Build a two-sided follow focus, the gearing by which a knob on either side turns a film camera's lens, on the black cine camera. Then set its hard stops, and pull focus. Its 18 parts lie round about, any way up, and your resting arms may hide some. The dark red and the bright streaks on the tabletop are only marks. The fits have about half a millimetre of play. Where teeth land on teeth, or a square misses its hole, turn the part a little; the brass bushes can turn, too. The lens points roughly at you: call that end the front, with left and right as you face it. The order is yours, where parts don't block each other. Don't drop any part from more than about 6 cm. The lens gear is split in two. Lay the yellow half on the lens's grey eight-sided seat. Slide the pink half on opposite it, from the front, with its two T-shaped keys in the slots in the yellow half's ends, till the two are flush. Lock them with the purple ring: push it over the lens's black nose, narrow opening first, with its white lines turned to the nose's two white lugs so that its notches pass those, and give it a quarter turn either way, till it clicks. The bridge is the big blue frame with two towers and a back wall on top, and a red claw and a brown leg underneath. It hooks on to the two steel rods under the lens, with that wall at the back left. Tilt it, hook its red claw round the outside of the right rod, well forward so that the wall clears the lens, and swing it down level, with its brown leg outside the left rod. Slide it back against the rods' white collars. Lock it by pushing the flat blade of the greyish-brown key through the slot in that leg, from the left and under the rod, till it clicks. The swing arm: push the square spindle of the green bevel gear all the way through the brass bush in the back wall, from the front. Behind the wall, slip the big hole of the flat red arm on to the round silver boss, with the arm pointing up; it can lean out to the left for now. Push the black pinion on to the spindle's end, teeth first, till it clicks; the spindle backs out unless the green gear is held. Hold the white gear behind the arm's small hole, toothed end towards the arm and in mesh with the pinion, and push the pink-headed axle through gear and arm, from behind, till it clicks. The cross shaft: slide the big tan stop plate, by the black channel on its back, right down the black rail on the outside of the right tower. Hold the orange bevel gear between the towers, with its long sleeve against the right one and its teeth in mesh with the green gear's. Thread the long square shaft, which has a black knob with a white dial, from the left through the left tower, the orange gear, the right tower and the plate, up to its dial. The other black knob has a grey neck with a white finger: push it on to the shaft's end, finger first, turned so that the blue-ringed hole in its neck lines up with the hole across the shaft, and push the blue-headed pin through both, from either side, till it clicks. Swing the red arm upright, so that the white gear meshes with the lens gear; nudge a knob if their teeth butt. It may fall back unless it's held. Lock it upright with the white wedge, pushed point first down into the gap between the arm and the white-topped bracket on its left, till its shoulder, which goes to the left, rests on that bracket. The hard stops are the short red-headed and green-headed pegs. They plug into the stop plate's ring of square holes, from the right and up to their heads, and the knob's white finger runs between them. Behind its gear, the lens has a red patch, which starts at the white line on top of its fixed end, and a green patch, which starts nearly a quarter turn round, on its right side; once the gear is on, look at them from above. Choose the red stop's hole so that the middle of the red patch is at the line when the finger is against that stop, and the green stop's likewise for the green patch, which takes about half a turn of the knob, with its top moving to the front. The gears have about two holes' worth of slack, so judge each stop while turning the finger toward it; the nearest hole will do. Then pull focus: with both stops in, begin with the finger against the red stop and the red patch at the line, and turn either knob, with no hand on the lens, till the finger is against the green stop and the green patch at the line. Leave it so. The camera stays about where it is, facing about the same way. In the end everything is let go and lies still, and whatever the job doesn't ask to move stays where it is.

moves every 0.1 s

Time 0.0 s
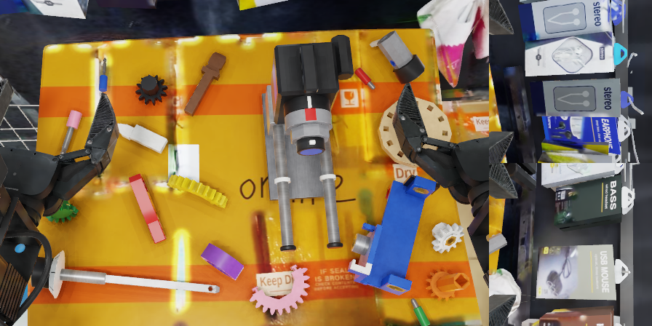C576 R559658321484526595599499516108e578688200 L447657316513524596599500487109e436689196

R494495490499499501460
R489490480498497502460
R490488481497496504460
R493492485496495505460
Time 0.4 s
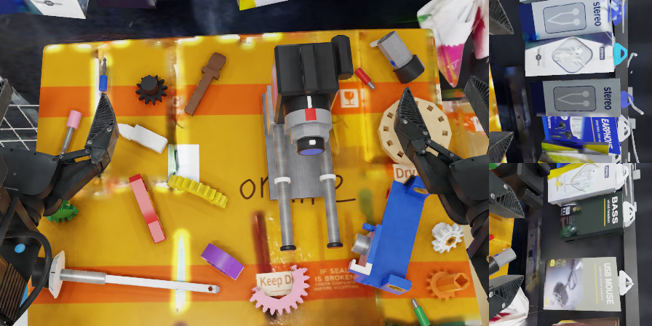C576 R553657314477530592597504523067e575688203 L447657316513524596599500487109e436689196

R495493489497496505460e521494516
R501497491495497503463e536491512
R499499487493494505476e540488512
R495498481491491508489e540487508
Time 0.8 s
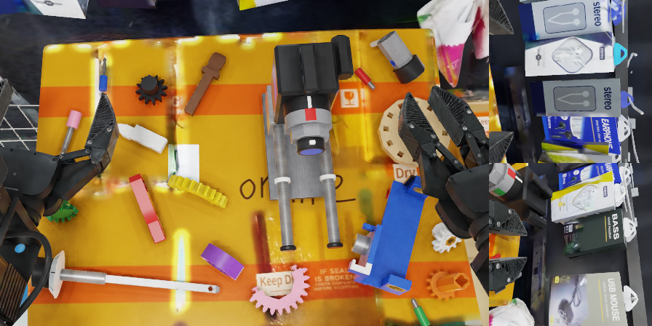C576 R549656309467534588594512531027e583686206 L447657316513524596599500487109e436689196

R486502471488485513500e546484495
R478505463486479516500e547482484
R477513464488478513500
R471516464491477512500
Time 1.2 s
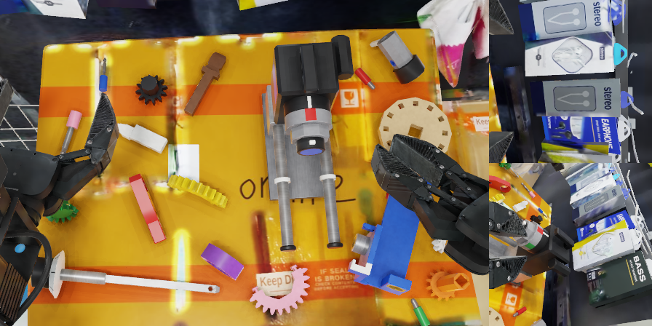C576 R537659294434537566575537555026e595682203 L447657316513524596599500487109e436689196

R472515471496480509500e491505486
R474513478501483505500e496503478
R470518476505482499500
R463522474508480496500
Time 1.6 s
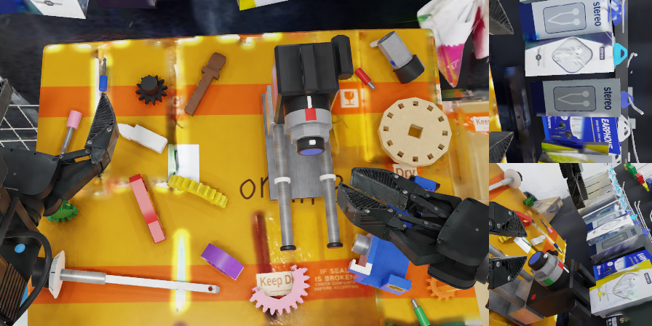C576 R528663287420533551560540569026e593683197 L447657316513524596599500487109e436689196

R455529475513478489500e547472470
R452540474514477482500e553465492
R453544480512480479500
R457539493512483479500
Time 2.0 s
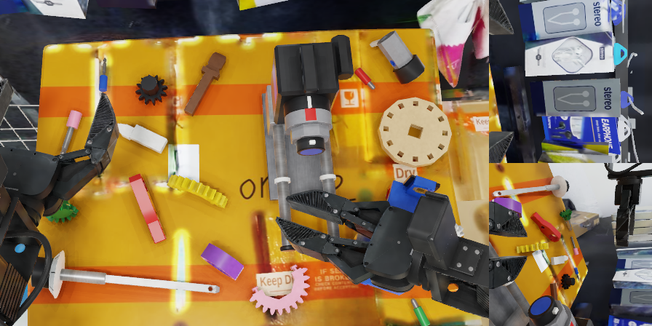C576 R510678281418545534542508590026e610672196 L447657316513524596599500487109e436689196

R463532504508489487500
R468527511504495495500
R476522510
R482515508
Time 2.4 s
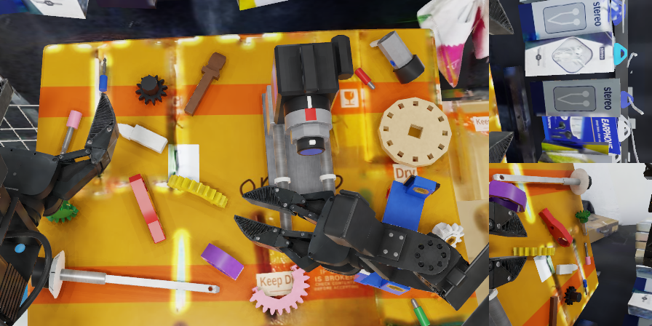C576 R498689285419550531536500593026e609672208 L447657316513524596599500487109e436689196

R491506505
R497501502
hold
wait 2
R492505504
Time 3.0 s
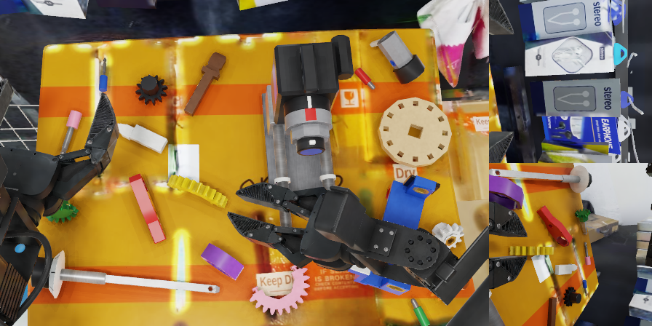C576 R497689285419550531536500593025e608673210 L447657316513524596599500487109e436689196

R486509506
R484508505
R491504503
R493503503
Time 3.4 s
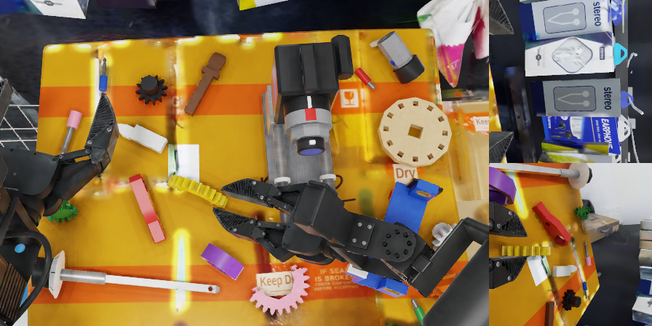C576 R492693288419550531536500593025e604675213 L447657316513524596599500487109e436689196

R493504503
R492504503
R493504503
R495503502
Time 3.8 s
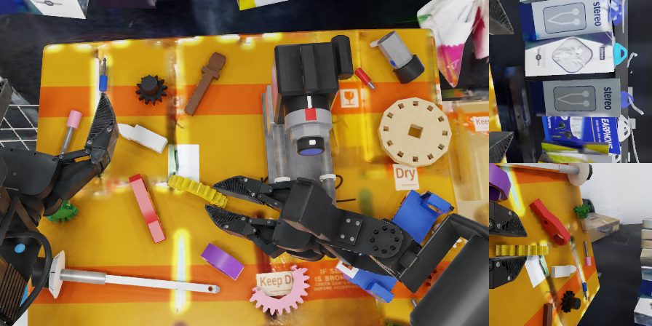C576 R489694289419550531536500593025e602676214 L447657316513524596599500487109e436689196

R495503502
R495503502
R495503502
R497501501500501499481
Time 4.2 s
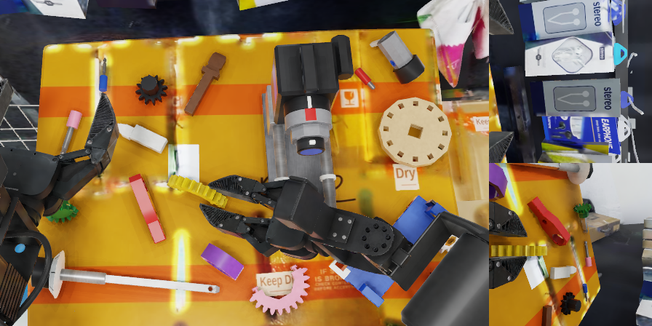C576 R488696289420550531536500593023e600677215 L447657316513524596599500487109e436689196

R499500501500501499481
R498498500500500500487
R499499500500499500493
R499499499500499501493
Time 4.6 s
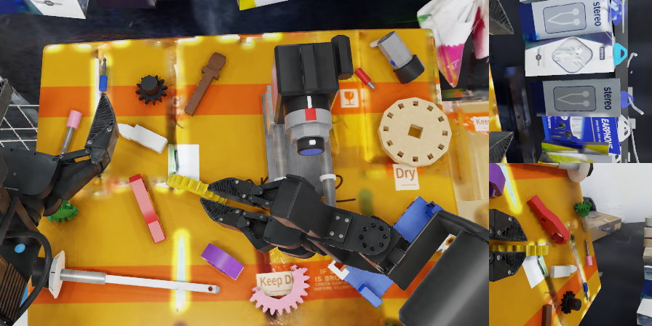C576 R487696290420551532537500593014e599677216 L447657316513524596599500487109e436689196

R500500499500500501493
hold
hold
hold
hold
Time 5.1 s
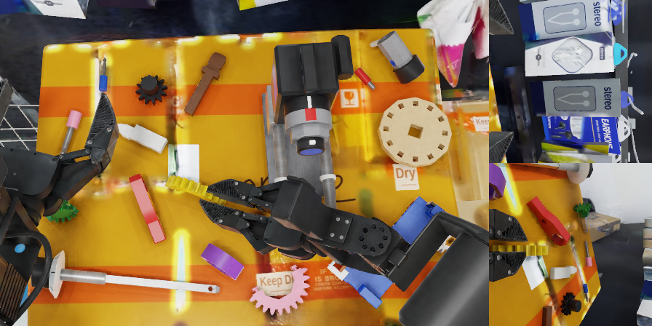C576 R487696289419550531536500593014e600677215 L447657316513524596599500487109e436689196

R504489499
R508479496
R514467497501499500490
R519461497
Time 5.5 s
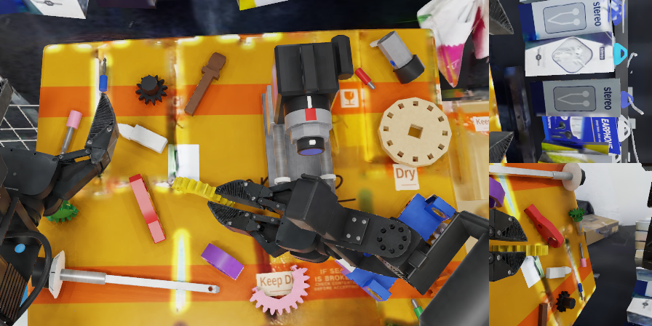C576 R491687287419551530536501593014e601675217 L447657316513524596599500487109e436689196

R524452502501496500490
R526446505501494500490
R530443514503494500490
R530444514502493501490
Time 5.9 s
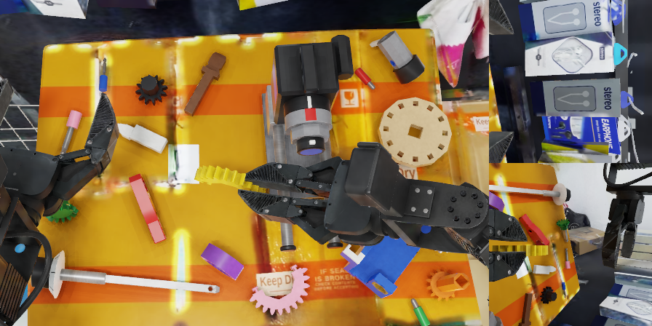C576 R500669287417551522527502596014e604670225 L447657316513524596599500487109e436689196

R534448519502492500490
R536450521502491500490e533451521
R540460525501489500490e535449511
R543469529501487500490
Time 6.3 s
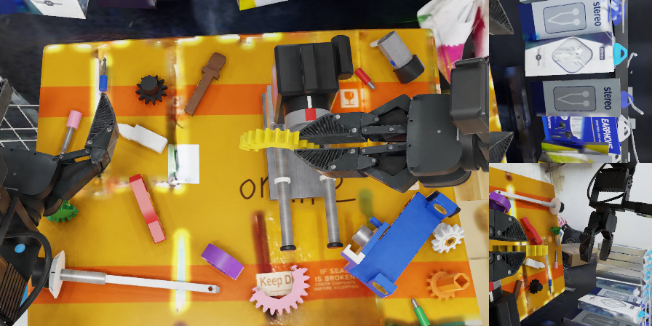C576 R516648295413549507508501600014e617652233 L447657316513524596599500487109e436689196

R535495526500487500490
R525514522500488501490
R510524511498492501490
R499523505499497500490
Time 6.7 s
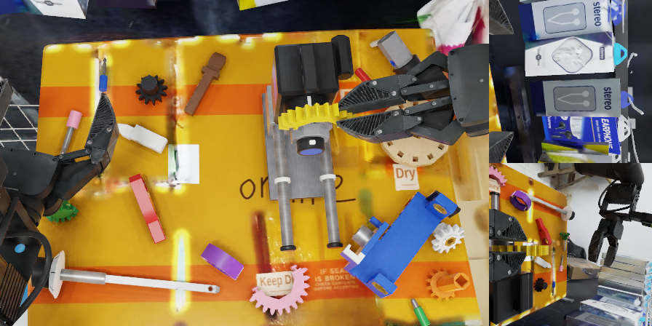C576 R524652302412548495494500600014e619647234 L447657316513524596599500487109e436689196

R496513500
R499505499
hold
hold
R499501499500500498490
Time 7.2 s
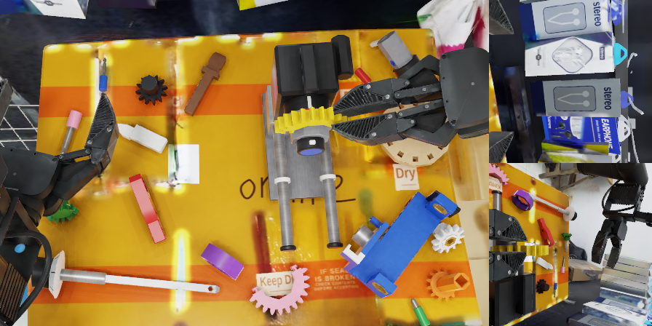C576 R524654302413549494493500600014e619648234 L447657316513524596599500487109e436689196

R499501500500500496490
R499503499
R499505499
R499506499
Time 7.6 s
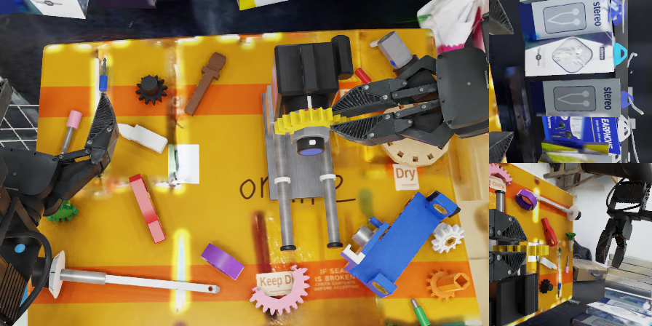C576 R524655302414551494493500600014e619647235 L447657316513524596599500487109e436689196

R499505499
R500505500
R500505500
R500507500
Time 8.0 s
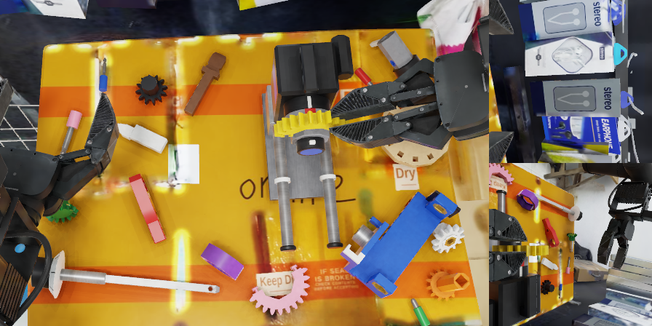C576 R523657302414551494493500600014e619648234 L447657316513524596599500487109e436689196

R500508500
R500506500
R500506500
R500508500
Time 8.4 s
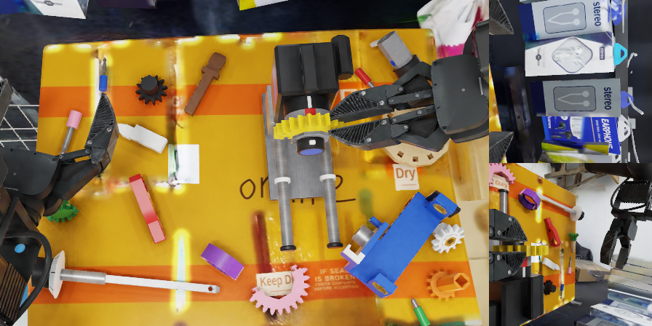C576 R523659302414551494493500600014e619649233 L447657316513524596599500487109e436689196

R500506500
R500506500
R500507501
R500507500
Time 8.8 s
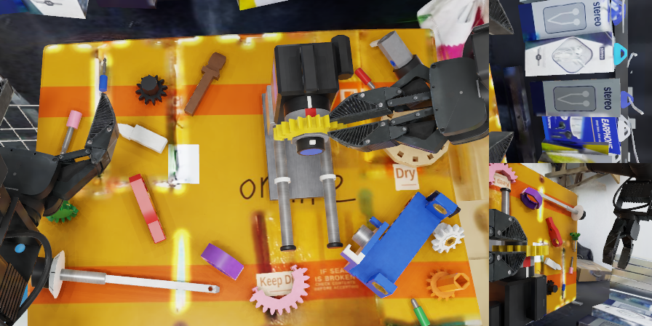C576 R524660302414551494493500600014e619649233 L447657316513524596599500487109e436689196

R500500500
R500500500
hold
hold
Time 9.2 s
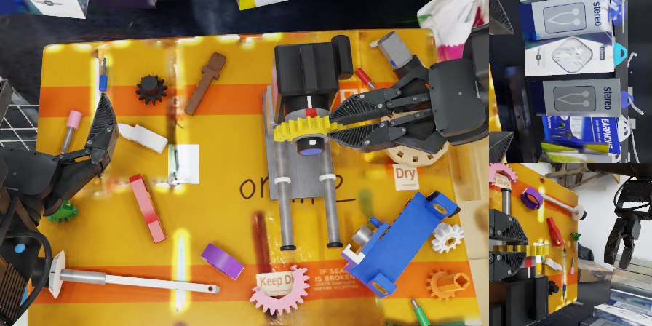C576 R524661302414551494493500600014e619649233 L447657316513524596599500487109e436689196

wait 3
R500500500501500500490
hold
hold
R500500500
R500502500
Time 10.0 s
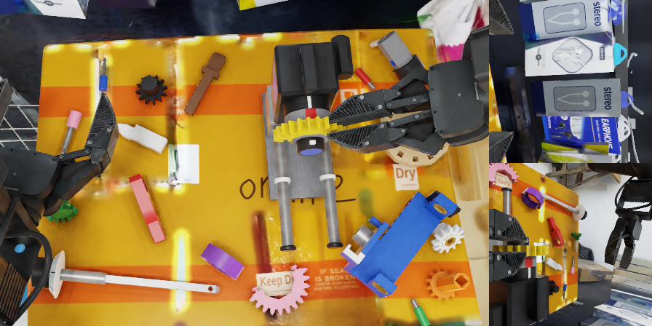C576 R524661302414551494493500600014e619649232 L447657316513524596599500487109e436689196

R500503500
R500502500
R500502500
R500503500
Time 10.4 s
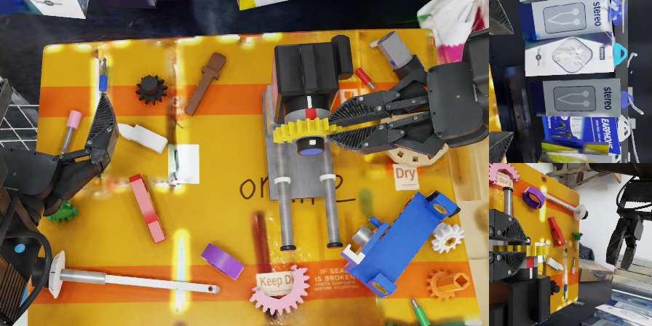C576 R524662302414551495493499600014e619650232 L447657316513524596599500487109e436689196

R500502500
R500500500
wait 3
R500500500500500500514
R500500500500500500510
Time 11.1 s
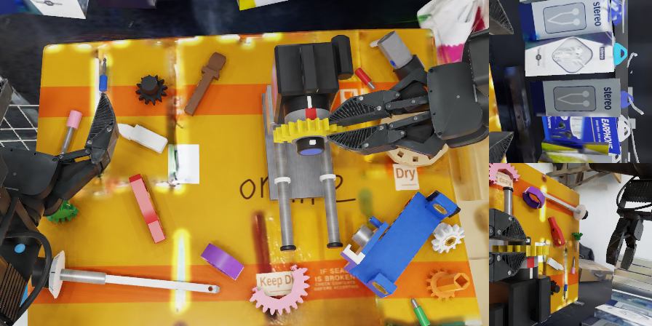C576 R524662302414551495493499600018e619650232 L447657316513524596599500487109e436689196

R500500500500500500508
hold
hold
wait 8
R510494501
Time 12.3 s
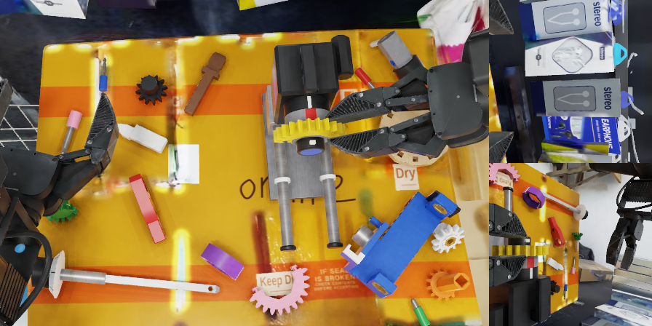C576 R524662302414551494493499600023e619649232 L447657316513524596599500487109e436689196

R521488501
R529481498501500499500
R531479493501499498500
R524481471502496494520
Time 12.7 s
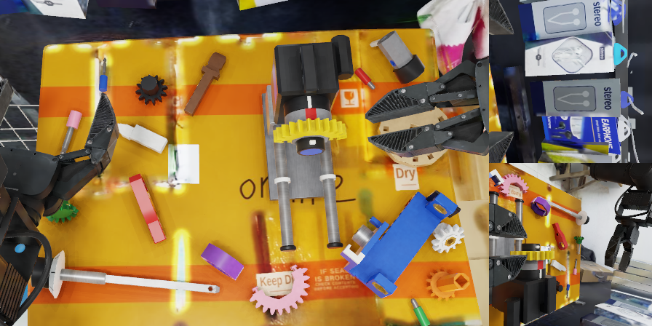C576 R535655299416553494491499600025e625643227 L447657316513524596599500487109e436689196

R516485451503493491520
R507495440504491489514
R500503439504491488505
R491515441504490486500
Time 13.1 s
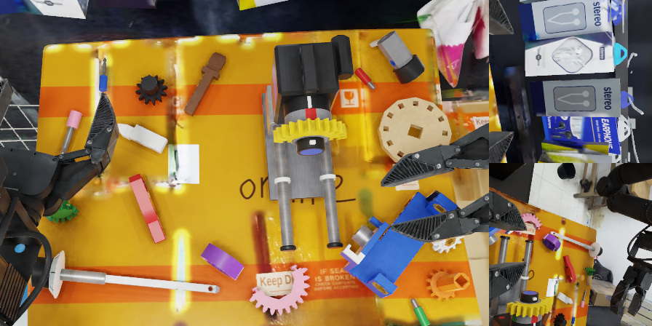C576 R536653276426566487479495598042e633632217 L447657316513524596599500487109e436689196

R487524444504489486500
R482534453503488486500e499495506
R478541463503487486500e491512523
R474545474502487489500
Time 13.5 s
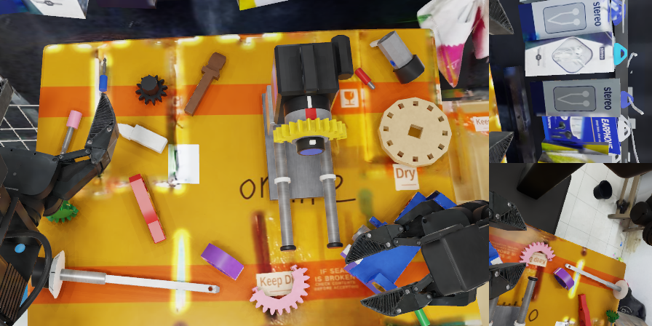C576 R529669260444581481463496593042e631632220 L447657316513524596599500487109e436689196

R472547482502487490500
R475544489500490492500
R478538492499492494500
R486529497499495496500
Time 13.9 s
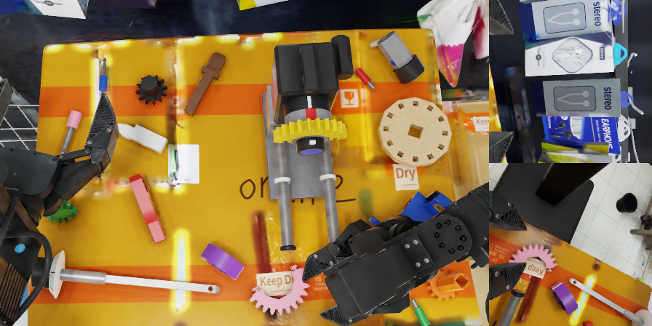C576 R521686257456587477452499588042e623643232 L447657316513524596599500487109e436689196

R490521497499497498500
R495510498
R498503498
hold
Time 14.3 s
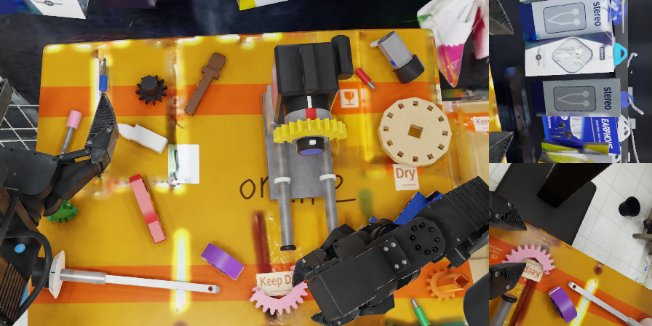C576 R519690256457587475451500587042e621645234 L447657316513524596599500487109e436689196

hold
R495508498
R492514496
R491515494
R495509496
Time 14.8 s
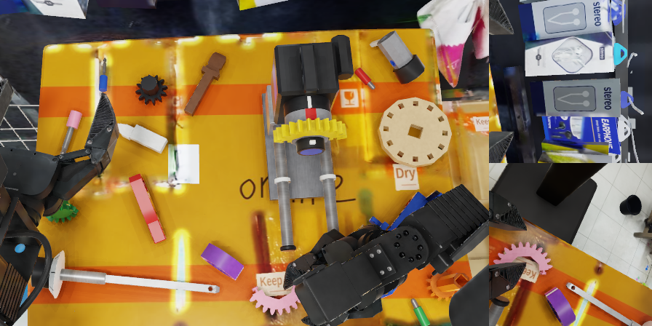C576 R516694256457587476451500587042e619647234 L447657316513524596599500487109e436689196

R497507497
R496508498
R496508497
R497507497
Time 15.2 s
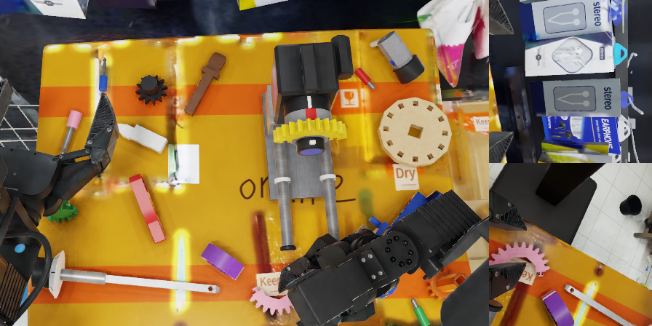C576 R515697255457587476451500587042e618649234 L447657316513524596599500487109e436689196

R498505498
R497505498
R497507498
R497506498
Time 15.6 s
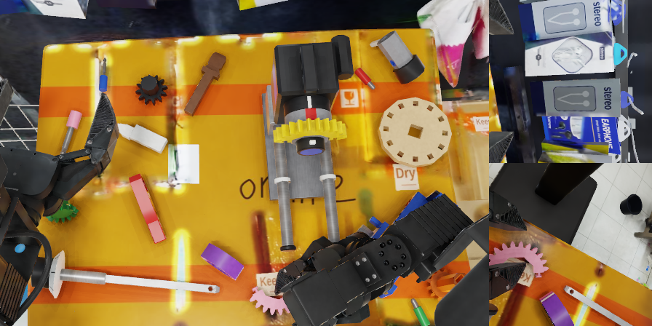C576 R514699254457587476451500587042e617650234 L447657316513524596599500487109e436689196

R499503498500500500470
R500501499500500500470
R500501499500500500477
R500501500500500500491
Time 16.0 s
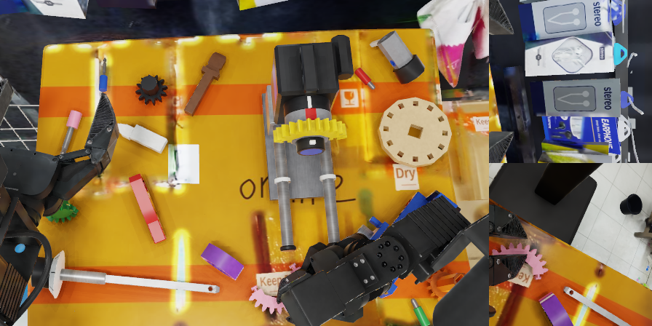C576 R513699254457587476451500587021e617650234 L447657316513524596599500487109e436689196

R500501500500500500491
R500500499500500500491
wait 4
R502489501 L503495497498502498460
R504477503 L506490494496505496460
R506465503501500501490 L503485496498504496460
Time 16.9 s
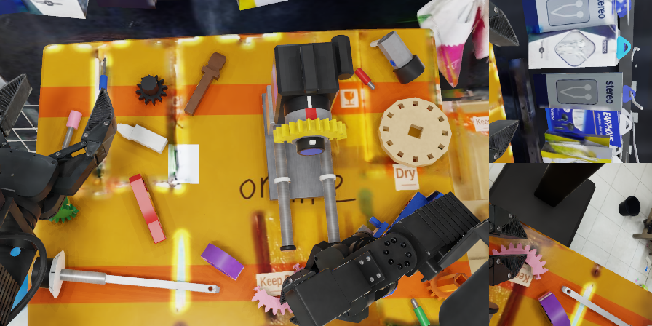C576 R515693253457587475451501587021e618648234 L449656314519527594598496482081e437689201

R508460501502500503490 L500489498499502498460
R509452492504500507490 L501494497498502498460
R509447484505501511490 L499497496497501498467
R508451487507501512490 L497496495496501497480e465489510
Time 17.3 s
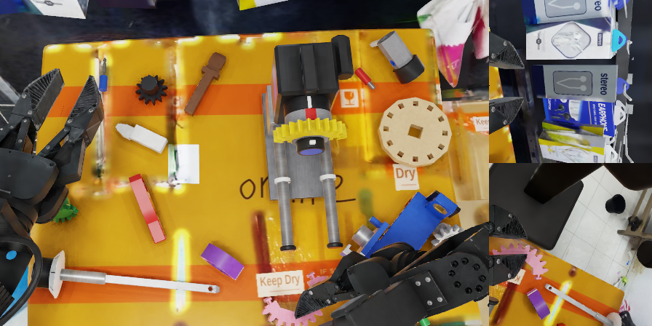C576 R517676249449583477451494587021e624643230 L452653312523528593597493478038e432687205

R509456492507501512490 L499495494495503496492e467488511
R507466498506501512490 L503494491494505495500e471487515
R507474504505502510490e515487462 L507493490493506494500
R507476520506503514490e505509462 L517491482489509491500
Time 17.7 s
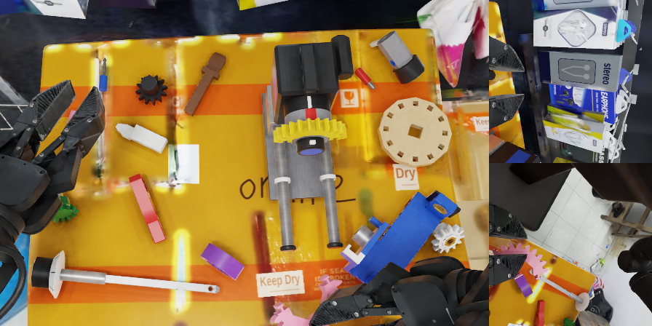C576 R520659248433573486454474585021e631638213 L457650306535535587593480470031e417680209

R507475538509503519490 L527492473485513489500e436463490
R506487542506503518490 L532496468481514489500e440459491
R504497542504503515490 L536499464479515489500
R502502533503502510490 L538499463479515490500
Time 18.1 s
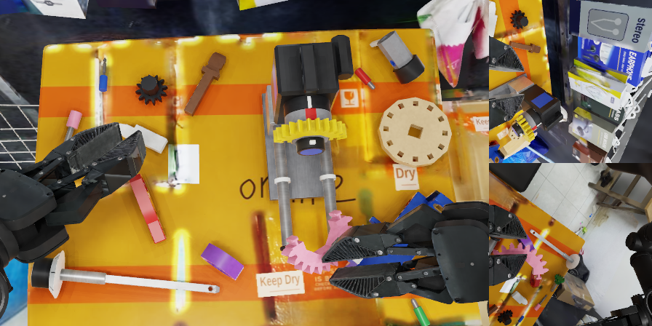C576 R521655265418557495465456583021e628649205 L472647292560547565579454459031e396666208

R500504525502501507490 L539498464479515490500
R500502513501501503490 L542499464478515491500
R500501505 L543500464477514492500
L544503466478514494500
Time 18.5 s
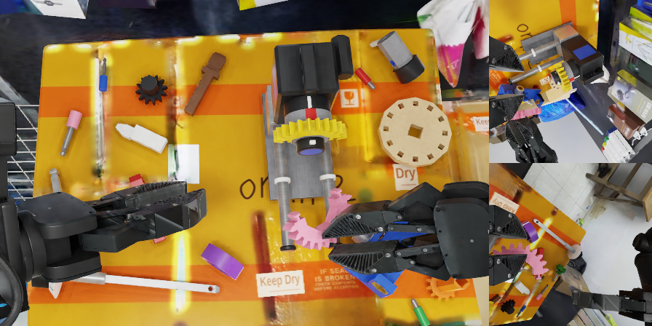C576 R521656269416553497468454583021e627651206 L490646276578553533562431463031e390657214

L544506468479514495500e501486527
L539508476482512496500e506492526
L534509483485509497500
L526509490490506498500
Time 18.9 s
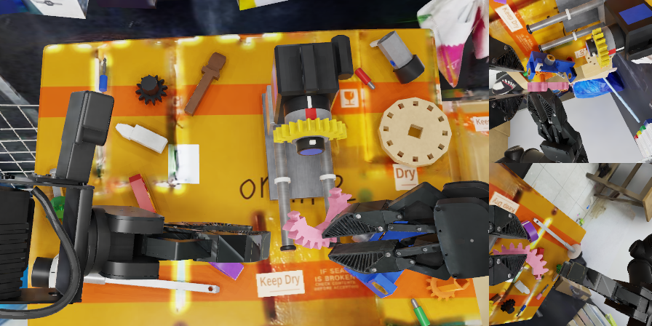C576 R521655270416553497468454583021e627651206 L505649267584553507553420472031e393655224

L520508494494504499500
L510505499
L503502500e499496502
Le497495501
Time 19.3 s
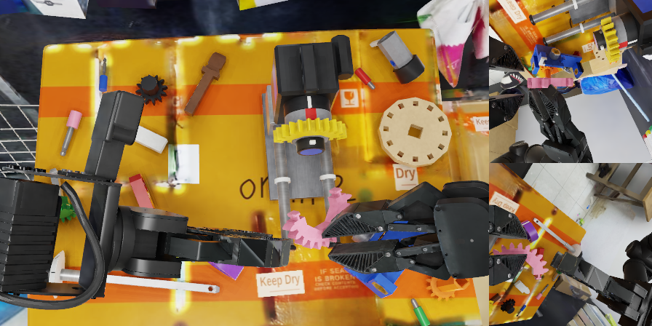C576 R521655270416553497468454583021e627651206 L509650266585553503552418474031e396656227

hold
hold
hold
L508504501
L514508501500499501500
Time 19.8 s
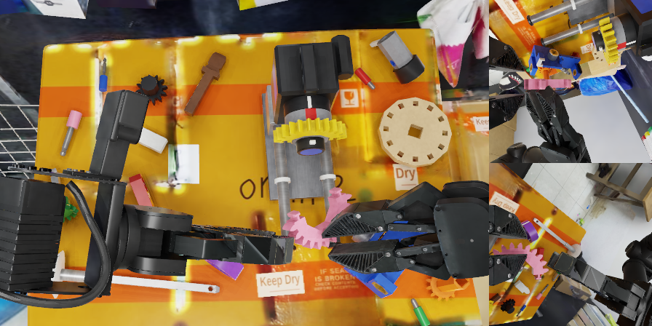C576 R521655270416553497468454583021e627651206 L510652266584553504552419475031e396656227

L515508498
L509504498
L507503499
L507504500e502499504
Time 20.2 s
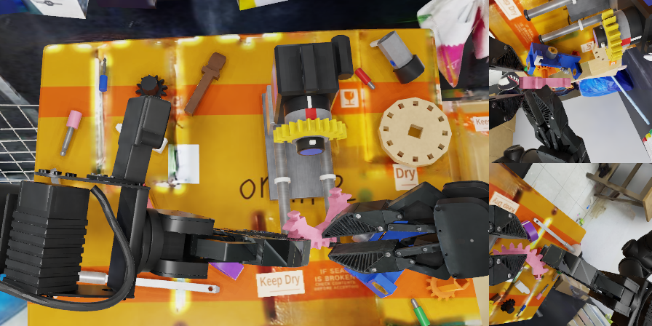C576 R521655270416553497468454583021e627651206 L514654266584554504553419475031e399659229

L507505500e502499504
L506505500
L505502500
L505502500
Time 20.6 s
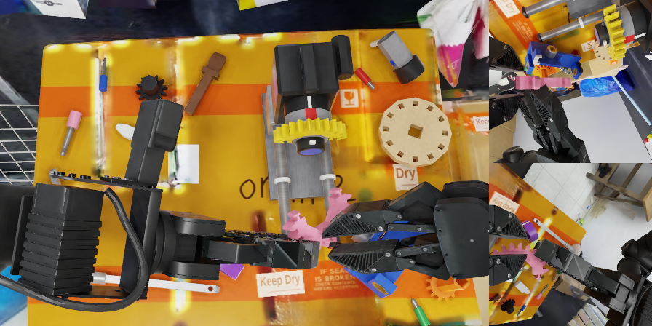C576 R521655270416553497468454583021e627651206 L517655266584554504553419475031e400659230

L506503501
L505503500
L503502500499500500477
L501501500499500500477
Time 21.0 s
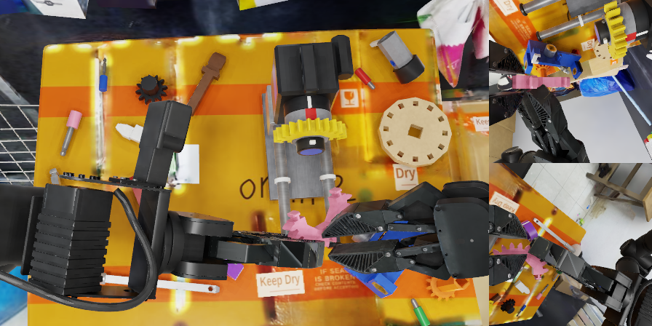C576 R521655270416553497468454583021e627651206 L518656266584554503553419475024e401660230

L500501500500500500483
L500500500500500500494
L500500500500500500494
L500500500500500500494
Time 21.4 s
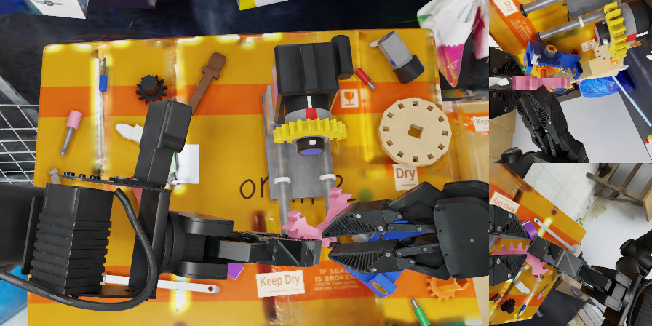C576 R521655270416554497468454583021e627651206 L518656266584554503553419475014e401660230

hold
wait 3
R500500500500500500514
R500500500500500500513
R509495501500500500510
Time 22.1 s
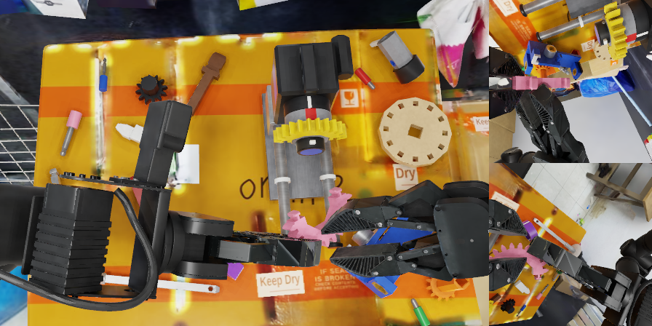C576 R522655269416554497468454583030e627651206 L518656266584554503553419475014e401660230

R517490501
R523487502
R524486502
R533485508506505498500 L500498503505503500490
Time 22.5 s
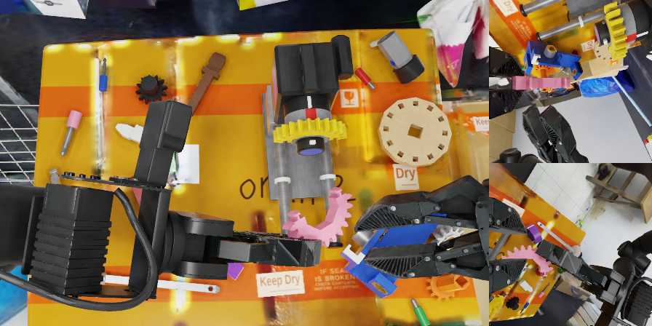C576 R531650270416554498468453582032e627652202 L518656266584554503553419473014e402660231

R542485512511509497500 L499496505511507500490
R543492515515512495500 L498502512518510500490
R541499518517515494500 L498509518523512500490
R532502515515513495500 L497515521524514500490
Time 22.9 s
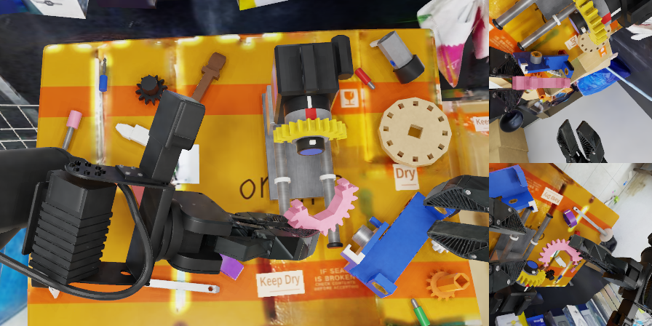C576 R547647277422558525478437575032e623658191 L517659271585553504546432443014e406660234

R525503512512511495500 L497518522524514500490
R517503508509508496500 L497517521521512500490
R511502505507506497500 L497515518517510499490e525517502
R505501502504503498500 L498511515513507499490e512510498
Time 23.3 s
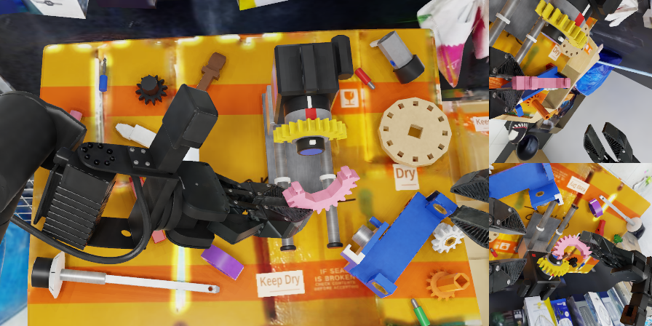C576 R553649280429558540482430569032e619662185 L516667279585552505534452419014e415666237

L497508511511506500490
L499509509512507500490
L498510509513507500490e475491490
L499514513517510500490e458477488
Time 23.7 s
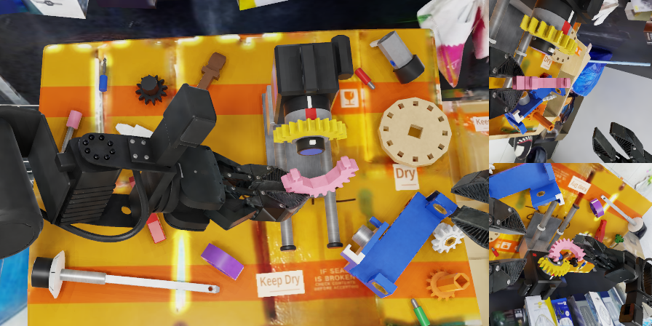C576 R554649280429558541482429568032e619662185 L516670284586550506527465410014e412666235

L496524517520512502490
L497524515519512502490
L497522516516510502490
L497515516511507502490
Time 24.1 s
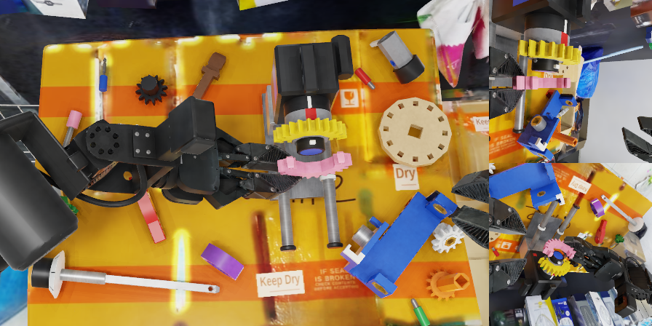C576 R554649280429558541482429568032e619662184 L515677292587549507512493401014e402659231

L498509514508504501490
L499503509504502500490
L499503502
hold
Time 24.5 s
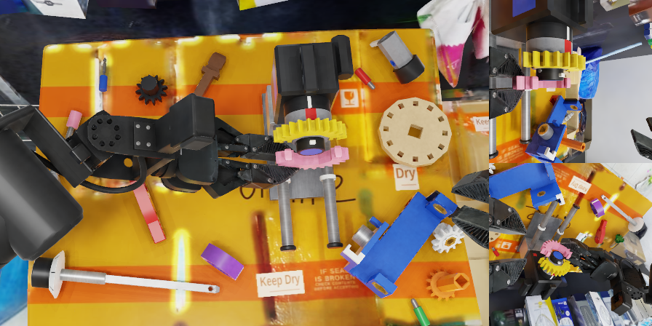C576 R554649280429558541482429568032e619662184 L514680296587549507508500400014e401658232

hold
hold
L499499501500500501490
L498498501500499502490
L498499501
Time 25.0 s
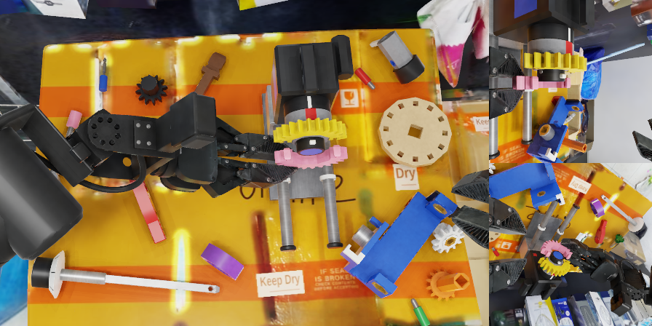C576 R554649280429558541482429568032e619662184 L514680296586551507509500400014e401658233

hold
L499499503
L499499504
L500499505
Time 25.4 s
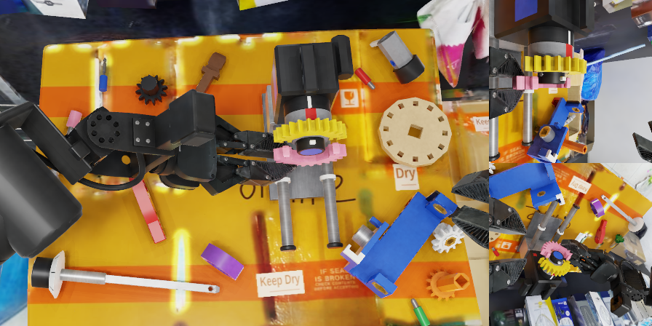C576 R554649280429558541482429568032e619662184 L514680297586551508509500400014e401658233

L500499504
L500499503
L500500503
L500500505
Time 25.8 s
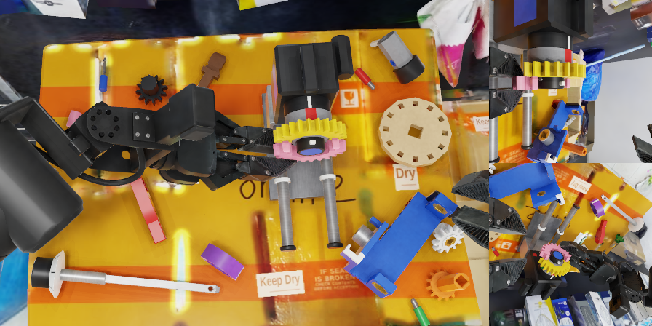C576 R554649280429558541482429568032e619662184 L513680298586551508509500400014e402657234

L500500506
L500499507
L500500507
L500500505
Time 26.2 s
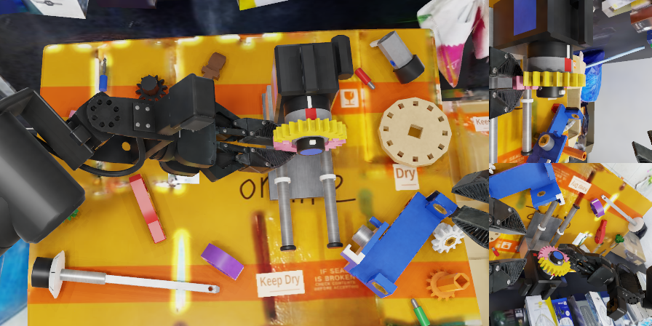C576 R554649280429558541482429568032e619662184 L513679301586551508509500400014e403657235

L500500503
L500500503
L500500503
hold
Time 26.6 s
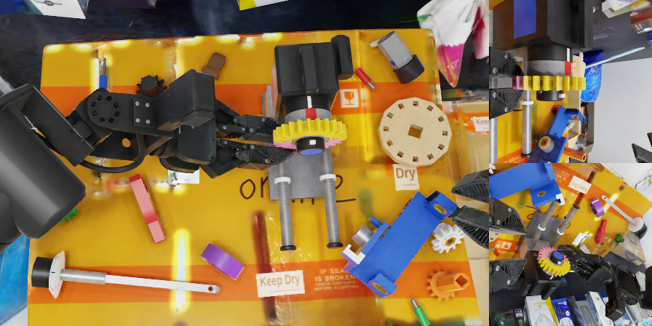C576 R554649280429558541482429568032e619662184 L513680302586551507509500400014e403657236

hold
hold
hold
L500500500
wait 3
L500500500500500500514
L500500500500500500510
L500500500500500500508
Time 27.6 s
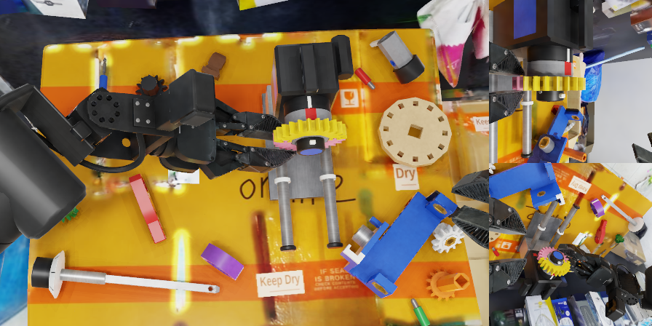C576 R554649280429558541482429568032e619662184 L513680302586551508509500400022e403657236

hold
hold
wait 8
L490494499
L480488499
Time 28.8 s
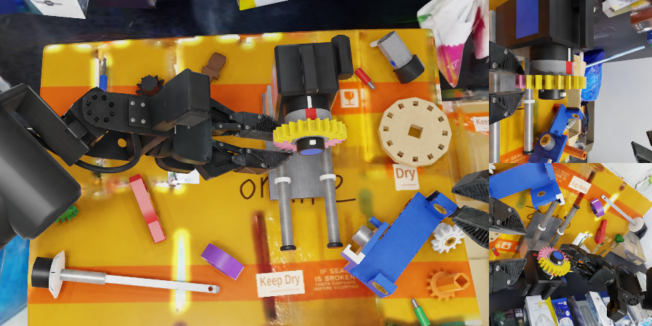C576 R554649280429558541482429568032e619662184 L512679301586551507508499400023e402657235

L472483499499499502500
L471482496498498503500
L474485491493495510540
L479491485488491516540
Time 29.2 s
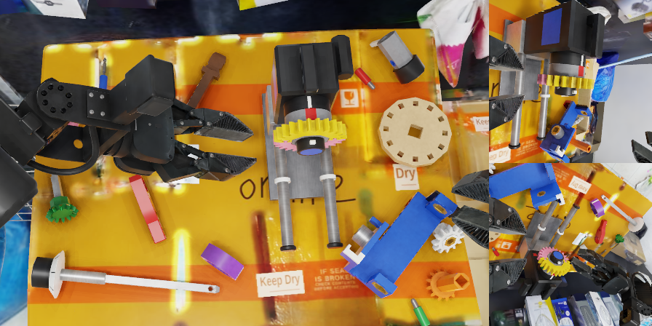C576 R554649280429558541482429568032e619662184 L500674298579561506515490402041e397650235

L487490482489490516540
L491493481489491516524
L496495487493493512513
L499495493497495507505
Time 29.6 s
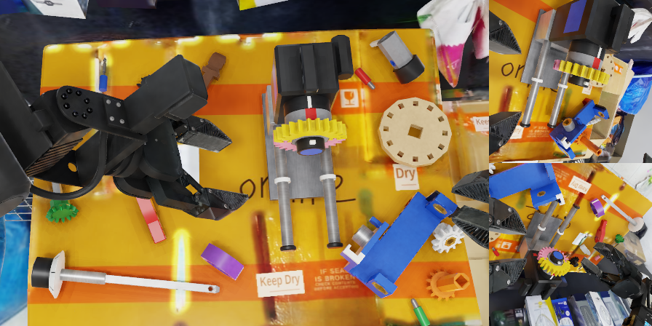C576 R554649280429558541482429568032e619662184 L497672290565576506530481406073e403644245

L494499496496495507500
L494502494495495508500
L495503493495493509500
L495504491495492510500
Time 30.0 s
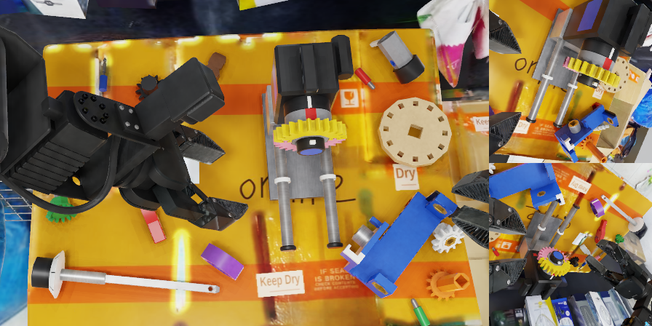C576 R554649280429558541482429568032e619662184 L496673286556583505540479411074e402633250

L495505488493491512500e496452509
L494507487493489515500e497445508
L491511484493486519500
L493514479492485521500
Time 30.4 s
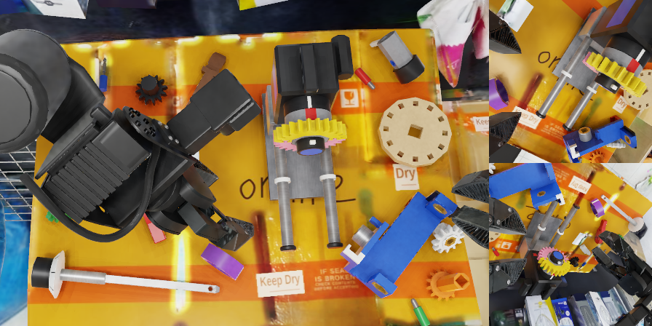C576 R554649280429558541482429568032e619662184 L495675281540592504557478421074e403616253

L494517478493484522500
L495519478495484522500
L496521480496486518500
L498522483497488515500
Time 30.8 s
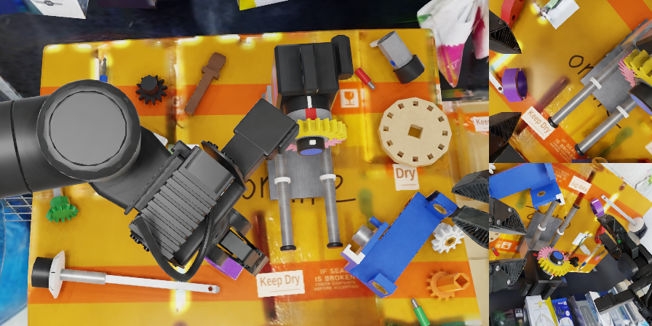C576 R554649280429558541482429568032e619662184 L494683271509600501580494441074e411605258

L498520489498492511500e519488508
L499518493499496507500e515489506
L498509499500498504500
L499503498
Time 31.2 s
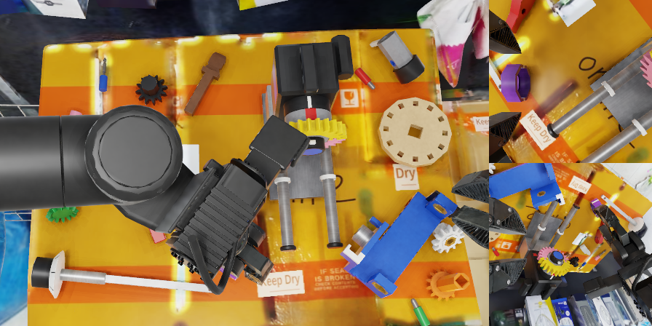C576 R554649280429558541482429568032e619662184 L494688269500600500584500446074e417602261

hold
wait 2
L500509500
L500516499
L499518498
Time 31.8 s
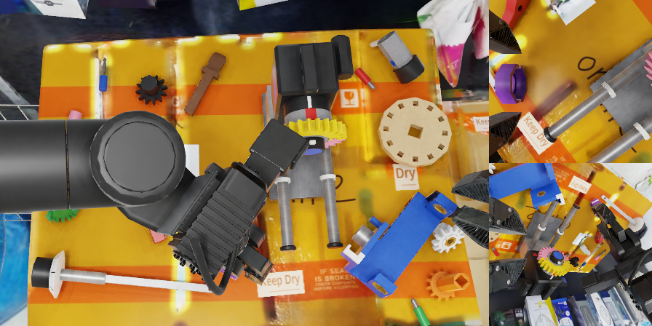C576 R554649280429558541482429568032e619662184 L494692269500600500584501446074e417604261

L500510498
L500508498
L501509500e502499501
L500509499e502499501
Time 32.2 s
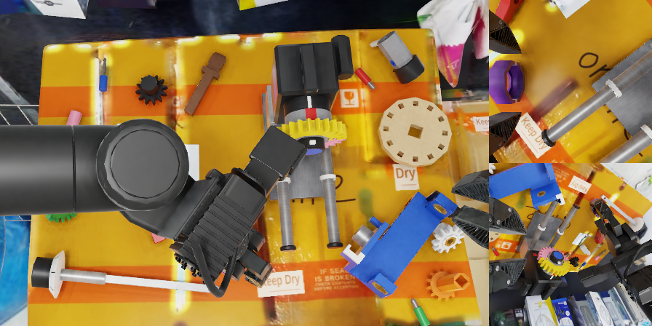C576 R554649280429558541482429568032e619662184 L494696269500600500584500446074e417605262

L499507501
L500505500
L500506499
L500508500
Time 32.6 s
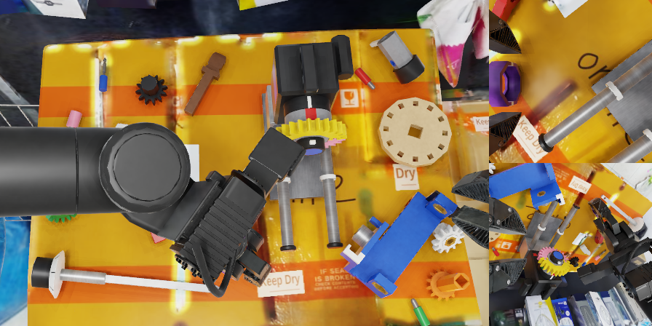C576 R554649280429558541482429568032e619662184 L493698269500600500584500446074e418606262

L500507499
L501504499500499500469
L501501499500499500469
L500501499500500500477
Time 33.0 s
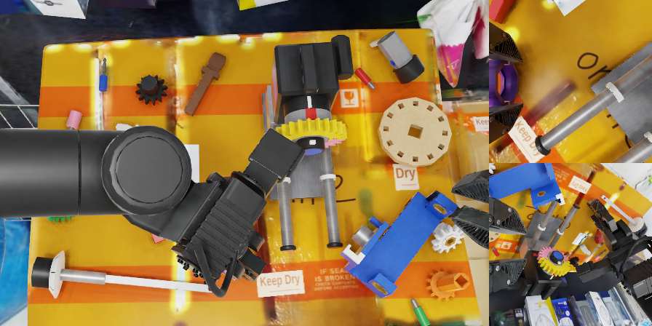C576 R554649280429558541482429568032e619662184 L494699269500600500585500447054e418607262

L500501499500500500490
L500501499500500500490
L500501499500500500490
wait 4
L500489500
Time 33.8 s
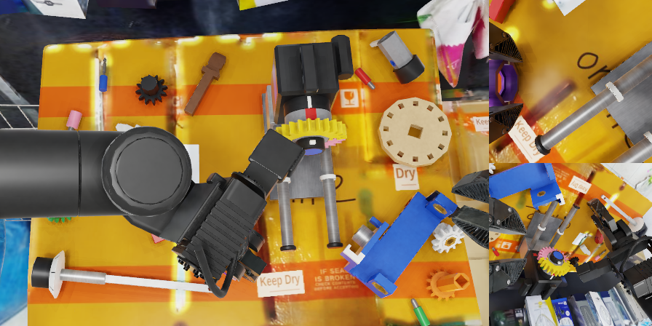C576 R554649280429558541482429568032e619662184 L494699269499600500585500447054e418606262

L500476500
L501467502501503498490
L502466503501505496490
L506472503503514491490
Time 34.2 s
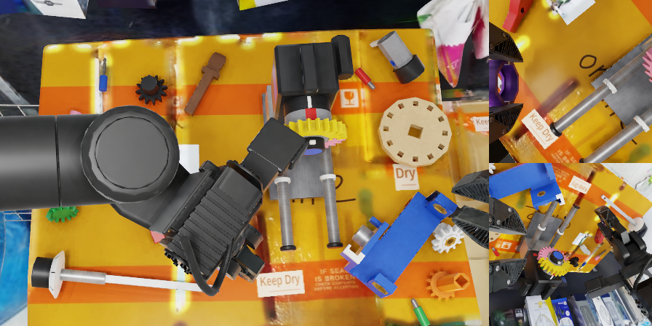C576 R554649280429558541482429568032e619662184 L494687269504600501580497441054e415601260

L509478504504522486490
L509483503504524485490
L510486504505523485490
L512487503507523485490
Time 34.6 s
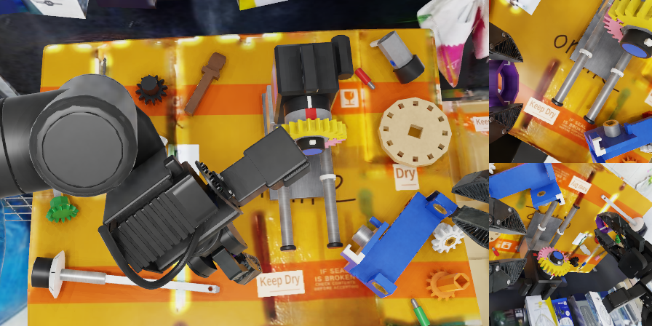C576 R554649280429558541482429568032e619662184 L497682270522597503557489419054e410604257

L513488502508523484490
L512490500509522485490
L511491501509520486490
L512492500509519487490e484526487
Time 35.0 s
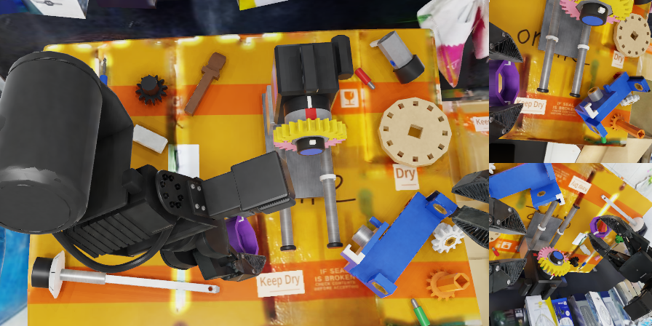C576 R554649280429558541482429568032e619662184 L503678272546589504522494403054e403619253

L511493500510517488490e481516482
L509493499511516489490
L509495499511516489490
L509496500514517488490
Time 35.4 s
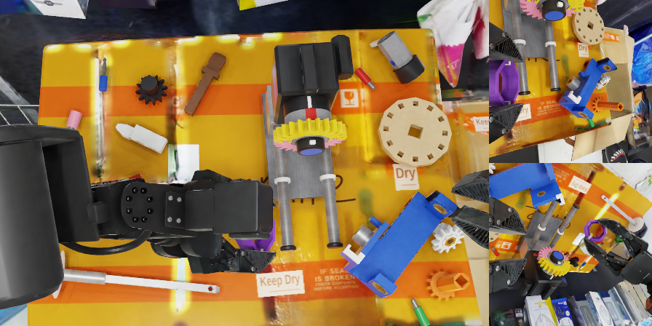C576 R554649280429558541482429568032e619662184 L508674275562578507497511401054e395625244

L509498499515518487490
L508500497515518487490
L508501499517517487490
L509502501518515488490
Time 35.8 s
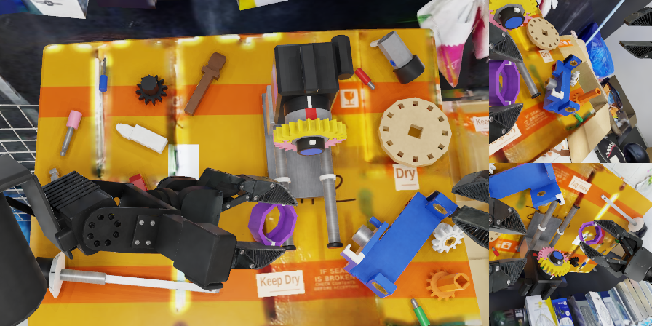C576 R554649280429558541482429568032e619662184 L512671276578562508477541412054e387629233

L508503503518514488490
L508502504519513487490
L508503507520511487490
L508502508521510487490
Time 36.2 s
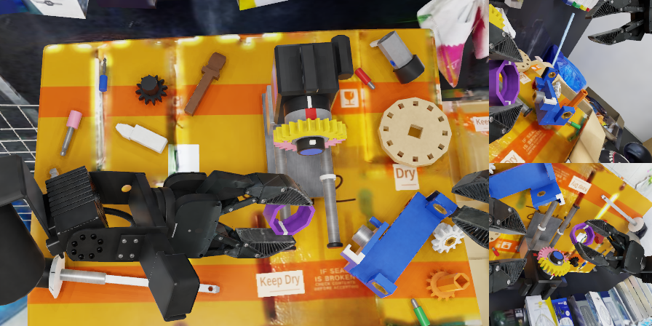C576 R554649280429558541482429568032e619662184 L516670277589545508472567432054e386634229

L509501509521510487490
L508502510522508488490e511522504
L508502511523506487490e513523505
L508499513523505487490
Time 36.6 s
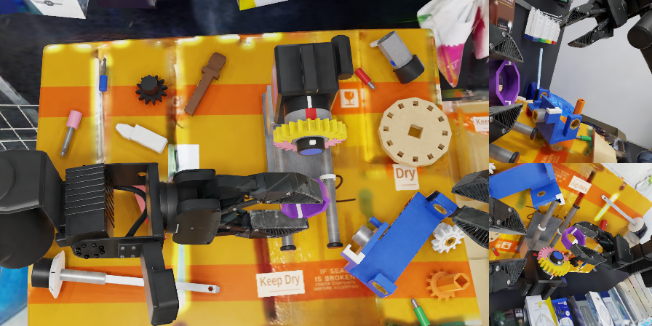C576 R554649280429558541482429568032e619662184 L521669281598521508483593468054e390643231

L507500515523504488490
L505499516520502489490
L503500515516501491490
L501499515511500494490
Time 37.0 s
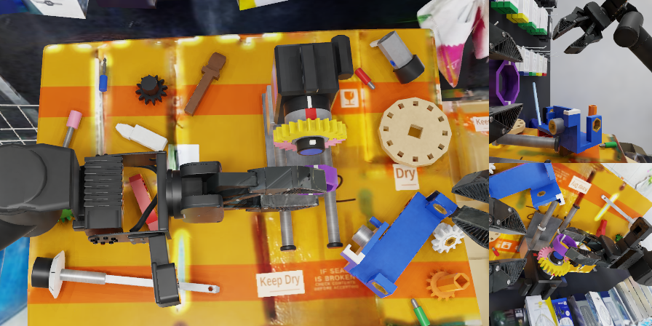C576 R554649280429558541482429568032e619662184 L523669287600504507496600495054e396648235

L500500515507500496490
L500500510504500498490
L500499505
L500497502
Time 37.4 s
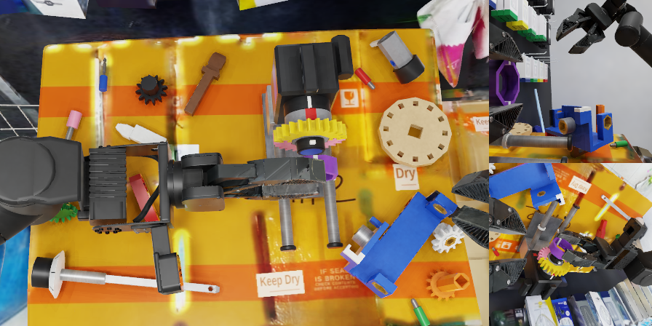C576 R554649280429558541482429568032e619662184 L523669289600501507499600499054e398649236

L500498501
L500498501
L500498501
L499498501
L499498501
L500499501
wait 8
L499500501
L499500501500499500490
L499500504
L499501506
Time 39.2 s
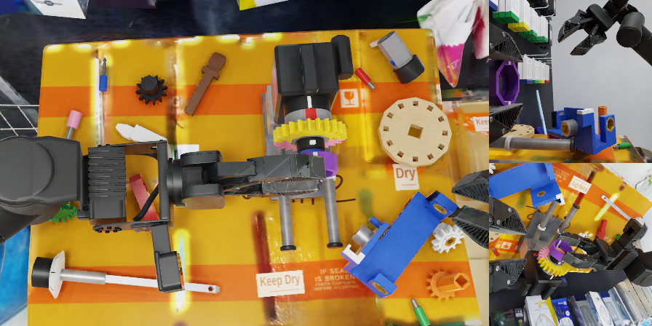C576 R554649280429558541482429568032e619662184 L523669290600501508499600500054e397649236

L499501505
L499500503
L499499502
L499499503
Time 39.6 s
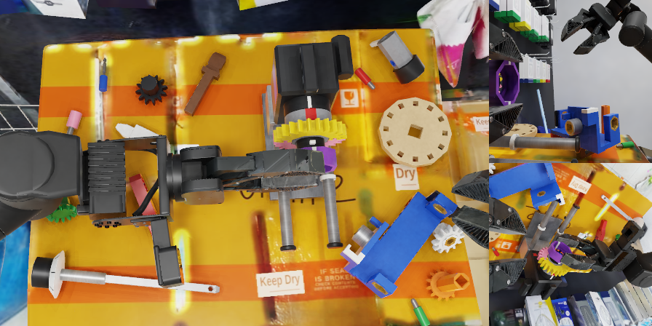C576 R554649280429558541482429568032e619662184 L523669292600501508499600500054e398649237

L500500503
L500500503
L499500502
L499500503
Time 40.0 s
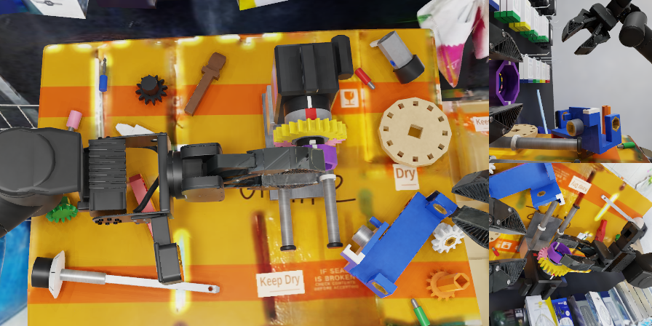C576 R554649280429558541482429568032e619662184 L523669292600501508499600500054e399649238

L499500504
L499500505
L500500500
L500500500500500500490
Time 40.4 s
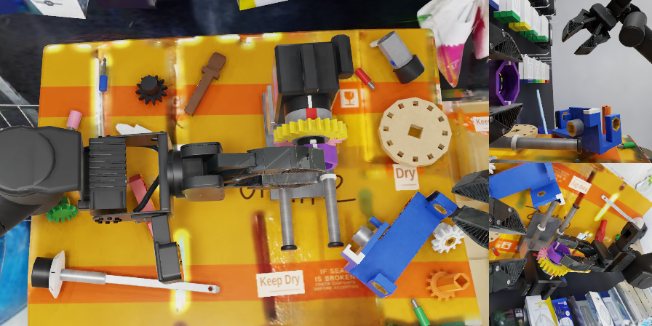C576 R554649280429558541482429568032e619662184 L523669292600501508499600500054e399649238

hold
hold
hold
hold
L499501498500499500490
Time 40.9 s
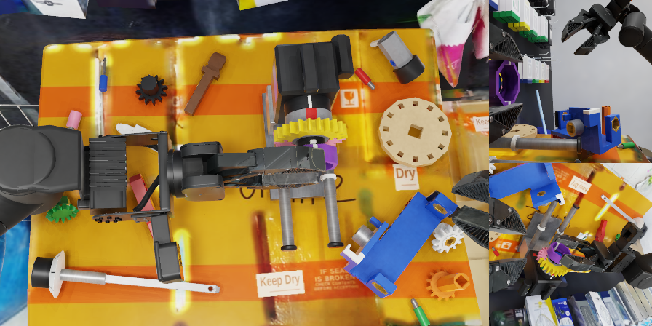C576 R554649280429558541482429568032e619662184 L523669292600501508499600500054e399649238

L499501496499498501490
L500501496
L500500498
L500501501
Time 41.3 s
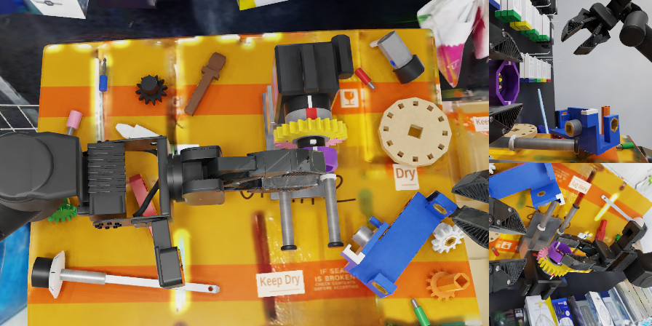C576 R554649280429558541482429568032e619662184 L523669292600502509498600500054e398649237

L499501502
hold
L500500501
L500500502
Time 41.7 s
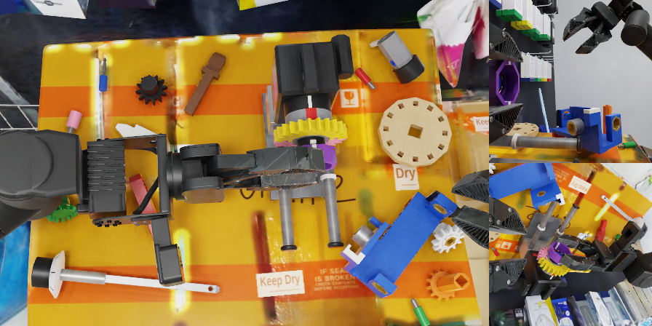C576 R554649280429558541482429568032e619662184 L523669292600502509498600499054e398649237

L500500502
L499500502
L499500503
L499500504
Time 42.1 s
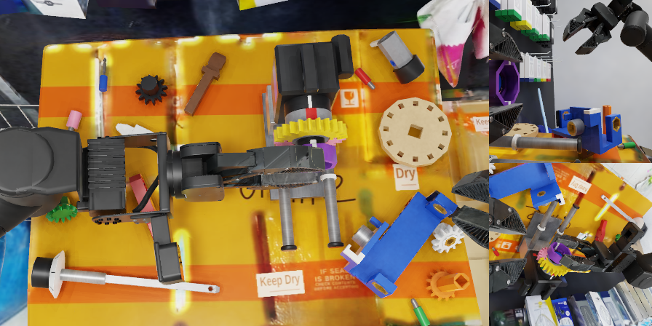C576 R554649280429558541482429568032e619662184 L523669293600502509498600499054e398649238

L499500505
L499500505
L500501504
L500501504
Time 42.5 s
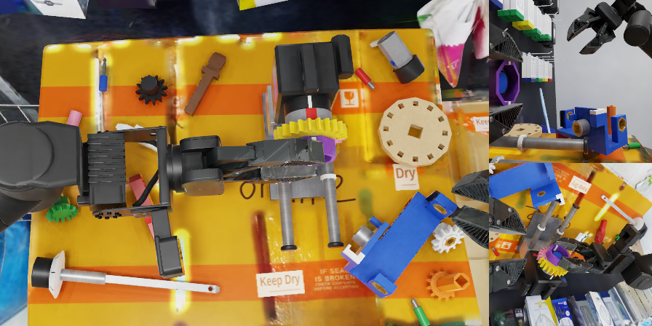C576 R554649280429558541482429568032e619662184 L523669295600502509498600499054e399649239

L499500503
L499501503
L500501502
hold
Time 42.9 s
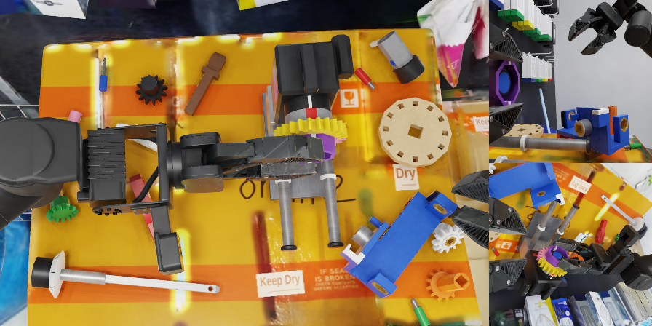C576 R554649280429558541482429568032e619662184 L523669296600502509498600499054e399648239

hold
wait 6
L499501501499500508490
L499502501499500515490
L499502502500500518490
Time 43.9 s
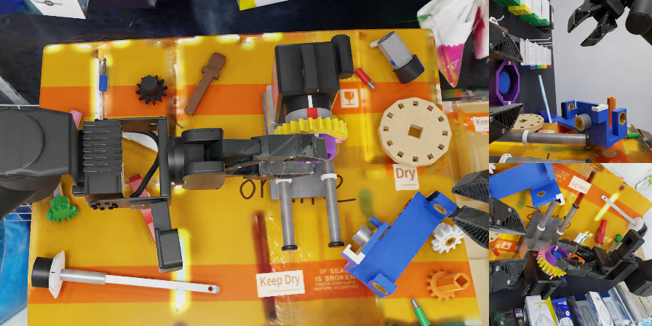C576 R554649280429558541482429568032e619662184 L523669295598516508484599498054e398645240

L499502502499499518490
L499502502499499518490
L499502501499500517490
L499502501499500517490
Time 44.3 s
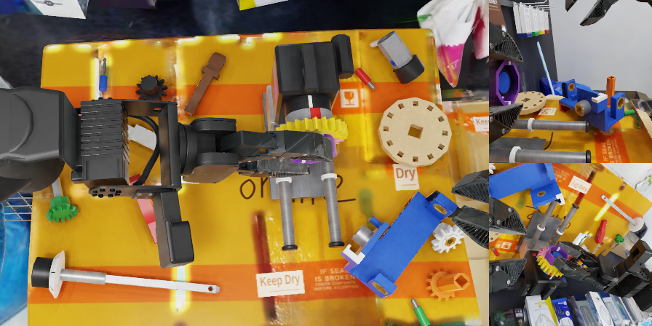C576 R554649280429558541482429568032e619662184 L522670295591541507459591496054e398638244

L499502502499500518490
L499502502500500518490
L499502502500499518490
L499502502499499518490
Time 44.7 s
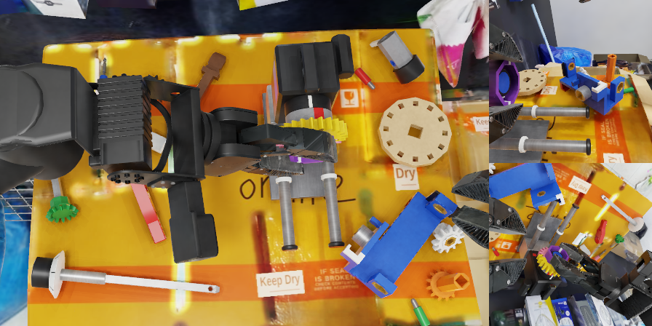C576 R554649280429558541482429568032e619662184 L522671295577564506437577494054e401632249

L498502502499500518490
L498502502499500518490
L499501502499499518490e519490517
L499501502499499517490e522490516
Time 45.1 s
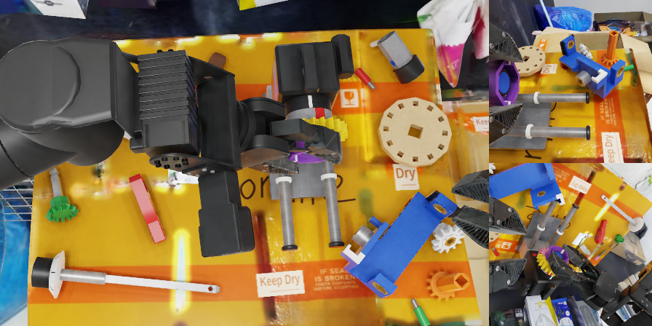C576 R554649280429558541482429568032e619662184 L521671295560580505420560493054e408627255

L499501502499500517490
L498501502499500518490
L498501502499499518490
L498501502499499517490
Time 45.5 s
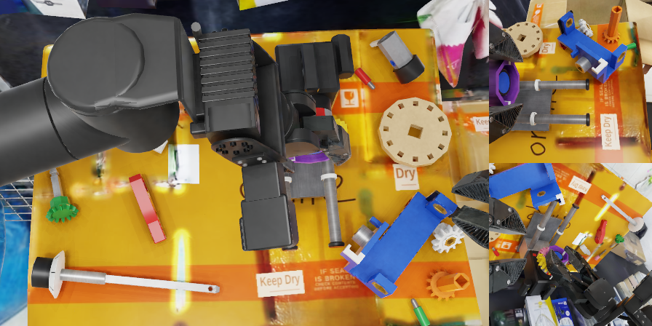C576 R554649280429558541482429568032e619662184 L520672295534594503407535492054e420620263

L498501502499500517490
L498501502499500518490
L498501502499499518490
L498501502499499518490
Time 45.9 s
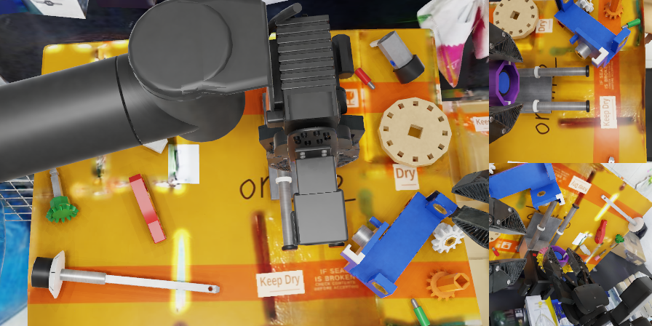C576 R554649280429558541482429568032e619662184 L520672295509600501401509492054e432614267

L498501502499500518490
L499501502499500510490e522482503
L500501502e506487500
L499501502
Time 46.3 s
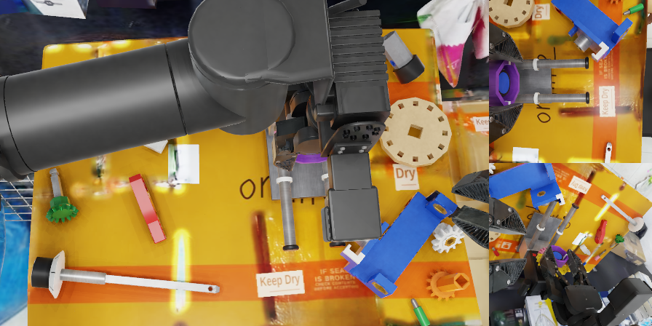C576 R554649280429558541482429568032e619662184 L519672295497600500400497492054e440609269

L499501502
L499501502
L499501502
L499501502
L499501502
L499501501500500500514
L499501500500500500510
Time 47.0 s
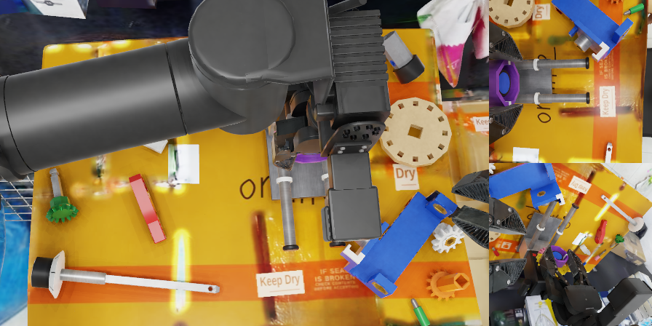C576 R554649280429558541482429568032e619662184 L520672295497600500400497492058e440609269

L499500500500500500507
Le500492499
Le500492499
L498501501
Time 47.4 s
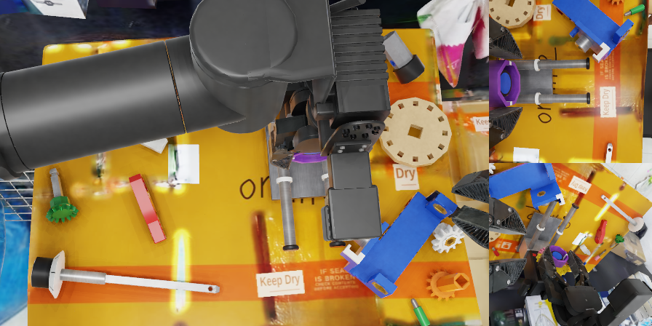C576 R554649280429558541482429568032e619662184 L520672296497600500400497492062e440607268

hold
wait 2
L499501500500499500510
L500500501500498500510
L500500501501499491508
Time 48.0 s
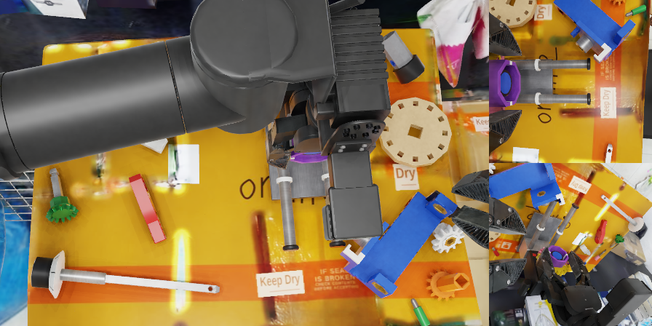C576 R554649280429558541482429568032e619662184 L520672296497600500400497490069e440607268

L501500500502500482500e462503493
L499500500502500479500e456508490
L499500499502500480500
L499500498501500480500
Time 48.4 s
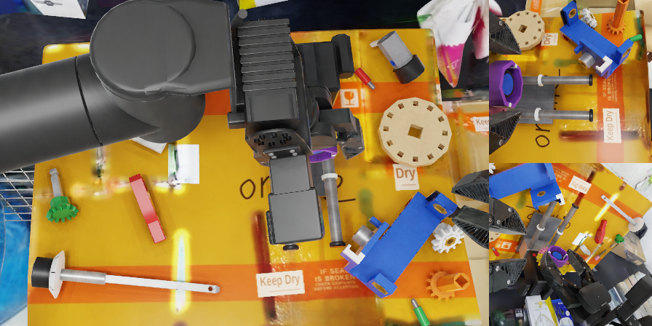C576 R554649280429558541482429568032e619662184 L521672297530595504405530491072e422611264

L500500497501500480500
L500500498502500480500
L500500498502500479500
L499501498501500479500
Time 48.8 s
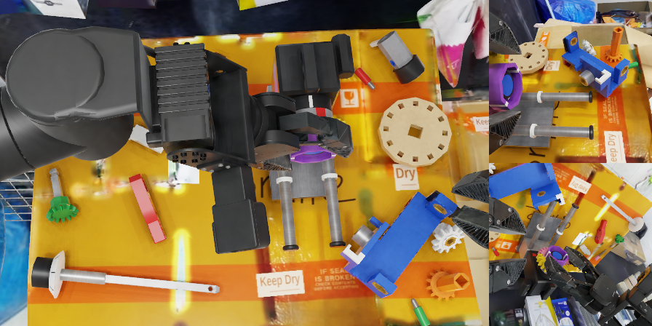C576 R554649280429558541482429568032e619662184 L522671297558581507419558492072e409619257

L499501498501500480500
L499501498500500489500
L498502498e497509496
Le500506499
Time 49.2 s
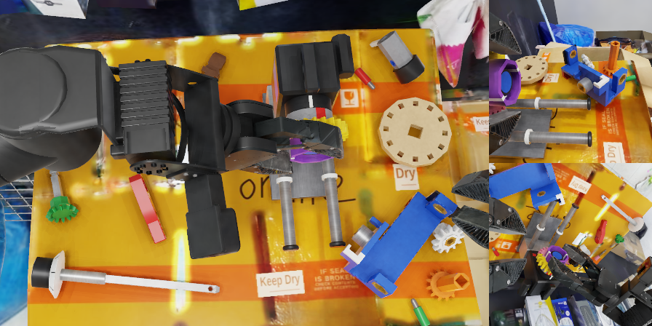C576 R554649280429558541482429568032e619662184 L522671296568573507428569493072e404624253

hold
hold
hold
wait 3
L500500500501500500471
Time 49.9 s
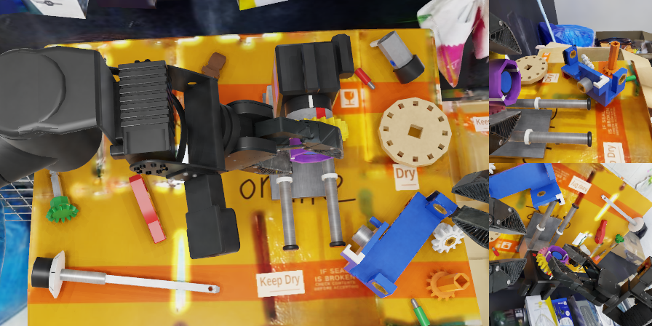C576 R554649280429558541482429568032e619662184 L522671296569573507428569493072e404625253

L500500500501500500471
L500500499500500500478
L500501500500500500490
L500501500500500500490
L500501500500500500490
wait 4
L499501500499500504490
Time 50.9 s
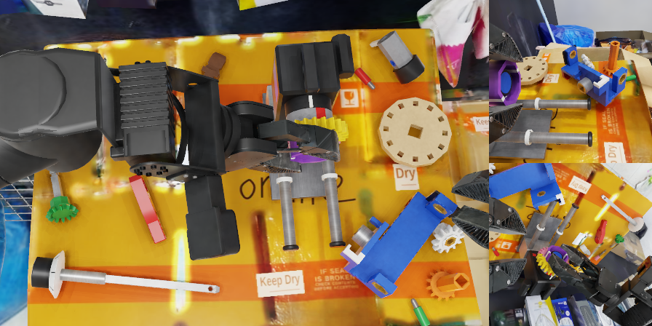C576 R554649280429558541482429568032e619662184 L522671296568573507427568493054e404624253

L499501500499500508490
L499501500499500509490
L499501500499500509490
L499501500499500509490
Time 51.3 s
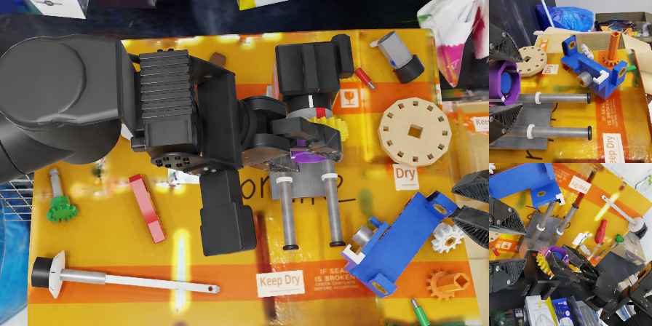C576 R554649280429558541482429568032e619662184 L521671296560580506420560493054e407622256

L499501500499500510490
L499501500499500510490
L499501500499500509490
L499501500499499509490
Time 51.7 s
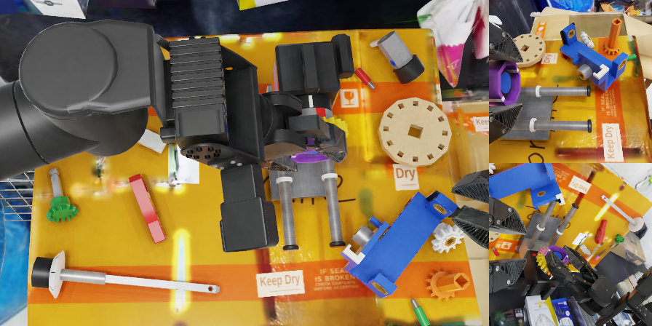C576 R554649280429558541482429568032e619662184 L521672296547588505412547492054e413618260

L499501500499499509490
L499501500499500509490
L499500500499500509490
L499500500500500506490
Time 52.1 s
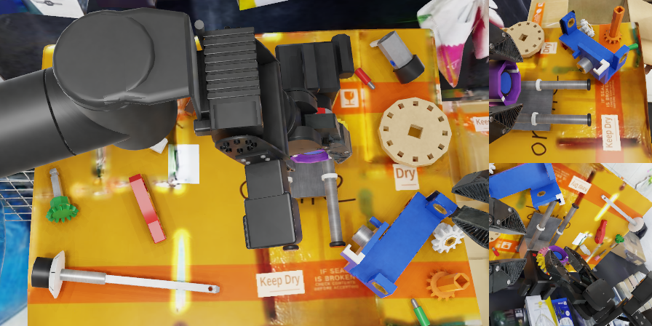C576 R554649280429558541482429568032e619662184 L521672296536593504407536491054e418615263

hold
hold
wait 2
L500500500500500496490
L500500500501500491490
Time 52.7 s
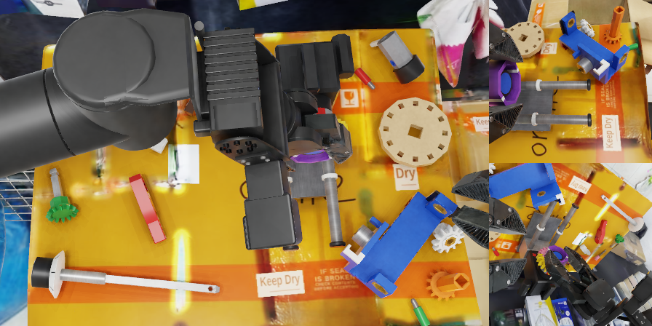C576 R554649280429558541482429568032e619662184 L521672296537593504408537491054e418615262

L500500500501500489490
L500500500501500489490
L500500500500500494490
hold
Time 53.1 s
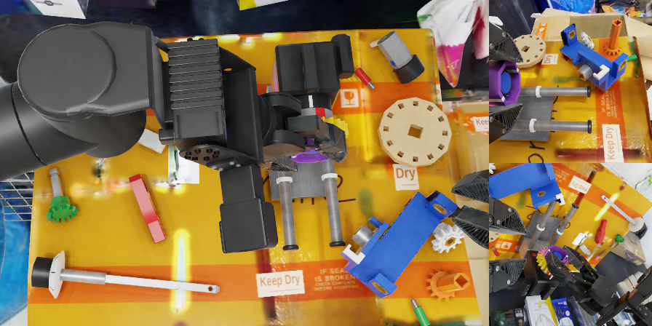C576 R554649280429558541482429568032e619662184 L521672296549587505413549492054e412618259

hold
hold
L499500500499500506490
L498501500499500512490
L499501500500500508490
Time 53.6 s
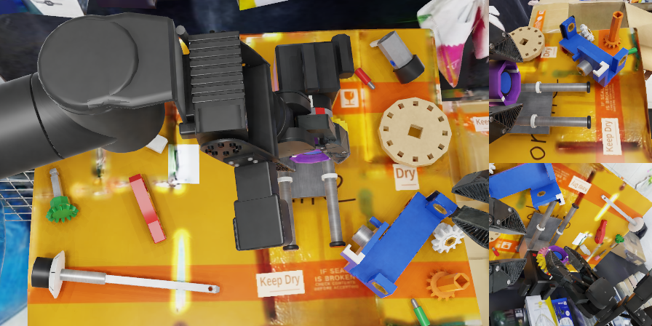C576 R554649280429558541482429568032e619662184 L521672296541591504409541492054e416616261

hold
hold
hold
L500500500500500500514
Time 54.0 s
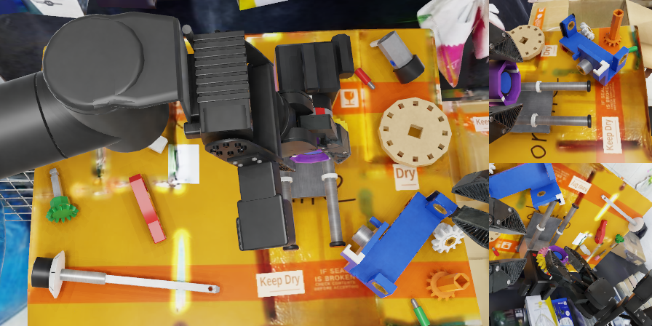C576 R554649280429558541482429568032e619662184 L521672296540592504409540492054e416616262

L500500500500500500513
L500500501500500500510
hold
hold
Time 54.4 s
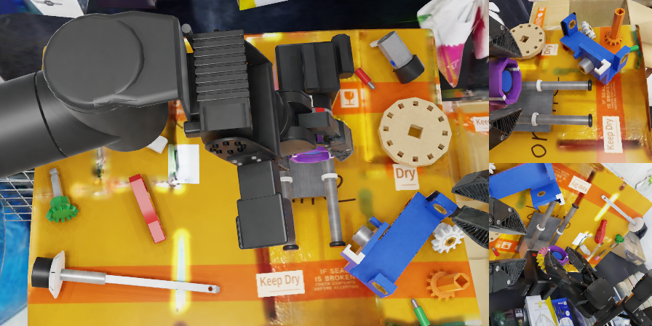C576 R554649280429558541482429568032e619661185 L521672296540592504409540491065e416615262

hold
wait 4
R501499501496497497535 L495490500
R502498502492493494535 L491480500
R504508504488488491526 L487472500
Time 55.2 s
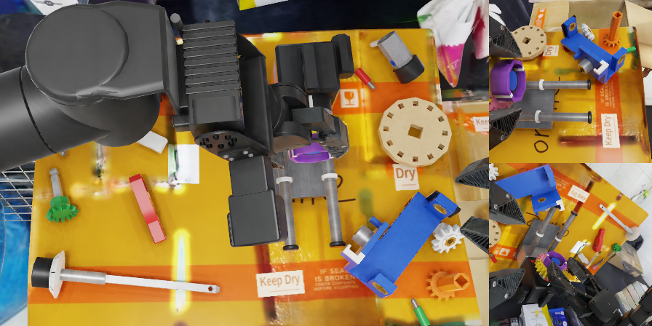C576 R554648280430562534476434571057e623657189 L519669296540592504409540491065e415614261

R506519506484486489510 L486469498
R506529506482485487500e529435541 L472468495505499496500
R506535506482484486500e525417543 L460469491509499492500
R504534504484486488500 L451476487510499492500
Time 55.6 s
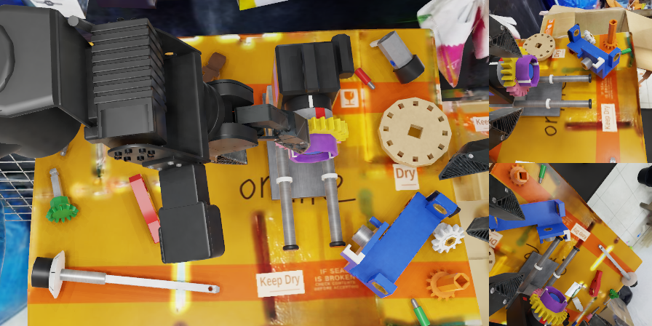C576 R555658282437578501449458575067e635632206 L508656294545589509411545493065e403611253

R507521503491494493500 L471489491506499496500
R516523501491496491500 L470492490506499495500e470509467
R504516500493495495500e483430531 L480494493505500496500e479509476
R505533498488490489500e470450553 L468495492506498495500
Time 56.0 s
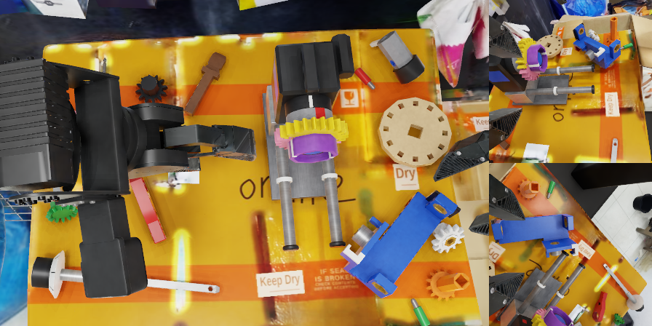C576 R557667283446583484438473573067e631596221 L494651290552584519415553497065e388613236

R501543497483486489500 L457494485508499493500
R499546495483487489500 L445494484510498492500
R497543492486489491500 L447496483511498492500
R496531492491493495500 L447498482510497492500
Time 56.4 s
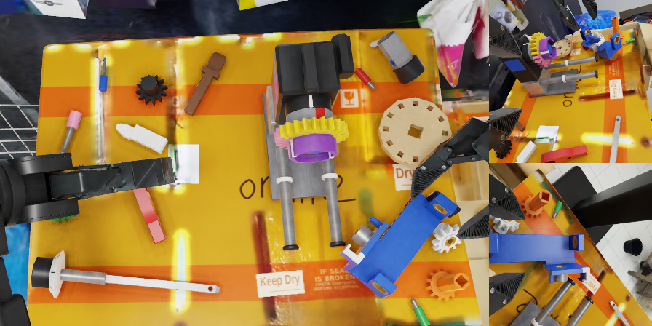C576 R557681281460583461425495566067e618590242 L476649284560574530421562504065e376614213

R495522493495496497500 L448499483510497492500
R497511496 L454501486509498493500
R498503499 L460502487508498494500
L471502491506497495500
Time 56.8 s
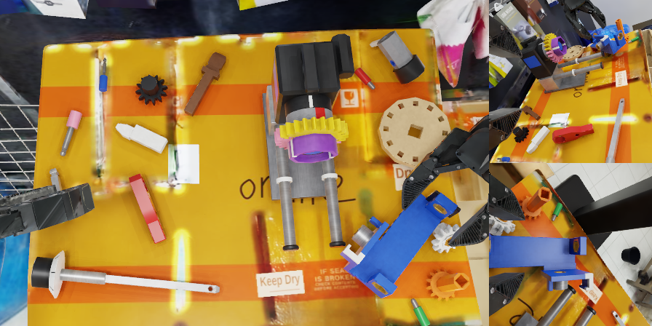C576 R556687279464582456422500563067e615592247 L456648278567560543429570512065e375612184

L480501494505497496500e506493470
L492501496503499498500e503494485
L497503498
hold
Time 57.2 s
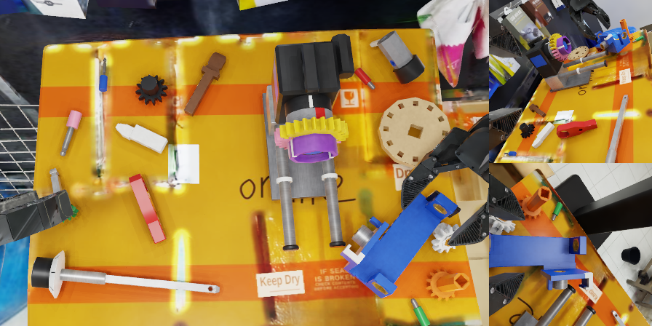C576 R555686279464582456422500563067e615592247 L452648277568557546431571514065e376611177

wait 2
R497508497
R494514493
R494515490
R497509493
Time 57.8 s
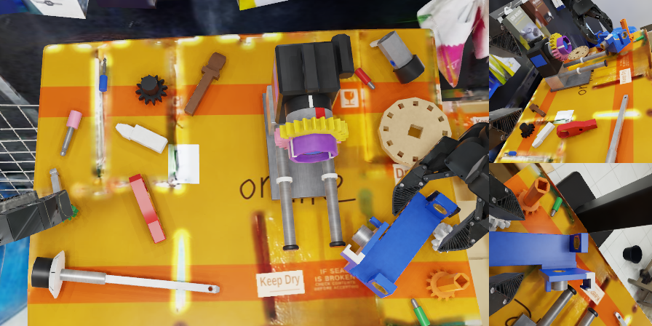C576 R554691278464582456423499563067e614593248 L452648277568557546431571514065e376611177

R497507494
R497508494
R497508494
R497507495
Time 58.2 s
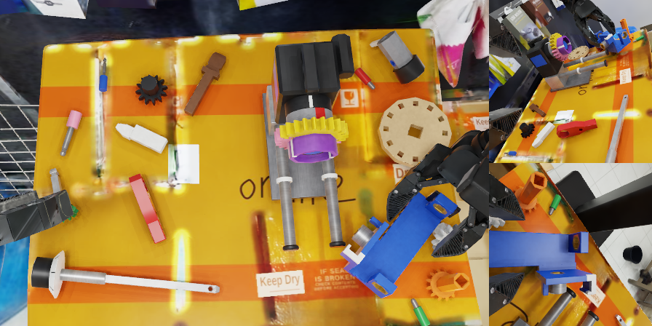C576 R552693276464582456423499563067e614594248 L452648277568557546431571514065e376611177

R498505495
R498504495
R498505495
R498506495
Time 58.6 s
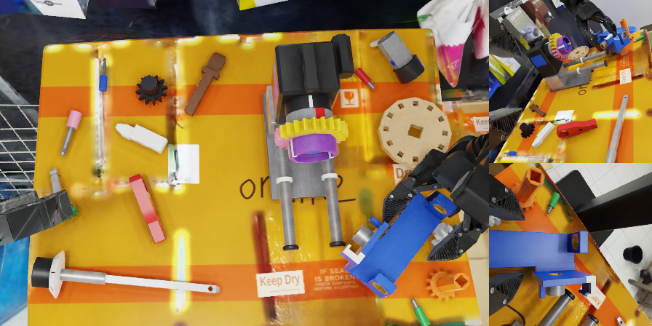C576 R551695275464582456423499563067e614594249 L452648277568557546431571514065e376611177

R499504497500500500469
R500501498500500500469
R501500498500500500477
R501500498500500500490
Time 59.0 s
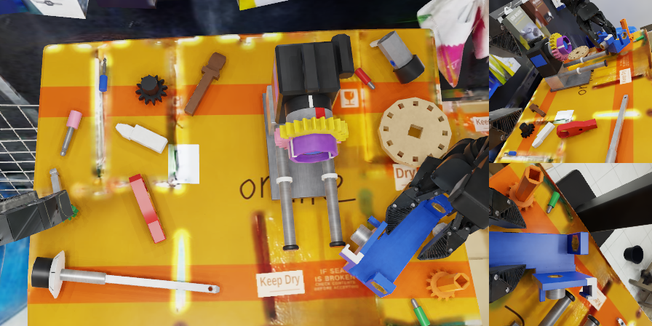C576 R551696275464583457423499563047e614594249 L452648277568557546431571514065e376611177

R500500498500500500490
R500500499500500500490
hold
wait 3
R502489501
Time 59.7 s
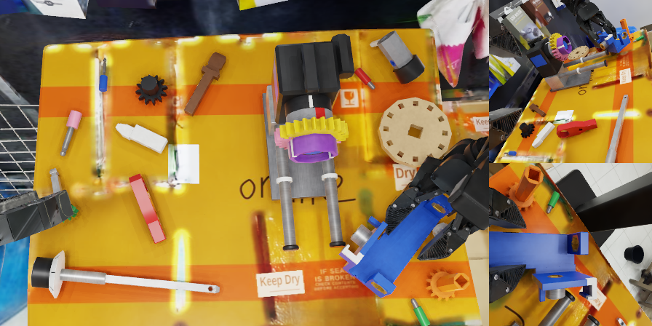C576 R552696275464583457423499563047e614594248 L452648277568557546431571514065e376611177

R504477504
R505465505501501501490
R507459503501502501490
R508449496500507504490
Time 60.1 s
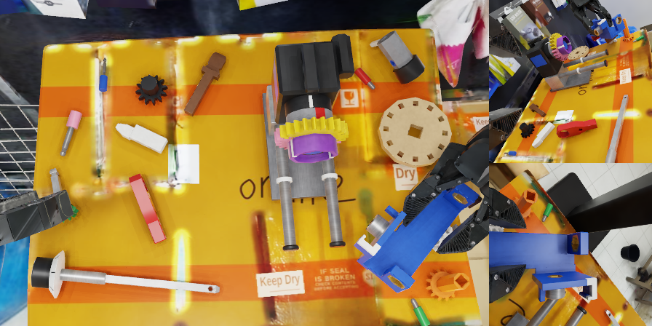C576 R554681275462582457425499566047e618590240 L452648277568557546431571514065e376611177

R507442490499510506490
R504440486499513507490
R500440486500514508490e533516439
R493446487499516510490e530531444
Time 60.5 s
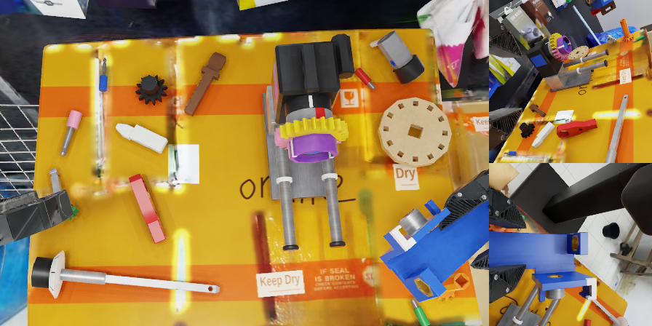C576 R556659269446576464440496580047e630590220 L452648277568557546431571514065e376611177

R486453491498517511490
R490471494500509507490
R484487500499510508490
R474495502495516511490
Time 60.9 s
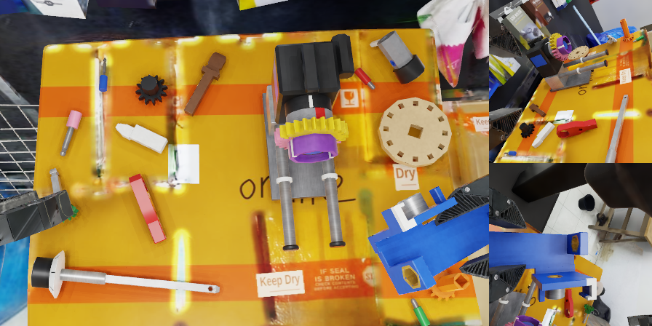C576 R549649269430566474458491591047e634596209 L452648277568557546431571514065e376611177

R467513506493517511490
R462529511493517511490
R463537510492513511490
R467537509493509510490e505569512
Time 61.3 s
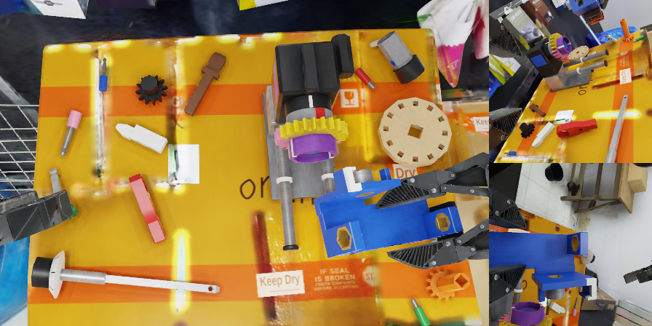C576 R536659273418555485479495598047e636604210 L452648277568557546431571514065e376611177

R474528509496506508490
R478519507498503506490
R482521510498504505490e493549504
R481525510497505505490e490553502
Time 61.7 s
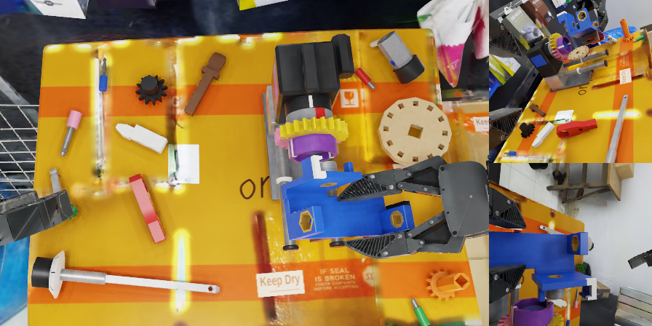C576 R526672278412547490488498599047e634627214 L452648277568557546431571514065e376611177

R484521506497504505490
R487516505498502503490
R493509503
R497501501
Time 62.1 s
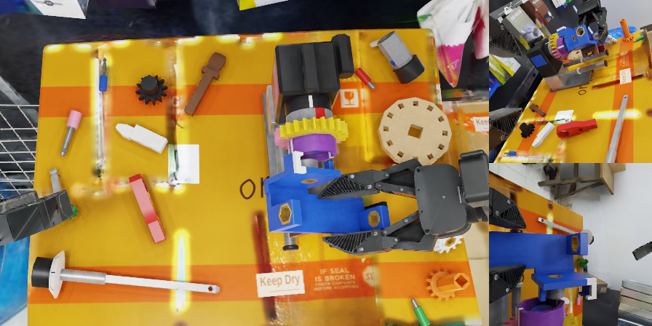C576 R522678280410544492491501600047e631638214 L452648277568557546431571514065e376611177

hold
hold
R499500500501500502490
R499501500501500504490
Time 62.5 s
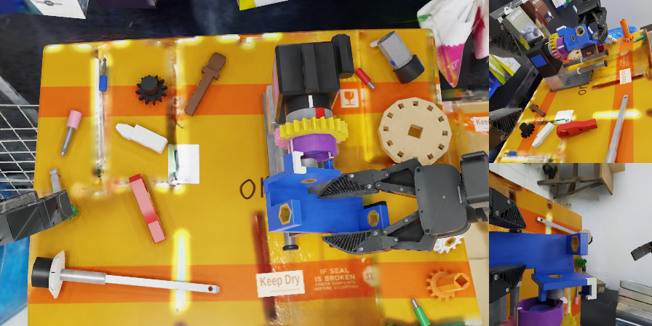C576 R522678280410542492491499600047e631638214 L452648277568557546431571514065e376611177

hold
R500502500
R500504500
R500507500
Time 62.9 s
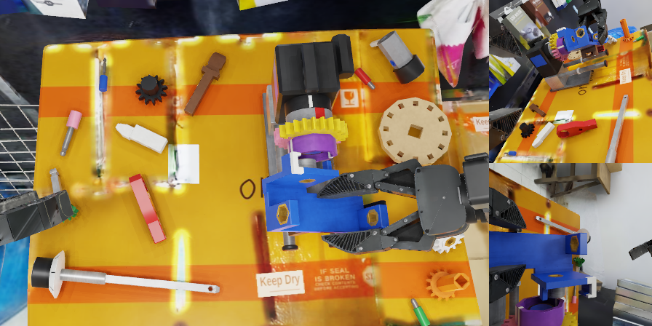C576 R522679280409541493491499600047e631640214 L452648277568557546431571514065e376611177

R500509499
R500507498
R500507499
R500507500
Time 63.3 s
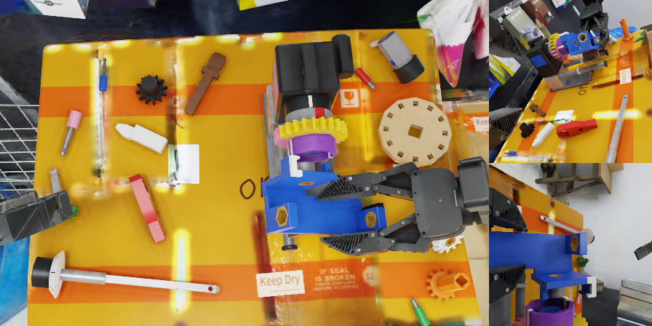C576 R522682280409541493492499600047e630641213 L452648277568557546431571514065e376611177

R500505499
R500503499
R497500499
R495497499
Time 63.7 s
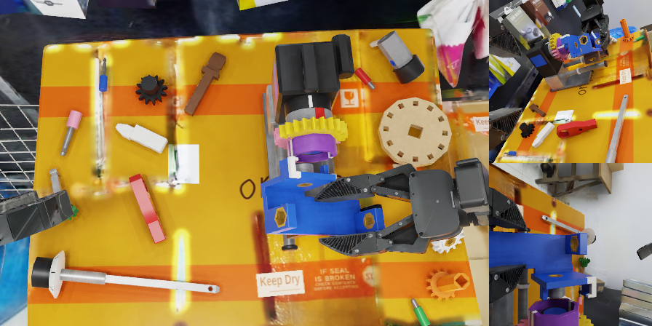C576 R522683280409541492492500600047e630642213 L452648277568557546431571514065e376611177

R496497499
R495496499
R494495499
R495495499
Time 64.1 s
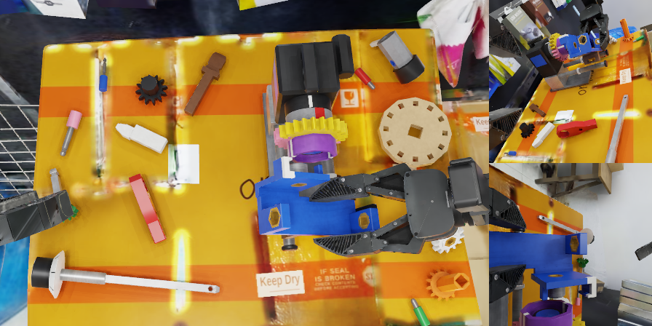C576 R520682280409541492491500600047e630643214 L452648277568557546431571514065e376611177

R497497499
R496497499
R495499499501499493490
R494502499501499486490
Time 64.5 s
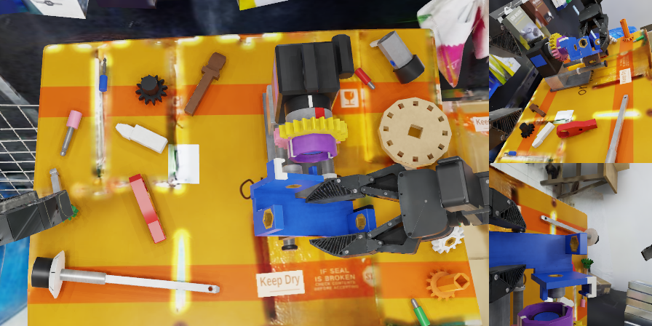C576 R519683279413548492491501600047e629643216 L452648277568557546431571514065e376611177

R495499500502499490490
R495499500503499490490
R495503500502500486490
R495500500502499489490
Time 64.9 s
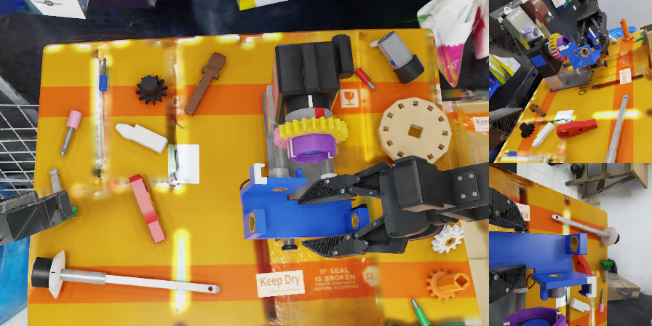C576 R517684279421561493491501600047e628642221 L452648277568557546431571514065e376611177

R496502500502499489490
R496504500502500486490
R497502500502500489490
R498503500502499488490
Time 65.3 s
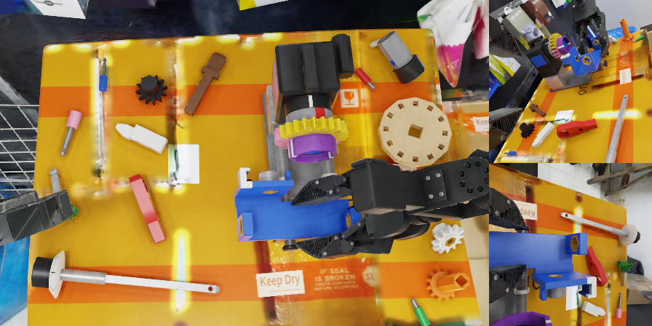C576 R516686279432573494491500600047e624644229 L452648277568557546431571514065e376611177

R498505500502499485490
R498503500502500489490
R498501500501500494490
R499501500501499495490
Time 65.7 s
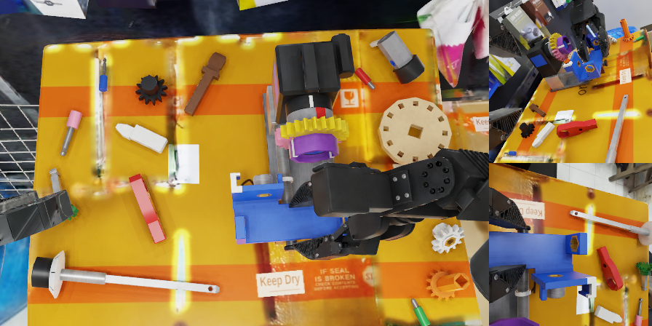C576 R516688279446584495491500600047e618644239 L452648277568557546431571514065e376611177

R499500501501499496490
hold
hold
hold
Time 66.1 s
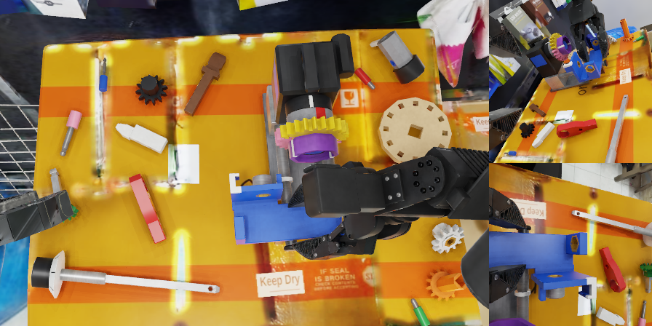C576 R516688279448585495490500600047e616643241 L452648277568557546431571514065e376611177

hold
R500500500500500500514
R500500500500500500510
R500500500500500500508
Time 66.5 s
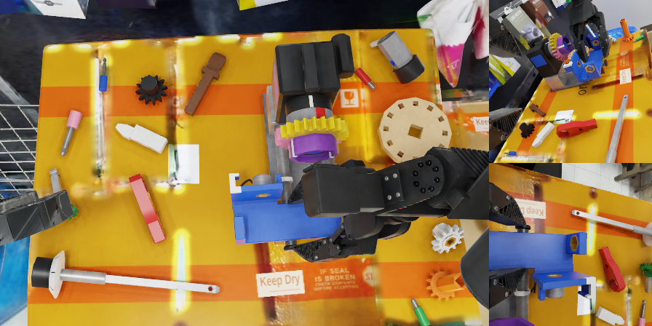C576 R516688279448585495490500600054e616643241 L452648277568557546431571514065e376611177

hold
hold
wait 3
R506490500
R512480501
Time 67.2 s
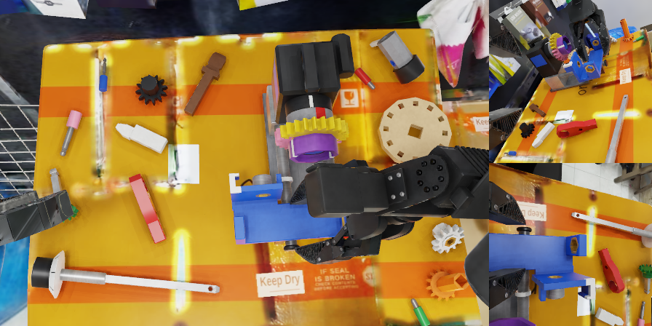C576 R517686279448585494490500599056e617642241 L452648277568557546431571514065e376611177

R515472504503498500500
R515470502504495500500
R510471498509486500460
R505474495515478501460
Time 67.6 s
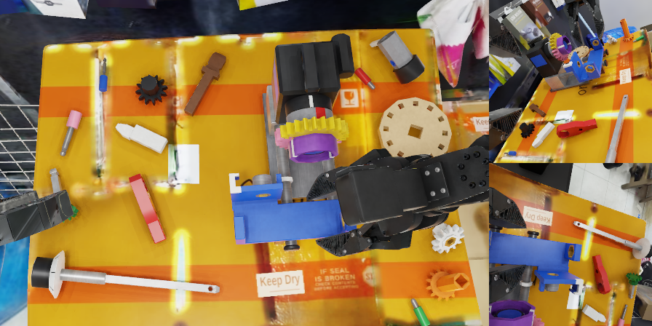C576 R521674278448585495474489596038e623634238 L452648277568557546431571514065e376611177

R504482491515476500460
R504488490514476499471
R502495490514476500483
R502499491514476500495
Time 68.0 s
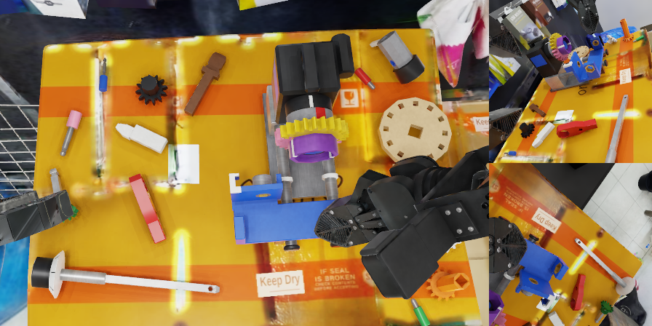C576 R521668275448586496445471579000e627629232 L452648277568557546431571514065e376611177

R501506490514476499500
R500510491514476500500
R500516490513476500500
R500520491513476500500
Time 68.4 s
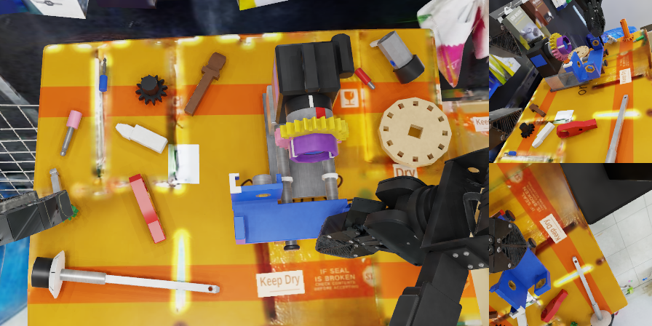C576 R521672270450587497420456540000e628631230 L452648277568557546431571514065e376611177

R497524492512476500500
R496527493512477500500
R496527495511480500500
R496526497509482500500
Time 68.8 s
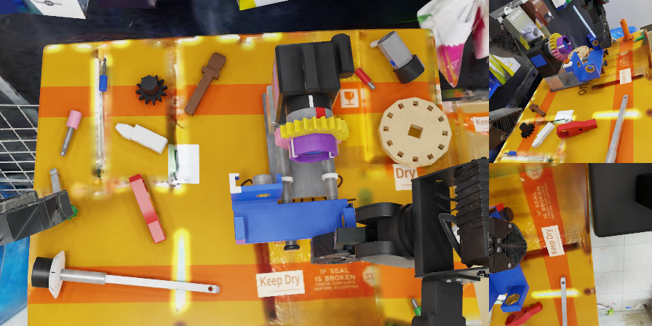C576 R519681268452587497413452507000e626635232 L452648277568557546431571514065e376611177

R496520500506487500500
R496516502503492500500
R498509502501496500500
R499504501
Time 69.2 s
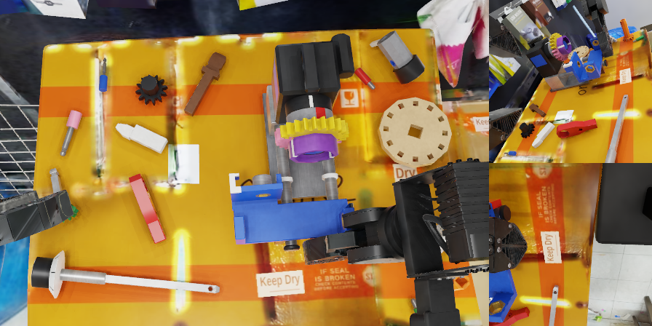C576 R518688268452588496413452491000e622639235 L452648277568557546431571514065e376611177

hold
hold
hold
R500500503
R500500506
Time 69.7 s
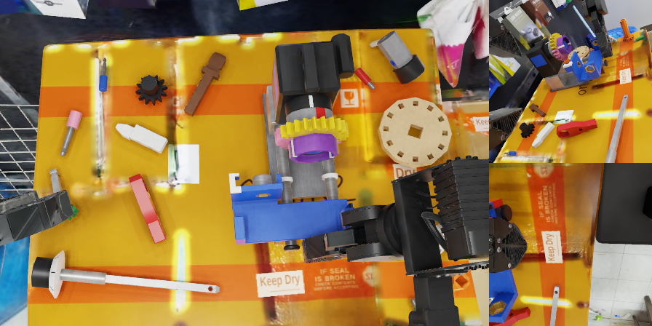C576 R518688269452588496413452491000e622639236 L452648277568557546431571514065e376611177

R500500505
R500500504
R500500503
R500500504
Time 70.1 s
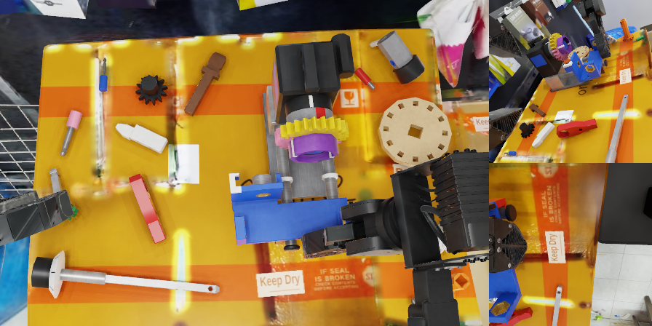C576 R518688270452588495413452491000e621640237 L452648277568557546431571514065e376611177

R500500507
R500500500
R500500500500500500500
hold
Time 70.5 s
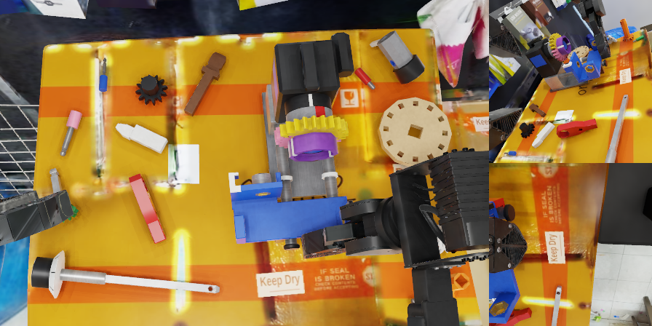C576 R518688270452588495413452490000e621640237 L452648277568557546431571514065e376611177

hold
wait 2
R501499500
R502498500501500501500
R502499501
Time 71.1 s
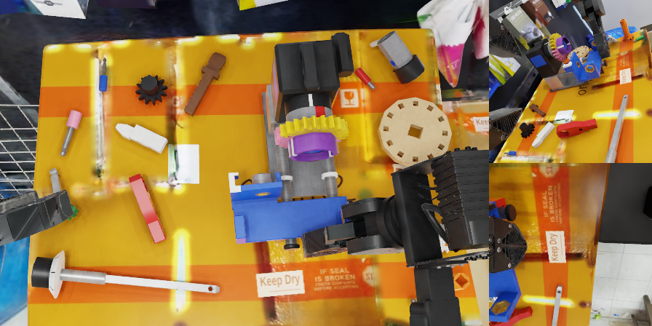C576 R518688271451587495413451490000e621640237 L452648277568557546431571514065e376611177

hold
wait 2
R500500501
R500500503
R499500504
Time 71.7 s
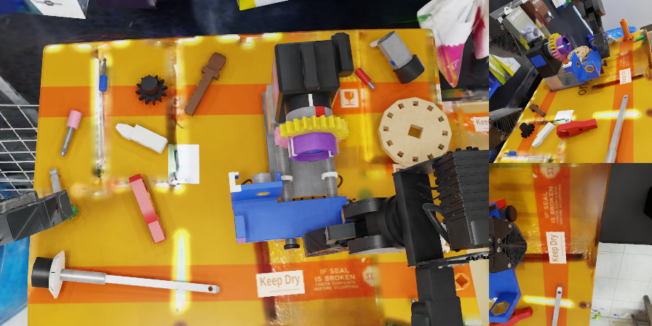C576 R518688271451587495413451490000e621640237 L452648277568557546431571514065e376611177

R499499505
R500499507
R500500500
R500500500500500500500
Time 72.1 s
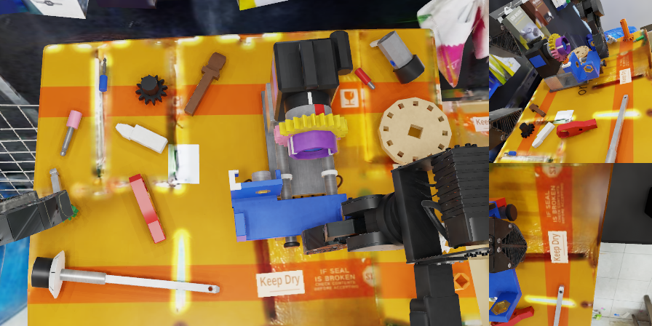C576 R518688271451587495413451490000e621640237 L452648277568557546431571514065e376611177

hold
hold
hold
hold
hold
hold
R500501500
R501502500
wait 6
R500500501
R499500503
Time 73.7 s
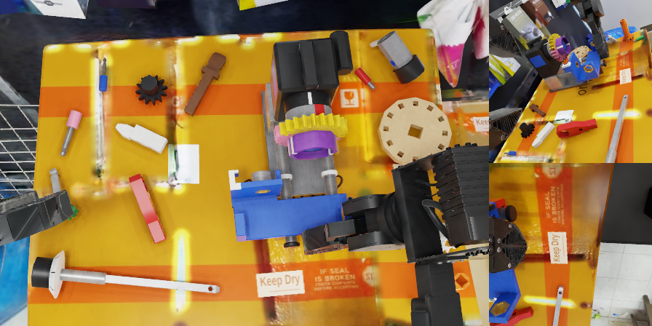C576 R518688272451587494414451489000e621640237 L452648277568557546431571514065e376611177

R499500504
R500500500
R500500500
hold
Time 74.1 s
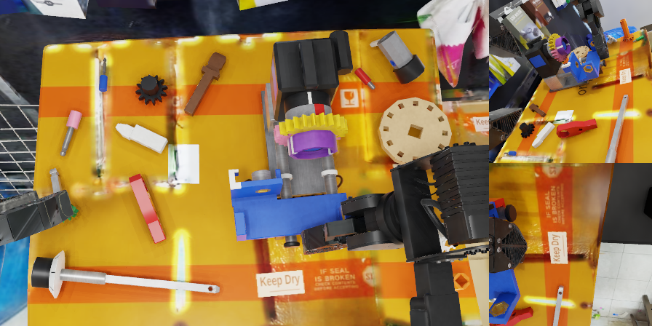C576 R518688272451587494414451490000e620640237 L452648277568557546431571514065e376611177

hold
hold
R500497500
R501495499
R501496499
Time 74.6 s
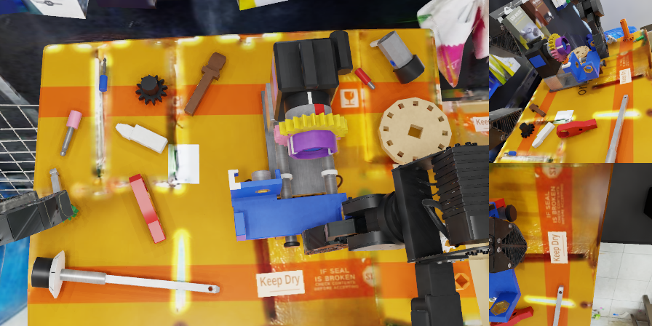C576 R518688272451587494414451490000e621640237 L452648277568557546431571514065e376611177

R500498500
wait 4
R500499501
R499499503
R500499504
R500499504
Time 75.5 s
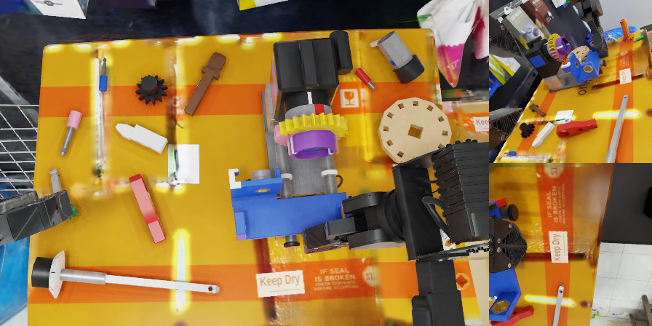C576 R518687272451587494414451489000e620640238 L452648277568557546431571514065e376611177

R500500500
hold
hold
hold
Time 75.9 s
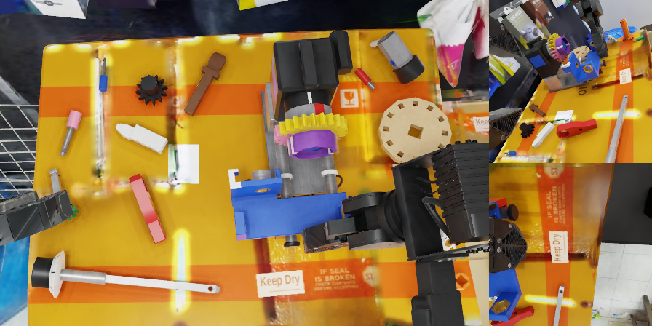C576 R518687272451587494414451489000e620640237 L452648277568557546431571514065e376611177

hold
R501501500
R502503500
R502503500
hold
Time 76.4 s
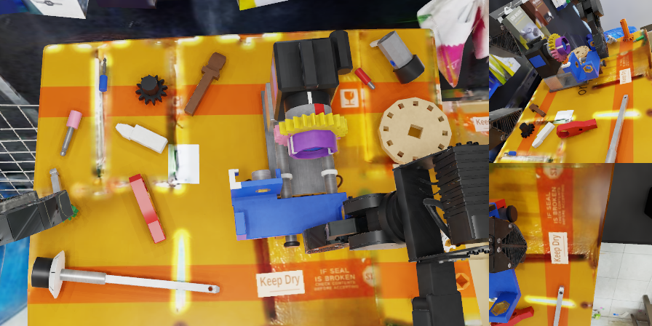C576 R518688272451587494414451489000e621640237 L452648277568557546431571514065e376611177

hold
hold
R501501502
R500501503
R500500504
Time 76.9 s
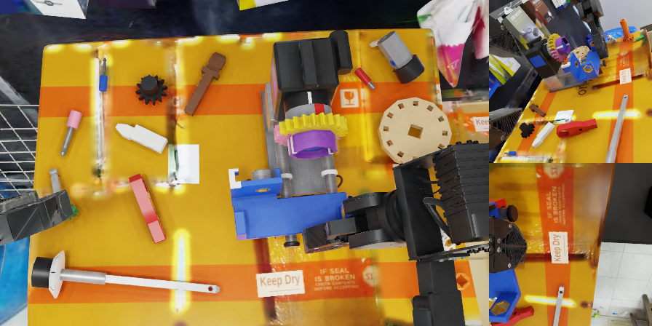C576 R518688272451587494414450489000e621640237 L452648277568557546431571514065e376611177

R500500500
hold
hold
hold
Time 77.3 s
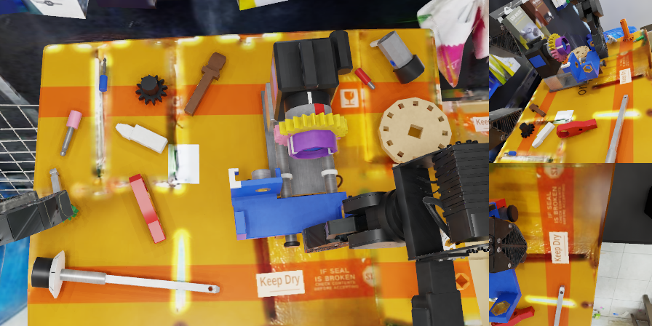C576 R518688272451587494414450490000e620640237 L452648277568557546431571514065e376611177

hold
R499500500
R499499499499499500500
hold
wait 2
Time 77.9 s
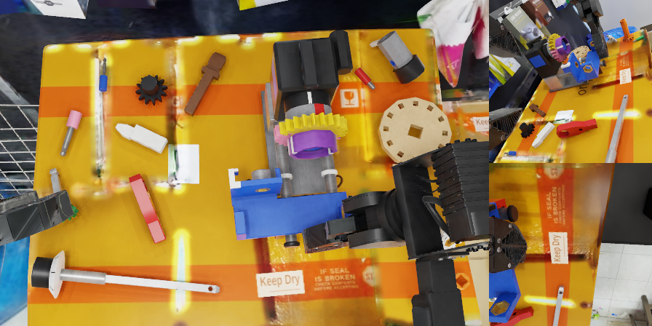C576 R518688272451587493414451489000e620640238 L452648277568557546431571514065e376611177

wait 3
R499500502
R499500503
R500500504
R500500505
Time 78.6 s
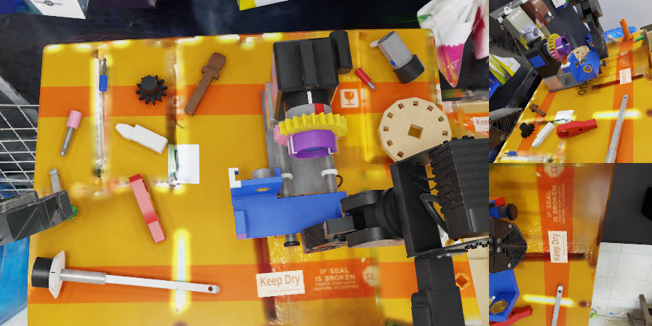C576 R518688272451587492414450489000e620641238 L452648277568557546431571514065e376611177

R500500500500500500500
R500500500
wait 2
R499494499
R497489498
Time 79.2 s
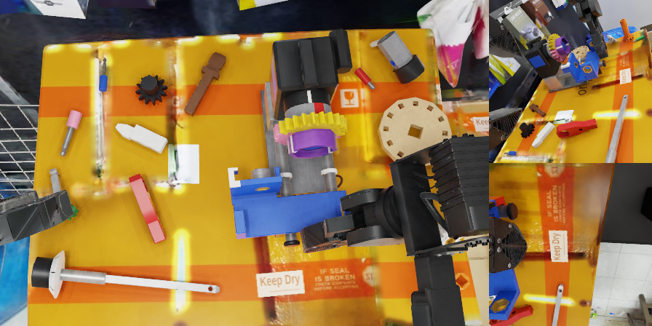C576 R517687272451587492414451489000e619641239 L452648277568557546431571514065e376611177

R494491498
R492495499
R492497498
R493498498
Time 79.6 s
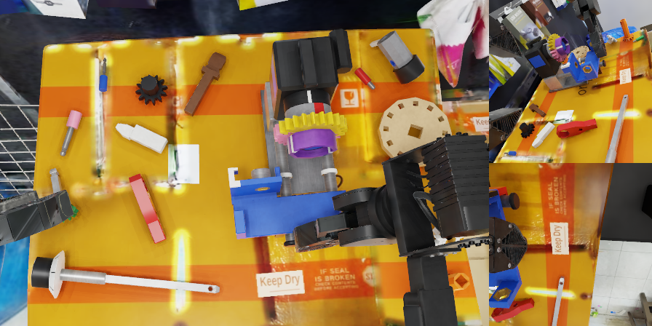C576 R515685272451587493414451489000e618641240 L452648277568557546431571514065e376611177

R494500498
R493502498
R495502498
R498501498
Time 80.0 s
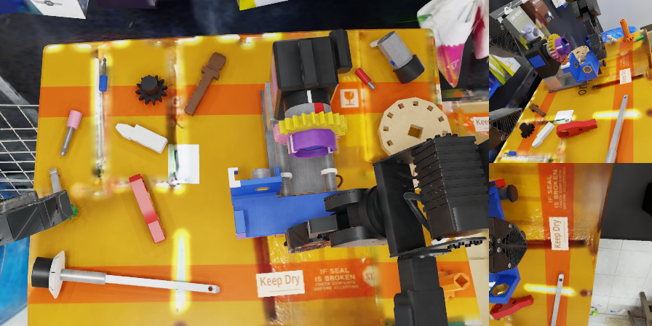C576 R513685272451587493414450489000e617642241 L452648277568557546431571514065e376611177

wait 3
R500501500
R499501502
R499501503
R500500503
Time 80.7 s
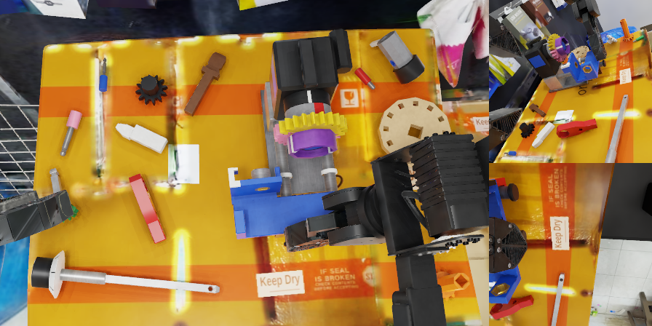C576 R512685272451587492414450489000e616642242 L452648277568557546431571514065e376611177

R500500503
R500500503
R500500504
R500500504
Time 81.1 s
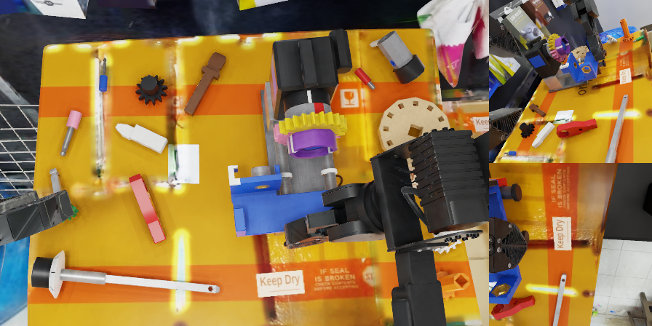C576 R512685273451587492414450489000e616642242 L452648277568557546431571514065e376611177

R500500505
R500500505
R500500506
R500499506
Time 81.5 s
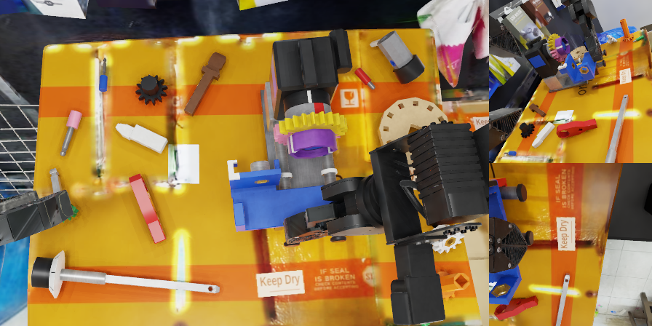C576 R512685275451587492414450489000e615643243 L452648277568557546431571514065e376611177

R500499504
hold
hold
hold
R500500503
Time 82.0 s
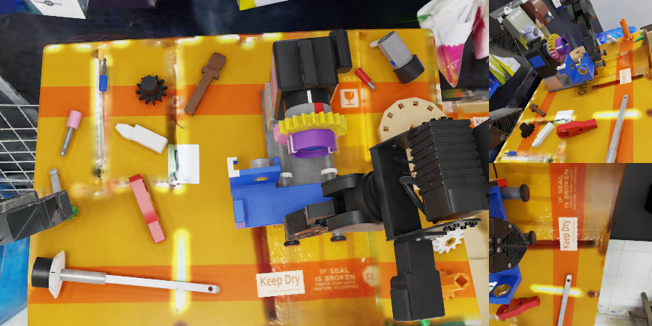C576 R512685276451587492414450489000e615643243 L452648277568557546431571514065e376611177

R499500504
R499500505
R500500505
R500500505
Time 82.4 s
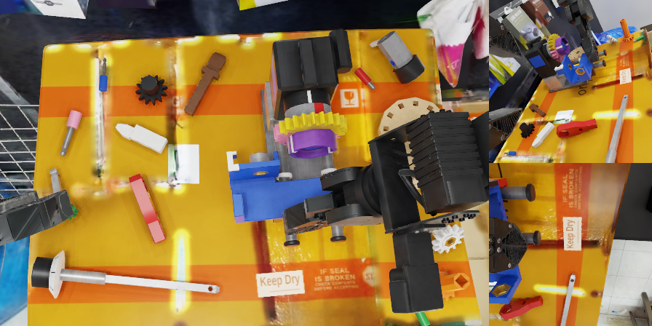C576 R512685278451587492414450489000e614643244 L452648277568557546431571514065e376611177

R500500504
R499500503
R500500503
R500500503
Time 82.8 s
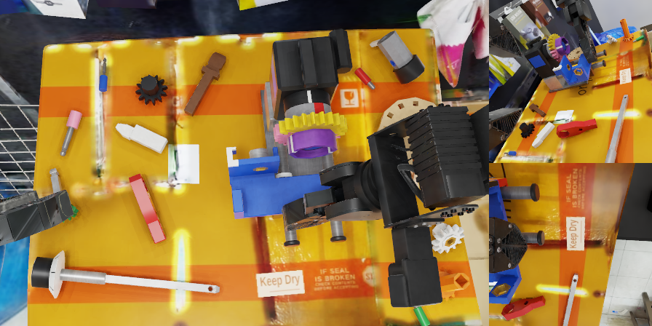C576 R512685279451587492414450489000e613643245 L452648277568557546431571514065e376611177

R500500503
hold
hold
hold
hold
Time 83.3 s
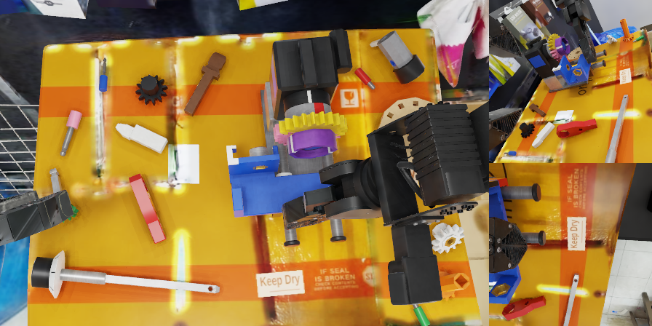C576 R512685279451587492414450489000e613642245 L452648277568557546431571514065e376611178

R506491497 L504499507502501506468
R511482493 L508499514504503512468
R522469494507496503500 L520510526506506518476
R530461496512492505500 L525524535507507522491
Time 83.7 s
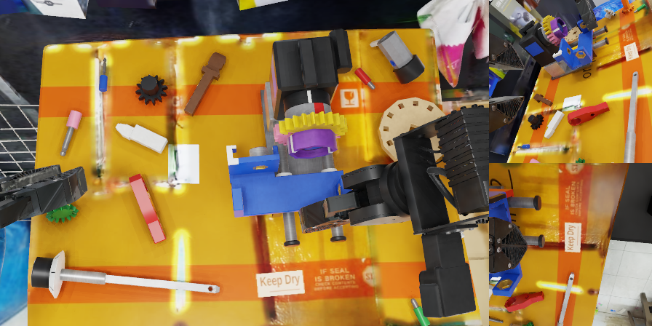C576 R518677277449586495416449482000e618638241 L456653285556568547418553521035e375612191

R537460501519489507500 L530532535506508521500
R539463502524486508500 L529536536505508520500
R540469503526486506500 L528540535503508519500
R537472503526487505500 L527542534501507518500
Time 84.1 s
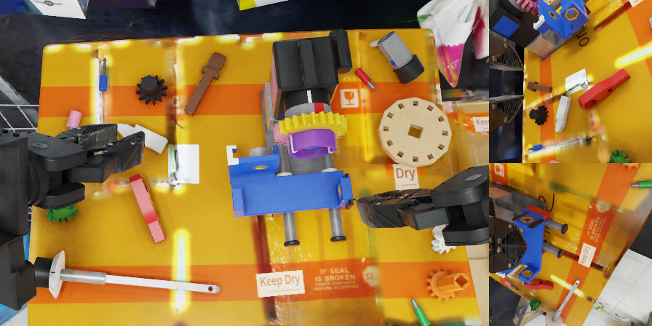C576 R531664278440580510427451453000e628629231 L465666299540578548409527532034e378617218

R531478502522489503500 L525544532500507517500
R525483501518492502500 L523544531500507516500
R522485500518492502500 L518539526500506513500e533518544
R522486500519492502500 L515535521499505511500e530517534
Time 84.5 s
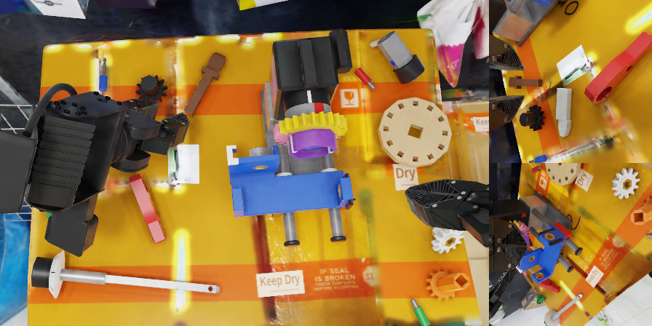C576 R543656279435572524437467430000e631632221 L474683312525585546409505541034e391623241

R517487500516493503500e497527484 L510527515499503506500
R513488500514494502500e503512475 L507520510499502503500
R514491499515495499500 L502511504
R512493499514496499500 L502504501
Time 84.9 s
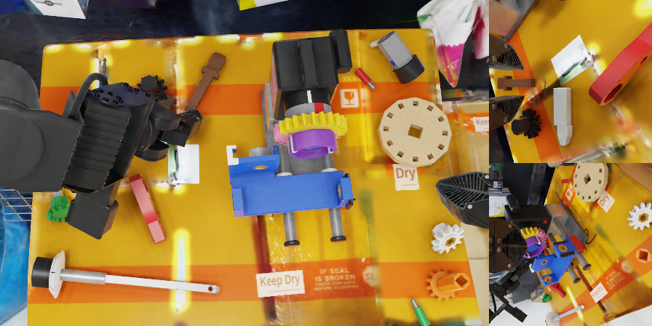C576 R550651280431564533444483419000e630641214 L477691317522587545410500543034e398626247

R510494498512496500500e496521477
R508495498512496500500
R505499497509497499500
R503501496507497499500e504498471
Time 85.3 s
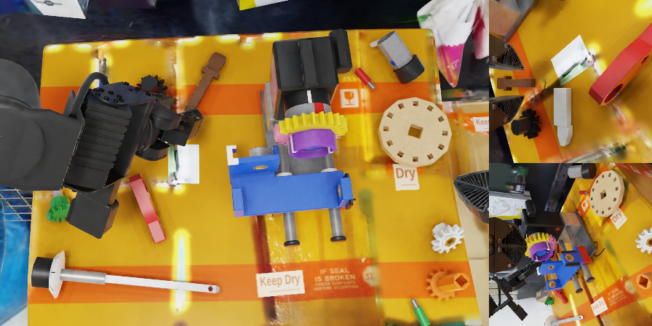C576 R553648281429557541449499414000e629648204 L477691317521587544410500543034e398626247

R502501497503498499500e505494480
R501505496
R499502498
hold
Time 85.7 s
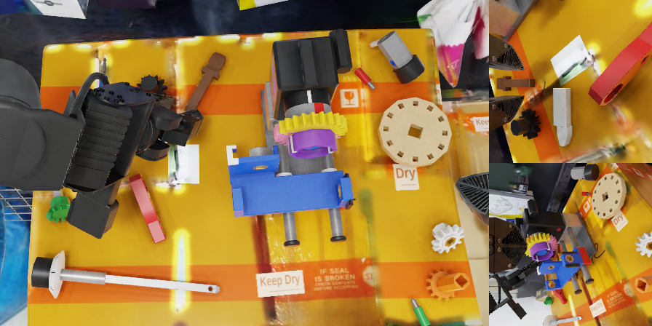C576 R554648280429557541450500414000e630647200 L477691317521587544410500543034e398627248

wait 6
L502508504
L503514507501499500500
L504516506
L503509503
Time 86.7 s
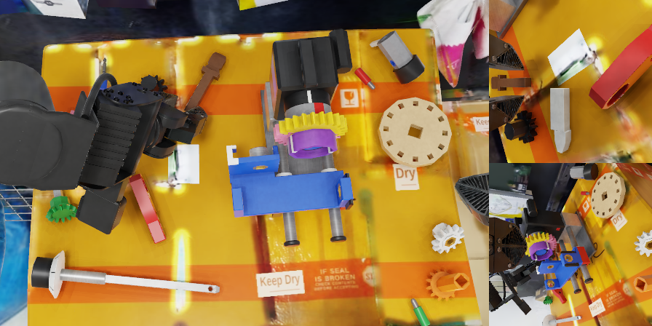C576 R554648280429558541450500413000e630647200 L478695319521587545410499543034e399628248

L502507503
L502507504
L502508503
L502507504
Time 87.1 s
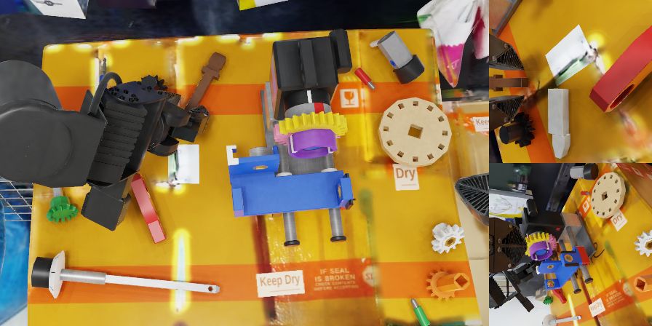C576 R554648280429558541450500413000e630647200 L479698321521587545410499543034e401629249

L501505502
L501505502
L502506503
L502506502
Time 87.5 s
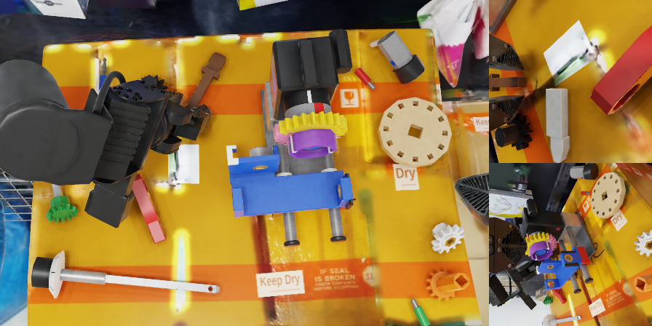C576 R554648280429558541450500413000e630647200 L479700322521587545410499543034e402630250

L501504501500500500473
L500502501500500500473
L500500500500500500481
L500500500500500500493
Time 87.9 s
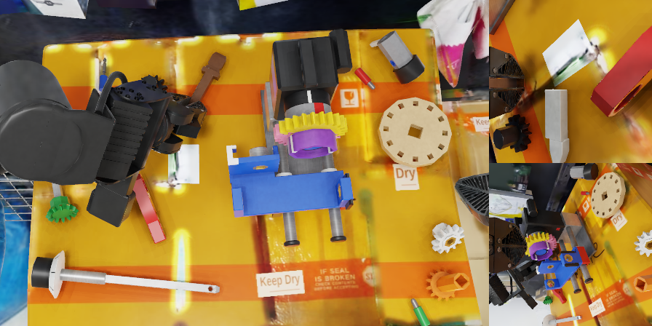C576 R554648280429558541450500413000e630647200 L479701322521587545410499543014e402630250

L500501500500500500493
L500501500500500500493
L500500499
L500500499
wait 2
L499490498
L498479497
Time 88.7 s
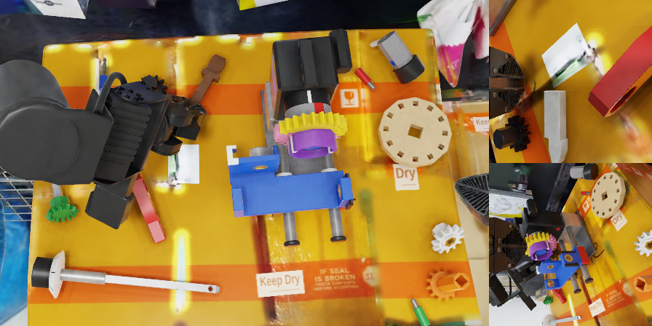C576 R554648280429558541450500413000e630647200 L479699321521587544410500543014e401629250

L495468495
L493465492
L493478489502510502490
L495492487504520503490
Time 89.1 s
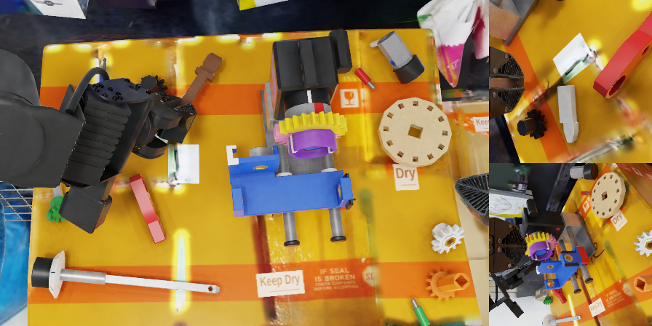C576 R554648280429558541450500413000e630647200 L477690317524587543415497553014e398625248

L496499488504525504490
L498499490504526505490
L499498492504525505490
L500498491503525504490
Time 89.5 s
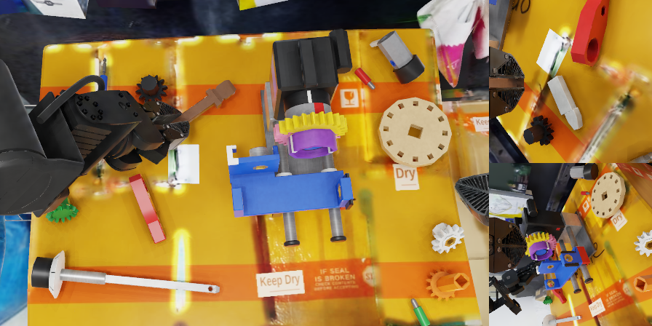C576 R554648280429558541450500413000e630647200 L476690312534587536442489581014e395622245

L500499490503525504490
L499501488503526505490
L501502483502527505490
L501502480501527505490
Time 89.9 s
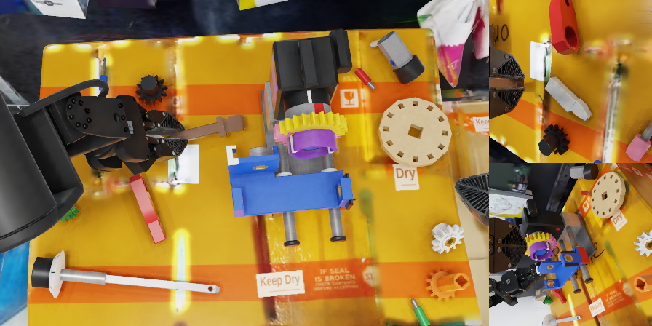C576 R554648280429558541450500413000e630647200 L476690308540588526473484595014e392619243

L503502468495520501490
L505502458489513497490
L509501461490503494490
L511500466492495493490
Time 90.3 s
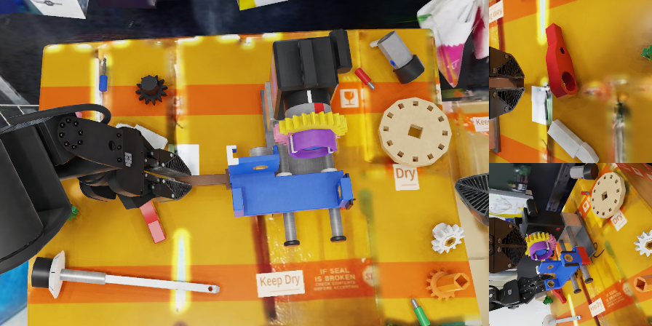C576 R554648280429558541450500413000e630647200 L480692290547588507490497600014e389617239

L511502474496497495490
L510505485
L507503492
L503500497
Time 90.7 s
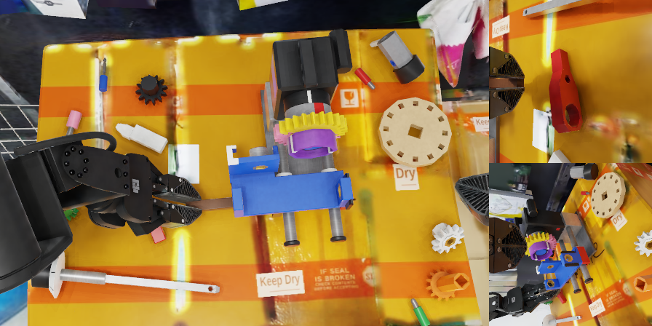C576 R554648280429558541450500413000e630647200 L482693285550587506489500599014e388619237

hold
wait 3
L501499501500499501490
L503500501
L506499502
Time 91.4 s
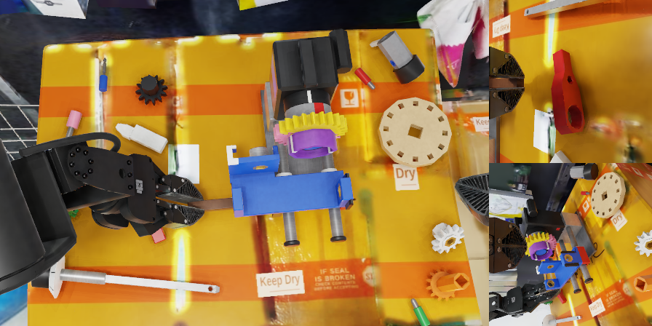C576 R554648280429558541450500413000e630647200 L483693284549587506488500599014e389619238

L505499502
L504499502
L503500501
L503500501
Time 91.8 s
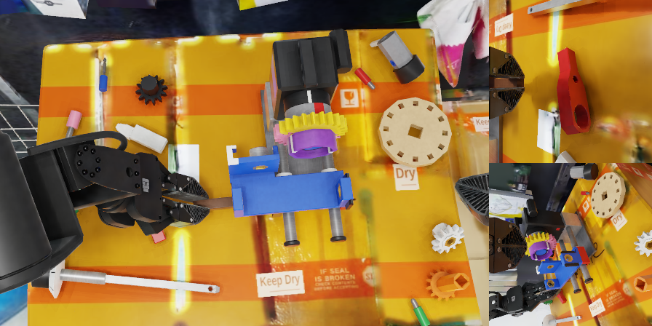C576 R554648280429558541450500413000e630647200 L485693285549587506488500599014e390619239

L505500501
L507500502
L506500501
L506500502
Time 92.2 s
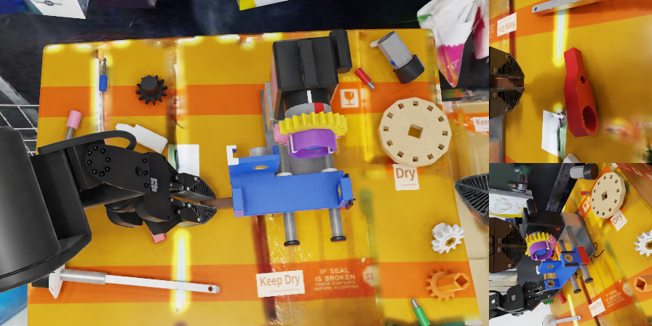C576 R554648280429558541450500413000e630647200 L487693285549587506488500599014e391619241

L507500502
L506500502
L505500502
L506500502
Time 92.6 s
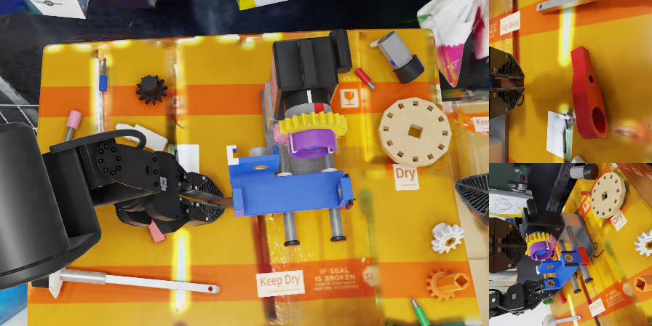C576 R554648280429558541450500413000e630647200 L490693285549587506488500599014e393619243

L506500502
L504500502
L503500501
L503500501
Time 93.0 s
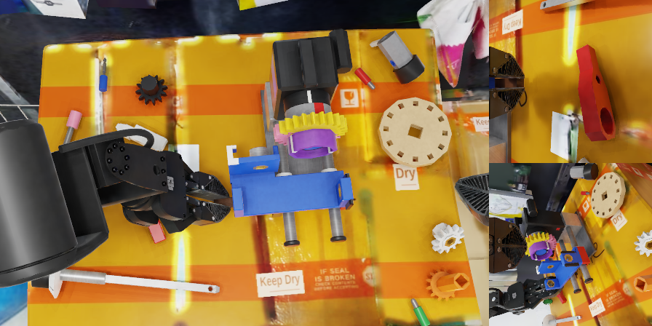C576 R554648280429558541450500413000e630647200 L492693285549587506488500599014e394620245

L503500502
hold
hold
L500500500
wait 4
L500500500500500500514
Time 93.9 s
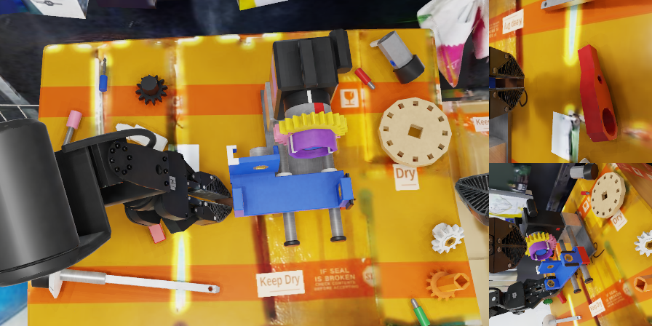C576 R554648280429558541450500413000e630647200 L492693286549587506488500599014e395620245

L500500500500500500510
L500500500500500500508
hold
hold
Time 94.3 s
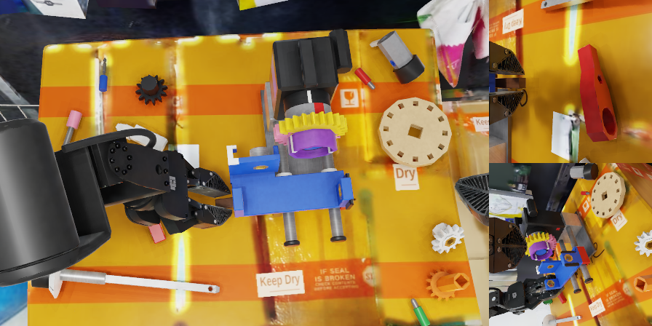C576 R554648280429558541450500413000e630647200 L492693286549587506488500599023e394619245

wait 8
L494490499
L489480499
L486472501500498501500
L485470500499496501500
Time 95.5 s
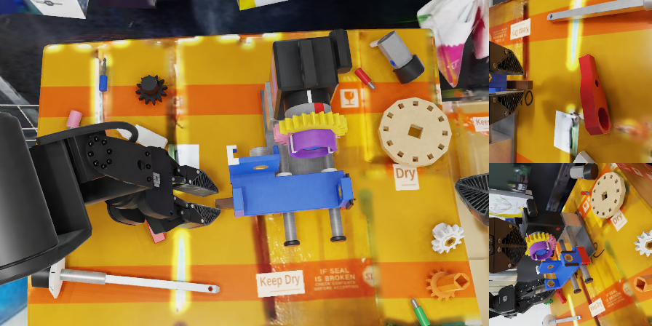C576 R554648280429558541450500413000e630647200 L488685284548587505486502599023e393616243

L488473500498489503514
L490477500497483505514
L494480501497482505510
L494482501497482505500
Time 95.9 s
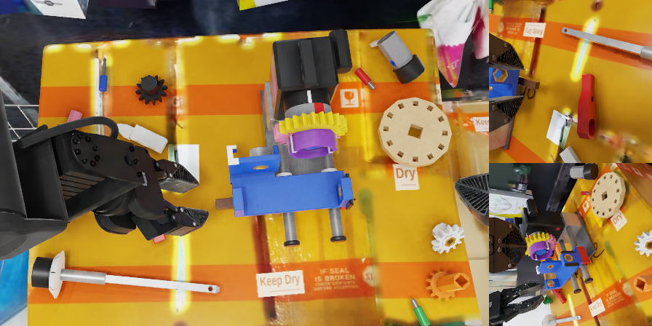C576 R554648280429558541450500413000e630647200 L484677283541591511463505593035e394611244

L492485500497481505500
L490488499497479505500
L490491498497475505500
L489492497497472506500e497478491
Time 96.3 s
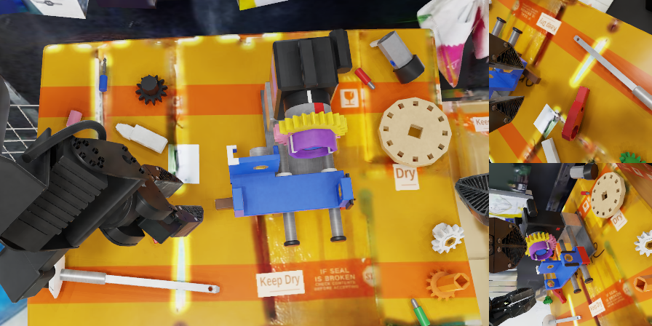C576 R554648280429558541450500413000e630647200 L481671281529594519433506574036e394604244

L488497495498472506500
L488500494499473505500
L489505492499473504500
L491507493500472503500
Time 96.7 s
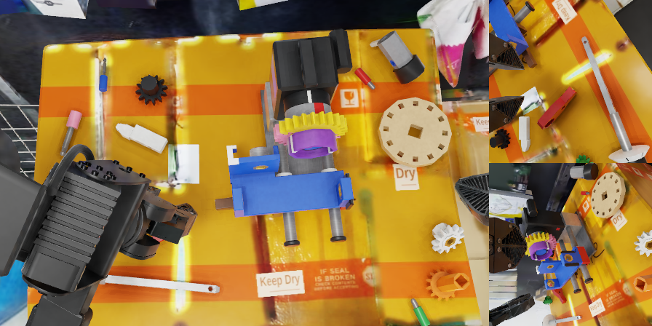C576 R554648280429558541450500413000e630647200 L477671280515595526410502544036e392600240

L491511491502472502500
L492514491503473502500
L493519490502474502500
L493522491503475501500
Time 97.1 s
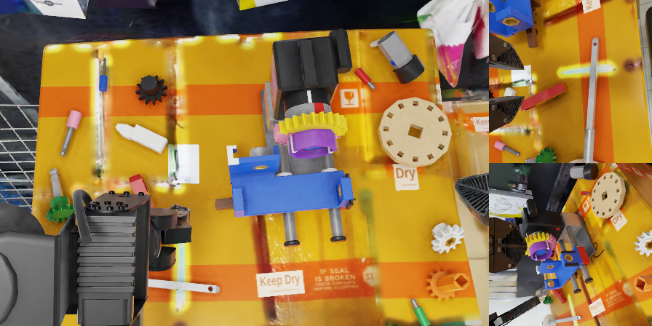C576 R554648280429558541450500413000e630647200 L473676279500594533400499503036e391603240

L494524491504477501500e507522512
L495526491504479501500e512522517
L498525492503482500500
L497523493502485500500
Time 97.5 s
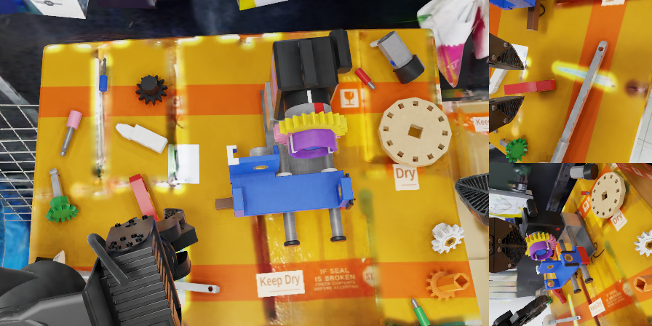C576 R554648280429558541450500413000e630647200 L471685278486591539406500467036e396612246

L498519496501490500500
L498517497501494500500
L499510500e506496506
L499505498e504492503
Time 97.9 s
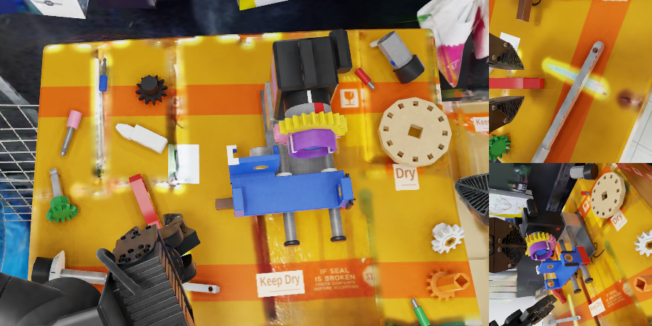C576 R554648280429558541450500413000e630647200 L470691277483590539409500459036e399614250

hold
hold
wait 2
L499508504
L497514507
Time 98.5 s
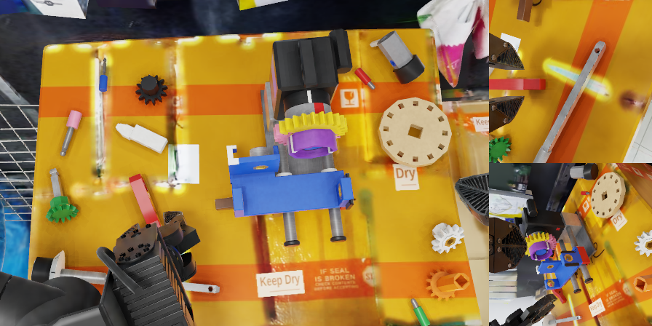C576 R554648280429558541450500413000e630647200 L470692278483590540408501460036e399614250

L495516507
L497510503
L498508503e503494502
L498508504e503492503
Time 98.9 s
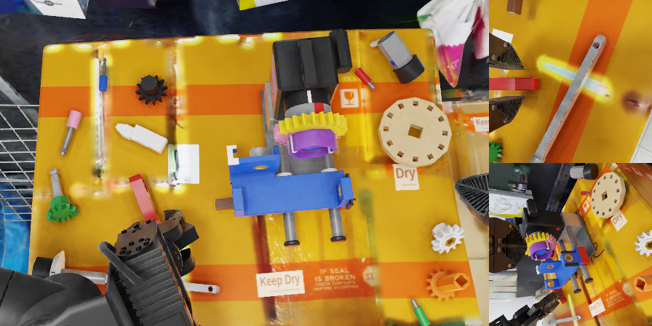C576 R554648280429558541450500413000e630647200 L469696279484591539408501460036e399614250

L497507505
L497507504
L499505503
L499505502
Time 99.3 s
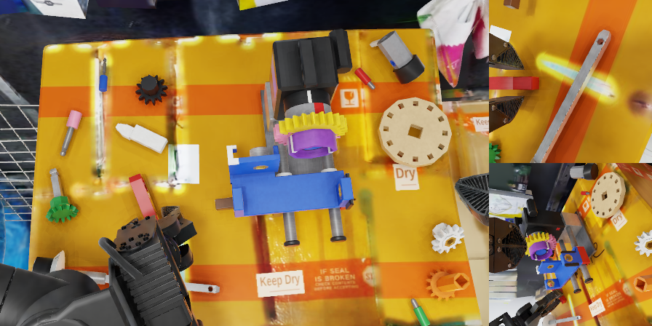C576 R554648280429558541450500413000e630647200 L468699281483590539409501459036e400614251

L499506503
L498506502
L499504501500501500472e502496501
L500502500500501500472e502495502
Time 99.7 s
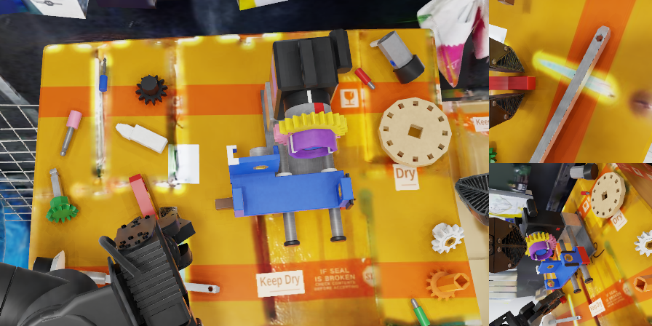C576 R554648280429558541450500413000e630647200 L468701281484590539408501460023e400614251

L499499501500500501480
L500500500500500500492
L500500501500500500492
L500500501500500500492
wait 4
L501488499
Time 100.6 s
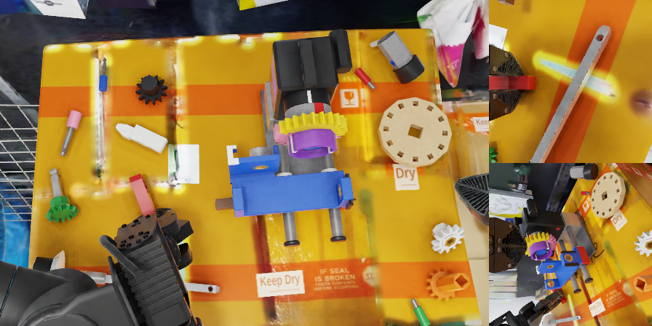C576 R554648280429558541450500413000e630647200 L468701281483590539408500460017e400613251

L502476497
L505465497501500497490
L506462496502499494490
L509459502504494485490
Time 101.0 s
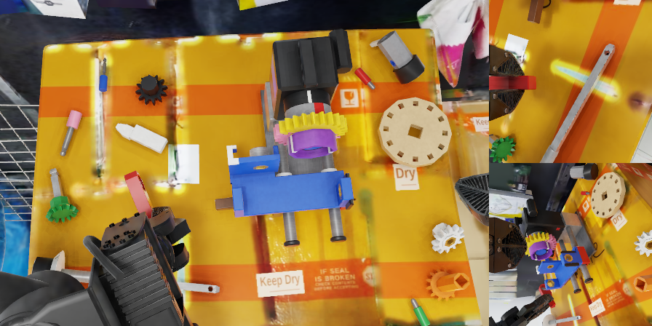C576 R554648280429558541450500413000e630647200 L470687279489591539410507458017e396608246

L512459507504490476490
L513463512504489472490
L514467514502489472490
L513473515500489473490
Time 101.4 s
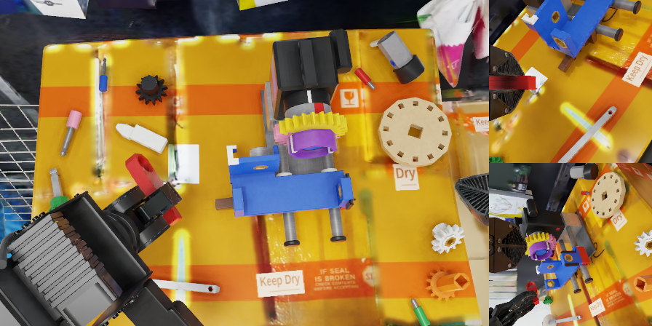C576 R554648280429558541450500413000e630647200 L476673284519589542427541445017e384611231

L513474517499490472490
L512479517497491473490
L511481518496490473490
L512486517493491473490
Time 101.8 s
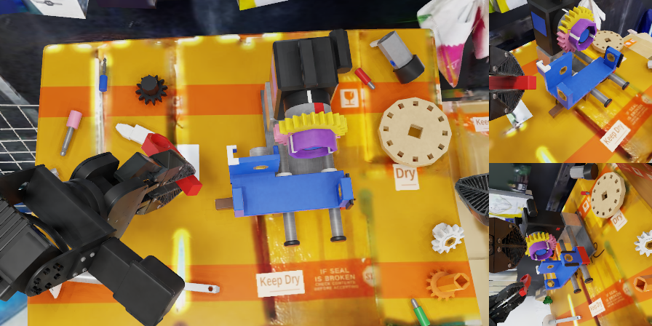C576 R554648280429558541450500413000e630647200 L482666289545579542453561436017e379614221

L511488518492492474490
L511491519491493474490
L511494517490494474490
L510498517487495475490
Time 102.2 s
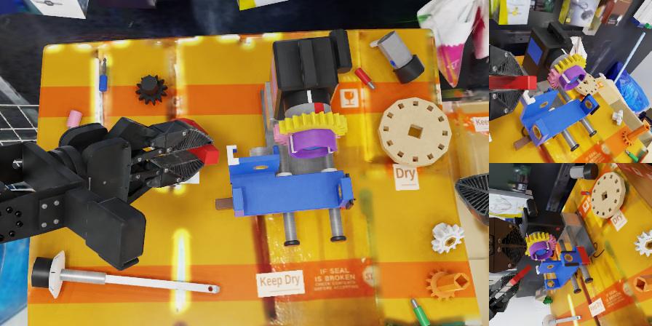C576 R554648280429558541450500413000e630647200 L489660297572559536489562422017e378618217

L511501516486496475490
L512504516486498475490e505521510
L512508513484499475490e508525514
L512510513483500476490
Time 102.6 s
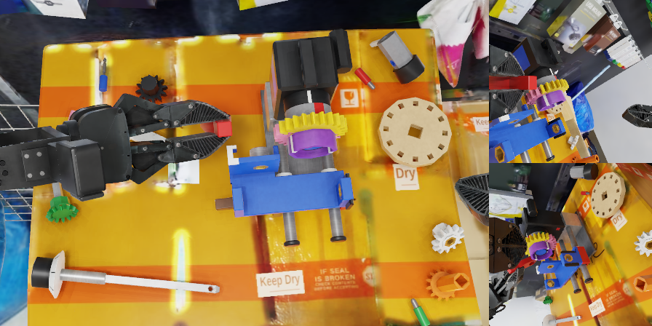C576 R554648280429558541450500413000e630647200 L494660303590534528511544411017e380625221

L512512512483502477490
L511515509482504478490
L511517506482504478490
L509516503484504482490
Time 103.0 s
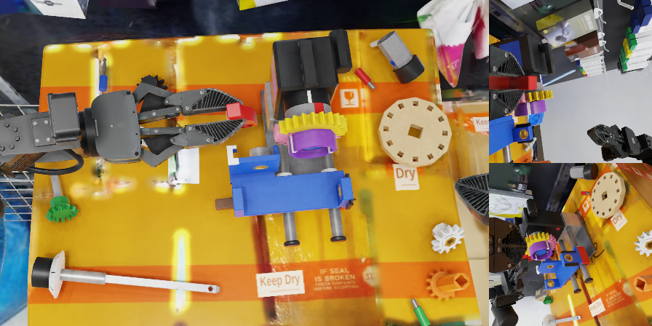C576 R554648280429558541450500413000e630647200 L498662306598511519517519403017e386635229

L508517499486505485490
L506512496491504489490
L505511492493504493490
L502505494497502497490
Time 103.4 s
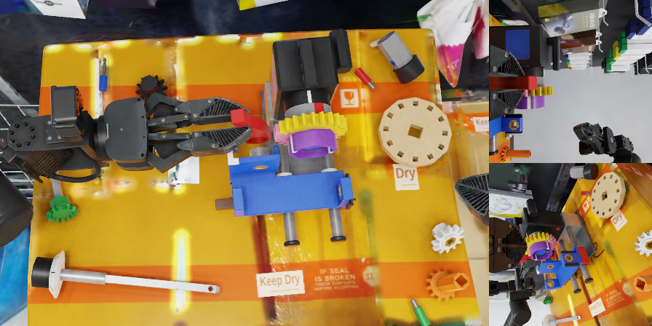C576 R554648280429558541450500413000e630647200 L501667305599496512512501401017e391643232

L502503497
L501501498
L501501498
L501501498
L501501498
L501501498
L501501498
L501501498
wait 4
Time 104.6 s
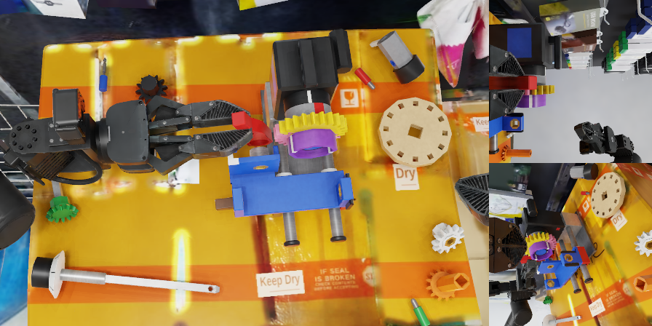C576 R554648280429558541450500413000e630647200 L501668304599496512512501401017e391643232

L499500500
hold
L499500498
L499500497
L499500497
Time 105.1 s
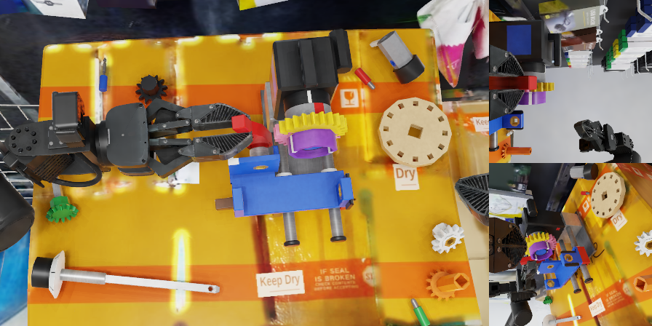C576 R554648280429558541450500413000e630647200 L501667303599496512512501401017e391643232

L500500497
L500500497
L500501497
L499501496
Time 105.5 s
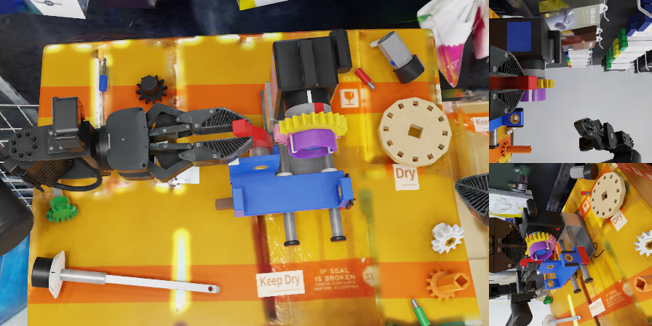C576 R554648280429558541450500413000e630647200 L501667302599496512512501401017e390643231

L500500494
L501500493
L500500494
L500500496
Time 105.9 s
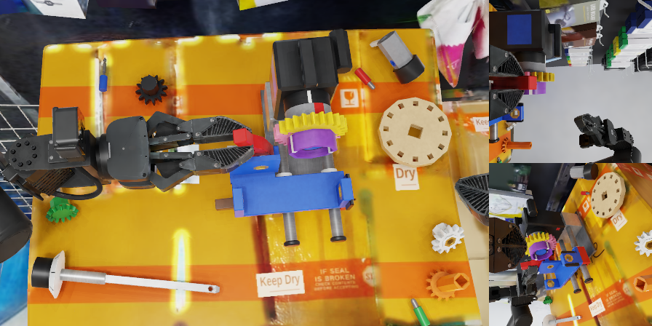C576 R554648280429558541450500413000e630647200 L502668299599496512512501401017e389643230

L500500497
L500500498
L499500498
hold
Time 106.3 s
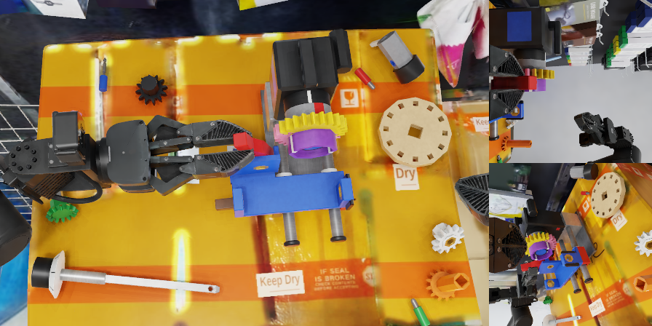C576 R554648280429558541450500413000e630647200 L502668298599496512512501401017e389643229

hold
hold
hold
L500500500500500500514
L500500500500500500510
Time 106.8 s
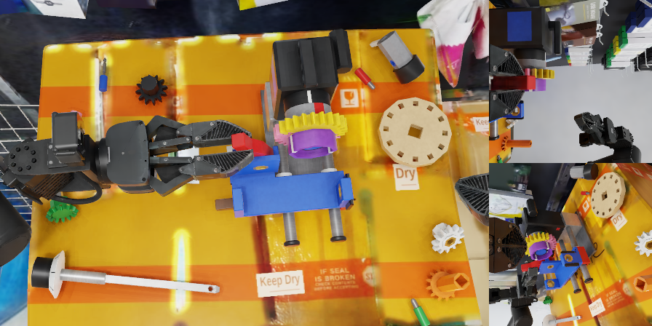C576 R554648280429558541450500413000e630647200 L501668298599496512512501401021e389642229

L500500501500500500507
hold
hold
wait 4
L489500499
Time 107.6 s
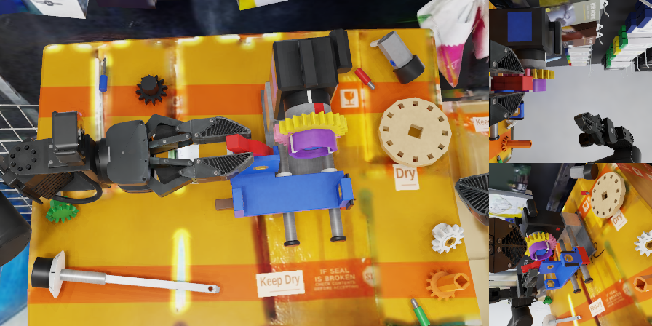C576 R554648280429558541450500413000e630647200 L501667298599496511511501401025e388642228

L477501497
L469501493
L468500488
L474494468500500500538
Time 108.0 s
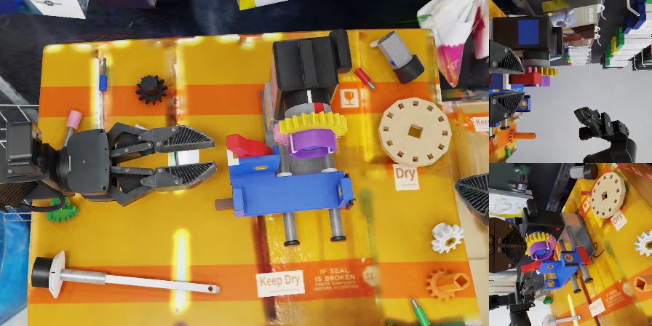C576 R554648280429558541450500413000e630647200 L489667293599496512512502401030e384638221

L480490451499500500538
L485492448501500505528
L486494453504499510511
L487495467507499518500
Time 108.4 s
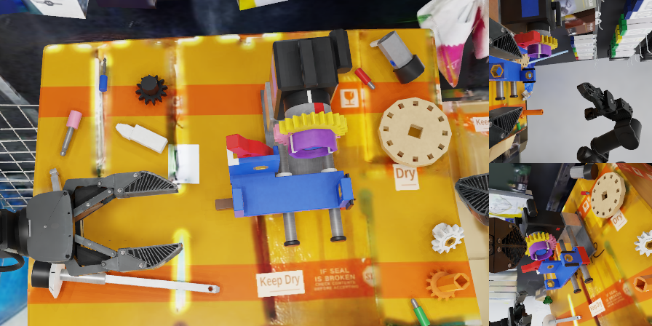C576 R554648280429558541450500413000e630647200 L482665274599507512512507401062e376627204

L489498478509499525500
L490494486512500527500
L491495487512502527500
L490496491511504526500
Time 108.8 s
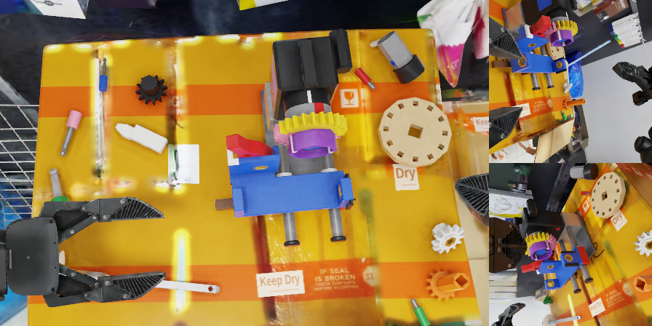C576 R554648280429558541450500413000e630647200 L478665268589543514504524403062e374614191

L489497492510506527500
L489498494510507527500
L489498495511509526500e500491505
L488500497510511525500e499497515
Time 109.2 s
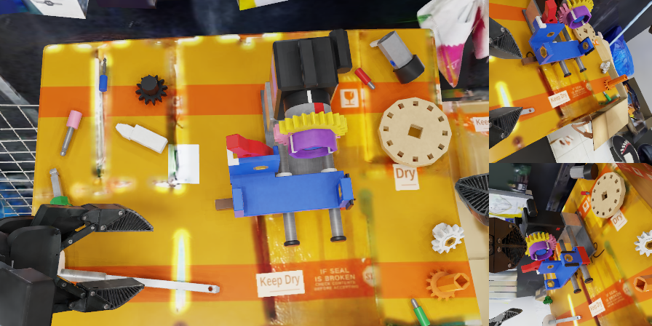C576 R554648280429558541450500413000e630647200 L472666265568573513481534408062e374611191

L488503496508513525500
L487502499507515524500
L486502502507516522500
L485504504506518521500
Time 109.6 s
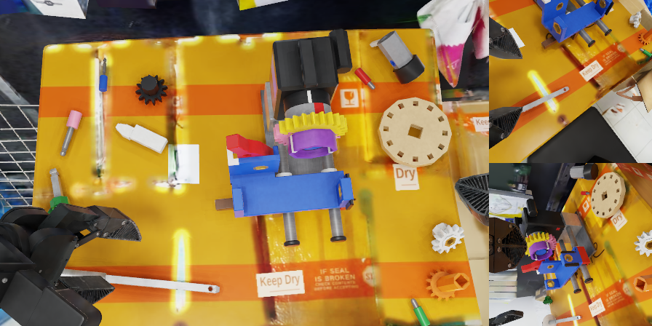C576 R554648280429558541450500413000e630647200 L465669264540591508449529419062e375615202

L484506504504520520500
L483507508503521518500
L480510509503522517500
L477513513502523516500
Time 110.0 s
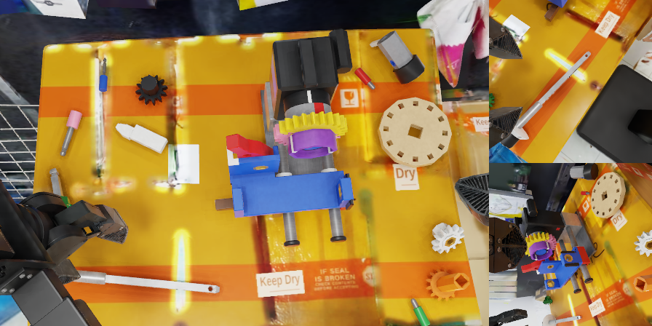C576 R554648280429558541450500413000e630647200 L456672267515599504420514442062e377621214

L475515515501523515500
L471521521500519512500
L467525525499516509500
L471527523499508505500
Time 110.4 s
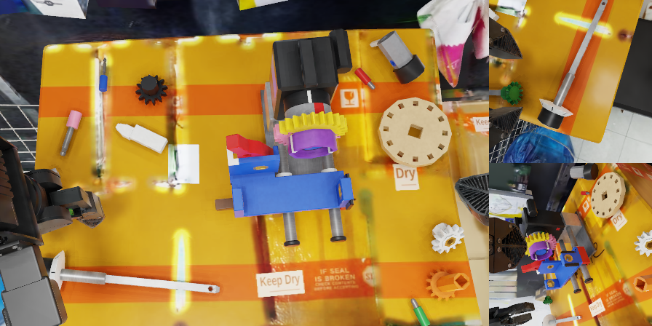C576 R554648280429558541450500413000e630647200 L444681276500600503406500466062e380625220

L477527520
L485522513
L491518508
L497510503
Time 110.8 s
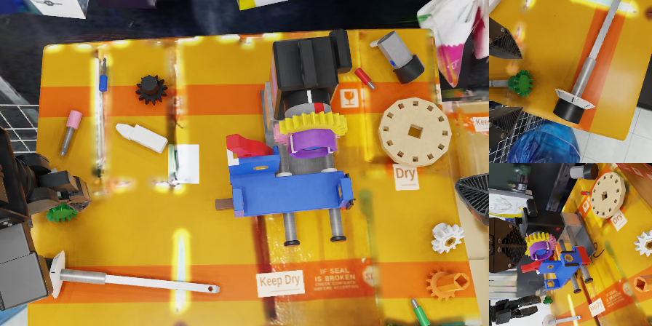C576 R554648280429558541450500413000e630647200 L438689281499600502406500466062e380627221

L499504500
hold
hold
L501510500
L501517500
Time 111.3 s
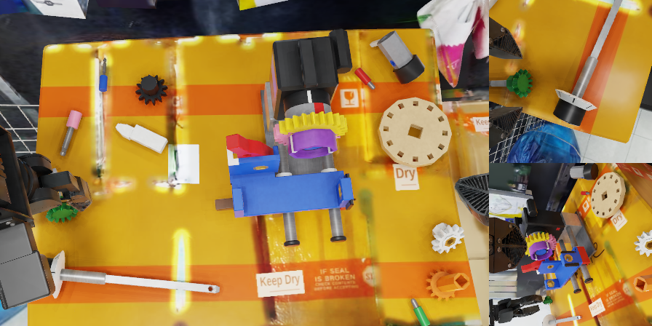C576 R554648280429558541450500413000e630647200 L438691282499600503406500466062e380627221

L500518498
L500514499
L500511499
L500509499
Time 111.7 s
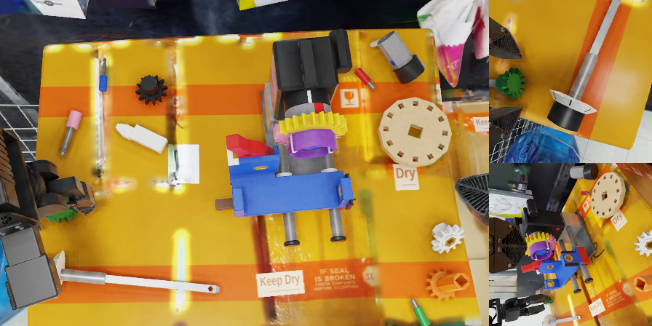C576 R554648280429558541450500413000e630647200 L438696281499600502406500466062e381629221

L500509499
L500506499
L500506499
L500507500
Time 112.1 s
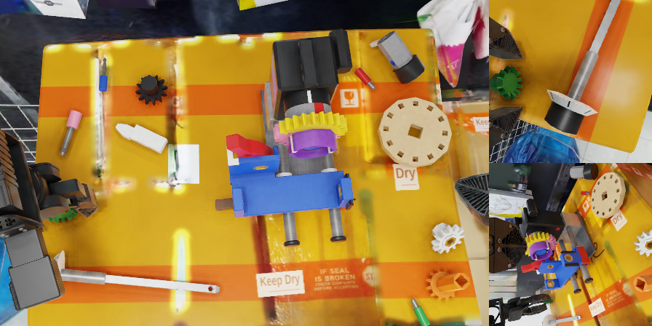C576 R554648280429558541450500413000e630647200 L438699281499600502406500466062e381629221

L500507500
L500504500500500500470e500496501
L500502500500500500470e499495501
L499499500500500500477
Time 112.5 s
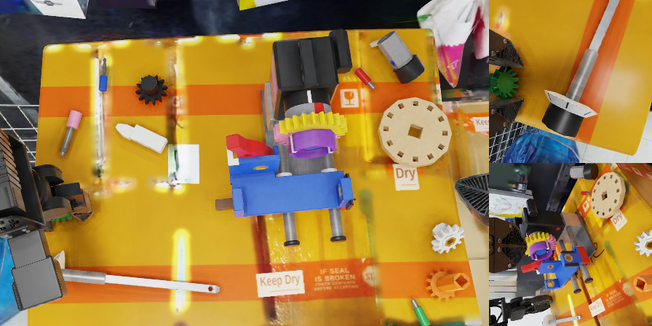C576 R554648280429558541450500413000e630647200 L438701281499600502406500467042e381629221

L500499500500500500490
L500499500500500500490
L500500500500500500490
L499500500
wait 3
L500487500
L500475500
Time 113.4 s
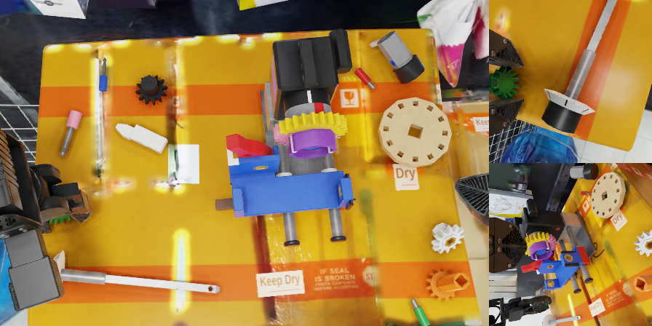C576 R554648280429558541450500413000e630646200 L438698281499600501406499467042e380628221

L503465502502498498490
Re505490490 L505461502503495495490
Re506488488 L515460501506488487490
R503501500 L524462500508482481490
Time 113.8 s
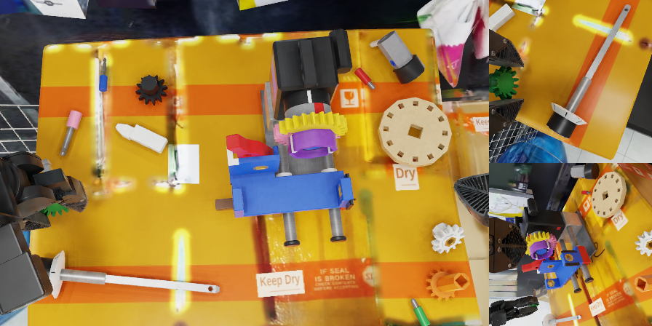C576 R554648280429558541450500413000e631644198 L443683281513599507412515455042e378622215

L528466497507481479490
L531470495505481478490
Re502494493 L533473494503481478490
Re503493492 L534475494502482477490
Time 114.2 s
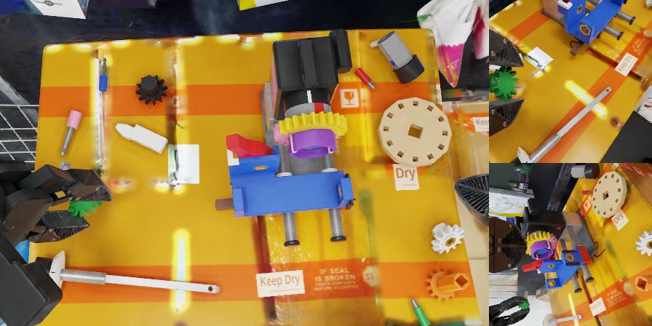C576 R554648280429557541450500413000e632642197 L458670280542588521439545435042e375615201

R501502500 L535477493500484476490
L534478493499484476490
L535480493497485476490
L535481492496486475490
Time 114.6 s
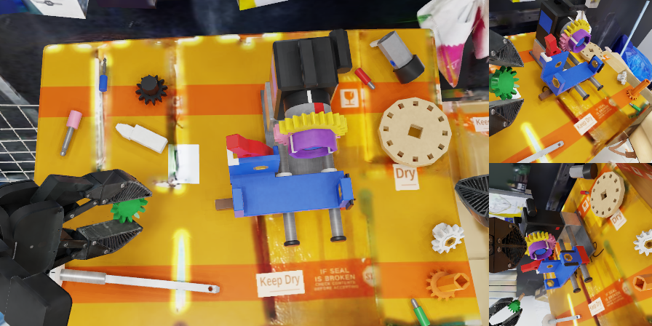C576 R554649280429558541450500413000e632641196 L473659278566568533477560423042e374612192

Re502495495 L535482493495488474490
Re502494494 L535483492494489474490
L536484491493491473490
L536485490492493472490
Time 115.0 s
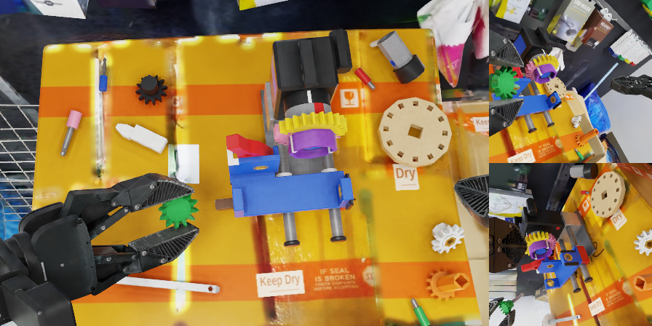C576 R554649280429558541450500413000e633640195 L488650276582540541514556418042e374612191

L534487492491494472490
L533488491490496472490
L528490492491498475490
L522494494491499478490
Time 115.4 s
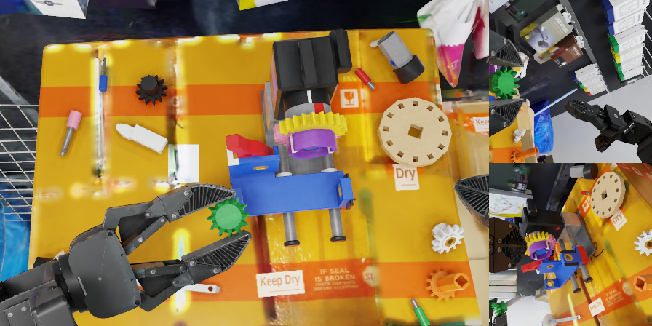C576 R554649280429558541450500413000e633640195 L500644274590510543537535414042e374619198

L515497496493500483490
L509500497495500488490
R499496500498502503539e502494498 L504501499498500494490
R498493500495505505539e503491500 L502502499
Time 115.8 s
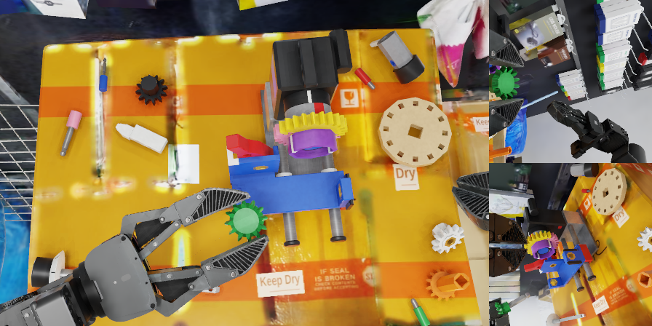C576 R553647280428556541448496415016e633639195 L503643273590500543542525413042e375624202

R499494499490508508532
R497495498488509511514
R499497500493506507500
R501501500498501502500
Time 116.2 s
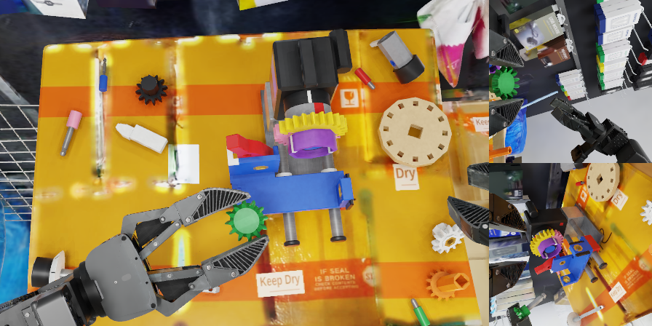C576 R552645280426553542442481421038e634637195 L503643273590500543542525413042e375624202

R500502499
R499502499
hold
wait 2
R495499497491506507500
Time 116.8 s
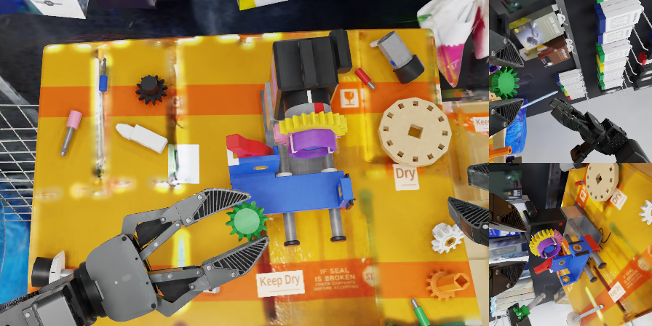C576 R552645279426552541441477422039e633638195 L504643273590500543542525413042e375624203

R491498495484511514500
R493500496481512517500
R492503494479512518500
R491504494478512518500
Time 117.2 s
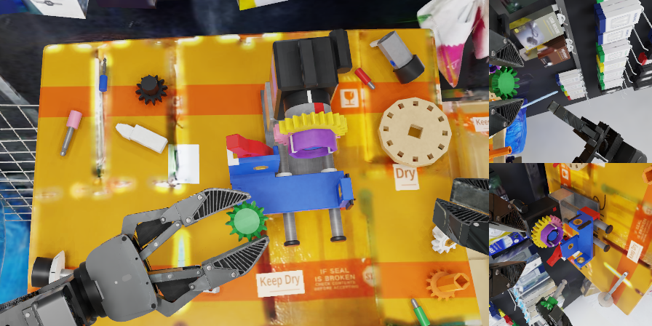C576 R547644277420544541440444444039e633637190 L504643273590500543542525413042e375624203

R490505494478512518500
R489507494477511517500
R488507492477509517500
R487507492477508517500
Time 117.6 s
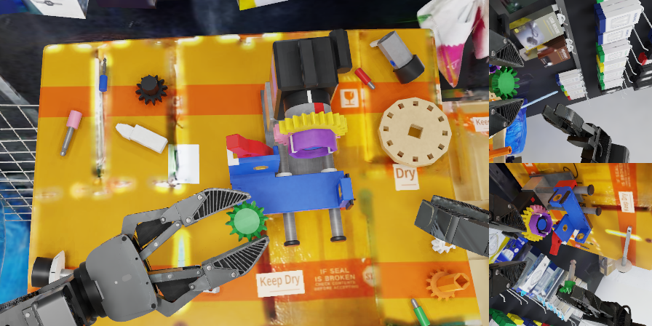C576 R542644275416536541452416475039e632638183 L504643273590500543542525413042e375624203

R486507492477508517500
R485508491477508517500
R484508491477507518500
R484507491476506518500
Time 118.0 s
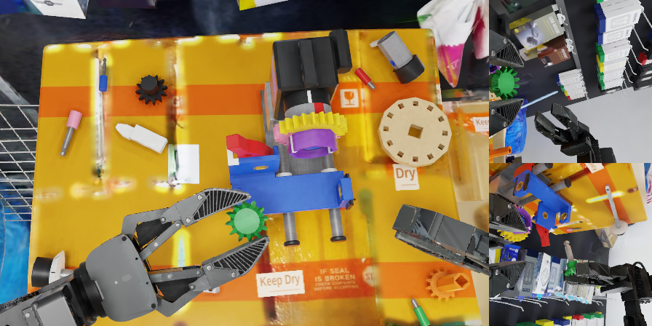C576 R536646272413526541476404510039e630638176 L504643273590500543542525413042e375624203

R484507492476505517500
R483507492476505517500
R482507492476504517500
R481507492476503517500
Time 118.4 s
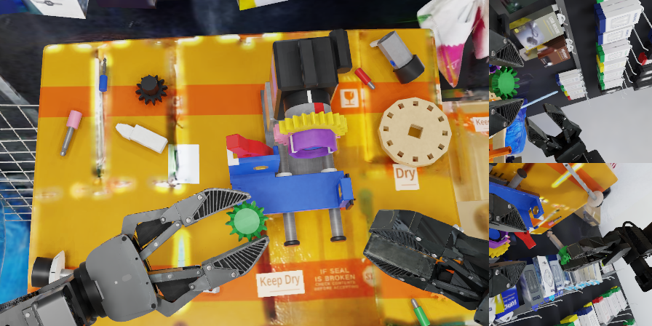C576 R530648270410518540502410544039e630637174 L504643273590500543542525413042e375624203

R480506493476502517500
R479505493475501517500
R479505494475501517500e503500508
R478505495476501516500e503502513
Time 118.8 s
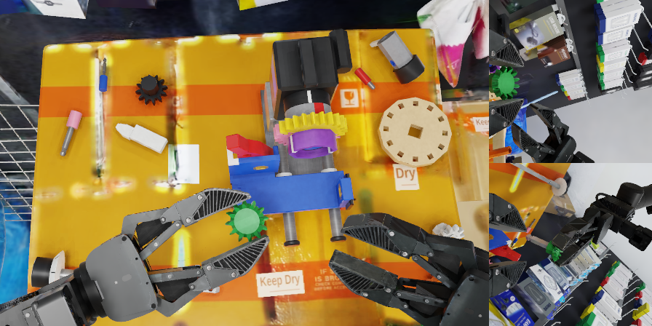C576 R522650269408509538524435572039e631635177 L504643273590500543542525413042e375624203

R477503497477500516500
R477503498481499514500
R479503499484499511500
R483502501490499507500
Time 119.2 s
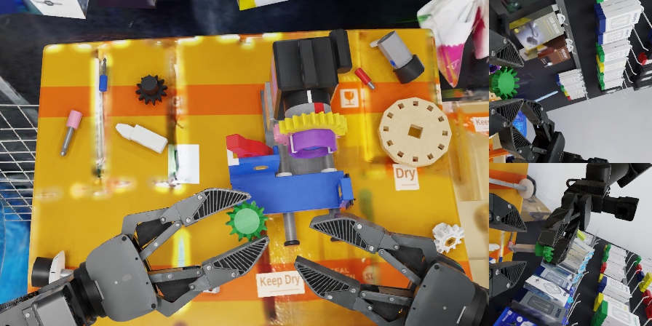C576 R514650269407501537534462586039e634635186 L504643273590500543542525413042e375624203

R485501502495499504500
R492501502498499501500
R498500500
hold
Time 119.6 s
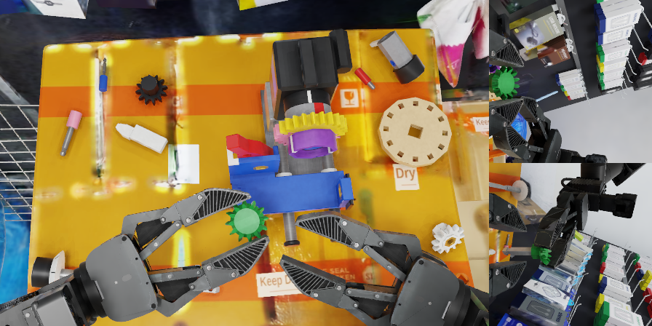C576 R511651269407500536534465587039e634634192 L504643273590500543542525413042e375624203

hold
hold
hold
R492500504
R485500507
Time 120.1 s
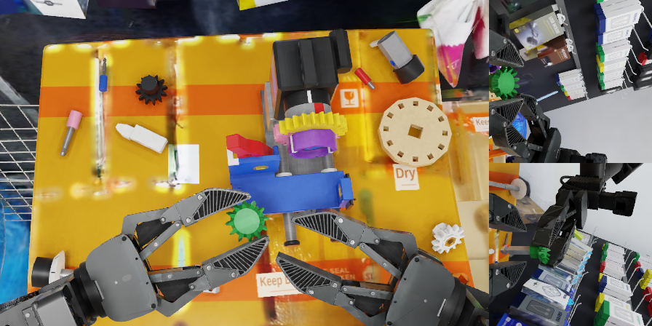C576 R510650270407500537535465587039e635634194 L504643273590500543542525413042e375624203

R484500506500500498500
R491499504
R493496502
R492499504
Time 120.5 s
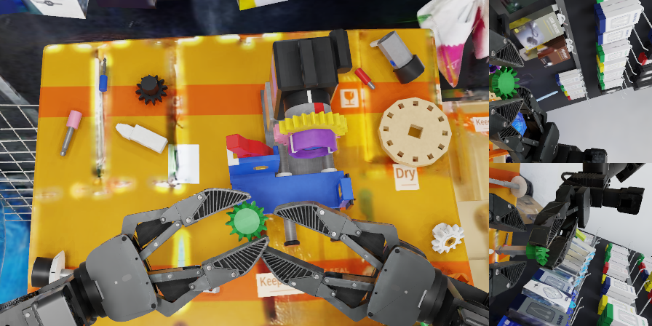C576 R505651272407502537534465587039e634636199 L504643273590500543542525413042e375624203

R491499503
R492498502
R495498501
R495498501
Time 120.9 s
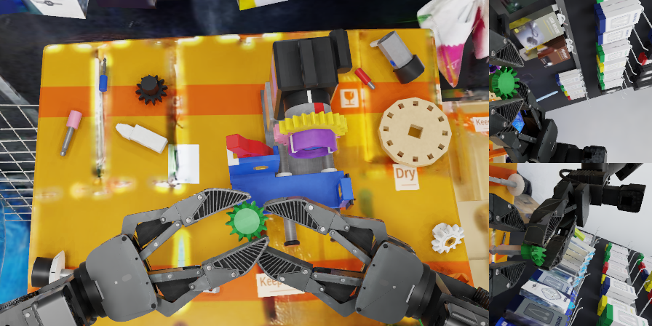C576 R502651273407502537534465587039e632642199 L504643273590500543542525413042e375624203

R494500502
R494499502
R497499501501499501474
R499499499501499501474
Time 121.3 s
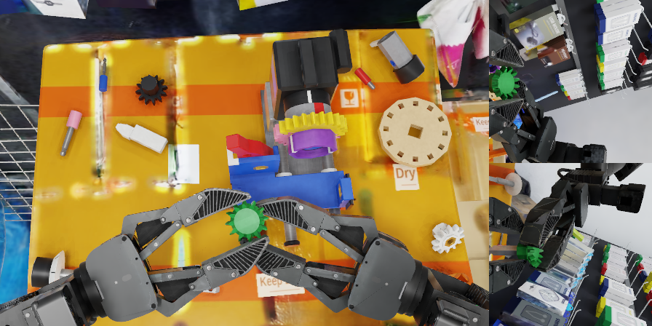C576 R501650274407501536534465587033e631645200 L504643273590500543542525413042e375624203

R500501501500500500481
R500501501500501500491
R500501501500501500491
R500501500500500500490
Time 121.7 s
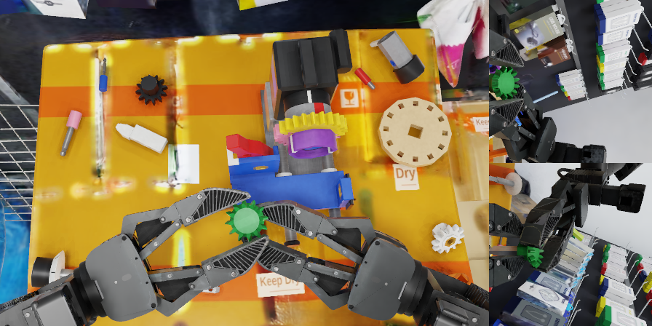C576 R501650274407501536534465587023e630645200 L503643273590500543542525413042e375624203

hold
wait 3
L500500500500500500514
R500500500 L500500501500500500513
L490500496500500500510
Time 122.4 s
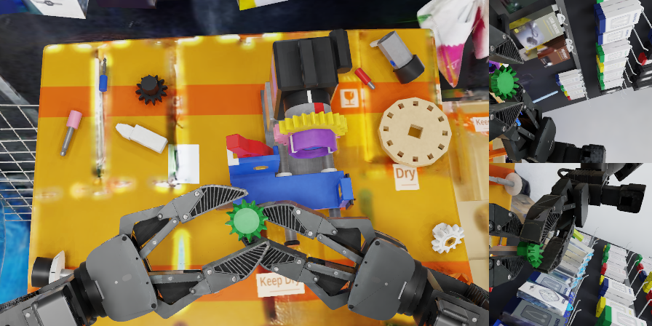C576 R501650274407501536534465587023e630646200 L504643273590499543542525413050e375624203

R500500501 L480500491
L474502490
L473502489
R501499500504499495490 L461504491503498509500
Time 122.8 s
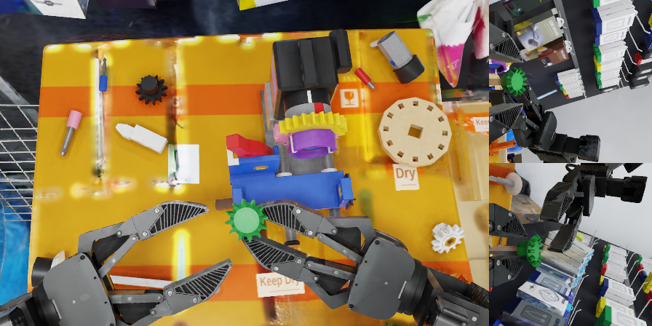C576 R501650274407501536534464587023e630646200 L495642268591499542541525412053e374617192

R502497501509497490490 L449507494507497517500
R503499502515493485490 L448504502511498522500
R504505504518491481490 L450504509512498525500
R506510508519490480490 L454503515512499526500e513471475
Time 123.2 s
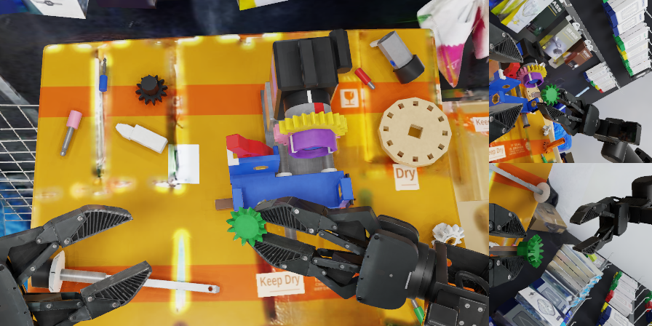C576 R502653274405517527512441580023e633639206 L473645268586523545529550418053e379600173

R506511508520489480490 L457504517511501527500e510478485
R506513508519487482490 L461505517510503526500
R505514508519486483490 L464503518511503525500
R505515510519485484490 L471501516509503522500
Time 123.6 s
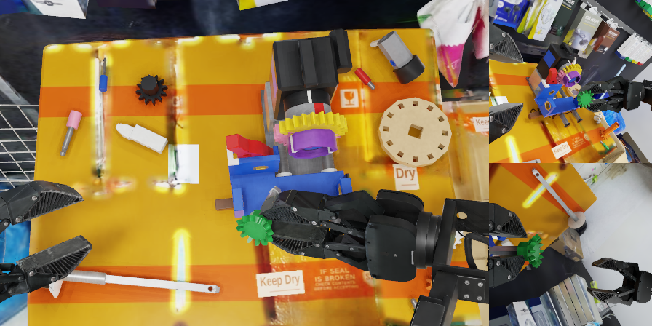C576 R504660276408536517482424562023e631640211 L459648273577544545506566425053e381595169

R504516508518484484490 L477499514507503519500
R504517510518483485490 L484499511506503514500
R502517509518481486490 L490498508504503510500
R501518510517480488490 L494499505502501505500
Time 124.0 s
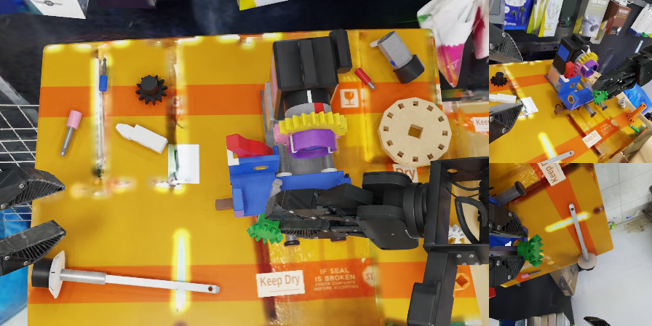C576 R507671278417556503446420527023e623649223 L453649276569557545487570430053e381594170

R500518509515479489490 L497498504
R499517509513482490490 L498499502
R497514508511484492490 L498499502
R496511506507488494490 L498499502
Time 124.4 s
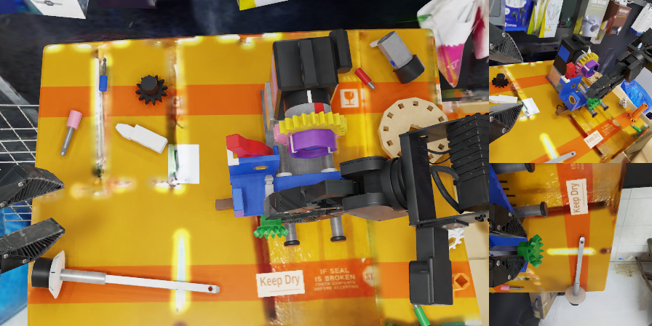C576 R507678280427568494432427498023e614653236 L453649276569557545487571431053e381594170

R494510505505491496490 L498499502
R496505503503495499490 L498499502
R498500501 L498499501
hold
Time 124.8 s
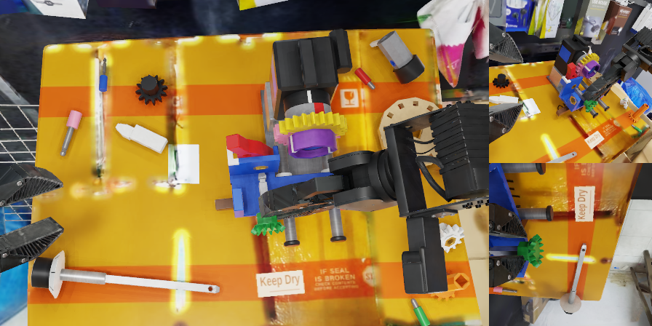C576 R506681281429570491431429491023e610654240 L452648277568557546487571431053e381594170

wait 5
R500500501
R501501502500501499490
R500501503
R500500503
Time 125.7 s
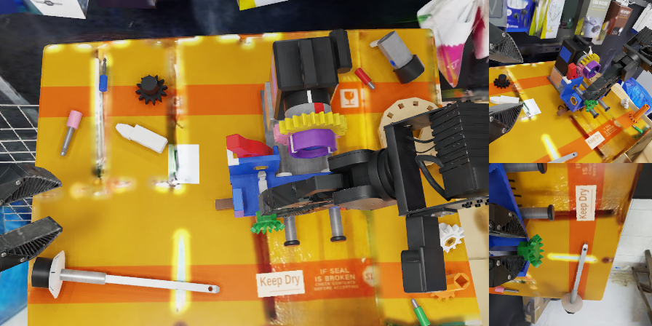C576 R506680282429570492430429492023e610653240 L452648277568557546487571431053e381594170

R500500503
R500501503
R500502503
R500501503
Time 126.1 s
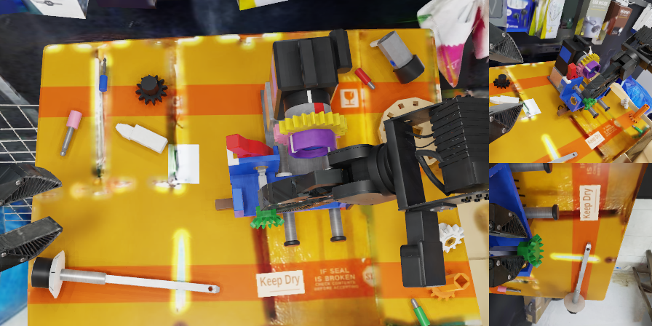C576 R506680284429570493430429492023e610653241 L452648277568557546487571431053e381594170

R500501503
R499501503
R499501504
R500501504
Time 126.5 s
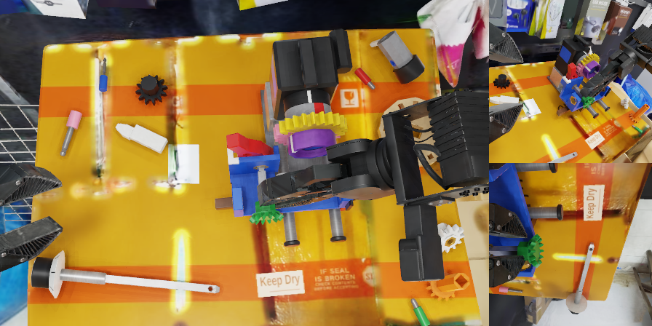C576 R505680285429570492430429492023e609653242 L452648277568557546487571431053e381594170

R500501503
R500501503
R500501504
R500501504
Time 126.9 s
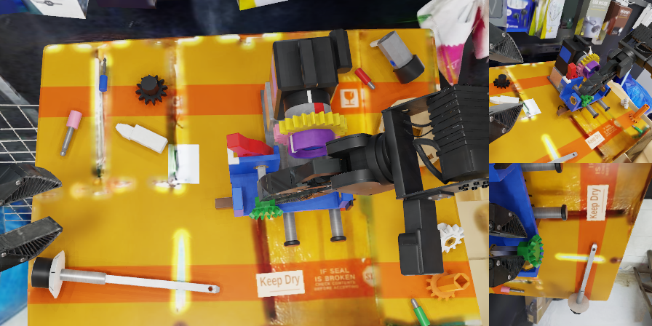C576 R505680286429570492430429492023e608653243 L452648277568557546487571431053e381594170

R499501505
R499501506
R500501505
R500501505
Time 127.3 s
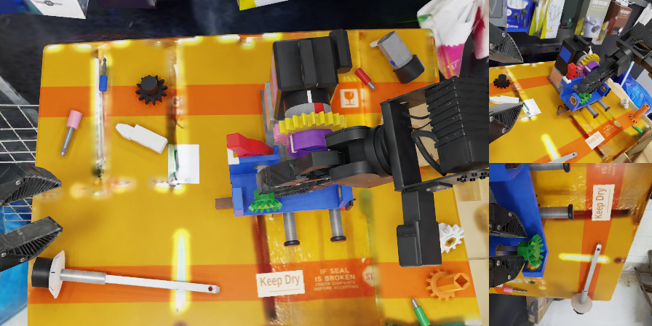C576 R505680289429570492430429492023e606653244 L452648277568557546487571431053e381594170

R499501507
R499500506
R500500503
hold
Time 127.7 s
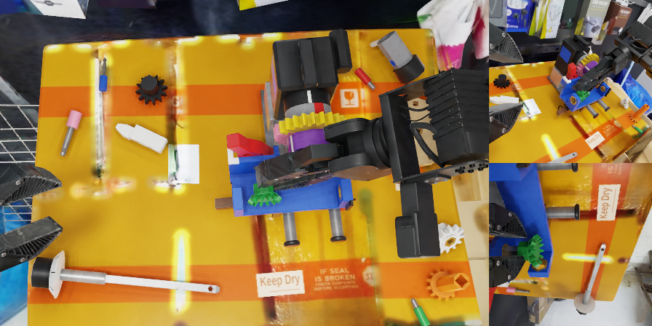C576 R505680291429570492430429492023e605653245 L452648277568557546487571431053e381594170

hold
hold
R500500500500500500514
R500500500500500500510
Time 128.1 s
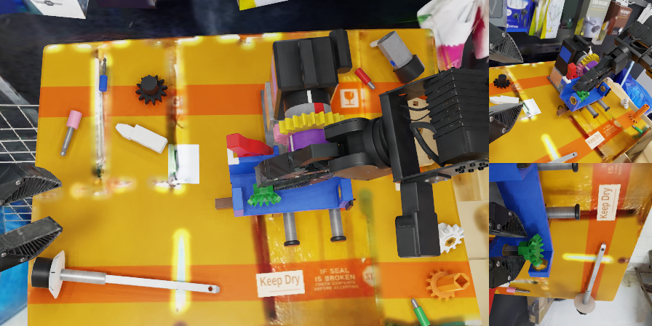C576 R505680291429570492430429492028e605653246 L452648277568557546487571431053e381594170

R500500500500500500507
hold
hold
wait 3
R508492501
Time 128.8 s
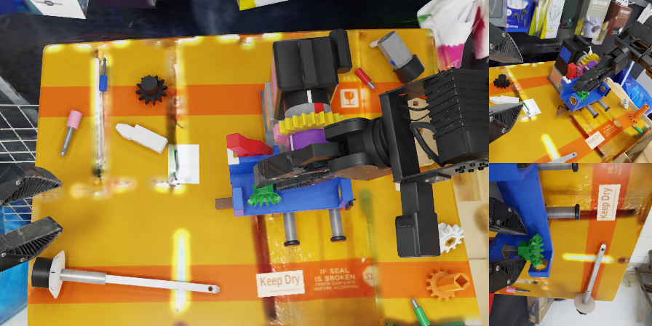C576 R505680290429570492430429492032e606652245 L452648277568557546487571431053e381594170

R516485502
R522480502
R523479500
R508496482502500499468
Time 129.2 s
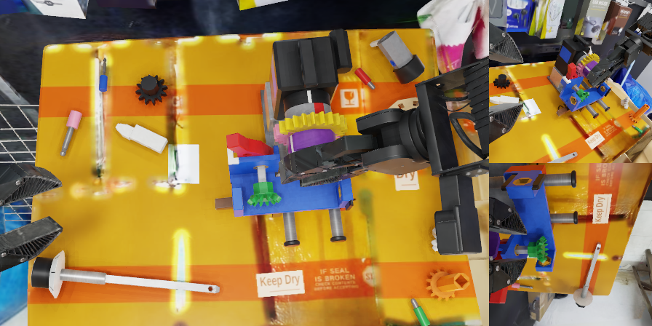C576 R512673290429570493430429492027e610649244 L452648277568557546487571431053e381594170

R493513465502500498468
R484522463501499498478
R482523473501500499495
R483518487
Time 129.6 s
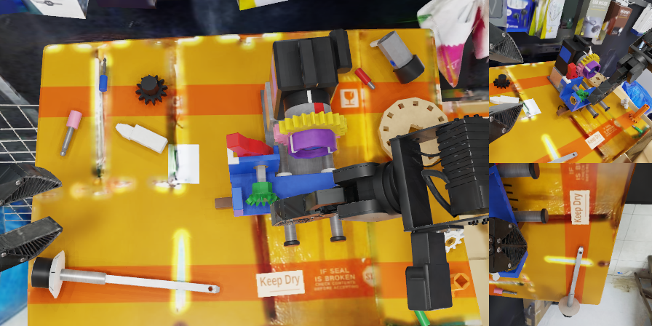C576 R507680279431572495429431490000e613653237 L452648277568557546487571431053e381594170

R485514496
R491507500
R497503499
hold
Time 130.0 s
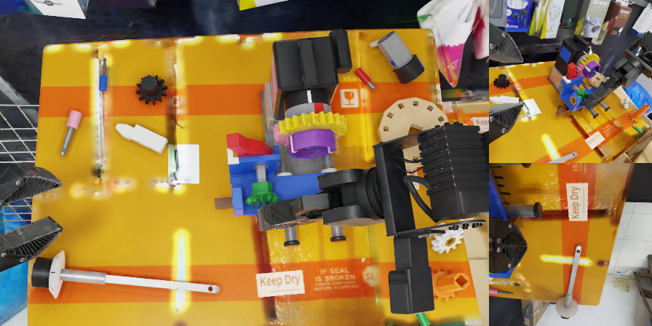C576 R504683278431572494429430490000e611655238 L452648277568557546487571431053e381594170

hold
R500501503
R499501506
R499500505
R499500504
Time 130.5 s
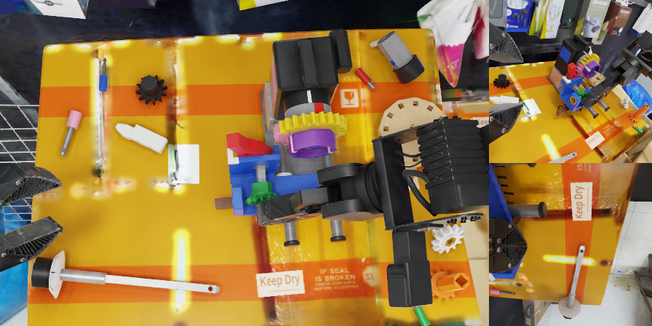C576 R503683280430572494429430490000e610655239 L452648277568557546487571431053e381594170

R500501504
R500501503
R500500505
R499500506
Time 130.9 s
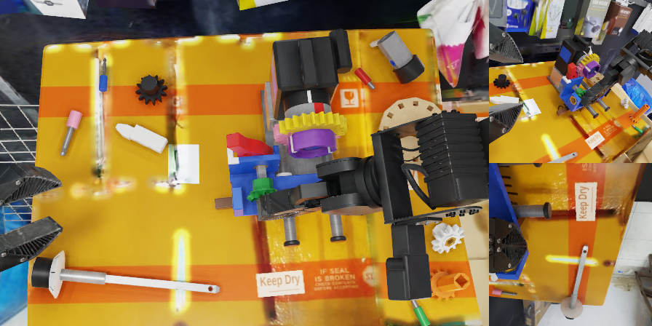C576 R503683282430572494429430490000e609656240 L452648277568557546487571431053e381594170

R499500507
R499500507
R500500508
R500500507
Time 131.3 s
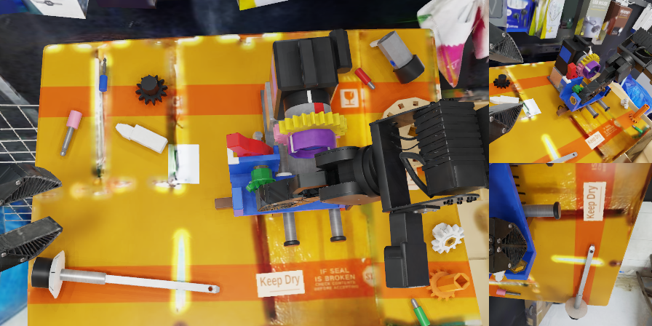C576 R503683285430572494429430490000e607655241 L452648277568557546487571431053e381594170

R499500506
R499500504
R500499503
R500500500
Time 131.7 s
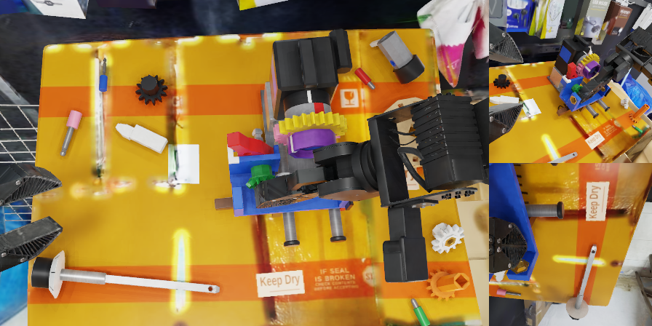C576 R502683285430572494429430490000e606655242 L452648277568557546487571431053e381594170

hold
hold
hold
hold
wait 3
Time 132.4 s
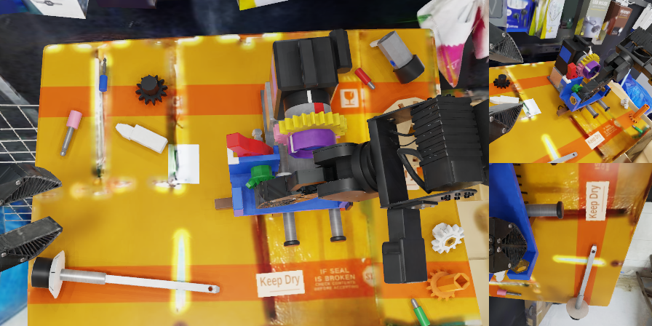C576 R502683285431572494429430490000e607656242 L452648277568557546487571431053e381594170

L500498503504503504489
L500495507509505508489
L502499512514508513492
L504505516517511516500
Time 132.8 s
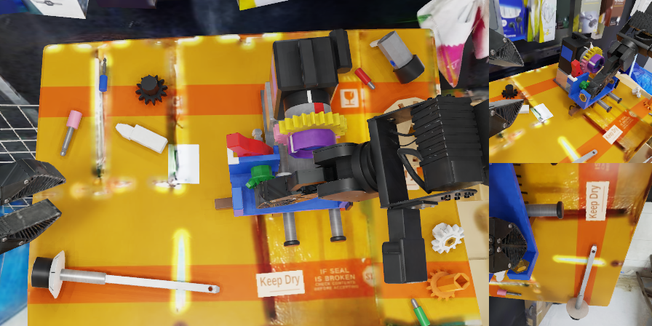C576 R502683285431572494429430490000e607655242 L452649280563560549470577444044e379596173

L505511520517512518500
L505514522517512518500
L506517523517513518500
L505520524516513519500
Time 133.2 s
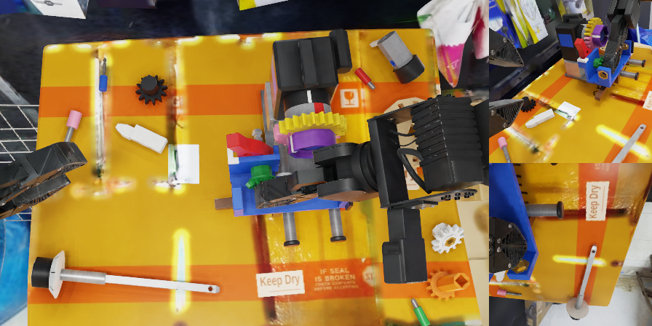C576 R502683285431572494429430490000e607655242 L453656290555564554439575473044e376604184

L506522525515514519500
L507524524515514520500
L507526525514514520500
L508527525513514520500
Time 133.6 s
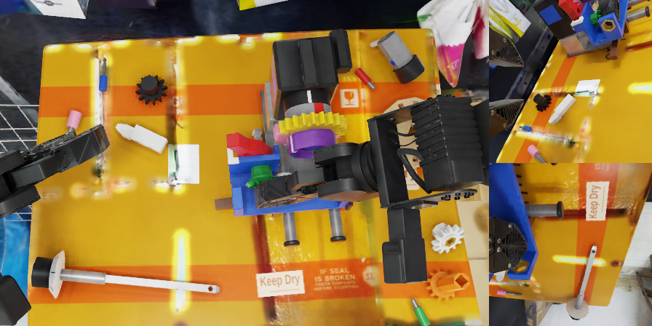C576 R502683285431572494429430490000e607655242 L455666301546567558416554504044e375614198

L508528527513514520500
L510529527512515521500
L510531527510514521500
L510530528510514520500
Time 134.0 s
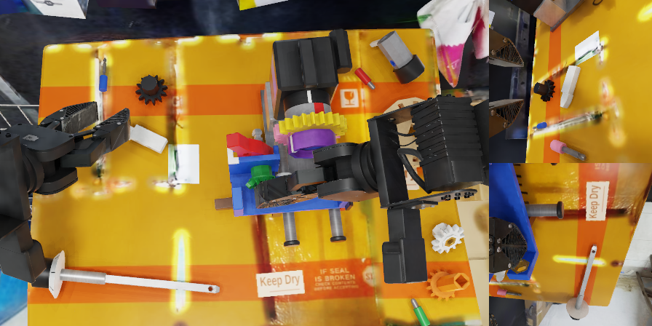C576 R502683285431572494429430490000e607655242 L457679312536569562407521530044e378626214

L510528525508512517500
L511526521506510515500
L509520516504507510500e514519521
L509515512502504505500e511516515
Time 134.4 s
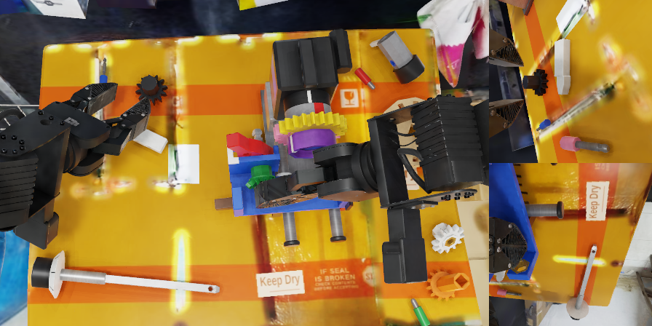C576 R502683285431572494429430490000e607655242 L460688321530570564410500543044e383634224

L505508507
L503503501
L501502499
L501502499
L501502499
L501502499
L501502499
L501502499
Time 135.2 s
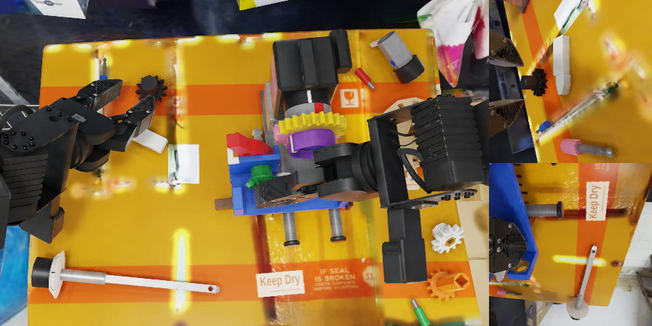C576 R502683285431572494429430490000e607655242 L461689322530570564410499543044e385636226

hold
hold
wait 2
L502506506
L505511511
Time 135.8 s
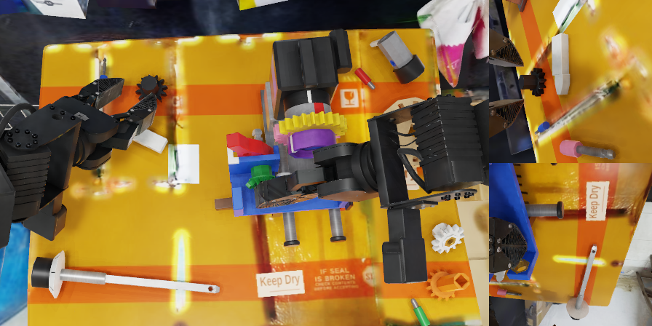C576 R502683285431572494429430490000e607655242 L462691324530570564410499544044e385637227

L506512510
L503506506
L502505505
L503505506
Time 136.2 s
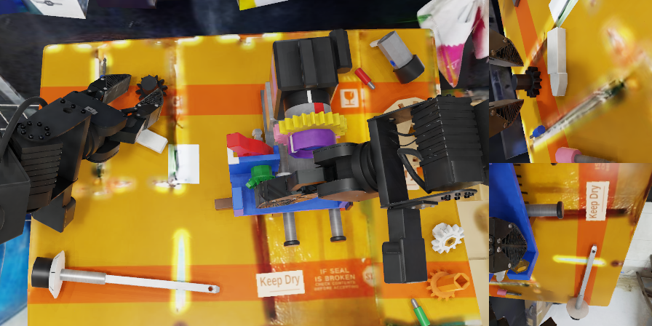C576 R502683285431572494429430490000e607655242 L463694326530571564410499544044e387639229

L504506505
L503505505
L501503504
L501503504
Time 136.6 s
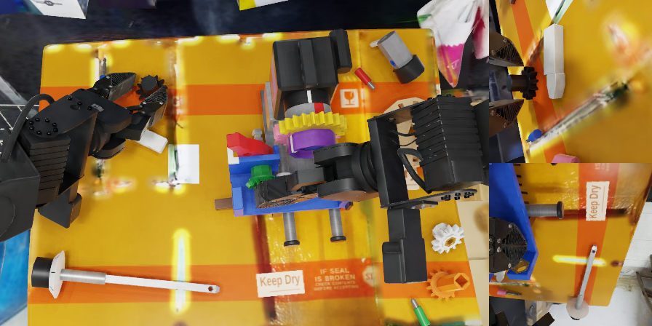C576 R502683285431572494429430490000e607655242 L464696328530571564410499544044e389640231

L502504505
L503503504
L501501502500500499468
L500500501500500499468
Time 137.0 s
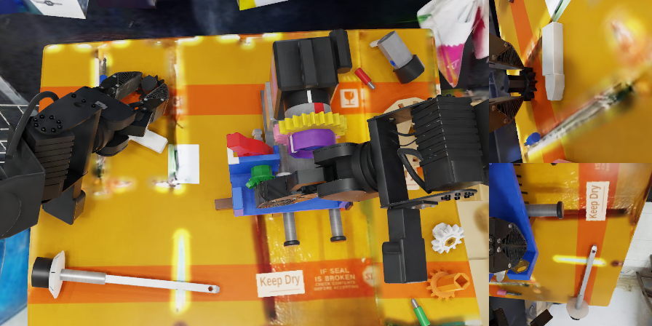C576 R502683285431572494429430490000e607655242 L465697329531571564410500544029e390641231

L499500501500500500476
L499499501500500500490
L499499501500500500490
L499499500500500500490
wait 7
L499489497
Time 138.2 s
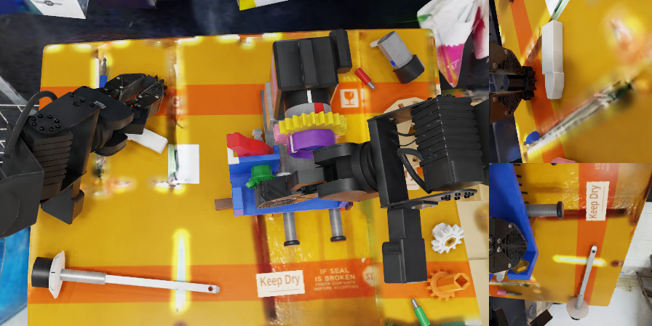C576 R502683285431572494429430490000e607655242 L465697329531571563410500544022e389640231

L498478494
L495470493500498497490
L494470491499496494490
L493477490496491486490
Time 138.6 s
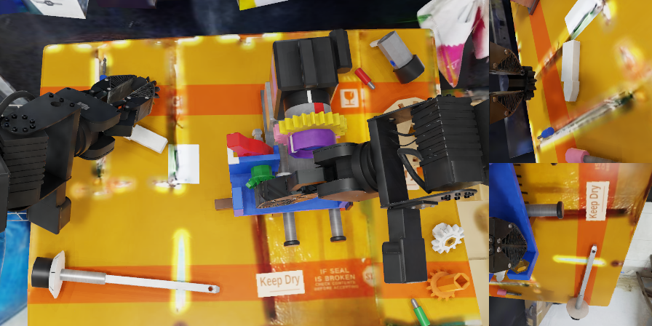C576 R502683285431572494429430490000e607655242 L464687324534570562409509540022e385636227

L494483489493487478490
L492493487491485477490
L493497487490486477490
L494500486489487478490
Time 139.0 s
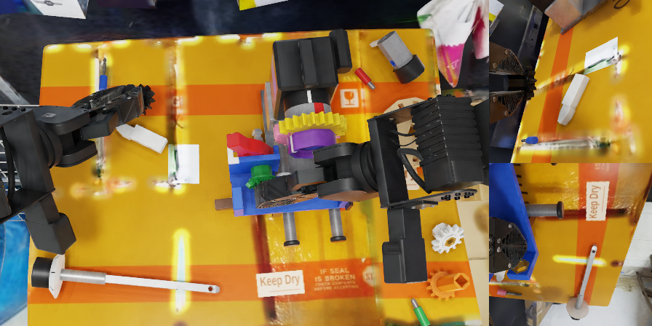C576 R502683285431572494429430490000e607655242 L462682319545565561412545518022e380633216

L492500487488487478490
L494501487488487478490
L493502488487487478490
L494504486486489478490
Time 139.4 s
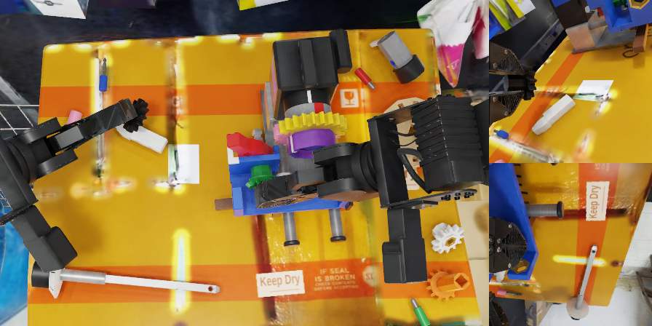C576 R502683285431572494429430490000e607655242 L460682313556559558432573492022e377629208

L493504487486489479490
L492506488484488480490
L493508487483489480490
L493508488483490480490
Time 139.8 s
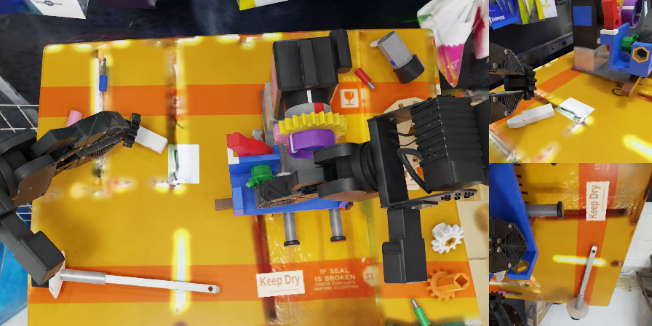C576 R502683285431572494429430490000e607655242 L459682308565552555462585465022e375625203

L492509487483490480490
L493509487482491480490
L494510487481492480490
L493510488481492481490
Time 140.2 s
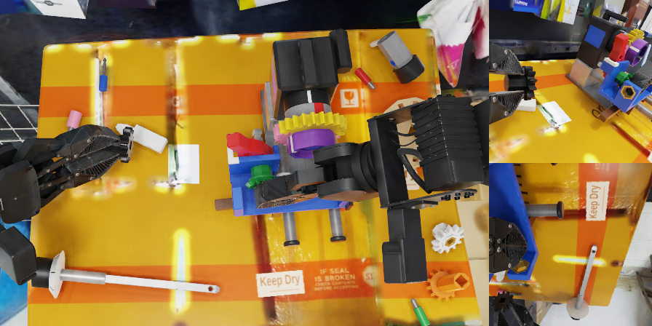C576 R502683285431572494429430490000e607655242 L457684303573545551490581442022e375624201

L493511487480493481490
L494512487479494481490
L495512488479494482490
L496512487479494482490
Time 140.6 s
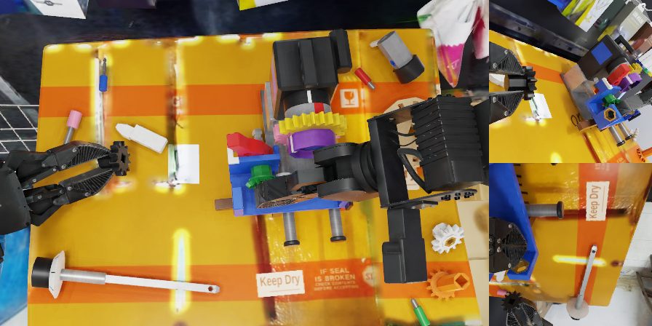C576 R502683285431572494429430490000e607655242 L455686298581536546521555419022e375626201

L496513487478495482490
L496515488477496483490
L497514489478497484490
L498514491481498486490
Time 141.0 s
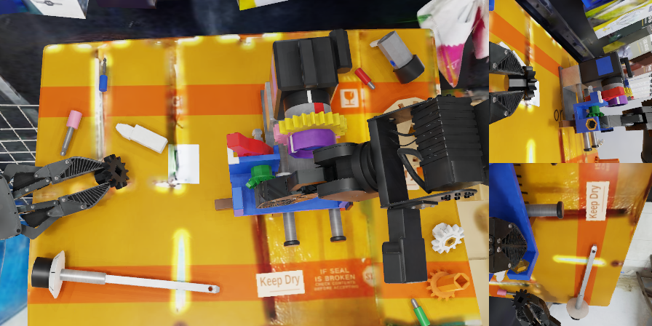C576 R502683285431572494429430490000e607655242 L454689294587529540534524409022e376629201

L498514493483498489490
L498513495487498492490
L499512496492499495490
L500510498496500498490
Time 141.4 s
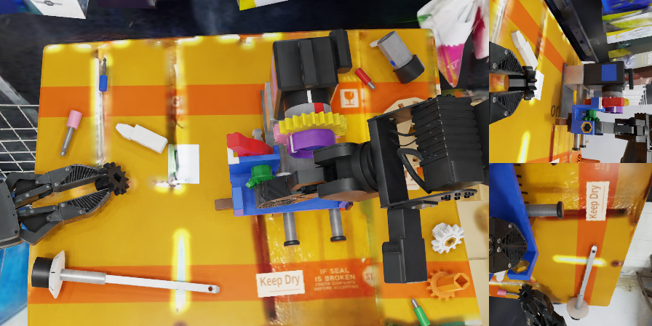C576 R502683285431572494429430490000e607655242 L453694292589525537538502408022e377633201

L500505499
L500503499
L500502499
L500502499
L500502499
L500502499
L500502499
L500502499
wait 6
L500500500499500501490
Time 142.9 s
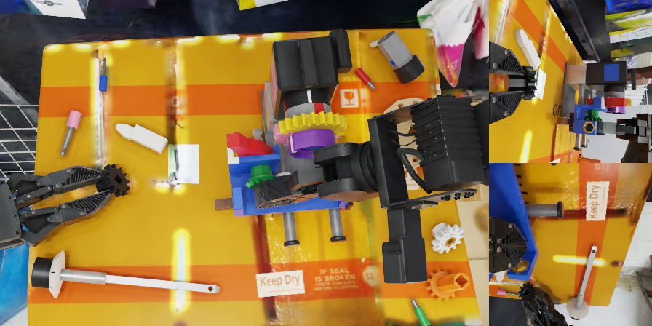C576 R502683285431572494429430490000e607655242 L453695292589525537538501407022e377633201

L500503500
L500503501
L500503501
L500503500
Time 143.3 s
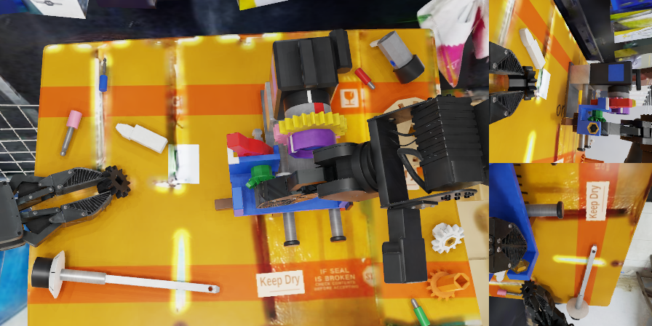C576 R502683285431572494429430490000e607655242 L453697292589526537538501408022e377634202

L500505500
L500504500
L500502500
L500501500
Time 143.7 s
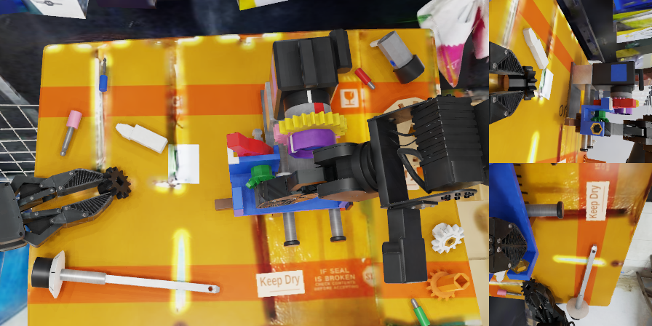C576 R502683285431572494429430490000e607655242 L453699292589526537538501408022e377635202

L501501500
L501501500
hold
hold
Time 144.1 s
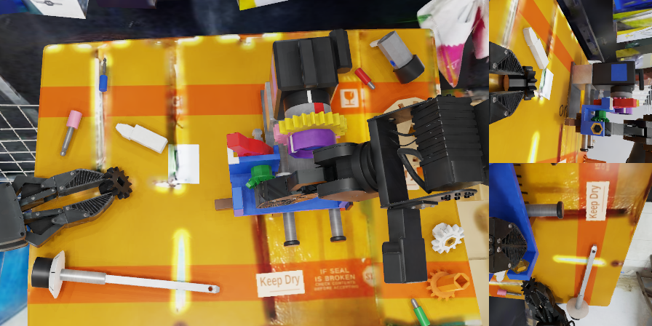C576 R502683285431572494429430490000e607655242 L453699292589526537538501407022e378636202

hold
hold
L500500500500500500514
L500500500500500500513
L500500500500500500511
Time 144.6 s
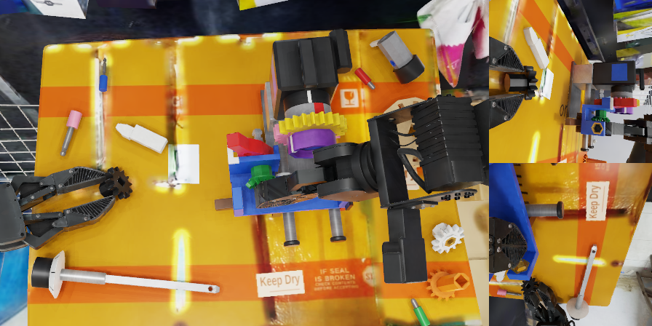C576 R502683285431572494429430490000e607655242 L453699292589526537538501407032e378636202

hold
hold
hold
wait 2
L490497496
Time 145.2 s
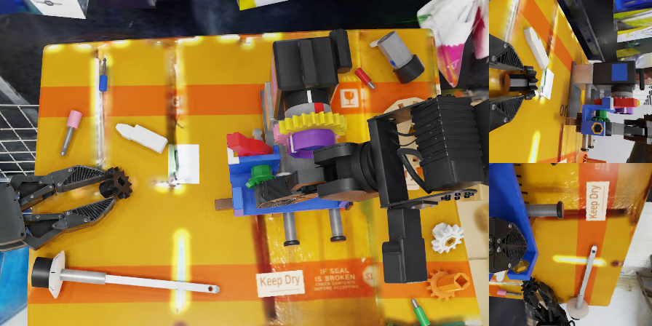C576 R502683285431572494429430490000e607655242 L453699292589526537538501407034e378636202

L479494492
L472490491499500503500
L473486491498500506500
L484477497496501516508
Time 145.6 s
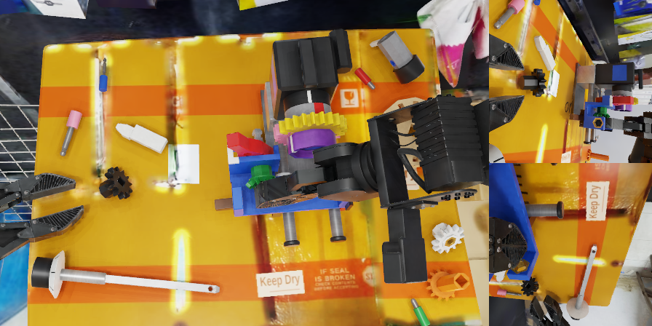C576 R502683285431572494429430490000e607655242 L443695287587534535537500407035e375626198

L493470502494502524508
L501469506494502524506
L505479505493501522500
L507486503494500520500
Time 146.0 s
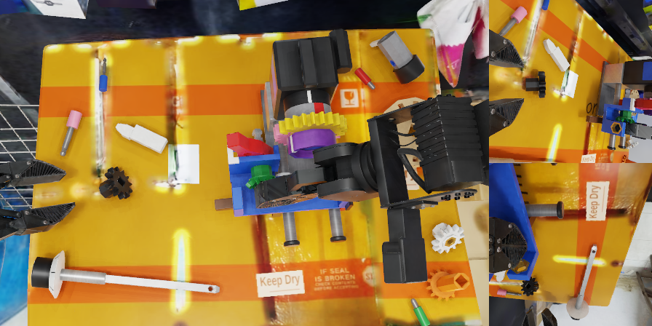C576 R502683285431572494429430490000e607655242 L442689288570566528536500407041e374612196

L507489504494500518500
L508493504494500516500
L509494504495500514500
L509496504496500511500
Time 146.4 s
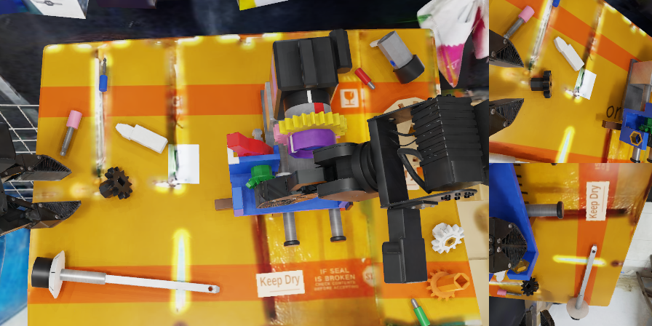C576 R502683285431572494429430490000e607655242 L443688288552583520538499407041e375619202

L509497504497500509500
L510502503498500506500
L511505503500501503500
L506505500
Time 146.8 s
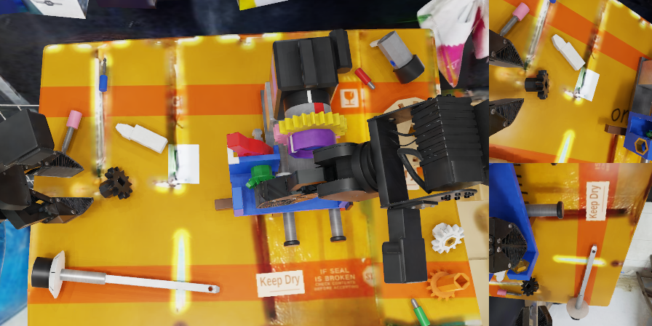C576 R502683285431572494429430490000e607655242 L446690289545588518538500407041e377627210

L503501499e502507503
Le501505501
hold
hold
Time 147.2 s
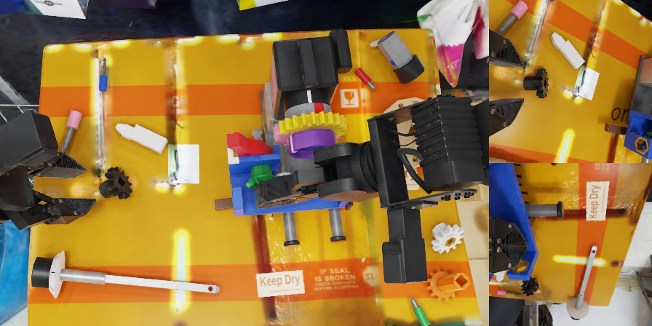C576 R502683285431572494429430490000e607655242 L447690289545588518537500407041e377629210

hold
L504507502
L508513503
L508516501
L504510501
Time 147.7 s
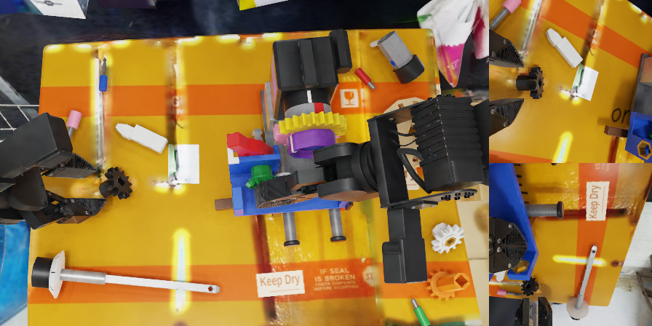C576 R502683285431572494429430490000e607655242 L449694290545587518537500407041e378632212

L503508501
L503508502
L503509501
L502508501
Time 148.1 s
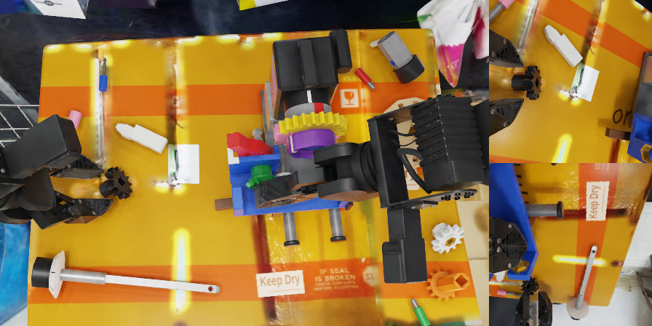C576 R502683285431572494429430490000e607655242 L451697291545588518537500407041e379634213

L501506501
L501506501
L502507501
L503506501
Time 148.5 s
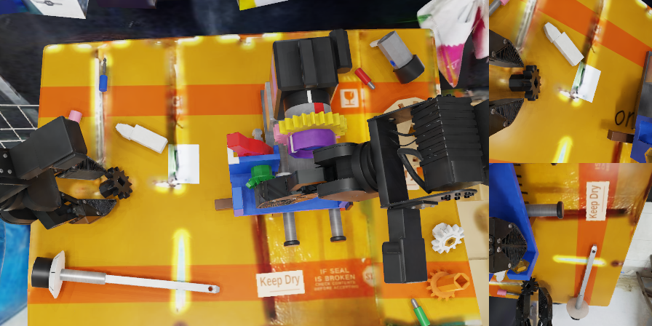C576 R502683285431572494429430490000e607655242 L452699291545588518537500407041e380635213

L502503501499500500470
L500501501500500500470
L499500501500500500477
L499500500500500500490
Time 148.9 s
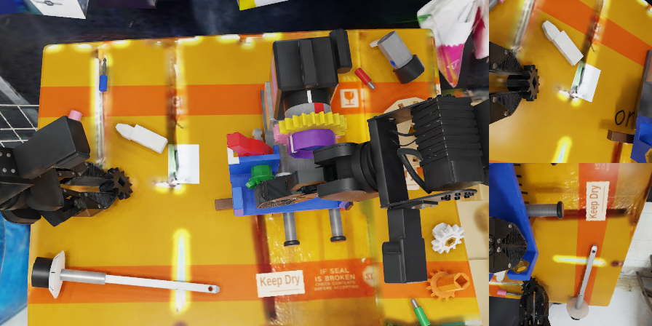C576 R502683285431572494429430490000e607655242 L452700291545588517537499407022e380636214

L499500500500500500490
L499500501500500500490
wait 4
L498488499
L496477498
L494465500501501500490
L494460501502503500490
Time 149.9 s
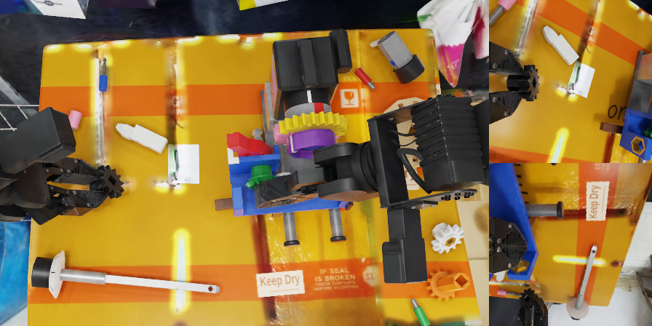C576 R502683285431572494429430490000e607655242 L450690290546588516536498407022e379632214

L500450505507510501490
L507442508510517501490
L516442512512522500490
L520445515513523500490
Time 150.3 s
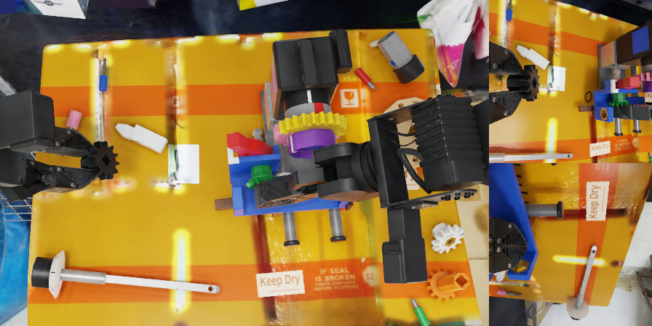C576 R502683285431572494429430490000e607655242 L454668293549586515510511401022e379627217

L525452516514524500490
L529458518515525499490
L531469518515525499490
L531476518515524499490
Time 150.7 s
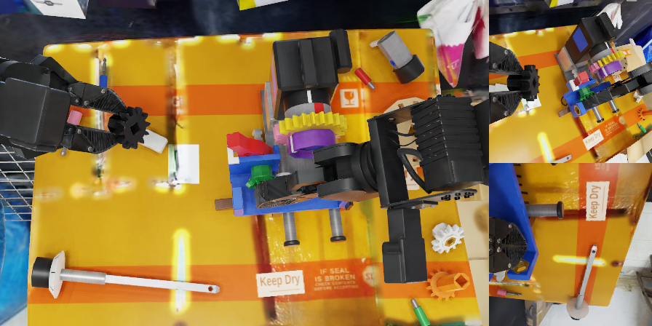C576 R502683285431572494429430490000e607655242 L465654299554583514478530407022e382628225

L532487517515524499490
L533494518516524499490
L533505517515524499490e523519526
L534512517515524498490e526521526
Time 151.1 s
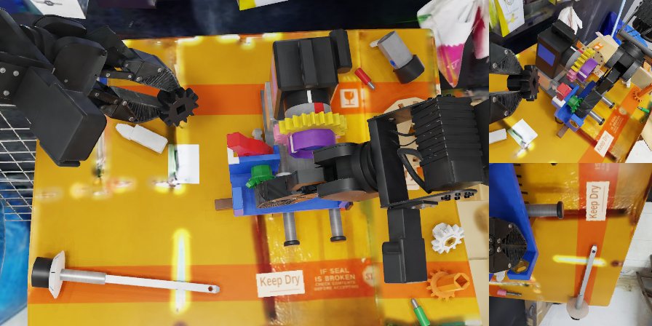C576 R502683285431572494429430490000e607655242 L480651307560579512445553435022e392635238

L535523516515524498490
L534531516516523498490
L533540514516521498490
L531545512515520498490
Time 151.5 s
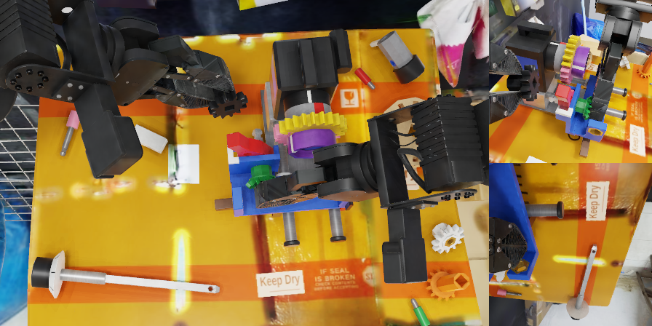C576 R502683285431572494429430490000e607655242 L493662313565575511431565468022e402642246

L525542507511517498490
L519537505509513499490
L513528502506508499490
L510521499502504499490
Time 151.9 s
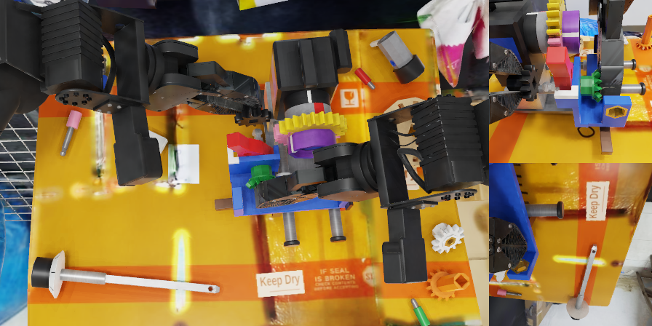C576 R502683285431572494429430490000e607655242 L502678316569572509428569493022e411647250

L505510499
L502503499
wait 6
L500499499
L499499498
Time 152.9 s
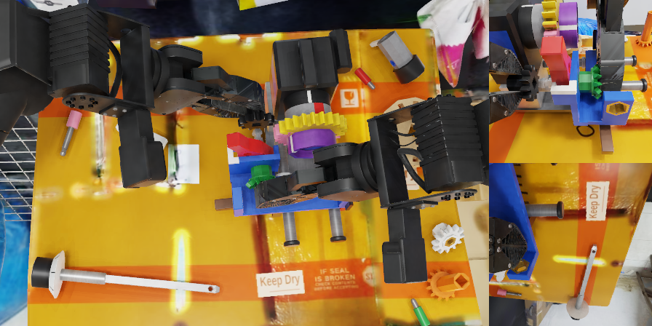C576 R502683285431572494429430490000e607655242 L502680316569572508428569493022e412647250

L499499498
L499500498
L500499498
L500499497
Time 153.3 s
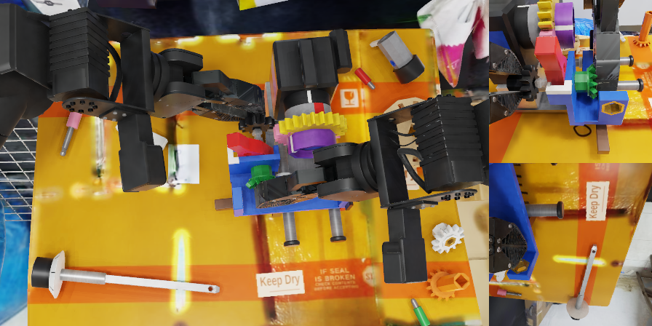C576 R502683285431572494429430490000e607655242 L503680314569572508428569493022e411648250

L500499497
L499500497
L499500496
L500499494
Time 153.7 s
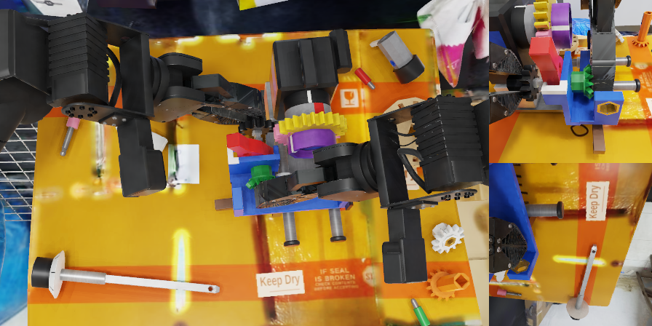C576 R502683285431572494429430490000e607656242 L503680313569572508428569493022e410648249

L501499494
L502500492
L500500500500500500490
L500500500
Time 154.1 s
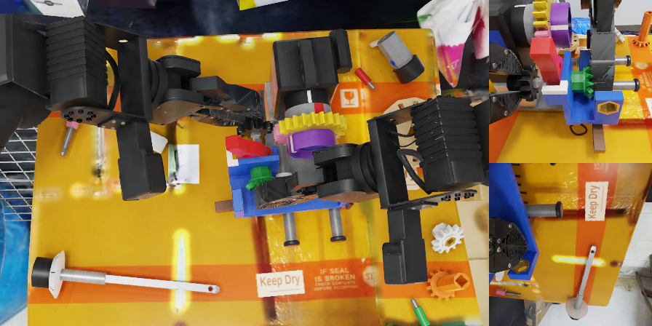C576 R502683285431572494429430490000e607656242 L502680313569572509428569492022e409649248

hold
hold
hold
L500500500500499501490
hold
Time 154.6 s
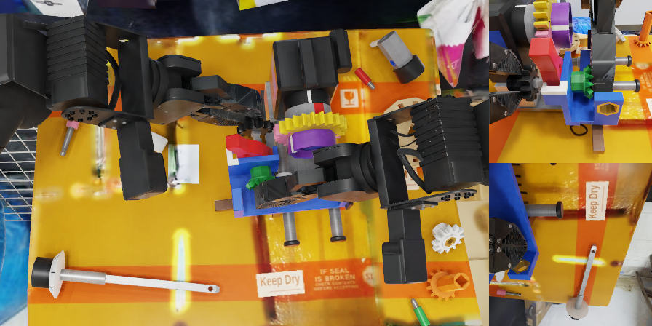C576 R502683285431572494429430490000e607656242 L502680313568572510428569492022e409649248

hold
hold
L501500499
L501500498
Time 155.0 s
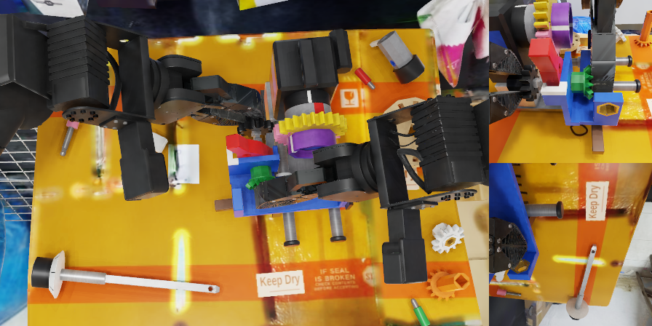C576 R502683285431572494429430490000e607656242 L502680313568573510428569491022e409649248

L501500497
L501500497
L501500496
L501500496
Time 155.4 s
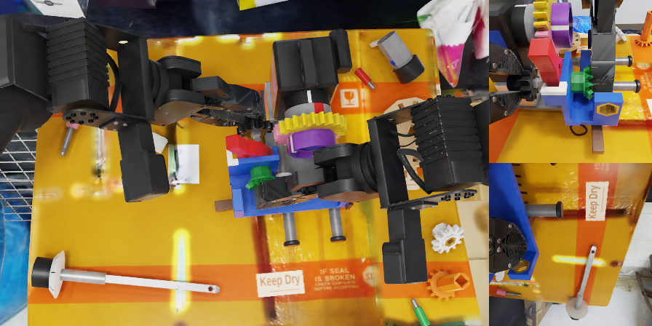C576 R502683285431572494429430490000e607656242 L502680313568573510428569491022e409649247

L502500495
L500500500500500500490
hold
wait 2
L500500500499500502490
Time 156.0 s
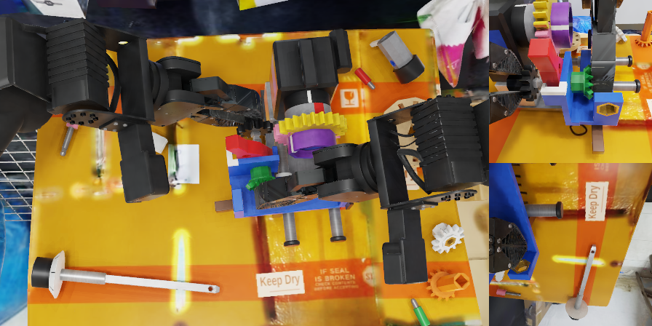C576 R502683285431572494429430490000e607656242 L502680313567573510427568491022e409648248

L500500501499500504490
L500500501498500510490
L500500501497500516490
L500500501498500518490
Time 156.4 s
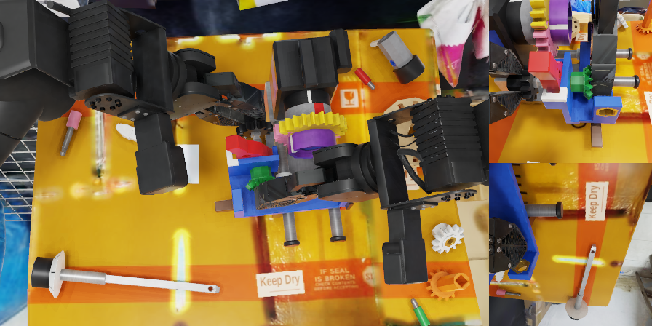C576 R502683285431572494429430490000e607656242 L502680313554584508417555489022e412645252

L500499501498500517490
L501499501499500509490
hold
L499500502
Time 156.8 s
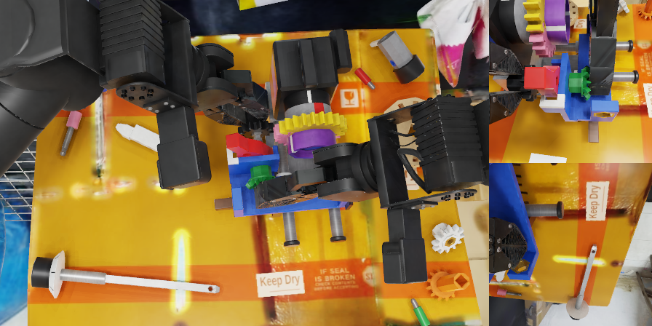C576 R502683285431572494429430490000e607655242 L502680312544589506411545489022e416642256

L499500502
L499500502
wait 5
L500500500501500499490
L500500499
L501500497
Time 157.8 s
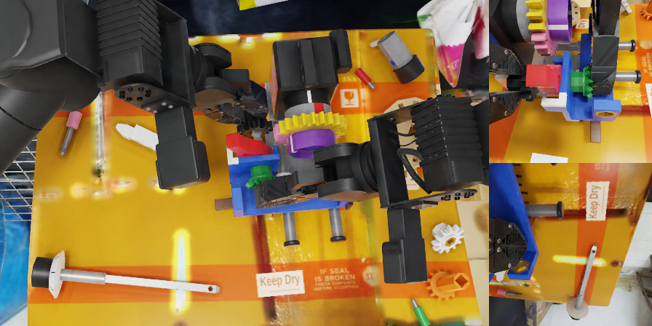C576 R502683285431572494429430490000e607655242 L502680313545589507412545488022e415643255

L501500496
L501500496
L501500496
L501500496
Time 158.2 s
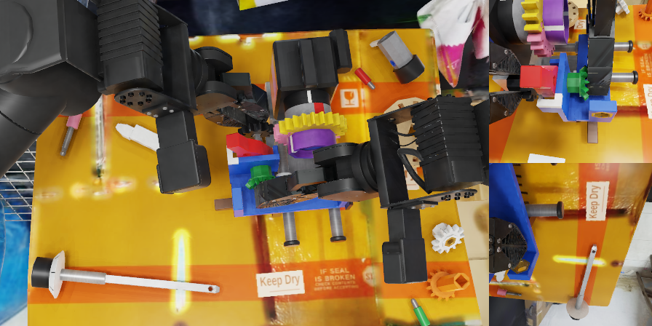C576 R502683285431572494429430490000e607655242 L502680312545589507412546488022e415643255

L501500496
L501500495
L501500494
L501500494
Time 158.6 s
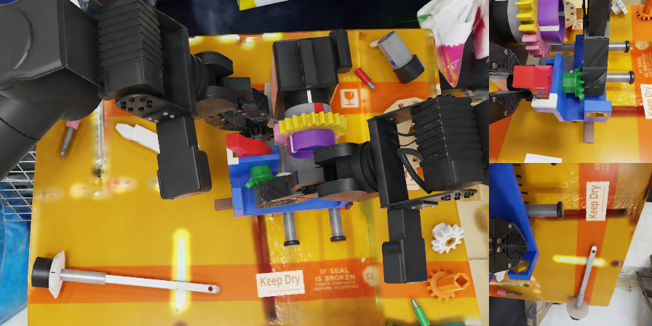C576 R502683285431572494429430490000e607655242 L502680311545589507412546488022e414643254

L501500494
L501500494
L501500493
L502500493
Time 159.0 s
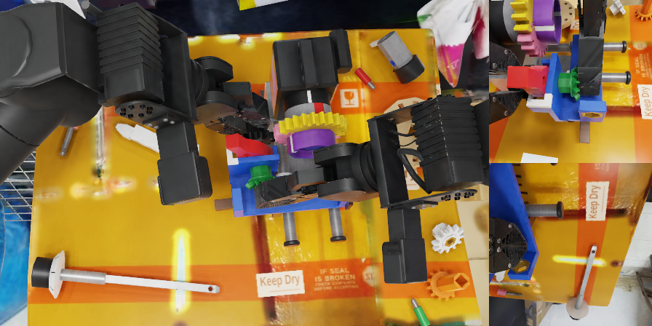C576 R502683285431572494429430490000e607656242 L502680309545589508412546488022e413644253

L502500493
L501500494
L501500495
L501500495
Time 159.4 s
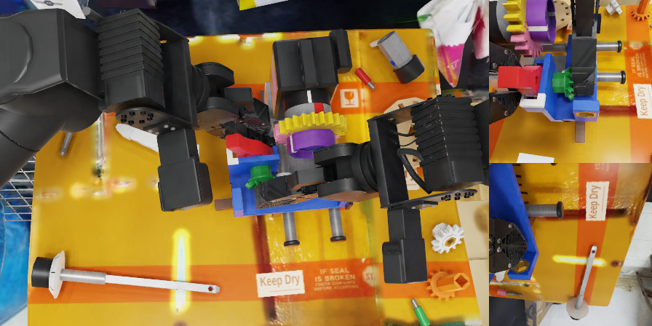C576 R502683285431572494429430490000e607656242 L503680308545589507412546488022e413644253

L501500496
L501500497
L501500497
L501500497
L501500497
L501500497
L501500497
L501500497
L500500500
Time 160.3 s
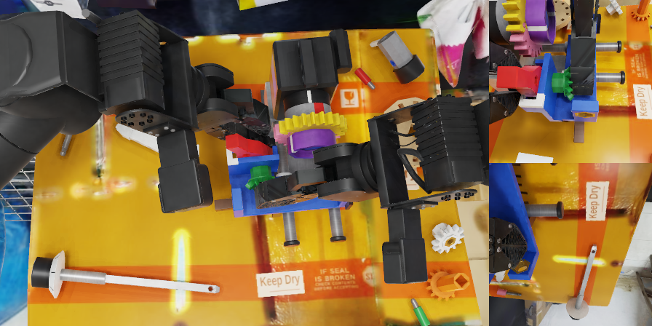C576 R502683285431572494429430490000e607656242 L503680307545589508412546488022e413644253

hold
hold
hold
hold
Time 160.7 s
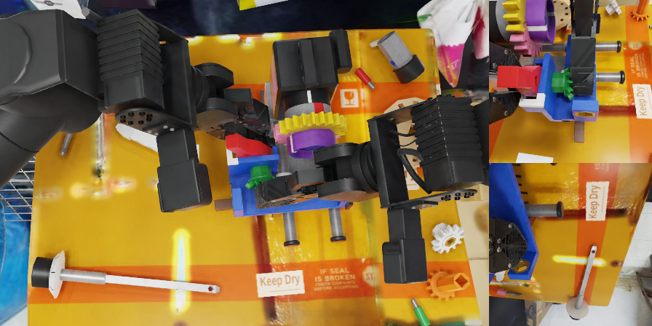C576 R502683285431572494429430490000e607656242 L503680307545589507412546488022e413644253

L500500500500499500514
L500500500500499500510
L500500500500500500507
hold
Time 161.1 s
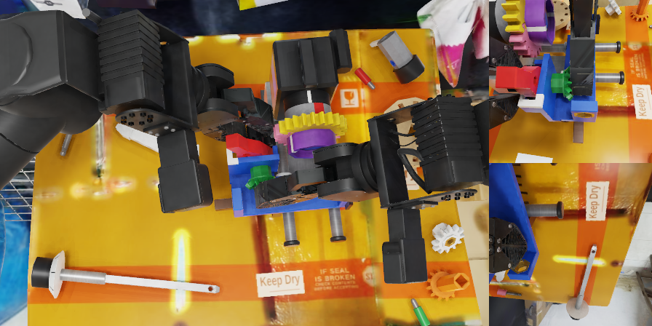C576 R502683285431572494429430490000e607656242 L503680307545589507412546488030e413644253

hold
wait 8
R506495495 L494489499
R511490490 L489478498
R520480488501498499500 L484468499502500501500
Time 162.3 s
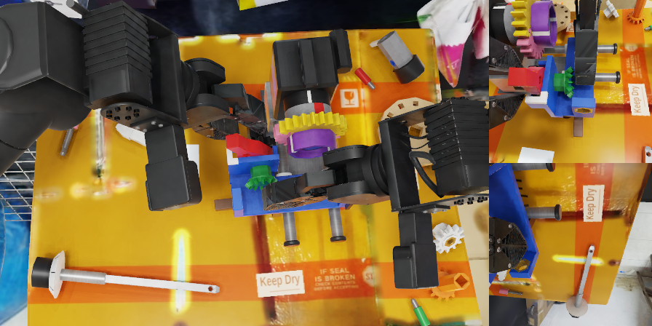C576 R505681284430572495429430491000e609654241 L500676307545589507412546488030e411643252

R527473489502498497500 L481464499502500502500
R536466492506497492540 L469460501506502507505
R542463491509496488540 L458458503510504511505e479461498
R547466492511495485540 L450467504513507514500e476458493
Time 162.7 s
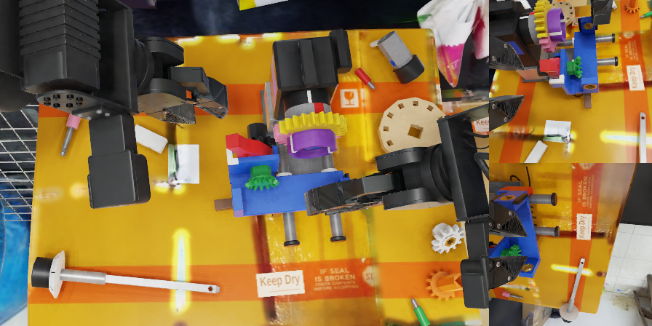C576 R522667280441581498421442482031e619642238 L485659307535593514407536497034e404632252

R551472492512494483540 L441480506513507518500
R555484492512493481528 L441500506511507519500
R557493492512492479517 L442513508511507518500
R554510493510491479506e515470487 L446529508509507517500e482489484
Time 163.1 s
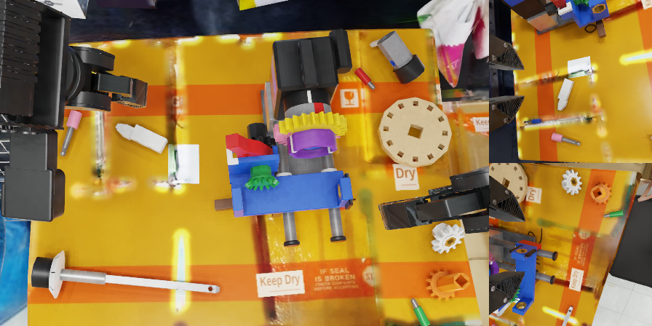C576 R545662278466594509410471466064e626630235 L461660310512595528401509511035e397624247

R551522493509491479500e513474485 L451537507507507517500e484492484
R546533494507492480500 L457543507505506516500
R538540495505493482500 L465547507504505514500
R525542495502494486500 L474546505503504511500
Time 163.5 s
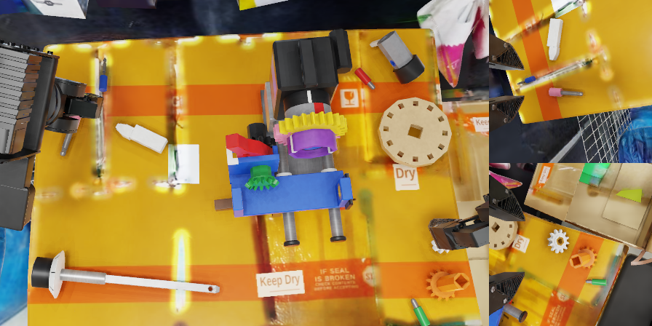C576 R562673278490598517410498457065e629625230 L445675314495593536403487518035e393625243

R515539496501495490500 L482541504501503508500
R507531496500496494500e500499499 L491531504500502504500
R501523495499498498500e501495500 L496523504500501502500
R502510498 L498512502
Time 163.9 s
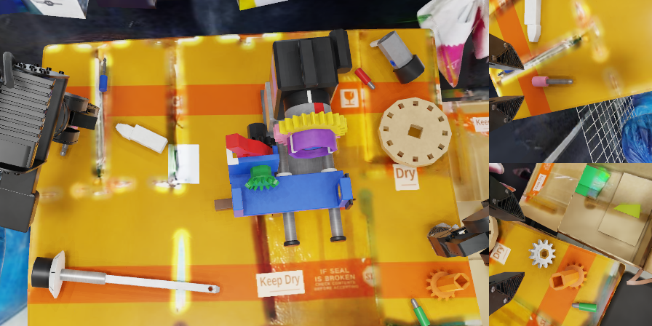C576 R566686278499598519412508454065e629625230 L440688317488592538405479521035e394630242

R500504496 L500505499
R499502496
R499502496
R499502496
R499502496
R499502496
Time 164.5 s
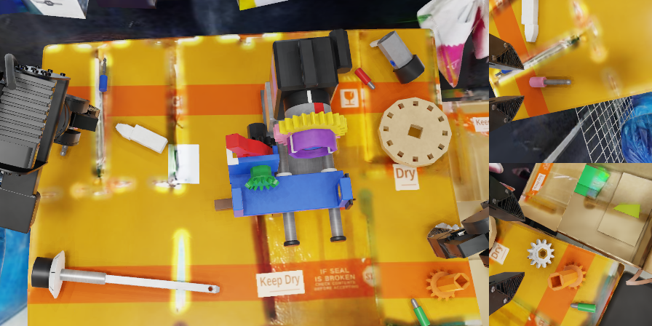C576 R566686278499598519412508454065e629625230 L440689317488592538405479521035e394631242

R499501497
hold
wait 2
R499510501 L499508503
R499517502 L498514506
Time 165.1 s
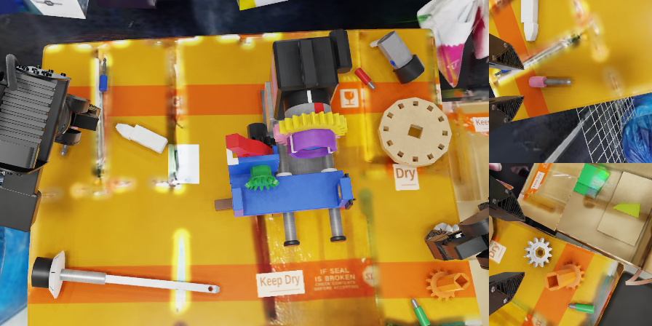C576 R566689278499598519412508453065e629626230 L440691318488591539405479521035e394631242

R499517501 L499516505
R499508501 L500509503
R499506502 L499507502
R500508504 L499507503
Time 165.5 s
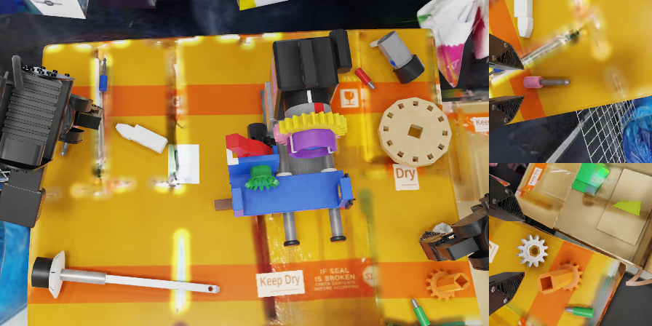C576 R566693278499598519412508453065e629628230 L439695319488592539405479521035e395633243

R500508503 L499508502
R500507502 L500507502
R500505502 L499505502
R500505502 L499505502
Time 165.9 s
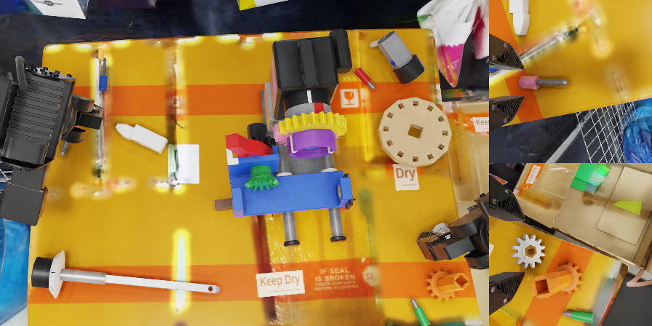C576 R566696278499598518412508453065e628629230 L439697320488592539405479521035e395634243

R499506503 L499506502
R499505502 L500506502
R500502501500500500470e501497501 L500503501500500500473
R500500502500500500470 L500501500500500500473
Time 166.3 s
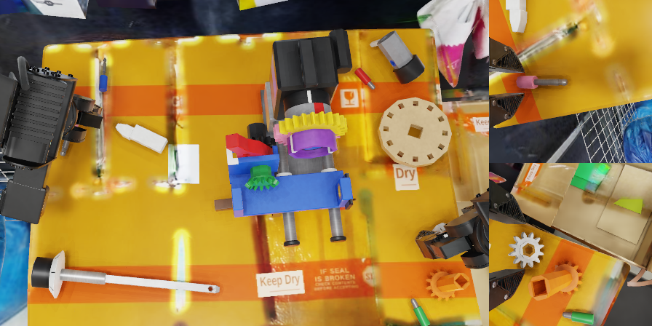C576 R565698279499598518412508453058e628630230 L439699321488592539405479521028e396635243

R501500502501500500477 L500500500500500500480
R501500501501501500490 L500500500500500500493
R501500501500501500491 L500500500500500500493
R500500501500500500491 L500500500500500500493
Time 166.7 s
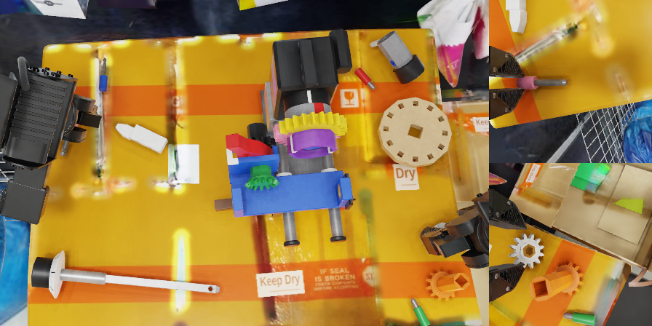C576 R566698279499598519412508453045e628629230 L439699321488592539405479521015e396635243

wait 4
R501488500
R501477500
R501468503
R500465504
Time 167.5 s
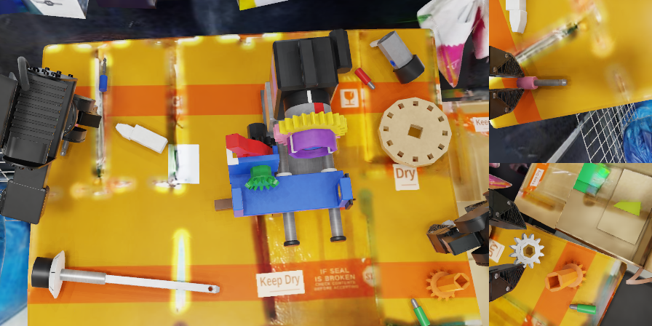C576 R566688279499598518412507453045e628626232 L439699321488592539405479521015e396635243

R497459519
R493454531
R487454538e480478535
R485455539501500499490e477471536
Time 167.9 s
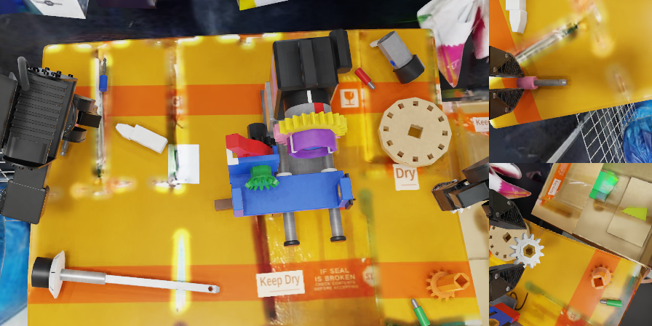C576 R562671290499598517412507453045e622619242 L439699321488592539405479521015e396635243

R484455540501503494490
R480457540500505492490
R478458539501505489490 L500488498
R477459539502505488490 L501477495
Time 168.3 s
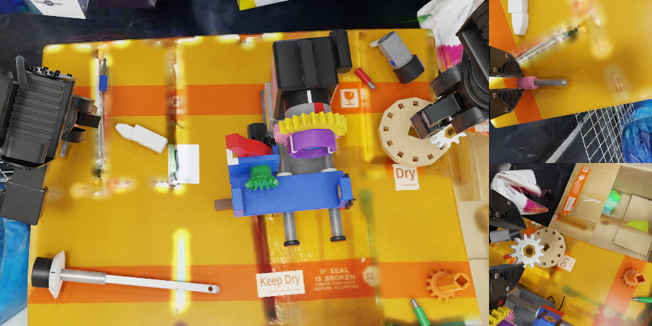C576 R554656303509598516411515457045e609603256 L439698320489592538404479521015e396634243

R471462537505505487490 L503467495
R468464536509505487490e441455516 L506464494
R460471530517503491490 L524464498503498495490
R456476526524502493490 L540466501504497489490
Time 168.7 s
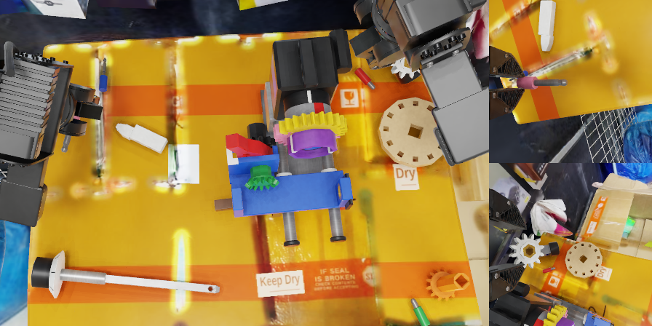C576 R539642320528590533413538470045e587585263 L446682318493592539403484519015e394629243

R453486513526499498490 L547474503505496481490
R453494504527497501490e494482493 L545480506507494475490
R455504495526498502490e494483494 L540488505506494473490
R459508491526499501490 L538492505504495472490
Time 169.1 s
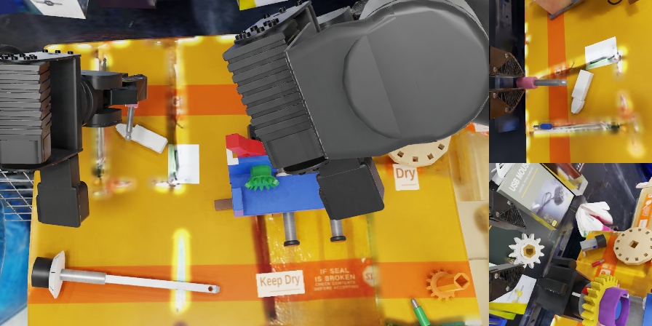C576 R520640323528570566412546488045e582580262 L465674320523585548403520512015e392633239

R457522482515498501490 L537495506502496472490
R457531475506498500490e463498508 L535496506500496472490
R461535473e459496505 L534497507498497472490
R467535473 L532499508496499473490
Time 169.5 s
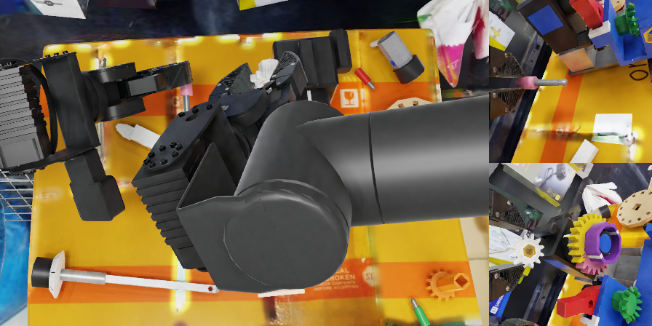C576 R505650315526563573412546492045e570580265 L480671323550571550416554508015e391639234

R476533477 L530500509493500474490
R482533479e472504502 L529500510491501474490
R491526485e479498499 L523500509491502477490
R496519491 L518501507491502482490
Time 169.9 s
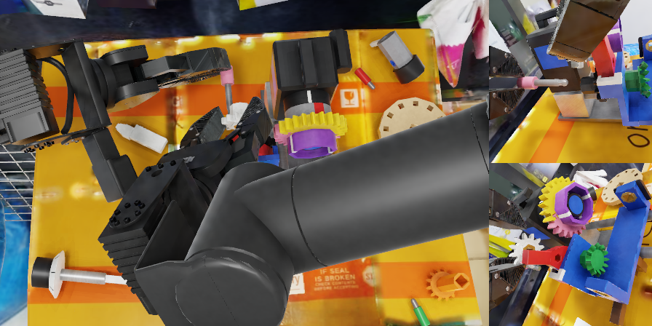C576 R497663306526563574412547491045e559583266 L493670327577550540445583501015e396646236

R499510496 L512499506493501487490
R500505498 L510499503494502491490
L505501501497501496490
Re498494497 L502500501
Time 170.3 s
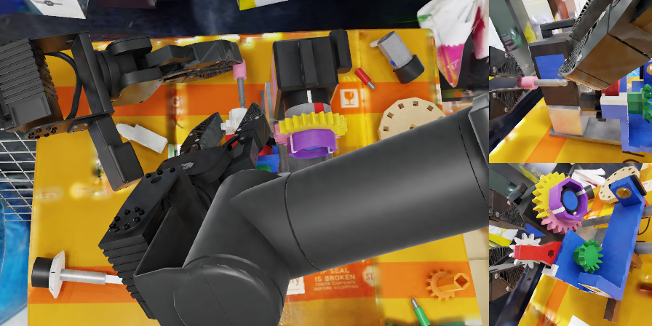C576 R496665306526563573412547491045e557583267 L496670328582544536454589497015e399648239

Re498494497
hold
hold
hold
R500502499
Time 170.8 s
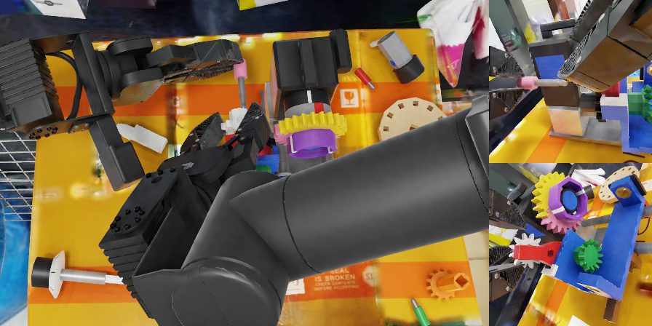C576 R497665306526563574412547491045e557582266 L496670328582544537454589497015e399648239

R500504499501499500490
R501505498
R502506498
R502505499
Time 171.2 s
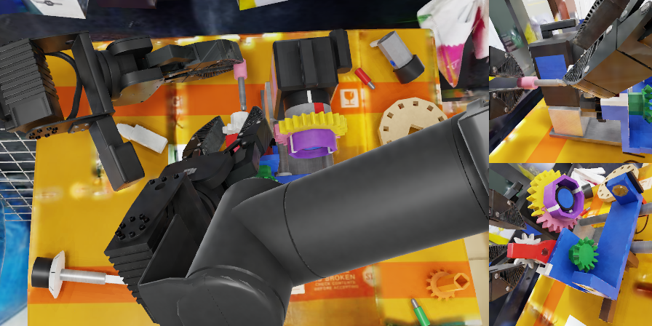C576 R497666305525562574412547491045e557582266 L496670328582544537454589497015e399648238

R502504499e498496498
R502504499e497496498
R502502500
R502502499
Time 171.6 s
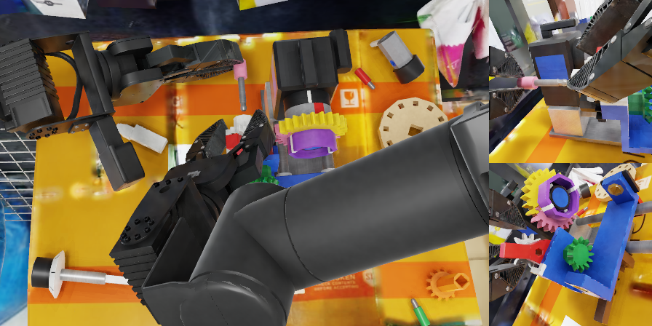C576 R498668305526562574412547491045e556582266 L496670328582544537454589497015e399648238

R501502499
R501502499
R501502500
R500501499
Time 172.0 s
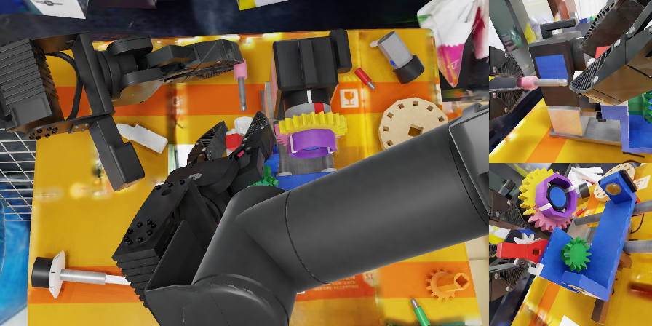C576 R498668304525562574412547491045e556582266 L496670328582544536454589497015e399648238

R500501499
hold
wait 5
L500500500500499499490
L499500499501498499490
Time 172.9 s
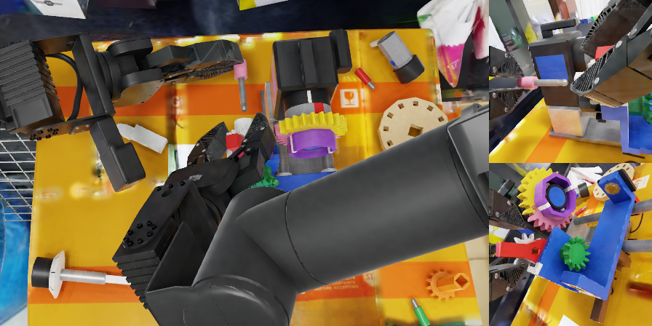C576 R498669304525562574412547491045e556582266 L496670328582543537455589496015e399648238

L500500496
L500499494
L500499497
L500499498
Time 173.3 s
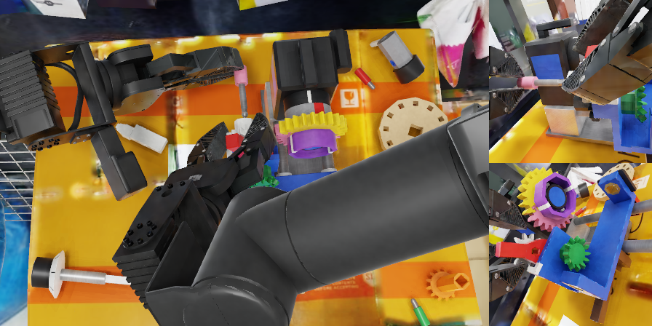C576 R498669304525562574412547491045e556582266 L496670326582543538455589497015e397649236

L500499498
L500499497
L499499498
L499499498
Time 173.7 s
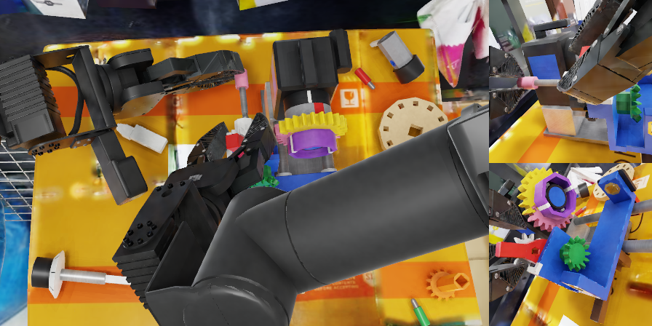C576 R498669304525562574412547491045e556582266 L496670325582543538455589497015e397649235

L500499498
L500498497
L500499496
L501499494
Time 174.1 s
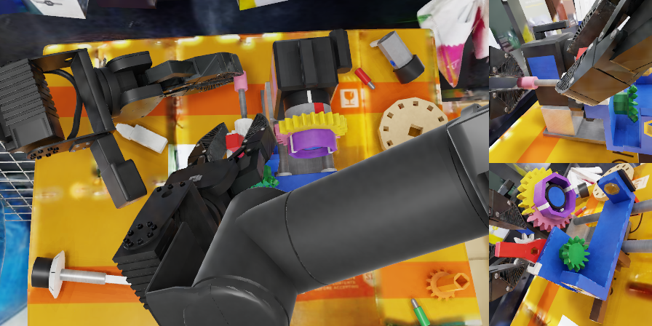C576 R498669304525562574412547491045e556582266 L496670324582543539455589497015e396649234

L501500492
L502500494
L501500495
L501500494
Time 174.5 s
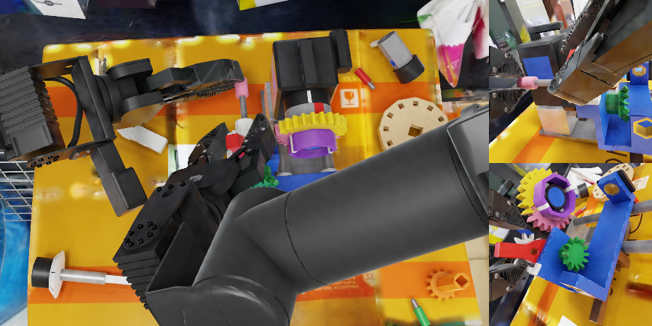C576 R498669304526562574412547491045e556582266 L496670321582543538455589497015e395649233

L501500494
L501500495
L501500494
L502500493
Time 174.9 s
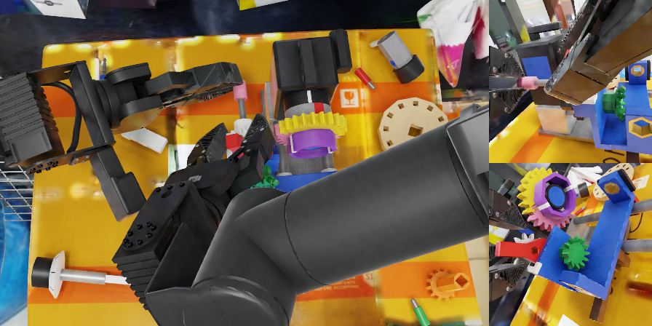C576 R498669304525562574412547490045e556582266 L496670321581543540455589496015e394649231

L500500500500500500490
L500500500
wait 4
L501500499
L501500497
L501500495
L501500494
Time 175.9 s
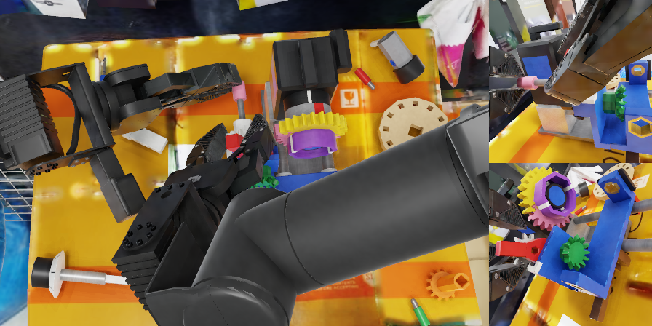C576 R498669304525562574412547490045e556582266 L496670321581543540455589496015e394649231

L500500500
L500500500500500500490
hold
hold
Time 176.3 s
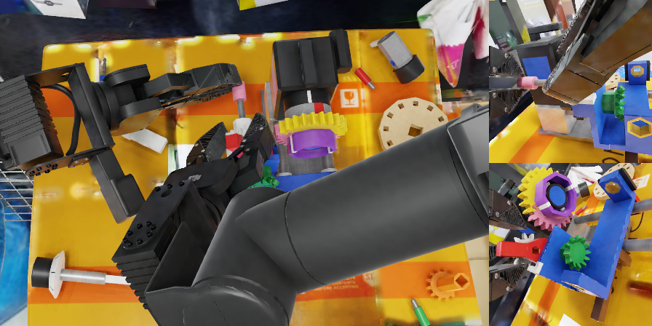C576 R498669304525562574412547490045e556582266 L496669320581543540455589496015e394649231

hold
hold
L501501500
L501501501
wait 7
L500501499
hold
L500501498
L500501497
L501500496
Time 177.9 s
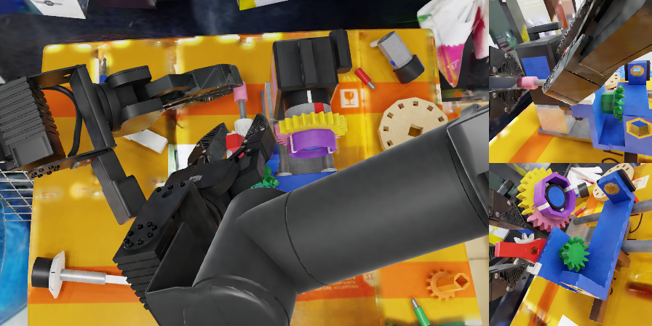C576 R498669304525562574412547491045e556582266 L496670320581543541455589496015e393649230

L501500496
L501500495
L500500500
hold
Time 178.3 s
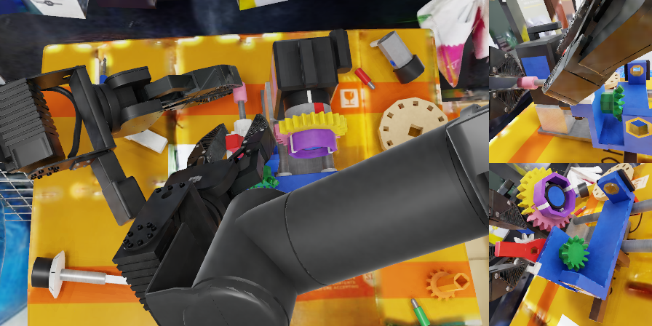C576 R498669304525562574412547490045e556582266 L496670320581543541455589496015e393649230

hold
hold
hold
L501499499
L501499499
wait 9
L501499500
L501499501
L501500501501499497490
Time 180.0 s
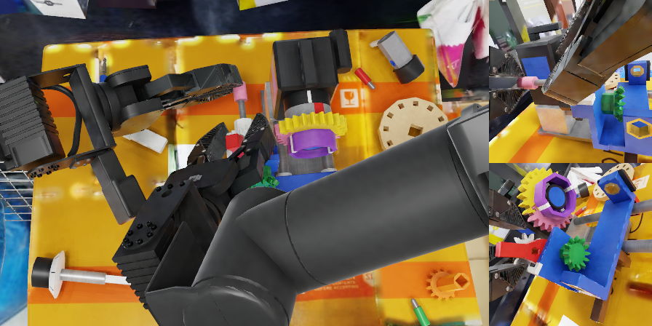C576 R498669304526562574412547491045e556582266 L496669320581542541455589496015e393650230

L501500500501499494490
L500500499500500493490
L499500498501500493490
L500500497500500498490
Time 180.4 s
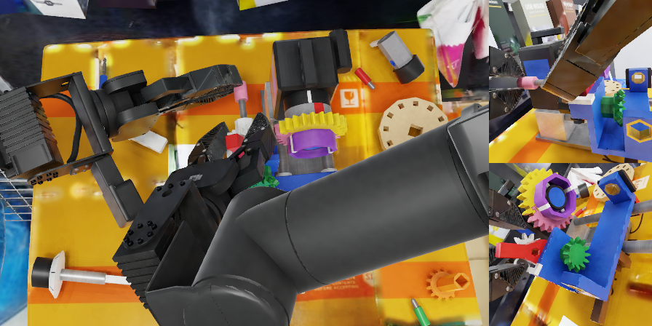C576 R498669304525562574412547491045e556582266 L496670320584535542463593496015e393651228

L501500497499500504490
L502499496500501501490
L502499496501501495490
L502500495500501499490
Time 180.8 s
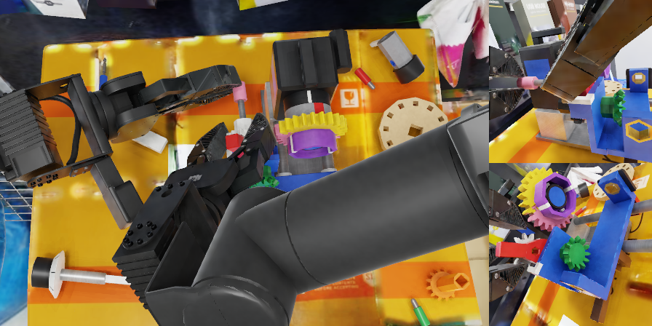C576 R498669304525562574412547491045e556582266 L496670320583535542463593496015e393651228

L502500495499501505490
L502499495500502501490
L503499495501502496490
L503500495500501497490
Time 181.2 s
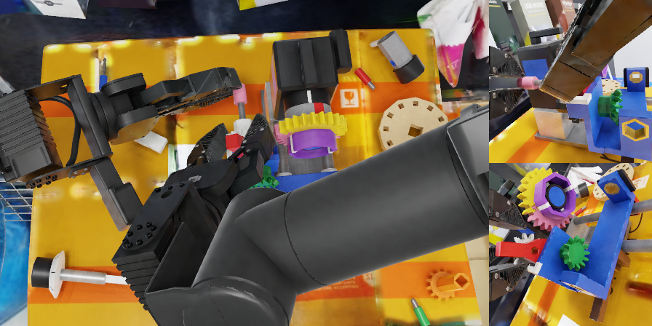C576 R498669304525562574412547490045e556582266 L496669319583536542462592496015e392651228

L502501497
hold
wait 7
R499500499 L498500501
R499500498 L498499500
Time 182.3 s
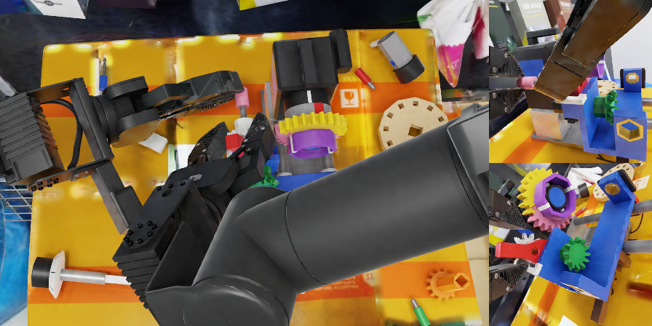C576 R498669304525562574412547491045e556582266 L496670318584535541463593496015e392651227

L499499499501500499490
L499499498501500497490
L500500498500500496490
L500500498500500497490
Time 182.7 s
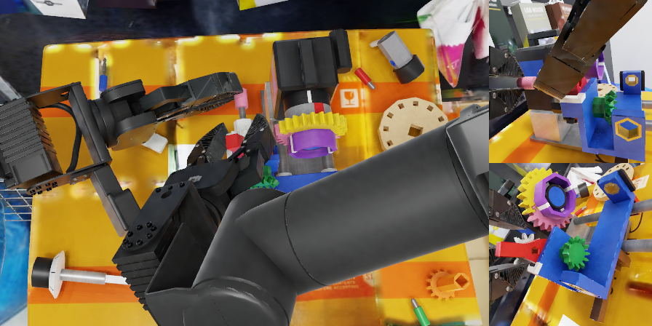C576 R498669304525562574412547491045e556582266 L496670318585532542467594497015e392652226

L500500497500500500490
L500499497500500503490
L500499497500501501490
L500499497501501497490
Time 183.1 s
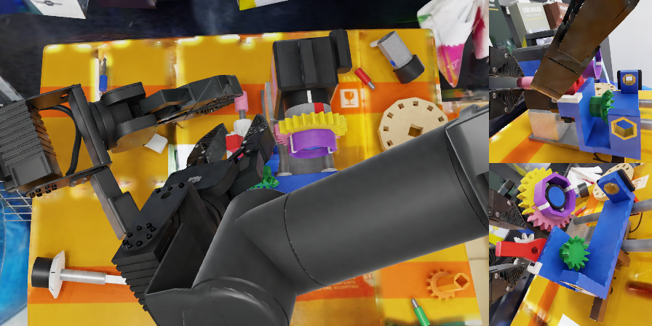C576 R498669304525562574412547491045e556582266 L496670317585533541465594497015e392651226

L500500497500500499490
L500500497499500503490
L500500496500500501490
L500500497501500497490
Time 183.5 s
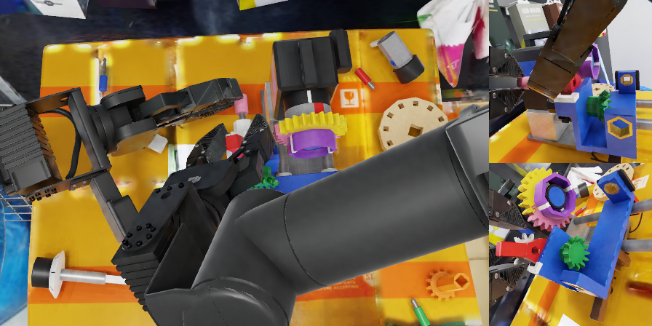C576 R498669304525562574412547491045e556582266 L496670316585531541467594497015e391651225

hold
hold
hold
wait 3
L500500498499500501490
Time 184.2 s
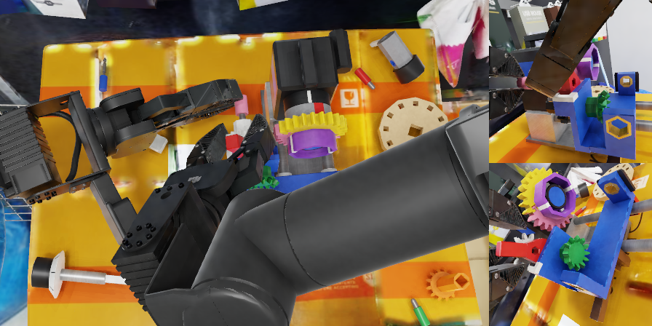C576 R498669304525562574412547491045e556582266 L496670316586530542468595498015e391652224

L501500497499500502490
L501499498500500503490
L501499497500500503490
L501499497500500500490
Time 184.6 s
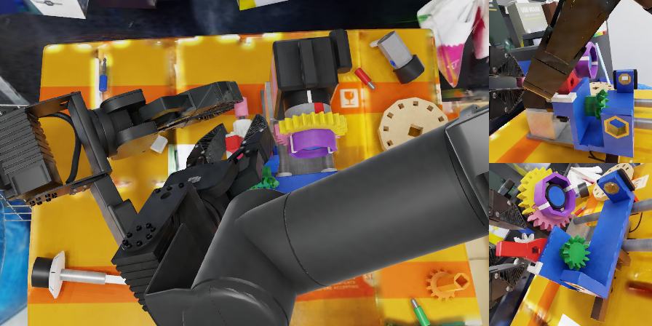C576 R498669304525562574412547491045e556582266 L496670315585533542465594497015e391651224

L501500496500501496490
L501500496500501498490
L500500500500500500490
hold
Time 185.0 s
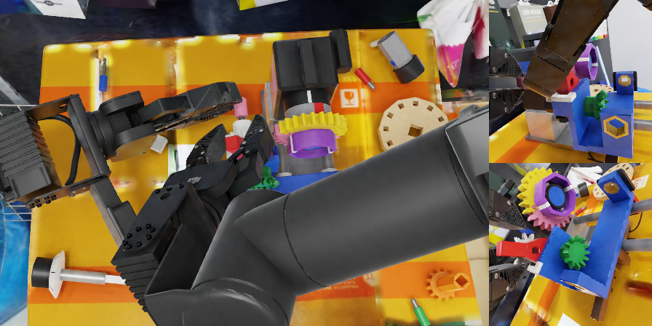C576 R498669304525562574412547490045e556582266 L496670315585531542467594497015e391652223

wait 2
L500500500501500494490
L500501500501500488490
L500502500501500486490
L500502500501500486490
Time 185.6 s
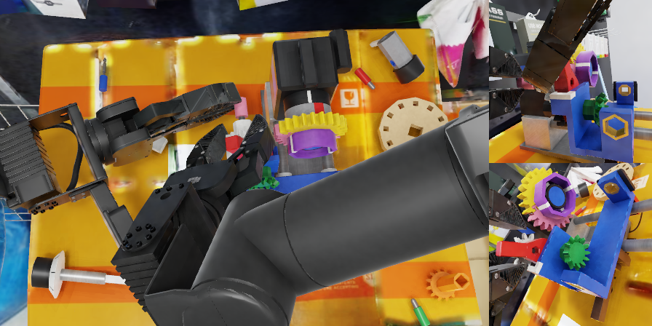C576 R498669304525562574412547491045e556582266 L496670315589516542483599499015e391654221

R500500501500500500514 L500501500500500492490
R500500501500500500509 L500501500
R500500500500500500506
hold
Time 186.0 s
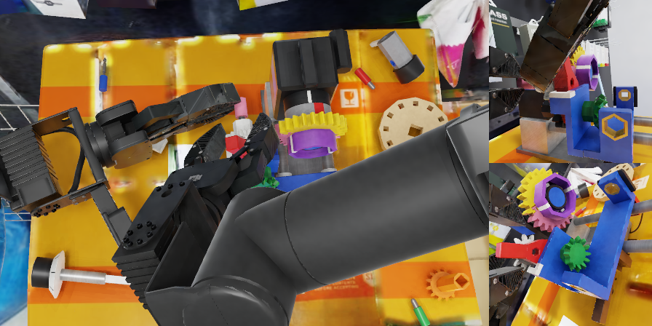C576 R498669304526562574412547491053e556582266 L496670315590512542487599499015e392655221

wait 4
R497496495
R496492490
R492487484
R492485482
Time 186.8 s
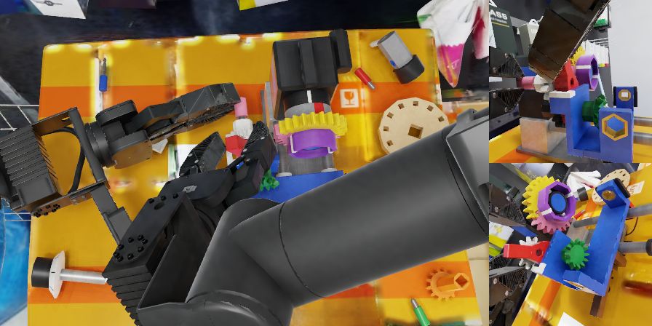C576 R497665300526562574412548491053e555580265 L496670315590512542487599499015e392655221

R492487485e492485491
R494489488e492484490
R494489490
R495491491
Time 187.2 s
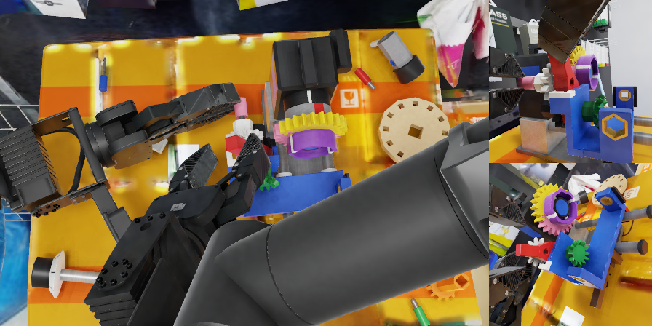C576 R495661295526562574412547491053e553576262 L496670315590512542487599499015e392655221

R496493492
R496495493e494489492
R496495493e494490493
R498496497e500500500 Le500500500
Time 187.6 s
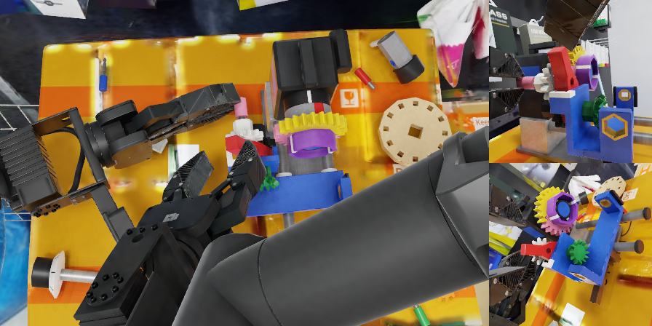C576 R494659293526562574412547491053e551573261 L496670315590512542487599499015e392655221

R498497496
R498499496e503507505 Le500500500
R499499498e505511507 Le500500500
R498499497
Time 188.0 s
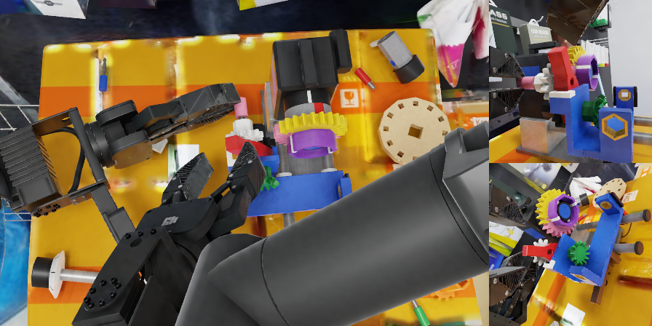C576 R494658292526562574412548491053e552576262 L496670315590512542487599499015e392655221

R497498496
R498498497
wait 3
L500500499
L500500498500500502490
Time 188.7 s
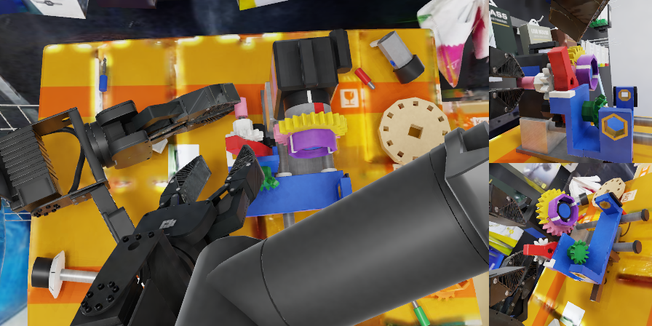C576 R494658291526562574412547491053e552576263 L496670315590512543487599499015e392655221

L500500497
L500500497500501503490
L500500498500500503490
L500500498500500503490
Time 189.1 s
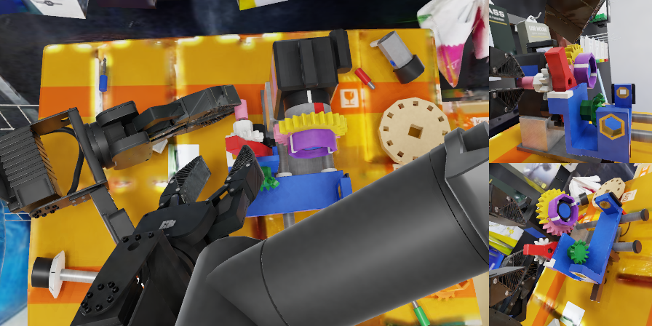C576 R494658291525562574412547491053e552576263 L496670314589515542484599499015e391655221

L500500497500500503490
L500500497
L500500500500500500490
L500500500
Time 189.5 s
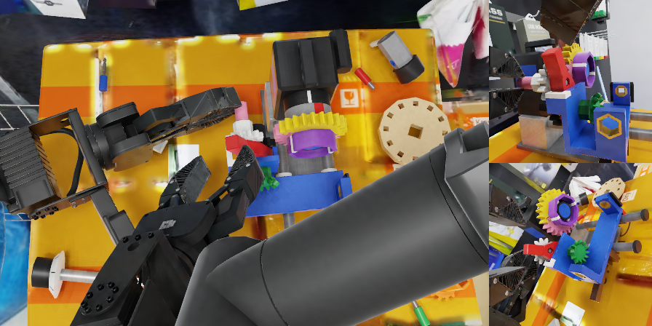C576 R494658291525562574412547491053e552576263 L496670314589517542482598499015e391654220

hold
hold
hold
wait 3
R500500500500500500540e502506504 Le500499501
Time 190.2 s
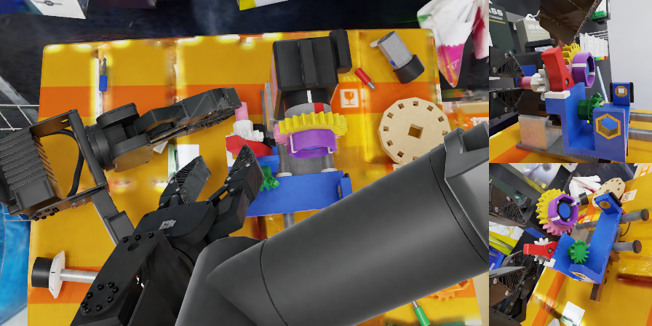C576 R494658291526562574412547491057e553576263 L496670314589517543482598499015e391654220

R500500500500500500540e504511507 Le500499501
R512497503500500500540
R511496503500500501528e517505504 Le500500501
R518493504500500500517
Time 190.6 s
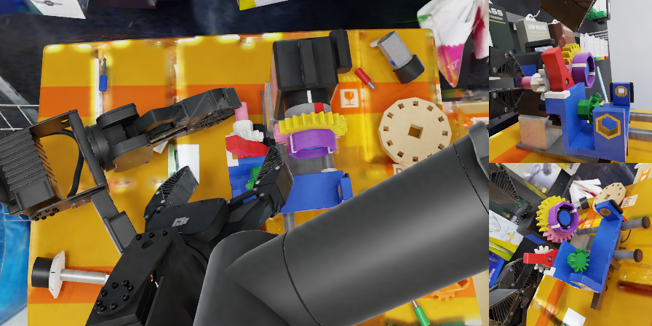C576 R497656292526562575412547491103e559578264 L496670314589517543482598499015e391654220

R534499508494496497508
R549502513490492494500
R556507516487490493500e559481479
R557511517485489492500e553482475
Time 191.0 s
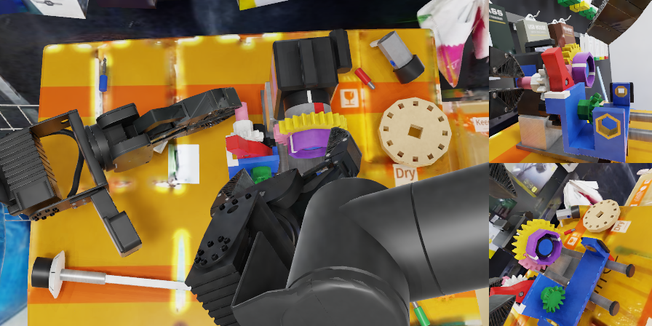C576 R516659295521572567420551470108e579575260 L496670313589517543482598499015e391654220

R558510520485489491500
R555515520484488492500
R552519520482487493500
R551522519480487494500
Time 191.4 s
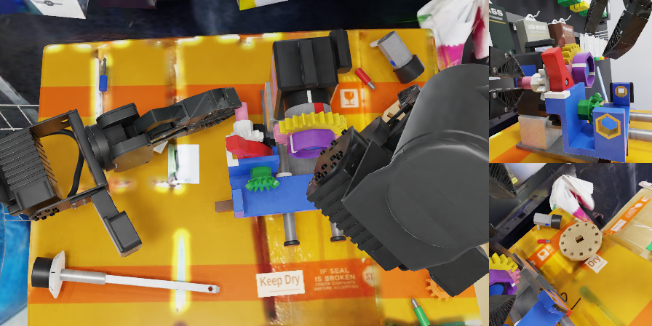C576 R537666302517585551436549440108e594577255 L496670313589517543482598499015e391654220

R546524518480487497500
R541525517480487499500
R530522513483490500500
R521520509485492501500
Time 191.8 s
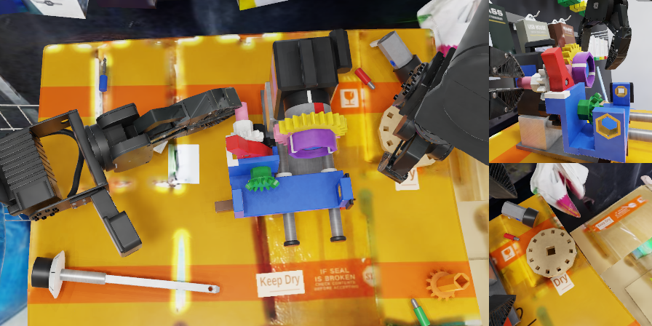C576 R552675309512595530451532419108e599588258 L496670313589517543482598499015e391654220

R514518507487493503500
R511517505489494503500e506511500
R510518503489493503500e504495496
R515518504489492502500
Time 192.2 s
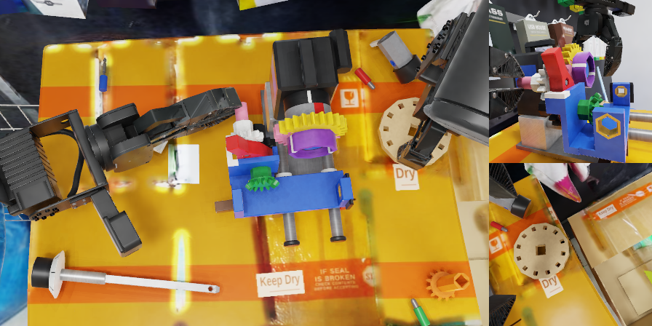C576 R556682312504599514459515410108e601594259 L496670314589517543482598499015e391654220

R515521504489492502500
R514523503490493502500
R511522503493496501500e496497502
R508520502495497501500e494499503
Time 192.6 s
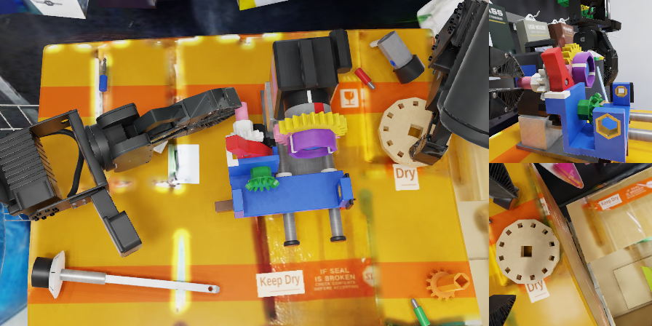C576 R559690313500600503468502405108e601593259 L496670314589517543482598499015e391654220

R505510500497499500500
R505504500
R502501500
R502501500
R502501500
R502501500
R502501500
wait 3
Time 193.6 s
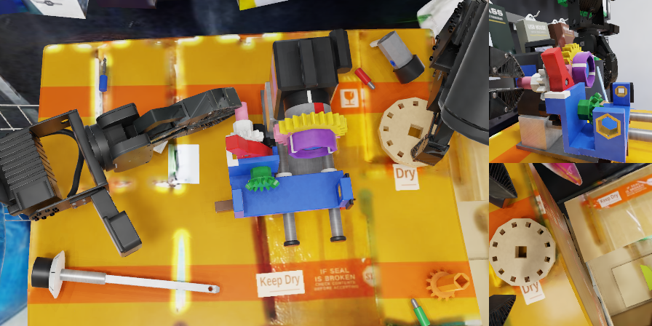C576 R560692313500600501468501405108e600593259 L496670314589517543482598499015e391654220

hold
hold
L500500499
hold
L500500498
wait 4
L502499500
L503499501
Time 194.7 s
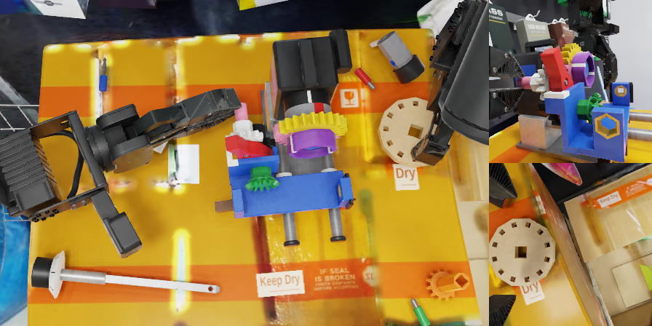C576 R560692313500600501468501405108e600593259 L496670313589517543482598499015e391654220

L504498501
L505498501
L505498501
L505499500
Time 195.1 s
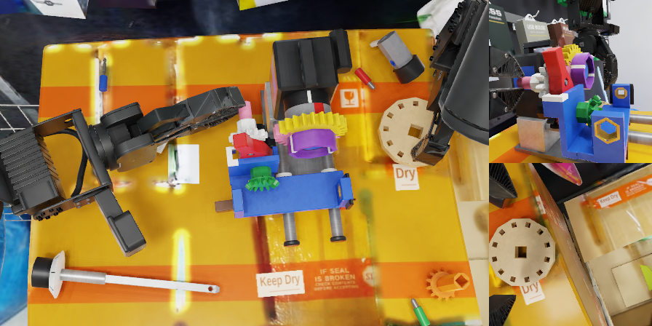C576 R560692313500600501468501405108e600593259 L498669314589517543482598498015e391654221

L505499500
L504499500
L504499500
L504499500
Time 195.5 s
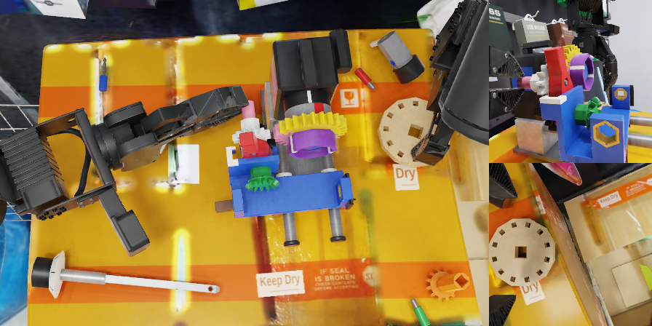C576 R560692313500600501468501405108e600593259 L499669314589517543482598498015e392655221

L504499500
L504500500
L503500500
L503500500
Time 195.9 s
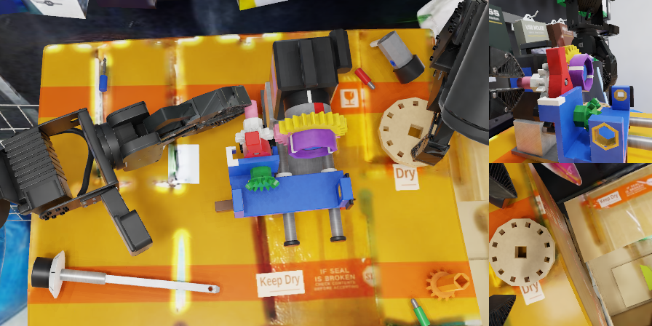C576 R560692313500600501468501405108e600593259 L499669314589517543482598498015e392655221

L503500500
L504500500
L503500500
L502500500
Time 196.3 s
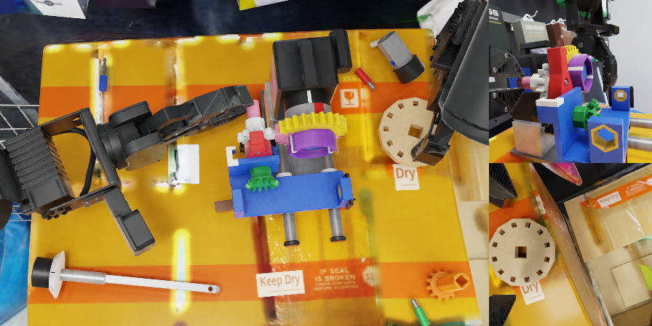C576 R560692313500600501468501405108e600593259 L500669314589517543482598498015e392655221

hold
hold
hold
hold
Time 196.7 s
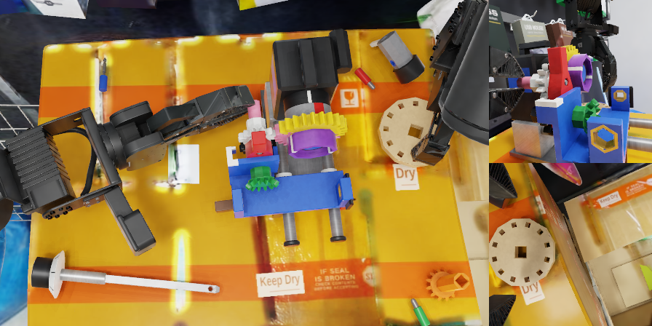C576 R560692313500600501468501405108e600593259 L500669314589517543482598499015e392655222

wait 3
L499500500500500501514
L498500500500500501512
L499499500500500500510
hold
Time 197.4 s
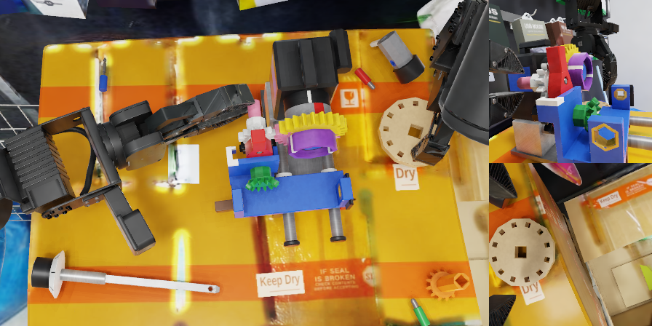C576 R560692313500600501468501405108e600593260 L500669314589518543481598499025e392655222

hold
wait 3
R500509500
R500516499
R499518499
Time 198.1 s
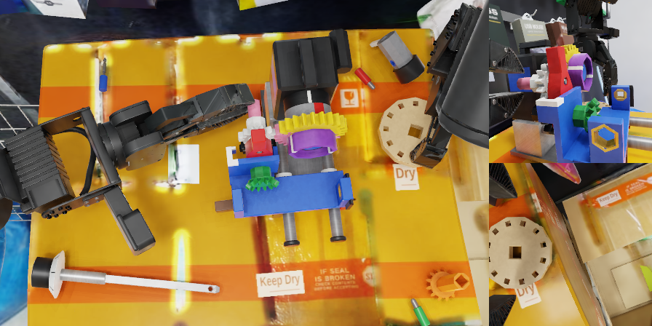C576 R561696313500600501468501405108e600595260 L500669314589518543481598498026e392655222

R498510499
R498508500
R497508501
R497508500
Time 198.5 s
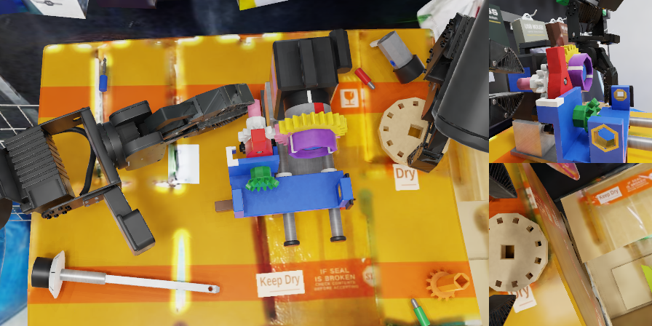C576 R561700313500600501468501405108e600597261 L500669314589517543481598498026e392655222

R497507500
R497505501
R497505501
R497505501
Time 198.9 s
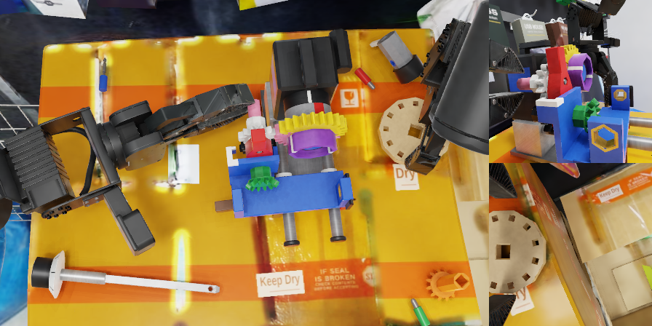C576 R561703313500600500468501405108e599598261 L500669314589517543481598498026e392655222

R497505501
R497503501499499501479
R497500501499499501479
R499500501500500500482
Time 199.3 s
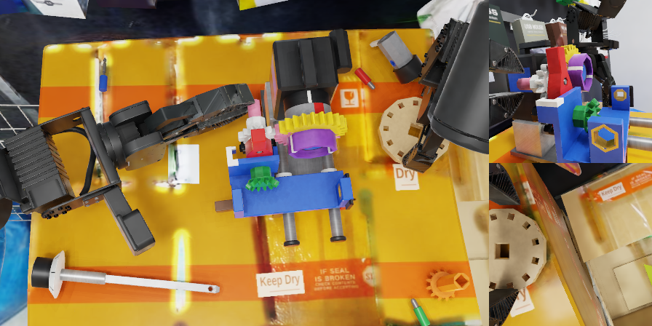C576 R560704313500600499469499405098e599599262 L500669314589517543481598498026e392655222

R499500500501500500490
R499500500501500500490
R499500501500500500490
hold
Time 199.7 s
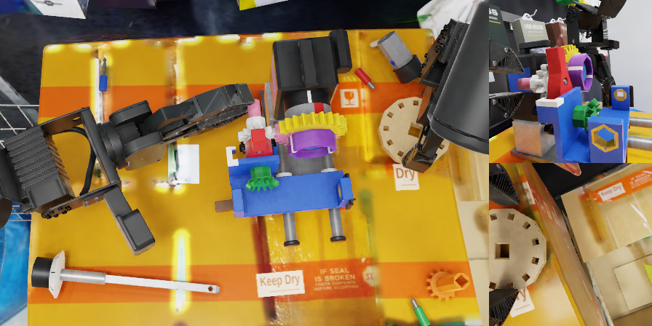C576 R560704313500600500468500405098e599599262 L500669314589517543481598498026e392655222

hold
hold
hold
R500488500
R500477501
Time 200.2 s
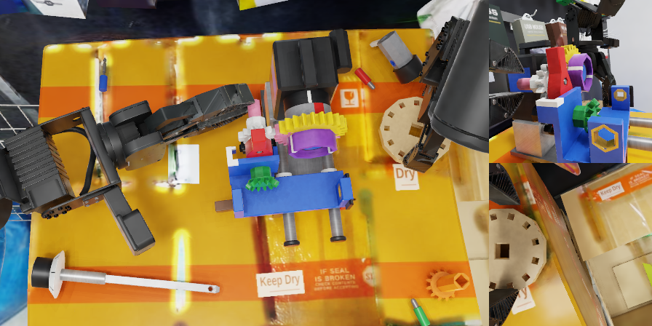C576 R560703313500600499468499405098e599598262 L500669314589517543481598498026e392655222

R499467502501501502490
R499464501500502503490
R494464496498509512490
R489465493497515520490
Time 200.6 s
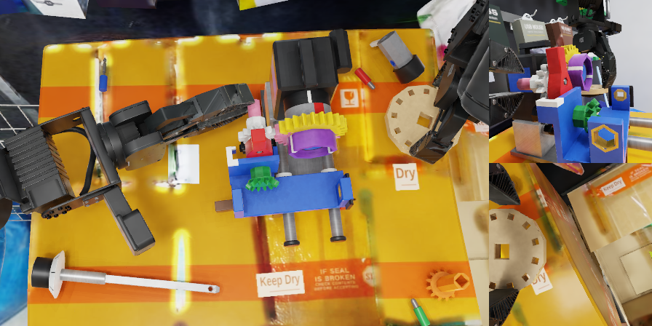C576 R558688311488599497460492409098e604593257 L500669314589517543481598498026e392655222

R490470490495517523490
R488474489494516523490
R487479488493516523490
R487481488492516522490
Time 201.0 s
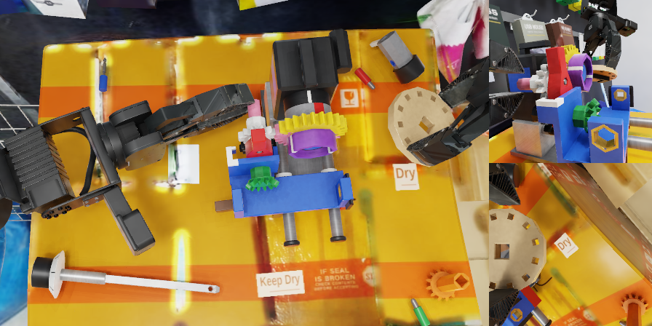C576 R553678305455589493447467422098e616597248 L500669314589517543481598498026e392655222

R487484488490515522490
R487485488488514522490
R487488486486513522490
R486489486486513522490
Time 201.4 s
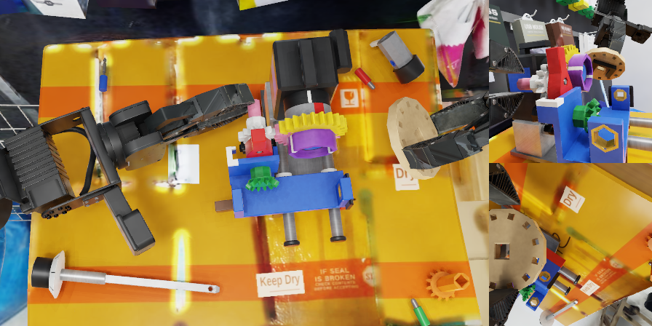C576 R547672299427568490449436442098e622604242 L500669314589517543481598498026e392655222

R485491485485512521490
R486492485484510520490
R485494484483508521490
R485497485482508521490
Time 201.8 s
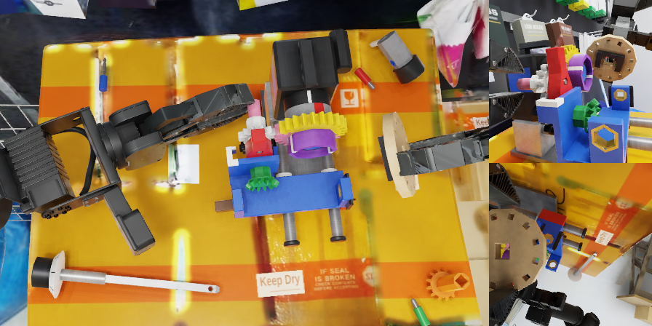C576 R539668292409539489467412467098e625610239 L500669314589517543481598498026e392655222

R484500485481506520490
R484502485481504520490
R484505487483503517490
R485507489486502514490
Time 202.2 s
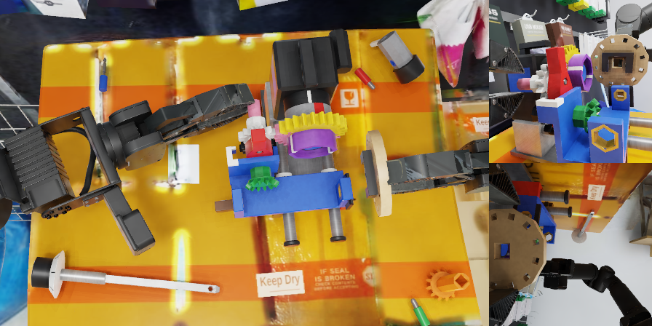C576 R533668287401510488491401491098e624617241 L500669314589517543481598498026e392655222

R487506493490501510490
R488508495493500506490
R493504498497500503490e497510503
R497501499e500507499
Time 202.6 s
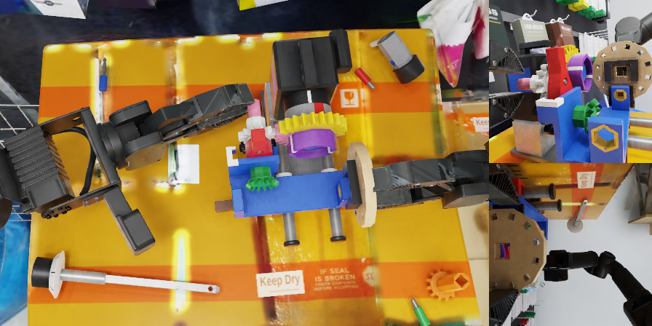C576 R529671285401501488499400500098e622621243 L500669314589517543481598498026e392655222

R500498502
R500498501
R500498501
R500498501
R500498501
R500498501
R499498501
R499498500
hold
R499498500
R499498500
R499498500
R499498500
R500498500
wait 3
R499500501
R499502500
R500503500
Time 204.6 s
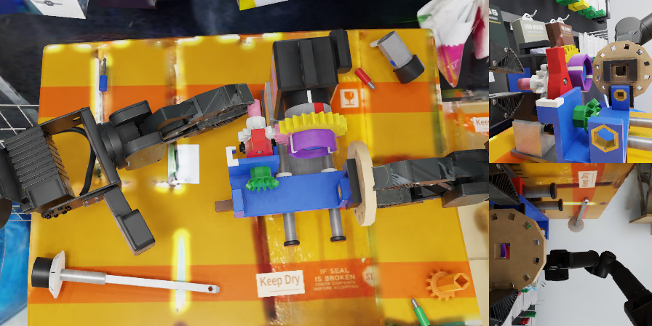C576 R529671285401501488499400500098e622622243 L500669314589517543481598498026e392655222

R500503500
R500503501
R500504501
R500504500
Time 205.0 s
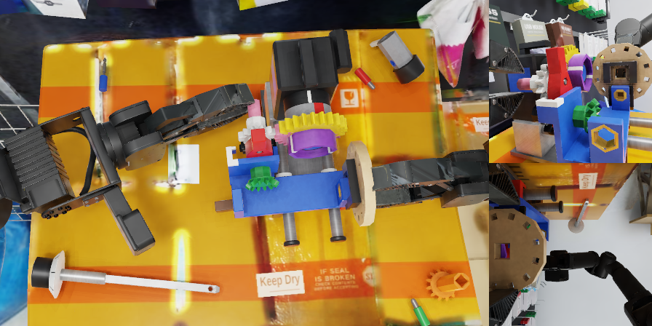C576 R529671286401501488499400499098e622622243 L500669314589517543481598498026e392655222

R500504500
R500504500
R500504500
R501504500
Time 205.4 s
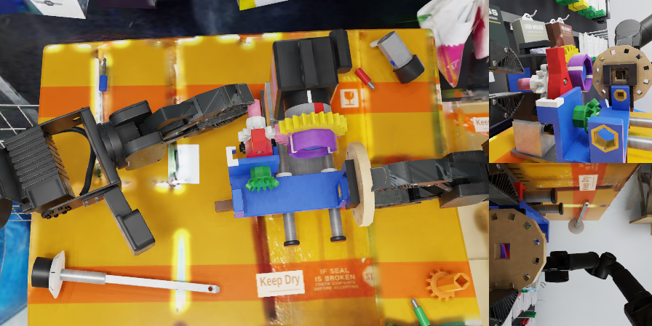C576 R529672286401501488499400499098e621623243 L500669314589517543481598498026e392655222

R501504500
R500504500
R500504500
R501507500
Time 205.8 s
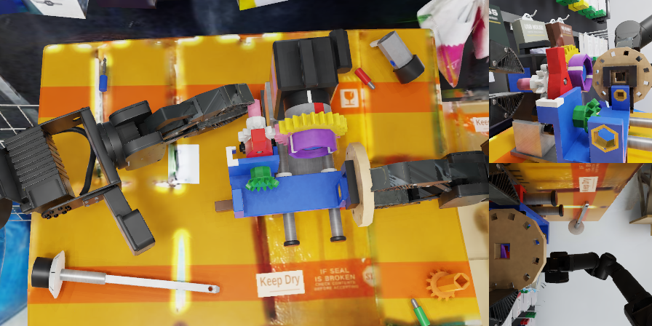C576 R529673286401500488500400499098e621623243 L500669314589517543481598498026e392655222

R501509500
R501509499
R500500500500500500490
hold
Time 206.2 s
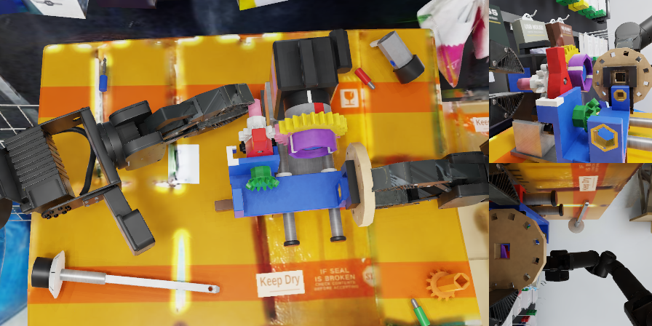C576 R529673286401499488501400500098e621624244 L500669314589517543481598498026e392655222

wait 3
R500500499
R500499498499501499490
hold
hold
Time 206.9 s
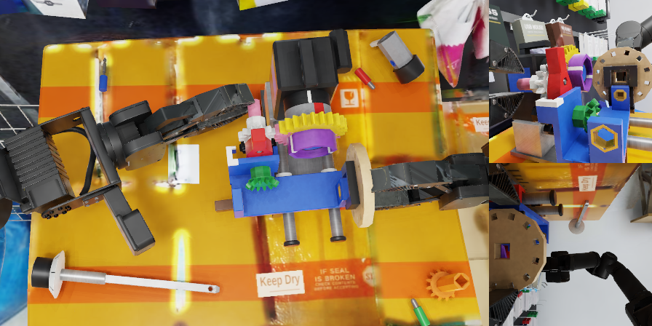C576 R529673285401500489500400500098e622623243 L500669314589517543481598498026e392655222

R500500500
R500501500
R500502500
R500503500
R500503500
R500503500
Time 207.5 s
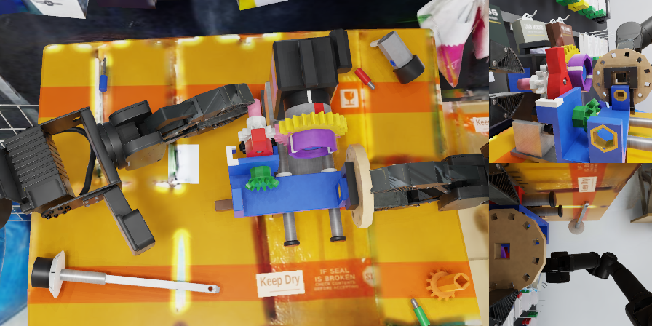C576 R529674285401500489500400500098e621623243 L500669314589517543481598498026e392655222

R500505500
R500506500
R501506500
R501506500
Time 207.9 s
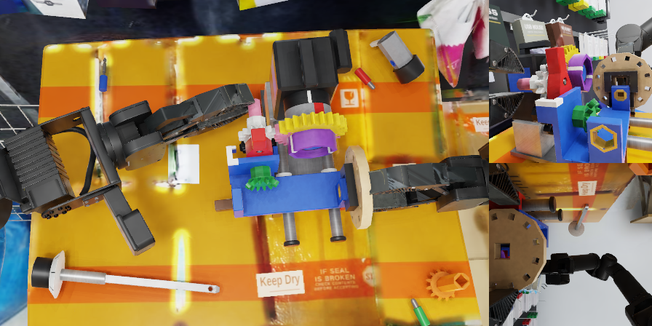C576 R529675285401500489500400500098e621624244 L500669314589517543481598498026e392655222

R500506500
R500506500
R500506500
R501507500
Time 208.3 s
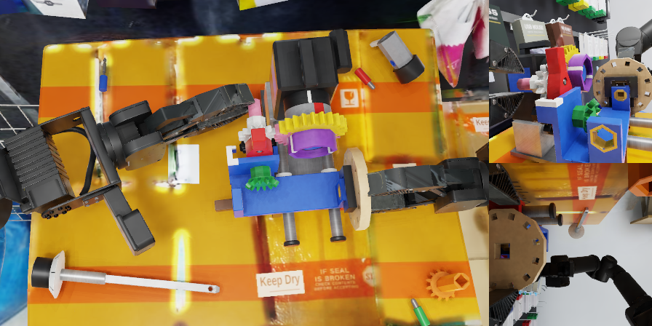C576 R529678285401500489500400500098e620625244 L500669314589517543481598498026e392655222

R501506500
R500506500
R500505500
R500504500
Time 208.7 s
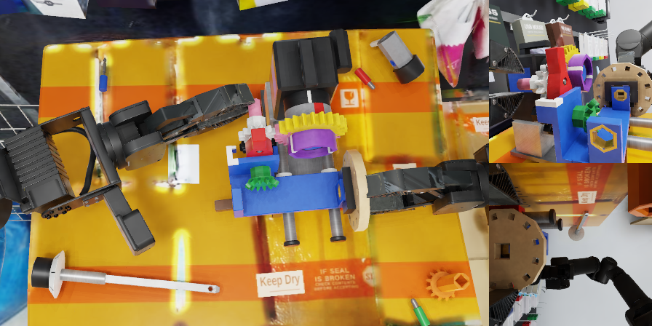C576 R529679285401500489500400500098e620626245 L500669314589517543481598498026e392655222

R500504501
R501504501
R501503500
R500502500
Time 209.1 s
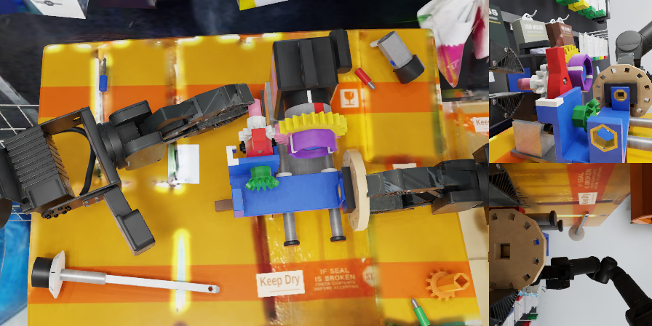C576 R529680286401500489500400500098e619626245 L500669314589517543481598498026e392655222

R500502500
R500502500
R500502500
R500502500
R500502500
R500502500
R500500500
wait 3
R500500500500500500514
R500500500500500500510
R500500500500500500508
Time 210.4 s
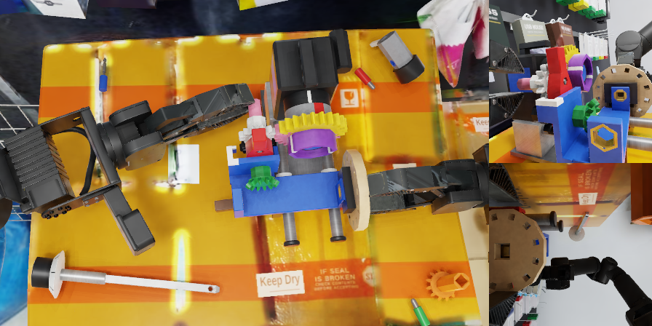C576 R529680286401500489500400500104e619626245 L500669314589517543481598498026e392655222

hold
hold
hold
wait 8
R511500501 L489498495
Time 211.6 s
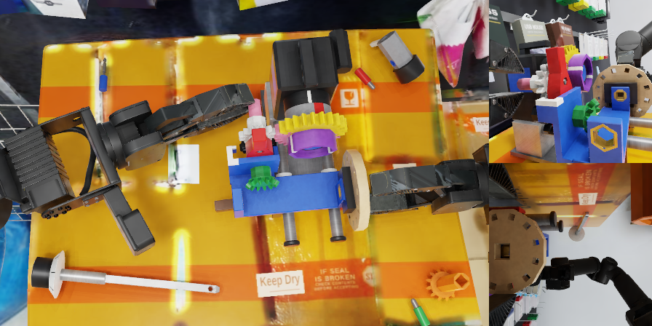C576 R529680285401500489500400500107e620626245 L499669313589517543482598499026e391654221

R522501502 L479496490
R530501505 L470492488496499504500
R533499505501501499500 L468489486492499507500
R534487502506508491500 L470484491486497513516
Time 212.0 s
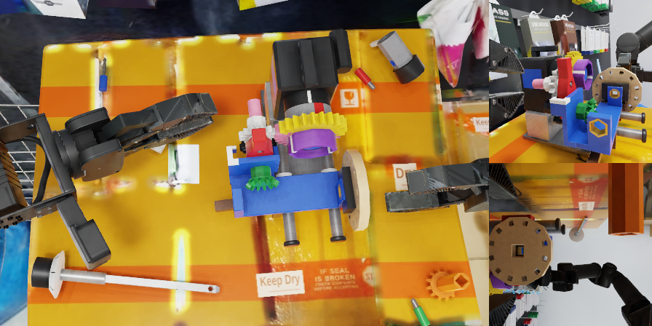C576 R541680286400503491497400499107e622624240 L487666309586529542474596488028e384645216

R534476499510514484500 L473483495480495517516
R527462497512514484500 L477481499481494517512
R516459495512513484500 L479486502481493518500
R510458493512512485500 L482493503481492518500
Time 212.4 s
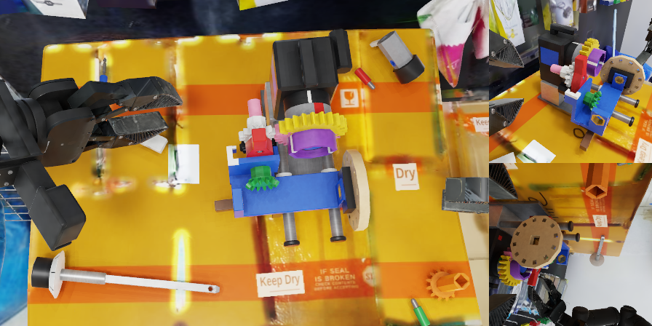C576 R551669285405529513469406489107e635616214 L477662308569563535453576456041e382637219

R508459492511511485500 L485497503482491517500
R506462492511510484500 L486505503483490518500
R504463492511509483500 L487509504483490518500
R502468493509508484500 L489516504484489519500
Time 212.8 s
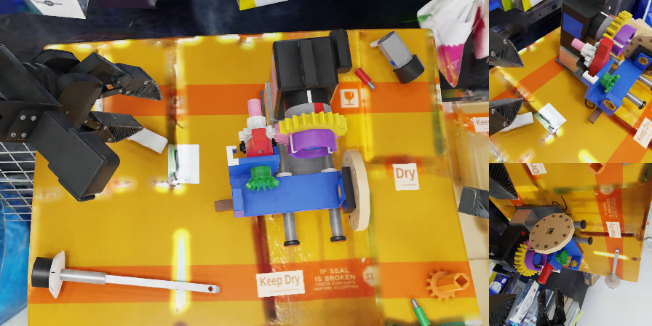C576 R554656282418549531445418484107e637616194 L469666309543587523445546431041e388636231

R501472495508507486500e498493474 L488522505485487520500
R501481496507505489500e498492482 L490529504485487520500
R501489496505503491500 L490535504486487520500
R500494498502502495500 L493537503489489517500
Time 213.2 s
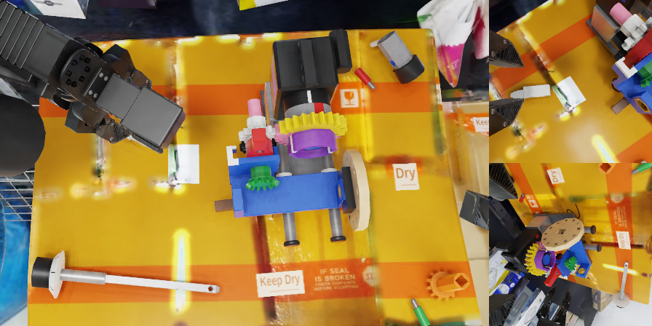C576 R554649280429557540432429482107e637614187 L463679311512599510451514414041e398636244

R499497499 L495536502491491515500e518488522
L497530501494494510500e511485516
L497521502497497507500
L498511500498498503500
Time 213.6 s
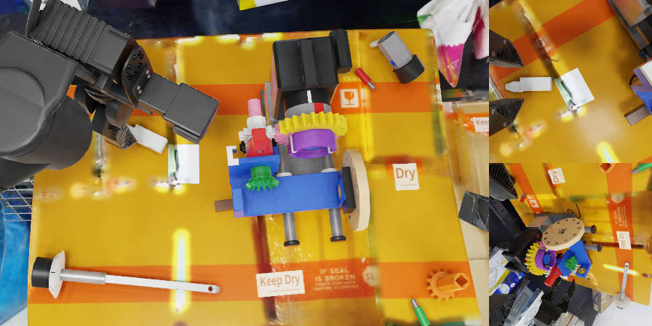C576 R554649280429558541432429482107e636614186 L462689311499600503457502410041e402633250

L499504499
L499501500
hold
L500510499
L501517499
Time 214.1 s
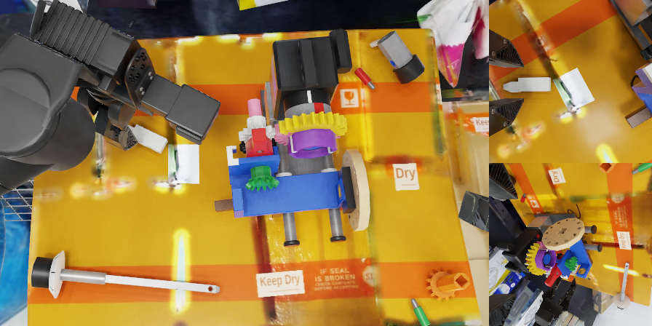C576 R554649280429558541432429482107e636614186 L462691311499600503457502410041e403634250

L501519497500500501500
L501515498e499492502
L501512498e498488503
L497507501
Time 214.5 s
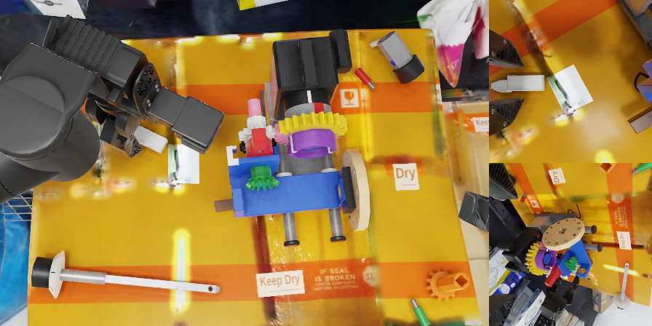C576 R554649280429558541432429482107e636614186 L463697311499600503457502410041e403632250

L499508500
L500506500
L500507499e500494502
L500508500e500492502
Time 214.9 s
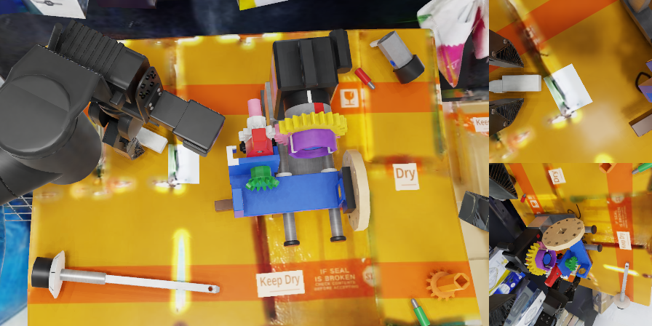C576 R554649280429558541432429482107e636614186 L463700311499600503457502410041e403632250

L498506500
L498504500500499500469
L499502500500499500469
L499501500499500500477
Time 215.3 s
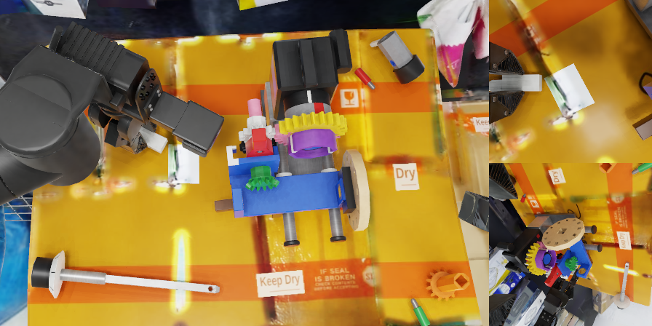C576 R554649280429558541432429482107e636614186 L463700311499600503457502410021e402631251

L500501499499500500490
L500501499500500500490
L500501499500500500490
hold
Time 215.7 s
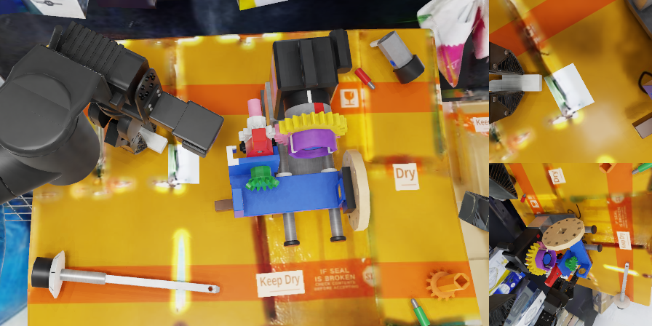C576 R554649280429558541432429482107e637614187 L463700311499600503457502410021e402630251

hold
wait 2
R492489501501499499460 L499489500
R483478502501497499460 L499476500
R466472504502495498460 L499464502
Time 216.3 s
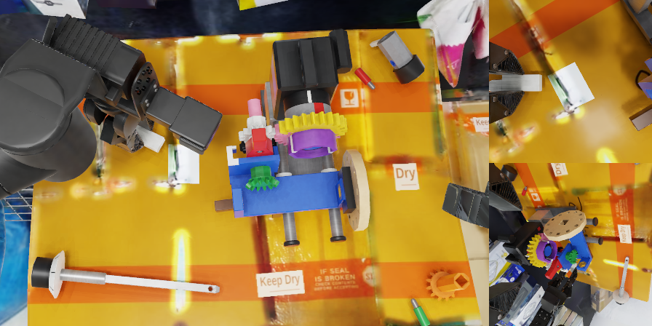C576 R549643281429559540431430480079e637613192 L462695310498600502457501410021e401628250

R456471507503495497460 L498460501502499499490
R446472506504494497460 L490452498504494494490e481474487
R443475507504494497466 L483446494506491489490e471473475
R441479506503493498479 L480441493508488487490
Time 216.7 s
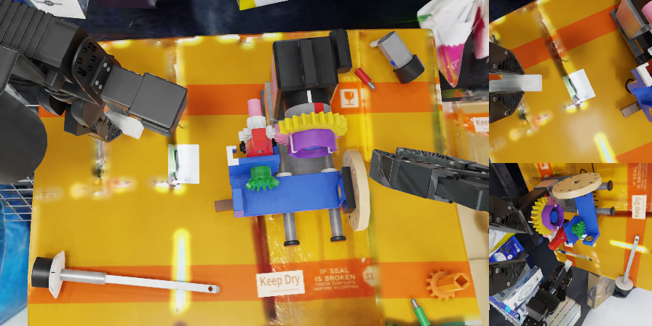C576 R531634284430560539429434474036e637610208 L458679309506600506464508407021e395620245

R440481507503493498491 L484442489507487485490
R440487508503493497500 L492443486507485482490
R441490509503494498500 L497443485507483479490
R449498510502495498500e470503554 L508452483505484478490
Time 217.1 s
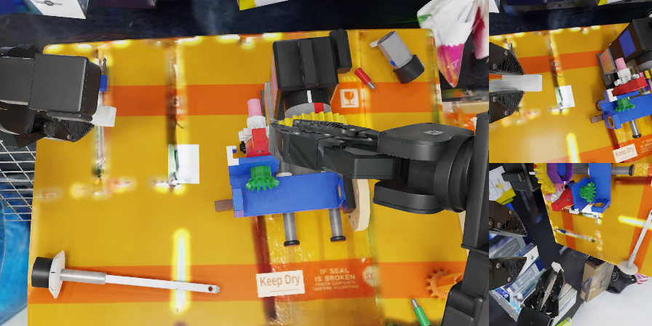C576 R505628289429561535429438465027e627606235 L455654302533592520495523403021e383617230

R457504509501496498500e471508546 L516459483504484477490
R468507507 L525470483502486479490
R479509506 L528477486502488481490
R490507504 L533486488501490482490
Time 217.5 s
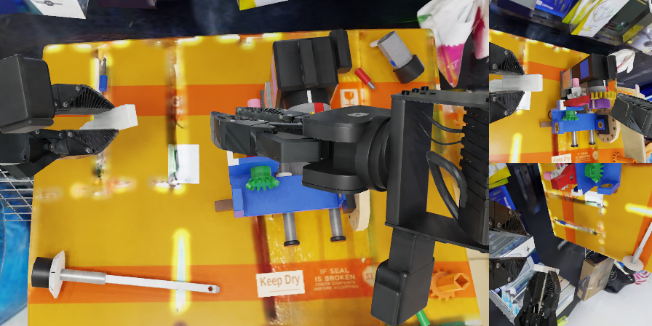C576 R493630292429561534430439463027e619608247 L466642296554578532522523405021e381620225

R497504501 L534491490500491483490
L533497491499494485490
L531499492499495486490e505519504
L526501494499496489490e500508497
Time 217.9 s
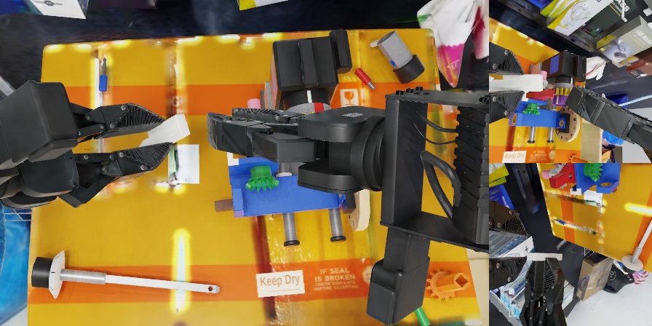C576 R493631292429562534430439463027e619608247 L479641292566565537535516408021e384629228

L518502499499496492490
L510503499499498495490
L504500499e499500497
hold
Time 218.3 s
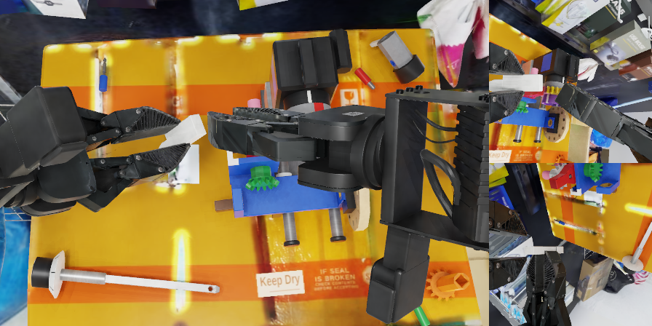C576 R493631292429562534430439463027e619609247 L483642292569562538539513409021e384631227

hold
hold
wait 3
R493505503501500499500
R488510505
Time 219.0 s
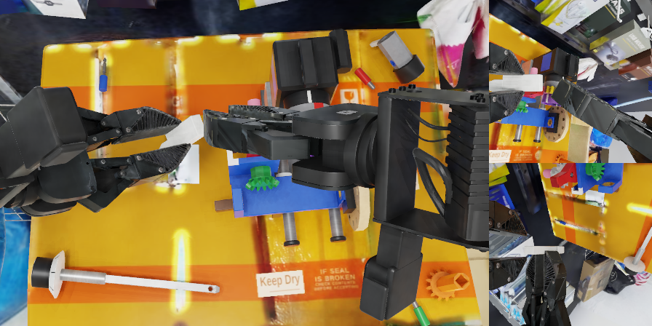C576 R491632293429562534430440462027e618609248 L483642292569562538539513409021e384630227

R488512504501500499500
R494507503
R495505502
R494505503
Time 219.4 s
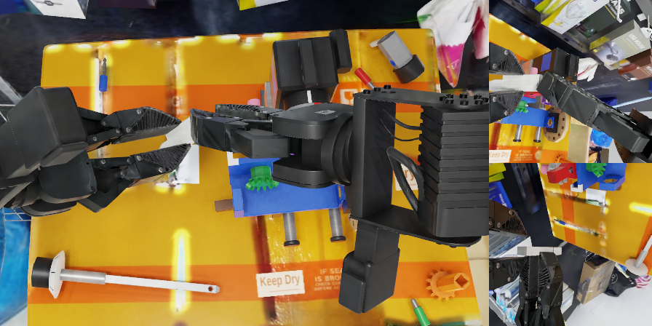C576 R488635294430562535429441461027e615610251 L483642292569562538539513409021e384630227

R493506503
R494505502
R496503502
R496503502
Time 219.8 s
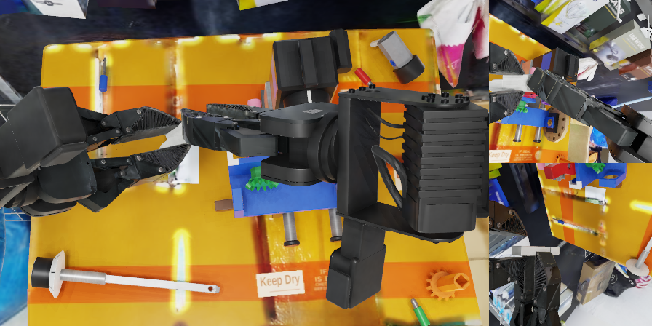C576 R486637295430562535429441461027e614611253 L483642292569562538539513409021e384630227

R496503503
R496504502
R498502501500500500478
R499500500499500500478
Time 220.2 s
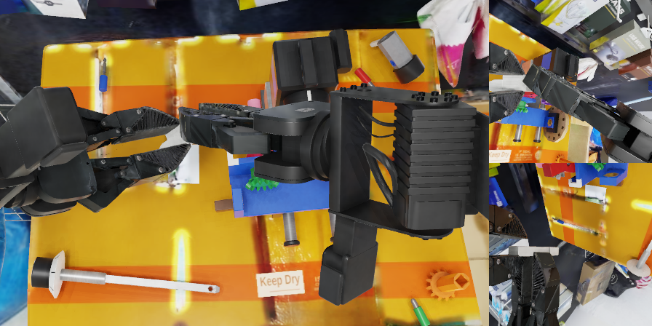C576 R485638296430562534429441462016e613611254 L483642292569562538539513409021e384630227

R500499500500500500485
R500500500500500500494
R500500500500500500494
R500500500500500500494
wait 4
L500500500500500500514
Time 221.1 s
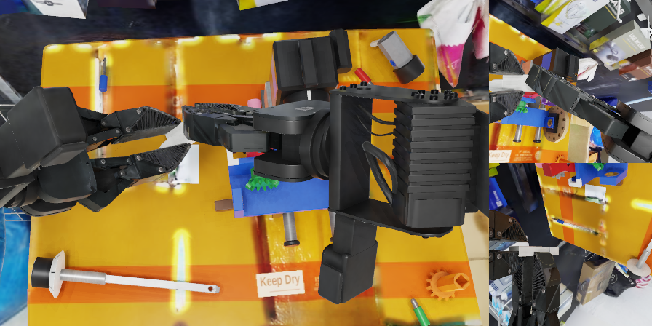C576 R485638296429562534429441462012e612611254 L483642292569562538539513409022e383630227

L500500500500500501513
L492493495500500501510
L483486491e485478476
L477480490e481472466
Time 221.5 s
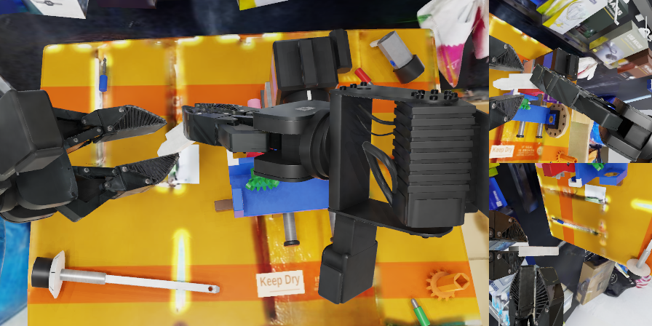C576 R485638296429562534429441462012e612611254 L480639290569562537538513408032e381626224

L474480489
R501492500503495496490 L472489487500497499500
R502485500505490493490 L469497487499495497500
R504480503509485490490 L469514485496494498500
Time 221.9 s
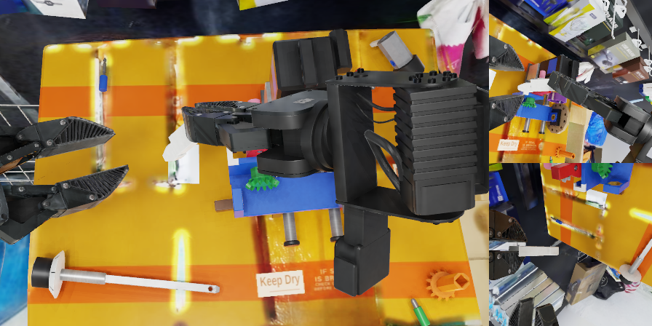C576 R486636295431566529430448451012e610607256 L468632284570559540542512410032e375608197

R503486504507490494490 L478519491496495500500
R502484505507489494490 L476525488495494499500
R505491501509481489490 L473526486496493497500
R505491504512477488490 L469530486496492496500
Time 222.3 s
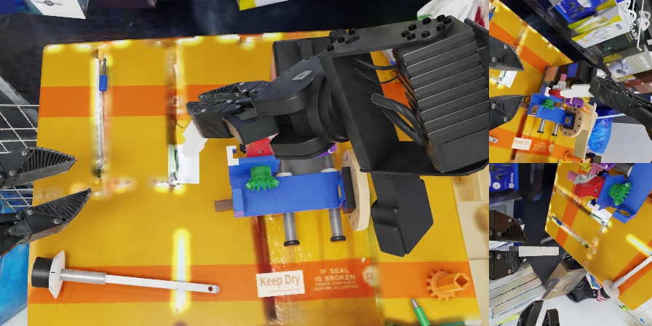C576 R488633295435573521438465429012e602601260 L458641280568559544550506414032e380592176

R505498504511476489490 L477526488496493496500
R505503504510476489490 L484521491496494496500
R504508503509478491490 L492512495498497498500
R502510500507480494490 L498505498
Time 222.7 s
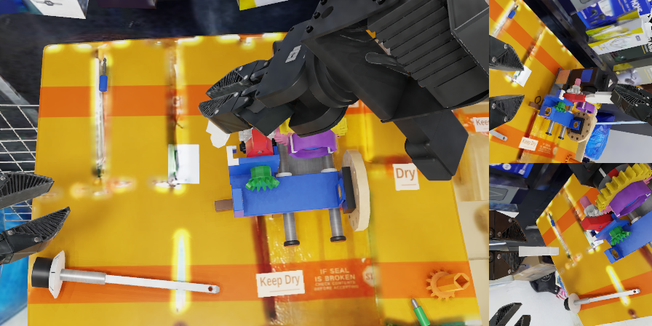C576 R491636297441580512460484410012e592598265 L452648277568558546556501417032e383590169

R501513498505482495490
R499513497504484496490e491511505
R499516496504483497490e503503499
R504522498506482496490
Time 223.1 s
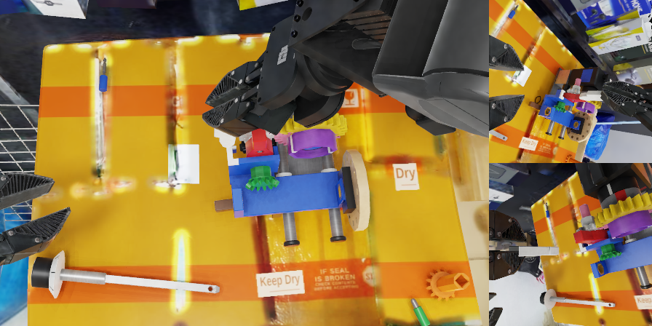C576 R491642297444583503483492402012e587603268 L452648277568558546556501417032e383590169

R505528498506482495490
R506531498505482494490
R505527499504486496490e508492495
R504522499502490497490e506495497
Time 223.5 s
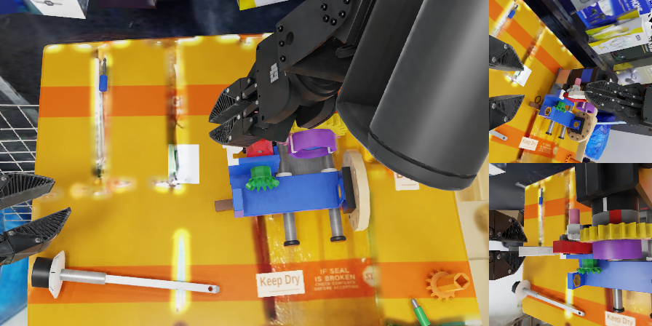C576 R492653297449586496507500400012e591602266 L452648277568558546556501417032e383590169

R504511500501495498490
R501504499
hold
hold
R500501499
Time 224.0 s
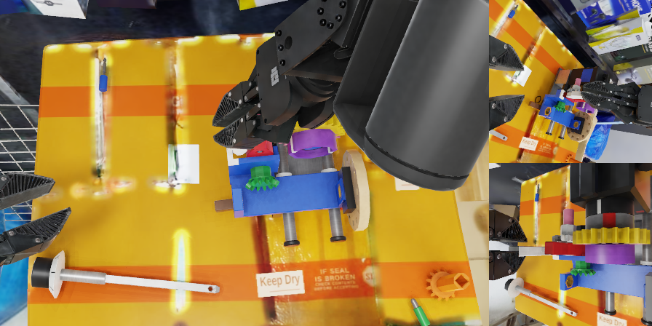C576 R493656297451587495512500401012e592601266 L452648277568558546556501417032e383590169

hold
R500503500
R500504500
R500505500
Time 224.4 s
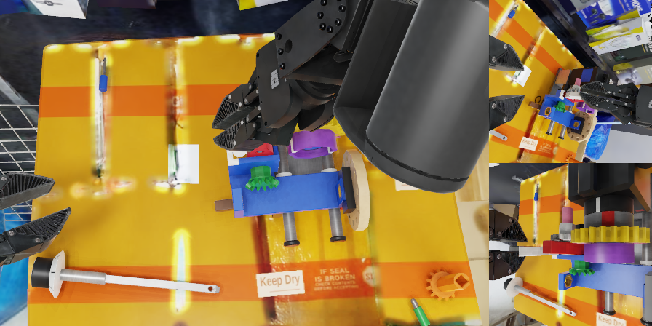C576 R493657297451587494512500401012e592602266 L452648277568558546556501417032e383590169

R500504500
R500504500
R500504501
R500506501
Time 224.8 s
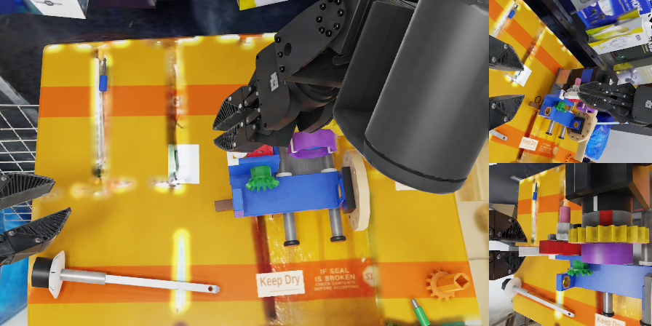C576 R493659297451587494512500401012e592603266 L452648277568558546556501417032e383590169

R500507500
R500505500
R500505500
R500506500
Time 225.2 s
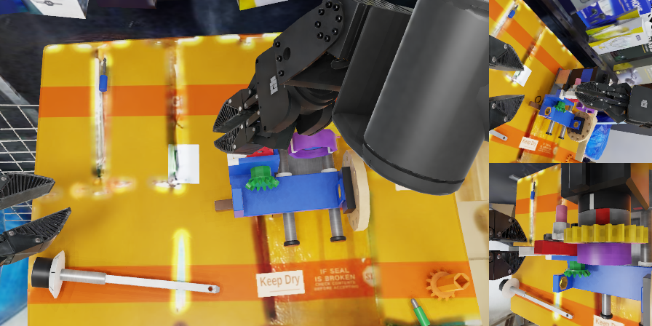C576 R493661297451587495512500401012e592604266 L452648277568558546556501417032e383590169

R500505500
R500505500
R500507500
R500505500
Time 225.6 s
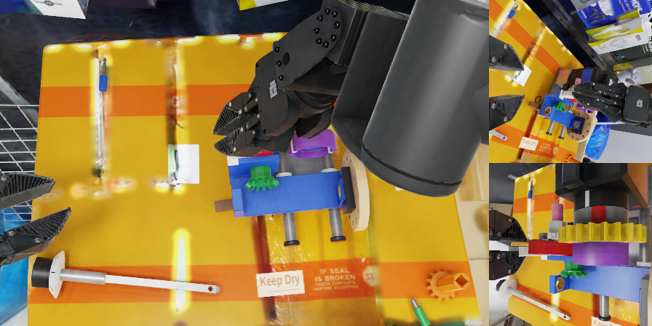C576 R493663297451587495512500401012e592605266 L452648277568558546556501417032e383590169

R500503500
R500503501
R500503501
R500503500
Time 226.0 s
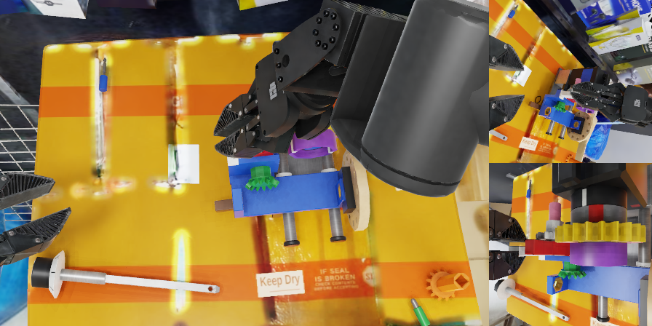C576 R493664297451587494512500401012e592605266 L452648277568558546556501417032e383590169

hold
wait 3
R500501500500500500514
R500500500500500500510
R500500500500500500508
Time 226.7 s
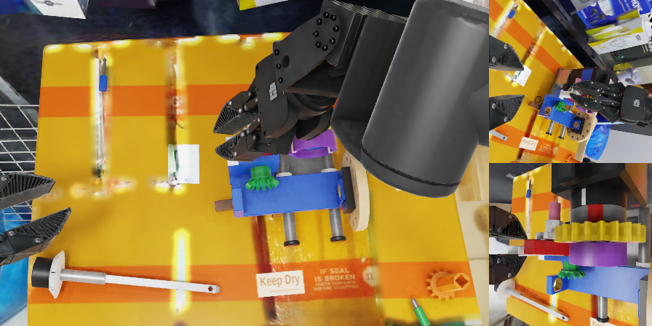C576 R493664297451587494512500401020e593606266 L452648277568558546556501417032e383590169

hold
hold
hold
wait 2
R506490501 L494498497501505499526
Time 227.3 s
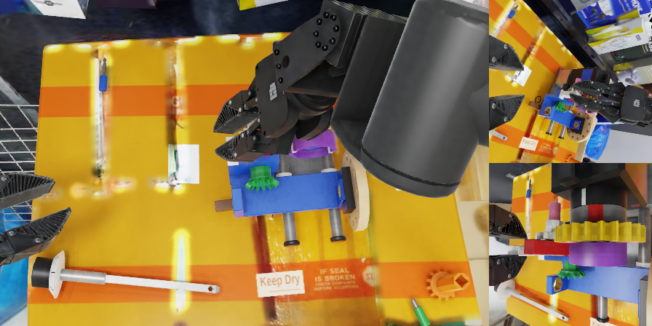C576 R493664297451587494512500401021e593606266 L452648277568558546556501417032e383590169

R512480501 L488497495503511498526
R518472501501502501500 L475510494505515496519
R521469500501503501500 L467523490506518494507
R535479489503509503518 L463535487505518493500
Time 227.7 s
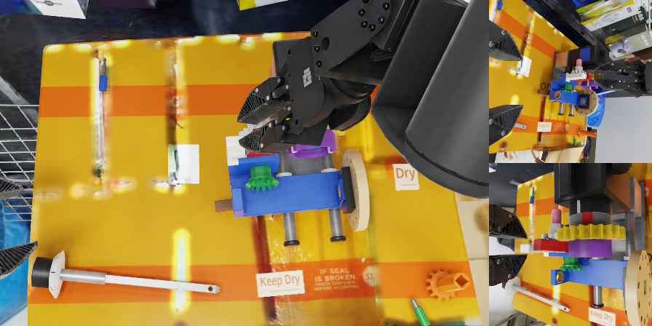C576 R502654296450586497507501400023e601602261 L443653272581550530531507405057e380596172

R547490479505515505518 L464540487505518493500
R552502473505516506513 L467545487505517492500
R550508471504515506505 L469548487505516492500
R550514470503515506500 L474550487505515492500
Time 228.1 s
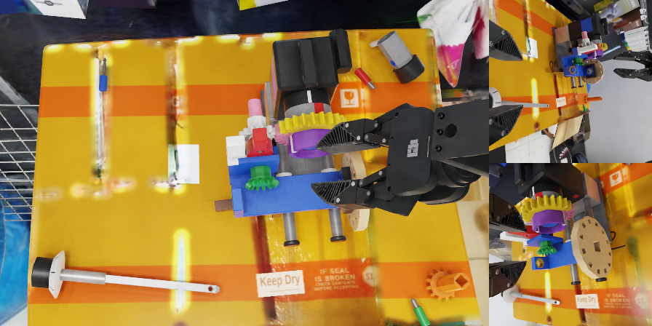C576 R522655285444581515484507402038e622607240 L431670266592538510505514401058e375611186

R549516470504514506500 L479549489505514493500
R549519469503514507500 L489544491504511494500
R548521469503515507500 L497538493503508495500
R548525468502515507500 L503528494502505497500
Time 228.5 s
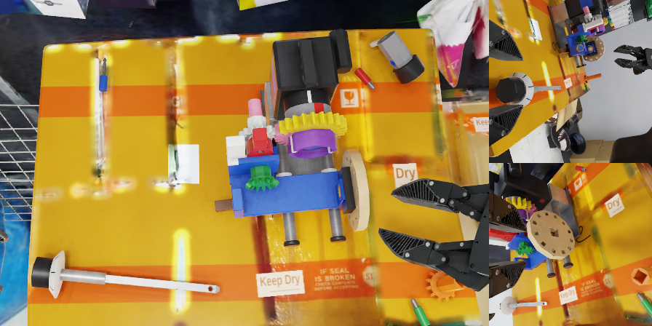C576 R541661274440573533464511407038e635608200 L428685263596529498492521403058e375625200

R547527466501514507500 L506521496501503499500
R546529466500515509500 L503510498
R544529467500515510500 L500504499
R542532467500515512500 L498501499
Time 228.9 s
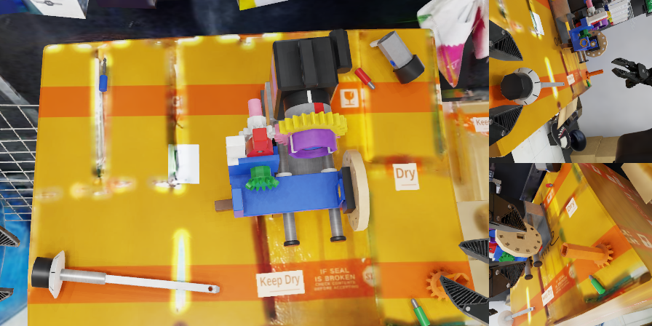C576 R560672262439564547446510416038e625605157 L429689263596529497490522403058e376628203

R540533470501516513500e457487447
R533533477500516513500e472491471
R527535481499514512500
R512527493500510509500
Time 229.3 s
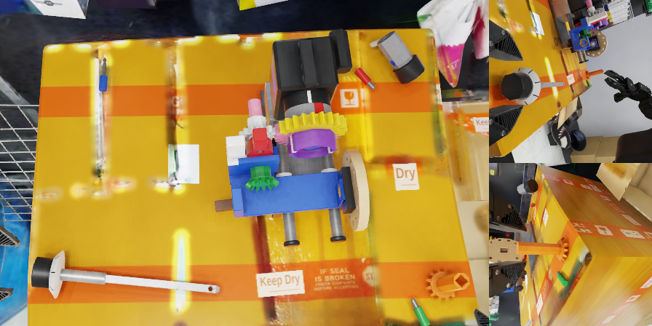C576 R571682254439553559432503427038e614604144 L429689263596529497490522403058e376628203

R502520502500507506500
R497509504501502503500
R499503501e504500504
Re503497503
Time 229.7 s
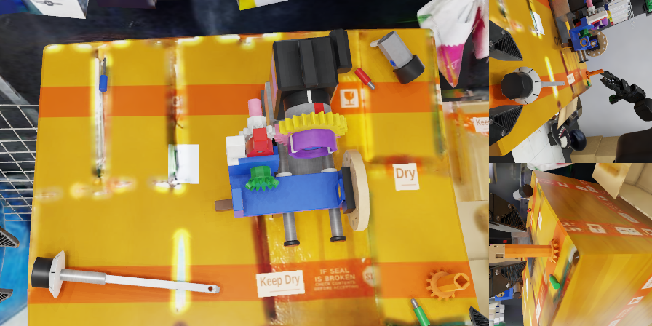C576 R571687255440549563428500431038e615608144 L429689263596529496490522403058e376628203

hold
hold
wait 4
R493506507 L503504500494499501500
R488511512 L505507500489498501500
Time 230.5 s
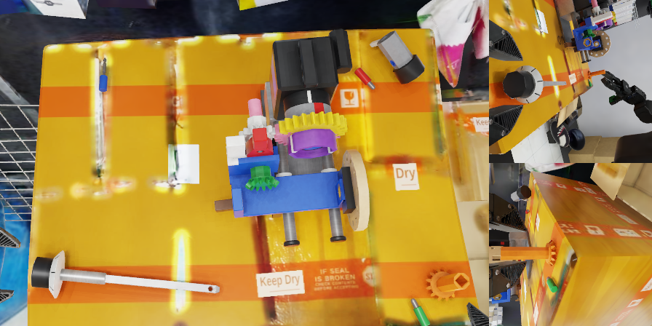C576 R571689257441550563427500432038e617609146 L429690262596529496491516402058e376628202

R487508508 L505504500492499500500
R489506507 L506505500491499500500
R490506507 L507507500489498501500
R490505506 L507505500491498501500
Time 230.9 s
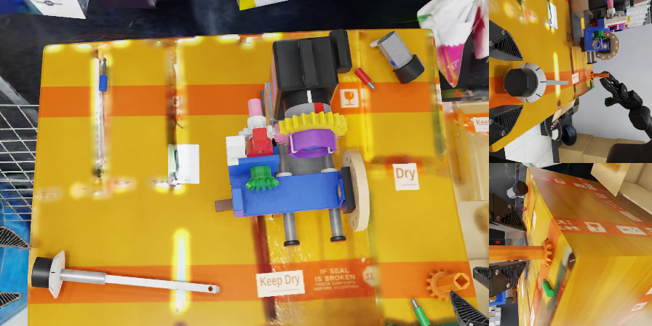C576 R567692260440550563427500432038e620612150 L431693262595530494493502400058e376628202

R493504504 L507503500496499500500
R494503502 L508502500
R495503502 L508502500
R496503502e505500507 L508502500
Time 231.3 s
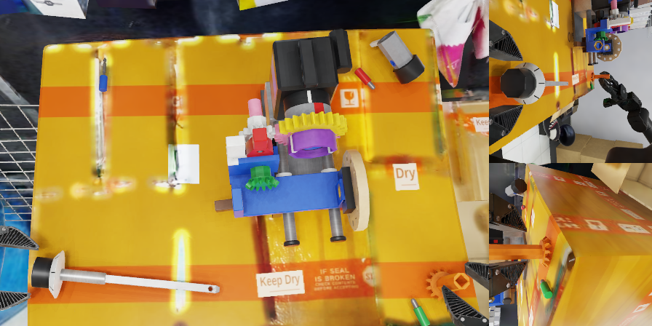C576 R566693262440549563427500431038e622614152 L433694262595529494494500400058e376627202

R497501501e504498505 L509502500
R499501499 L509503499
L506502499
R500500500500500500471 L503501499500501500470
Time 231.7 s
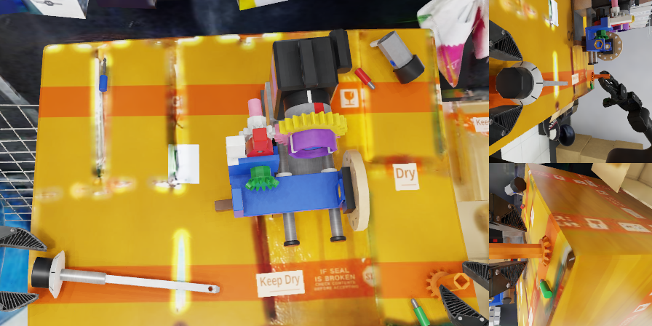C576 R565693262440549563427500431035e623613153 L436694262595529494494500400054e376628202

R500500500500500500470 L502500500500500500470
R500500500500500500478 L502500501500500500477
R500500500500500500491 L501500500500500500491
R500500500500500500491 L501500500500500500491
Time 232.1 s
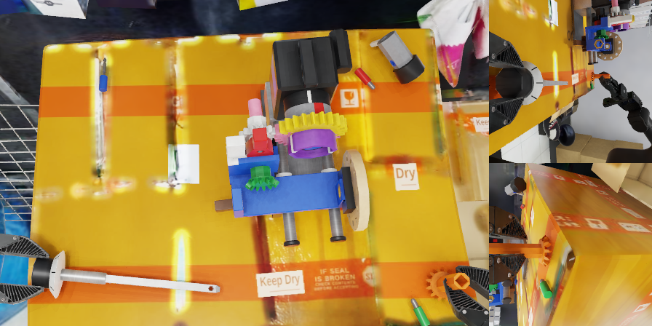C576 R565693262440549563427500431019e622613153 L436694262595529494494500400038e376628202

R500500500500500500491 L501500500500500500490
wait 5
R503489496 L499496501
R507478493 L497492501
R505467493 L494488501
R502460493 L493487502
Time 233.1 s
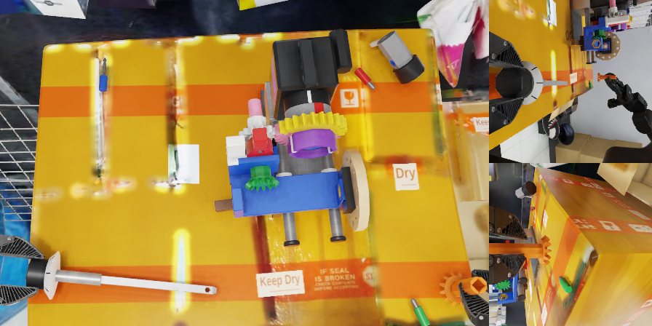C576 R567683260440549563427499431019e619607148 L435692261595529494494499400038e375626201

R492462499493503502490e492463499 L491486503
R486469505486506504490e503462513 L490485503
R482479503483506504490 L490484506501498499490
R485484504483507504490 L492483510501497498490
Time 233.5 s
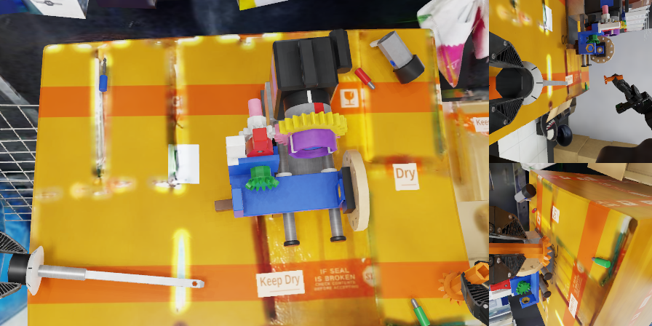C576 R562671261443557559421479443019e618594152 L431687263596529496496499400038e375624199

R486486504483508505490 L497485514501496497490
R487487505482508504490 L501488517501495496490
R486489505481509504490e513478535 L504491518501495496490
R487489507481510505490 L506492518501495496490
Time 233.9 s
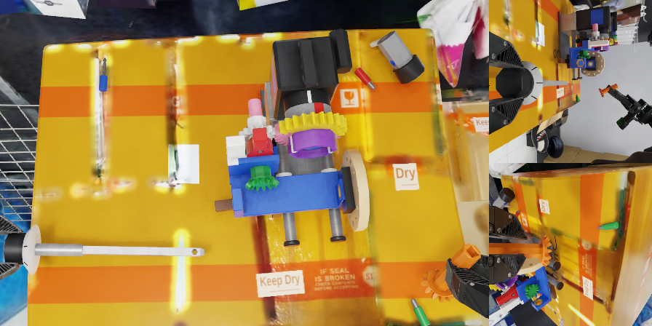C576 R556666264445567550416457465019e624587164 L431683269597524502503500400038e375624199

R487490506479512505490 L507493517501495496490
R487490508479514505490 L509494516501495496490
R485490508478515506490 L510495514501496496490
R484491507477516506490 L510496511501497496490
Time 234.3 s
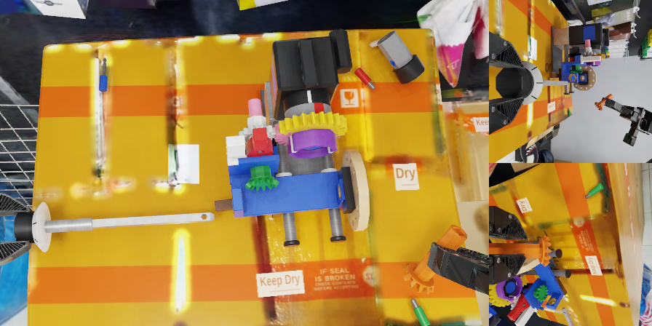C576 R550661267449577538417444503019e628582179 L435681275598519509509500400038e375625201

R484493507478516506490 L509497508501497497490
R484494508478517505490 L509498505
R484494508478518505490 L505498502
R483494508479518505490 L502498501
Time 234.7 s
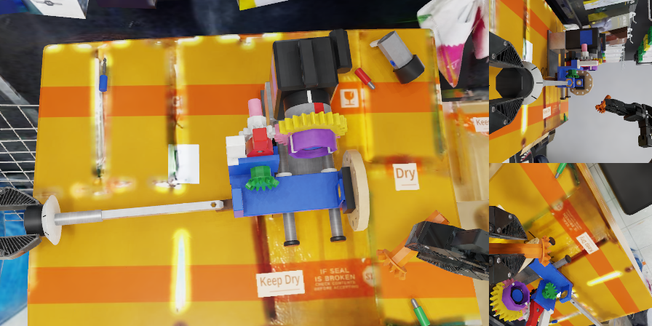C576 R544658270451584525429445544019e631584192 L437681277598517511512501401038e375626201

R483496508479518505490
R481497507479518505490 L501498501
R482498507481517504490 L501498501
R482498505483515503490e505532538
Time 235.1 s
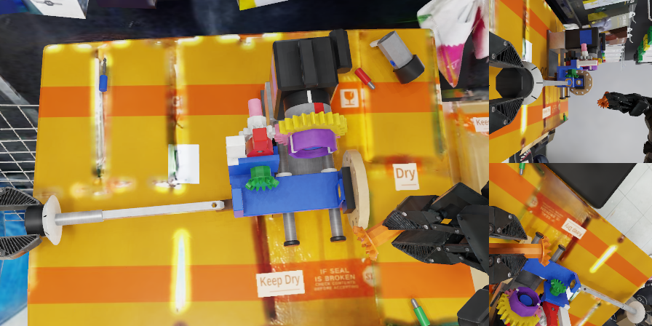C576 R538657274451586513448460576019e633592206 L437680277598517511511501401038e375626201

R482499504484514503490e496503535
R483501504483515502490
R483506508481517501490
R483509510480518499490
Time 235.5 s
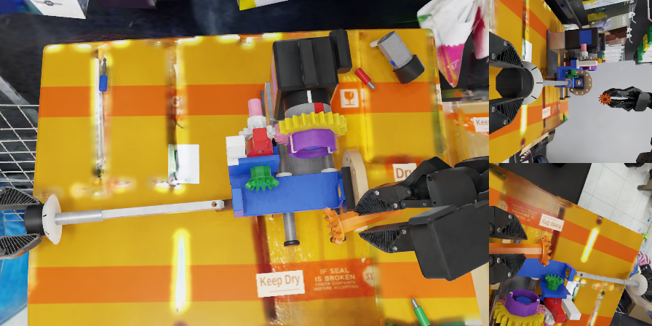C576 R530657276449586502471481594019e627583219 L437680277598517511511501401038e375626201

R480517511481517498490
R477523513483516497490
R480532510490509497490
R482538508498501498490
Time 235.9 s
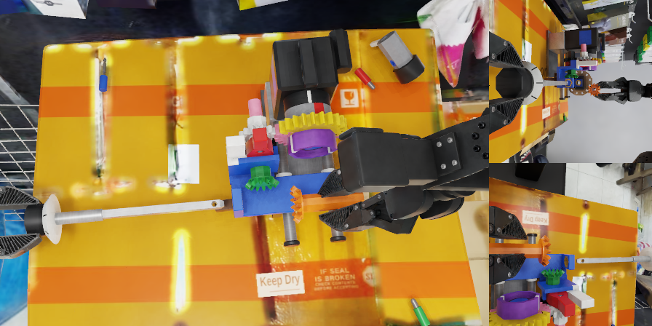C576 R521667281451587495489499599019e613572234 L437680277598517511511501401038e375626201

R488533501
R494526499e496511517
R497513500e500508508
R499504499
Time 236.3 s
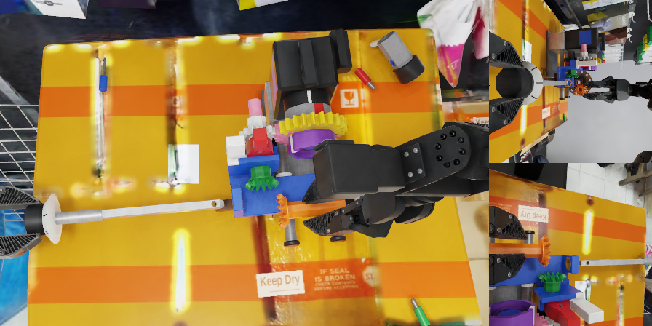C576 R519675281451587494488500599019e610575240 L437680277598517511511501401038e375626201

hold
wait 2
R500501502 L500501500
R499502502 L500501501
R499504502 L502501501
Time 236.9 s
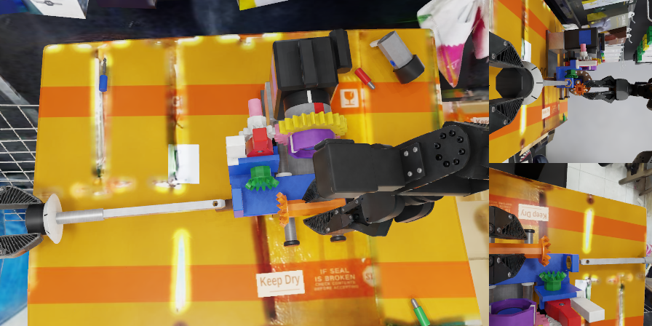C576 R519675281451587494488500599019e610575241 L438680277598516511511501401038e375626201

R499506503 L503501501
R499505503 L503501499
R500505503 L503501499
R500506503 L503501500
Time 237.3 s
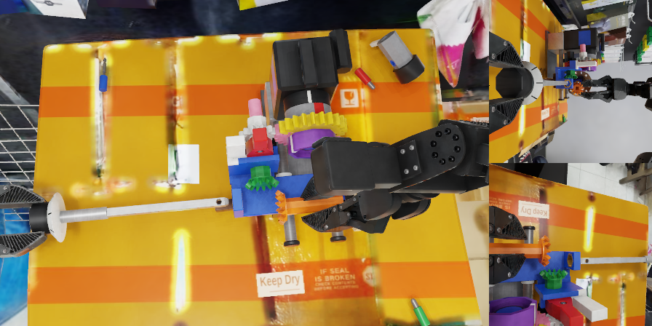C576 R519677282451587494488500599019e610576242 L439680277598516512512501401038e375626202

R500506502 L503501500
R500506502 L505500500
R500506503 L506500500
R500505502 L505500499
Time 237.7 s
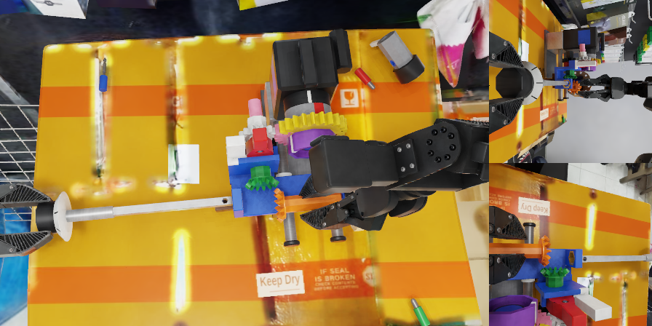C576 R518679283451587494488500599019e609577243 L441680278598516512512501401038e375626202

R500505501 L505501500
R500504501 L506501500
R501504501 L506501500
R501503502 L506501500
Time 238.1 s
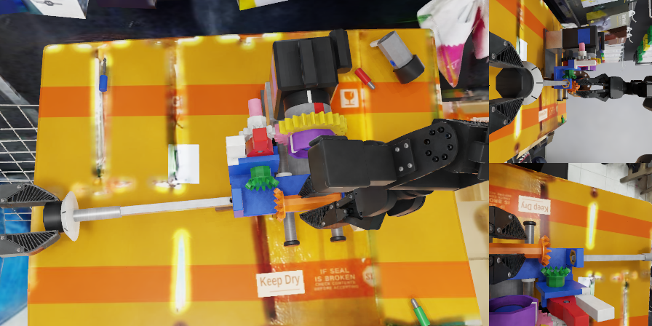C576 R518680284451587494488500599019e609577244 L443680278598516512512501401038e375626202

R501502503 L507500500
R500502503 L507500500
R500501502 L506500500
R500501503 L507501500
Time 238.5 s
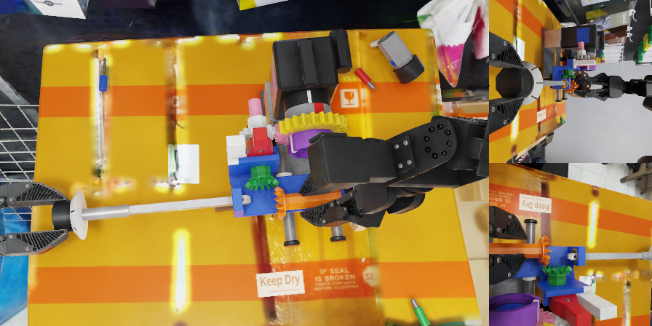C576 R518681284451587494488500599019e608577245 L446680278598516512512501401038e375626202

R500500503 L507501500
R500500503 L506501500
R500500504 L506500500
R500500504 L506500500
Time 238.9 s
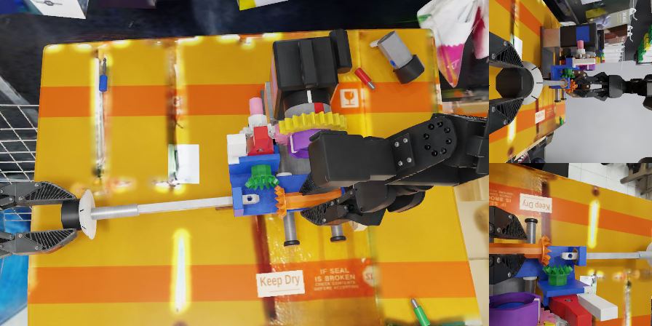C576 R519681285451587494488501599019e608578245 L448680279598516512512501401038e376626202

R499500504 L507500500
R499499505 L507501500
R500500500 L500500500
R500500500500500500490 L500500500
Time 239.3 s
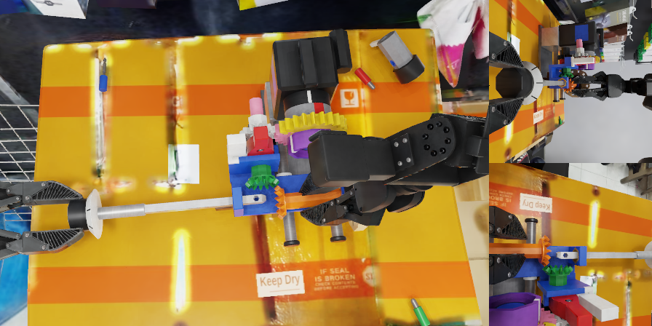C576 R519681285451587494488501599019e608578245 L450680279598516512512501401038e376627203

hold
hold
hold
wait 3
R499499500500501500490
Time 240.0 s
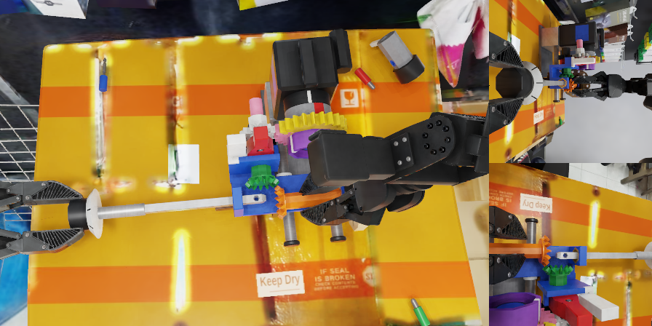C576 R519682285452587493488501599019e608578245 L450680279598516511511501401038e376627203

R499498499501502500490
R499497500
R499496500
R499497501
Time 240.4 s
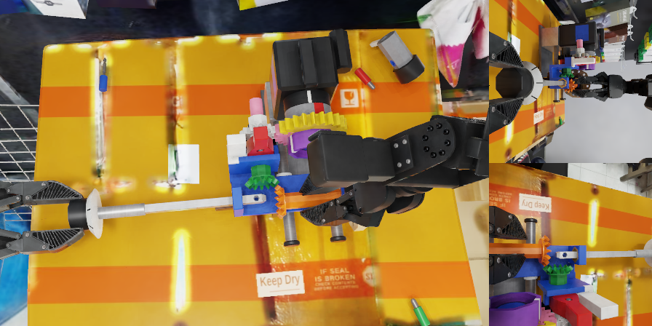C576 R519681285452587495489500599019e608577245 L450680279598516511511501401038e376627203

R499498502
R499499503
R499499504
R499499504
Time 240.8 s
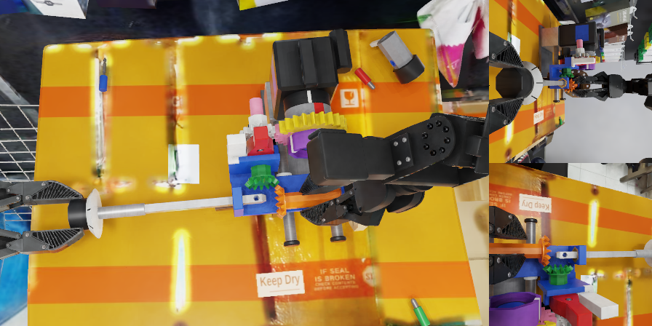C576 R519681285452587494489501599019e608577245 L450680279598516511511501401038e376627203

R499499505
R499499505
R499499506
R499498506
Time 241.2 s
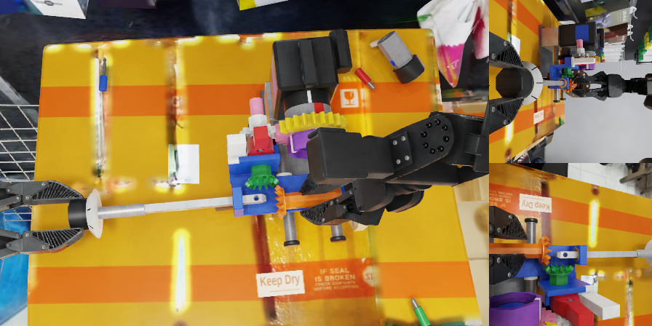C576 R519682285452587493489502599019e608577245 L450680279598516511511501401038e376627203

R500500500500500500490
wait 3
R499500498
R499499496502501501490
R499497496
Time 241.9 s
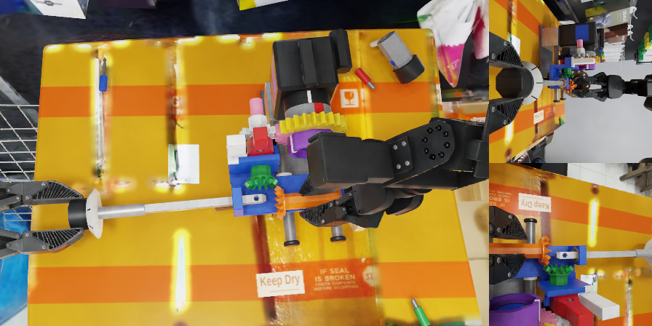C576 R518681284451587495490500599019e608577245 L450680279598517511511501401038e376627203

R500496497
R500498499
R500498499
hold
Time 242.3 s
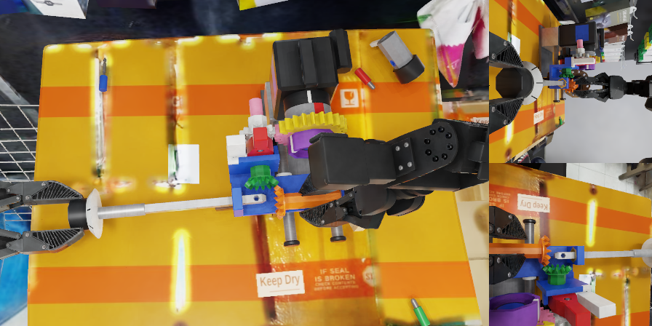C576 R518680284451587496490500600019e609577244 L450680279598517511511501401038e376627203

hold
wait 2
R501500496
R501501493500499500490
R501501494
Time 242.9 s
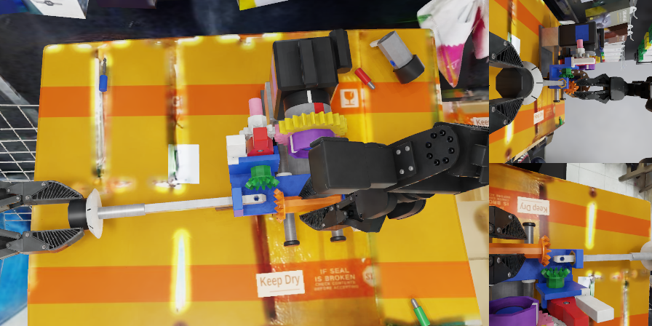C576 R518680283451587495490500599019e609577243 L450680279598517511511501401038e376627203

R501502497
R501502498
R501504499
R501505501
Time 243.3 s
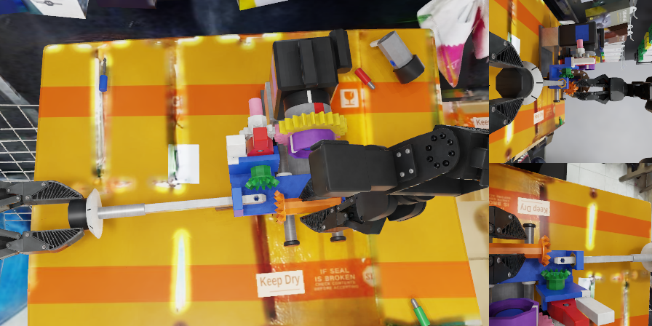C576 R518680283451587495489500599019e609577243 L450680279598517511511501401038e376627203

R500504502
R500503503
R500502502
hold
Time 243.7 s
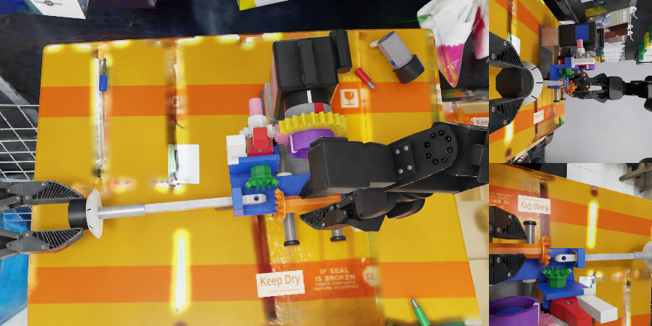C576 R518681283451587495490500599019e609577244 L450680279598517511511501401038e376627203

hold
hold
R501502500
R501502501
R501502503
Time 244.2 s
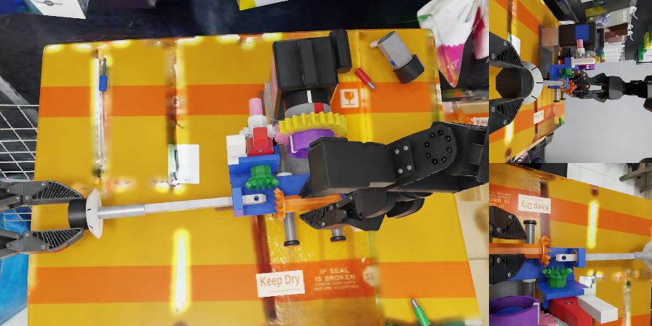C576 R518681284451587495489499599019e609578244 L450680279598517511511501401038e376627203

R501501503
R501501502
R500501502
R500500502
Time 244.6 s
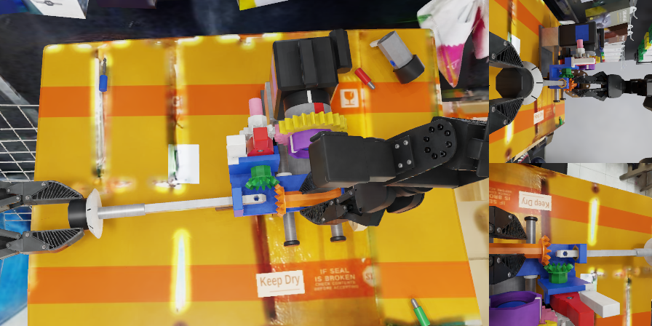C576 R519682285451587495489500599019e608578245 L450680279598517511511501401038e376627203

R500499502
R500499502
R500499502
R500499501
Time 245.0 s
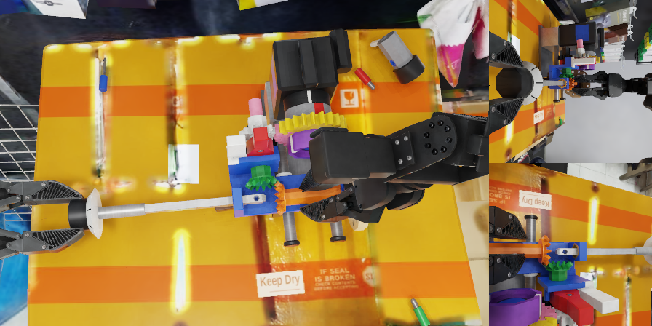C576 R518681286451587495489500599019e608578245 L450680279598517511511501401038e376627203

R500498501
hold
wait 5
L502500500
L504501499
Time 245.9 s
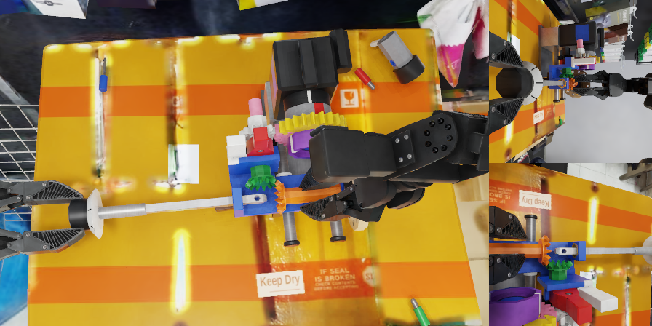C576 R518681286451587495489500599019e608578245 L451680279598517512512501401038e376627203

L505501499
L506500500
L506500500
L507500500
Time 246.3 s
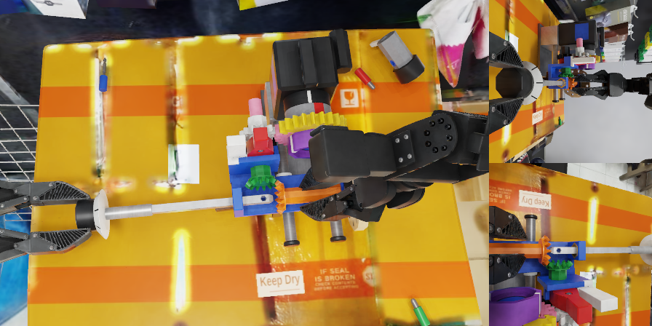C576 R518681286451587495489500599019e608578245 L453680279598517512512501401038e376627203

L506500501
L504500501
L504500501
L504499501
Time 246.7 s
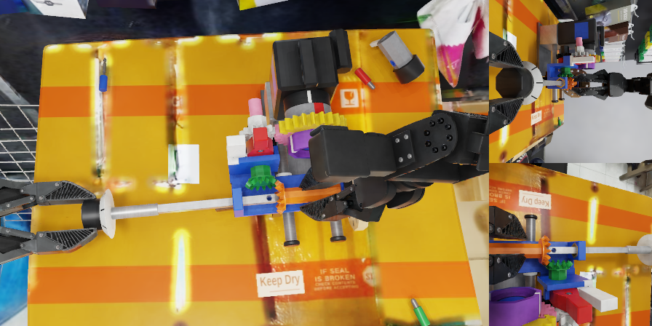C576 R518681286451587495489500599019e608577245 L454680279598516512512501401038e376627203

L506499501
L507499501
L506500501
L506500501
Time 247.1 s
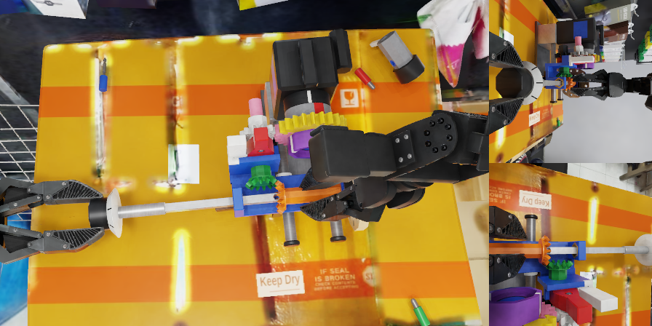C576 R519681286451587495489500599019e608577245 L456680279598516512512501401038e376627203

L507500501
L507500501
L507500501
L507500501
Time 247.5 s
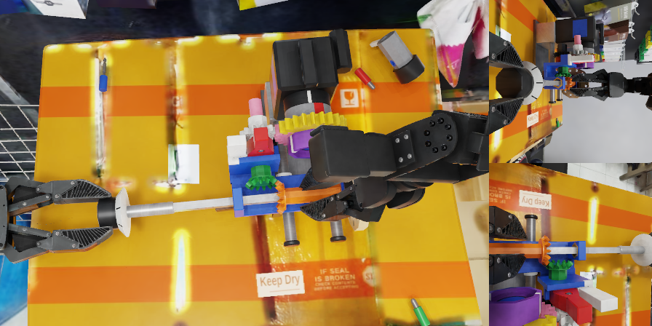C576 R519681286451587495489500599019e608577245 L459680279598516512512501401038e376628204

L506499501
L506499501
L507499501
L507500501
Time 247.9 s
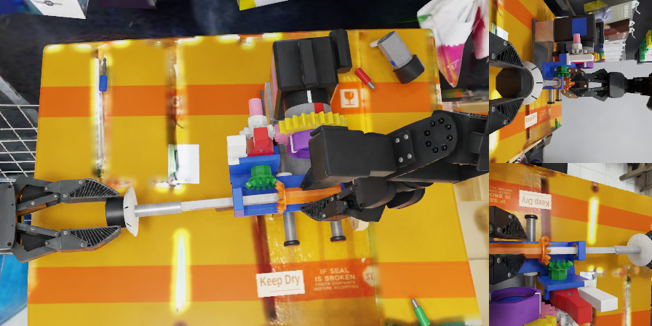C576 R519681286451587495489500599019e608577245 L462680280598516512512501401038e376628205

L507499501
L507499501
L506499501
L507499501
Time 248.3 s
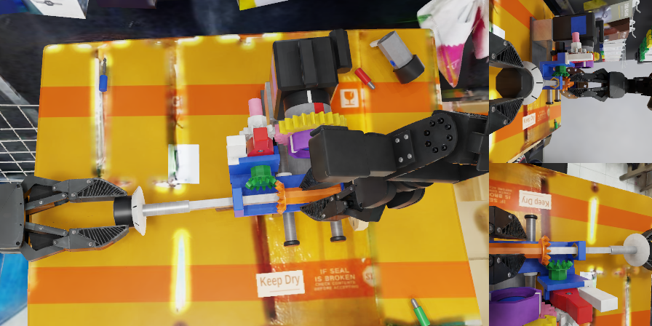C576 R519681286451587495489500599019e608577245 L464680280598517512512501401038e376629205

L508499501
L507499501
L506499501
L507499501
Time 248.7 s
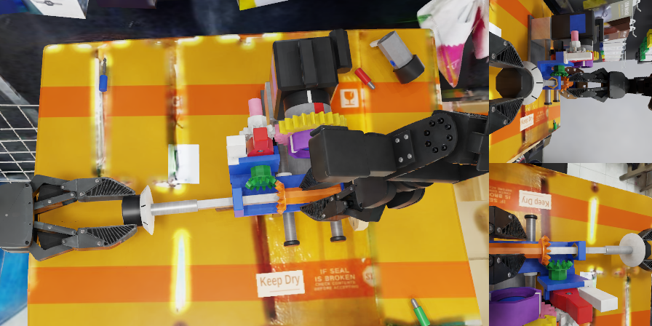C576 R518681286451587495489500599019e608577245 L466680280598517512512501401038e376629206

L507499501
L507499501
L507499501
L506499501
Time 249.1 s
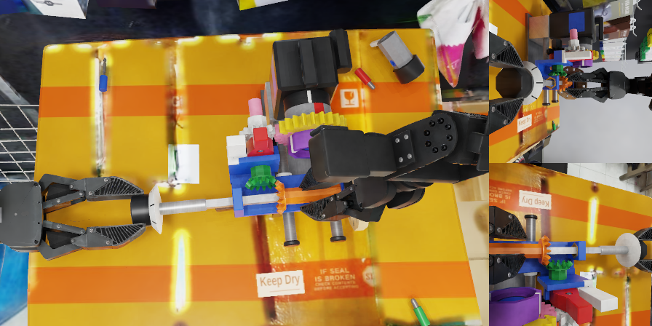C576 R518681286451587495489500599019e608577245 L469680281598517512512501401038e377630207

L507499501
L508499501
L507499501
L505499501
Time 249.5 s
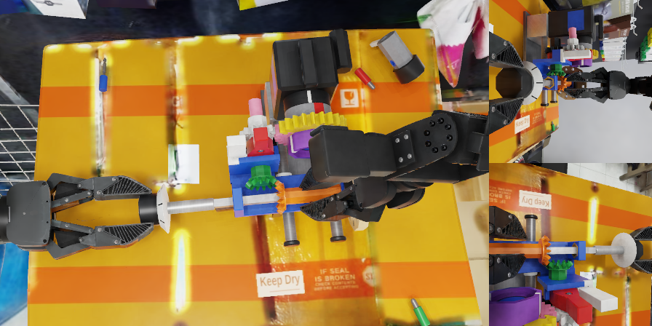C576 R519681286451587495489500599019e608577245 L472680281598517512512501401038e377630207

L504499501
L504499501
L505499501
L506499501
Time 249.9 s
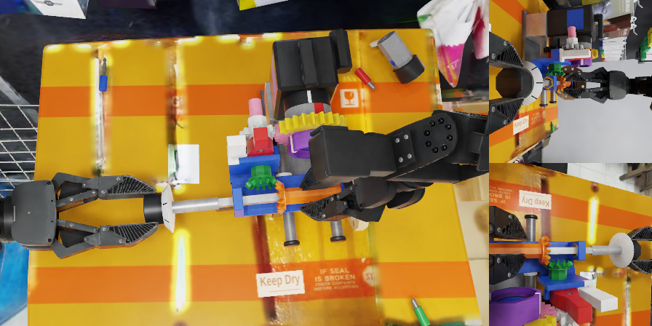C576 R519681286451587495489500599019e608577245 L473680281598517512512501401038e377630208

L508499501
L506499501
L506499501
L507499501
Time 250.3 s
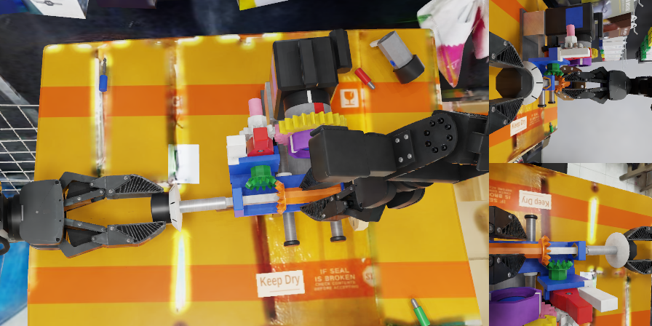C576 R518681286451587495489500599019e608577245 L475680281598517512512501401038e377631209

L506499501
L502499500
hold
hold
hold
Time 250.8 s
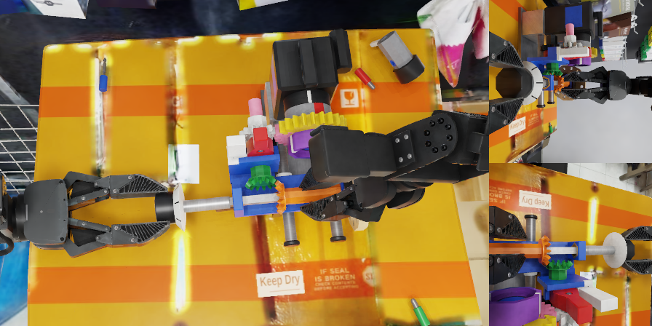C576 R518681286451587495489500599019e608577245 L476680281598517512512501401038e378631209

R500500500500500500514 L501499500
R500500500500500500513 L501499501500500501490
R500500500500500500510 L502499501
L502499501
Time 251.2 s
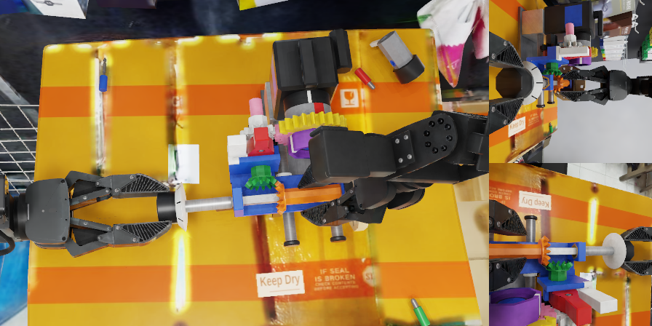C576 R518681286451587495489500599029e608577245 L477680281598517511512501401038e378631209

L503500501
L503500501
L504500501
L504500501
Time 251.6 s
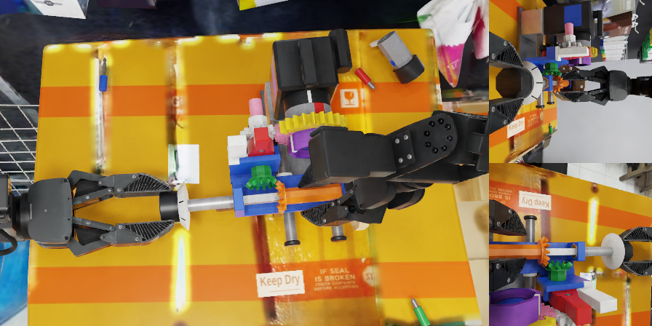C576 R518681286451587495489500599029e608577245 L478680282598517512512501401038e378631209

L506500501
R500500500 L500500500
L500500500
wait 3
L500499499
L500499498500499500490
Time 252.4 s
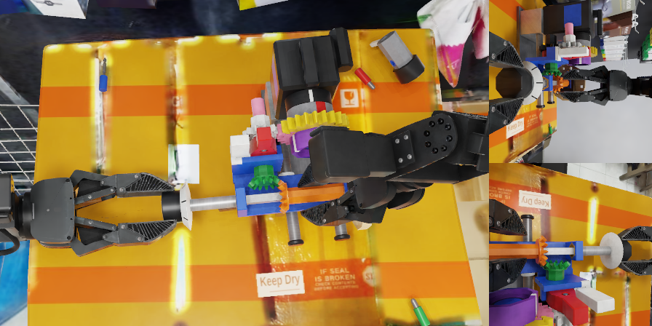C576 R518681286451587495489500599030e608577245 L478680282598518512512501401038e378631209

L501499499
L502500500
L502500500
L502500500
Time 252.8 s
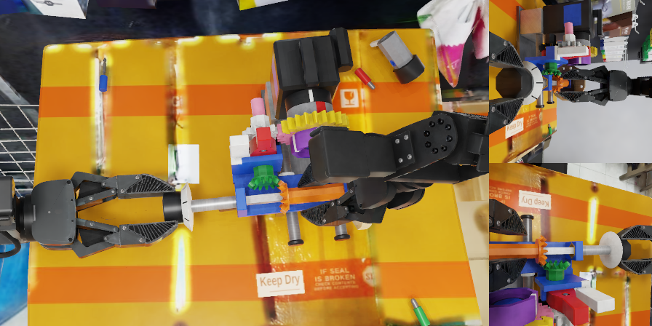C576 R518681286451587495489500599030e608577245 L479680281598518512512501401038e378631209

L502499500
L502499500
hold
L501500499
L501500500
L501501501
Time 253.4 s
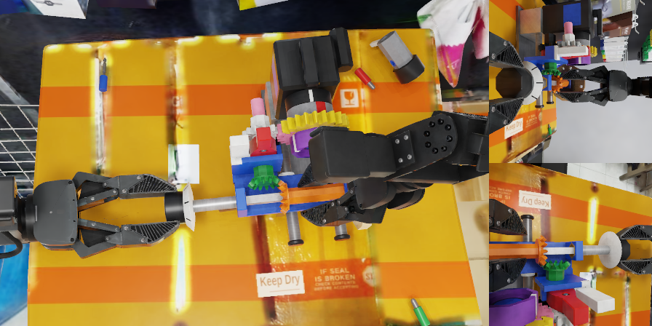C576 R518681286451587495489500599030e608577245 L479680281598518513513501401038e378631209

L501500501
hold
L500499501
L500499500
L501499500
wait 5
L502500500
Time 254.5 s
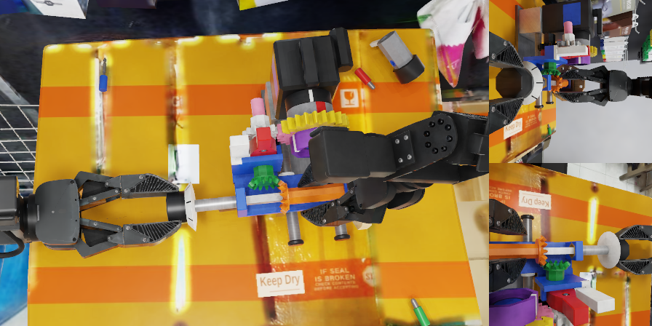C576 R518681286451587495489500599030e608577245 L480680282598518512513501401038e378631210

L504500501
L506500501
L507500501
L507500501
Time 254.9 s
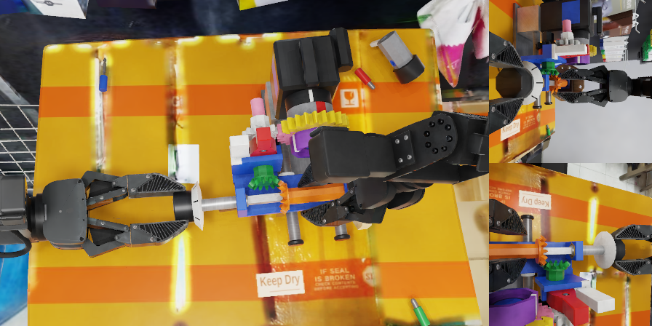C576 R518681286451587495489500599030e608577245 L482680282598517513513501401038e378632210

L507500501
L507500501
L506499501
L506499501
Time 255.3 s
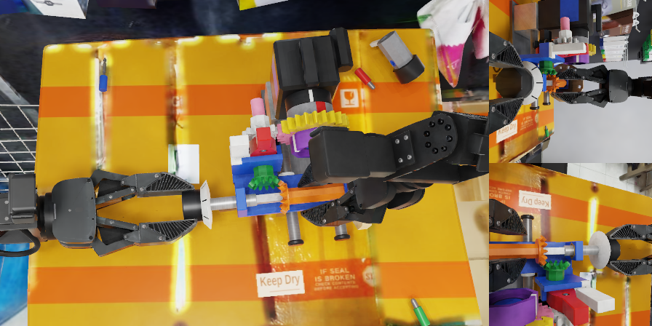C576 R518681286451587495489500599030e608577245 L485680282598518513513500401038e379633211

L507500501
L507500501
L507500501
L507500501
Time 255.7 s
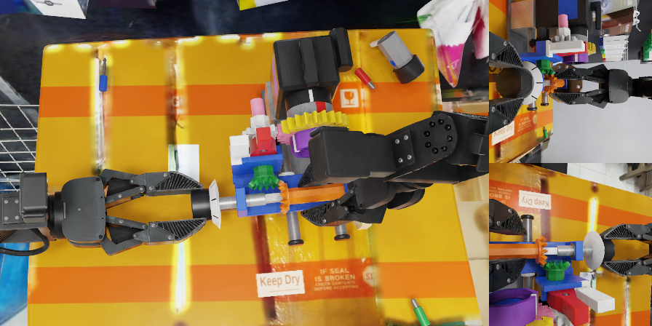C576 R518681286451587495489500599030e608577245 L488680282598518513513501401038e379634213

L506500501
L506500501
L507500501
L506499501
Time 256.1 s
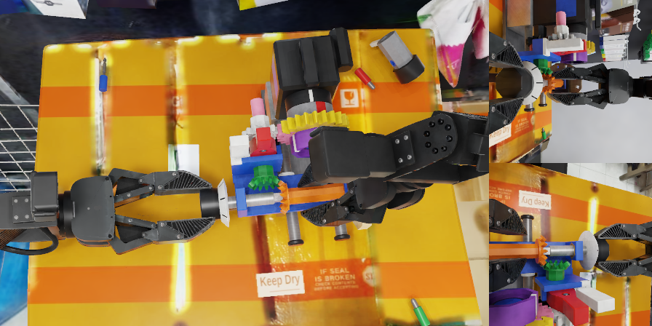C576 R518681286451587495489500599030e608577245 L490680283598518513513501401038e380635214

L505499501
L505500501
L504500501
L503500501
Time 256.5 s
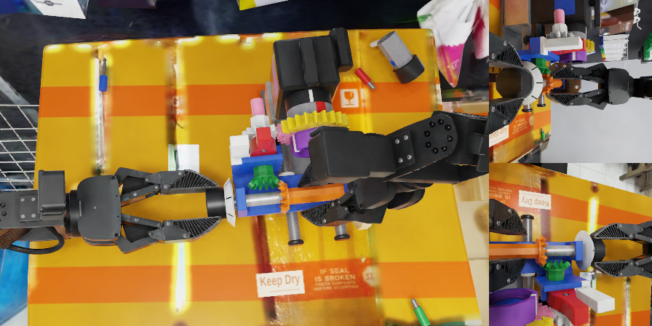C576 R518681286451587495489500599030e608577245 L492680283598517512513500401038e380635215

L503500501
L503500501
hold
L500500500
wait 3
R506490501
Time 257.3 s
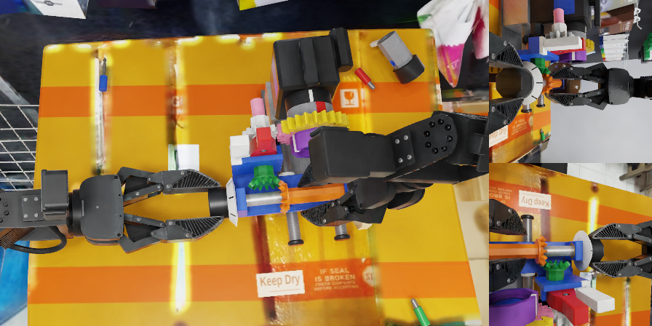C576 R519680286451587495489500599030e609577244 L492680283598518512513501401038e380635215

R511480501
R514474504
R515473504
R524467510503508503527
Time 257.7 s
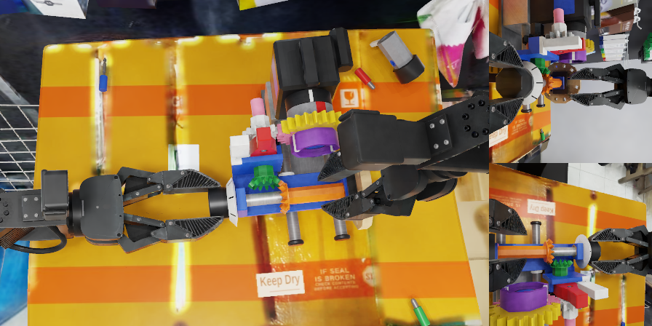C576 R525670287450587496491500600033e615577236 L492680283598518512513501401038e380635215

R533462517506515506527
R540470524508520511520
R543481530509523513508
R541498531507522514500
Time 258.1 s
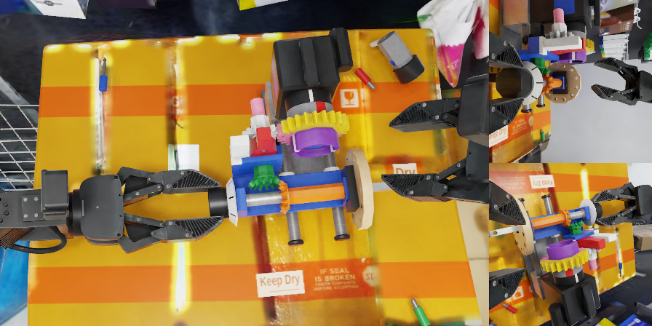C576 R542661298441578521521490597057e630594218 L492680283598518512512501401038e380635215

R536506531507520515500
R533518531506520516500e510619471
R526522530506518518500
R526532530505517518500
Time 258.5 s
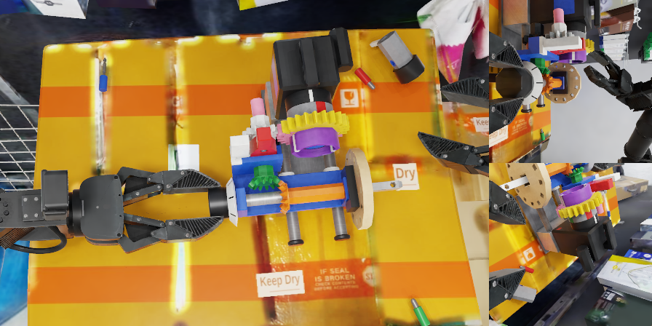C576 R556668311435561546549488586057e634633206 L492680283598518512512501401038e380635215

R527540530504517517500
R521546529503516516500
R515548527502514515500
R507542524502510512500
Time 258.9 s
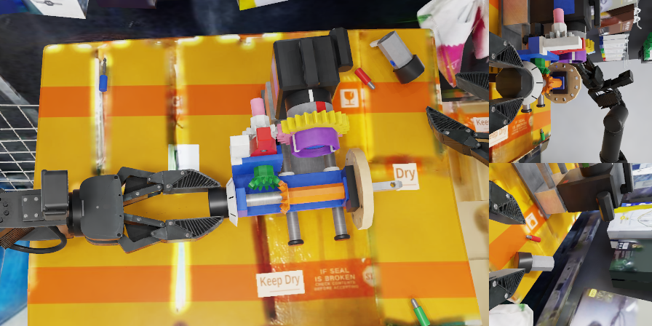C576 R564685324435543563568496573057e626653199 L492680283598518512512501401038e380635215

R501534522502508510500
R496523518501505507500
R494517514500503504500
R497506508
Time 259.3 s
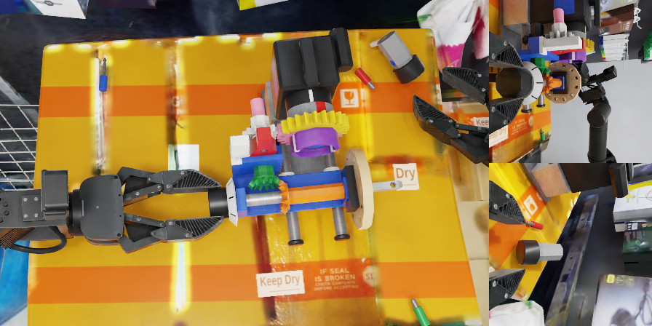C576 R563694330436537567573501569057e620662201 L492680283598518512512501401038e380635215

R499502502
hold
hold
R496504508
R491507512500500499500
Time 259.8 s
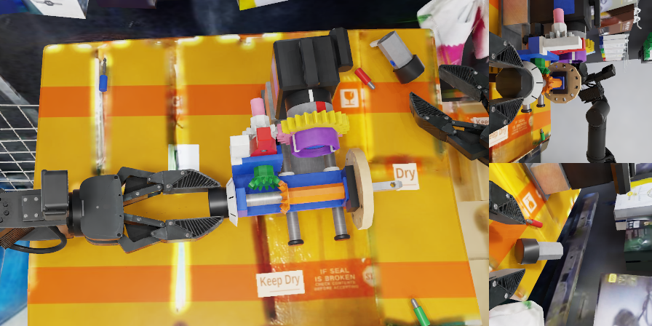C576 R561695332436537568573500569057e619663203 L492680283598518512512501401038e380635215

R490507512
R495503507
R496503506
R495505506
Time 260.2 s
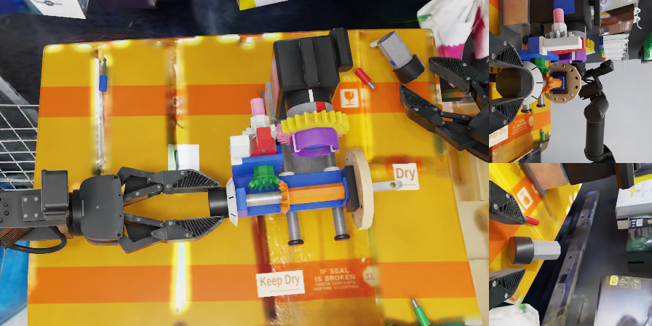C576 R559696335436537568573500569057e617664207 L492680283598518512512501401038e380635215

R494505505
R495504505
R498503504
R498503504
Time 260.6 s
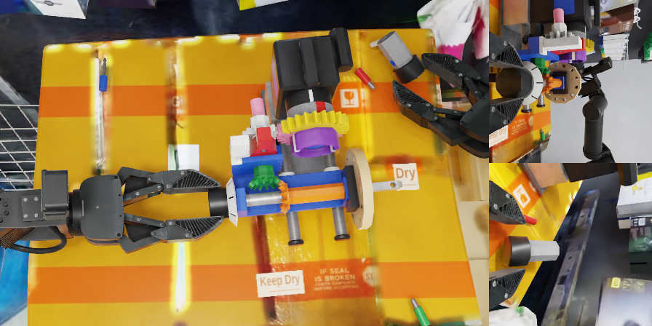C576 R557697337436537568573500569057e616666209 L492680283598518512512501401038e380635215

R496504504
R496504504
R498503502500500499469
R500502500500500499469
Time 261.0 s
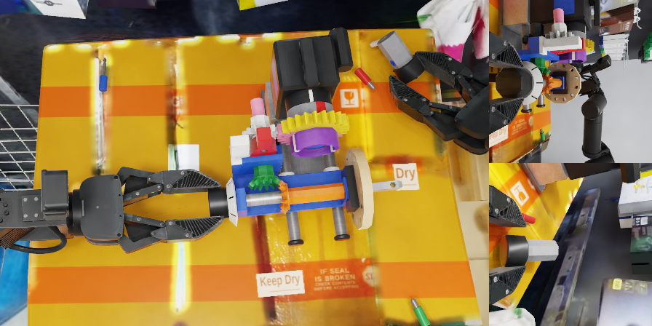C576 R556698338436537568573500569044e615666210 L492680283598518512512501401038e380635215

R500501500500499500477
R500501500500499500490
R501501500499500500489
R500501499499500500489
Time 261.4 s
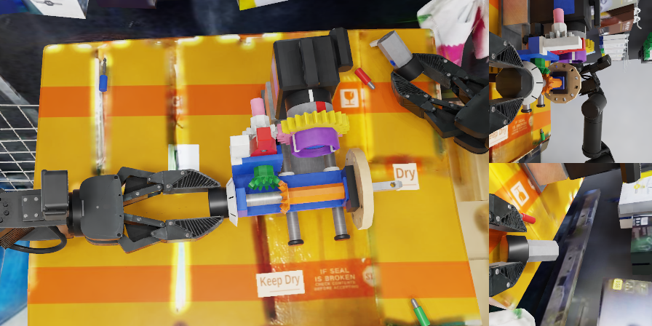C576 R556698338436537567572500569038e615666210 L492680283598518512512501401038e380635215

hold
hold
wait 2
R504490496
R507479492
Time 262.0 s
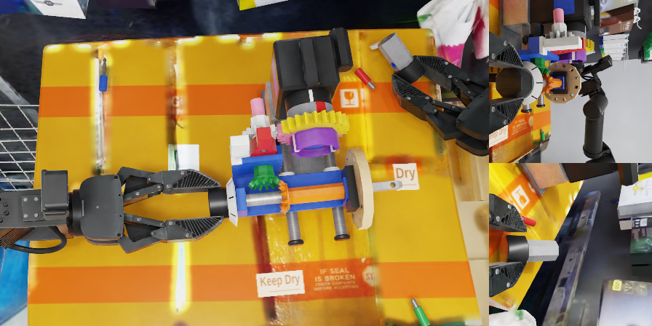C576 R556696337436538566572501569038e617665209 L492680283598518512513501401038e380635215

R514470486506497497490
R517468480510495494490
R517477473516492490490
R514482470522488487490
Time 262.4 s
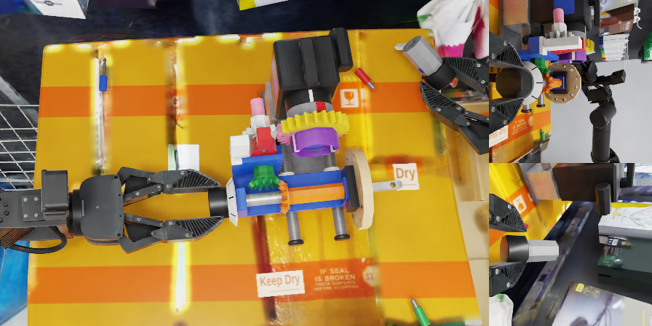C576 R562683328433531567564479574038e623658200 L492680283598518512513501401038e380635215

R512494467522488486490
R513496470523490486490
R511499470523491486490
R509499471524491487490
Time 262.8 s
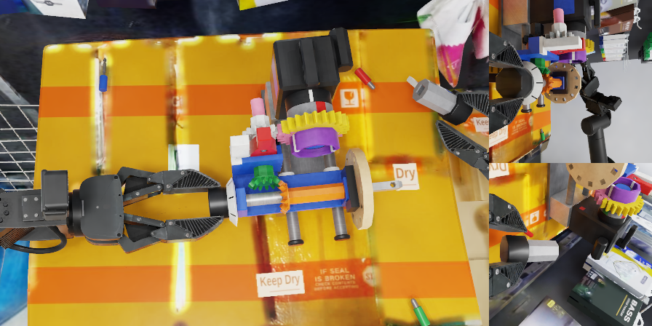C576 R565680315427522565543441568038e623657190 L492680283598518512513501401038e380635215

R508499473524492488490
R507500474525493487490
R505500475526494487490
R504499476526495488490
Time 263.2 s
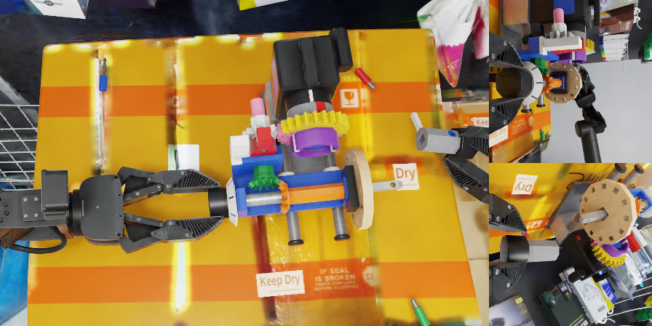C576 R566681304423513563521412543038e619662186 L492680283598518512513501401038e380635215

R502498478526495489490
R500497480526496489490
R498496485522498491490
R496495489519499493490
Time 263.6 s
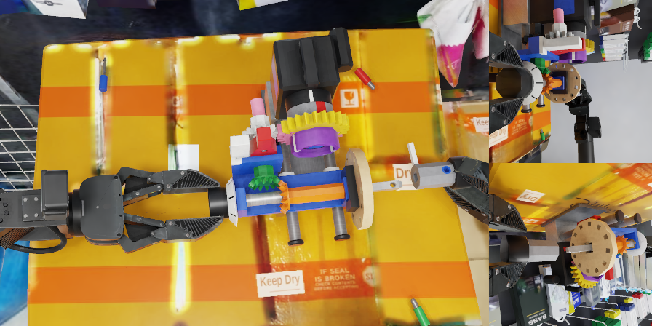C576 R565681296421505561505401515038e612669185 L492680283598518512513501401038e380635215

R493495493514499495490
R491494497510500498490
R494496499505500499490
R499497500e501499500
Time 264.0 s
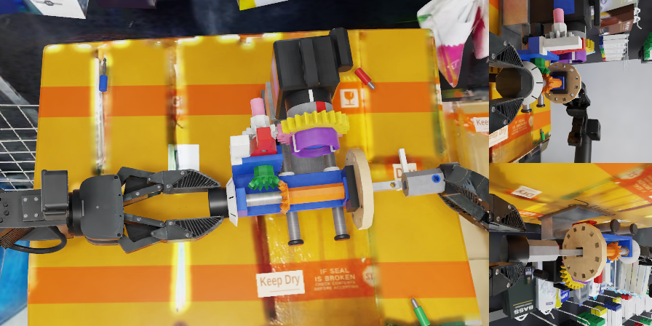C576 R562680294420500561500400501038e605674184 L492680283598518512513501401038e380635215

R501498500
hold
hold
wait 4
R499499500500501500490
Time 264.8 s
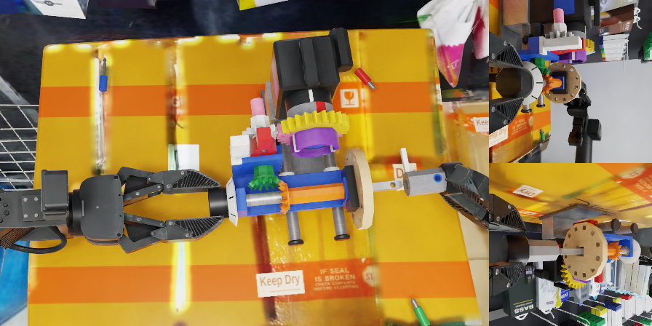C576 R562680293421500561500400500038e606674184 L492680283598518512513501401038e380635215

R499499500500503500490
R499501499
R499500499
R499500500
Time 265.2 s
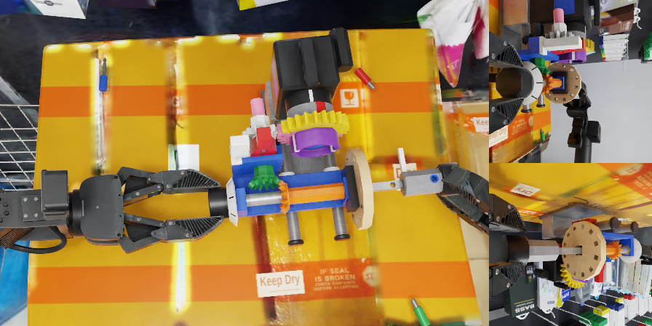C576 R561680293422500562500400500038e605674182 L492680283598518512513501401038e380635215

R499500500e504496497
R498501500e504496496
R496502499
R494501499
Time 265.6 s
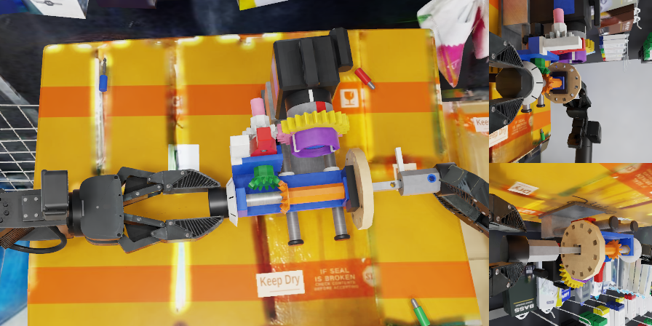C576 R560680293422500563500400500038e605674181 L492680283598518512513501401038e380635215

R493501499
R495502499
R494501499
R494501500
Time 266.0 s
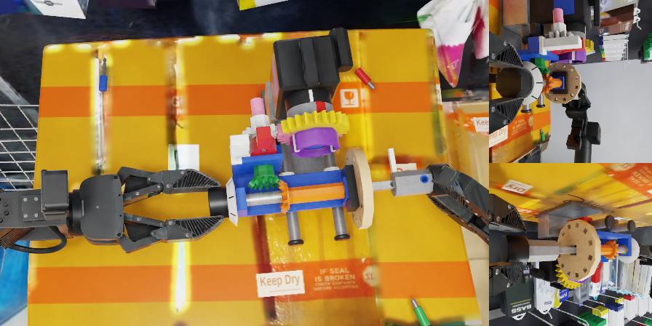C576 R557680293422500563500400500038e604674180 L492680283598517513513501401038e380635215

R495501499
R495501499
R493501499
R494501500
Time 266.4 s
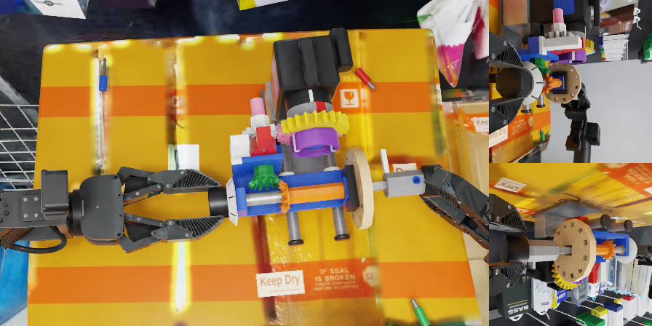C576 R555680292422500563500400500038e603675179 L492680283598517513513501401038e380635215

R494501500
R493501499
R495501499
R495501499
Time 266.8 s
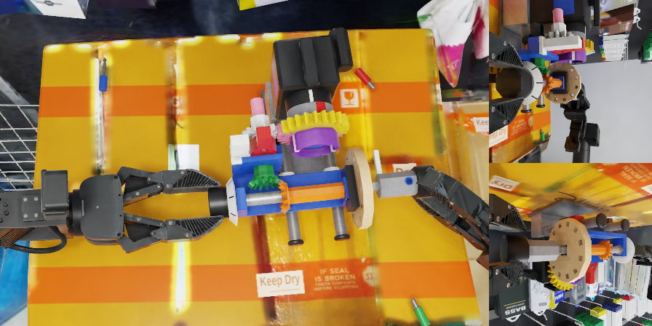C576 R553680292422500563500400500038e601675179 L492680283598517513513501401038e380635215

R493501500
R494501499
R495501499
R494501499
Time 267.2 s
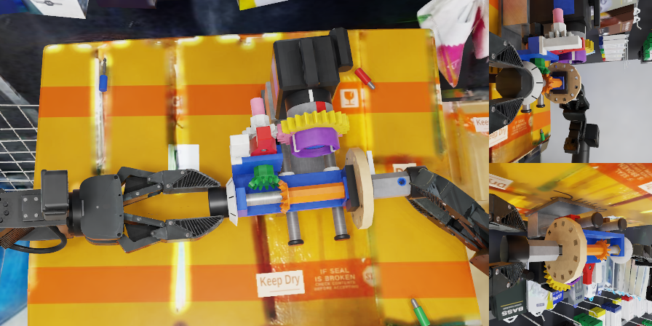C576 R551680292422500563500400500038e600676178 L492680283598517513513501401038e380635215

R494501500
R496501500
R497501500
R498501500
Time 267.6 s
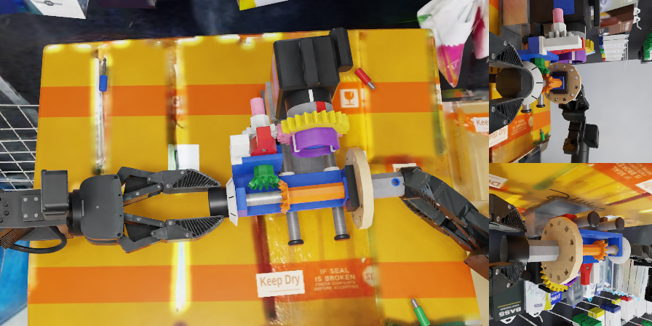C576 R549680292422500563500400500038e599676178 L492680283598517513513501401038e380635215

R498501500
R498501500
hold
hold
hold
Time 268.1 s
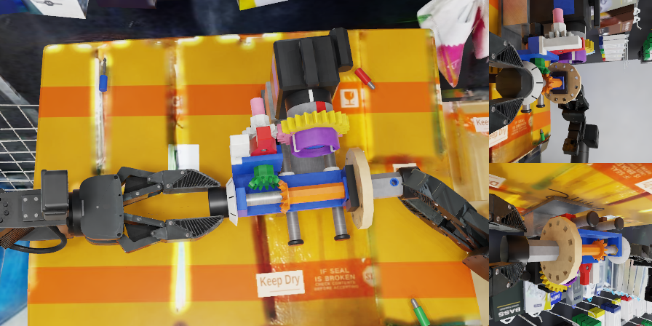C576 R549680292422500563500400500038e599677177 L492680283598517513513501401038e380635215

R500501500500500500514
R500500500500500500513 L499500500
R509500492500500500510
R519500485
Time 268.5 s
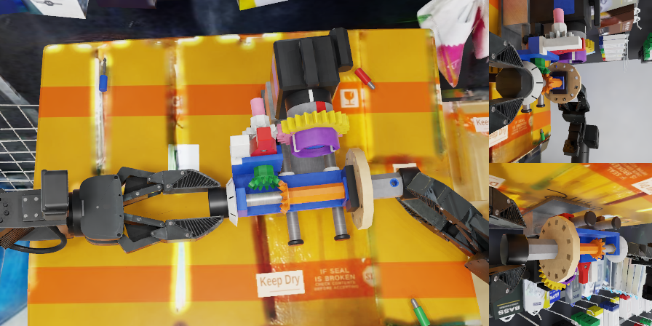C576 R550679289422499562501400500049e600675176 L492680283598518512513501401038e380635215

R527501484495500500500
R529502485491500501500
R523503494482498502483
R518501505473498503483
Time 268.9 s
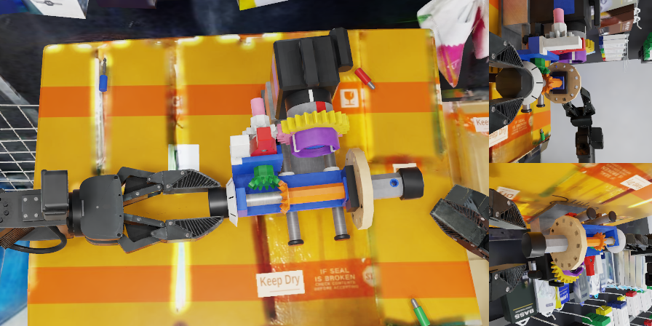C576 R560677287421507561506402519041e611666174 L492680283598518512512501401038e380635215

R510502511470498502487
R505503513470498502495
R502501516470499503500
R502499518470501502500
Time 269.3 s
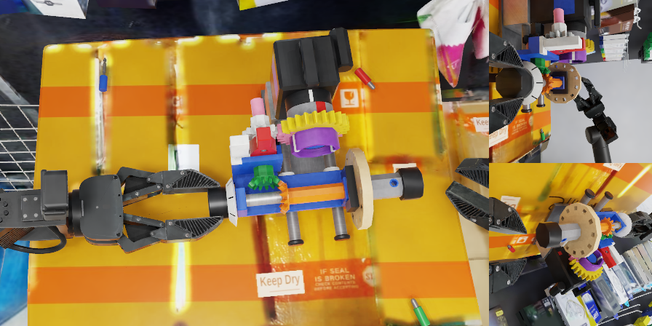C576 R564676294420528553512420559033e627648181 L492680283598518512512501401038e380635215

R500498519470502501500
R501495521471503500500
R500494523472505500500
R500493524473506499500
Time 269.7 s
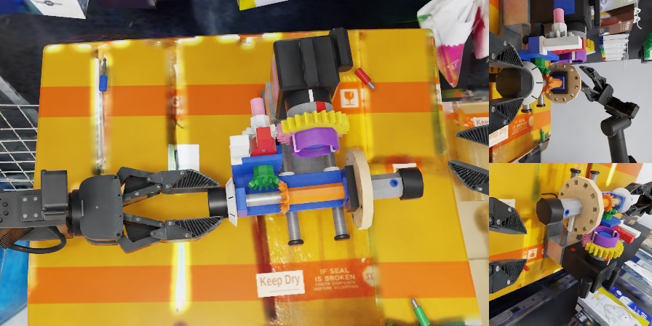C576 R564675302422545544518450585033e634636190 L492680283598518512512501401038e380635215

R499492523473507498500
R500490524474508498500
R499491521478508498500
R501494519481508496500
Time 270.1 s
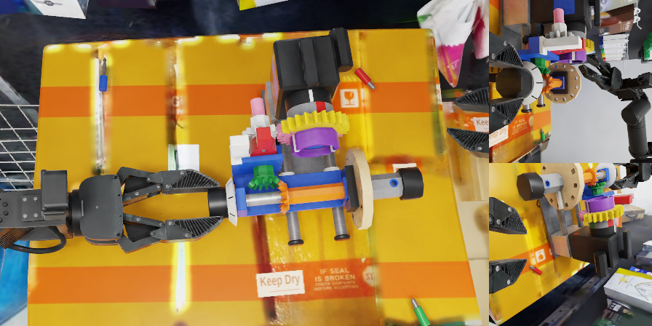C576 R564673311427560532529486595033e636620207 L492680283598518512512501401038e380635215

R502496513486506497500
R502497509490504497500
R503499506495503498500
R502498504
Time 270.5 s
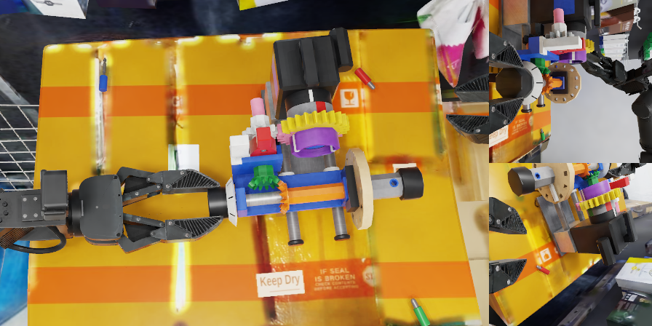C576 R564672314431568526535500594033e635609216 L492680283598518512512501401038e380635215

R501498502
R501498502
R501498502
R501498502
R501498502
R501498502
R501498502
R500498501
hold
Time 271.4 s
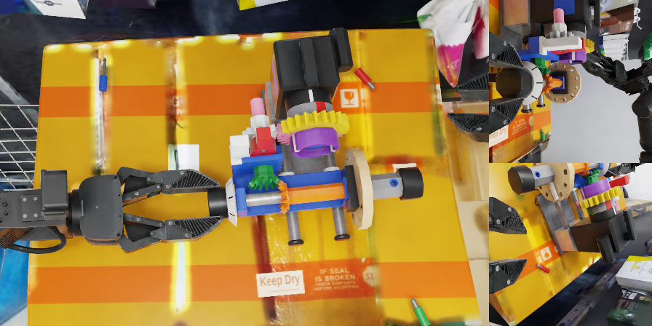C576 R564672314431568526536500593033e635609216 L492680283598518512512501401038e380636215

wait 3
L500500500508500501490
L500500500515500502490
L500500499517500502490
L500500500517500502490
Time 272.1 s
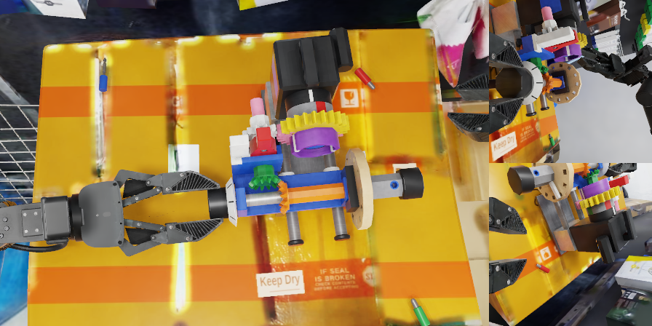C576 R564672314431567526536500593033e635609216 L492680283597517516512522403038e380636214

L500500500517500502490
L500500500518500502490
L500500500518500502490
L500500500517500502490
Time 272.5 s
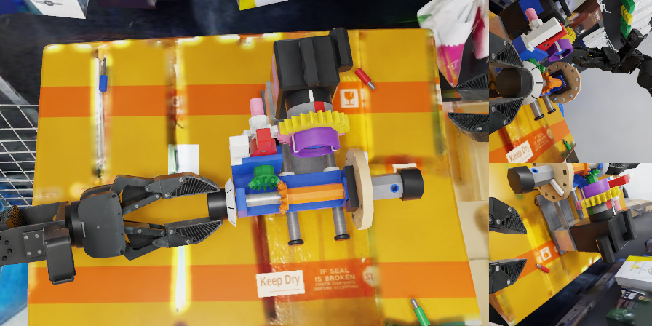C576 R564672314431567526536500593033e635609216 L492680283597515521511547413038e380637214

L500500500517500502490
L500500500517500502490
L501500500517500502490
L501500500518500503490
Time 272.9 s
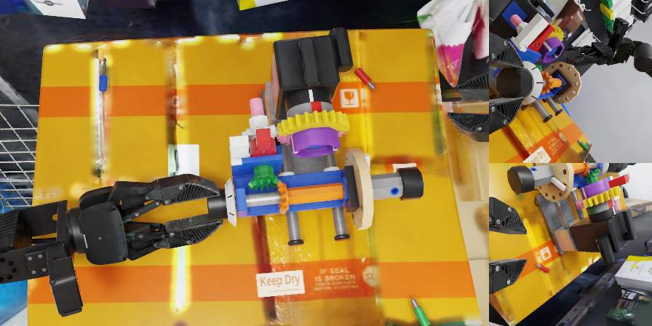C576 R564672314431567526536500593033e635609216 L492680283596513524509569428038e381638214

L501500500518500503490
L500500500517500502490
L500501500517500502490
L500501500517500502490
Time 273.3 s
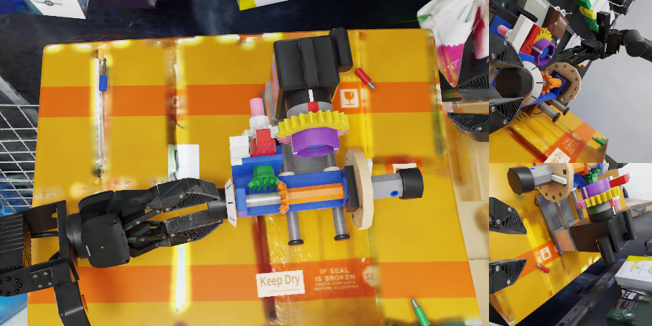C576 R564672314431567526536500593033e635609216 L492680283596509527507586449038e381638214

L501501500517500502490
L501501500518500503490
L501501500518500503490
L500501500517499502490
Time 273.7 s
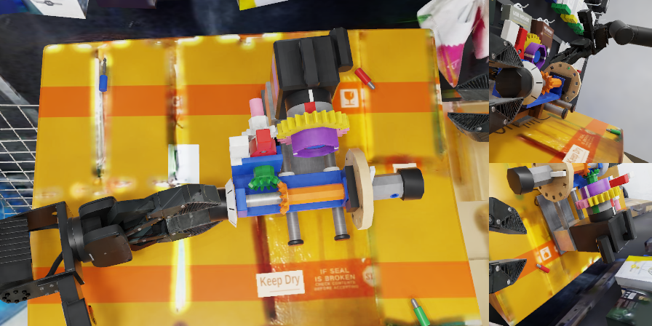C576 R564672314431567526536500593033e635609216 L492680283596505529504595470038e381638213

L500501500517499502490
L500501500518500503490
L500501500518500503490
L500501500517500502490
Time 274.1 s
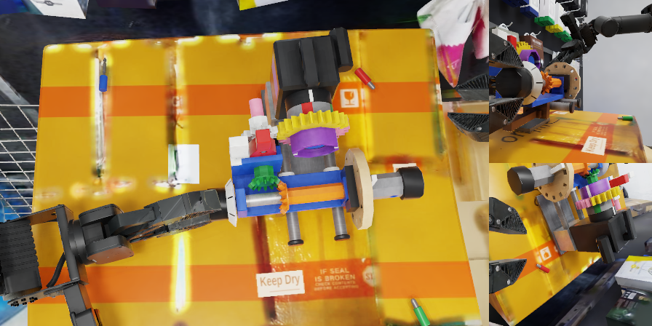C576 R564672314431567526536500593033e635609216 L492679283595501530501600496038e381639213

L500501500517499502490
L501501500518499503490
L501501500510500502490
hold
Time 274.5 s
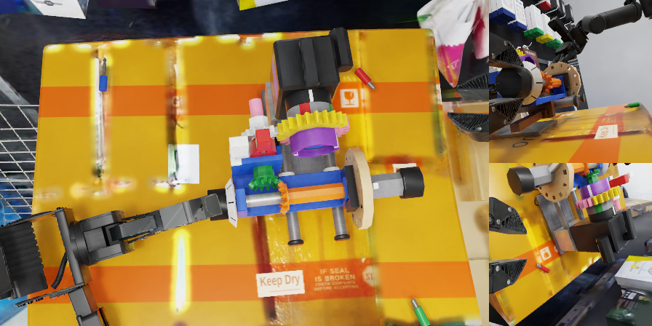C576 R564672314431567526536500593033e635609216 L492679283595497530498598518038e381639212

Le501504497
Le501504497
hold
hold
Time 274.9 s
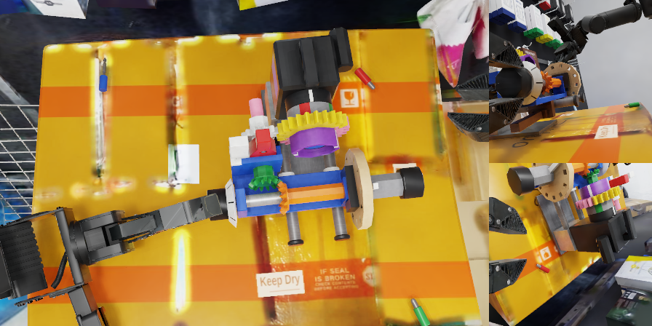C576 R564672314431567526536500593033e635609216 L492679283595497530498598518038e381640211

hold
L500501500493500499490
L500501500485500498490
L500501500482500498490
L500501500483500498490
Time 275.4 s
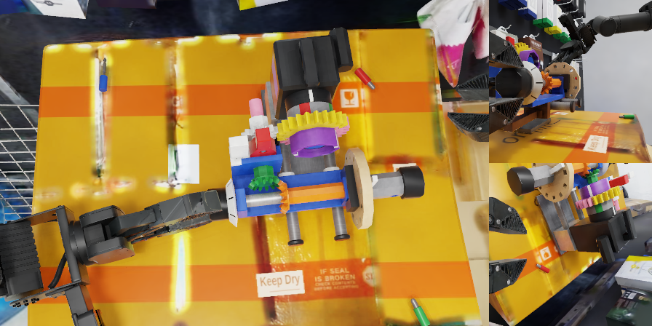C576 R564672314431567526536500593033e635609216 L492679283595500530501600496038e381640212

L500501500483500498490
L499501500482500498490
L499501500483500498490
L500501500483500498490
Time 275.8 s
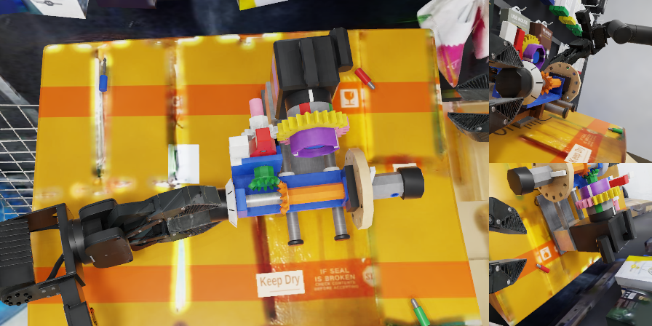C576 R564672314431567526536500593033e635609216 L492680283595505529504595471038e381640212

L500501500482500498490
L500501500482500498490
L500501500483500498490
L500501500483500498490
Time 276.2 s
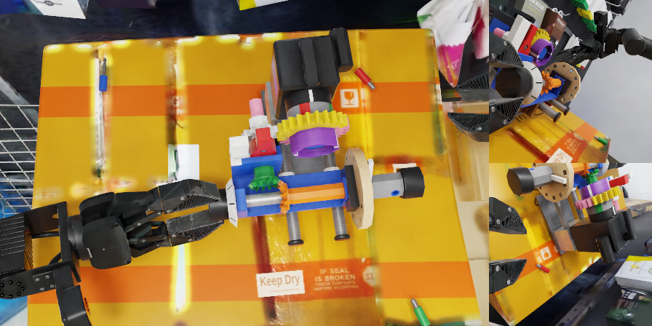C576 R564672314431567526536500593033e635609216 L492679283596509527507584446038e381639213

L500501500483500497490
L499502500483500497490
L499501500482500498490
L500501500482500498490
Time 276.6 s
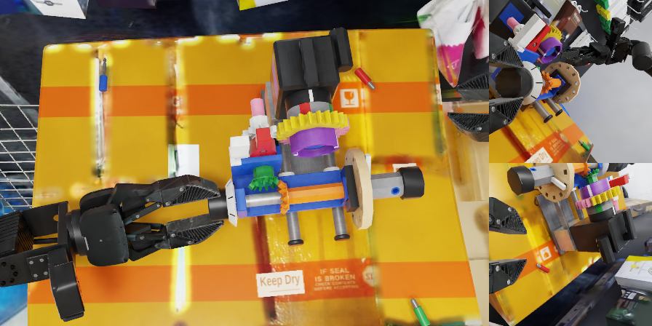C576 R564672314431567526536500593033e635609216 L492680283596512524510567426038e381639213

L500501500483500498490
L500501500483500498490
L500501500482500498490
L500501500482500498490
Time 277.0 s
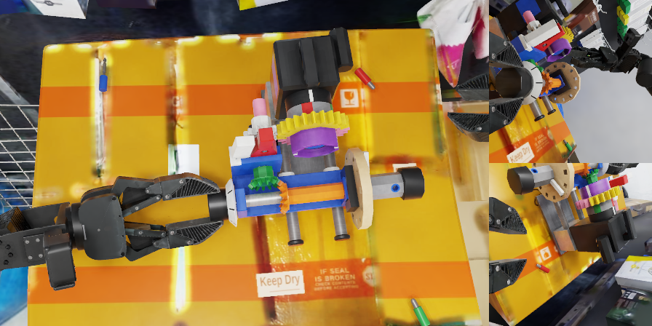C576 R564672314431567526536500593033e635609216 L492680283597515520512544411038e381639213

L500501500483500498490
L500501500483500498490
L500501500482500498490
L500501500482500498490
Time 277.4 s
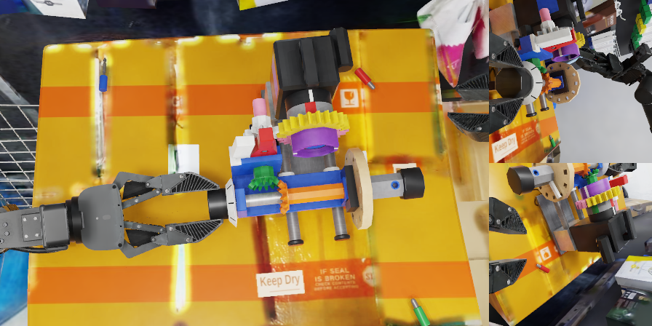C576 R564672314431567526536500593033e635609216 L492680283597516516513519403038e380638213

L500501499483500499490e500501497
L500501499483500499490e500502497
L500501500489500499490
L500502500497500500490
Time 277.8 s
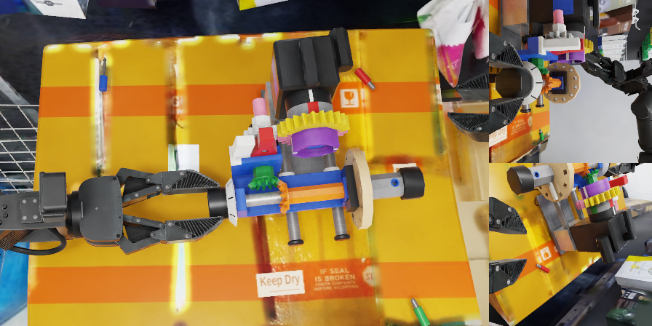C576 R564672314431567526536500593033e635609216 L492680283598517513513501401038e380638213

hold
hold
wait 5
R501498500503496496494 L500501500500500500514
R501496499507492492494 L500500500500500500514
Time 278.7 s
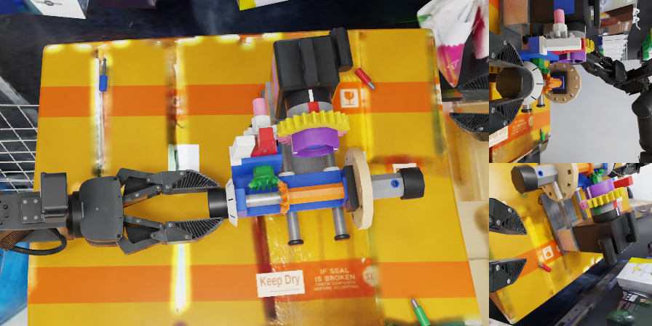C576 R565672314433570526532495595030e635609216 L492680283598517513513501401043e380638212

R500495499511486488500 L488497499500500500512
R501496499513483486500 L477495497500500500505
R501498499513481485500 L466494499498496501500
R500499499513480484500 L461493500497493503500
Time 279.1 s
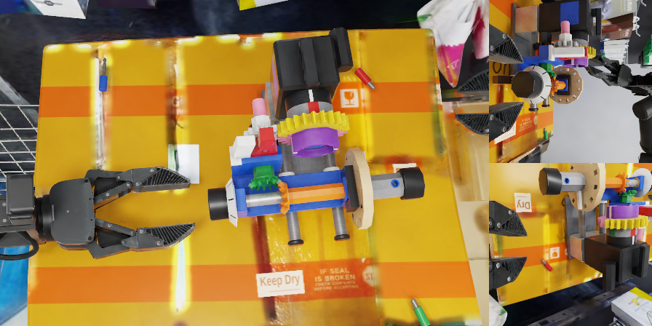C576 R566670315443578525504472596027e634607217 L482679282597519516516499401051e378632207

R501502500512480484500 L461495505494486508481
R500502499512479484500 L464497512491479511481
R501504500511479485500 L470498515490476511486
R501505500510479485500 L475499517490475510494
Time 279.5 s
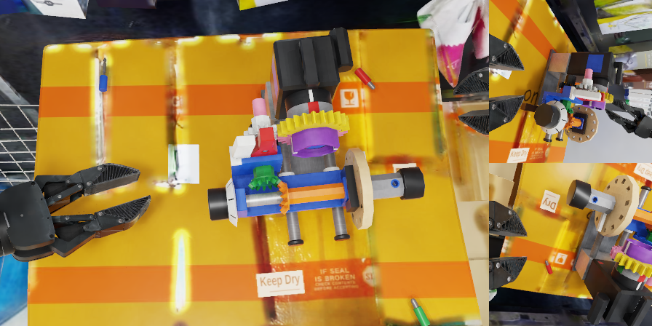C576 R565670315454585524467458585027e633603221 L467680289583537542548490413033e374619197

R502506501510478485500 L479500519491475509500
R500506501511477486500 L480500521493475509500
R500506502511478487500 L483502523494475508500
R499506502510477487500 L484502524494474507500
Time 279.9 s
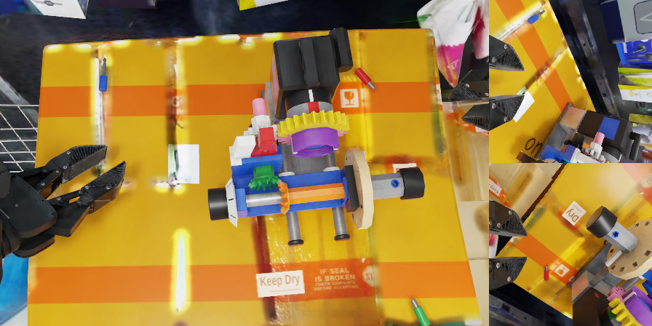C576 R565672315463589525437456564027e630598226 L458683297559552563577490437032e374614194

R498505504511476488500 L487504525495474506500
R497506505511476489500 L489504527497474506500
R496507504511477489500 L491508529498474505500
R495507505511476490500 L492509530499474504500
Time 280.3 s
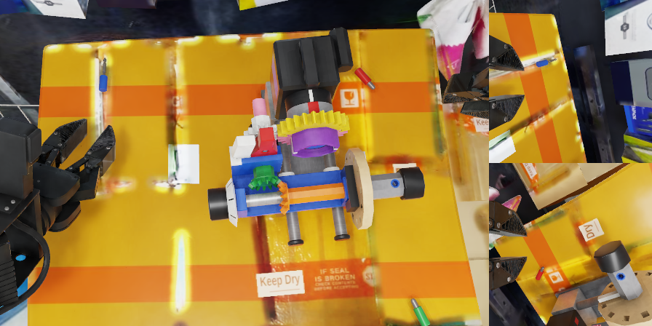C576 R564675317469591529411462524027e626593232 L449687310518560577598497479032e376626206

R493507505512475491500 L494511529500477502500
R493508506512476491500 L497513527501481502500
R490510506513476493500 L498515521500487501500e517534521
R488511506514476493500 L500513517500493500500e513525512
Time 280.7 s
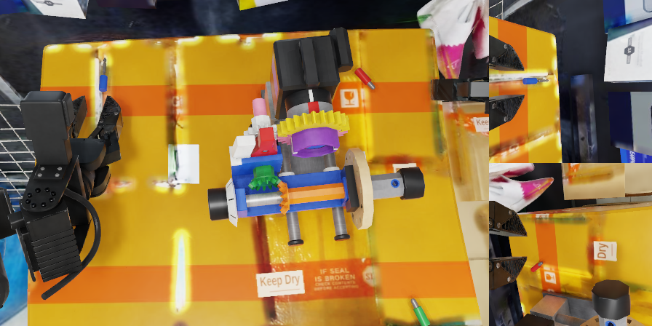C576 R561678321468588536405473483027e623592236 L448692321497560580600500503032e382639218

R486513506514477494500 L498507509500497500500
R483513508516477495500 L500501503
R481515509516478495500
R479517509516480495500e497505507
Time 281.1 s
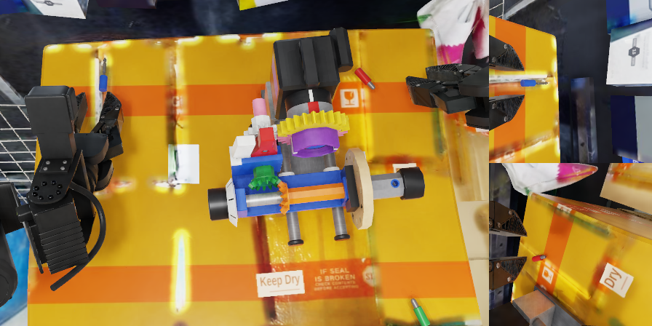C576 R554683326462580546415490448027e623595238 L447694322496560580600501505032e384642219

R479519510513484495500
R480523508509488496500
R484521508505494498500
R488520506
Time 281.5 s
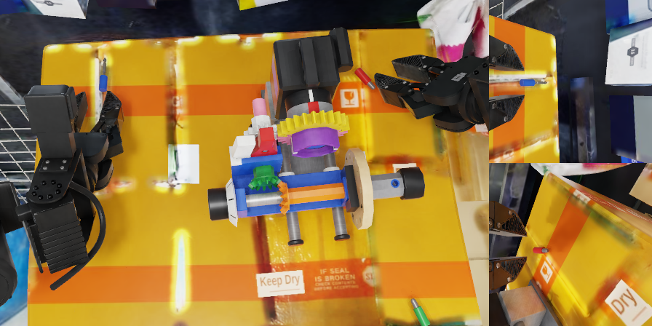C576 R546689330458576550423500436027e620596243 L447693322496560580600500505032e384642219

R496511505
R499504502
R501501502
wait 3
R497507505 L499506507
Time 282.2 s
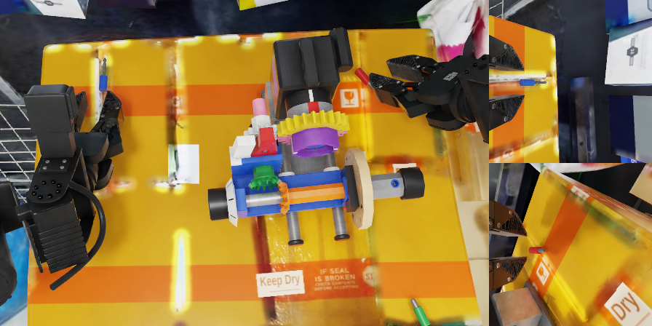C576 R545692332458576550423500436027e618597246 L447693323496560580600500505032e384642219

R494513507 L499510513
R494515506 L499511513
R497509503 L500508507
R497507503 L500507505
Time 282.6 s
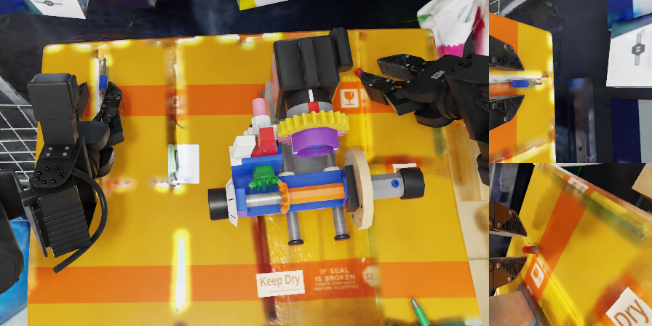C576 R543696334458576550423500436027e615598249 L447697327496560580600500505032e386644221

R496507505 L501506506
R497507504 L500506506
R498507504 L500506505
R498505503 L500505503
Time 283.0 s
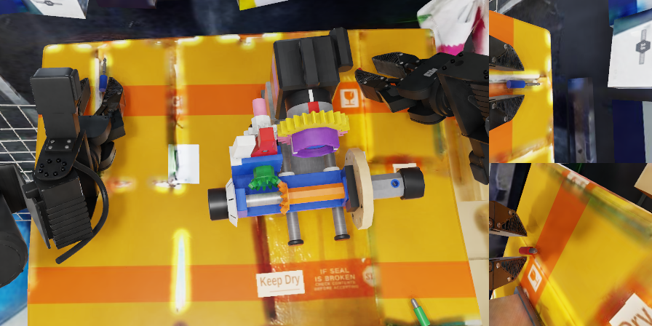C576 R542698335459576550423500436027e613599251 L446698329496560580600500505032e386645222

R498505502 L501505503
R497505503 L501505505
R498505503 L501505504
R499502501500500500473 L501503502501500500468
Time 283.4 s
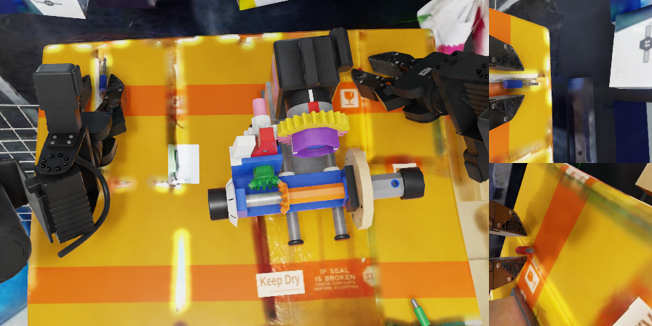C576 R541700336459576550423500436027e612600253 L446700331496560580600500505032e387646223

R500501500500500500473 L501502500501500500468
R499500500500500500482 L501503499500500500478
R500500500500500500491 L501503498499500500491
R500500500500500500491 L501503498499500500491
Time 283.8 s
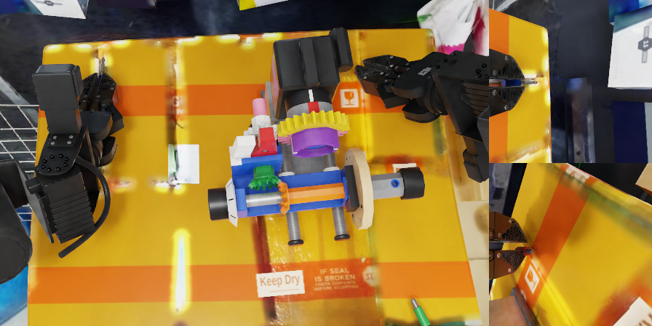C576 R541700336459576550423500436010e612600253 L446699332496559581600500505010e387646223

R500500500500500500491 L502503499499500500491
L501503499
L501503498
L501503498
L501503498
L501503498
L501503498
L501503498
L501502498
L501502498
L501502498
L500502499
L500502499
L500502499
L501502499
L501502499
L500502499
L500502499
L500502499
L501502499
L501502499
L500502499
L500502499
R500497500 L500490495
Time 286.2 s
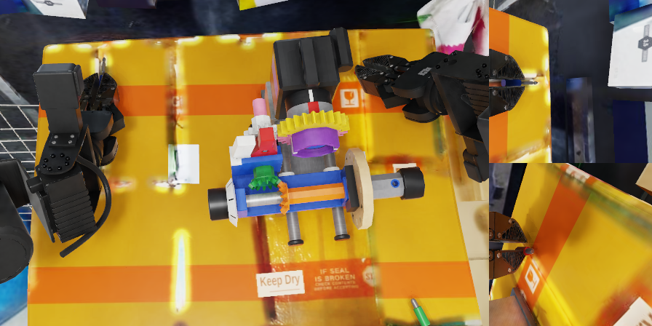C576 R541700336459576550423500436010e612600253 L447699332496559581600500505010e388646223

R500493500 L500478491
R502488498 L503465489502502501491
R505486496 L506458488503503502491
R512487492500502500491 L510463488502513508491
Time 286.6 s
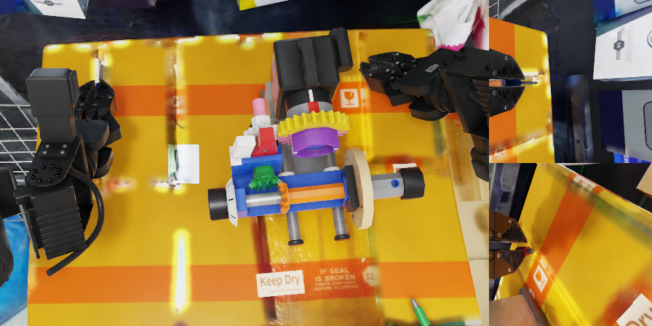C576 R542697336459576550423500436010e613598251 L448691325497561579600502502010e384641221

R518489488 L513466490503523514491
R523494485500503500491 L512468492504524516491
R525497484500504500491 L514469493505524516491
R525503483500504500491 L515471494505525516491
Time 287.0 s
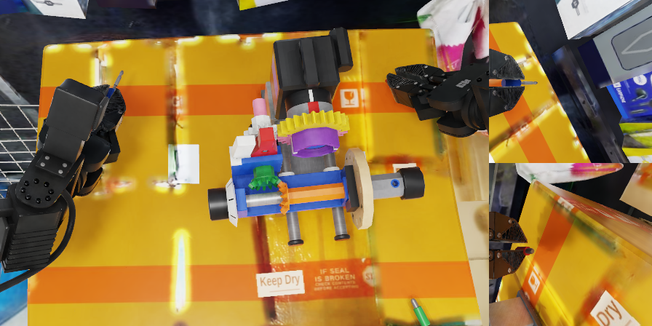C576 R552694330461576552420501440010e621599242 L455680319514561578589526463011e381631221

R523506485500503500491 L515471494506524516491
R519510487 L515472494507524515491
R514511490499502500491 L517474493507524515491
R508510492 L516475493508524516491e499494500
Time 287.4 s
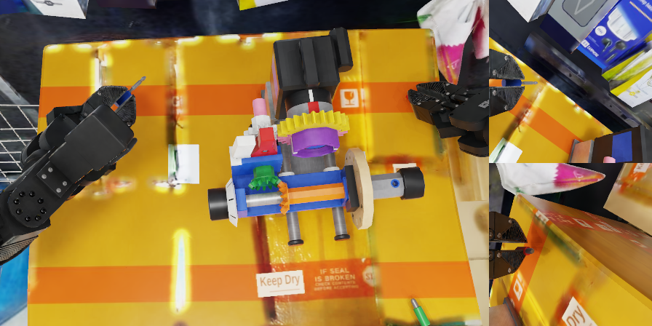C576 R558697326463576553418500442010e626601236 L461673315527561575566545440010e380626221

R505509495 L518477492509524516491e498494498
R502507497 L519479491509524515491
R501505498 L519481490508524515491
R501503499 L520482490509524515491
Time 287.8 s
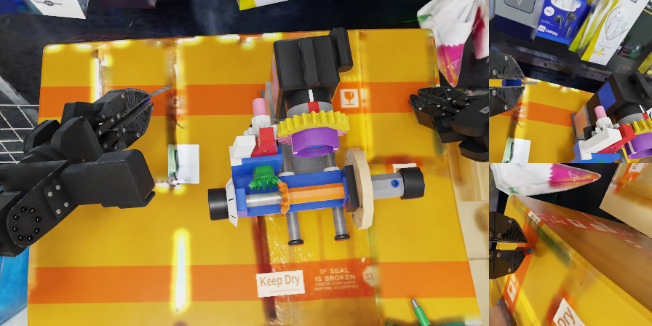C576 R559699325463576553418500443010e626602235 L469665311540561569523566428011e379623219

R501502499 L520482490510524515491
R500502499 L520485490510524515491
L520485491510524515491
L519486491510524515491
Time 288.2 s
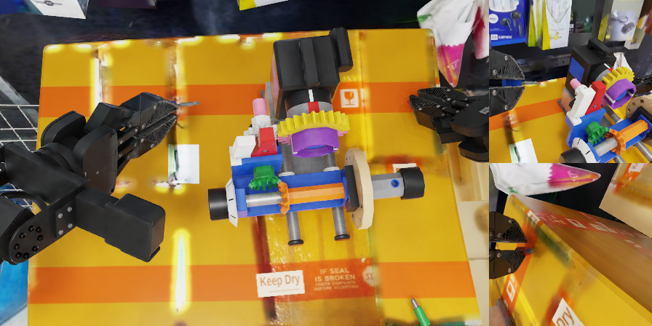C576 R559699325463576553418500443010e626602235 L478659306550562560482576437011e378620218

L519485493511523515491
L519486493512523515491
L521486493512524515491
L520487493512523515491
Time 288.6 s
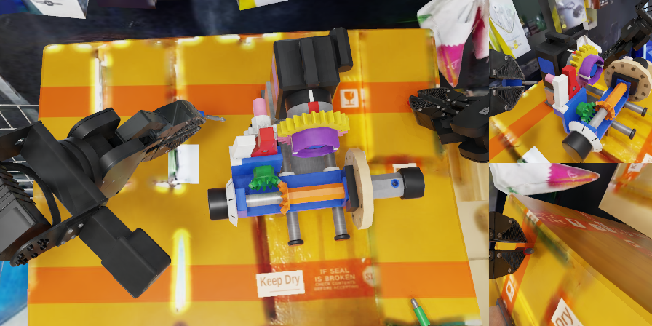C576 R559699325463576553418500443010e626602235 L486655302555565552446575462010e380619221

L520487494513523514491
L522488493512524514491
L522488494512524515491
L522487494513524514491e515498528
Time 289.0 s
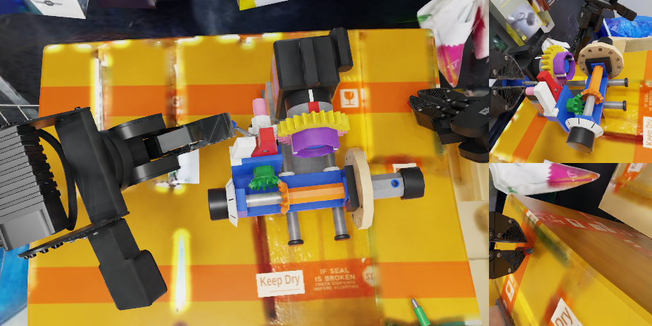C576 R559699325463576553418500443010e626602235 L494652299557569544426567492010e383617229

L523488494513524514491e518498530
L525490494512524513491
L525490495513525513491
L525491496513525513491
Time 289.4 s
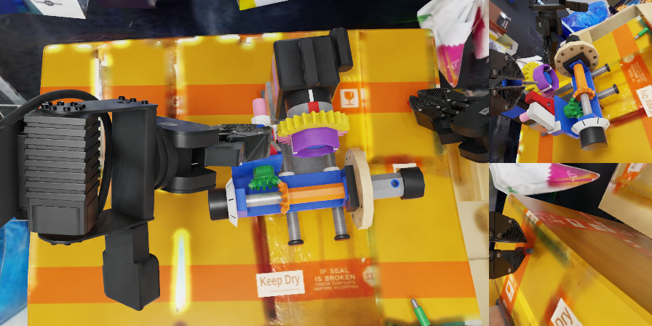C576 R559699325463576553418500443010e626602235 L505649295557575534419546536010e393614244

L526493495512525513491
L528494494511526512491
L529496495511526511491
L530499496511526511491
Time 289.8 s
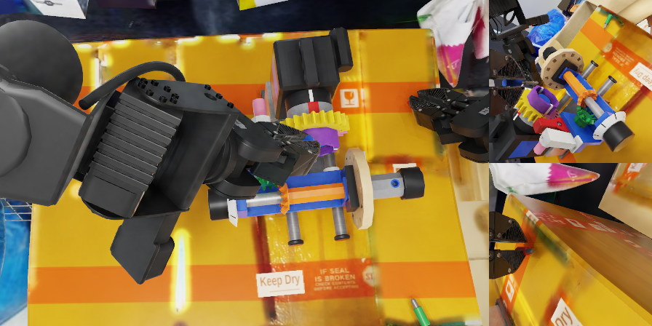C576 R559699325463576553418500443010e626602235 L517649292555580524433525570010e408607256

L531501495510527510491
L532504495509527509491
L533506496509527507491
L534510497508527505491e546510517
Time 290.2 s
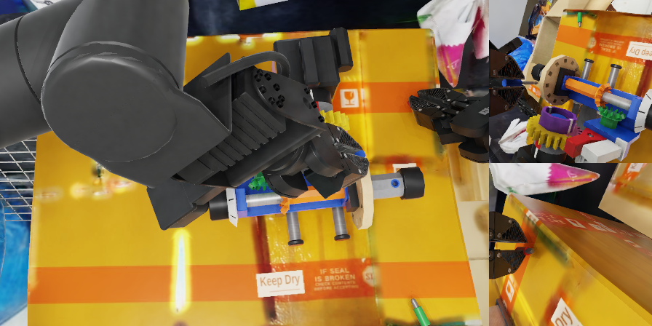C576 R559699325463576553418500443010e626602235 L530653290552584513465507593010e427605265

L533513497507525503491
L529517497505518501491
L525520497503511500491
L516521499501505500491e505494500
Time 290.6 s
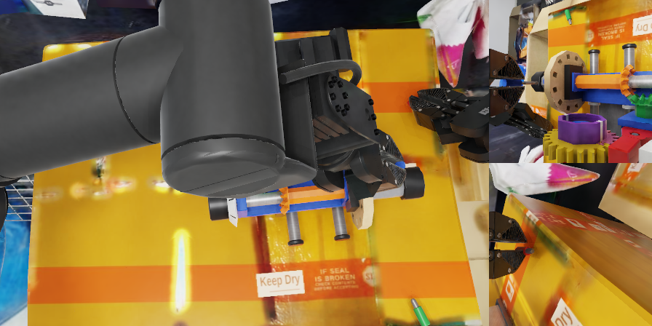C576 R559699325463576553418500443010e626602235 L542660289554584506487501599010e439611269

L510519500e499488499
L499511505
L499503502
L500498502
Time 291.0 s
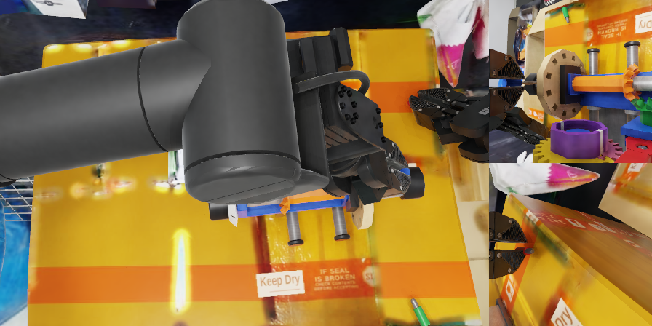C576 R559699325463576553418500443010e626602235 L544664289553584506488501599011e439608268

L500498501
L500498501
L500498501
L500498501
L500498501
L499499501
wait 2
L500500500504502502491
R500501500 L502500498508503503491
R500502500 L502501497505502502491
R501502500 L500502497e498487498
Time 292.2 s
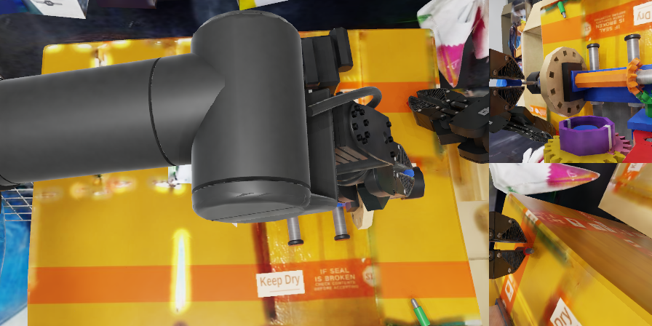C576 R559700325463576553418500443010e626602235 L544664289552585510490494599011e440607268

R501502500 L499503500e497487498
L497503502
L498504500
R500501500 L500503500
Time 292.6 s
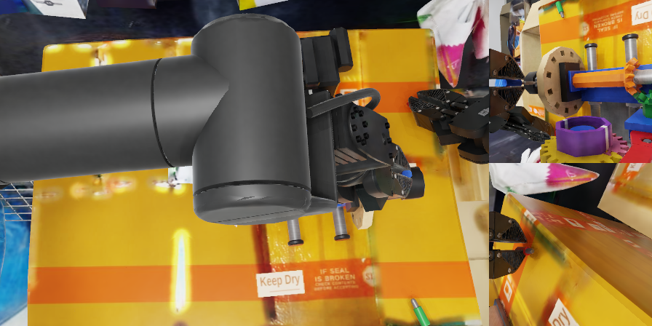C576 R559700324463576553418500443010e626603236 L544665289551585511490493599011e439604268

L500504500
L500505500
L500506500e498497499
L500506500e498496499
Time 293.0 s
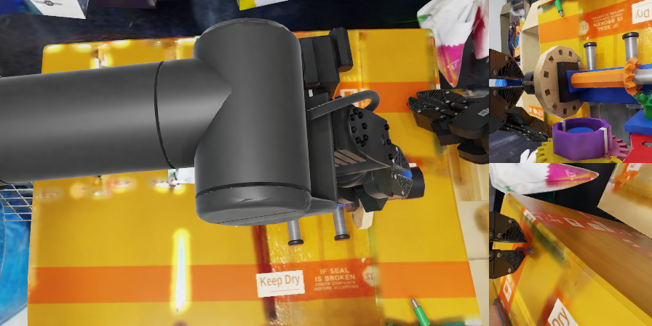C576 R559700324463576553418500443010e626603236 L544666289552585511490494599011e439604268

L498505500
L499504500
L499504500
L499505500
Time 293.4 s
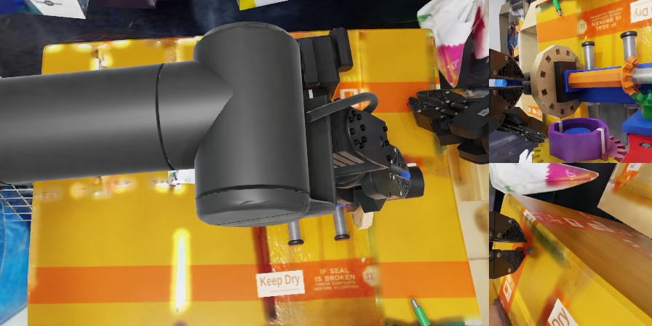C576 R559700324463576553418500443010e626603236 L544667289551585511490493599010e439604268

L499507500
L499509500
L499509500
L499508500
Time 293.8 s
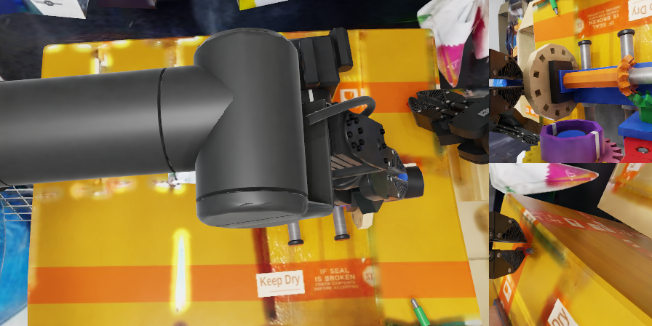C576 R559700324463576553418500443010e626603236 L544670289551585511490493599010e438605268

L499507500
L499506500
L500506500
L500506500
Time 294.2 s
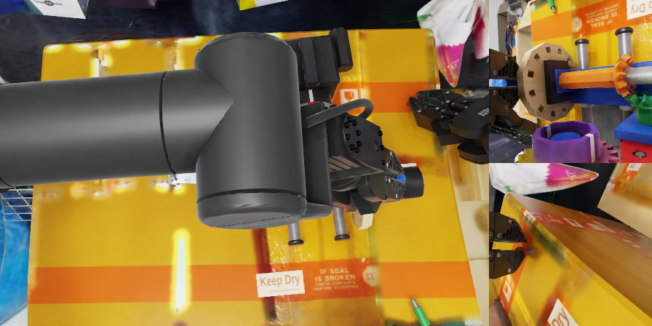C576 R559700324463576553418500443010e626603236 L544672289551585511490493599010e438606268

L499505500e499497499
L499504500e499496499
L499503500
L499503500
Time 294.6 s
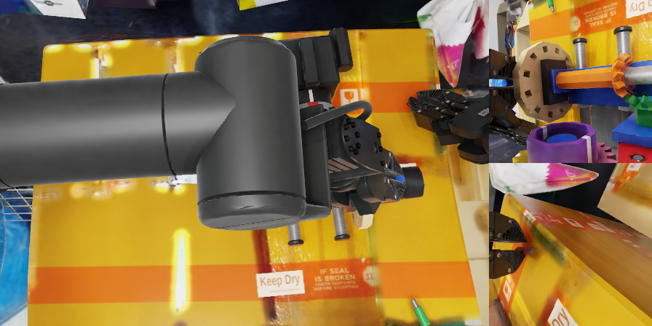C576 R559700324463576553418500443010e626603236 L544673289551585511490493599010e438606268

L499503500
L499502500
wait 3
L500502499
L500502499
hold
L500502499
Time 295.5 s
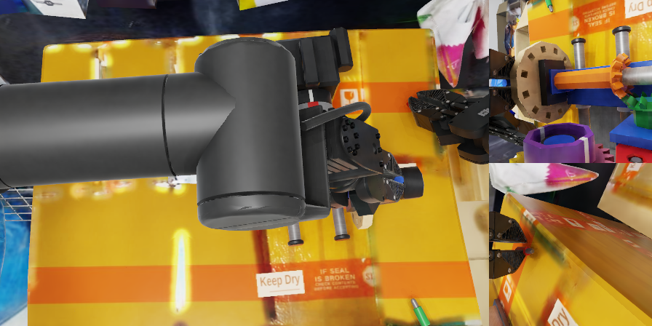C576 R559700324463576553418500443010e626603236 L544674289551585511490494599010e438606268

L500502499
L500502499
L500502500
L500500500
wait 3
R500500500500500500514 L500500500500500500514
R500500500500500500514 L500500500500500500511
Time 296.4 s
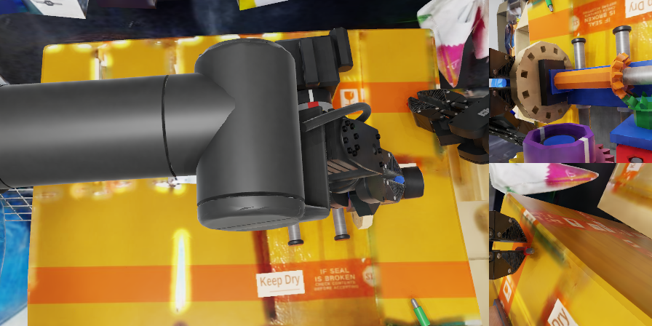C576 R559700324463576553418500443015e626602236 L544674289551585511490493599015e437606268

R500499500498500498511 L494490499500500500508
R500498500496500497505 L488480497
R498497502490500493500 L482470498
R498497503486500490500 L479467497501499499500
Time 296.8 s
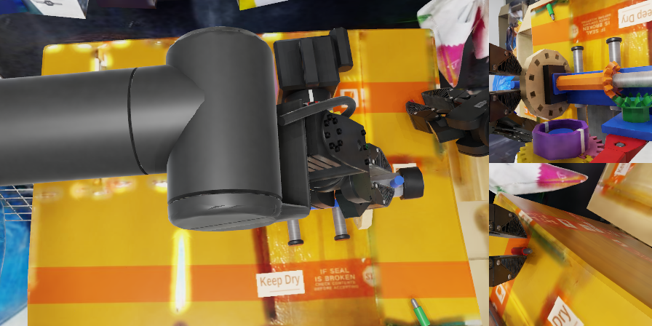C576 R560701324470585544417500444022e620598242 L538666288552585510490494599019e431603266

R497497504483499487500 L465468496502495497500
R498497504481499486500 L452471495503492495500
R496497506480499485500 L445477494503491494500
R497499505480499485500 L445481493503492493500
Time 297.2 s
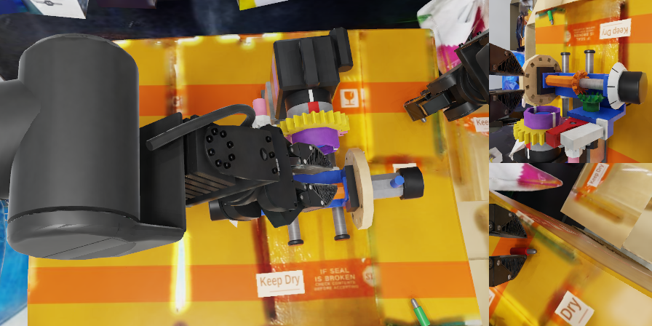C576 R560701324486597520418500443023e600589258 L521657286555582517480493598019e414601259

R496500505483499487500 L444485492503492493500
R498502503485500488500 L444488491502492493500
R500502502489500491500 L444489491502492492500
R499502502493500494500 L443490493502491492500
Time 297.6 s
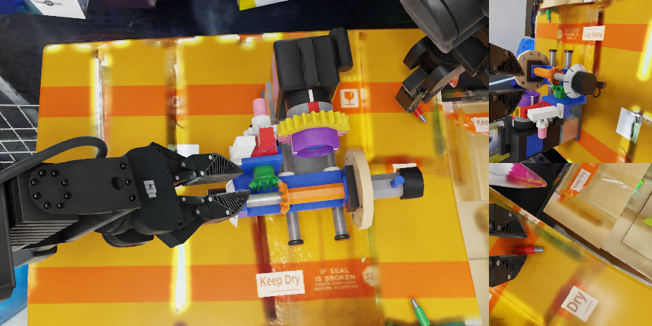C576 R559700325503600497418500442023e573593269 L495652282561574528466493594019e387607234

R501502500496501497500 L442492493502491493500
L442493493502491493500
L442494493502491492500
L443495493502491492500
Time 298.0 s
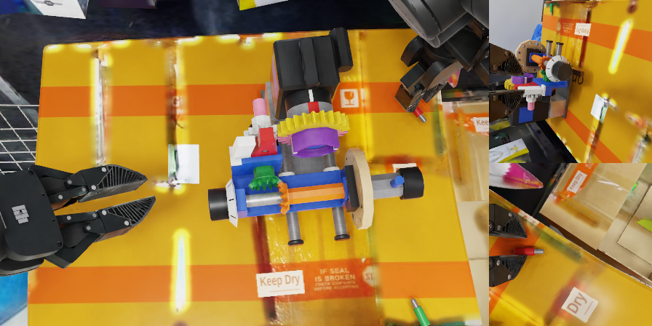C576 R559701325505600495418501443023e570595271 L474650279565567536456495590019e375611204

Re506503500 L449497493501492492500
Re507504500 L456499494501492493500
R497500500 L467500496501493494500
L475500497500495494500e509492464
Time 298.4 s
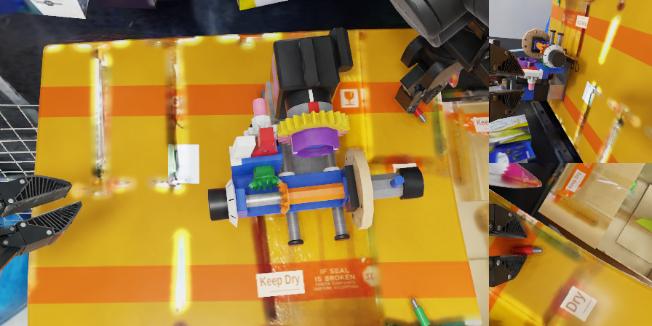C576 R559701325504600494418500443023e571596271 L456648277567559544446498584019e376612176

L487500498500497497500e506491481
L494501500
hold
hold
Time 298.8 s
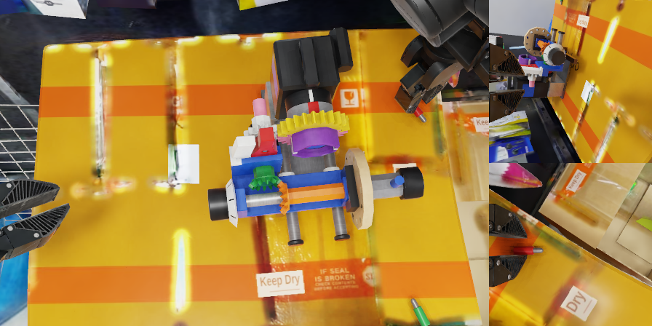C576 R559701325504600494418500443023e571596271 L453649276568558546444500583019e378610172

hold
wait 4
R500501500
R500503500500498500500
R499502500
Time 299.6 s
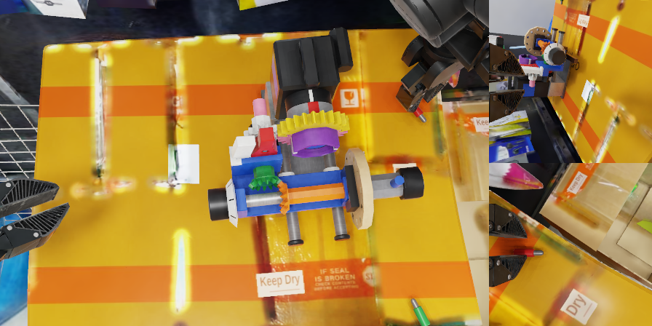C576 R559701325505600495418501442023e571596271 L453648276568558546444500583019e378610172

R498502498
R498501499500500501477
R498501499500500501477
R499500499500500500485
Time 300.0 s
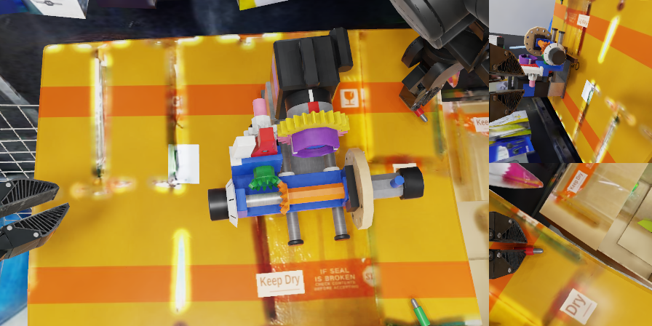C576 R559701325504600495419501442010e572596271 L453648276568558546444500583019e378610172

R498500499500500500491
R498500499500500501491
R498500499499500501491
hold
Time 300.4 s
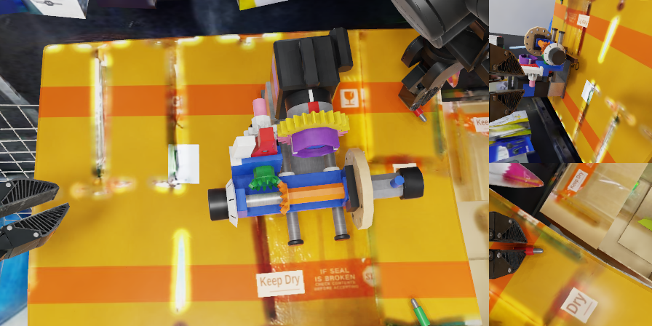C576 R559701325504600494418500442010e572596271 L453648276568558546444500583019e378610172

hold
hold
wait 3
R500488500
R500476500
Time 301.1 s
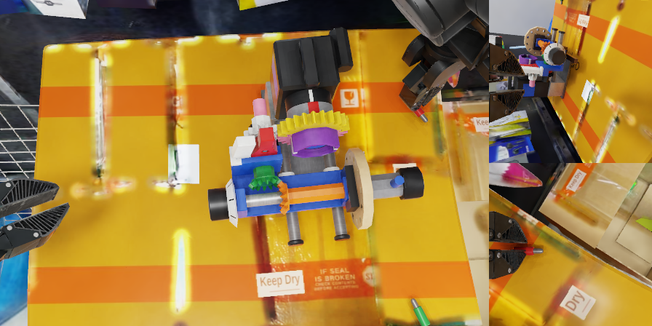C576 R559699325504600493418499442010e572595270 L453648276568558546444500583019e378610172

R498468496502503500491
R497466489503507500491
R496472490504513501491
R496481493505517501491
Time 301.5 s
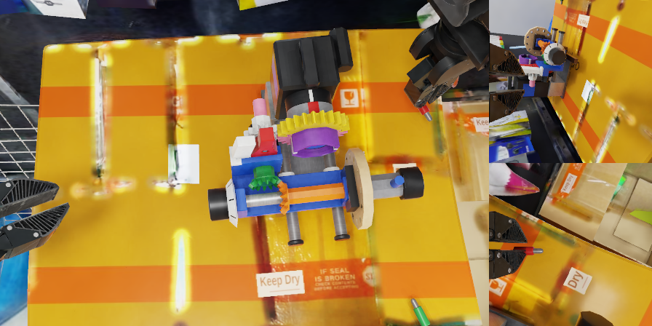C576 R557688321503600497412501452010e576587267 L453648276568558546444500583019e378610172

R500487492506519501491
R502487492506521501491
R503485490506525501491e519468477
R501485490507527501491e517466473
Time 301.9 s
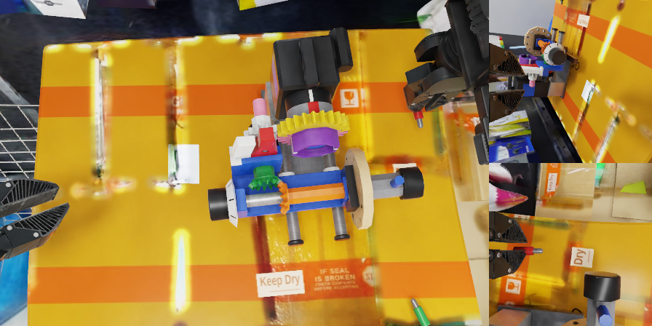C576 R555683318500600504401501483010e585578260 L453648276568558546444500583019e378610172

R503485489506528501491
R501486487505528503491
R500487488505528503491
R498487487504528504490
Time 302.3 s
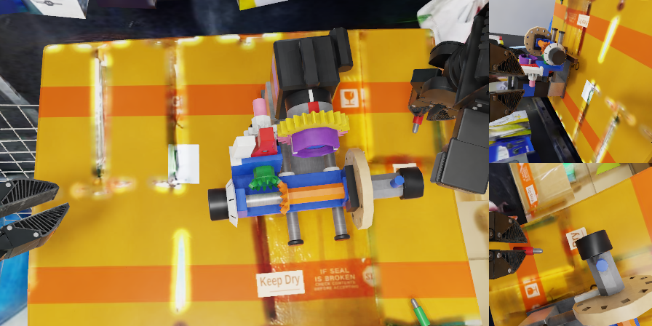C576 R555678314500599513405496531010e592566248 L453648276568558546444500583020e378610172

R497487487502528505490
R497487488501528505491
R496488489499527504491
R495488489497527505491
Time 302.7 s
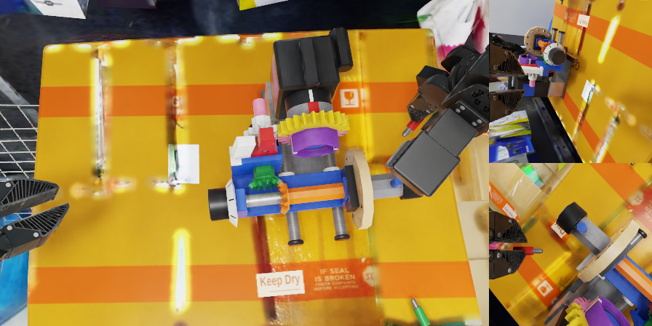C576 R553673309498599513427490567010e593560241 L453648276568558546444500583020e378610172

R494489490494527504491e502496493
R493489490491526504491e500498498
R489490491488524503491
R491491494486523501491
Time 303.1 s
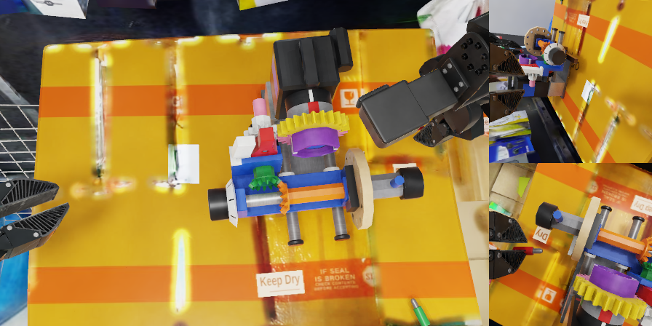C576 R551669305497600501455498589010e592559240 L453648276568558546444500583020e378610172

R490494496483521499491
R491497496481520497491
R490510498485515496491
R490522499489510496491
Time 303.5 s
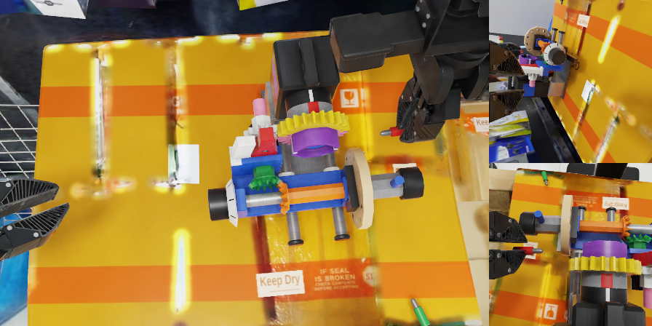C576 R547670304497597477484523596010e582563250 L453648276568558546444500583020e378610172

R493528495493505497490
R496529494e503518514
R497525494e509515510
R495521492
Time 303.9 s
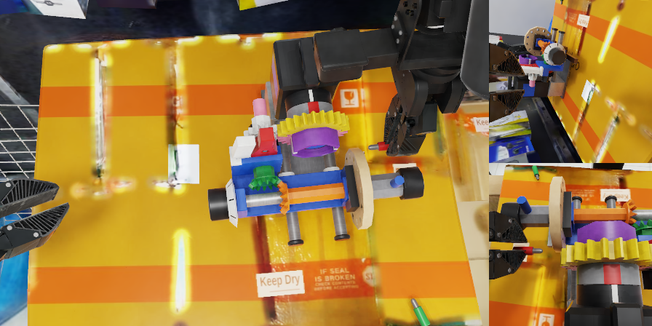C576 R546681302499596473487526596010e580569255 L453648276568558546444500583020e378610172

R497511495
R499503497
hold
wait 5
R499501498502500501490
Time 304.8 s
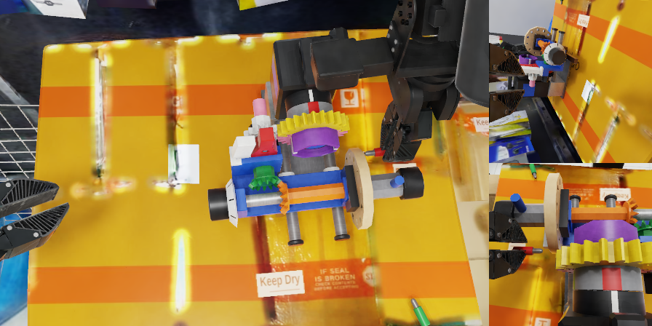C576 R545682301498596473487527595010e580570256 L453648276568558546444500583020e378610172

R498502497504500502490
R497501497
R497500497
R496499498
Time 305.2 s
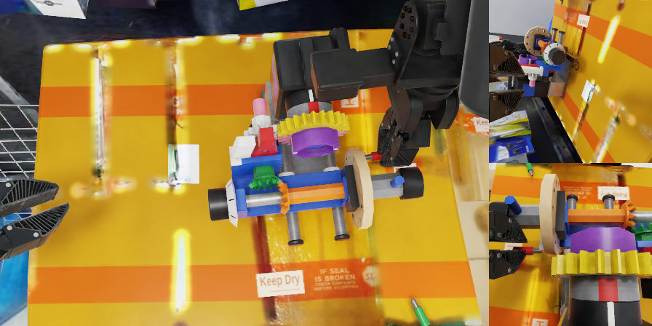C576 R544683300497597476487524596010e582569255 L453648276568558546444500583020e378610172

R496499498
R497500499
R497500499
R497500499
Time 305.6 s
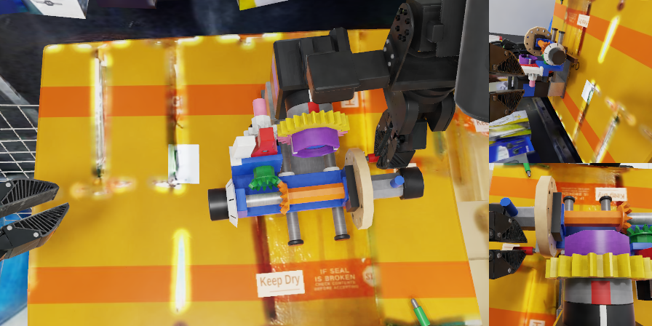C576 R544683300497597476487524596010e581569255 L453648276568558546444500583020e378610172

R497500499
R498500500
R497500500e503503502
R496500500e502504502
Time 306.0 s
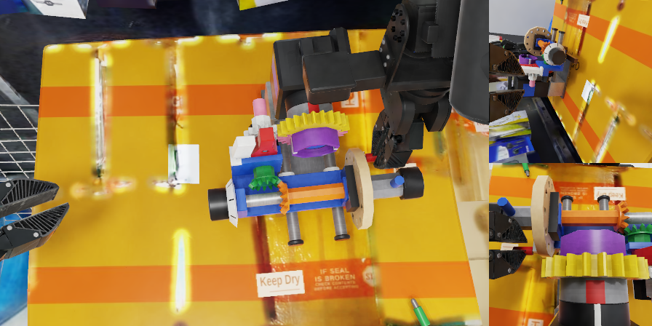C576 R542683300497597476487523596010e582569255 L453648276568558546444500583020e378610172

R495500499
R496500499
R495500498
R500500500
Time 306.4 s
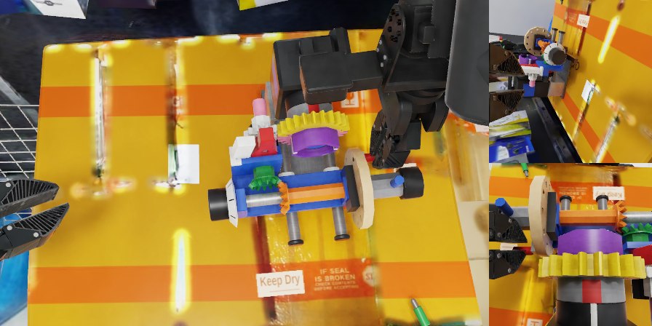C576 R542683300497597476487523596010e582569255 L453648276568558546444500583020e378610172

R500500500500500500490
hold
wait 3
R500500500501500501490
hold
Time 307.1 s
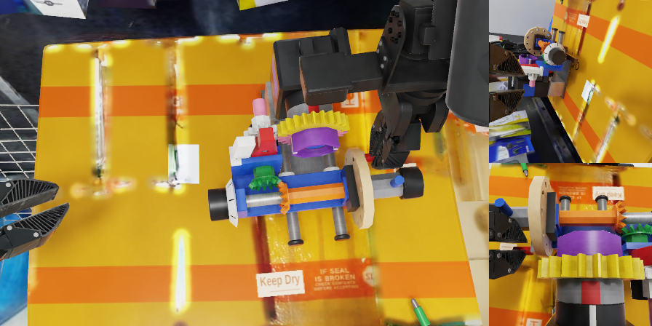C576 R542683299497597477487522597010e582569255 L453648276568558546444500583020e378610172

R499500499
hold
R498500499
R497500499
R496500499
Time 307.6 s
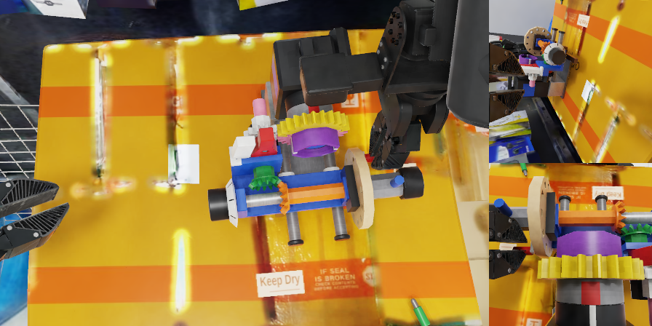C576 R542683299497597477487522597010e582569255 L453648276568558546444500583020e378610172

R495500499
R500500500
R500500500500500500490
hold
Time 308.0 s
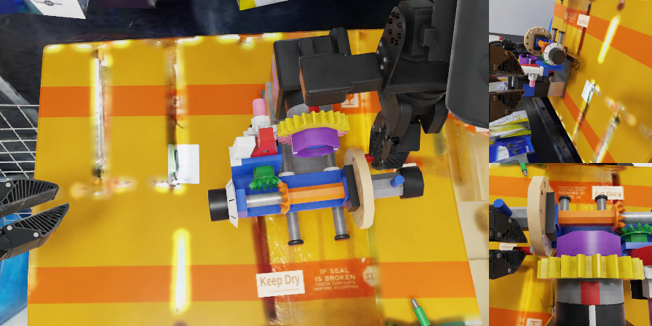C576 R542683299497597477487522597010e582569255 L453648276568558546444500583020e378610172

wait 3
R500500500501500501490
R499499500502499502490
hold
hold
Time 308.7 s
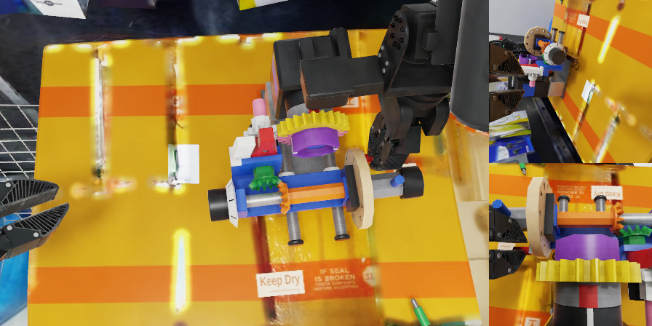C576 R541683299496598479486520597010e583568254 L453648276568558546444500583020e378610172

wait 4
R499500500
R498500499
R497500499
R496500499
R496500500
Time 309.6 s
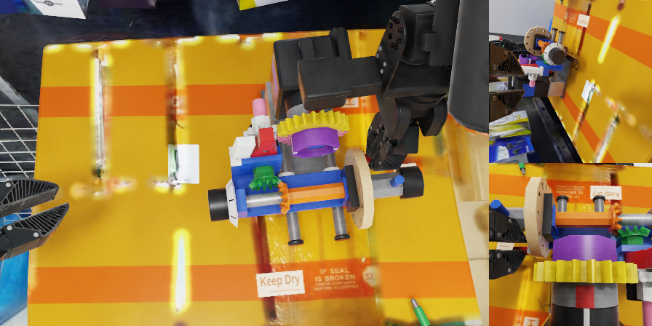C576 R541682299496598479486520597010e582568254 L453648276568558546444500583020e378610172

R496500500
R496500500
R497500500
R498500500
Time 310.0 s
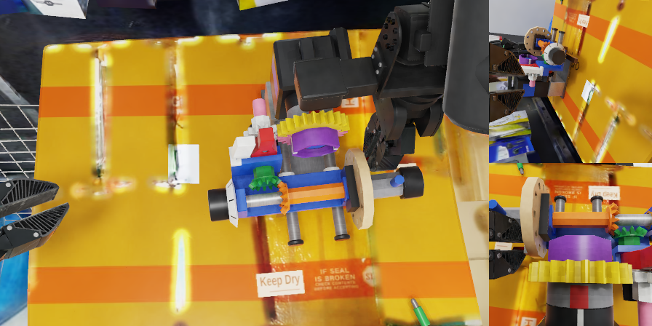C576 R540682299496598479486520597010e582568254 L453648276568558546444500583020e378610172

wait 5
R499500500
R498499500500500499490
hold
hold
hold
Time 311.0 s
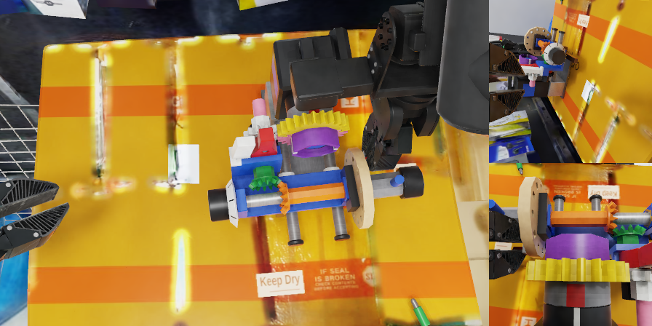C576 R539682299497598479487520597010e581568255 L453648276568558546444500583020e378610172

hold
R500500500500500500514
R500500501500500500507
R501500501500500500505
hold
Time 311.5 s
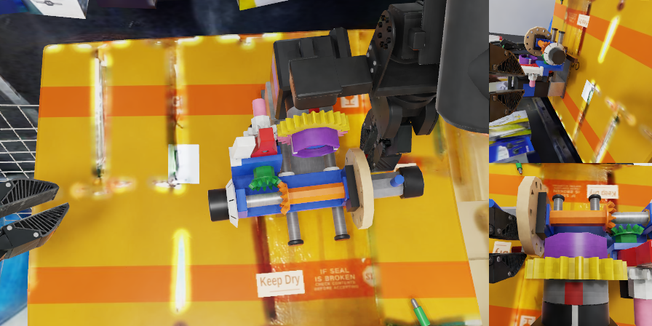C576 R539682299496598479486520597017e581568255 L453648276568558546444500583020e378610172

hold
R502501500
R502501500
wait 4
R502498501
R503496501
R504488504
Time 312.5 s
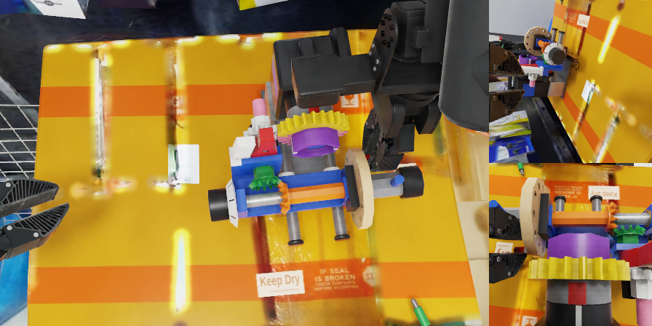C576 R540681299497598478486521597017e581568254 L453648276568558546444500583020e378610172

R504481506
R505474508
R506471509
R507469506502493500500
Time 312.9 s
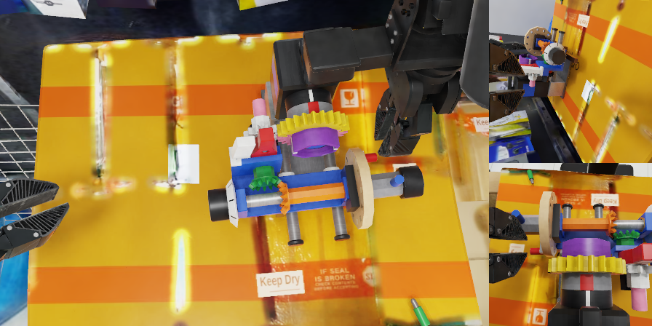C576 R542672301497598478486521597017e582565251 L453648276568558546444500583020e378610172

R508468501504486501500
R508475492504479501510e524493481
R508483485505473501510e528497481
R505489479504470502508
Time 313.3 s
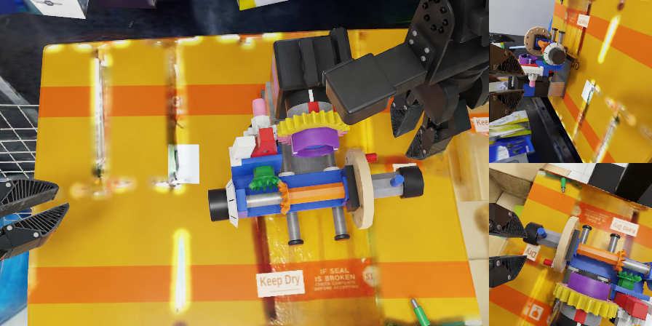C576 R546662298503599485452515587025e592562244 L453648276568558546444500583020e378610172

R505490478504470502500
R507494476504471502500
R507496475503471502500
R507499473503471502500
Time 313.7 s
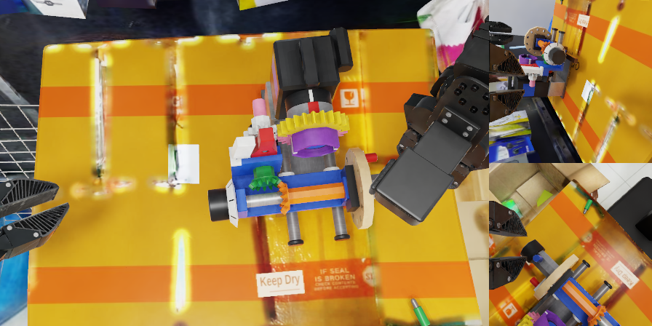C576 R549660289506600492419509558027e602563236 L453648276568558546444500583020e378610172

R507500472504471502500
R506502470504472503500
R506504470505472503500
R507507468506471504500
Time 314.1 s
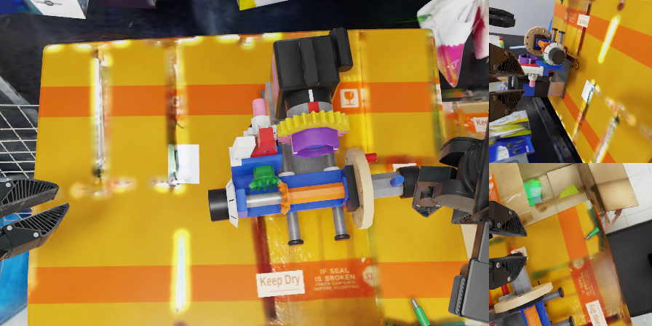C576 R553662277505600502402504518027e614569228 L453648276568558546444500583020e378610172

R507509465506471505500e536531477
R507513463507472505500e539541475
R506516461508472505500
R505521461509474504500
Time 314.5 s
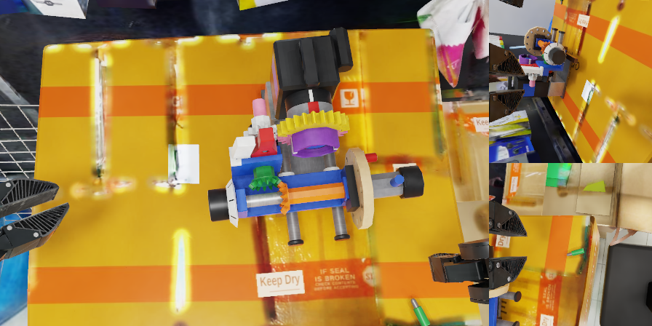C576 R557668263497599514403500477027e628589218 L453648276568558546444500583020e378610172

R506524463509477504500
R503525467507483504500
R497525473506488505500
R493531476502493505500
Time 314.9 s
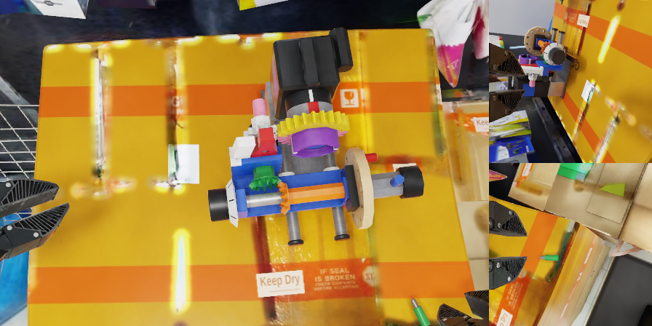C576 R561679251491597523410502456027e635630208 L453648276568558546444500583020e378610172

R498536480499498503500e494535470
R500530488e499510480
R499522494
R499511498
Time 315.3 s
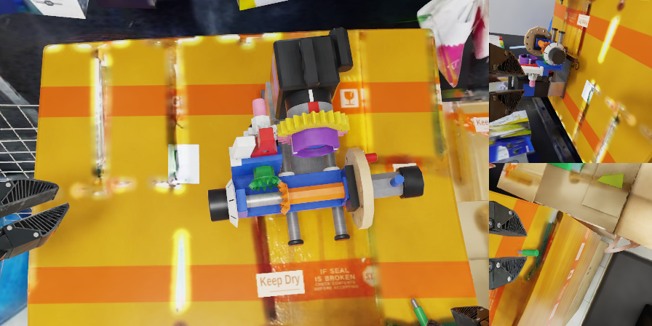C576 R560690248489597522411500455027e633639201 L453648276568558546444500583020e378610172

R499503498
R499500499
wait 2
R497508501
R496515502500501500500
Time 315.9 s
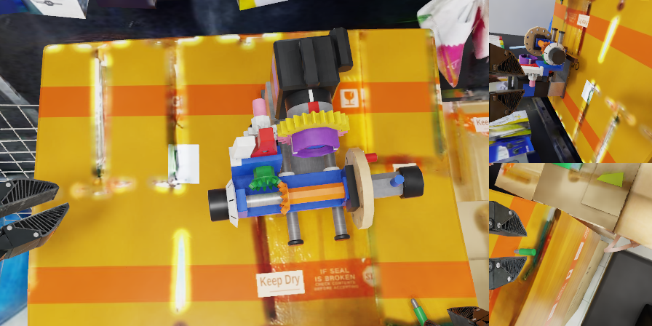C576 R560693248489597522411501455027e633640201 L453648276568558546444500583020e378610172

R496516502
R496509501e503492501
R497507501e504489501
R500507501
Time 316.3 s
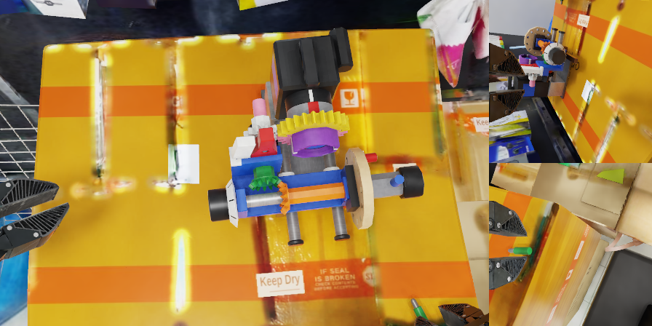C576 R559697249489597522411500455027e633639202 L453648276568558546444500583020e378610172

R499508500
R499507501
R499505501
R498505501
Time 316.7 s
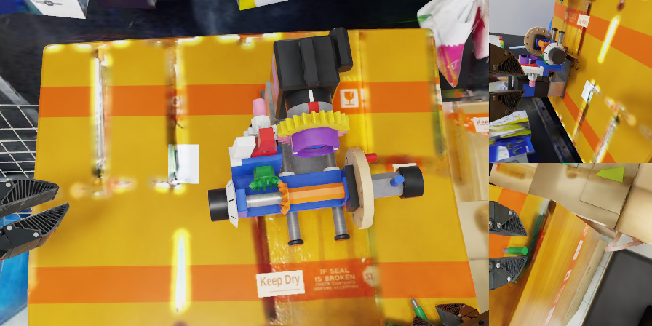C576 R559700249489597522411500455027e633640202 L453648276568558546444500583020e378610172

R498506502
R498505501
R499502500500500501473
R499500500500500501473
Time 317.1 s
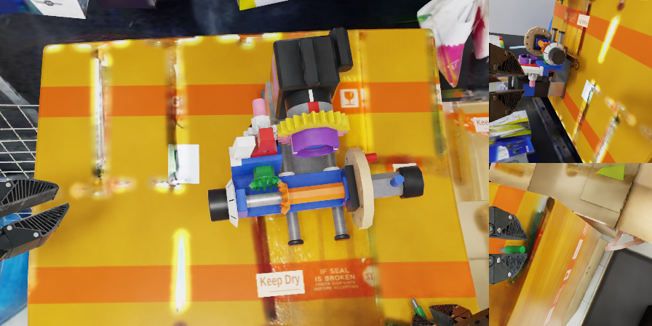C576 R558701249489597522411500455014e632641202 L453648276568558546444500583020e378610172

R500500501500501500482e502495500
R500500501500500500491e502494501
R500500500500499500491
R500500500500500500491
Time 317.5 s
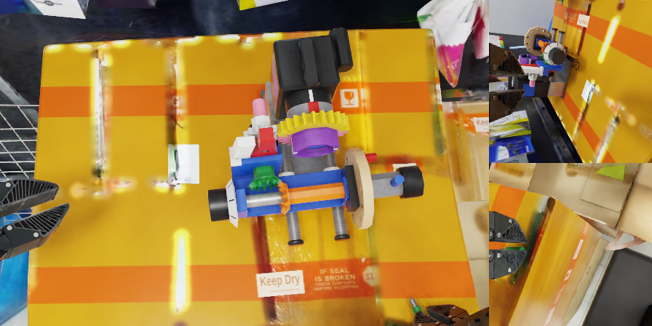C576 R558701249489597522410500456010e633639202 L453648276568558546444500583020e378610172

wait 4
R500488499
R501476498
R501466500
R501462500
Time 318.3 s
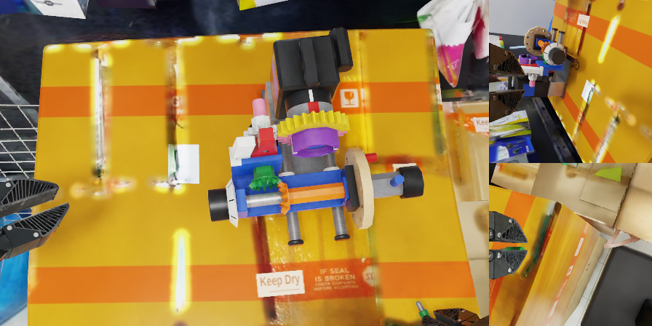C576 R558693248488597520410499456010e634635204 L453648276568558546444500583020e378610172

R499468505505508506490
R497475509507516512490
R494484506505520519490e481542445
R495488507505521521490e474537440
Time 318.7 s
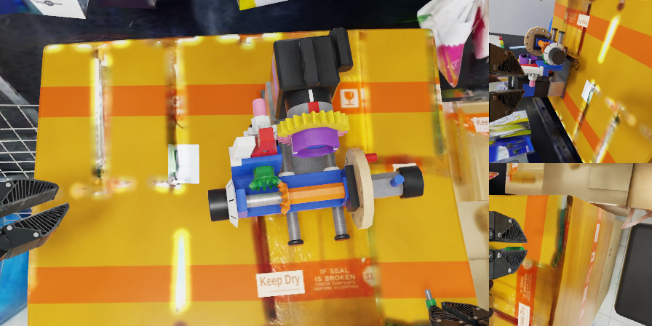C576 R556682251476592532405483476010e628648188 L453648276568558546444500583020e378610172

R499492506503521521490
R498493506501521522490
R498494507498520523490
R497495506497519524490e462520463
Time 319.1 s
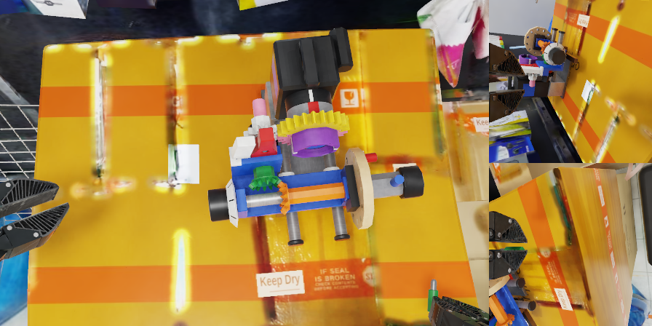C576 R555679253458581541412453503010e613661169 L453648276568558546444500583020e378610172

R498496507495518524490e465515468
R500497506493518524490
R498497506491517524490
R498498506490516524490
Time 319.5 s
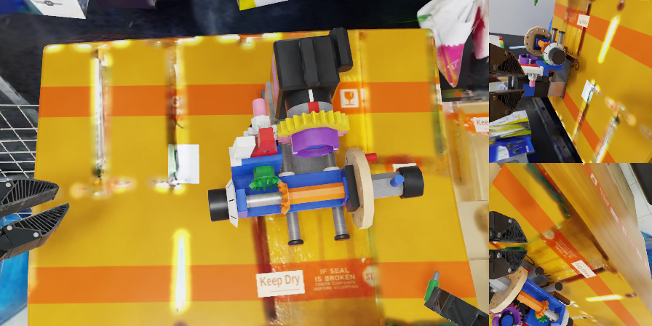C576 R554677256443568546437428529010e600666159 L453648276568558546444500583020e378610172

R497499506489515524490
R498499506487515524490
R497499505486514523490e493490483
R497500505486513522490e498486482
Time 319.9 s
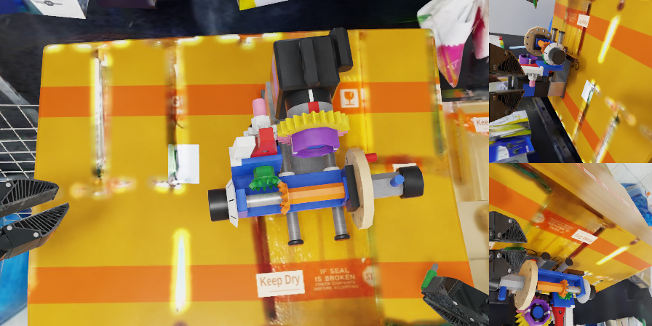C576 R553676259432555548473420553010e593665152 L453648276568558546444500583020e378610172

R497502503484512522490
R497501504483512522490
R496501508476518530490e498484483
R495501510468523538490e499478479
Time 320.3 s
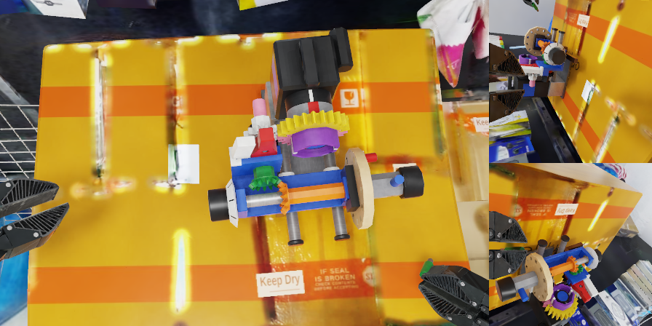C576 R552676263424540551520439577010e592661146 L453648276568558546444500583020e378610172

R495505504471517531490
R495503503479513523490
R496501506482512520490e506486492
R496501506483512520491e512483494
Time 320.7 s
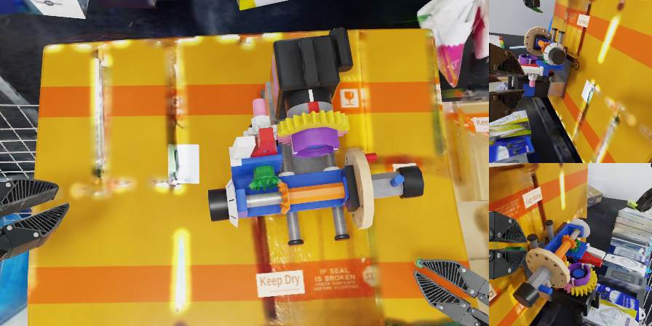C576 R552677266423529557553479582010e591656142 L453648276568558546444500583020e378610172

R496504503482510519491
R496503504482511520491
R497501506483512520491
R497501506483512520491e506492498
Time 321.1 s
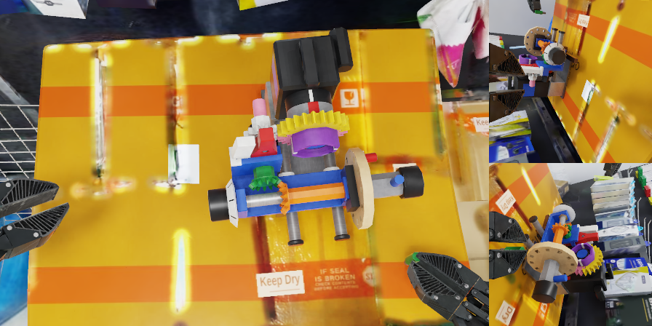C576 R551678267425523562566514574010e590654140 L453648276568558546444500583020e378610172

R497500507483512520491e510491499
R496504504483510520491
R497503506484511521491
R499503508485513521491e498500499
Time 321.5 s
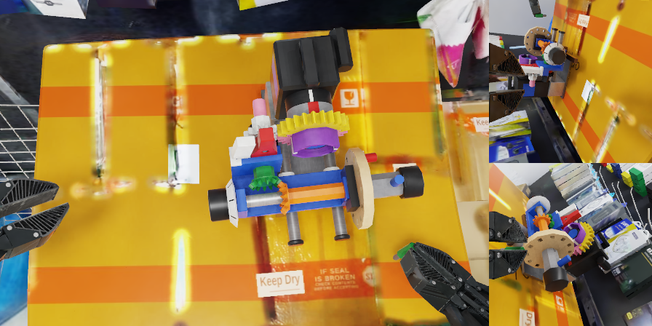C576 R550679271432516571566556550010e591653140 L453648276568558546444500583020e378610172

R499503508485513521491e502497499
R498506505484512522491
R498506506486512522491
R498505508487512522491e495501499
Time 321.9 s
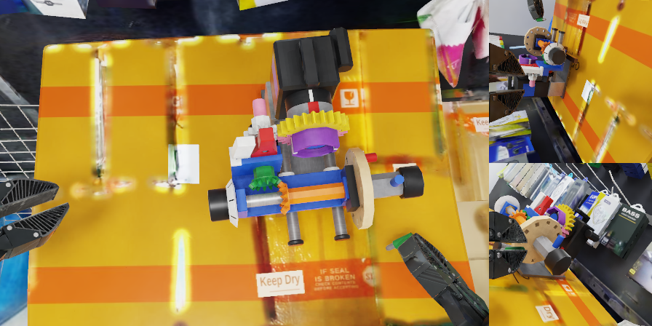C576 R550680274441512580550583524010e588654139 L453648276568558546444500583020e378610172

R497505509487513523491e500499499
R496508507487512524491
R496508507489512525490
R497507509490512524490e490505499
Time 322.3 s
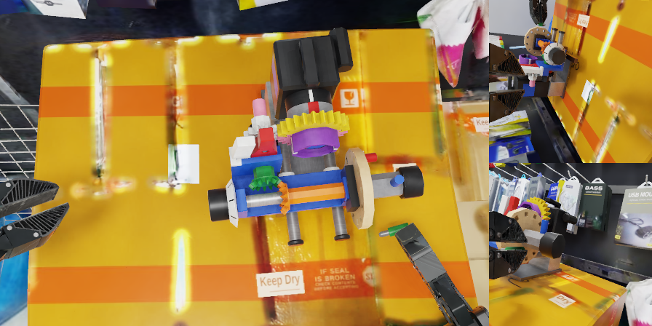C576 R549683277454508588519598501010e584655138 L453648276568558546444500583020e378610172

R496506510492510520490e500504502
R493509508494507516490
R491508510497504509490
R491507512499501503490e512510512
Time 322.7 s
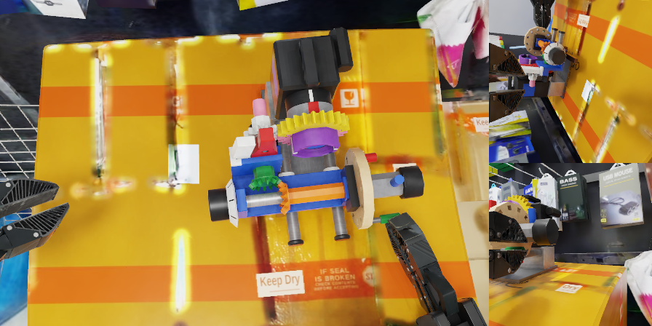C576 R547686281461507592501600493010e582658140 L453648276568558546444500583020e378610172

R495503508e516504510
R495501502
hold
hold
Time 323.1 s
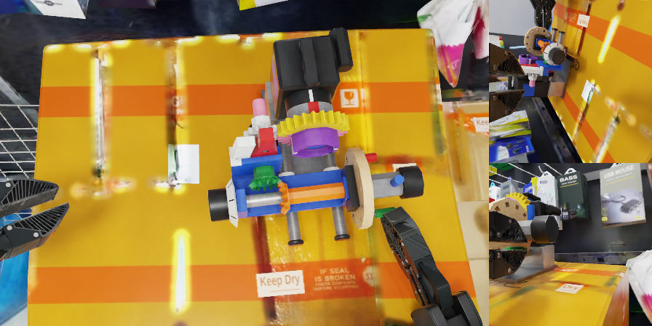C576 R546687283460507591500600493010e586659142 L453648276568558546444500583020e378610172

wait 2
R499500501
R498501501
R498501501e516497505
R498501500e519495506
R494499498
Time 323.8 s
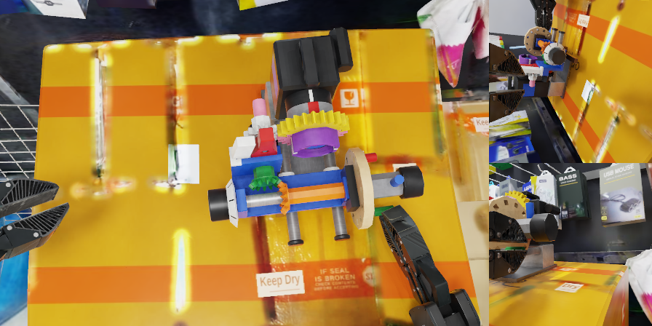C576 R546687283461507592501600493010e590658143 L453648276568558546444500583020e378610172

R495498499
R496499499
R496499499e508498503
R494499499e510498504
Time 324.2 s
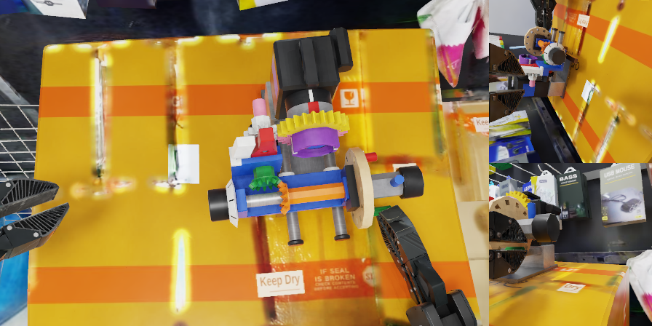C576 R545687283461507592501600493010e592658144 L453648276568558546444500583020e378610172

R492499498
R500500500500500500490
R500500500
hold
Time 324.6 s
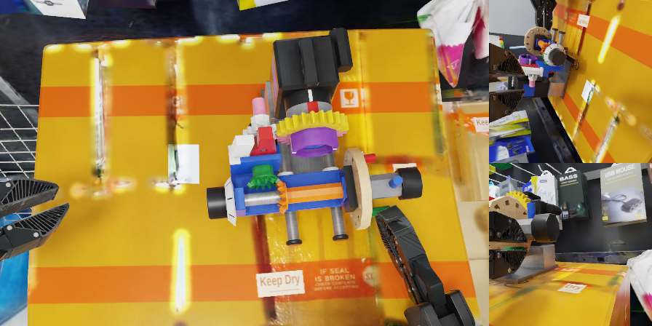C576 R544687283461507592500600493010e593658144 L453648276568558546444500583020e378610172

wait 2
R501499499501500500490
R501498497502500500490
R501499498
hold
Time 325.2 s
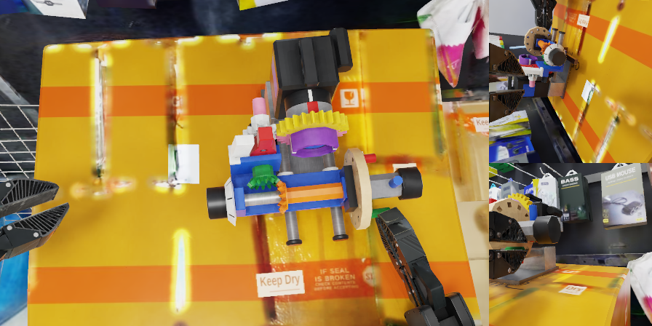C576 R544687282461505592500600495010e592657144 L453648276568558546444500583020e378610172

hold
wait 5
R499500499
R498500499
R498500499
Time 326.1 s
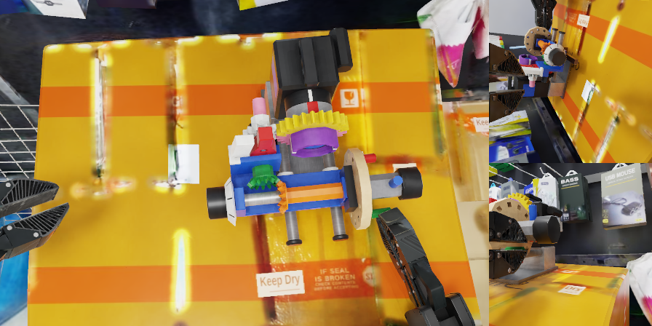C576 R544687282461505592501600495010e592657143 L453648276568558546444500583020e378610172

R497500499e506499503
R497500499e507499503
R495499499
R495498499
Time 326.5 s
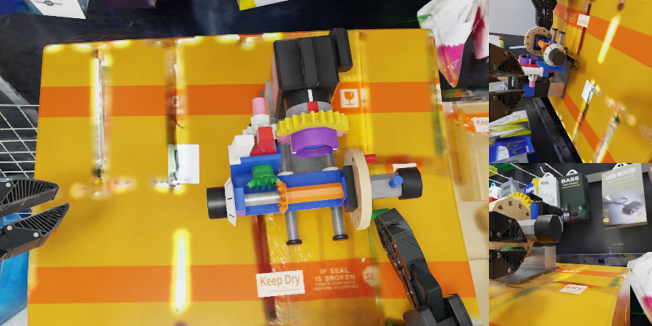C576 R544687282461505592501600495010e594657144 L453648276568558546444500583020e378610172

R495499499
R495499499
R495500499
R495500499
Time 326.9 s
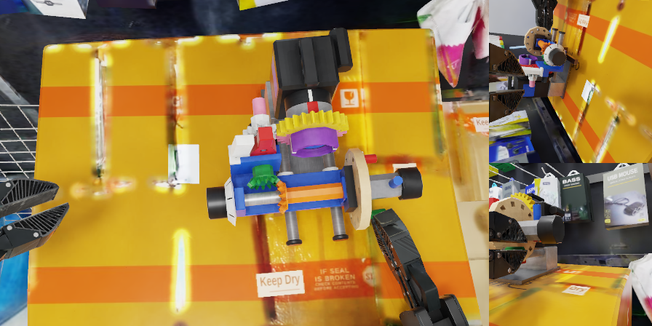C576 R543687282462505592501600495010e593657144 L453648276568558546444500583020e378610172

R495500499e504500503
R495500499e504500503
R493499499
R495499499
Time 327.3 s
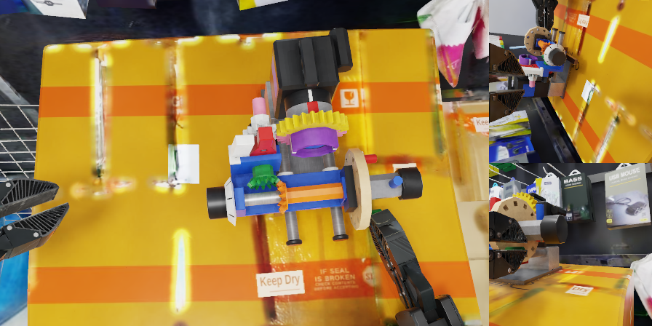C576 R541687282462505592501600495010e594657144 L453648276568558546444500583020e378610172

R497500500
R498500500
R498500500
R498500499
R498500499
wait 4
R500500500
hold
hold
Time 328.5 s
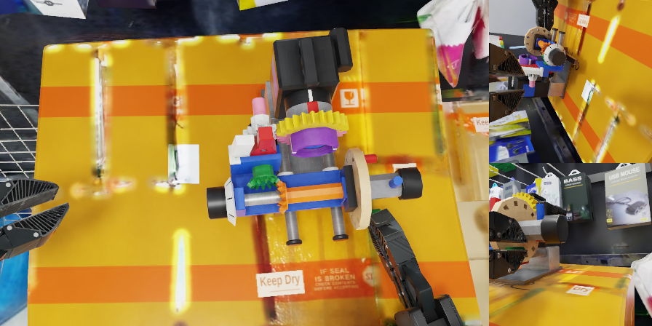C576 R541687282462505592500600495010e594657144 L453648276568558546444500583020e378610172

hold
R501500500500500500514
R501500500500500500509
R501500500500500500507
R502500501
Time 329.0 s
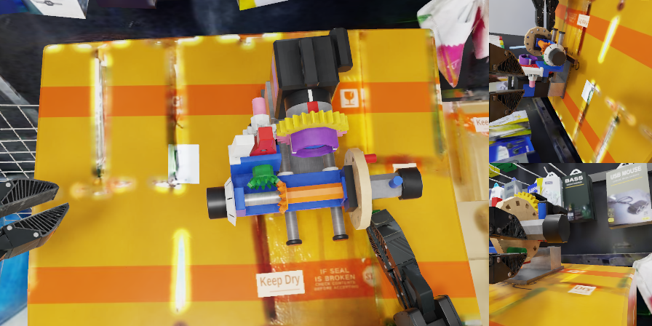C576 R541687281461505592500600495018e594657144 L453648276568558546444500583020e378610172

R503500501
R503499501
R503499501
R502499501
R502500501
R502500501
R502500501
R502500501
R502500501
R502500501
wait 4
R502499497 L500498501493497499538
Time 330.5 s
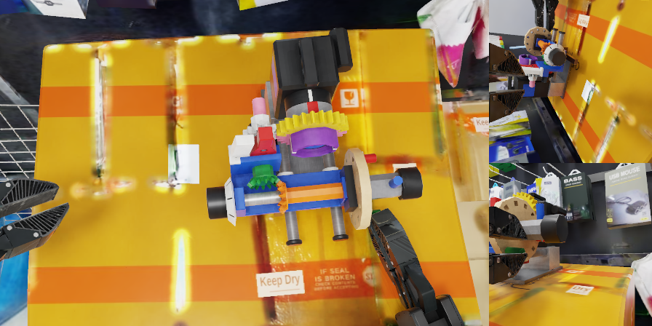C576 R542687282461505592500600495018e594656144 L453648276568558545443502582024e377610174

R503499493 L501496502487493498538
R504499490 L502493505483490499528
R506500489 L503494505478488498511
R506500489 L503495507480488498500
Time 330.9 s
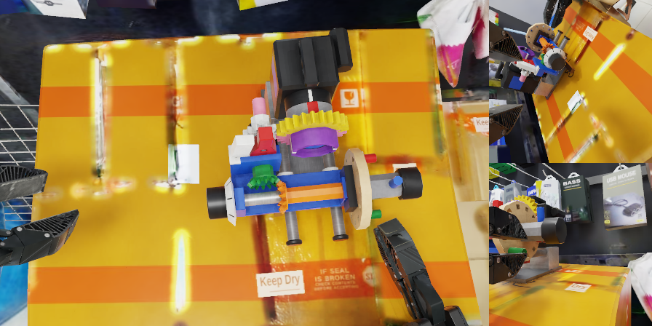C576 R544687278462505592500600495018e596652142 L454647277563568538431525568056e375610190

R506500489 L503497507481488499500
R507496491499495499500 L504499506482488499500
R508493492498490498500 L504500506483488498500
R511489492499487497500 L504503505481486499500
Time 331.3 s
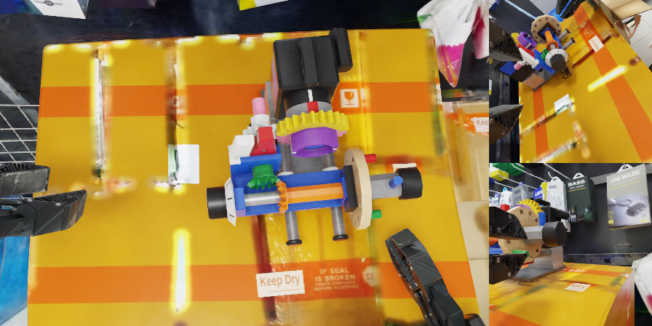C576 R547685275453506588501600493018e604645143 L455646279557577530421542545057e375612206

R512489491499485496500 L505505505480484499500
R513490491498485496500 L507505505479481499500
R514491491498485496500 L507506505478479500500
R513493492498487496500 L508507503479479500500
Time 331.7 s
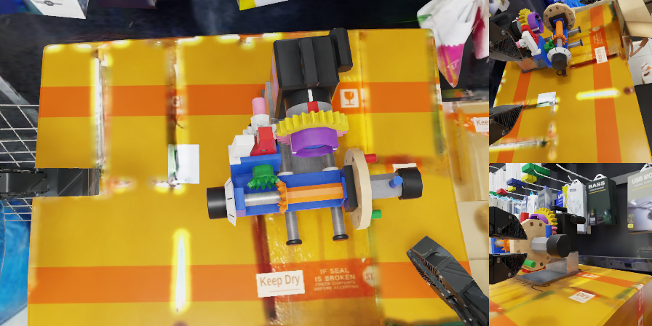C576 R552680271436510576506599492018e617633150 L458648282550584520414550505057e377614213

R513494493498488496500 L508507502480479500500
R510495494499491497500 L508508502480479500500
R508497497499493498500 L508508502481478500500
R503499498499496499500 L508508502482477500500
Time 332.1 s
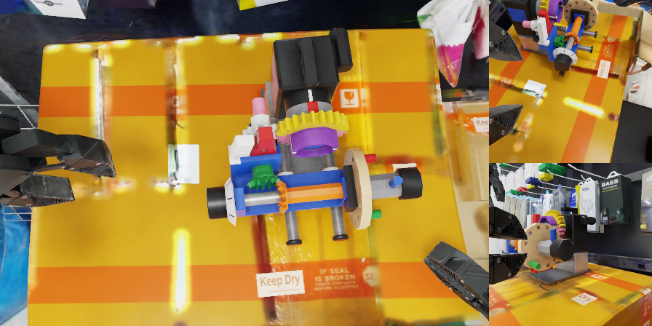C576 R556678269428513568510599491018e623627155 L460651283545588512420546462057e377615216

L509508501482477499500e502506508
R499501498 L509508501483476499500e503507509
R499501498 L509509501483476498500
L509509500484476498500
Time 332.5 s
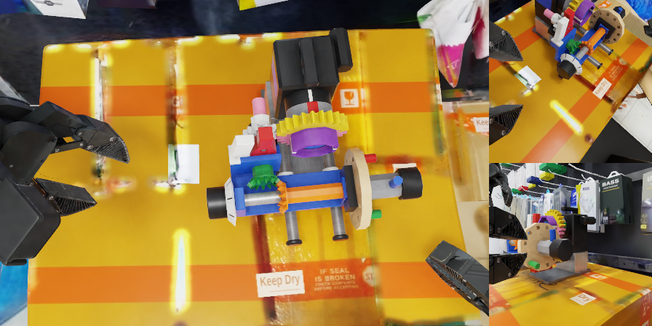C576 R556678269428514568510599491018e623626155 L463654285544589505442533425057e378616219

L509509501484476498500
L509509500484476497500
L509509501485475496500
L509509501485475496500
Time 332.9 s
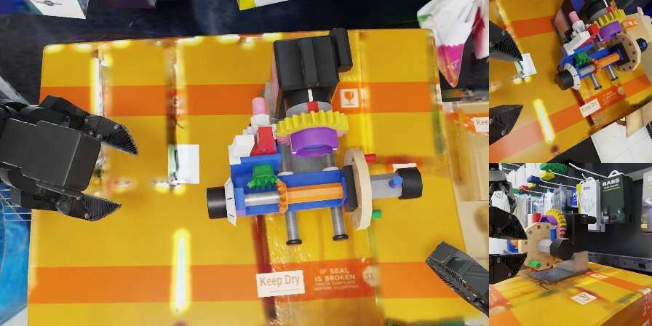C576 R556678269428514568511599491018e623626155 L466658285547588501472516405057e380617223

L509509500485476495500
L508509501486476494500
L507510501485476493500
L507509501485476491500
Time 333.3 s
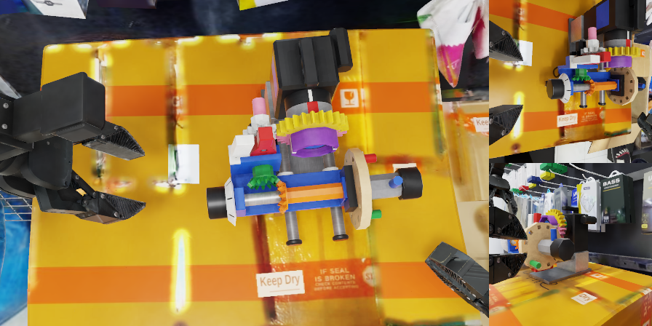C576 R556678269427514567511599491018e623626155 L470662285556583501513492401057e382619227

L507510501484476491500
L507510501483477490500e504521503
L507510501484478488500
L506511501483478487500
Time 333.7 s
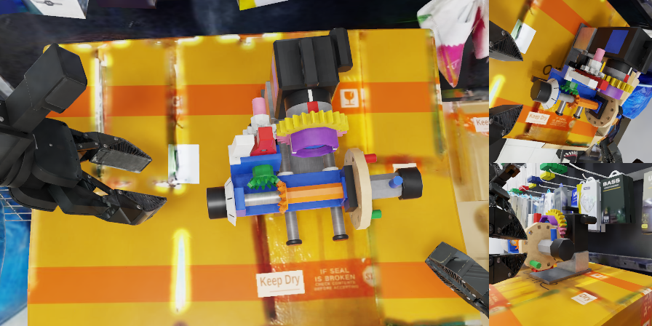C576 R556678269427514567511599491018e623626155 L474666285568573503541465416057e383626227

L505512501482479487500
L505512501481480486500
L504514500481481485500
L504517499480482485500
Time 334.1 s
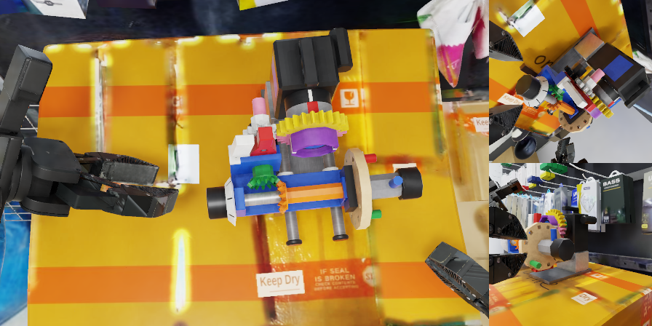C576 R556678269427514567511599491018e623626155 L477669285580559506550439438057e381630222

L504517497479483484500
L504516497479485483500
L504517496478487483500
L505516496478489481500
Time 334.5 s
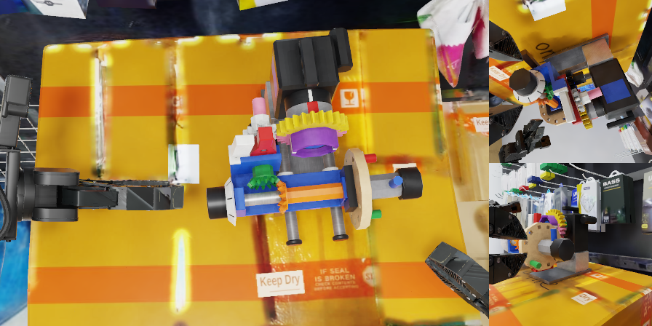C576 R556678269427514567511599491018e623626155 L480674284592537510538411475057e380634215

L505516496478490481500
L506515496478492481500
L506513496478495481500
L505512496480497483500
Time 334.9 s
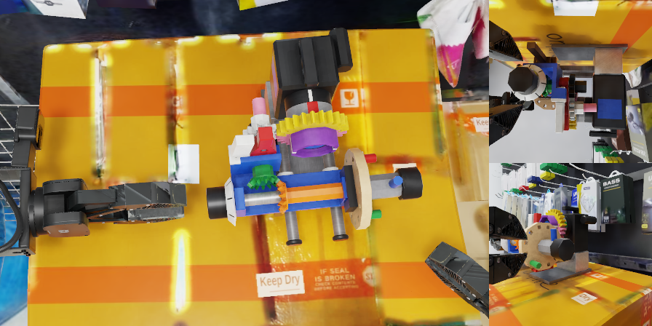C576 R556678269427514567511599491018e623626155 L483678283598513512512401508057e382640214

L504509497483498485500
L503506498488499489500
L503505499491500493500
L502503499495500496500
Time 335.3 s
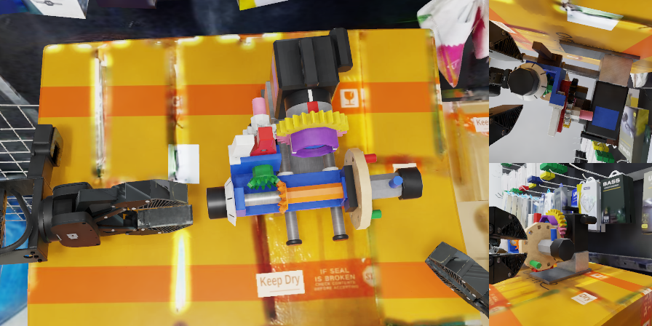C576 R556678269427514567511599491018e623626155 L484679282599501512498403523057e385646216

L501503499
hold
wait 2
L507500500
L513500501
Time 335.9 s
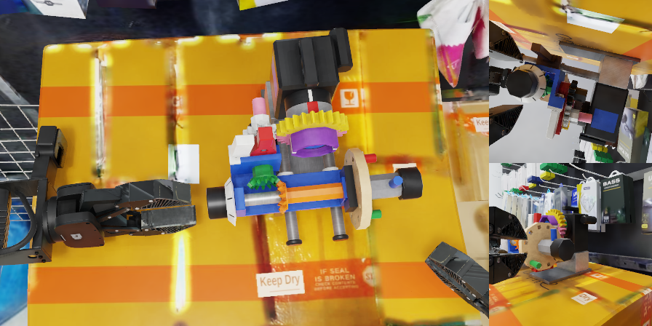C576 R556678269427514567511599491018e623626155 L486680283599500512497403524057e385647217

L514499501
L508499501
L507498501
L508498501
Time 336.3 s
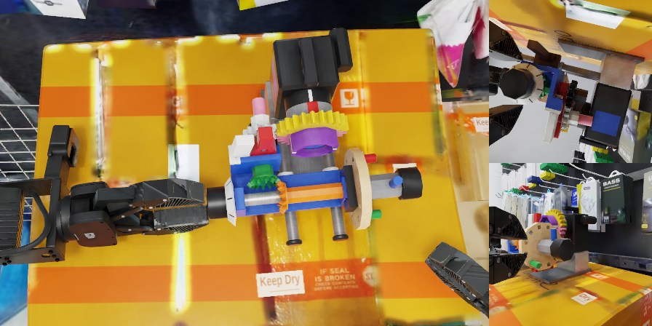C576 R556678269427514567511599491018e623626155 L489680283599500512497403524057e386648218

L508499500
L507499501
L507499501
L508499501
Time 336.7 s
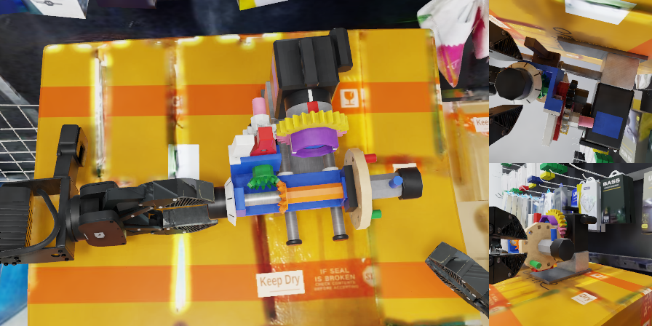C576 R556678269427514567511599491018e623626155 L492680283599500512497403524057e387649218

L505499501
L502498500501500500476
L501499501501500500476
L500499501500500500481
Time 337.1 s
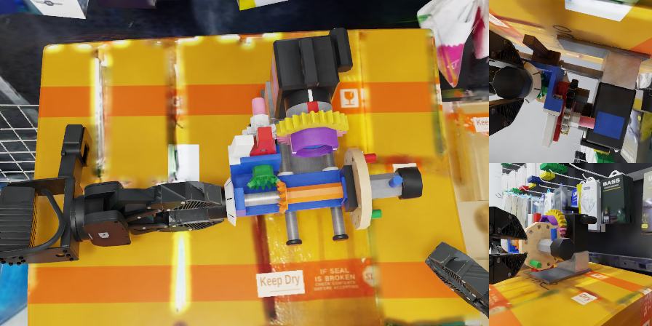C576 R556678269427514567511599491018e623626155 L493680283599499512497403524041e387649218

L500500501500500500492
L500499501500500500492
L500500501500500501492
hold
hold
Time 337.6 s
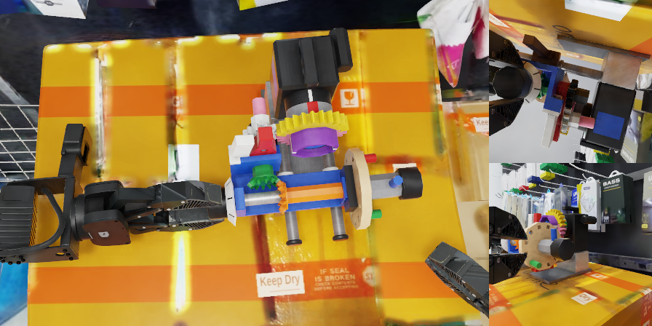C576 R556678269427514567511599491018e623626155 L493680283599500512497403524041e387649219

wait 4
L499500501497500499490
L499501501494500499490
L499501500493500499490
L500501500494500499490
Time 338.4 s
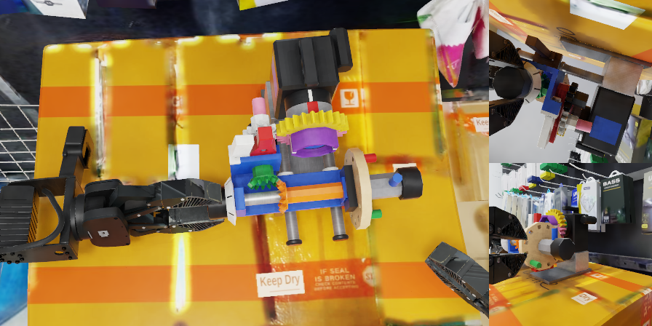C576 R556678269427514567511599491018e623626155 L493679283599500512496405531041e387649219

L500501501495500499490
L500501501495500500490
L500500500496500500490
L499501500497500500490
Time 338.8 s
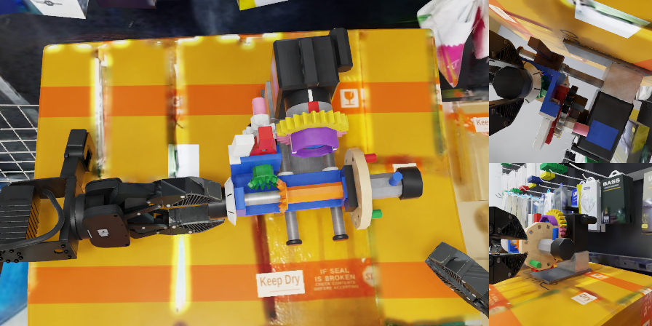C576 R556678269427514567511599491018e623626155 L493679283599500512495408538041e388649219

L499501500497500500490
L500501500496500500490
L500501500496500499490
L499501500497500499490
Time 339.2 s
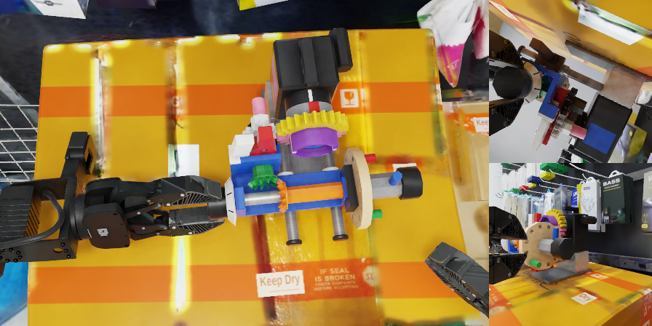C576 R556678269427514567511599491018e623626155 L493679283599500512495409542041e388649220

L500500500500500500490
L500500500500500500490
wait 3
L499500500505500501490
L499501500510499501490
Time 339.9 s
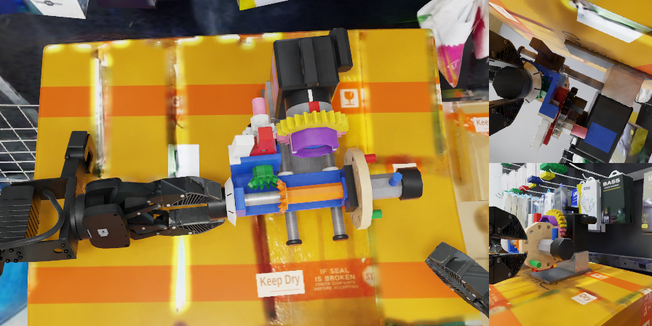C576 R556678269427514567511599491018e623626155 L493680283599500512495408538041e388649219

L499500501516499502490
L499500501519500502490
L499500501523500503490
L499500501527499504490
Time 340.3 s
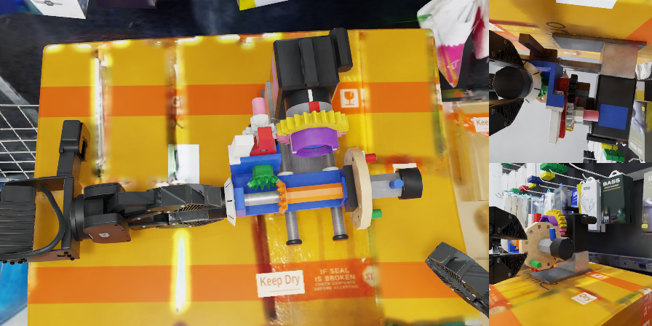C576 R556678269427514567511599491018e623626155 L493680283599499512498400508041e387649218

L500500500528499504490
L499500500528499504490
L499500500529500504490
L499500500529500503490e498504488
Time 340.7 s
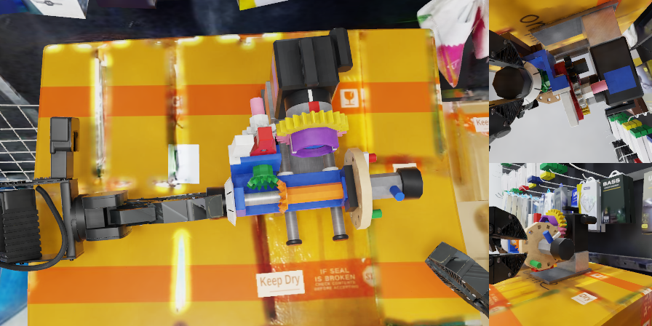C576 R556678269427514567511599491018e623626155 L493680283599500512504406465041e385649214

L499500500528499503490e499505487
L499500500528499503490
L499499500528500504490
L499499500528500504490
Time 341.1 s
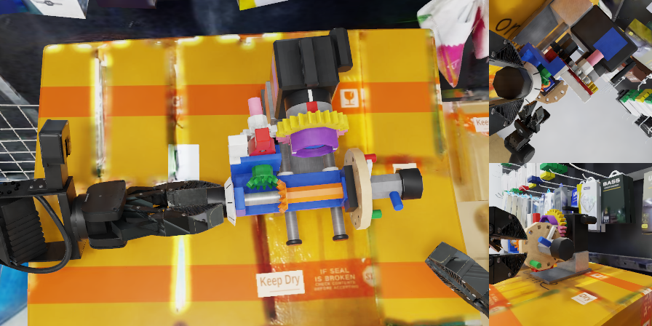C576 R556678269427514567511599491018e623626155 L493680283599500512508430429041e385650209

L499500500528499503490
L499500499528499503490
L499500500528500503490
L500500500528500503490
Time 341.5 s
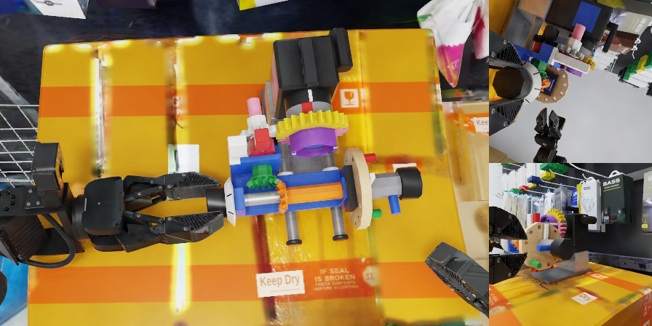C576 R556678269427514567511599491018e623626155 L493680283599500512511467406041e386653207

L500500500528500503490
L499500500528500503490
L499500500528500503490e510517493
L500500500528499503490e511518493
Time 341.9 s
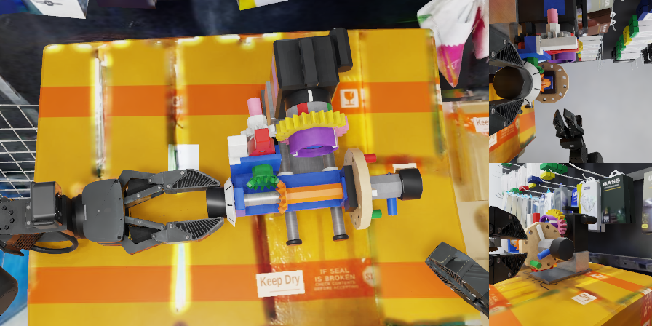C576 R556678269427514567511599491018e623626155 L493680283599500512512510401041e389658205

L500500500528499503490
L499500500528500503490
L499500500528500503490
L499500500528500504490
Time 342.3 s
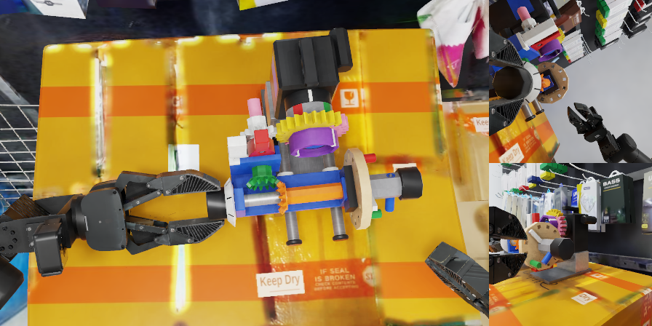C576 R556678269427514567511599491018e623626155 L493680283599499513511546412041e393663205

L499500500528500504490
L499500501529500504490
L499500501529500504490e517516504
L499500501528500504490e518517504
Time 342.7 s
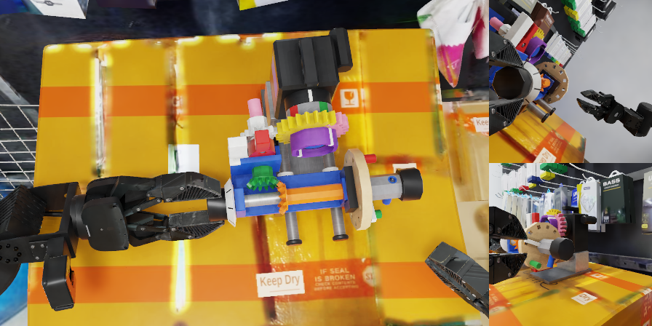C576 R556678269427514567511599491018e623626155 L493680283599500512507582444041e399669208

L499501501528500503490
L499501501528500503490
L499500501527499503490
L499500501526499503490
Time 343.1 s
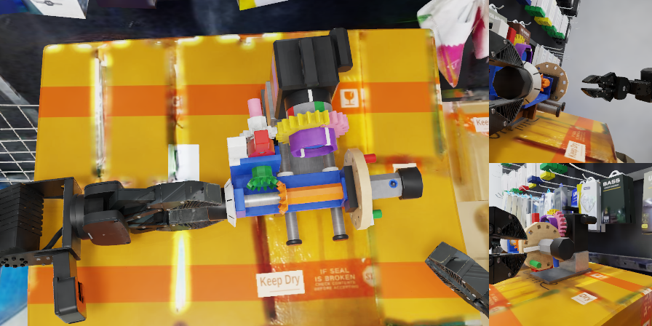C576 R556678269427514567511599491018e623626155 L493680283599499512504597477041e407675209

L499500501522499503490
L499500502519499503490e511506501
L499500501516499502490e505503500
L499501501515500502490
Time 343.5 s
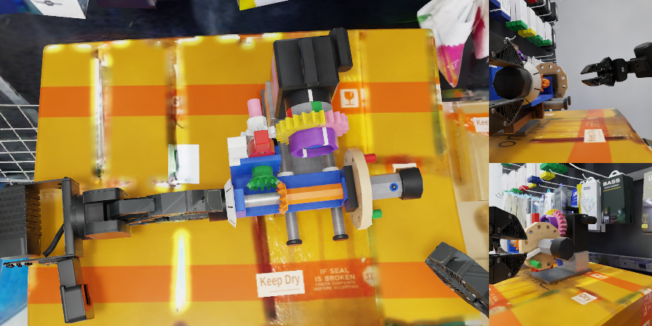C576 R556678269427514567511599491018e623626155 L493680283599499512500600509041e413679210

L499501501512500502490
L499500501510499502490e496499496
L499501501508499502490e487495493
L499501501507499502490
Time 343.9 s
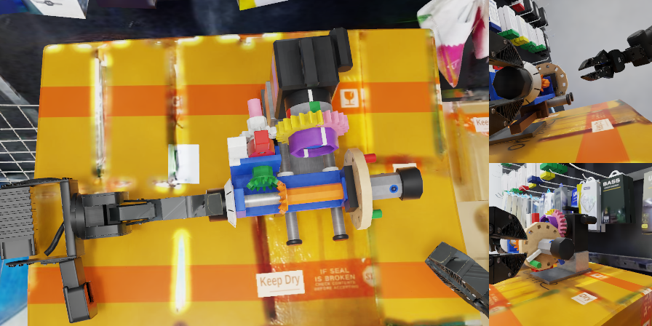C576 R556678269427514567511599491018e623626155 L493680283599499512498597523041e413679209

L499501501507499501490
L499501501507499501490e486493494
L499501501507499502490e480489494
L499501501507500502490
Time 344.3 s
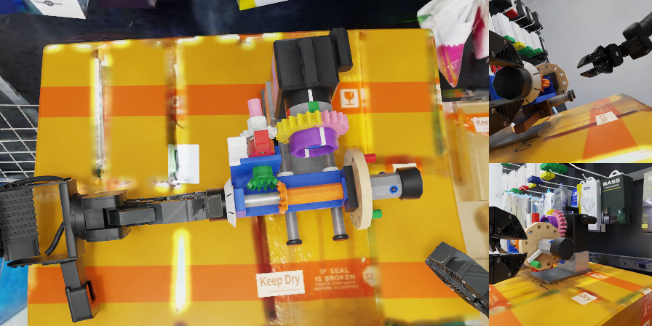C576 R556678269427514567511599491018e623626155 L493679283599499512497594533041e409677207

L499501501507500502490
L500500500500500500490
L500500500500500500490
hold
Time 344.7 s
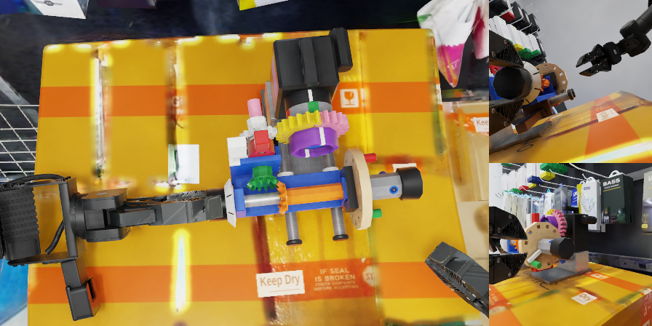C576 R556678269427514567511599491018e623626155 L493680283599499511497593536041e409677207

hold
hold
hold
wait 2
L500500500500500500516
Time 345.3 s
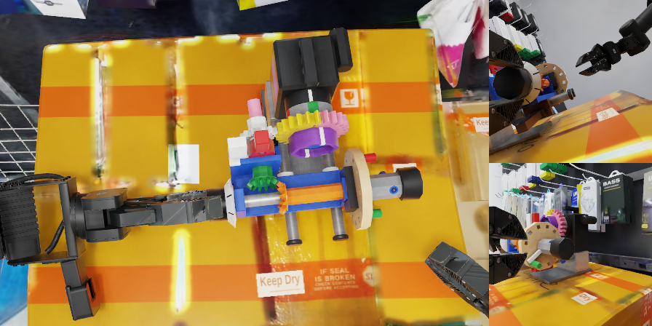C576 R556678269427514567511599491018e623626155 L493679283599499511497593536041e409677207

L500500500500500500516
L500500500500500500513
L500500500500500500506
hold
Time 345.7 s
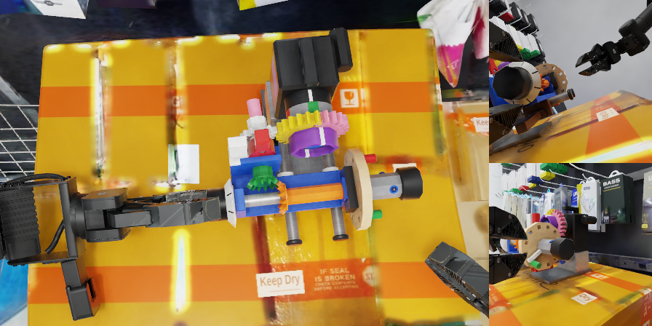C576 R556678269427514567511599491018e623626155 L493679283599499511497593536056e409677207

hold
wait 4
L495500500
L490500499
L483500499
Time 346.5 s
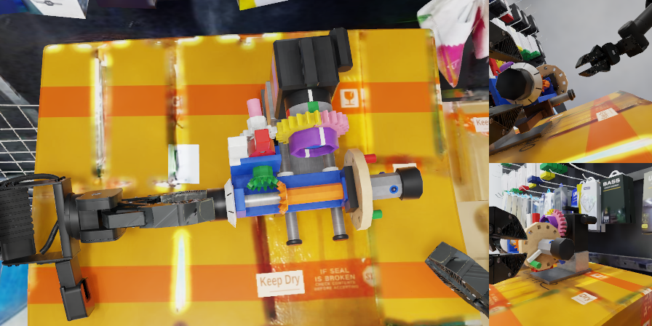C576 R556678269427514567511599491018e623626155 L491679283599499511497593537056e407675206

L478500499e476483495
L475496499e472479494
L476496497
L485497498
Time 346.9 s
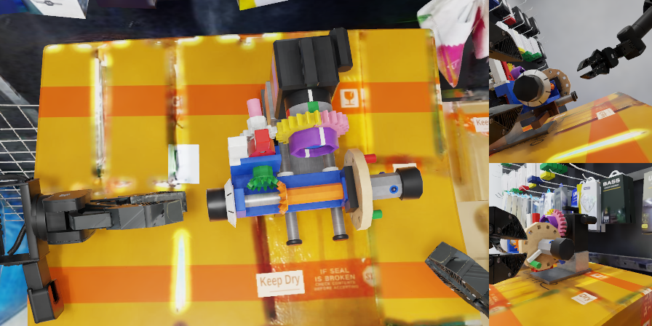C576 R556678269427514567511599491018e623626155 L482677282599499511497593537056e399670205

L484492499
L481486497e482482496
L482485499e481481497
L489489499
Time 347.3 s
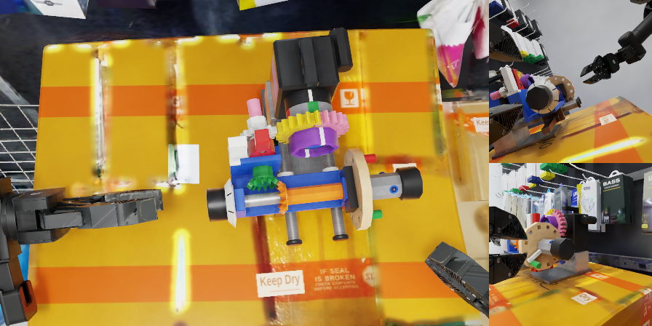C576 R556678269427514567511599491018e623626155 L475672281599499511497593536056e393664204

L496494499
L499498500
hold
hold
R499497503498498496500
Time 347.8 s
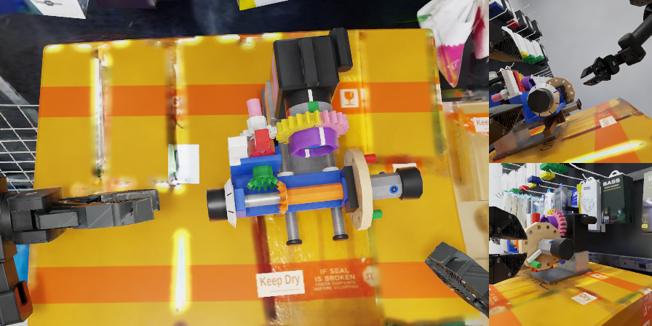C576 R556678269427515567512599490018e623626155 L475671281599499511497593536056e392663204

R499493505496496491500
R497487508495494486500
R497485511494492484500
R496483512494491483500
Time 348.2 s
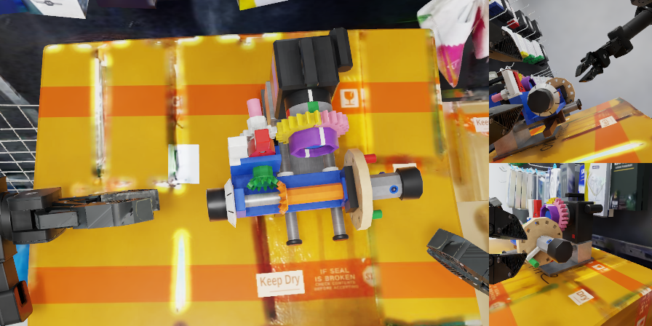C576 R555674273427536558532593482018e628621161 L475671281599499511497593536056e392663204

R497483512495491482500
R496483511495491483500
R496484512494492484500
R496485511495493486500
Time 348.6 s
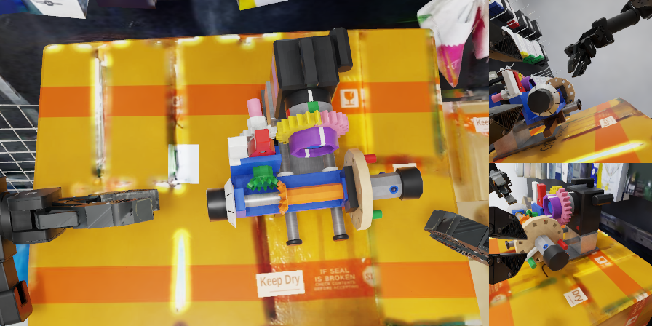C576 R554669276433559545555580478018e633617174 L475671281599499511497593536056e392663204

R498487511497493487500
R499490509498495491500
R499491507499497494500
R500496504499499497500
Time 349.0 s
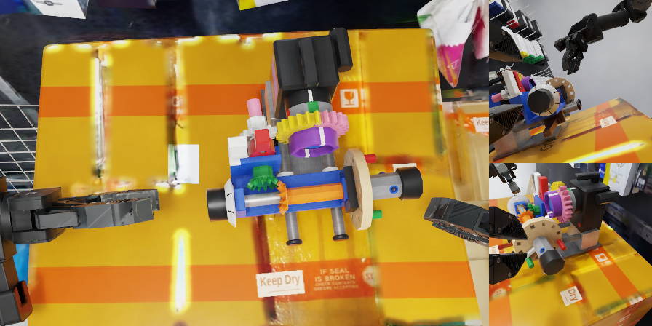C576 R553666279438568538566572479018e636615184 L475671281599499511497593536056e392663204

R500497503
hold
hold
hold
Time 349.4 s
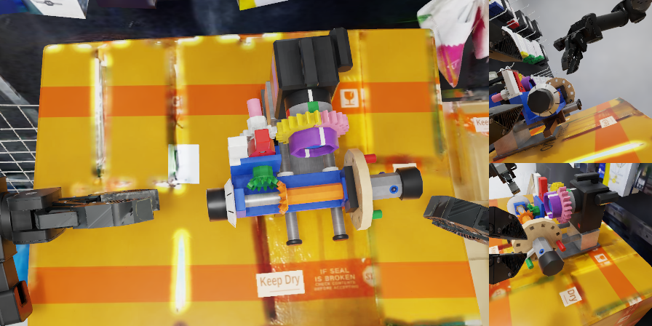C576 R553665279438568538566572478018e636615185 L475671281599499511497593536056e392663204

hold
hold
hold
hold
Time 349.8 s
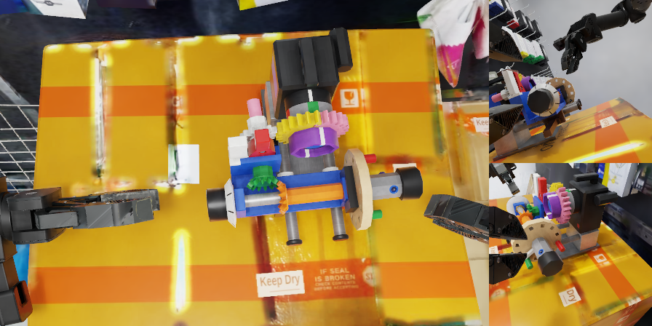C576 R553665279438568538566572478018e636615185 L475671281599499511497593536056e392663204

hold
hold
hold
hold
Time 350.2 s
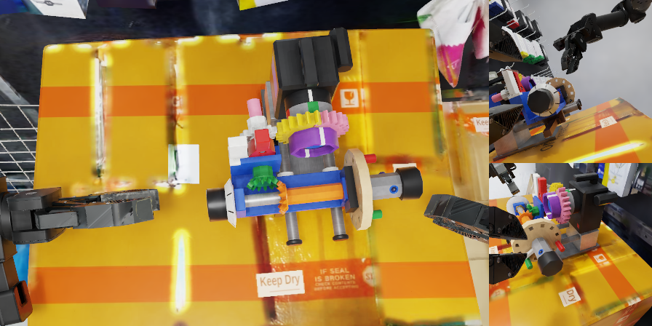C576 R553665279438568538566572478018e636615185 L475671281599499511497593536056e392663204

hold
hold
hold
hold
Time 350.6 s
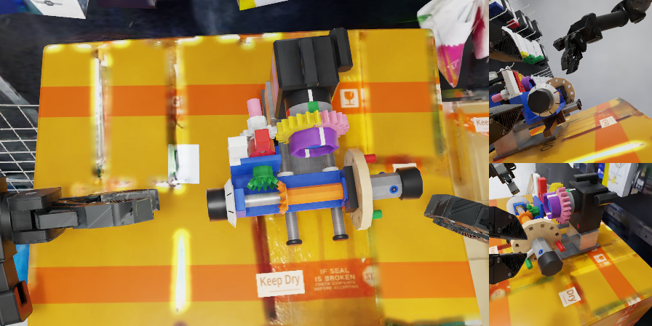C576 R553665279438568538566572478018e636615185 L475671281599499511497593536056e392663204

done
